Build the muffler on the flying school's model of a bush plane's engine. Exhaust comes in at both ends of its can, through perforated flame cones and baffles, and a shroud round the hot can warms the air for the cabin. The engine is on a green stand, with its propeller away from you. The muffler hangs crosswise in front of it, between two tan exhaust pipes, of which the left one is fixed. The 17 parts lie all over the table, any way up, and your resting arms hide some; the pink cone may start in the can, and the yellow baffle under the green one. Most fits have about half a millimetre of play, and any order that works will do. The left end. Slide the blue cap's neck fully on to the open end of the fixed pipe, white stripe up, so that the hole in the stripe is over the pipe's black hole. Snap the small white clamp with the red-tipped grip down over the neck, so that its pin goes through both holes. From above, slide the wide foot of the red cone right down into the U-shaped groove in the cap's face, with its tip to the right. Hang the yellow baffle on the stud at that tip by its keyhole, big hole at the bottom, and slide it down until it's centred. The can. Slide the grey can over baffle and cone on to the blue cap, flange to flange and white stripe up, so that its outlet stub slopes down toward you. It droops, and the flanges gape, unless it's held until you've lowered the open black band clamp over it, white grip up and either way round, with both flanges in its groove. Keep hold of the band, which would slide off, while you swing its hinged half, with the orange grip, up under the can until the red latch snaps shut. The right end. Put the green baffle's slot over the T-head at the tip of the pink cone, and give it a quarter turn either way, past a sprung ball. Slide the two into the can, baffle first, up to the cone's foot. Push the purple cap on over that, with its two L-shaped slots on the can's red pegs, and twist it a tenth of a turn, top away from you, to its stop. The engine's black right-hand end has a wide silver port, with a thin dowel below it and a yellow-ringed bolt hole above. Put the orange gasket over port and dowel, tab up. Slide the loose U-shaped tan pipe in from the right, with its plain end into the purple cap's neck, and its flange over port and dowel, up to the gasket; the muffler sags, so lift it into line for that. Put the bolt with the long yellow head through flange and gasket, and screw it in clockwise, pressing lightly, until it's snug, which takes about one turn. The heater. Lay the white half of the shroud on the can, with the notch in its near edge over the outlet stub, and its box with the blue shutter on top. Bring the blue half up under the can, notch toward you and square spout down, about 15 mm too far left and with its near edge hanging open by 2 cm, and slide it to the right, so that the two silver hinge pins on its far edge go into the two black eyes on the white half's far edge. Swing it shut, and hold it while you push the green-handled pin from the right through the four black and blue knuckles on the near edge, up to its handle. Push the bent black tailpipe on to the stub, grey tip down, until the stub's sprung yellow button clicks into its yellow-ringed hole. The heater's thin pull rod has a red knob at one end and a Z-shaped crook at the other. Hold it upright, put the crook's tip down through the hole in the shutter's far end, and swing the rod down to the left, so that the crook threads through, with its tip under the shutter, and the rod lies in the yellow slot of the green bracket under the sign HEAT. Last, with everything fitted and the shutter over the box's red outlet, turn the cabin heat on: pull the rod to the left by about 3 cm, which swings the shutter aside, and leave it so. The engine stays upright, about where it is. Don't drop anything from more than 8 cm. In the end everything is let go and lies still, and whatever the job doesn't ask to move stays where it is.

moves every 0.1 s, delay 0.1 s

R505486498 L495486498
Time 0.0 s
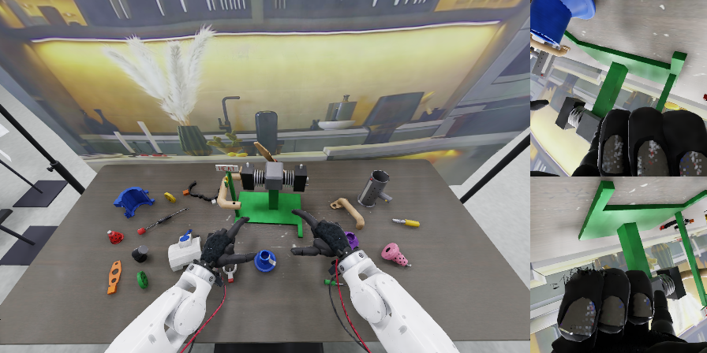C548 R525648323411544515492519402091e587608208 L483655321589542520481494598090e412610209

R510471495 L490472495
R517458495 L485458491501500502500
R520452495 L484452487502500503500
R525449499 L481448485505500505500
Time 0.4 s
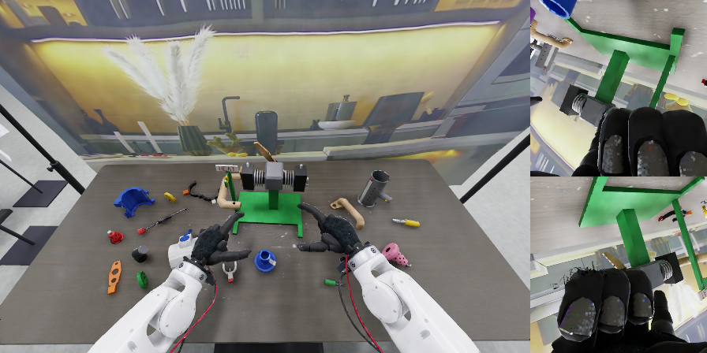C548 R529636322411543515492519402091e591605205 L479643318588543520481493598090e407606206

R528448502 L479449484506500507500
R531448505 L472451494503502504500
R531448506 L467453505501504500500
R531449506 L462455514501505499500
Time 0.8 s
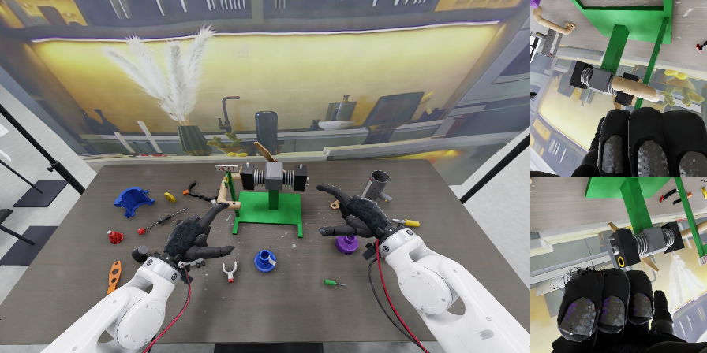C548 R540615323411543515492518402091e599598203 L469623315586547520484488598090e396595201

R532449506 L461457517500506498500
R532449506 L461457519500505498500
R532449506 L461457519500504499500
R531449506 L464455517499502499500
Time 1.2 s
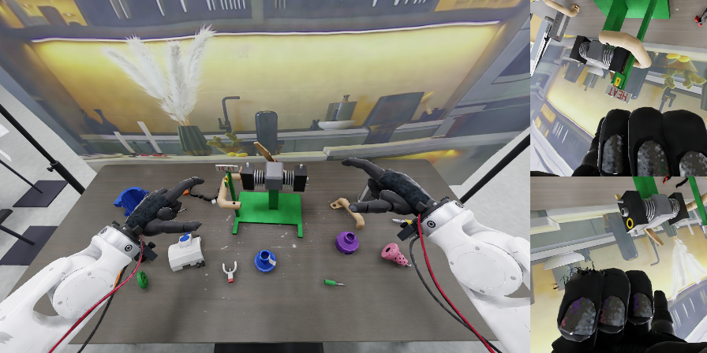C548 R552595325411543515493518402091e606591204 L454606321590543513491489599090e387586204

R531449507 L466452517
R529452507 L472449514500497500500
R528457506 L475446513500494500500
R523465505 L481449510500494501500
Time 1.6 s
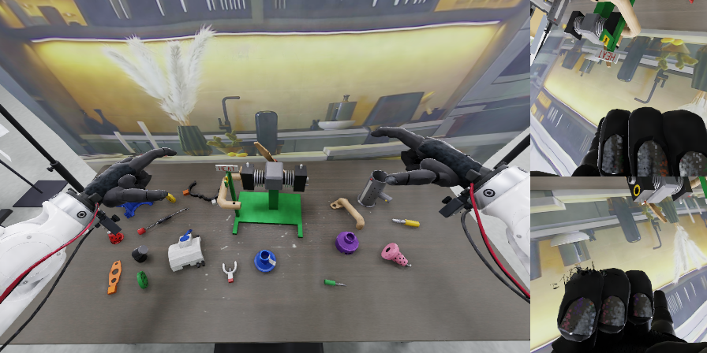C548 R563576327411543514493518402091e611587208 L442587327590541513489493599090e383581207

R520470505 L484453509500495501500
R511484503 L490468506500497501500
R505494502 L494481504
L497490502
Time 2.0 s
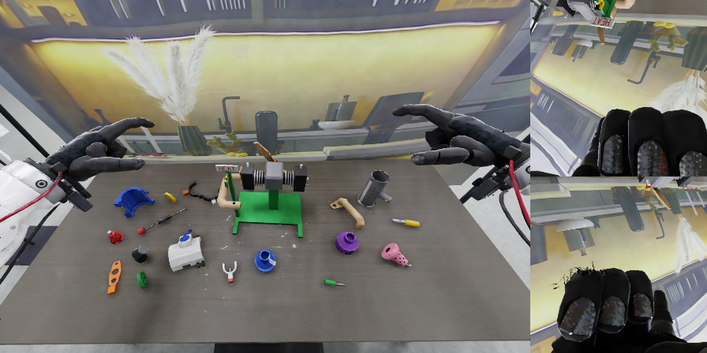C548 R569567328411544515493520402091e613584211 L436571330589542518483493598090e381580210

L497492502500499500500
L496493502
L497493501499499500500
L497492502
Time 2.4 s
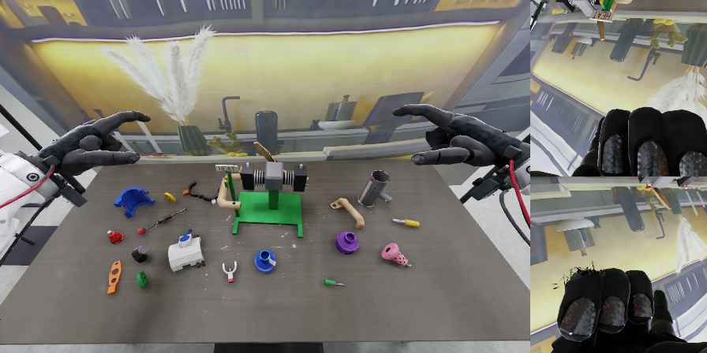C548 R570567328411544515493519402091e613584211 L435569330589542519483494598090e380579211

L498494501
L498497501
hold
hold
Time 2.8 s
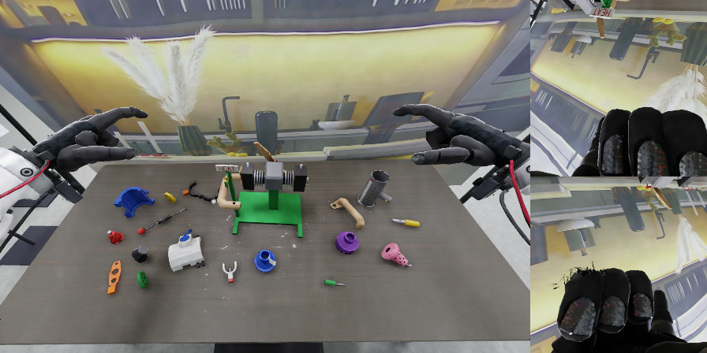C548 R570567328411544515492519402091e613584211 L435567331589542519482494598090e380579212

hold
hold
L507512498500499499460
L514524495500499499460
L520533492499500498478
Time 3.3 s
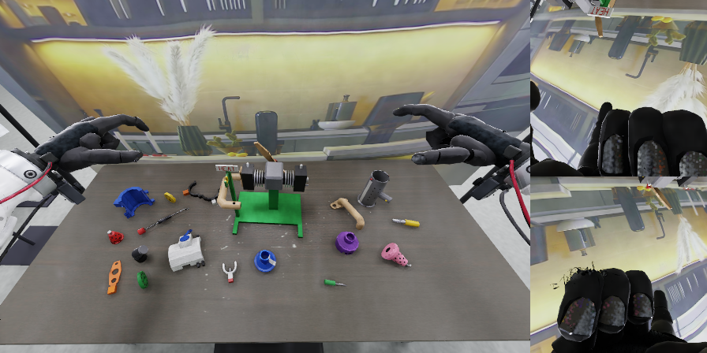C548 R570567328411544515492519402091e613584211 L436569331589542520481493598057e380579211

L520533492
L518530492498500498500
L519529492498500497500
L520531492
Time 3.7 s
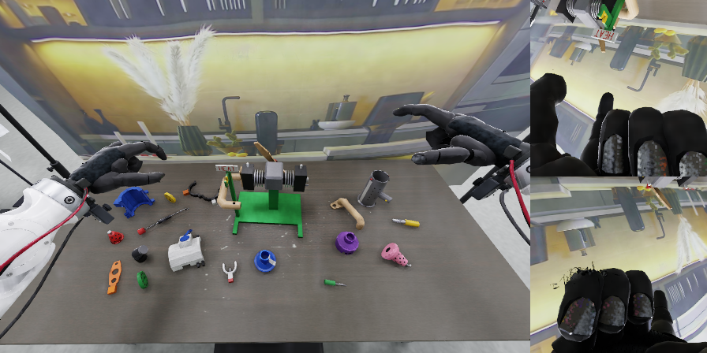C548 R570567328411544515492519402091e613584211 L443581328589540521480494598045e383582207

L520533492499501497500
L520533492499501497500
L520534492
L520533492499500498500
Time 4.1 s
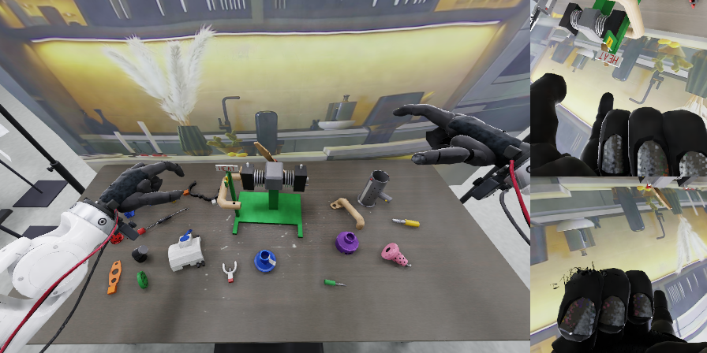C548 R570567328411544515492519402091e613584211 L450593325590538521480494598045e385584206

L520532492499500497500
L520533492498500497500
L520532492499500497500
L519531493
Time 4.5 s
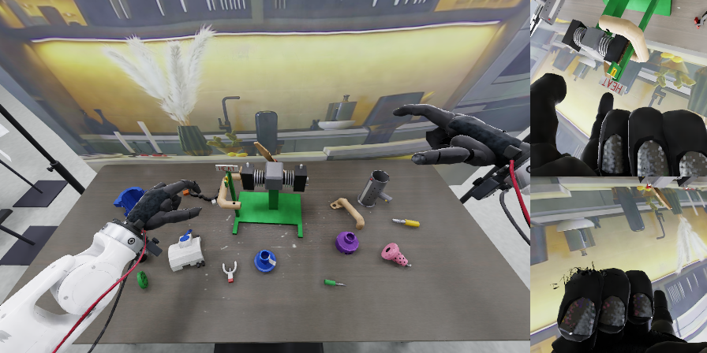C548 R570567328411544515492519402091e613584211 L457606323591536521479496598045e388588205

L520532492499500497500
L520532492499500497500
L521532492
L521532493499500498500
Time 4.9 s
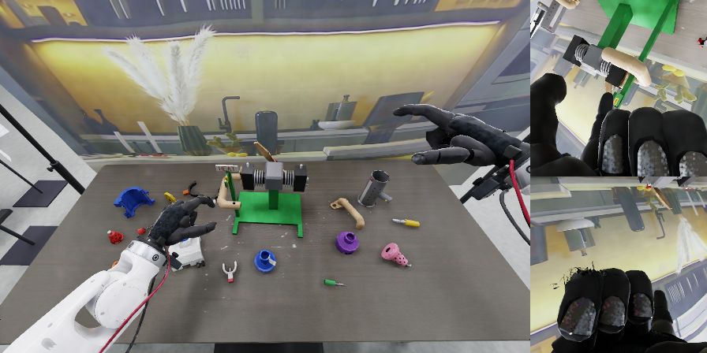C548 R570567328411544515492519402091e613584211 L465618320592533521479496598045e393594204

L520531493499500497500
L520531492499500497500
L520532492
L520531492499500498500
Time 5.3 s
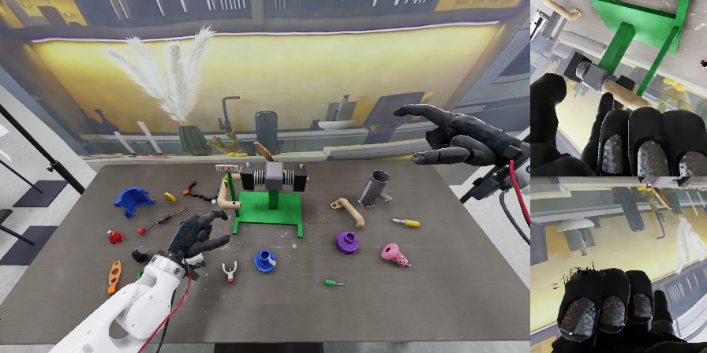C548 R570567328411544515492519402091e613584211 L472631318593531522478497598045e399600204

L520531493499500497500
L520531492
L519531493499500498500
L518527493
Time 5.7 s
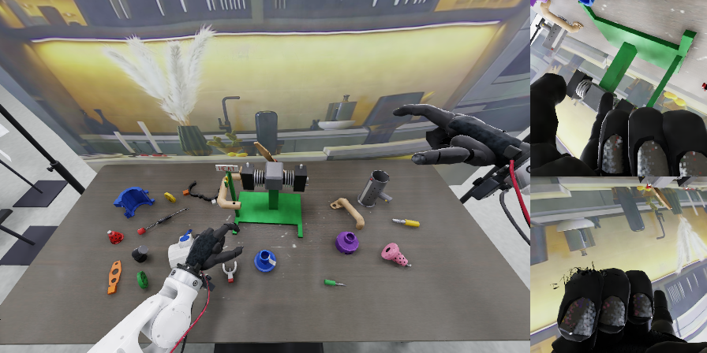C548 R570567328411544515492519402091e613584211 L479643315593529522477499597045e406605205

L515522494500500498500
L513517495
L510514497
L509511497
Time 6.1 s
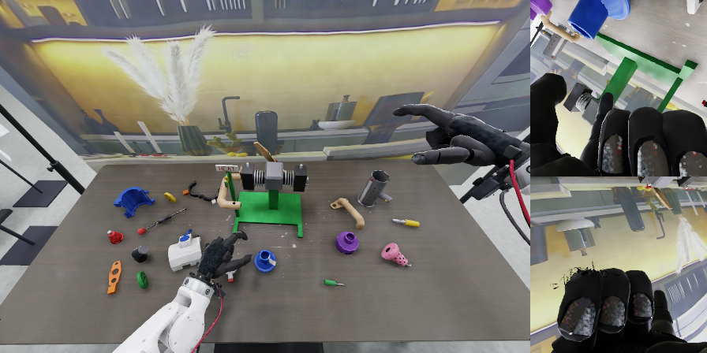C548 R570567328411544515492519402091e613584211 L484651313594527522477499597045e412609205

L507509497500501499500
L507507497
L506506498
L506506498500500499500
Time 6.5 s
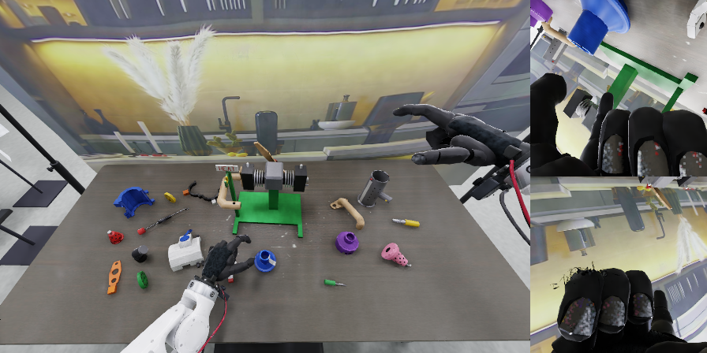C548 R570567328411544515492519402091e613584211 L486655312594527522478500597045e414610206

L505506498
L505505498
L504502498
L503500499
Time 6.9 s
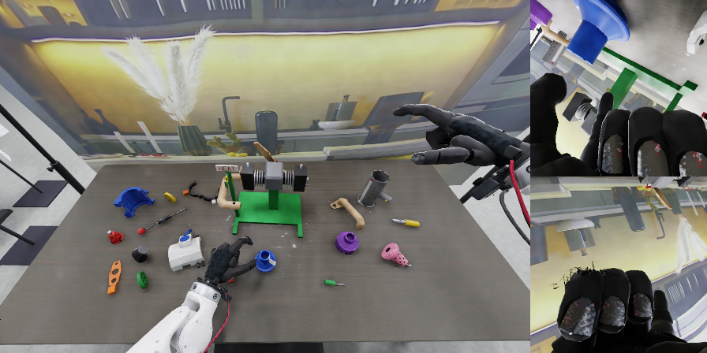C548 R570567328411544515492519402091e613584211 L487658312594527522477500597045e415611207

L503499499
L503499499
L502499499
L502499499
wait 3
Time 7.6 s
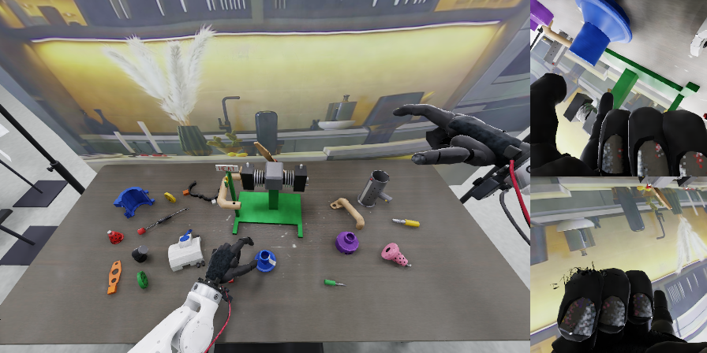C548 R570567328411544515492519402091e613584211 L488657312594526522477500597045e416611207

hold
L502502500
L504505500
L505506501500500499500
L505506501
L505506501
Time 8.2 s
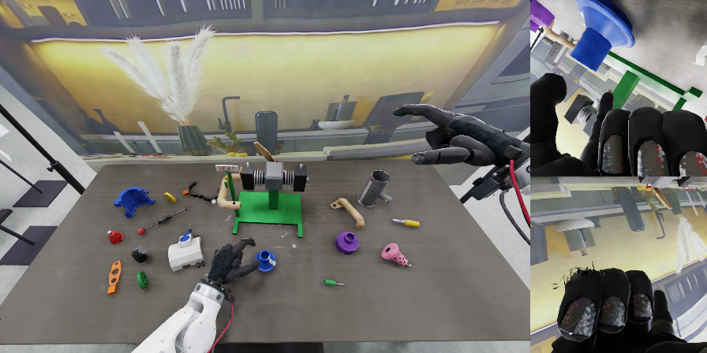C548 R570567328411544515492519402091e613584211 L490659312594525522478500597045e417612207

L505506501
L503504501
L503504501
L504504501
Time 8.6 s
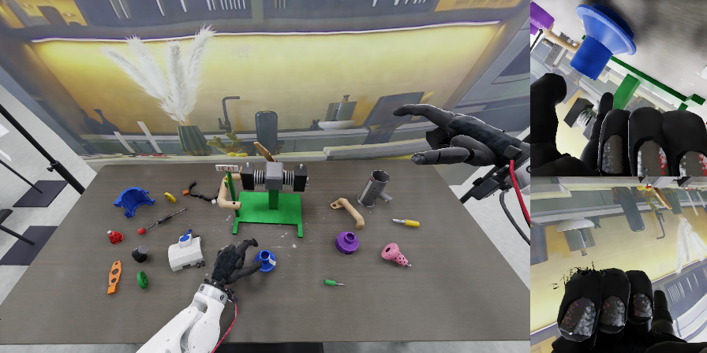C548 R570567328411544515492519402091e613584211 L491661312594525522477500597045e419613209

L505505501500501499500
L505506501
L504506502
L505505501
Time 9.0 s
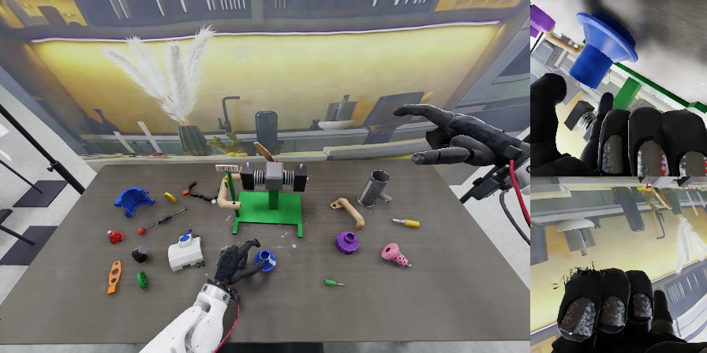C548 R570567328411544515492519402091e613584211 L493663312595524521478500598045e420614210

L505505501
L505506501
L504505502
L504505502
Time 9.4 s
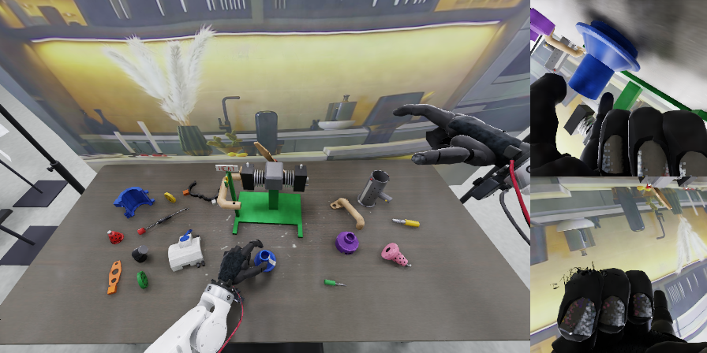C548 R570567328411544515492519402091e613584211 L495665313595524521478500598045e422615211

L504505501
L504505501
L502503501
L500500500
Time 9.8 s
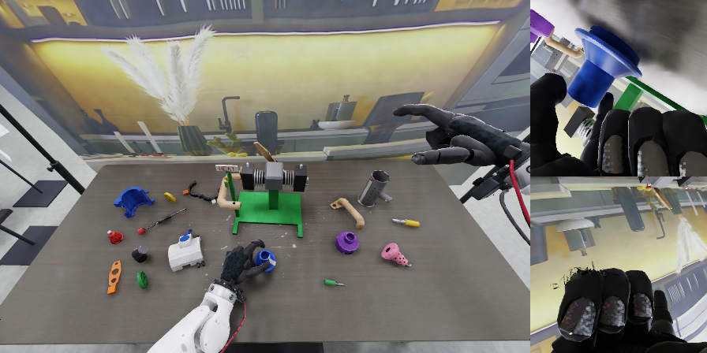C548 R570567328411544515492519402091e613584211 L497665313595524521478499598045e424615212

L500500500500500500500
hold
hold
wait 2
L500500500500500500460
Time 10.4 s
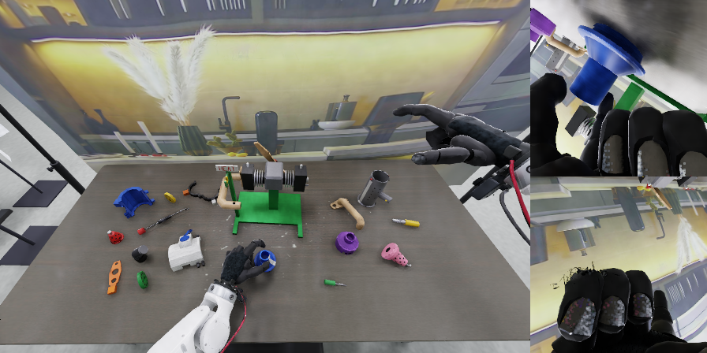C548 R570567328411544515492519402091e613584211 L497665313595524521478499598045e424615212

L500500500500500500460
L499501500500500500474
L499501500500500500474
L500501500500500500474
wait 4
R488506498496498503500 L500486500
R476513495493497505500 L500471500
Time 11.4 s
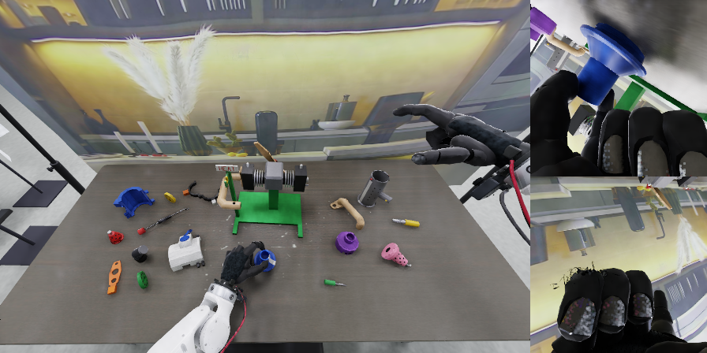C548 R569567328411543515492518402091e614584211 L497664313595524521479499598030e424615211

R468517493491496506500 L502463500499499493490
R466517493490495507500 L504466500498499488490
R472515494492496505500 L504475499498500489490
R472514494493496505500 L504481499498500489490
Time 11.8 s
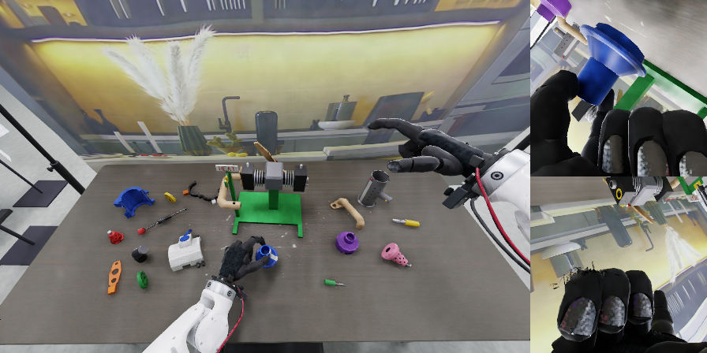C548 R558573326407536505496505400091e614584212 L498653313597515521478504597030e422614208

R469515493491496507500 L504484499497499487490
R468516493491495507500 L505486499497499487490
R468516493491495506500 L505486500497499487490
R468516494491496506500 L505487500497499487490
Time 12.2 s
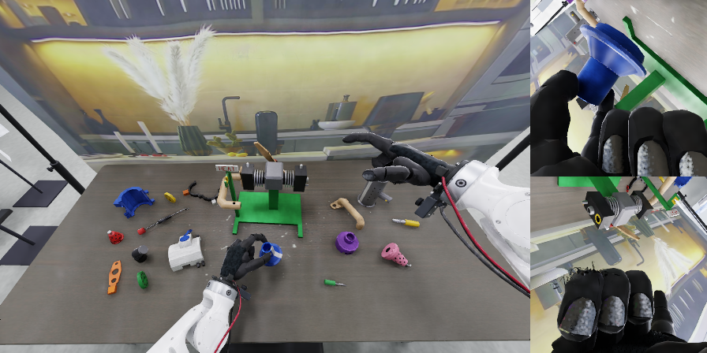C548 R546579323404528496502493400091e615584215 L500648312598500522479513597030e423614206

R468515493491496506500 L504488500497499487490
R468516493491495507500 L504490501496499486490
R467516493491495507500 L503491502496499485490
R473514495492496506500 L503492502497499488490
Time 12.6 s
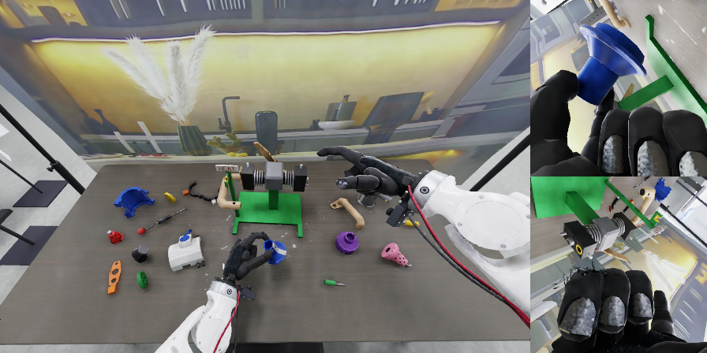C548 R533586321402518487509480402091e615584219 L502644312596482523481522596030e426614205

R474513495493497506500 L502492504496499487490
R473514495492497506500 L502491507495499483490
R474513495492496506500 L502492510494499482490
R477510496494497505500 L501494512494499482490
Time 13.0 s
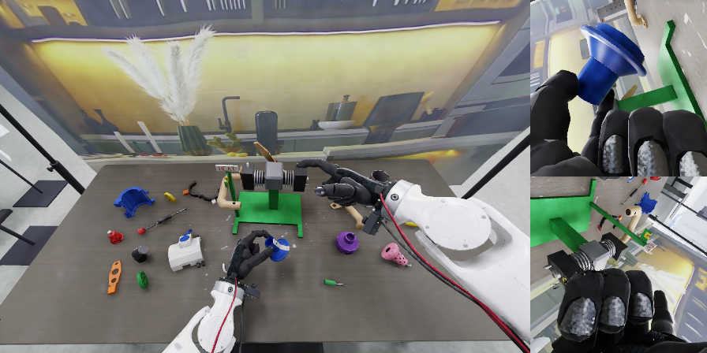C548 R523592319402508481516470406091e613588223 L503642314589464527486533593030e430615206

R482508497495498504500 L499496515494498482490
R484507496496498504500 L498498518493498482490
R491504498497499502500 L496497519493499482490
R496502499 L495497520494498482490
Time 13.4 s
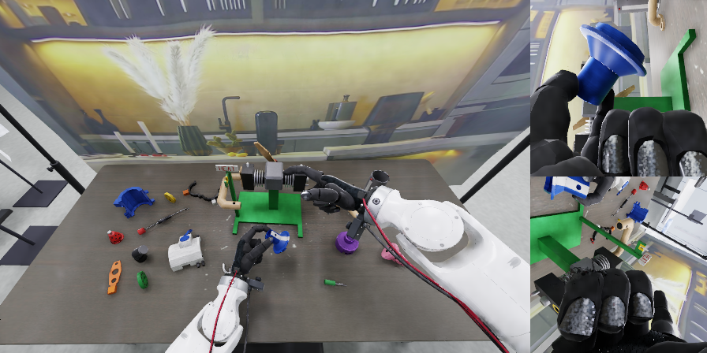C548 R516595317403501478520464409091e610592226 L502641321575443534496548588030e435617210

R499499501 L492495521496497482490
L492492521497496482490
L488488522498495482490
L486484521500494482490
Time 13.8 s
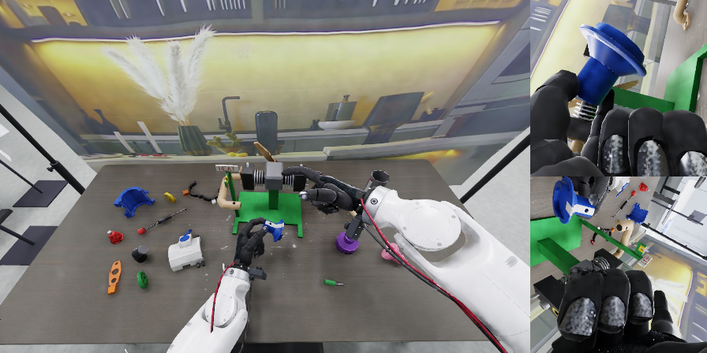C548 R516595317403501478520464409091e610592227 L499640328558430541504553585030e440618214

L482480519502492483490
L483481516503492486490
L487485512503494490490
L488488509503495492490
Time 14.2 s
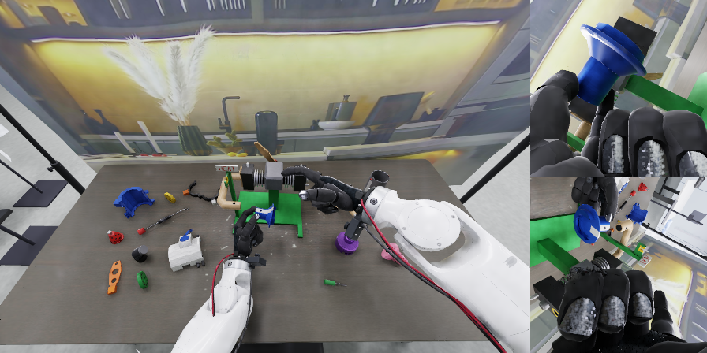C548 R516595317403501478520464409091e609593227 L493634334538419544507550586030e444619217

L488489508502496493490
L490490507502497495490
L491491506502497496490
L494493504501498497490
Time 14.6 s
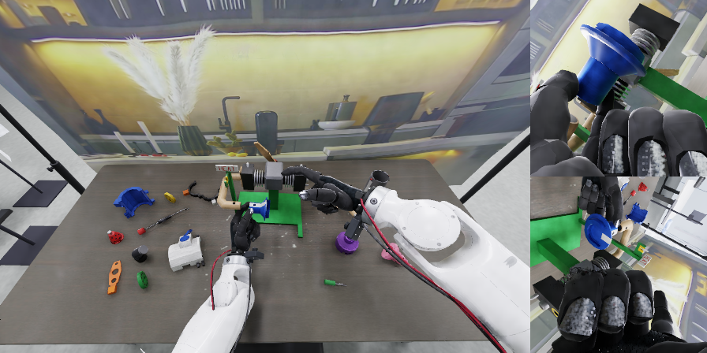C548 R516595317403501478520464409091e609593227 L489631337528415544507548588030e446619218

L494496502
L493496501
L491497501
L491498501
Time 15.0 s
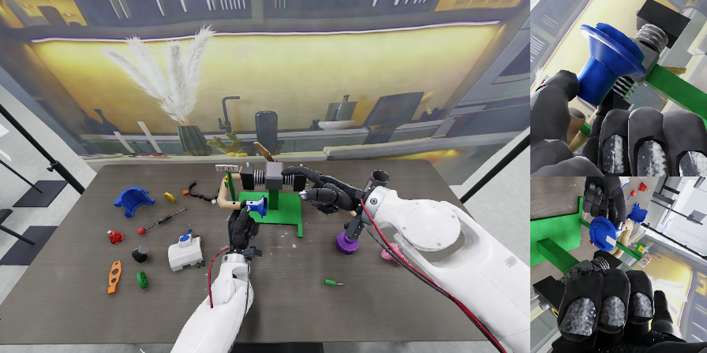C548 R516595317403501478520464409091e609593227 L487630338526414545507548587030e446619218

L492498501
L495497500
L497497500
L499498500
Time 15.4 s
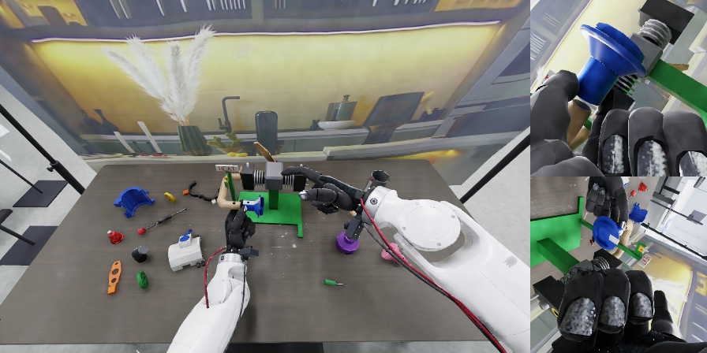C548 R516595317403501478520464409091e609593227 L485630338526414545507548588030e445619218

L499498500
L499498500
L499498501
L499499501
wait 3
L498501500
L497503500501499499490
L496503501
L496502501
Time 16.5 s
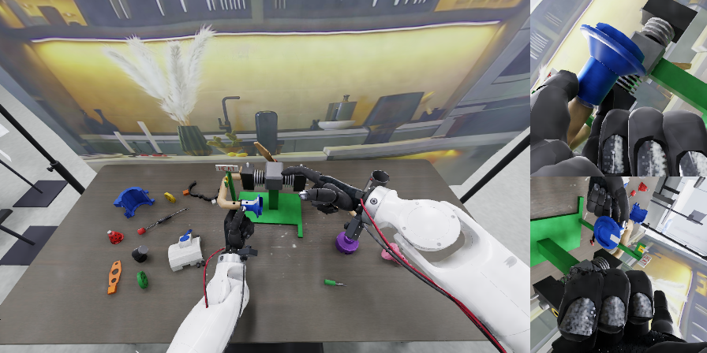C548 R516595317403501478520464409091e609593227 L484630338525414544507547588030e444619218

L495500501
L494501500
L493500500
L494500500
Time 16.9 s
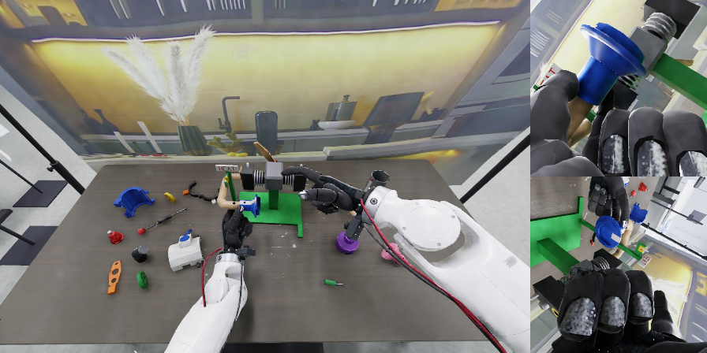C548 R516595317403501478520464409091e609593227 L482630338525414544507547588030e444619218

L493500500
L493500501
L493500501
L494500501
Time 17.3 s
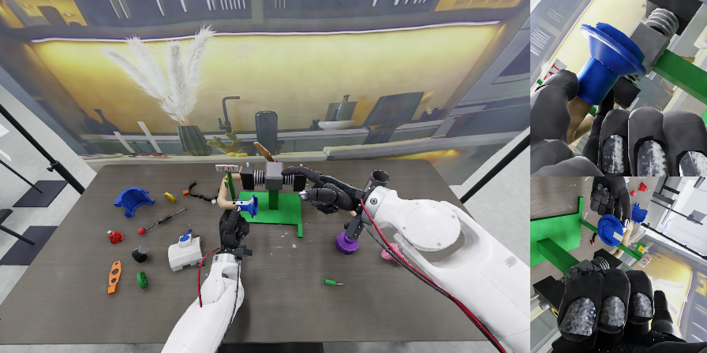C548 R516595317403501478520464409091e609593227 L480631338525414544507547588030e443619218

L493500501
L493500500
L492500500
L493500501
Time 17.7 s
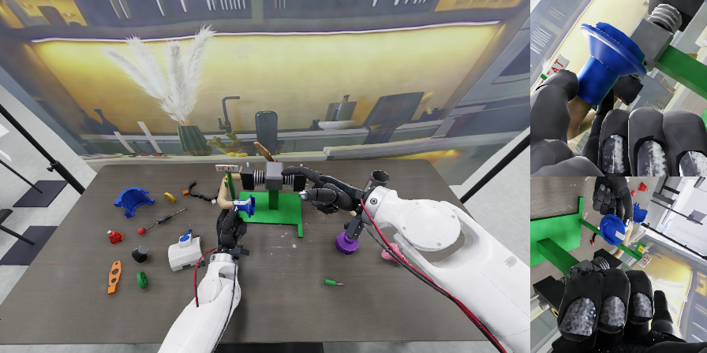C548 R516595317403501478520464409091e609593227 L478631339525414544507547588030e441619218

L494500501
L494500500
L493500500
L493500500
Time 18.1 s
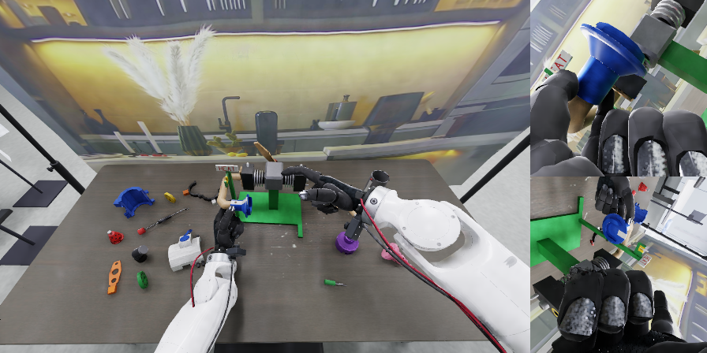C548 R516595317403501478520464409091e609593227 L475631339525414544507547588030e440619218

L496500500
hold
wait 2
L499500500500500500517
L499500500500500500517
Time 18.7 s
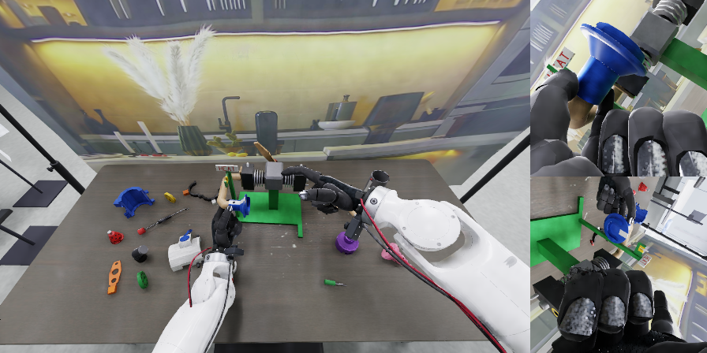C548 R516595317403501478520464409091e609593227 L474630339525414544507547588030e439619217

L499500500500500500514
hold
hold
hold
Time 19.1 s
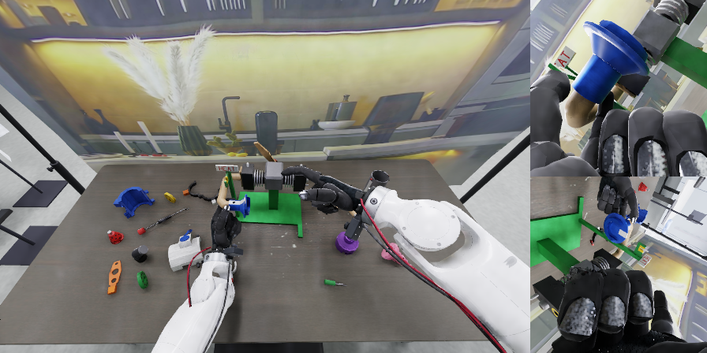C548 R516595317403501478520464409091e609593227 L474630339525414544507547588040e439619217

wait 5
R495508497507495497460 L491509496
R490516495513490494460 L481519492
R487519495513489494460 L471517485500500507500
R488518496513490494479 L469509480501500513500
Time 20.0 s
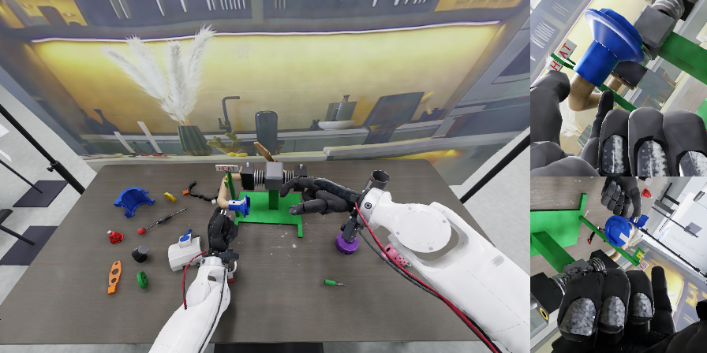C548 R513599316405510470527474407043e609593228 L470634336527414543507546588040e437618216

R492512497508494496490 L477502484501499510500
R491512497509493496500 L482494484501500511500
R488515496513490495500 L482487481503501516500
R486518495514489494500 L479485480504501518500
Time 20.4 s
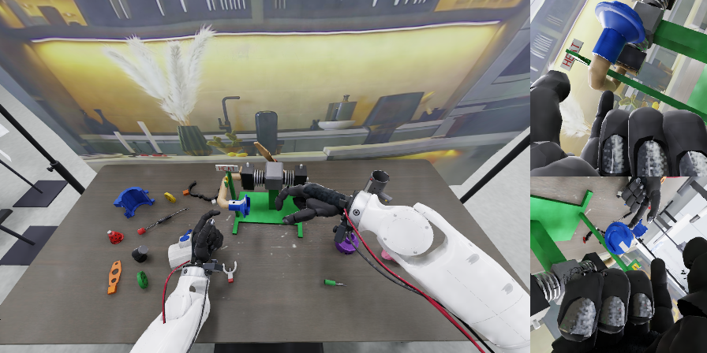C548 R509605314411523461537487408026e607595231 L461634329542419541500545589040e428616210

R487518495515490494500 L482484482504502518500
R487518495515489494500 L485484485504504517500
R486518495514489494500 L486484487505505517500
R486518496514489494500 L488485490506505517500
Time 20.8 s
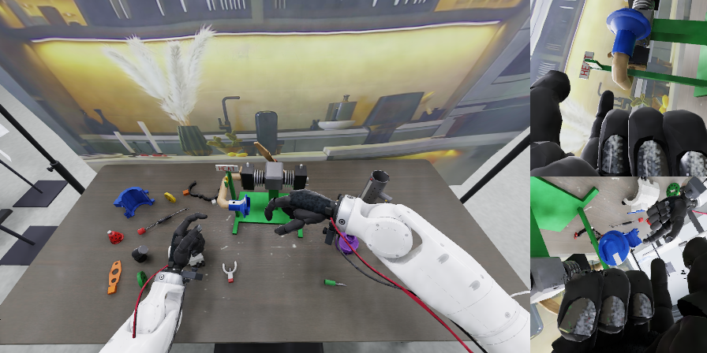C548 R504613312421541455551502414026e604598235 L455628322563430534493539592040e417610203

R486518495514489494500 L489485492506506517500
R486518495514489493500 L490485493507507516500
R486517494515489494500 L491485494507507516500
R486517495515489494500 L491485494507507516500
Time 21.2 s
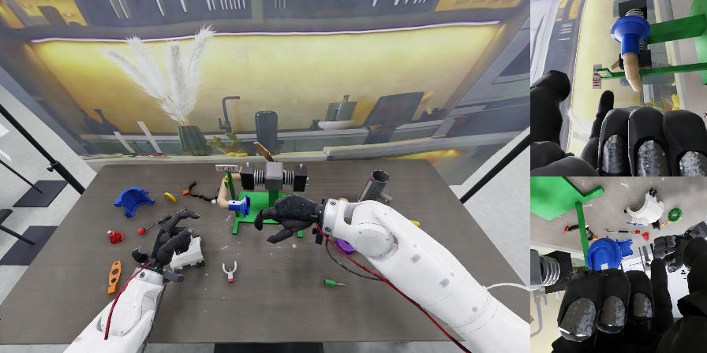C548 R498621310433558454564514425026e600600240 L451623318581445522494529595040e407605202

R486518494514489494500 L491484494507508516500
R486517494514489494500 L492485494507508516500
R486517494514489494500 L492485495507508516500
R486516494514489494500 L493485496507507516500
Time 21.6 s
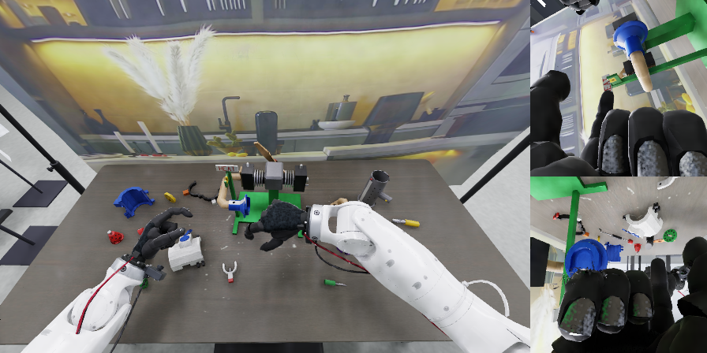C548 R493629308447574459577521440026e596603243 L448618316593464508500520598040e398598203

R485517494514489494500 L492484497507507517500
R485517494514489494500 L493485498507507517500
R486517493514488494500 L493485500507506517500
R486517493514488493500e497496516 L494486503507506516500
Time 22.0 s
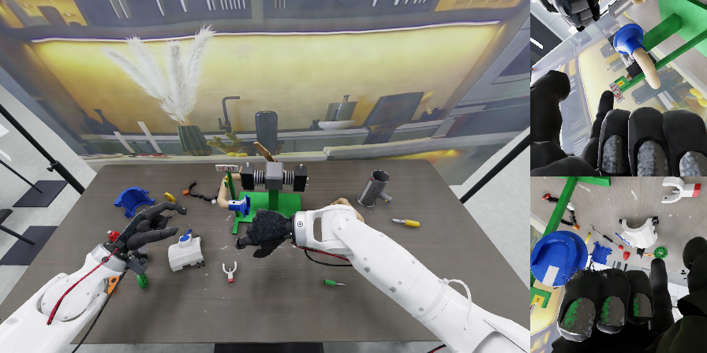C548 R488636306461587469587524458026e592604247 L445612315599487495506511599040e391591204

R486518493514489493500e497495517 L494486504508505516500
R486519493515488493500 L494487507508505517500
R486519492514488494500 L495487509508504517500
R485518493514489494500 L495486511508504517500
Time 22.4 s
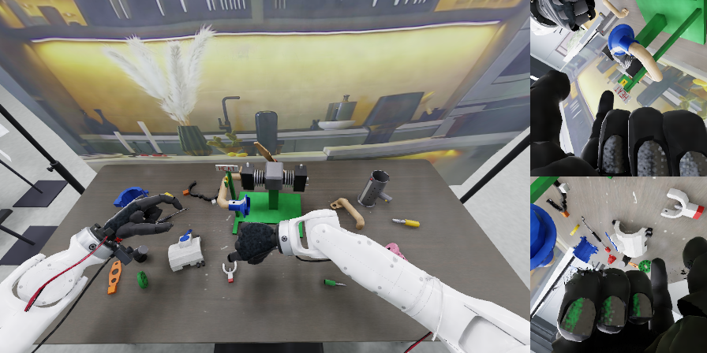C548 R483644304475595484595522478026e590603252 L443608316599512488512503599040e385586208

R486519493514489493500 L496486512508504517500
R485518492514488493500 L496486513509504517500
R486518492514488494500 L496486512509504517500
R487516493513489494500 L497490508505502510500
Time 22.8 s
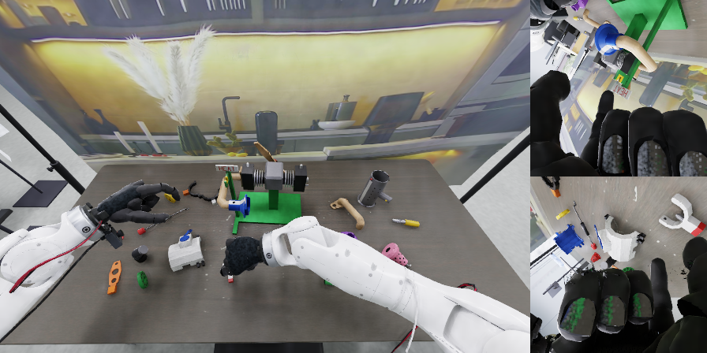C548 R477652302486599502599515498026e587603257 L442604320592537484518496598040e382582212

R489515494511491495500 L499494504502500502500
R490511495509493496500
R496507496504496497500
R496505497503497498500
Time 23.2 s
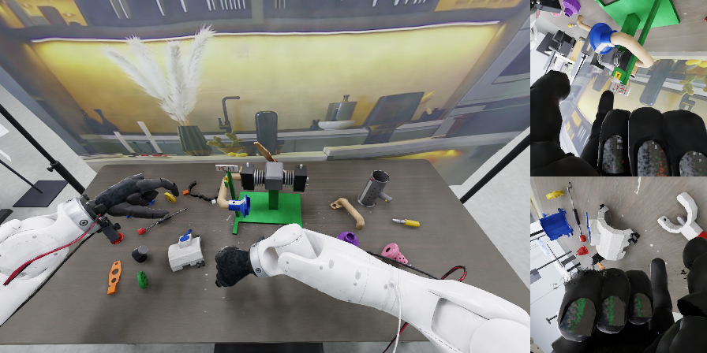C548 R473657300491598515599507510026e583603260 L441602322589542485520495598040e380581214

R497506499504497498500
R495506497505496498500
R495506497505496498500
R495506497504496498500
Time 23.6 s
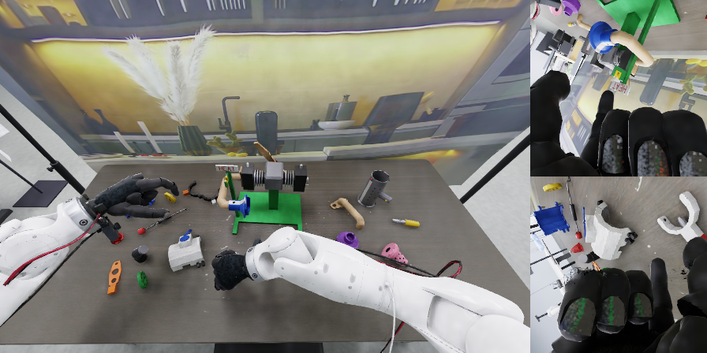C548 R472659300494597521599503515026e582603262 L441602322589542485519494598040e380581214

R496506497504496498500
R497503498503498499500
R499501498
hold
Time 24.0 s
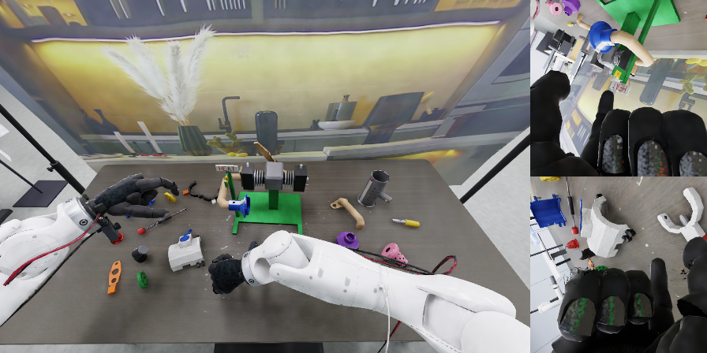C548 R470661299495596526598500519026e581603263 L441602322590542485519494598040e380581214

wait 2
R500504499
R500507499
R501509498
R500508497
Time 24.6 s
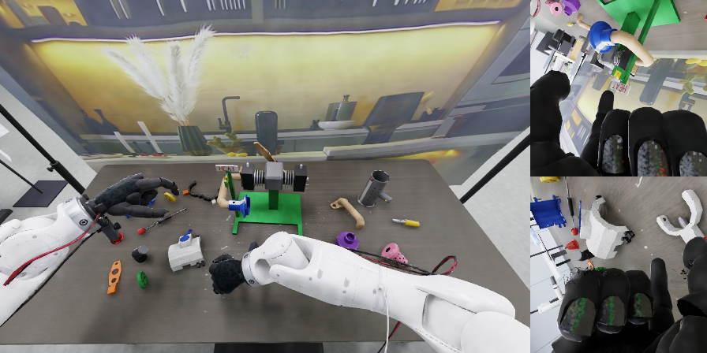C548 R470663299495596526598500519026e581603263 L441602322590542485519494598040e380581214

R500508497
R500508497499501501500
R500505498
R500506498
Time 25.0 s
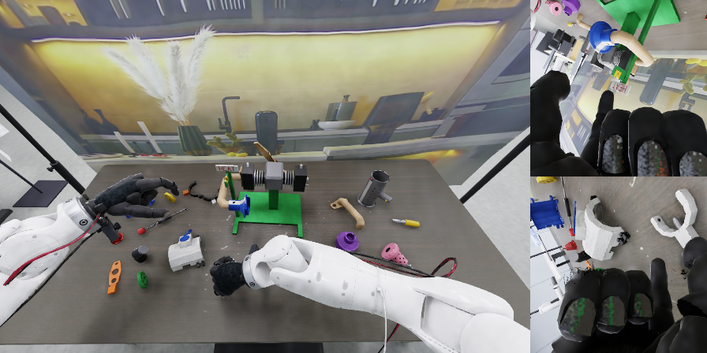C548 R470665299494596526598501518026e580603262 L441602322590542485519494598040e380581214

R500507499
R500508498
R500508498
R500508498
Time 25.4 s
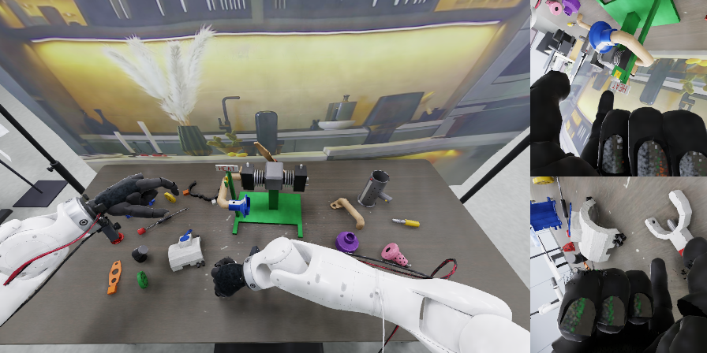C548 R470668299494596526598501518026e580604262 L441602322590542485519494598040e380581214

R500508498
R500508498
R500508499
R500507498
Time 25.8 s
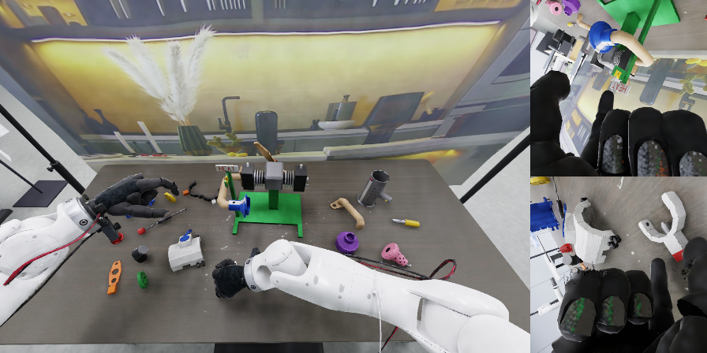C548 R471671299494596526598501518026e579604261 L441602322590542485519494598040e380581214

R499507498
R499508498
R500507499
R500504499
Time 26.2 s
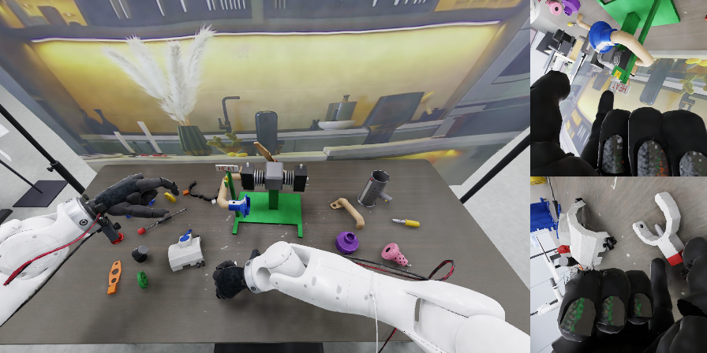C548 R470673299494596526598501518026e578605261 L441602322590542485519494598040e380581214

R499502498
R499501498
hold
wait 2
R500500499500500500475
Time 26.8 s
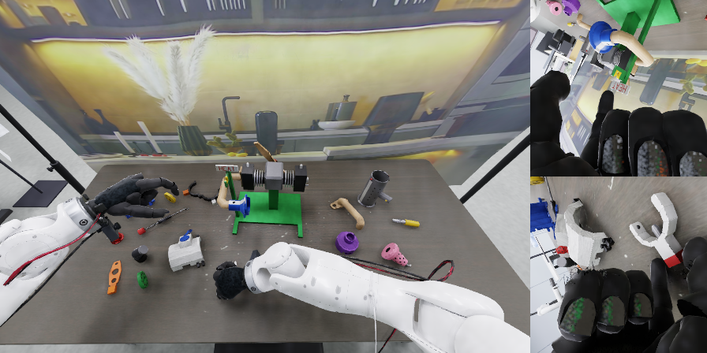C548 R470674298494596526598501518026e578605261 L441602322590542485519494598040e380581214

R500500499500500500475
R500500500500500500492
R500500500500500500493
R500500500500500500493
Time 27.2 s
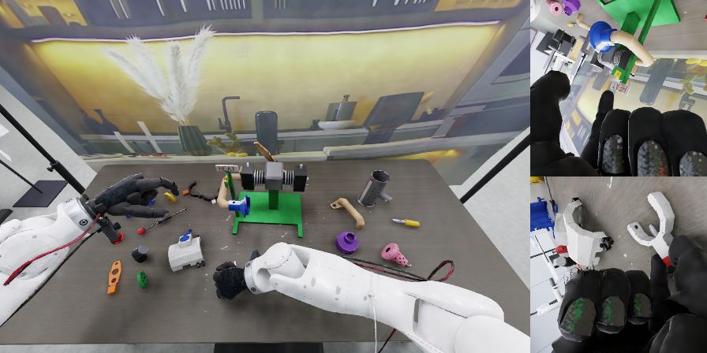C548 R470674298494596526598501518011e578605261 L441602322590542485519494598040e380581214

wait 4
R500485500
R500470500
R501461502496504504493
R503460503491508508493
R505469501489511510493
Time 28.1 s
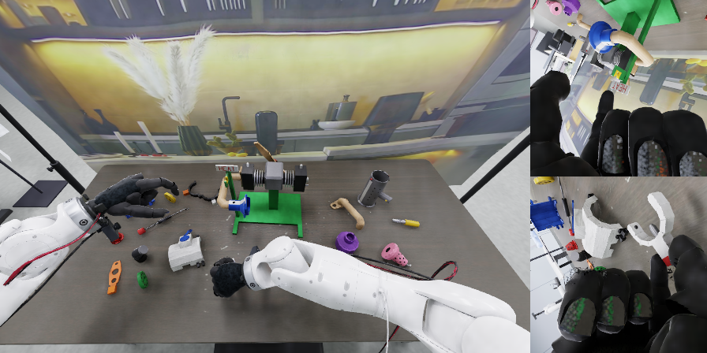C548 R470663297492598520599505514011e581604260 L441602322590542485519494598040e380581214

R506476500489511510493
R506481499488511510493
R506482500488511510493
R506484499488511510493
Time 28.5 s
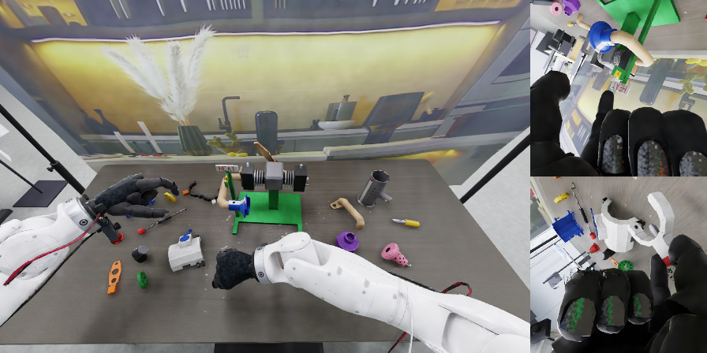C548 R472653296479598505598521497011e586605254 L441602322590542485519494598040e380581214

R506484499488511510493
R506484500488511510493
R506484500488511510493
R506484500488511510493
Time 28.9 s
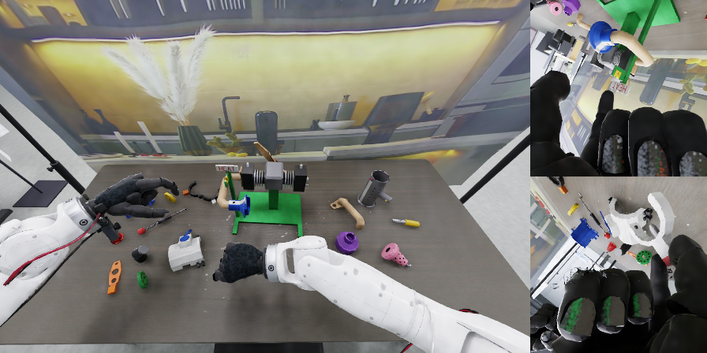C548 R473646296464593492592533477011e589606247 L441602322590542485519494598040e380581214

R506484501488511510493
R506482504488511509493
R505481506487511509493
R505479511487511509493
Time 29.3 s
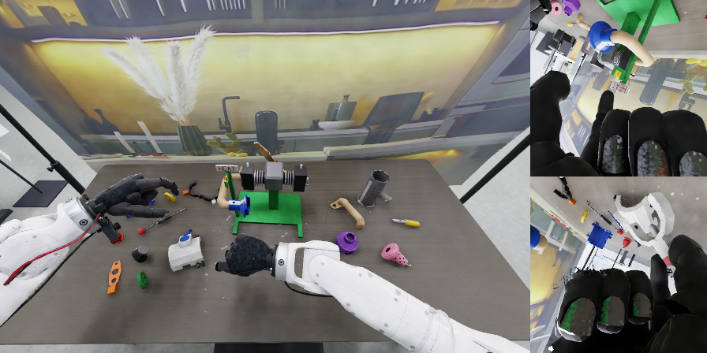C548 R475639296449584482581540457011e591607240 L441602322590542485519494598040e380581214

R505479514487511509493
R504475519487511509493
R502473522487511508493
R502472526487511508493
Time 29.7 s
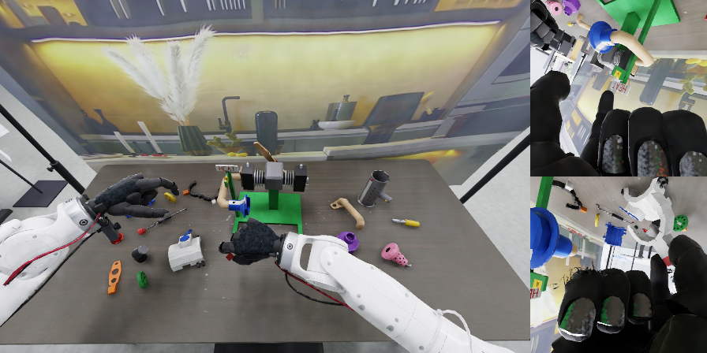C548 R476630302436573475568538437011e590608237 L441602322590542485519494598040e380581214

R502472527487510508493
R503473528487510508493
R502471529488511508493
R501474528488512508493
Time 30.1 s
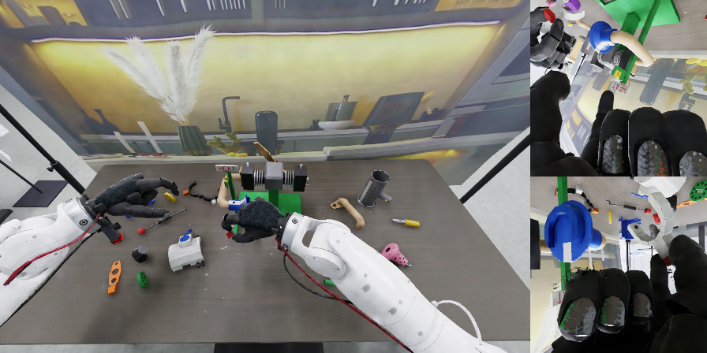C548 R477619312424559472553531421011e586610238 L441602322590542485519494598040e380581214

R501476527488512508493
R500481526488512508493
R500483526489513507493
R499487524489514507493
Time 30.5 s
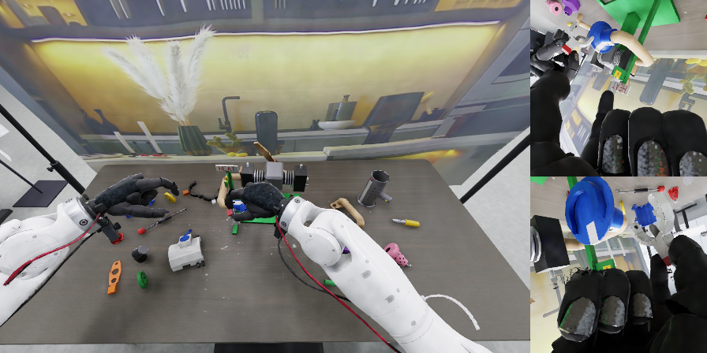C548 R477611322414545477535520408011e580613239 L441602322590542485519494598040e380581214

R498488524490515507493e475509498
R497491522490515507493
R498494520490514506493
R499497512493508503493
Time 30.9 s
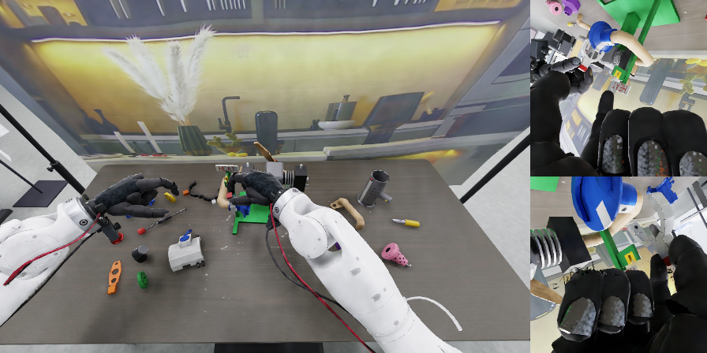C548 R476607332406534490513508401011e571616239 L441602322590542485519494598040e380581214

R499499510495507503493
R499499513494508504493
R499499512494508504493
R499500509496506502493
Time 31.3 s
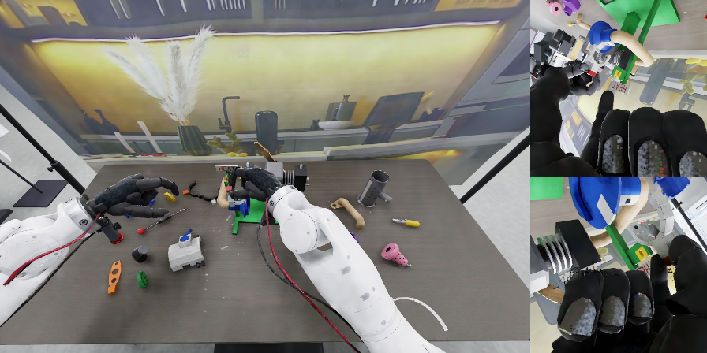C548 R476607337404529498501499400011e565617239 L441602322590542485519494598040e380581214

R500503505498503501493
R500506503
R500507502
R500507502500501501493
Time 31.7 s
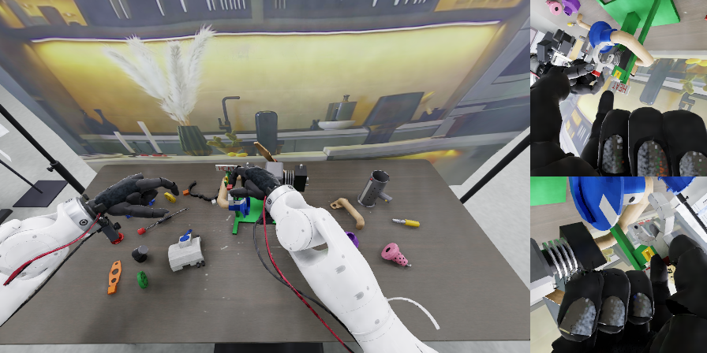C548 R475608339404528501498496400011e563617239 L441602322590542485519494598040e380581214

R500506501
R500504500
hold
hold
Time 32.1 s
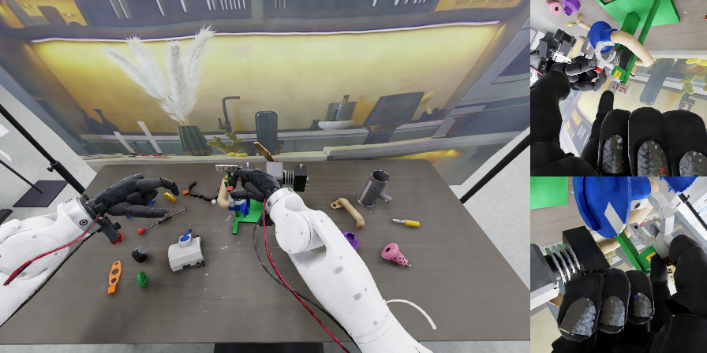C548 R475610339404527502497496400011e562618237 L441602322590542485519494598040e380581214

hold
R501502500500502500493
R502504499500504501493
R501505498
R500506498
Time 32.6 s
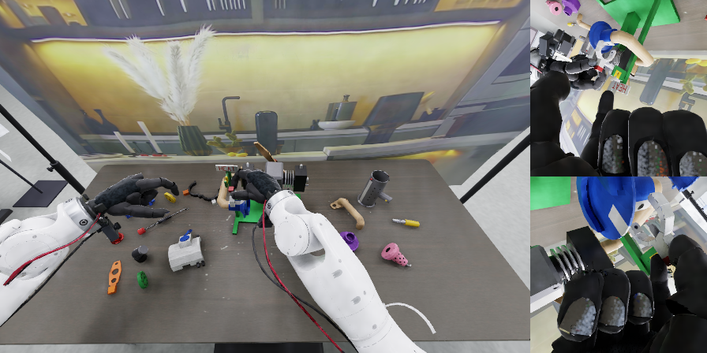C548 R476611339404526505494496400011e562618236 L441602322590542485519494598040e380581214

R500506499
R500507499
R500507500
R500507500
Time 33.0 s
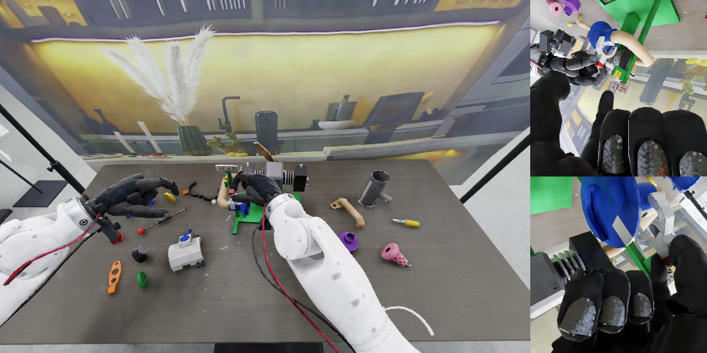C548 R476613339404526506493496400011e562618235 L441602322590542485519494598040e380581214

R500507499
R500507499
R500507499
R500507500
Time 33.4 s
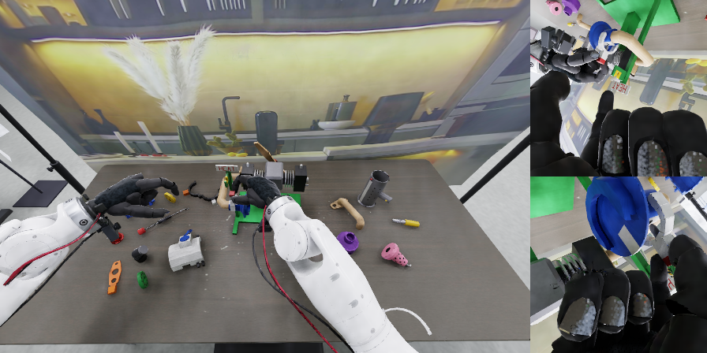C548 R476615339404526506493496400011e562618234 L441602322590542485519494598040e380581214

R501508500
R501509500
R501510500
R501511500
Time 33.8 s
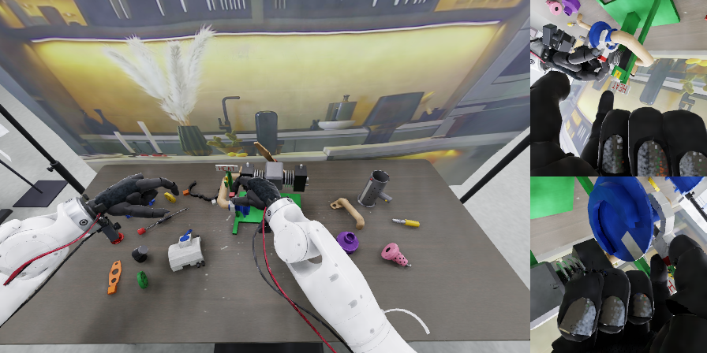C548 R476617339403525506494497400011e562618234 L441602322590542485519494598040e380581214

R501510499
R500503499
hold
hold
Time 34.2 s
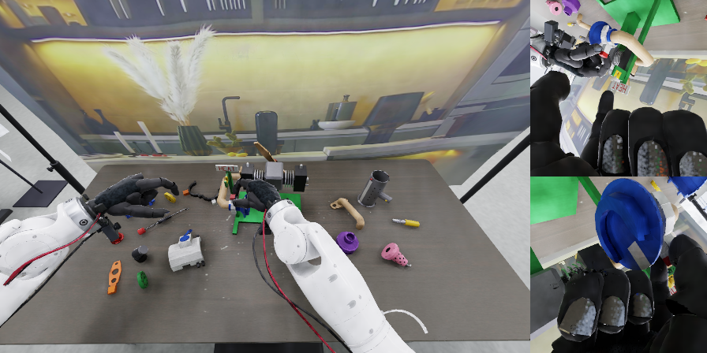C548 R476619339404526506493496400011e562618234 L441602322590542485519494598040e380581214

hold
hold
R500501500500500500517
R500501500500500500517
R500501500500500500510
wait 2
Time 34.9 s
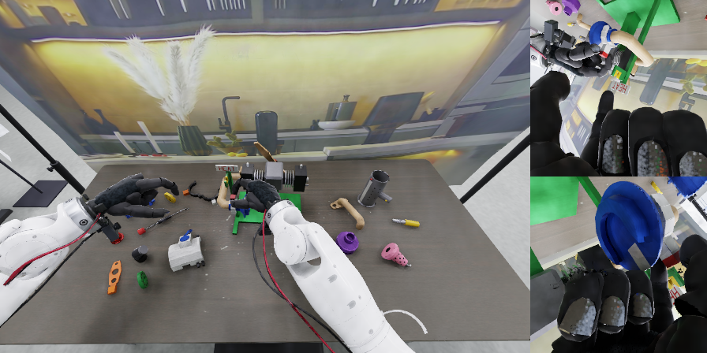C548 R476619339404526505493496400021e562618233 L441602322590542485519494598040e381581214

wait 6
R510490499 L488508501500496501500
R520481499 L476517502499492501500
R529479499501500499500 L469521502499490501500
R531483497502499499500 L468521503499490501500
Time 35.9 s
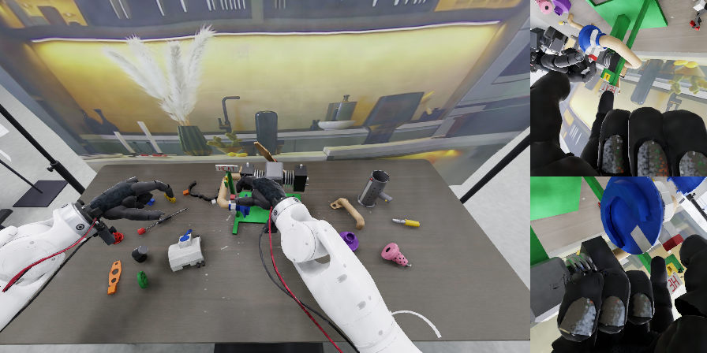C548 R481615338404526505494496400021e565618233 L435606322590543491512495599040e382582211

R530486496502498499500 L470519502499491500500
R531490495502497498500 L471519502499491500500
R533492494503497498500 L470520502499490500500
R535494493503497498500 L469520503499490501500
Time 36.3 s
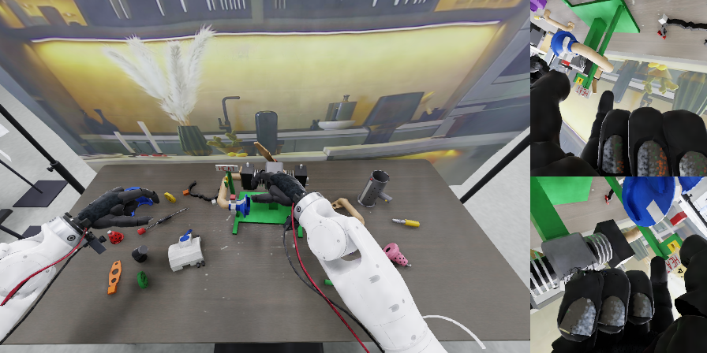C548 R493610336404527502498499400021e574616230 L423614324590543503499496600040e385585207

R523497496 L479513502499493501500
R523497496502498498500 L479513502499493500500
R528496492502496498500 L474517502499492500500
R536497493503497497500 L468521502499490501500
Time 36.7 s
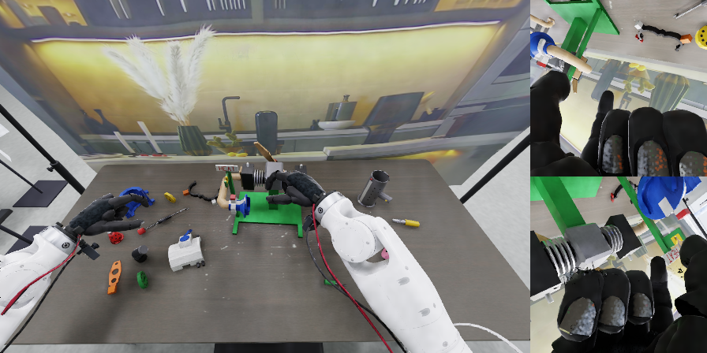C548 R503608333404529498502502400021e582613227 L414621325589544512488497599040e386587205

R524499496502499498500 L480513502500494501500
R523498496502498498500 L480513502500493500500
R528496493503496498500 L474516503499491500500
R536497494503497497500 L469522503498490500500
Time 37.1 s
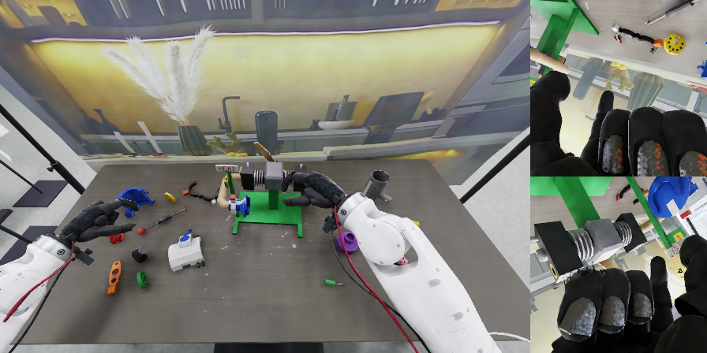C548 R514607331405531495507506400021e589610223 L404627325587545522477497597040e388589204

R523499496 L481513502499494501500
R524499496501498498500 L481513502500494501500
R529498493502496498500 L475516503500492501500
R537498494503497497500 L469522503499490500500
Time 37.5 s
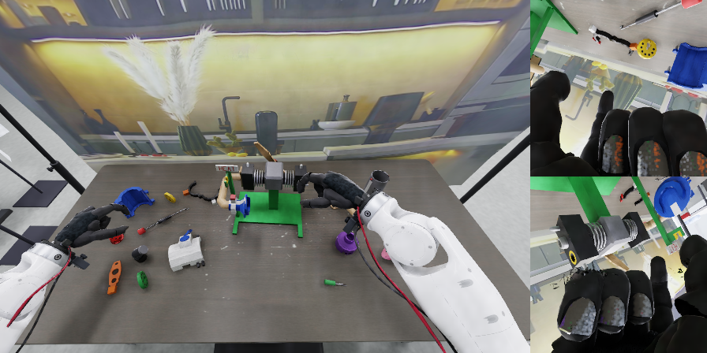C548 R524605328406533492512509401021e595605220 L394633326583546530467498594040e390591205

R523499496502498498500 L480514502499493500500
R523499496502498497500 L480514502499493500500
R529498493502497498500 L475516503499492500500
R537498494502497497500 L469521503499490501500
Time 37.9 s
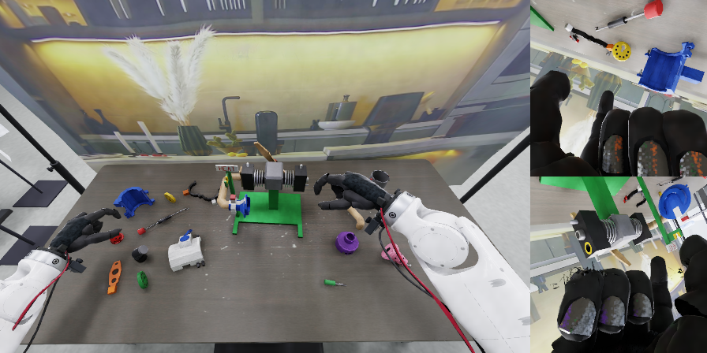C548 R535604326407536489517512402021e601601218 L384640327579547539456499590040e391593207

R524500496501498498500 L481513502499494501500
R523499496502499498500 L481513502499494500500
R528498493502497498500 L475517503499492500500
R536497494502497497500 L469522503499490500500
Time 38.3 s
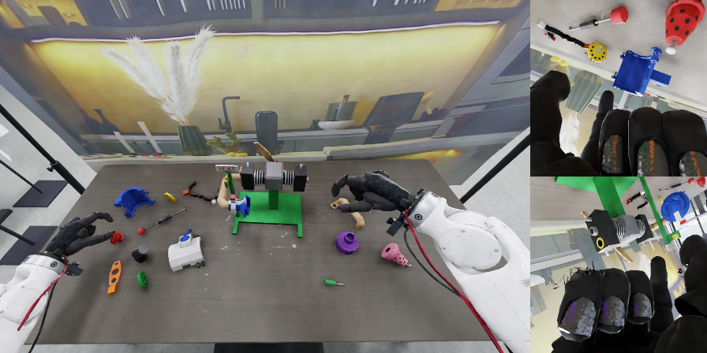C548 R545603323409539486521515403021e605597215 L375646328574548546447499585040e392596209

R523500497501498498500 L481513502500493500500
R519500497501499498500 L484511502500494501500
R520499495502498498500 L483512502499494501500
R522499497502498498500 L482513502499494500500
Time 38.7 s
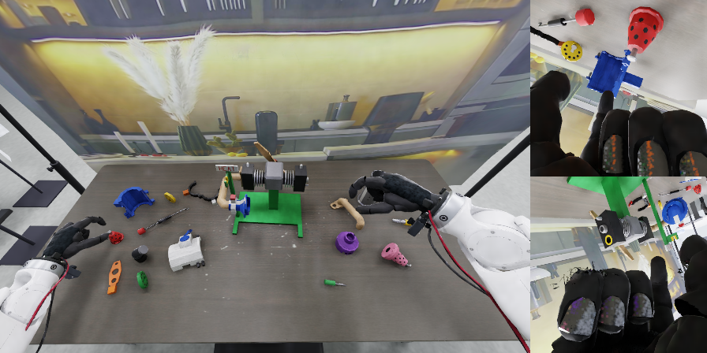C548 R555602321410541484525517405021e608593214 L366652329569549554439499579040e394598213

R517500497 L485510502500495500500
R510500498 L492505501
R508500498500499499500 L494504501
R508500498 L493505501500498500500
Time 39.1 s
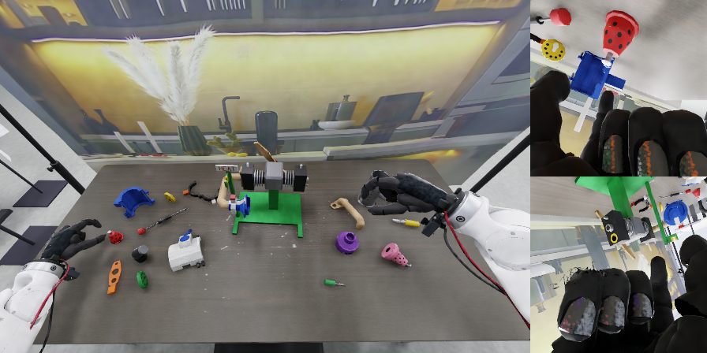C548 R561602320411542483527518406021e610591214 L361655330565549557434500575040e394599216

R509500499501499499500 L493505501
R508500499e506492500 L494504501499498500500
R508500499e507491499 L494504501499498500500
R507500498500499499500 L494504501500498500500
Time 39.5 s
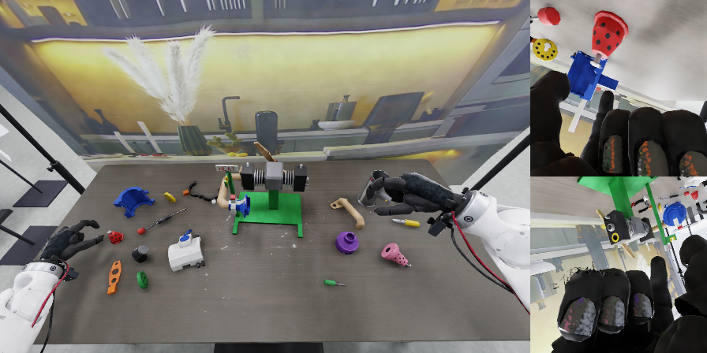C548 R564601320412543482529519406021e611589214 L358657330564550559432500574040e394600218

R507500498 L494505501500498500500
R505500499 L497503501
R502501500
hold
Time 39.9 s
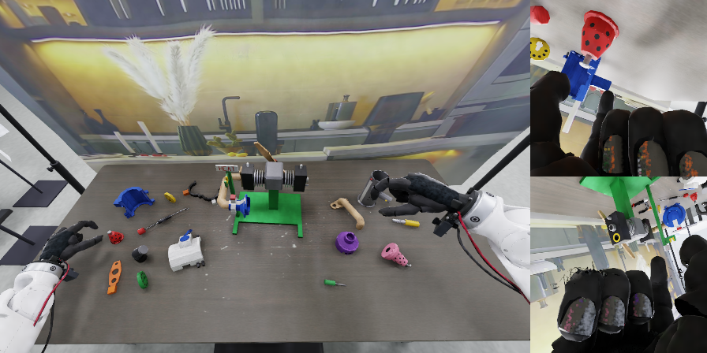C548 R566601319412544481529519406021e612587214 L356658330562550560431500572040e395600219

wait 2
L502503501500498500500
L503506501500497500500
L504507502500497500500
L503506502500497500500
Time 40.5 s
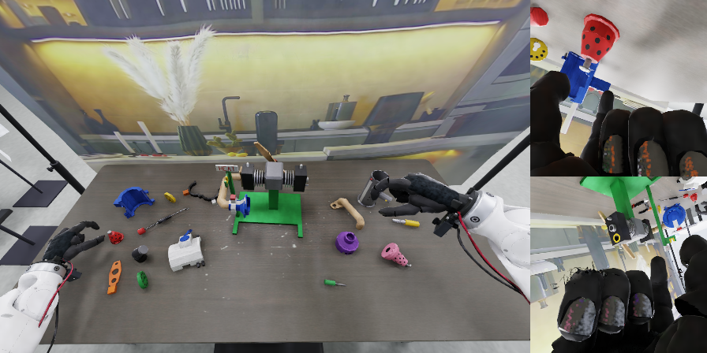C548 R566601319412544481529519406021e612587214 L357660330561550562429500570040e396601219

L503505503500496500500
L503506503500496500500
L504506503
L503506503
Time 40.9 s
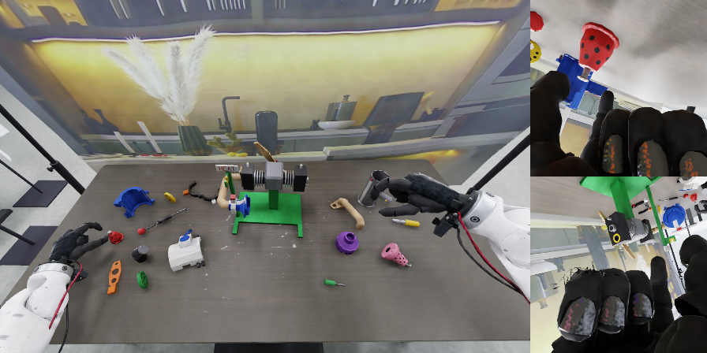C548 R566601319412544481530519406021e612587214 L358663331558550564425500567040e398603219

L502506502500499500500
L503507502500498500500
L503507502
L502507503
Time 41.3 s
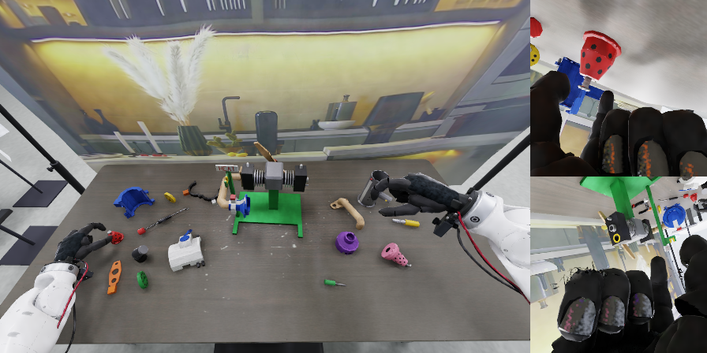C548 R566601319412544481530519406021e612587214 L360665332557550565424500565040e399604221

L501506503
L502506503
L502505502
L503505503
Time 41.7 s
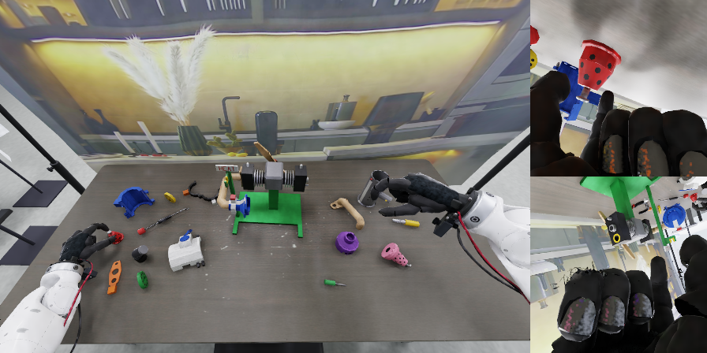C548 R566601319412544481530519406021e612587214 L360668333556550566424500565040e400605223

L503506503
L503505503
L501503501
hold
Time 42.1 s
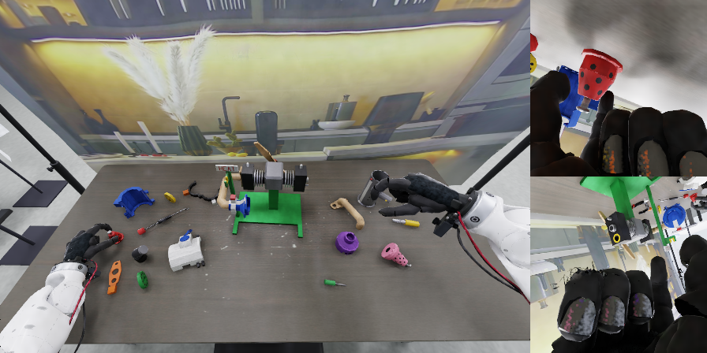C548 R566601319412544481530519406021e612587214 L361670334556550566424500565040e401606225

hold
hold
hold
L500500500500500500460
L500500500500500500460
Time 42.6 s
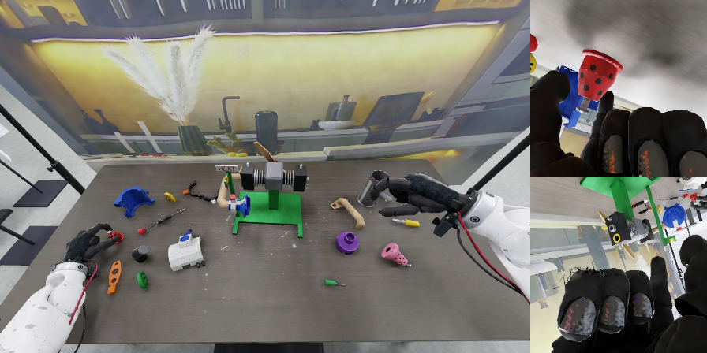C548 R566601319412544481530519406021e612587214 L361670334556550566424500565032e401606225

L500501500500500500480
L500501500500500500480
L500501499500500500480
hold
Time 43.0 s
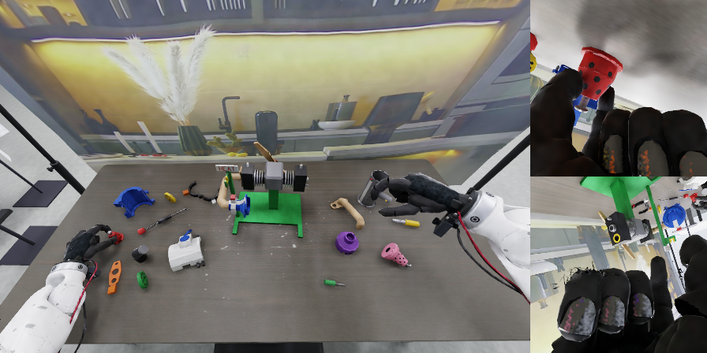C548 R566601319412544481530519406021e612587214 L361669335556550566424500565024e401606225

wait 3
R487496506503503496500 L500486500
R475492512505506491500 L501471500
R478488507505503496500 L499473502
R482493504507500496500 L505473504501501504490
R482500507509501493500 L512470505501501506490
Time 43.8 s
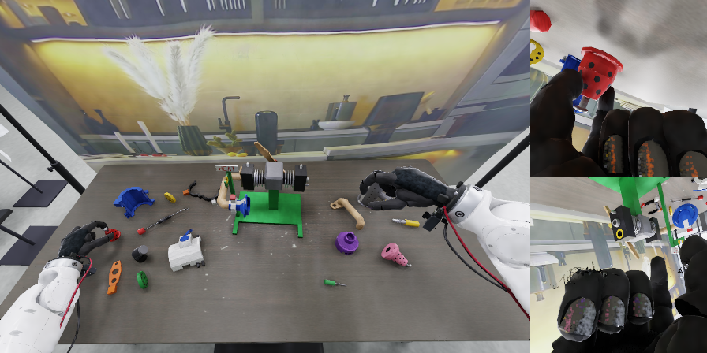C548 R559600322416553489526521406021e610590214 L362662334556551565424500565024e399604219

R478498507509501493500 L516463507503502507490
R481500506509500494500 L519467507502502508490
R484502504510498494500 L523470508502502509490
R486504504510498494500 L526469509503503510490
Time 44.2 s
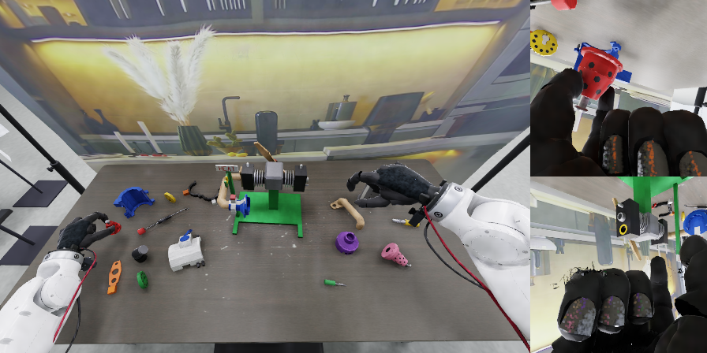C548 R553601325423563497528530409021e607594215 L369651336552556565426491567024e398602212

R490502502506499496500 L517478507502502507490
R490503502506498496500 L517479507502502507490
R490505503509498494500 L521476508502502509490
R488506503510497494500 L528471509503503510490
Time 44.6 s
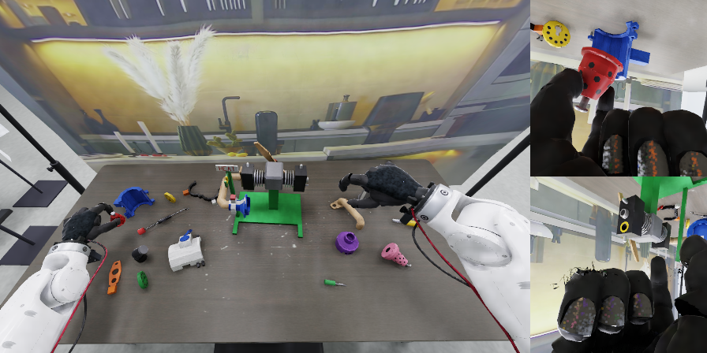C548 R549603327429570503533537413021e604597216 L376643339546560565429481568024e398601209

R491503501506498497500 L519479506502502506490
R491503501506498497500e500501501 L519480507502503506490
R491506503509498495500e499501501 L522476508502502509490
R489508502509497494500 L528471509502503510490
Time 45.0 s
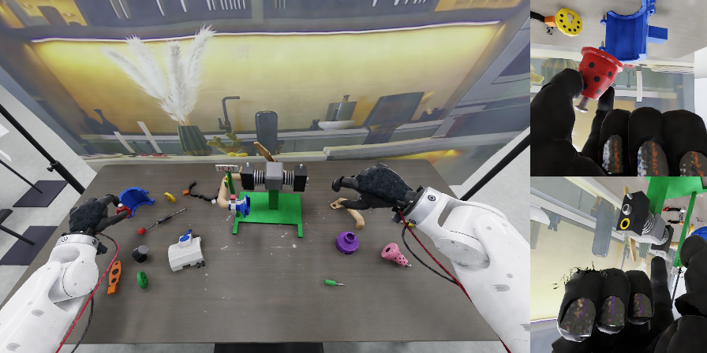C548 R546606328435575509539544419021e602599216 L385635341541564565434472570024e398600208

R492504501505498496500 L520480506502503507490
R492504502506498496500 L519480506502502507490
R491506503509498494500 L522476508502502509490
R488508502509497495500 L528470510503504510490
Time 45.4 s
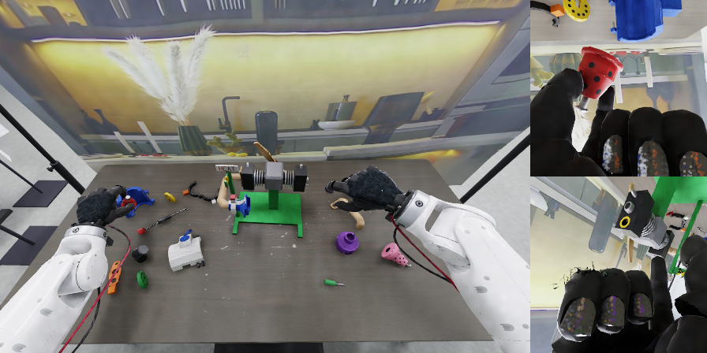C548 R543609330443580517546549426021e601600217 L395626344534568565441462571024e396599208

R492505501506498497500 L519478507502502506490
R493506501506497497500 L520480505501501506490
R491508502508497495500 L525478505501501508490
R489510501509496494500 L532472506502503509490
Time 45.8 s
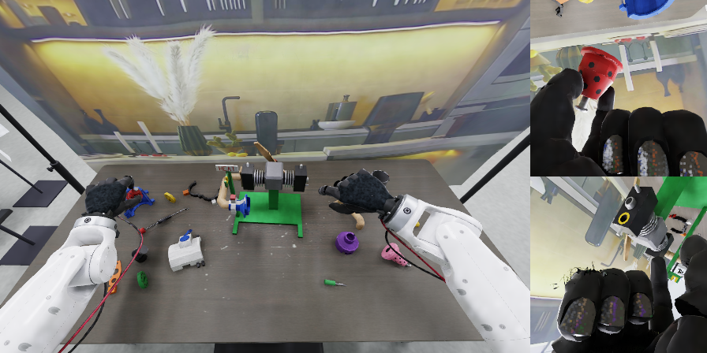C548 R540612330447582523552553432021e601601217 L402619346528571565446456572024e394598210

R492506500506497497500 L522480504502502506490
R493507500506496497500 L523482502501501506490
R493510501508495496500 L528483500500500507490
R491512500509495495500 L536477500500501508490
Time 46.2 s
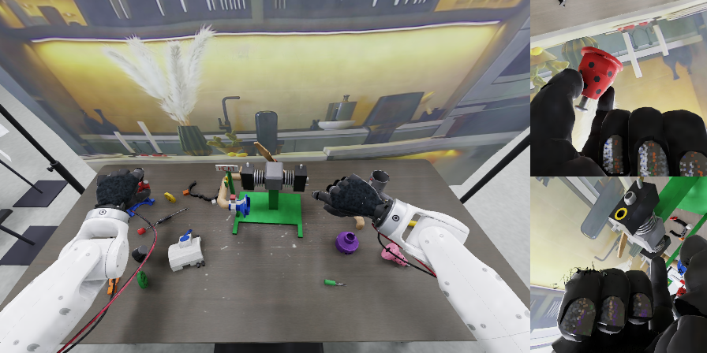C548 R537615331451582529559556441021e601601218 L411613346521573564452451572024e392597213

R494508500505497497500 L525484500500501505490
R493508498505495497500 L526484499501500505490
R493511499508494496500 L529485497500499507490
R492514498508493496500 L538481497499500507490
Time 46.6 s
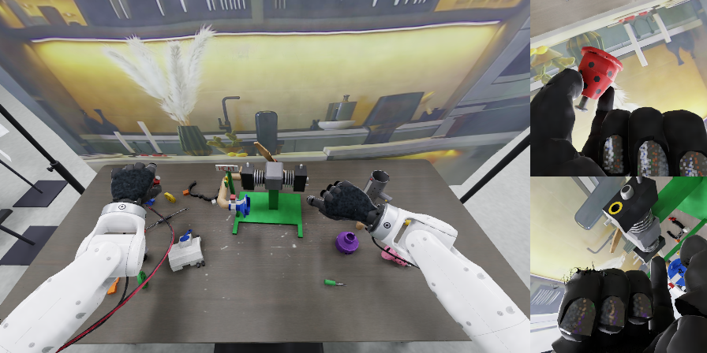C548 R535619331454582535566558451021e601601220 L422608346513576564456447573024e391597219

R494510498505495497500 L526486498500500504490
R495509499505495497500 L527485498500500504490
R494511498508493497500 L530485497499499506490
R493514497508492497500 L538481497500500506490
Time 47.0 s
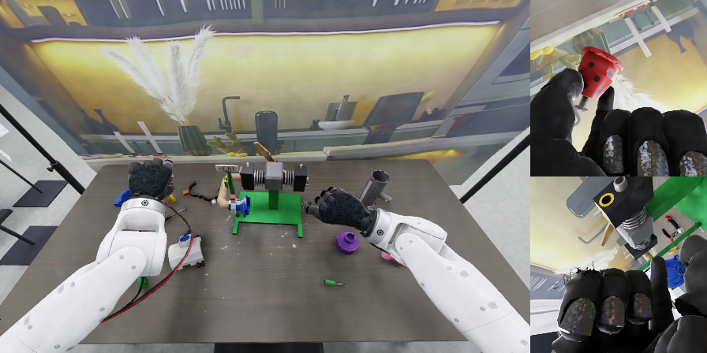C548 R532623330455580540572558463021e602600223 L433603344505579562460445573024e393599226

R495511498504495498500 L527487498500501504490
R495510499505495497500 L527487498500501504490
R494511498508493497500 L529485497499499507490
R493514497508492497500 L537482496499500506490
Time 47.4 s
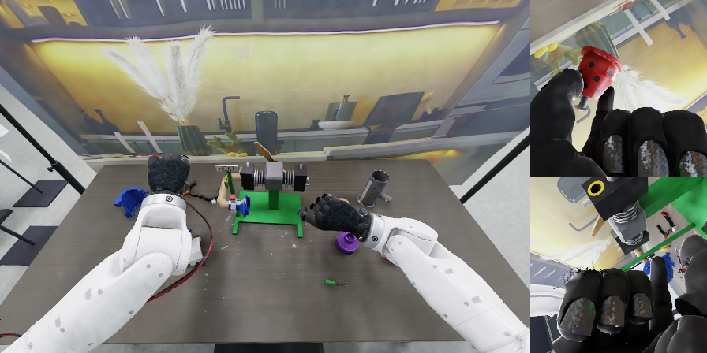C548 R530628330455578543578558475021e602601226 L444599343497580561465442574024e399604233

R496510498504495498500 L526487498500500503490
R495509498505495498500 L526487498500500504490
R493511498508493497500 L530486496499499507490
R492514497508492496500 L537483496499500507490
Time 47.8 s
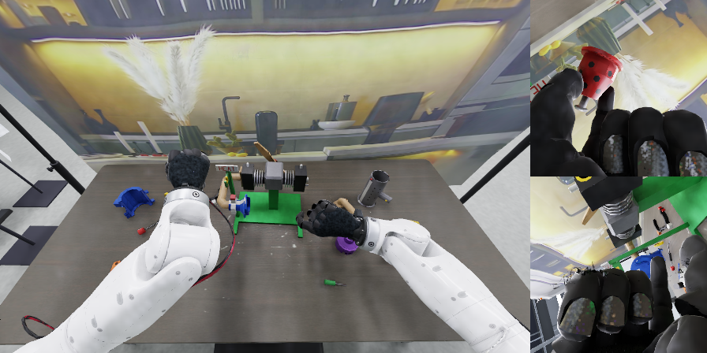C548 R528633329455576547582556488021e601601229 L455594341489580559468441574024e409609240

R494509499504494498500 L525489498499500504490
R494508499505494498500 L525494498499500505490
R493511498508493497500 L531497497497500509490
R492514497508492496500 L539497497496501510490
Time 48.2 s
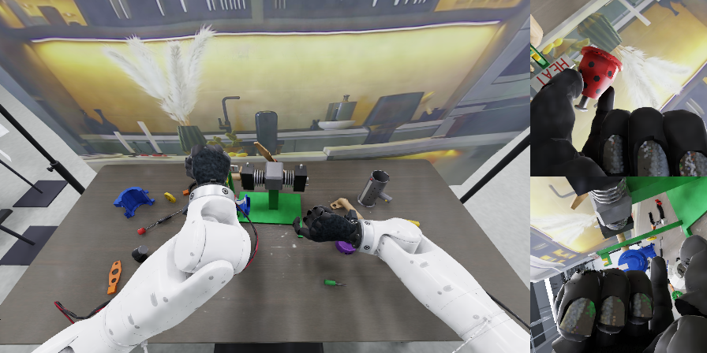C548 R526637328454574550585552502021e600602232 L466590340481580557473440575023e420613247

R494509498504495498500 L525496499498501506490e529506504
R494508499505495498500 L521508500497502506490e523506495
R493512497508493497500 L522520499495502509490
R492515497508491497500 L527526499494503511490
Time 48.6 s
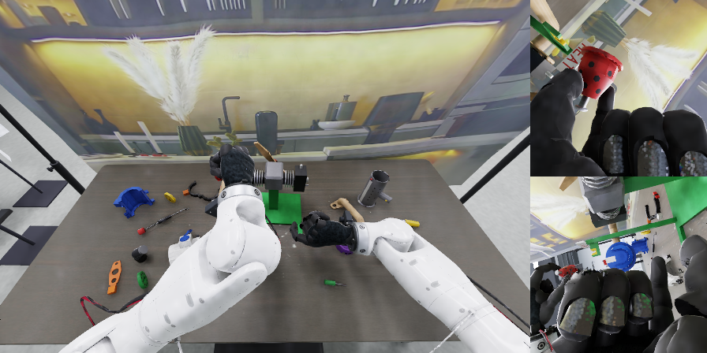C548 R524642327453571553587547514021e599602236 L477592339472580553482441579023e432615249

R494509498504495498500 L517515499496502507490
R495508499504495498500 L513516500496502506490e513504493
R493511498507493497500e499498513 L516523501495503508490e515504491
R492514498508492496500e498497515 L519533500493503509490
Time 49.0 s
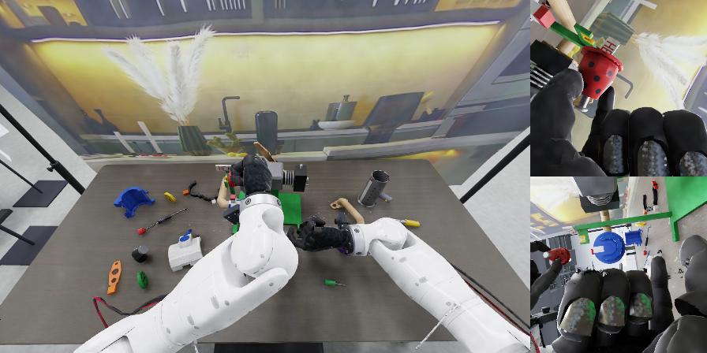C548 R522646326451568555587542526021e597603239 L485600339465580549491445583023e437616249

R495509498504495497500 L511519500496502506490
R495508498504495498500 L510517500496502506490
R493509498506494498500 L512520501496502507490
R494510498505495498500 L513520501496502506490
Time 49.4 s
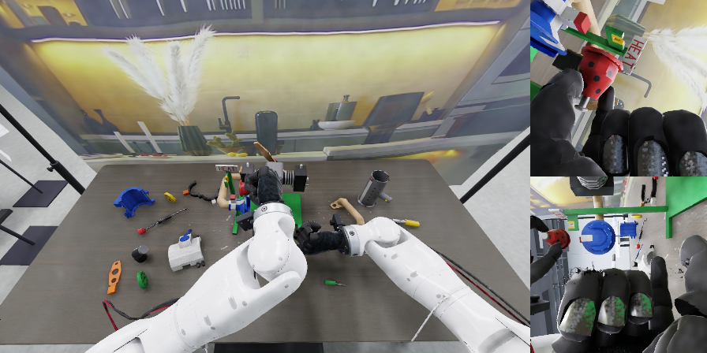C548 R520650326450565556586535537021e596603243 L490610338458579544499451587023e440616247

R496504499502498499500e503495508 L509516501497502505490e508501496
R498501499e506493507 L506513501498502504490e506502495
L504513501498501503490
L502510501498500503490
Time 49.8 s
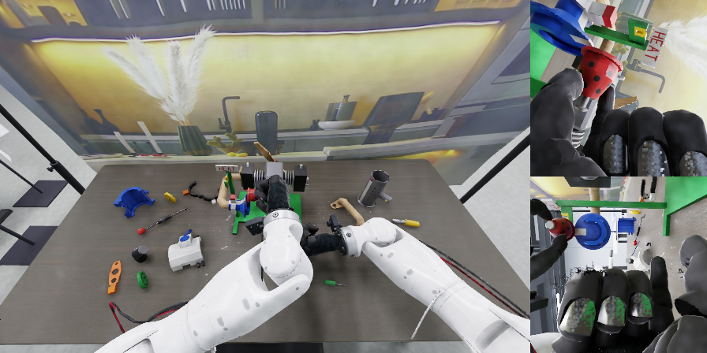C548 R519652325449564557586532540021e596602246 L494617338454578542505455589023e443617247

L502505501
L499503501
L497504501
Re504494505 L496506501
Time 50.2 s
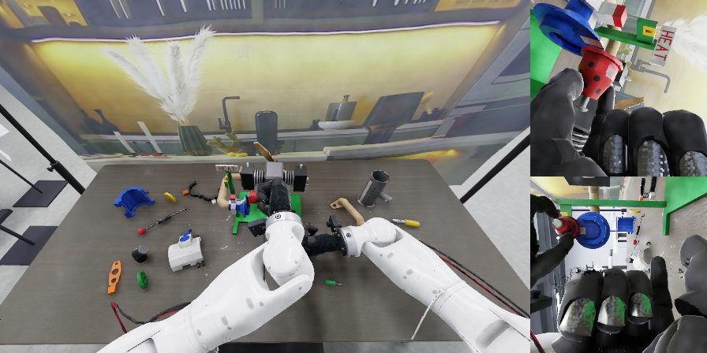C548 R519652325449565557586532540021e597601246 L495619338452578541506456590023e444617246

Re505494506 L495507501
L496506501
L497503501
L498500501
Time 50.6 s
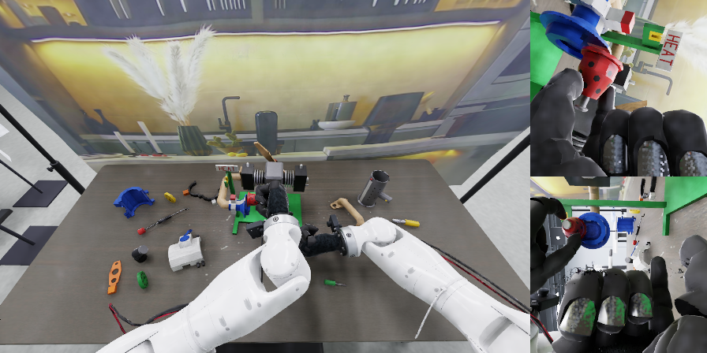C548 R519652326449564557586532540021e598600247 L494622338452578541506456590023e442617246

hold
hold
hold
hold
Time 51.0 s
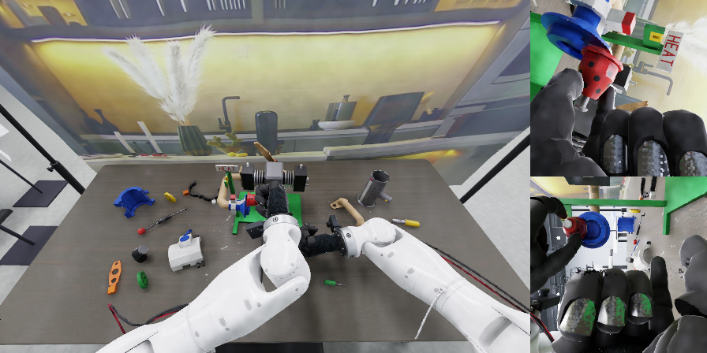C548 R519652325449565557586533540021e598600247 L494622338452578541506456590023e442617246

hold
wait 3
L498501500497500499490
L497502499493500499490
L496503499495499499490
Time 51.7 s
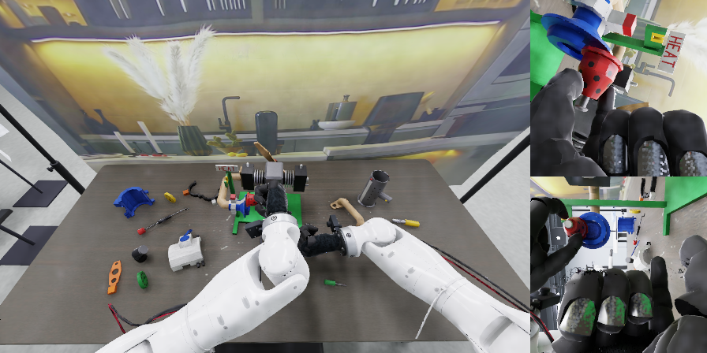C548 R519652325449564557586533540021e598600247 L493622339453579539506459591023e442617246

L497504499
L499507499
L499508499
L500508499
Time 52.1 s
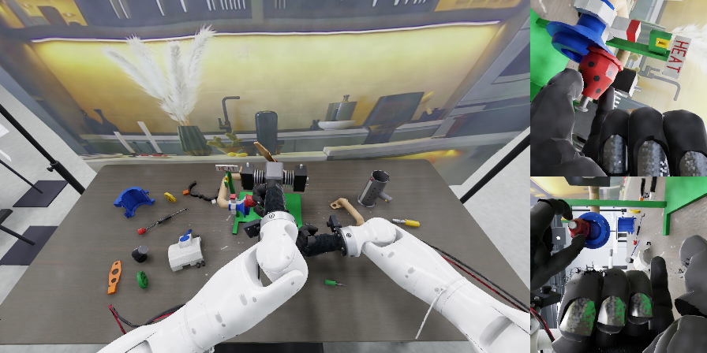C548 R519652325449564557586533540021e598600247 L492624338454581536504461592023e442617245

L501507499
L501507499
L501507499
L501508499
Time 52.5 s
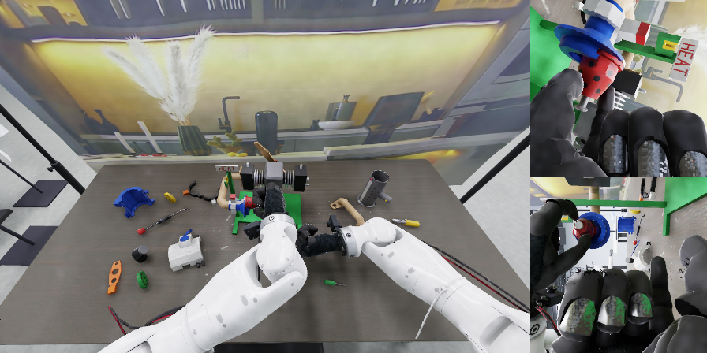C548 R519652325449564557586533540021e598600247 L492626338453581536504461592023e442617245

L501508499
L501508499
L500508499
L500505499
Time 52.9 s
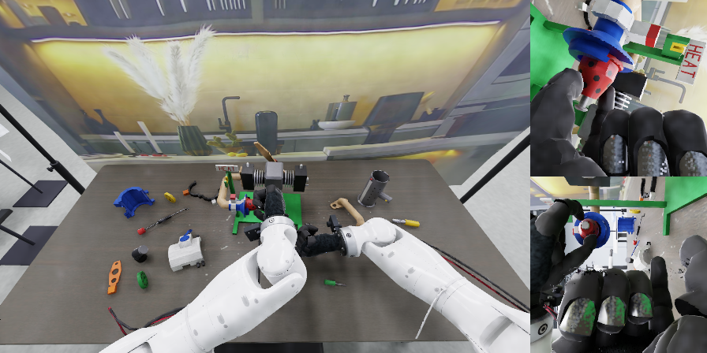C548 R519652325449564557586533540021e598600247 L492629338453581536504461592023e442617244

L501503499
L501502499
L501502499
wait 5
L500501499500500500517
L500501499500500500517
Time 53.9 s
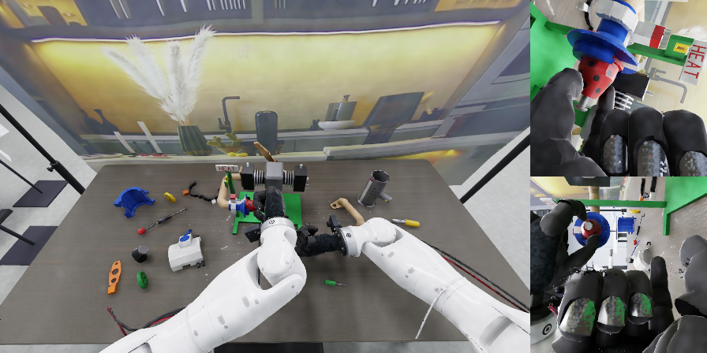C548 R519652325449564557586533540021e598600247 L492629338453581536504461592023e442617244

L500501500500500500514
hold
L500498501
L500498501
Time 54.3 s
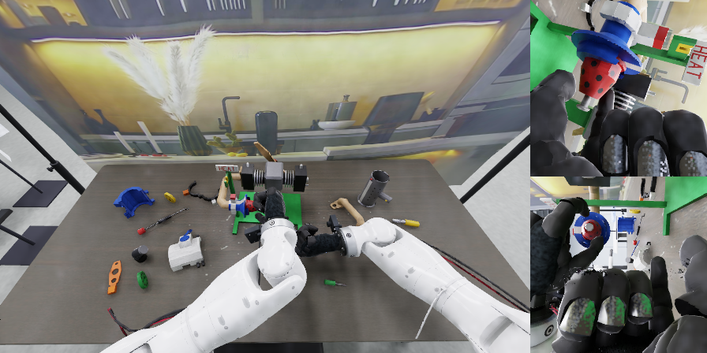C548 R519652325449564557586533540021e598600247 L492630338453581536505461592033e442617244

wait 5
L506488495
L513476489
L503464486504503496500
L488460486508505492500
L468465488511505490500
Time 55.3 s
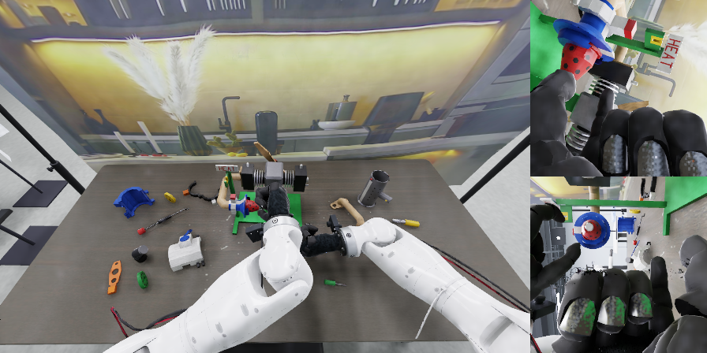C548 R519652325449564557586533540021e598600247 L493619334457581540505457590033e440617243

L460469491512506488500
L457479494510503489528
L461486495508501490528
L464490496506501491514
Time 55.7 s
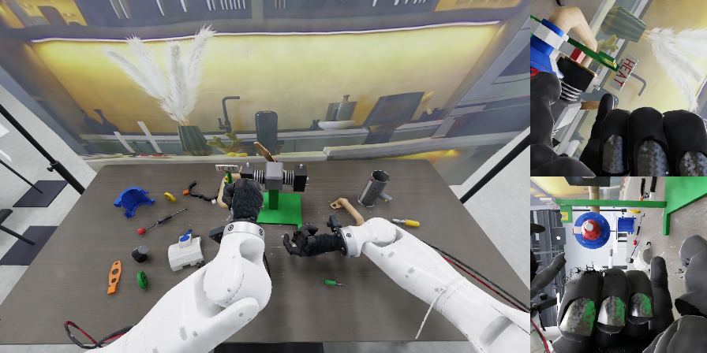C548 R519652325449564557586533540021e598600247 L479608332473579555502443582054e422616236

L477494498503500495500
L476501500501497496500
L470508500499495493500
L463510501499493493500e485493481
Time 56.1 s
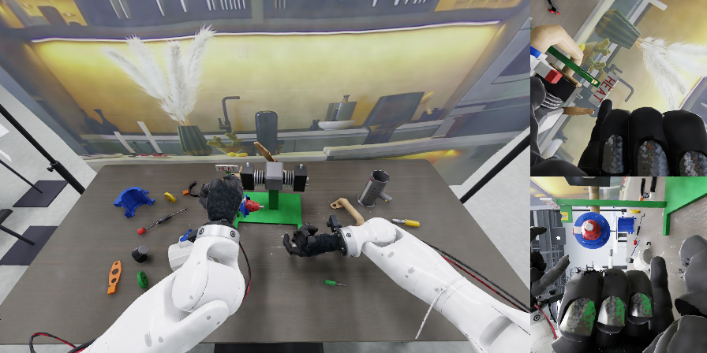C548 R519652325449564557586533540021e598600247 L468607331480579558494440580061e412612231

L477506501500496496500e493497487
L478511501498495496500
L473516502496492494500
L467519503495491494500
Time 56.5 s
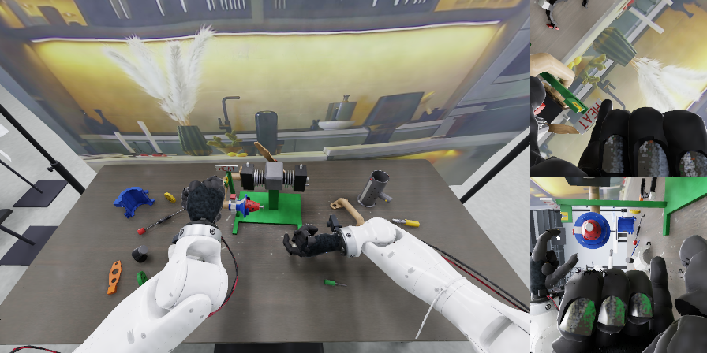C548 R519652325449564557586533540021e598600247 L457610332482582555483442580061e408610226

L478512502497494497500
L477512502497494497500
L472516503496492494500
L466519504496490494500
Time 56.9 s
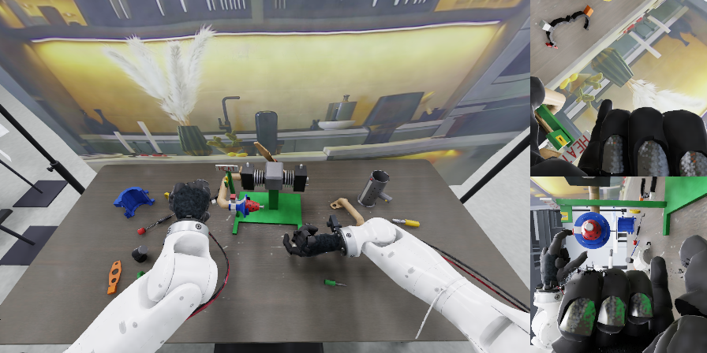C548 R519652325449564557586533540021e598600247 L447616333483586549471448581061e407610224

L478512502497494497500
L478513502497494496500
L473517504496492494500
L466519505496491494500
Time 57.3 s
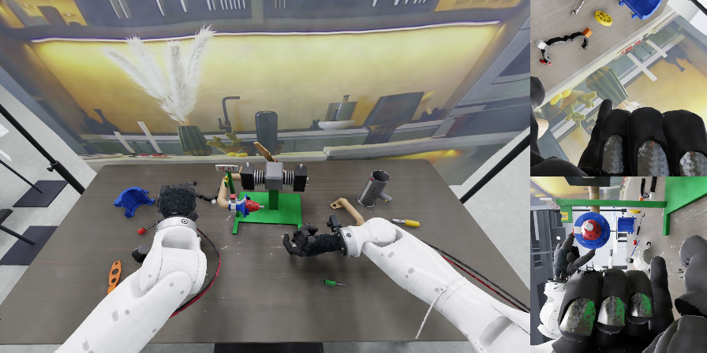C548 R519652325449564557586533540021e598600247 L437622334486589543459455579061e405609223

L478511503497495497500
L480512507497494497500
L477518512496492494500e508505505
L471520515496491493500
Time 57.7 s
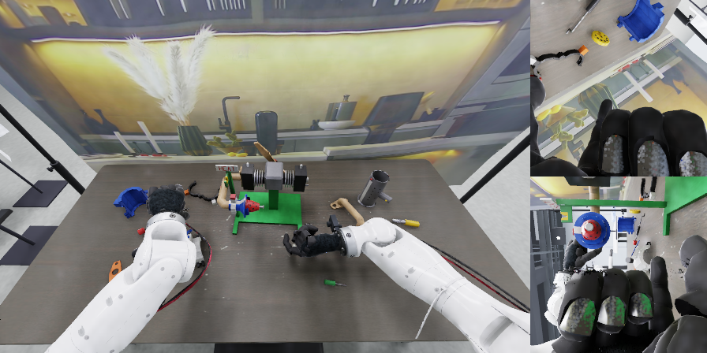C548 R519652325449564557586533540021e598600247 L428628337488592537448462577061e405609223

L481512510498494496500
L484511514499494496500
L483516520498493494500
L478519524497492493500
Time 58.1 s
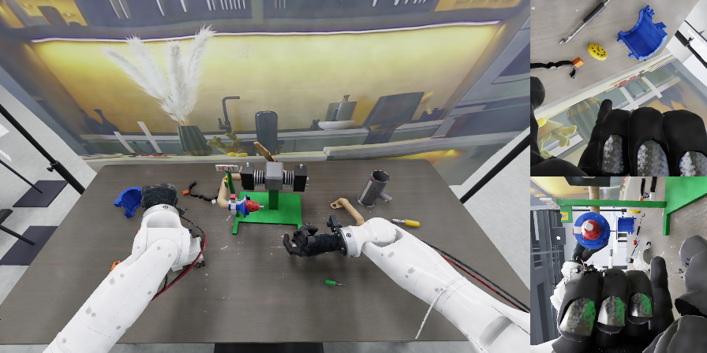C548 R519652325449564557586533540021e598600247 L419635344493594532437471572061e409611228

L485511516498495496500
L486511517499495496500
L485516522498493494500
L481519526497491493500
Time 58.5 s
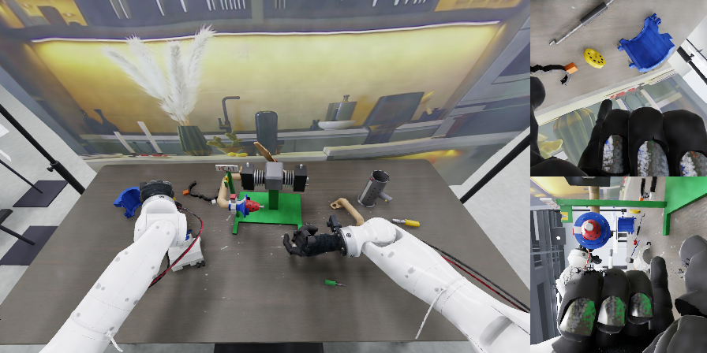C548 R519652325449564557586533540022e598600247 L414640350497595530430477568061e412612234

L487511517498495496500
L487511517498495496500
L485516522498493494500
L481519526498492493500
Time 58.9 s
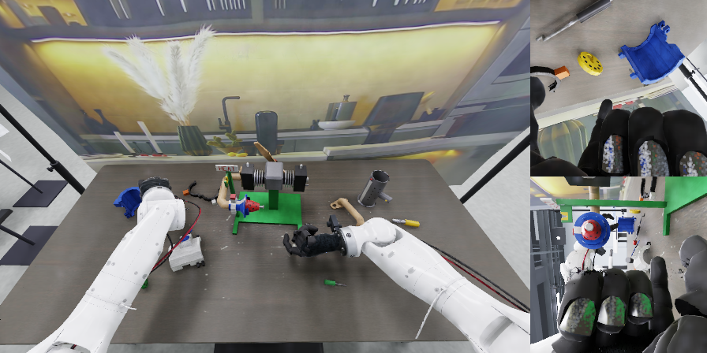C548 R519652325449564557586533540022e598600247 L409646358502596527423485562061e416612242

L487511516498495496500
L489510513498496497500
L490512515498496496500
L489512515498495495500
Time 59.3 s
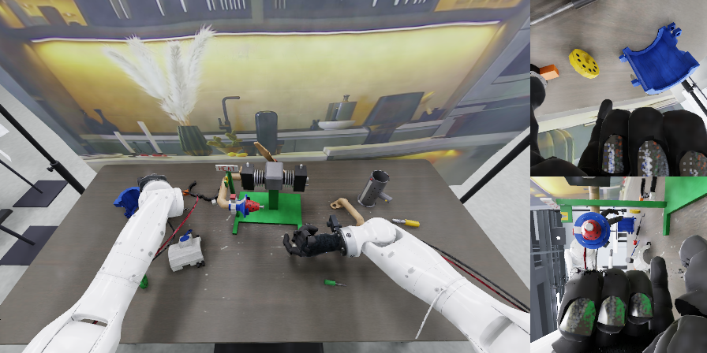C548 R519652325449564557586533540022e598600247 L403651365507597525417491556061e419611251

L490508513499496496500
L495505507
L496505506499499499500
L496506506499498498500
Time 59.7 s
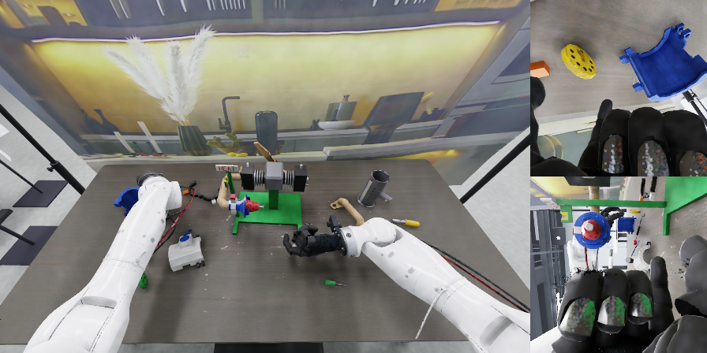C548 R519652325449564557586533540022e598600247 L400655370510597524415496552061e422609257

L495504507
L496504506499499498500
L496504505499499498500
L496504505499498499500
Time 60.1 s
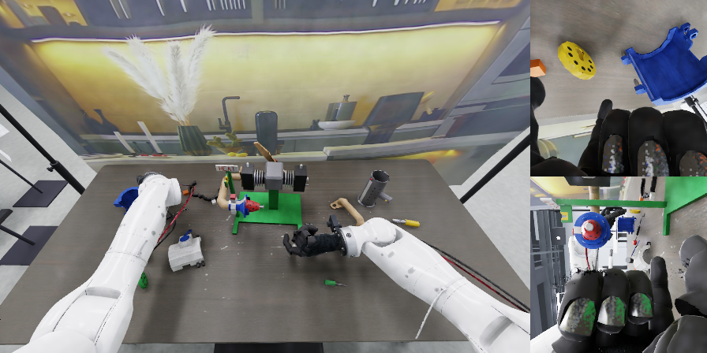C548 R519652325449564557586533540022e598600247 L399656372511597523413498550061e423608260

L497504505499498499500
L498503503
L499501501
hold
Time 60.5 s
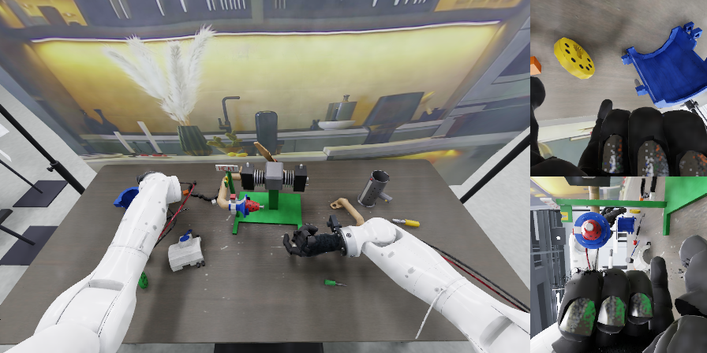C548 R519652325449564557586533540022e598600247 L398657374512597522412500548061e424607263

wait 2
L500503500
L500506500
L500508500
L500508499501501499500
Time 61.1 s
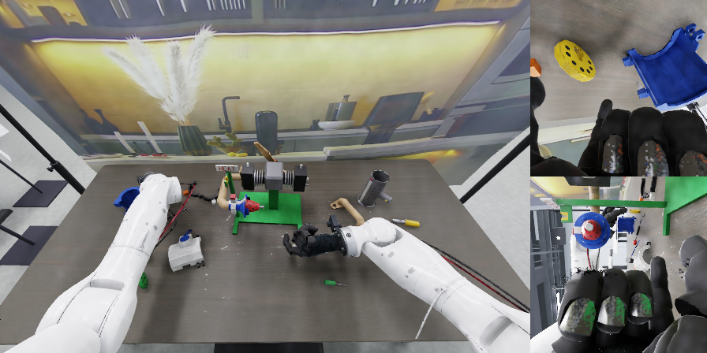C548 R519652325449564557586533540022e598600247 L398659374512597522412500548061e424607263

L500508499
L500509498
L501506499
L501506499
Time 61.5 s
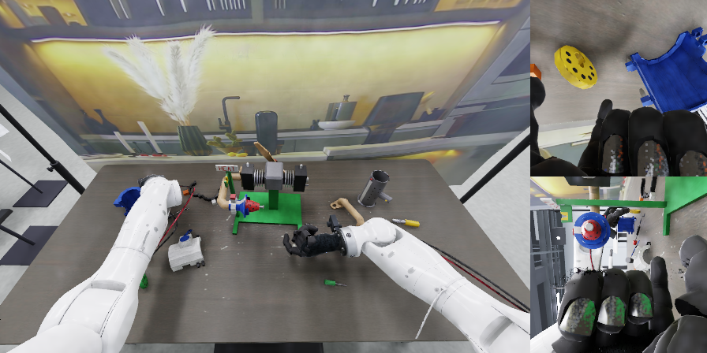C548 R519652325449564557586533540022e598600247 L398662373513596523413500549061e425607263

L500507500
L500509500
L500508500
L500507500
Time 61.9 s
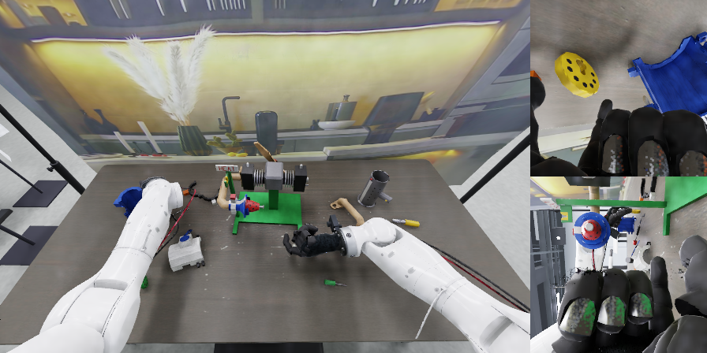C548 R519652325449564557586533540022e598600247 L398665373513596523413500549061e425607263

L500507500
L501508500
L501508500
L500507500
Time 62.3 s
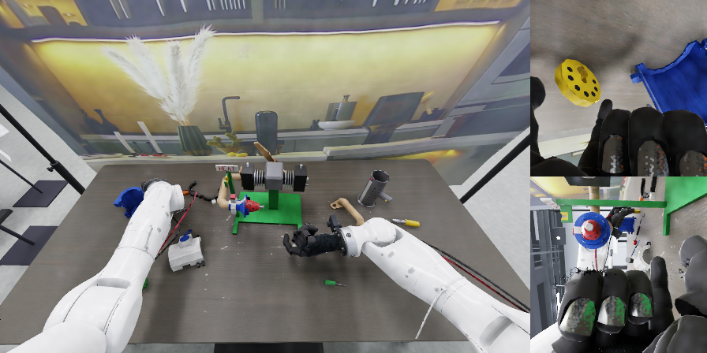C548 R519652325449564557586533540022e598600247 L398667373513596523413500549061e426607264

L500506500
L500507500
L501507500
L500504500
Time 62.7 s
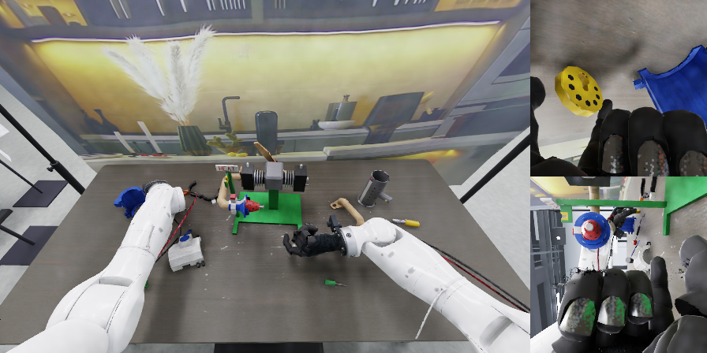C548 R519652325449564557586533540022e598600247 L398670374513596523413500549061e427606264

hold
hold
hold
hold
L500500500500500500460
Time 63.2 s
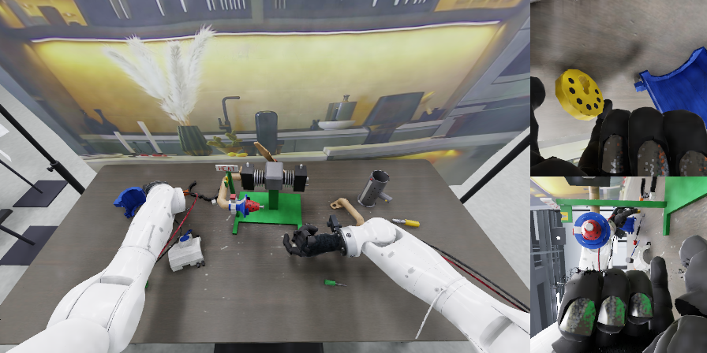C548 R519652325449564557586533540022e598600247 L398670374513596523413500549061e427606265

L500500500500500500460
L500500499500500500460
L500501499500500500460
L500501499500500500460
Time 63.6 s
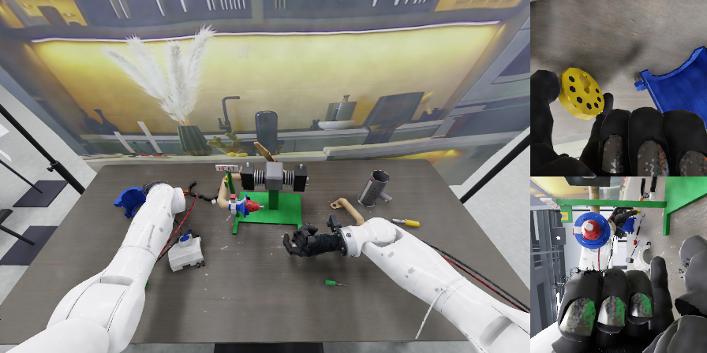C548 R519652325449564557586533540022e598600247 L398670374513596523413500549047e427606264

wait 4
L500485499
L501470500
L508456496500504499490
L516452488499507497490
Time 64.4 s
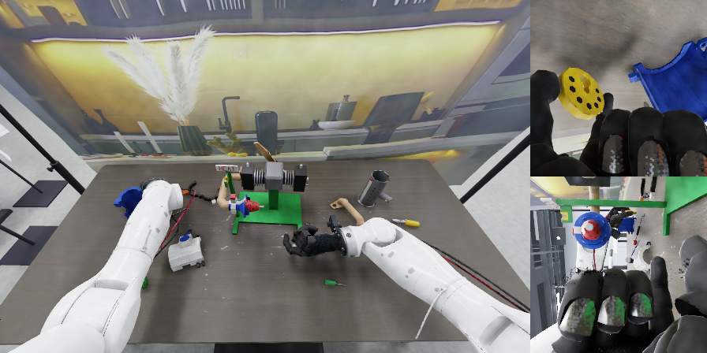C548 R519652325449564557586533540022e598600247 L398663372514596522413502549047e424607262

L524454479498510495490
L529456475498513493490
L531458472497514493490
L529458471497513493490
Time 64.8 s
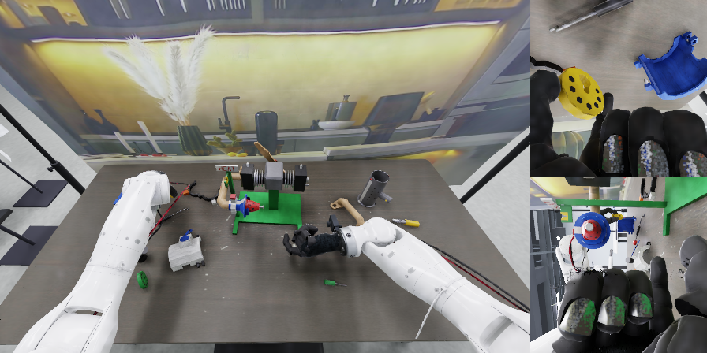C548 R519652325449564557586533540022e598600247 L409646363526596514422512561047e417609252

L531458472497513493490
L530458472497513493490
L532459473499513493490
L533459474500513494490
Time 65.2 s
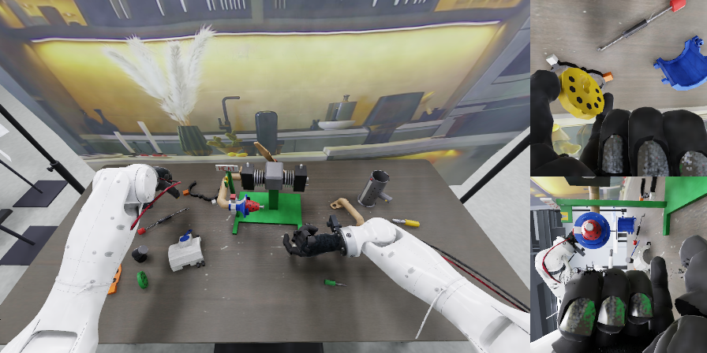C548 R519652325449564557586533540022e598600247 L422630351538592503437524574047e412609247

L537462478502515496490e489495496
L540463482505516498490e489495498
L537472486506514500490
L534479489506513500490
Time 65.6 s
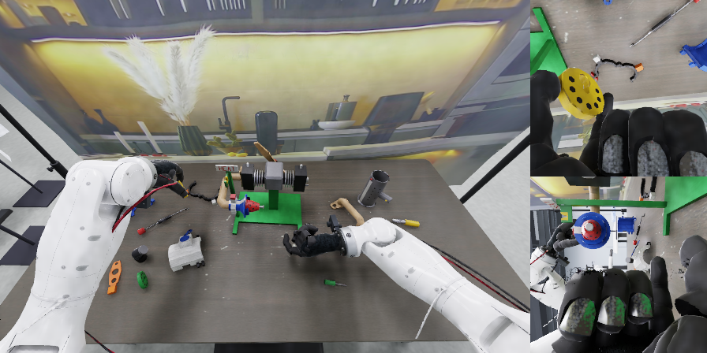C548 R519652325449564557586533540022e598600247 L437616343543590498455524586047e408608245

L532482491506512500490
L522487495504507500490
L523487495504508500490e493495503
L528484494506510500490e492494504
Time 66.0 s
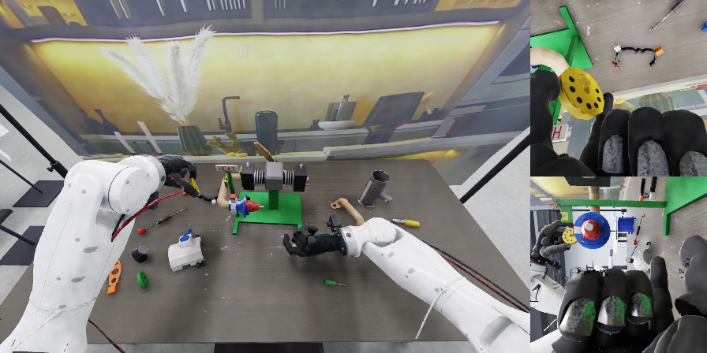C548 R519652325449564557586533540022e598600247 L448610339543590497467519593047e409608245

L531480493507511501490
L521487495504507500490
L522487495505508500490
L528484494506510500490
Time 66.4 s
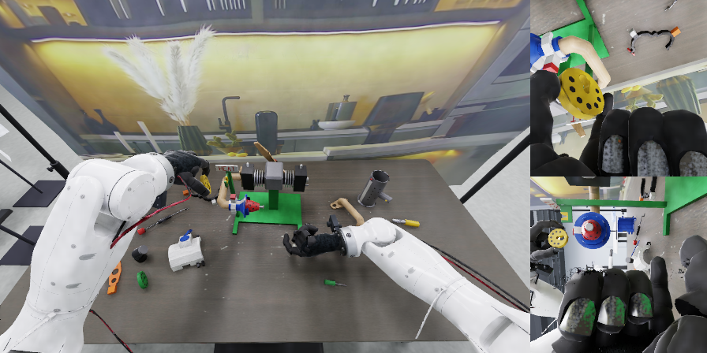C548 R519652325449564557586533540022e598600247 L457604337543590499479512597047e407606247

L534480492507512500490e499495511
L522486495504508500490e496494509
L523494497504507502490
L531498497504508502490
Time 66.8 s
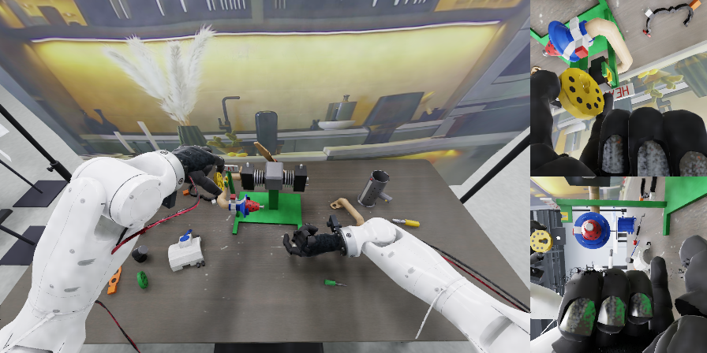C548 R519652325449564557586533540022e598600247 L468598335542591499491505599047e407606249

L539499495504511502490
L524498497503507501490
L520509500501504502490
L523520503501503504490
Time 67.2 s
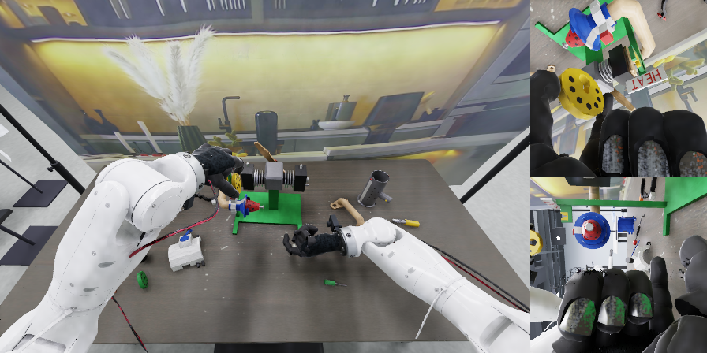C548 R519652325449564557586533540022e598600247 L479599334540592499501500600047e410606252

L529526501500504504490
L519517500500503503490
L517518501499502503490
L520524504499501503490
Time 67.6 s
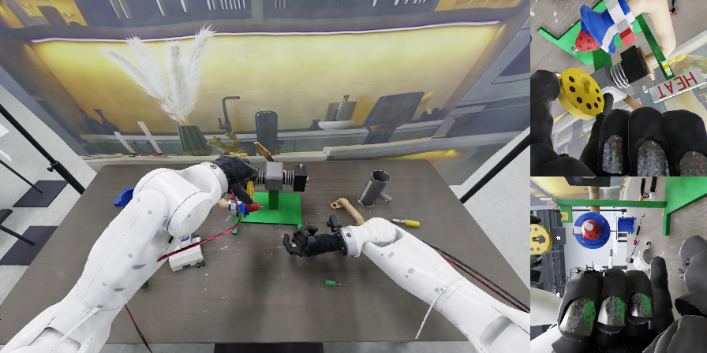C548 R519652325449564557586533540022e598600247 L487607334535594498505500600047e414608253

L524530503498502504490
L522529503499502504490
L519525504499501503490
L516521502499501503490
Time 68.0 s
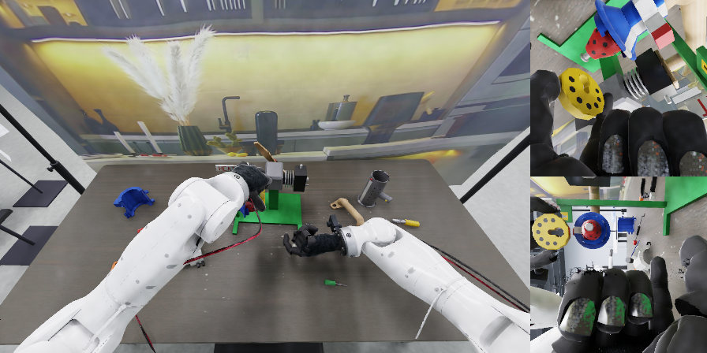C548 R519652325449564557586533540022e598600247 L495618336530595496507502600047e419609255

L512516502
L509513502500501502490
L506511502
L506509502500500502490
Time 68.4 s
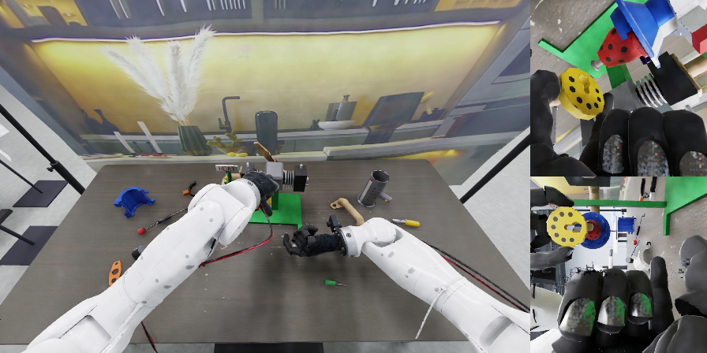C548 R519652325449564557586533540022e598600247 L499624337527596495508503600047e422610255

L504506502
L500503501
L495501501
L493501501
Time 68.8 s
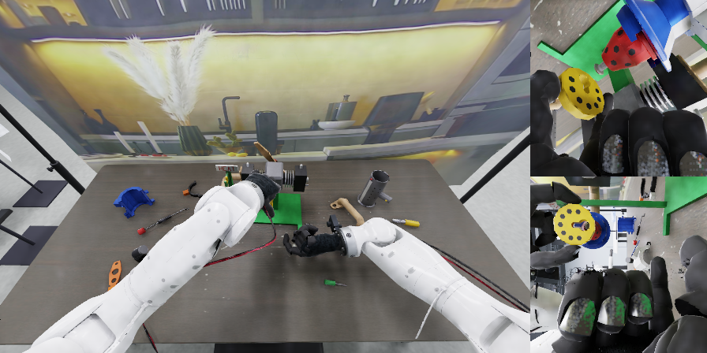C548 R519652325449564557586533540022e598600247 L500627337526596495508503600047e423610255

L493501502
L495500501
L497500501
L500499500
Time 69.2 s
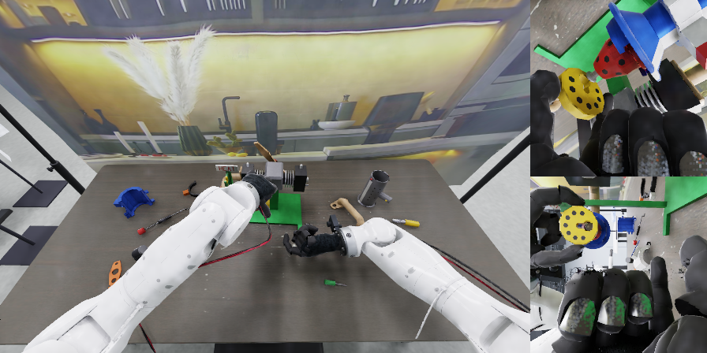C548 R519652325449564557586533540022e598600247 L497627338526596495507503600047e421610255

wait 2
L498499501
L496499501502500501490
L495499501
L495500500
L495500500
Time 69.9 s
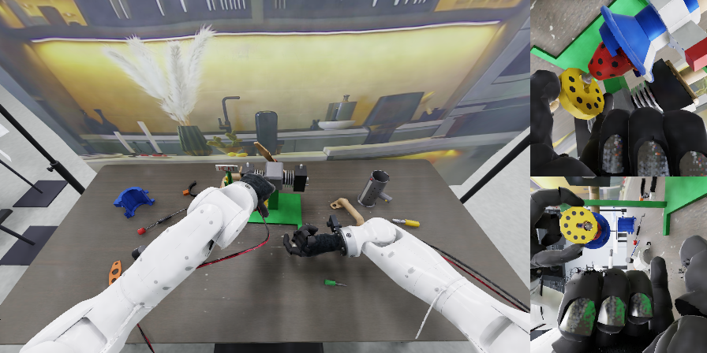C548 R519652325449564557586533540022e598600247 L496627338525597497507502600047e420610254

L494500501
L495500501
L495500501
L495499501
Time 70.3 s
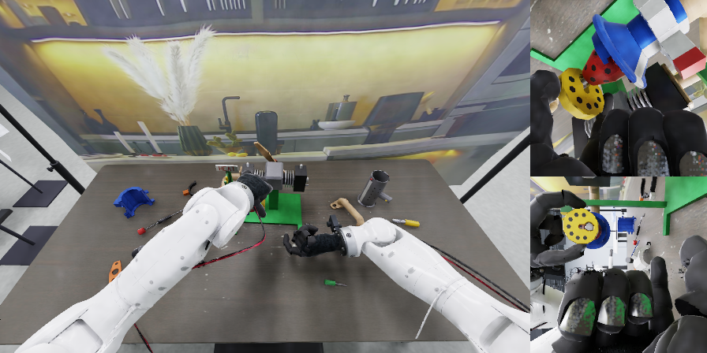C548 R519652325449564557586533540022e598600247 L494627338525597497507502600047e419610253

L495499501
L497499500
hold
hold
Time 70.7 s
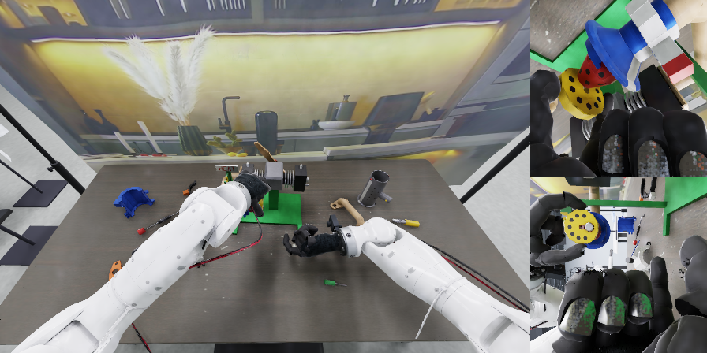C548 R519652325449564557586533540022e598600247 L492627338525597497507502600047e418609253

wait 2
L500502500
L500504501500500499490
L500506500
L499507500
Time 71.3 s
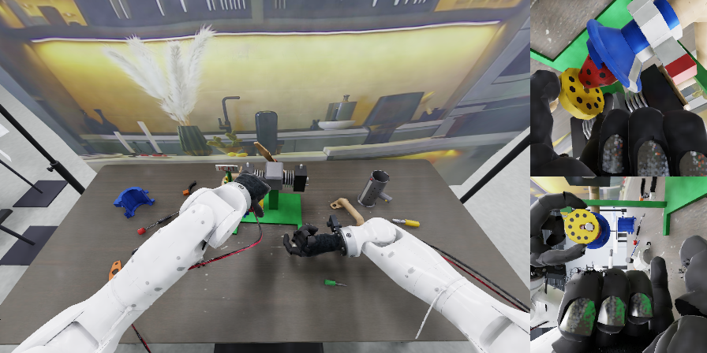C548 R519652325449564557586533540022e598600247 L493628338526596497508501600047e417610252

L499507500
L500508500
L500505500
L500503499
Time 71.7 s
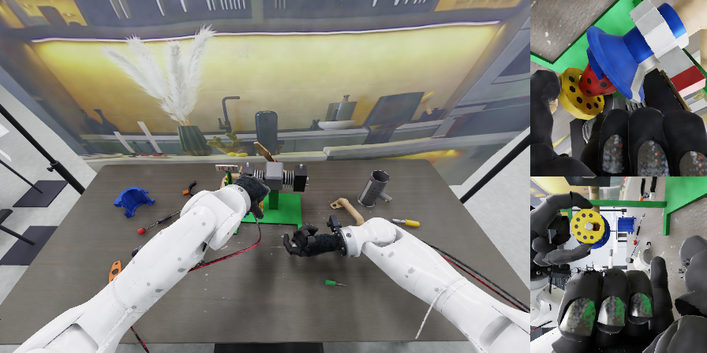C548 R519652325449564557586533540022e598600247 L492630338526596497508501600047e417610252

hold
hold
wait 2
L500500500500500500517
L500500500500500500517
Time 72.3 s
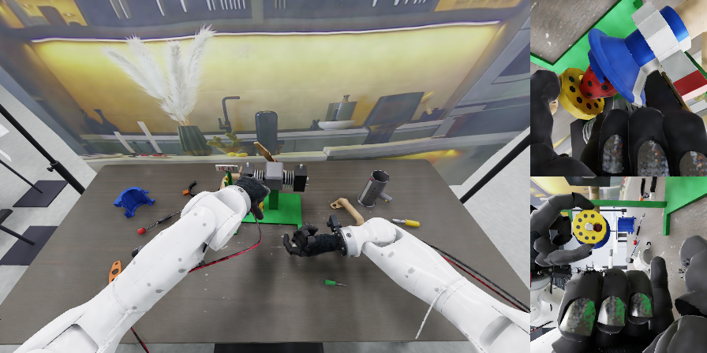C548 R519652325449564557586533540022e598600247 L492630338526596497507502600047e417610251

L500500500500500500515
hold
hold
hold
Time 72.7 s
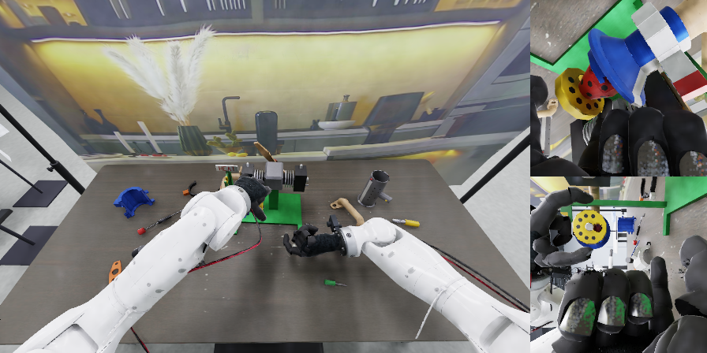C548 R519652325449564557586533540022e598600247 L492630338526596497507502600059e417610252

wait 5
L500485500
L500470501
L495454510505502501500
L490448517508504503500
L482448525511504505500
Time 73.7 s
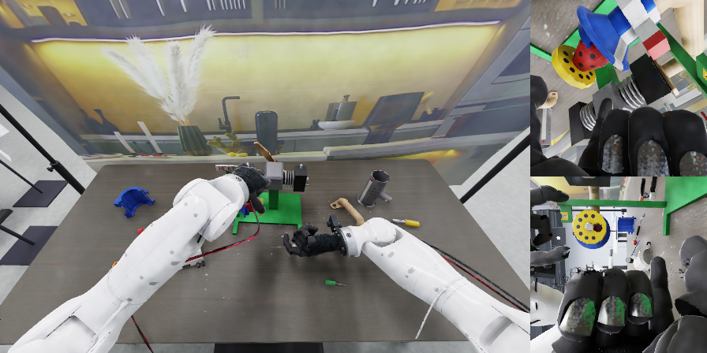C548 R519652325449564557586533540022e598600247 L491619340524597498509499600059e417607256

L479449530513505506500
L477451532514506507467
L477451533514506507467
L473455532514506507485
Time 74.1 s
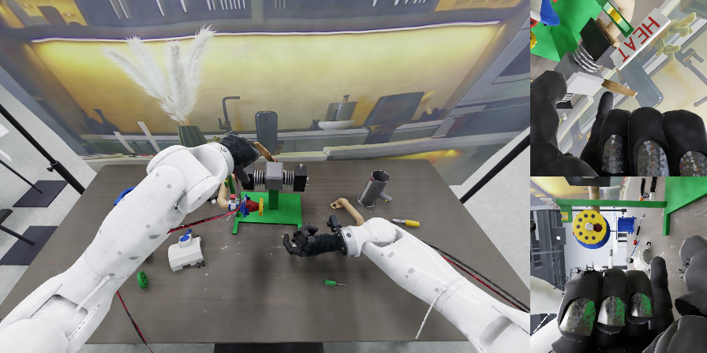C548 R519652325449564557586533540022e598600247 L484599351516598514519483597034e412601264

L470457532514507507500
L466476524513508506500
L463492517511510504500
L468504510507508503500
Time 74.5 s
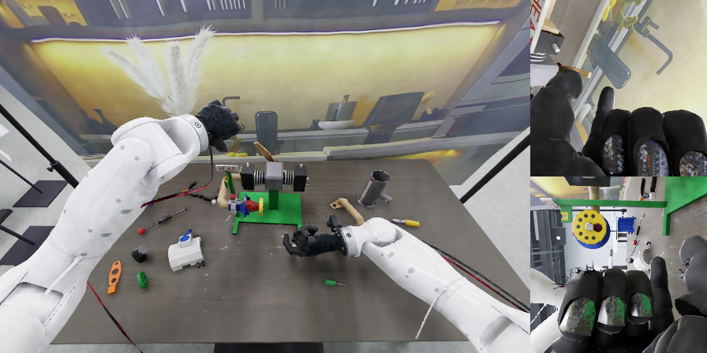C548 R519652325449564557586533540022e598600247 L473585361512594531533467588026e403593265

L468512506505507502500
L469518502506510502500
L464524502505510502500
L475517501502506501500
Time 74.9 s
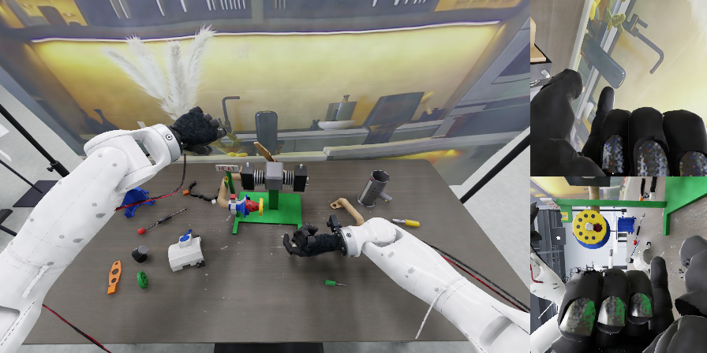C548 R519652325449564557586533540022e598600247 L461590363514591539546459579026e393590256

L476518502502505501500
L475520501505509502500
L466528502504509503500
L476519501502506502500
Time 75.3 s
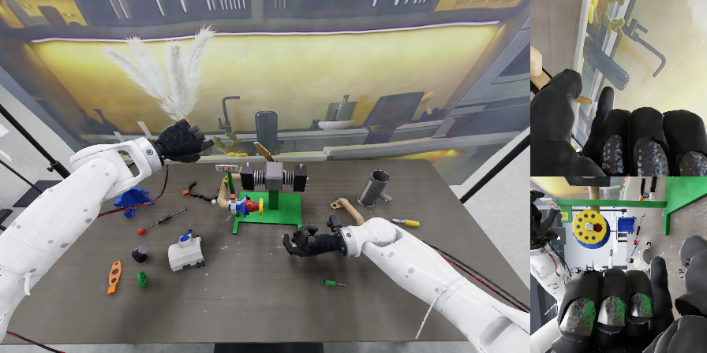C548 R519652325449564557586533540022e598600247 L451597364518589543556455570026e387587250

L482523502500506503500
L487530502501508505500
L482537504500508506500
L488524503500505503500
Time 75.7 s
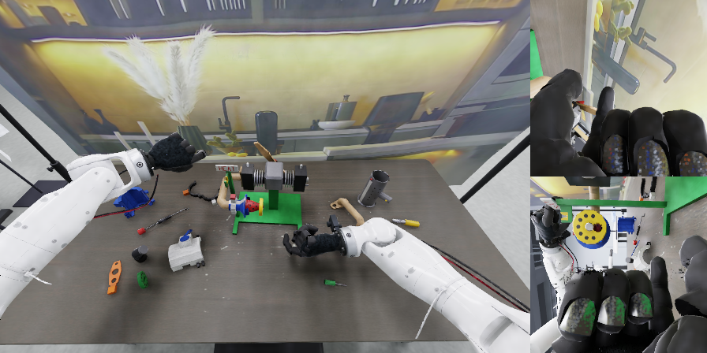C548 R519652325449564557586533540022e598600247 L444607365518588543565456562026e386585249

L494524504499504505500
L501530505498505507500
L502537505497505508500
L501525504498504505500
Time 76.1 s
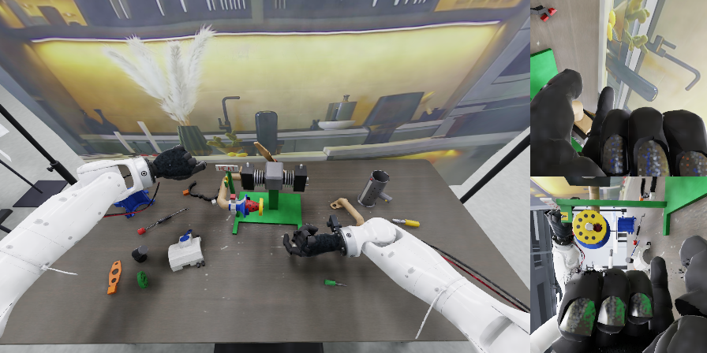C548 R519652325449564557586533540022e598600247 L442619366513590541573463557026e388586252

L502525504498504506500
L502530506498504508500
L505537505497505508500
L503525503497503506500
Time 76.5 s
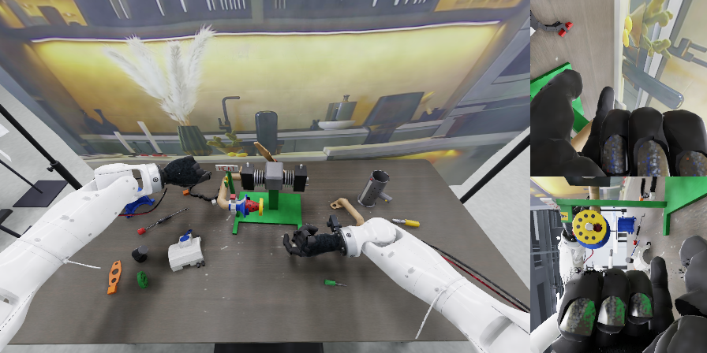C548 R519652325449564557586533540022e598600247 L443631368506592538580473553026e391587257

L502524504498503506500
L502530506498505508500
L504537505497505508500
L503523504498503505500
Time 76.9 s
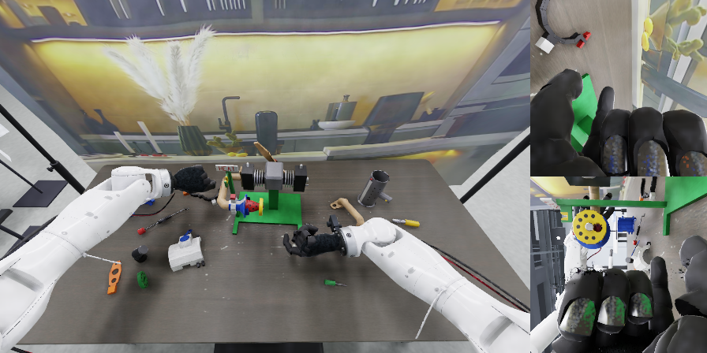C548 R519652325449564557586533540022e598600247 L444643370499594535586483549026e396588262

L502521504498503505500
L501522505499503506500
L503523504498503506500
L502518503498502504500
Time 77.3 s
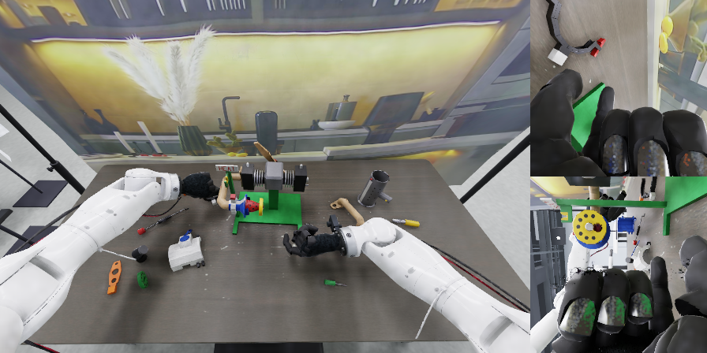C548 R519652325449564557586533540022e598600247 L445652371493594533589491545026e400588267

L501509503
L501508502500501502500
L501509502500502503500
L502509501499502502500
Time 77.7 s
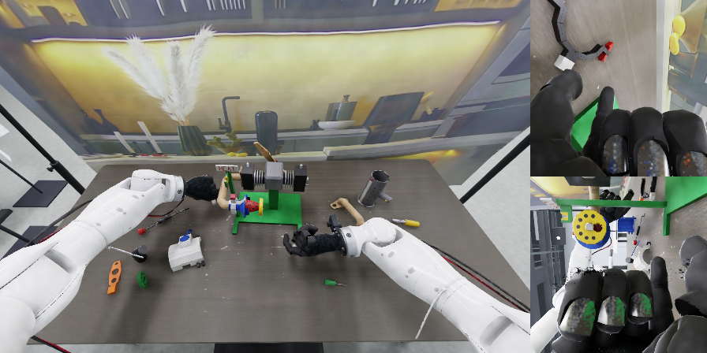C548 R519652325449564557586533540022e598600247 L445657372490594532590495543026e404589270

L501507502499501502500
L501507502
L502507502500501502500
L501507501
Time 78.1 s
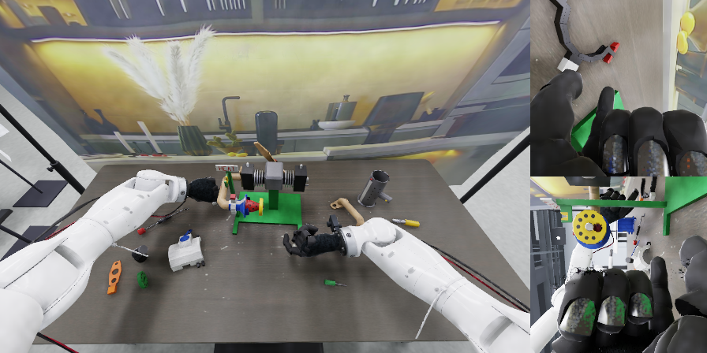C548 R519652325449564557586533540022e598600247 L445660372487594532591498542026e406589272

L501504501
L501502500
hold
hold
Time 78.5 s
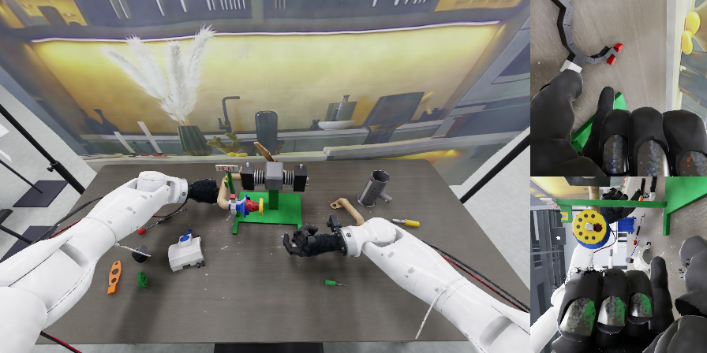C548 R519652325449564557586533540022e598600247 L445662372487594532591499542026e407589273

hold
L501503501498500500494
L501506501497500500494
L500507501497500500500
L499508500496500500500
L500508500496500500500
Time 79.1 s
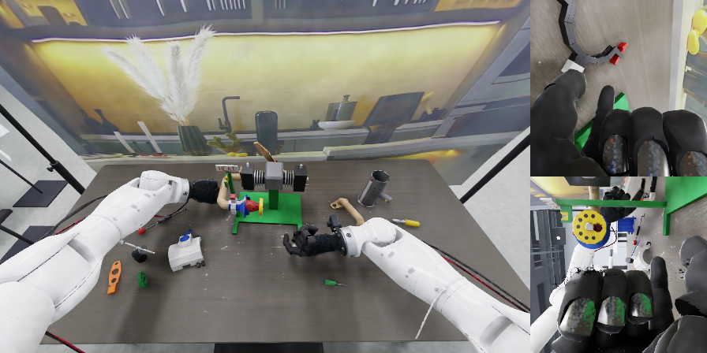C548 R519652325449564557586533540022e598600247 L446664373487595528591500541022e410589275

L500507501497499499500
L499505500
L499505500499500500500
L500506500
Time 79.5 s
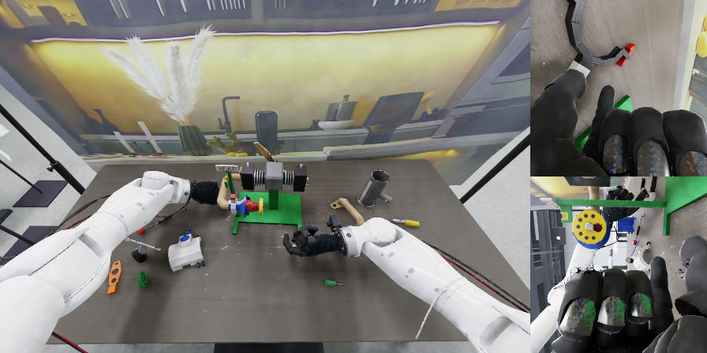C548 R519652325449564557586533540022e598600247 L446667373488596525591501542022e414588278

L500507501498500500500
L499508500
L499507501
L499505500
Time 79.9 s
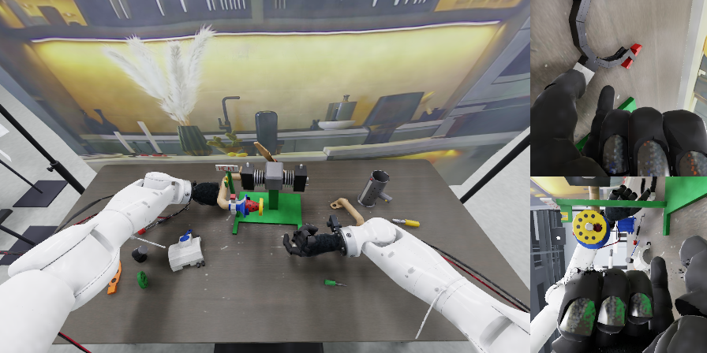C548 R519652325449564557586533540022e598600247 L446669373488597523591501541022e417588280

L499505500
L499506500
L500507500
L500506501
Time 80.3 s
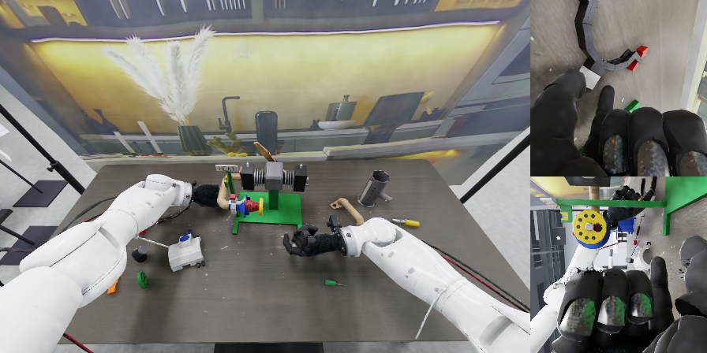C548 R519652325449564557586533540022e598600247 L446672373488597523591501541022e421588281

L499506501
L498507500
L498507500
L499504500
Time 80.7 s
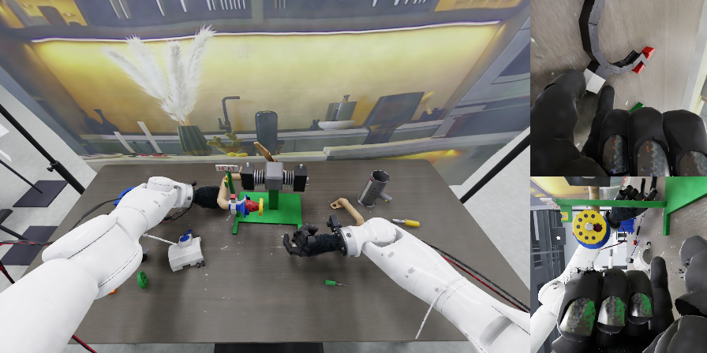C548 R519652325449564557586533540022e598600247 L446674373488596524591501541022e427587284

hold
hold
hold
hold
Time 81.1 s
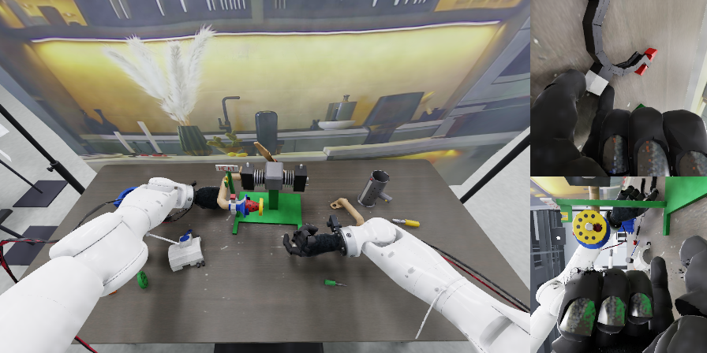C548 R519652325449564557586533540022e598600247 L446675372488596523591502542022e429587285

L500500500500500500480
L500500500500500500480
L500500500500500500492
L500500500500500500492
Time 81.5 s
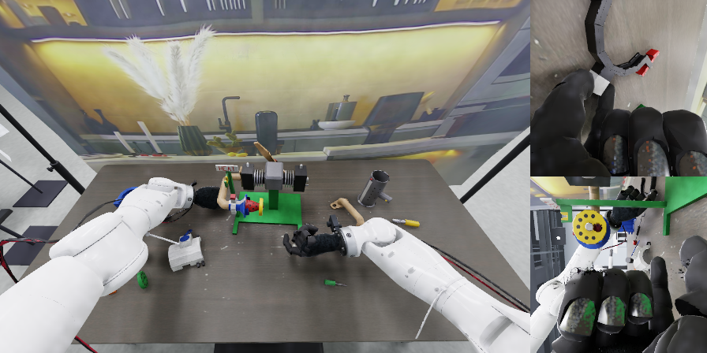C548 R519652325449564557586533540022e598600247 L446675372487596523591502542012e429587285

L500500500500500500492
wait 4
R510498506498507500540 L500490502
R510498506498507500540 L500485500
R517498508497511499526 L500474499e448506475
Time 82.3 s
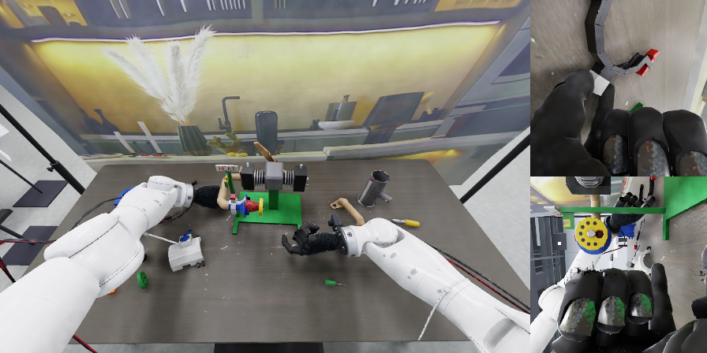C548 R521652327452565558587533536051e599599246 L446673373487597523591502542012e426587284

R511498506498508499509 L503482495
R515498506497510499500 L504475501500496495492
R518498510496514499500 L499470502497489492492
R517498507497511499500 L497474503499491494492
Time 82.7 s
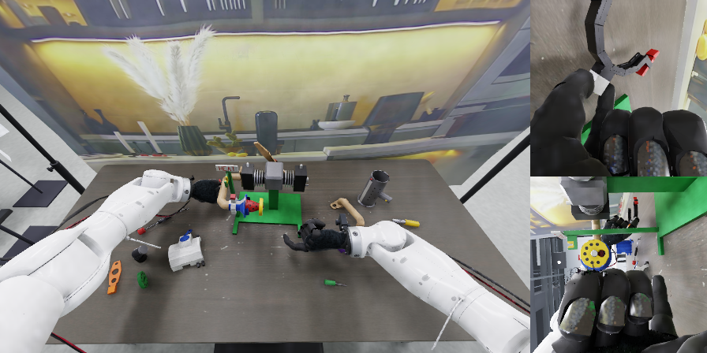C548 R527651330462568562592533520068e602598242 L446664373490597521588499547012e412588277

R517497508497512500500 L500478503499490493492
R522497512496517499500 L499478501497486490492
R526497513495519498500 L496475503497484489492
R525495513495518499500 L496476503497485489492
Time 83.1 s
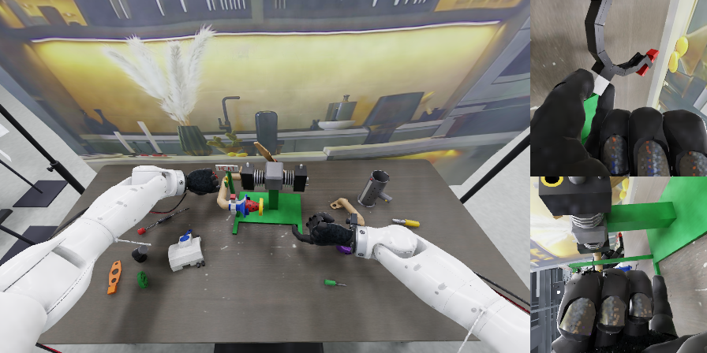C548 R535650335477572565595532498068e606595237 L445654374498599517578491562012e406590271

R525495513495518499500 L497477502496485488492
R526496514495518499500 L496477502496484488492
R525496513495518499500 L496475500496485488492
R526495514495519499500 L496474497495486487492
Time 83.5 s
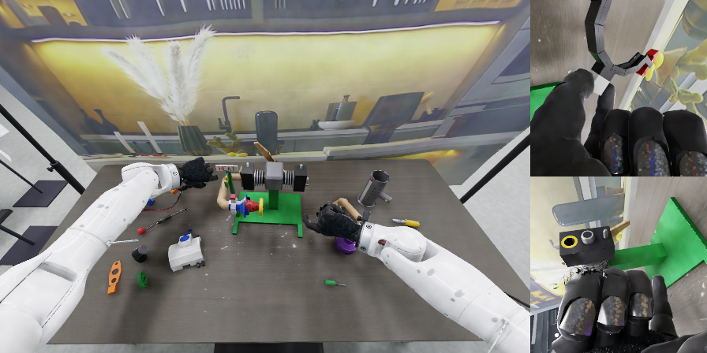C548 R546648341496577563591530470068e608593233 L444644376511599512560483578012e404594265

R525495514496519499500 L494472493494488487492
R525495514496518499500 L493471489493489486492
R523496513495518499500 L491470484492491486492
R522495514495518499500 L490470480491493485492e484497482
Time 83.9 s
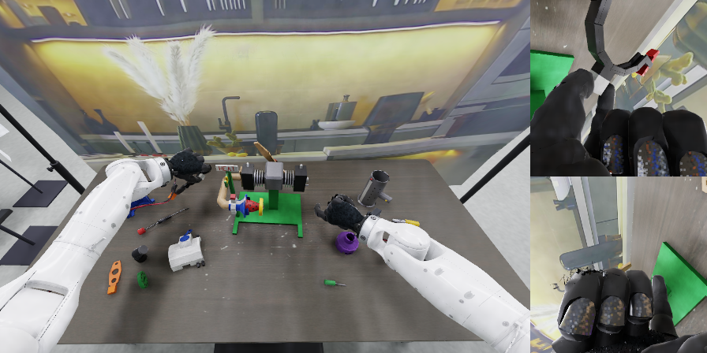C548 R557647347514581556579525444068e609593231 L443633372530595505542482589012e402597259

R512496509497510500500 L492481487495496491492e485493489
R512495509498510500500 L492484485495498493492
R519495512497515499500 L495480477492498488492
R514495511498511500500 L493482483495498491492
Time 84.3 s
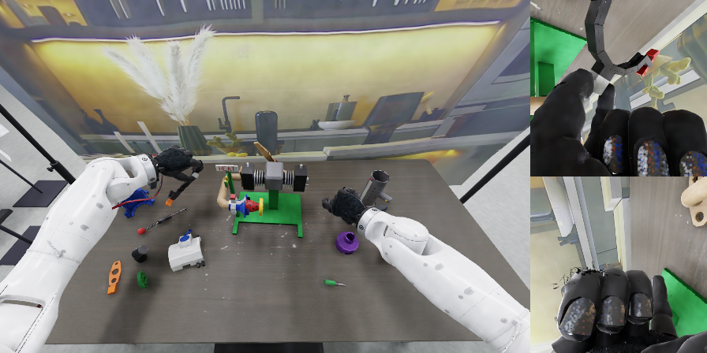C548 R565646351526584547567520429068e607595232 L440624365545589498534485593012e397596254

R513495511498510500500 L494484481495498491492
R518496512497514499500 L497482473493497488492
R515495511498512500500 L495484477495497491492e483492479
R514495511498511500500 L498487475496499491492e484491477
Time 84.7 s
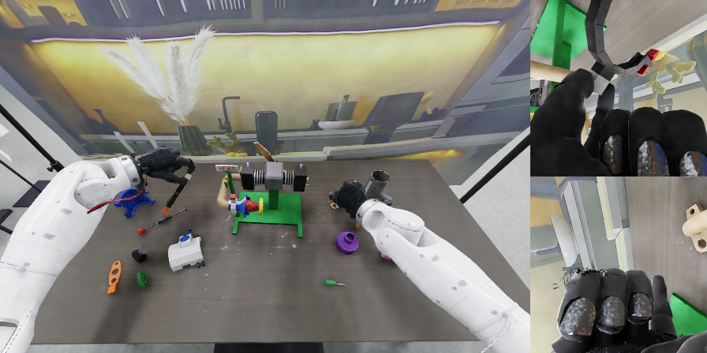C548 R571645355534586539554516417068e604598234 L439617357559580493528488595012e393595246

R518496512496513499500 L500487469495499488492
R516495512497512500500 L500488469495499489492
R515495512498512500500 L500489468496499490492
R517497511497513499500 L502488466496499489492
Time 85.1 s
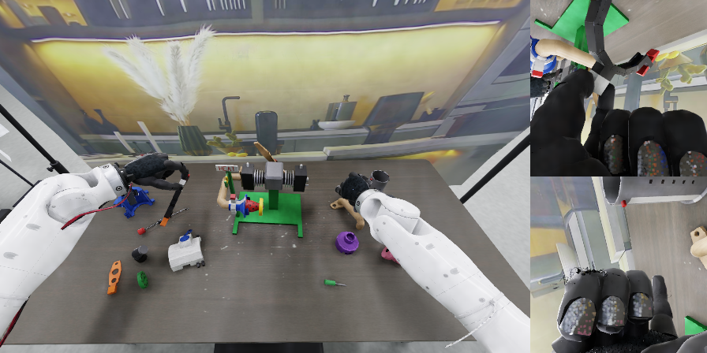C548 R578644359541587528539511409068e600600238 L439611346572569489524490596012e388592236

R516496512497513500500 L502489466496499488492
R516495512497512500500 L502489469496499489492
R515496511498511500500 L501491473496499491492
R513496510498510500500 L501492477497500493492
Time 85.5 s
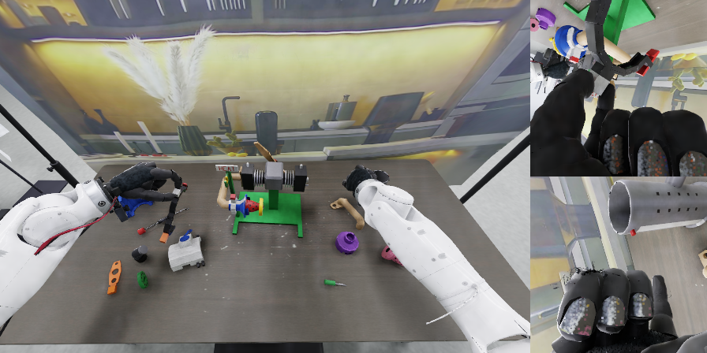C548 R585643363546587516522507403068e596603244 L440606333583555487521492597012e385590224

R510497508498508500500 L501494482498500495492
R505498505499504500500 L501497490
R505499505499504500500 L501496492499500497492
R507499505499506500500 L501495491499500496492
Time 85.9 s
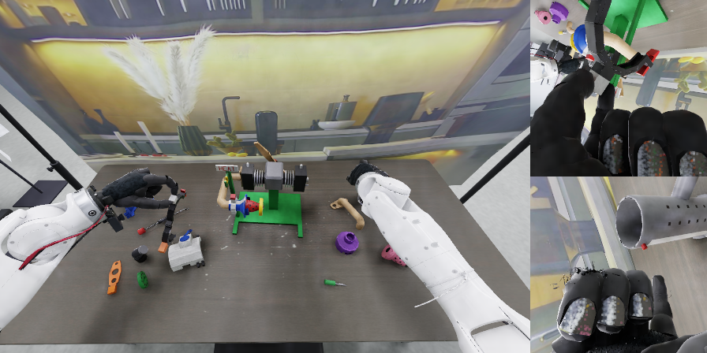C548 R589642366548587509512504401068e592604248 L441604327586548485520493598012e385589218

R506498506499506500500 L501496490499500497492
R506498505499505500500 L501497491499500497492
R506498504499504500500 L501497492
R506498504499504500500 L501497492500500498492
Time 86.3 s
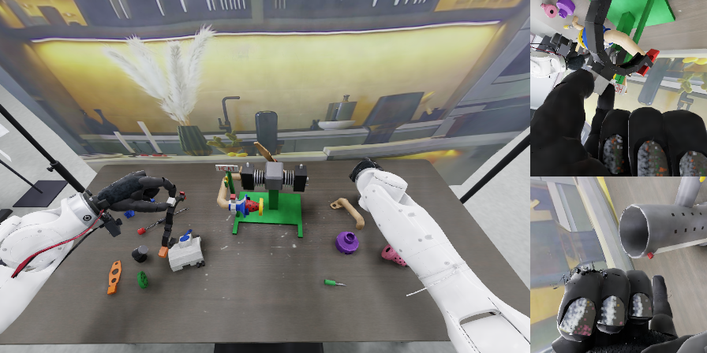C548 R592642368549587504505502400068e590604251 L441603324588544485519494598012e385588215

R505498504499505500500 L501496492499500497492
R503499504499503500500 L501497494
R501499502 L501499497
hold
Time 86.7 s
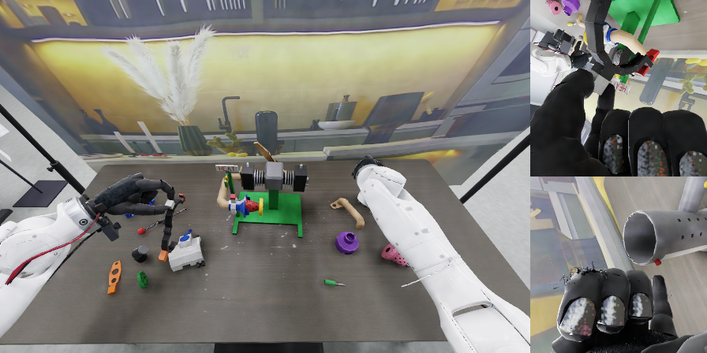C548 R593641369549587501501501400068e589604254 L441602322590542485519494598012e385588213

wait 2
R501500503
R503500505500501500500
R504500506
R504501506
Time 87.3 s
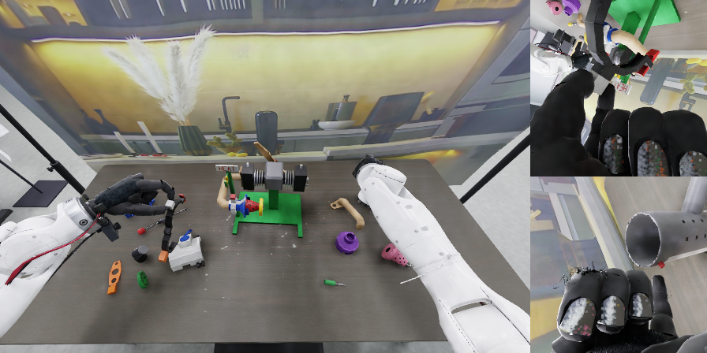C548 R595641370549587501500501400068e588603255 L441602322590542485519494598012e385588213

R504501506
R504501506500501499500
R504501507
R502501505
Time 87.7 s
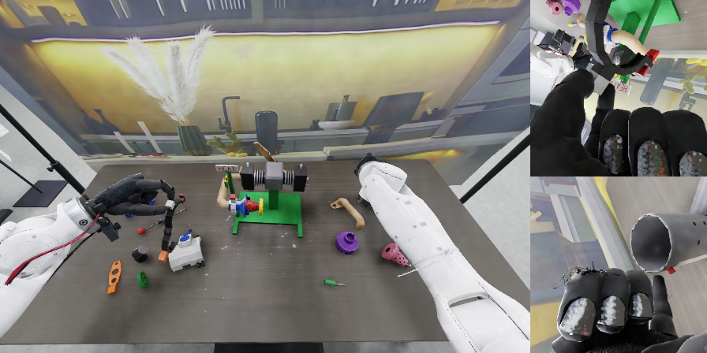C548 R597641372550587500499501400068e588602257 L441602322589542485519494598012e385588213

R503501504
R504502504
R505502504
R506502504
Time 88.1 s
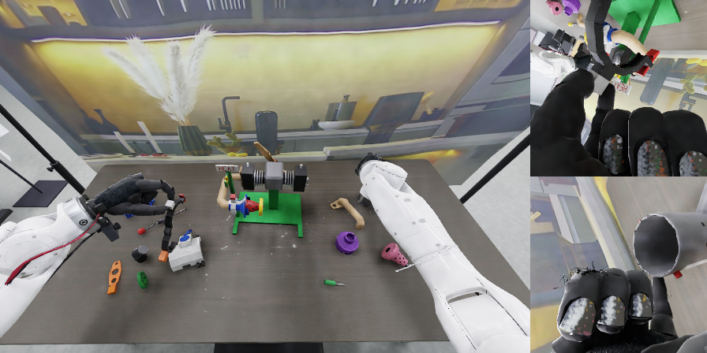C548 R598642374549587500499501400068e588602258 L441602322590542485519494598012e385588213

R507502504500501500500
R507502504
R504501503
R504502502
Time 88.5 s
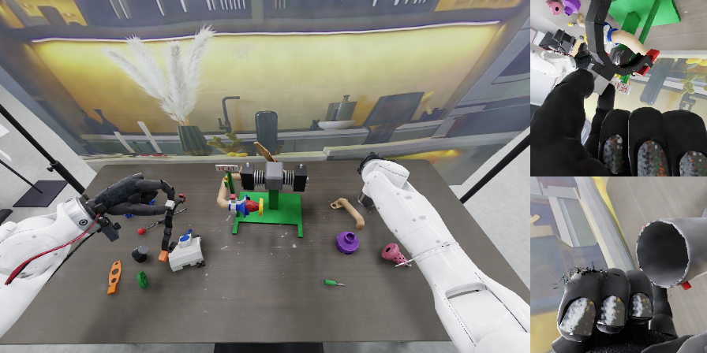C548 R601643375549587499498501400068e588601259 L441602322590542485519494598012e385588213

R505503501
R507503500
R507503500
R506502500
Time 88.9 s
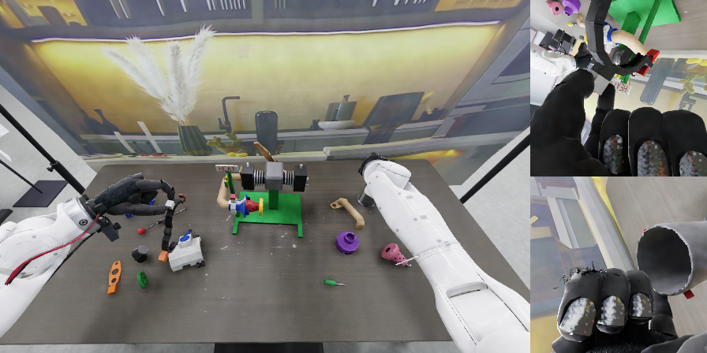C548 R602644375549587500498501400068e588601259 L441602322590542485519494598012e385588213

R506503500
R507503501
R508504500
R505502500
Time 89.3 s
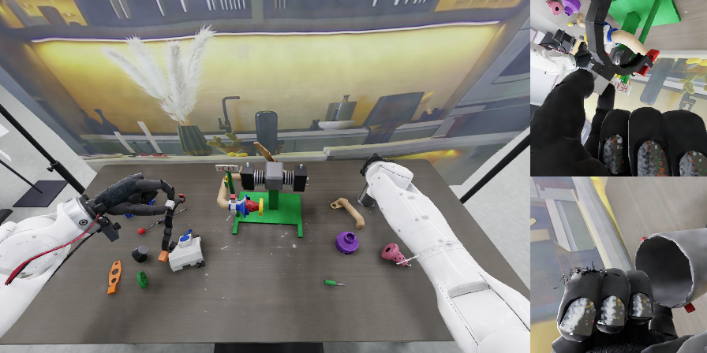C548 R604645375549587500498501400068e589600259 L441602322590542485519494598012e385588213

R502500500
hold
hold
hold
R501500500500500499460
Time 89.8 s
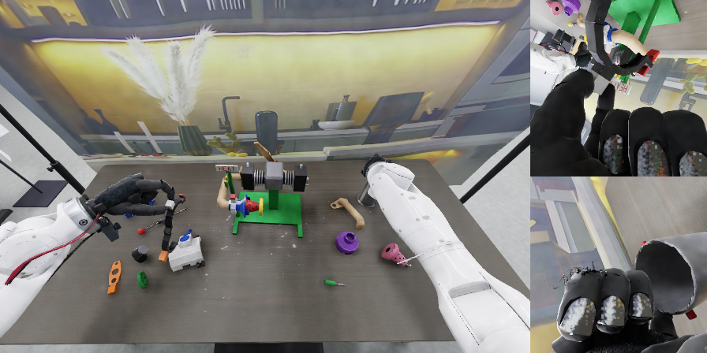C548 R605646375549587499498501400068e589600259 L441602322590542485519494598012e385588213

R501500500500500499460
R501500500500500500460
R501500500500500500460
R500500500500500500460
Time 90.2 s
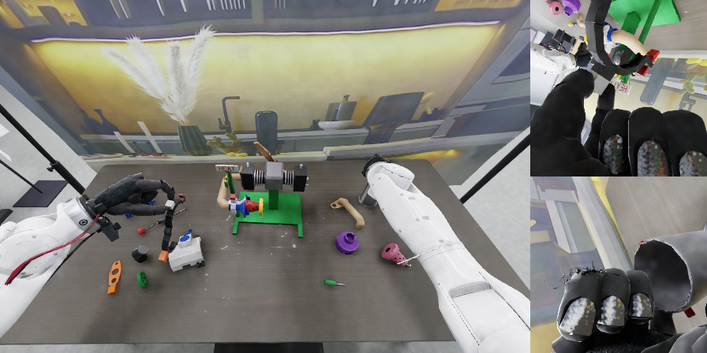C548 R605646375550587499498501400056e589600259 L441602322590542485519494598012e385588213

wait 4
R500485500 L515498500500502497492
R500470500 L529495500500504493492
R501474501 L523496500500503494492
R496481495503499505490 L523495501499502495492
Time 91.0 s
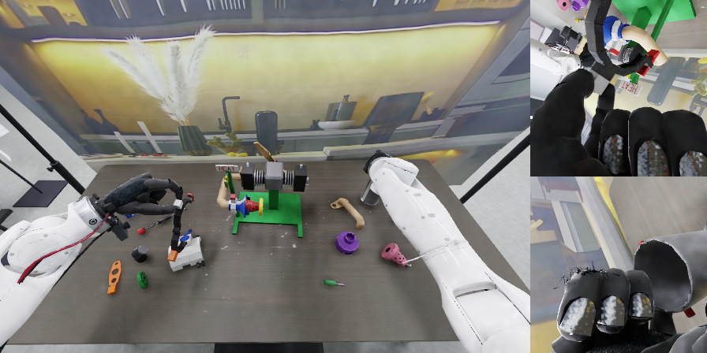C548 R605640375550587499498500400056e590600259 L448601321591537482522493597012e386590215

R491485486503498510490 L530492501498503495492
R492481482503497511490 L537490500498504494492
R491487481503497511490 L535488504497502496492
R491492480504497511490 L534486508496500499492
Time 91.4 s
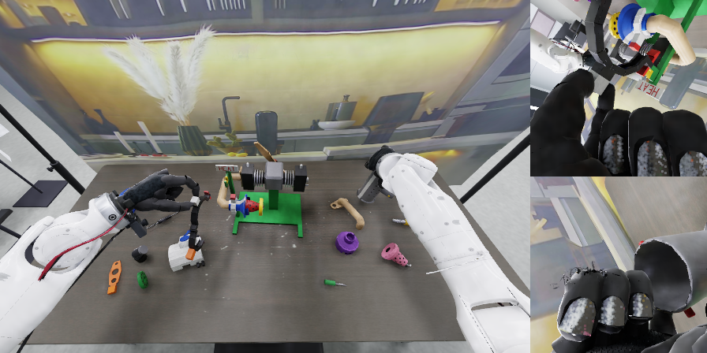C548 R601633370537593504501504400056e594601253 L459598322593530478524495597012e388593219

R490496480504496512490 L533484509496500500492
R487495477504496514490 L533491513499498499492
R485495474504496516490 L532498518503496499492
R490497482502497510490 L523501512503497499492
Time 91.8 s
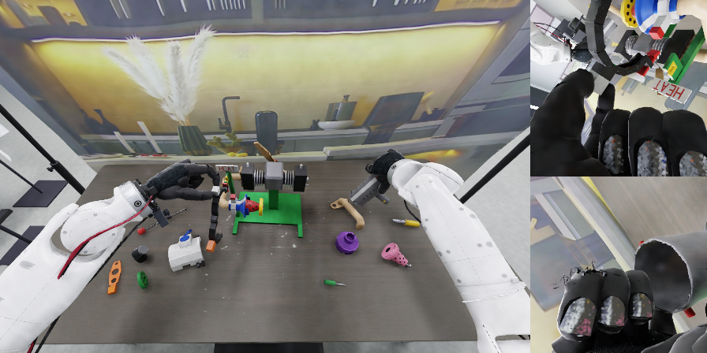C548 R594630361514598512506512401056e597603241 L473594328594529481521497598012e392598226

R488497482501498510490 L517501510503498498492
R478496478501497515490 L516503512503496499492
R481497481500498512490 L514503510502497499492
R480498483498499510490 L512502507501498499492
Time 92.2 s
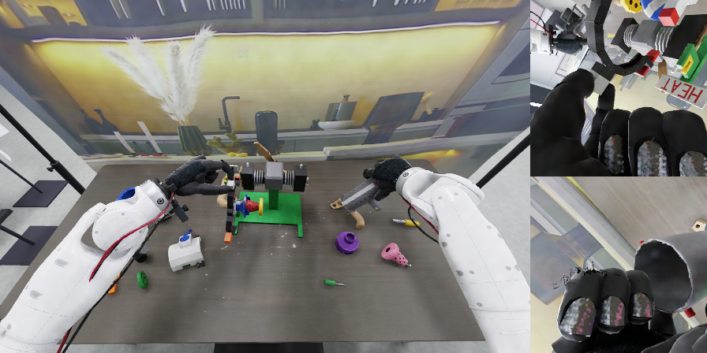C548 R589629354500599513507513401056e596604234 L479595332595528486517493598012e397602230

R473497482497498512490 L510502508501498499492
R470497481497498512490 L510502507502498499492
R471497482495499512490 L506501505
R469498483494499512490 L502501502
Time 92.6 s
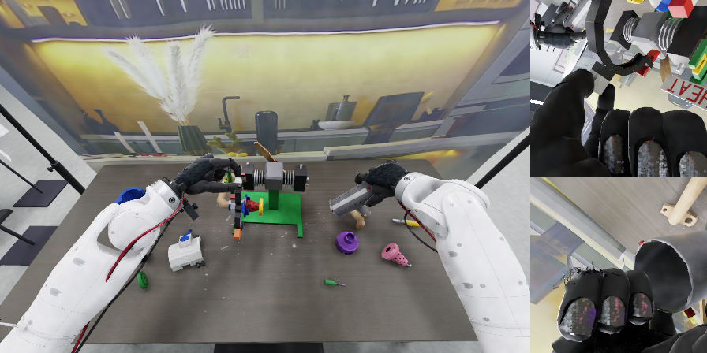C548 R578628347483598508508510401056e594607230 L483596334595528489514491599012e400605232

R468497484495499511490
R480498490497499507490
R480498489497499508490
R473499486495500511490
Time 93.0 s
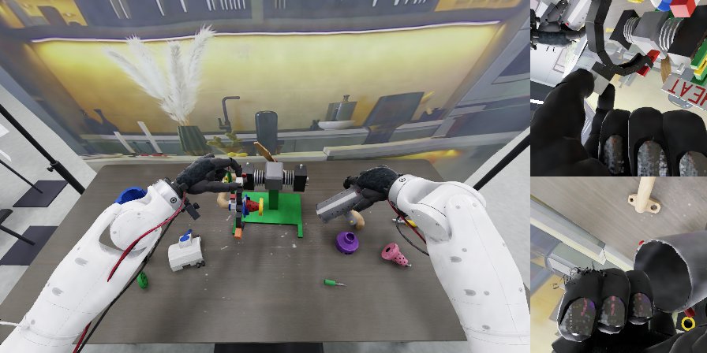C548 R568627342470595502508505400056e590609229 L483596334596527489514491599012e400605232

R468499484494500512490
R467500485493501514490
R465502486492502516490
R478502492495501510490
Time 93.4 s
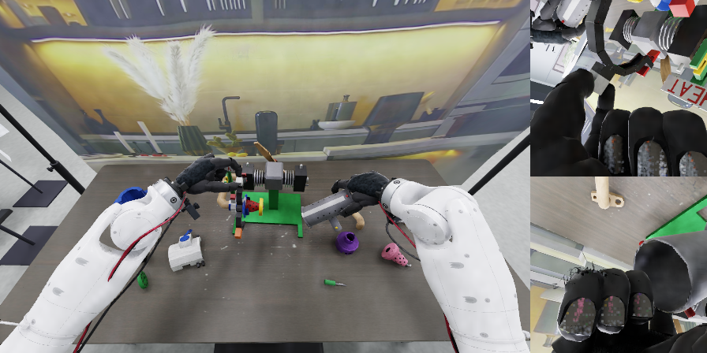C548 R555626337452588494506497400056e586611228 L483596335596528489514491599012e400605232

R481504495495503511490
R478505495493506515490
R476508496492507517490
R478509497492507517490
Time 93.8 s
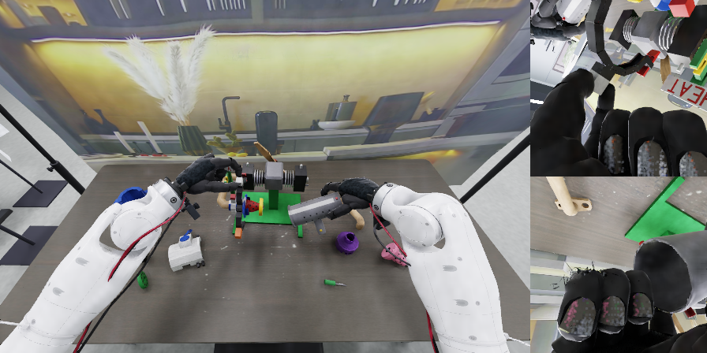C548 R547627335436576491502490401056e580614227 L483596335596528489514491599012e400605232

R479510498492507517490
R480510499492508517490
R488506500495505510490
R489504500497504508490
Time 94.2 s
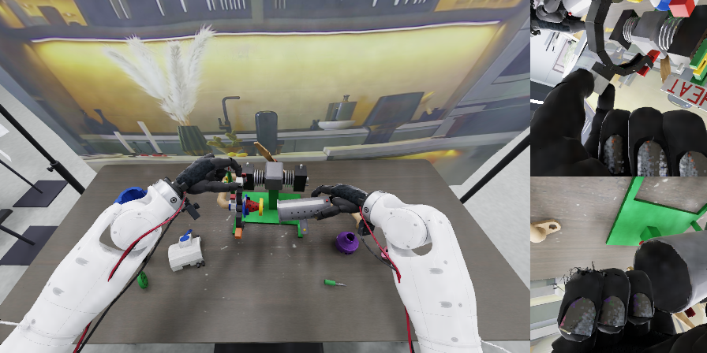C548 R539631334420560491495479402056e573617226 L483596335596528489514491599012e400605232

R487504500497504508490
R486505499496503509490
R489504499497502507490
R491502500498502504490
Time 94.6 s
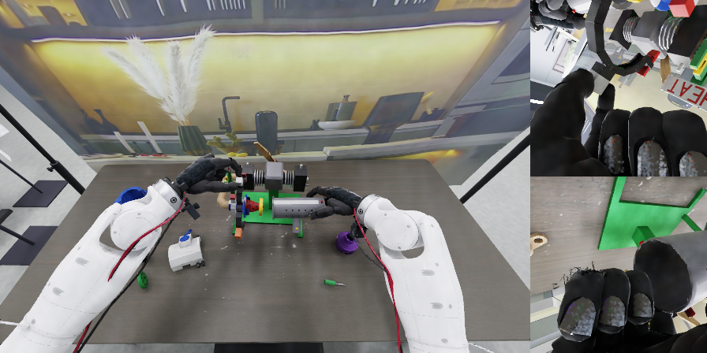C548 R534632335414550493493474404056e569617225 L483596335596528489514491599012e400605232

R491501500
R491500499
R491499499
R491499500
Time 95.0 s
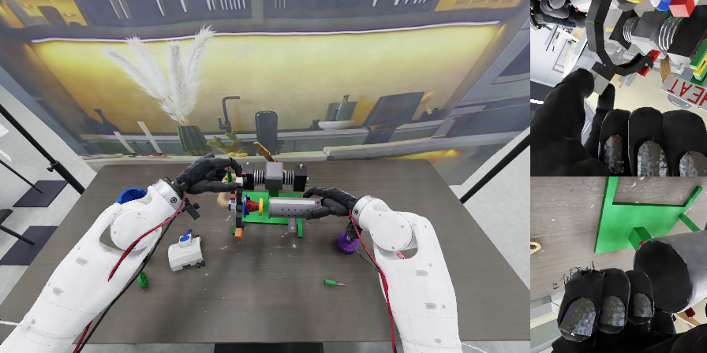C548 R532633335413548493492473404056e567618225 L483596335596528489514491599012e400605232

R493500500
R496499500
R499499500
hold
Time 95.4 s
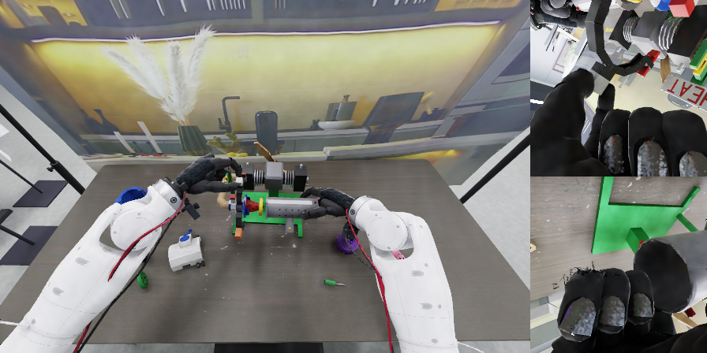C548 R530633335413548493492472404056e566618225 L483596335596528489514491599012e400605232

R496499499501500502490
R494499499502499504490
R493501498501499503490
R495502499
R494501499
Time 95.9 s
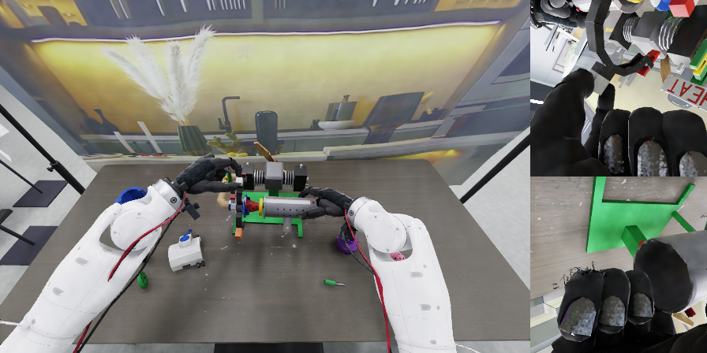C548 R528632335411546494494474404056e566618224 L483596335596528489514491599012e400605232

R493500500
R492499500
R492499500
R492499500
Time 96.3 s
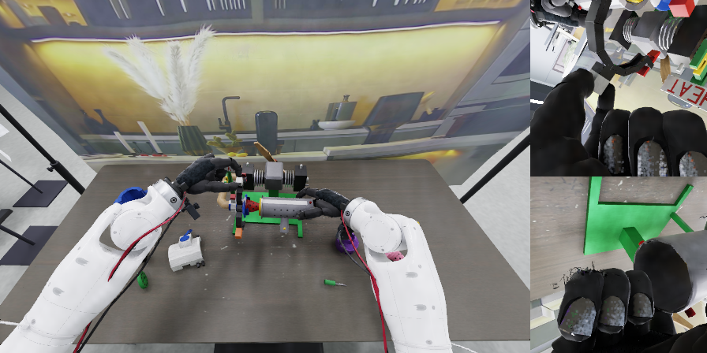C548 R526633335411546493493474404056e565618224 L483596335596528489514491599012e400605232

R493499500
R493498500
R493498501
R492498501
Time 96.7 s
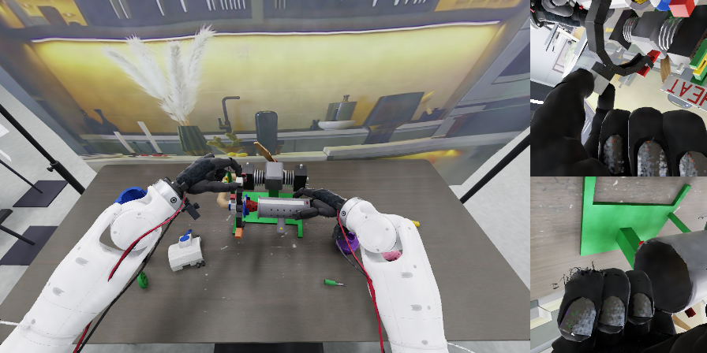C548 R524633335411546493494474404056e564618224 L483596335596528489514491599012e400605232

R492499501
R492499500
R493499500
R493498500
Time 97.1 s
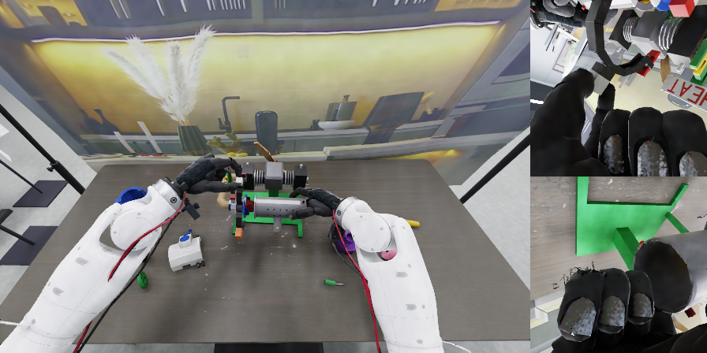C548 R521633335411546493494474404056e563619225 L483596335596528489514491599012e400605232

R493498501
R492498501
R492499500
R492499500
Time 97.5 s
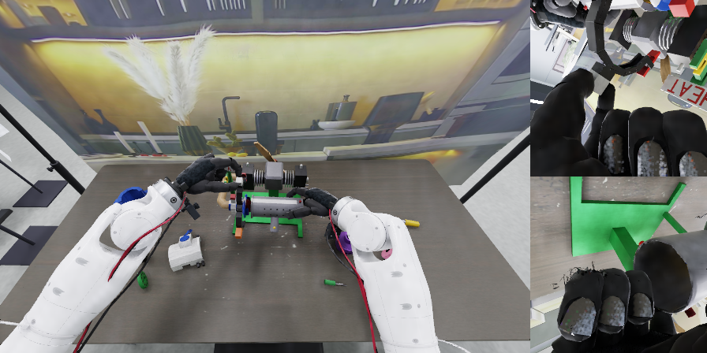C548 R519632335411546493494474404056e562619225 L483596335596528489514491599012e400605232

R493499500
R493498501
R493498501
R492498500
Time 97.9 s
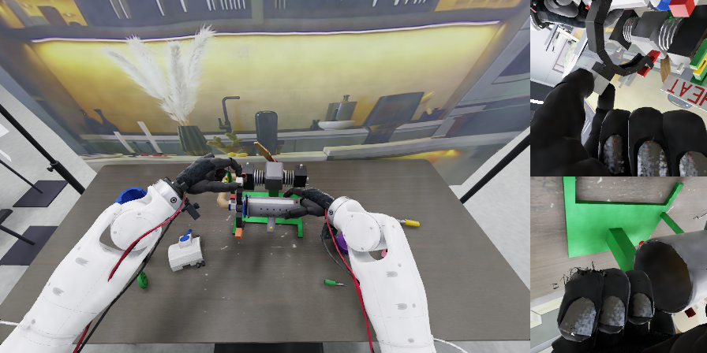C548 R516632335411546493494474404056e561619225 L483596335596528489514491599012e400605232

R492499500
R495499500
R500500500
hold
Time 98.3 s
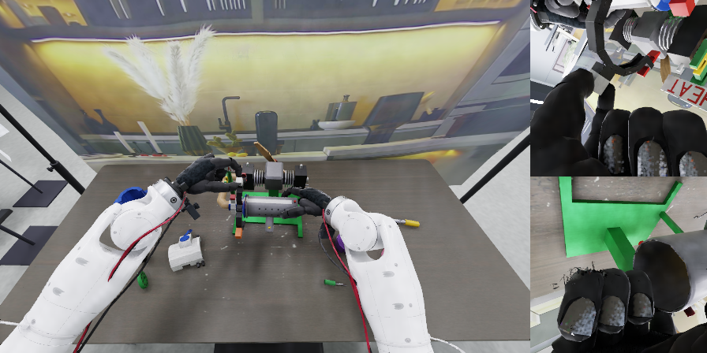C548 R515632336411546494493474404055e560619225 L483596335596528489514491599012e400605232

hold
hold
hold
R498499500500501499490
R496498500499501498490
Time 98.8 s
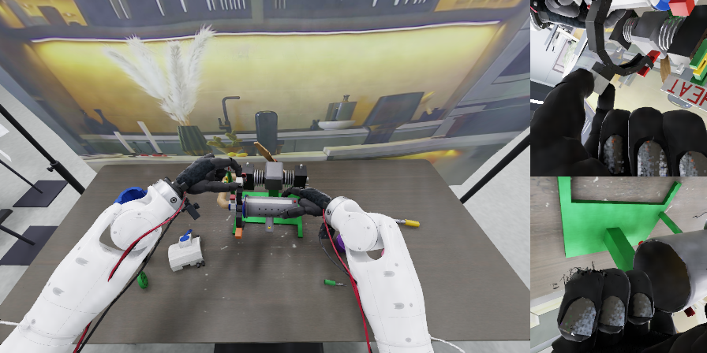C548 R515632336411546494493474404055e560619225 L483596335596528489514491599012e400605232

R496498499
R498499499
hold
hold
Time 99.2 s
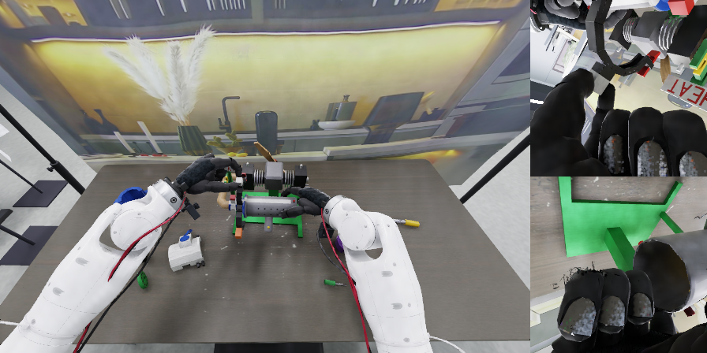C548 R514632336412547494492473404055e560619226 L483596335596528489514491599012e400605232

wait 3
L502510502498499500492
L503518504496498500492
L503517503496499500492
L502514502
L501512502
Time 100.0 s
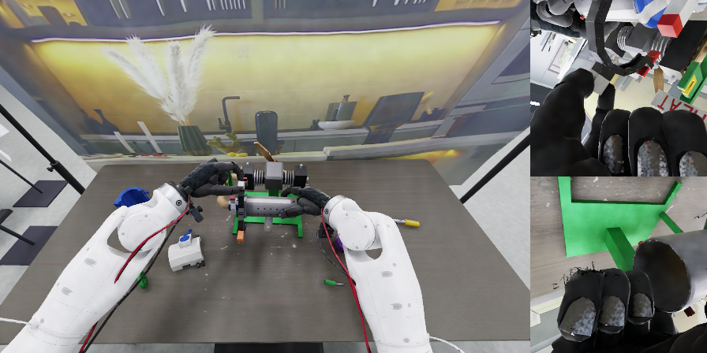C548 R514632336412547494492473404055e560619226 L484601336596528490512495599012e402606232

L502511501
L502508500
L501508500
L501508500
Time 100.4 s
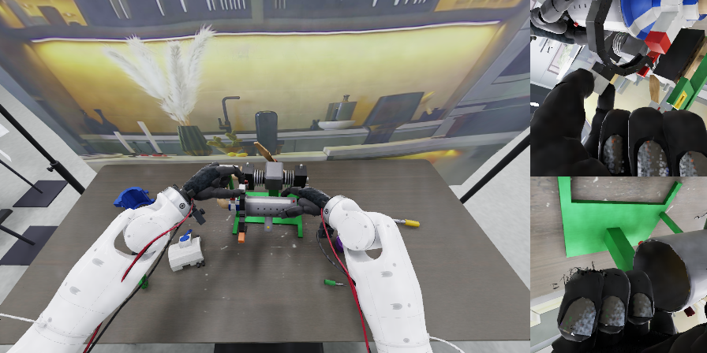C548 R514632336412547494492473404055e560619226 L484605337596528490512495599012e402607232

L501508500
L501508499
L501505499
L501503499
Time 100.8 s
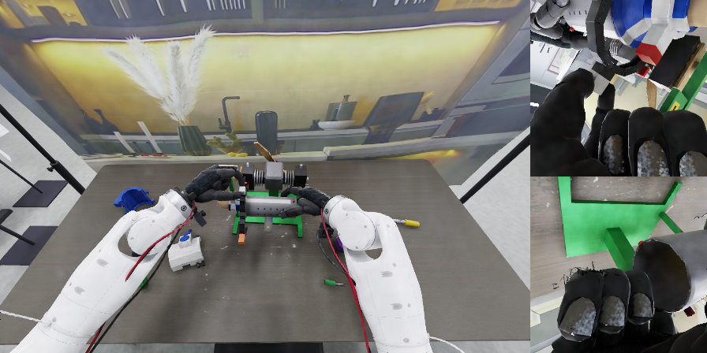C548 R514632336412547494492473404055e560619226 L484608337596528490512495599012e403607232

hold
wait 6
L500502500500499500492
L500504500
L501505500
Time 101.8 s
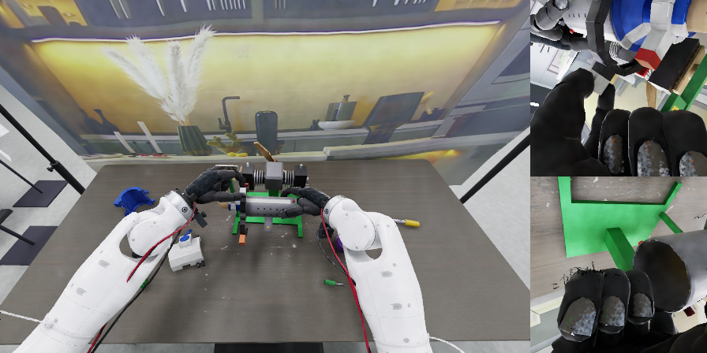C548 R514632336412547494492473404055e560619226 L484609337596527490512495599012e403607231

L500506501
L500506501
L500506501
L500505501
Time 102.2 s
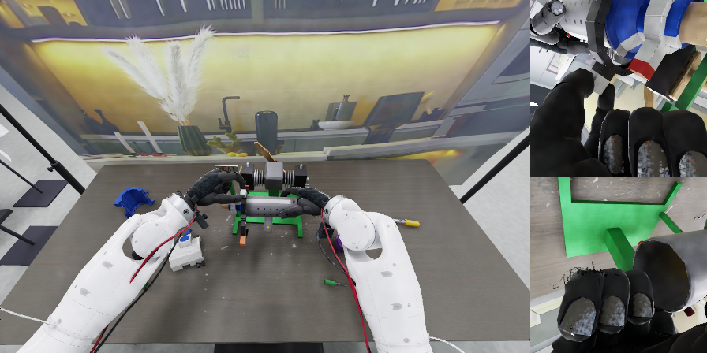C548 R514632336412547494492473404055e560619226 L484612337596527490512495599012e404608231

L500505500
L500505500
L500505501
L500505501
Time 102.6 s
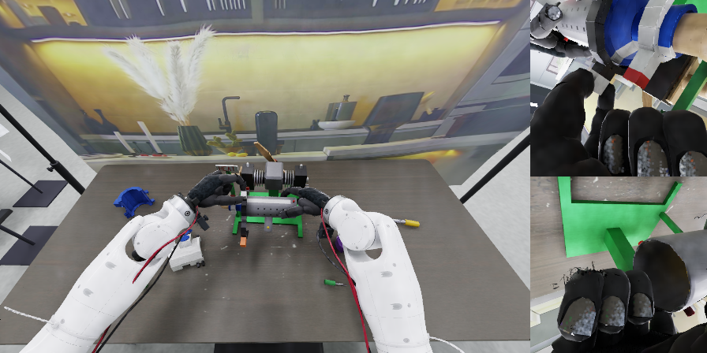C548 R514632336412547494492473404055e560619226 L484613337596527490512495599012e404608231

L500505501
L500503501
hold
hold
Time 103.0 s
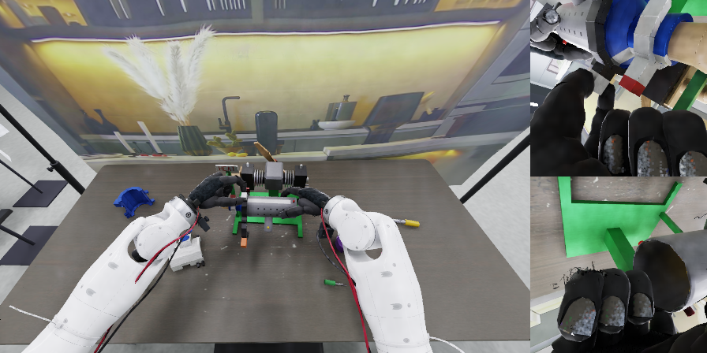C548 R514632336412547494492473404055e560619226 L484615337596527490512495599012e405608231

hold
R500500500500500500517
R500500500500500500517
R500500500500500500515
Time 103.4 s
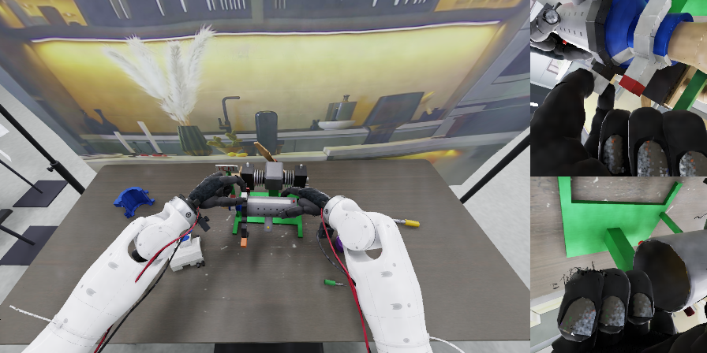C548 R514632335412547494492473404060e560619226 L484615337596527490512495599012e405608231

hold
R502500501
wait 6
R507488503
R515476506
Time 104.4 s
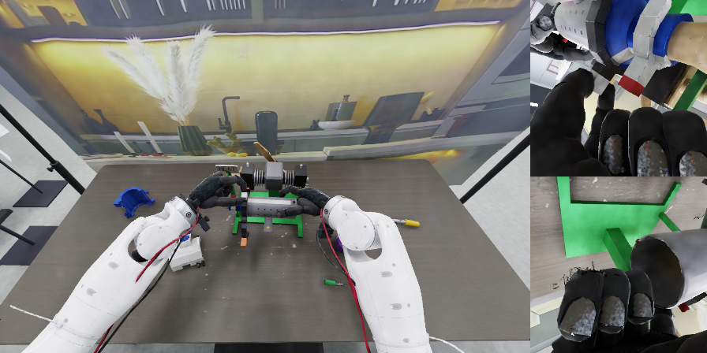C548 R514631335412547493493472404067e560619226 L484615337596527490512495599012e405608231

R512463509505496497500
R503458509509492494500
R492459508511488492500
R485463505511487491500
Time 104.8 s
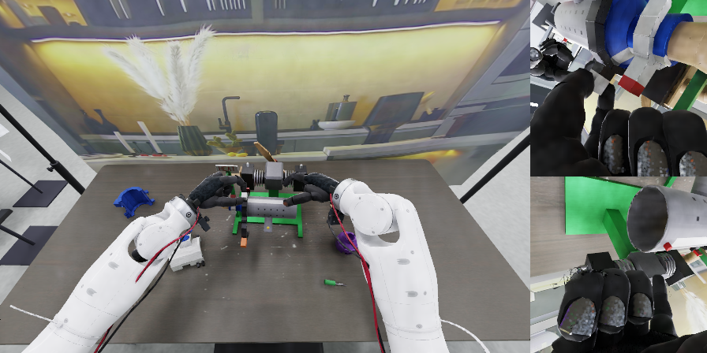C548 R517618338415552490498479402067e565618234 L484615337596527490512495599012e405608231

R481467504511487491461
R480469503512486491461
R480473501512487490484
R479475498512487490500
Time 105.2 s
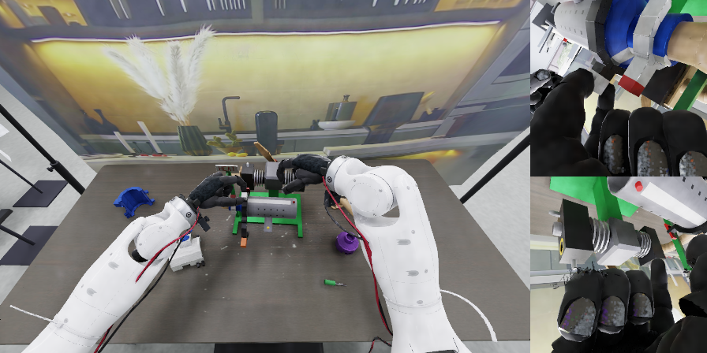C548 R510604339427566485517496402027e569615245 L484615337596527490512495599012e405608231

R477481493512488490500
R477487489513489490500
R476494482513489491500
R475499478513490490500
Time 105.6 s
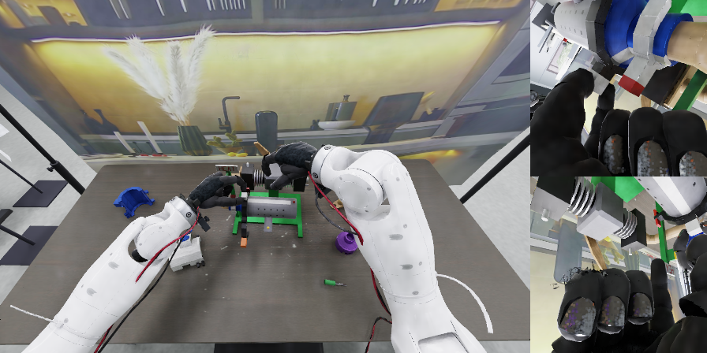C548 R502599336438577486530508405027e570613250 L484615337596527490512495599012e405608231

R474506473513491490500
R473510470513491491500
R482508478508493495500
R482508478508493494500
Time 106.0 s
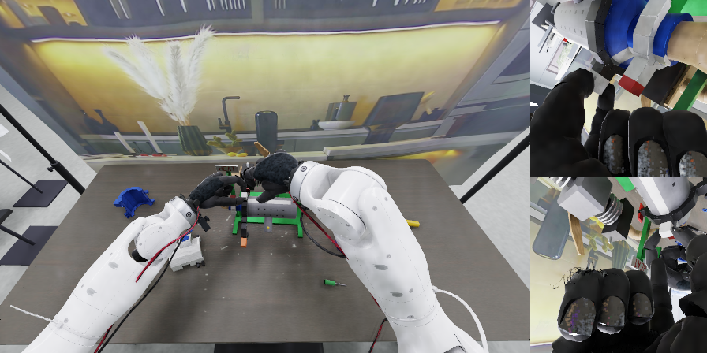C548 R493600328449586495542520412027e573614246 L484615337596527490512495599012e405608231

R481510476512493491500
R482508478507493495500
R484510480506492495500e502501492
R485514481510491491500e505500493
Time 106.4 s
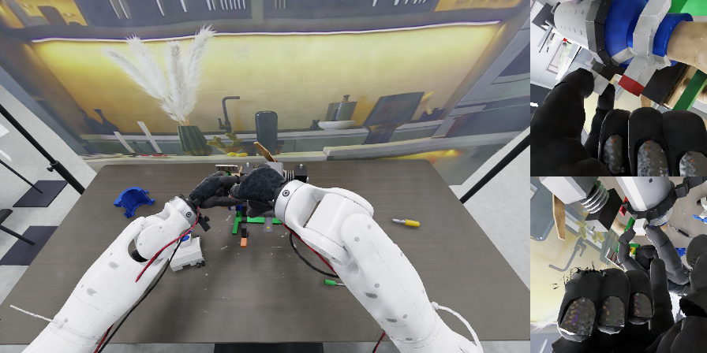C548 R487603320458591503551527418027e575614243 L484615337596527490512495599012e405608231

R483519478510487490500
R487521482509486490500
R493522489508486490500
R495523492507486489500
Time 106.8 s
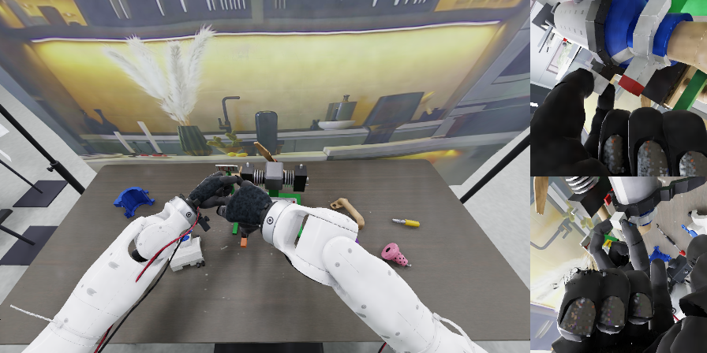C548 R482610314469595511568530433027e579613242 L484615337596527490512495599012e405608231

R499524497506485489500
R499524498505484490500
R502524500506486489500
R501524499506485489500
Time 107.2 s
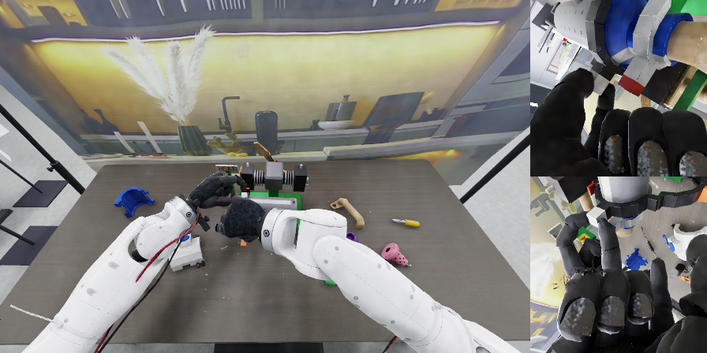C548 R482620312482597515586523454027e584609247 L484615337596527490512495599012e405608231

R501524499505485489500
R502524500505485489500
R501522499505486490500
R501519499504488492500
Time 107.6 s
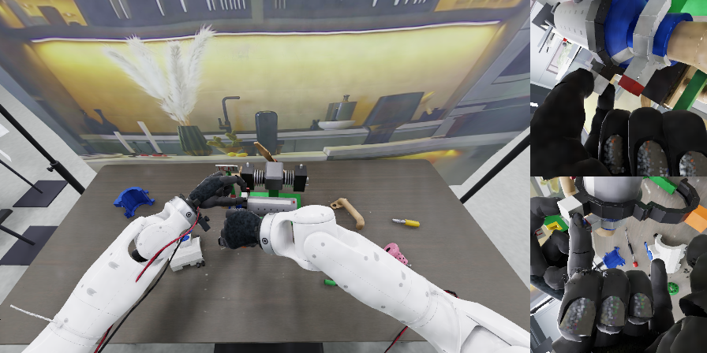C548 R482628312492598520595514472027e587605252 L484615337596527490512495599012e405608231

R501516499503490494500
R501510500502495496500e506490512
R501508499501496496500e506490512
R501508499502495496500
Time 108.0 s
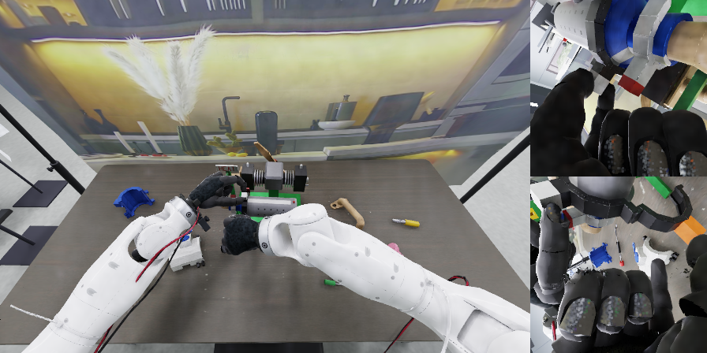C548 R482632312496597523598507483027e589602257 L484615337596527490512495599012e405608231

R501509499502495496500
R501510499501495496500
R501509499501495497500
R501508499502495497500e503490511
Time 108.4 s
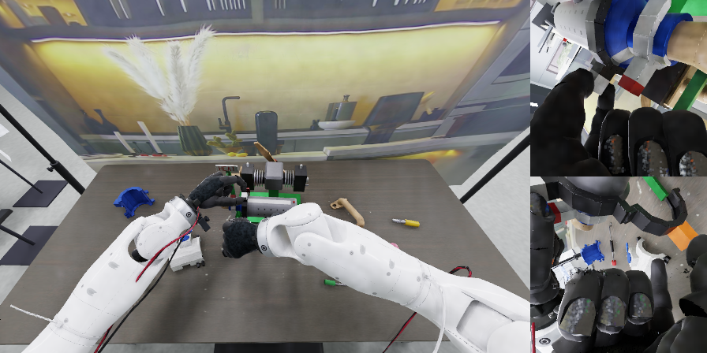C548 R482636312500597526599503490027e589599260 L484615337596527490512495599012e405608231

R501506499501497497500e504490510
R501503500
hold
hold
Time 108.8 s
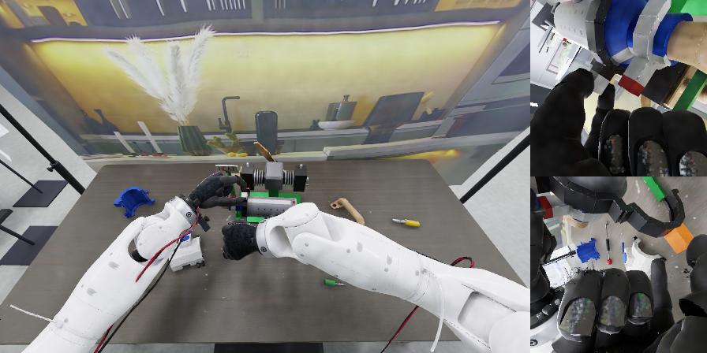C548 R482637312501596527600500494027e590597263 L484615337596527490512495599012e405608231

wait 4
R500503500
R500506501
R500508501
R499508501
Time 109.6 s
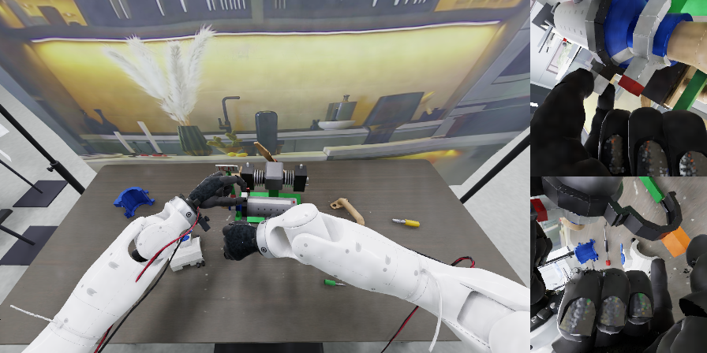C548 R482639312502596527600500494027e590597263 L484615337596527490512495599012e405608231

R499506501
R499506500
R499506501
R499507500e501497503
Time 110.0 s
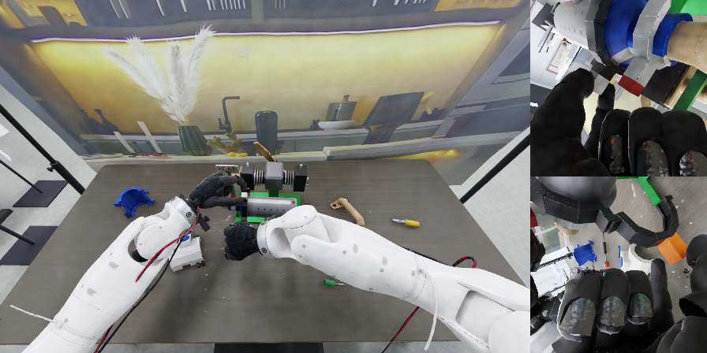C548 R483641313502596527600500493027e590597263 L484615337596527490512495599012e405608231

R499506500e501497503
R500506501
R500506502
R500505501500499501500
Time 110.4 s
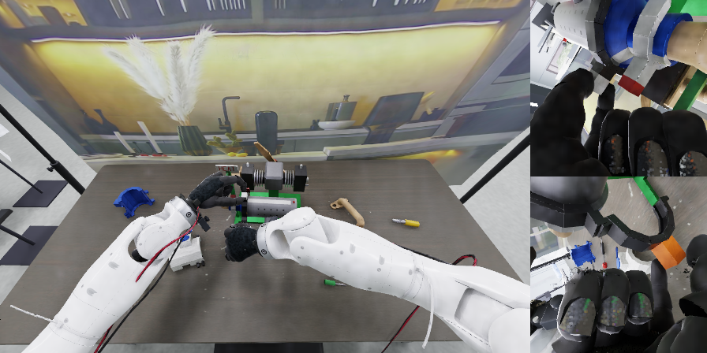C548 R482644313502596527600500494027e590596264 L484615337596527490512495599012e405608231

R499502500
hold
hold
hold
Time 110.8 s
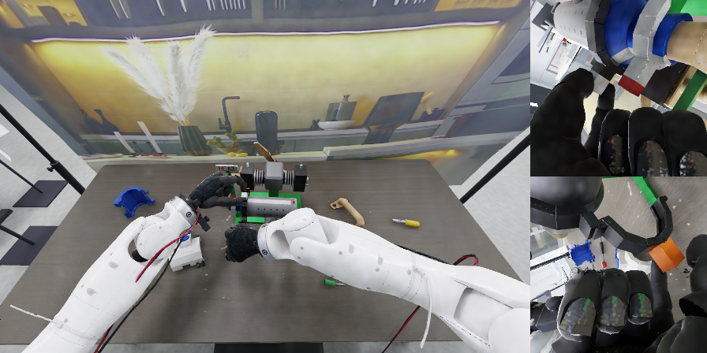C548 R482645313501596527600501494027e590596264 L484615337596527490512495599012e405608231

R500500500500500500471
R500500500500500500471
R500500500500500500493
R500500500500500500493
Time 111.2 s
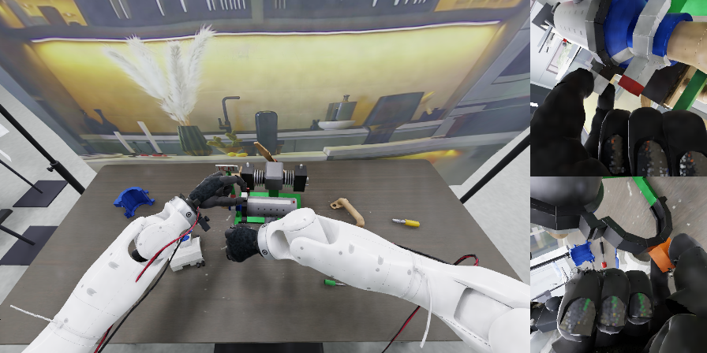C548 R482645313501596527600501494010e590596264 L484615337596527490512495599012e405608231

R500500500500500500493
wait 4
R500503504508501500493
R500506508515501499493
R500507509517501499493
R500506509518500499493
R501505509518500499493
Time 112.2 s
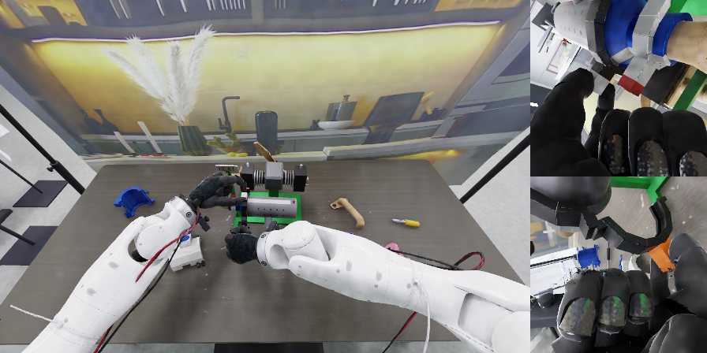C548 R482647317503589546600500494010e591597262 L484615337596527490512495599011e405608231

R500505510518500499493
R500504511518501500493
R500504511517501500493
R500503511517501499493
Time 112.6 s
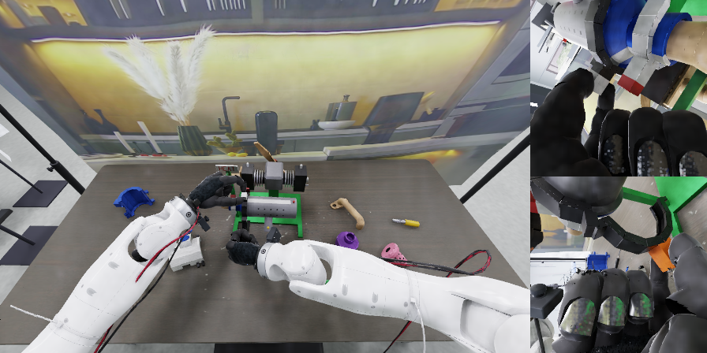C548 R483649321504573568600500494010e591598261 L484615337596527490511495599011e405608231

R500502511518500499493
R500501511518500499493
R500501511518501499493
R499500512518501500493
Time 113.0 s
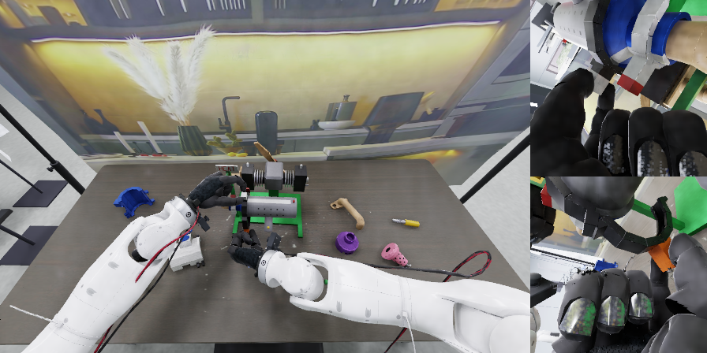C548 R483650327505550587600500494010e589600260 L484615337596527490511495599011e405608231

R499500512517500500493
R500499511517500499493
R500498511518500499493
R500497511518501500493e486497516
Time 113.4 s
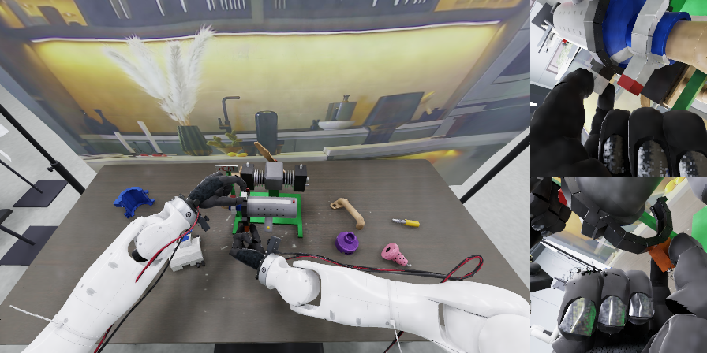C548 R484649331506529596600500494010e586601261 L484615337596527490511495599011e405608231

R499497511518501500493e484495520
R499496511517500498494
R499496509514500498494
R499496507511500499494
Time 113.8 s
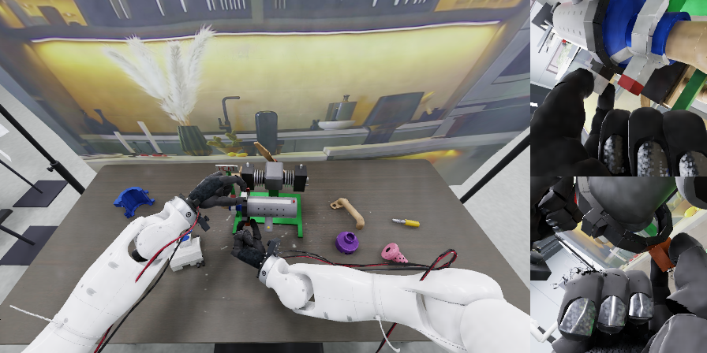C548 R484648335507505600600501493010e580600267 L484615337596527490511495599011e405608231

R500495508514499499494e480488524
R501494510518499499494e473488526
R500496507512499498494
R499499502504500499494
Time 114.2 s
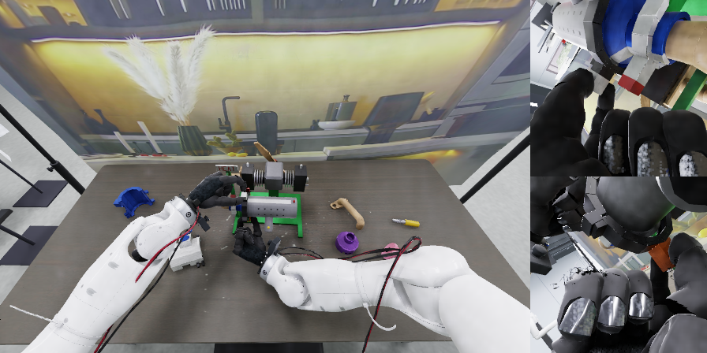C548 R484646338506485599600501494010e573597274 L484615337596527490511495599011e405608231

hold
hold
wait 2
R500499501502500500494
R500498502505500499494
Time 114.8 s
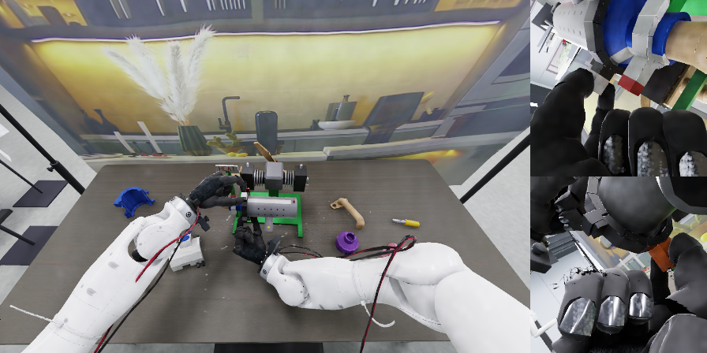C548 R484645339506483598600501494010e571597275 L484615337596527490512495599011e405608231

R500497503506500499494
R500497503506500499494e487494510
R500496503505500500494e488492511
R500495503504499500494
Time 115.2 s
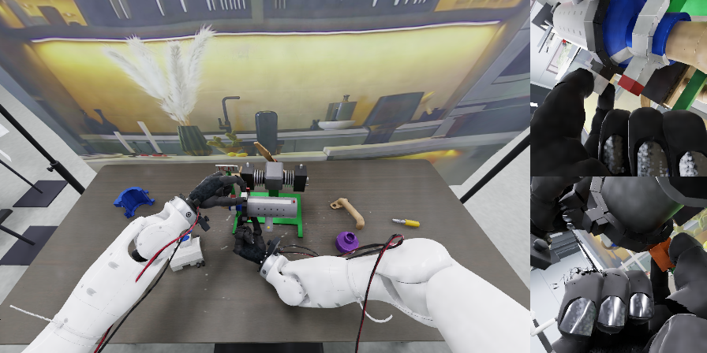C548 R484645339507476597600501493010e568596277 L484615337596527490512495599011e405608231

R500494502
R500493502
R500491502e494487512
R500500500500500500494
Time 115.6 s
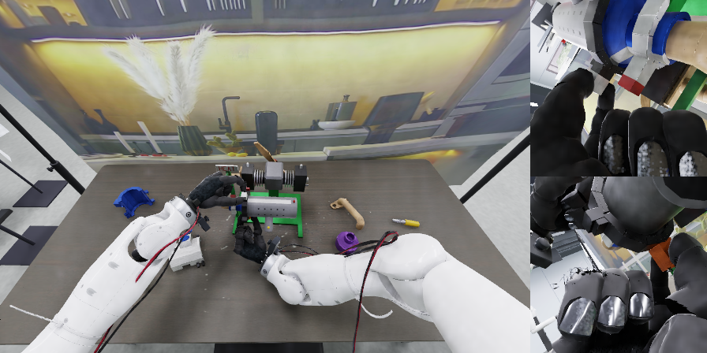C548 R484645340507476597600500493010e566594279 L484615337596527490511495599011e405608231

R500500500500500500494
hold
hold
hold
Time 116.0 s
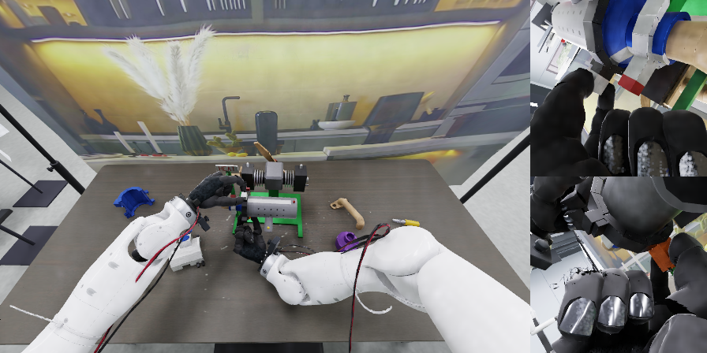C548 R484644340507475597600500493010e565593280 L484615337596527490511495599011e405608231

Re505503496
R501502500
R501503499e491496505
R500503499e490495506
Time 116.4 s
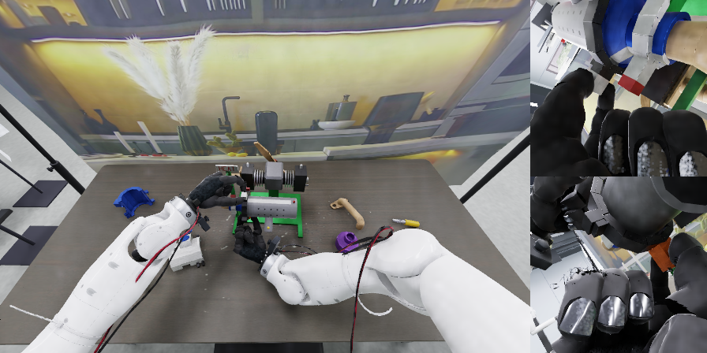C548 R484645340507476597600501493010e565593280 L484615337596527490511495599011e405608231

R500503499
R500502499
R500502499
R500502499
R500502499
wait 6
R501500500500500500517
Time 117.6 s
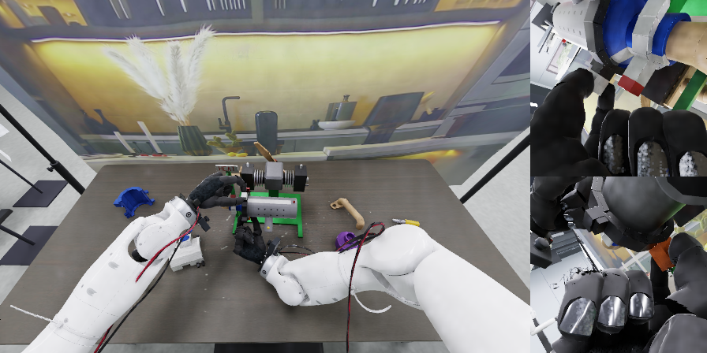C548 R484645339507475597600501493010e563592281 L484615337596527490512495599011e405608231

R501500500500500500517
R501500501500500500510
hold
hold
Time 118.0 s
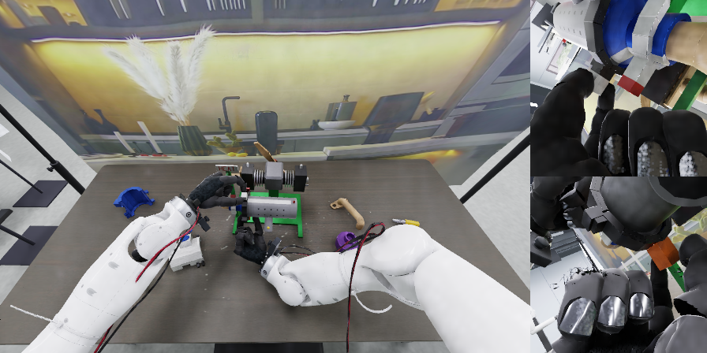C548 R485646339507475597600500493020e563592281 L484615337596527490512495599011e405608231

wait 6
L500500500499500499517
L500500500499500499517
L500500500500500500512
L501496500
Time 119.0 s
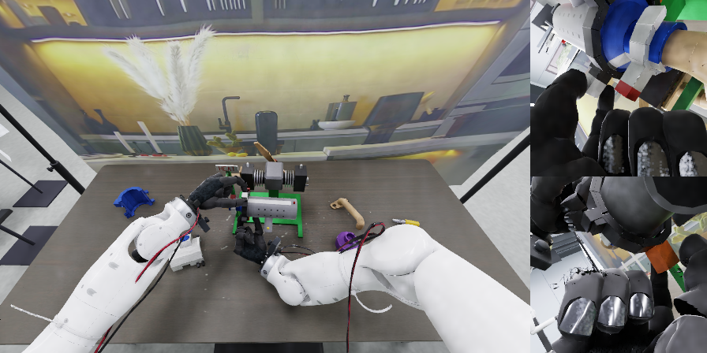C548 R484645339507475597600500493020e563592281 L484616337596527490512496599021e405608231

L501496500
L500497500
L500498500
hold
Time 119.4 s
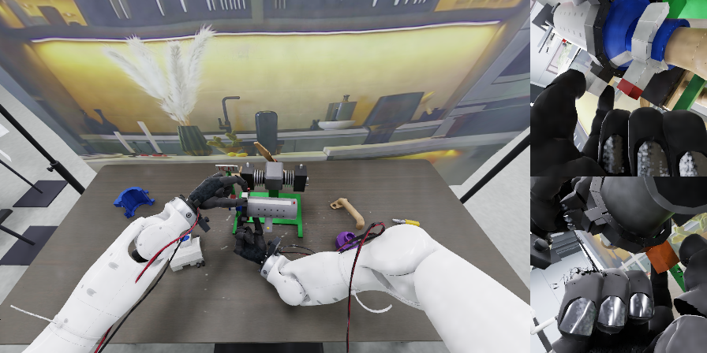C548 R484645339507475597600500493020e563592281 L484615337596527490512496599021e405608231

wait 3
R498499499 L501501499
R497498498 L503503498
R497498498500500500478 L502503498500500500477
R499499499500500500478e494495505 L502503499499500500477
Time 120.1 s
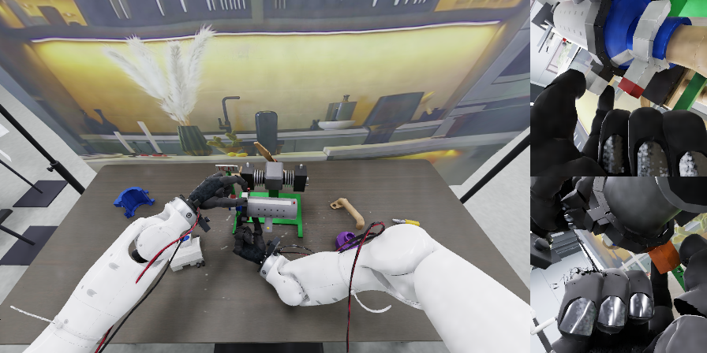C548 R484645339507475597600500493015e563592281 L484615337596527491511495599017e405608231

R499500499500500500493e495496504 L501502499499500500491
R499500499500499500493 L501502499500500500492
R499500499500500500493 L501502499500500500492
L501502499
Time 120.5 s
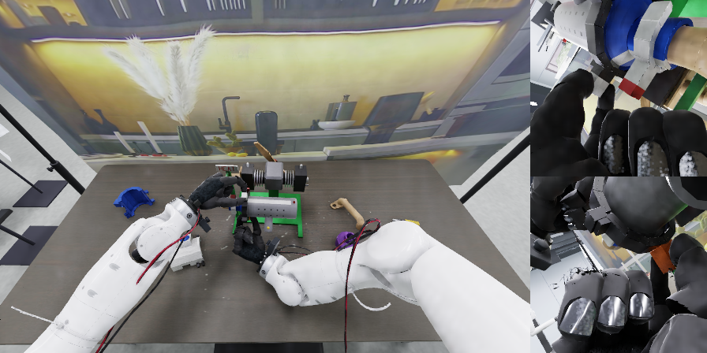C548 R484645339507476597600501493011e562591282 L485615337596527491511495599012e405609231

L501502499
L501502499
L501502499
L501502499
L501502499
L501502499
L501502499
R500498500502500500493 L501502499
R500496501504500500493 L501502499
R500495502506500500493 L500502499
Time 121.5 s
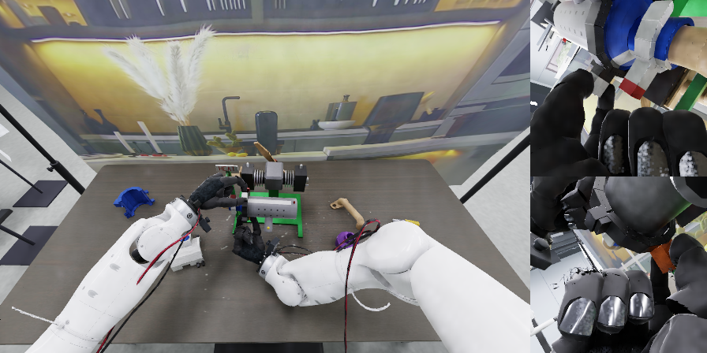C548 R484645339507474596600500492011e561591282 L485615337596526491511495599012e405609231

R500495502506500500493e486495506 L500502499
R500494502505500500493e484492507 L500502499
R500493503506499499493 L500502499
R500494502504499499493 L500502499
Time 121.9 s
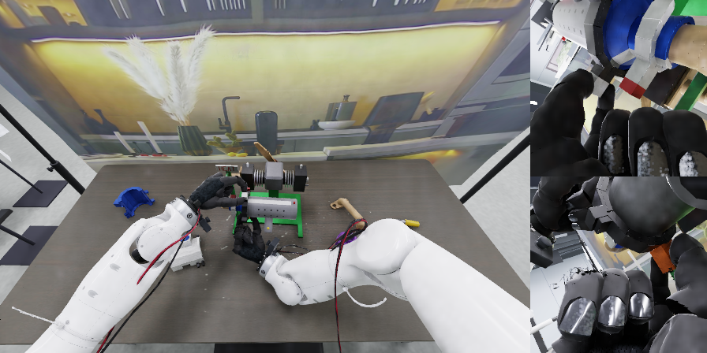C548 R484644340507468594600500492011e557590283 L485615337596526491511494599012e405609231

R500495502 L500503499
R500495502 L500503499
R500495502 L500503499
R500495502 L500503499
R500495502 L500503499
R500495502 L500503499
R500495502 L500503499
R500494504 L500503499
R500493505 L500503499
R500493505 L500503499
R500493504 L500503499
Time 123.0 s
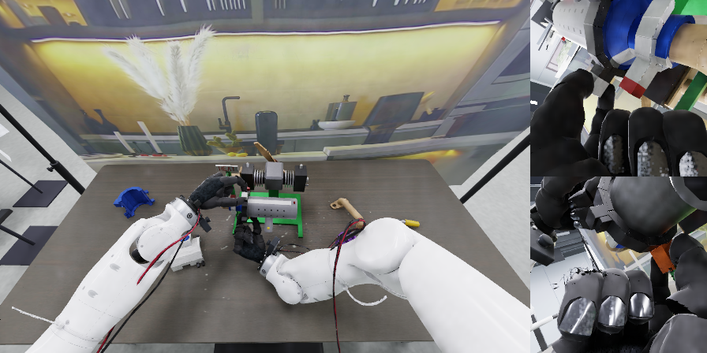C548 R484643340507467594600499493011e557590284 L485615337596526491511494599012e405609231

R500494504 L500503499
R500494504 L500503499
R500494504 L500503499
R500494504 L500503499
R500494504 L500503499
R500495503 L500503499
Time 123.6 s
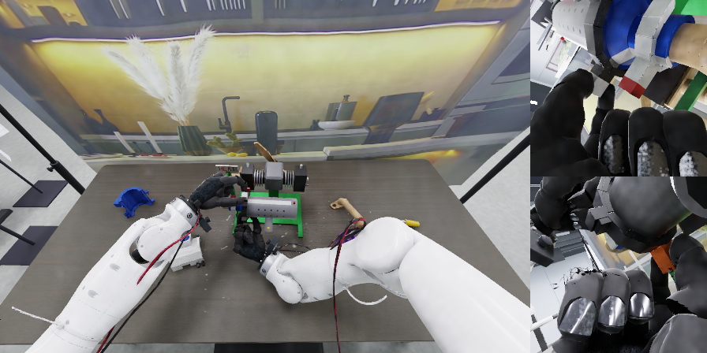C548 R484643340507467594600499493011e557590284 L485615337596526491511494599012e405609231

R500496503 L500503499
R500496502 L501503499
R500496502 L501503499
R500497501 L501503499
R500497501 L500503499
R500498501 L500503499
L501503499
L501503499
L501503499
R500501500 L501503499
R500503500 L500503499
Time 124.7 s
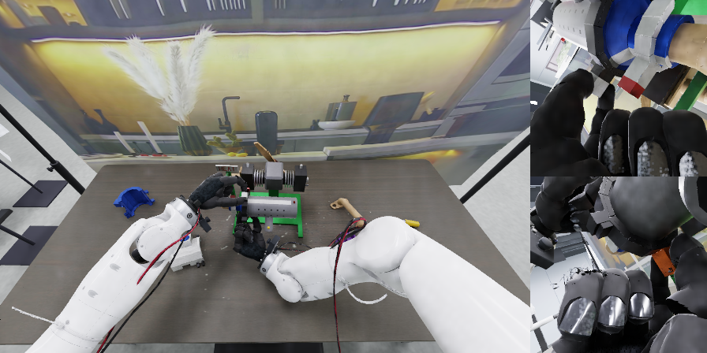C548 R484642341506466594600500493011e557590284 L485615337596526491511494599012e405609231

R500506498 L501502499
R500507498 L501502499
R500509497e490502499 L500502499
R500511496e489502498 L500502499
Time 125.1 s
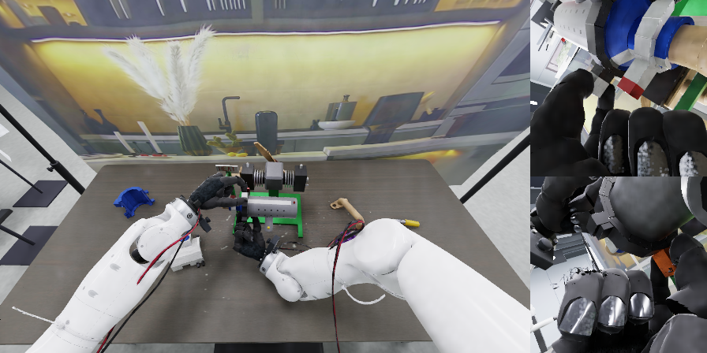C548 R484642341508465593600501492011e556590283 L485615337596526491511494599012e405609231

R500511496 L500502499
R500510496
R500510495
R501510495
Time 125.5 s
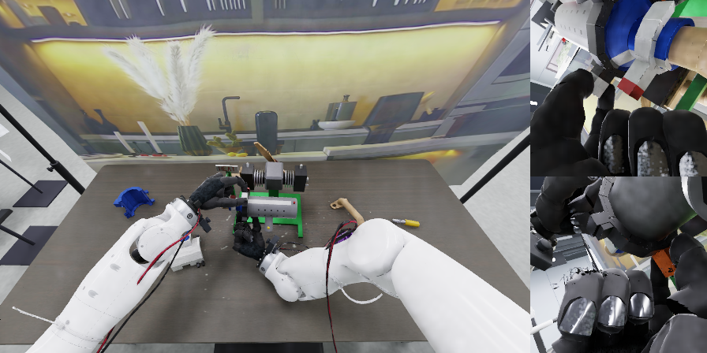C548 R484642341508464593600502492010e553590284 L485615337596526491511495599012e405609231

R501510495
R500510495
R500509496
R501508496
R501507497
R501507497
R501508496
R500509495
R500509495
R501510494
R501510494
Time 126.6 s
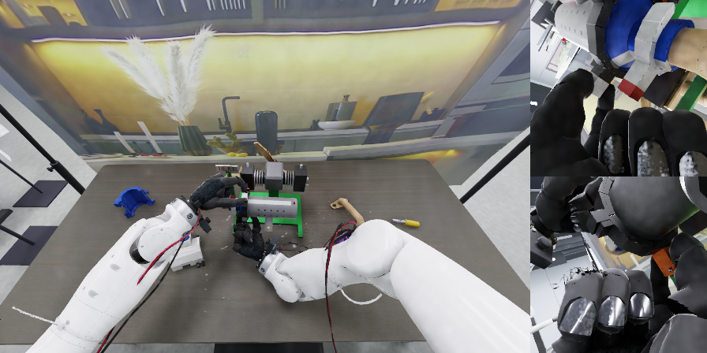C548 R483643341508464593600502492010e553591283 L485615337596526491511495599012e405609231

R500500500500500500493
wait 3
R500501499500500500517
R500501499500500500517
R500501499500500500510
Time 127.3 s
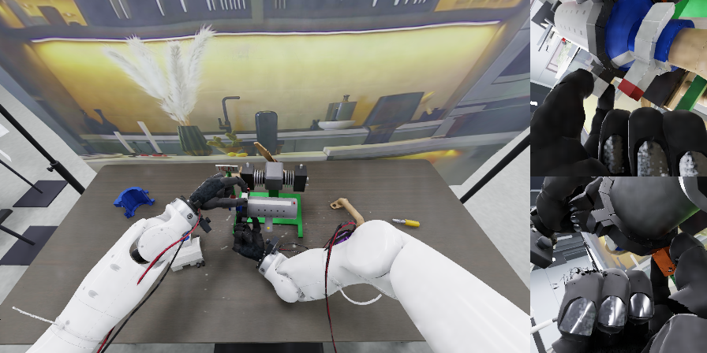C548 R483643341508464593600502492015e553591283 L485615337596526491511495599012e405609231

hold
hold
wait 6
L500500500500500501517
L500500500500500501517
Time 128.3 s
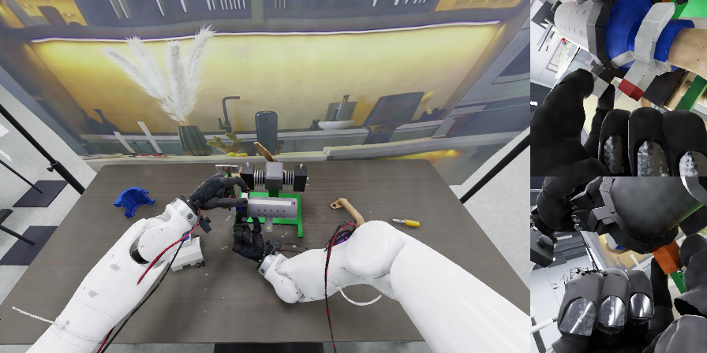C548 R483643341508464593600502492020e553591283 L485615337596527491511495599012e405609230

L500500500500500500512
L499496502
L499496502
L499497501
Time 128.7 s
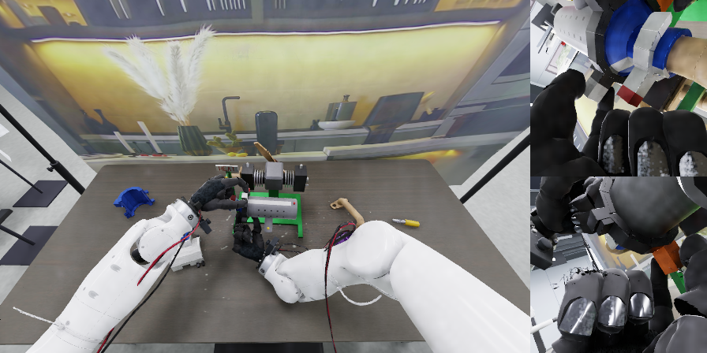C548 R483643341508464593600502492020e553591283 L485616336596527490511496599022e405609230

L500497501
hold
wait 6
Re512507495
Re523514487
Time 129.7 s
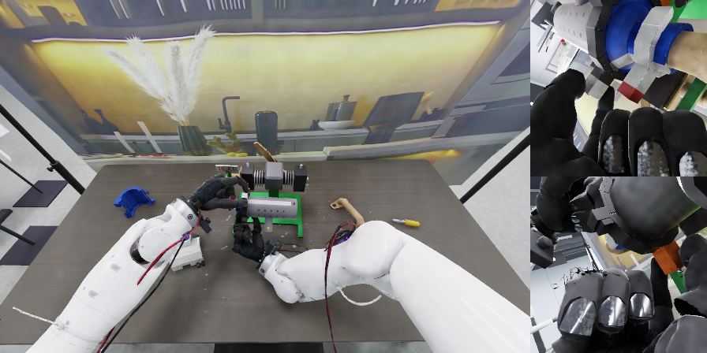C548 R482643340506463593600501494021e554592282 L485616337596527491511495599022e405609230

R504501503e526519482
R504500504e520516484
R504502503
R504504501
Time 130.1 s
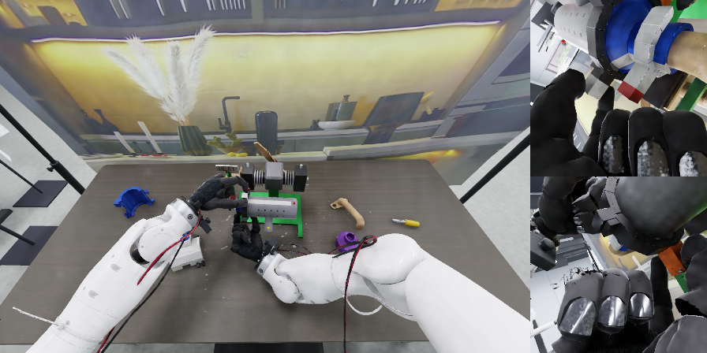C548 R482642340509464593600504492021e560596278 L485616337596527491511495599022e405609230

R504503501
R503502501
R502501501
hold
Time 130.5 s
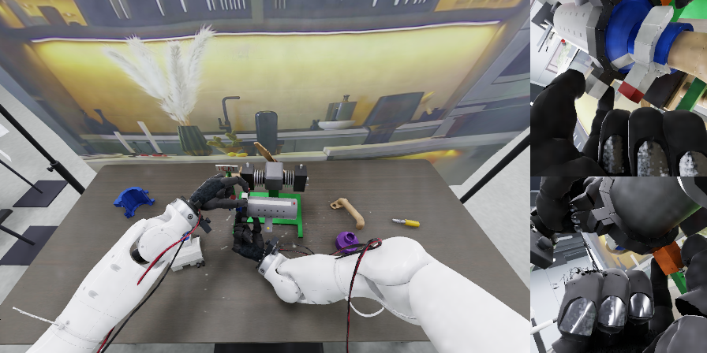C548 R483643341508464593600502492021e561597277 L485616337596527491511495599022e405609230

hold
hold
hold
hold
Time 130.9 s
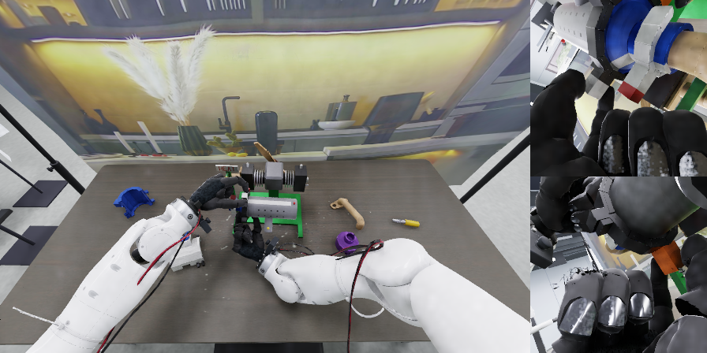C548 R483643341508464593600502492021e562597277 L485616337596527491511495599022e405608230

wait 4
R499497485 L489490500
R498495471 L478479501
R497496477 L482485501
R509498484497502503500e502492507 L480494494499499501500
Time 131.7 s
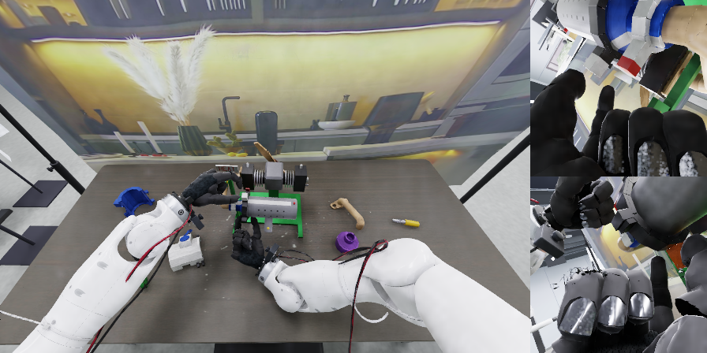C548 R483642334508464593600501492021e564597277 L480610337596526491511495599022e402606230

R523498484496506505500e506492507 L473498487497499500500
R522499478496505504500 L467498486498498501500
R526501484495507505500 L469504483498497501500
R530502491495508507500 L470508481497496500500
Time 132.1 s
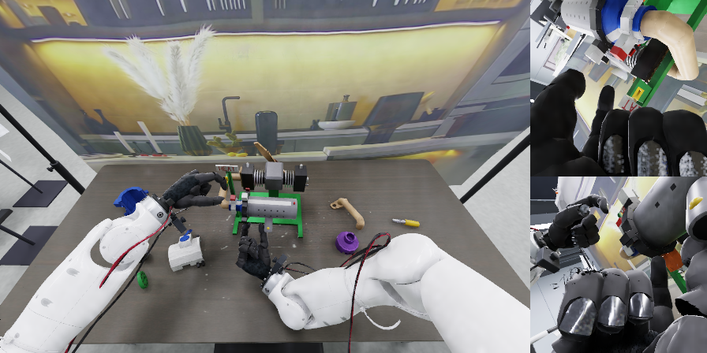C548 R491642328518469594598507484021e567595278 L470608333596526492509497600022e396602224

R532503493495509507500e508497500 L469511479497496500500
R521502495496506505500e502496504 L479508485498497501500
R518501495497504504540 L480511486498497502539
R526501496496507506540 L475513483498496502539
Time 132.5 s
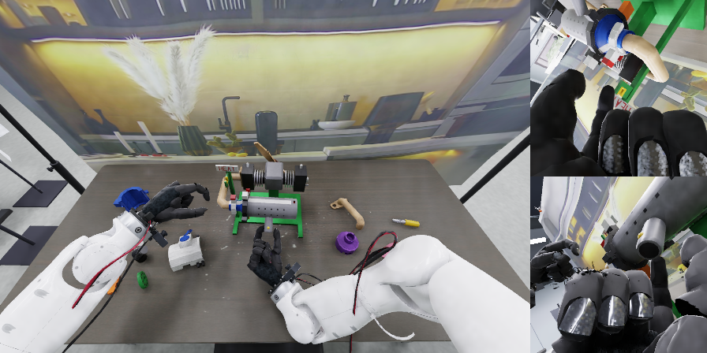C548 R502643325530477593595513473032e571595277 L460611326597526497504499600033e392597214

R533503495494509507525 L470517480497495502519
R521502495496506505508 L480512486497496502500
R519501496496506505500 L481514487497496503500
R525501496495508506500 L477517485498495505500
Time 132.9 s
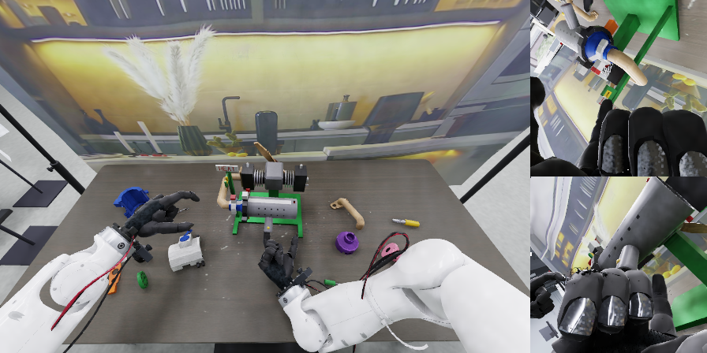C548 R512644324540485590591518462066e576595275 L450616320596528502498502600061e391592205

R530502495495509507500e520503486 L472521482498494506500
R519502497497506505500e516504486 L481514488498496504500
R517502498496507505500 L481515488498495504500
R519501499495508506500 L477519486498494505500
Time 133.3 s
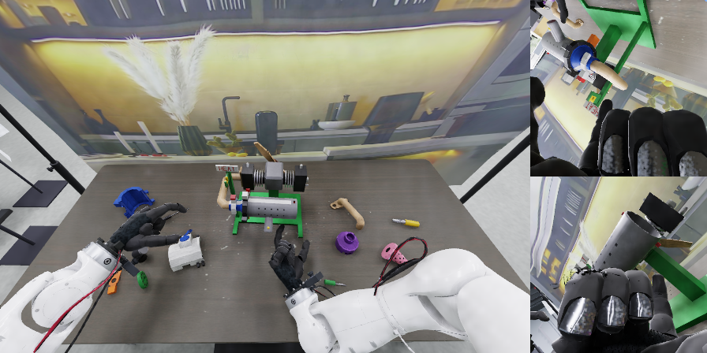C548 R522644322550493586585522452066e582596271 L441622315594534508490503599061e391588198

R522501499495509507500 L473523483497493506500
R514500499497506504500e512504487 L481516488498495504500
R512499500497506504500e512506485 L481516488498495504500
R517501500495509506500 L477520487498494506500
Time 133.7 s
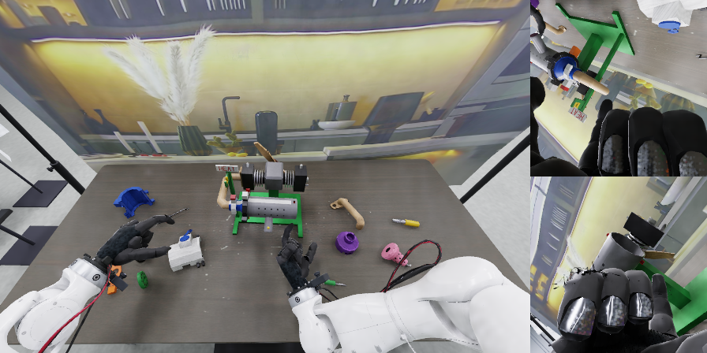C548 R530645322560503580577525442066e586597267 L432629310590541515482504598061e394586191

R517500501495510507500 L473524484497493507500
R511499500497507505500 L481517489498495505500
R509499501498507505500e506506486 L481517490498495505500
R512500501496509506500e507508482 L476521489498494506500
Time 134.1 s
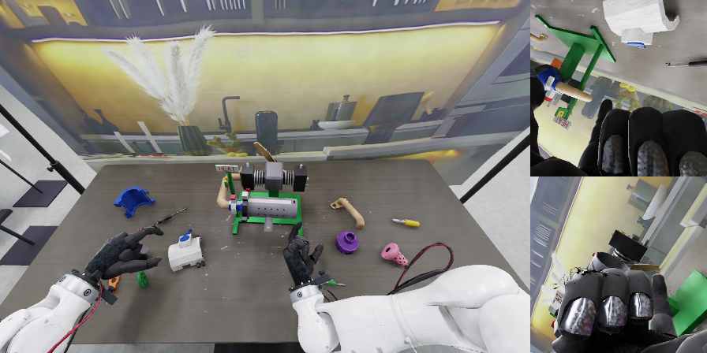C548 R535645323568511573568527432066e588598264 L424636306585549521474504596061e396584186

R515501502495510507500 L472526486497492507500
R509499502497506505500 L481518490498494505500
R508499501498507505500 L481518491498495505500e501496496
R512500501496509506500e504507484 L476521490498494507500e501496496
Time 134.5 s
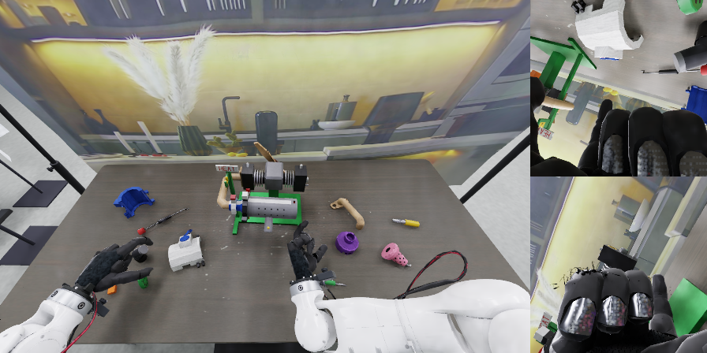C548 R539645323574519565559528424066e590599260 L416642302579555526466504594061e398584183

R512499502496510507500e504509481 L473527487497492509500
R510500501497507504500 L483519490497495505500
R510499502497508505500 L484519490497495504500
R514500502495511507500 L478522490498494507500
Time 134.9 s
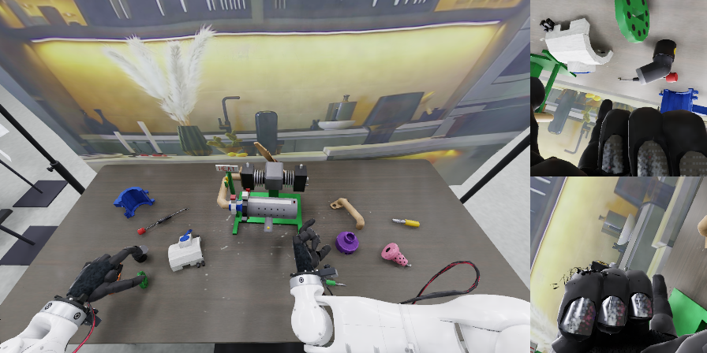C548 R543645324579528555548528417066e591601255 L407650299572563531458503591061e400583182

R512498503496510507500e501507484 L480521490498494506500
R514498503496511508500e501509480 L482519491498495505500
R520501502493514510500 L481519491498495506500
R521498504493515510500 L487514493498496504500
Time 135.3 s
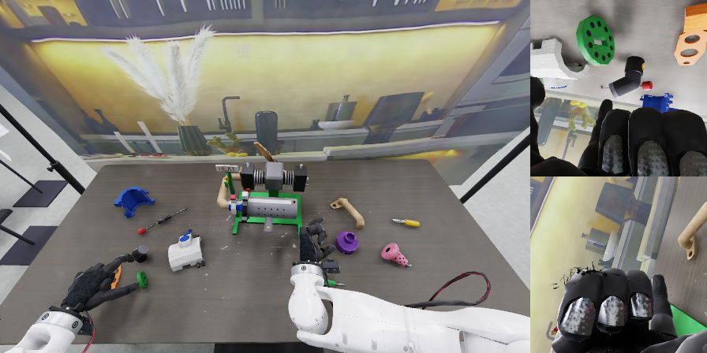C548 R549646325583540539531525408066e591604251 L399657295563569535451500587061e401584181

R520496504494516510500e496506490 L497506497
R520497504494516510500e494509487
R520500504494516511500
R522499503494515510500
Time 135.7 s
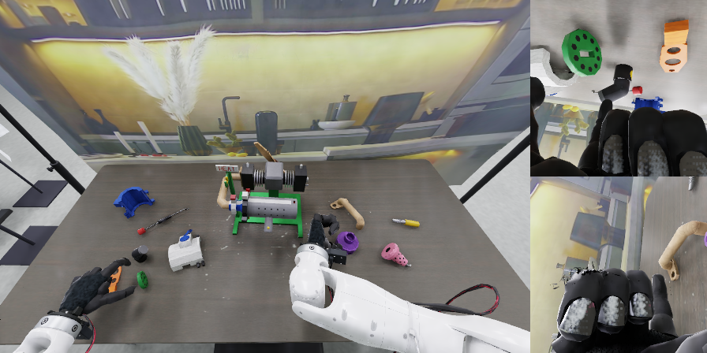C548 R558645326583554516507518402066e590605248 L397659294561571536449500586061e402585181

R523498502493515509500
R526499500493515509500e495507490
R529500499493516509500e494508487
R531506493491516510500
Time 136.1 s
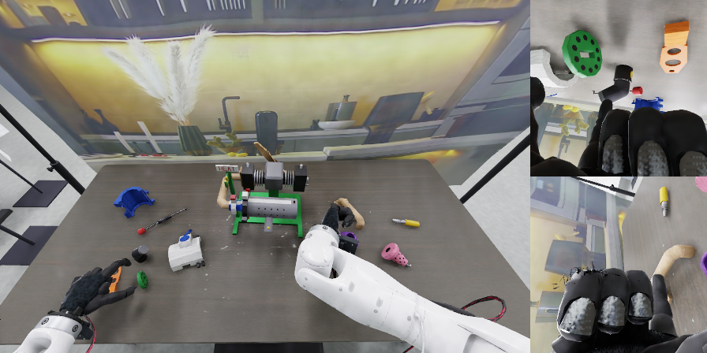C548 R568646327576565493485507401066e590606246 L397660294561571536449500586061e402585181

R533505491491515509500
R522501495495509505500
R521502494495508504500e498505489
R526507489492509507500e497506486
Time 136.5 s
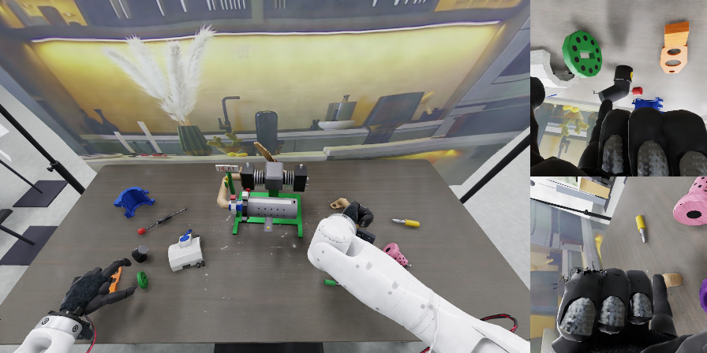C548 R579648324566570473468494405066e590606244 L397660294561571536449500586061e402585181

R524506490493509506500
R522504492494508504500
R520505491494508504500
R521503492495507504500e497503493
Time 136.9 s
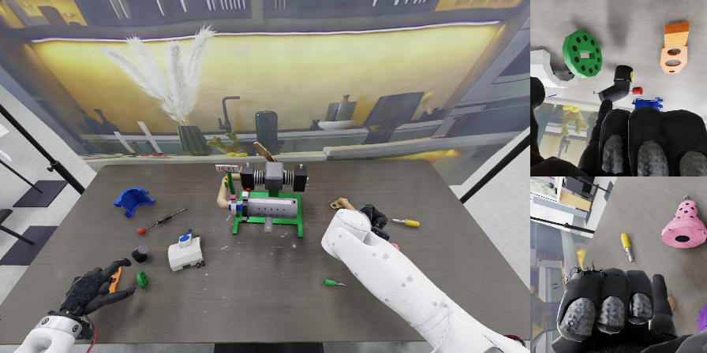C548 R588650320556572459459481411066e590608240 L397660294561571536449500586061e402585181

R516502494496506503500e494505493
R511504494497505503500
R509504495497504503500
R508502496497503502500
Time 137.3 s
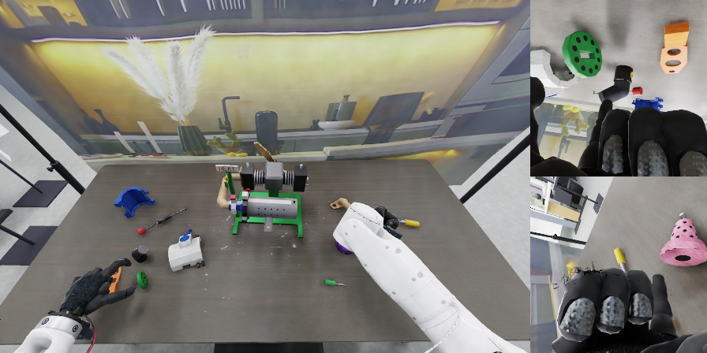C548 R594652318550571451453474415066e589608239 L397660294561571536449500586061e402585181

R508501497498503501500e493504497
R507501498498503501500e491506496
R505503497498503503500
R506503497498503502500
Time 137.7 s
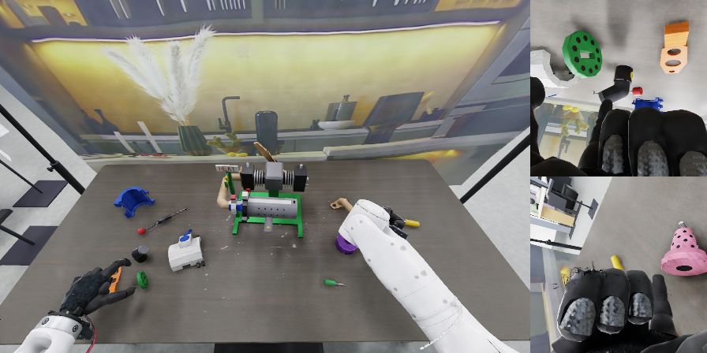C548 R597652316547570447451471418066e588609238 L397660294561571536449500586061e402585181

R503502498
Re494504497
Re494504497
R498501500
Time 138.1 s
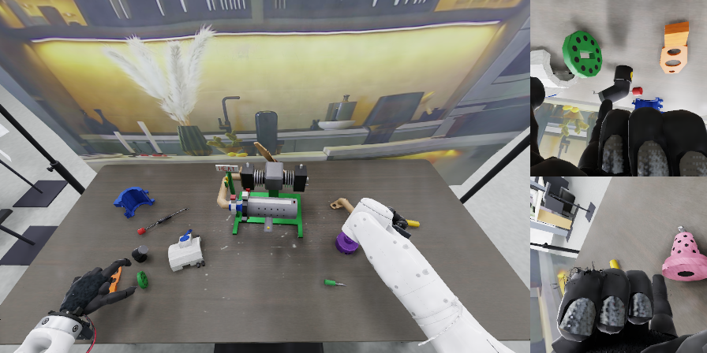C548 R599653316545570445449469420066e587610238 L397660294561571536449500586061e402585181

hold
hold
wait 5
R501502502
R503504504501500499500
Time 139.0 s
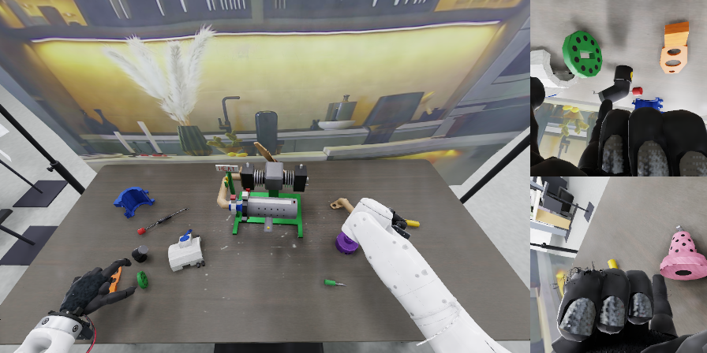C548 R599653316545570445449469420066e586610238 L397660294561571536449500586061e402585181

R503504504
R503505504501501499500e491505500
R503505505e488506500
R502507503501501500500
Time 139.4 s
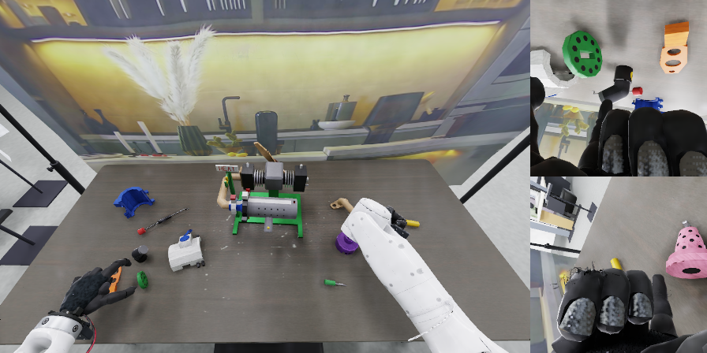C548 R600654318546570446448471419066e585611238 L397660294561571536449500586061e402585181

R504506502501501499500
R503504502
R502505502500501499500e491504500
R501506502e488505499
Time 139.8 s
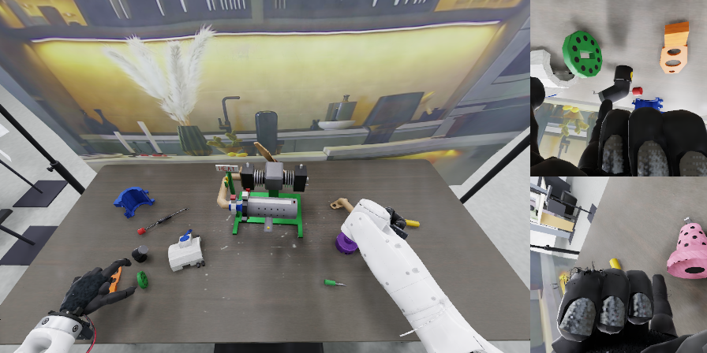C548 R601656319546570446447473420066e583612238 L397660294561571536449500586061e402585181

R501508501501501500500
R503508500
R503508500500501499500
R503508500
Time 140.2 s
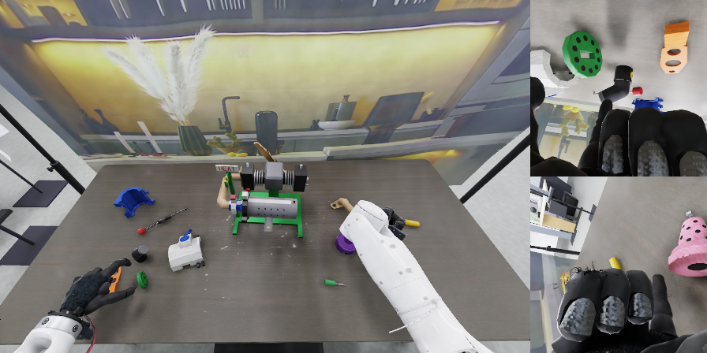C548 R602659320546571446446474420066e580613238 L397660294561571536449500586061e402585181

R501505501e491504499
R501504500e490504497
R500507497
R501508496
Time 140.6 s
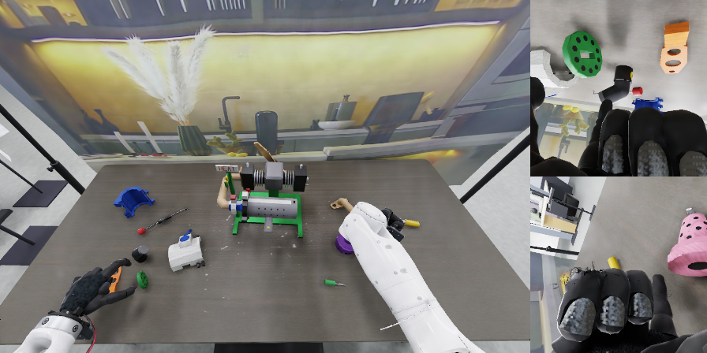C548 R602661320546571446446474420066e577614238 L397660294561571536449500586061e402585181

R501508497
R500506497
R500507497
R500508497e492503496
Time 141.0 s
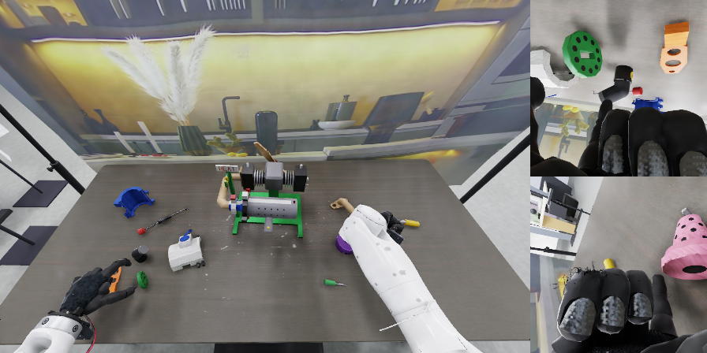C548 R603663320546571446446474420066e577614238 L397660294561571536449500586061e402585181

R500508496e491504495
R500506496
R501502497
hold
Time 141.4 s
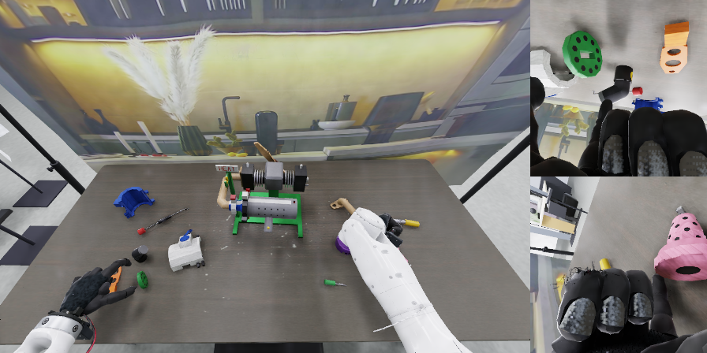C548 R603665319546571446446474420066e575615237 L397660294561571536449500586061e402585181

hold
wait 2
R500500500501500499460
R500500500501500499460
R499501500500500500460
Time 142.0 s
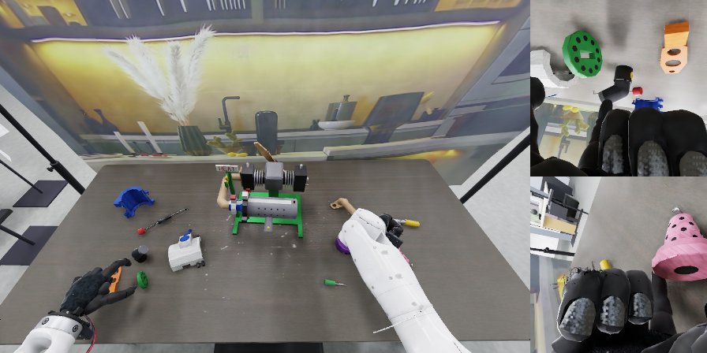C548 R603665319546571446445475420055e575615236 L397660294561571536449500586061e402585181

R500501500500500500460
R500500500500500500460
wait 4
L500503501
L501506501500502500500
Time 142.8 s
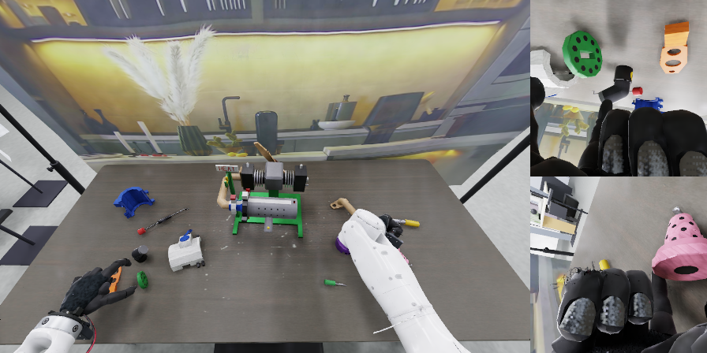C548 R603666319546571446445475420055e575615236 L397660294561571536449500586061e402585181

L501507502
L501507502500502500500
L502507502
L502507502500502499500
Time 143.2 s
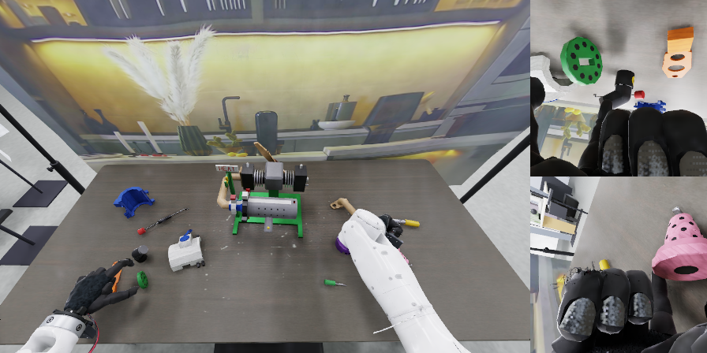C548 R603666319546571446445475420055e575615236 L398663295561571534451500587061e401586183

L501504501
L500504501
L501506501
L502507502500501500500
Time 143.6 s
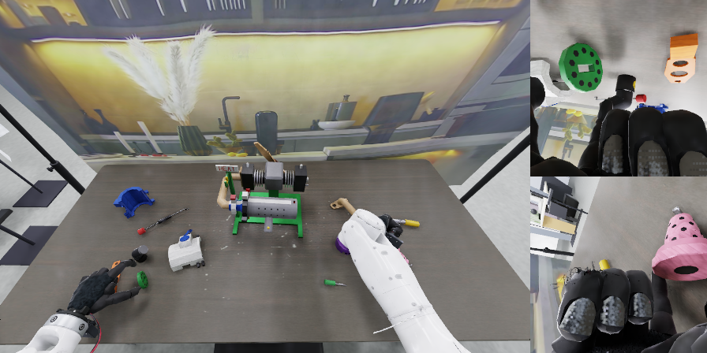C548 R603666319546571446445475420055e575615236 L398665295562571533452501588061e401588184

L502507501
L502507501
L502507501
L502507501
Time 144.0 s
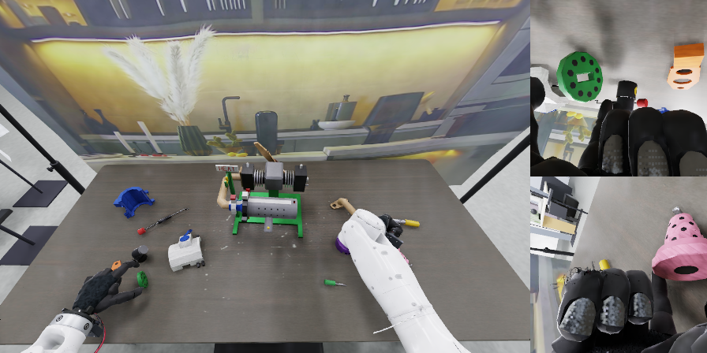C548 R603666319546571446445475420055e575615236 L399668296562571533453501588061e401589185

L502507501
L502506501
L502506501
L502507501
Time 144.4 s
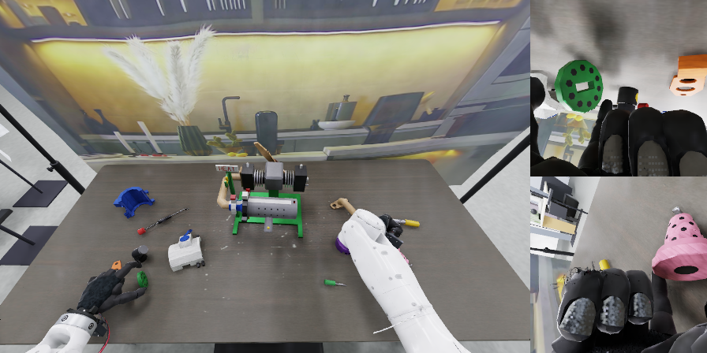C548 R603666319546571446445475420055e575615236 L399670296562571533453501588061e402591187

L502506500501501500500
L501503500
hold
hold
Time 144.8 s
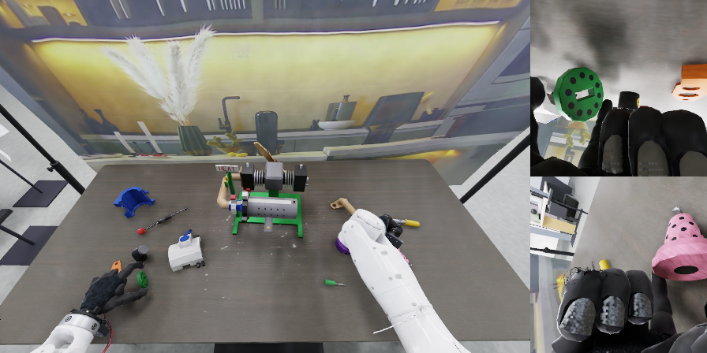C548 R603666319546571446445475420055e575615236 L400672296563571533453500588061e402592188

hold
L500500500500500500460
L500500500500500500460
L500500500500500500460
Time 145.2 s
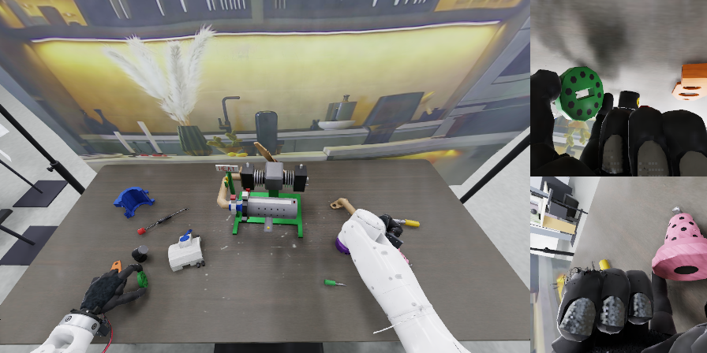C548 R603666319546571446445475420055e575615236 L400672296563570533453500588047e402592188

L500500499499500500460
L500500499499500500460
hold
hold
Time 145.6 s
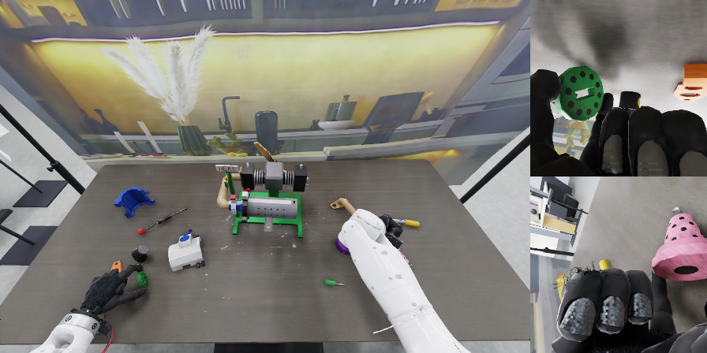C548 R603666319546571446445475420055e575615236 L400672296563571533454500589047e402592187

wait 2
R500485500 L500485500
R500471500 L500470501
R495471499503497503490 L509463505501503499490
R488478497504494507490 L518466507501506499490
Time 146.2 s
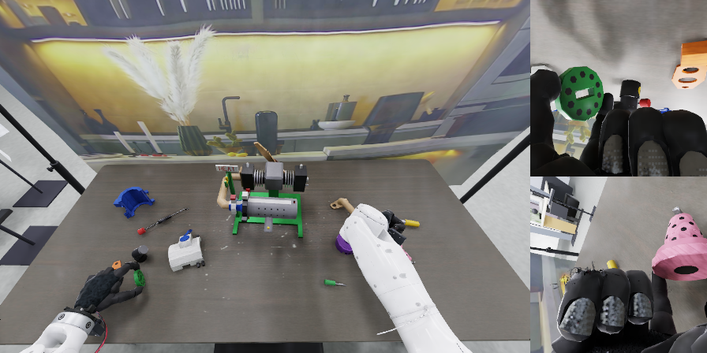C548 R602659319546571447447475419055e575615235 L400665296563571532454502589047e401588185

R486483495504493507490e497503480 L521470508501507498490
R484486495506491509490e497502475 L512482505501504499490
R478493493507489512490 L504493502
R477495492507488513490
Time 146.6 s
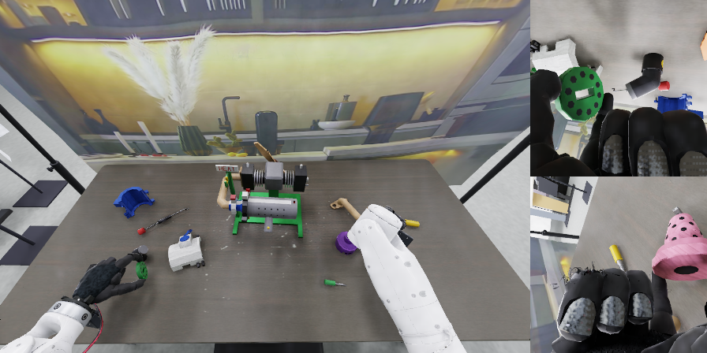C548 R595652318542580458460475412055e576616227 L406656298566570528459502591047e399585183

R478495492507487512490
R479495491507488512490
R479496491507488512490
R479496492507488512490
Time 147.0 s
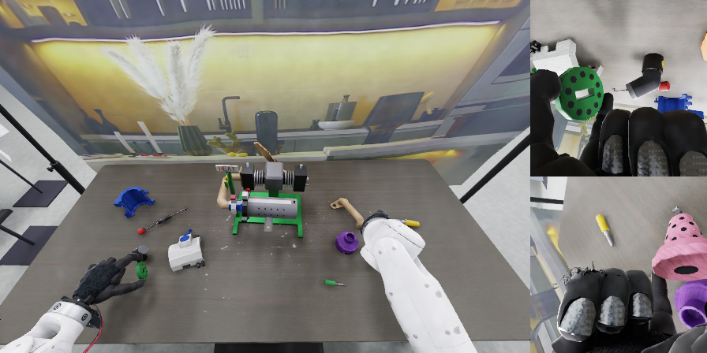C548 R584651315532591474482479404055e579614215 L406656298566570528459502591047e399584183

R479496491507488512490
R479496492507488512490
R480496492507488511490
R479493493507489512490
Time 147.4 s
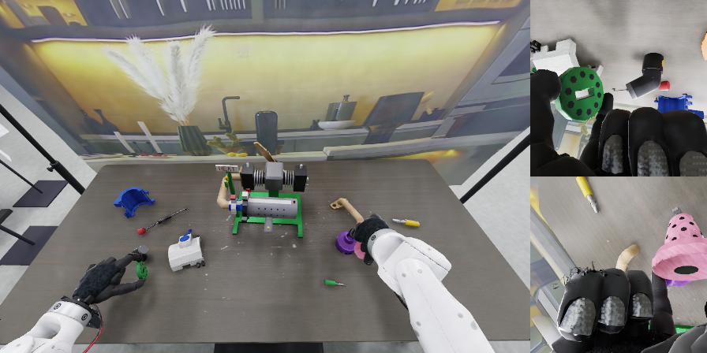C548 R574649313518598489503489401055e583609204 L406656298566570528459502591047e399584183

R478492493507490512490
R478488494508490512490
R477487495509490513490
R481487496508493511490 L512492504499504499490
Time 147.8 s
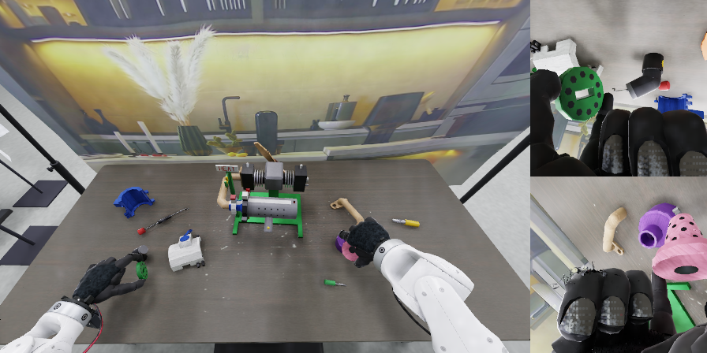C548 R564645311500600503520503402055e585604196 L406656298566570528460501591047e398584184

R485489497506495509490 L524483508499507498490
R485488498505495509490 L530478511500509497490
R491492499503497506490 L520486506499506498490
R491492499504497506490 L520487507499507499490
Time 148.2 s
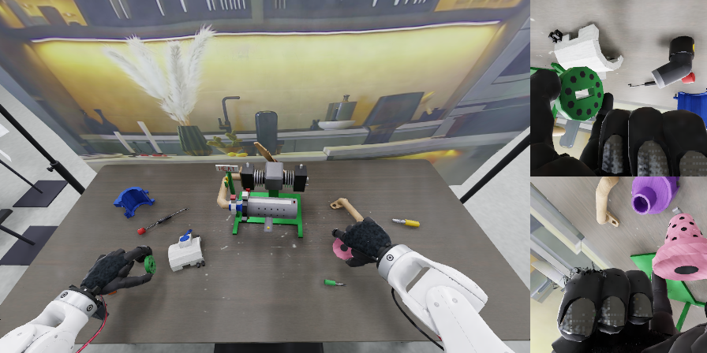C548 R557640311486598511526514405055e586601191 L415650301570568521468504595047e396583185

R487489499506496508490 L525484509499508498490
R485488499506496509490 L531479511500509497490
R491492499503498506490 L522487506500507498490
R490492499504498506490 L522487506499507498490
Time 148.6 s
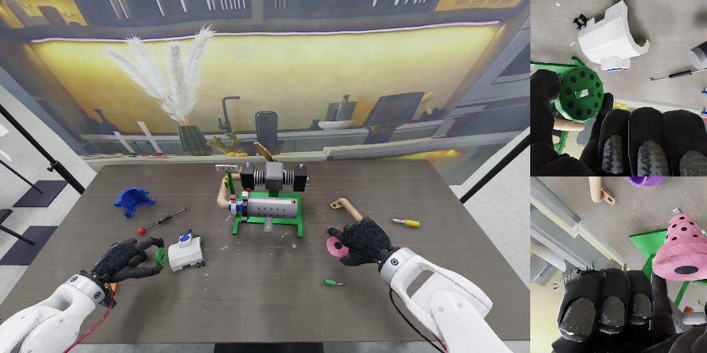C548 R552635310475595517530524408055e585600189 L424644305574566513478505597047e393583188

R486488499506496508490 L526485508498508498490
R485487499506495510490 L531479511500510498490
R491493499503497506490 L520487507500507498490
R492493499503497506490 L521487507499507498490
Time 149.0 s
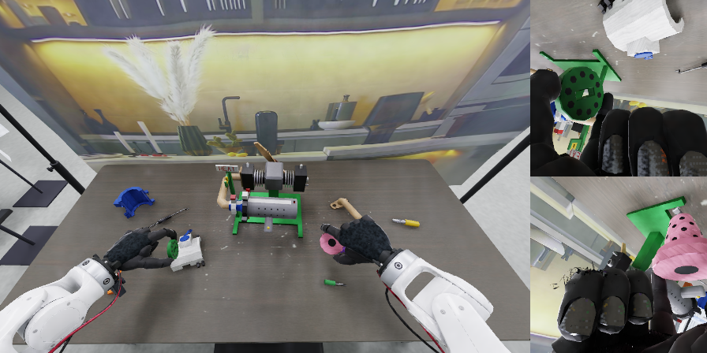C548 R546630310464591523532535412055e585600188 L434637308576564504489507599047e390583194

R487489500505496508490 L526485508498508498490
R486488500506496509490 L531480511500510498490
R490493500503497507490 L520487507500506498490
R491492500503497507490 L520487507500506498490
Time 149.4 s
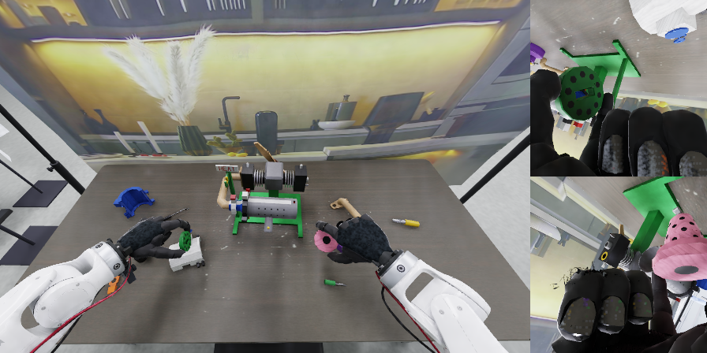C548 R541626310454585526532544416055e584600188 L443631311578562495500508600047e387584201

R490487501505496508490 L526485508499508498490
R488485501506495509490 L531480511499510498490
R493490501504497506490 L521486508499507498490
R494490502503497507490 L520486508500507498490
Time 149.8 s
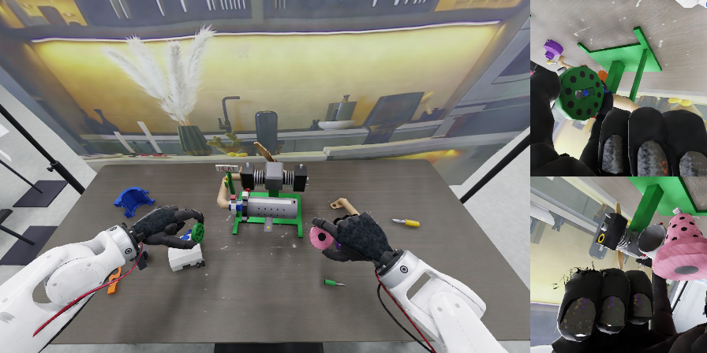C548 R537621310443577529532552421055e584601189 L453625314579560485511509599047e384586209

R493486502504495509490 L525485508499508498490
R493484503505494510490 L530481510499510498490
R496490502503496506490 L520487508499507499490
R497489503503497506490 L520487509500506498490
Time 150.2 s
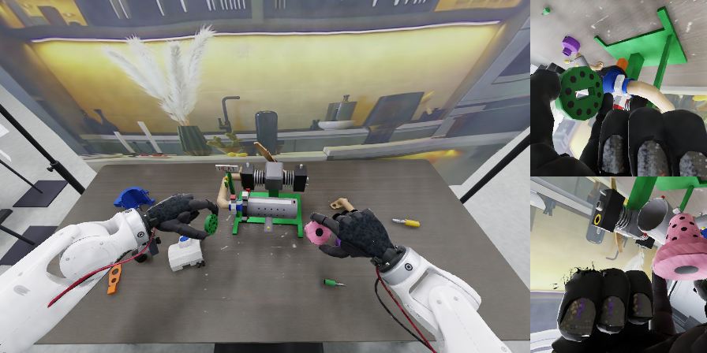C548 R534616311433569529530560426055e585602192 L463619317578557476523510597047e384588219

R496485503504495508490 L525485509499508497490
R496483504505494509490 L530480510499510497490
R498489503503496506490 L520486508500506499490
R498489503503496507490 L521486508500506498490
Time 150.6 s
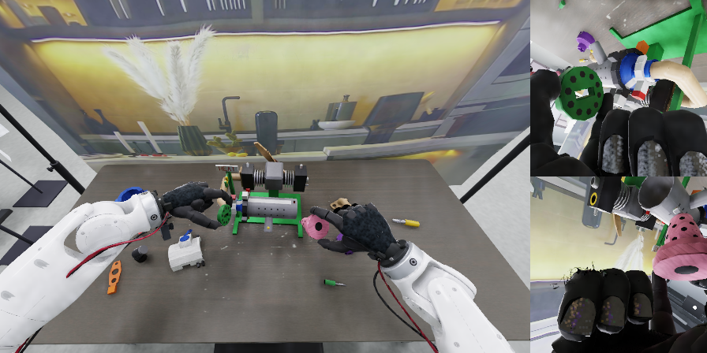C548 R533610312424559527528567431055e585604195 L472612320577554467533510594047e387593230

R498485503504495509490 L526485509499508498490
R498483504505495509490 L531480511499510497490
R498489503503496506490 L521486508500507498490
R497484503504495509490 L526483510500508498490
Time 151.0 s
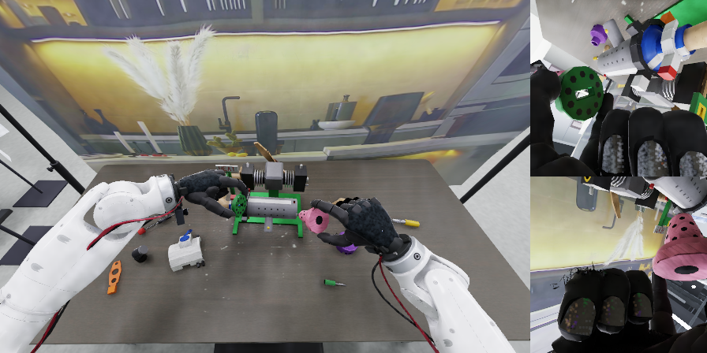C548 R532604313417549525524574437055e586606200 L482606323574552458544510589047e393597241

R496476504506492513490 L538477513498512497490
R496472506507491515490 L542472514499512496490
R496473507507491515490 L536476513499510497490
R496474507507492514490e506504527 L529482508499508498490
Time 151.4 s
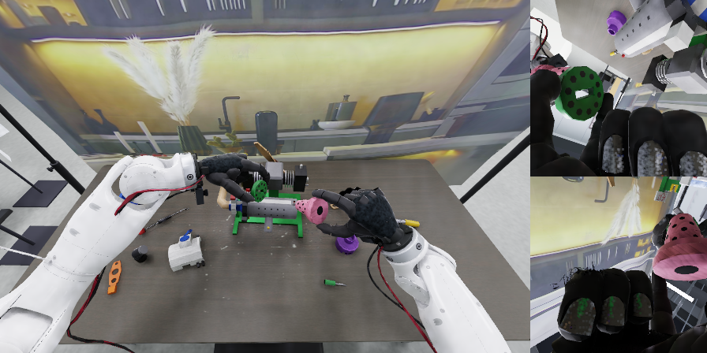C548 R530595314407531518517582446055e586609207 L496597328569548446556510582047e402599256

R496475507507492514490e508502527 L525485505500506498490
R497485504504494509490 L516492500500503499490
R498492503502496505490 L510496497
R499493502502498503490 L507499496
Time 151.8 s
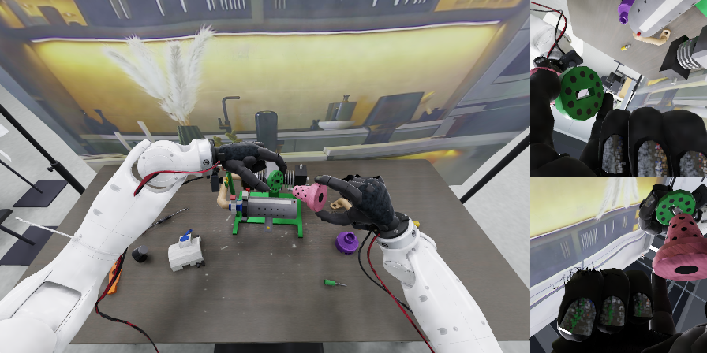C548 R529586316402514511508588454055e587610216 L504592329567547442562508578047e409599264

R499492502502498504490e507497509 L507498495
R499493501502498504490e509496508 L507499496
R499498501 L504500498
L502501499
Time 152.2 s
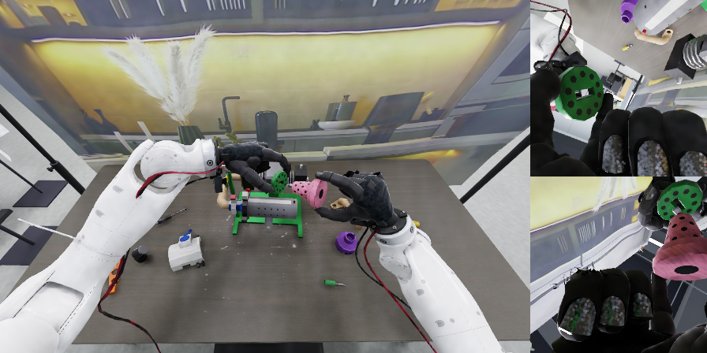C548 R528584317401510509505590456055e589610218 L506591328567547442562508578047e409599264

hold
hold
L503500498499501502490
L506499496500500503490
L507498495500500503490
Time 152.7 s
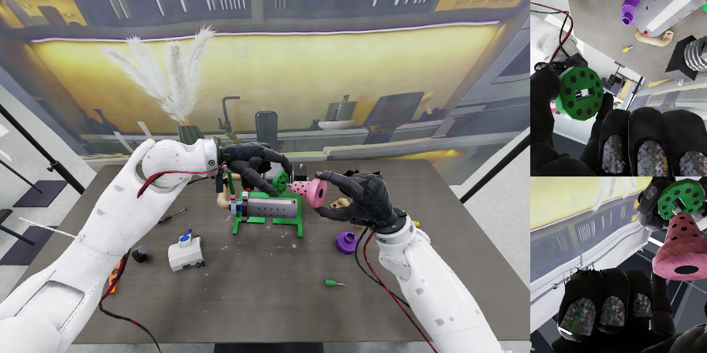C548 R528584317401510509505590456055e589609219 L507591328566547441562510578047e410599265

L506498495
L503499498
hold
hold
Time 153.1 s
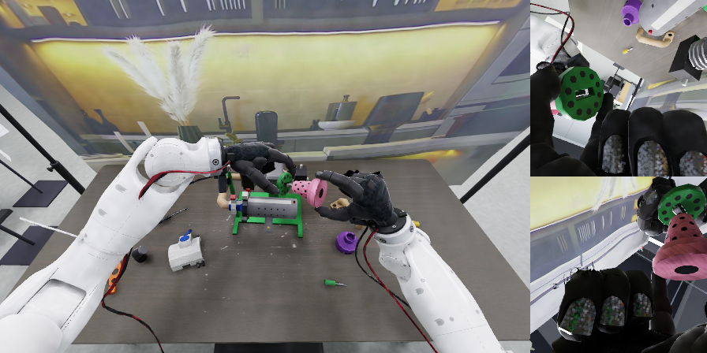C548 R529584317401510509505590456055e589609219 L509591326565549441562511578047e410598265

hold
L502500499500499501490
L504499499
L505498497
L504498497
L504498497
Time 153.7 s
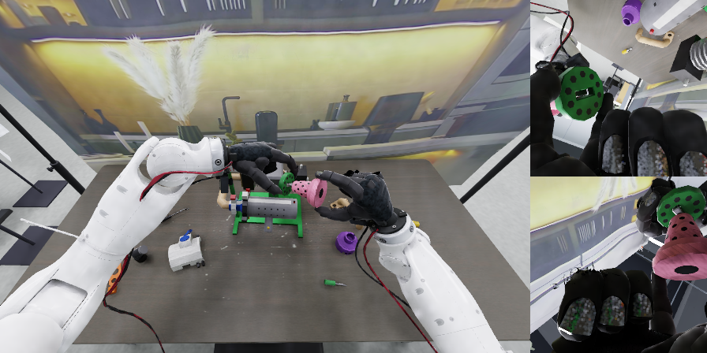C548 R529584317401510509505590456055e589609219 L510590326565549442561512578047e411599266

L504499497
L505498496
L506498495
L500500500500500500490
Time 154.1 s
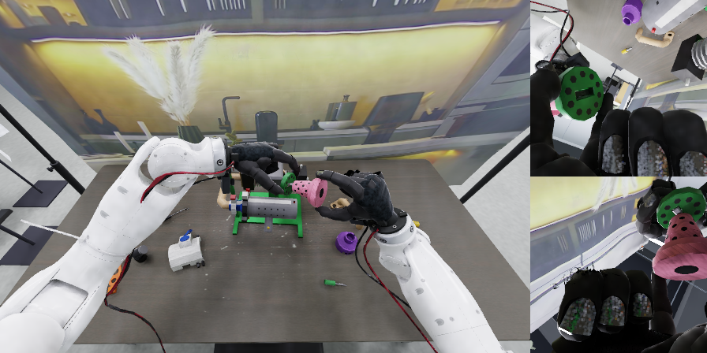C548 R529584317401509509504590456055e589609219 L511590326565550443560512579047e411599266

L500500500
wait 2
L499500501
L497500502500502500490
L497499501
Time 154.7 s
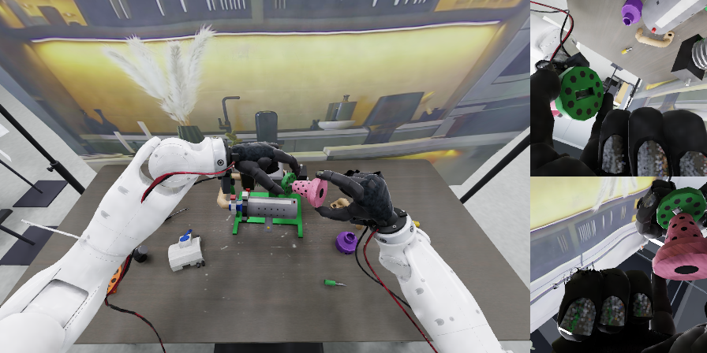C548 R529584317401509509505590456055e589609219 L511590326565550442561512578047e411599266

L498499501
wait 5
L501499500
L502498498
L504498497
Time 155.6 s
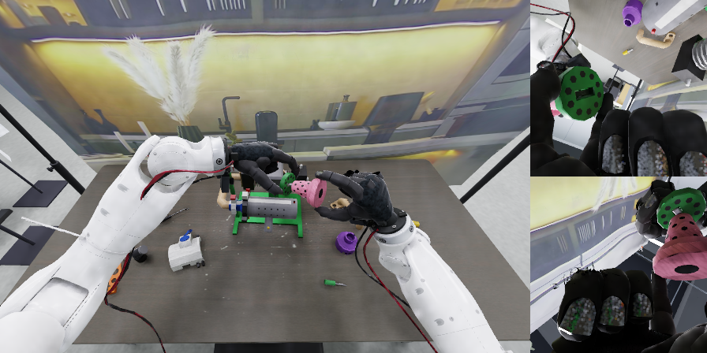C548 R529584317401510509505590456054e589609219 L510590326564550442561512578047e411598266

L506498495
L507498495
L508498494
L505498496
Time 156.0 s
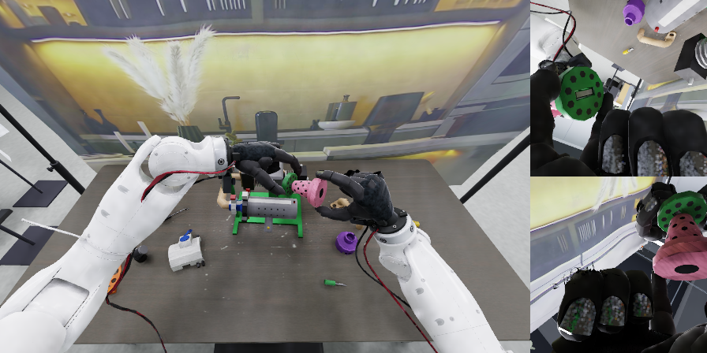C548 R529584317401509509505590456054e589609219 L511589325564550442561512578047e412598266

L503499497
L502500498
L502500499
L502500499
L502500499
L502500499
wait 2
L500500500
hold
R500500500498500501490 L500500500502500499490
R500500500497501502490 L500500500503499498490
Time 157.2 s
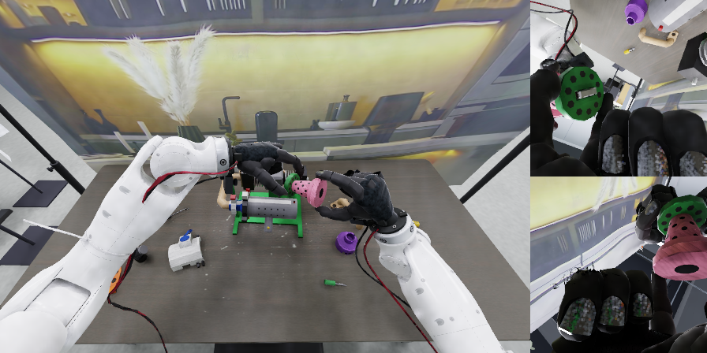C548 R529584317401509509504590456054e589609218 L512589324564550442561512578047e412599266

R500501499493503505490e502498489 L500500500507498496490
R500502499489504507490e499498483 L500499500511497493490
R499504497488503507490 L499501498512496492490
R499503497488504508490 L499501498512496492490
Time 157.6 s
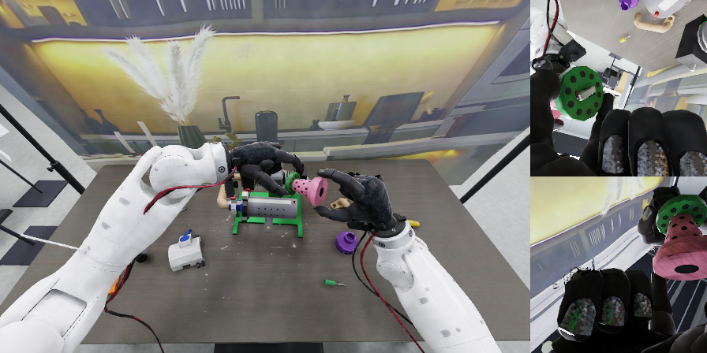C548 R529584317401503512496584446054e589609214 L513589325570551451559498581047e411601262

R500503498488504508490 L499500499512496492490
R500503498487504508490 L499500499511496492490
R500502498487504508490 L499500499511496491490
R500502498488504508490 L499500499512497491490
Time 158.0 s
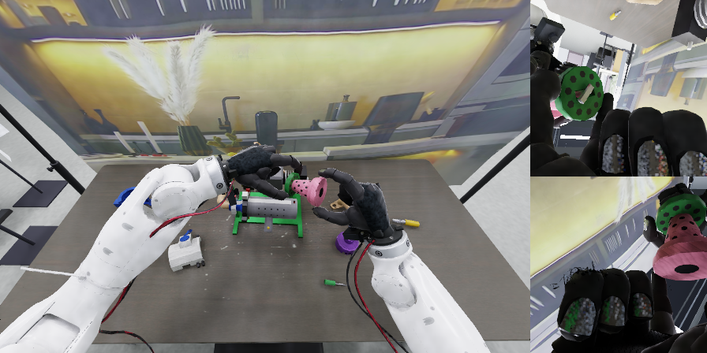C548 R529585316402494518483572433054e585609207 L513589325579550464552477582047e410606253

R500502498488504508490 L500500499512497492490
R499502497487504508490 L500500499511496492490
R499502497487504508490 L499500499511496492490
R498502497488504508490 L499501499511496492490
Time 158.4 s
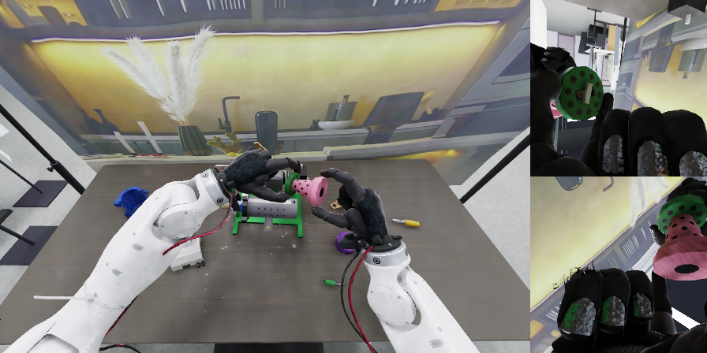C548 R529585316404486525472557423054e582607199 L513588325586546477544457579047e412609246

R498502497488504508490 L500501500511496492490
R498502497487504509490 L500501500511496491490
R499501497492502505490 L500501499507498495490
R499501498 L499502499
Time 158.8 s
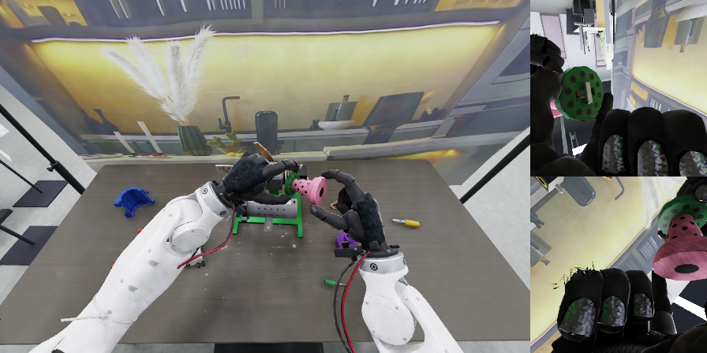C548 R528586315408481533462541417054e578606193 L513588325592538489534441573047e414612241

hold
hold
hold
L500501499500501500517
L500501499500500500517
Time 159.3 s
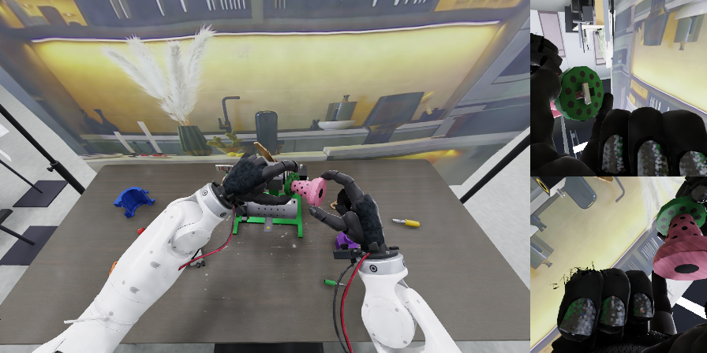C548 R528586315408481533461540417054e578606192 L513588325592538489533440573047e415612240

L500500499500500500515
hold
hold
hold
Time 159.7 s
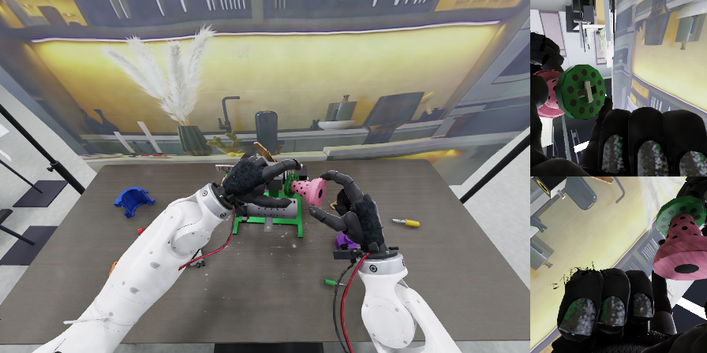C548 R528586315408481533462539416054e578606192 L513588325592538489533440573058e414612240

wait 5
L489491497
L479481494
L483484495
L483502502500498500500
L478517509498497500500
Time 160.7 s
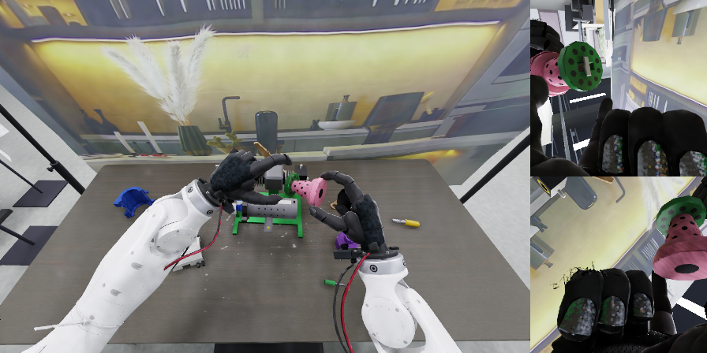C548 R528586315408481534461539417054e578606192 L507584324592537490533440573058e410611238

L478519510498497500500
R503507498497498503490 L488525505497495500500
R507514495493497506490 L495533501497492500500
R508520494491496507490 L498539500496491500500
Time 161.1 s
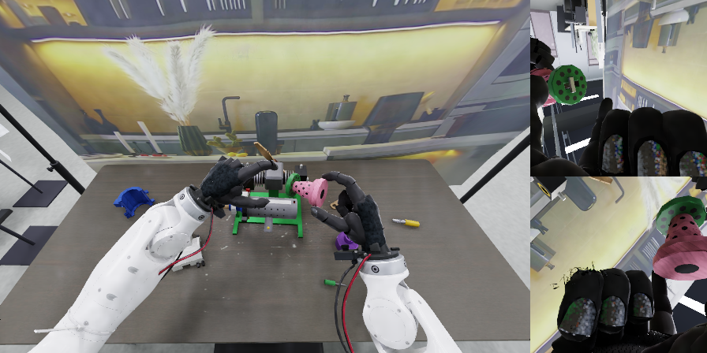C548 R529587314408478533461536415054e579605191 L500592327593537495528442577058e409610234

R505514496495497504490 L500526499497495500500
R505514497495498504490 L503524494497494500500
R506516496492497506490 L506528490497490500500
R507519494491496506490 L510535484495489499500
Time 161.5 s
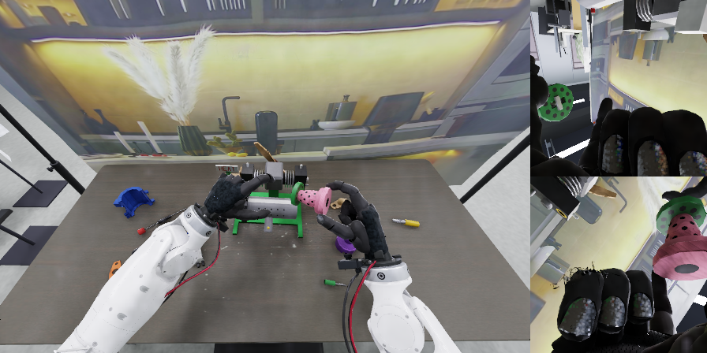C548 R532593313409473531462524411054e580603189 L500604326592538504519445581058e411612227

R505513496494497504490 L507523488497494499500
R504513497493497504490 L507522486500495499500e505501484
R505514497491497505490 L506526484502493498500
R506517497490497505490 L510534478501493498500
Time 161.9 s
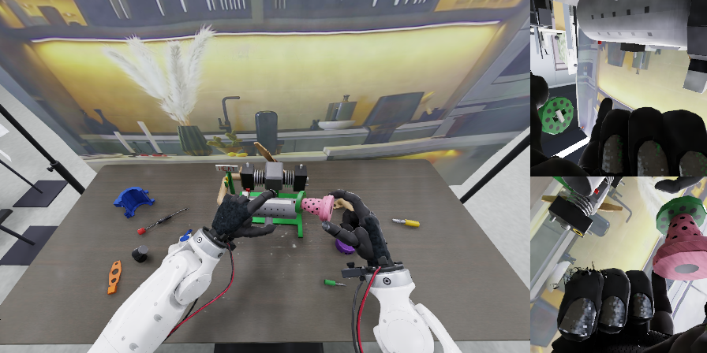C548 R534598311410469531465511407054e583601187 L502614322592537515508446584058e415613218

R504511498494498503490 L506522486500495499500
R504512499492498504490 L506520483503497498500
R506516500487497506490 L506521479508497497500
R504513500490497504490 L506522481504498498500
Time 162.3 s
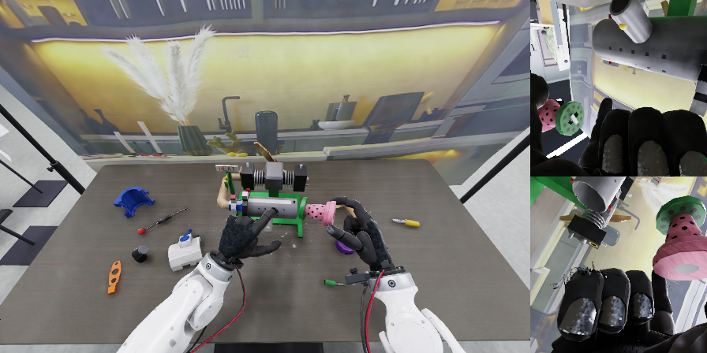C548 R537604311411466532467496406054e585598186 L504623315591533524501441581058e419614212

R504511500490497503490 L505518484503498498500
R506514502485497505490 L504516483506498497500
R506515502483497505490 L505519481506499497500
R505514503483497505490e505496500 L504517484505499498500
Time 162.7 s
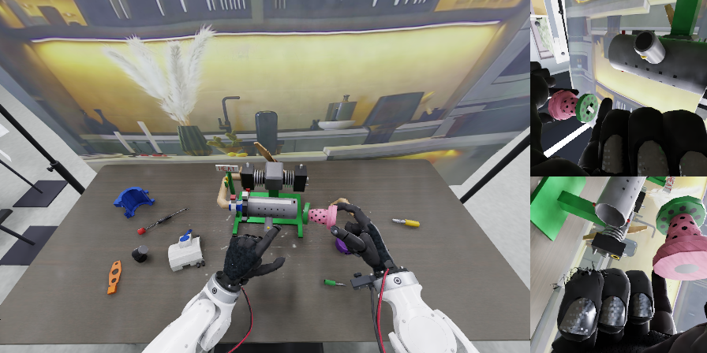C548 R539610312413467536472475407054e589596186 L506630308592528529496435576058e422614209

R505513503483497505490e504498501 L503509491
R507512504484498505490 L502504497
R506512505484497505490
R505513507484497506490
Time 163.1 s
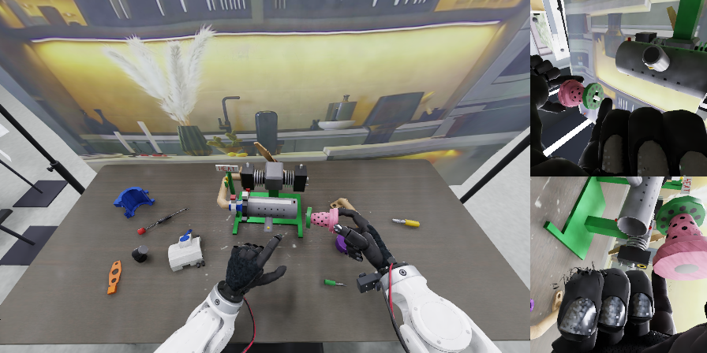C548 R542616313414469541478450416054e591595187 L506633305592526530495433574058e424615209

R505512509484497506490
R506513510483497505490
R505512513484498505490
R505511515484498505490e502512521
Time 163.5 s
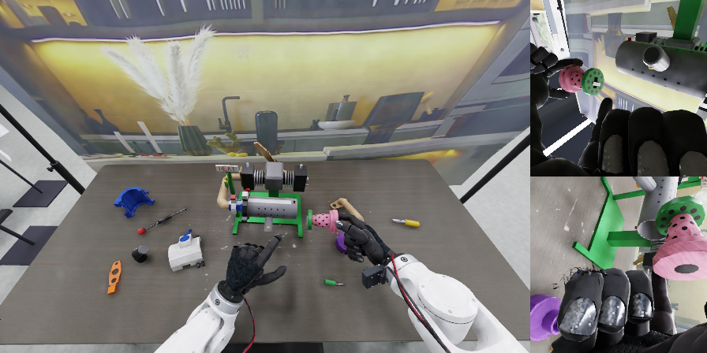C548 R544622316415473545486429431054e595596193 L506633305592526530494432573058e424615209

R503511517484497506490
R504510520485498507490
R503512521484498507490
R501511520485498506490
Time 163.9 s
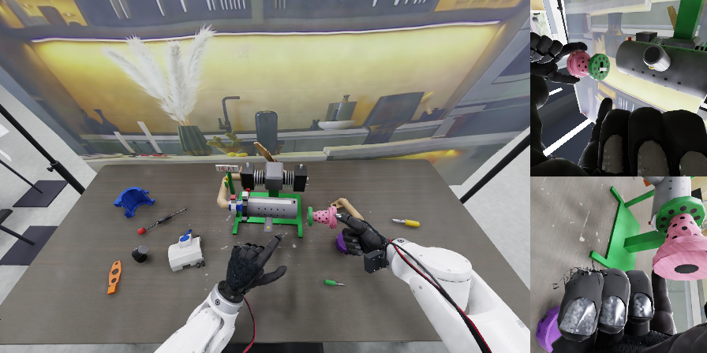C548 R545629323416477550497411454054e596600204 L507633305592525530494432573058e424615209

R500506514491498503490
R498504512493498503490
R496506511492499504490
R497505511493499504490
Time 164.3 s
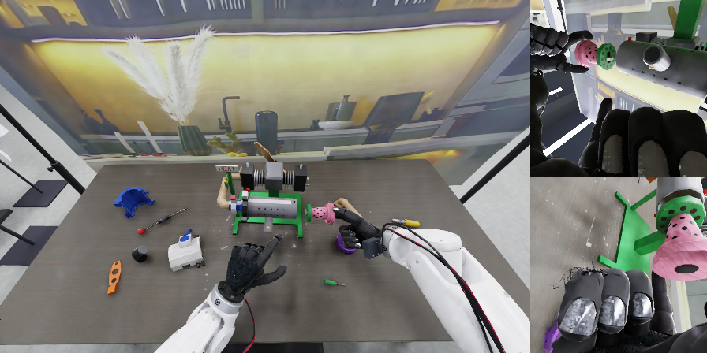C548 R545631328416480551501406465054e597603212 L507633305592525530494432573058e424615209

R496504509494499503490
R495502506497499502490e507497512
R492499503e507495507
R492501501
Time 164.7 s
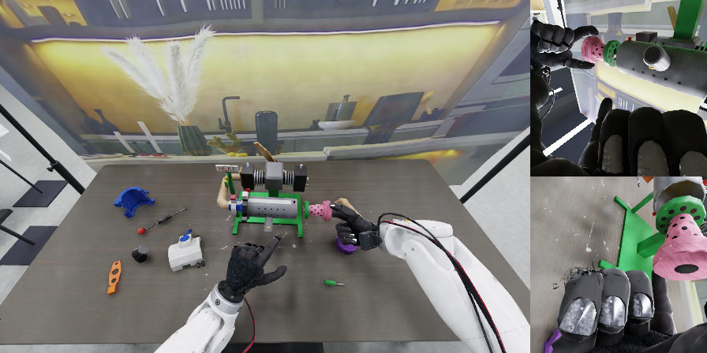C548 R544633330417480552505404471054e598603218 L507633305592525530494432573058e424615209

R491500501
R492498501499500501490
R495499501e505497504
R497498501e506495503
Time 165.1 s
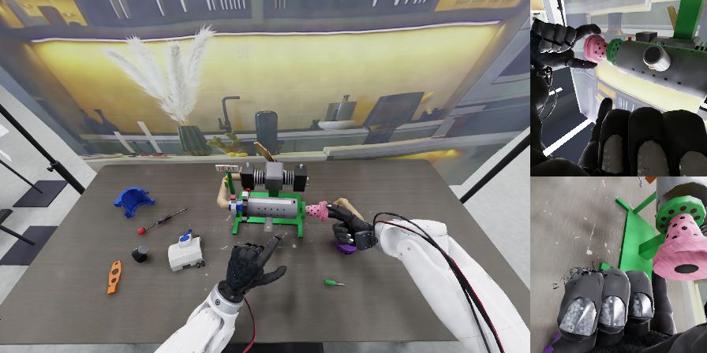C548 R542633331417481552505404473054e598603219 L507633305592525530494432573058e424615209

hold
hold
hold
R497499501504500500490
R495498502507500500490
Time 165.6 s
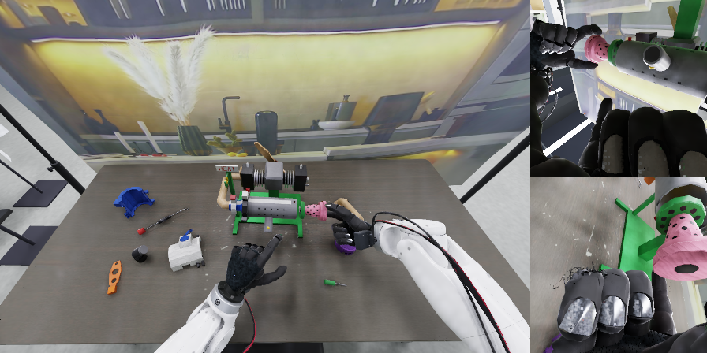C548 R541633331417480552505404471054e600602219 L507633305592525530494432573058e424615209

R493500499504500501490
R492501498
R492501499e503497503
R493500500e505496504
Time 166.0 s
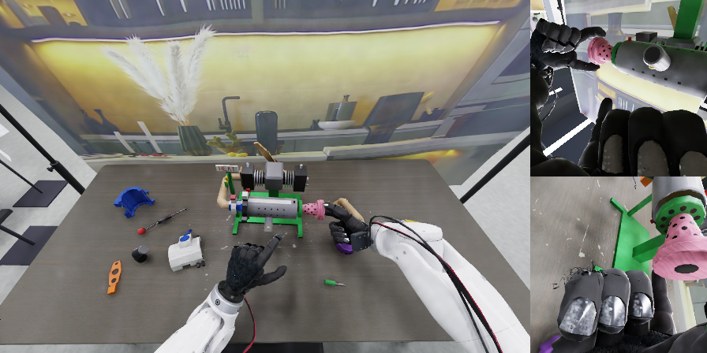C548 R539632331417477551506406467054e599603218 L507633305592525530494432573058e424615209

R493500500
R493499500
R493499500
R492499501
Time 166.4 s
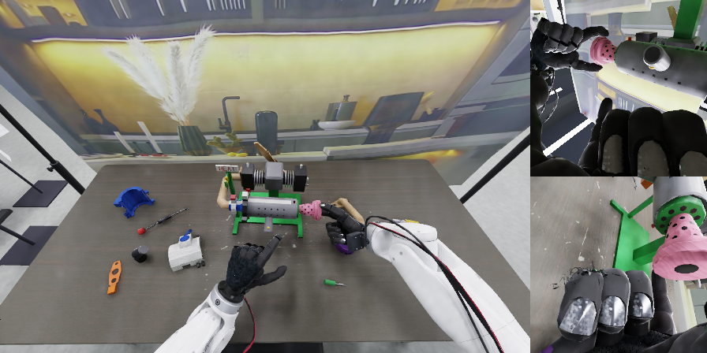C548 R537633331417477551506406467054e600602219 L507633305592525530494432573058e424615209

R492499501
R492499500e503498505
R493500500e505497505
R494500500
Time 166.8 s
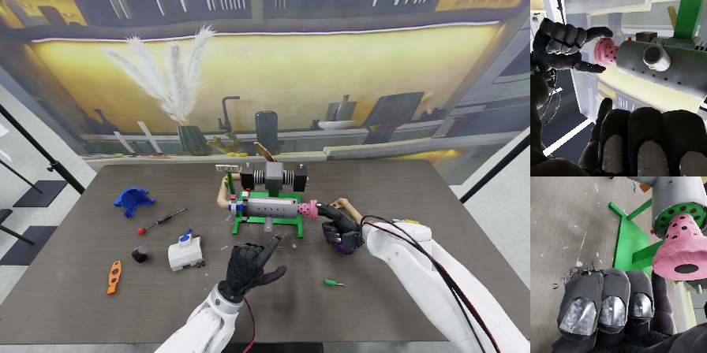C548 R534632331417477551506406467054e599602220 L507633305592525530494432573058e424615209

R493500501
R493499501
R492500500
R493499500
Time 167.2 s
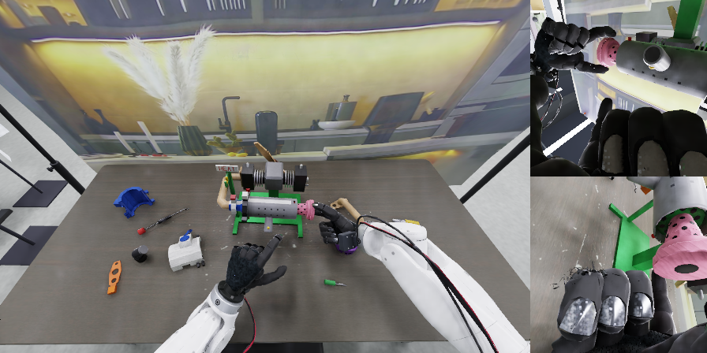C548 R532633332417477551506406467054e600602221 L507633305592525530494432573058e424615209

R492499500e503498505
R492499501e504497506
R493500500
R493499500
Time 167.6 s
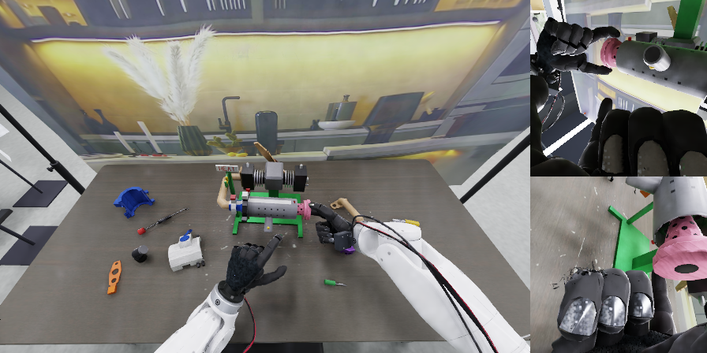C548 R529633332417477551506406467054e600602222 L507633305592525530494432573058e424615209

R493499500
R492499500
R493499501
R493499501
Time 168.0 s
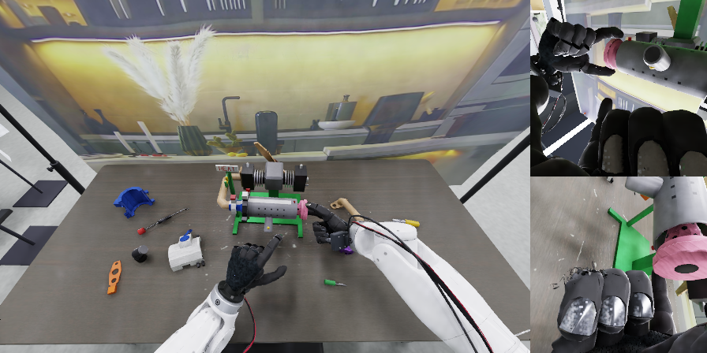C548 R527633332417477551506406467054e599603223 L507633305592525530494432573058e424615209

R493499501e502499505
R492499500e503498506
R493500500
R493499500
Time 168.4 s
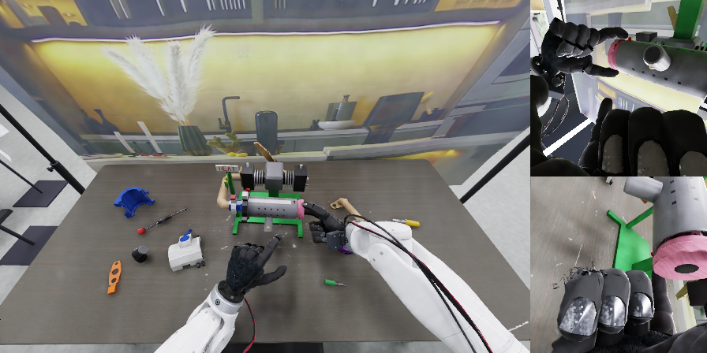C548 R525632332417477551506406467054e599603224 L507633305592525530494432573058e424615209

R493499500
R492499500
R495499500
R497499500
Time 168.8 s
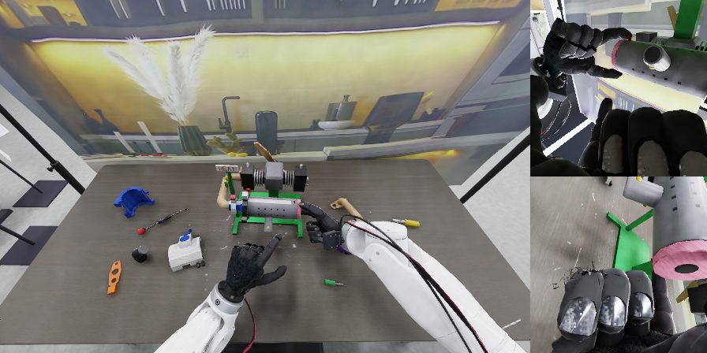C548 R522632332417477551506406467054e598604225 L507633305592525530494432573058e424615209

R498499500
R498499500
R498499500
R498500500
hold
R500500500
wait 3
R500500500500500500517
R500500500500500500517
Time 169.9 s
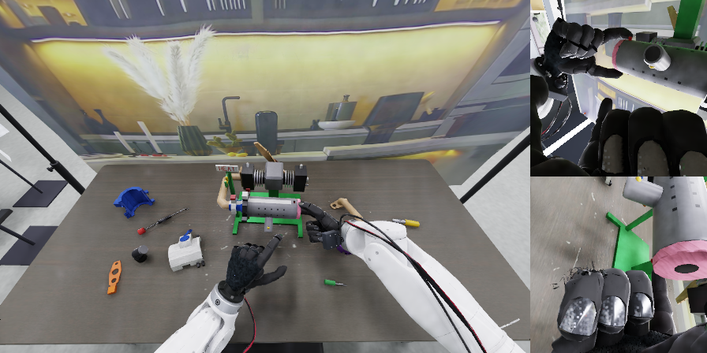C548 R522632332417477551506406467054e598604225 L507633305592525530494432573058e424615209

R500500500500500500515
hold
hold
hold
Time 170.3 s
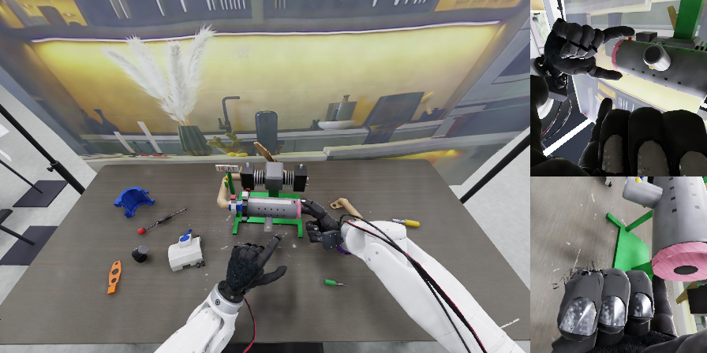C548 R522632332417477551506406467066e598603225 L507633305592525530494432573058e424615209

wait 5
R515501500
R530502499
R525504499
R523506499505497494500
R526506499510492490500
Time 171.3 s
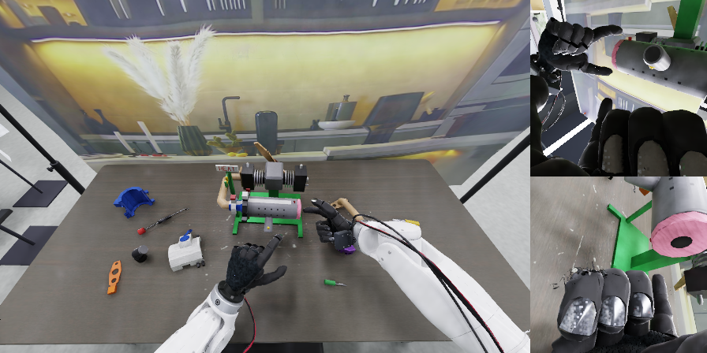C548 R531632332416477549505407465066e603599224 L507633305592525530494432573058e424615209

R527508501511491487500
R520507501511491487500
R514505501511491488475
R513506501511491488475
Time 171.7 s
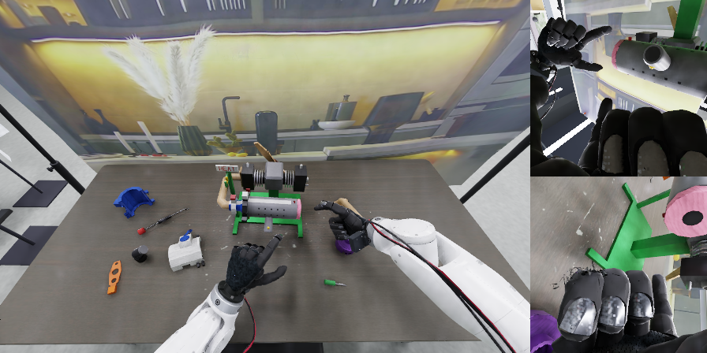C548 R540634333408485535494414449060e610592226 L507633305592525530494432573058e424615209

R512506501511490488490
R512505501511490487500
R511505501510490487500
R510506501509490487500
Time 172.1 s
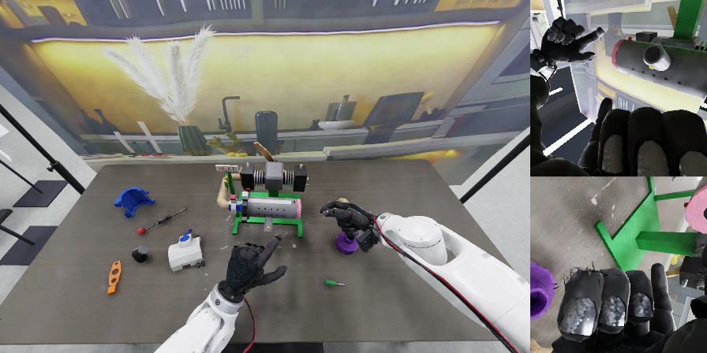C548 R544636334402498520488426434042e613587228 L507633305592525530494432573058e424615209

R509507501508490486500
R508506501507489485500
R506506501506489485500
R506506501506489485500
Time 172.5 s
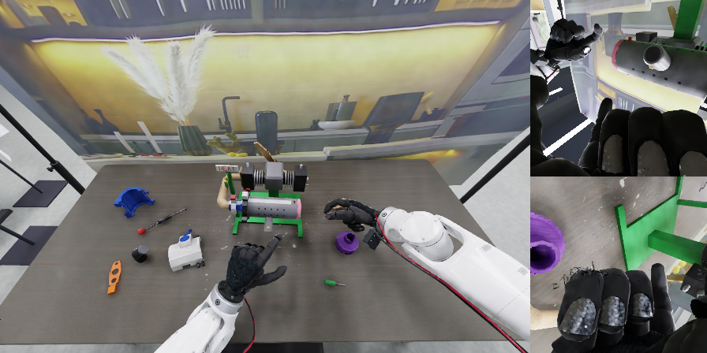C548 R548639334402518506484437424042e615584232 L507633305592525530494432573058e424615209

R504506500505488485500
R504506500503489485500
R503506501503489485500
R503506501503489484500
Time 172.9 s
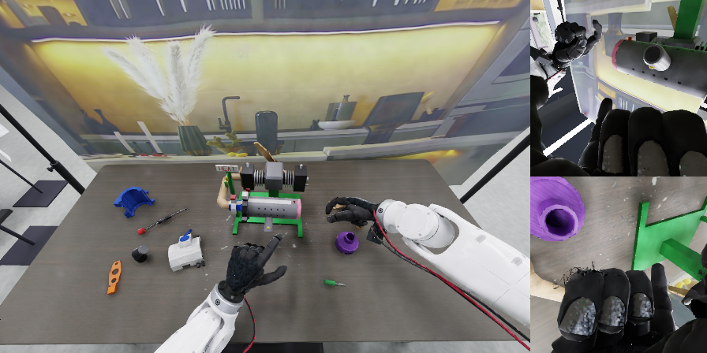C548 R550642334408539492484447417042e616582236 L507633305592525530494432573058e424615209

R502506500503489484500
R502505500503489484500
R501505500502489484500
R501505500502489484500
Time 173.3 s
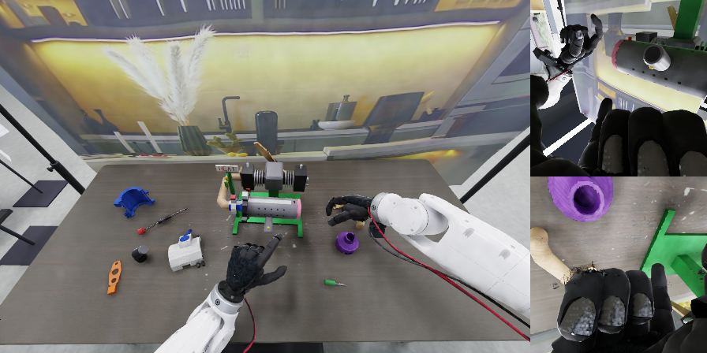C548 R552645334423561481486454412042e616581241 L507633305592525530494432573058e424615209

R500505499503489485500
R500506498503490484500
R501506496502491483500
R501504495502492483500
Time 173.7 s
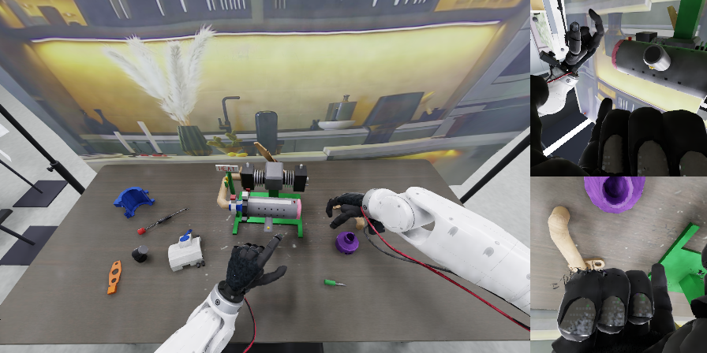C548 R554647334444578474488461409042e615580245 L507633305592525530494432573058e424615209

R503503493503494482500
R504503491503495482500
R504503488503498482500
R506502486503500482500
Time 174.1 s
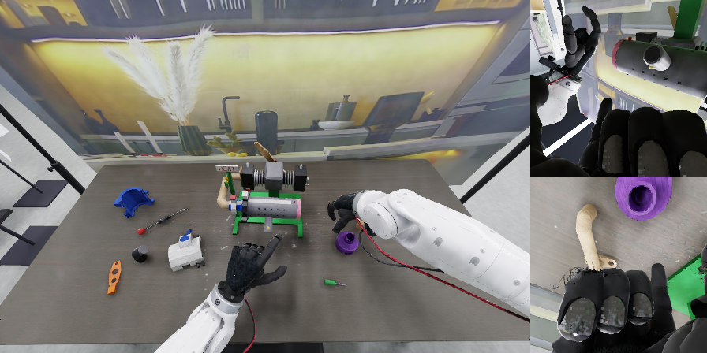C548 R557648332469592475485470406042e614579248 L507633305592525530494432573058e424615209

R505501483503501482500
R506501483504502482500
R505501484503502484500
R504502485502502487500
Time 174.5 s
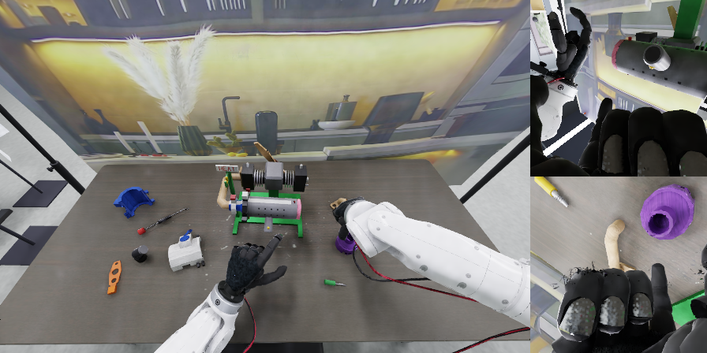C548 R561648327495598482475481405042e614579249 L507633305592525530494432573058e424615209

R503501488502502490500
R500501492501501495500
R500501494500501495500
R503500495501502494500
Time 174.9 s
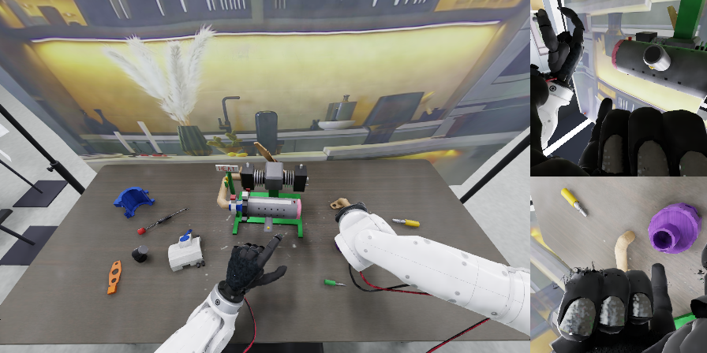C548 R563648323508599485470487405042e612581251 L507633305592525530494432573058e424615209

R502501493501502494500
R503501492501501493500
R502502492501501493500
R500502494501501496500
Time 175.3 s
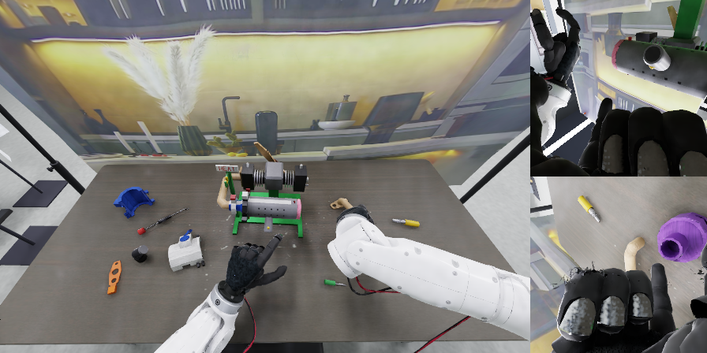C548 R565648321517598487467493406042e611582252 L507633305592525530494432573058e424615209

R498502497
hold
hold
hold
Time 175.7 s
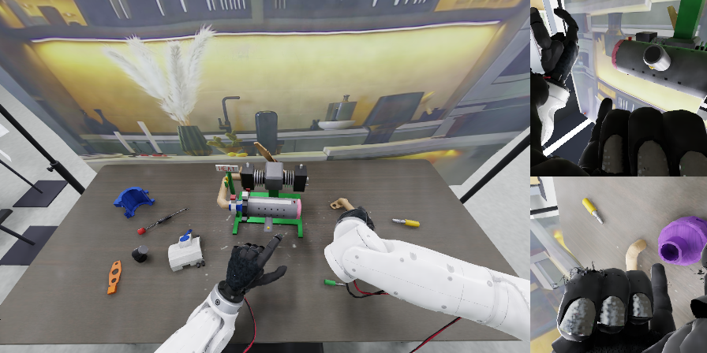C548 R565649320519597487466494406042e610583252 L507633305592525530494432573058e424615209

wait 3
Re497511490
Re493522481
R500501498e490526476
Re488527475
R502501499e485529472
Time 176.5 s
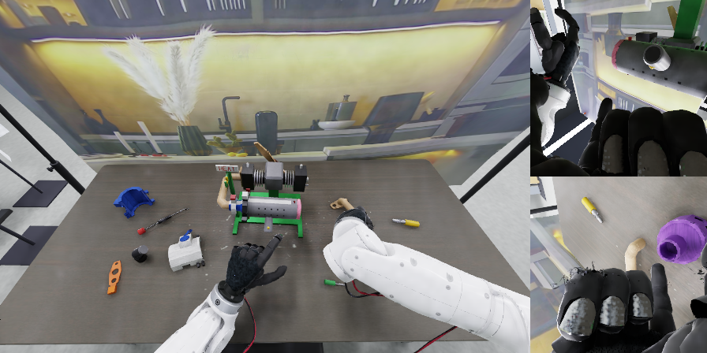C548 R565648320519597488467495406042e608590247 L507633305592525530494432573058e424615209

R504502497e482531469
R506502497e479531468
R507502497e476530467
R507502497e473530467
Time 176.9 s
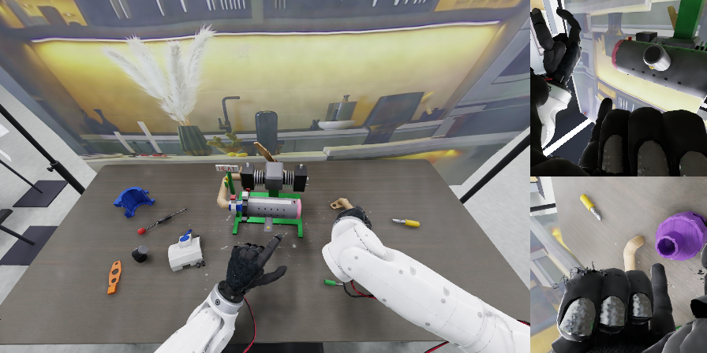C548 R563648321519598488468495406042e602598239 L507633305592525530494432573058e424615209

R508502496e470528468
R508502496e468526469
R507502496e465525470
R507502496e462523471
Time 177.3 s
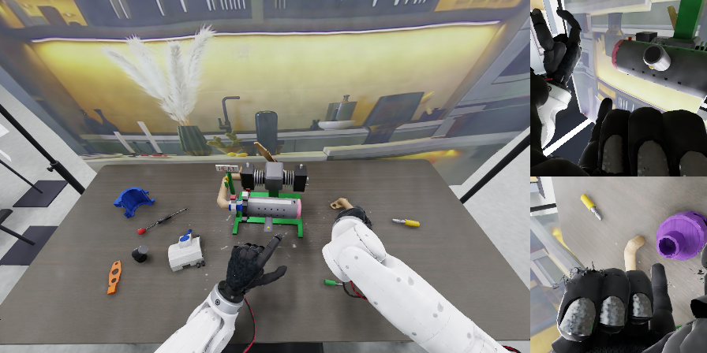C548 R564648321519598488467495406042e593607231 L507633305592525530494432573058e424615209

R506503496e460521473
R506503496e459519475
R505503496
R505503496
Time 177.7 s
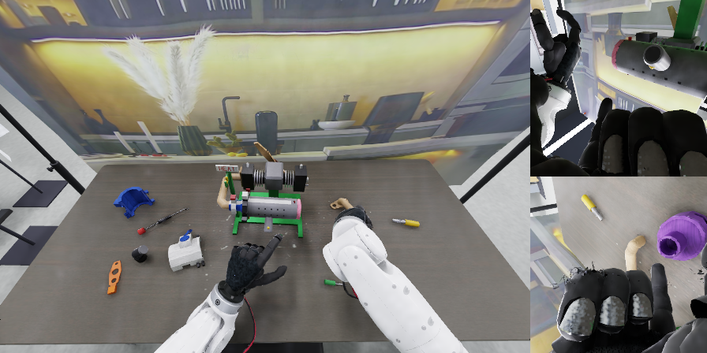C548 R564648321519598488467495406042e583613224 L507633305592525530494432573058e424615209

R504501498
R502501499
hold
hold
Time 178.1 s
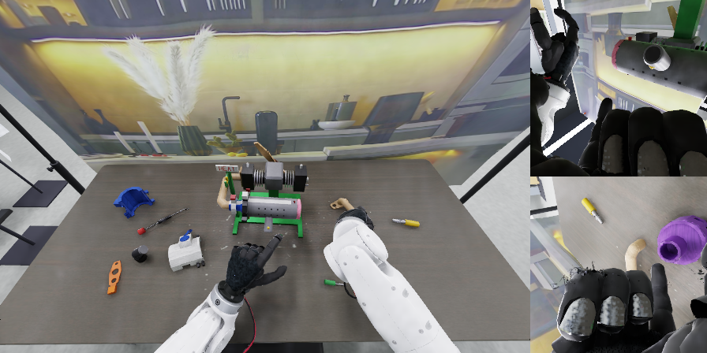C548 R565649320519597487466494406042e580614222 L507633305592525530494432573058e424615209

hold
hold
hold
hold
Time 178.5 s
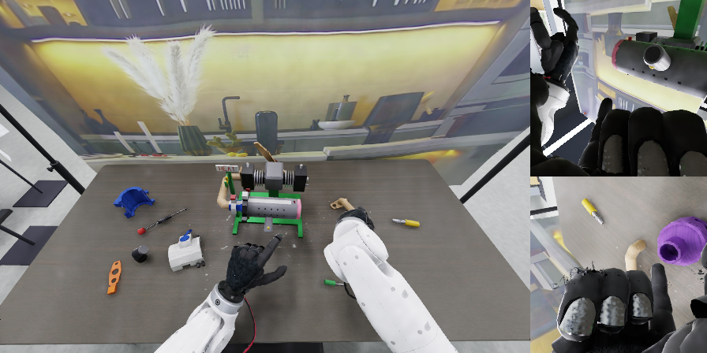C548 R565649320519597487466494406042e580614221 L507633305592525530494432573058e424615209

hold
R501501500500493500500
R502501500501485499500
R505501500502483499500
R504501500501483499500
R505501499501483499500
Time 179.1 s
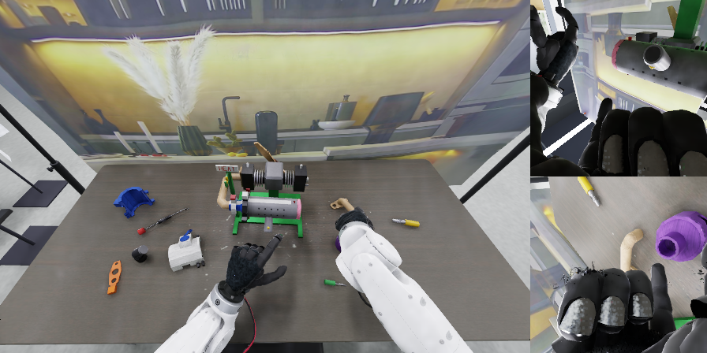C548 R565649321521597493486496401042e587610217 L507633305592525530494432573058e424615209

R504500500502483499500
R505501499501483498500
R504501500501483499500
R505501500501483499500
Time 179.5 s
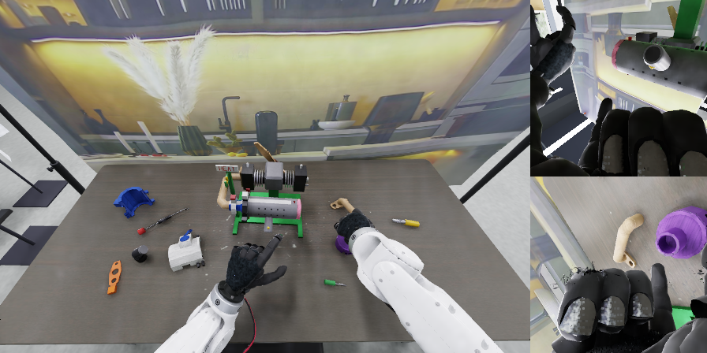C548 R566650321523597501511498401042e597603214 L507633305592525530494432573058e424615209

R505502500501483498500
R505502500501483498500
R505502500501483499500
R506502500501483499500
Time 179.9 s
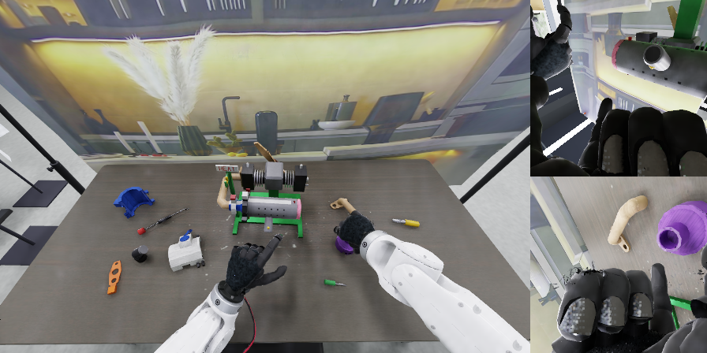C548 R566650321522597510539500408042e607593213 L507633305592525530494432573058e424615209

R506503500501483499500
R505503500501483499500
R506503500501484498500
R505502501501491498500
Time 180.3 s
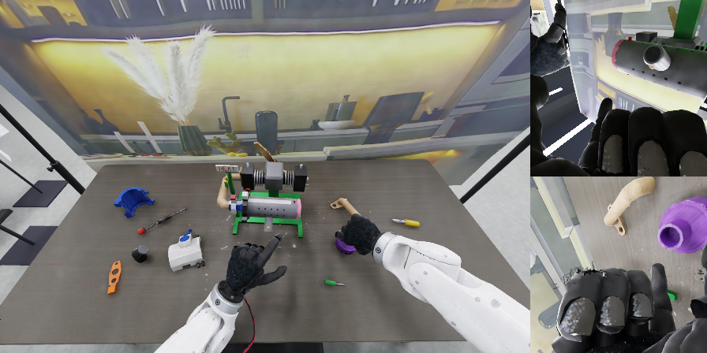C548 R567651321519597516558502419042e613586214 L507633305592525530494432573058e424615209

R504501500
hold
hold
hold
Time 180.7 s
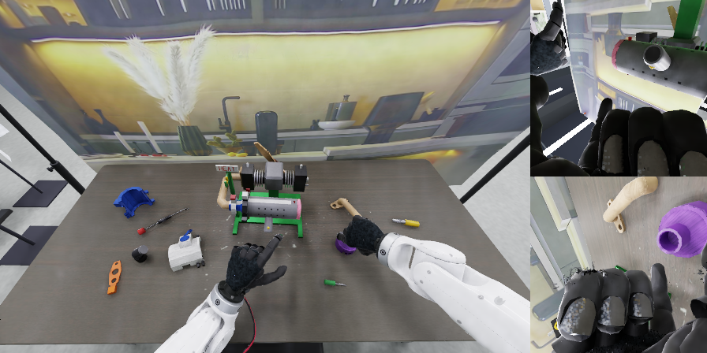C548 R568652321520596517562501422042e614584216 L507633305592525530494432573058e424615209

hold
R500501503
R500502506
R501503507
R500503507
R500504507
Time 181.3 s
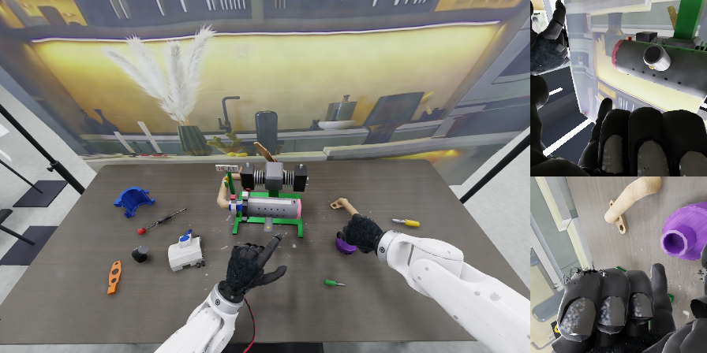C548 R569652324520596517562501422042e614585217 L507633305592525530494432573058e424615209

R500504507
R501503506
R500504505499501500500
R500506505
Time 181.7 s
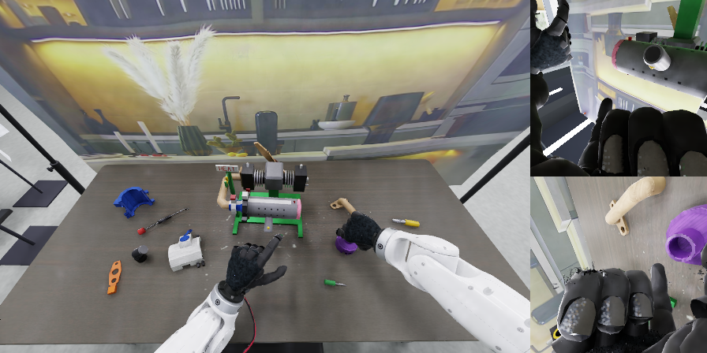C548 R569654326520596517562501422042e613587218 L507633305592525530494432573058e424615209

R500507505
R500507505
R499507504
R500505503
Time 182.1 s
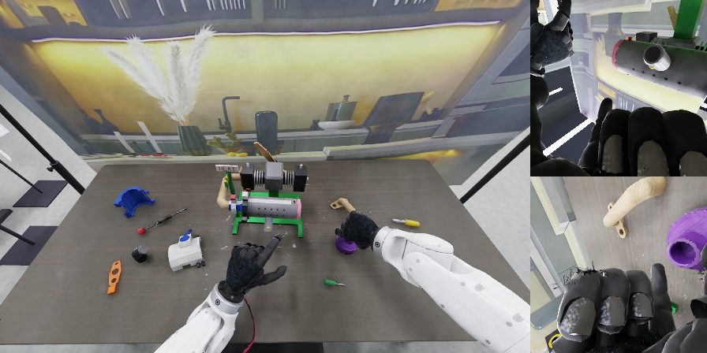C548 R569656327520597517562501421042e612589220 L507633305592525530494432573058e424615209

R500506502
R499507501
R499508500
R499507501
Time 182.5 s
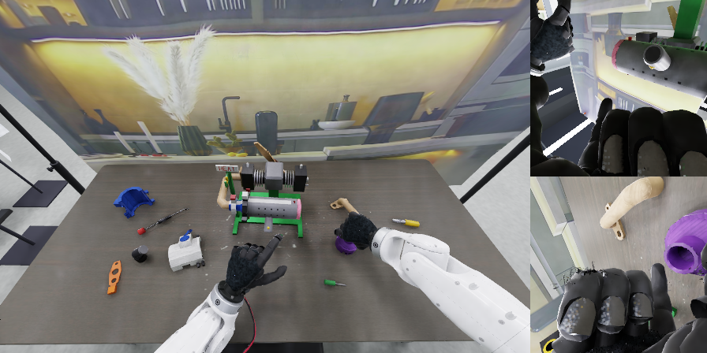C548 R569658328520597517562501421042e611590220 L507633305592525530494432573058e424615209

R499507501
R499508501
R499508500
R499504500
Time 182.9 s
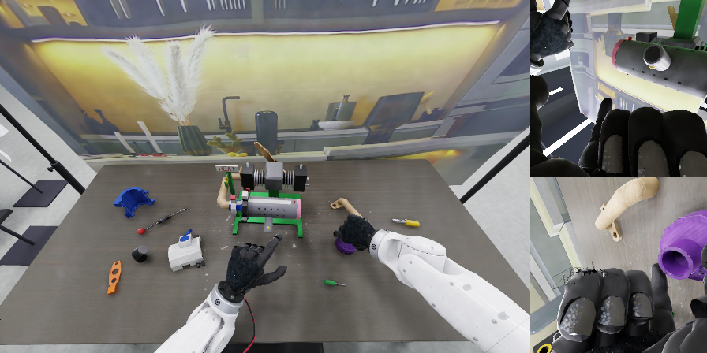C548 R569661328520597517562501421042e610592221 L507633305592525530494432573058e424615209

hold
hold
hold
R499500501500500500460
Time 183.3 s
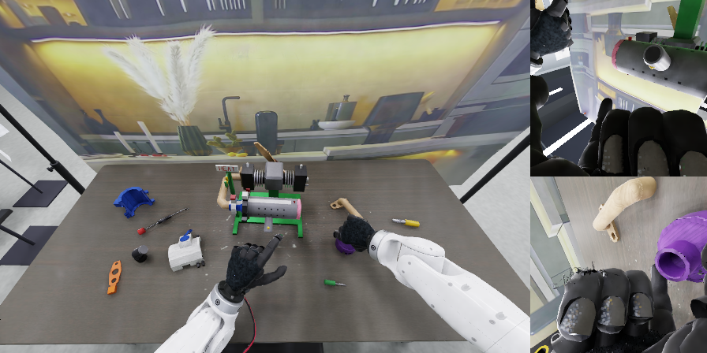C548 R569662328520597516562500421042e610592221 L507633305592525530494432573058e424615209

R499500500500500500460
R500500500500500500476
R500500500500500500476
R500500500500500500476
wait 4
R500485500
R500470500
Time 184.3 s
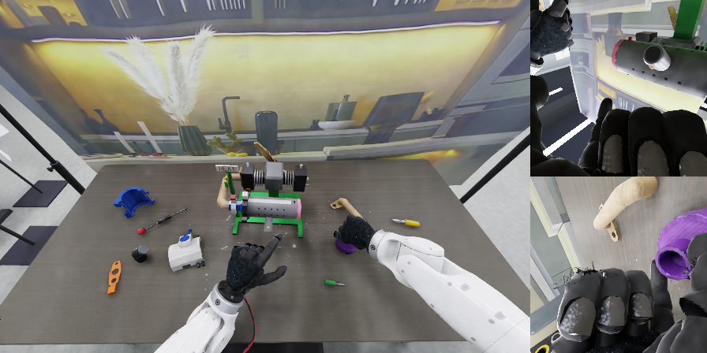C548 R569661328520597516562500421027e610591221 L507633305592525530494432573058e424615209

R497464503498503507490
R493469503495505513490
R492477504495506516490
R492484505495507517490
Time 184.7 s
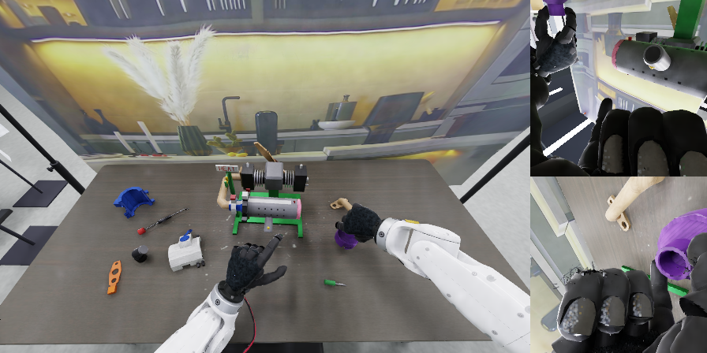C548 R566649328507599510558504418027e611590220 L507633305592525530494432573058e424615209

R492490504494507517490
R493492504494508517490
R494492505495508517490
R494492505495507517490
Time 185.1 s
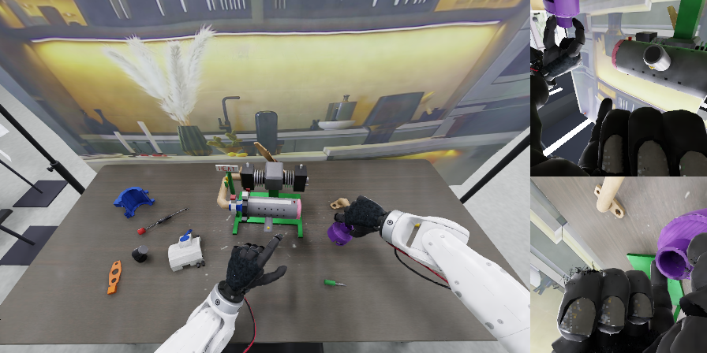C548 R562645329482598502547510412027e609593220 L507633305592525530494432573058e424615209

R494492505494507517490
R493493504494507517490
R493493504494507517490
R493493504494507517490
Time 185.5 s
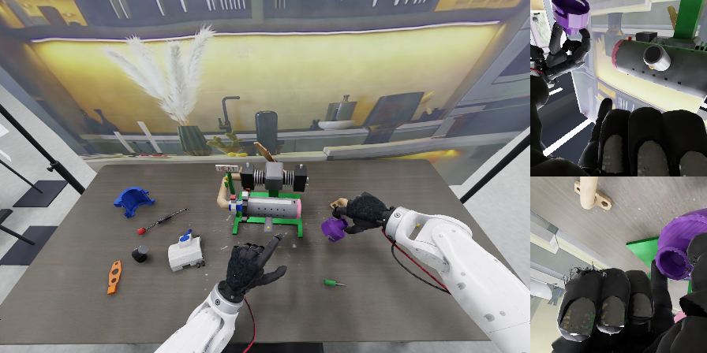C548 R558642330458591496535512407027e605597220 L507633305592525530494432573058e424615209

R494493505494507517490
R493494504494507517490
R493494504494508517490
R493493504494508517490
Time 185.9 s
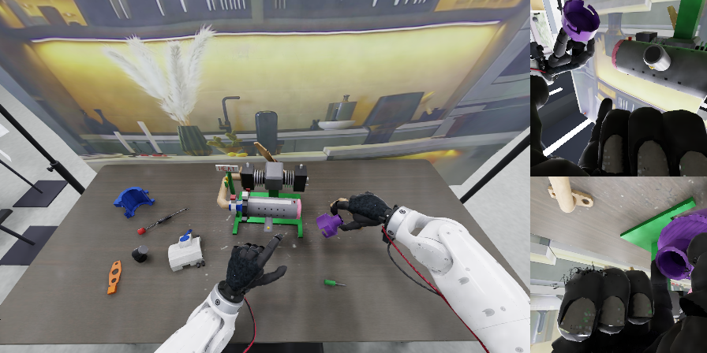C548 R555640332436576494523511403027e601601220 L507633305592525530494432573058e424615209

R493493503494507517490
R493494503494507517490
R492494503494507517490
R492494503494507517490
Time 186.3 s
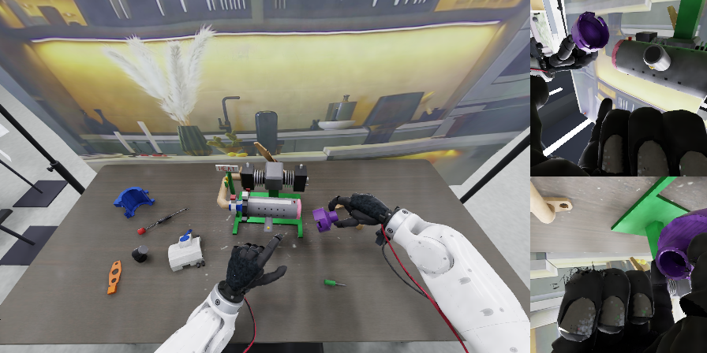C548 R551637333418557495511507401027e596605219 L507633305592525530494432573058e424615209

R491494503494507517490
R491495503494507517490
R489495502494507516490
R489496502495506513490
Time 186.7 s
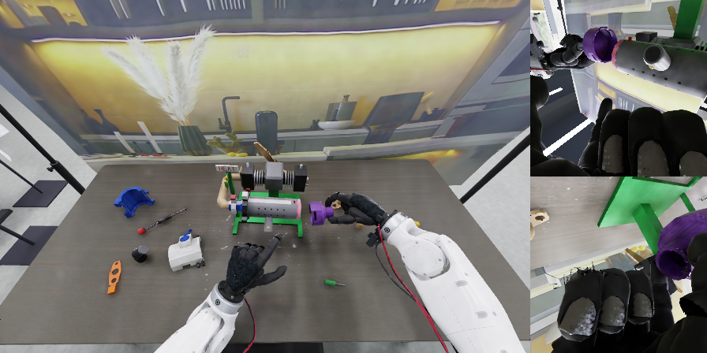C548 R546633334405532501498498400027e591608218 L507633305592525530494432573058e424615209

R490496501496504510490
R494497500498502506490
R495499500
R494500500
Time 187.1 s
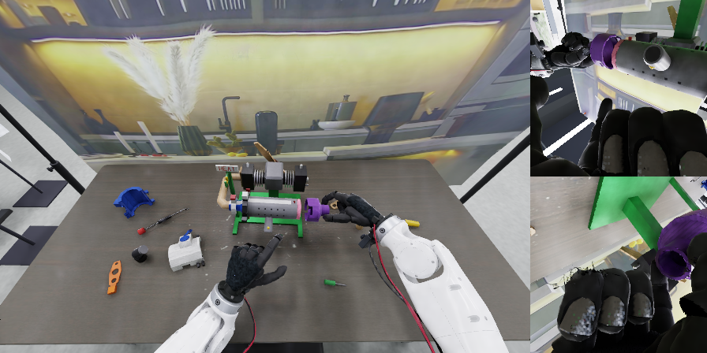C548 R544632335403524503495495400027e587610217 L507633305592525530494432573058e424615209

R492499500499500501490
R491498501
R492498501
R495499500
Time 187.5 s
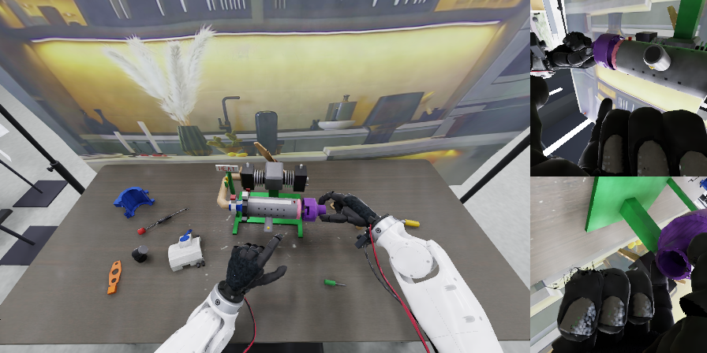C548 R541632335403523504495493400027e586611217 L507633305592525530494432573058e424615209

R498499500
hold
hold
R499499500493500501490
R499499500486500502490
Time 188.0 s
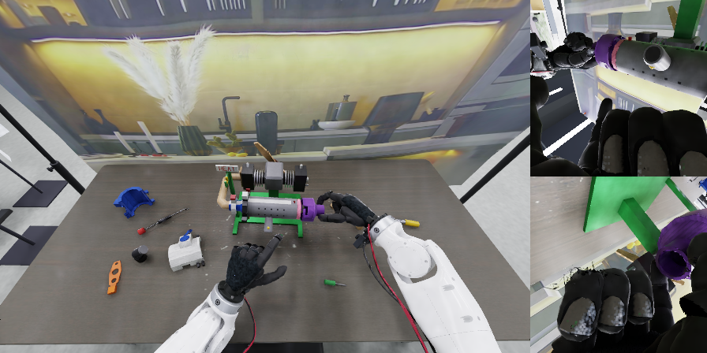C548 R540633335403522503495491401027e586611217 L507633305592525530494432573058e424615209

R500497500485499501490
R501497501485499501490
R502497501485499501490
R501497501484499501490
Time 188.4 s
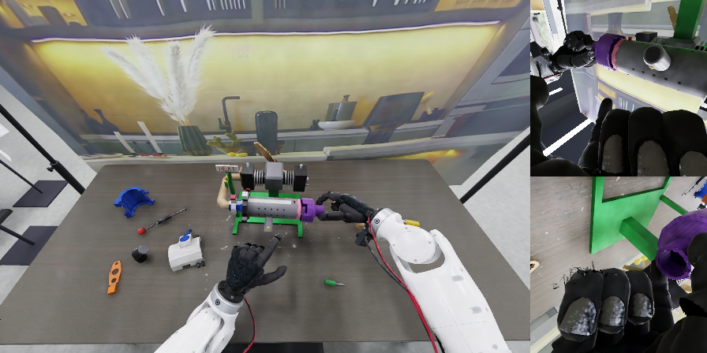C548 R540633334402520497496468405027e588610221 L507633305592525530494432573058e424615209

R501497501484499500490
R500497501485499500490
R500497502492500500490
R501499501
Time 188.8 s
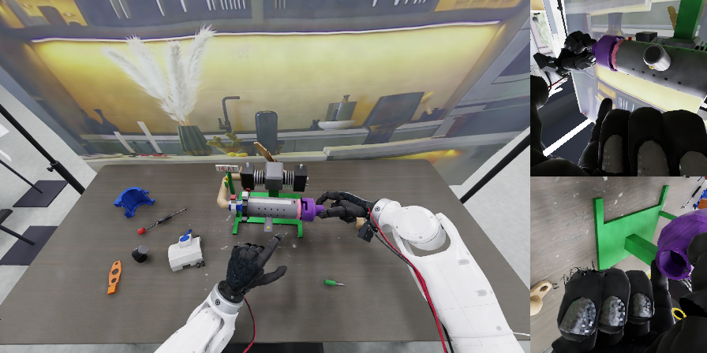C548 R540632335402518493497448415027e590609227 L507633305592525530494432573058e424615209

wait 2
R499501500
R496501500500499499490
R494501500
R493499500
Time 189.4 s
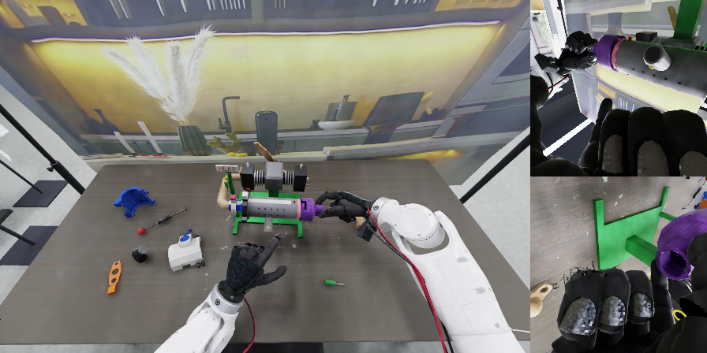C548 R539632334402518492497448415027e590609227 L507633305592525530494432573058e424615209

R493499500
R493499501
R493499501
R494499501
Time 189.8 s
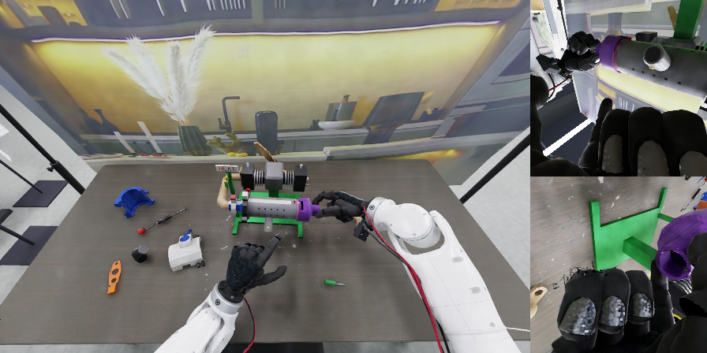C548 R537632335402519492497448415027e589610228 L507633305592525530494432573058e424615209

R496499501
R498499501
hold
hold
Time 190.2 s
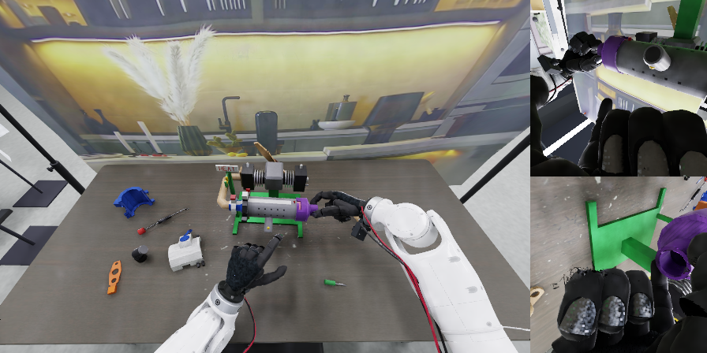C548 R535632335402518492497448415027e589610228 L507633305592525530494432573058e424615209

R498499500
R497500500
R496500500
R495500500
R495500500
R495500500
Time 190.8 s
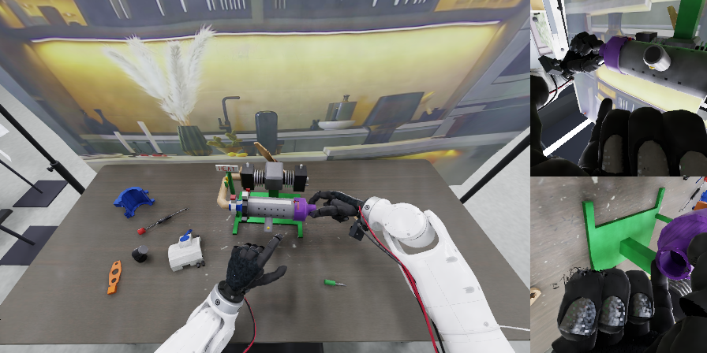C548 R534632335402518492497448415027e588610228 L507633305592525530494432573058e424615209

R496500501
R494500500
R500500500
R500500500
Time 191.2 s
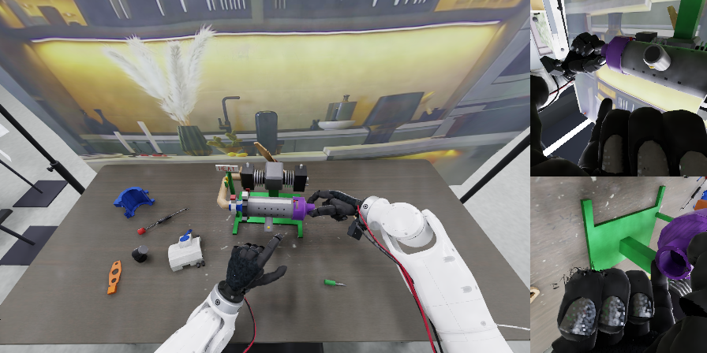C548 R533632335402519492497448414027e587611228 L507633305592525530494432573058e424615209

hold
hold
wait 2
R500500499500501499490
R499501498
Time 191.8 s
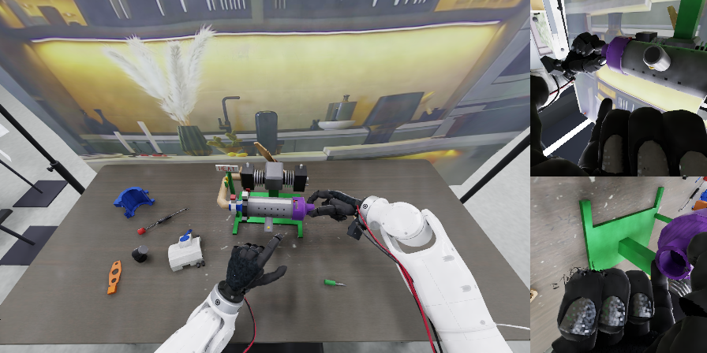C548 R533632335402519492497448415027e587611229 L507633305592525530494432573058e424615209

R498501498
R497501499
R496500500
R495500500
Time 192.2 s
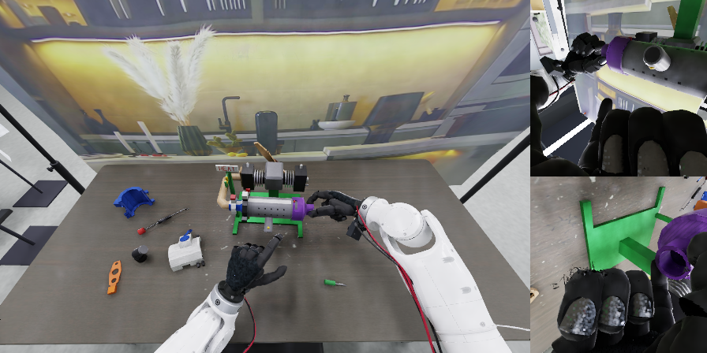C548 R532632335402519493496448415027e587611228 L507633305592525530494432573058e424615209

R496500500
R498500500
hold
hold
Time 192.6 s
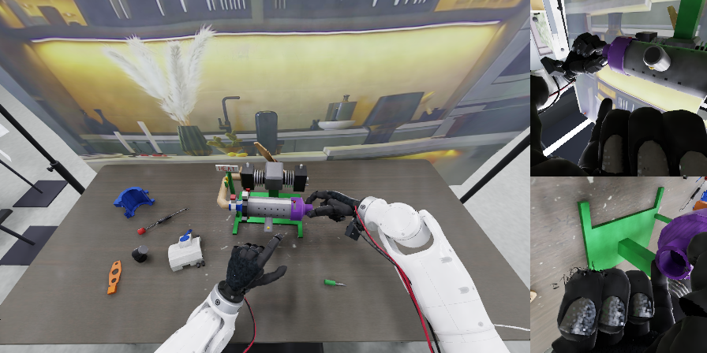C548 R532632335402519493496448415027e587611229 L507633305592525530494432573058e424615209

R499500500493500500490
R499500500487500500490
R500499500484499500490
R500499500483499501490
R500500501483499501490
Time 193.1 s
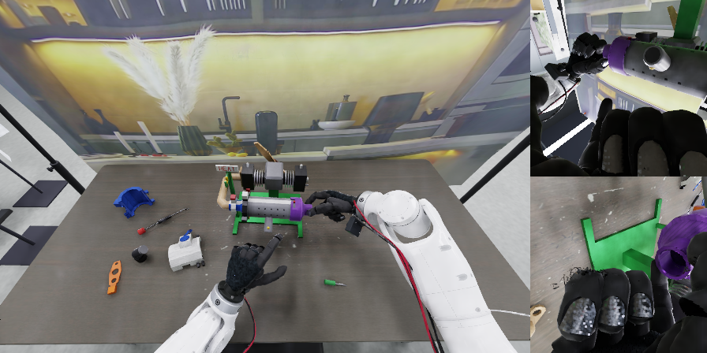C548 R531632335402517489497433426027e588610234 L507633305592525530494432573058e424615209

R500500501484499501490
R500499501484500501490
R500499500483500501490
R500500500483499501490
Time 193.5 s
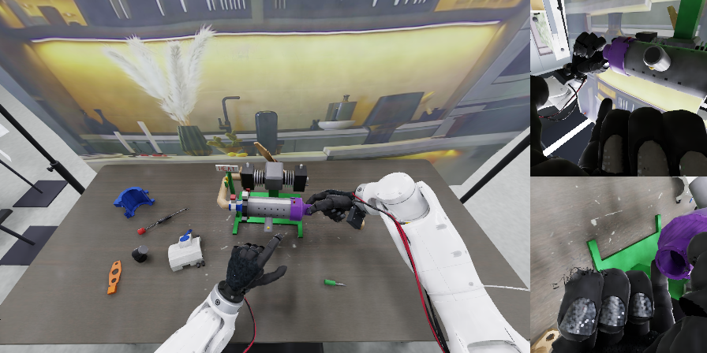C548 R531632335402512485498417444027e589607243 L507633305592525530494432573058e424615209

R500500501483499501490
R501500501483499501490
R501499501483499501490
R501500501490500501490
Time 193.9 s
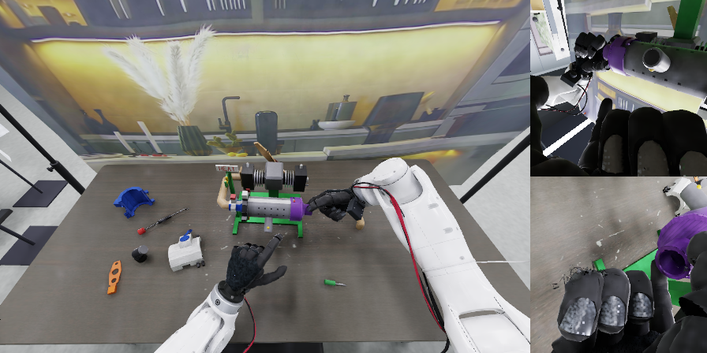C548 R531632335402506482501406466026e589604252 L507633305592525530494432573058e424615209

Re505495504
Re505496500
hold
hold
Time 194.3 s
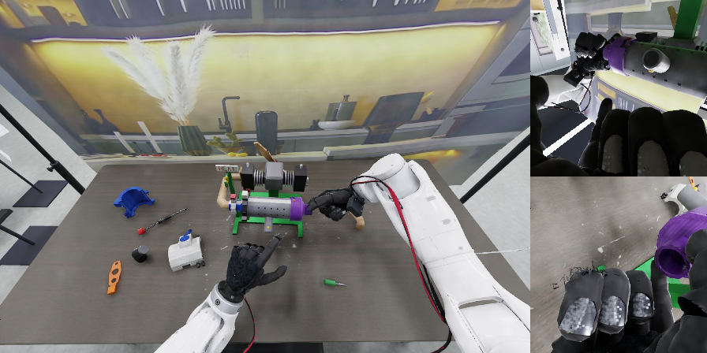C548 R531632335402504482501404471025e590602255 L507633305592525530494432573058e424615209

hold
R500500500
hold
R500500500494500500490
R500500500488500500490
R500500500492500500490e506489512
Re506493504
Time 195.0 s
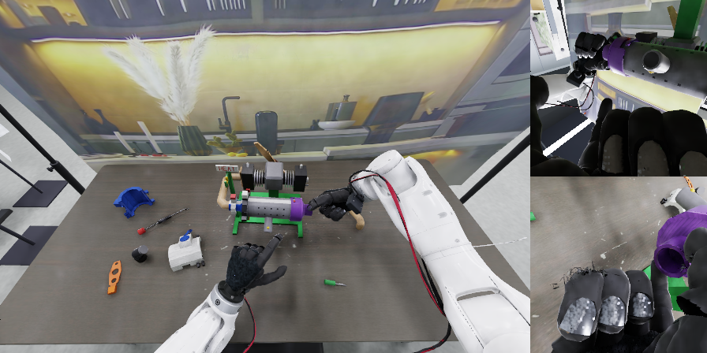C548 R531631335402502482502402480024e590600258 L507633305592525530494432573058e424615209

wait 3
R499500500
hold
R499500500496500500490
R499500500491500500490
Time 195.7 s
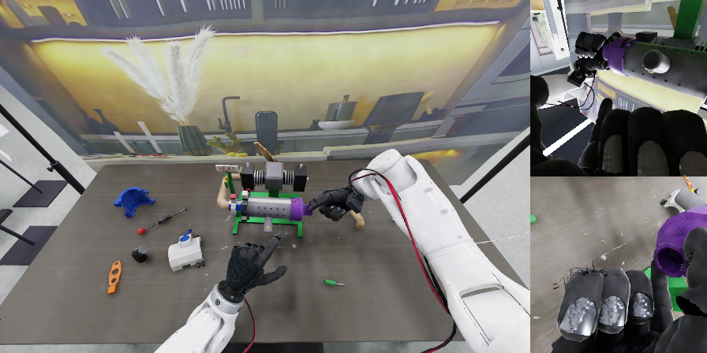C548 R531631335402502482501401483023e592598260 L507633305592525530494432573058e424615209

R499500500493500500490e504490510
Re505493505
hold
hold
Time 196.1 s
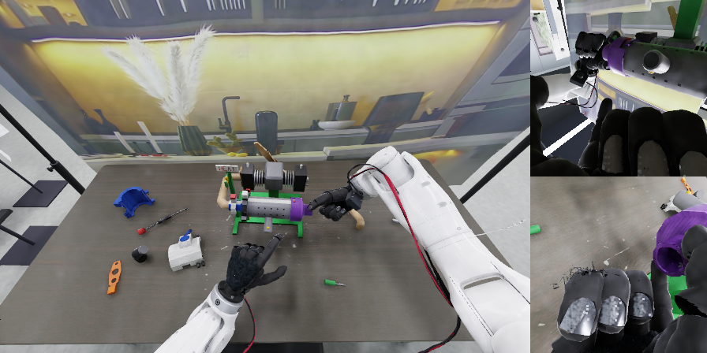C548 R531631335402501482501401489022e593596262 L507633305592525530494432573058e424615209

hold
R499500500501500500490
R499500501
R499500500496499500490
R499500500492499501490
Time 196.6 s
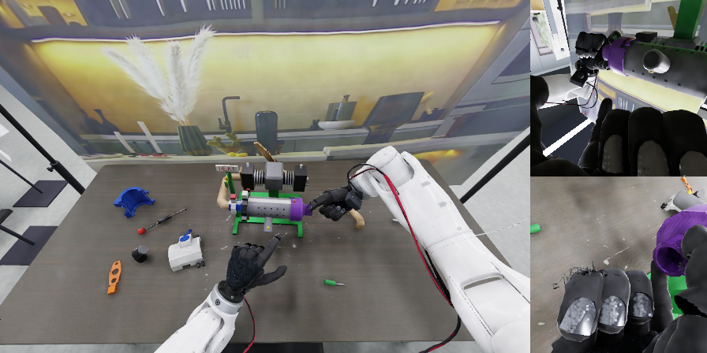C548 R531631335402501481501401489022e593595262 L507633305592525530494432573058e424615209

R499500501494500501490e503490509
Re505493504
hold
hold
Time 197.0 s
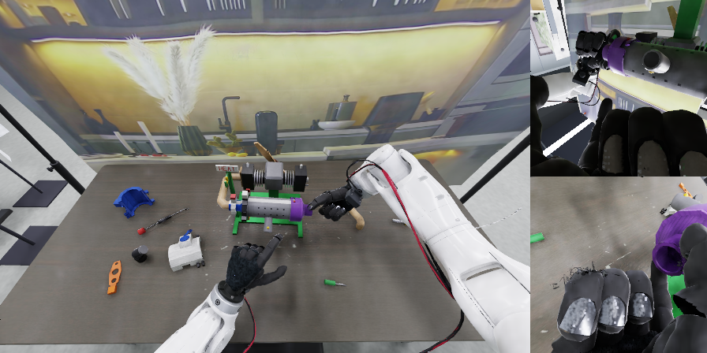C548 R531632335402499481502400496020e593593265 L507633305592525530494432573058e424615209

hold
R500500500500500500517
R500500500500500500517
R500500500500500500513
hold
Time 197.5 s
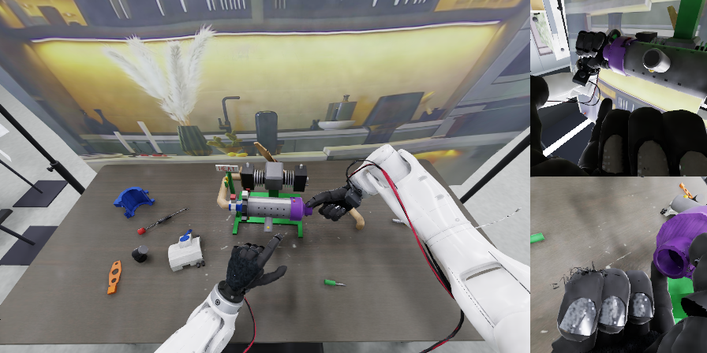C548 R531632335402499481502400496030e593593265 L507633305592525530494432573058e424615209

hold
hold
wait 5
R514500503 L487503494498495498471
R528500505 L474507489496491496471
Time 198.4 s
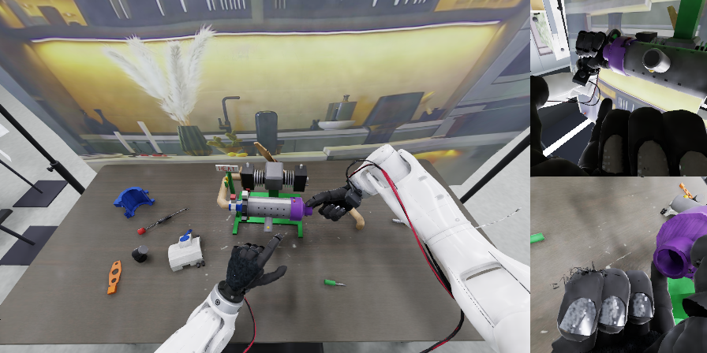C548 R532632335402499481502400496031e594592265 L506633305592525531493433573052e424614208

R531497504505499499500 L467511485494489496487
R526493501510498500500 L467511485494488496500
R520492498511498500500e519492486 L470510485495489496500
R515494496511498500500e519492485 L470510485495490496500
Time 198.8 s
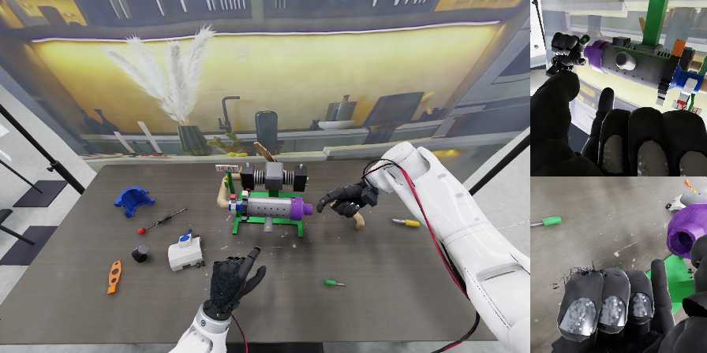C548 R542629336402501479502401486031e598590263 L494637299587522543478439576030e423611199

R511495494512497499500 L468509486495489496500
R508494493512497500500 L467510486495489496500
R508493494512497500500 L466510487495489496500
R507493494512497500500 L466510488494488496500
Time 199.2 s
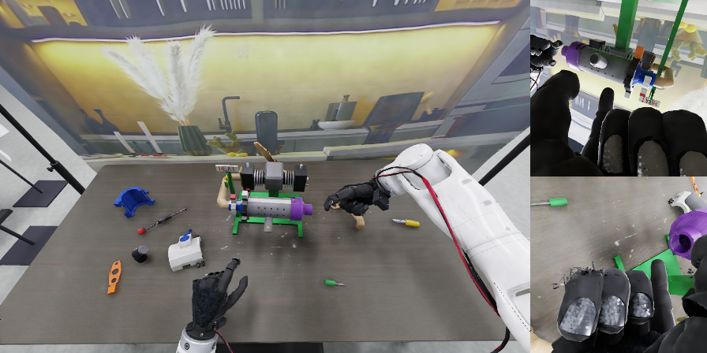C548 R547627335403505476503405470031e604588256 L481640294581520555463446575030e423606191

R506493494512497500500 L466509488494488496500
R506493494512497500500 L466509491495489496500
R506493494512497500500 L464509494496489497500
R507493494512497500500 L464508495496488497500
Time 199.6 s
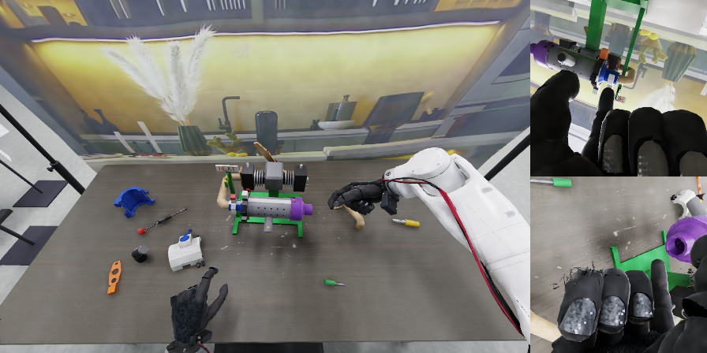C548 R549623333404510473504412453031e608588250 L467644290573520566447454572030e423603184

R506494494512498500500 L465508497495488496500
R506494494512498500500 L465508500495488496500
R506494494512497500500 L464507502496488497500
R504496496507498500500 L478504501498493499500
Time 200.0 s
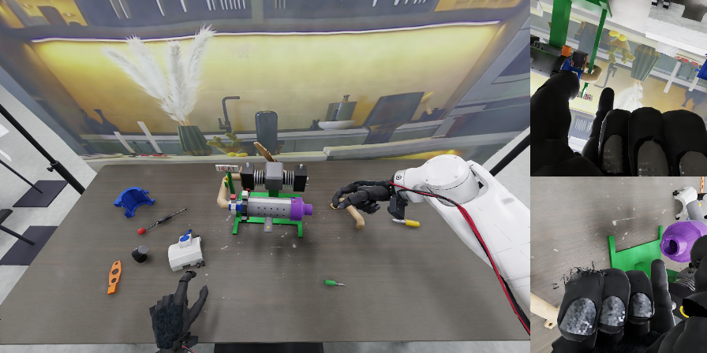C548 R551621331405515471506422438031e611587243 L453647290562520576433462564030e425600181

R504497496507498500500 L477505501497493498500
R505495496510498501500 L469507501496490497500e511498494
R506494495511498500500 L464507501496488497500e513498493
R504497496507498500500 L478504501498493498500
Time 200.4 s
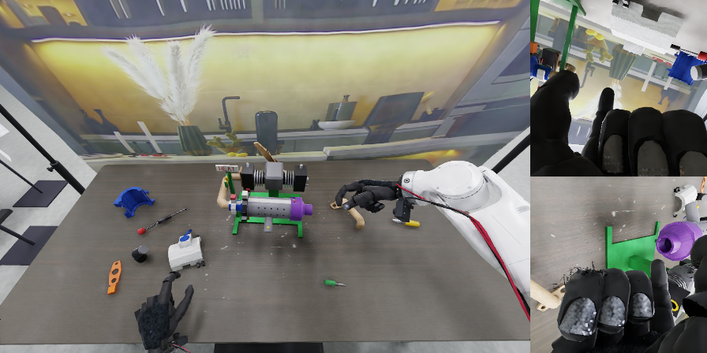C548 R553618330406518471509431429031e613586239 L441650290553522582425467557030e428600179

R504496496507498500500 L478503501497493498500
R505495496510498500500 L470506502496490497500
R506494495512497500500 L464506502496488497500
R507494494513497500500 L463507501495487497500
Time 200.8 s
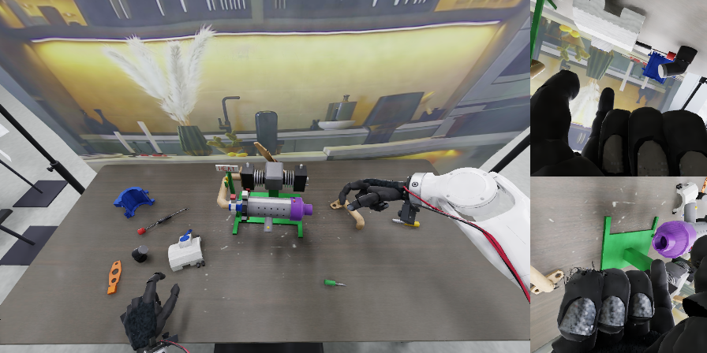C548 R554616328407522470512441420031e614585234 L430652291543524587417473548030e430599178

R508493494514497500500 L463506501495486496500
R506495494511498500500 L471505500496489497500
R507494494512497500500 L472505500495488497500
R508492493516496500500 L467506499493485496500
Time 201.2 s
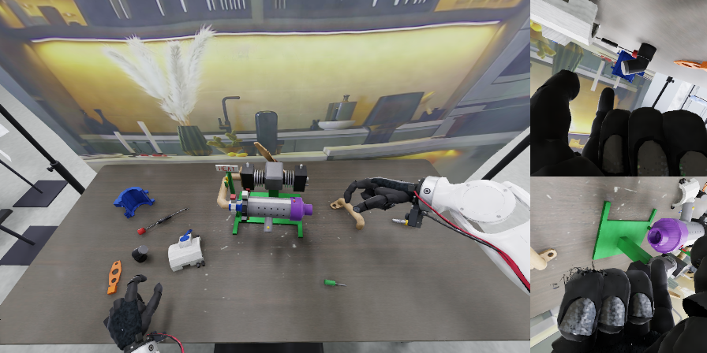C548 R557613326408527471516457411031e616584228 L417655291528529591408481534030e433600178

R507495495510498500500e497505487 L478502500496490498500
R506495495510498500500e495508487 L480501500495490498500
R507491494516497500500 L474505498492486496500
R509489493518497500500 L470503498492483495500
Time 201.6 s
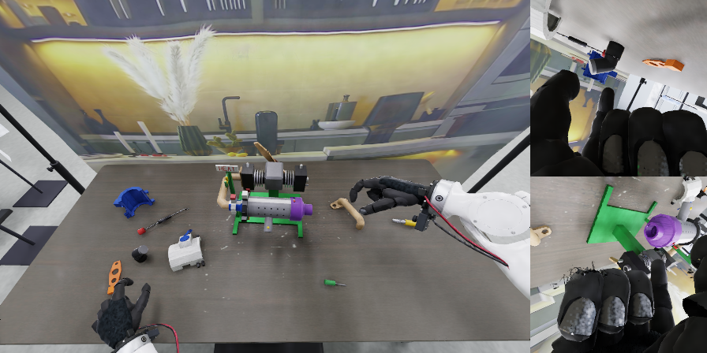C548 R559610325410534472520475405031e615585223 L407658290514537592403488519030e437601178

R510490492518496501500 L470503498492483496500
R510490492518496501500 L470503499493483496500
R511490493518497501500 L470504499493483496500
R507494496510499500500 L482501501496490498500
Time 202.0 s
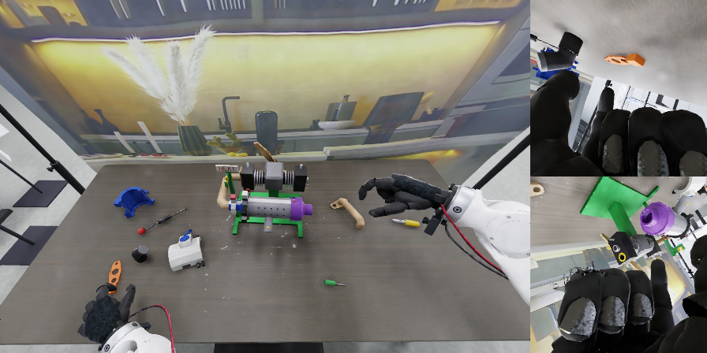C548 R563605321412540476527502404031e612588218 L395660288494548587400495496030e442603181

R507495497508499500500 L485500501497492498500
R507494495511498500500 L482503498495490497500
R507494496511498501500 L482501500496490497500
R505497497506499501500 L489500501498494498500
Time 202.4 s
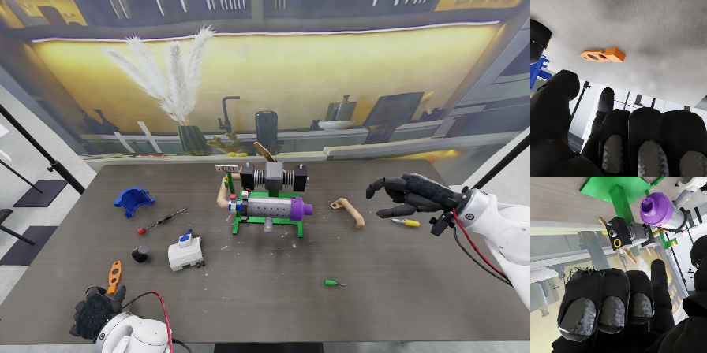C548 R565602320412544480530516406031e610591215 L388662288484555582402498482030e444606185

R503499500 L491501500498495499500
L490502499497495499500e509505509
L491501500498495499500e510505509
L491501499498495499500
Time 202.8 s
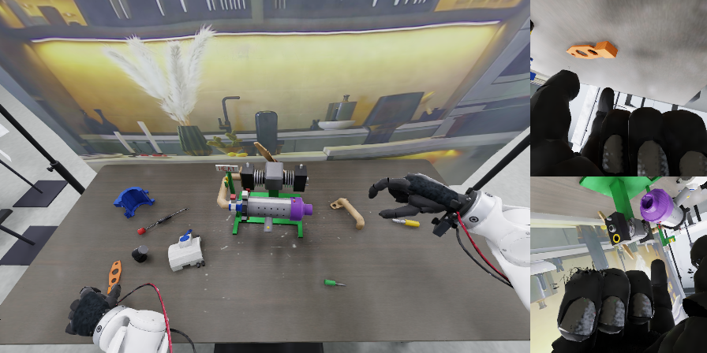C548 R566602319412544481530520407031e609592215 L384662288479558579403499476030e445608188

L492502499498496499500
L492502500498496499500
L492502499498496499500e509505509
Re503496499 L495500500499497499500e509503507
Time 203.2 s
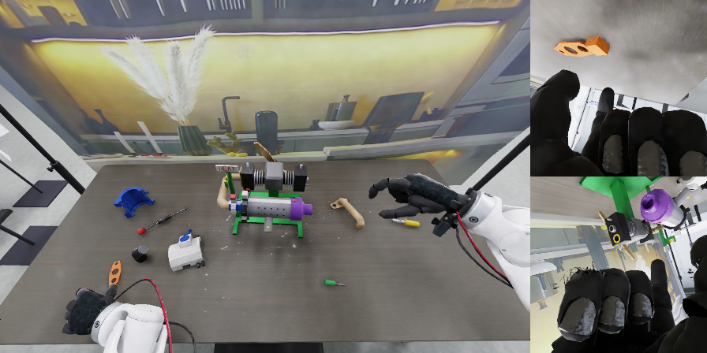C548 R566602319412544481530520407031e609592215 L381663287476561576405499470030e447610191

Re503496499 L498501499
R500502499
hold
hold
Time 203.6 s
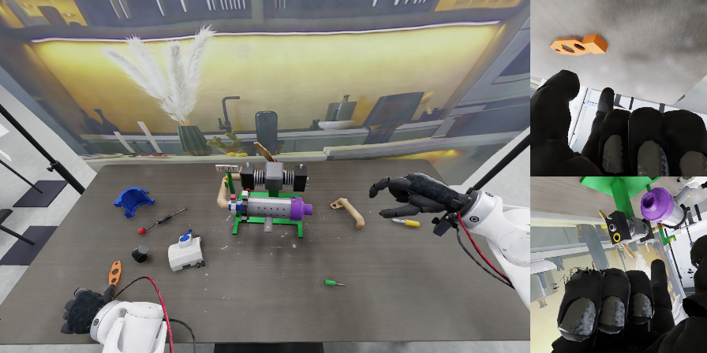C548 R566601319412544481530520407031e609592215 L380663287475561575405500468030e449611192

hold
hold
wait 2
L500502501
L499505503
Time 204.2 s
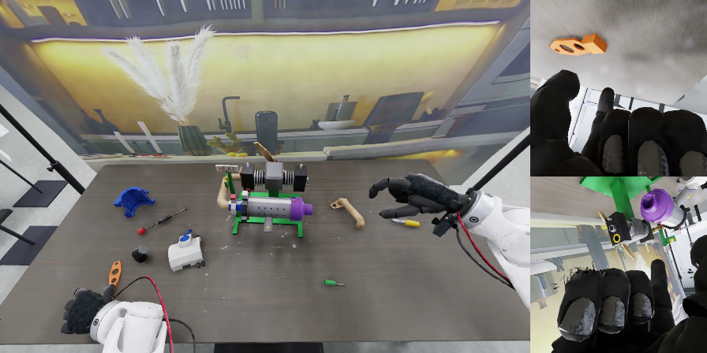C548 R566602319412544481530520407031e609591215 L380663287474561575405500468030e449611192

L499507503
L499506503
L499506503e509503508
L499506504500500499500e511503508
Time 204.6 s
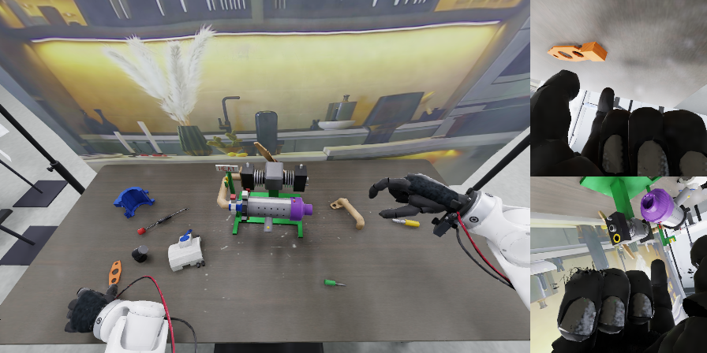C548 R566602319412544481530520407031e609591215 L380665288474561575405499468030e449612194

L499508503
L498506503
L499506503
L499506503
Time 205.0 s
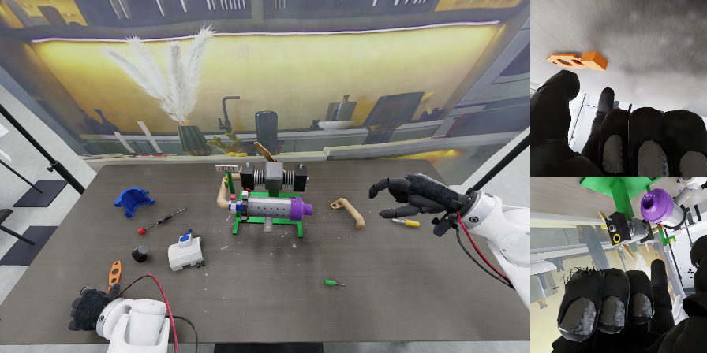C548 R566602319412544481530520407031e609591215 L380668289475562575405501468030e451613197

L498506503
L498506503
L498506503e506502508
L499506504e506502508
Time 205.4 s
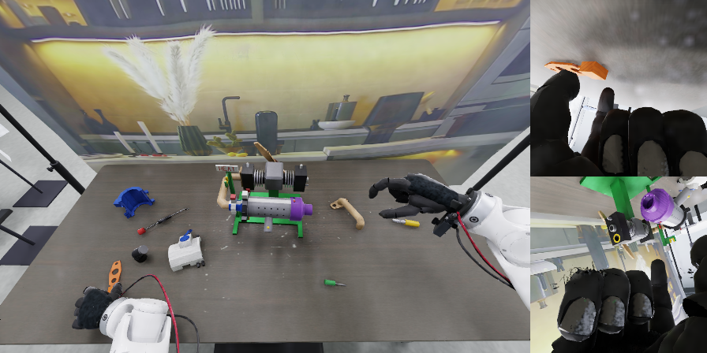C548 R566602319412544481530520407031e609591215 L379671291475562575405500468030e452614199

L500506502
L499505503
L499505503
L499505503
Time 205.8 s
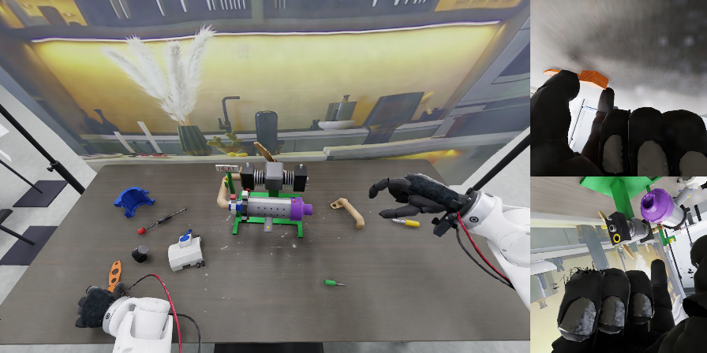C548 R566602319412544481530520407031e609591215 L379674291475562575405501468030e453614201

L499502502
hold
hold
hold
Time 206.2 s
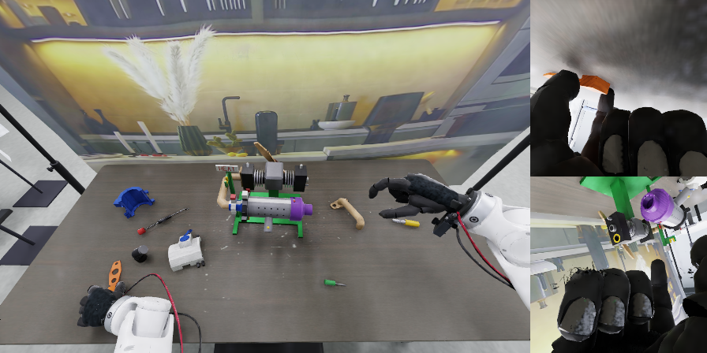C548 R566602319412544481530520407031e609591215 L379674292475562575405501468030e453615202

L499500500500500500470
L499500500501500500470
L501501500500500499489
L501501499500500500489
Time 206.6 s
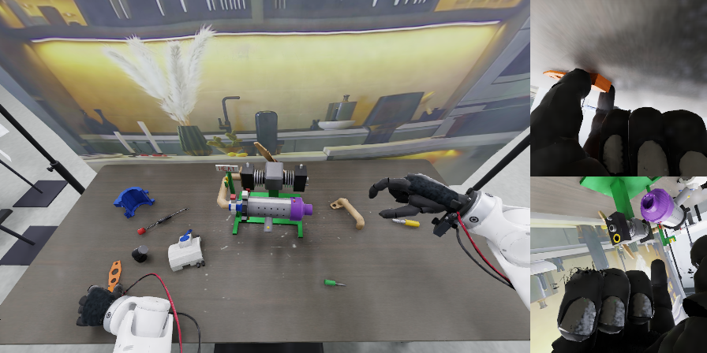C548 R566602319412544481530520407031e609591215 L378674292475561575405501468015e452615202

L501501499500500500489
hold
hold
hold
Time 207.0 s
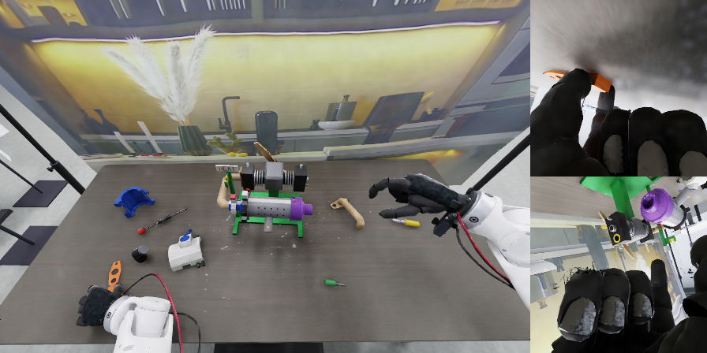C548 R566602319412544481530520407031e609591215 L378674292475561575405500468015e452614202

hold
L501486500
L501472500
L509457508502504500490
L518452514504509500490
L529454520505513499490
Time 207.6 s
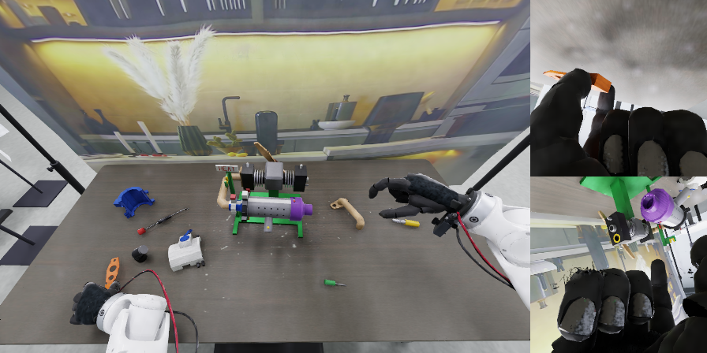C548 R566602319412544481530520407031e609591215 L382664293479561576404503471015e452612197

L535459523505515498490e500490482
L539462525506516498490e502492486
L539463525506516498490
L535470521505515498490
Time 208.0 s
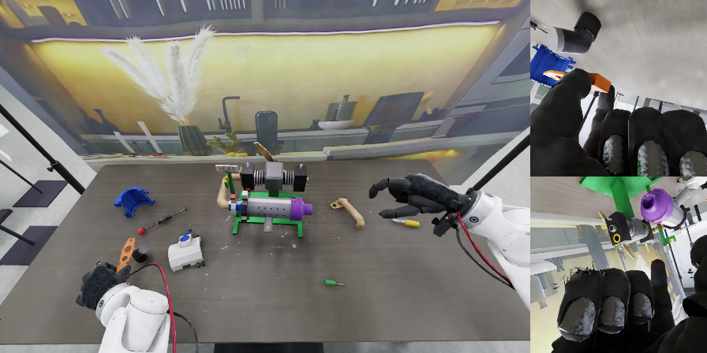C548 R566602319412544481530520407031e609591215 L396650302498557582401508491015e451609190

L531475517504513499490e499495493
L530480514503512499490e503496495
L519486509502507499490
L520491508501508500490
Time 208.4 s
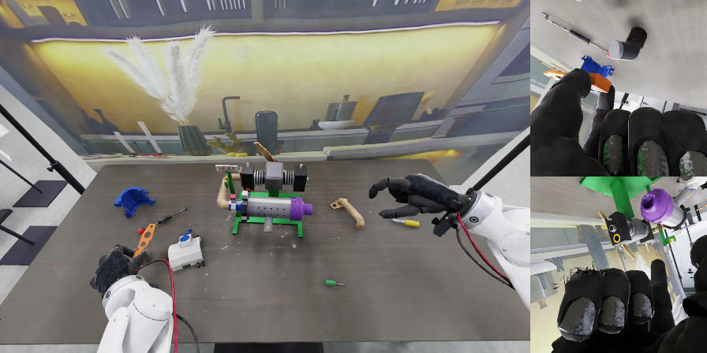C548 R566602319412544481530520407031e609591215 L409642308514553583401511509015e450607186

L528493509500510501490
L535493510499512500490e499498496
L523494506500508500490e504498498
L522497504500508500490
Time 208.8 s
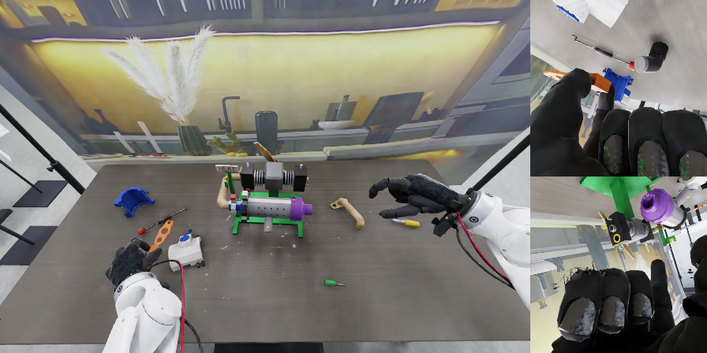C548 R566602319412544481530520407031e609591215 L420641310525555580403512522015e448606185

L529500504499510501490
L536500506498512500490
L523499505499508500490
L522499505500508501490e500500501
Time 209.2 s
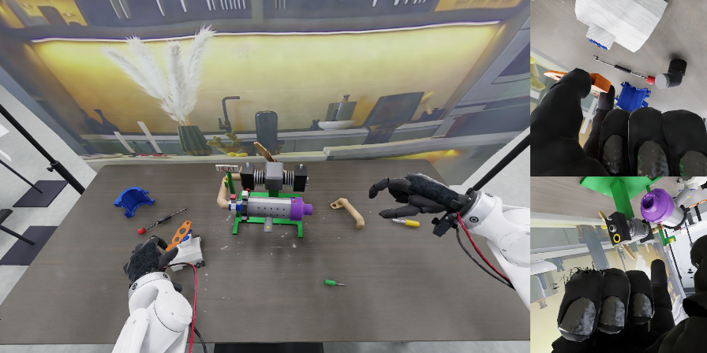C548 R566602319412544481530520407031e609591215 L431642311536557574407514534015e447606184

L529500506499510501490e499501501
L536503505498512500490
L522500505500508500490
L522502505500508501490
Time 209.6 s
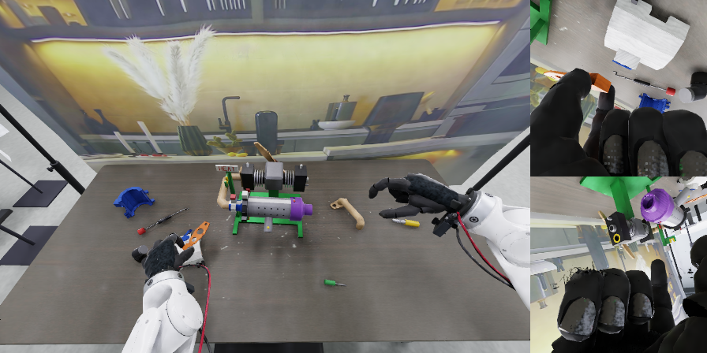C548 R566602319412544481530520407031e609591215 L442643313545559567412515545015e446606185

L528505506500510502490
L535507507501512501490
L522504505501507501490
L521505505501507502490
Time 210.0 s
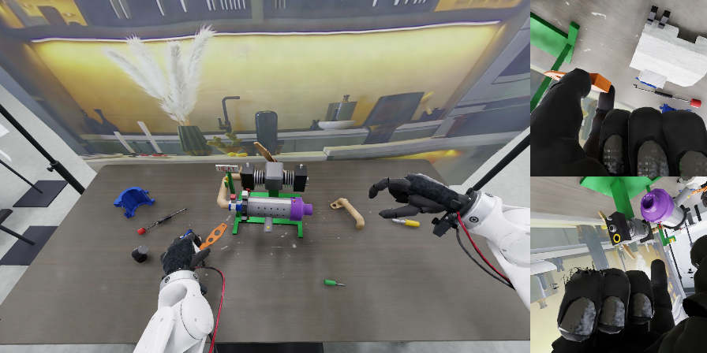C548 R566602319412544481530520407031e609591215 L454647314553559561419515556015e444607186

L527508507502509502490
L533511508503511502490
L520506506502507502490
L520507505502507502490
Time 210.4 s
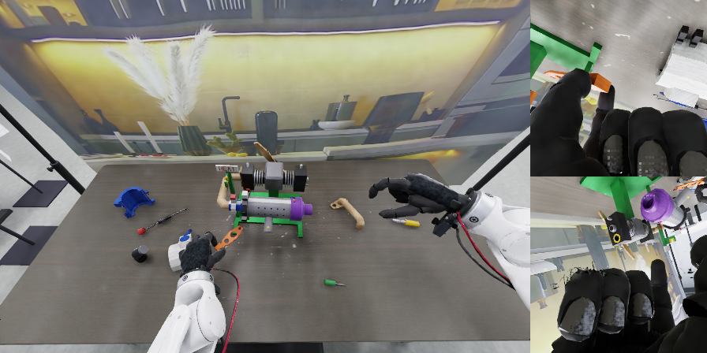C548 R566602319412544481530520407031e609591215 L464651316559560555425513565015e443609189

L526509507503510503490
L532513507503512503490
L520507506502507502490
L520507506502507502490
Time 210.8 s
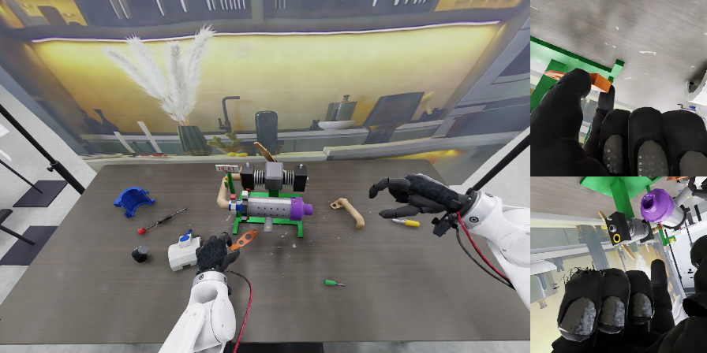C548 R566602319412544481530520407031e609591215 L475656317564560548434510574015e442611193

L526510507503509502490
L532513507503511502490
L519507506502507502490
L515507506502505502490
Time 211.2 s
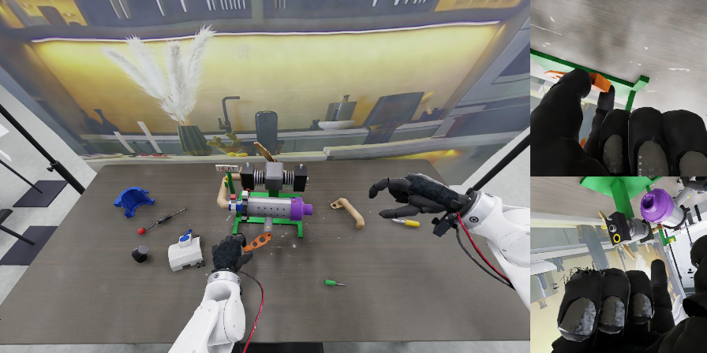C548 R566602319412544481530520407031e609591215 L485661319568561542443508582015e443613197

L516509506503506502490
L517510505502506501490
L513507505502504501490
L507502504502502501490
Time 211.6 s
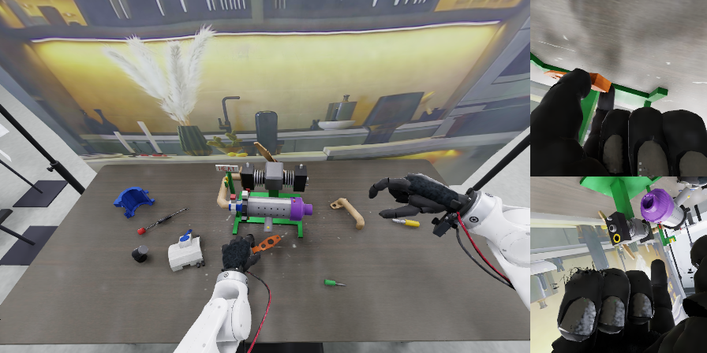C548 R566602319412544481530520407031e609591215 L491666320570561538449506586015e443615201

L503503503
L501505503
L501506503
L500505503501501500490
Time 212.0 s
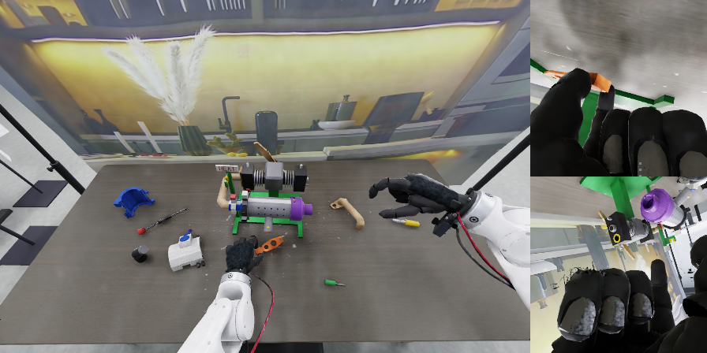C548 R566602319412544481530520407031e609591215 L493669320570561537450505586015e444615203

L499504504
L498504504
L498504504
L499501503
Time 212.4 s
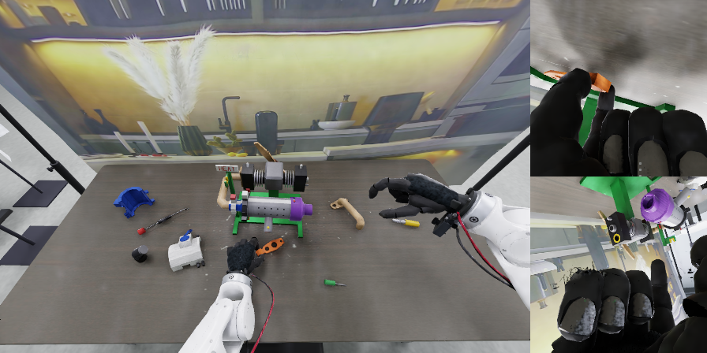C548 R566602319412544481530520407031e609591215 L493672320570561536451505587015e444616204

L498498504
L498496504
L498496504
L498497503
L498497503
L499497503
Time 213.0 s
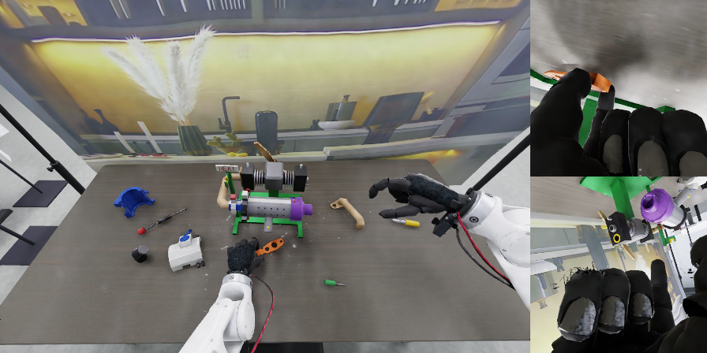C548 R566602319412544481530520407031e609591215 L493672320570561536451505587015e445616204

L499498502
hold
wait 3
L500502500
L500505500498500499490
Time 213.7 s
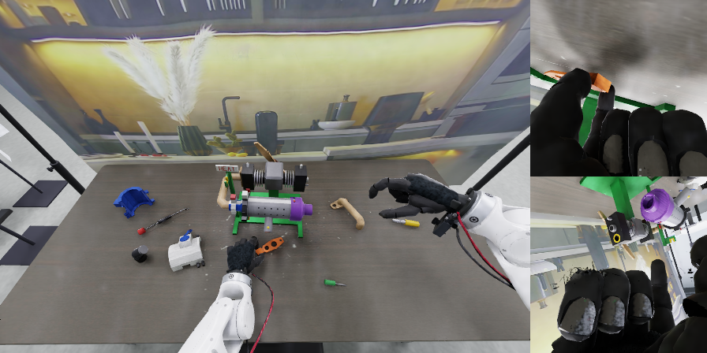C548 R566602319412544481530520407031e609591215 L493672321570561537451504587015e445616204

L500507500
L500506500
L501504499
L501502499
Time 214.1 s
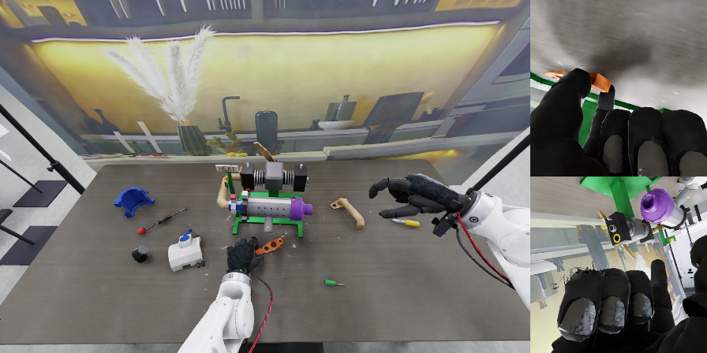C548 R566602319412544481530520407031e609591215 L493673321571561536451506587015e445616205

hold
hold
L501501500500500500517
L500501500500500500517
L500500500500500500513
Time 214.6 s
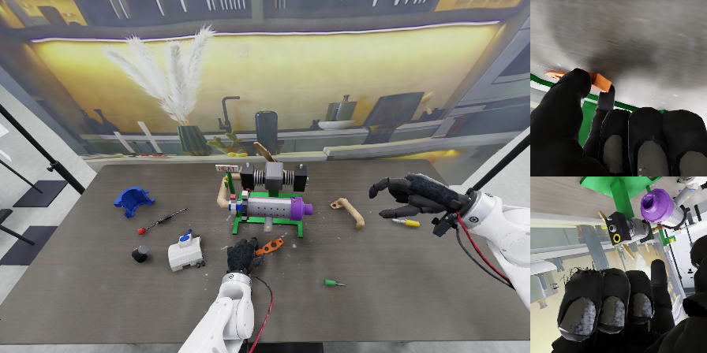C548 R566602319412544481530520407031e609591215 L493674321571561536451506587024e445616205

hold
hold
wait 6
R494510493496499498500 L495486498
R487521486491499497500 L489473496
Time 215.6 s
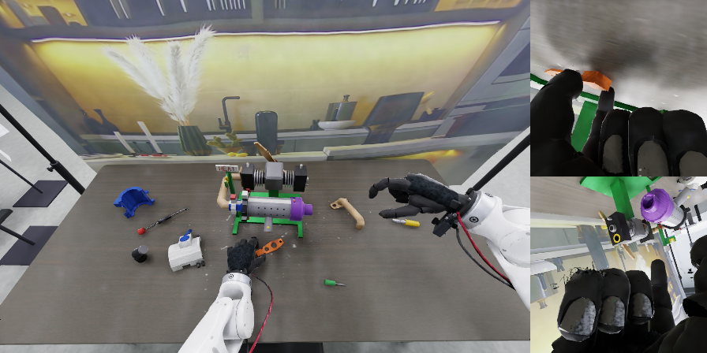C548 R566602319412544481530519406031e609591214 L493673321571561536451506587025e444616204

R489517488493499498500 L491479497
R489517487493498497500 L487482497501502498500
R486522485491498496500 L479479496501503496500
R483526482489497496500 L473474498503503496500
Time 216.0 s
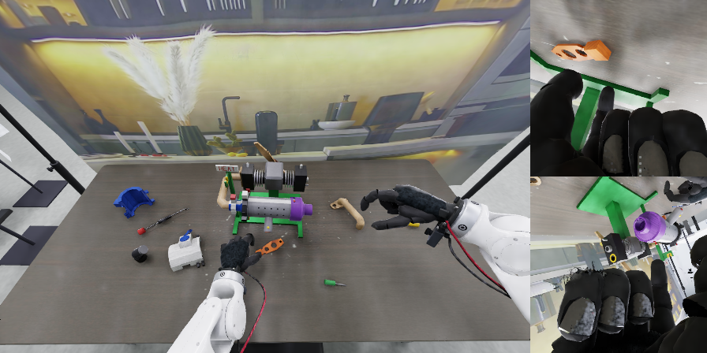C548 R561610314414545475532507405031e610590212 L488664319573559535452507588025e439614200

R483526481489497497500 L473475498503506494500
R483526481489497496500 L472476498502508493500
R483528481489497496500 L469476499502508493500
R488517487493498498500 L480484500502505496500
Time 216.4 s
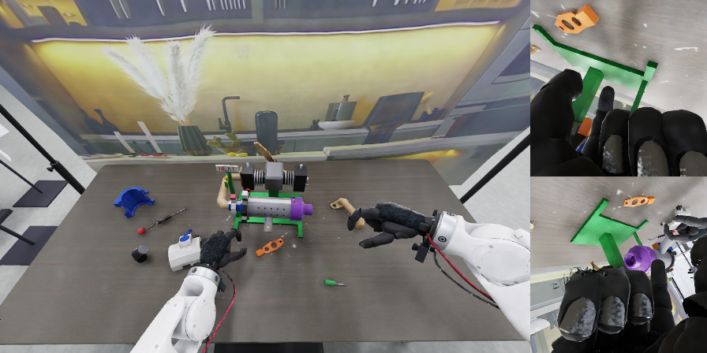C548 R554622307418545464535489407031e610589210 L477652318583548528463509593025e428611197

R488518487492499498500 L483483500500505497500
R485523484490498496500 L484477498498509494500
R482528480489497496500 L478471500500510493500
R488516487493498498500 L485483500500506497500
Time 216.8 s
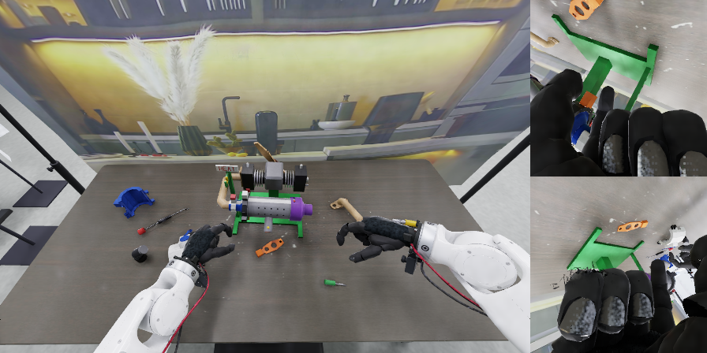C548 R550629302421544458536477409031e610589210 L472645318588542520473512595025e421609197

R486515489496498497500 L486483500500506497500
R481520488496498496500 L486475499499509494500
R476524484494498496500 L479470501499510495500
R485514490497499498500 L486481502500507498500
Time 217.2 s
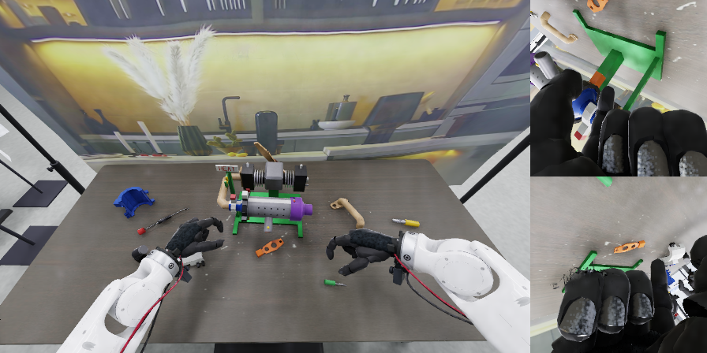C548 R544638296424545453536468412031e609590209 L466636317593535509485515598025e413607198

R483512492500499498500 L485481503502506500500
R478517491502499496500 L484475502502508499500
R471520487502499496500 L478469504504509499500
R479512492 L484479503503506500500
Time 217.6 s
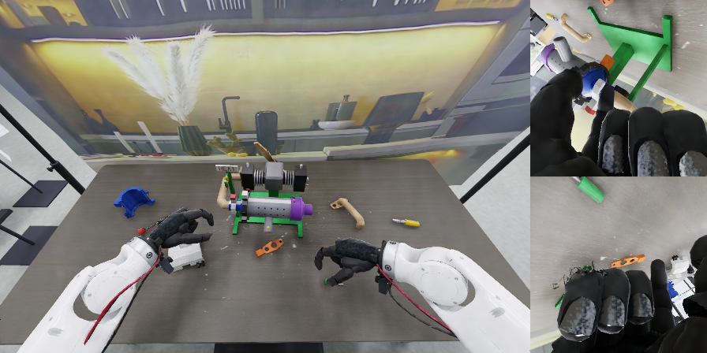C548 R536646292428551452535466412031e605594208 L459624318595531498498513599025e405603202

R478512492502499497500 L483481505504505502500e482490510
R475517493505499494500 L481476504506507503500
R468517490506499496500 L476471506507508504500
R478510493503500498500 L484481505504505503500
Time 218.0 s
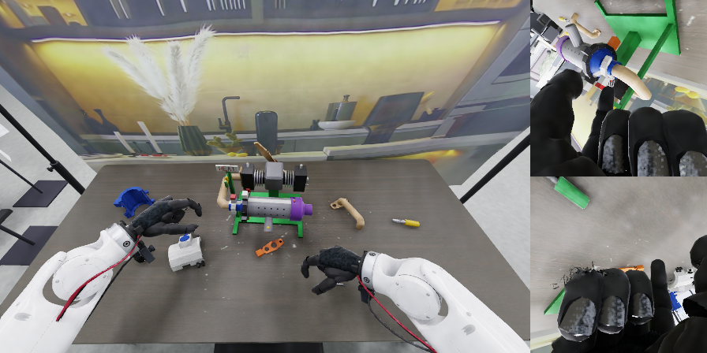C548 R528652290432558454533468411031e602597206 L453617319594534492506507600025e398600206

R478511492503499497500 L485484505505504503500
R474517492505499495500 L484481503506505503500
R466518489506499496500 L480477506506505503500
R478510493503500498500 L488486504504503502500
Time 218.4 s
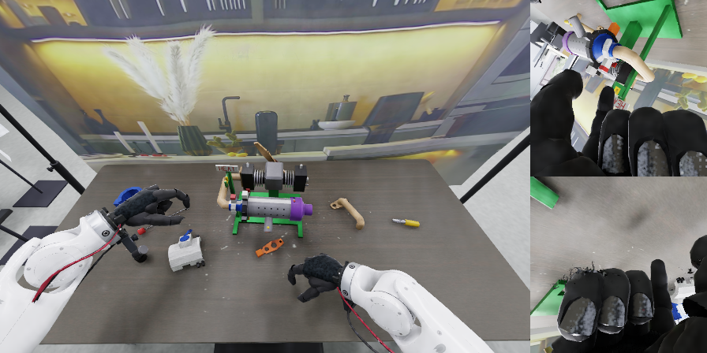C548 R519659287437565458532472409031e596601204 L447609321592538488513500599025e393597209

R477509496504499498500 L490490504503503502500
R473515499507499494500 L489488502503504502500
R464518496507498495500 L486484504504504503500
R477510497504498498500 L491490503503502502500
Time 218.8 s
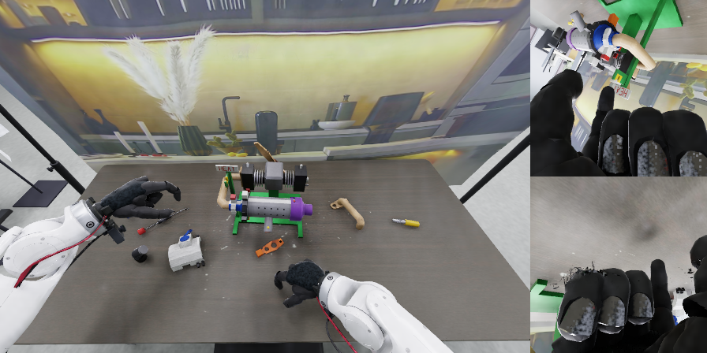C548 R510665286443573463531478407031e591605204 L443603322590541485519496598025e390594212

R479506508505498498500 L496497502
R476507520509497495500
R469506522510496496500
R473504526510495496500
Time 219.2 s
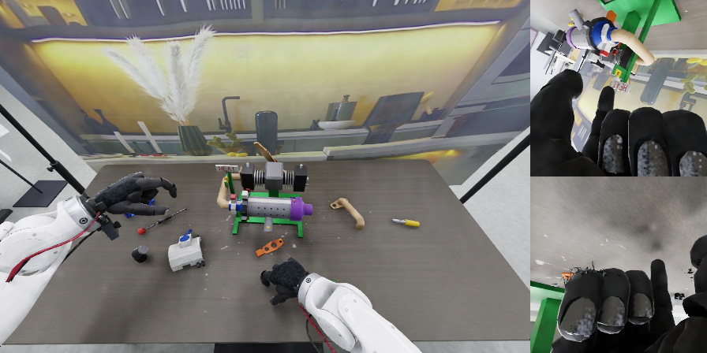C548 R501669290449580469533485407031e584610208 L441601322589542485520494598025e389593213

R477501530509495496500
R478499532510495497500
R486499520506497498500
R488500516504497498500
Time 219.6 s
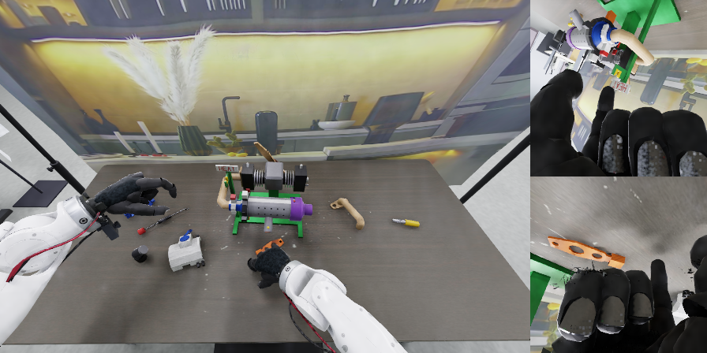C548 R493670301455586477538495408031e578614217 L441602322589542485520494598025e389593213

R488500518505497498500
R487498520506497499500
R489499516505498498500
R493499508503499499500
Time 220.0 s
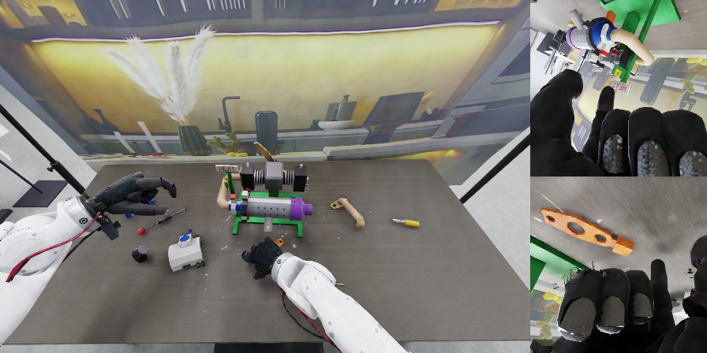C548 R489670307458589481542500409031e574616222 L441602322589542485520494598025e389593213

R494499506502499500500
R495500508502499499500
R494499509502499499500
R493498508502499500500
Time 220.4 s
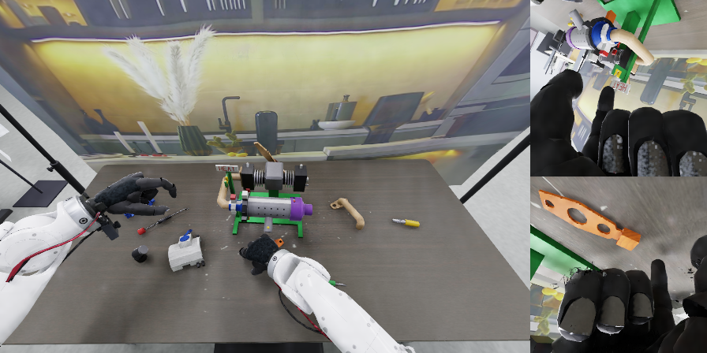C548 R487670310460590483543502410031e573617225 L441602322589542485520494598025e389593213

R494499507502498500500
R494499507502498499500
R495499507503499499500
R496498504
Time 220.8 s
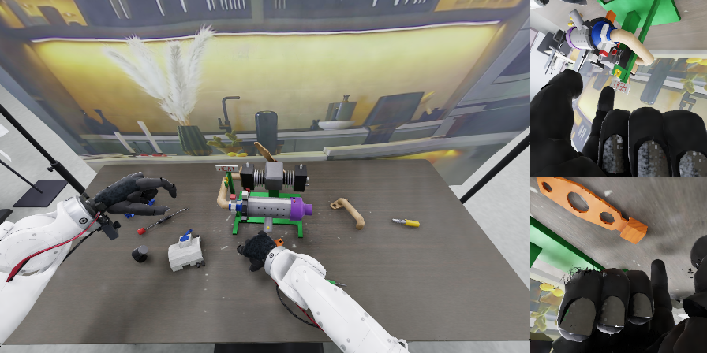C548 R485670313461591485545504411031e571617227 L441602322589542485520494598025e389593213

R498499502
R498499501
R498498501
R498498501
R498498501
hold
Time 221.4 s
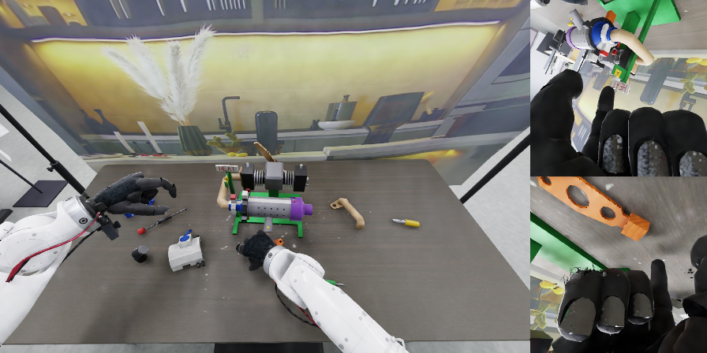C548 R484670313461591486545505411031e571617228 L441602322589542485520494598025e389593213

hold
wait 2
R502501502499499499500
R504503504498498499500
R506504506498498498500
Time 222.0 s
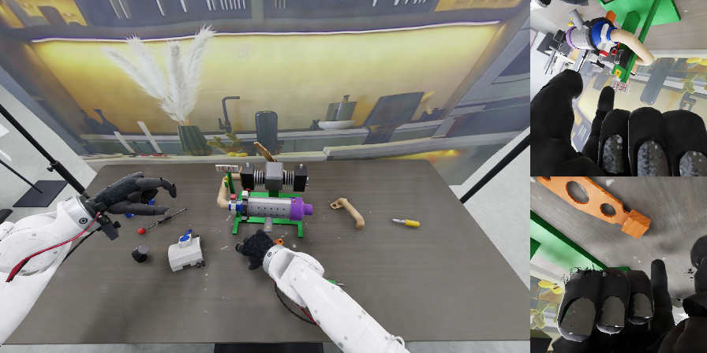C548 R484670314462591485546505411031e571617229 L441602322589542485520494598025e389593213

R507505507498498497500
R507504506498498497500
R507504506498498498500
R507504506498499498500
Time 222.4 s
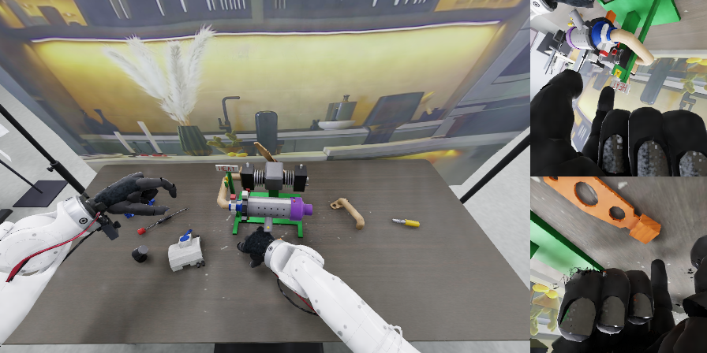C548 R486671316465592481549501413031e571617232 L441602322589542485520494598025e389593213

R509505506
R508504504
R508505504
R508504504
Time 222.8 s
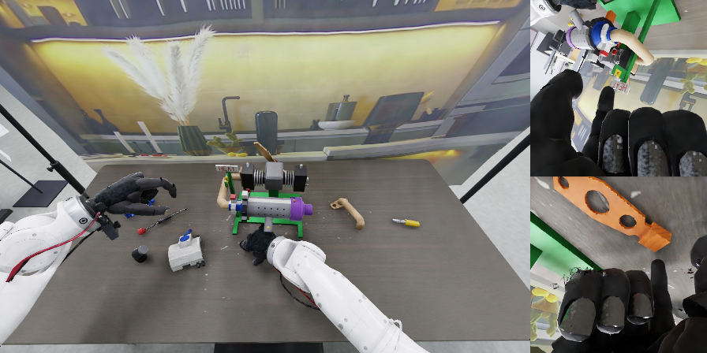C548 R488672317466592480550499413031e571617233 L441602322589542485520494598025e389593213

R509504504
R509504504
R508504504
R508504504
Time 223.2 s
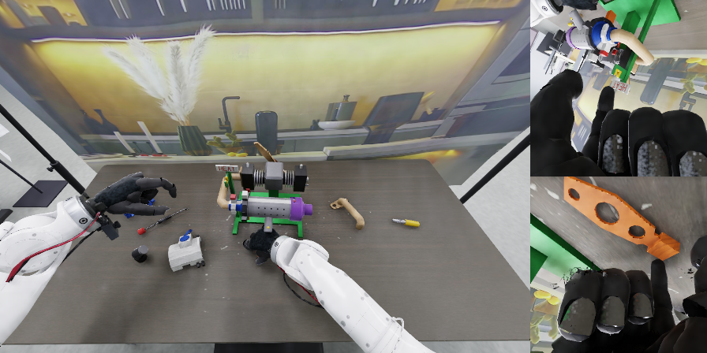C548 R490674319466592480550499413031e572616234 L441602322589542485520494598025e389593213

R507503503
R505502502
R504502502
R504502501
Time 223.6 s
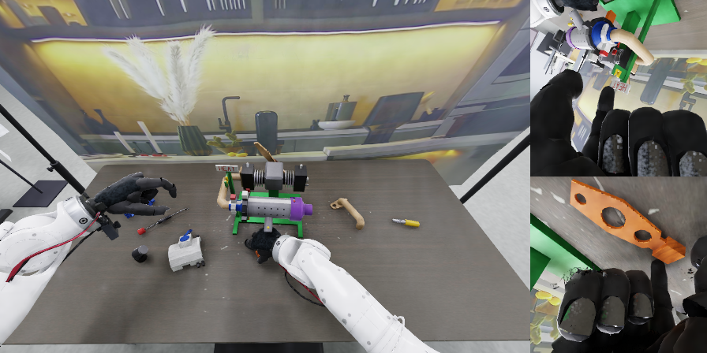C548 R491674320466592480550499413031e573616234 L441602322589542485520494598025e389593213

R504502501
R504502501
R503502500
R503502500
R502502500
R502502500499499499467
R502502500500499499467
R502502501500500499486
R502501500500500499486
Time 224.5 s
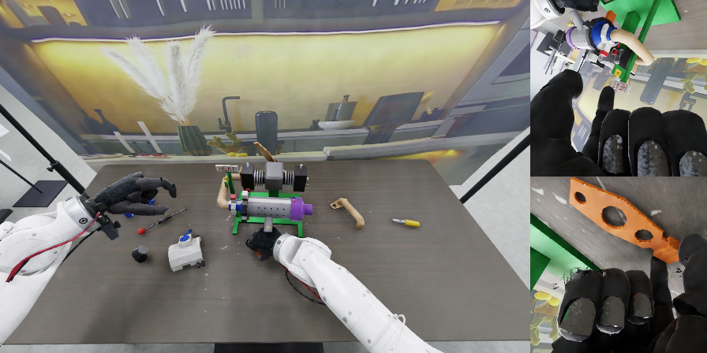C548 R491674320466592479550499414017e573616235 L441602322589542485520494598025e389593213

R502501500500500499486
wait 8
R501487500
R501474500
R497465500
R495466500
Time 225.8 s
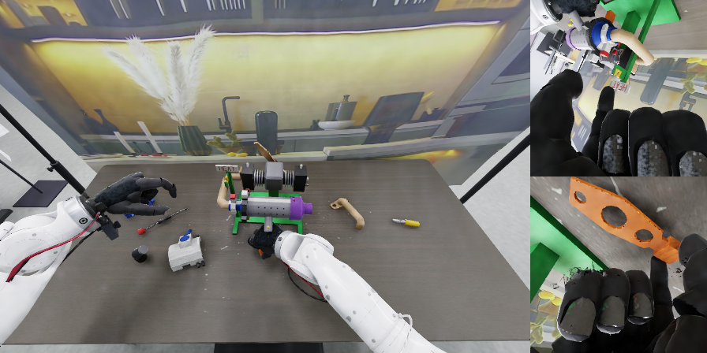C548 R494669319470593477550495413017e574616234 L441602322589542485520494598025e389593213

R492472502503500503490
R489478504504499505490
R490487502502499504490
R490487503502499504490
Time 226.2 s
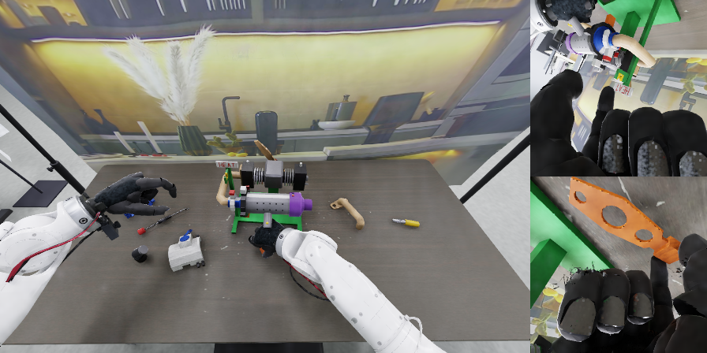C548 R495665319470593477549495413017e575615234 L441602322589542485520494598025e389593213

R491487504502499503490
R491487504502499503490
R491488503502499503490
R494492502
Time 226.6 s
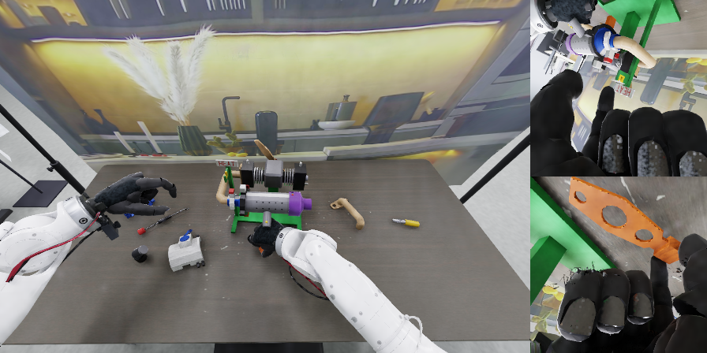C548 R494664319469592478550496413017e575615234 L441602322589542485520494598025e389593213

R497496501
R498497501
R498498501
R499499500
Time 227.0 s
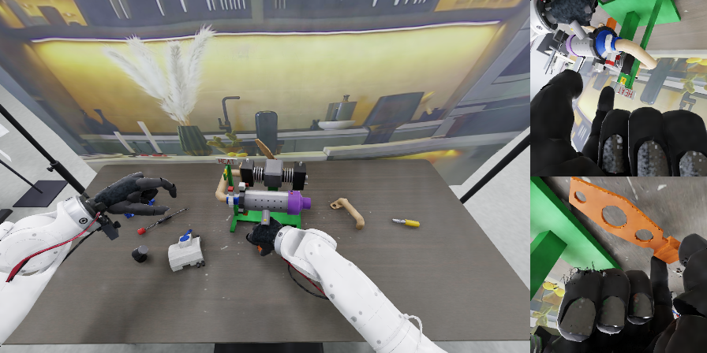C548 R493663320468592478550497413017e575615234 L441602322589542485520494598025e389593213

hold
hold
R506491491499504506490 L513500502497500497500
R512481482499508512490 L526501505494501494500
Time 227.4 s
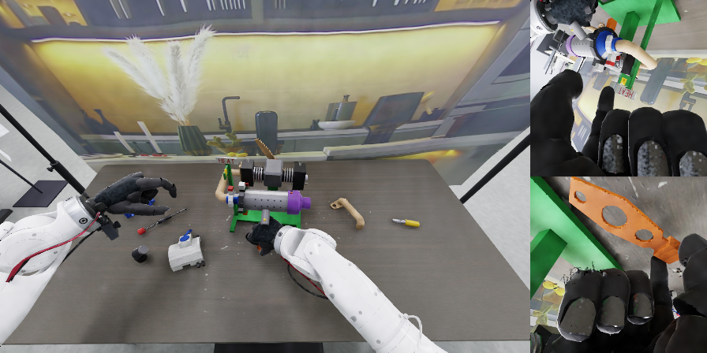C548 R492661319465591479549498413017e575615234 L442602322590541485519495598025e389593214

R517480478498509513490 L536501505493502492500
R500500500500500500490 L500500500500500500500
R500500500500500500490 L500500500500500500500
R499495497499503505490 L501501503
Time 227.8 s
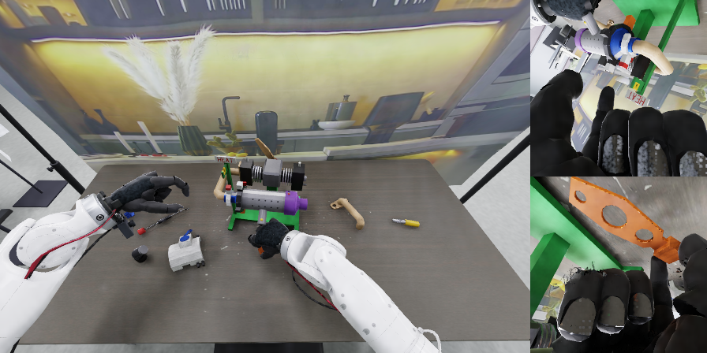C548 R492658316458588479548502412017e578615229 L448602324592536482520498598025e390595216

R512504497499504501490 L507501500
R510519497496501496490e502499499
R508517497496501496490
R508516496497501496490
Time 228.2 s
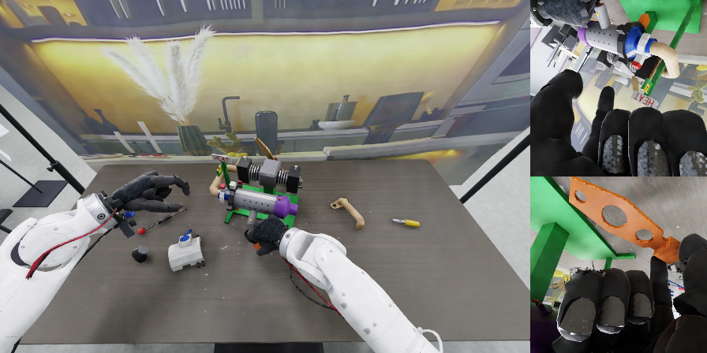C548 R491654317453586481546506411017e577615229 L449602324592535482520499598025e390595217

R508515496498501497490
R508515496497501497490
R508515496497501497490
R507512497498501497490
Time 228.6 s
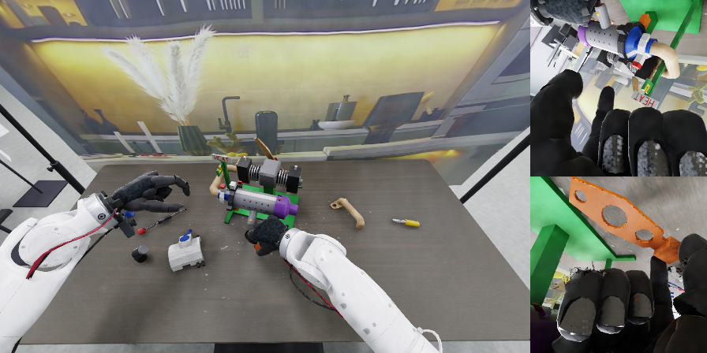C548 R491656317454586480546504411017e577615229 L449602324592535482520499598025e390595217

R505508498
R502504499
R501502499
hold
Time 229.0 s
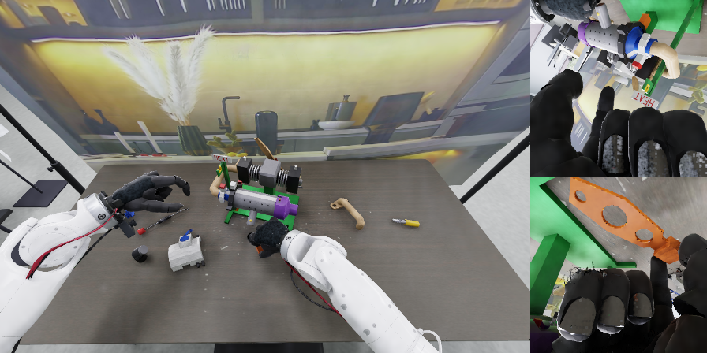C548 R493657316455587480545503411017e577615228 L449602324592535482520499598026e390595217

hold
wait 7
R503502486 L498501499493499496508
R506504473 L497502497486497492508
R511496467499500504490 L495506497485497492505
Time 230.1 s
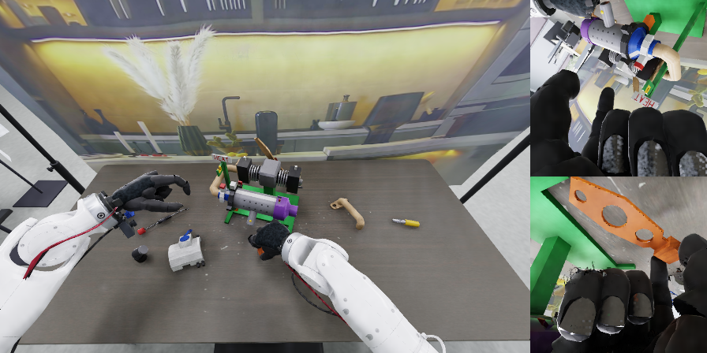C548 R494658313456587480545503411017e579614225 L449602324594529481519505598030e389594216

R514486470498501508490 L495506497486497493500
R514487482499502507490 L496505499490497495500
R513481494499502509490 L496506501490498496500
R515472501499503513490 L495508504488497495500
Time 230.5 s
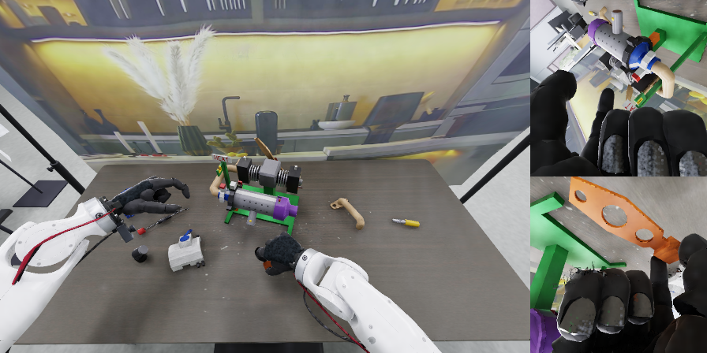C548 R498654303447582479543505410017e586610216 L448603323597516480516521596033e389593216

R516473505500503511490 L495508504489497496500
R516475506499503511490 L496509505489497495500
R516471509498504513490 L495511508487497495500
R516475509499504510490 L495511508489498496500
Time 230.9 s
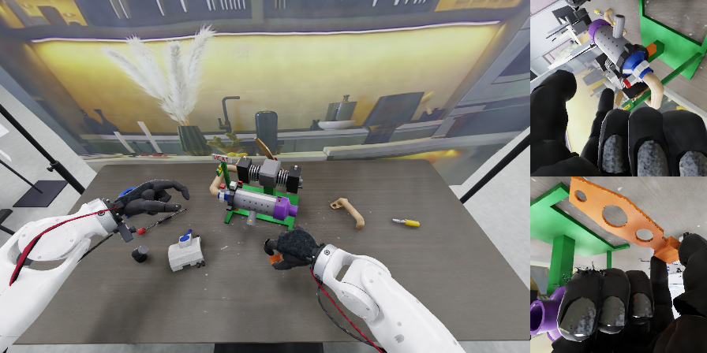C548 R504643304432571479538510408017e591607212 L447607325598505483514536592033e388593217

R517476511499504511490 L495511509489497496500
R519474513499504513490 L495513512487496496500
R518480513499504510490 L496512510489497497500
R519483514498505510490 L496512511489498497500
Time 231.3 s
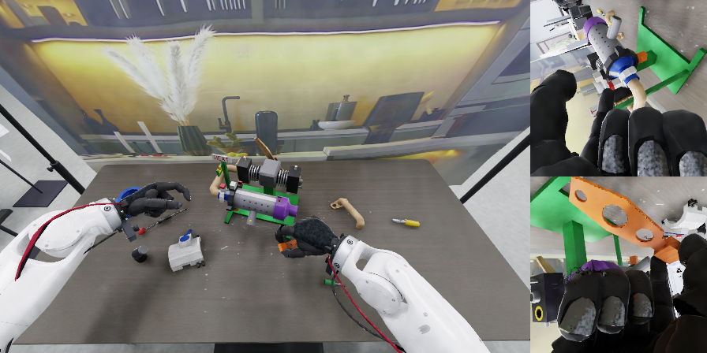C548 R510632309420558482531514406017e593606210 L445611328599496487513551585033e388594221

R522481517498505513490 L495514512487497496500
R520484516499505510490 L495512511490497496500
R521485517498505510490 L495512511489497496500
R522481519498505513490 L495514513487496496500
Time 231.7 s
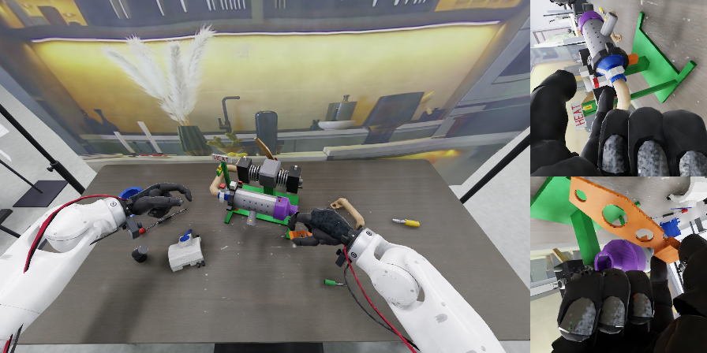C548 R518626314411544485523515404017e593605210 L443616332599489492514563576033e389595226

R521485519499505510490 L495512512489497497500
R520485521499505510490 L496512511489497496500
R521483524498505513490 L496514513487497496500
R519487521498505510490 L497512511489497497500
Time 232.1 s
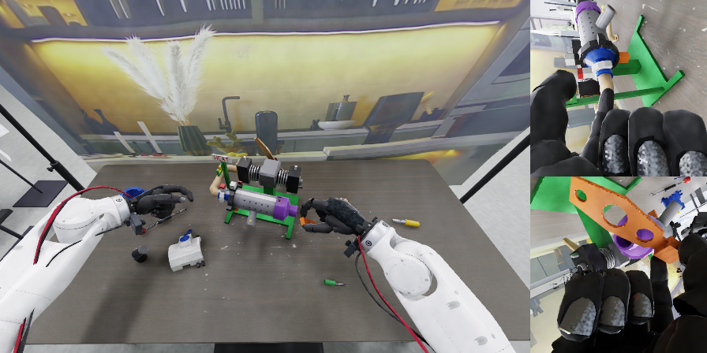C548 R526619321404527490514515402017e593606212 L442622337598482498514575564033e390596231

R517491523498504510490 L498510513489497497500
R518491528497504513490 L499511514487497496500
R516492527498503511490 L499509513489498497500
R514495528498502511490e489509521 L501508513489498497500
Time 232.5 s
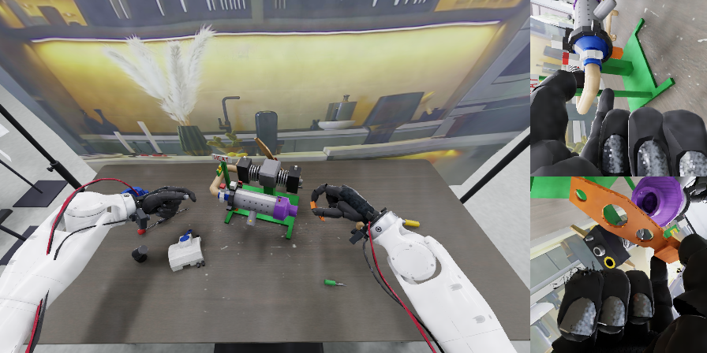C548 R533615331401511495507512401017e592608218 L442626342597478506516585551033e392597238

R514497532497502513490e486510526 L504508515487497497500
R513498531497503512490 L505507514489498497500
R512498531497503512490 L507505515489499497500
R512498533497502513490 L508505516487498498500
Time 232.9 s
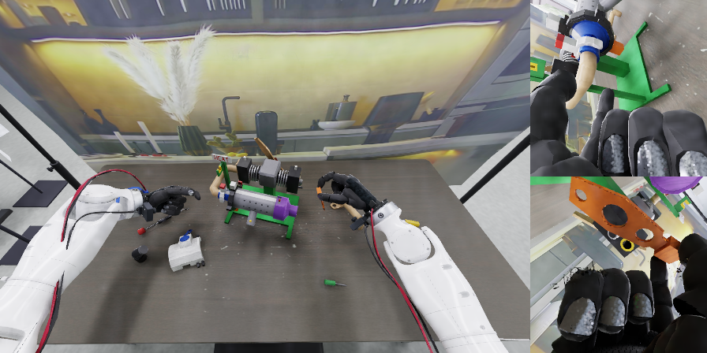C548 R538614342400494498502508400017e588610227 L443629347596475512519591536033e395598245

R511499531497502511490 L509503515488498498500
R510499528498502510490 L509503515489499498500
R508499524498501509490 L508504514490499498500
R507499521498501508490 L507502513491499499500
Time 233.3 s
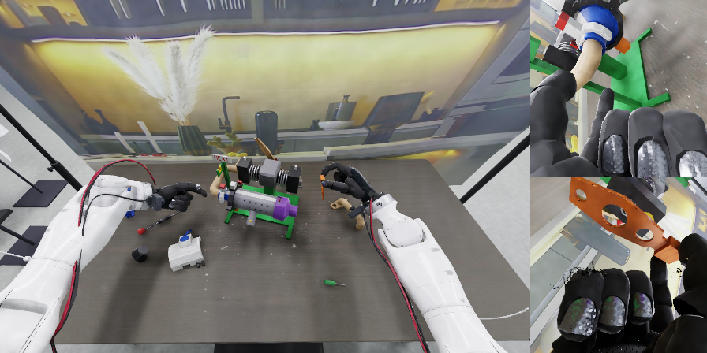C548 R543614353402479501499504400017e584611237 L447631353595475518522596520033e399597254

R506498518499501507490 L506502510492499499500
R503499510500500504490 L503501506496499500500
R502498508500500503490 L500502502
R502498508499501503490 L498502500
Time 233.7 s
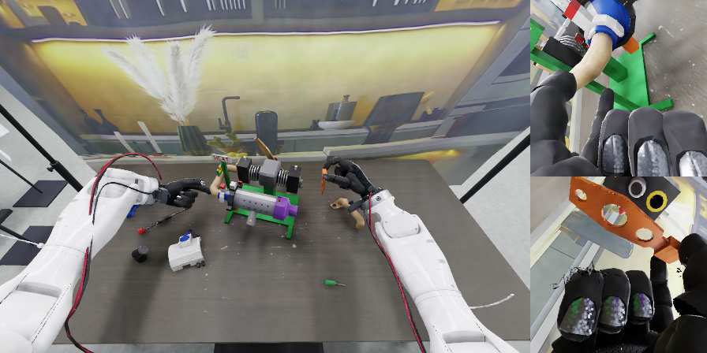C548 R545614359404472502498502400017e582611244 L450631356594475521523597512033e401596259

R502498509499501503490
R502499508500500504490
R502498508500500504490 L498501500
R501499508499501503490
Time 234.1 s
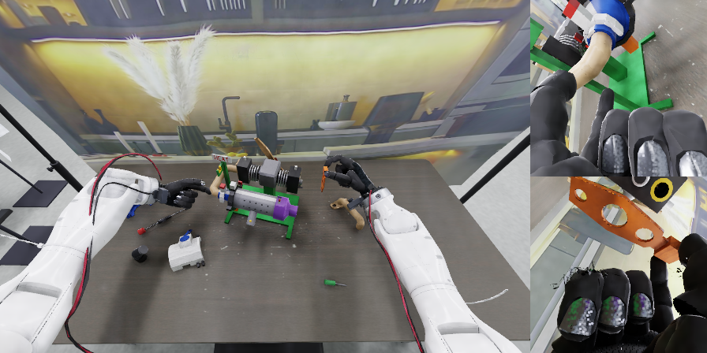C548 R546614362405468503497501400017e581610247 L450631356594475522522597512033e401596259

R501498508500501503490
R500498505
R500498502 Le496496501
Le496496501
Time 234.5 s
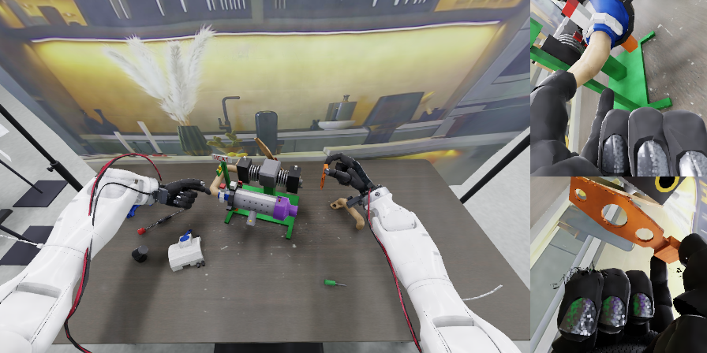C548 R547614364406465504496500400017e580610249 L449631356594475522522597512033e401596259

hold
hold
L502499500
hold
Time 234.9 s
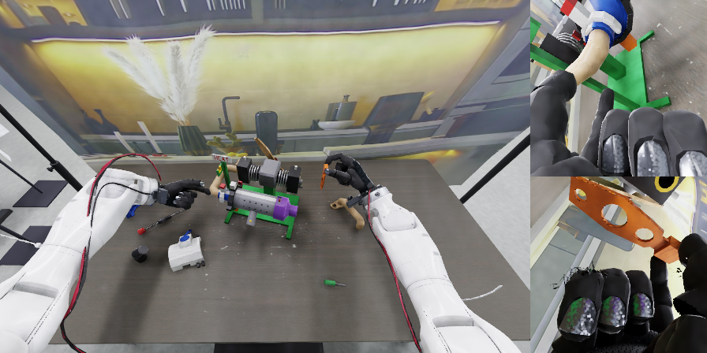C548 R547614364406465504496500400017e580610249 L449631356595476522522597512033e400596259

hold
hold
hold
hold
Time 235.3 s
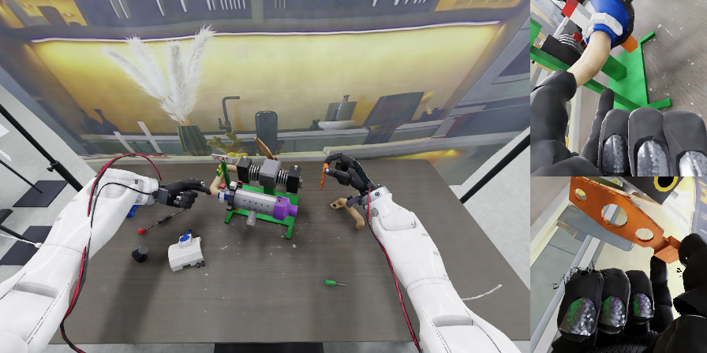C548 R547614364406465504496501400017e580610249 L449632356594476522522597512033e400596259

L502499500
L505499499
L507499497500501499500
L508500496
L508500497
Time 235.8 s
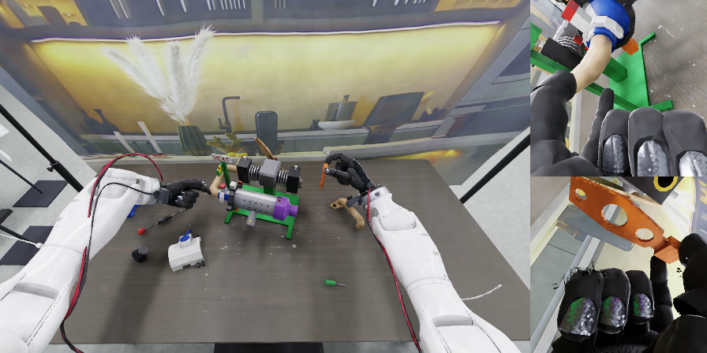C548 R547614364406465504496501400017e580610249 L451631355595475521522597513033e400596258

L506500498
L506499498
L507499498
L508499497
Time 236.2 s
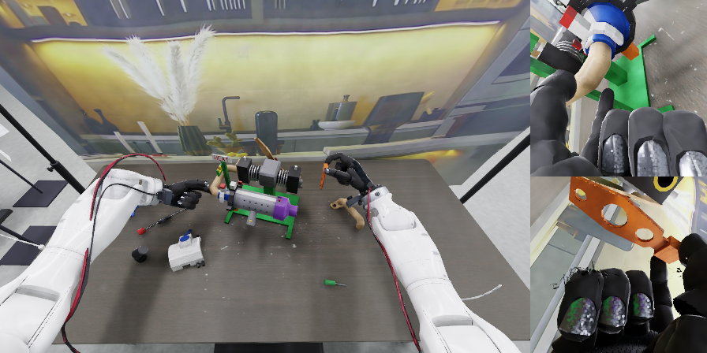C548 R547614364406465504496501400017e580610249 L454631354595475521522597513033e401597258

L507499497
L507499497e496499497
L507499498e496498498
L506501497
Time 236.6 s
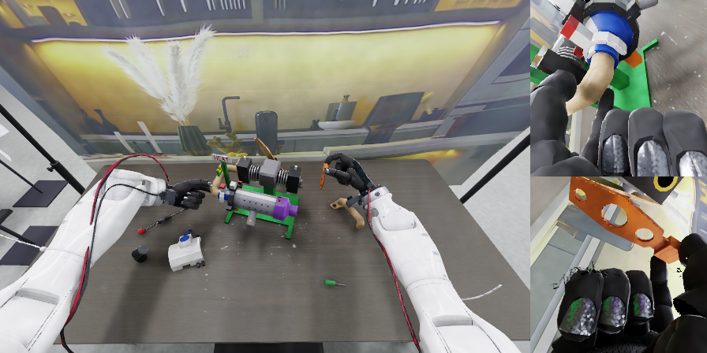C548 R547614364406465504496501400017e580610249 L457630354594475521523596513033e401597257

L504500498
L501501498
hold
hold
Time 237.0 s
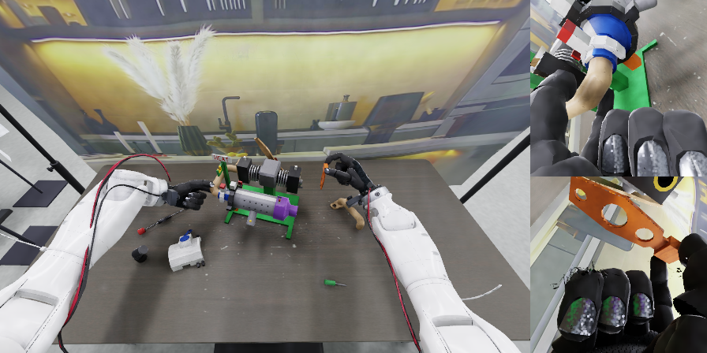C548 R547614364406465504496501400017e580610249 L458630353595475521523597513033e400597256

hold
L500500500500500500465
L500500500500500500465
L500500500500500500484
L500500500500500500484
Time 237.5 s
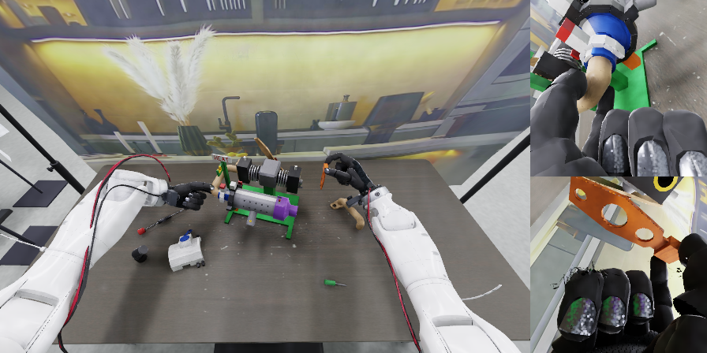C548 R547614364406465504496501400017e580610249 L458630353595475521523597513020e400597256

L500500500500500500484
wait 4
L502500498500498500490
L504500495
L504500494500498500490
L505500493
L507500492500498499490
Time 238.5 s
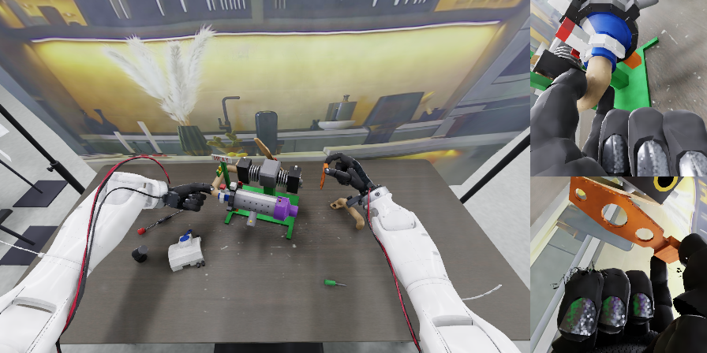C548 R547614364406465504496501400017e580610249 L458630352594476524521597514020e400599253

L507500493
L508500492499499499490e495499493
L509500492499498499490e494499492
L509500491
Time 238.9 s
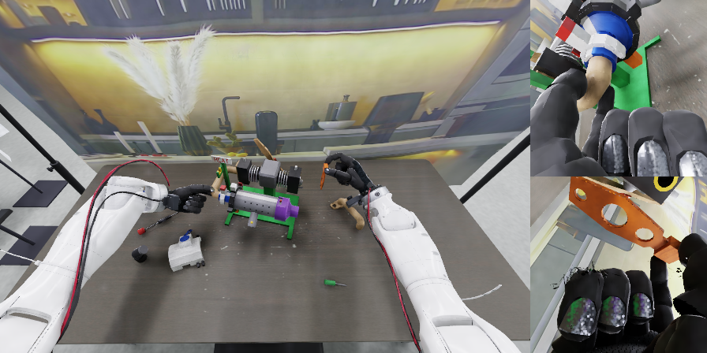C548 R547614364406465504496501400017e580610249 L458630351593476529520597515020e399600250

L510500491500500499490
L511500490500499498490
L510500491
L511500491499500498490e496499494
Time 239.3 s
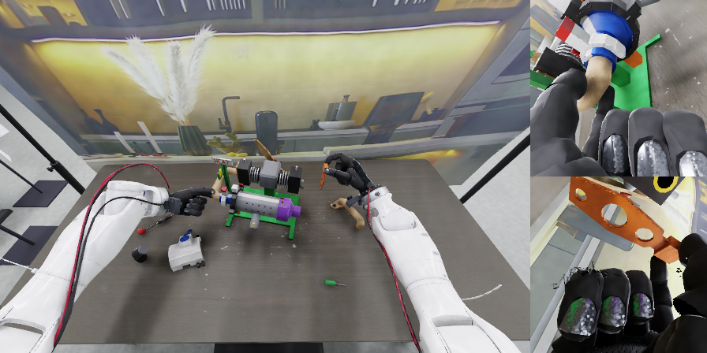C548 R547614364406465504496501400017e580610249 L459630349592476531520597516020e399600247

L512500491499499499490e495498493
L512500491
L500500500500500500490
L500500500
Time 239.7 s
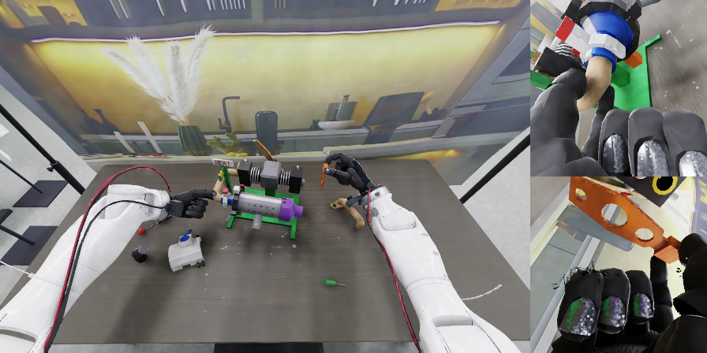C548 R547614364406465504496501400017e580610249 L460630347591476534519597516020e397600245

hold
hold
hold
hold
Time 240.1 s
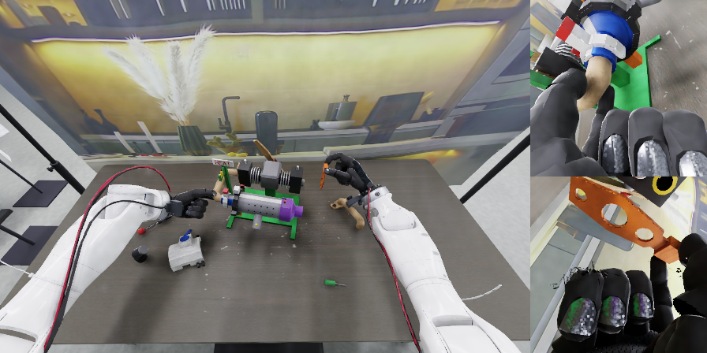C548 R547614364406465504496501400017e580610249 L460630347591476534519597516020e397600245

L503500498500499500490
L504500496500498500490
L506500494500498500490
L507500492500498499490
L508500492499498499490e494497493
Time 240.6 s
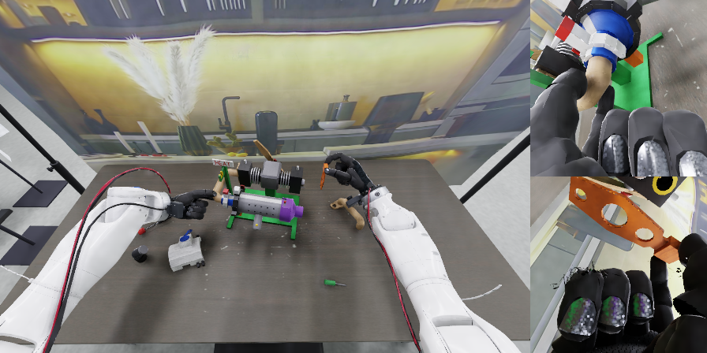C548 R547614364406465504496501400017e580610249 L461630347590477537518597518020e398601242

L509500492e492495495
L511500491500500500490
L511499491500499499490
L512499490500499498490
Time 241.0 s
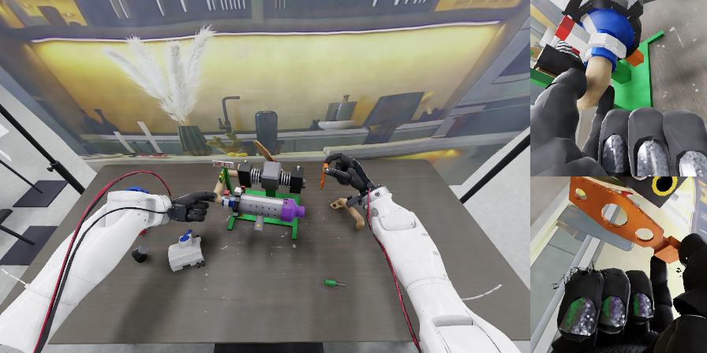C548 R547614364406465504496501400017e580610249 L461630345589478541516597518020e396600240

L512499490499499498490e495497494
L512499491499499498490e493495496
L512500490500500499490
L513499490500499499490
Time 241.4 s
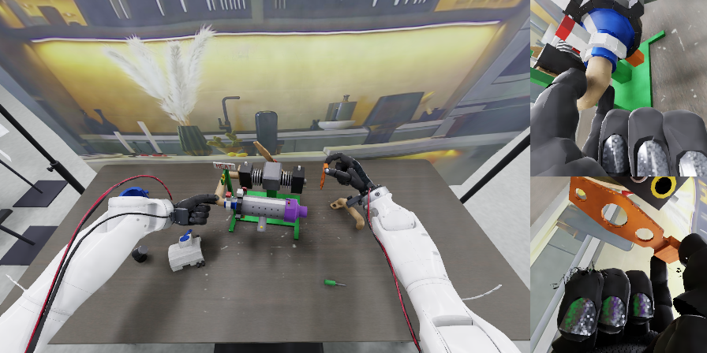C548 R547614364406465504496501400017e580610249 L463630343587477544516597519020e395600237

L513499490
L511499492e497497498
L508499495e495496501
L507499496
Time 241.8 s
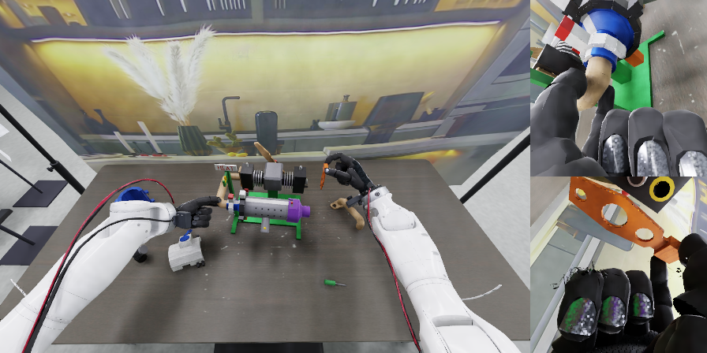C548 R547614364406465504496501400017e580610249 L465630341586477546515597519020e395600235

L507499497
L507499497
L507499496
L507499497
L507499497
L507499497500501498520
L506499497500501498520
L506499497499501498515
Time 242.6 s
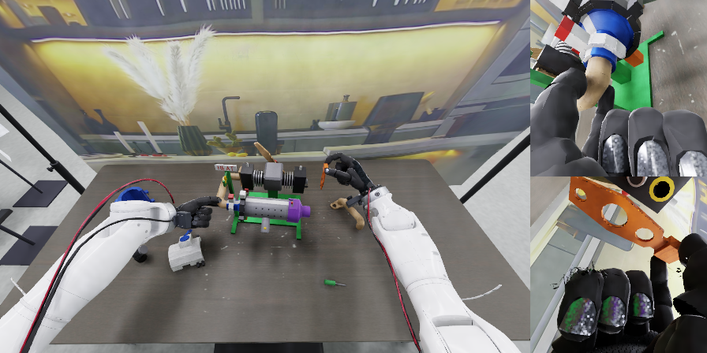C548 R547614364406465504496501400017e580610249 L466630341586477546516597519025e394600236

hold
hold
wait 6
R492500497501501500490 L487503494501500501500
R485500493502503501490 L474507488
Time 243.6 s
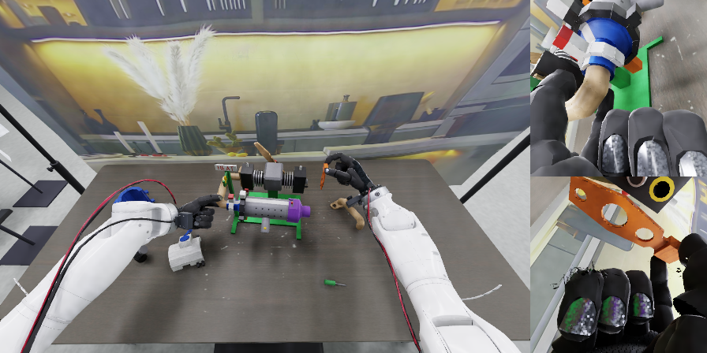C548 R547613364406465504495501400017e580610248 L466630340586476545518597518033e394599235

R483501493501503501490 L475503477507500504500
R485501495 L486496468512500506500
R491499498 L497496475508501503500
R492500500 L506493477509501503500
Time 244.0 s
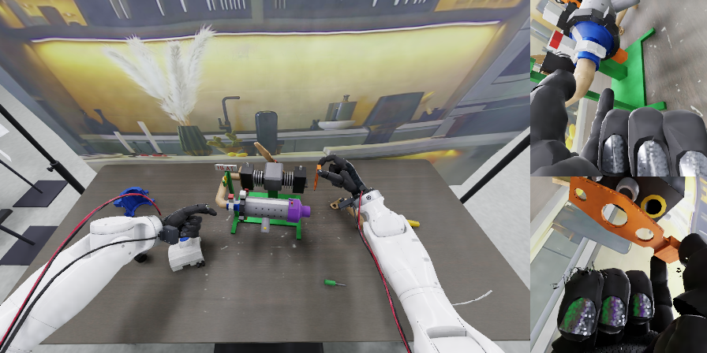C548 R541613362407464506493502400017e577612245 L459630332587476543513595529033e387593225

R491501501 L513486475514502505500
R492501500 L514489477511502503500
R496500500 L515487481511502503500
L518482481515501505500
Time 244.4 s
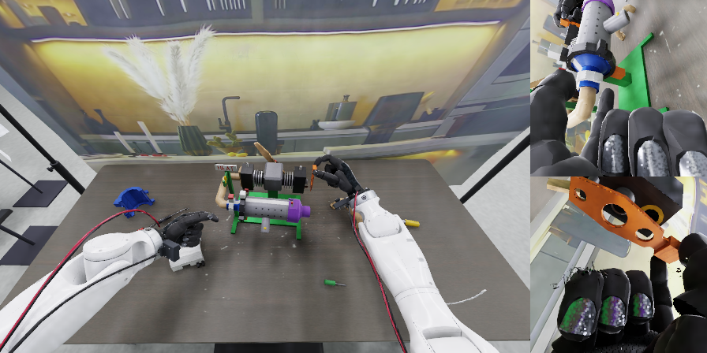C548 R538613362407464506493502400017e576613245 L463626324589474537508590544033e385589218

L516485484511502503500
L517483488510502503500
L520477492514501504500
L520479492511501502500
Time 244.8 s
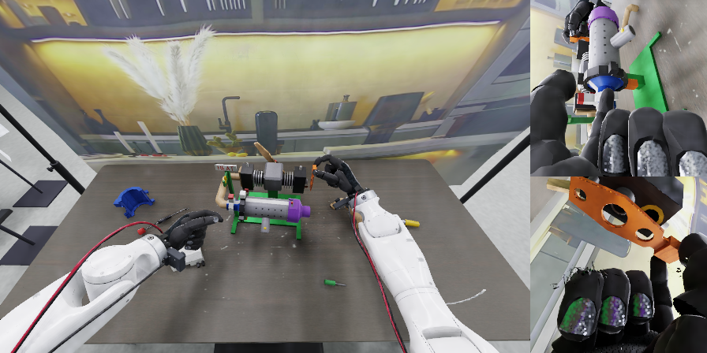C548 R538613362407464506493502400017e576613245 L469619319591474531503580559033e385588215

L520480496510501502500
L522476500513501504500
L522474501512501503500
L525477504511502503500
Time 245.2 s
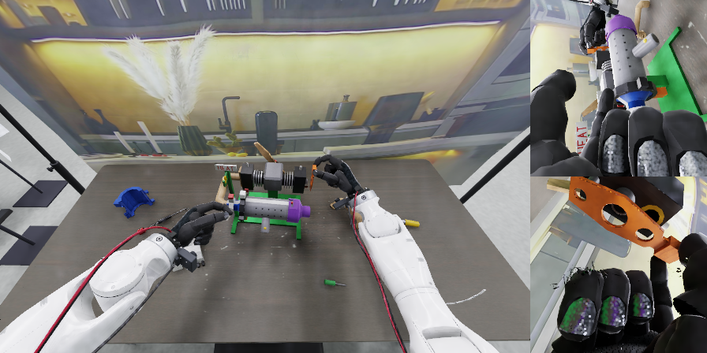C548 R538613362407464506493502400017e576613245 L477610318593474526500569572033e386591216

L528478506512503504500
L528478506512503504500
L529481508511504505500
L532483510511505505500
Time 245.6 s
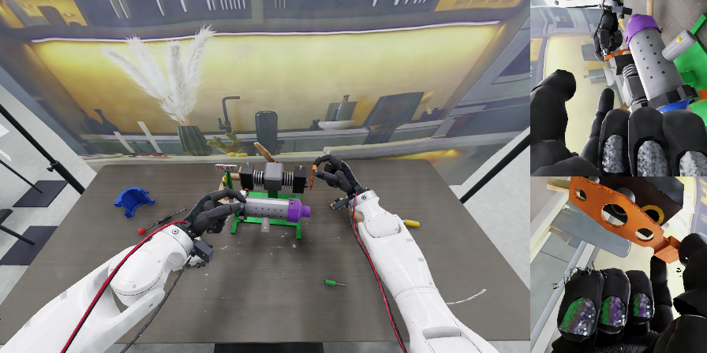C548 R538613362407464506493502400017e576613245 L487602321595476519498557582033e391597222

L530485510510505505500
L529488510509505505500
L527490509509505505500
L523492508507504504500
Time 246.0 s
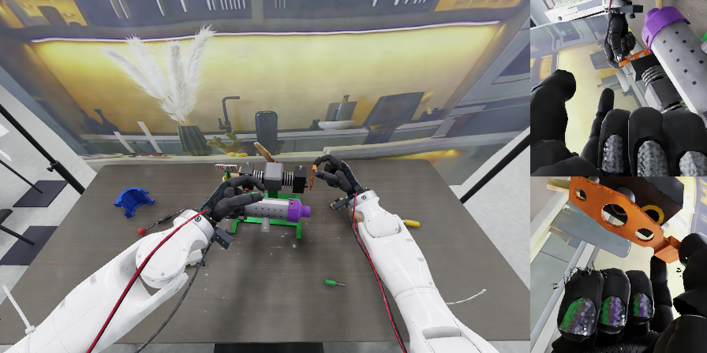C548 R538613362407464506493502400017e576613245 L498597325598482510499544590033e397602232

L518494506505503504500
L515495505504503503500
L513495504504503502500
L510497503503502502500
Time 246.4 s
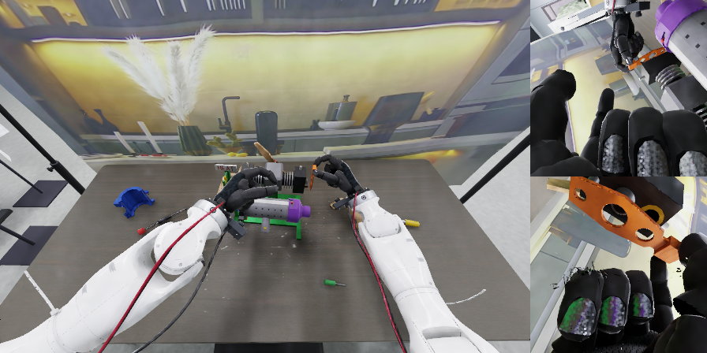C548 R538613362407464506493502400017e576613245 L506594328599486504501537593033e401604239

L506498501
L505499501501501501500
L506499502502501502500
L507498502502501502500
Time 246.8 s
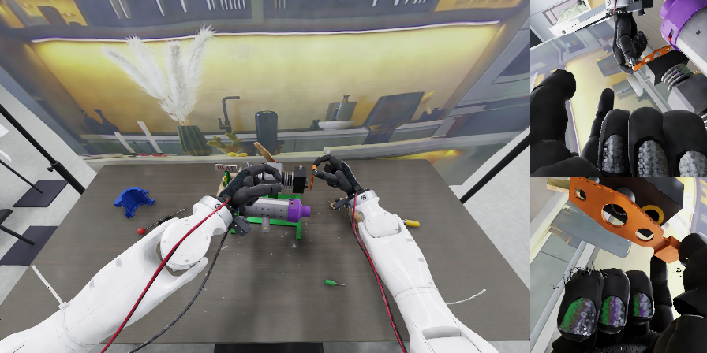C548 R538613362407464506493502400017e576613245 L508593329599488503502535594033e402605242

L508498502502501501500
L507498502502502501500
L504499501
hold
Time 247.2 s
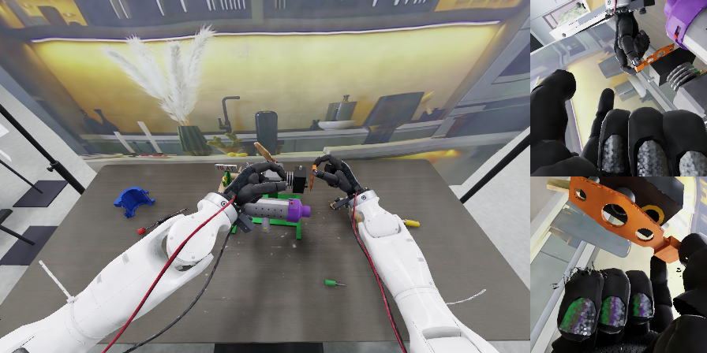C548 R538613362407464506493502400017e576613245 L510593330599490501503533595033e403605244

hold
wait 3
R498500500501501501490
R496500500502501501490
R494500499
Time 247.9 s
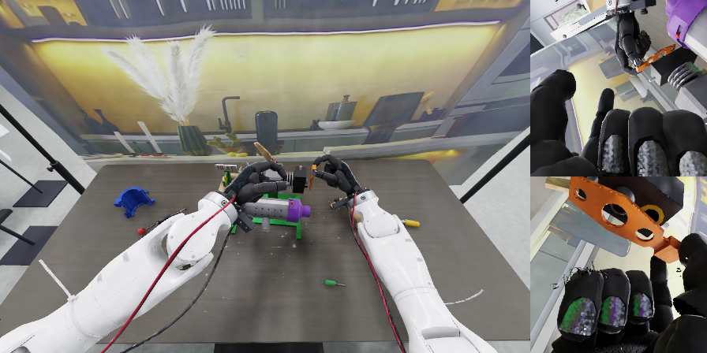C548 R537613362407464506492503400017e575613245 L511592330599490500503532595033e403605245

R495500500
R495499501
R494500501
R494500501
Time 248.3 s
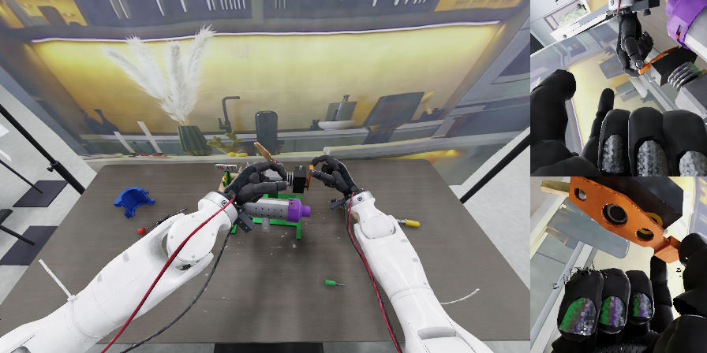C548 R535613362407463507491504400017e574614245 L511592330599490500503532595033e403605245

R493500500
R493500501
R492500501
R495500500
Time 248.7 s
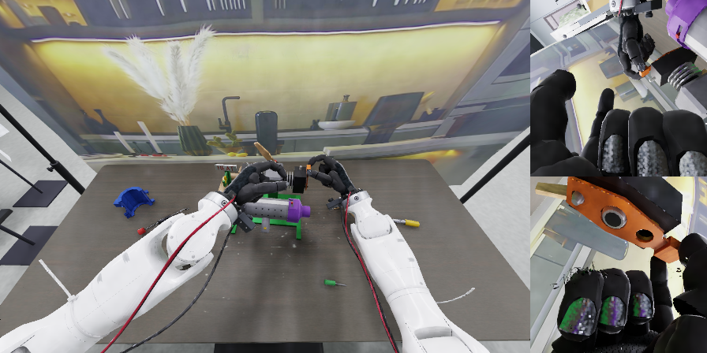C548 R533613363407463507491504400017e573614245 L511592330599490500503532595033e403605245

R498500500
hold
hold
R499501500500500500517
R499501500500500500517
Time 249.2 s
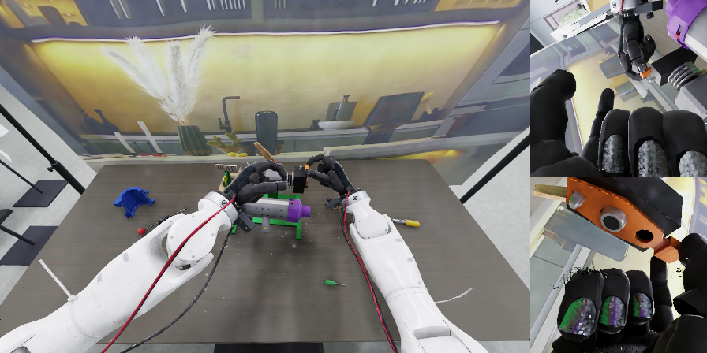C548 R532613363407463507491504400017e572614245 L511592330599490500503532595033e403605245

R499500500500500500512
hold
hold
hold
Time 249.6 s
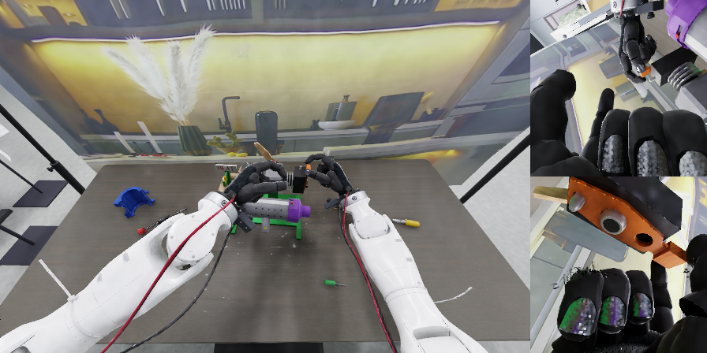C548 R532613363407463507491504400027e573614245 L511592330599490500503532595033e403605245

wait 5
R511492499
R521484497
R524485494503503495500
R518490492505506490500
R506500489507507488500
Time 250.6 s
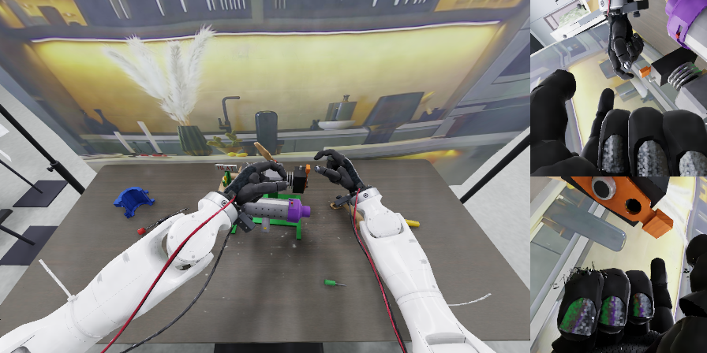C548 R539608361406467509489507401027e576614242 L511592330599490500503532595033e403605245

R497507488508508487500
R491512480508508488540
R489511474509509490540
R488512469510508491531
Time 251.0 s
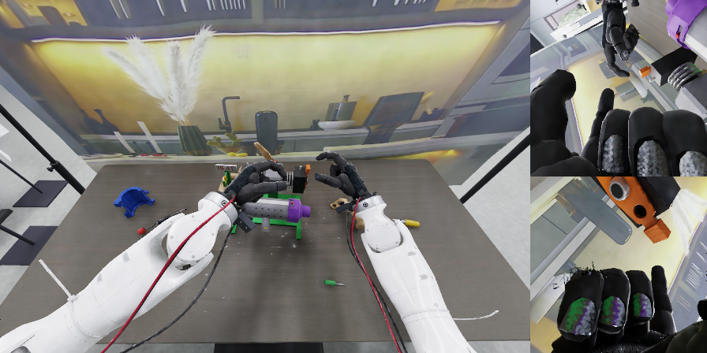C548 R538611356403484518479522405056e576615234 L511592330599490500503532595033e403605245

R488512466510507493514
R492509474507505496506
R493515477508502496500
R492520477511499494500
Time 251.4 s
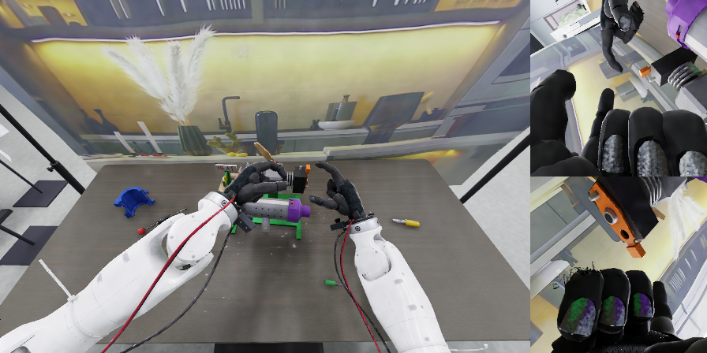C548 R534615344404490525474538411078e572617223 L511592330599490500503532595033e403605245

R493522482508499496500
R494522488507497497500
R495521492507495497500
R496520495505495497500
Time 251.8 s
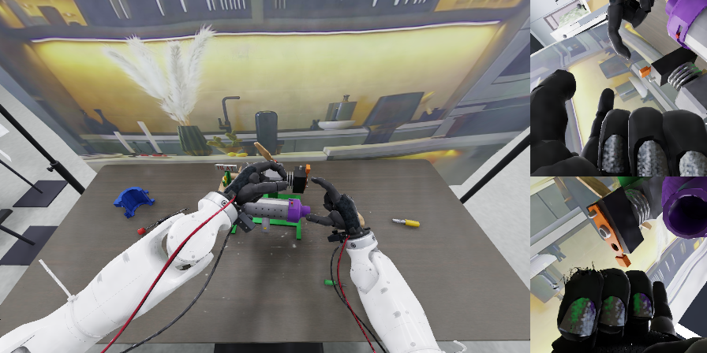C548 R531623337402493521479551417078e571617223 L511592330599490500503532595033e403605245

R498515497504496498500
R498512497504496498500e512496515
R498510498503497498500e514495515
R497511498502497498500
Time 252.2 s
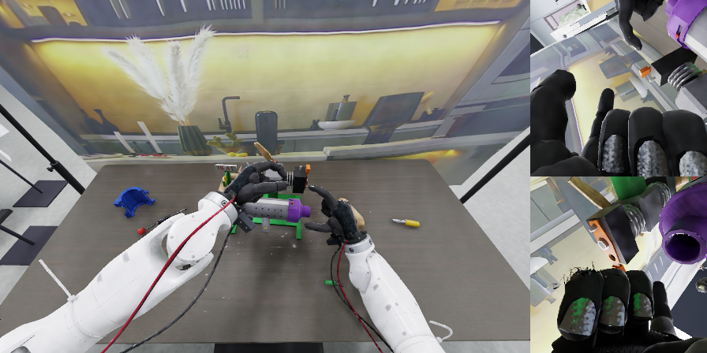C548 R531628336401495515484557420078e573616228 L511592330599490500503532595033e403605245

R497510498502497499500
R499508499502497499500
R499507499502497498500e509496513
R499507499502498498500e510495512
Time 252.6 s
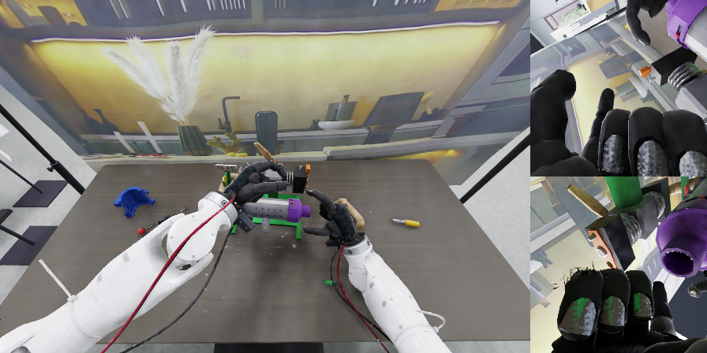C548 R530631335401496512488560421078e575615232 L511592330599490500503532595033e403605245

R498505499
R498503499
hold
hold
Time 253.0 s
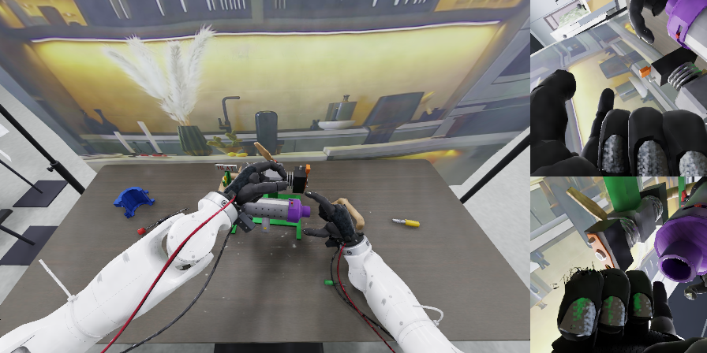C548 R529633334401497510490561422078e577614235 L511592330599490500503532595033e403605245

hold
R498501501
R495502503
R493502503
R492502503
R493503503e502498507
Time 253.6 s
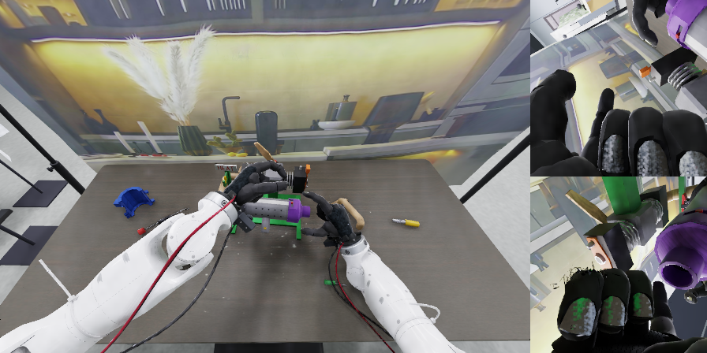C548 R528634335401497510490562422078e577614236 L511592330599490500503532595033e403605245

R495502502e504497507
R494503501
R494502502
R493502503
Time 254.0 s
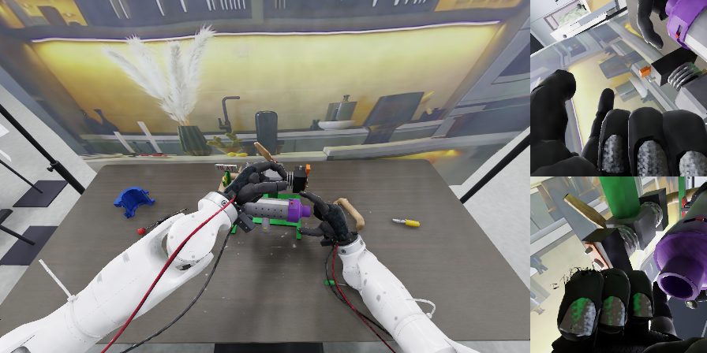C548 R526634336401497510490561422078e577614238 L511592330599490500503532595033e403605245

R493502503
R494502503
R494502503
R494502503
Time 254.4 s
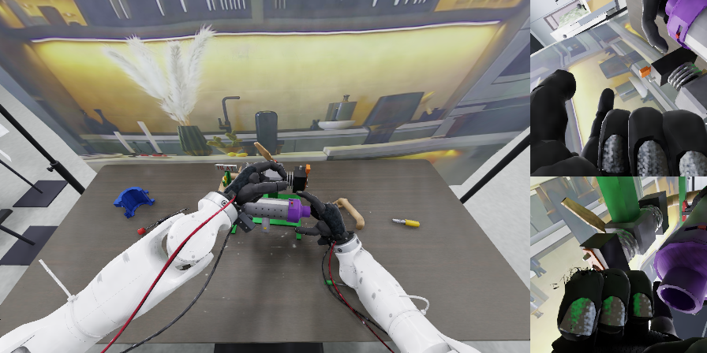C548 R524635337401497510490562422078e576614240 L511592330599490500503532595033e403605245

R496501501
R498500500e503498503
Re503498503
hold
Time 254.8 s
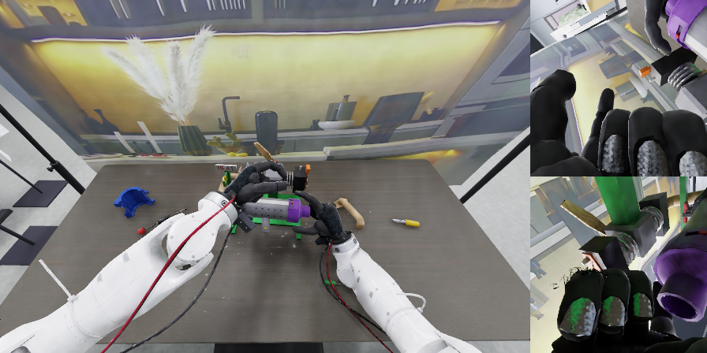C548 R523636338401497511490561422078e575614241 L511592330599490500503532595033e403605245

hold
hold
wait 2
R500500501500500500460
R500500500500500500460
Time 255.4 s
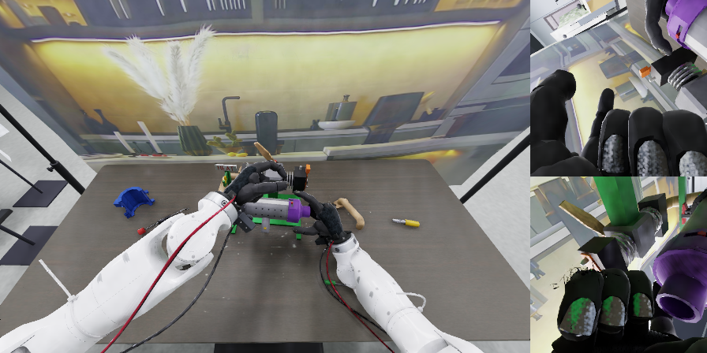C548 R522635338401497510490562422071e576614241 L511592330599490500503532595033e403605245

R499502500499500500460
R499502500499500500460
R499502500499500500460
hold
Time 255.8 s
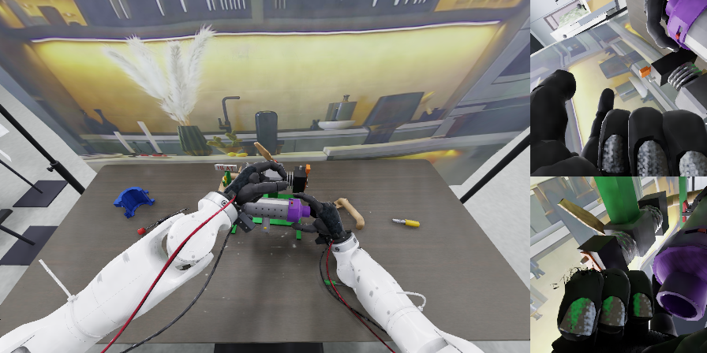C548 R522635338401497510490562422063e576614241 L511592330599490500503532595033e403605245

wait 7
R500501498495500500490
R500501497490499501490
R500501496486499501490
R499501496485499501490
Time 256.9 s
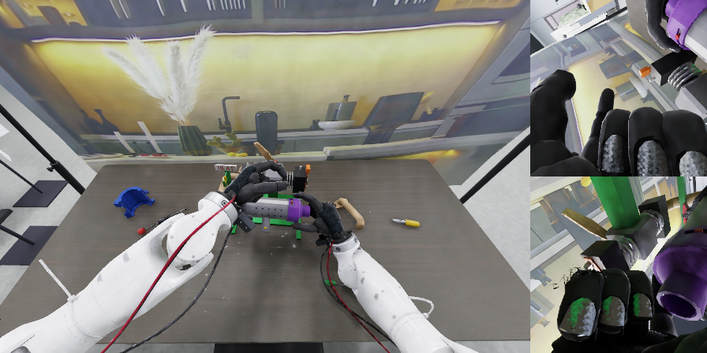C548 R522635338401497510490553416063e577614237 L511592330599490500503532595033e403605245

R499502495485500501490
R499502495485500501490
R499501495485500501490
R499501495485499501490
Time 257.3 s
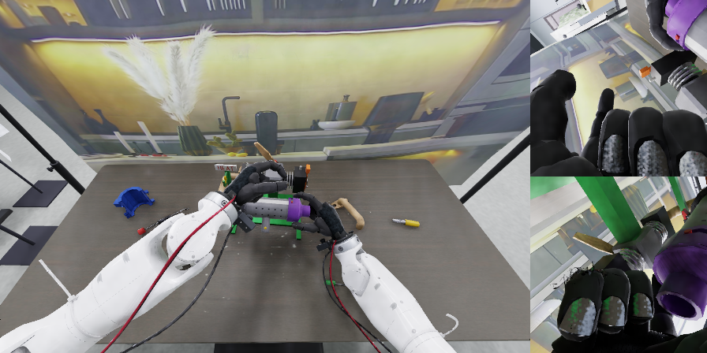C548 R522636337401496510489533406063e580614229 L511592330599490500503532595033e403605245

R499501496491499501460
R499502498497500500460
R500503499499500500460
R500503499499500499460
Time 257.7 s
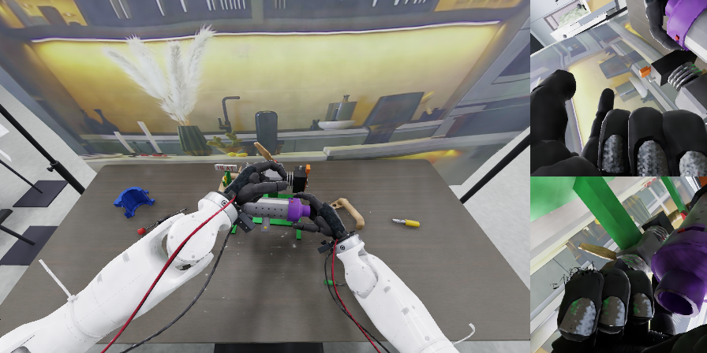C548 R522636336401496510489523403059e583613225 L511592330599490500503532595033e403605245

R499502499
R499502499
R500502499
R500503499
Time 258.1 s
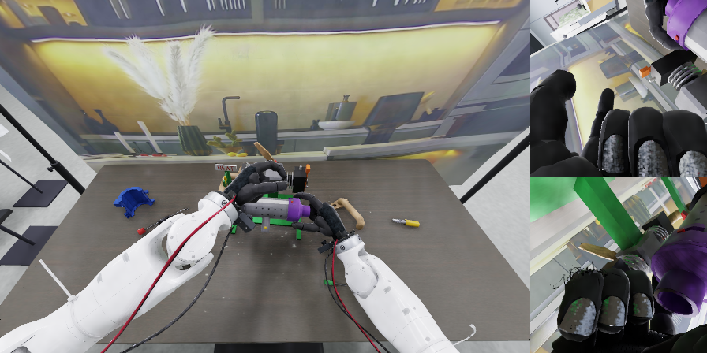C548 R522635336401497510489523403059e583613225 L511592330599490500503532595033e403605245

R499502499500500500517
R499502499500500500517
R500502499500500500515
hold
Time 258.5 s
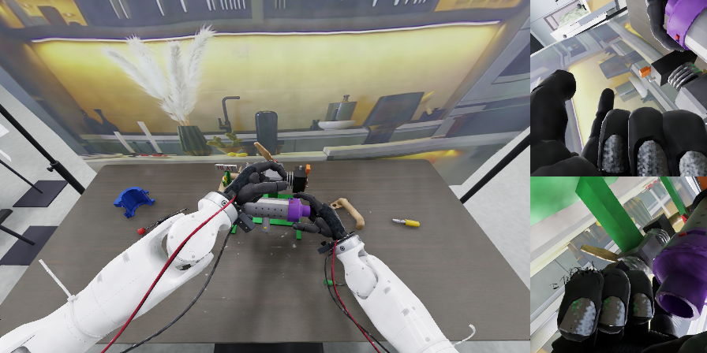C548 R522636336401497510490522403069e583613225 L511592330599490500503532595033e403605245

hold
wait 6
R513493498
R526486495
R520490496
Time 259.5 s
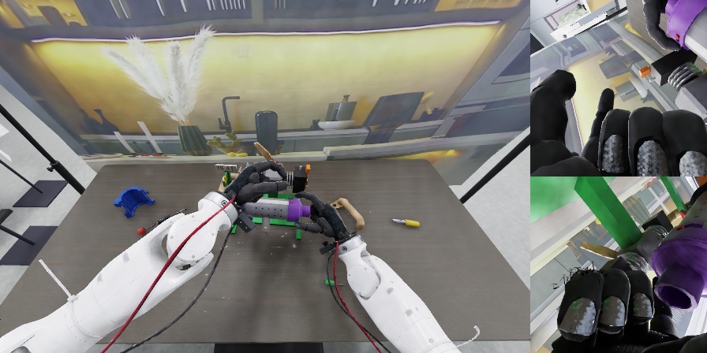C548 R527634335401496510489522403070e586611223 L511592330599490500503532595033e403605245

R519480496495502496500
R525467494490504493500
R527454495489506490500
R518454495487506490500
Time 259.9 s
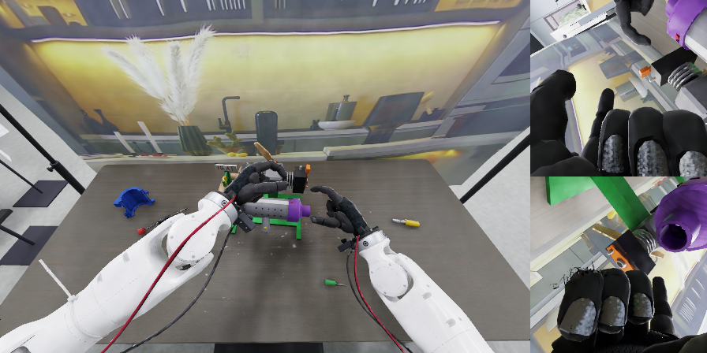C548 R536625334401504516485513402070e594606217 L511592330599490500503532595033e403605245

R514457497486506490463e521479485
R515462500486507490463e516483493
R517472507486508492485
R518481511486508493500
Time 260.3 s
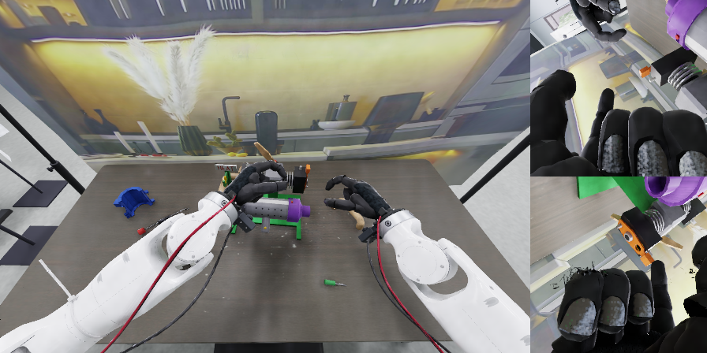C548 R543611334405522524474493404033e603597213 L511592330599490500503532595033e403605245

R520494519486509494500
R522502524486510495500
R512503516492506498500
R511505516493505498500
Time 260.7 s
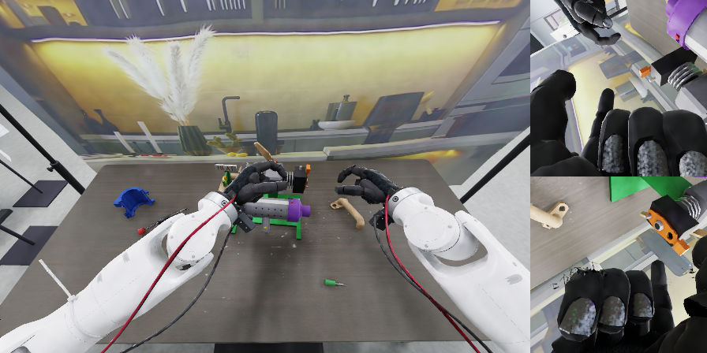C548 R551610341411534530461477411033e607595221 L511592330599490500503532595033e403605245

R516514520488507498500
R515511519490507498500
R515512518491506498500
R517517519488507497500
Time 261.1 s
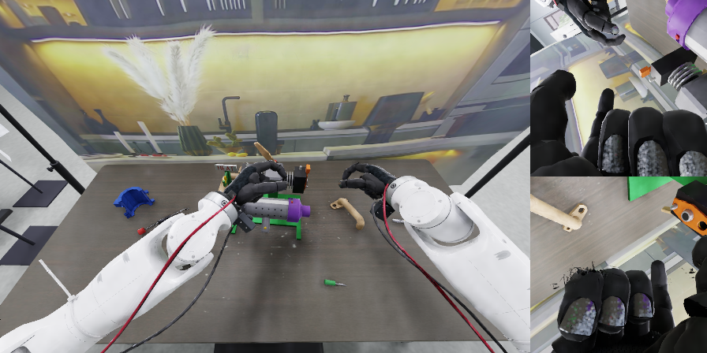C548 R557615348415540533452466419033e607595229 L511592330599490500503532595033e403605245

R516514517490506497500
R515515514490504496500
R518523513487504495500e497497524
R517520511489504496500e496499521
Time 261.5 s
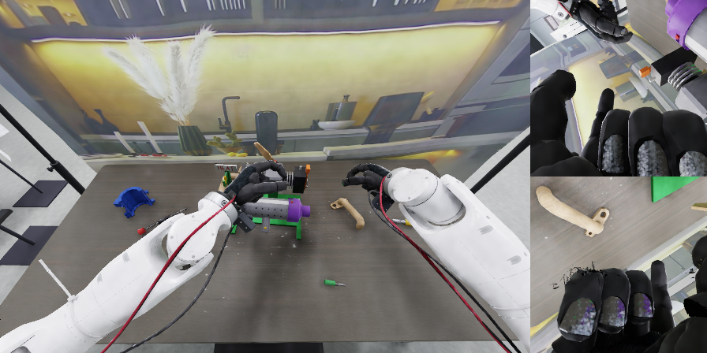C548 R564623354420550532444456430033e607593238 L511592330599490500503532595033e403605245

R514522507489503497500
R516528504487502495500
R515526503488501495500
R516526503488501494500
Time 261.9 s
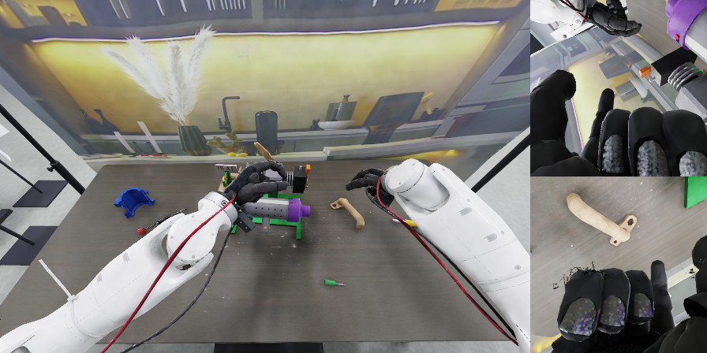C548 R570633356424559526439448440033e606592246 L511592330599490500503532595033e403605245

R518529502487501494500
R515527502488501495500e491500518
R513525502490500495500e489502517
R510522502491500496500
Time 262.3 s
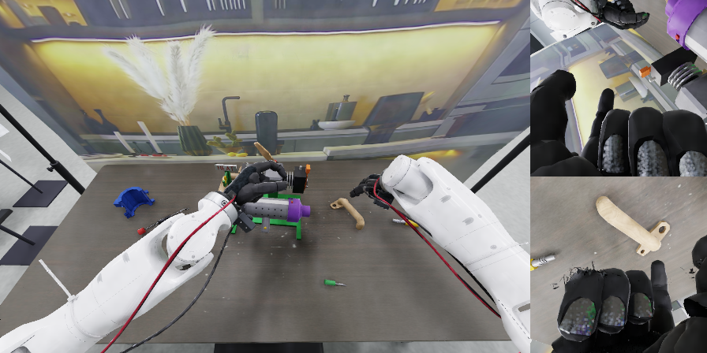C548 R577644357430569516434444450033e604590254 L511592330599490500503532595033e403605245

R511519501491501496500
R508515501493501497500
R504508501496500499500
R503506501497500499500
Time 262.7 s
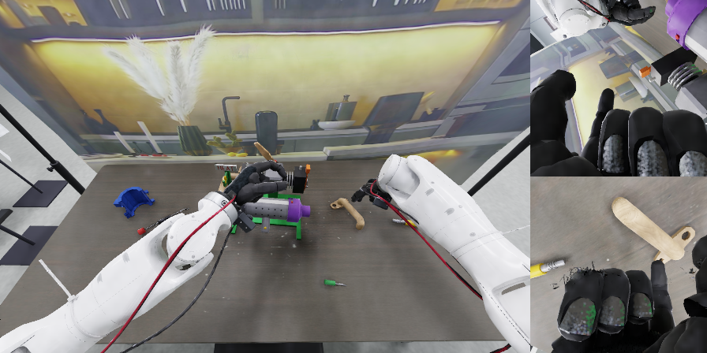C548 R580651357433574509431442456033e601590259 L511592330599490500503532595033e403605245

R504507501497500499500
R504508501497500499500
R504507500497500499500
R503505500497500498500
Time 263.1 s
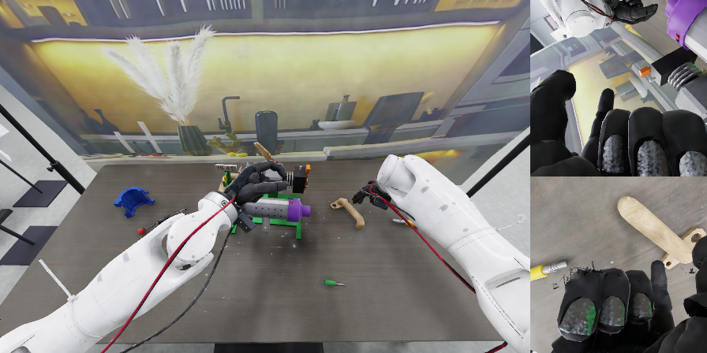C548 R582654357434575506430442458033e600590261 L511592330599490500503532595033e403605245

R503505500497500498500e492503506
R503506501497500499500e492504506
R501504501
hold
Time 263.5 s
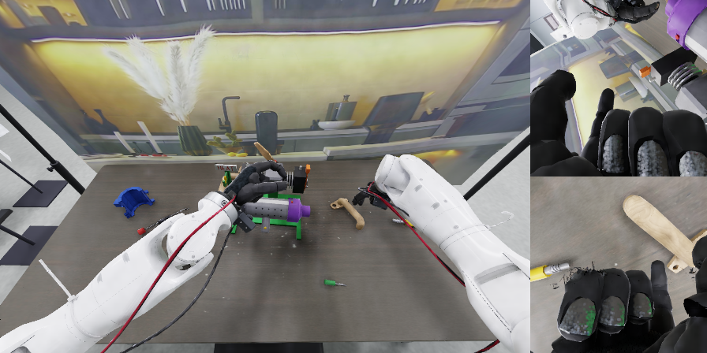C548 R583657357436576503429442461033e597590263 L511592330599490500503532595033e403605245

hold
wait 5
R500503499498501497500
R500506497496502493500
R499507497496502492500
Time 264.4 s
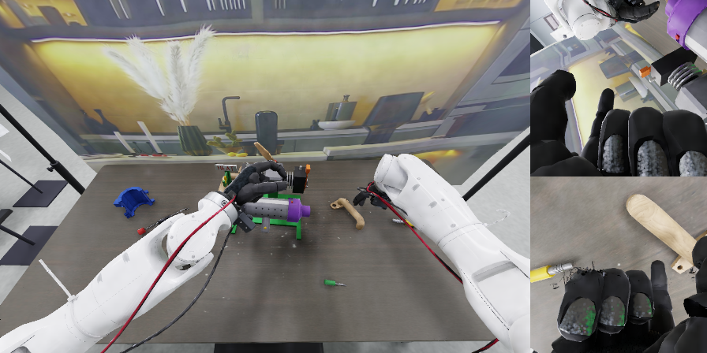C548 R584658357439579502426444464033e596590265 L511592330599490500503532595033e403605245

R499505498497502493500
R499506498498502495500
R498506499498501497500
R498507498498501497500
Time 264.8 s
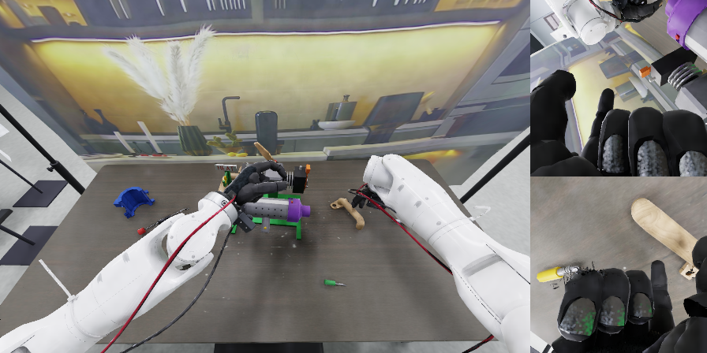C548 R583660356445584500421448467033e594590267 L511592330599490500503532595033e403605245

R498507499499501497500e490507502
R497508499498501497500e489508501
R495509498
R496507499
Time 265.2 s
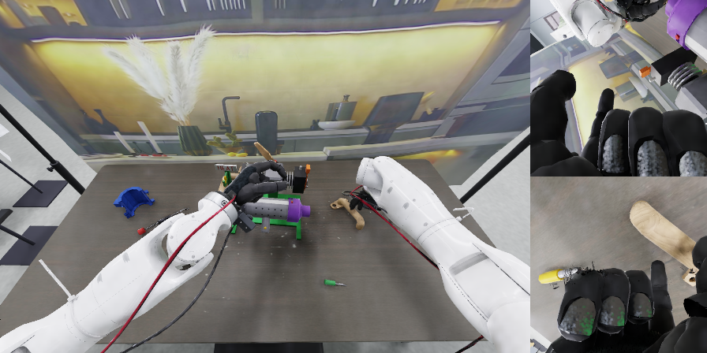C548 R582663356449586499419451469033e591592268 L511592330599490500503532595033e403605245

R497506500
R497506500
R497507499
R498507499
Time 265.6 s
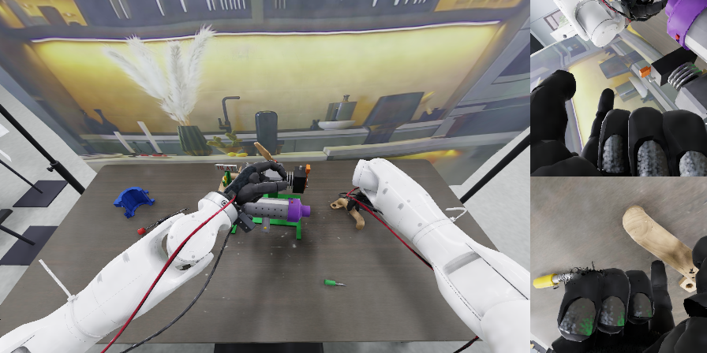C548 R581665356449586498419451469033e589593269 L511592330599490500503532595033e403605245

R498507499e492509497
R499504499e494508497
R497503498
hold
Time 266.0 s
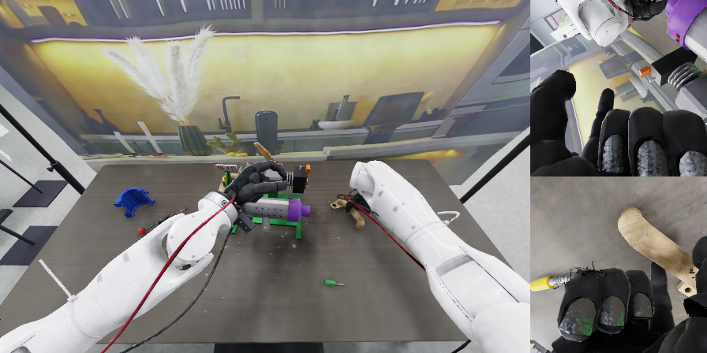C548 R580667356449586499418451469033e587595269 L511592330599490500503532595033e403605245

hold
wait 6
R500500500500500500465
R500500500500500500465
R500500500500500500485
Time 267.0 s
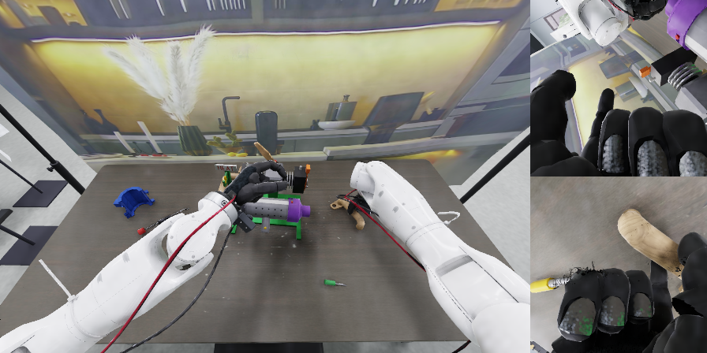C548 R580667356449586499418451469018e587595268 L511592330599490500503532595033e403605245

R500500500500500500485
R500500500500500500485
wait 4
R500485500
R500470500
R497458501499500506490
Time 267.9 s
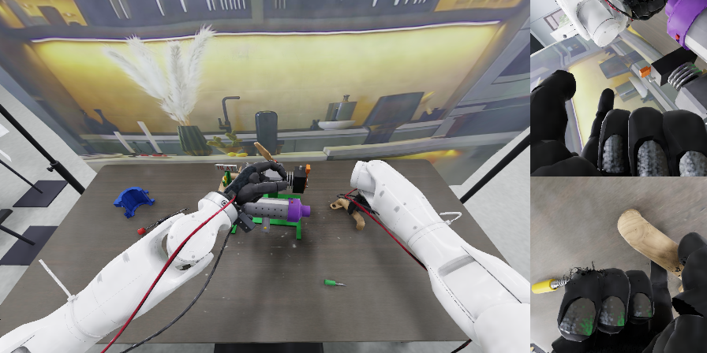C548 R580664355448586498419450470018e588594268 L511592330599490500503532595033e403605245

R492455499498500513490
R492460499497501517490e508492501
R492466499496502518490e504494503
R489473498495503519490
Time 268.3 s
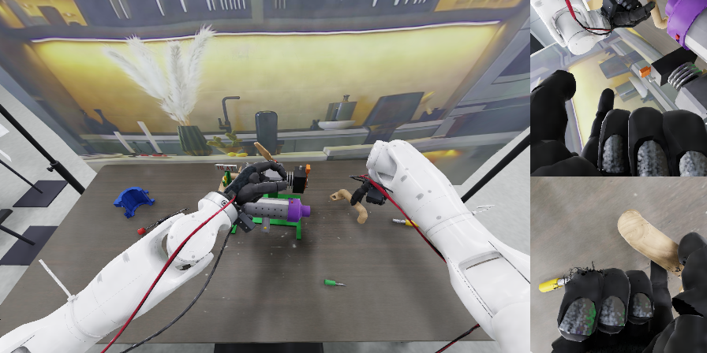C548 R576649354433574494430434474018e593590268 L511592330599490500503532595033e403605245

R490475498495503519490
R492478498496503518490
R491480497497504518490
R490482496497504519490
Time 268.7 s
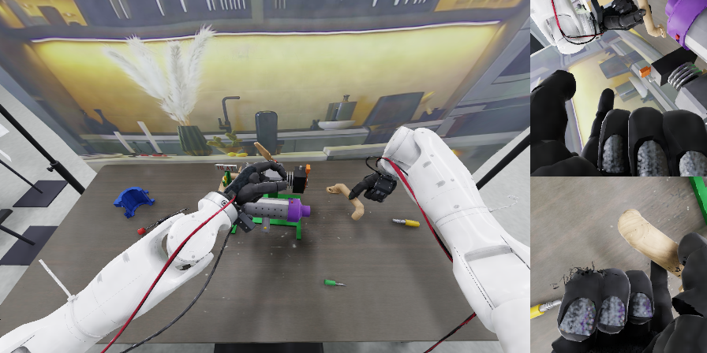C548 R570640352415552492450416481018e594588270 L511592330599490500503532595033e403605245

R491485496496504519490e507495498
R490488496496505518490e508495497
R493489496497506516490
R491490495497506518490
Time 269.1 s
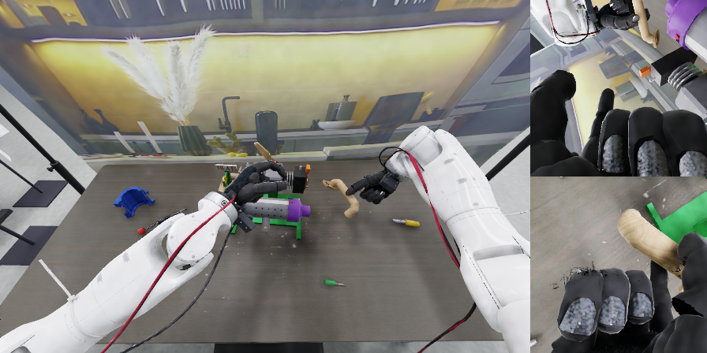C548 R565633350404527496474404488018e595587269 L511592330599490500503532595033e403605245

R491492494496506519490
R489494495497506519490
R488494495498507519490e504506489
R488496494498507518490e505507487
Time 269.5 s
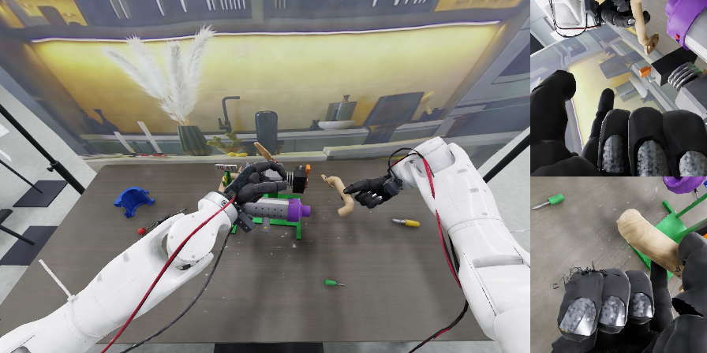C548 R560629349400499504501400493018e595591266 L511592330599490500503532595033e403605245

R492501493497507515490
R489501494497507517490
R487501494498508518490
R488503495498509518490
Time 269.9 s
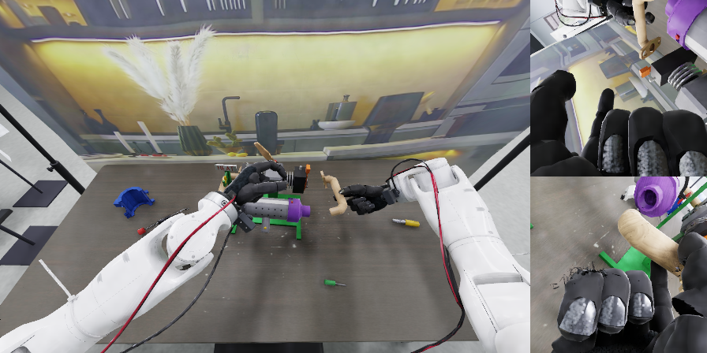C548 R555629346404474515525403495018e594596260 L511592330599490500503532595033e403605245

R488504494499509518490e493517481
R487504495499508516490e493515482
R488507495498506511490
R488503497499505509490
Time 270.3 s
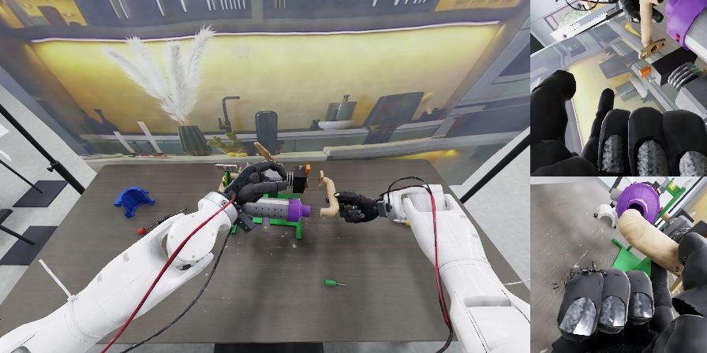C548 R550630345416453526546412492018e591602254 L511592330599490500503532595033e403605245

R493500498500504506490
R494500499500502503490
R494499501
R492499501
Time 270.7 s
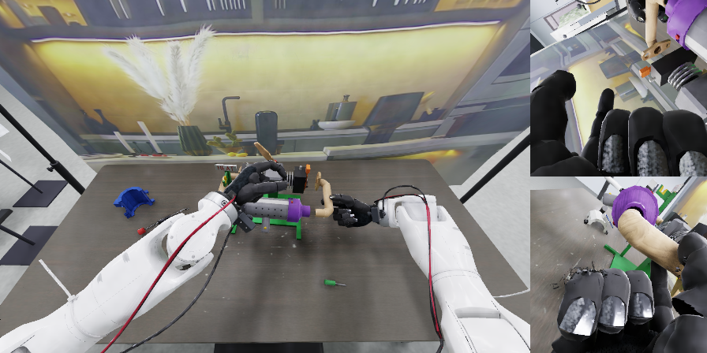C548 R547631344420448530552415491018e587606251 L511592330599490500503532595033e403605245

R492499501
R493499500e502499499
R496498500e504498499
hold
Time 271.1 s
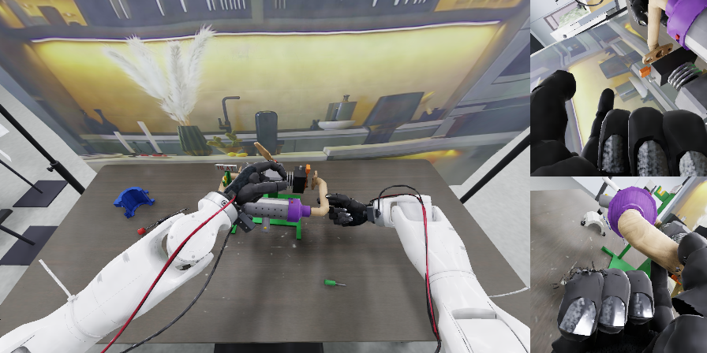C548 R544630344421447530553416490018e587606251 L511592330599490500503532595033e403605245

hold
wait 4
R499500501500500501490
R497500501
R495500501499500501490
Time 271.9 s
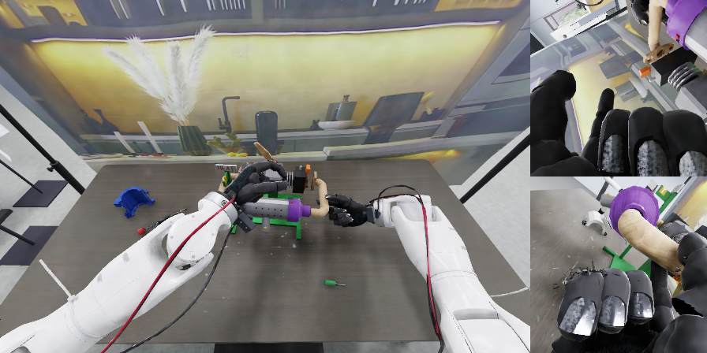C548 R544631344421447530553416491018e587606251 L511592330599490500503532595034e403605245

R494498501
R495497500497500501490
R497496500494500501490
R498497500496500501490
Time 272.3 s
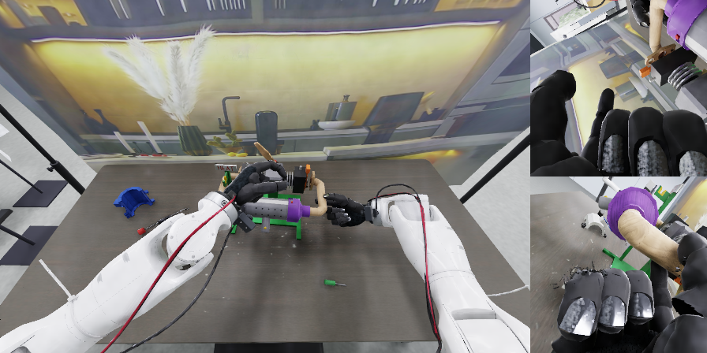C548 R542630344421448533553416495018e587606251 L511592330599490500503532595034e404605245

R499497500
R500498500
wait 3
R498499501
R496499501501500499490
R495499501
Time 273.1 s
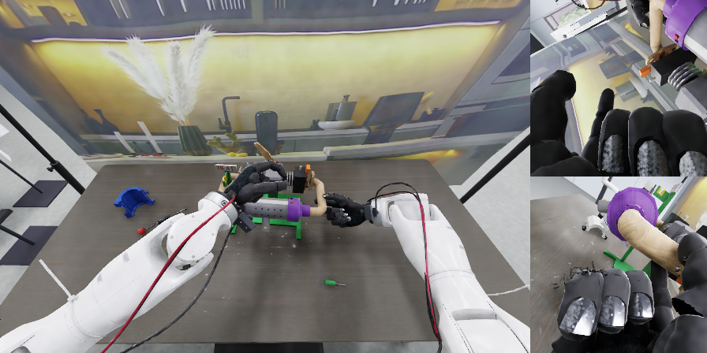C548 R542630345421449534553415495018e587606250 L511592330599490500503532595034e404605245

R494499500
R494500500500501500490
R494500501
R494499500500501501490
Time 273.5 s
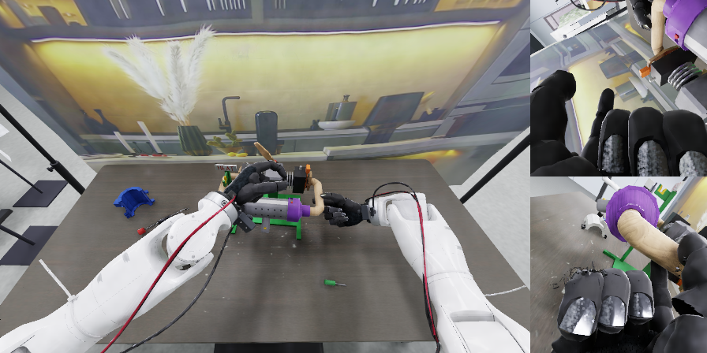C548 R540630345421449534553415495018e586607250 L511592330599490500503532595034e404605245

R495499500
R495499500500502500490
R494499501
R496499500e502500498
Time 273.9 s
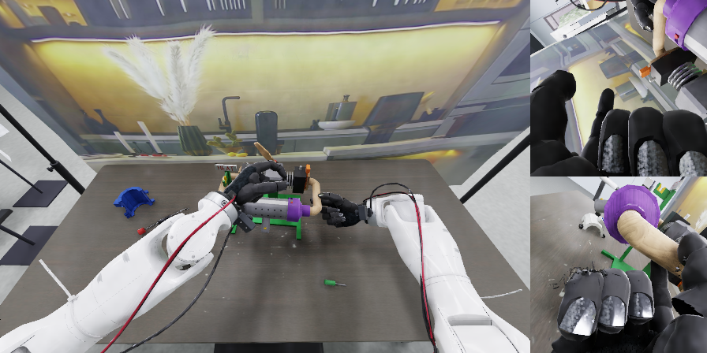C548 R538630345422449535552415494018e585608249 L511592330599490500503532595034e404605245

R498499500e503499499
hold
hold
hold
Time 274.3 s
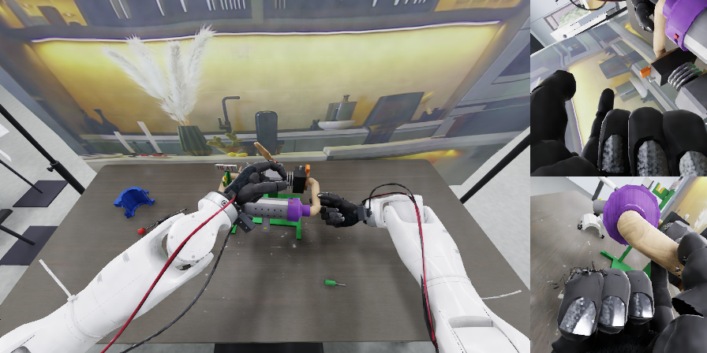C548 R538630345422449536553415494018e585608248 L511592330599490500503532595034e404605245

hold
hold
R499500500500500500517
R499499500500500500517
R499499500500500501513
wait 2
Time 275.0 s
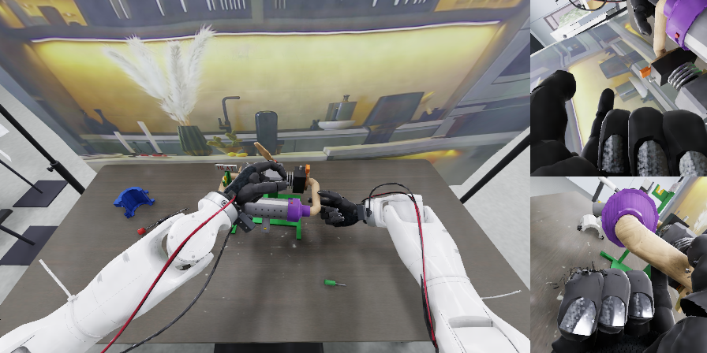C548 R537629345422448536553416494028e585608248 L511592330599490500503532595034e404605245

hold
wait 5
R511508495
R523516489501500499500
R520515491
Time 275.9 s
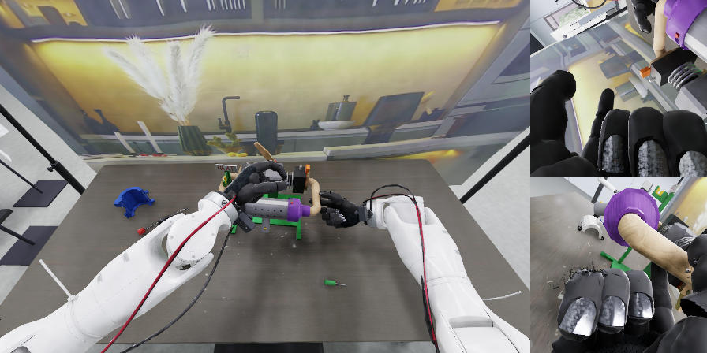C548 R540631344422447535554416493028e586608248 L511592330599490500503532595034e404605245

R521514493503499494500
R527514493507497490500
R526513495505498491500
R522510497507497490500
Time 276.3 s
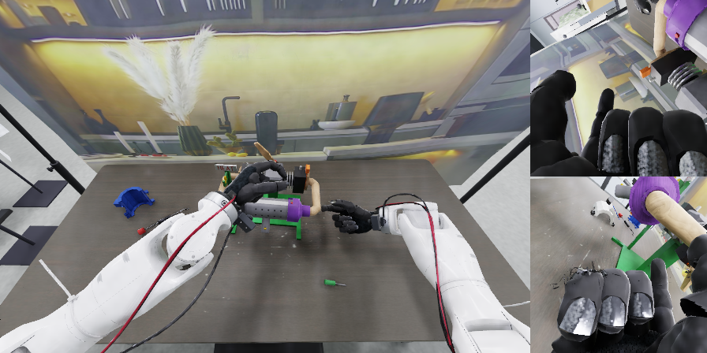C548 R549637340417453531546412489028e591605247 L511592330599490500503532595034e404605245

R524511497510495486500
R527510498511495484500
R526509499511495484500
R525509499511495484500
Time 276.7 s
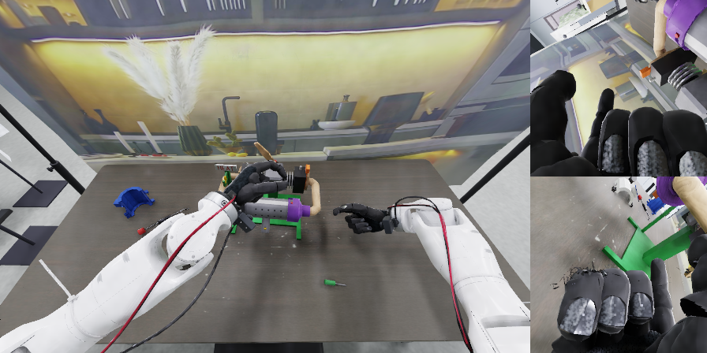C548 R559641339408466519530407478028e596601248 L511592330599490500503532595034e404605245

R525508499512495484500
R525508499512495484500
R525509499511495484500
R526509498510495484500
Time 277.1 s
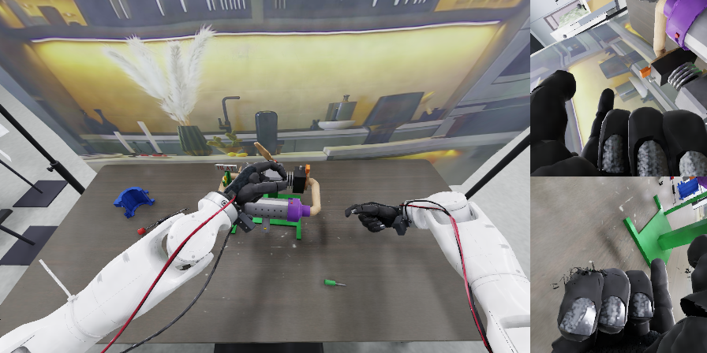C548 R569644339401486508511408463028e600598247 L511592330599490500503532595034e404605245

R527508497511495484500
R527507498511496484500
R527508498510496484500
R528506498511496483500
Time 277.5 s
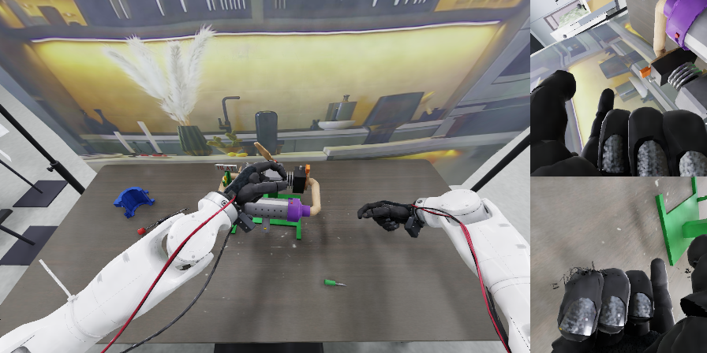C548 R579648339400508500493414449028e604595244 L511592330599490500503532595034e404605245

R528505498511496483500
R527505498510496483500e507497486
R527505498510497484500e506497486
R527504499511497484500
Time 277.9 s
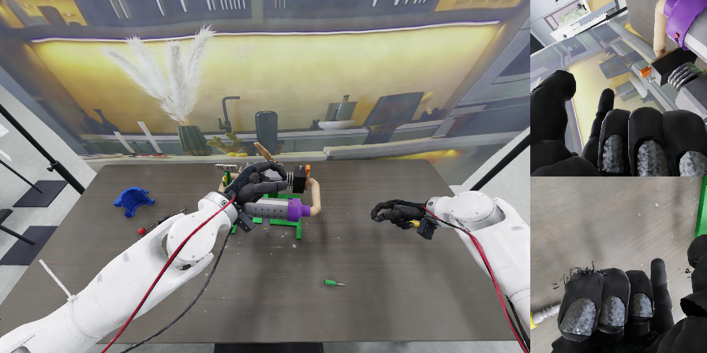C548 R590650338405532498477427436028e608592240 L511592330599490500503532595034e404605245

R528506497511496483500
R527506498510496484500
R528506498510496484500
R529506498510496483500
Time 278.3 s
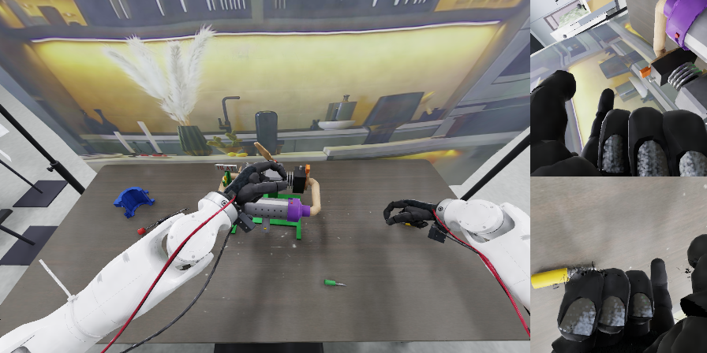C548 R602652338416553500465445424028e611590234 L511592330599490500503532595034e404605245

R529507498509496483500
R529508498509496483500
R529509499509496483500
R529510498508495483500
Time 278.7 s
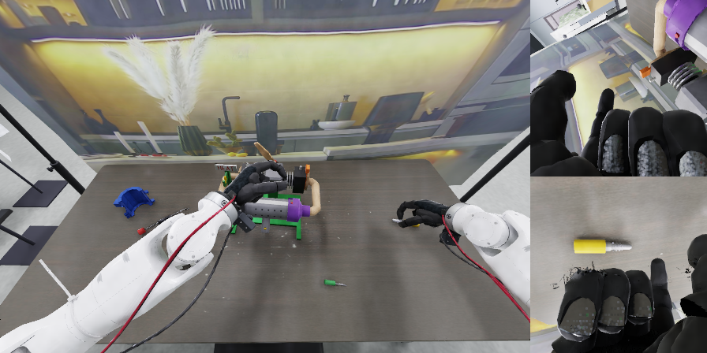C548 R614655338431573505459467415028e613587230 L511592330599490500503532595034e404605245

R530511498508495483500
R518508498504497490500e499502497
R515507498503498492500e498503497
R517505501505498490500
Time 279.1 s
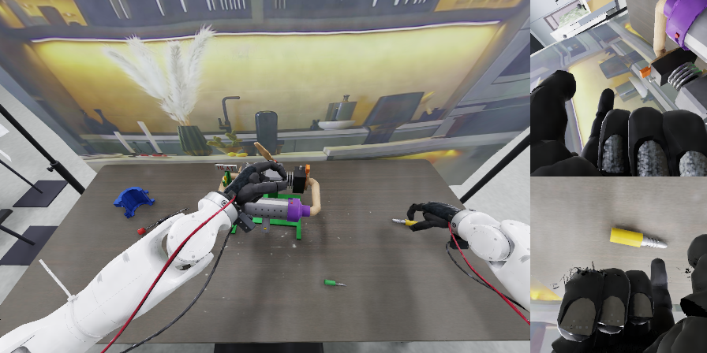C548 R624658338447584509459483410028e614586228 L511592330599490500503532595034e404605245

R518507499505498490500
R511506498503498494500
R510505498502499495500
R510503499502499495500
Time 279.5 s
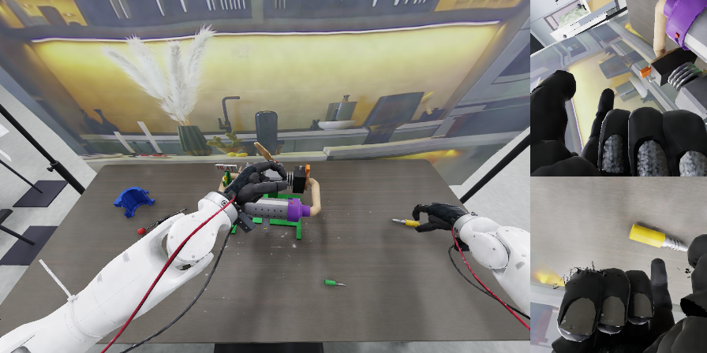C548 R629660339456589513460493409028e614587228 L511592330599490500503532595034e404605245

R509504499502499495500
R508504499502499495500
R508503499502499496500
R507503499501499496500
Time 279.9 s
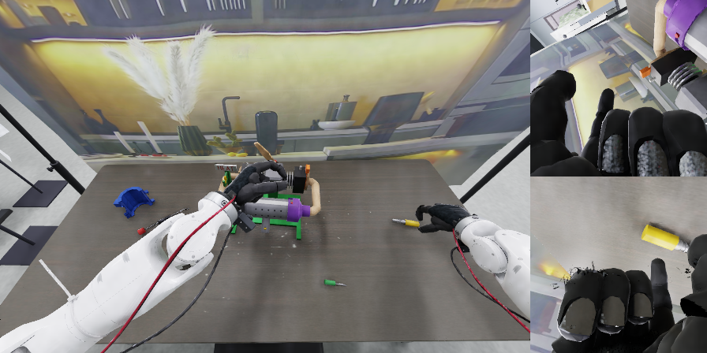C548 R633661339462591515461499408028e614587228 L511592330599490500503532595034e404605245

R507503499501499496500
R505502500501499498500
R503500501
hold
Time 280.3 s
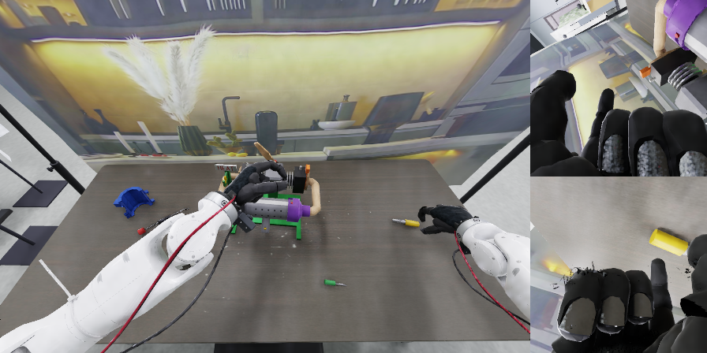C548 R635662338465592516462502408028e614587228 L511592330599490500503532595034e404605245

hold
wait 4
R501501502500498498500
R501503505499497497500
R502504507499497498500
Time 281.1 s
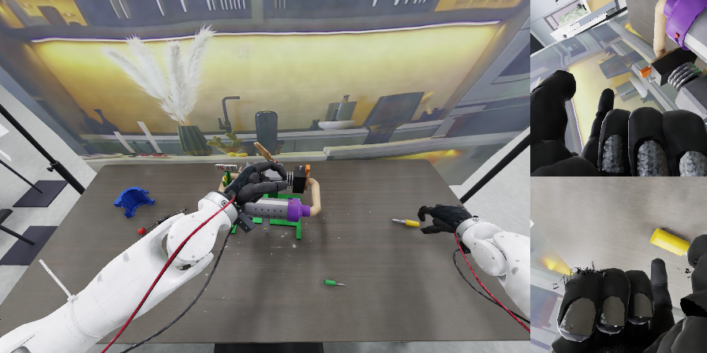C548 R635662339467593515464502407028e613587229 L511592330599490500503532595034e404605245

R501504507499497498500
R502504506498497498500
R501503507498497498500
R502503507499497498500
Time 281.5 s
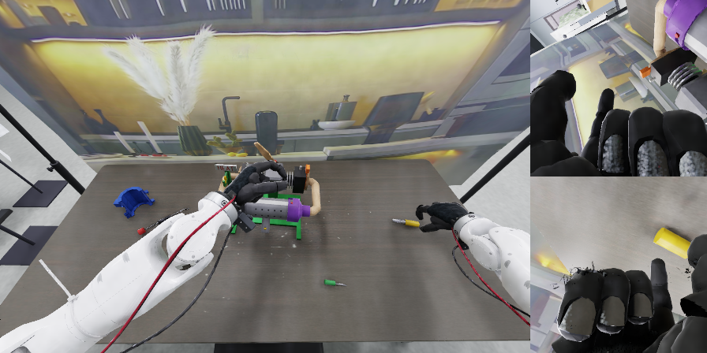C548 R636664342469594511469501405028e613588233 L511592330599490500503532595034e404605245

R501503506499497498500
R501505505
R500505505499498499500
R500506504498497498500
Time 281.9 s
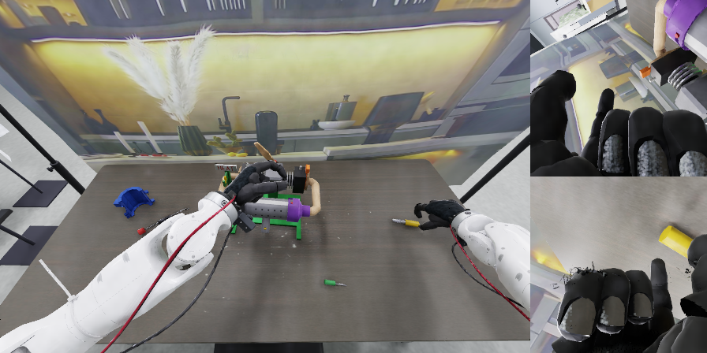C548 R637665344471595509472500404028e612588237 L511592330599490500503532595034e404605245

R501505505499498498500
R501506505499498499500
R501507505499498499500
R501504504499498499500
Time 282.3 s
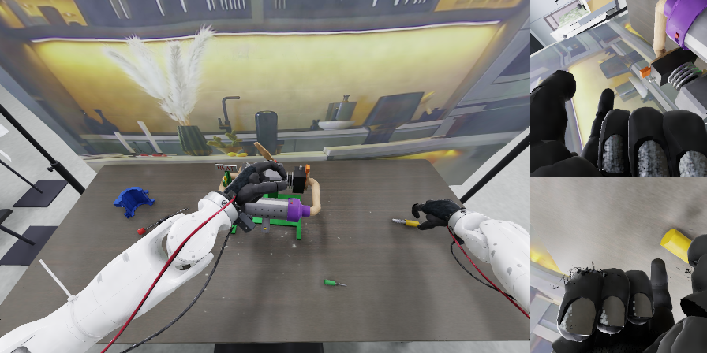C548 R637668345474596506476499403028e610589241 L511592330599490500503532595034e404605245

R500505503
R500506502
R499508501
R499508500
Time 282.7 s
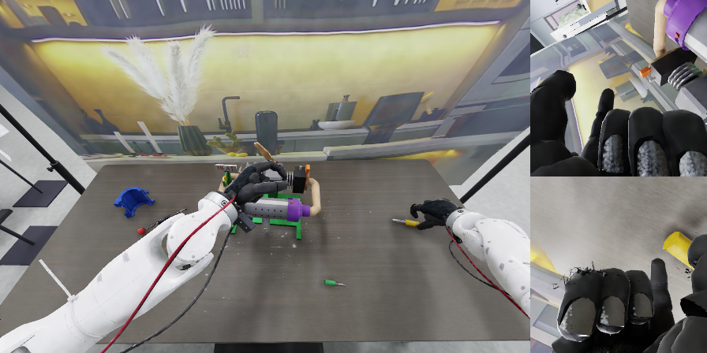C548 R637670346474597505477499403028e609590244 L511592330599490500503532595034e404605245

R499507500
R500507500
R500507501
R499508500
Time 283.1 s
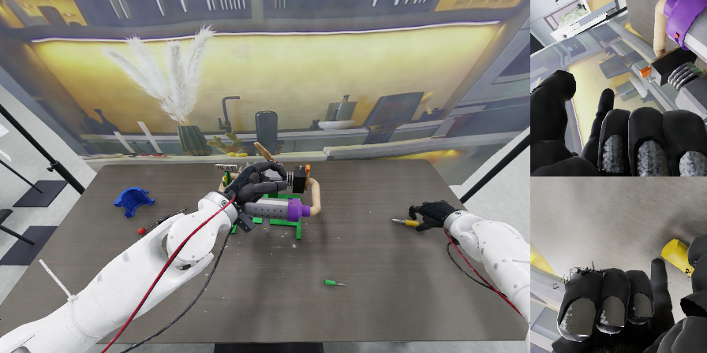C548 R638673346474597505477499403028e607591246 L511592330599490500503532595034e404605245

R499505500
R499502500
hold
hold
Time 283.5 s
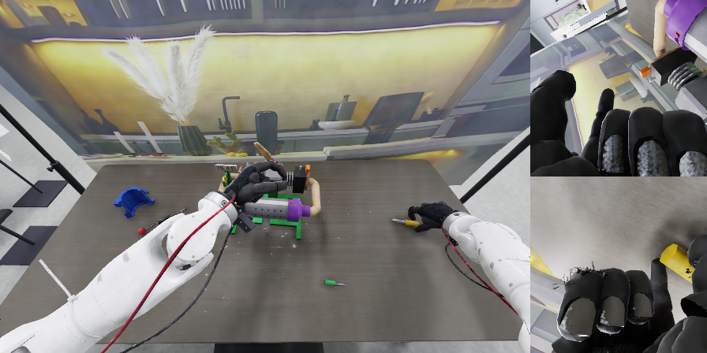C548 R638674347474596505477499403029e607591247 L511592330599490500503532595034e404605245

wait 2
R499501500500500500469
R499501500500500500469
R500501499500500499489
R500501499500500500489
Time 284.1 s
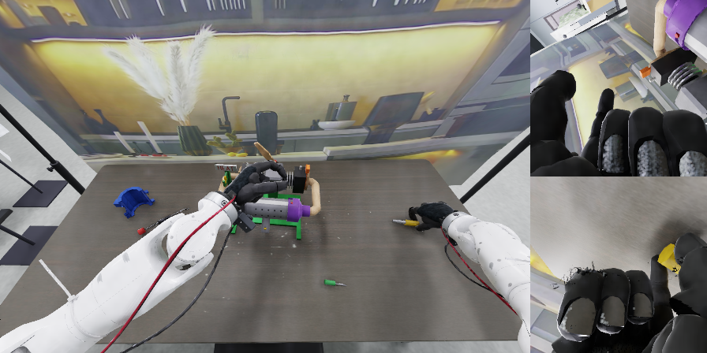C548 R637674347475597505477499403015e606591247 L511592330599490500503532595034e404605245

R501501499499500500489
hold
hold
hold
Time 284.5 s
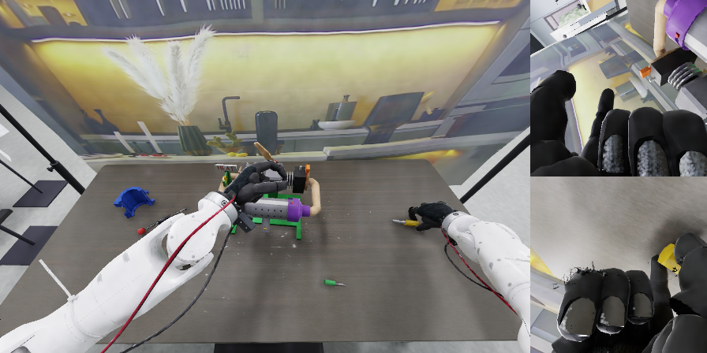C548 R637674347474597505477499403015e607591247 L511592330599490500503532595034e404605245

hold
R500485499
R500471499
R488458504
R473457507502498500490
R464465508502496500490
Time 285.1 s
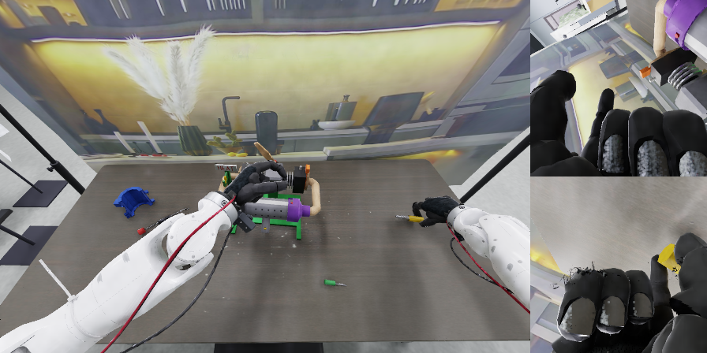C548 R634664346475597504476497403015e611588240 L511592330599490500503532595034e404605245

R466474507501497500490
R466478507
R478485505
R478485505
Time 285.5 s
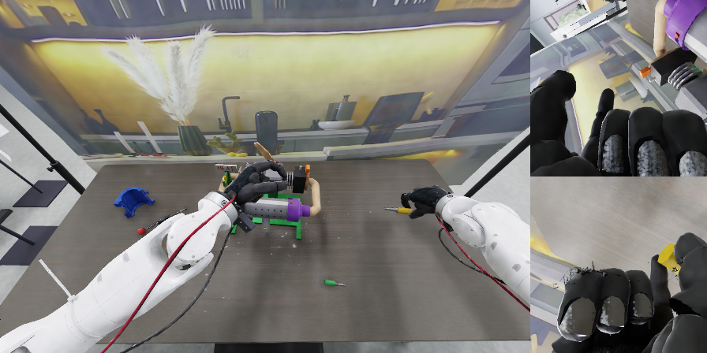C548 R621655349475597503479498402015e614586236 L511592330599490500503532595034e404605245

R474483505501499500490
R466478508502497501490
R479485506
R479485505
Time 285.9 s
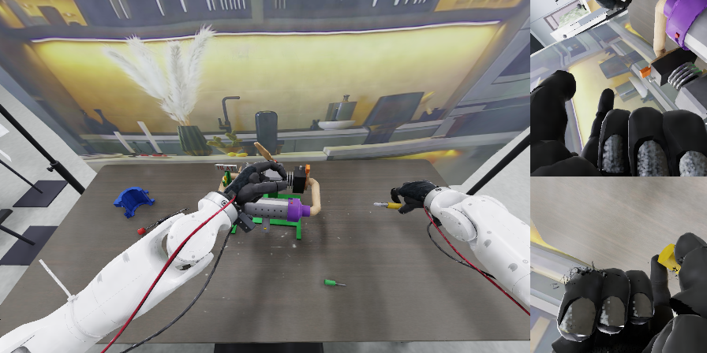C548 R611649350474597503480498402015e614586235 L511592330599490500503532595034e404605245

R473482506
R464478508501498501490e495507503
R476485507e495507503
R477484507
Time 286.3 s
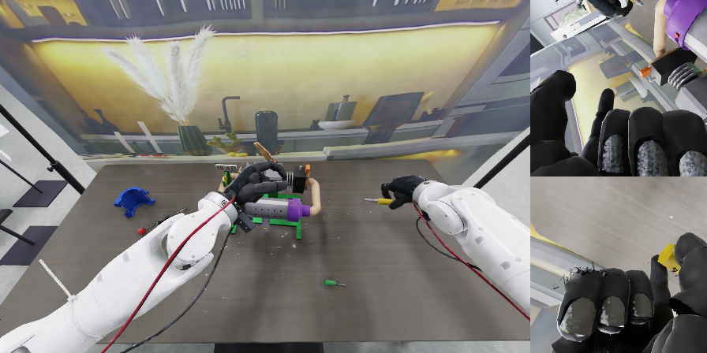C548 R601644352474597502481497402015e613587236 L511592330599490500503532595034e404605245

R473481507501498500490
R464478509502497501490
R476485506
R476485505
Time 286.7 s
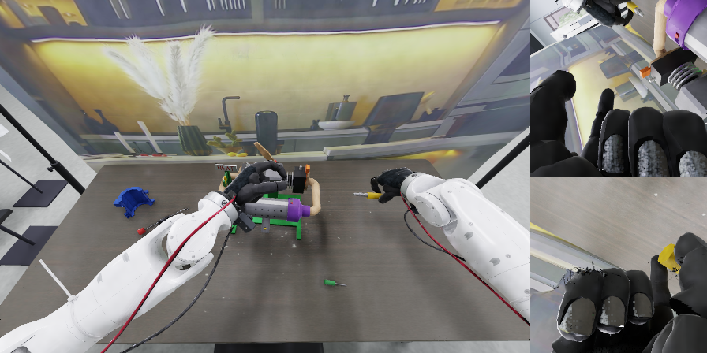C548 R591639354474596502483498402015e611589238 L511592330599490500503532595034e404605245

R472482506
R464478508501497501490
R476484506
R477485506
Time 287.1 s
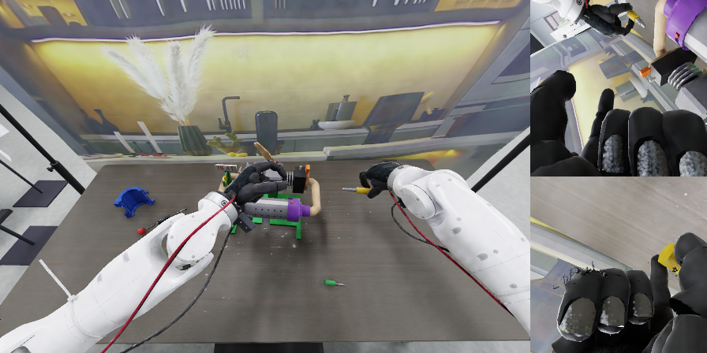C548 R581634355473596502484497401015e609591241 L511592330599490500503532595034e404605245

R472483506
R465479508502498501490
R467480508502497501490
R471483506
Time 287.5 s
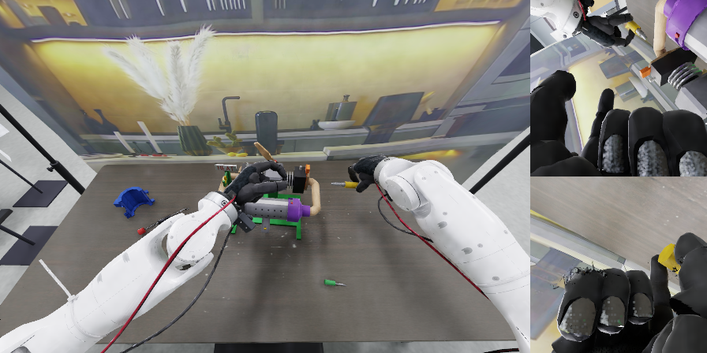C548 R569628357473596501485497401015e605593246 L511592330599490500503532595034e404605245

R476485505
R480488504e489506510
R484490504e490506508
R486491503
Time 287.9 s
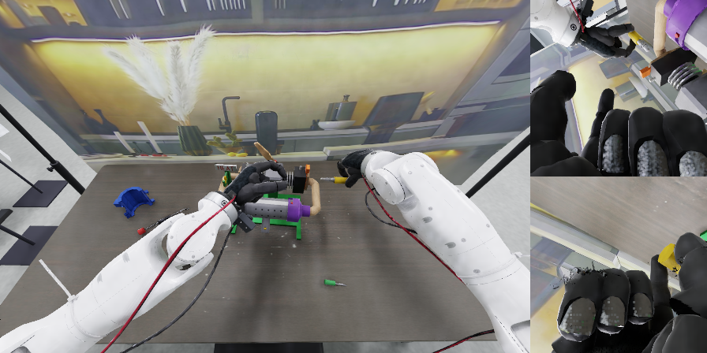C548 R562625358473596501486498401015e602595250 L511592330599490500503532595034e404605245

R489491503
R492494502
R494496502
R493497502
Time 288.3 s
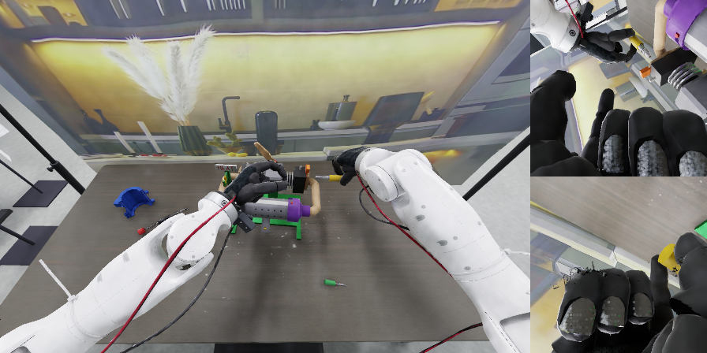C548 R558623359473596502486498401015e600596252 L511592330599490500503532595034e404605245

R491497502
R491496502
R493496502
R496496502
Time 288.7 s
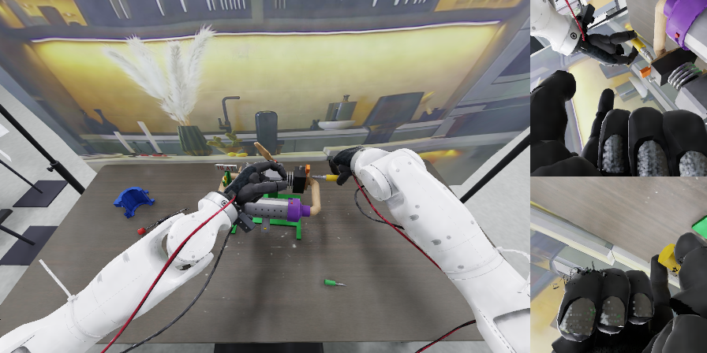C548 R556623359473596502486498401015e599596253 L511592330599490500503532595034e404605245

R498497501
R499497501
R499497501
R499497501
R499497501
R499497501
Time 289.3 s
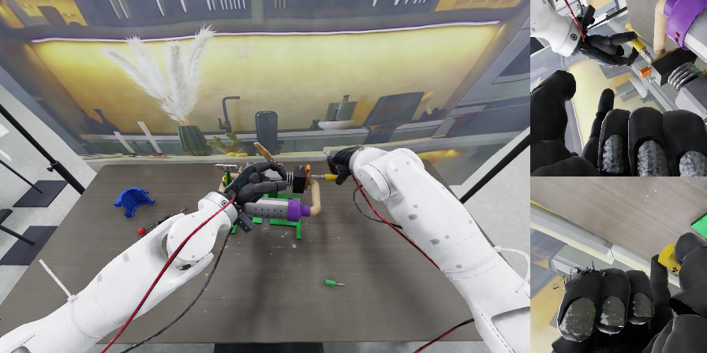C548 R555623359473596502486498401015e598596253 L511592330599490500503532595034e404605245

R500498501
hold
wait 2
R500500501494500500490
R499500501488501500490
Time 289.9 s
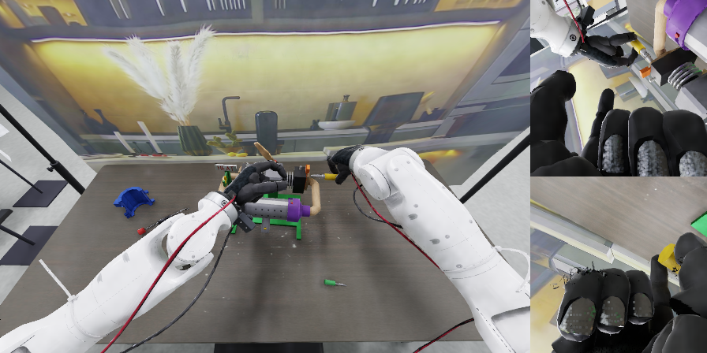C548 R555622359473596500486496401015e598596254 L511592330599490500503532595034e404605245

R499499502492501500490
R499499502
hold
hold
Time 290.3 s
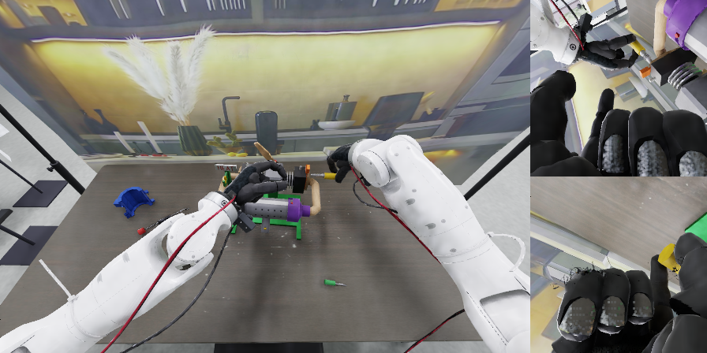C548 R555622360473596493486488402015e596595258 L511592330599490500503532595034e404605245

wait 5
R501500500507500500490
R501500500513500500490
R502503497508500500490
R501503497
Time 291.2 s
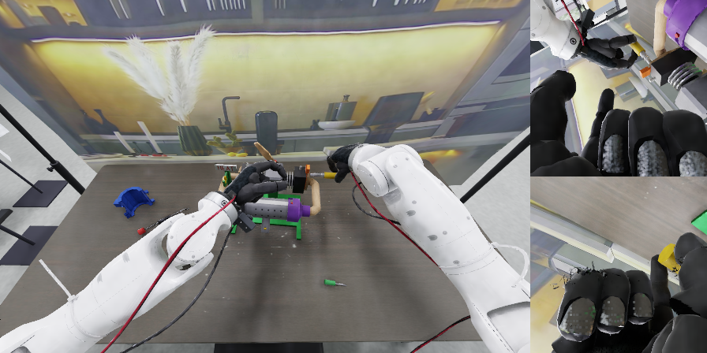C548 R554622360473596502486498401015e598596255 L511592330599490500503532595034e404605245

hold
R502499500
R502499500
hold
hold
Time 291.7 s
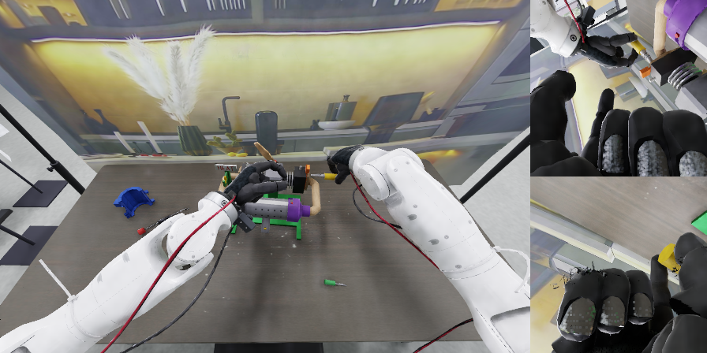C548 R555622360473596503486499401015e598596254 L511592330599490500503532595034e404605245

hold
R498500500497500500490
R495500500494500501490
R493499502495499501490
R493499502
R493500501
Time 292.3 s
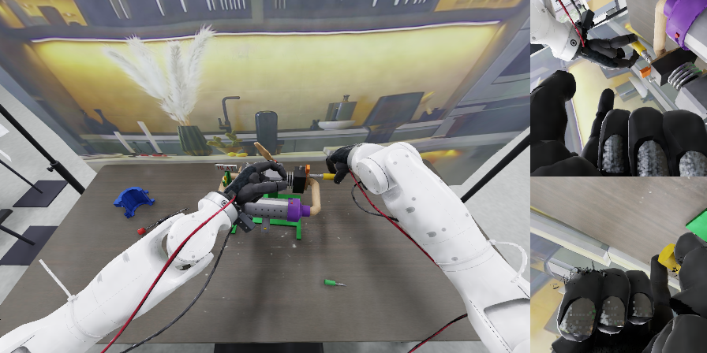C548 R553622360472596497486493401015e597596256 L511592330599490500503532595034e404605245

R492501501
R492500501
R492500501
R493500501
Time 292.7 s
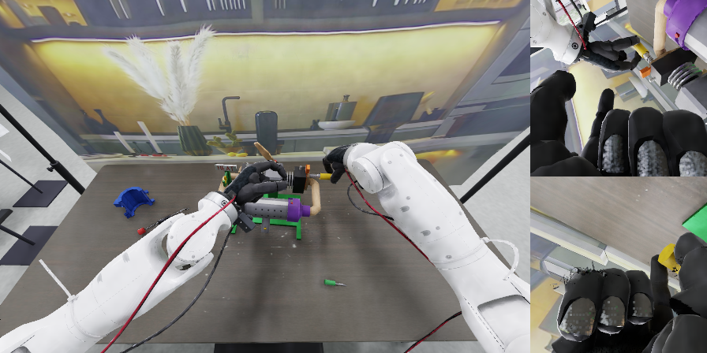C548 R551622360472596497486493401015e595597257 L511592330599490500503532595034e404605245

R493500500
R493500500
R492500501
R492499501
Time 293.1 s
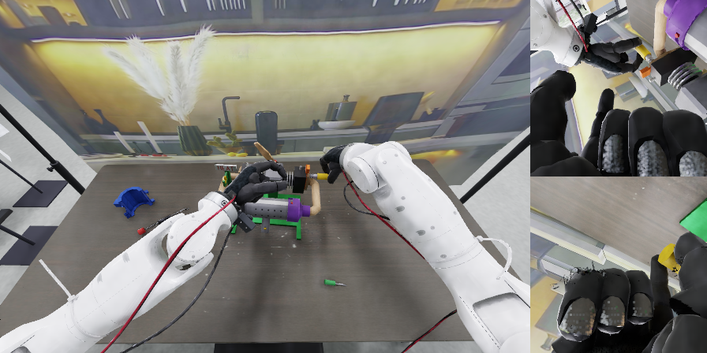C548 R549622360472596497486493401015e594597258 L511592330599490500503532595034e404605245

R492499501
R492500501
R492500501
R495500500
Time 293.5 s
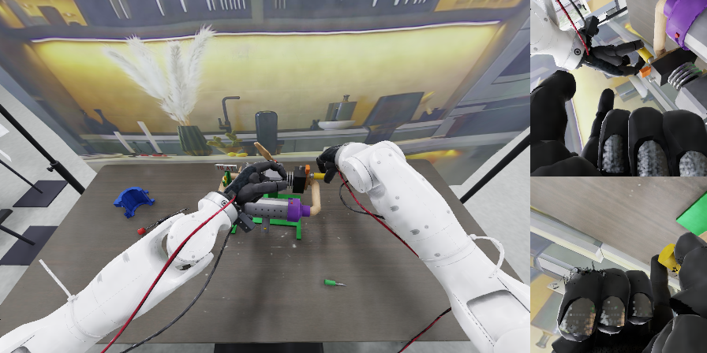C548 R546622361472596497486493401015e593597259 L511592330599490500503532595034e404605245

R497500500
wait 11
R499500500
R497500500
R496500500
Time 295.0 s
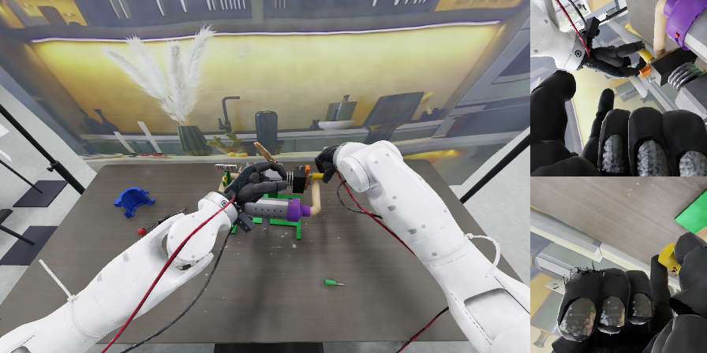C548 R545622361472596497486493401015e592598260 L511592330599490500503532595034e404605245

R495500500
R500500500
R500500500500500500490
R501500500
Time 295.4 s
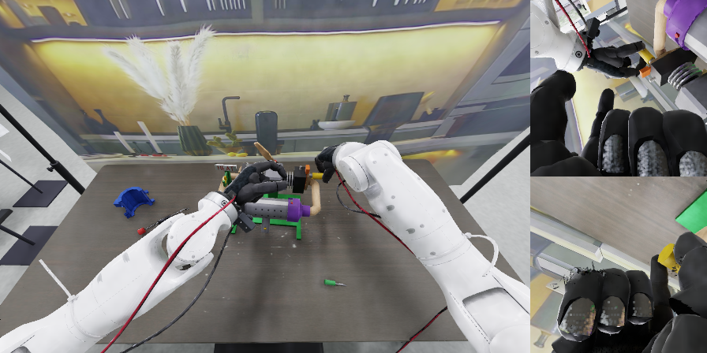C548 R545622361472596497486493401014e592598260 L511592330599490500503532595034e404605245

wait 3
R500500500500500500517
R500500500500500500517
R500500500500500500511
hold
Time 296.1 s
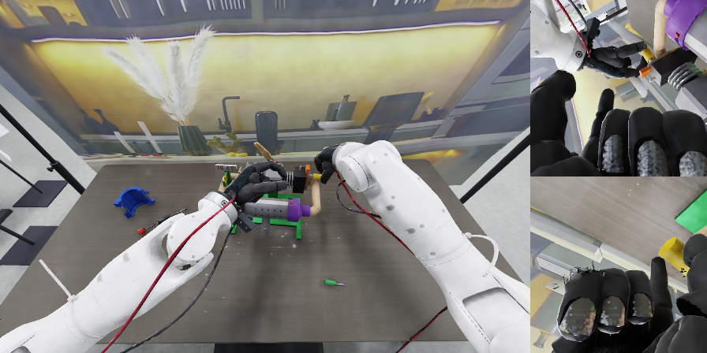C548 R545622361472596497486493401024e592597260 L511592330599490500503532595034e404605245

hold
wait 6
R501484500
R501469500
R503467509506495505500
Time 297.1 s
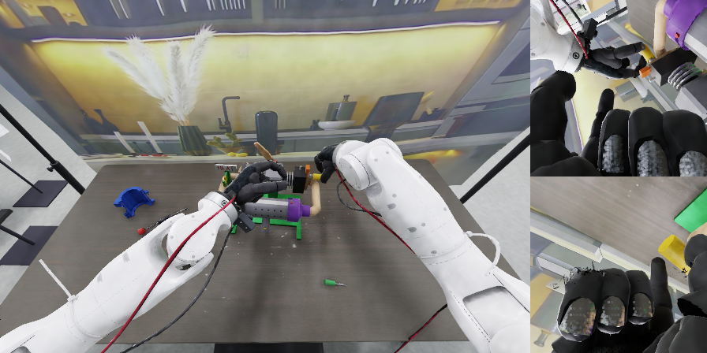C548 R545617361472596496486492401025e593597261 L511592330599490500503532595034e404605245

R506475515509490509500
R512491516509490510500
R512500516510490511500
R512506513509489512506
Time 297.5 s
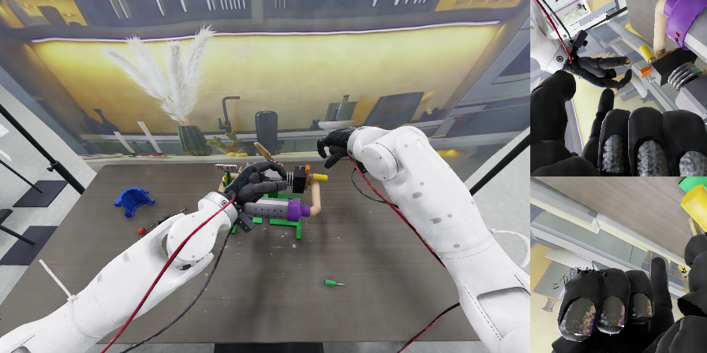C548 R546610367460592504501505400025e595595259 L511592330599490500503532595034e404605245

R512507511508489512506
R512505507508490512500
R511504503507491513500
R511503498507491514500
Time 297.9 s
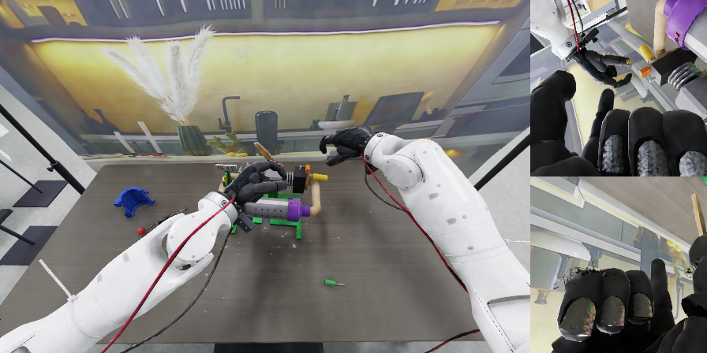C548 R548610370443582508516520403030e598596255 L511592330599490500503532595034e404605245

R511502495507491515500
R511501491506491515500
R511500488505492515500
R510499486504493516500
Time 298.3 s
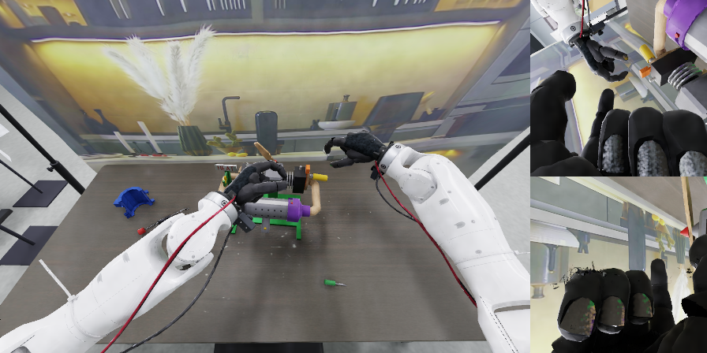C548 R551609367425566506524535409030e599597252 L511592330599490500503532595034e404605245

R509500485504493517500
R507503486504494518500
R505507487503495518500
R503513490502498519500
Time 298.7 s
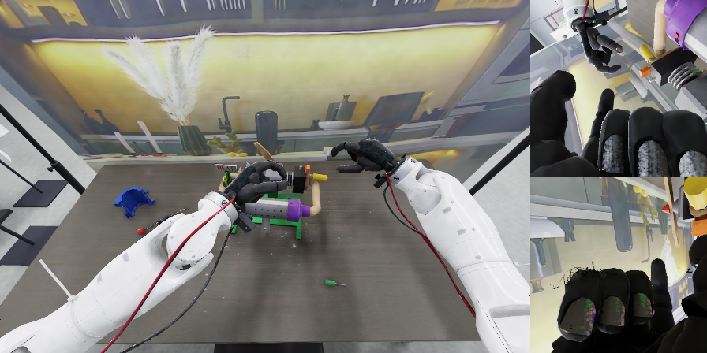C548 R553608361411545501523548415030e597599251 L511592330599490500503532595034e404605245

R501516494501501520500e492506501
R498521497498503518500e492505502
R497524499497503513500
R496518501498503511500
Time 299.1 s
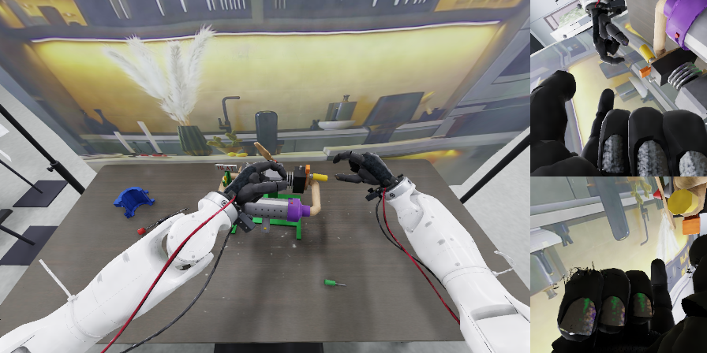C548 R553614359402519504507553416030e593602251 L511592330599490500503532595034e404605245

R497515501498503509500
R498511501498503508500e497500503
R498509501499502507500e501498503
R497511500499501504500
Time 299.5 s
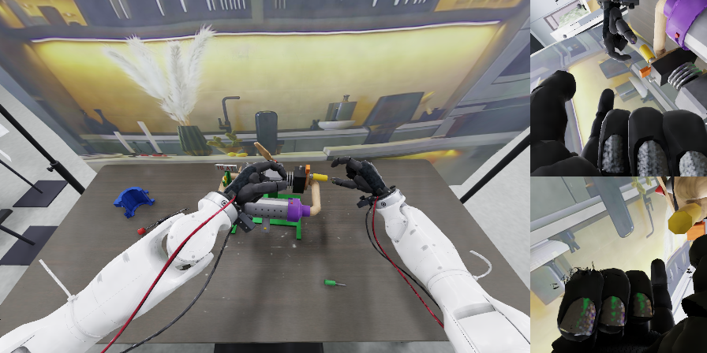C548 R552618360401507507497552415030e589604252 L511592330599490500503532595034e404605245

R498509500498502504500
R498508500498502505500
R498508500499501504500
R499505500
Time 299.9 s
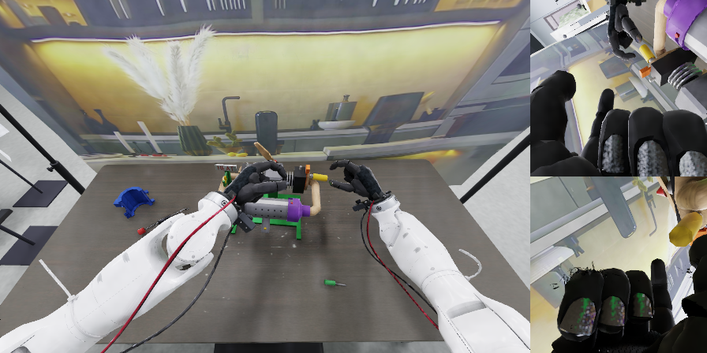C548 R552621360400501510492551414030e588604253 L511592330599490500503532595034e404605245

Re504496503
Re505496502
hold
hold
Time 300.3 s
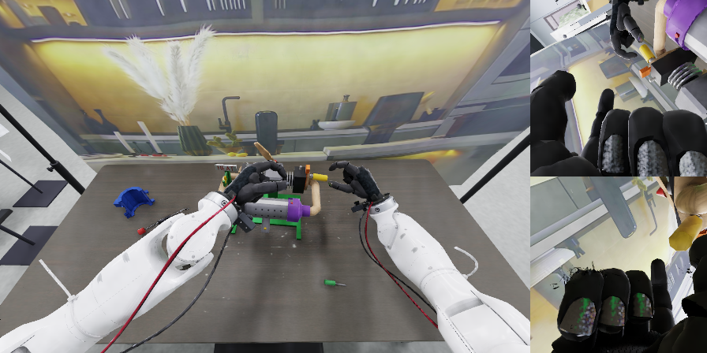C548 R551621360400500510492550414030e588604254 L511592330599490500503532595034e404605245

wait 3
R497501500
R493502499
R492502499
R491504498
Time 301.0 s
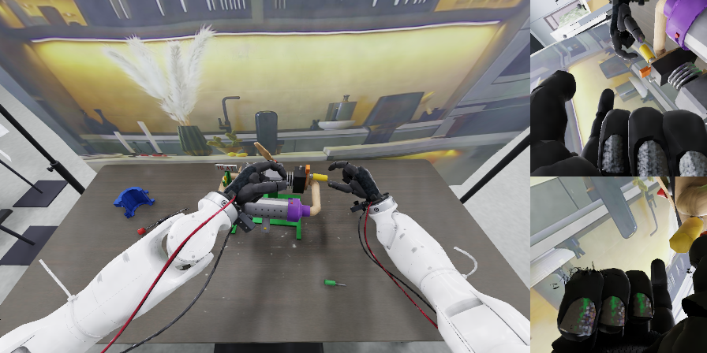C548 R550622360401500510492550414030e588604254 L511592330599490500503532595034e404605245

R492504498
R491504498e504497501
R493502498e506496502
R494502498
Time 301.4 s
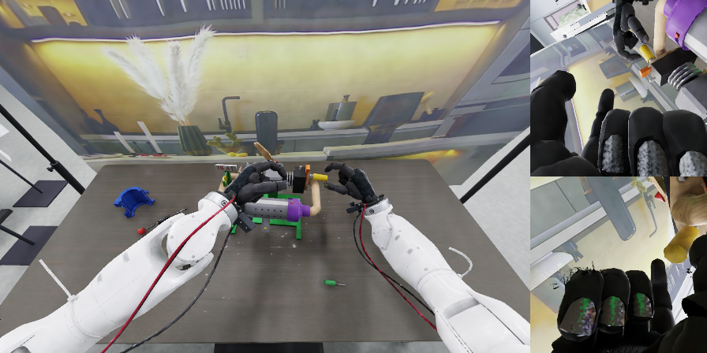C548 R548623360401500510491550414030e588604254 L511592330599490500503532595034e404605245

R497500500
R498499500500500500468
R499499500500500500468
R499500499500500500487
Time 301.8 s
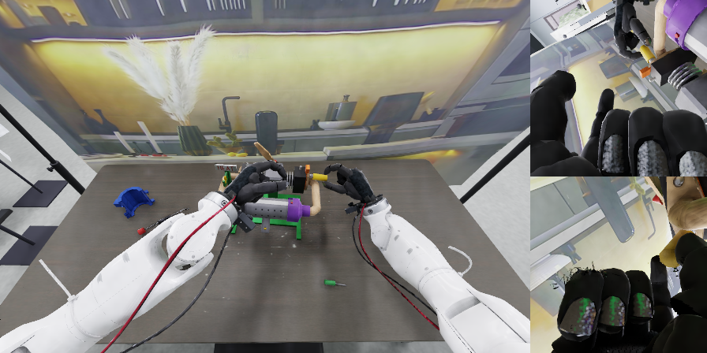C548 R547623360400500510492550414016e589603254 L511592330599490500503532595034e404605245

R499500499500500500487
R499500499500500500487
hold
hold
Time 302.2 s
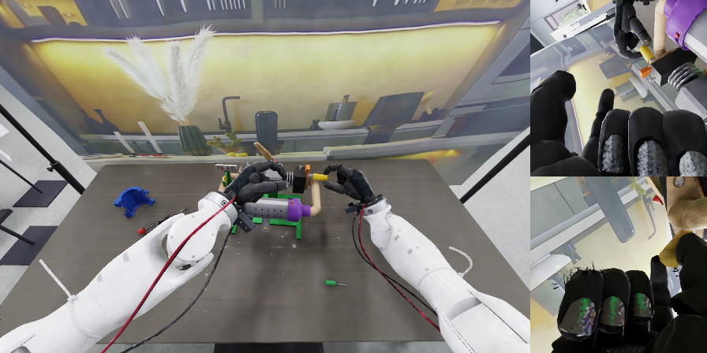C548 R547623360401500510491550414016e589603254 L511592330599490500503532595034e404605245

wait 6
R500499501
R500497502
R500496503492500501490
R499495503484500502490
R498495501479500502490
R499496500477500502490
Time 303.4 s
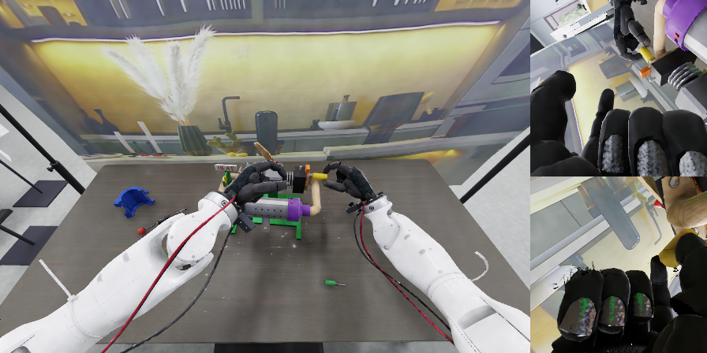C548 R547623361401500510490534407016e593602250 L511592330599490500503532595034e404605245

R498497499476499502490
R499497500476499502490
R499496500476500502490
R499496500475500502490
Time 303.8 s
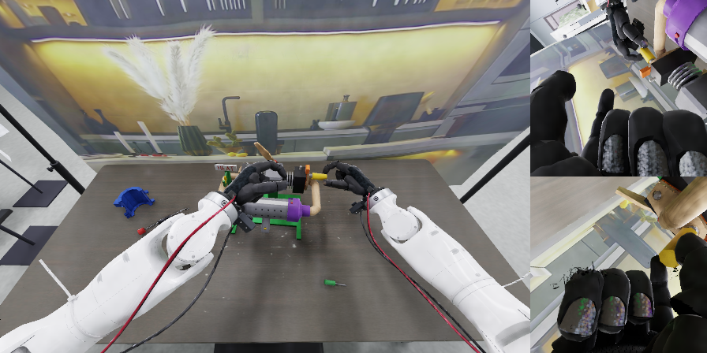C548 R546623361400500510490498400016e601598245 L511592330599490500503532595034e404605245

R499497500475500502490
R499497501476500502490
R499497501476500502490
R499497502476500502490
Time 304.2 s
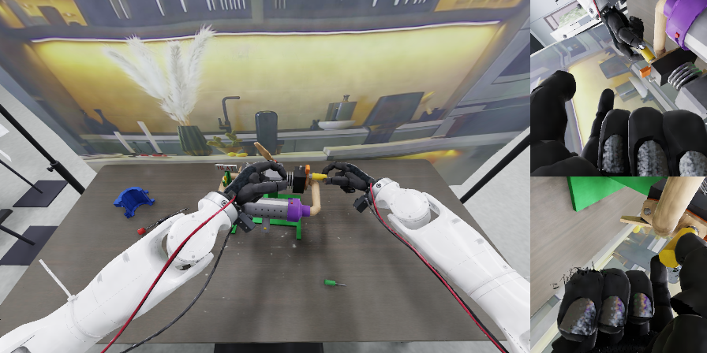C548 R546623360401500510491461408016e605593246 L511592330599490500503532595034e404605245

R499497502476500502490
R500497502475500503490
R500497503475500503490
R499497503475500502490
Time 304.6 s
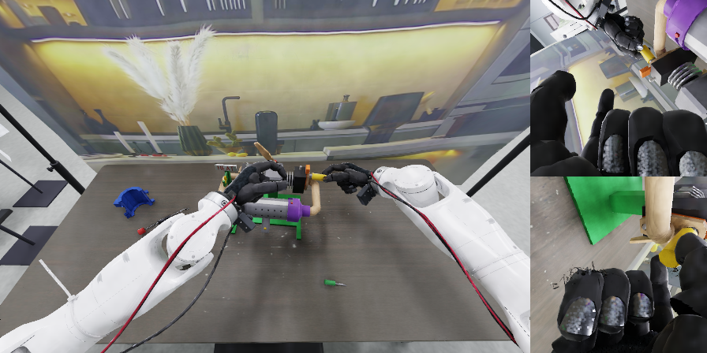C548 R546623360400500510493430429016e606589252 L511592330599490500503532595034e404605245

R499498504475500502490
R500498504475500503490e488492528
R500498504475501503490e486490529
R500498504475501503490
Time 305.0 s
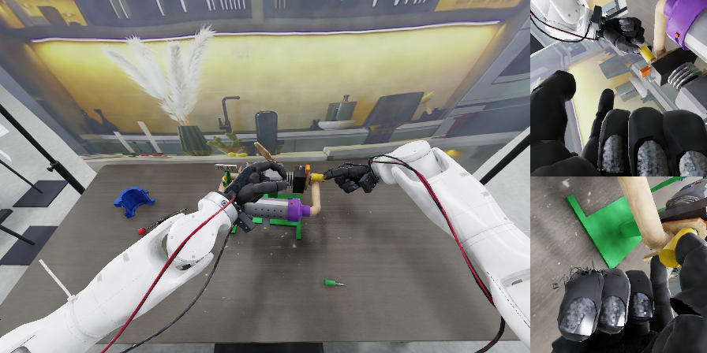C548 R546623360400500509496409459016e602585262 L511592330599490500503532595034e404605245

R500499504475501502490
R500499504475501502490
R500499504482501501490
R501499504489501500490
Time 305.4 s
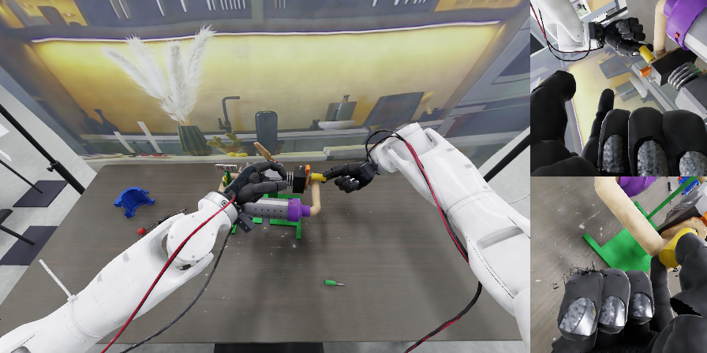C548 R546623360400500509500400493016e597579274 L511592330599490500503532595034e404605245

R501499503495500500490
R501500503
R500500502
hold
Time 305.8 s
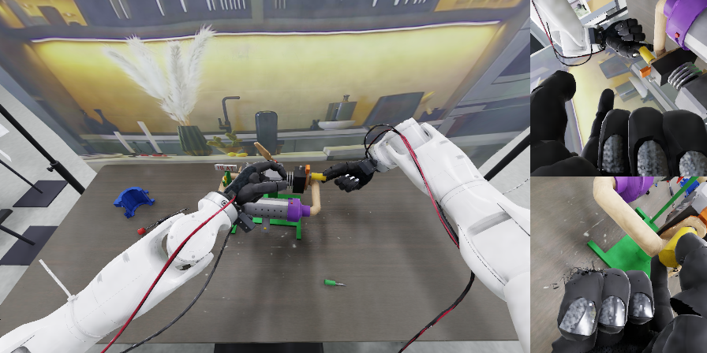C548 R546623361400500509500400500016e594576278 L511592330599490500503532595034e404605245

hold
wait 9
R500500500500500500521
R500500500500500500521
R500500500500500500514
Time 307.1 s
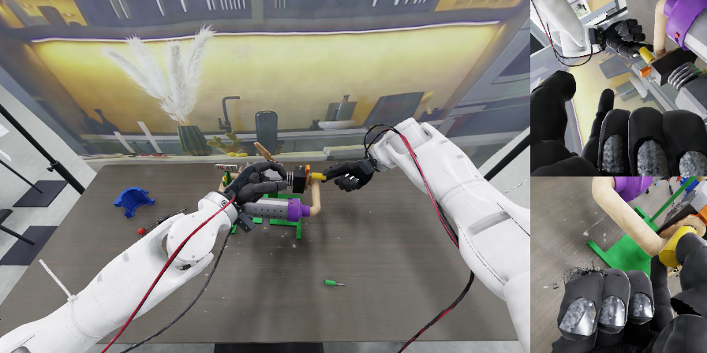C548 R546623361400500509500400500022e594576278 L511592330599490500503532595034e404605245

hold
hold
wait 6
R501501499509501499500
R502503499517501499500
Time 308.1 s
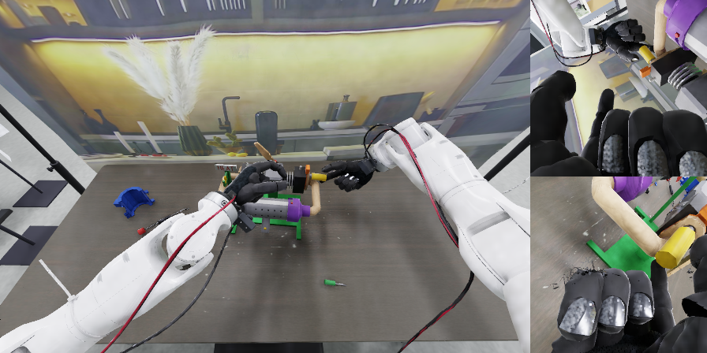C548 R546623361400500510499400498030e595577277 L511592330599490500503532595034e404605245

R502503496524500498500
R499502496529500498500
R498500496531499498500
R498501495530499497500
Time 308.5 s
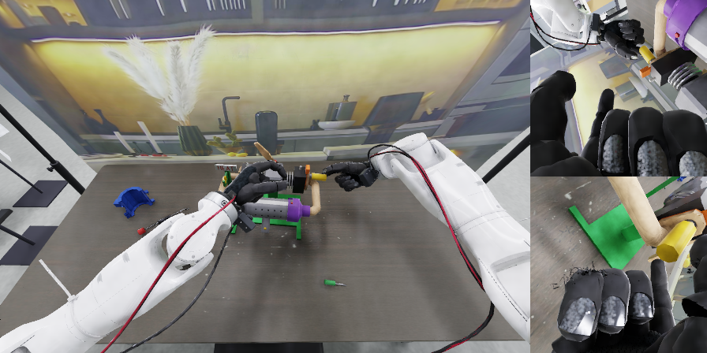C548 R546623362401500511496408461030e601585264 L511592330599490500503532595034e404605245

R499501496530500497500
R499502495530500497500
R499503495530500497500
R499503495530500497500e495519473
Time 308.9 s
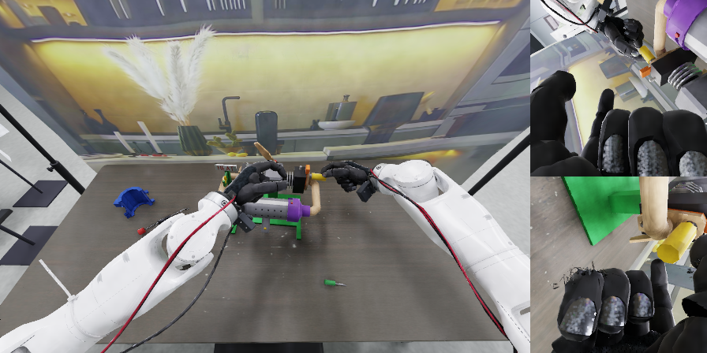C548 R546622362401500510492435424030e604592251 L511592330599490500503532595034e404605245

R499503496530500497500e491520478
R498502497530500499500
R500503497530500498500
R500505497529501498500
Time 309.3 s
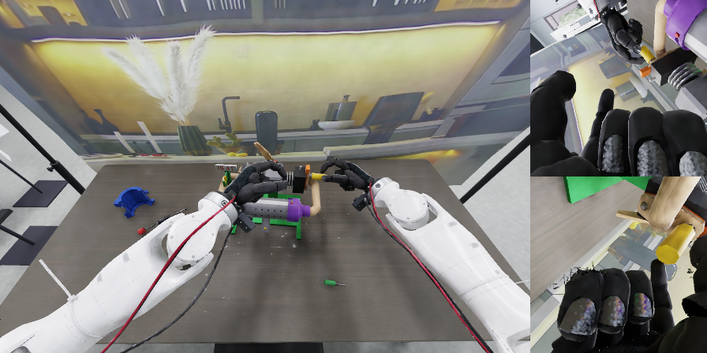C548 R546621361400500510490477403030e601598244 L511592330599490500503532595034e404605245

R500505498529500498500
R499506498529500498500
R500504500530501498500
R499503500530501498500
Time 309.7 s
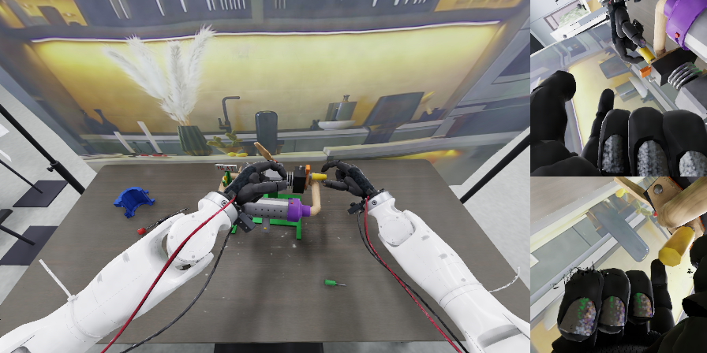C548 R546622360400501510491523403030e594603246 L511592330599490500503532595034e404605245

R500503501527501498500
R501502503524500499500
R501501503513500500500
R500501504
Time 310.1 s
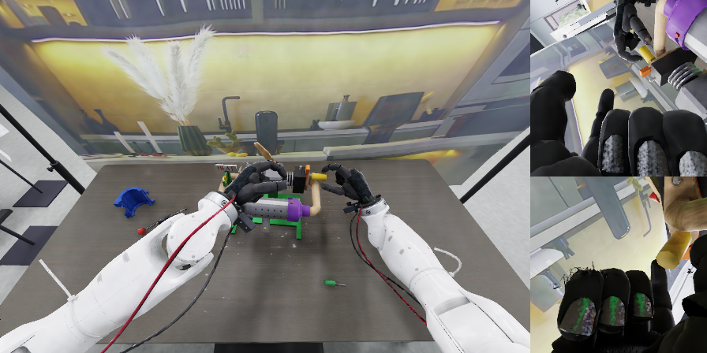C548 R545622360400500510492557418030e584605255 L511592330599490500503532595034e404605245

R499501501500500500467
R498500500500500500467
R499500499500500500487
R499500499500500500487
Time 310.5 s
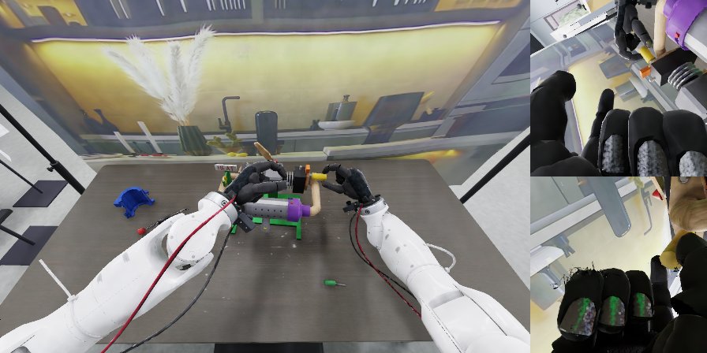C548 R546623360401500510492558419016e583605257 L511592330599490500503532595034e404605245

R499500500500500500487
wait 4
R498498501492500501490
R497497502483500502490
R496497499479499502490
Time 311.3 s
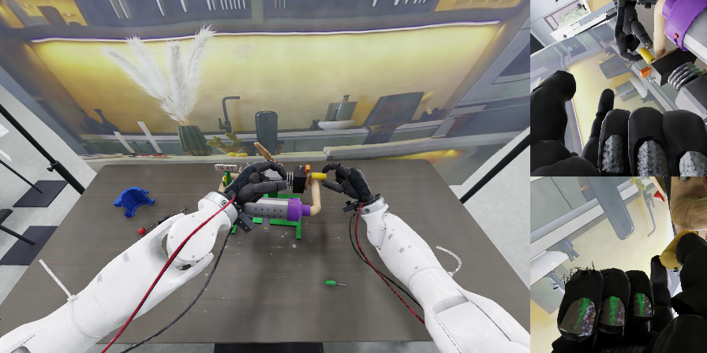C548 R546622361401499511490550414016e585605254 L511592330599490500503532595034e404605245

R496498497476499502490
R497498497475499502490
R496499497475498502490
R496499497476498502490
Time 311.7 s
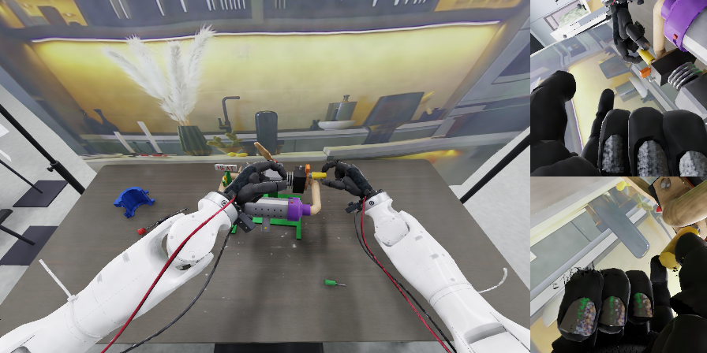C548 R545622362401499512488516402016e593605245 L511592330599490500503532595034e404605245

R497499497476499502490
R497499497475499502490
R497499498475498502490
R497499498475498502490
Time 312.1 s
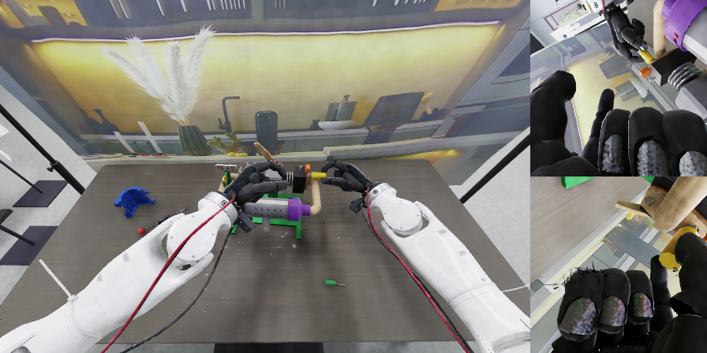C548 R545622362401499512489478403016e598601243 L511592330599490500503532595034e404605245

R497499499475499502490
R497499499475499502490
R497499500475499502490
R497499500475499502490
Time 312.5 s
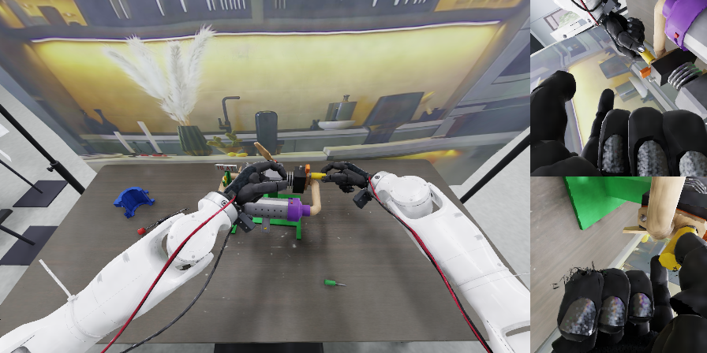C548 R545623361401500512491443418015e601597247 L511592330599490500503532595034e404605245

R498499500475499503490
R498499500475499503490
R499499501475499503490e492490528
R499499502475499502490e490488530
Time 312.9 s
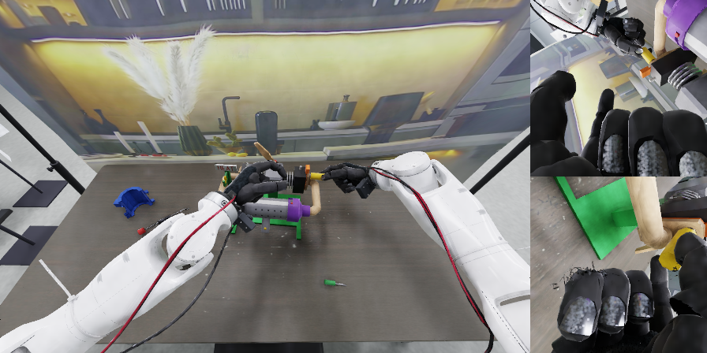C548 R545623361401500511494417444015e600592257 L511592330599490500503532595034e404605245

R499499503475500503490
R499499503475500503490
R499500503474500502490
R499500503478500502490
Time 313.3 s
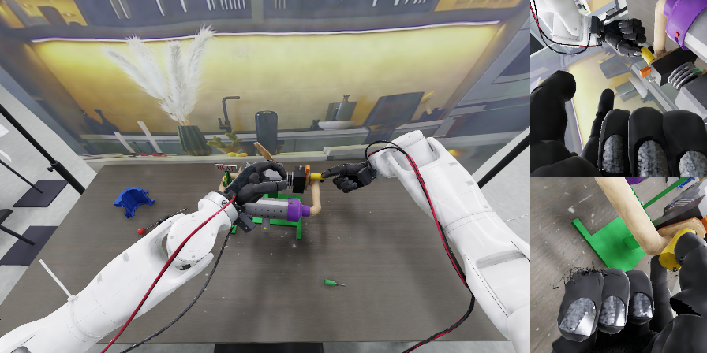C548 R544623361401499510499402479015e596586268 L511592330599490500503532595034e404605245

R499500503482500501490
R499500502490500500490
R500500502
hold
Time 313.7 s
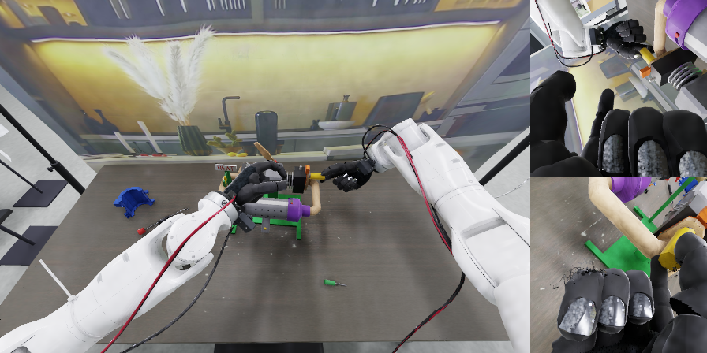C548 R544623361400500510500400499015e592579277 L511592330599490500503532595034e404605245

hold
hold
R499500501500500500521
R499500501500500500521
R499500501500500500514
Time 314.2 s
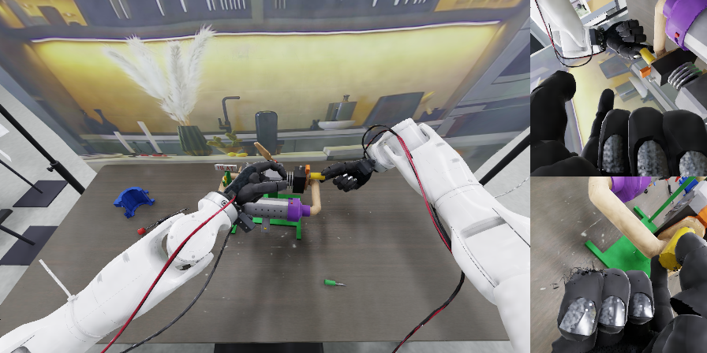C548 R544623361400500510500400500022e592579277 L511592330599490500503532595034e404605245

hold
hold
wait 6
R502501500508500499500
R504502500517500499500
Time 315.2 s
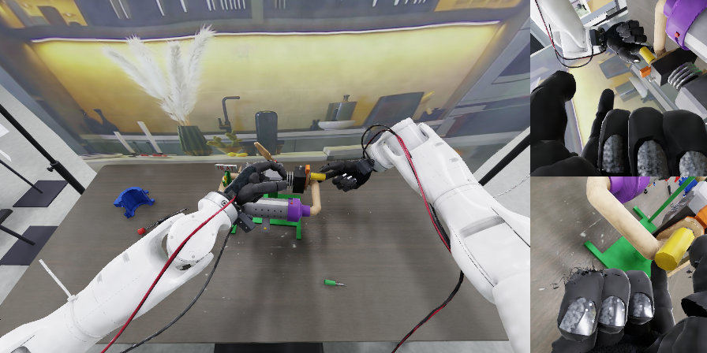C548 R544623362400500510499400497029e593580276 L511592330599490500503532595034e404605245

R503501497524500499500
R500500496529500498500
R499499496531500497500
R499500496531500497500
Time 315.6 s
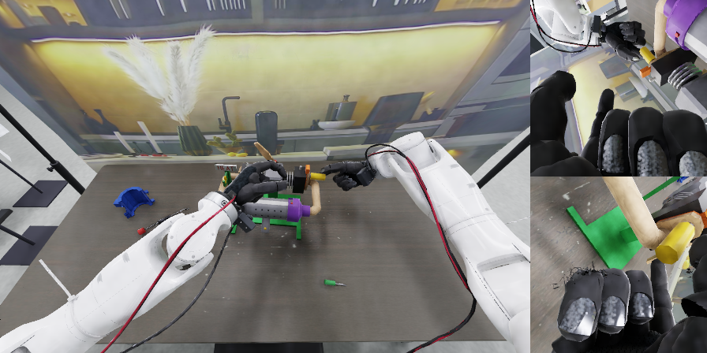C548 R545623362401500510496408461029e598589264 L511592330599490500503532595034e404605245

R500501495530500498500
R500502495530500498500
R501502496530500497500e495521468
R500502496530500497500e491520472
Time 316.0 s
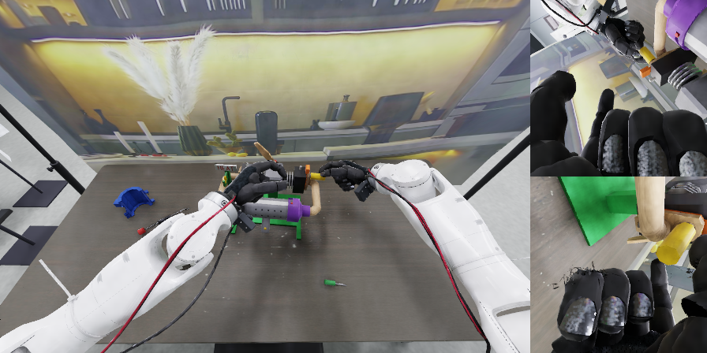C548 R545622362400500510492436424029e599597251 L511592330599490500503532595034e404605245

R499501496530501498500
R500503496530501498500
R499503497529500498500
R500505498529500498500
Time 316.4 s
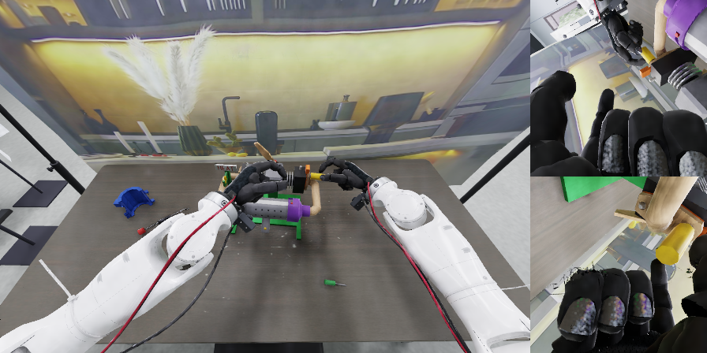C548 R545621362401500510490477403030e595603243 L511592330599490500503532595034e404605245

R500505498529500497500
R500506498529501497500
R500504499530501498500
R500503500530500498500
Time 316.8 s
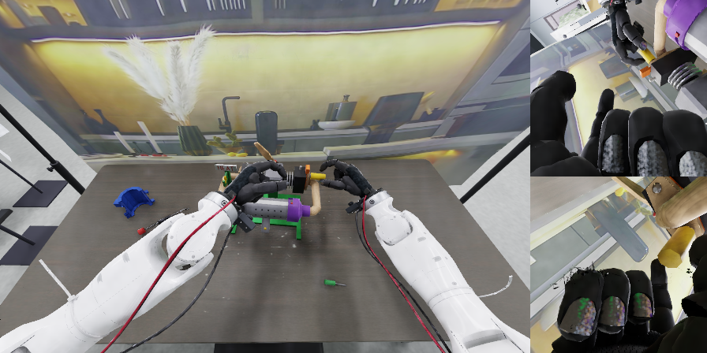C548 R544621360401501510490523403030e589607244 L511592330599490500503532595034e404605245

R501503502526500498500
R502501503523501499500
R501501503512501500500
R500502503
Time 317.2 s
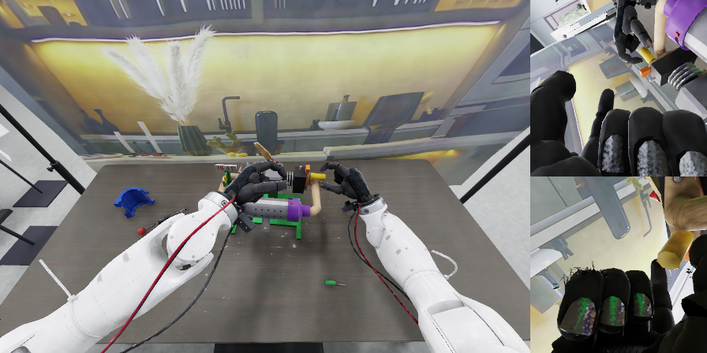C548 R544622360401500510492557418030e581607255 L511592330599490500503532595034e404605245

R500501501500500500468
R499500500500500500468e504497502
R499500500500500500489e504497502
R499500500500500499489
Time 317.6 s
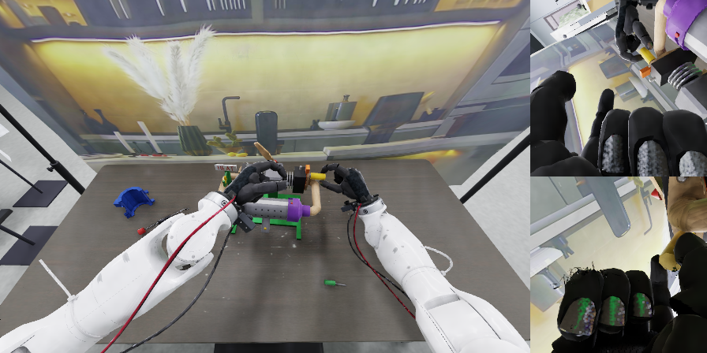C548 R544622361401499510491557419015e581606256 L511592330599490500503532595034e404605245

R500500500500500500489
hold
hold
hold
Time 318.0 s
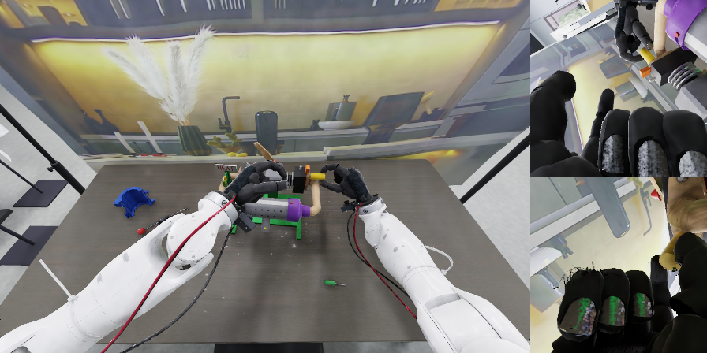C548 R544622361401500510491557419015e581606257 L511592330599490500503532595034e404605245

hold
hold
R500500500492500501490
R499499501484500501490
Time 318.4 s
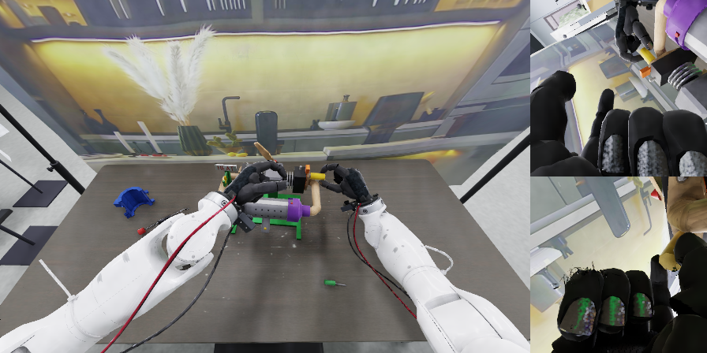C548 R544622361401499510491555417015e582606256 L511592330599490500503532595034e404605245

R499499499481500501490
R499499498481499501490
R499499498482499502490
R499499498482500502490
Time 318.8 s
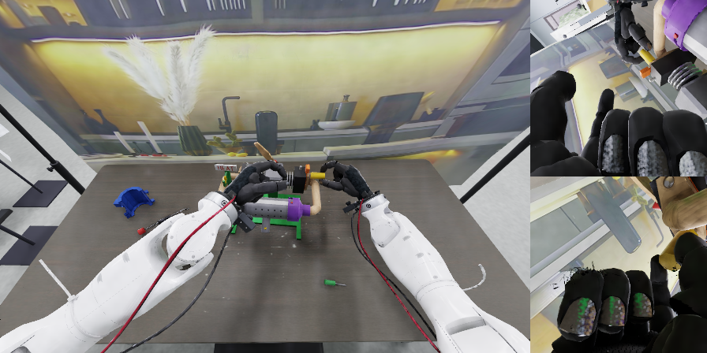C548 R544622361401499510490531405015e587607247 L511592330599490500503532595034e404605245

R499499498481500501490e517493488
R499499498481499501490e517492491
R499499498481499501490
R499499499481500502490
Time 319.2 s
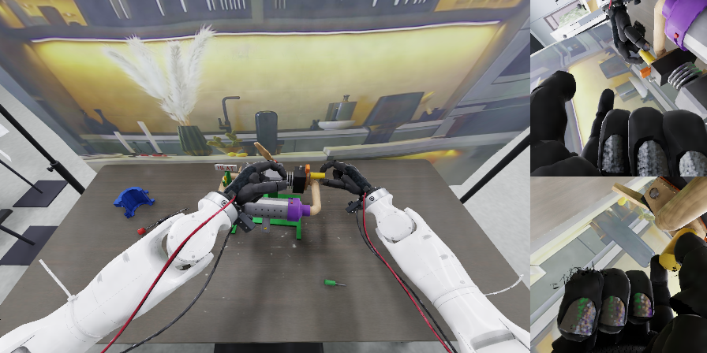C548 R544622361401500510490502401015e593605243 L511592330599490500503532595034e404605245

R499499499481500502490
R499499499481499502490
R499499499482499502490
R499499499482499501490
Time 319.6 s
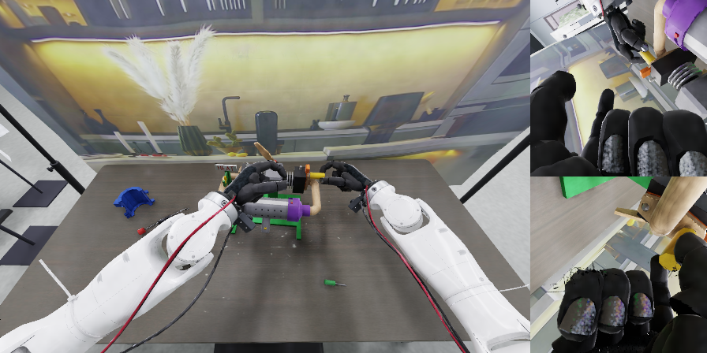C548 R544622361401499511490474404015e597602243 L511592330599490500503532595034e404605245

R499499500481500501490
R499499500481500502490
R499499500481499502490
R499499500481499502490
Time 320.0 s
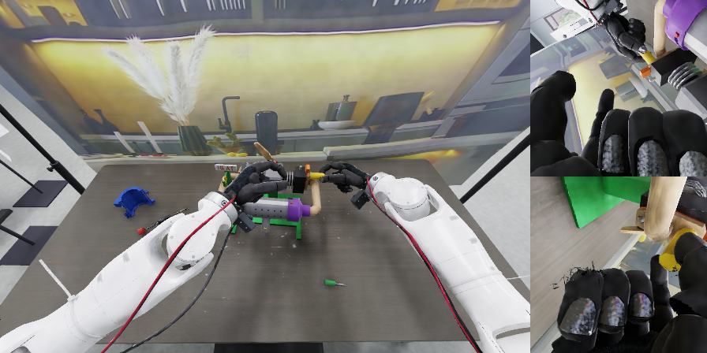C548 R544623361401500511491448415015e598600246 L511592330599490500503532595034e404605245

R499499500481500502490e497496516
R499499501481500502490e496495517
R499499501481500502490
R499499501481500502490
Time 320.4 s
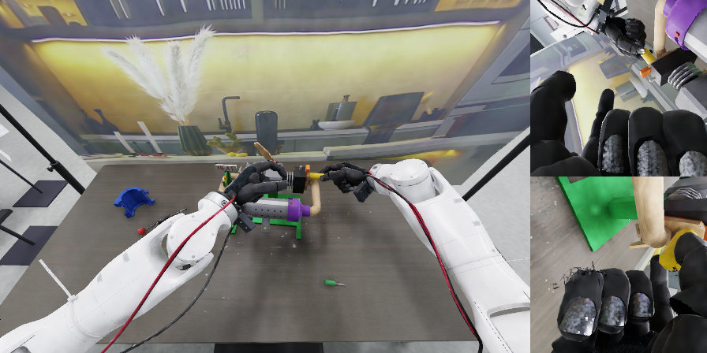C548 R544623361401500511493426434015e598597253 L511592330599490500503532595034e404605245

R500499502481500502490
R500499502481499502490
R499499502481500502490
R499499502481500502490
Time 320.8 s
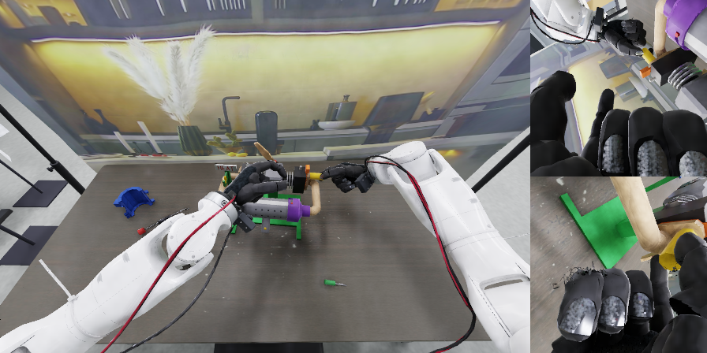C548 R544623361401500510496410457015e597592262 L511592330599490500503532595034e404605245

R499500502481500502490
R500500502481500502490
R500500502485500502490
R500500502488500501490
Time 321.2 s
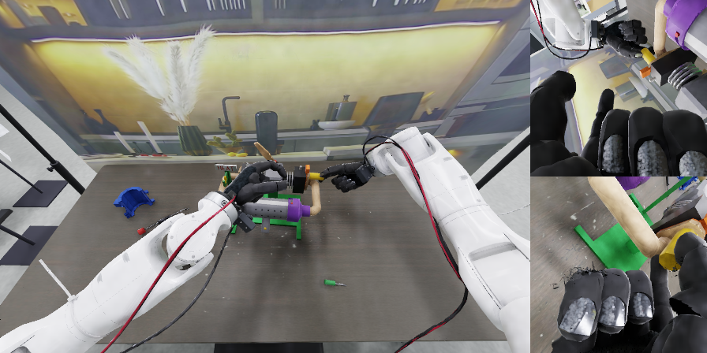C548 R543623361400500510499401485015e595585271 L511592330599490500503532595034e404605245

R500500502494500500490
hold
hold
hold
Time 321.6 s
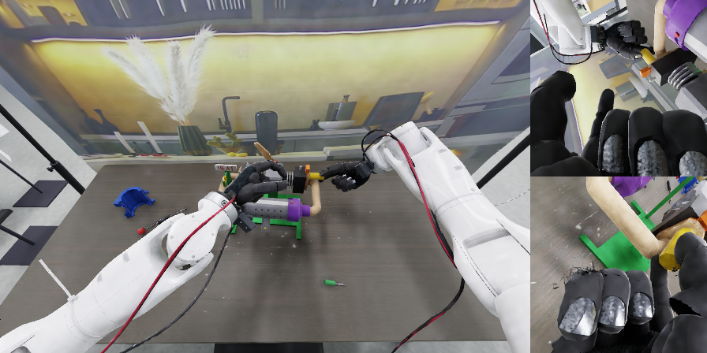C548 R543623361400500510499400491015e593583274 L511592330599490500503532595034e404605245

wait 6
R499500500500500500522
R499500500500500500522
R500500500500500500515
hold
hold
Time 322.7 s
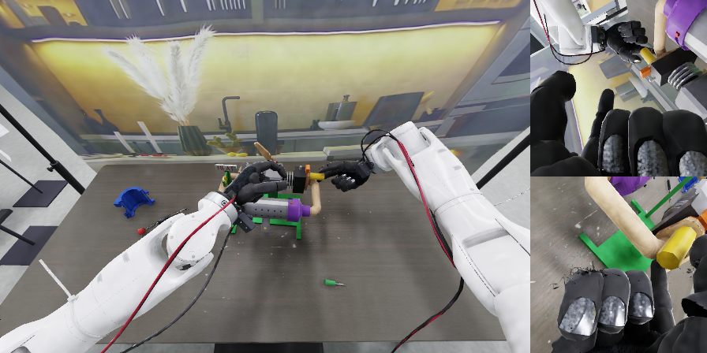C548 R543623361400500510499400491030e594583273 L511592330599490500503532595034e404605245

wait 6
R502500500508500500500
R503500501516500499500
R503502499524501497500
R500501498530500497500
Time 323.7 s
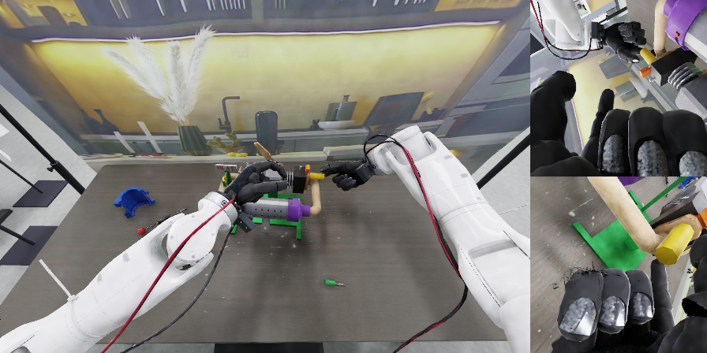C548 R544622363401500511496405469030e596588267 L511592330599490500503532595034e404605245

R499501496531500497500
R499502496531500497500
R498502495531500498500
R499503496530500497500
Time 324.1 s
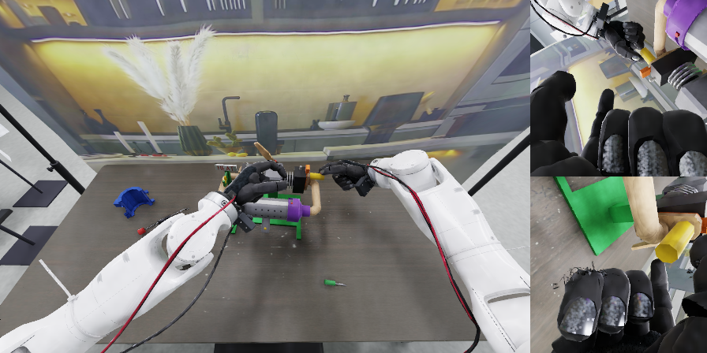C548 R544622363401500510493426434030e598596255 L511592330599490500503532595034e404605245

R499503496530500497500e491520472
R498502496531500498500e487519476
R498503497530500498500
R500504497530501498500
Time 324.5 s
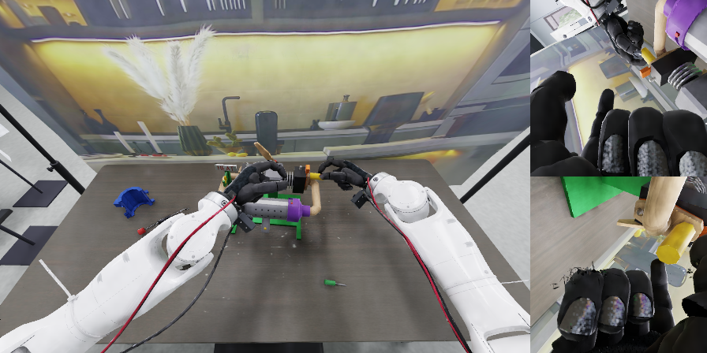C548 R544621362400500510491464407030e595603244 L511592330599490500503532595034e404605245

R499504498530501498500
R499506498529500498500
R499505498530500498500
R499504500530500498500
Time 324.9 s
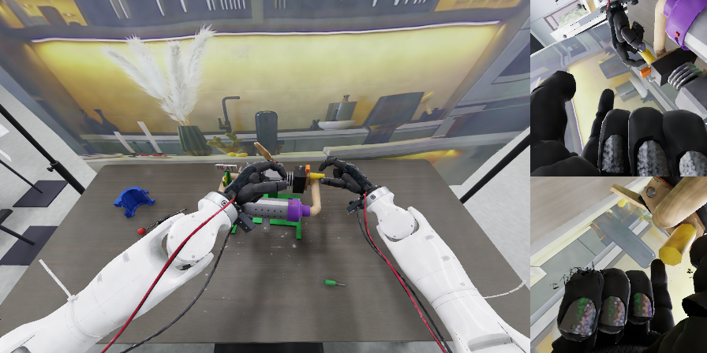C548 R544621361400501510490510401030e590607243 L511592330599490500503532595034e404605245

R499503500530500498500
R500502501530501498500
R499502502520501500500
R499501503513500500500
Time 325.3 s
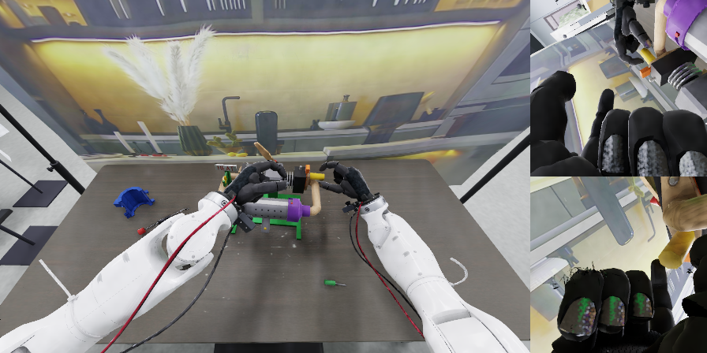C548 R544622360401501510492551414030e582608252 L511592330599490500503532595034e404605245

R498501502506500500468
R499500502501500501468
R498500500500500501488
R499500500500500500488
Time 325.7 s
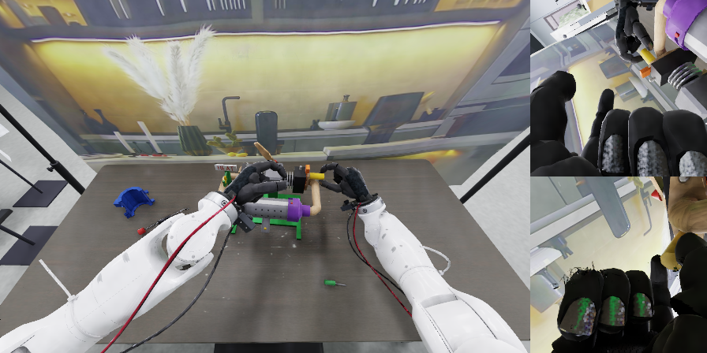C548 R544622361401500510492558419015e580607257 L511592330599490500503532595034e404605245

R499500500500500500488
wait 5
R498499500492500501490
R498498500483500502490
R499498497481499501490
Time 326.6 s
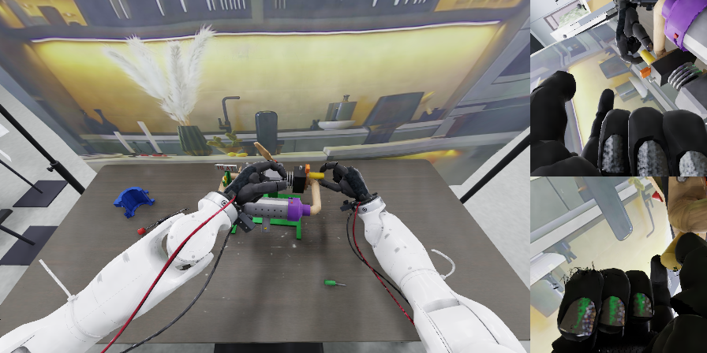C548 R544622362401499511490550414015e580608254 L511592330599490500503532595034e404605245

R499498497482499501490
R499499497482499501490e519497482
R499499498482499501490e519495485
R498499498482499501490
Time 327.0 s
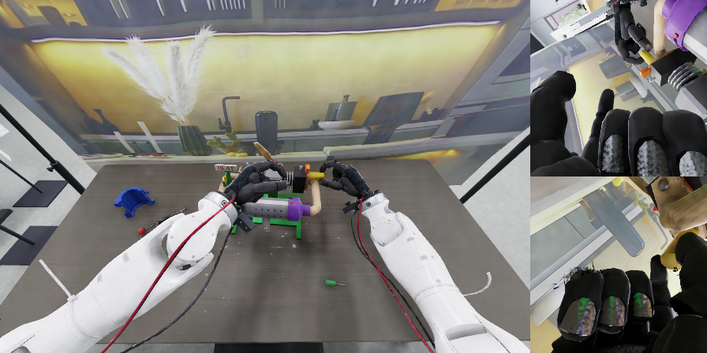C548 R544622362401499511489523403015e586609245 L511592330599490500503532595034e404605245

R499499498481499501490
R499499498481499501490
R499498498482499501490
R499498498482499502490
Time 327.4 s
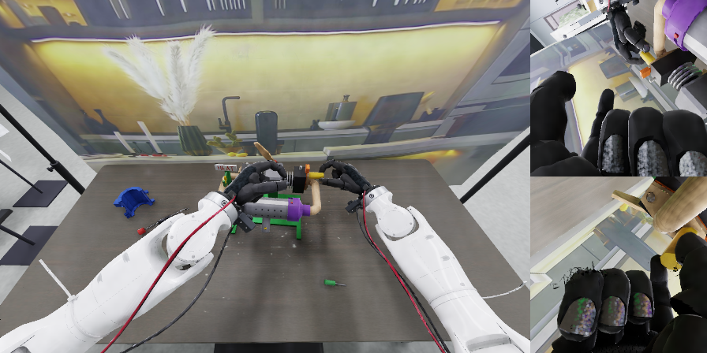C548 R544622362401499511489495401015e591607242 L511592330599490500503532595034e404605245

R499498498482499502490
R499498499482499501490
R499498500481499501490
R499498500481499501490
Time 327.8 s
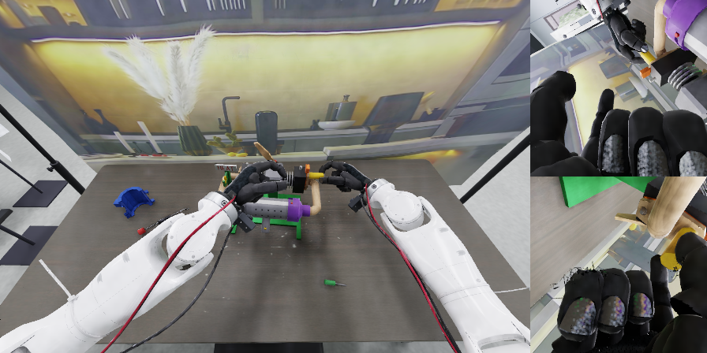C548 R543622361401499511490466406015e594605243 L511592330599490500503532595034e404605245

R499498500482499501490
R500498500482499501490e499496513
R500498500482499502490e498496515
R499498501481500502490
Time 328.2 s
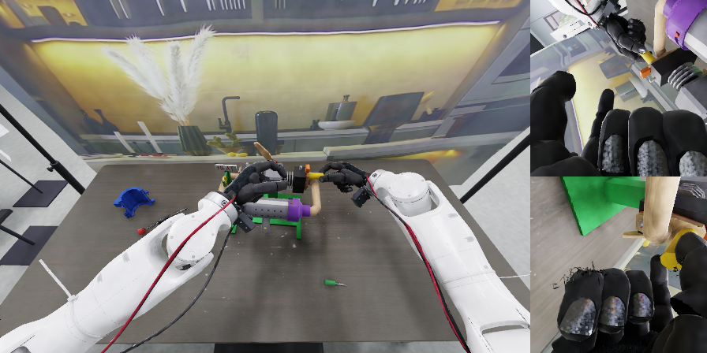C548 R543623361401500510492441420015e595602247 L511592330599490500503532595034e404605245

R499498502481500502490
R499498502482500502490
R500498501482499502490
R500499501481499501490
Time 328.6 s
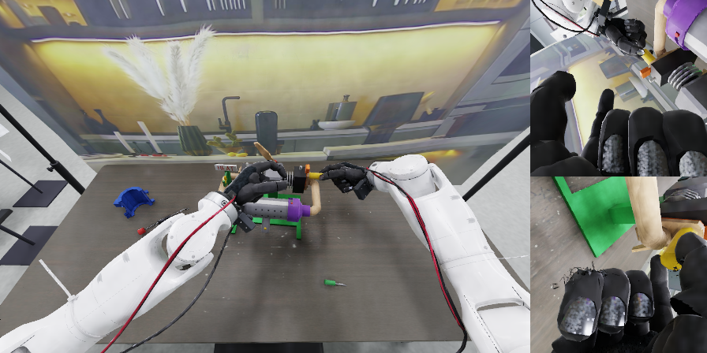C548 R543623361401499511494421439015e595599255 L511592330599490500503532595034e404605245

R500499501481499501490
R500499502481500502490
R500499502481500502490
R500499502481500502490
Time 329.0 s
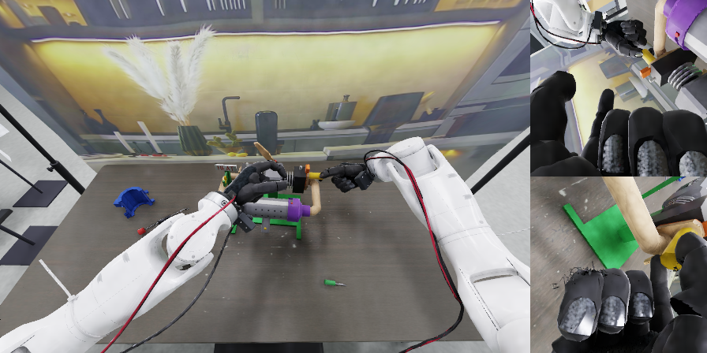C548 R543623361401500511497405468015e594591265 L511592330599490500503532595034e404605245

R500499502482499502490
R500499502485499501490
R500499502488500501490
R500499502494500500490
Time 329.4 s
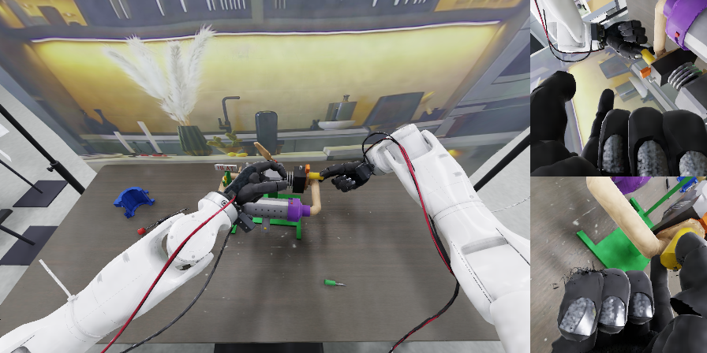C548 R543623361401500510499401488015e593586272 L511592330599490500503532595034e404605245

hold
hold
hold
hold
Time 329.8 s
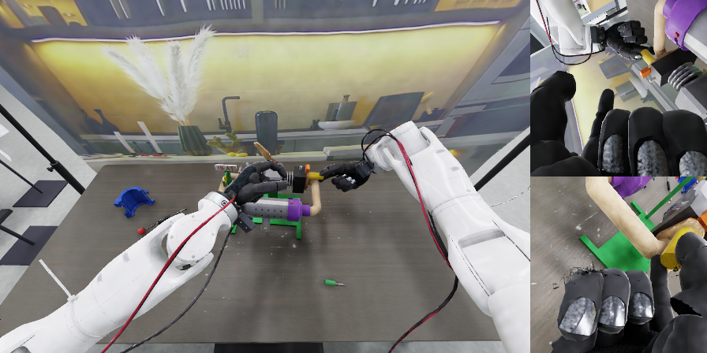C548 R543623361401500510499400492015e592584275 L511592330599490500503532595034e404605245

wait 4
R499500500501500500521
R499500500501500500521
R499499500500500500514
hold
hold
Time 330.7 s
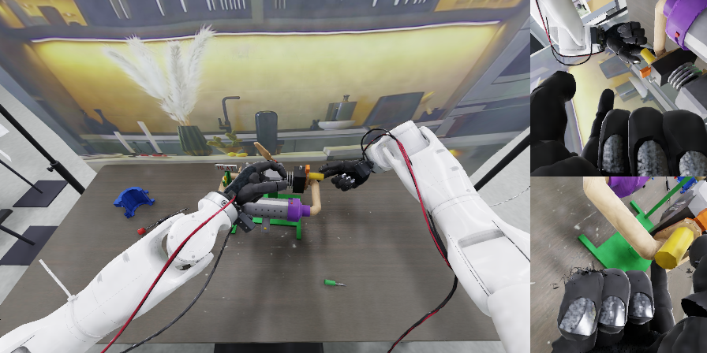C548 R543622362401500510499400491030e592585274 L511592330599490500503532595034e404605245

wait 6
R502501500509500500500
R503501501517500499500
R504501500524500498500
R501499499530500497500
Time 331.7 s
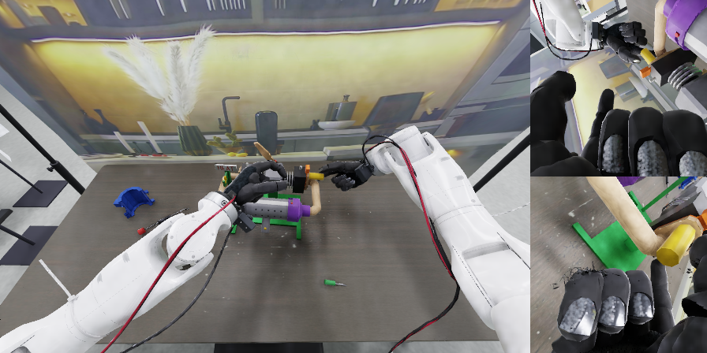C548 R544623362400500510498403475030e593589269 L511592330599490500503532595034e404605245

R501500497532500497500
R500500496531500498500
R501500497531501498500
R501501498531501498500
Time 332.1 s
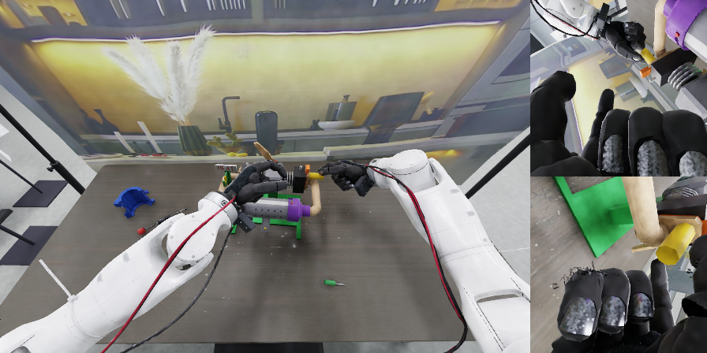C548 R544622362400500509494425434030e595598255 L511592330599490500503532595034e404605245

R499502497531500498500e489521471
R500502497531500497500e486519475
R500501498530501498500
R501502498530501498500
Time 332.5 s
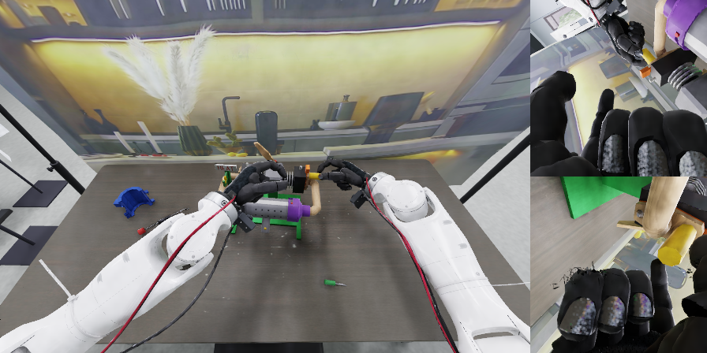C548 R543621362400501509491464407030e591606244 L511592330599490500503532595034e404605245

R501503498530501498500
R501504498530501498500
R500504499530500498500
R500504500530500498500
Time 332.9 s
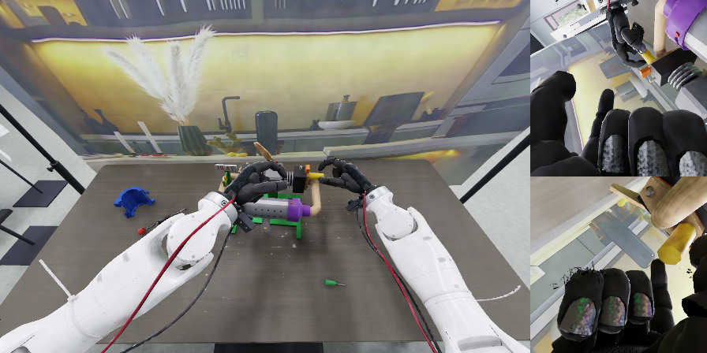C548 R543621361400501510491510401030e586609243 L511592330599490500503532595034e404605245

R502502502530501499500
R502502502530501499500
R501501502521500500500
R500499502514500500500
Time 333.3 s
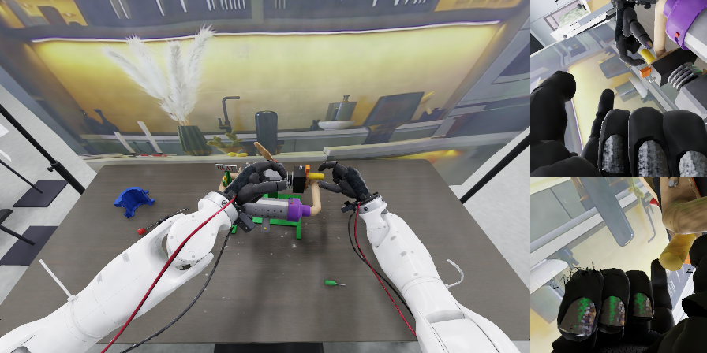C548 R543622361400501510492551414030e579609252 L511592330599490500503532595034e404605245

R500500503506500500468
R500500502501500501468e508494505
R501499501500500501488e508496501
R500500500500500499488
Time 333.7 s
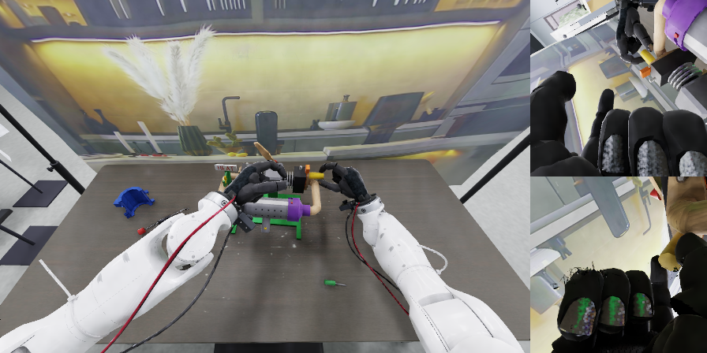C548 R543622361400499510492558419016e579607257 L511592330599490500503532595034e404605245

R501500500500500500488
hold
hold
hold
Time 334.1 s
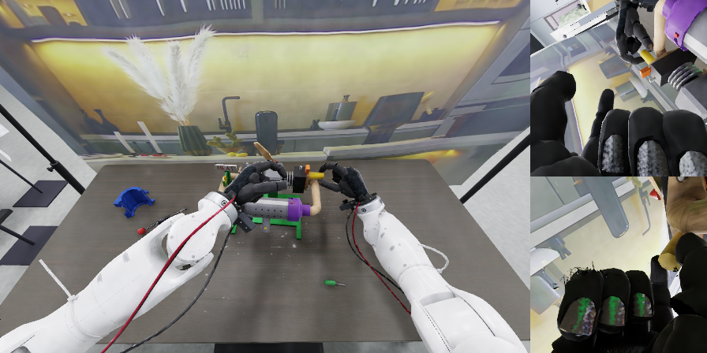C548 R543622361400499509492558419016e579607257 L511592330599490500503532595034e404605245

hold
R500500500492500500490
R500499500483500501490
R499499498481500501490
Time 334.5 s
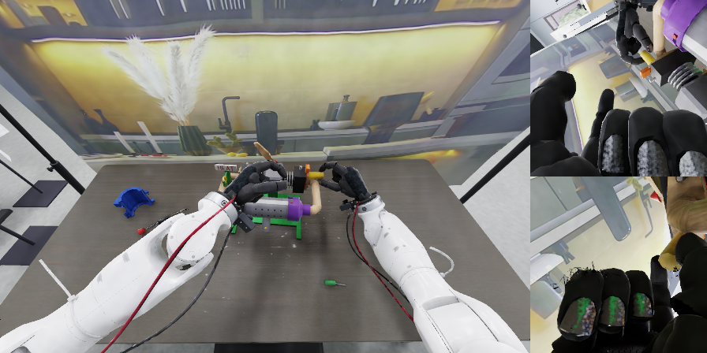C548 R543622362400499510491550414016e581607255 L511592330599490500503532595034e404605245

R499499497482500501490
R499499497482500501490e519497481
R499499498481500501490e519495484
R499499498481499501490
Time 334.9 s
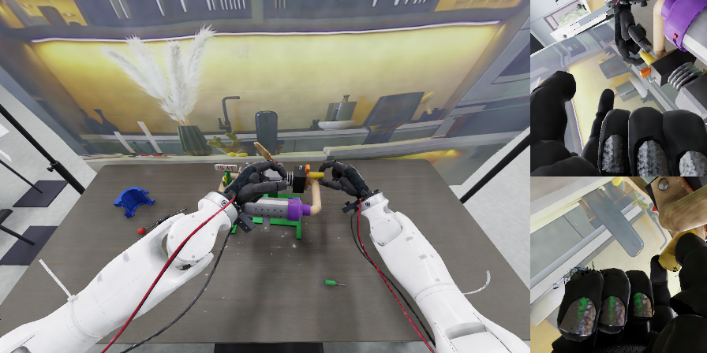C548 R543622362401499511490524403015e586608245 L511592330599490500503532595034e404605245

R500499498481499502490
R500499498482499502490
R500499498482500501490
R500499499481500501490
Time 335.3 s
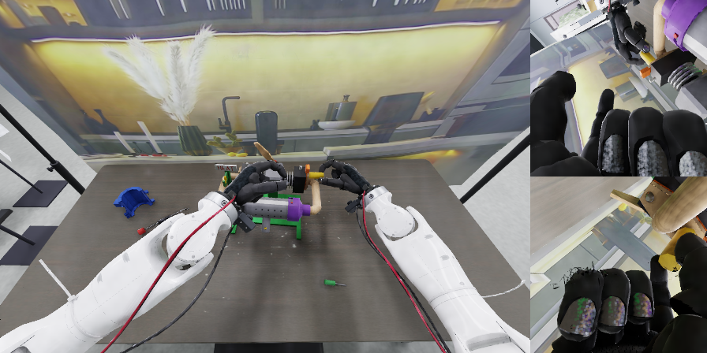C548 R543622362401499510490495401015e591606242 L511592330599490500503532595034e404605245

R499499499481499501490
R500499499481499501490
R500499499481499502490
R500498500482499502490
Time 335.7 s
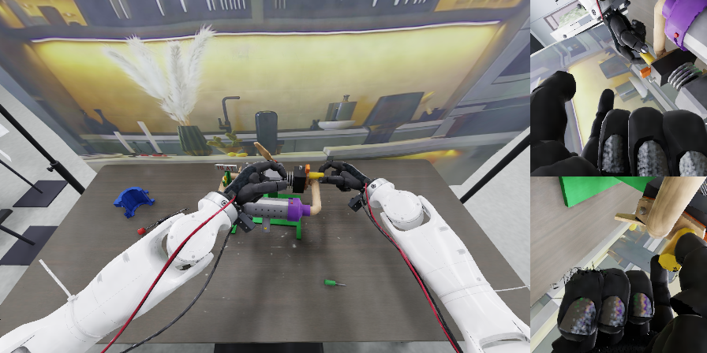C548 R543622362401499510490467406015e594604243 L511592330599490500503532595034e404605245

R500498501482500501490
R500498501481500501490
R500498501481500501490
R500499501482499502490e498495516
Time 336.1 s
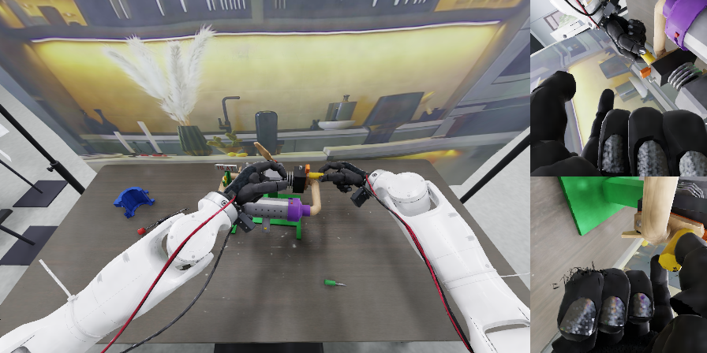C548 R543622361401500511492441419015e596601248 L511592330599490500503532595034e404605245

R500499501482499502490e497494518
R501499501481500502490
R501499501480500502490
R501500501480500502490
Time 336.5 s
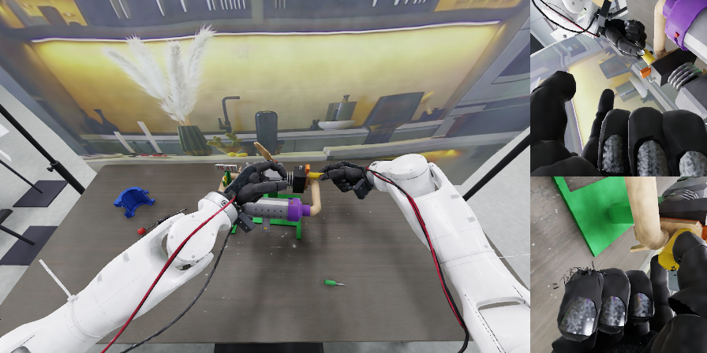C548 R543622362401499510494421439013e595598254 L511592330599490500503532595034e404605245

R500500500500500500490
R500500500500500500491
R500501499496500501491
R499500501497500500491
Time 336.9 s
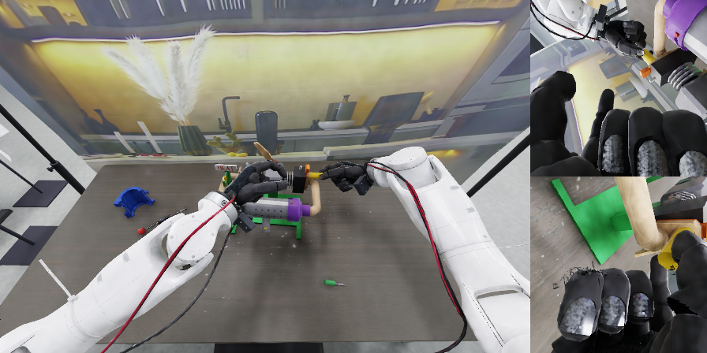C548 R543622362401499510495416446013e595596258 L511592330599490500503532595034e404605245

hold
hold
hold
hold
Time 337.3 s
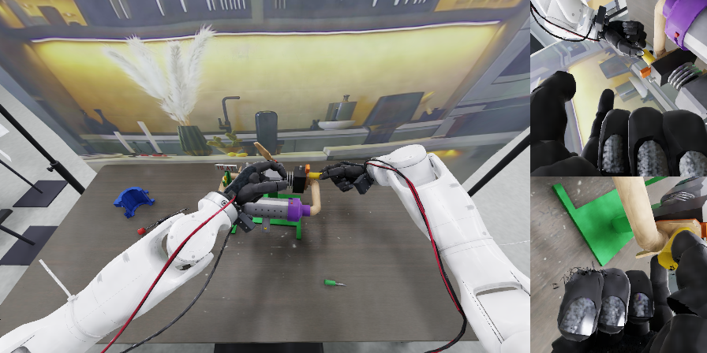C548 R543622362401499510495415448012e595596259 L511592330599490500503532595034e404605245

R499500500500500500524
R500500500500500500524
R500500500500500500516
hold
hold
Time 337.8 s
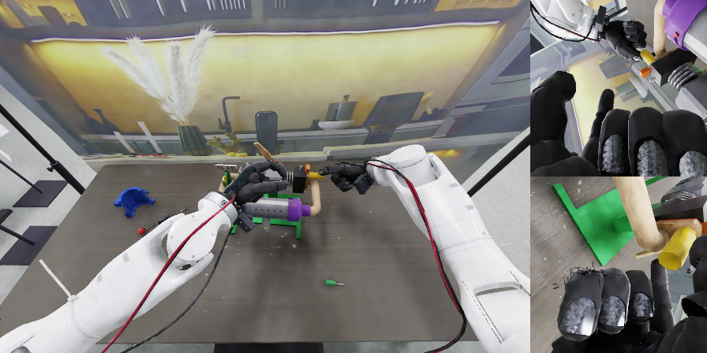C548 R543622362401499511495415448030e595596259 L511592330599490500503532595034e403605245

hold
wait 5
R514500498 L486499497499500503517
R529500496501499500500 L473497494497501505517
R532498491506498498500 L464495494497501507508
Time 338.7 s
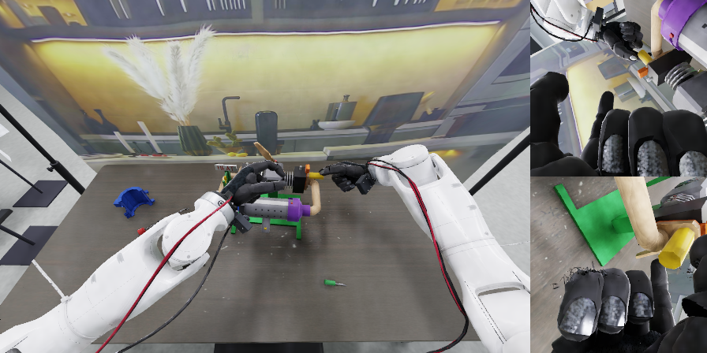C548 R546622361400499509496415447030e596595258 L507592329600492500503534594046e400603244

R524496486510497497500 L463494494497501508500
R515496485510496497500 L468495495498501507500
R511496485510496497500 L468498496498502506500
R508494485511496497500 L466502496498503506500
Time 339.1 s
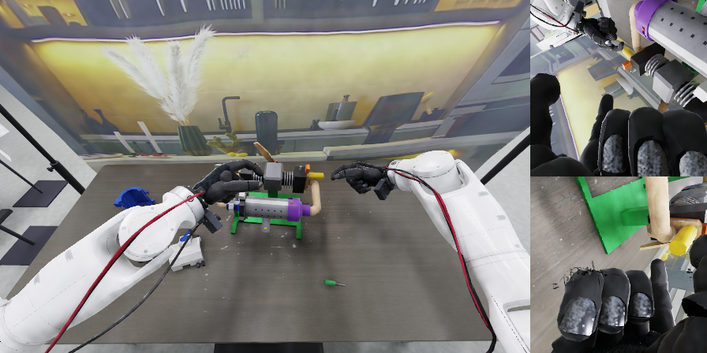C548 R554620356400501504496423436030e602594251 L494591326600501498502538592050e389593240

R507495485511496497500 L464504497498502507500
R506495486511495496500 L466510499499503506500
R505495486511495496500 L467516502499505505500
R504494486511496497500 L467521504498504505500e489481490
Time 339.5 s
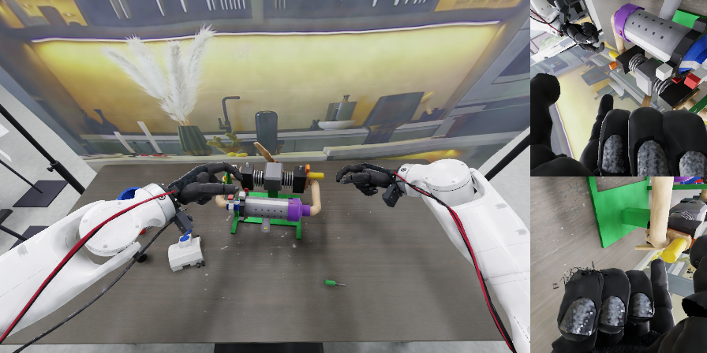C548 R556617351400506497498435424030e605594244 L481593325599509492504540591050e380581235

R504495486511496497500e503502483 L469523506499504505500e494488493
R505495486511495497500e502502484 L472526507500505504500
R505494486511495497500 L472527508500505503500
R505495486511496496500 L473528507500506503500
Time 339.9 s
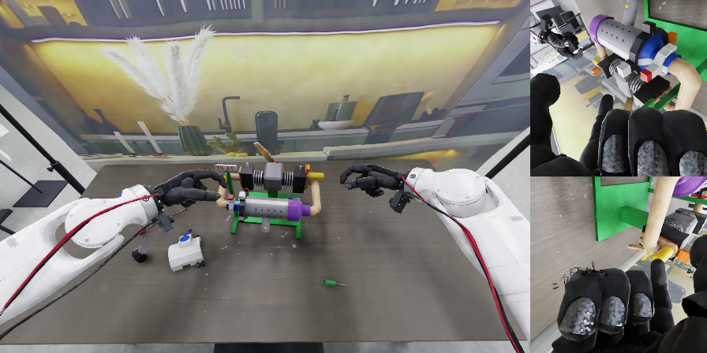C548 R558614344401511491502450413030e607594237 L468603327597515483510541591050e377576233

R505495486511496496500 L473529507500506504500
R504495486511495497500 L474527508500505503500
R504495487511495497500 L474527507499503504500
R505495487511496497500 L474528506499502506500
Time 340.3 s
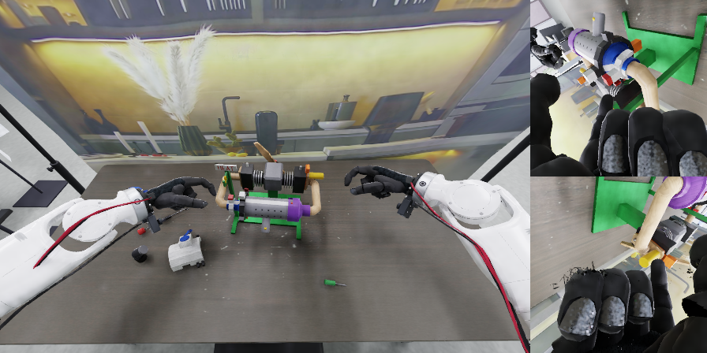C548 R559612340402517487506463407030e609593232 L459613329595519476514541590050e378577233

R505495487511496497500 L475527505499502506500
R505495486511495496500 L475526504498501507500
R504494486511495496500 L475527502498499509500
R504494487511496497500 L476526501498498510500
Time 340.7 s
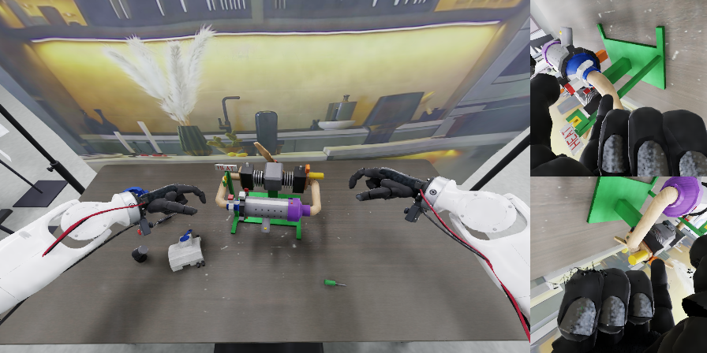C548 R560609334404524483512479403030e610592227 L449624331592528474512544589050e378577234

R505494486511495497500 L476527500498496511500
R505494485512495497500 L475528499497494512500
R504494487511496497500e496504488 L479524498497495511500
R504494486511496497500e495505488 L480524497497496511500
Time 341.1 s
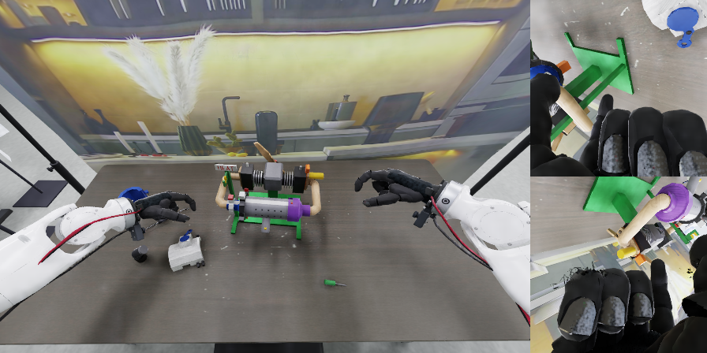C548 R562606329407532481518494402030e610592222 L439635331588542478499548588050e377576234

R504493485512495497500 L478526498497495512500
R504494487510496497500 L480523497498495511500
R504494488510496498500 L482520498498496509500
R504494488510496498500 L485518498498497508500
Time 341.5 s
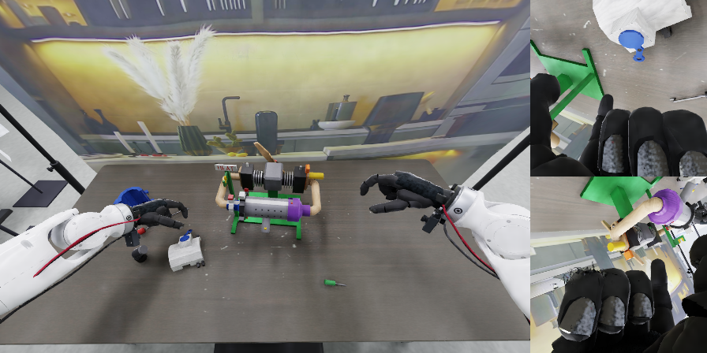C548 R563604323410539480525509404030e608593218 L431644331582555482486549586050e377574233

R504495489509497498500 L487517498498497507500
R503495491507498498500 L490513499499497506500
R502497495503499499500 L494507500499498503500
L496506499499499502500
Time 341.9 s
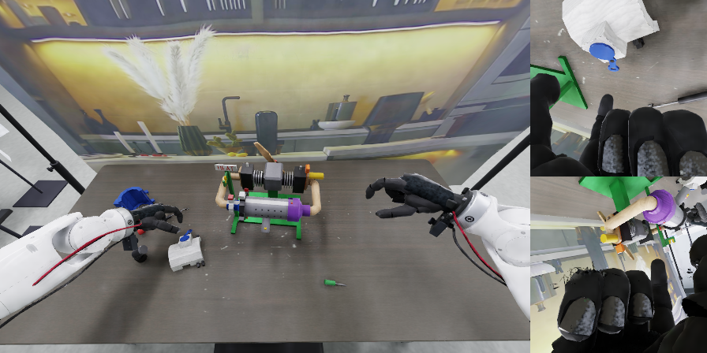C548 R564602319412544481530519406030e607594215 L426649330577562484478549584050e377575233

L495507499499499503500
L494507499499499503500
L495506500499499502500
L495506500499499503500
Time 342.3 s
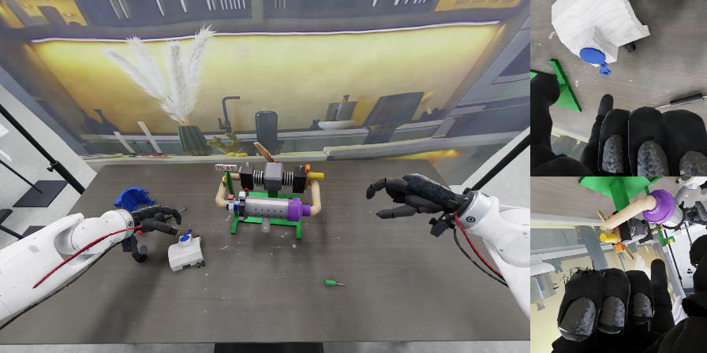C548 R564602319412544481530519407030e607594215 L424652330575564484475549583050e377575233

L495506500500499503500
L496505499500499502500
Re504495500 L498504499
Re504495500 L499503499
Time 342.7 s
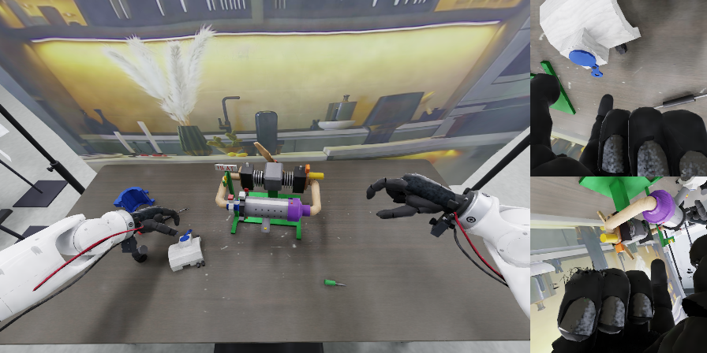C548 R564601319412544481530519407030e607594215 L422653330573567485473549583050e377575233

R499502500
hold
hold
hold
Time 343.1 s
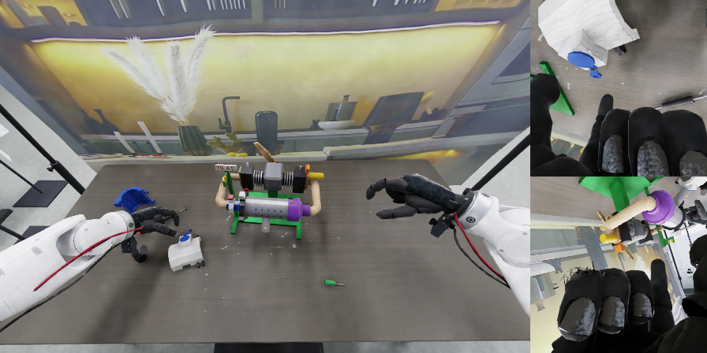C548 R564602319412544481530519407030e608593215 L422654330573567485472549583050e377575233

hold
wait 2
L501502499
L502505498
L503507497
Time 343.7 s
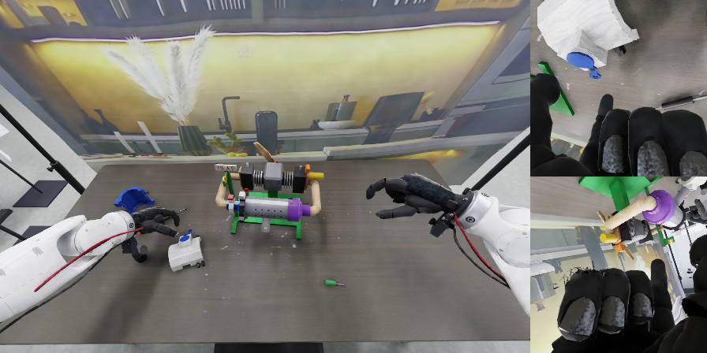C548 R564602319412544481530519407030e608593215 L422654330573567485472549583050e377576233

L502508496
L502507496
L502507497499500500500
L503507497
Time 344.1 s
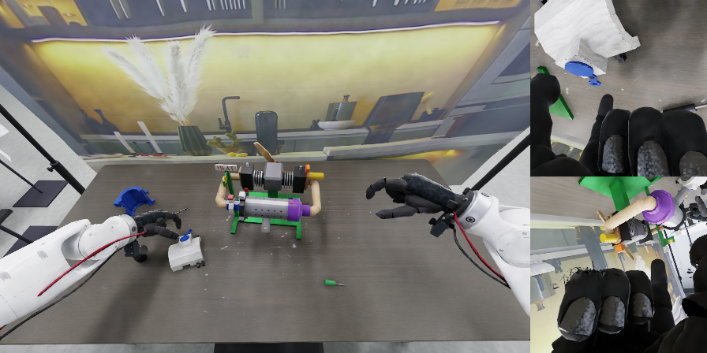C548 R564602319412544481530519407030e608593215 L423657329573567485472549583050e378577233

L503506497
L502506497
L502507496
L502507496
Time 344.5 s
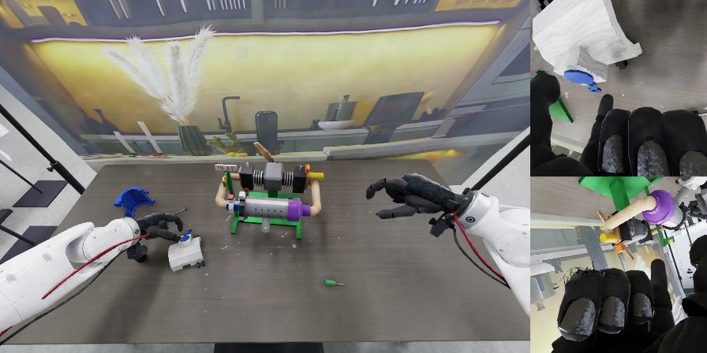C548 R564602319412544481530519407030e608593215 L424660328573567485472549583050e378578233

L503506496
L503506497
L503507497
L502506497
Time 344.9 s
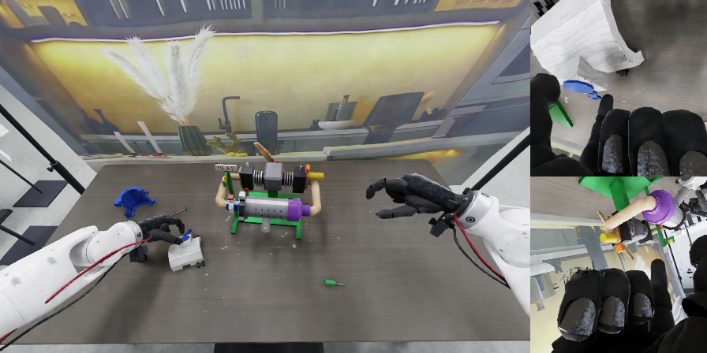C548 R564602319412544481530519407030e608593215 L425662327573567485472549583050e379579232

L501506496
L502506496
L502505497
L501503498
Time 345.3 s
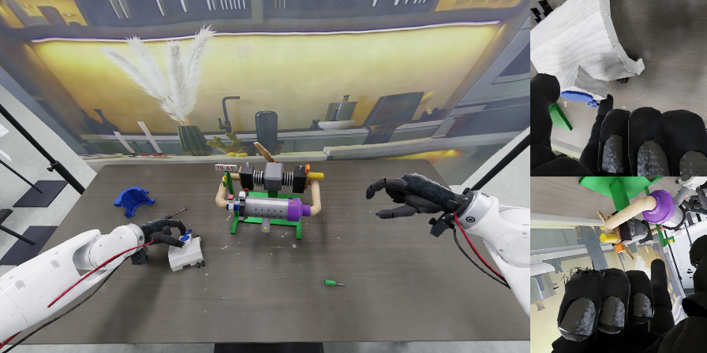C548 R564602319412544481530519407030e608593215 L426664325573567485472549583050e379580232

hold
hold
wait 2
L500500500499500500460
L500500500499500500460
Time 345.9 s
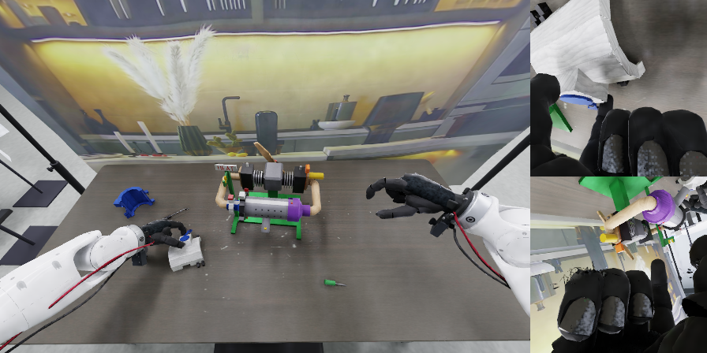C548 R564602319412544481530519407030e608593215 L426665325573567485472549582045e379580232

L501500500500500500464
L501500500500500500464
L500500500500500500464
hold
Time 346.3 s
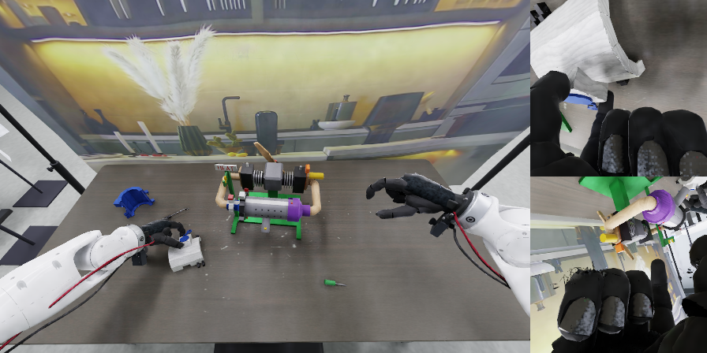C548 R564602319412544481530519407030e608593215 L426665325573567485472550582040e380581232

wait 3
Le506512492
Le512523485
Le516527482
Le519529482
L498501499e523531482
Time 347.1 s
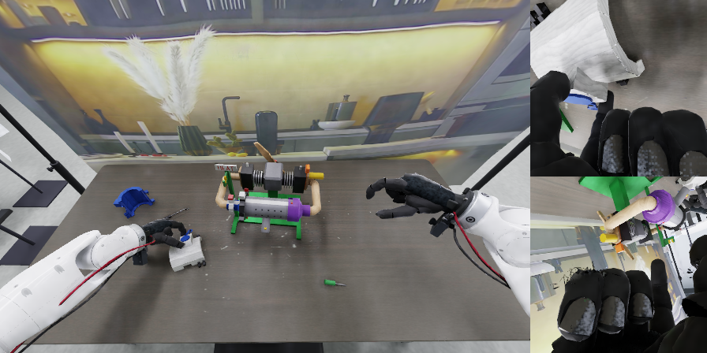C548 R564602319412544481530519407030e608593215 L427664326573567484473549583040e383588228

L496502497e527533481
L494502496e530533482
L493502497e533533483
L493503497e537533486
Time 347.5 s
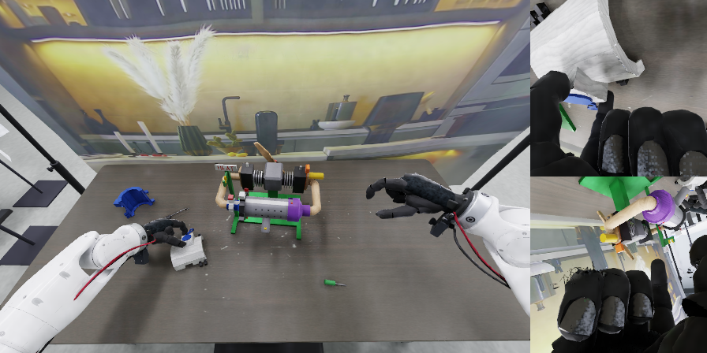C548 R564602319412544481530519407030e608593215 L428664326573566484474549583040e391597224

L493503496e536530489
L493504495
L494504496
L496504496
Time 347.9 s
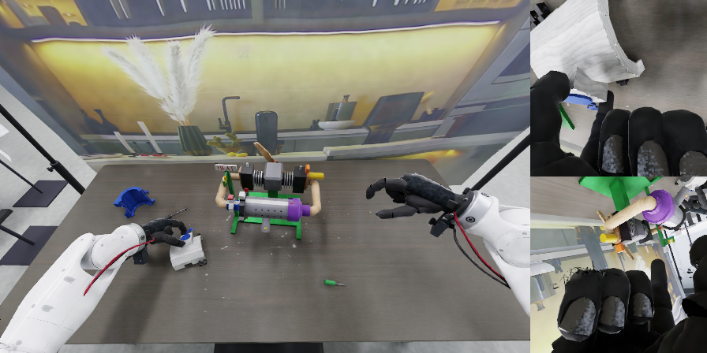C548 R564602319412544481530519407030e608593215 L427664326574566485473549583040e399604221

L498503497
L498502498
hold
hold
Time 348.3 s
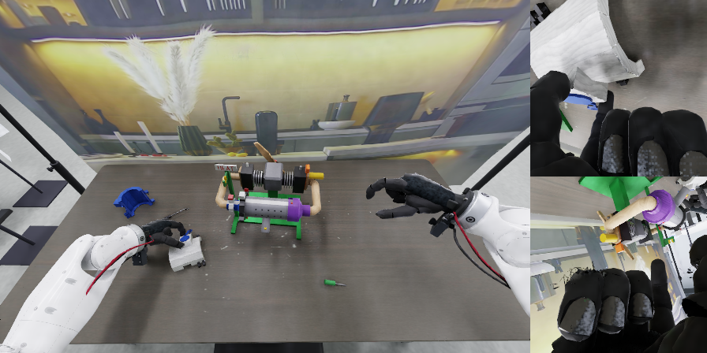C548 R564602319412544481530519407030e608593215 L426664325573566485472549582040e401605220

hold
hold
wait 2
R491501499495497505500 L500485500
R481502498490494509500 L500470500
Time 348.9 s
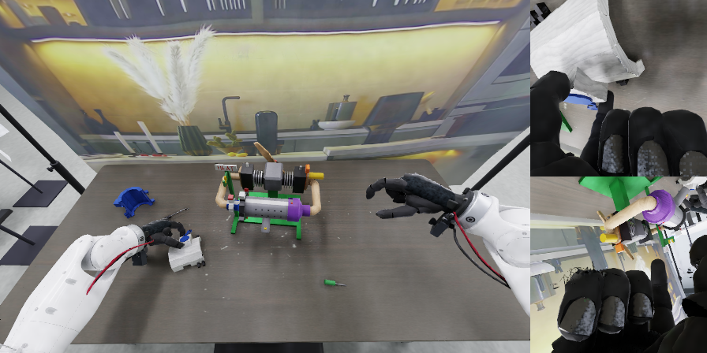C548 R564601319412542480530519407030e608593215 L426664325573566484472550582040e401606220

R486505498493495505500 L500475503
R488504499494496504500 L503476503501502500490
R486502499493496506500 L508470503500504500490
R484504498492495506500 L508462507502505501490
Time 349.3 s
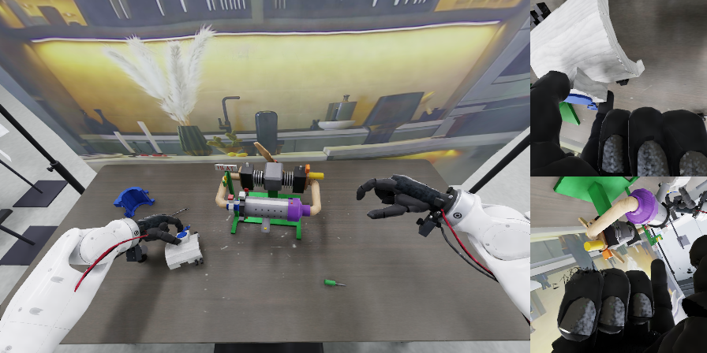C548 R557602319410529469535511407030e610591219 L428653325573566482475551582040e399604221

R484504498492495506500 L511462508502506501490
R485503499492495506500 L513463507502507500490
R485503499492495506500 L515463508502508500490
R490503499495497504500 L510476505501505500490
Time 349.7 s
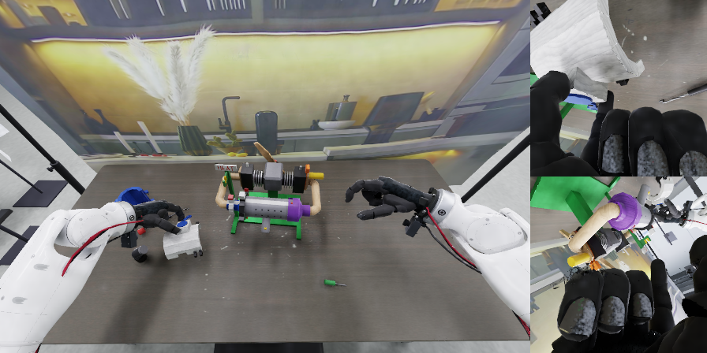C548 R551603318410517460541504409030e611591223 L432638327570567476483549585040e396602225

R489503499495497504500 L511475506502506501490
R487502499493496505500 L514471505501507501490
R484503498492495506500 L516463508502508500490
R489502499495496504500e492510506 L511475506501505500490
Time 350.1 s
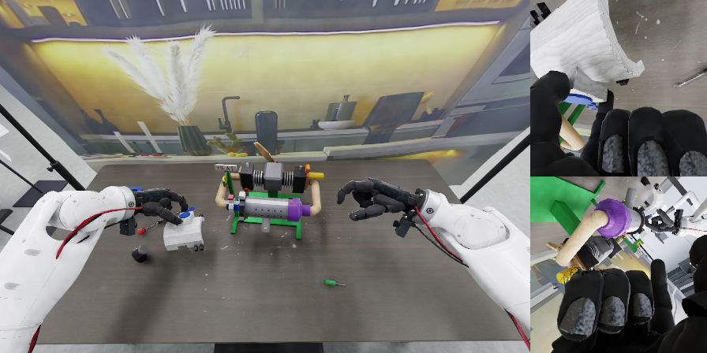C548 R547604318411508456545500411030e610592226 L437629328568567471489549587040e394600231

R489502499495497505500e491511506 L510475506502506501490
R487500500494497507500 L514471505501507501490
R484502498492495507500 L516464508502508500490
R489502498495496504500 L511475506502506500490
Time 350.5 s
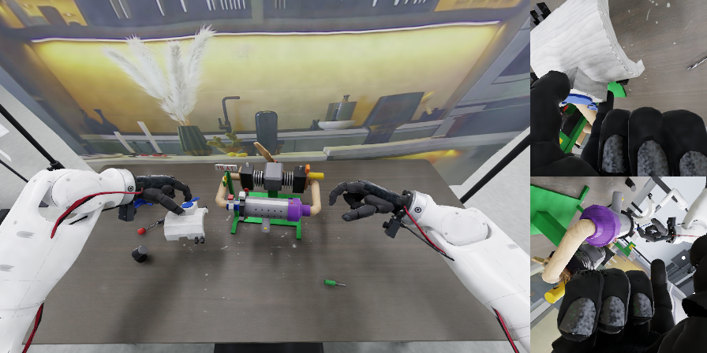C548 R542604317413497451549496413030e608595229 L441618330565568465497548588040e394598238

R490502499495497504500 L511476505502505500490
R488501499494496505500 L516473504501506500490
R485502498493496506500 L520466506503507500490
R490501499496497504500 L515477504502505499490e495488516
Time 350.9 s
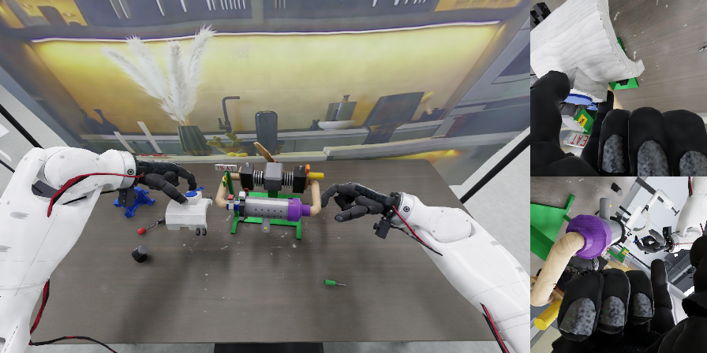C548 R538605317416487447554492416030e605597232 L447608332562569461504546589040e394596246

R491502499496497503500 L518480501503504498490e495490510
R491501500496497504500 L522480500504503499490
R489501499495497505500 L530475499505504497490
R492501499497498503500 L521482499503503498490
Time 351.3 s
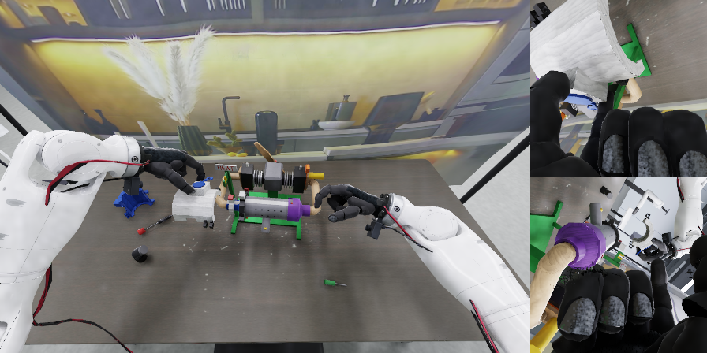C548 R534605317419479445558490419030e603598234 L455599333561569461510542590040e393593251

R496501499 L522486497504502497490e500497505
L529485496506501496490e501499503
L534484493506502496490
L524489495504502497490
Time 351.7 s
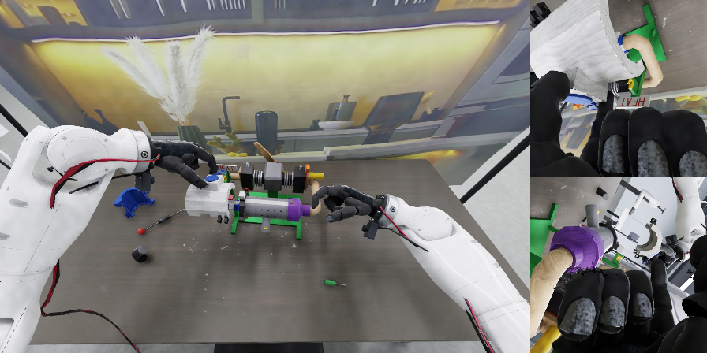C548 R533605317420477444559490420030e602599235 L465593332564568464514535592040e395594254

L524489496504501497490
L529487496506500496490
L536484493507502494490
L525489494504501496490
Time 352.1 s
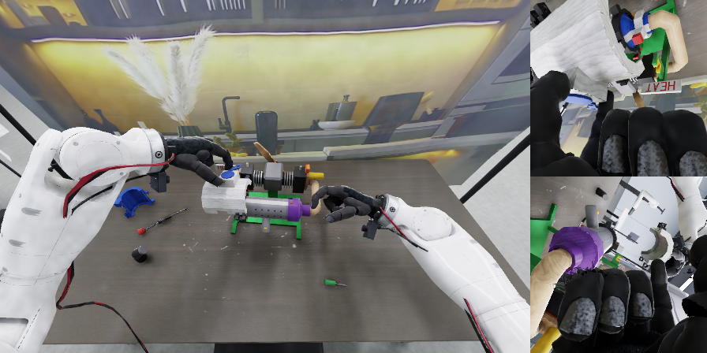C548 R533605317420477444559490420030e602599235 L475588330567567468517528595040e398596255

L525493495505501497490
L531492496508500497490
L538492492508501496490
L526495493505501497490
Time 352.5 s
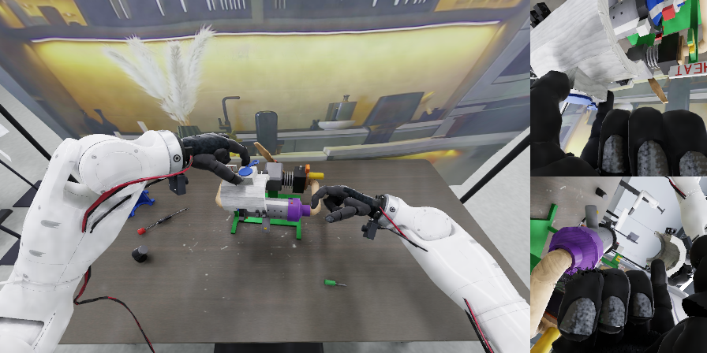C548 R533605316420477444559490420030e602599235 L488584328570567475518517597040e403599256

L519511496507500501490
L517526500510497504490
L521532496509498504490
L515532497507498504490
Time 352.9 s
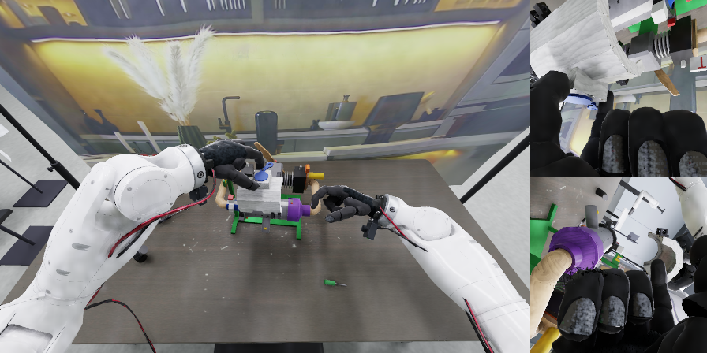C548 R533605316420477444559490420030e602599235 L494590329569571485515506599040e405602254

L509531498506498505490
L505527499504499504490
L504522500503499503490
L502518501503499503490
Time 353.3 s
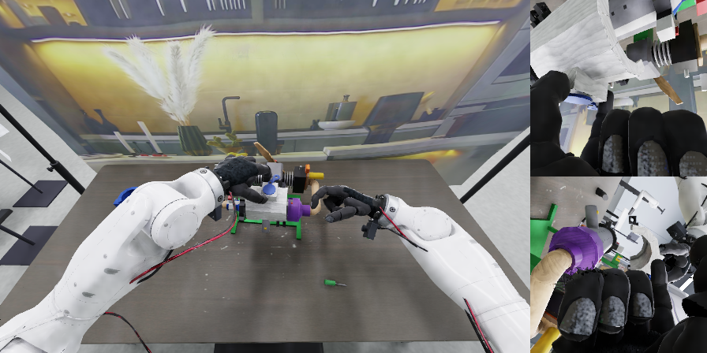C548 R533605316420477444559490420030e602599235 L497601329565576494512498599040e405604249

L502516500
L502513501502499501490
L501507501
L501506501
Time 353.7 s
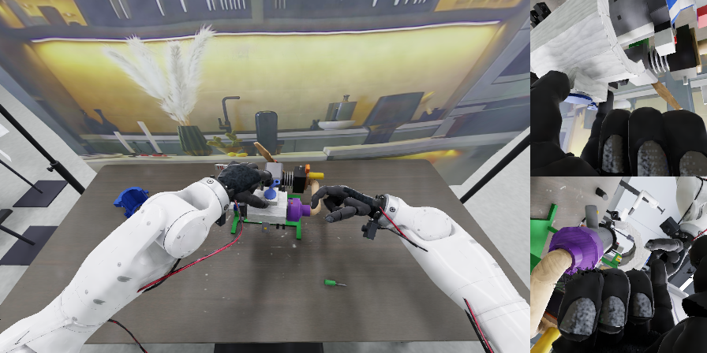C548 R533605316420477444559490420030e602599235 L498606330563578497511495599040e405605247

L501506503
L501507503
L502506503
L502506503
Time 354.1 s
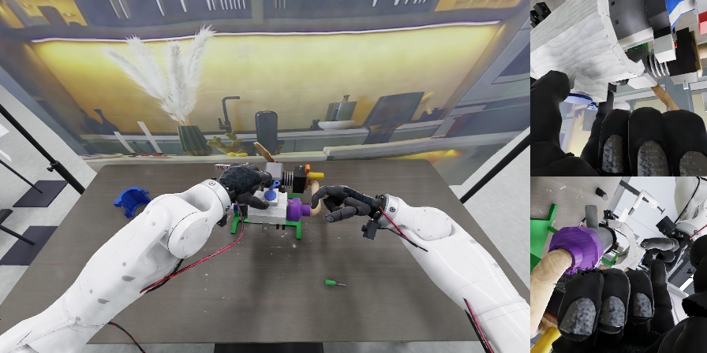C548 R533605316420477444559490420030e602599235 L498608331563578498510495599040e405605247

L501504501
hold
hold
hold
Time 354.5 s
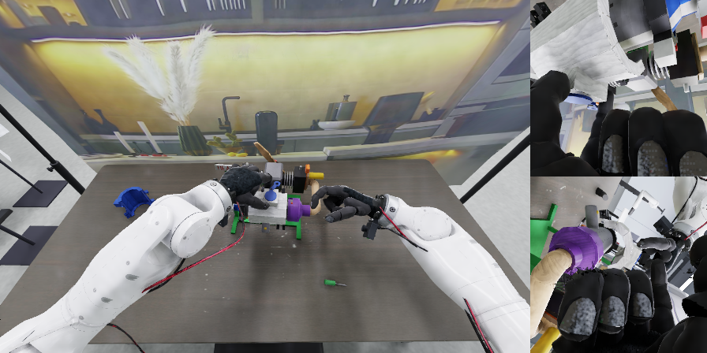C548 R533605316420477444559490420030e602599235 L498609332563577498510495599040e406606247

hold
L501501502498500501490
L501502504496500501490
L501502505497500501490
L501503504
L501504503
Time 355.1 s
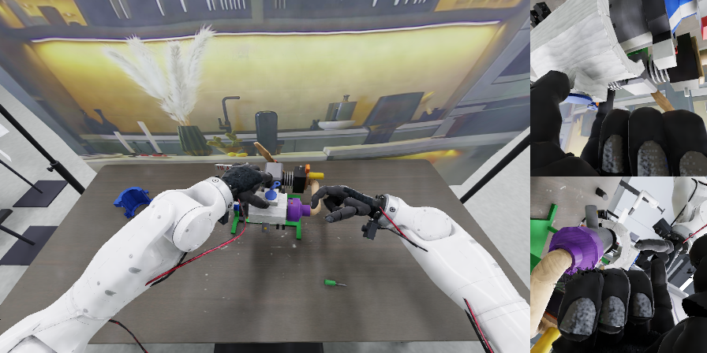C548 R533605316420477444559490420030e602599235 L498611333562578495510498599040e407605249

L501504503
L501504504
L501504503
L501504503
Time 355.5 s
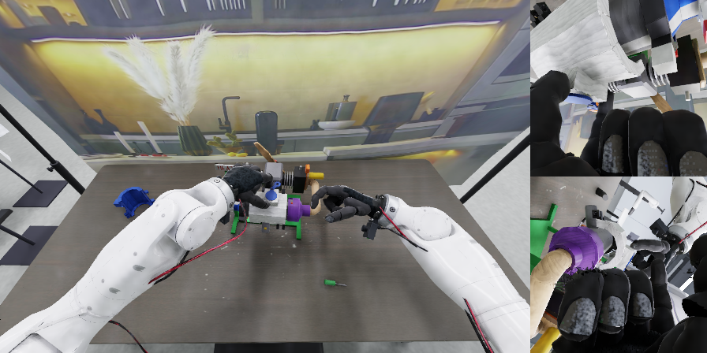C548 R533605316420477444559490420030e602599235 L499613334562578494511499599040e407606249

L501504503
L501505503
L501505503
L501505503
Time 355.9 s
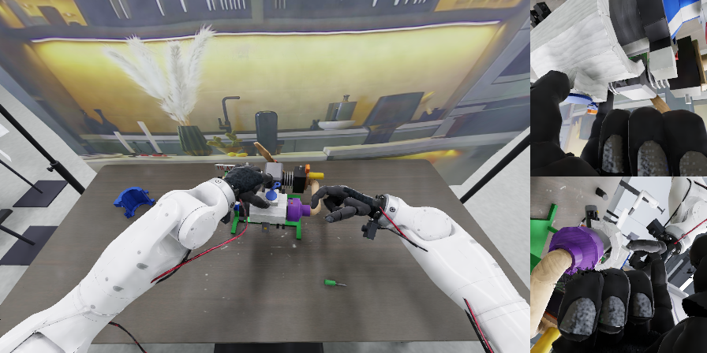C548 R533605316420477444559490420030e602599235 L499614335562578495511498599040e408606249

L501505503
L501505503
L501505503
L501505503
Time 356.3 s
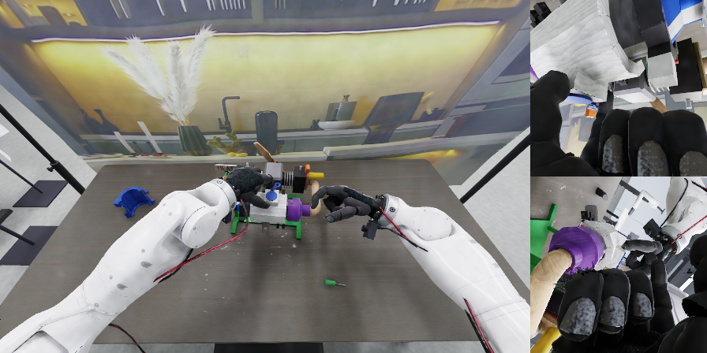C548 R533605316420477444559490420030e602599235 L499616336562578495511499599040e408606249

L500505503
L500503502
L500501501
L500500500
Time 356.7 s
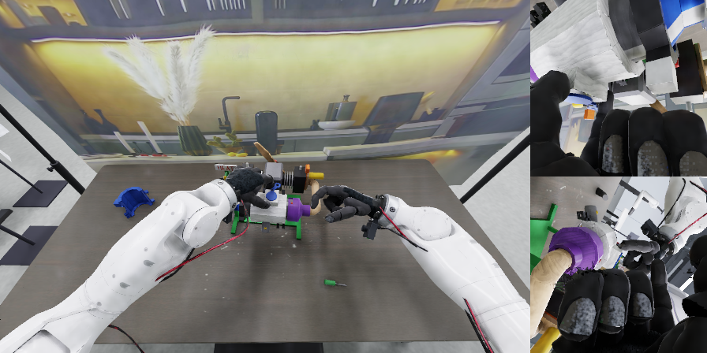C548 R533605316420477444559490420030e602599235 L499617337562578495511498599040e408606249

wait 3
L500500500500500500517
L500500500500500500517
L500500500500500500515
hold
hold
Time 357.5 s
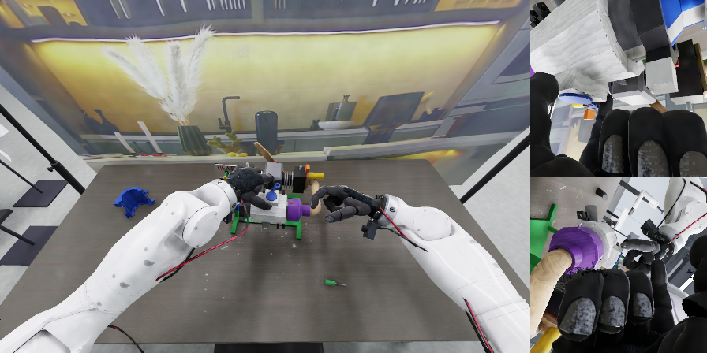C548 R533605316420477444559490420031e603599235 L499617337562578495511498599050e408606249

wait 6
R502509497502502493491 L498485500
R504519493504504486491 L495471500
R506519492504505485500 L483467500503498495500
R505517492504505486500 L472474498504495490500
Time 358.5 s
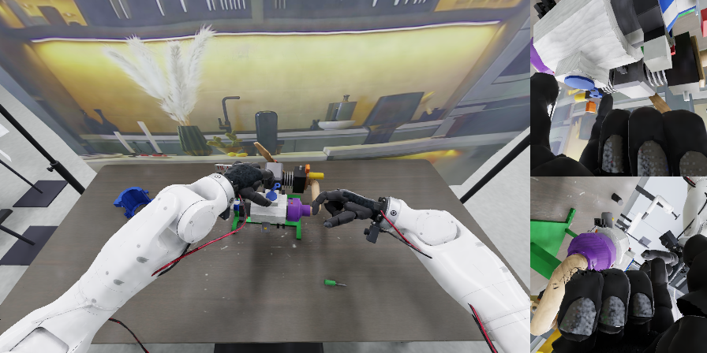C548 R533611315416490446554485417024e605598232 L497611337563577494511498599051e407605250

R504512494503504490500 L473486497503495492500
R504512494503503490500 L471493496503495490500
R504516494504504487500 L466496494504494487500
R504512494503503489500 L470502494503494491500
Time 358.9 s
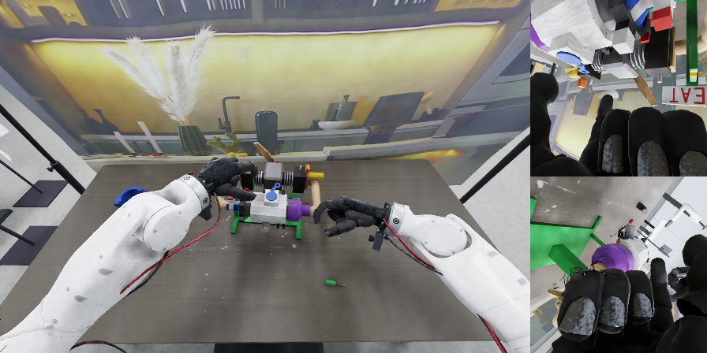C548 R535617313413508451547481414024e608595226 L487604336574567503503492600051e401604239

R503511493503503490500 L471502494503495490479
R504514494504504487500 L467500493504495487479
R503511494503503490500 L470503495502494490490
R503510494503503490500 L470505495502494490500
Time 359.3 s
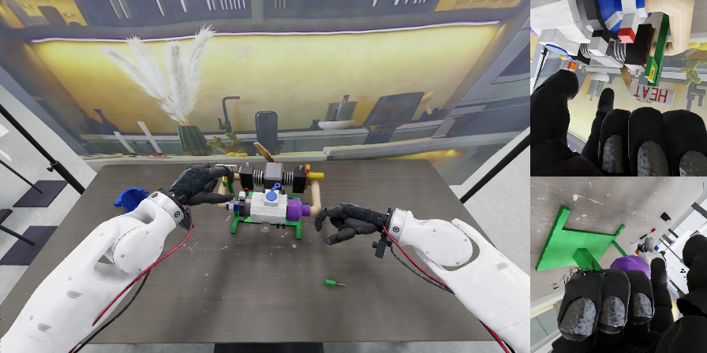C548 R536623311413525456539478410024e610592221 L475604333584554512494487599031e396602224

R504515494504504487500 L466502494503494487500
R502511494503503490500e500498488 L470504495502494490500
R501510494503503491500e499498488 L470505495500494491500
R503513495504504488500 L467505494500493488500
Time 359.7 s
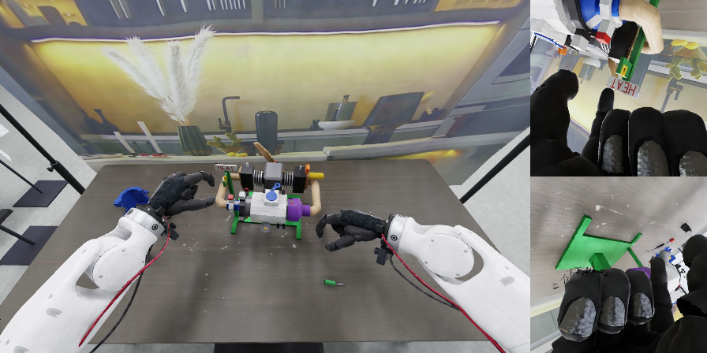C548 R538628309417540462531477408024e611590217 L463604331590539520485485598031e396600212

R502511494503503490500 L469507496499493490500e509500477
R502511494503503490500 L470509496497493489500
R503514494504504487500 L467508495495493487500
R501510494503503490500 L472509496496494491500
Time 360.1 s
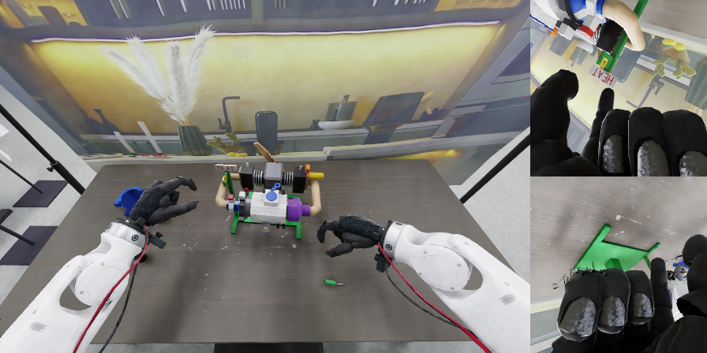C548 R539634307423556469522477405024e611588213 L452606329593524527474491596031e399600204

R500511493503503489500 L473510496494493491500
R503516493505504486500 L469512495492492488500
R499510492503502491500 L477511497494494493500
R499511492502503491500 L477511496493495492500
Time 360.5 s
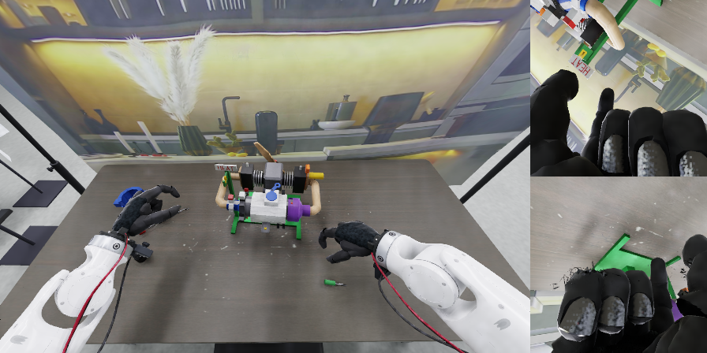C548 R540639305433570477513480403024e611587210 L441610327593513535465503594031e402599198

R503516493504504486500 L471511495491493488500
R499512492502502491500 L477510497494494493500
R498512491502502491500e495504494 L477510497494494493500
R503517493504504486500 L471512496491493488500
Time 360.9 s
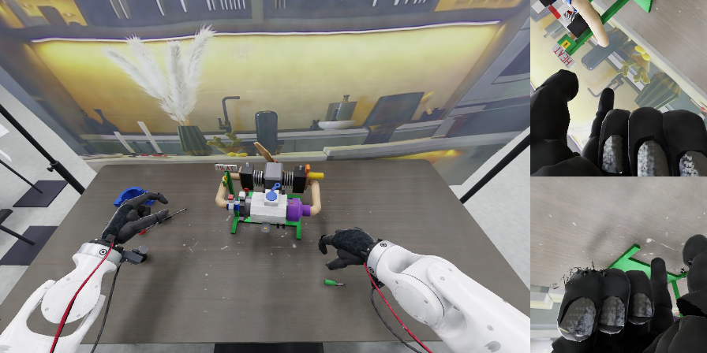C548 R542645304444581483505484401024e611587208 L432614326591505540459517590031e403598194

R498512492501503492500 L478510497493494492500
R497513491502503492500 L478510496494494493500
R502517494505504486500 L472511495492493489500
R497513492501502492500 L477510497493495492500
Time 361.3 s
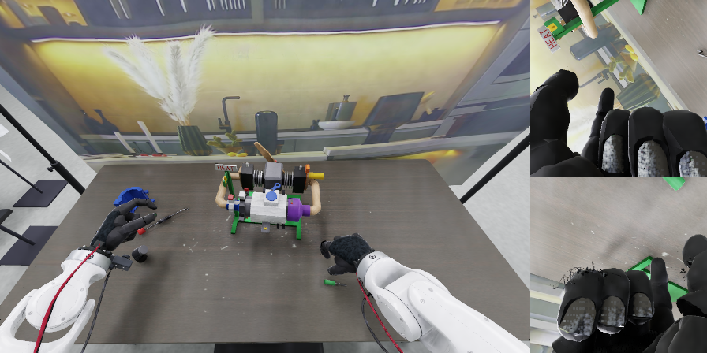C548 R544651302459591491497489401024e609589207 L422618324588497548456532584031e404597192

R497512492502502492500 L477509497493495492500
R503517494505504486500 L471512495491493489500
R498515492501503492500 L477510496494494493500e506502497
R498515492501503493500 L477510498494494493500e506504500
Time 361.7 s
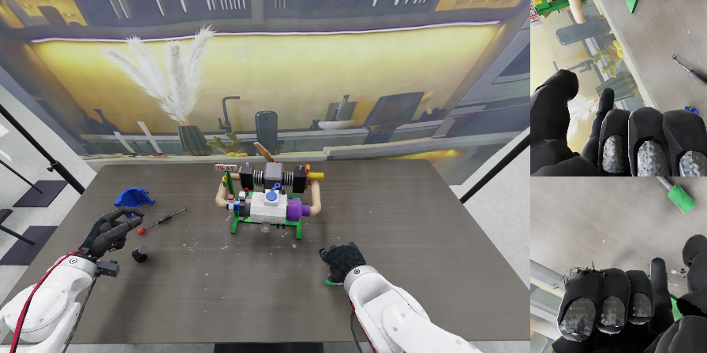C548 R544657299474596497491494401024e605593206 L413622323583491555455547576031e405597191

R504517495504504487500 L471512500492492489500
R499516492502503491500 L476509500494494492500
R497507495 L478509504495494493500
L473513507493492491500
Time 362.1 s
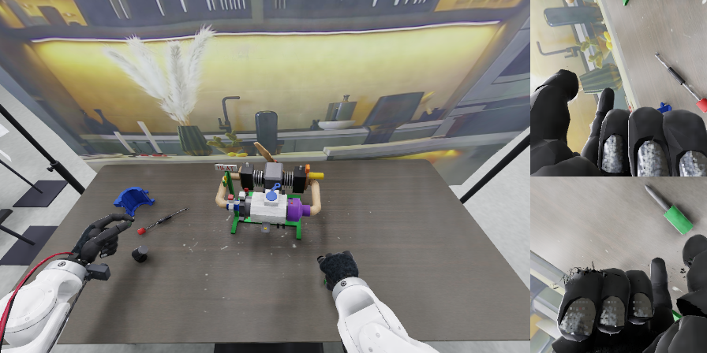C548 R545662297486599501486499401024e602597206 L404627322576487563455559567031e406598191

L476512507494493493500
L477511511494493493500
L474514515493492492500
L476513515494492493500
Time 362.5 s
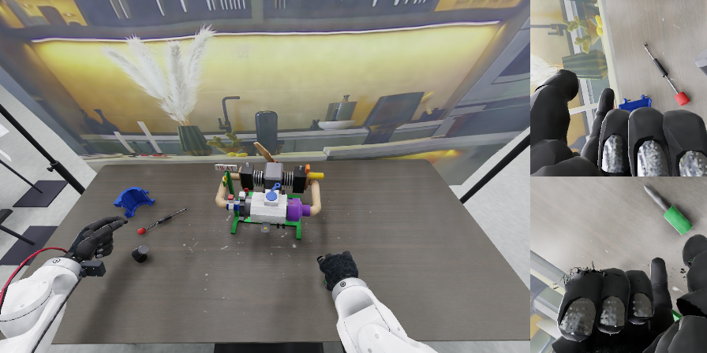C548 R545662297486599501486500401024e601597206 L394632326567485572456570556031e406601196

L477514516494492493500
L476515519493492493500
L477514519494492494500
L477513519494492493500
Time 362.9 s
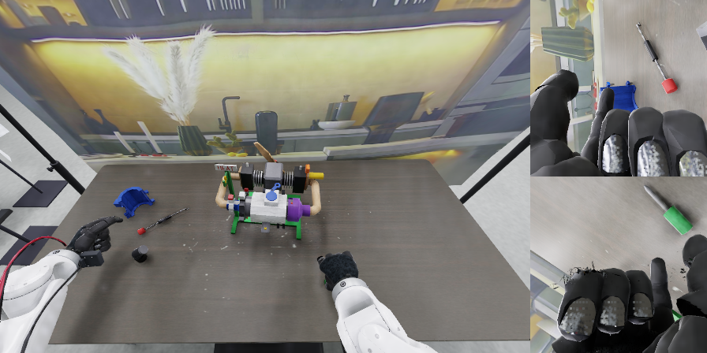C548 R545662297486599502486500401024e601597206 L384639332557486581458580543031e404604204

L475516519493491492500
L476513518494492493500
L477514519494492493500
L475516520493491493500
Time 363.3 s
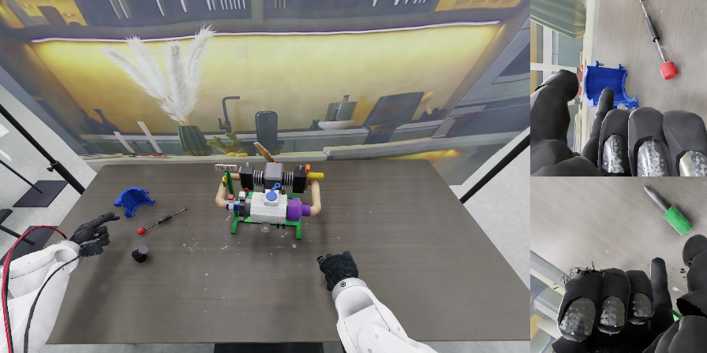C548 R545662297486599501486500401024e601597206 L375645339546488588462587531031e403606214

L477513519493492493500
L477513519493492493500
L475514520493491493500
L477513518494491493500
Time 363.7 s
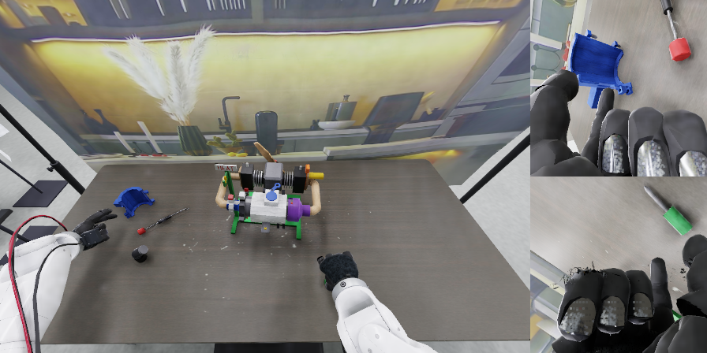C548 R545662297486599501486500401024e601597206 L365652346534494594469593517031e402606226

L479511517495492494500
L481511515495493495500
L483509513496495495500
L486507511496496496500
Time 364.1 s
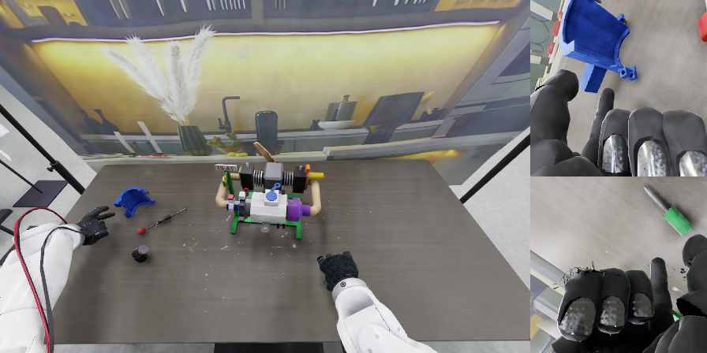C548 R545662297486599501486500401024e601597206 L358657352523499597476597507031e401605238

L492504506498497498500
L494502505498498498500
L494504504498498498500
L493503505498498498500
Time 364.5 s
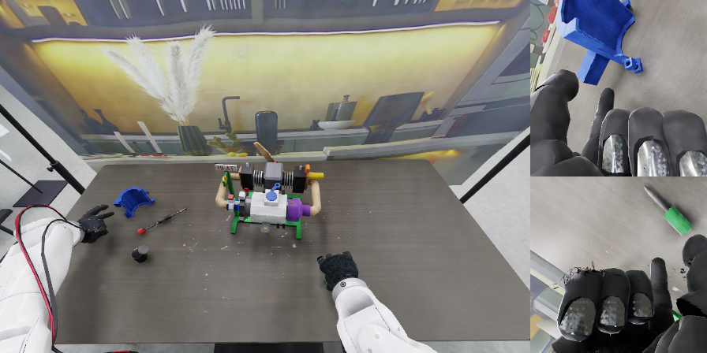C548 R545662297486599501486500401024e601597206 L354659354520502598479598503031e400603245

L494503505
L494502505499498499500
L494502505499498499500
L494502505498498499500
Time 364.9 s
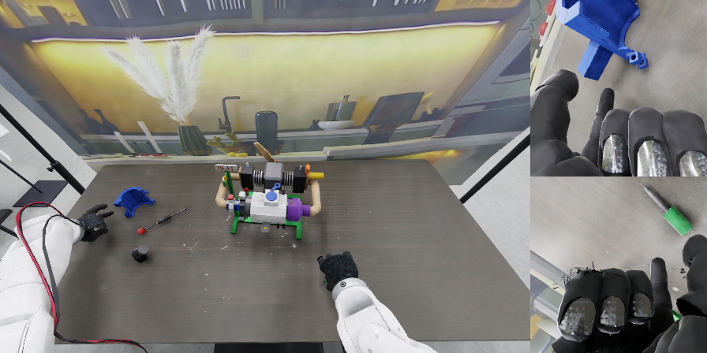C548 R545662297486599501486500401024e601597206 L352661356517503598481598500031e400601249

L495501503
L497499501
hold
hold
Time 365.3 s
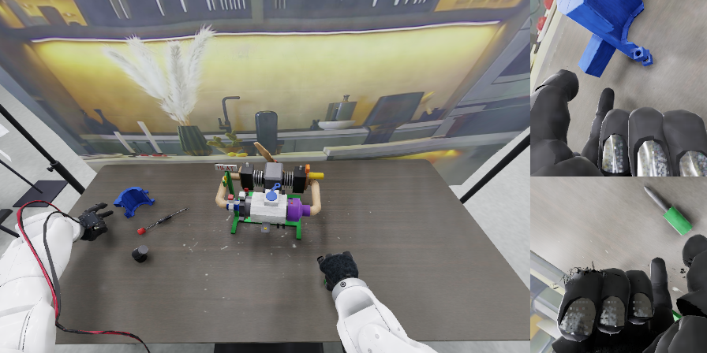C548 R545662297486599501486500401024e601597206 L351661357516504599482598499031e400599252

hold
L499501503501499500500
L499502505
L501503507502498501500
L501503508
L501504507502499501500
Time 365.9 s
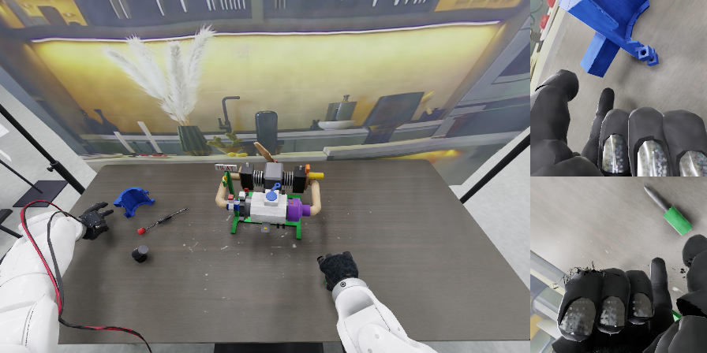C548 R545662297486599501486500401024e601597206 L350662359514503599481598500031e400599254

L500503508502499501500
L502504506501499501500
L503502506
L504501506
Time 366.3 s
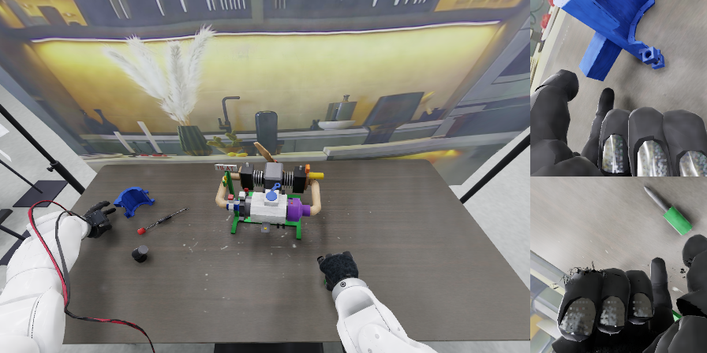C548 R545662297486599501486500401024e601597206 L350664361513501599480598502031e402598257

L504500508
L505501508
L504501507
L505501506
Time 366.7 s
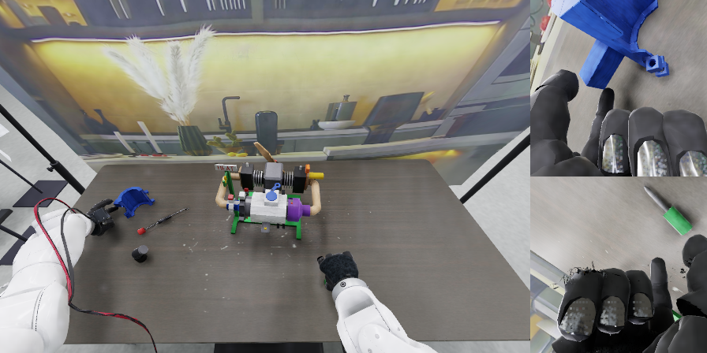C548 R545662297486599501486500401024e601597206 L352664364513501599479598502031e402597259

L505501506
L505501507
L504500505
L502499503
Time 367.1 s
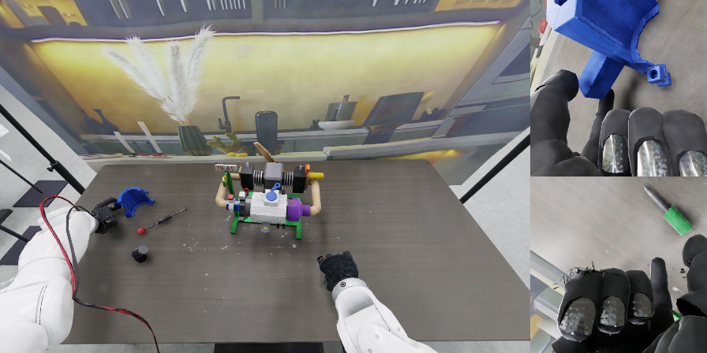C548 R545662297486599501486500401024e601597206 L353664366513501599479598502031e403596261

hold
hold
hold
L501501501501499500470
L501501501501499500470
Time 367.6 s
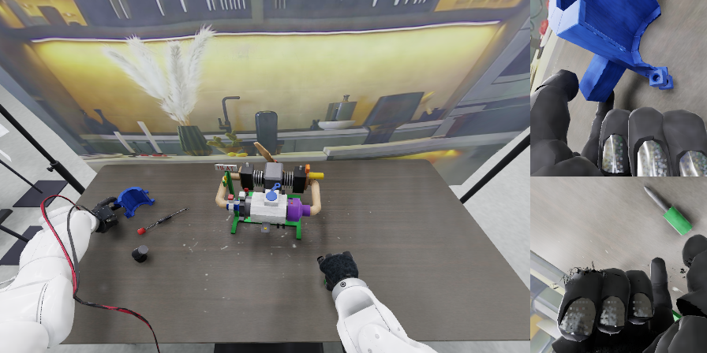C548 R545662297486599501486500401024e601597206 L354664366512501599479598502025e403596262

L501501500500500500485
L499500499500500500485
L499500499500500500485
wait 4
R500503500
R500506500499501499500
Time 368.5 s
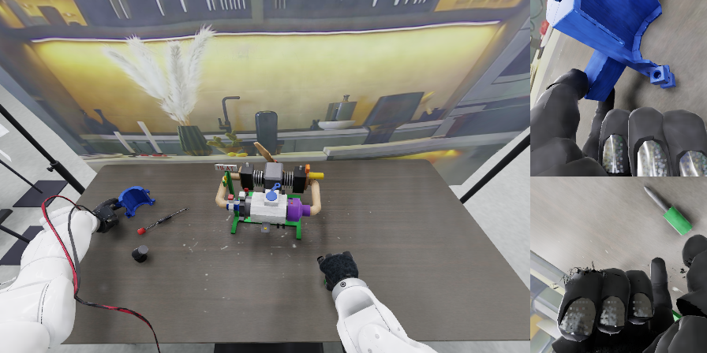C548 R545662297486599502486500401024e601597206 L354664366512500599479598502019e404596262

R500508500499502498500
R499508501499502498500
R499508500499502499500
R499508500499502499500
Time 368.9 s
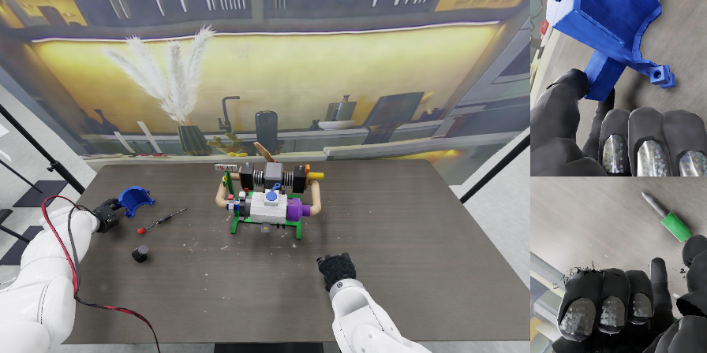C548 R545665297489599501484499401024e599599206 L354664366512500599479598502019e404596262

R499508500
R499508501
R499507501500501499500
R499507501
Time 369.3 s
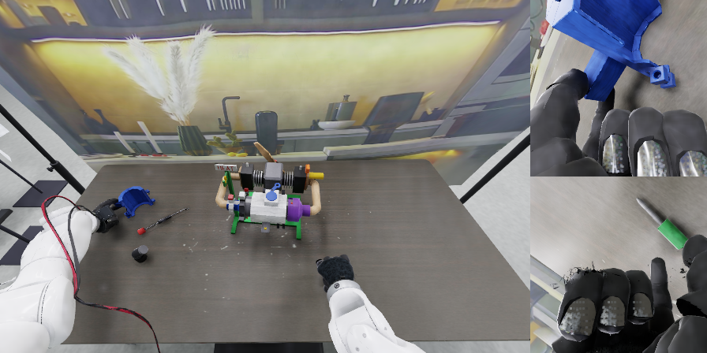C548 R545668297490600500483499402024e598600206 L354664366512500599479598502019e404596262

R499507500
R499507501
R499508501
R499508501
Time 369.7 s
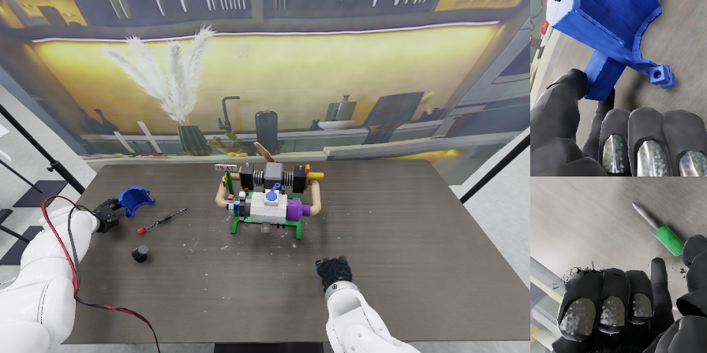C548 R545671297491600500482499402024e596601206 L354664366512500599479598502019e404596262

R499506500
R499506500
R499507501
R499506501
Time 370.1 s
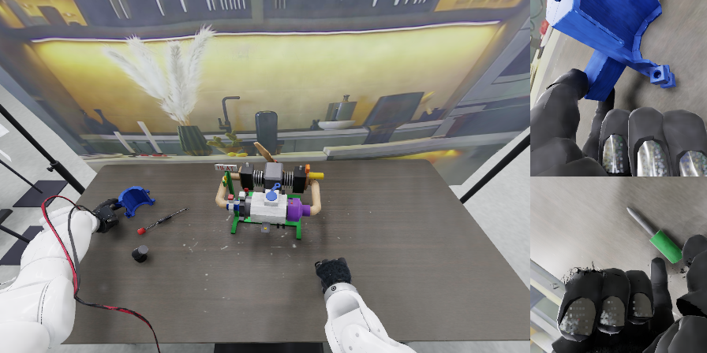C548 R545673297491600500482499402024e596602206 L354664366512500599479598502019e404596262

R499503501
R499502501
R500500500
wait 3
R500500500500500500477
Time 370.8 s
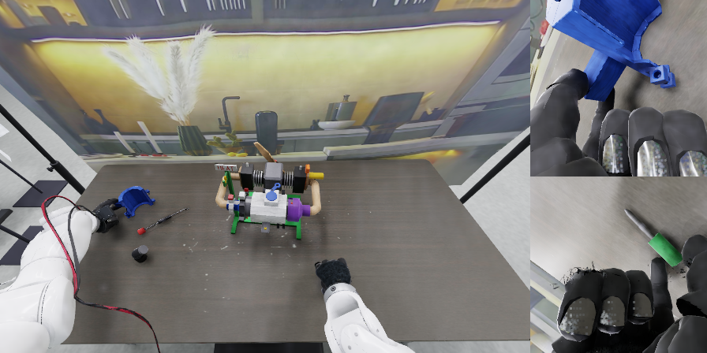C548 R545674297491600500482499402024e595602206 L354664366512500599479598502019e404596262

R500500500500500500477
R500500500500500500495
R500500500500500500495
R500500500500500500495
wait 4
Le490494497
Le481487494
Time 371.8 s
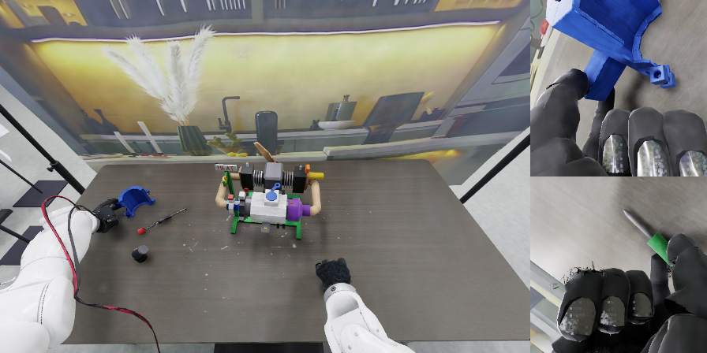C548 R545674297491600500482498402009e595602206 L354664367511499599481598503019e403596262

L500504498497502503490e478482496
L500505497497502503490e482482499
L490502494498500505490
L485503491497499505490
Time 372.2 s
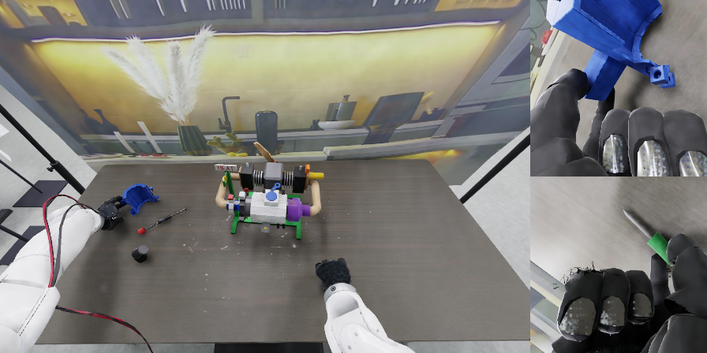C548 R545674297491600500482498402009e595602206 L357664368514499599482598504019e398592261

L488502493498498503490
L489500495499498502490
L489500495499498502490
L489500494499498502490
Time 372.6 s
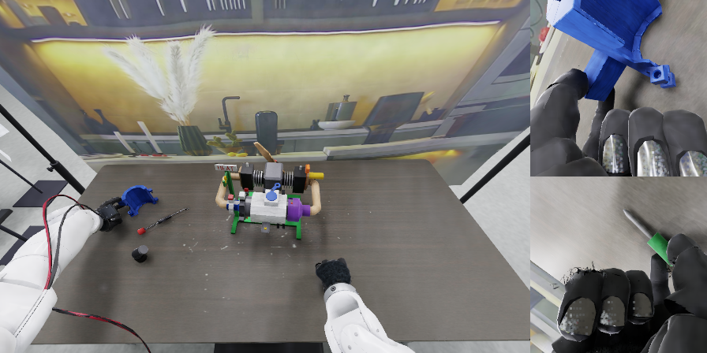C548 R545674297491600500482498402009e595602206 L357664368514499599481598503019e397591261

L489500494499498502490
L492500496
L496501498
L497500499
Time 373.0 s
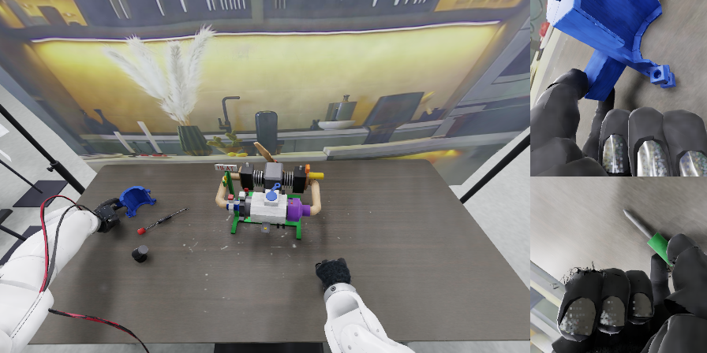C548 R545674297491600500482498402009e595602206 L355664367512500599480598502019e396591260

L497500499
L498500499
hold
hold
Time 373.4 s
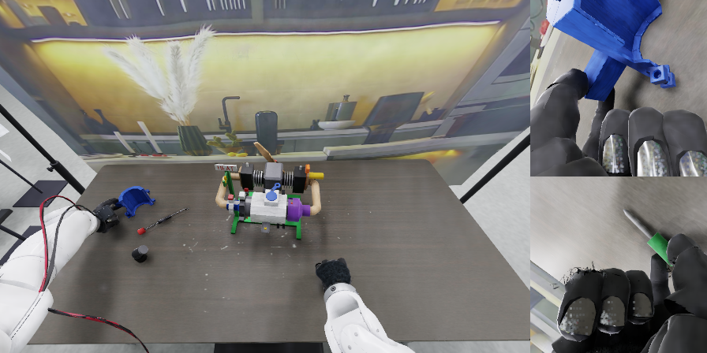C548 R545674297491600500482498402009e596602206 L354664366512500599480598502019e395591259

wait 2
R500486500 L502486499
R500471500 L504472498
R502465499503498507495 L515463492501502499490
R504467496504497515495 L527464486502504497490
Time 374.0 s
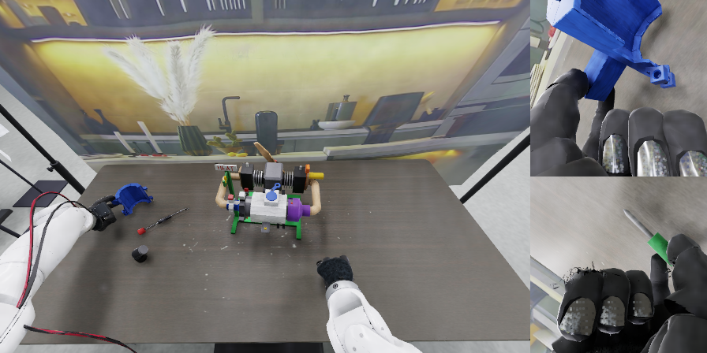C548 R545667297488599500482498402009e598600205 L355657365511500599480598502019e392590253

R509477494504498514495 L532473483502505497490
R508485495504498511495 L530479483502504497490
R507491494503498511495 L529483483502503497490
R507492495503498511495 L529484482501503497490
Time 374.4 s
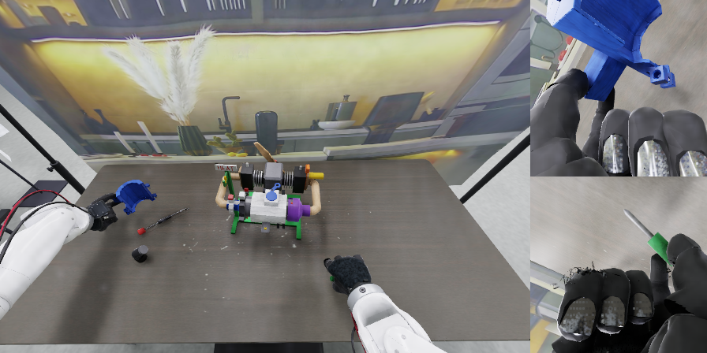C548 R546659295468595505486500401009e607588201 L366647359516497599485599505019e385588238

R507494495503498511495 L530486482501503497490
R507495495503498511495 L530487482502503497490
R508496495502498511495 L530490481501502496490
R508495495502498511495 L531492481499501495490
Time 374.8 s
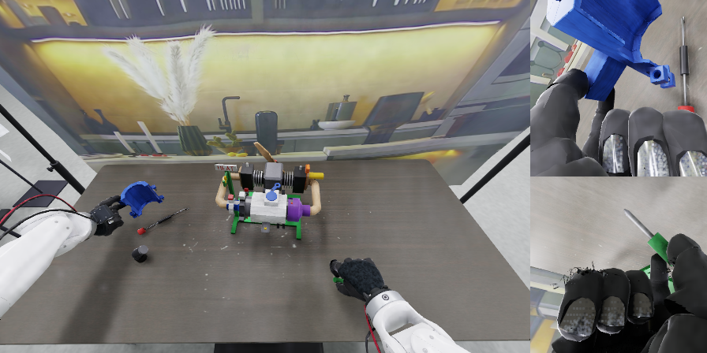C548 R548655293451587508489503401009e611580197 L378641352519495598490599507019e382585228

R507495495503498511495 L531492482499501494490
R507496495503498511495 L531494482499501493490
R507497495503498511495 L531497481497500493490
R507496495503498511495 L532499481496499492490
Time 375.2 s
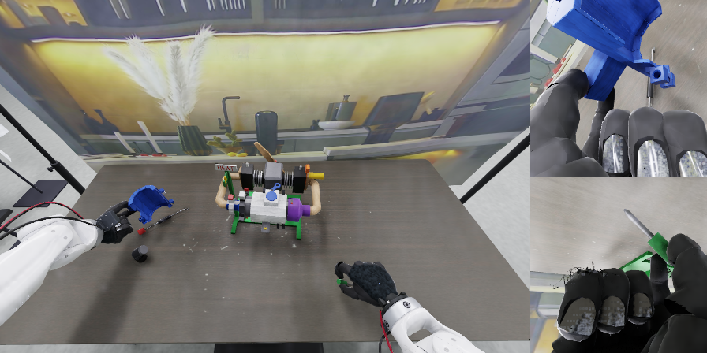C548 R549653291436576509492506400009e612575194 L391639344519495598499600505019e381584221

R507496495502498511495 L533500482496499491490
R507497495502498511495 L532503482496498491490
R507497496502498511495e497501495 L531503482496497491490
R507497496502499511495e496503495 L532504482495498490490
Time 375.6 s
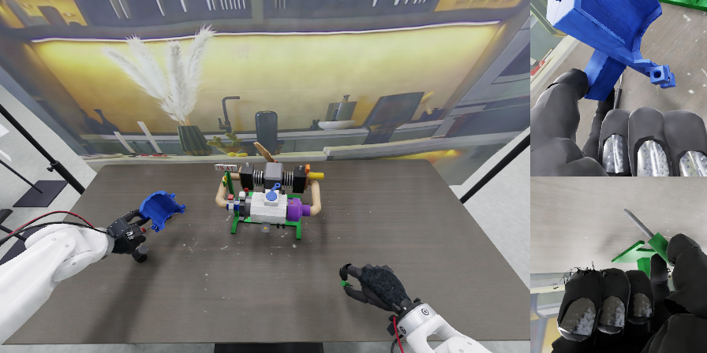C548 R551650289423564509495508400009e612574193 L404640336516500599512599498019e382585216

R507496497502500512495 L532505483495498490490
R505497496501500512495 L530506483495497491490
R505497498500500512495 L531507482495497490490
R503497499500500512495 L530508483495498491490
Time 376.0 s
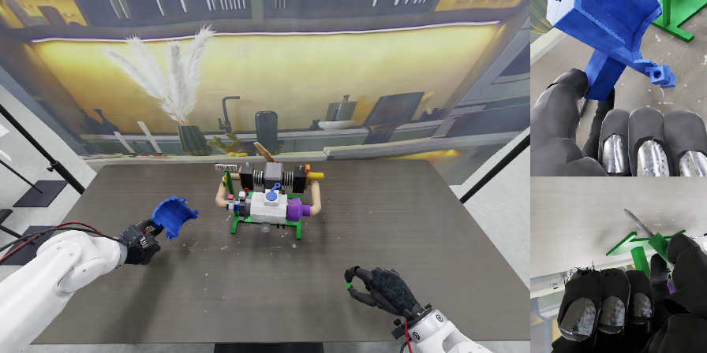C548 R553648287413549510494510401009e611575192 L416643329512505599525596492019e385588212

R503498500500500510495 L526508486495499492490
R502499499499500507495 L520505489497499494490
R502499500499501507495 L516504491498499495490
R501499500499501507495 L514504492498499496490
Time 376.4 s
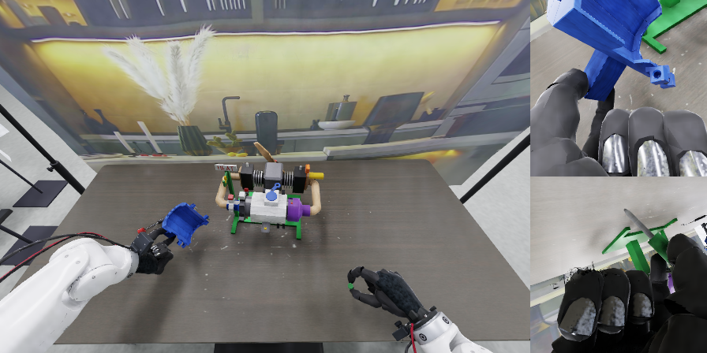C548 R554647287407537509493508401009e610576193 L425646324511510599535593487019e388590210

R501500500499501506495 L511503494498499497490
R500499500499500504495 L509502495498499497490
R500500501499500503495 L508502496499499497490
R500500501499500503495 L507502496499499498490
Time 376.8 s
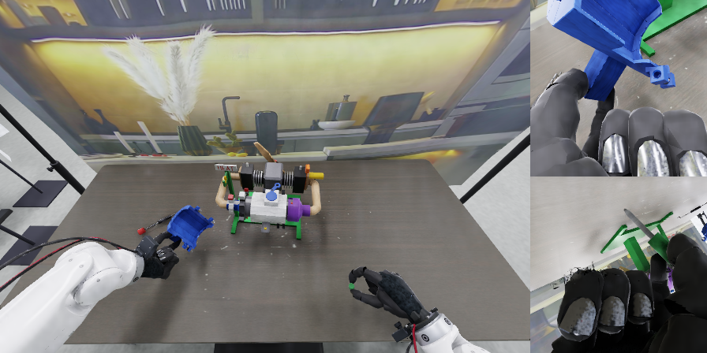C548 R554646287405530510492506401008e610578193 L429647321510512599540591485019e389591209

R500500500499500504495 L507502496499500498490
R500500500499500504495 L507501497499500498490
L506501497499500498490
L504501498
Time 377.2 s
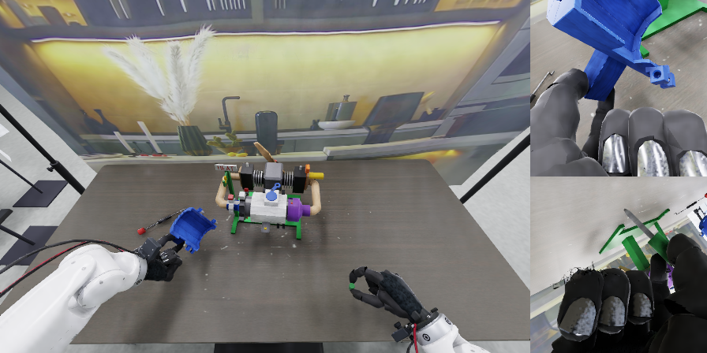C548 R554646287404525509492505400008e610578193 L432648320510513599542589484019e390592208

hold
hold
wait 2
R505497499496502508495 L513503495496499497490
R509493498492503515495 L525507488492498494490
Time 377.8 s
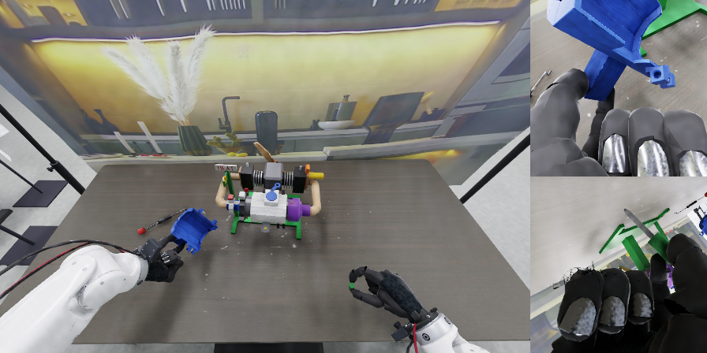C548 R555646287403522510491503400008e610578194 L433648319509515598543589482019e390593208

R510495496492502514495 L533508486491498492490
R509496496493501512495 L533508486491498492490
R507498496494500510495 L530507488492498493490
R505498498494501509495 L530507488492498493490
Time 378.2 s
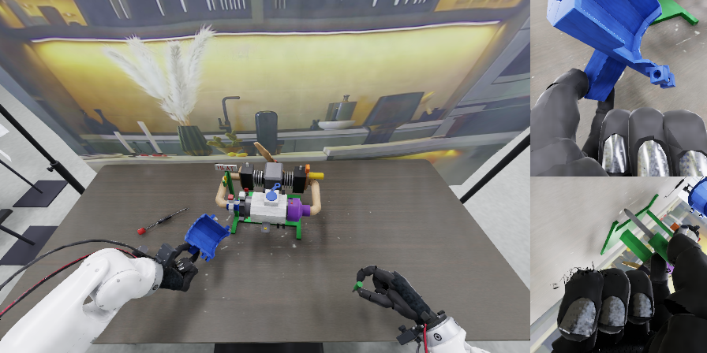C548 R558643287401503512488491401008e611577195 L445652313508527596552581473019e394597209

R504498500494502510495 L531508486491498492490
R503497501495502511495 L532508486491498492490
R502498503495503511495 L532509486490498492490
R501498504495503511495 L533509486490498492490
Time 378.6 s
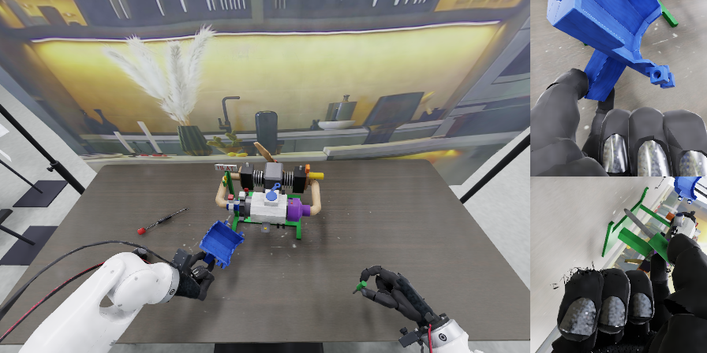C548 R560641287402487517486480403008e612577196 L459656307509540591563569464019e400602209

R500499504495503510495 L531509486491498492490
R499499506495504510495 L532509486491498492490e508507506
R497499507495504511495 L532510485490498492490e507507508
R496499507496504511495 L531510486490498493490
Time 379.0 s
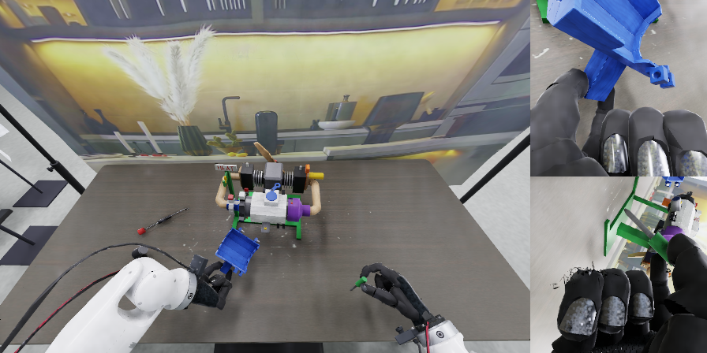C548 R561641290406475524484471406008e612579197 L470659301510550586570557458019e404606211

R495500508496505510495 L532510488491498493490
R495500509496506510495 L534509490491499492490
R494500509496505510495 L534509490491499492490e512509510
R494500509496505511495 L529506506496500496490e509509521
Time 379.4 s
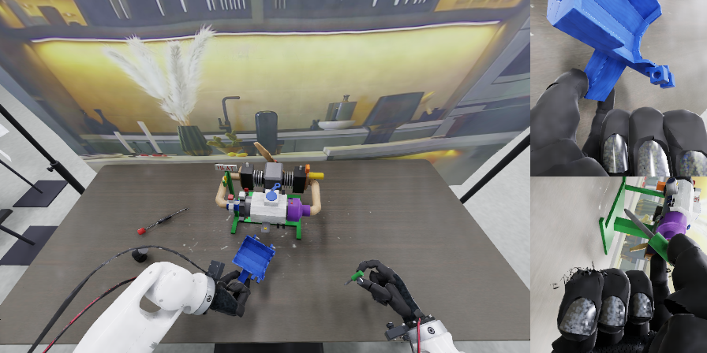C548 R559641293413463533481463409008e610582198 L483663296514560579577543453019e410610213

R494500510496506512495e487514494 L526502522501501499490
R494500509496506510495e487513493 L522499529503502499490
R495499510496506510495 L516497531505501499490
R495498511497506510495 L510497534508500499490
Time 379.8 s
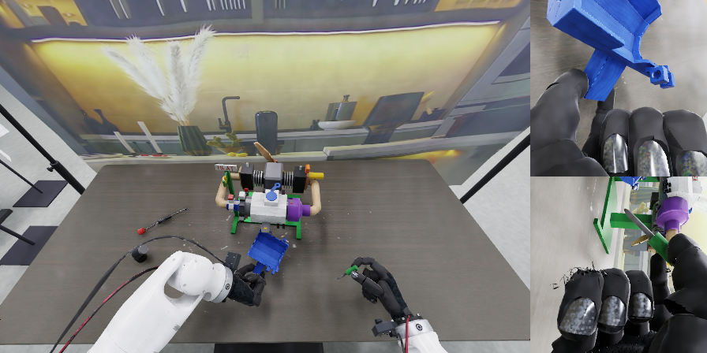C548 R558641297424452543480454413008e606587196 L493664303517559579578541453019e415614222

R493499510497505510495 L509495537509499498490e505502523
R496499506498503506495 L505497522505500499490e500500517
R495499507497504508495 L506497523506497496490
R495500511495507513495 L508498529508493491490
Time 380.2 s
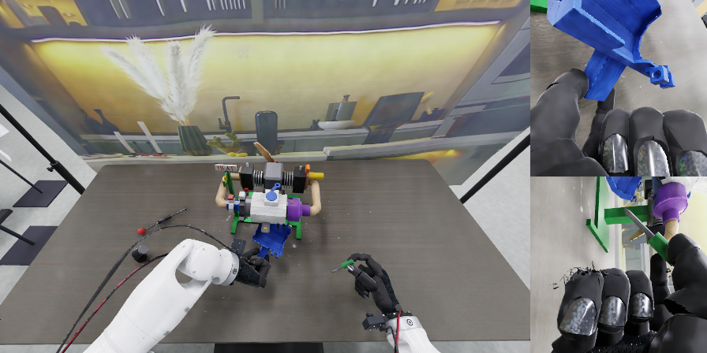C548 R556641300433445551479448417008e603590196 L496663315517551585580544458019e418615229

R493499508496505510495e488510495 L506498523506494493490
R493499510496505510495e486511495 L503498523507494492490
R495499513495508514495 L504495529510492489490
R492498515495509516495 L499491531512493490490
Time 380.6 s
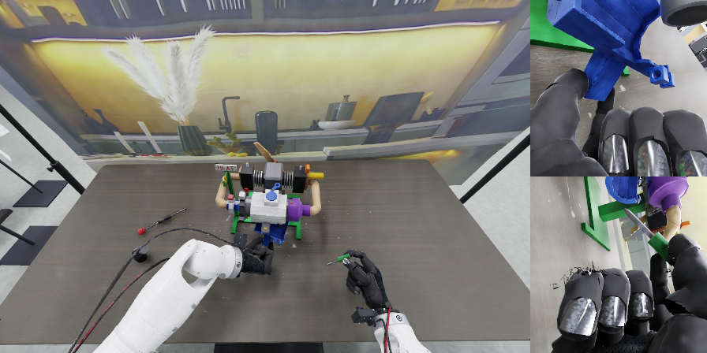C548 R555641305448440561481439423008e598594195 L499661325515538591588537470019e421616229

R491498515494509516495 L495487529514496493490
R491498515494509515495 L495487524516497493490
R491497515493509515495 L498490518516497492490
R490497515492510514495 L500495512515496491490
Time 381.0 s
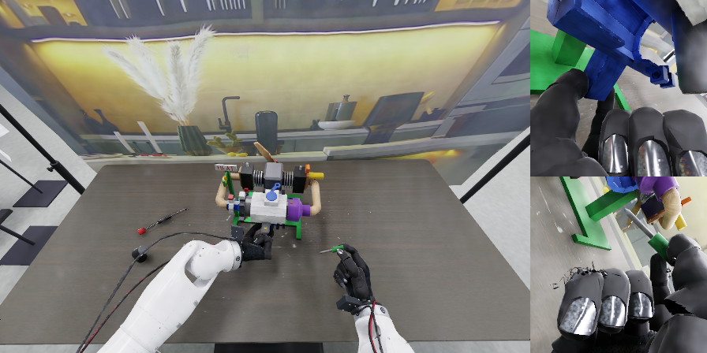C548 R552642311471437572486428432008e591600194 L498656336512516598594531483019e424617230

R489495514492510513495 L501496510515496490490
R487493512490510513495 L500496505512497492490
R486492511489510512495 L498494502510497494490
R491493507494506507495 L499495501505498496490
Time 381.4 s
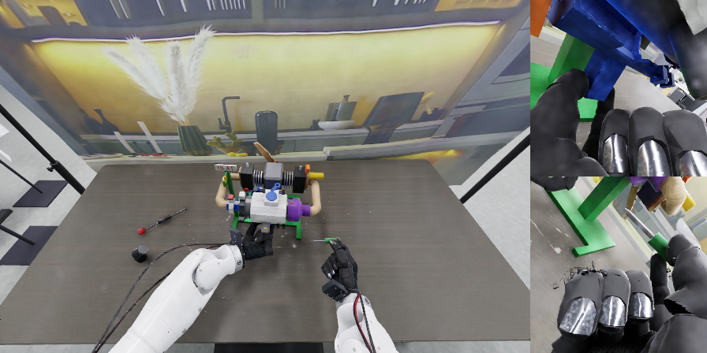C548 R548641316494445584491417445008e584604194 L498653340508495600597521494019e426618229

R492493505494505504495
R492496504491506504495
R489491504492506505495e479508498
R494494503496504503495e485505498
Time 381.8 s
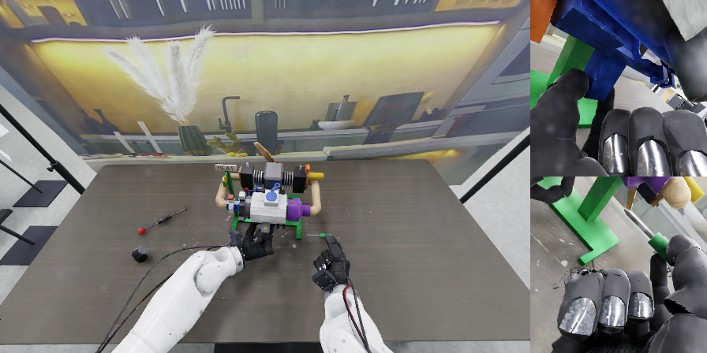C548 R544639318505455589493411456008e578607194 L498652340506492599598519495019e427618229

R496495502496503502495
R496497502494504502495
R493494503494504503495
R493494504494504503495
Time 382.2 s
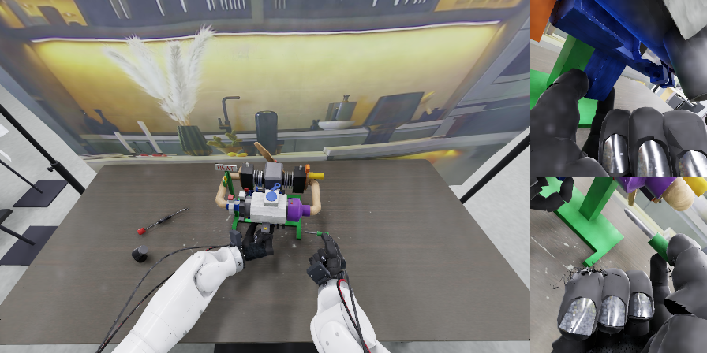C548 R542638318512463592494407464008e572609194 L498652340506492599598519495019e427618229

R495495503496503503495
R497496502
hold
hold
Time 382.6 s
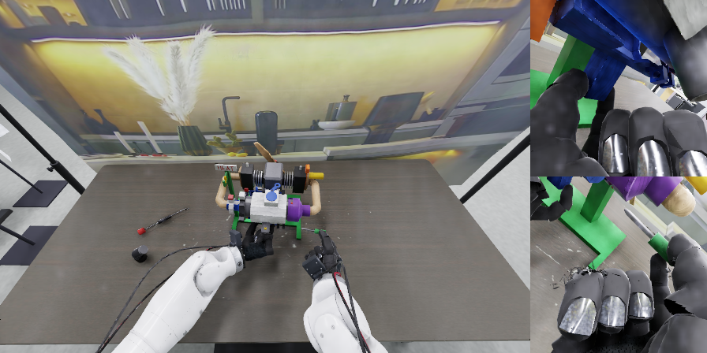C548 R541637319516468593496405468008e569610195 L498652340506492599598519495019e427618229

hold
L499501500502501500490
L499501500503502500490
L499501501
hold
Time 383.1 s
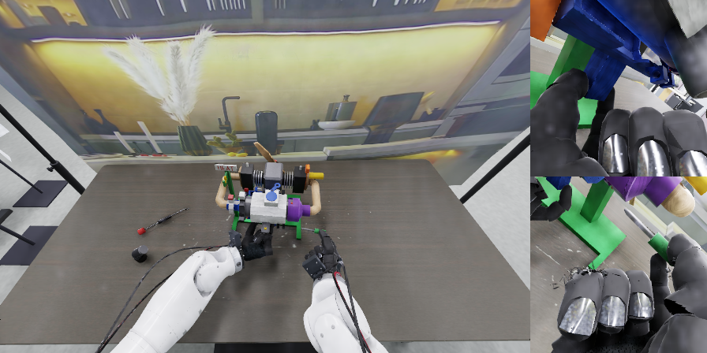C548 R541637319516468593496405468008e569610195 L498653340508490599598519494019e427618229

hold
hold
hold
hold
hold
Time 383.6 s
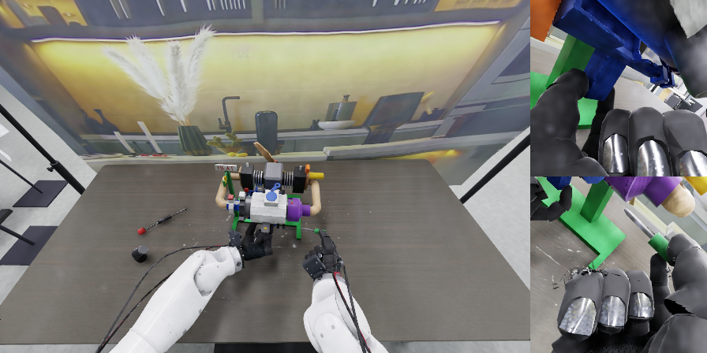C548 R541637319516468593496405468008e569610195 L498653340508490599598519494018e427618230

L499498498
L499496496
L499498496
L499500498
L499501499
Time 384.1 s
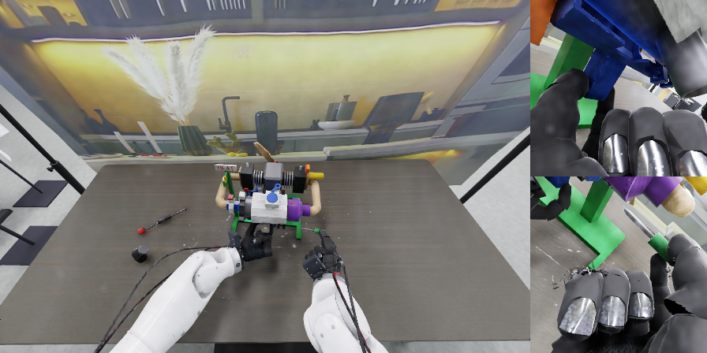C548 R541637319516468593496405468008e569610195 L498652339508489599598519494018e426617229

L499501499
L499501498
L499501498
hold
hold
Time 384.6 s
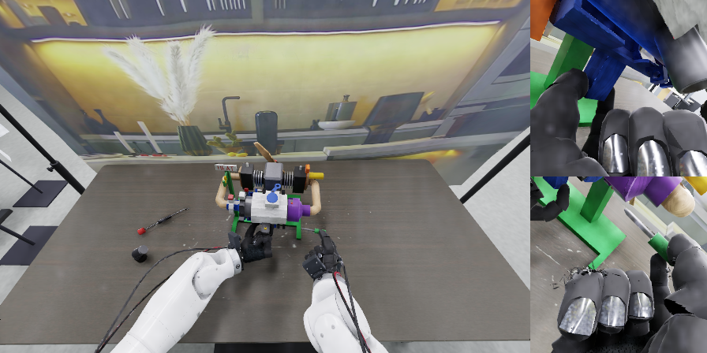C548 R541637319516468593496405468008e569610195 L498652338508489599598519494018e426617228

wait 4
L501501500
L504501500
L506501500
L507500500
L508499500
L508499500
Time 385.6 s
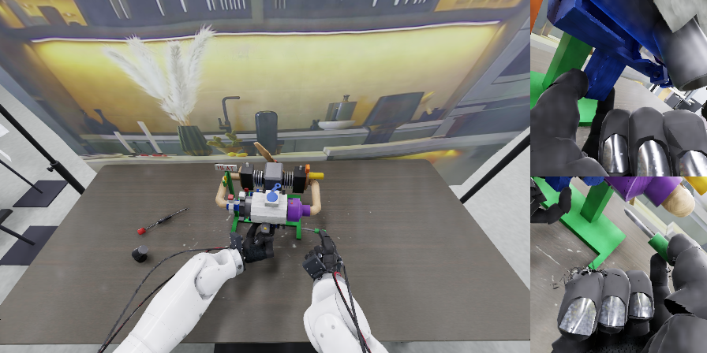C548 R541637319516468593496405468008e569610195 L500652338508490599598519494018e427618228

L508499500
L508500500
L506499500
L503499500
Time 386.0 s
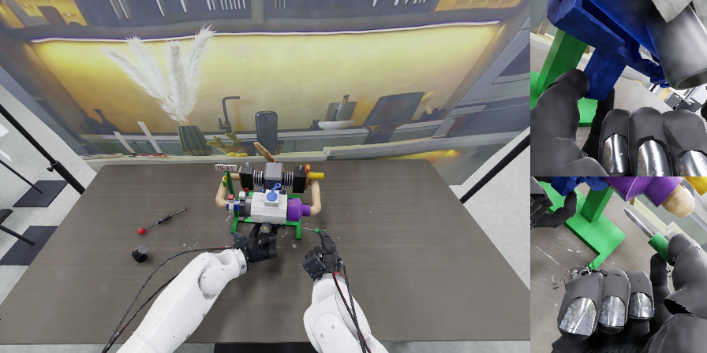C548 R541637319516468593496405468008e569610195 L502652338508490599598519494018e428618229

hold
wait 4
L501499498498500500490
L501498495495500500490
L501496494495499500490
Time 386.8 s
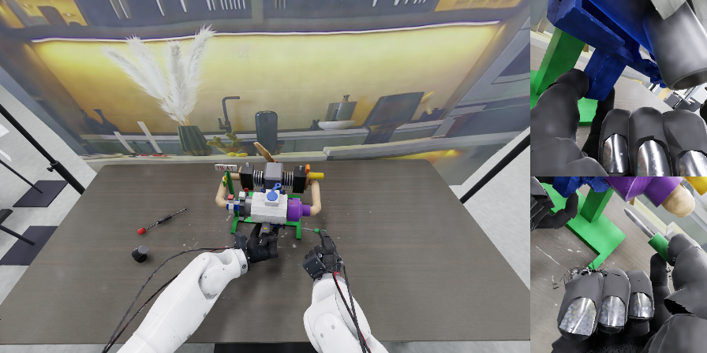C548 R541637319516468593496405468008e569610195 L502652337508492599598519494018e428618228

L500496494496499501490
L500496494495500501490
L500496494495500500490
L500497496
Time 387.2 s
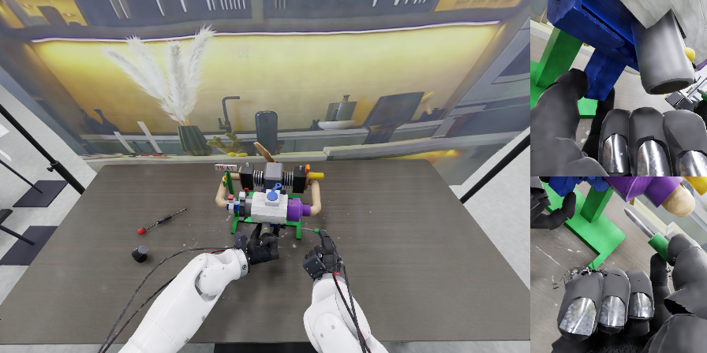C548 R541637319516468593496405468008e569610195 L502651335507500600598520493018e427618225

L499498498
L498499500
L497500500
L496500501
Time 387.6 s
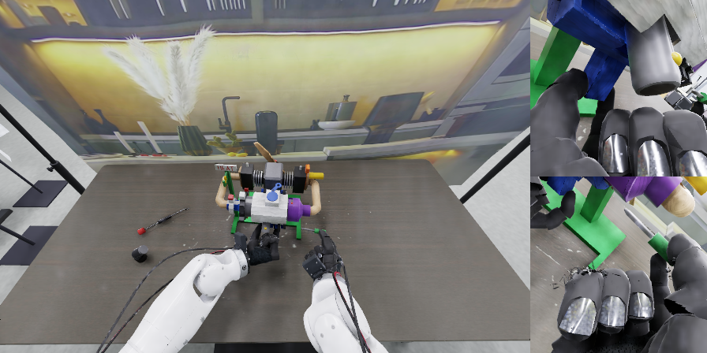C548 R541637319516468593496405468008e569610195 L503650334507501600598519493018e427618225

L496500501
L497500500
L497500500
L498499499499500500490
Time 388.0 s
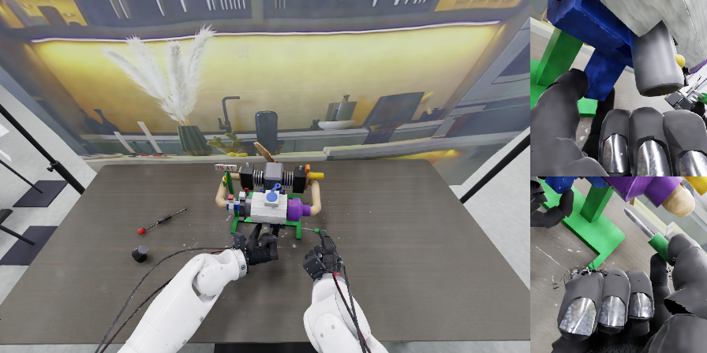C548 R541637319516468593496405468008e569610195 L502651335507501600598519493018e427618224

L499498498
L500498498498500500490
L500499498497500501490
hold
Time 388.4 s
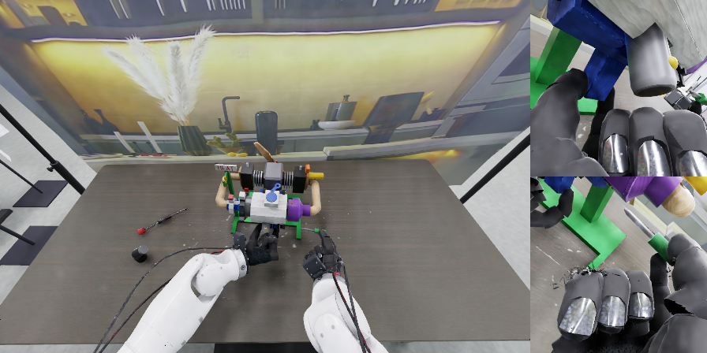C548 R541637319516468593496405468008e569610195 L502650334508503600598519492018e427618224

hold
hold
hold
L499499498499500500490
L499498497498500500490
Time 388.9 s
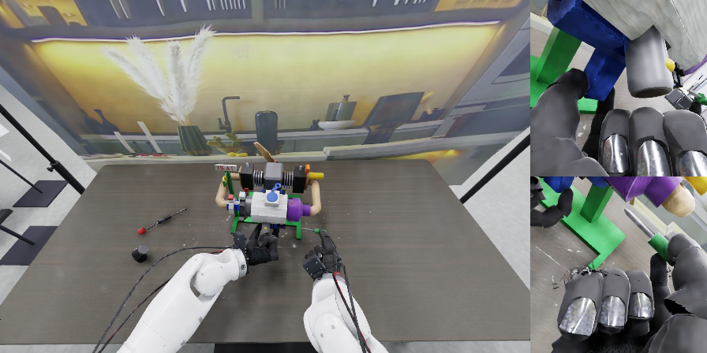C548 R541637319516468593496405468008e569610195 L502650333507505600598520492018e426617224

L498498497497500500490
L498497497497500500490
L499498498
hold
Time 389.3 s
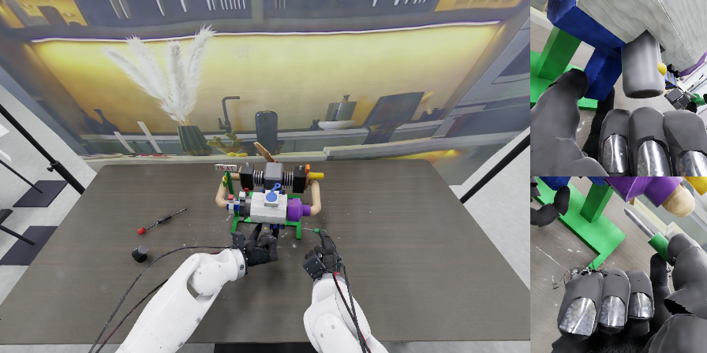C548 R541637319516468593496405468008e569610195 L501649332508509599598520491018e426617223

hold
hold
R492501503493500501495
R485501505486500501495
R488496506491500502495
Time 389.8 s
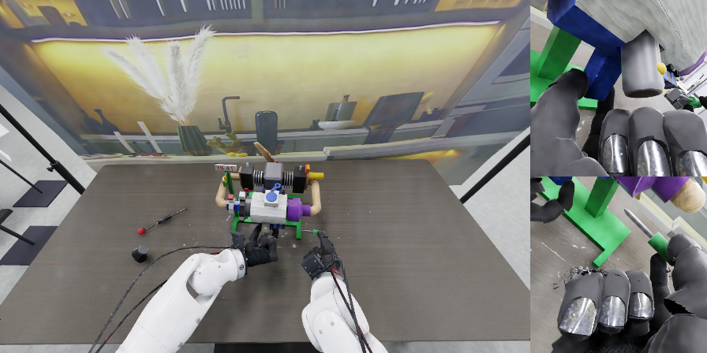C548 R539638319516476596496403476008e567611196 L501649332508509599598520491018e426617223

R490496506494500502495
R491500504492500501495
R489498505493500501495
R492498504495500501495e479503504
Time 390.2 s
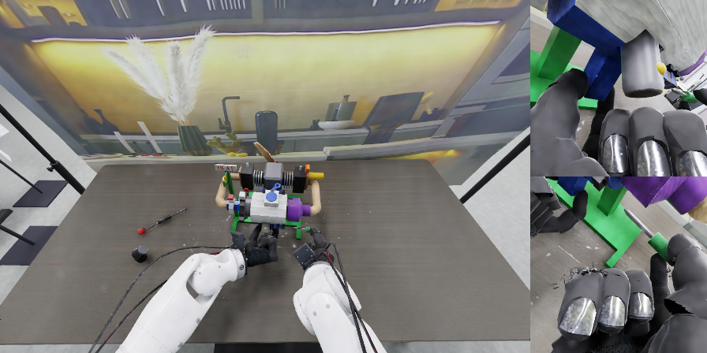C548 R535638321517488598498401488008e561614201 L501649332508509599598520491018e426617222

R492499503e479501500
R495500501
R494502500498500500495
R493502500
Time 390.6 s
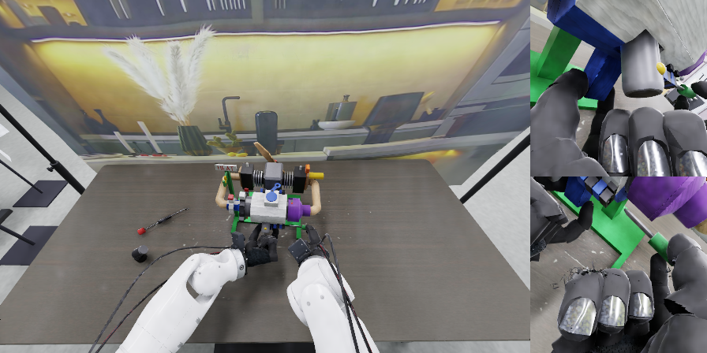C548 R532637322517492598498400492008e555615202 L501649332508509599598520491018e426617222

R494500501e483499497
R498501500e485498495
R500503499
R502502499
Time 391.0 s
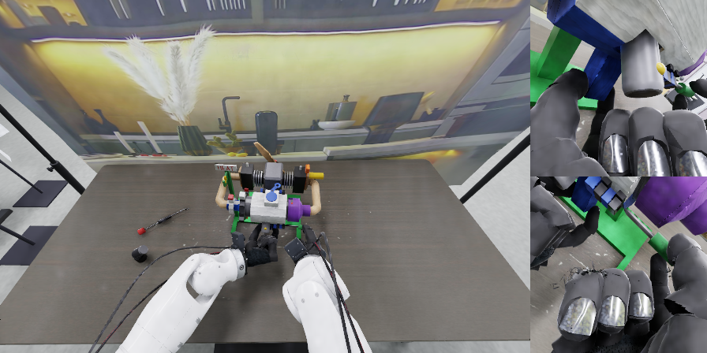C548 R530637323516492598499400493008e550615202 L501649332508509599598520491018e426617222

hold
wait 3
R500500500497496503495
R501500500494492506495
R505498501496495504495
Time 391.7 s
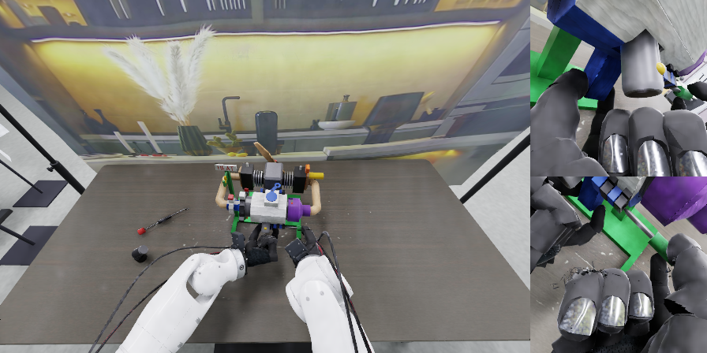C548 R529638322512497599503400496008e550615202 L501649332508509599598520491018e426617222

R505497502e495499499
Re494499498
hold
hold
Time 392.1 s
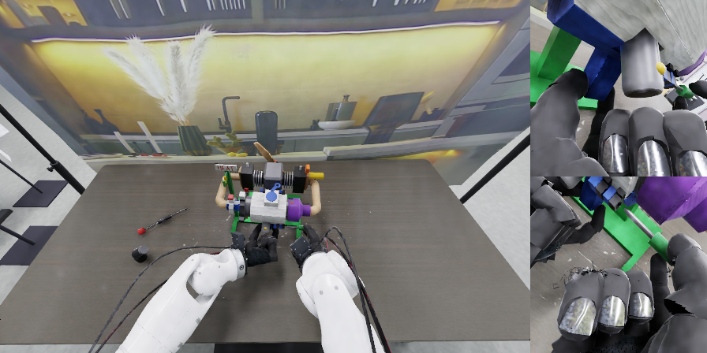C548 R530637322509499600505400499008e549615202 L501649332508509599598520491018e426617222

hold
R500501500493499501495
R501501500486498503495
R502496503492500502495e475501511
R503495504e485499502
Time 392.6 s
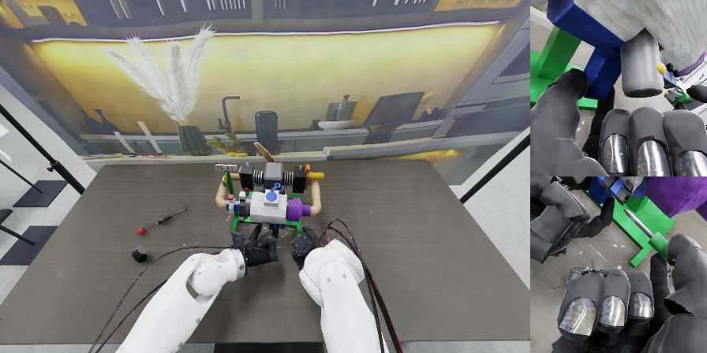C548 R530638322507511599506401510008e546615205 L501649332508509599598520491018e426617222

hold
hold
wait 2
L500501501501500500490
L500501503503500500490
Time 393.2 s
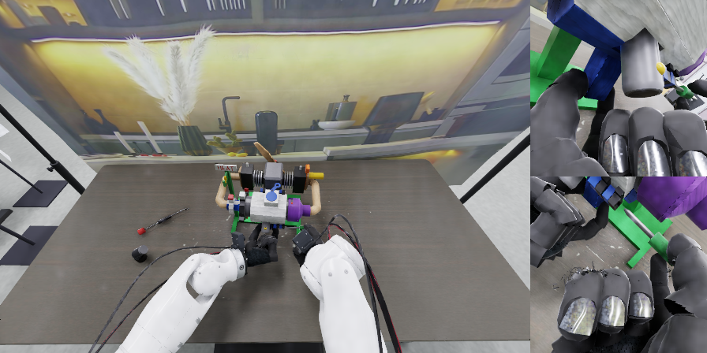C548 R530637322508511599507401511008e542615206 L501649332507508599598520491018e426617223

L501501502
hold
hold
hold
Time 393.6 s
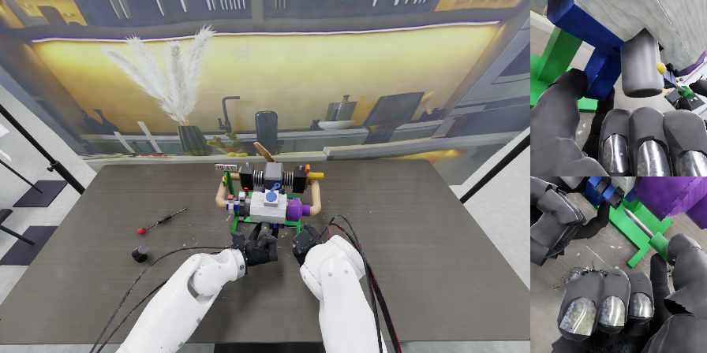C548 R530637322508511599507401511008e543615205 L501649333507506600598520492018e426617223

R500501500507500499495
R499501501514499499495
R498505498516498498495
R498504497516499498495e517492478
R498505496508499499495e506495487
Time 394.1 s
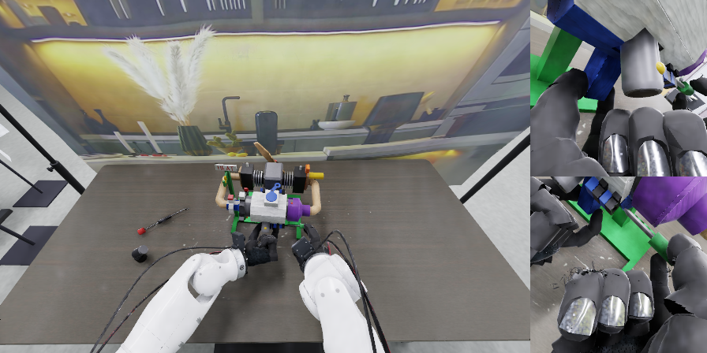C548 R530637324508487599505401487008e550614199 L501649333507506600598520492018e426617223

R498505497
hold
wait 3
Re515503505
Re528504511
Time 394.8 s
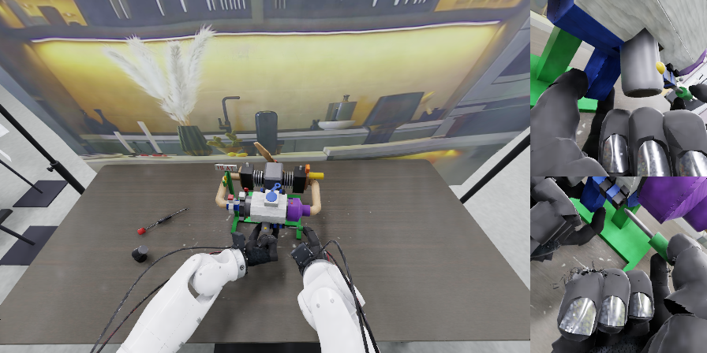C548 R530638323507487599506401486008e553613197 L502649333507506600598520492018e426617223

Re534504514
Re535503516
Re538502519
Re541500522
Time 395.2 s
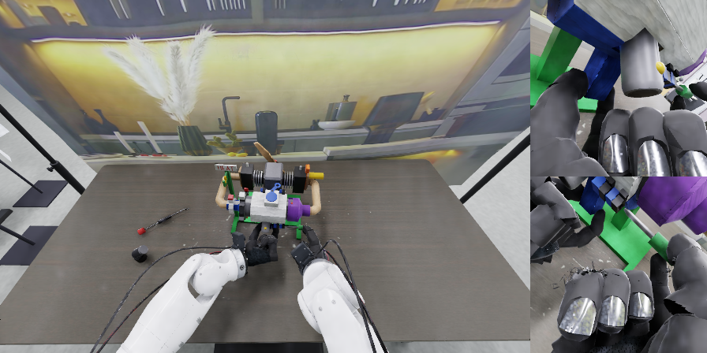C548 R530638323507486599505401486008e562614201 L502649333507506600598520491018e426617223

R501501499e542498525
R502502498e542496527
R502502498e541494529
R502503498e518497512
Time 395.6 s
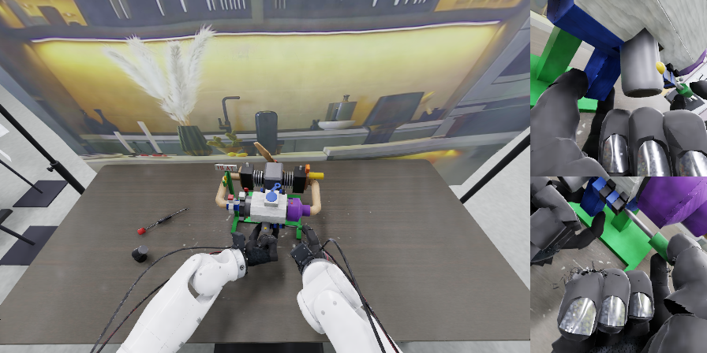C548 R529637323507486599506401485008e573614208 L502649333507506600598520491018e426617223

R502502499e518497513
R503504497e507499504
R503501499e515497511
R501502499e501500500
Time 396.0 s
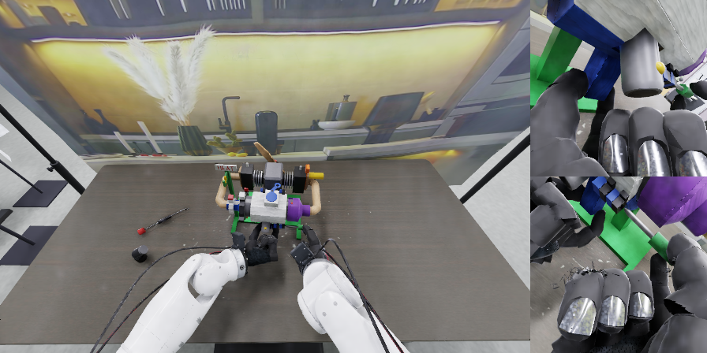C548 R530638323507486599505401486008e577613210 L502649333507506600598520491018e426617223

Re508499507
Re496501497
Re506499505
R501502499e496501496
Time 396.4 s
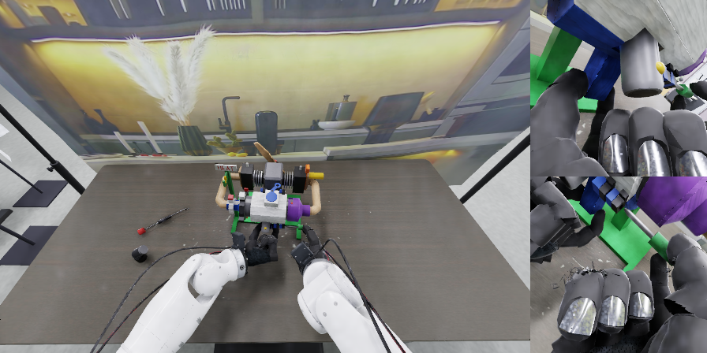C548 R530638323507486599505401486008e578613211 L502649333507506600598520491018e426617223

Re506499505
Re495501496
Re505499504
Re495501496
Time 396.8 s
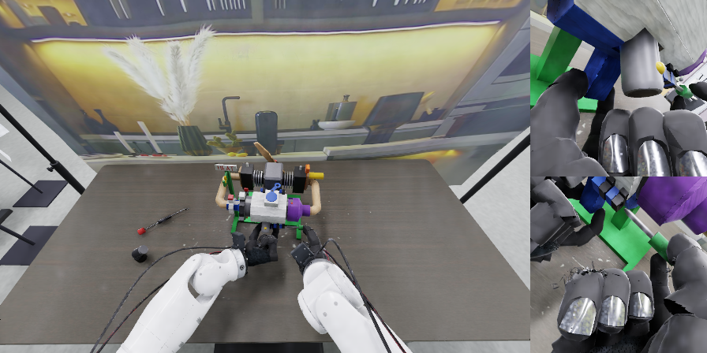C548 R530638323507487599505401486008e578613211 L502649333507506600598520491018e426617223

Re505499505
Re495501496
Re505499504
Re494501496
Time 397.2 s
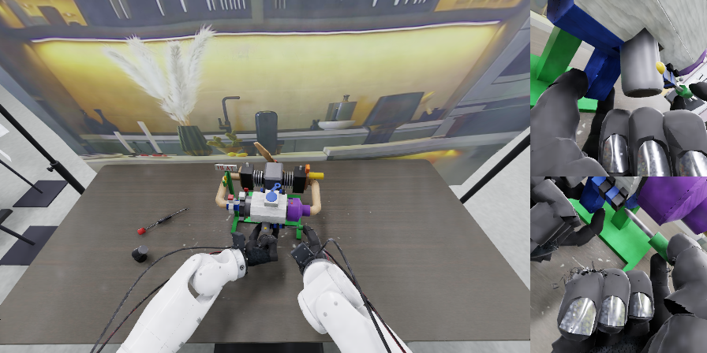C548 R530638323507487599505401486008e579613211 L502649333507506600598520491018e426617223

Re505499504
Re495501496
Re505499505
Re495501496
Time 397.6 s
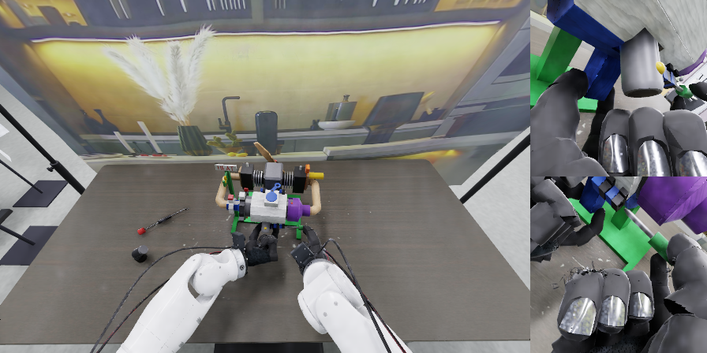C548 R530638323507487599505401486008e578613211 L502649333507506600598520491018e426617223

Re505499504
Re494501496
Re505499504
Re495501496
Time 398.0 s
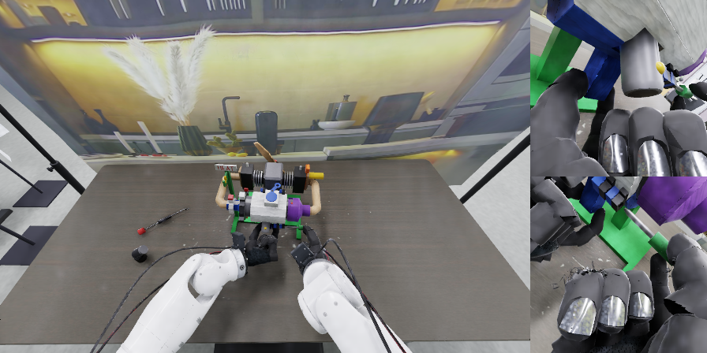C548 R530638323507487599505401486008e578613211 L502649333507506600598520491018e426617223

Re505499505
Re495501496
Re505499504
Re494501496
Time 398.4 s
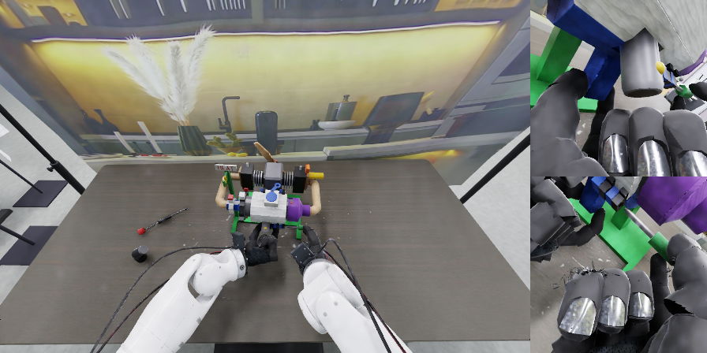C548 R530638323507487599505401486008e579613211 L502649333507506600598520491018e426617223

Re505499505
Re495501496
Re505499504
Re494501496
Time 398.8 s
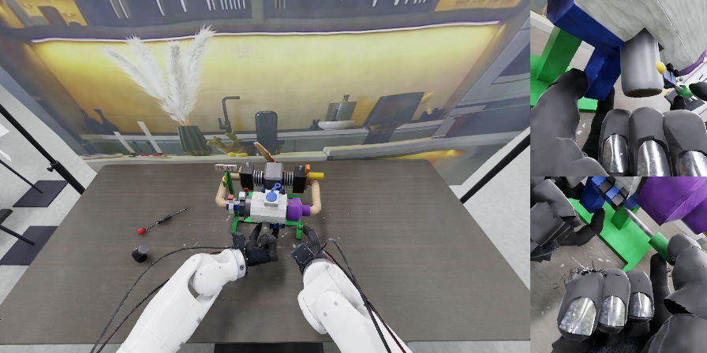C548 R530638323507487599505401486008e579613211 L502649333507506600598520491018e426617223

Re505499505
Re495501496
Re505499504
Re494501496
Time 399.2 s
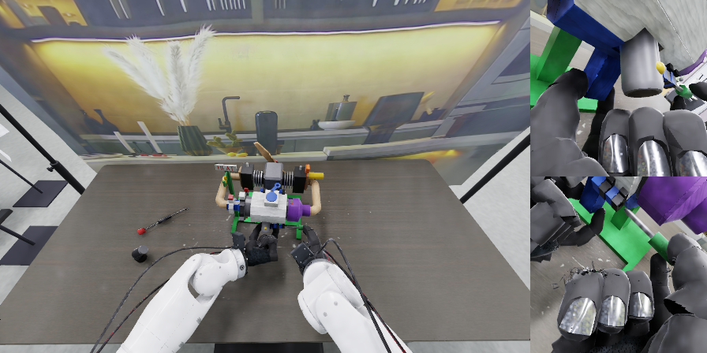C548 R530638323507487599505401486008e579613211 L502649333507506600598520491018e426617223

Re505499505
Re495501496
Re505499504
Re494501496
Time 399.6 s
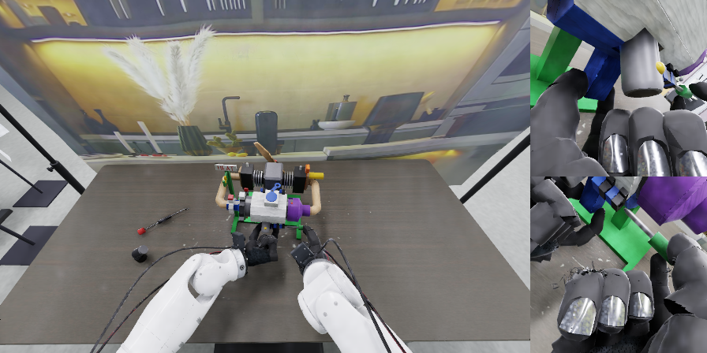C548 R530638323507487599505401486008e578613211 L502649333507506600598520491018e426617223

Re505499505
Re495501496
Re505499505
Re494501496
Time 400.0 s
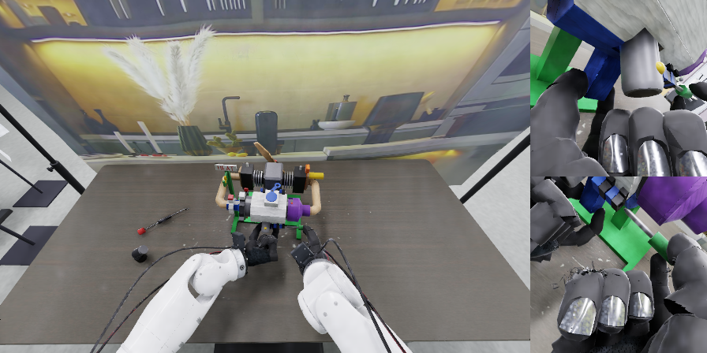C548 R530638323507487599505401486008e578613211 L502649333507506600598520491018e426617223

Re505499504
Re495501496
Re505499505
Re495501496
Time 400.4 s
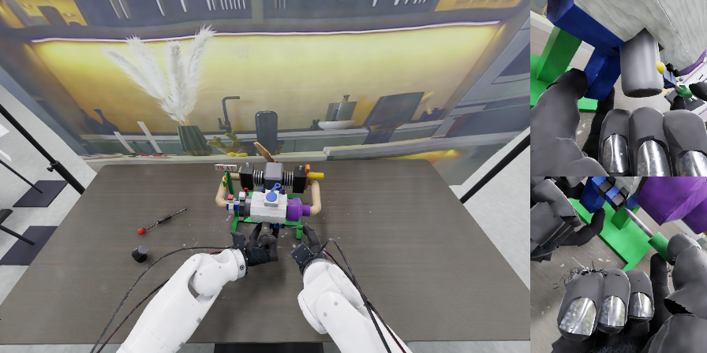C548 R530638323507487599505401486008e578613211 L502649333507506600598520491018e426617223

Re505499504
Re494501496
hold
hold
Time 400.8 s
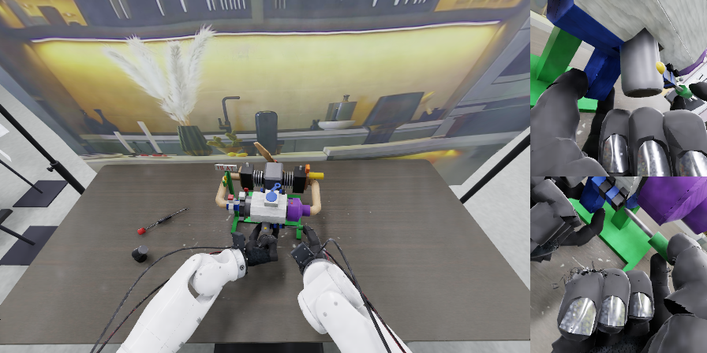C548 R530638323507486599505401486008e578613211 L502649333507506600598520491018e426617223

hold
hold
hold
hold
R498500501501500499495
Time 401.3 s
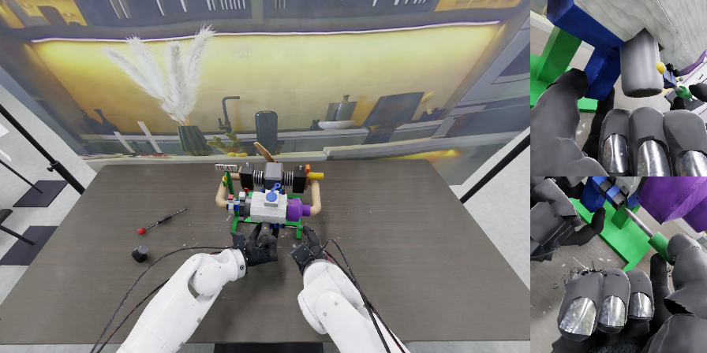C548 R530638323507487599505401486008e577613210 L502649333507506600598520491018e426617223

R496500501503499499495
R493501501
R493501500
R493500501
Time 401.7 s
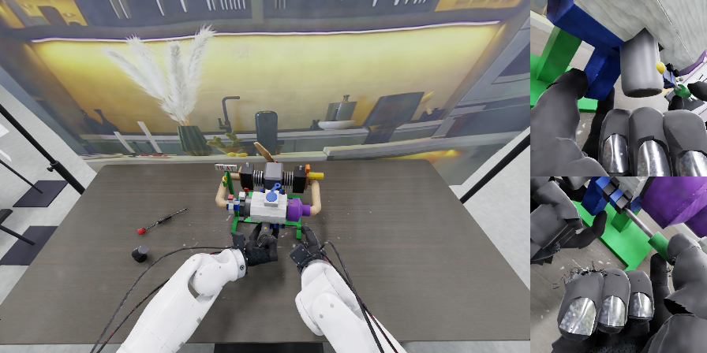C548 R529638323506484598504401484008e577613210 L501649333507506600598520492018e426617223

R500500500
R500500500
hold
hold
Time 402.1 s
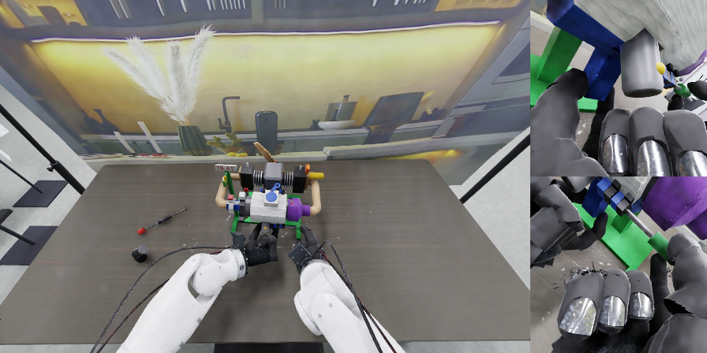C548 R528638323506484598504401483008e576614211 L501649333507506600598520492018e426617223

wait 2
R498500499500502500496
R496499499500503499496
R494499499
R493500500
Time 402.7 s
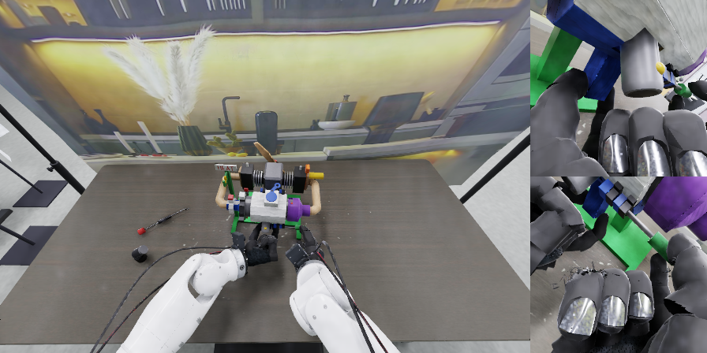C548 R527638323508484598503401484008e574614211 L501649333507506600598520492018e426617223

R494500501
R494500501e489502496
R494500500e488502495
R495501500
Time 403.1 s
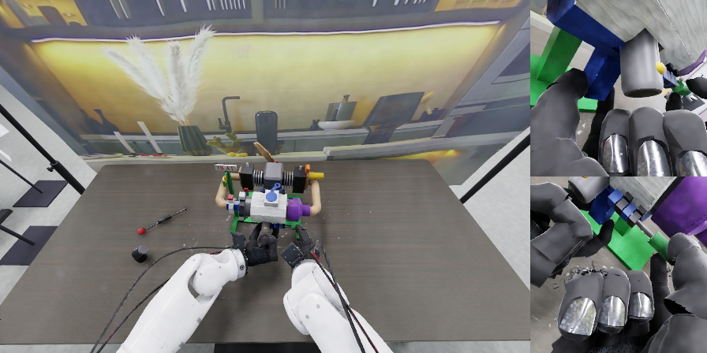C548 R524637323508484598503401483008e571615211 L502649333507506600598520492018e426617223

R495501500
R494500500
R494500501
R494500501e489501496
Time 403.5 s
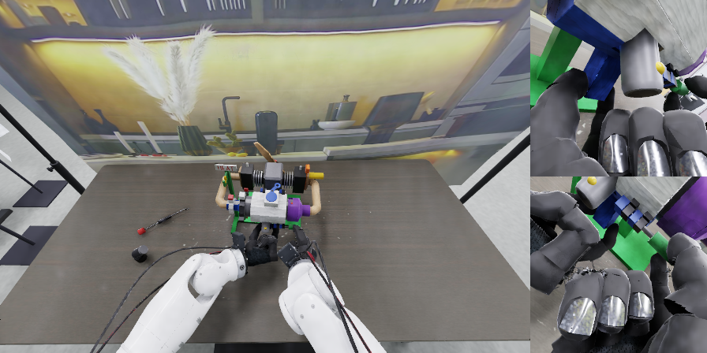C548 R522638323508484598503401484008e569616210 L502649333507506600598520491018e426617223

R495500501e488501495
R495501500
R496501500
R494501500
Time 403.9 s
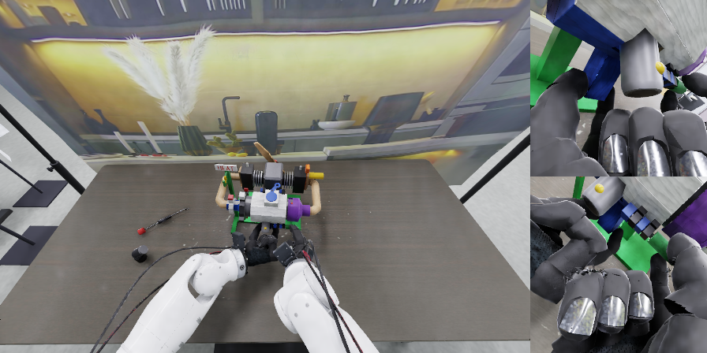C548 R520637324508484598503401484008e565616210 L502649333507506600598520491018e426617223

R496501500
R497500500
R500500500
hold
hold
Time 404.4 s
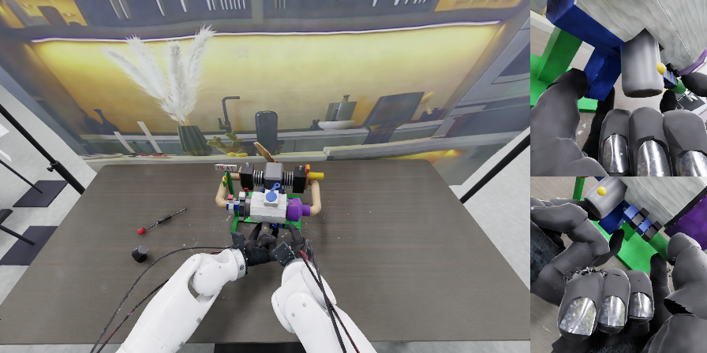C548 R520638324509484598503401484008e564617210 L501649333507506600598520492018e426617223

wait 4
R500500500500500500517
R500500500500501500517
R500500500500501500510
hold
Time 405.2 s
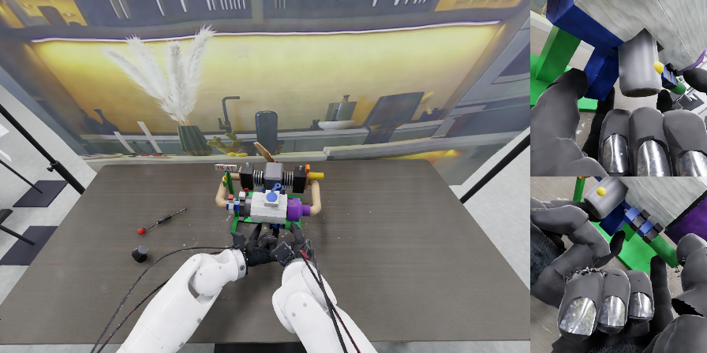C548 R520637324509484598503401483018e564617210 L502649333508506600598520491018e426617223

hold
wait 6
L499500501500499500517
L499500501500499500517
L499500500500500500513
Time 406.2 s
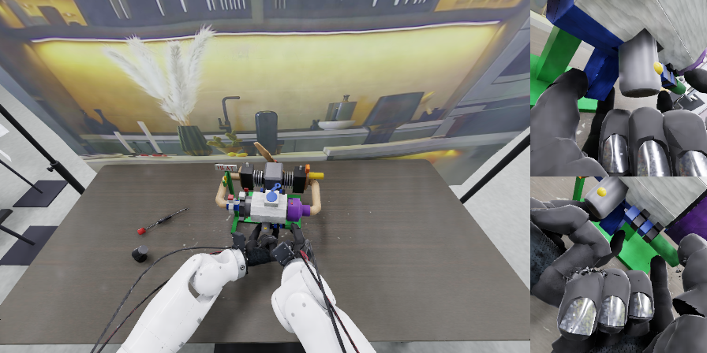C548 R520638324509484598503401484018e564617210 L502649333507505600598519492027e426617223

L500503499
L500503499
hold
hold
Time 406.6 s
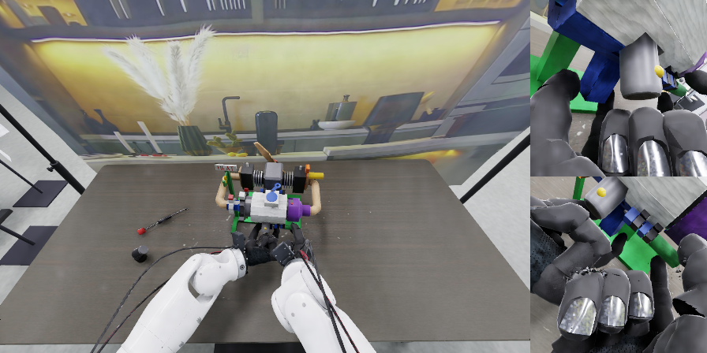C548 R520638324509484598503401484018e565616210 L501649333507506600598520492028e426617223

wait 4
R512503492 L497506487
R523507484 L494513473
R520507487 L496512477
R520505489502498504500 L487504483501500504500
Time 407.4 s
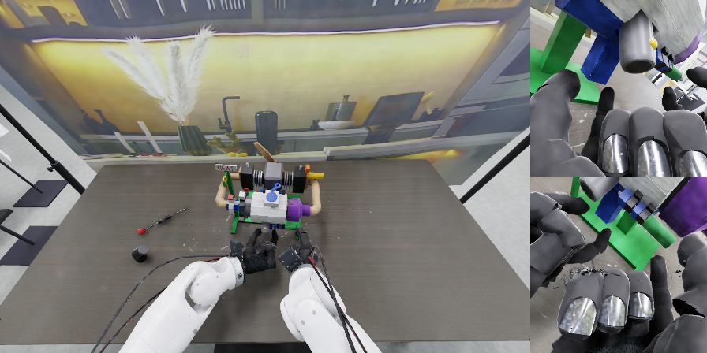C548 R524639321509484598503401484018e569614206 L500652327507506600598520492028e423616219

R525503488504495509500 L475497485505500509500
R530506486503496507500 L471499484504500510500
R526504489504496508500 L470495489504501511500
R523503491505495511500 L467491493506501513500
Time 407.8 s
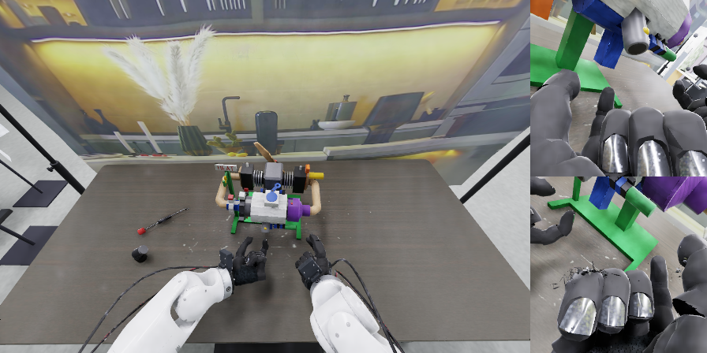C548 R533641316505479598518404479018e582607198 L490652320509501600594534491028e415612212

R522503493504496509500 L470491496505500511500
R521503493504496509500 L471491496505500511509
R520503493505495512500 L467489496506501514509
R519504494504496509500 L471491497505501512505
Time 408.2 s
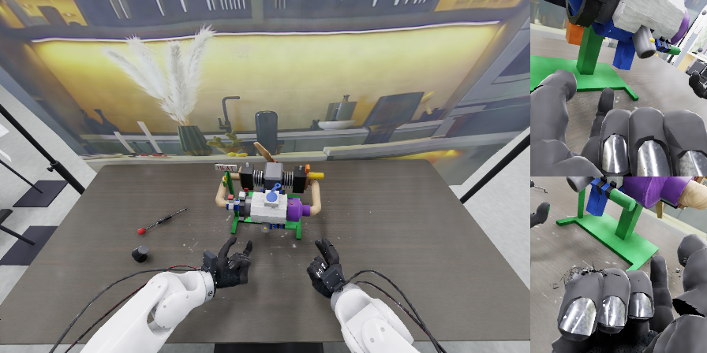C548 R539641314503473596534410474018e590600193 L479649319510495599587549493034e407607210

R519504494504496508500 L471490496505501512500
R519503493504494511500 L468490495506501513500
R519505494503495509500 L471491497505500511500
R519505495504496509500 L472491497505500511500
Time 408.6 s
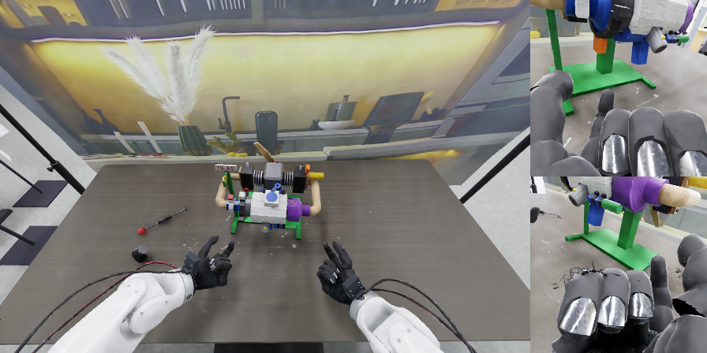C548 R546641312501467595550418471018e595594191 L467645317514490599577564496036e398600207

R519503494505495512500 L468489496506501514500
R518504494503496509500 L472490496505501512500
R519505494503496509500 L472490496505501511500
R519503494505495512500 L468489496506501513500
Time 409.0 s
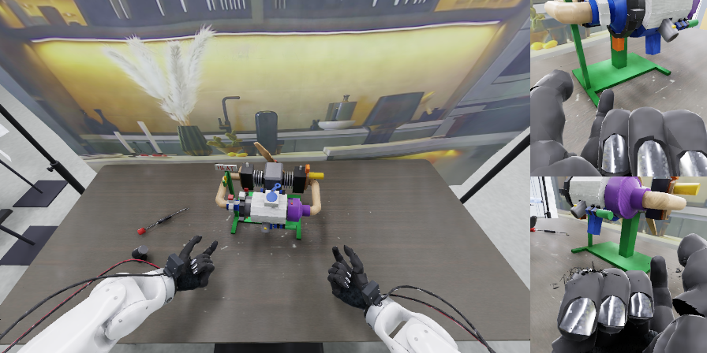C548 R552642309500462592564429470018e598592192 L456642316517485597565576500036e391592205

R519505495504496509500 L471491497506500512500
R511503499502498503500 L472491496506501512500
R504500501 L468490494507501514500
R501498501 L474491496506501511500
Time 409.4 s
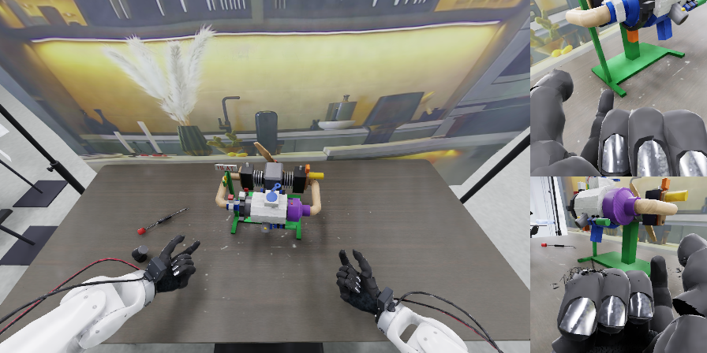C548 R557643308500458591572437470018e600591193 L444638314522480595549587506036e385582203

L477492495507501511500
L473490495510502514500
L472490495511502516500
L475491495511502516500
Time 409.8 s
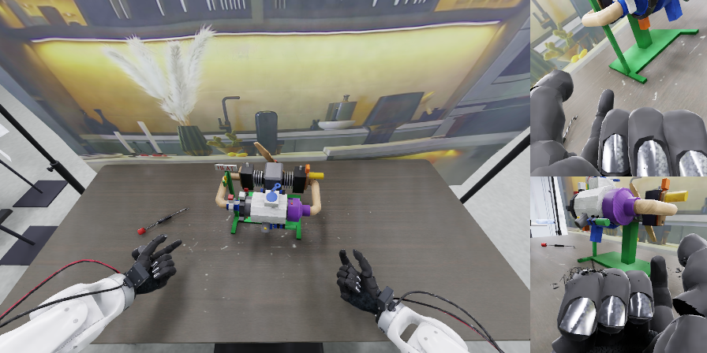C548 R557643308500458591571437470018e600591193 L433635313529473592532593517036e381574200

L479492495512502515500
L481493495512502514500
L481494495512502514500
L482494495513502514500
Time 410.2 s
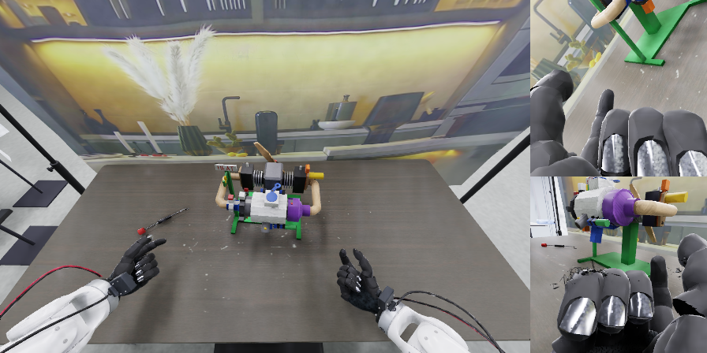C548 R557643308500457590572437470019e600591193 L425631311540465585512594533036e381569196

L482494495513502514500
L482494495512502514500
L482494496512503515500
L482494496512503515500
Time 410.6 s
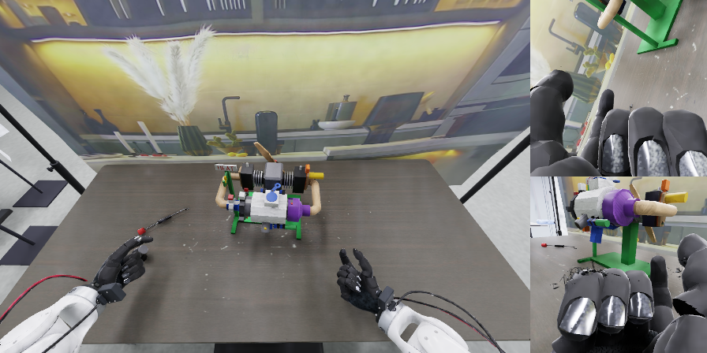C548 R557643308500457590572437470019e600591193 L418628309553459574493585552036e382567194

L481494496513502514500
L482494496513502514500e506505492
L482494496512502515500
L481492497513502515500
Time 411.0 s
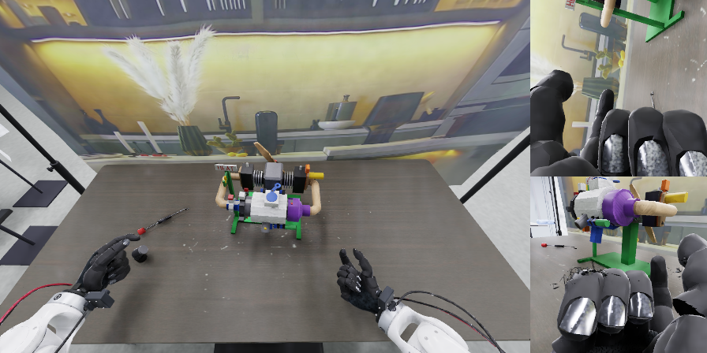C548 R557643308500457590572437470019e600591193 L411626307565460564478571567036e383568192

L481492497513502514500
L481493497513502514500
L481494497513503515500
L481495498512503516500
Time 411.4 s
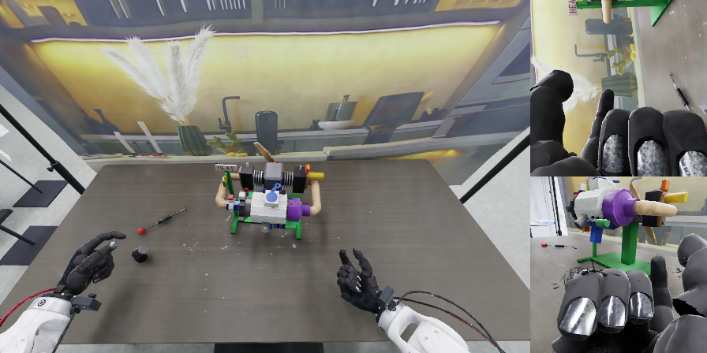C548 R557643308500457590572437470019e600591193 L405623306575463555469554578036e384570191

L481499499510503516500
L482501500510504516500
L484506502508505517500e504515504
L486510504506505518500e505516504
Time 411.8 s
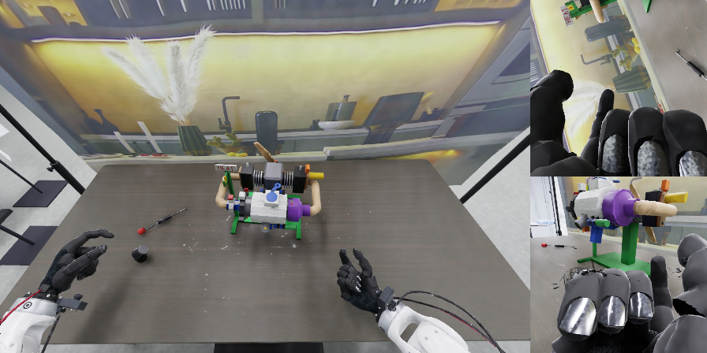C548 R557643308500457590572437470019e600591193 L399623306586475545464534587036e385573193

L487513505504505518500
L489515507502505518500
L492518507500505519500
L493519508500505519500
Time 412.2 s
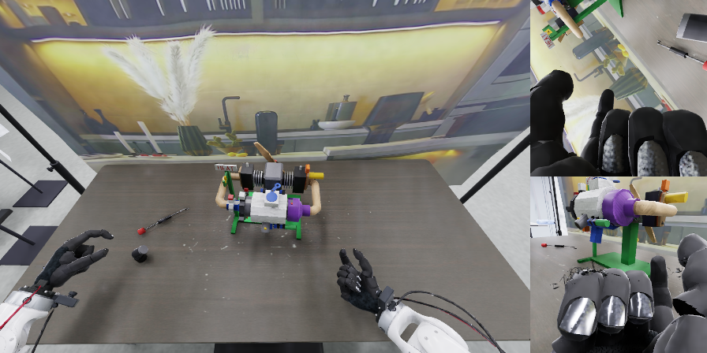C548 R557643308500457590572437470019e600591193 L395630307593499536465521591036e385578196

L493520508500505518500
L493520508500505518500
L494520508499505518500
L494519508499506518500
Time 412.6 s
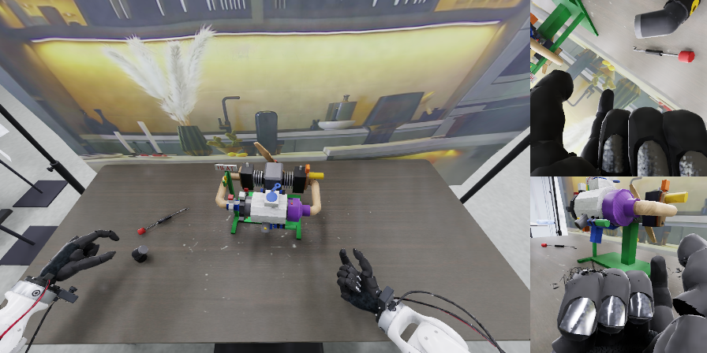C548 R557643308500457590572437470019e600591193 L392639310593525529468512594036e385580201

L494519508500506518500
L494520509500505519500
L495519508499505517500
L496515507499505514500
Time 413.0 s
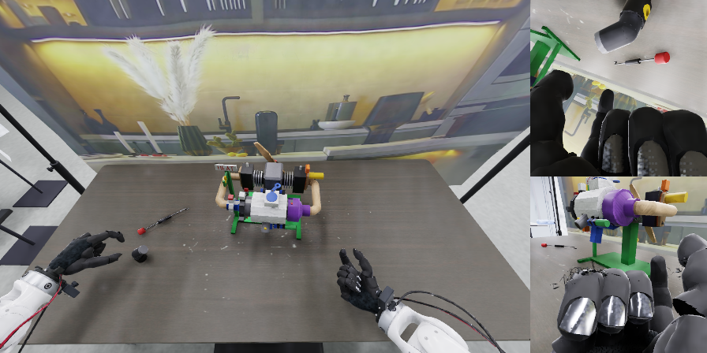C548 R557643308500457590572437470019e600591193 L390647313584550520474505596036e384582205

L496512505500503511500
L498506503500502506500
L499506502500502504500
L499507502500502506500
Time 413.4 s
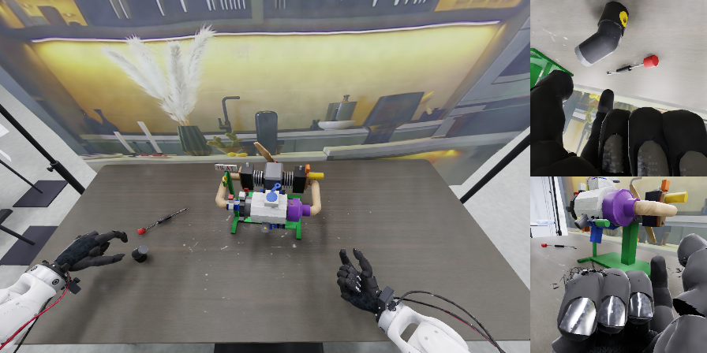C548 R557643308500457590572437470019e600591193 L389652315577562516478502598036e383583208

L499507502500501506500
L499506503500502505500
L500506503500502505500
L499506503500502505500
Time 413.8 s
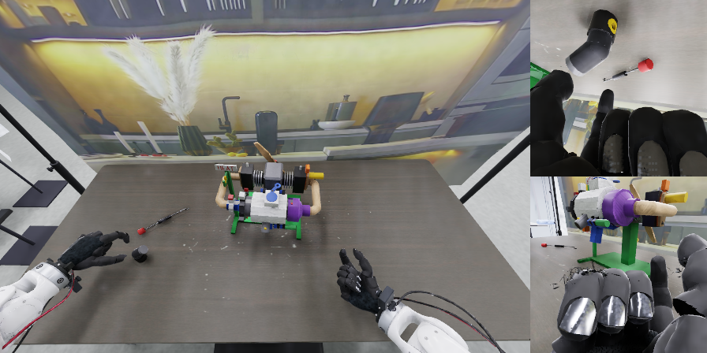C548 R557643308500457590572437470019e600591193 L388655315572568515480501598036e383583209

L500504501500501504500
hold
hold
hold
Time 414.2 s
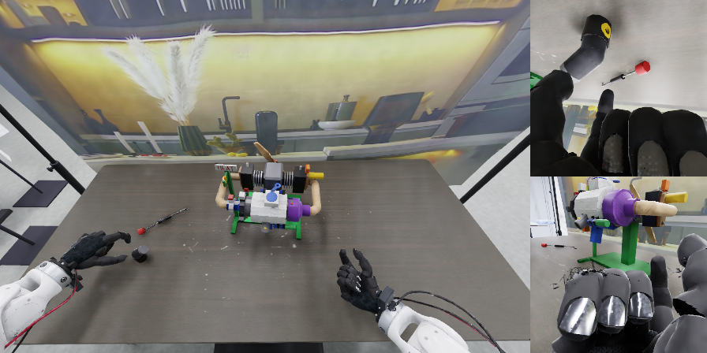C548 R557643308500457590572437470019e600591193 L388656316569571514481500598036e383584210

hold
L501503501
L502506501
L503508500
L503508500499501500500
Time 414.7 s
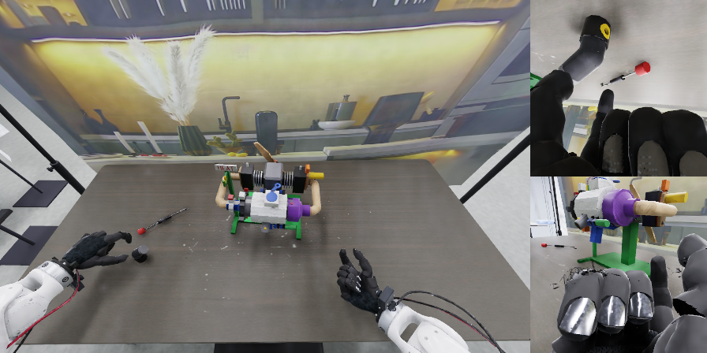C548 R557643308500457590572437470019e600591193 L388657316569571514481499598036e383585210

L503508501
L503507501
L503508500
L503508500
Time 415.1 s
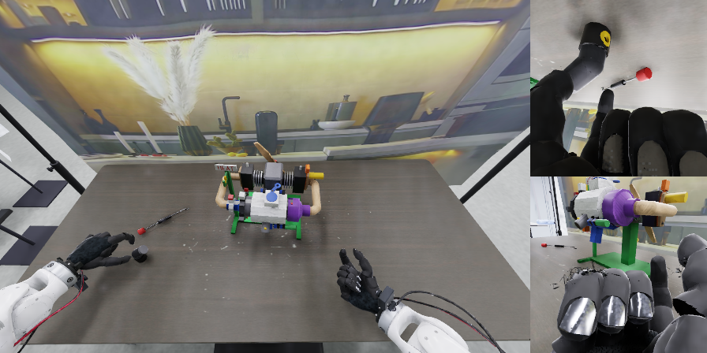C548 R557643308500457590572437470019e600591193 L389660317569571513482500598036e384586212

L503508500
L503508500
L503507500
L503507500
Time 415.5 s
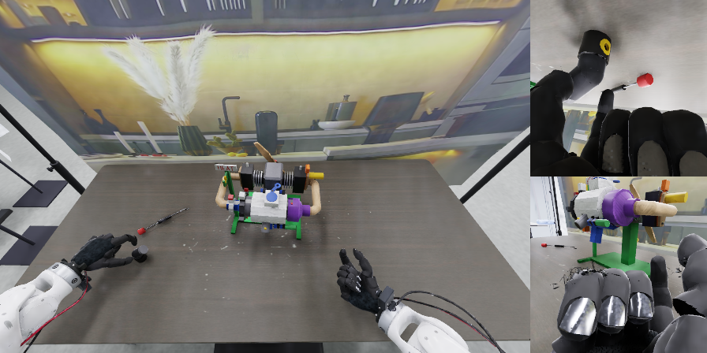C548 R557643308500457590572437470019e600591193 L390663317569571513482500598036e385588213

L503507500
L504508499
L503506499
L503507500
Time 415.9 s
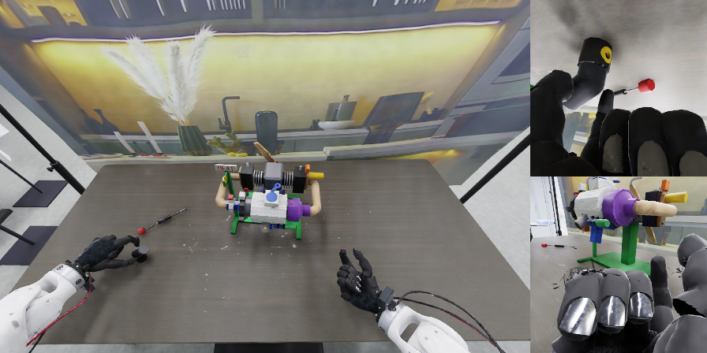C548 R557643308500457590572437470019e600591193 L390665317569571513482500598036e386590213

L503507500
L503507500
L502504500
hold
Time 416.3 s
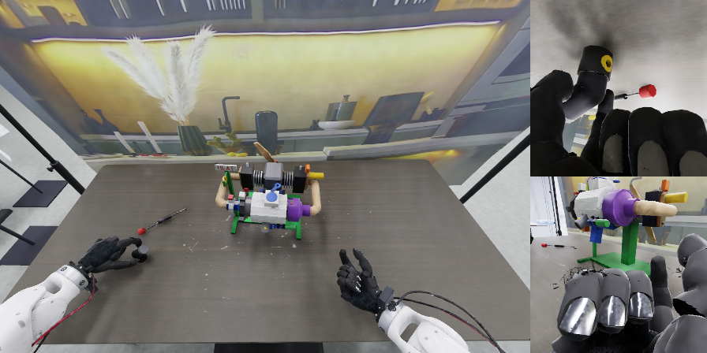C548 R557643308500457590572437470019e600591193 L391668317569571513482500598036e387591214

hold
hold
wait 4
L500500500500501500462
L500500500500501500462
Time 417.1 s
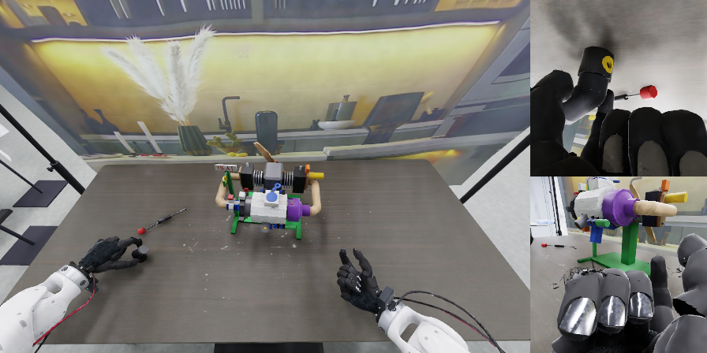C548 R557643308500457590572437470019e600591193 L391668317569571512482500598030e387591214

L499500500500500500480
L500500499500500500480
L500500499500500500480
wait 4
L499485500
L499470500
L502466498498498493490
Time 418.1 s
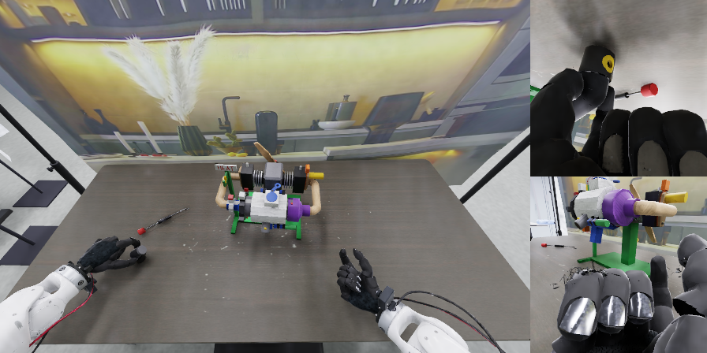C548 R557643308500457590572437470019e600591193 L391665317570571512482501598024e386589213

L506472493495496486490
L507482490494496484490
L506487492495496483490
L505492492494495483490
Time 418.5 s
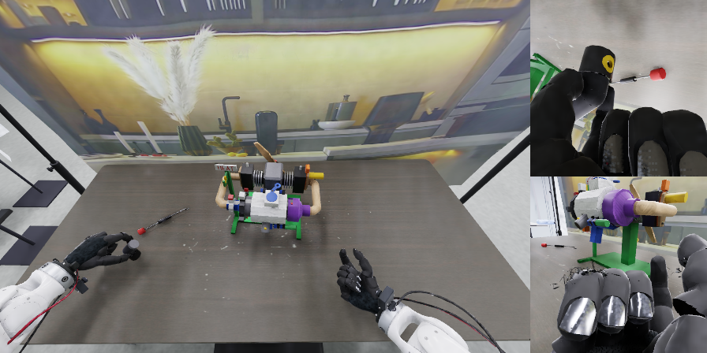C548 R557643308500457590572437470019e600591193 L393654314581557513477511597024e383584209

L504494491494495483490
L505495491494495483490
L505496492494495483490
L505497491493495483490
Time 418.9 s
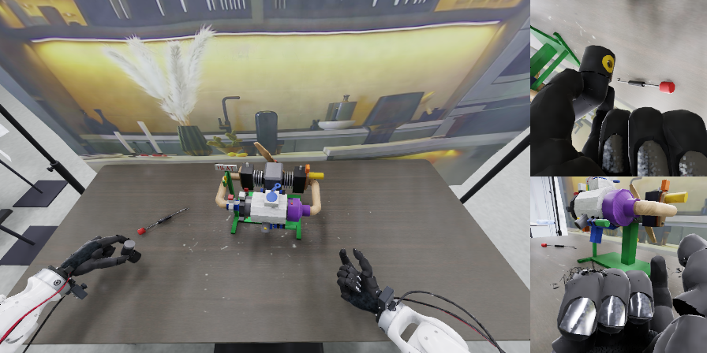C548 R557643308500457590572437470019e600591193 L395651311592536516474526593024e383583207

L505497490493495483490
L506497491493495483490
L508497491494495483490
L509497492493495483490
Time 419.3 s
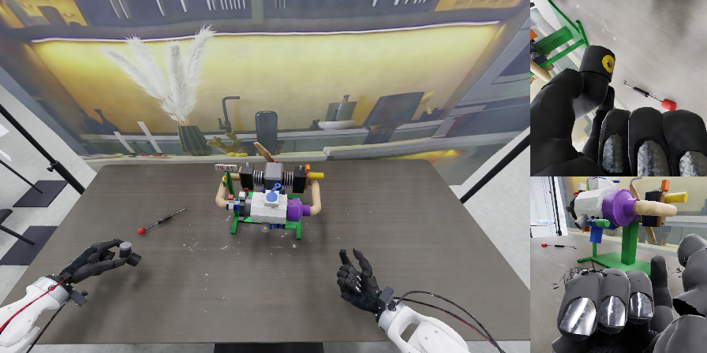C548 R557643308500457590572437470019e600591193 L397649308597513521475541588024e383582206

L510497493492495483490
L513497494492495484490
L514497495492494484490
L516497495491494483490
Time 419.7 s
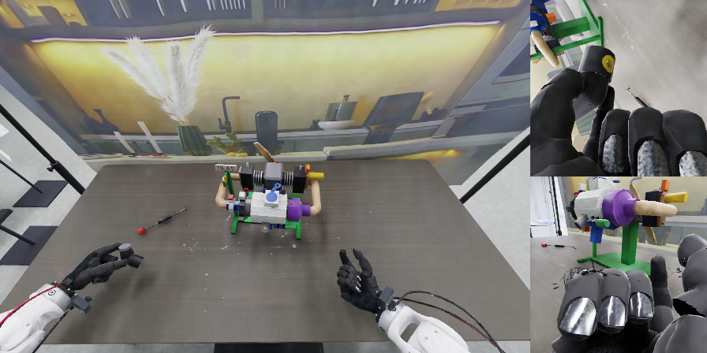C548 R557643308500457590572437470019e600591193 L400648306595492529480556581024e383581204

L517497496491495483490
L518497499491495484490
L519498500491494485490
L521498500490494485490
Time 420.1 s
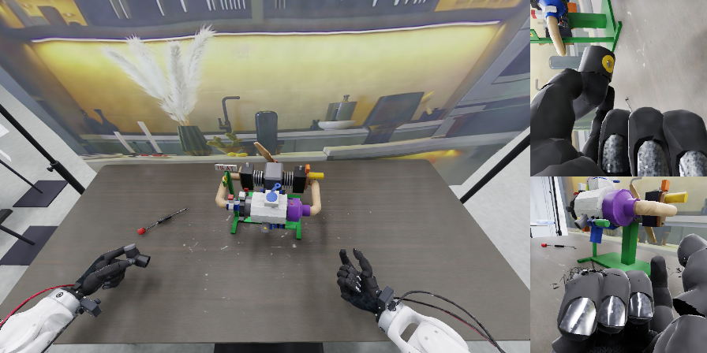C548 R557643308500457590572437470019e600591193 L406647305588475540488570571024e384580201

L521497500490495484490e500497496
L520497500490495484490e500497497
L520498500490495485490
L520497500490494485490
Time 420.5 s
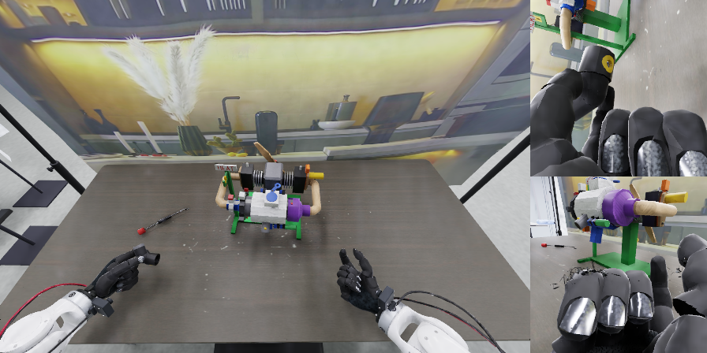C548 R557643308500457590572437470019e600591193 L414646305578464551499581559024e385580199

L520497501490494484490
L519497501490494484490
L519497501490494485490
L519497500490494485490
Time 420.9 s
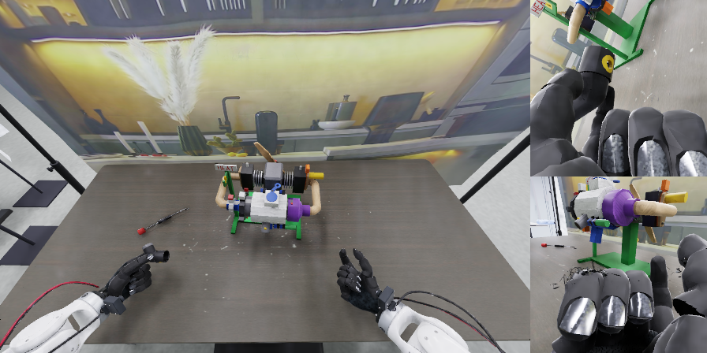C548 R557643308500457590572437470019e600591193 L421645306563457564513588546024e386580197

L519497500490494484490
L520497501490494484490
L520497501490495485490
L520496502490495485490
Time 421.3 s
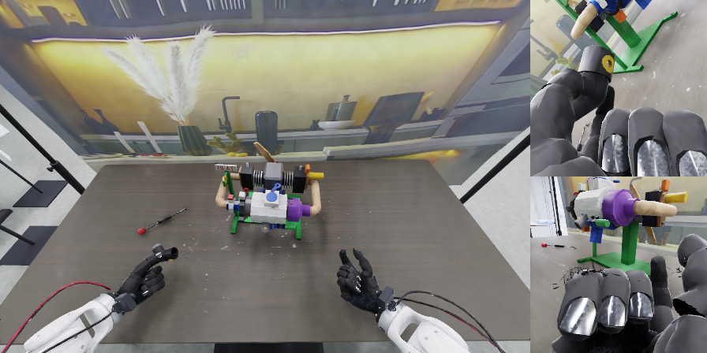C548 R557643308500457590572437470019e600591193 L428645306547455576530589534024e389582195

L520496502490494485490
L522496502491494484490
L524497502490494484490
L526497502490495485490
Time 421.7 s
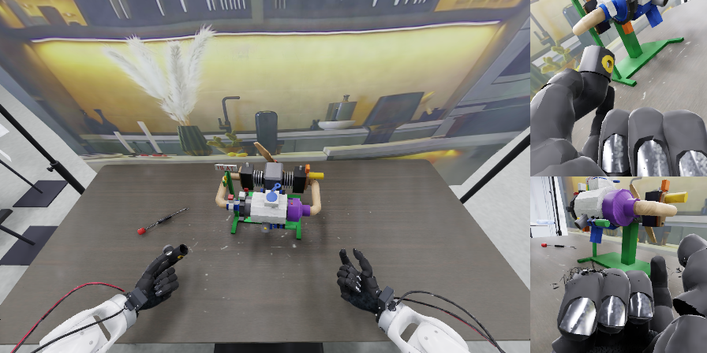C548 R557643308500457590572437470019e600591193 L436644306530459586546585524024e392585192

L528497502490496485490
L530498503489496484490
L532499503489497484490
L535499503489498484490
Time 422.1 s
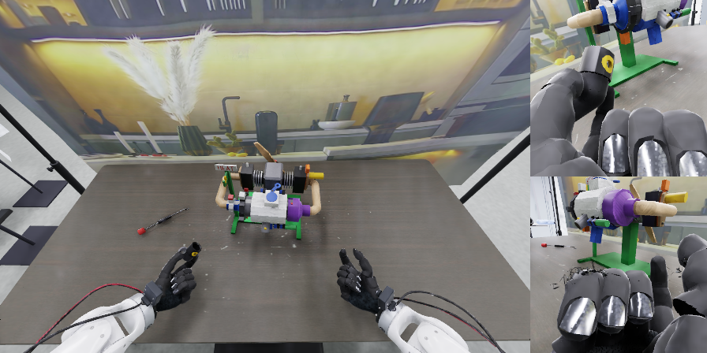C548 R557643308500457590572437470019e600591193 L447644307517469594563576514024e397590191

L536500503489498485490
L537500503489498485490
L537500503489498484490
L537500503489498484490
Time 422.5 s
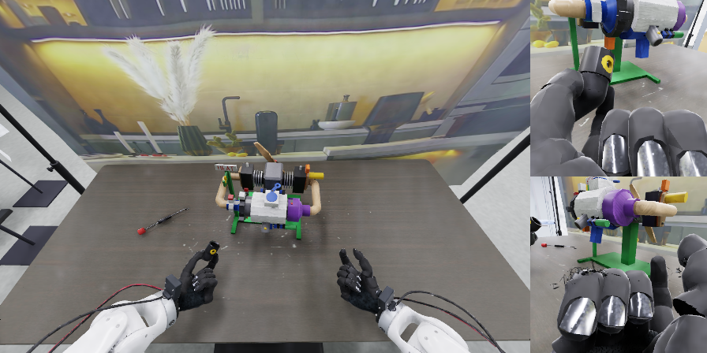C548 R557643308500457590572437470019e600591193 L460645307508483598578562504024e403596192

L537500503489498484490
L536501503489498484490
L535502503489498485490
L535502503489498485490
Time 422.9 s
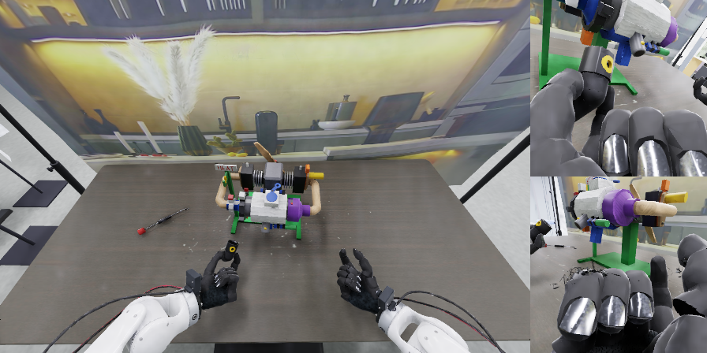C548 R557643308500457590572437470019e600591193 L475646308503499600590543498024e410603194

L536502503488498485490
L534502503489498486490
L530501503491499487490
L523501503493499491490
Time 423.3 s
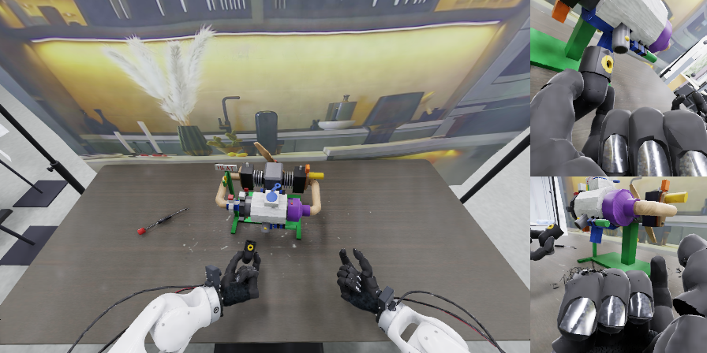C548 R557643308500457590572437470019e600591193 L488647308502515599597523495024e419608197

L518500504494499493490
L516499504495499494490
L513499504496499495490
L511499504497499496490
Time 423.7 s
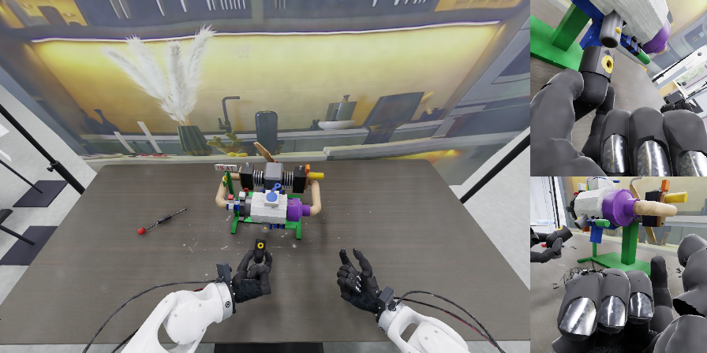C548 R557643308500457590572437470019e600591193 L495647310502523597599513495024e424611199

L507499503498500497490
L505496507
L504492512
L503493510
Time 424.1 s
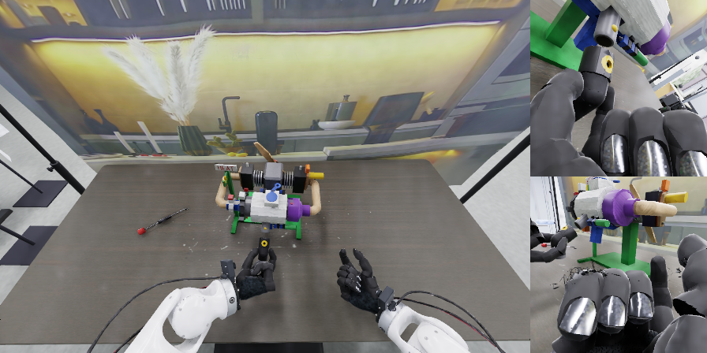C548 R557643308500457590572437470019e600591193 L498647311503525597599510494024e426612200

L502496504
hold
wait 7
L500499502500500496490
L500497504501501493490
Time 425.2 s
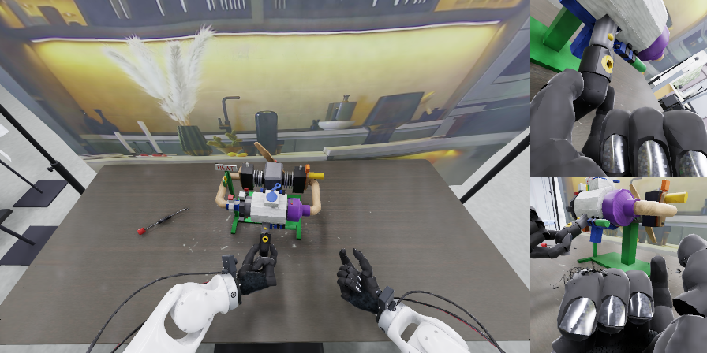C548 R557643308500457590572437470019e600591193 L499645313504525597599508494024e426613202

L498498506502501496490
L497499506
L498498506
L499497506
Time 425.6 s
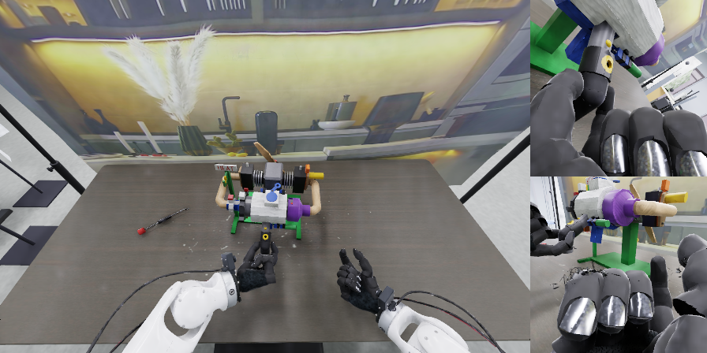C548 R557643308500457590572437470019e600591193 L499644315506524597600503493024e427614204

L499495507
L500495506
L500496505
L500495506
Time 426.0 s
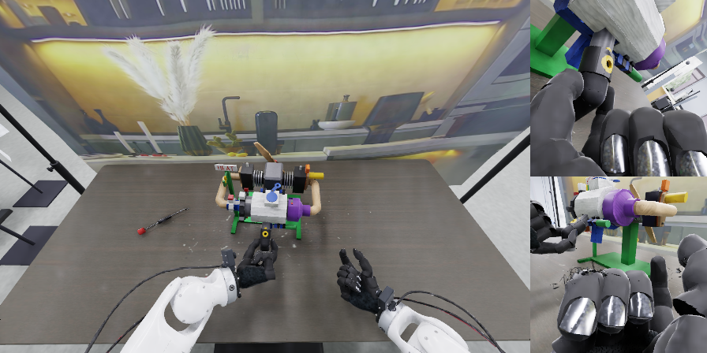C548 R557643308500457590572437470019e600591193 L499644316506524597600504493024e427614205

L500494506
L500495506
L500496506
L500495507
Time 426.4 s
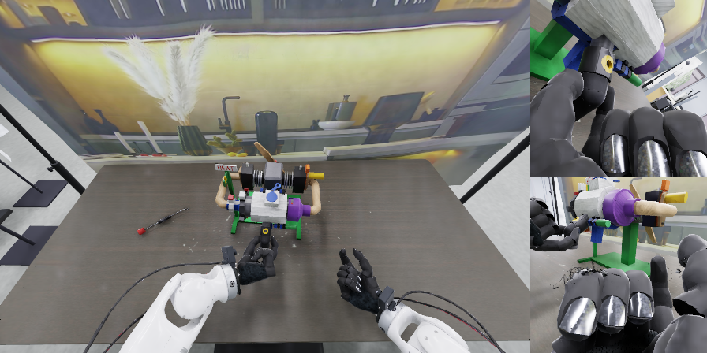C548 R557643308500457590572437470019e600591193 L499642318506524597600504493024e427615206

L500495505
L499498502
hold
hold
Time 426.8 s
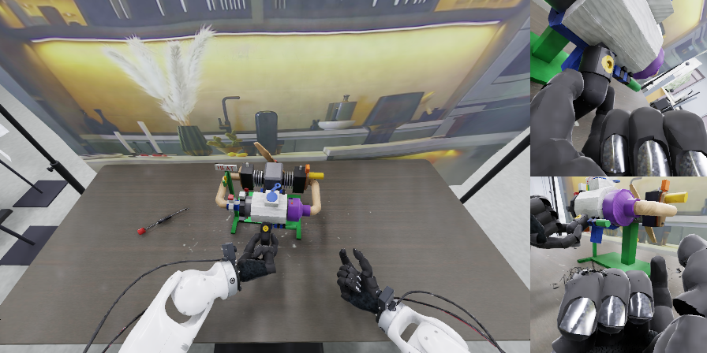C548 R557643308500457590572437470019e600591193 L499641319506523597600503493024e427615207

L500499501
L500498502
L500498503
L500498503
L500498503
L500498502
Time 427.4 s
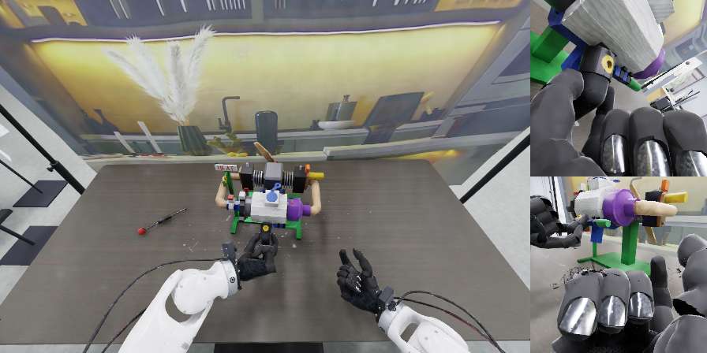C548 R557643308500457590572437470019e600591193 L499641320506524597600504493024e427615208

L500498502
L500498502
L500498502
L500498502
L500498502
L500498502
L500498502501499500517
L500498502501499500517
L500498502501499500514
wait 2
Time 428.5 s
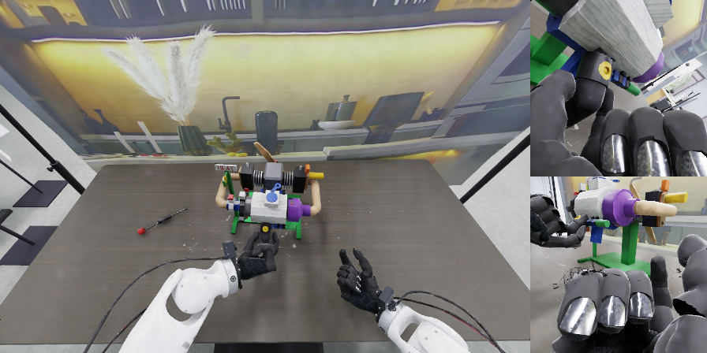C548 R557643308500457590572437470019e600591193 L499641321505523597600504494034e428615207

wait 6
R499490508499500498500 L499490488
R498480516498500495500 L498479477
R493471521497500492500 L488481475504502504500
R489470521496500492500 L476489478508503509500
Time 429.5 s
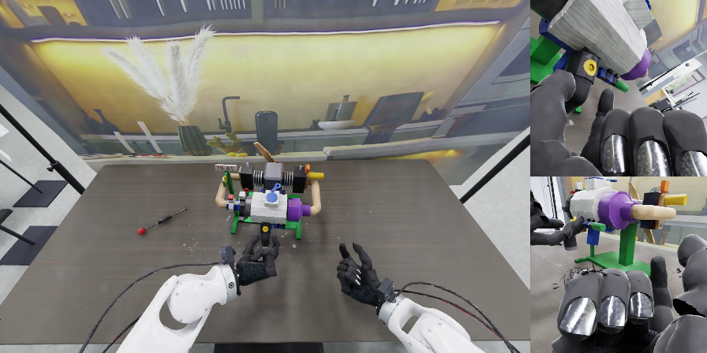C548 R557639312498460592568432472019e602590194 L498636315505522597600505494034e425613203

R490474516498499494500 L476495485508502508500
R484477514496499494500 L478499489508502508500
R477478515492500493500 L475503492509502509500
R473474514493499494500 L473505493509502509500
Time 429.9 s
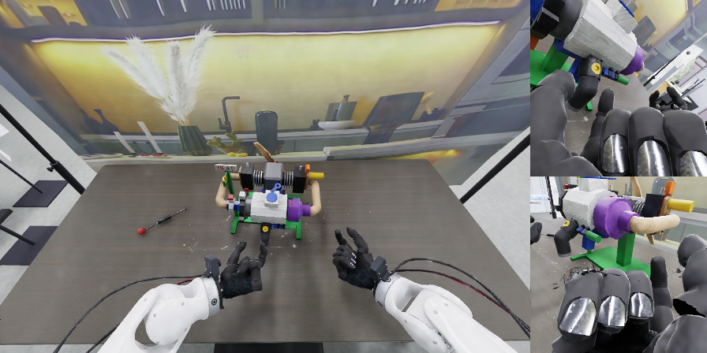C548 R552630318494469595560423479019e604590197 L489634309506511599598518492034e417608197

R475473514494497495500 L474505494509502510486
R476473515493496496500 L473506494509502510486
R478472516494496496500 L475505494509502509494
R487469518496493498500 L473506494509502510500
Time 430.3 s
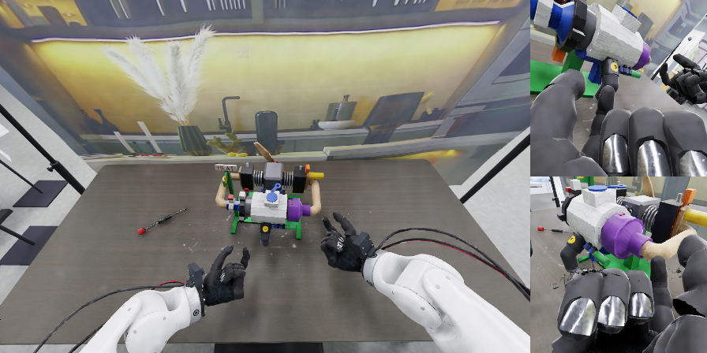C548 R542621324489482598555417491019e605592205 L479636307508498600595532493022e410602194

R495466520498490500500 L472507494509502511500
R503469520500491499500 L474507494508502509500
R508471519500491500500 L472507493510502510500
R510471519500490501500 L466508492512503513500
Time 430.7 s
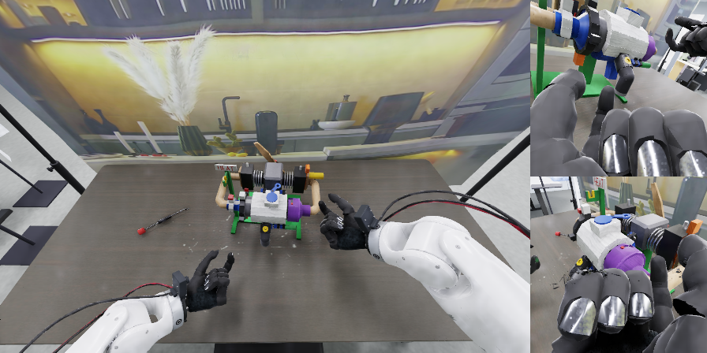C548 R539610330476486596556417502019e609592217 L469638305512485598589545496022e404597192

R510479516501494500500 L476507494507502509500
R509483513501495500500 L475507495507502509500
R507482512499493501500 L470506493511503512500
R507487510500496500500 L476507495507501509500
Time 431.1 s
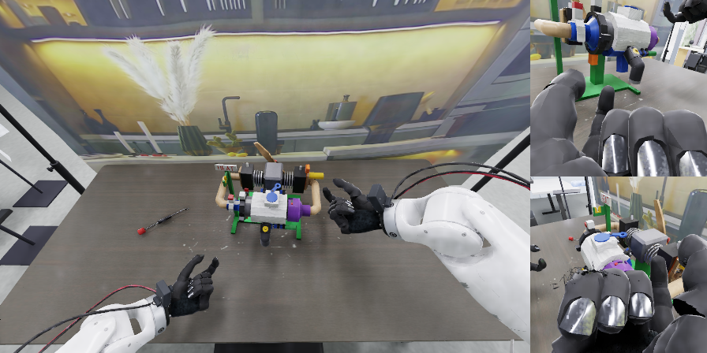C548 R542602335465486593557419509019e612589224 L458640302519473595581558500022e400592190

R504495506 L481506497506502509500
L479505497510503513500
L477508499511504516500
L482508499510504516500
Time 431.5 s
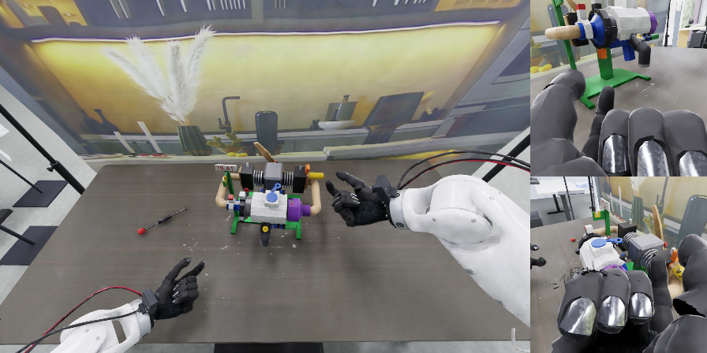C548 R543599337463486592557418510019e613588227 L450642300528465590571571506022e396588190

L485506501510504517500
L488505501509504517500
L492504503509505517500
L494504503509505517500
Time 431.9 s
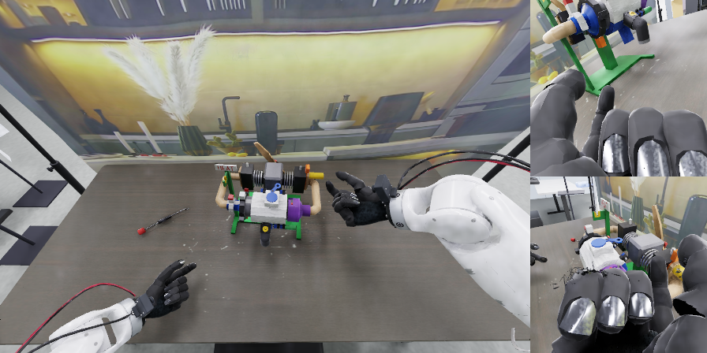C548 R543599337463486592557418510019e613588227 L445645301542461582552585513022e393586191

L495504504508505517500
L496504503508505517500
L497503504509505517500
L497503504509504516500
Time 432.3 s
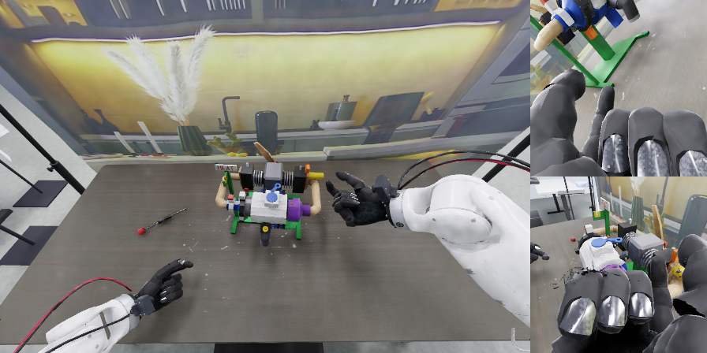C548 R543599337463486592557418510019e613588227 L443647302557464574530593521022e391584194

L497503504509505516500
L497503503508505517500
L497503504508505517500
L498503504509505517500
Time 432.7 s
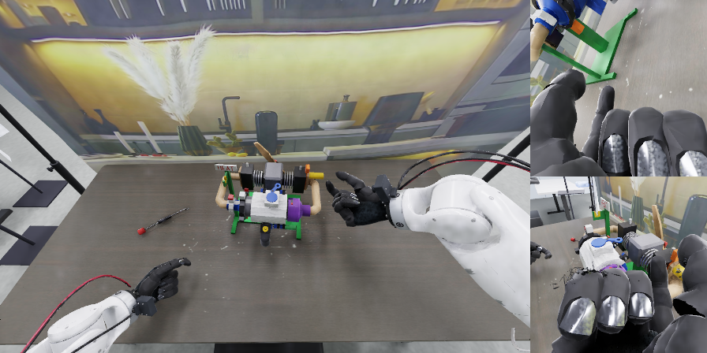C548 R543599337463486592557418510019e613588227 L441649303570471565509594532022e389583196

L497504504509505517500
L497503503509505516500
L497503504509504516500
L496504504508504517500
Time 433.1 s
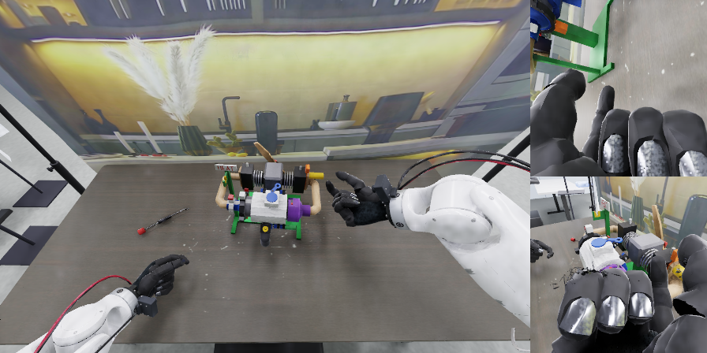C548 R543599337463486592557418510019e613588227 L440651304580482557489589544022e387582198

L496503506508505517500
L495503508508505517500
L493503511507505518500
L491505513507505518500
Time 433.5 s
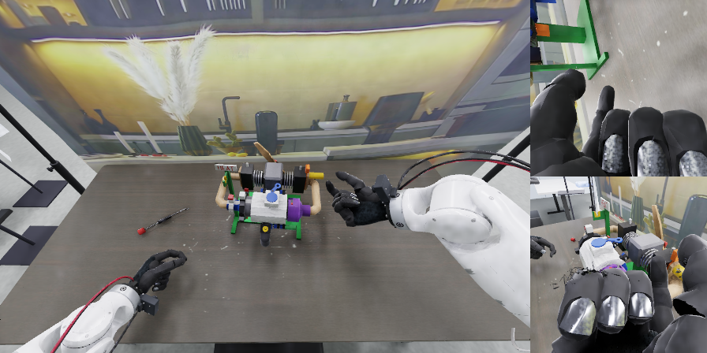C548 R543599337463486592557418510019e613588227 L438652306587497549471578555022e385582200

L488504517506504518500
L486506519505504518500
L484504524504504519500
L482504527503504520500
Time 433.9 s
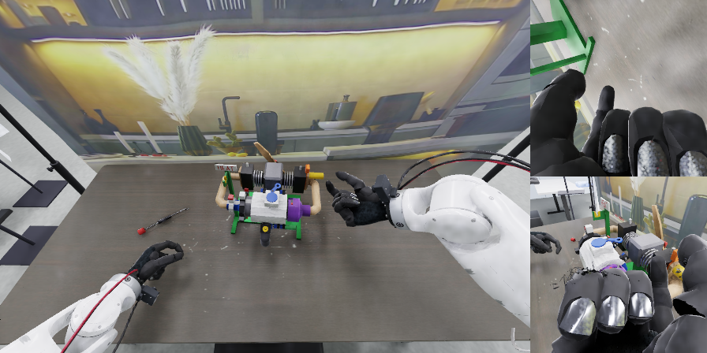C548 R543599337463486592557418510019e613588227 L433655313588517544456564564022e384583206

L481502529503504520500
L481503530503503519500
L481504530503503519500
L482504529503503519500
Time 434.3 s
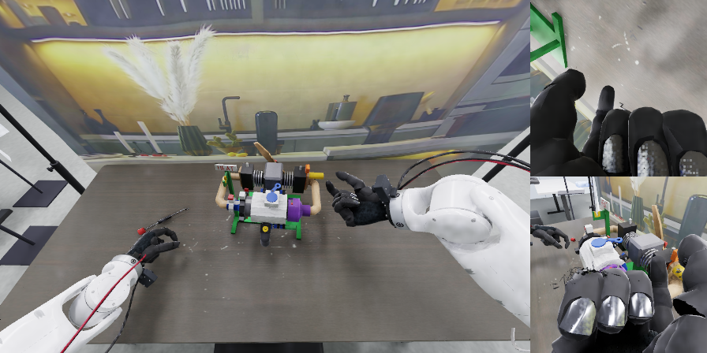C548 R543599337463486592557418510019e613588227 L425657325581542540443544569022e383585215

L482503529503504519500
L482503529503504519500
L481503529502503520500
L481503529502503519500
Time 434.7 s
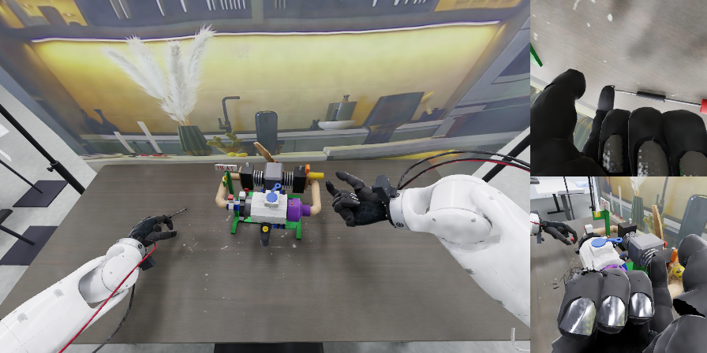C548 R543599337463486592557418510019e613588227 L419659334571560537438527574022e383587222

L482503530503503519500
L481504529503503519500
L489502518502502511500
L490501516501501509500
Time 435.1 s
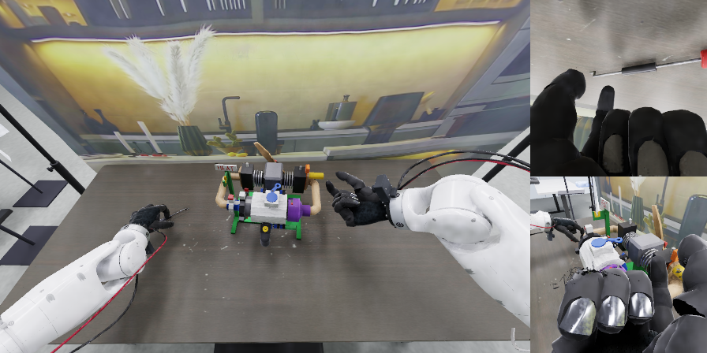C548 R543599337463486592557418510019e613588227 L412660345555575536437508577022e385590230

L489503517501501511500
L488501518502501511500
L491501512501501507500
L493501510501501506500
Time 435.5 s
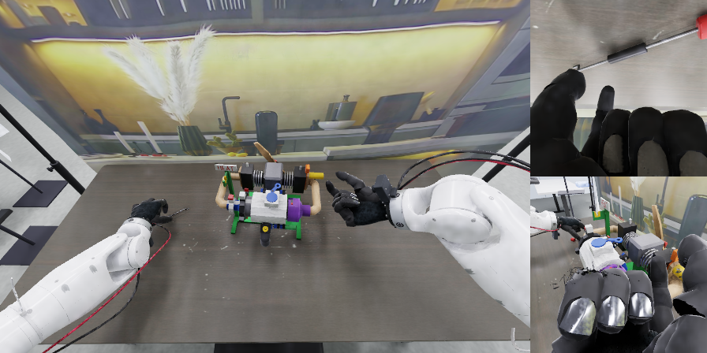C548 R543599337463486592557418510019e613588227 L408661351545582537439498579022e387592235

L494501509501501506500
L495500509501500505500
L494500508501500504500
L495500507501500504500
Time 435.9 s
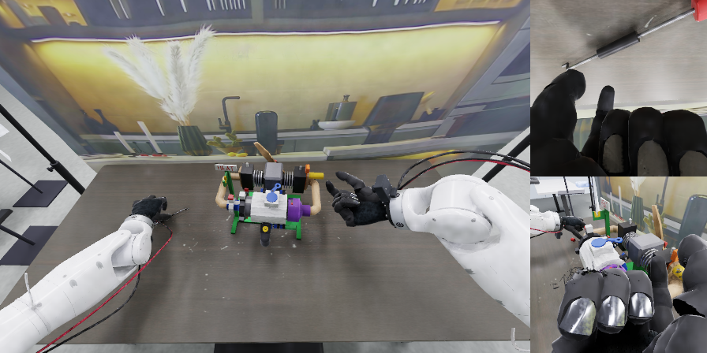C548 R543599337463486592557418510019e613588227 L406662354539584537440493580022e388592238

L495500507500500504500
L495500507500501504500
L496499506501500503500
L498500503
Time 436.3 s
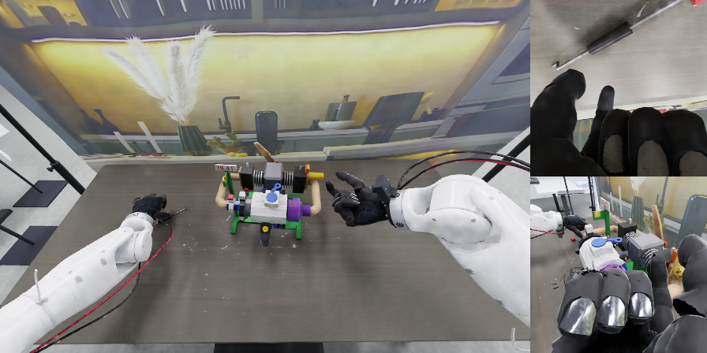C548 R543599337463486592557418510019e613588227 L405662356535586537441489580022e389593240

hold
L498498501
L499498501
L499498501
L499498501
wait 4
L500503500501501501500
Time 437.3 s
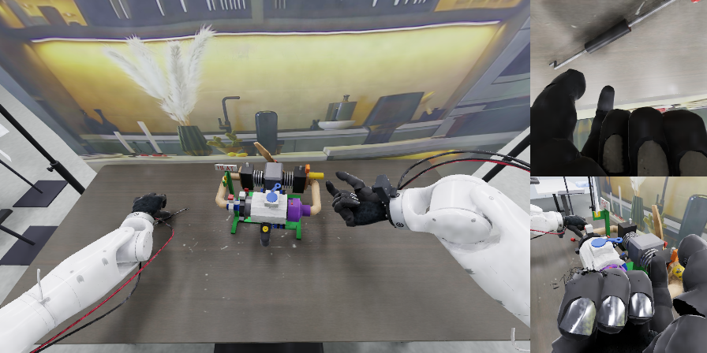C548 R543599337463486592557418510019e613588227 L404662357534586537441489580022e389593240

L499506500502501501500
L500510499502501501500
L501511498502501502500
L502511497503501502500
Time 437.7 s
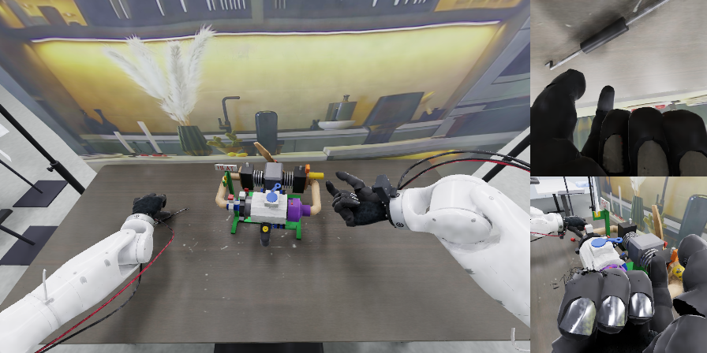C548 R543599337463486592557418510019e613588227 L404663357533585540442484580022e390594240

L501510497
L501511497500501500500
L501510499
L501511499500501501500
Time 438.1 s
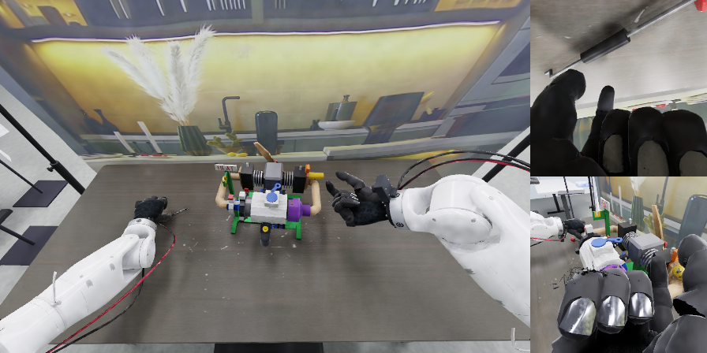C548 R543599337463486592557418510019e613588227 L404667357532585542443481580022e392596240

L501509499
L501508499
L502508499
L502508499
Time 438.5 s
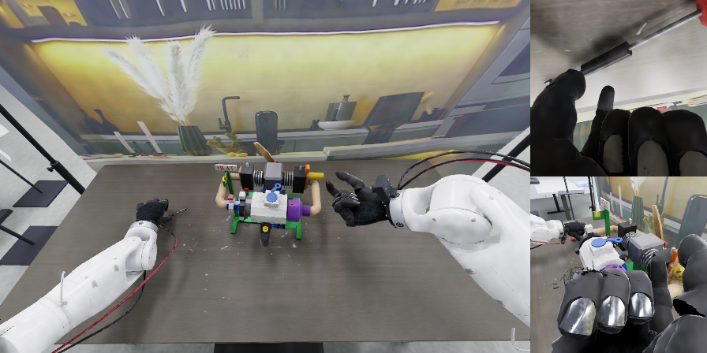C548 R543599337463486592557418510019e613588227 L404669357531585543444480580022e393598241

L502509499
L501507500
L501507500
L501508500
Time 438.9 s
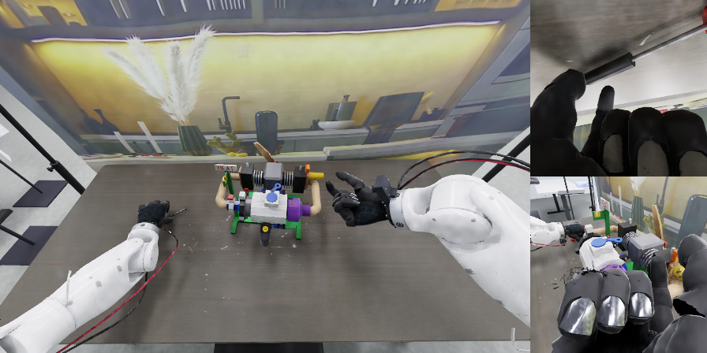C548 R543599337463486592557418510019e613588227 L404672357531585543444480580022e395599241

L502508499
L502505499
L502502499
L502501499
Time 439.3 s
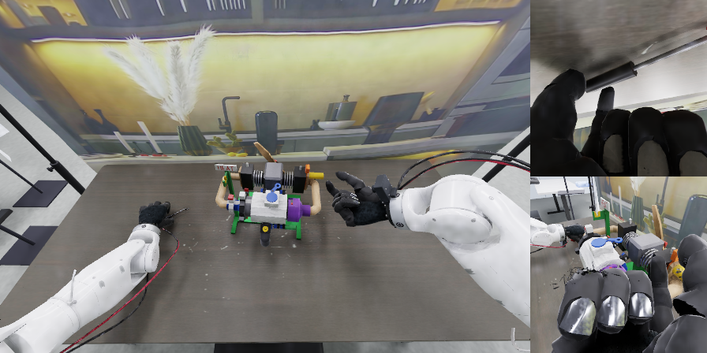C548 R543599337463486592557418510019e613588227 L404674357531585542444480580022e396600242

L502502499
L501502499
L501501500
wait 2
L500500500501500500478
L500500500501500500478
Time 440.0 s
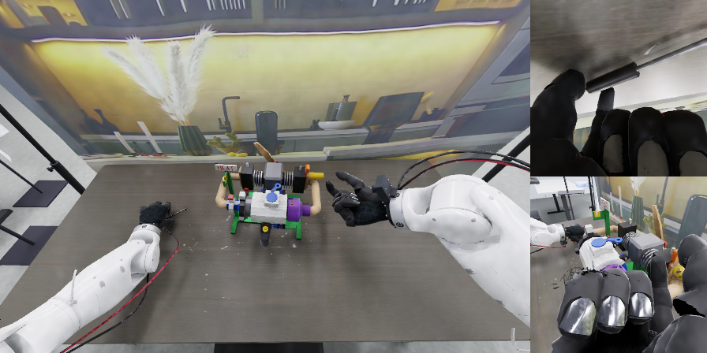C548 R543599337463486592557418510019e613588227 L404674357531585543444480580015e396600242

hold
hold
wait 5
L500486500
L500471500
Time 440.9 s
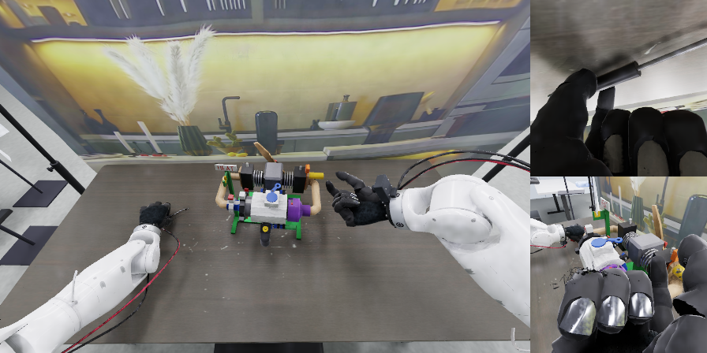C548 R543599337463486592557418510019e613588227 L404674357531585543444480580008e395599241

L506455505502502504496
L514450508502505507496
L525450512502508511496
L530450515503510514496
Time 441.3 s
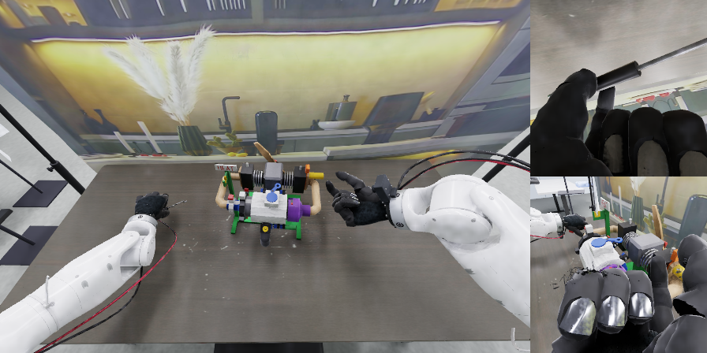C548 R543599337463486592557418510019e613588227 L407658358526587542449476583008e389593240

L534450516504511515496
L532451516504511516496
L532451516504510516496
L532451516504510515496
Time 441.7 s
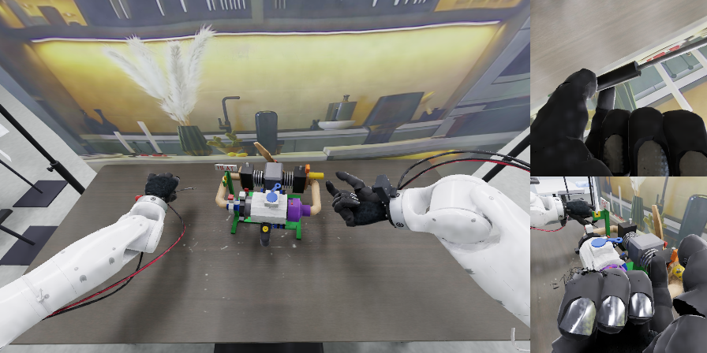C548 R543599337463486592557418510019e613588227 L420640364512590542469463588008e386586246

L533451516503511515496e497482522
L532451515503511516496e499482523
L533449513503511516496
L534450511503511515496
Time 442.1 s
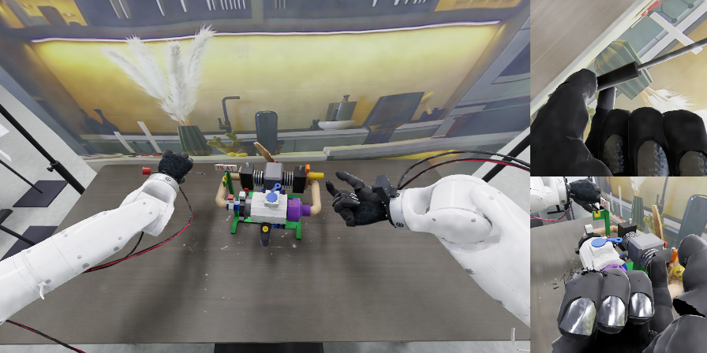C548 R543599337463486592557418510019e613588227 L432622369498590544491456589008e385580254

L535449505501511514496
L535449499499511514496
L535448492498511514496
L535450487497511513496
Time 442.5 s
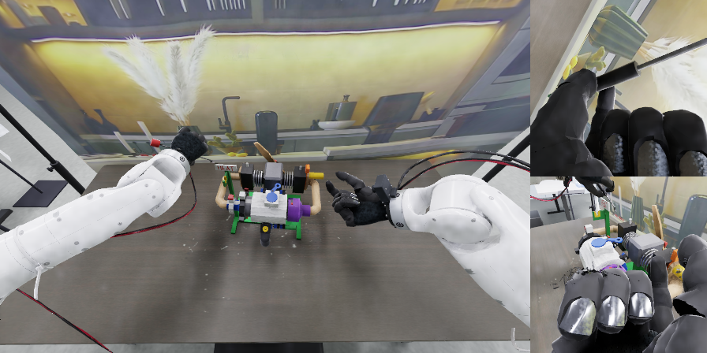C548 R543599337463486592557418510019e613588227 L447601369483589543517460590008e386574262

L535450485496512512496
L535450485496512512496
L536450485498511513496
L538453484498511514496
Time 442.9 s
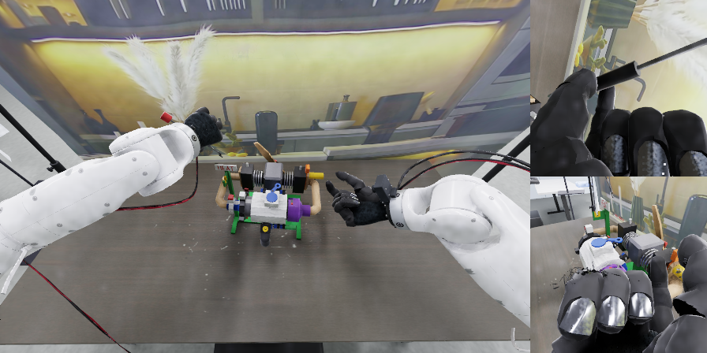C548 R543599337463486592557418510019e613588227 L458586363474589539536471589008e389569268

L538468485499510512496
L536481487501509511496
L533493487500508511496
L533500488501507510496
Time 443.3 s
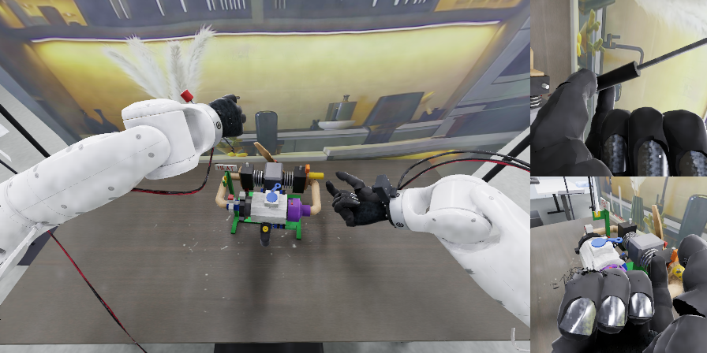C548 R543599337463486592557418510019e613588227 L473576357464584541551481584008e396565278

L534507488503506509496
L535512487503507510496
L522508491501505506496
L521508492501504506496
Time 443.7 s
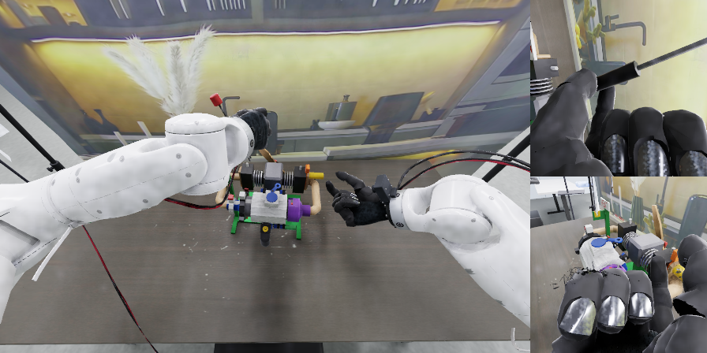C548 R543599337463486592557418510019e613588227 L485579353458578547560486578008e405565284

L526510491503504509496
L533513488502506509496
L529513490502506509496
L524511492502505508496
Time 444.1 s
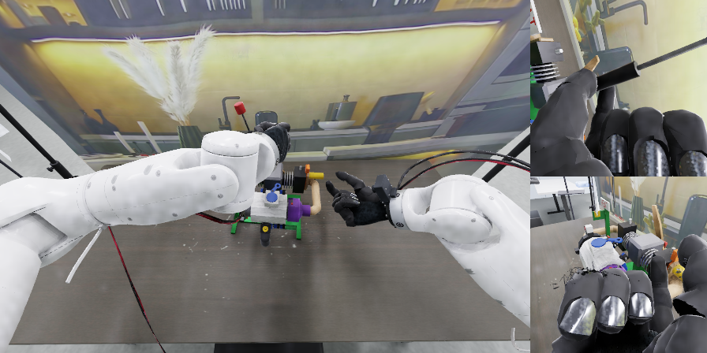C548 R543599337463486592557418510019e613588227 L496583349452571552567491574008e412566289

L520510493502504506496
L515508495502503505496
L512508496501502504496e510496505
L510507496501502503496e508496504
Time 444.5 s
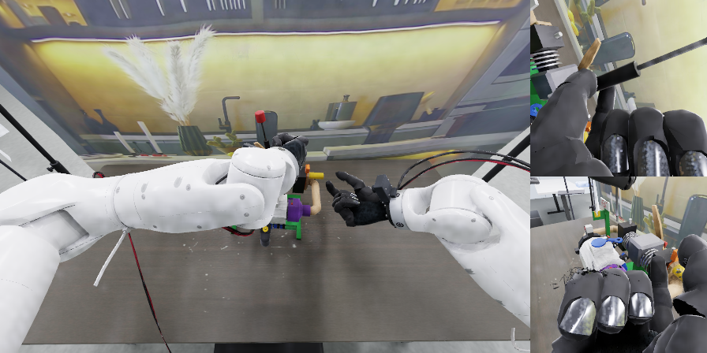C548 R543599337463486592557418510019e613588227 L504588346449566556571496570008e419567291

L508504497
L504502499
L502503500
L501506500
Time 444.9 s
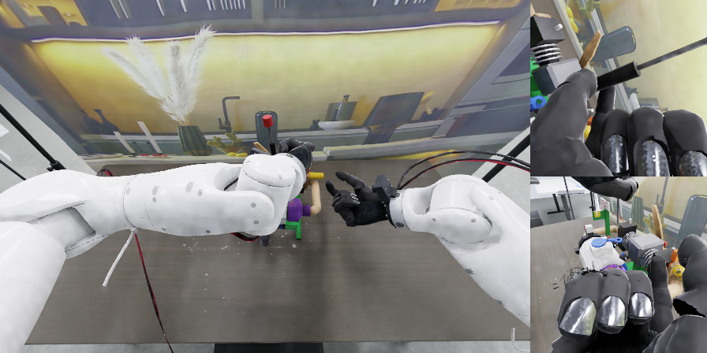C548 R543599337463486592557418510019e613588227 L506589346449564557572496569008e421567292

L502508499500500501496
L502508499
L502506499
L500503499
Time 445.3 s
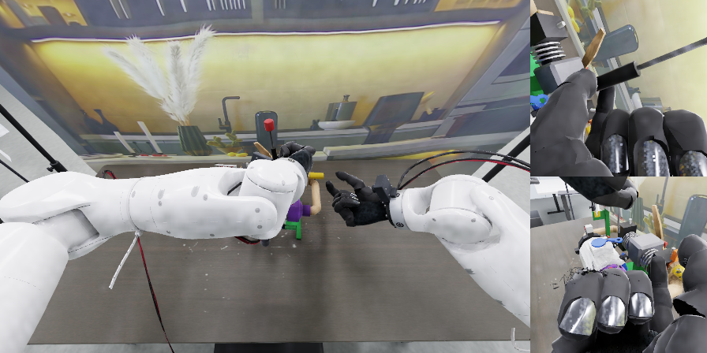C548 R543599337463486592557418510019e613588227 L507592345448564557572497569008e422567292

hold
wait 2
L501502499
L501504499499498500496
L502505499
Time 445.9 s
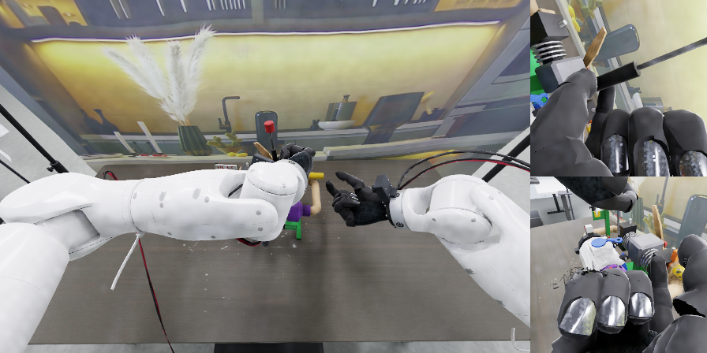C548 R543599337463486592557418510019e613588227 L507593345448564557572497570008e422568292

L503505500499498501496
L501505500
L501505499
L501505500
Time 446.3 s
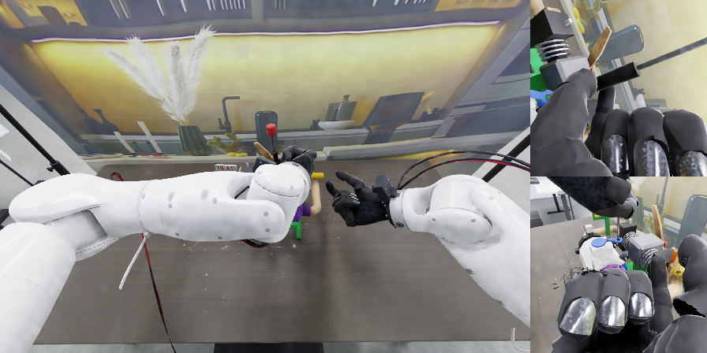C548 R543599337463486592557418510019e613588227 L508595345446564555570498571008e424569292

L501505500
L501506499
L501506499
L501504500
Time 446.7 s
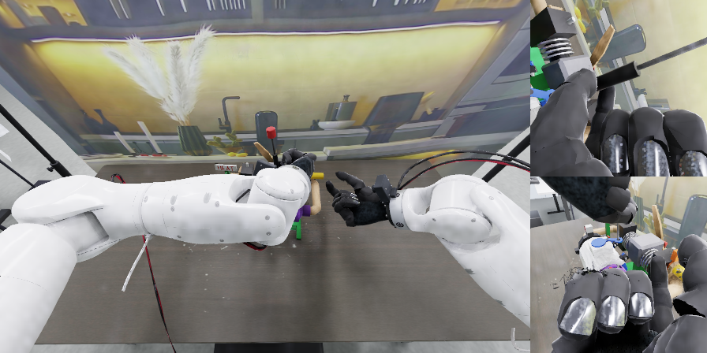C548 R543599337463486592557418510019e613588227 L508597345446564555570498571008e424570292

hold
hold
hold
L497500502496496494496
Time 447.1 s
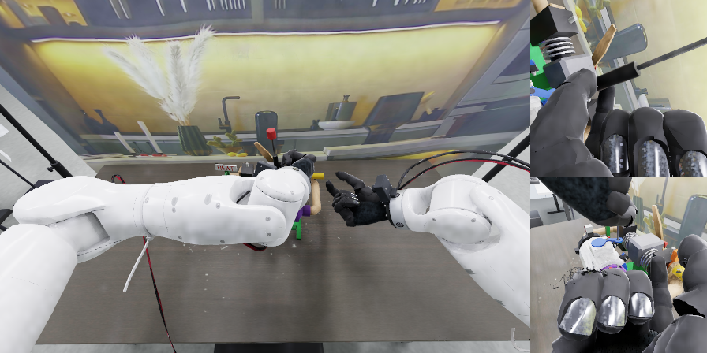C548 R543599337463486592557418510019e613588227 L508598345446564554570498571008e424570292

L494501504492492487496
L491501506491490485496
L490502505491490485496
L489503504491490484496
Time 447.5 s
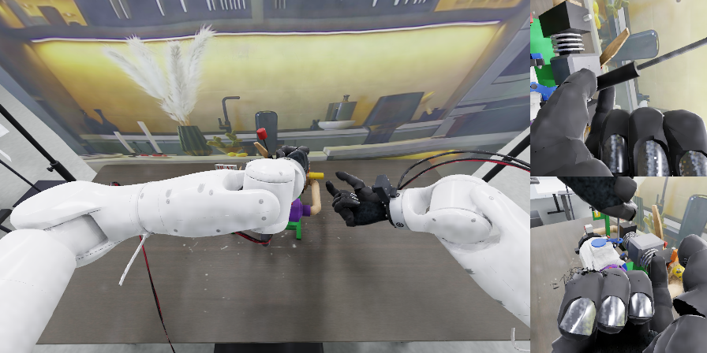C548 R543599337463486592557418510019e613588227 L506598346453578542562495578008e423572291

L489504504492490484496
L490504503493491484496
L490504501493491483496
L490505500494490483496
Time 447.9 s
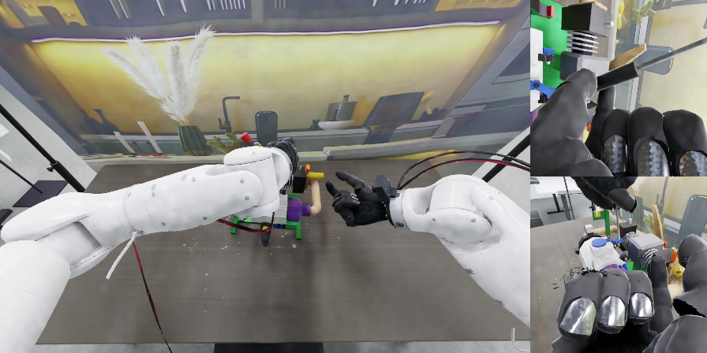C548 R543599337463486592557418510019e613588227 L502600347468591527549492587008e418576288

L490505500494490483496
L491506499495491483496
L491507499496491483496
L491508497496491483496e485509486
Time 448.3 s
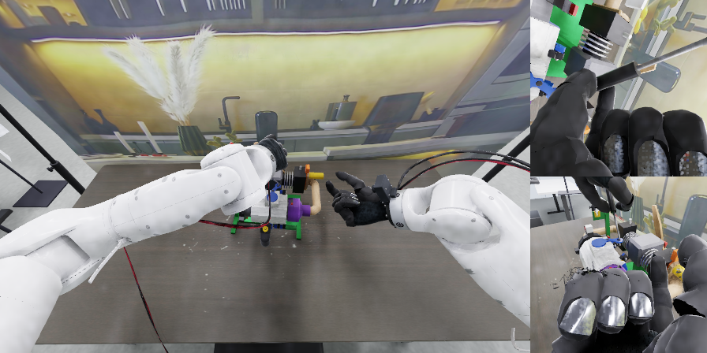C548 R543599337463486592557418510019e613588227 L498603347491598516532488594008e412582282

L491508497496491483496e485509485
L492509498497494482496
L493510499497497481496
L493511500497499481496
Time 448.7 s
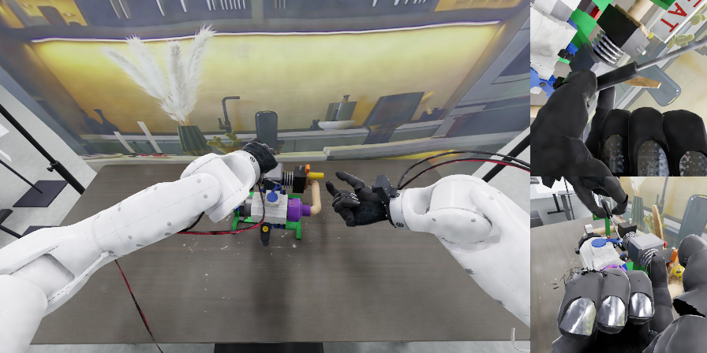C548 R543599337463486592557418510019e613588227 L495606347516598511520486597008e406586274

L494511500497499482496
L495508500498499488496
L496507500498500491496
L497506500498500490496
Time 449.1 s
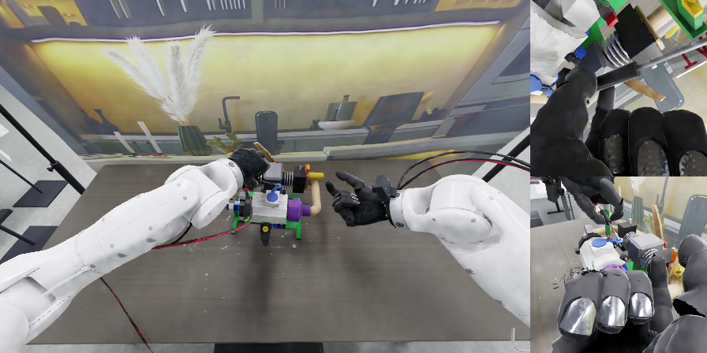C548 R543599337463486592557418510019e613588227 L494609347534594508517485597008e401590267

L496507500498500489496
L496508500498500489496
L496508501498499489496
L497508500499499494496
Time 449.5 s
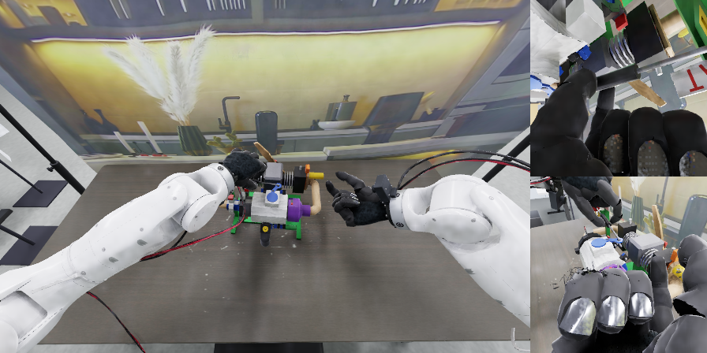C548 R543599337463486592557418510019e613588227 L494611347549587507515484597008e399592262

L497506499
L497506499
L497506499
L497506499
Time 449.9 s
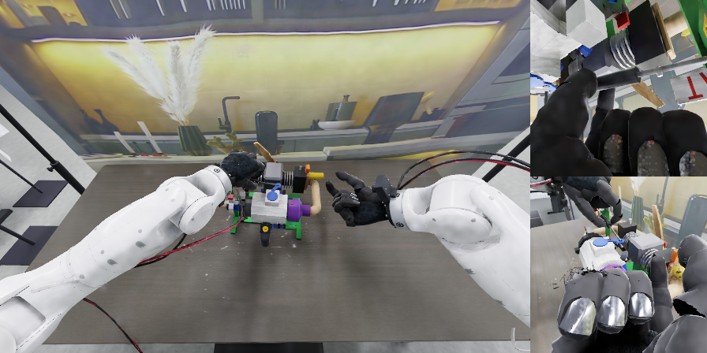C548 R543599337463486592557418510019e613588227 L493611347552585508514483597008e398593259

L497506499
L497506499
L497505499
L497506499
L497507498499501498496
L496508498500501494496
L495509497500501492496
L495510496500501492496
L497509497499500496496
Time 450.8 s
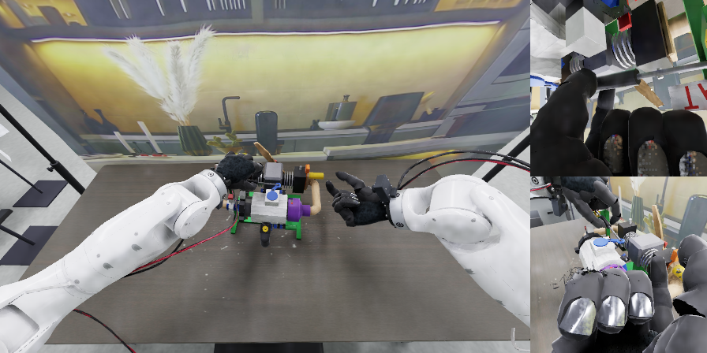C548 R543599337463486592557418510019e613588227 L493612347560579509514479597008e397594256

L497507498
L498507498
L498507498
L498507498
L498507498
L498507498
L498507498
L498507498
L498507498
L498507498
L498507498
L498507498
L498507498498500501517
L498507498498500501517
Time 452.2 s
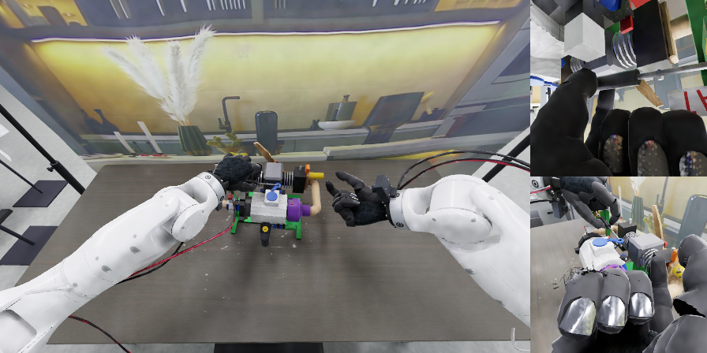C548 R543599337463486592557418510019e613588227 L493612347562578509513478597008e397595255

L498507498498500501510
hold
hold
hold
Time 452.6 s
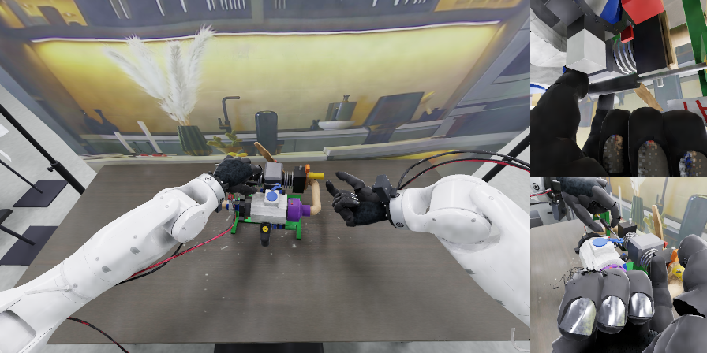C548 R543599337463486592557418510019e613588227 L492614346562578508513480597018e396595254

hold
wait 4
L499486498
L497472496501500500500
L493456496499498498500
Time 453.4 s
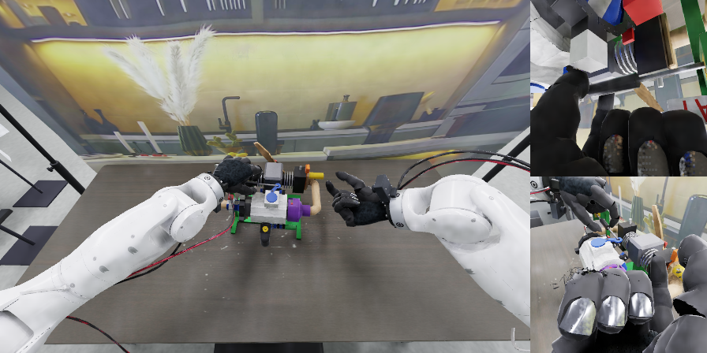C548 R543599337463486592557418510019e613588227 L492612345561579507514481597018e396594255

L489451494495497497500
L485451495490496496500
L483455496487495495500
L481460499486494495511
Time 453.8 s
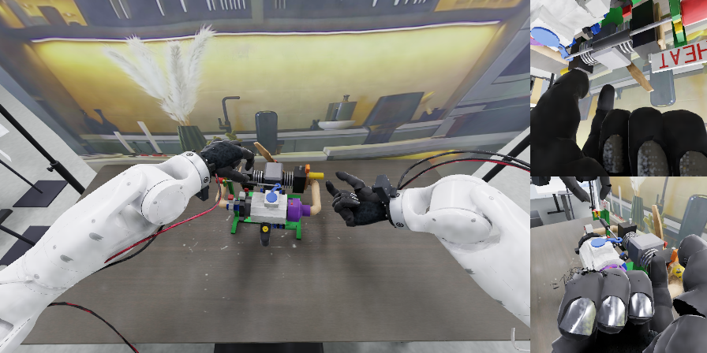C548 R543599337463486592557418510019e613588227 L486594342565576497508497600018e392588257

L481464499485494496511
L478472501485495495506
L475478503486495494500e492485503
L469492505485494493500e489489495
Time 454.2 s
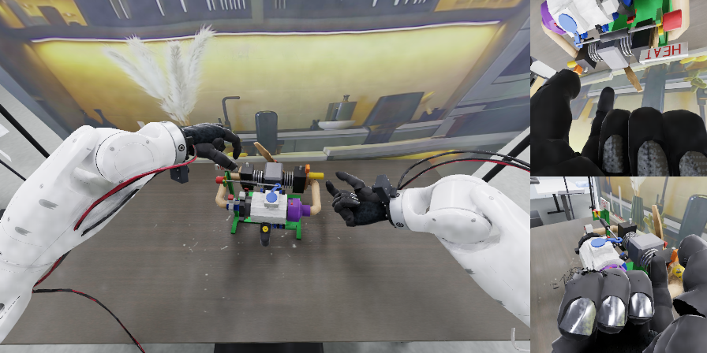C548 R543599337463486592557418510019e613588227 L479585340570570485503518598028e391584260

L466501507486495492500
L466512508487496491500
L468519509488497492500
L473519507490497493500
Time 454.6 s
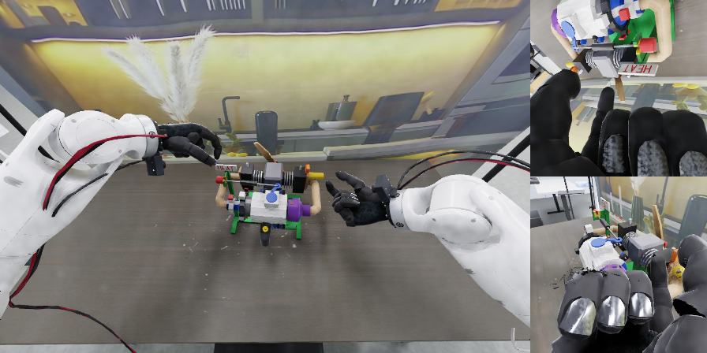C548 R543599337463486592557418510019e613588227 L466588342579556475502539592028e388582256

L473519507491497493500
L472520507490497492500
L474519507490497493500
L478521508490496491500
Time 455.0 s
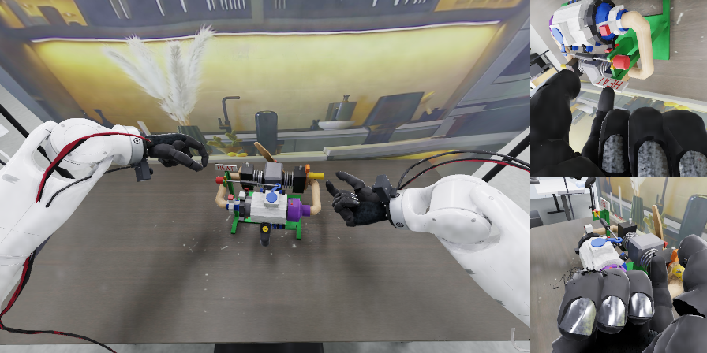C548 R543599337463486592557418510019e613588227 L457594344584545470504549587028e387583253

L480524509489494489500
L488526509488492487500
L496524509490491487500
L505520508492491488500e506511496
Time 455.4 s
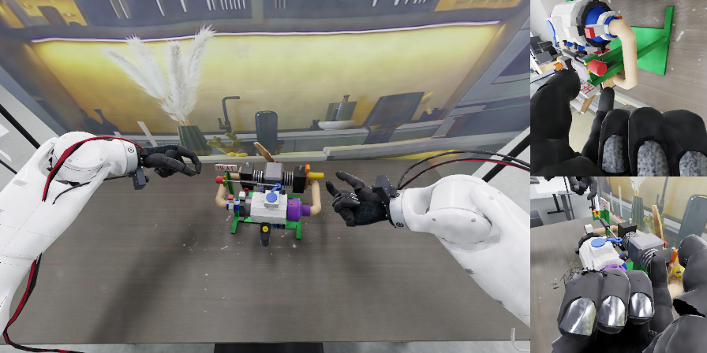C548 R543599337463486592557418510019e613588227 L451603347592526472506561579028e388587252

L508516506493491490500e506510495
L509513503494493492500
L506507501497496495500
L504505503498497497500
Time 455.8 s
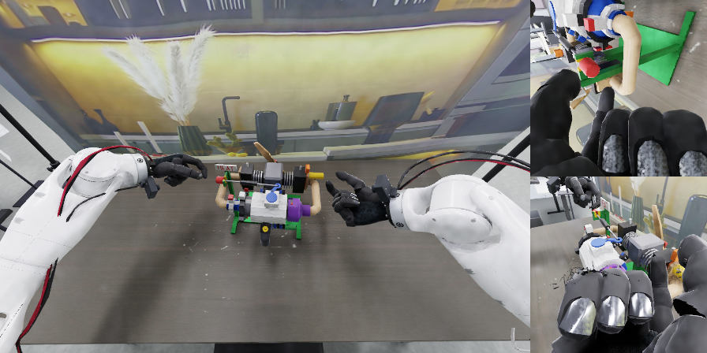C548 R543599337463486592557418510019e613588227 L454609349597512481507567574028e391591250

L504504504498496496500
L505505503498496495500
L505506502498496496500
L505506503497496496500
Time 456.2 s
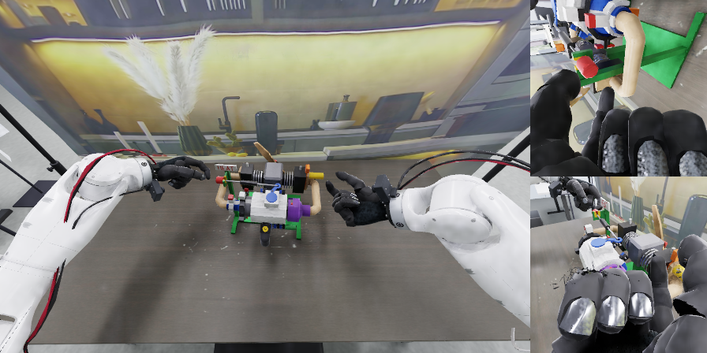C548 R543599337463486592557418510019e613588227 L455611350599506485507569572028e393593249

L505505502497496496500
L503503502498497497500
hold
hold
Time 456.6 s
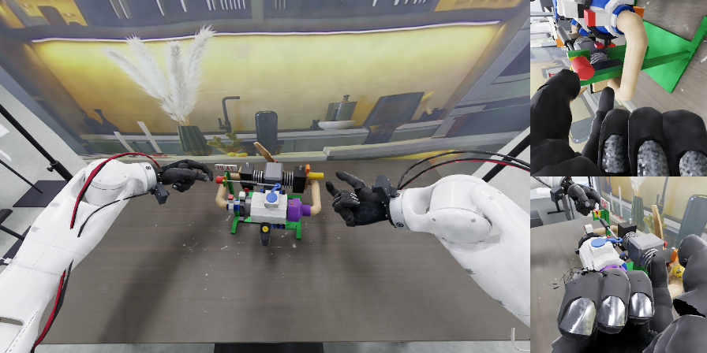C548 R543599337463486592557418510019e613588227 L457613351599501488507571570028e394595249

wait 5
L503500500
L506500500
L508500499
L509501498
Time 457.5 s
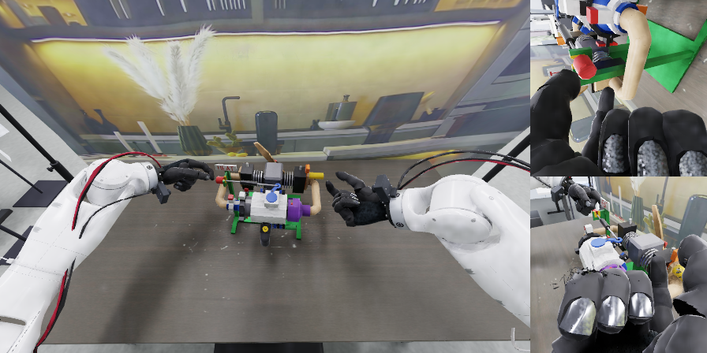C548 R543599337463486592557418510019e613588227 L458613351599501490507571570028e395596249

L509501499
L507501499
L507500499
L507500499
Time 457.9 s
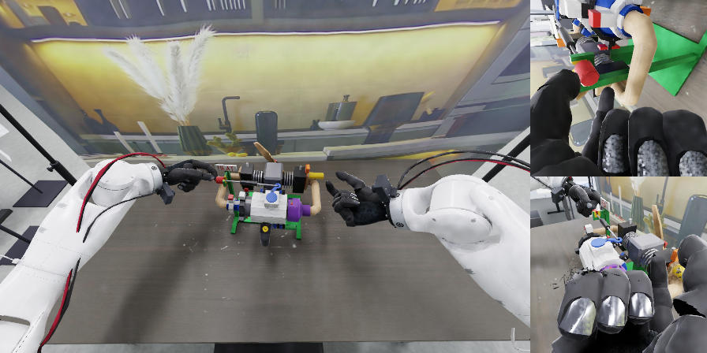C548 R543599337463486592557418510019e613588227 L461613351599501490507571570028e396597249

L509500498
L508500498
L509500498
L509501498
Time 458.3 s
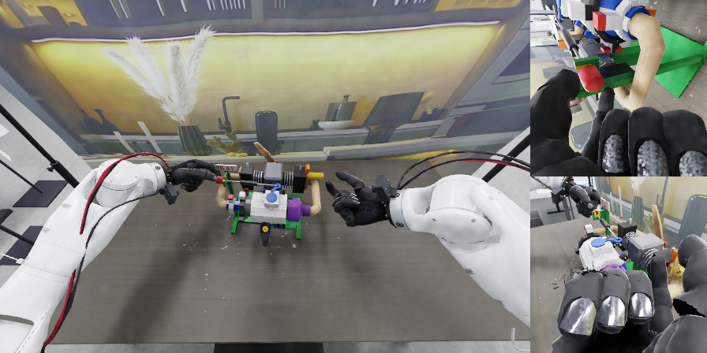C548 R543599337463486592557418510019e613588227 L463613351599501490507571570028e396597249

L508501498
L505501499
L502501499
hold
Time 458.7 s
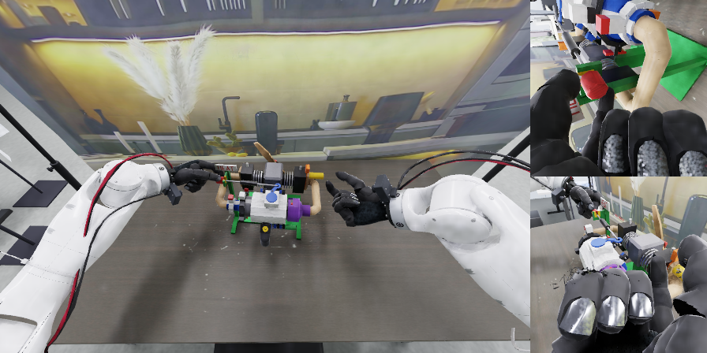C548 R543599337463486592557418510019e613588227 L466613350599501489507571570028e397598249

hold
hold
L501500500501500500470
L500500500501500500470
L500500499500501500486
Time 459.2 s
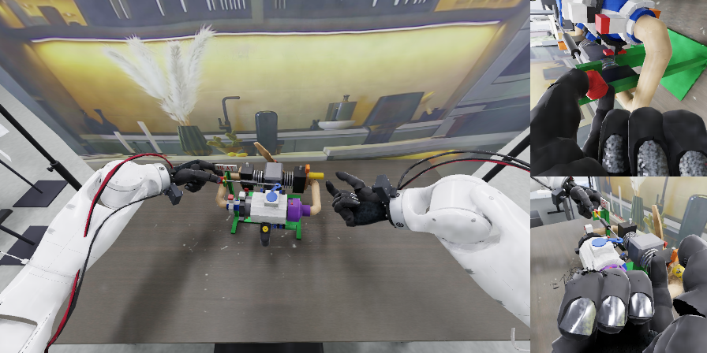C548 R543599337463486592557418510019e613588227 L466613351599501490507570571017e397598249

L500500499500501500487
L500500499500500500487
L501500500
hold
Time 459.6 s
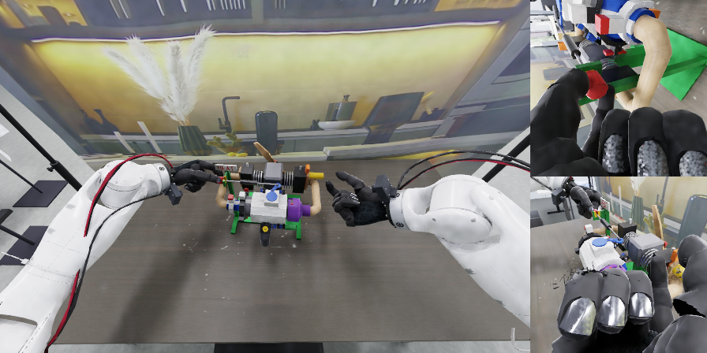C548 R543599337463486592557418510019e613588227 L466613350599501489507570571017e397598249

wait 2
L498500501
L495500502500499500490
L495500502
L493500502501498500490
L491500503
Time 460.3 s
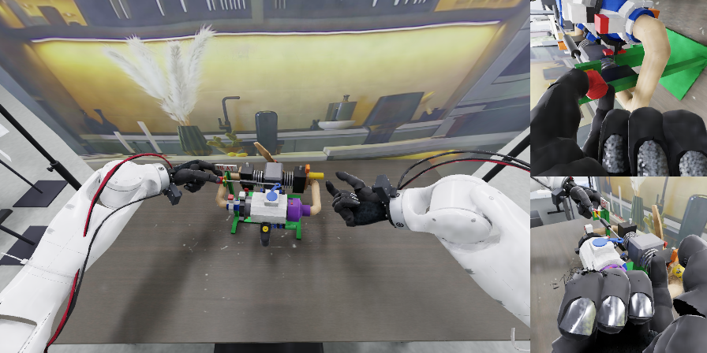C548 R543599337463486592557418510020e613588227 L465613351599501490507570571017e397598249

L492500502
L492500502
L491500502
L492500502
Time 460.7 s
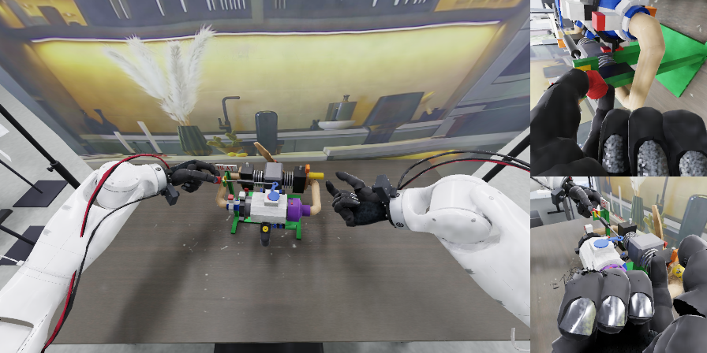C548 R543599337463486592557418510020e613588227 L463613351600501490506570571017e396597249

L492500503
L491500503
L492500503
L492499503500501501490
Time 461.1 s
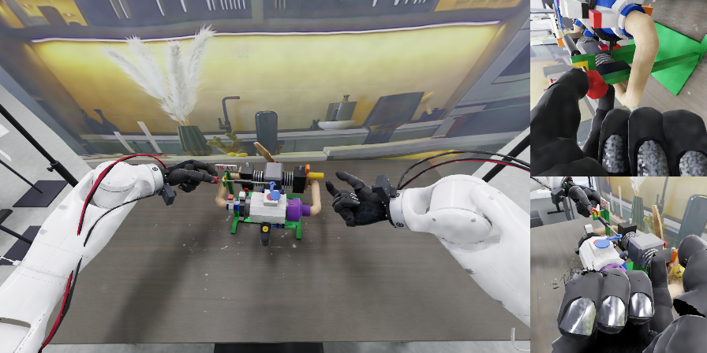C548 R543599337463486592557418510020e613588227 L461613351600500490507570571017e396597249

L491499504
L492500504500501500490
L496500503
L497500503
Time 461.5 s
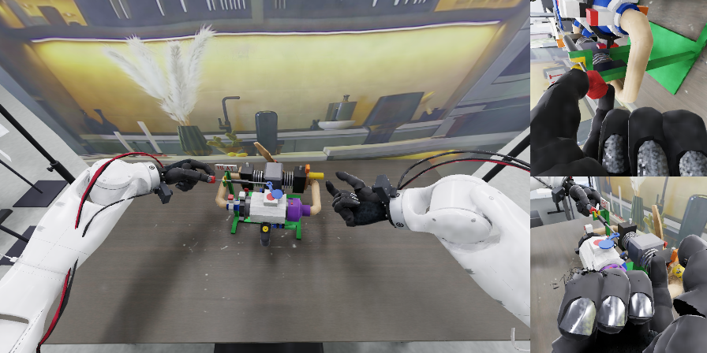C548 R543599337463486592557418510020e613588227 L459613351599501488508571570017e395596250

L498499502
L498499502
L498500502
L498500502
L498500502
L499500502
L499500501
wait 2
L497500501501501500490
L495500500501502500490
L495500500
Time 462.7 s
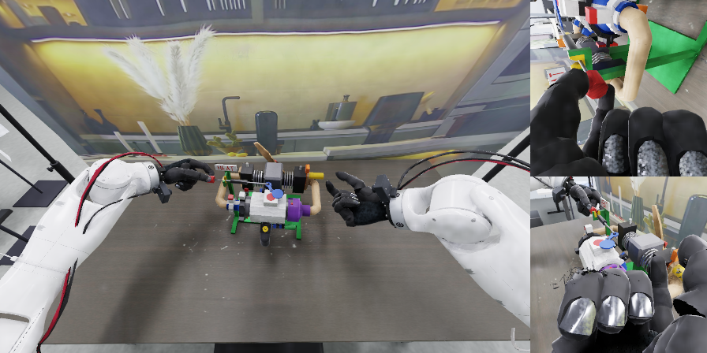C548 R543599337463486592557418510020e613588227 L458613352599500487509570571017e395596250

hold
hold
hold
L499500500499500500517
L499500500499500500517
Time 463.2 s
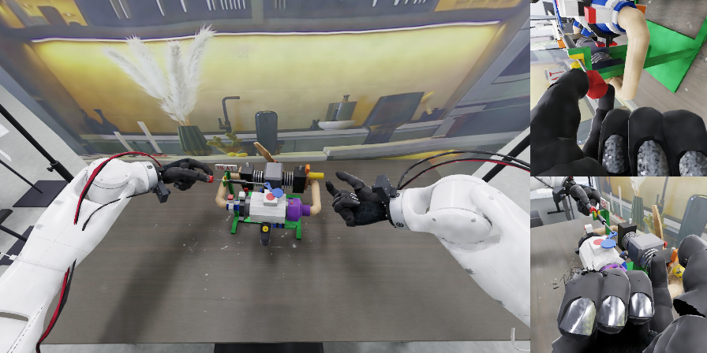C548 R543599337463486592557418510020e613588227 L457613352599500486510570571017e395596250

L499500500500500500513
L502499499
L502500499
L502500499
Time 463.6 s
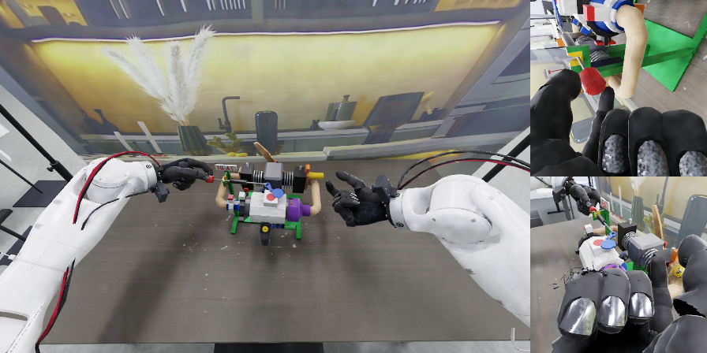C548 R543599337463486592557418510020e613588227 L457613352599501487509570571027e395595250

hold
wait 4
L488495506
L477489513
L471486506507501503500
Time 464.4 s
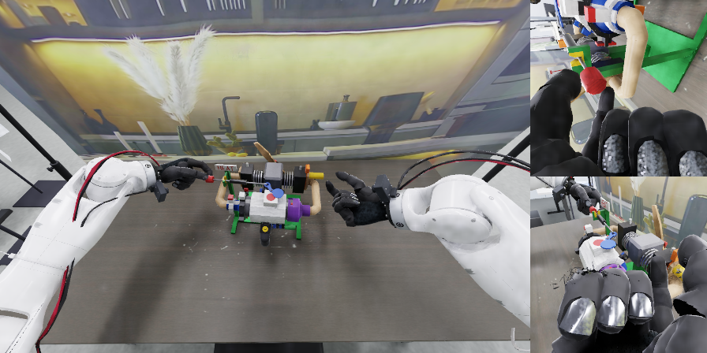C548 R543599337463486592557418510020e613588227 L455612353599500486510570570027e394595250

L472485495513502505500
L481491483516503506500
L488494477517504506500
L493496473517504506500
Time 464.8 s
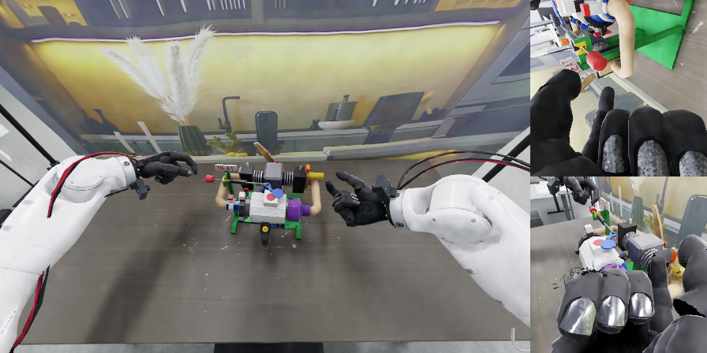C548 R543599337463486592557418510020e613588227 L446607350598509483509556583027e389591246

L493496474517504506500
L494497473517504506500
L494497473517504505500
L494497473516504505500
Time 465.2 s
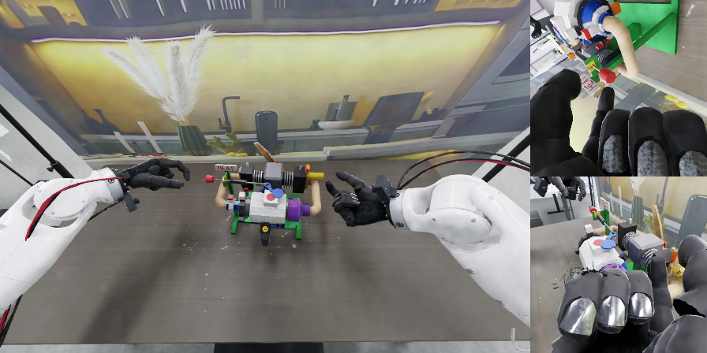C548 R543599337463486592557418510020e613588227 L444605340596522481511533594027e384589233

L494497474516504506500e490485471
L495497476515504506500e492486474
L496499479513503505500
L496499483510502503500
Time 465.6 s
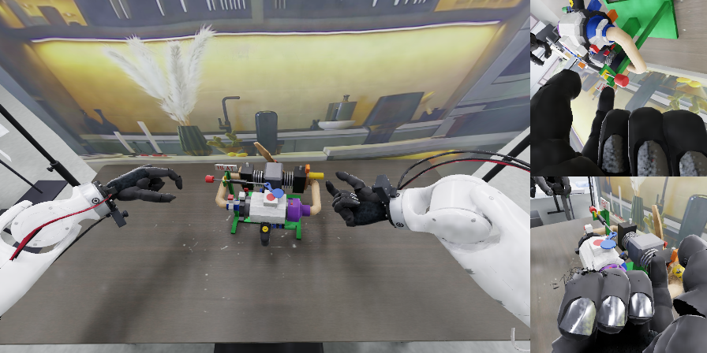C548 R543599337463486592557418510020e613588227 L442603330592534482515512598027e381585222

L497499490505501501500
L498498493504501501500
L498498493506501502500
L498498492506501502500
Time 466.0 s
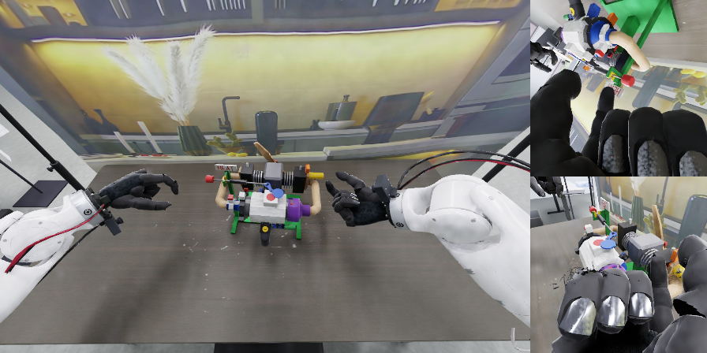C548 R543599337463486592557418510020e613588227 L441603325591538483517503598027e382584217

L498498492505501501500
L498498493504501501500
L498499494504501501500
L498498495504501501500
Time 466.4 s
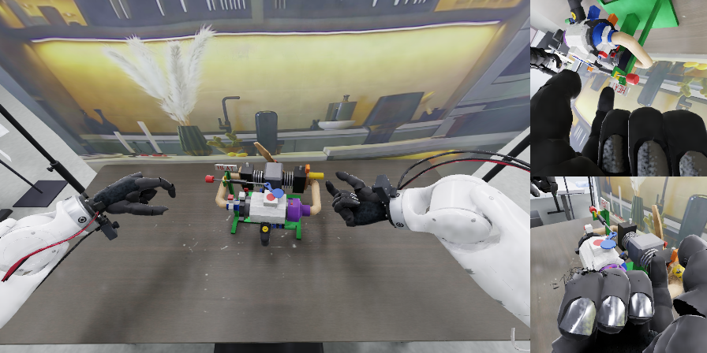C548 R543599337463486592557418510020e613588227 L440602322590541484519496598027e383585214

L499499497
hold
hold
hold
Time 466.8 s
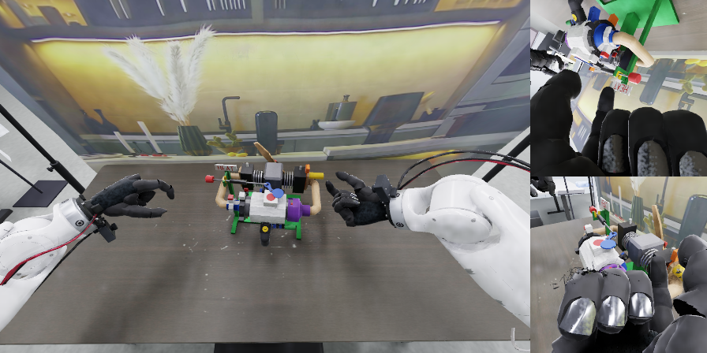C548 R543599337463486592557418510020e613588227 L440602321589542485520494598027e384586212

hold
hold
hold
hold
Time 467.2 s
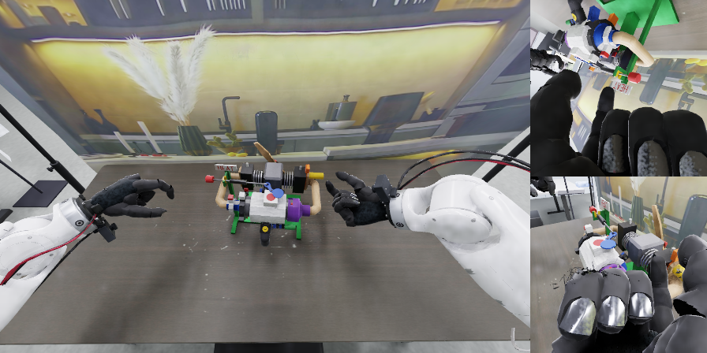C548 R543599337463486592557418510020e613588227 L440602321589542485520494598027e384586212

hold
hold
hold
hold
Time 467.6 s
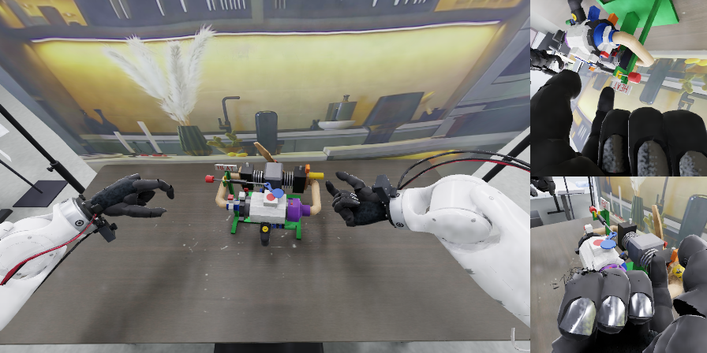C548 R543599337463486592557418510020e613588227 L440602321589542485520494598027e384586212

hold
hold
hold
hold
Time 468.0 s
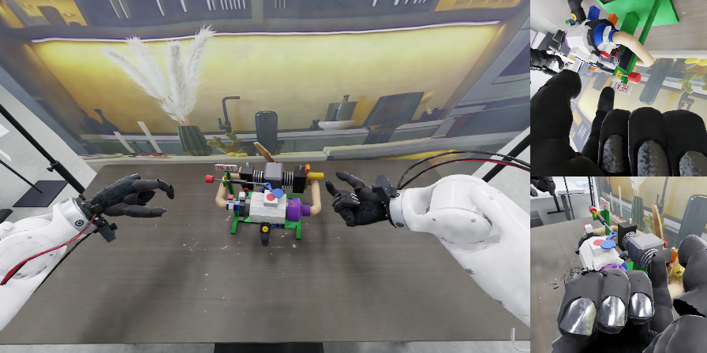C548 R543599337463486592557418510020e613588227 L440602321589542485520494598027e384586212

done
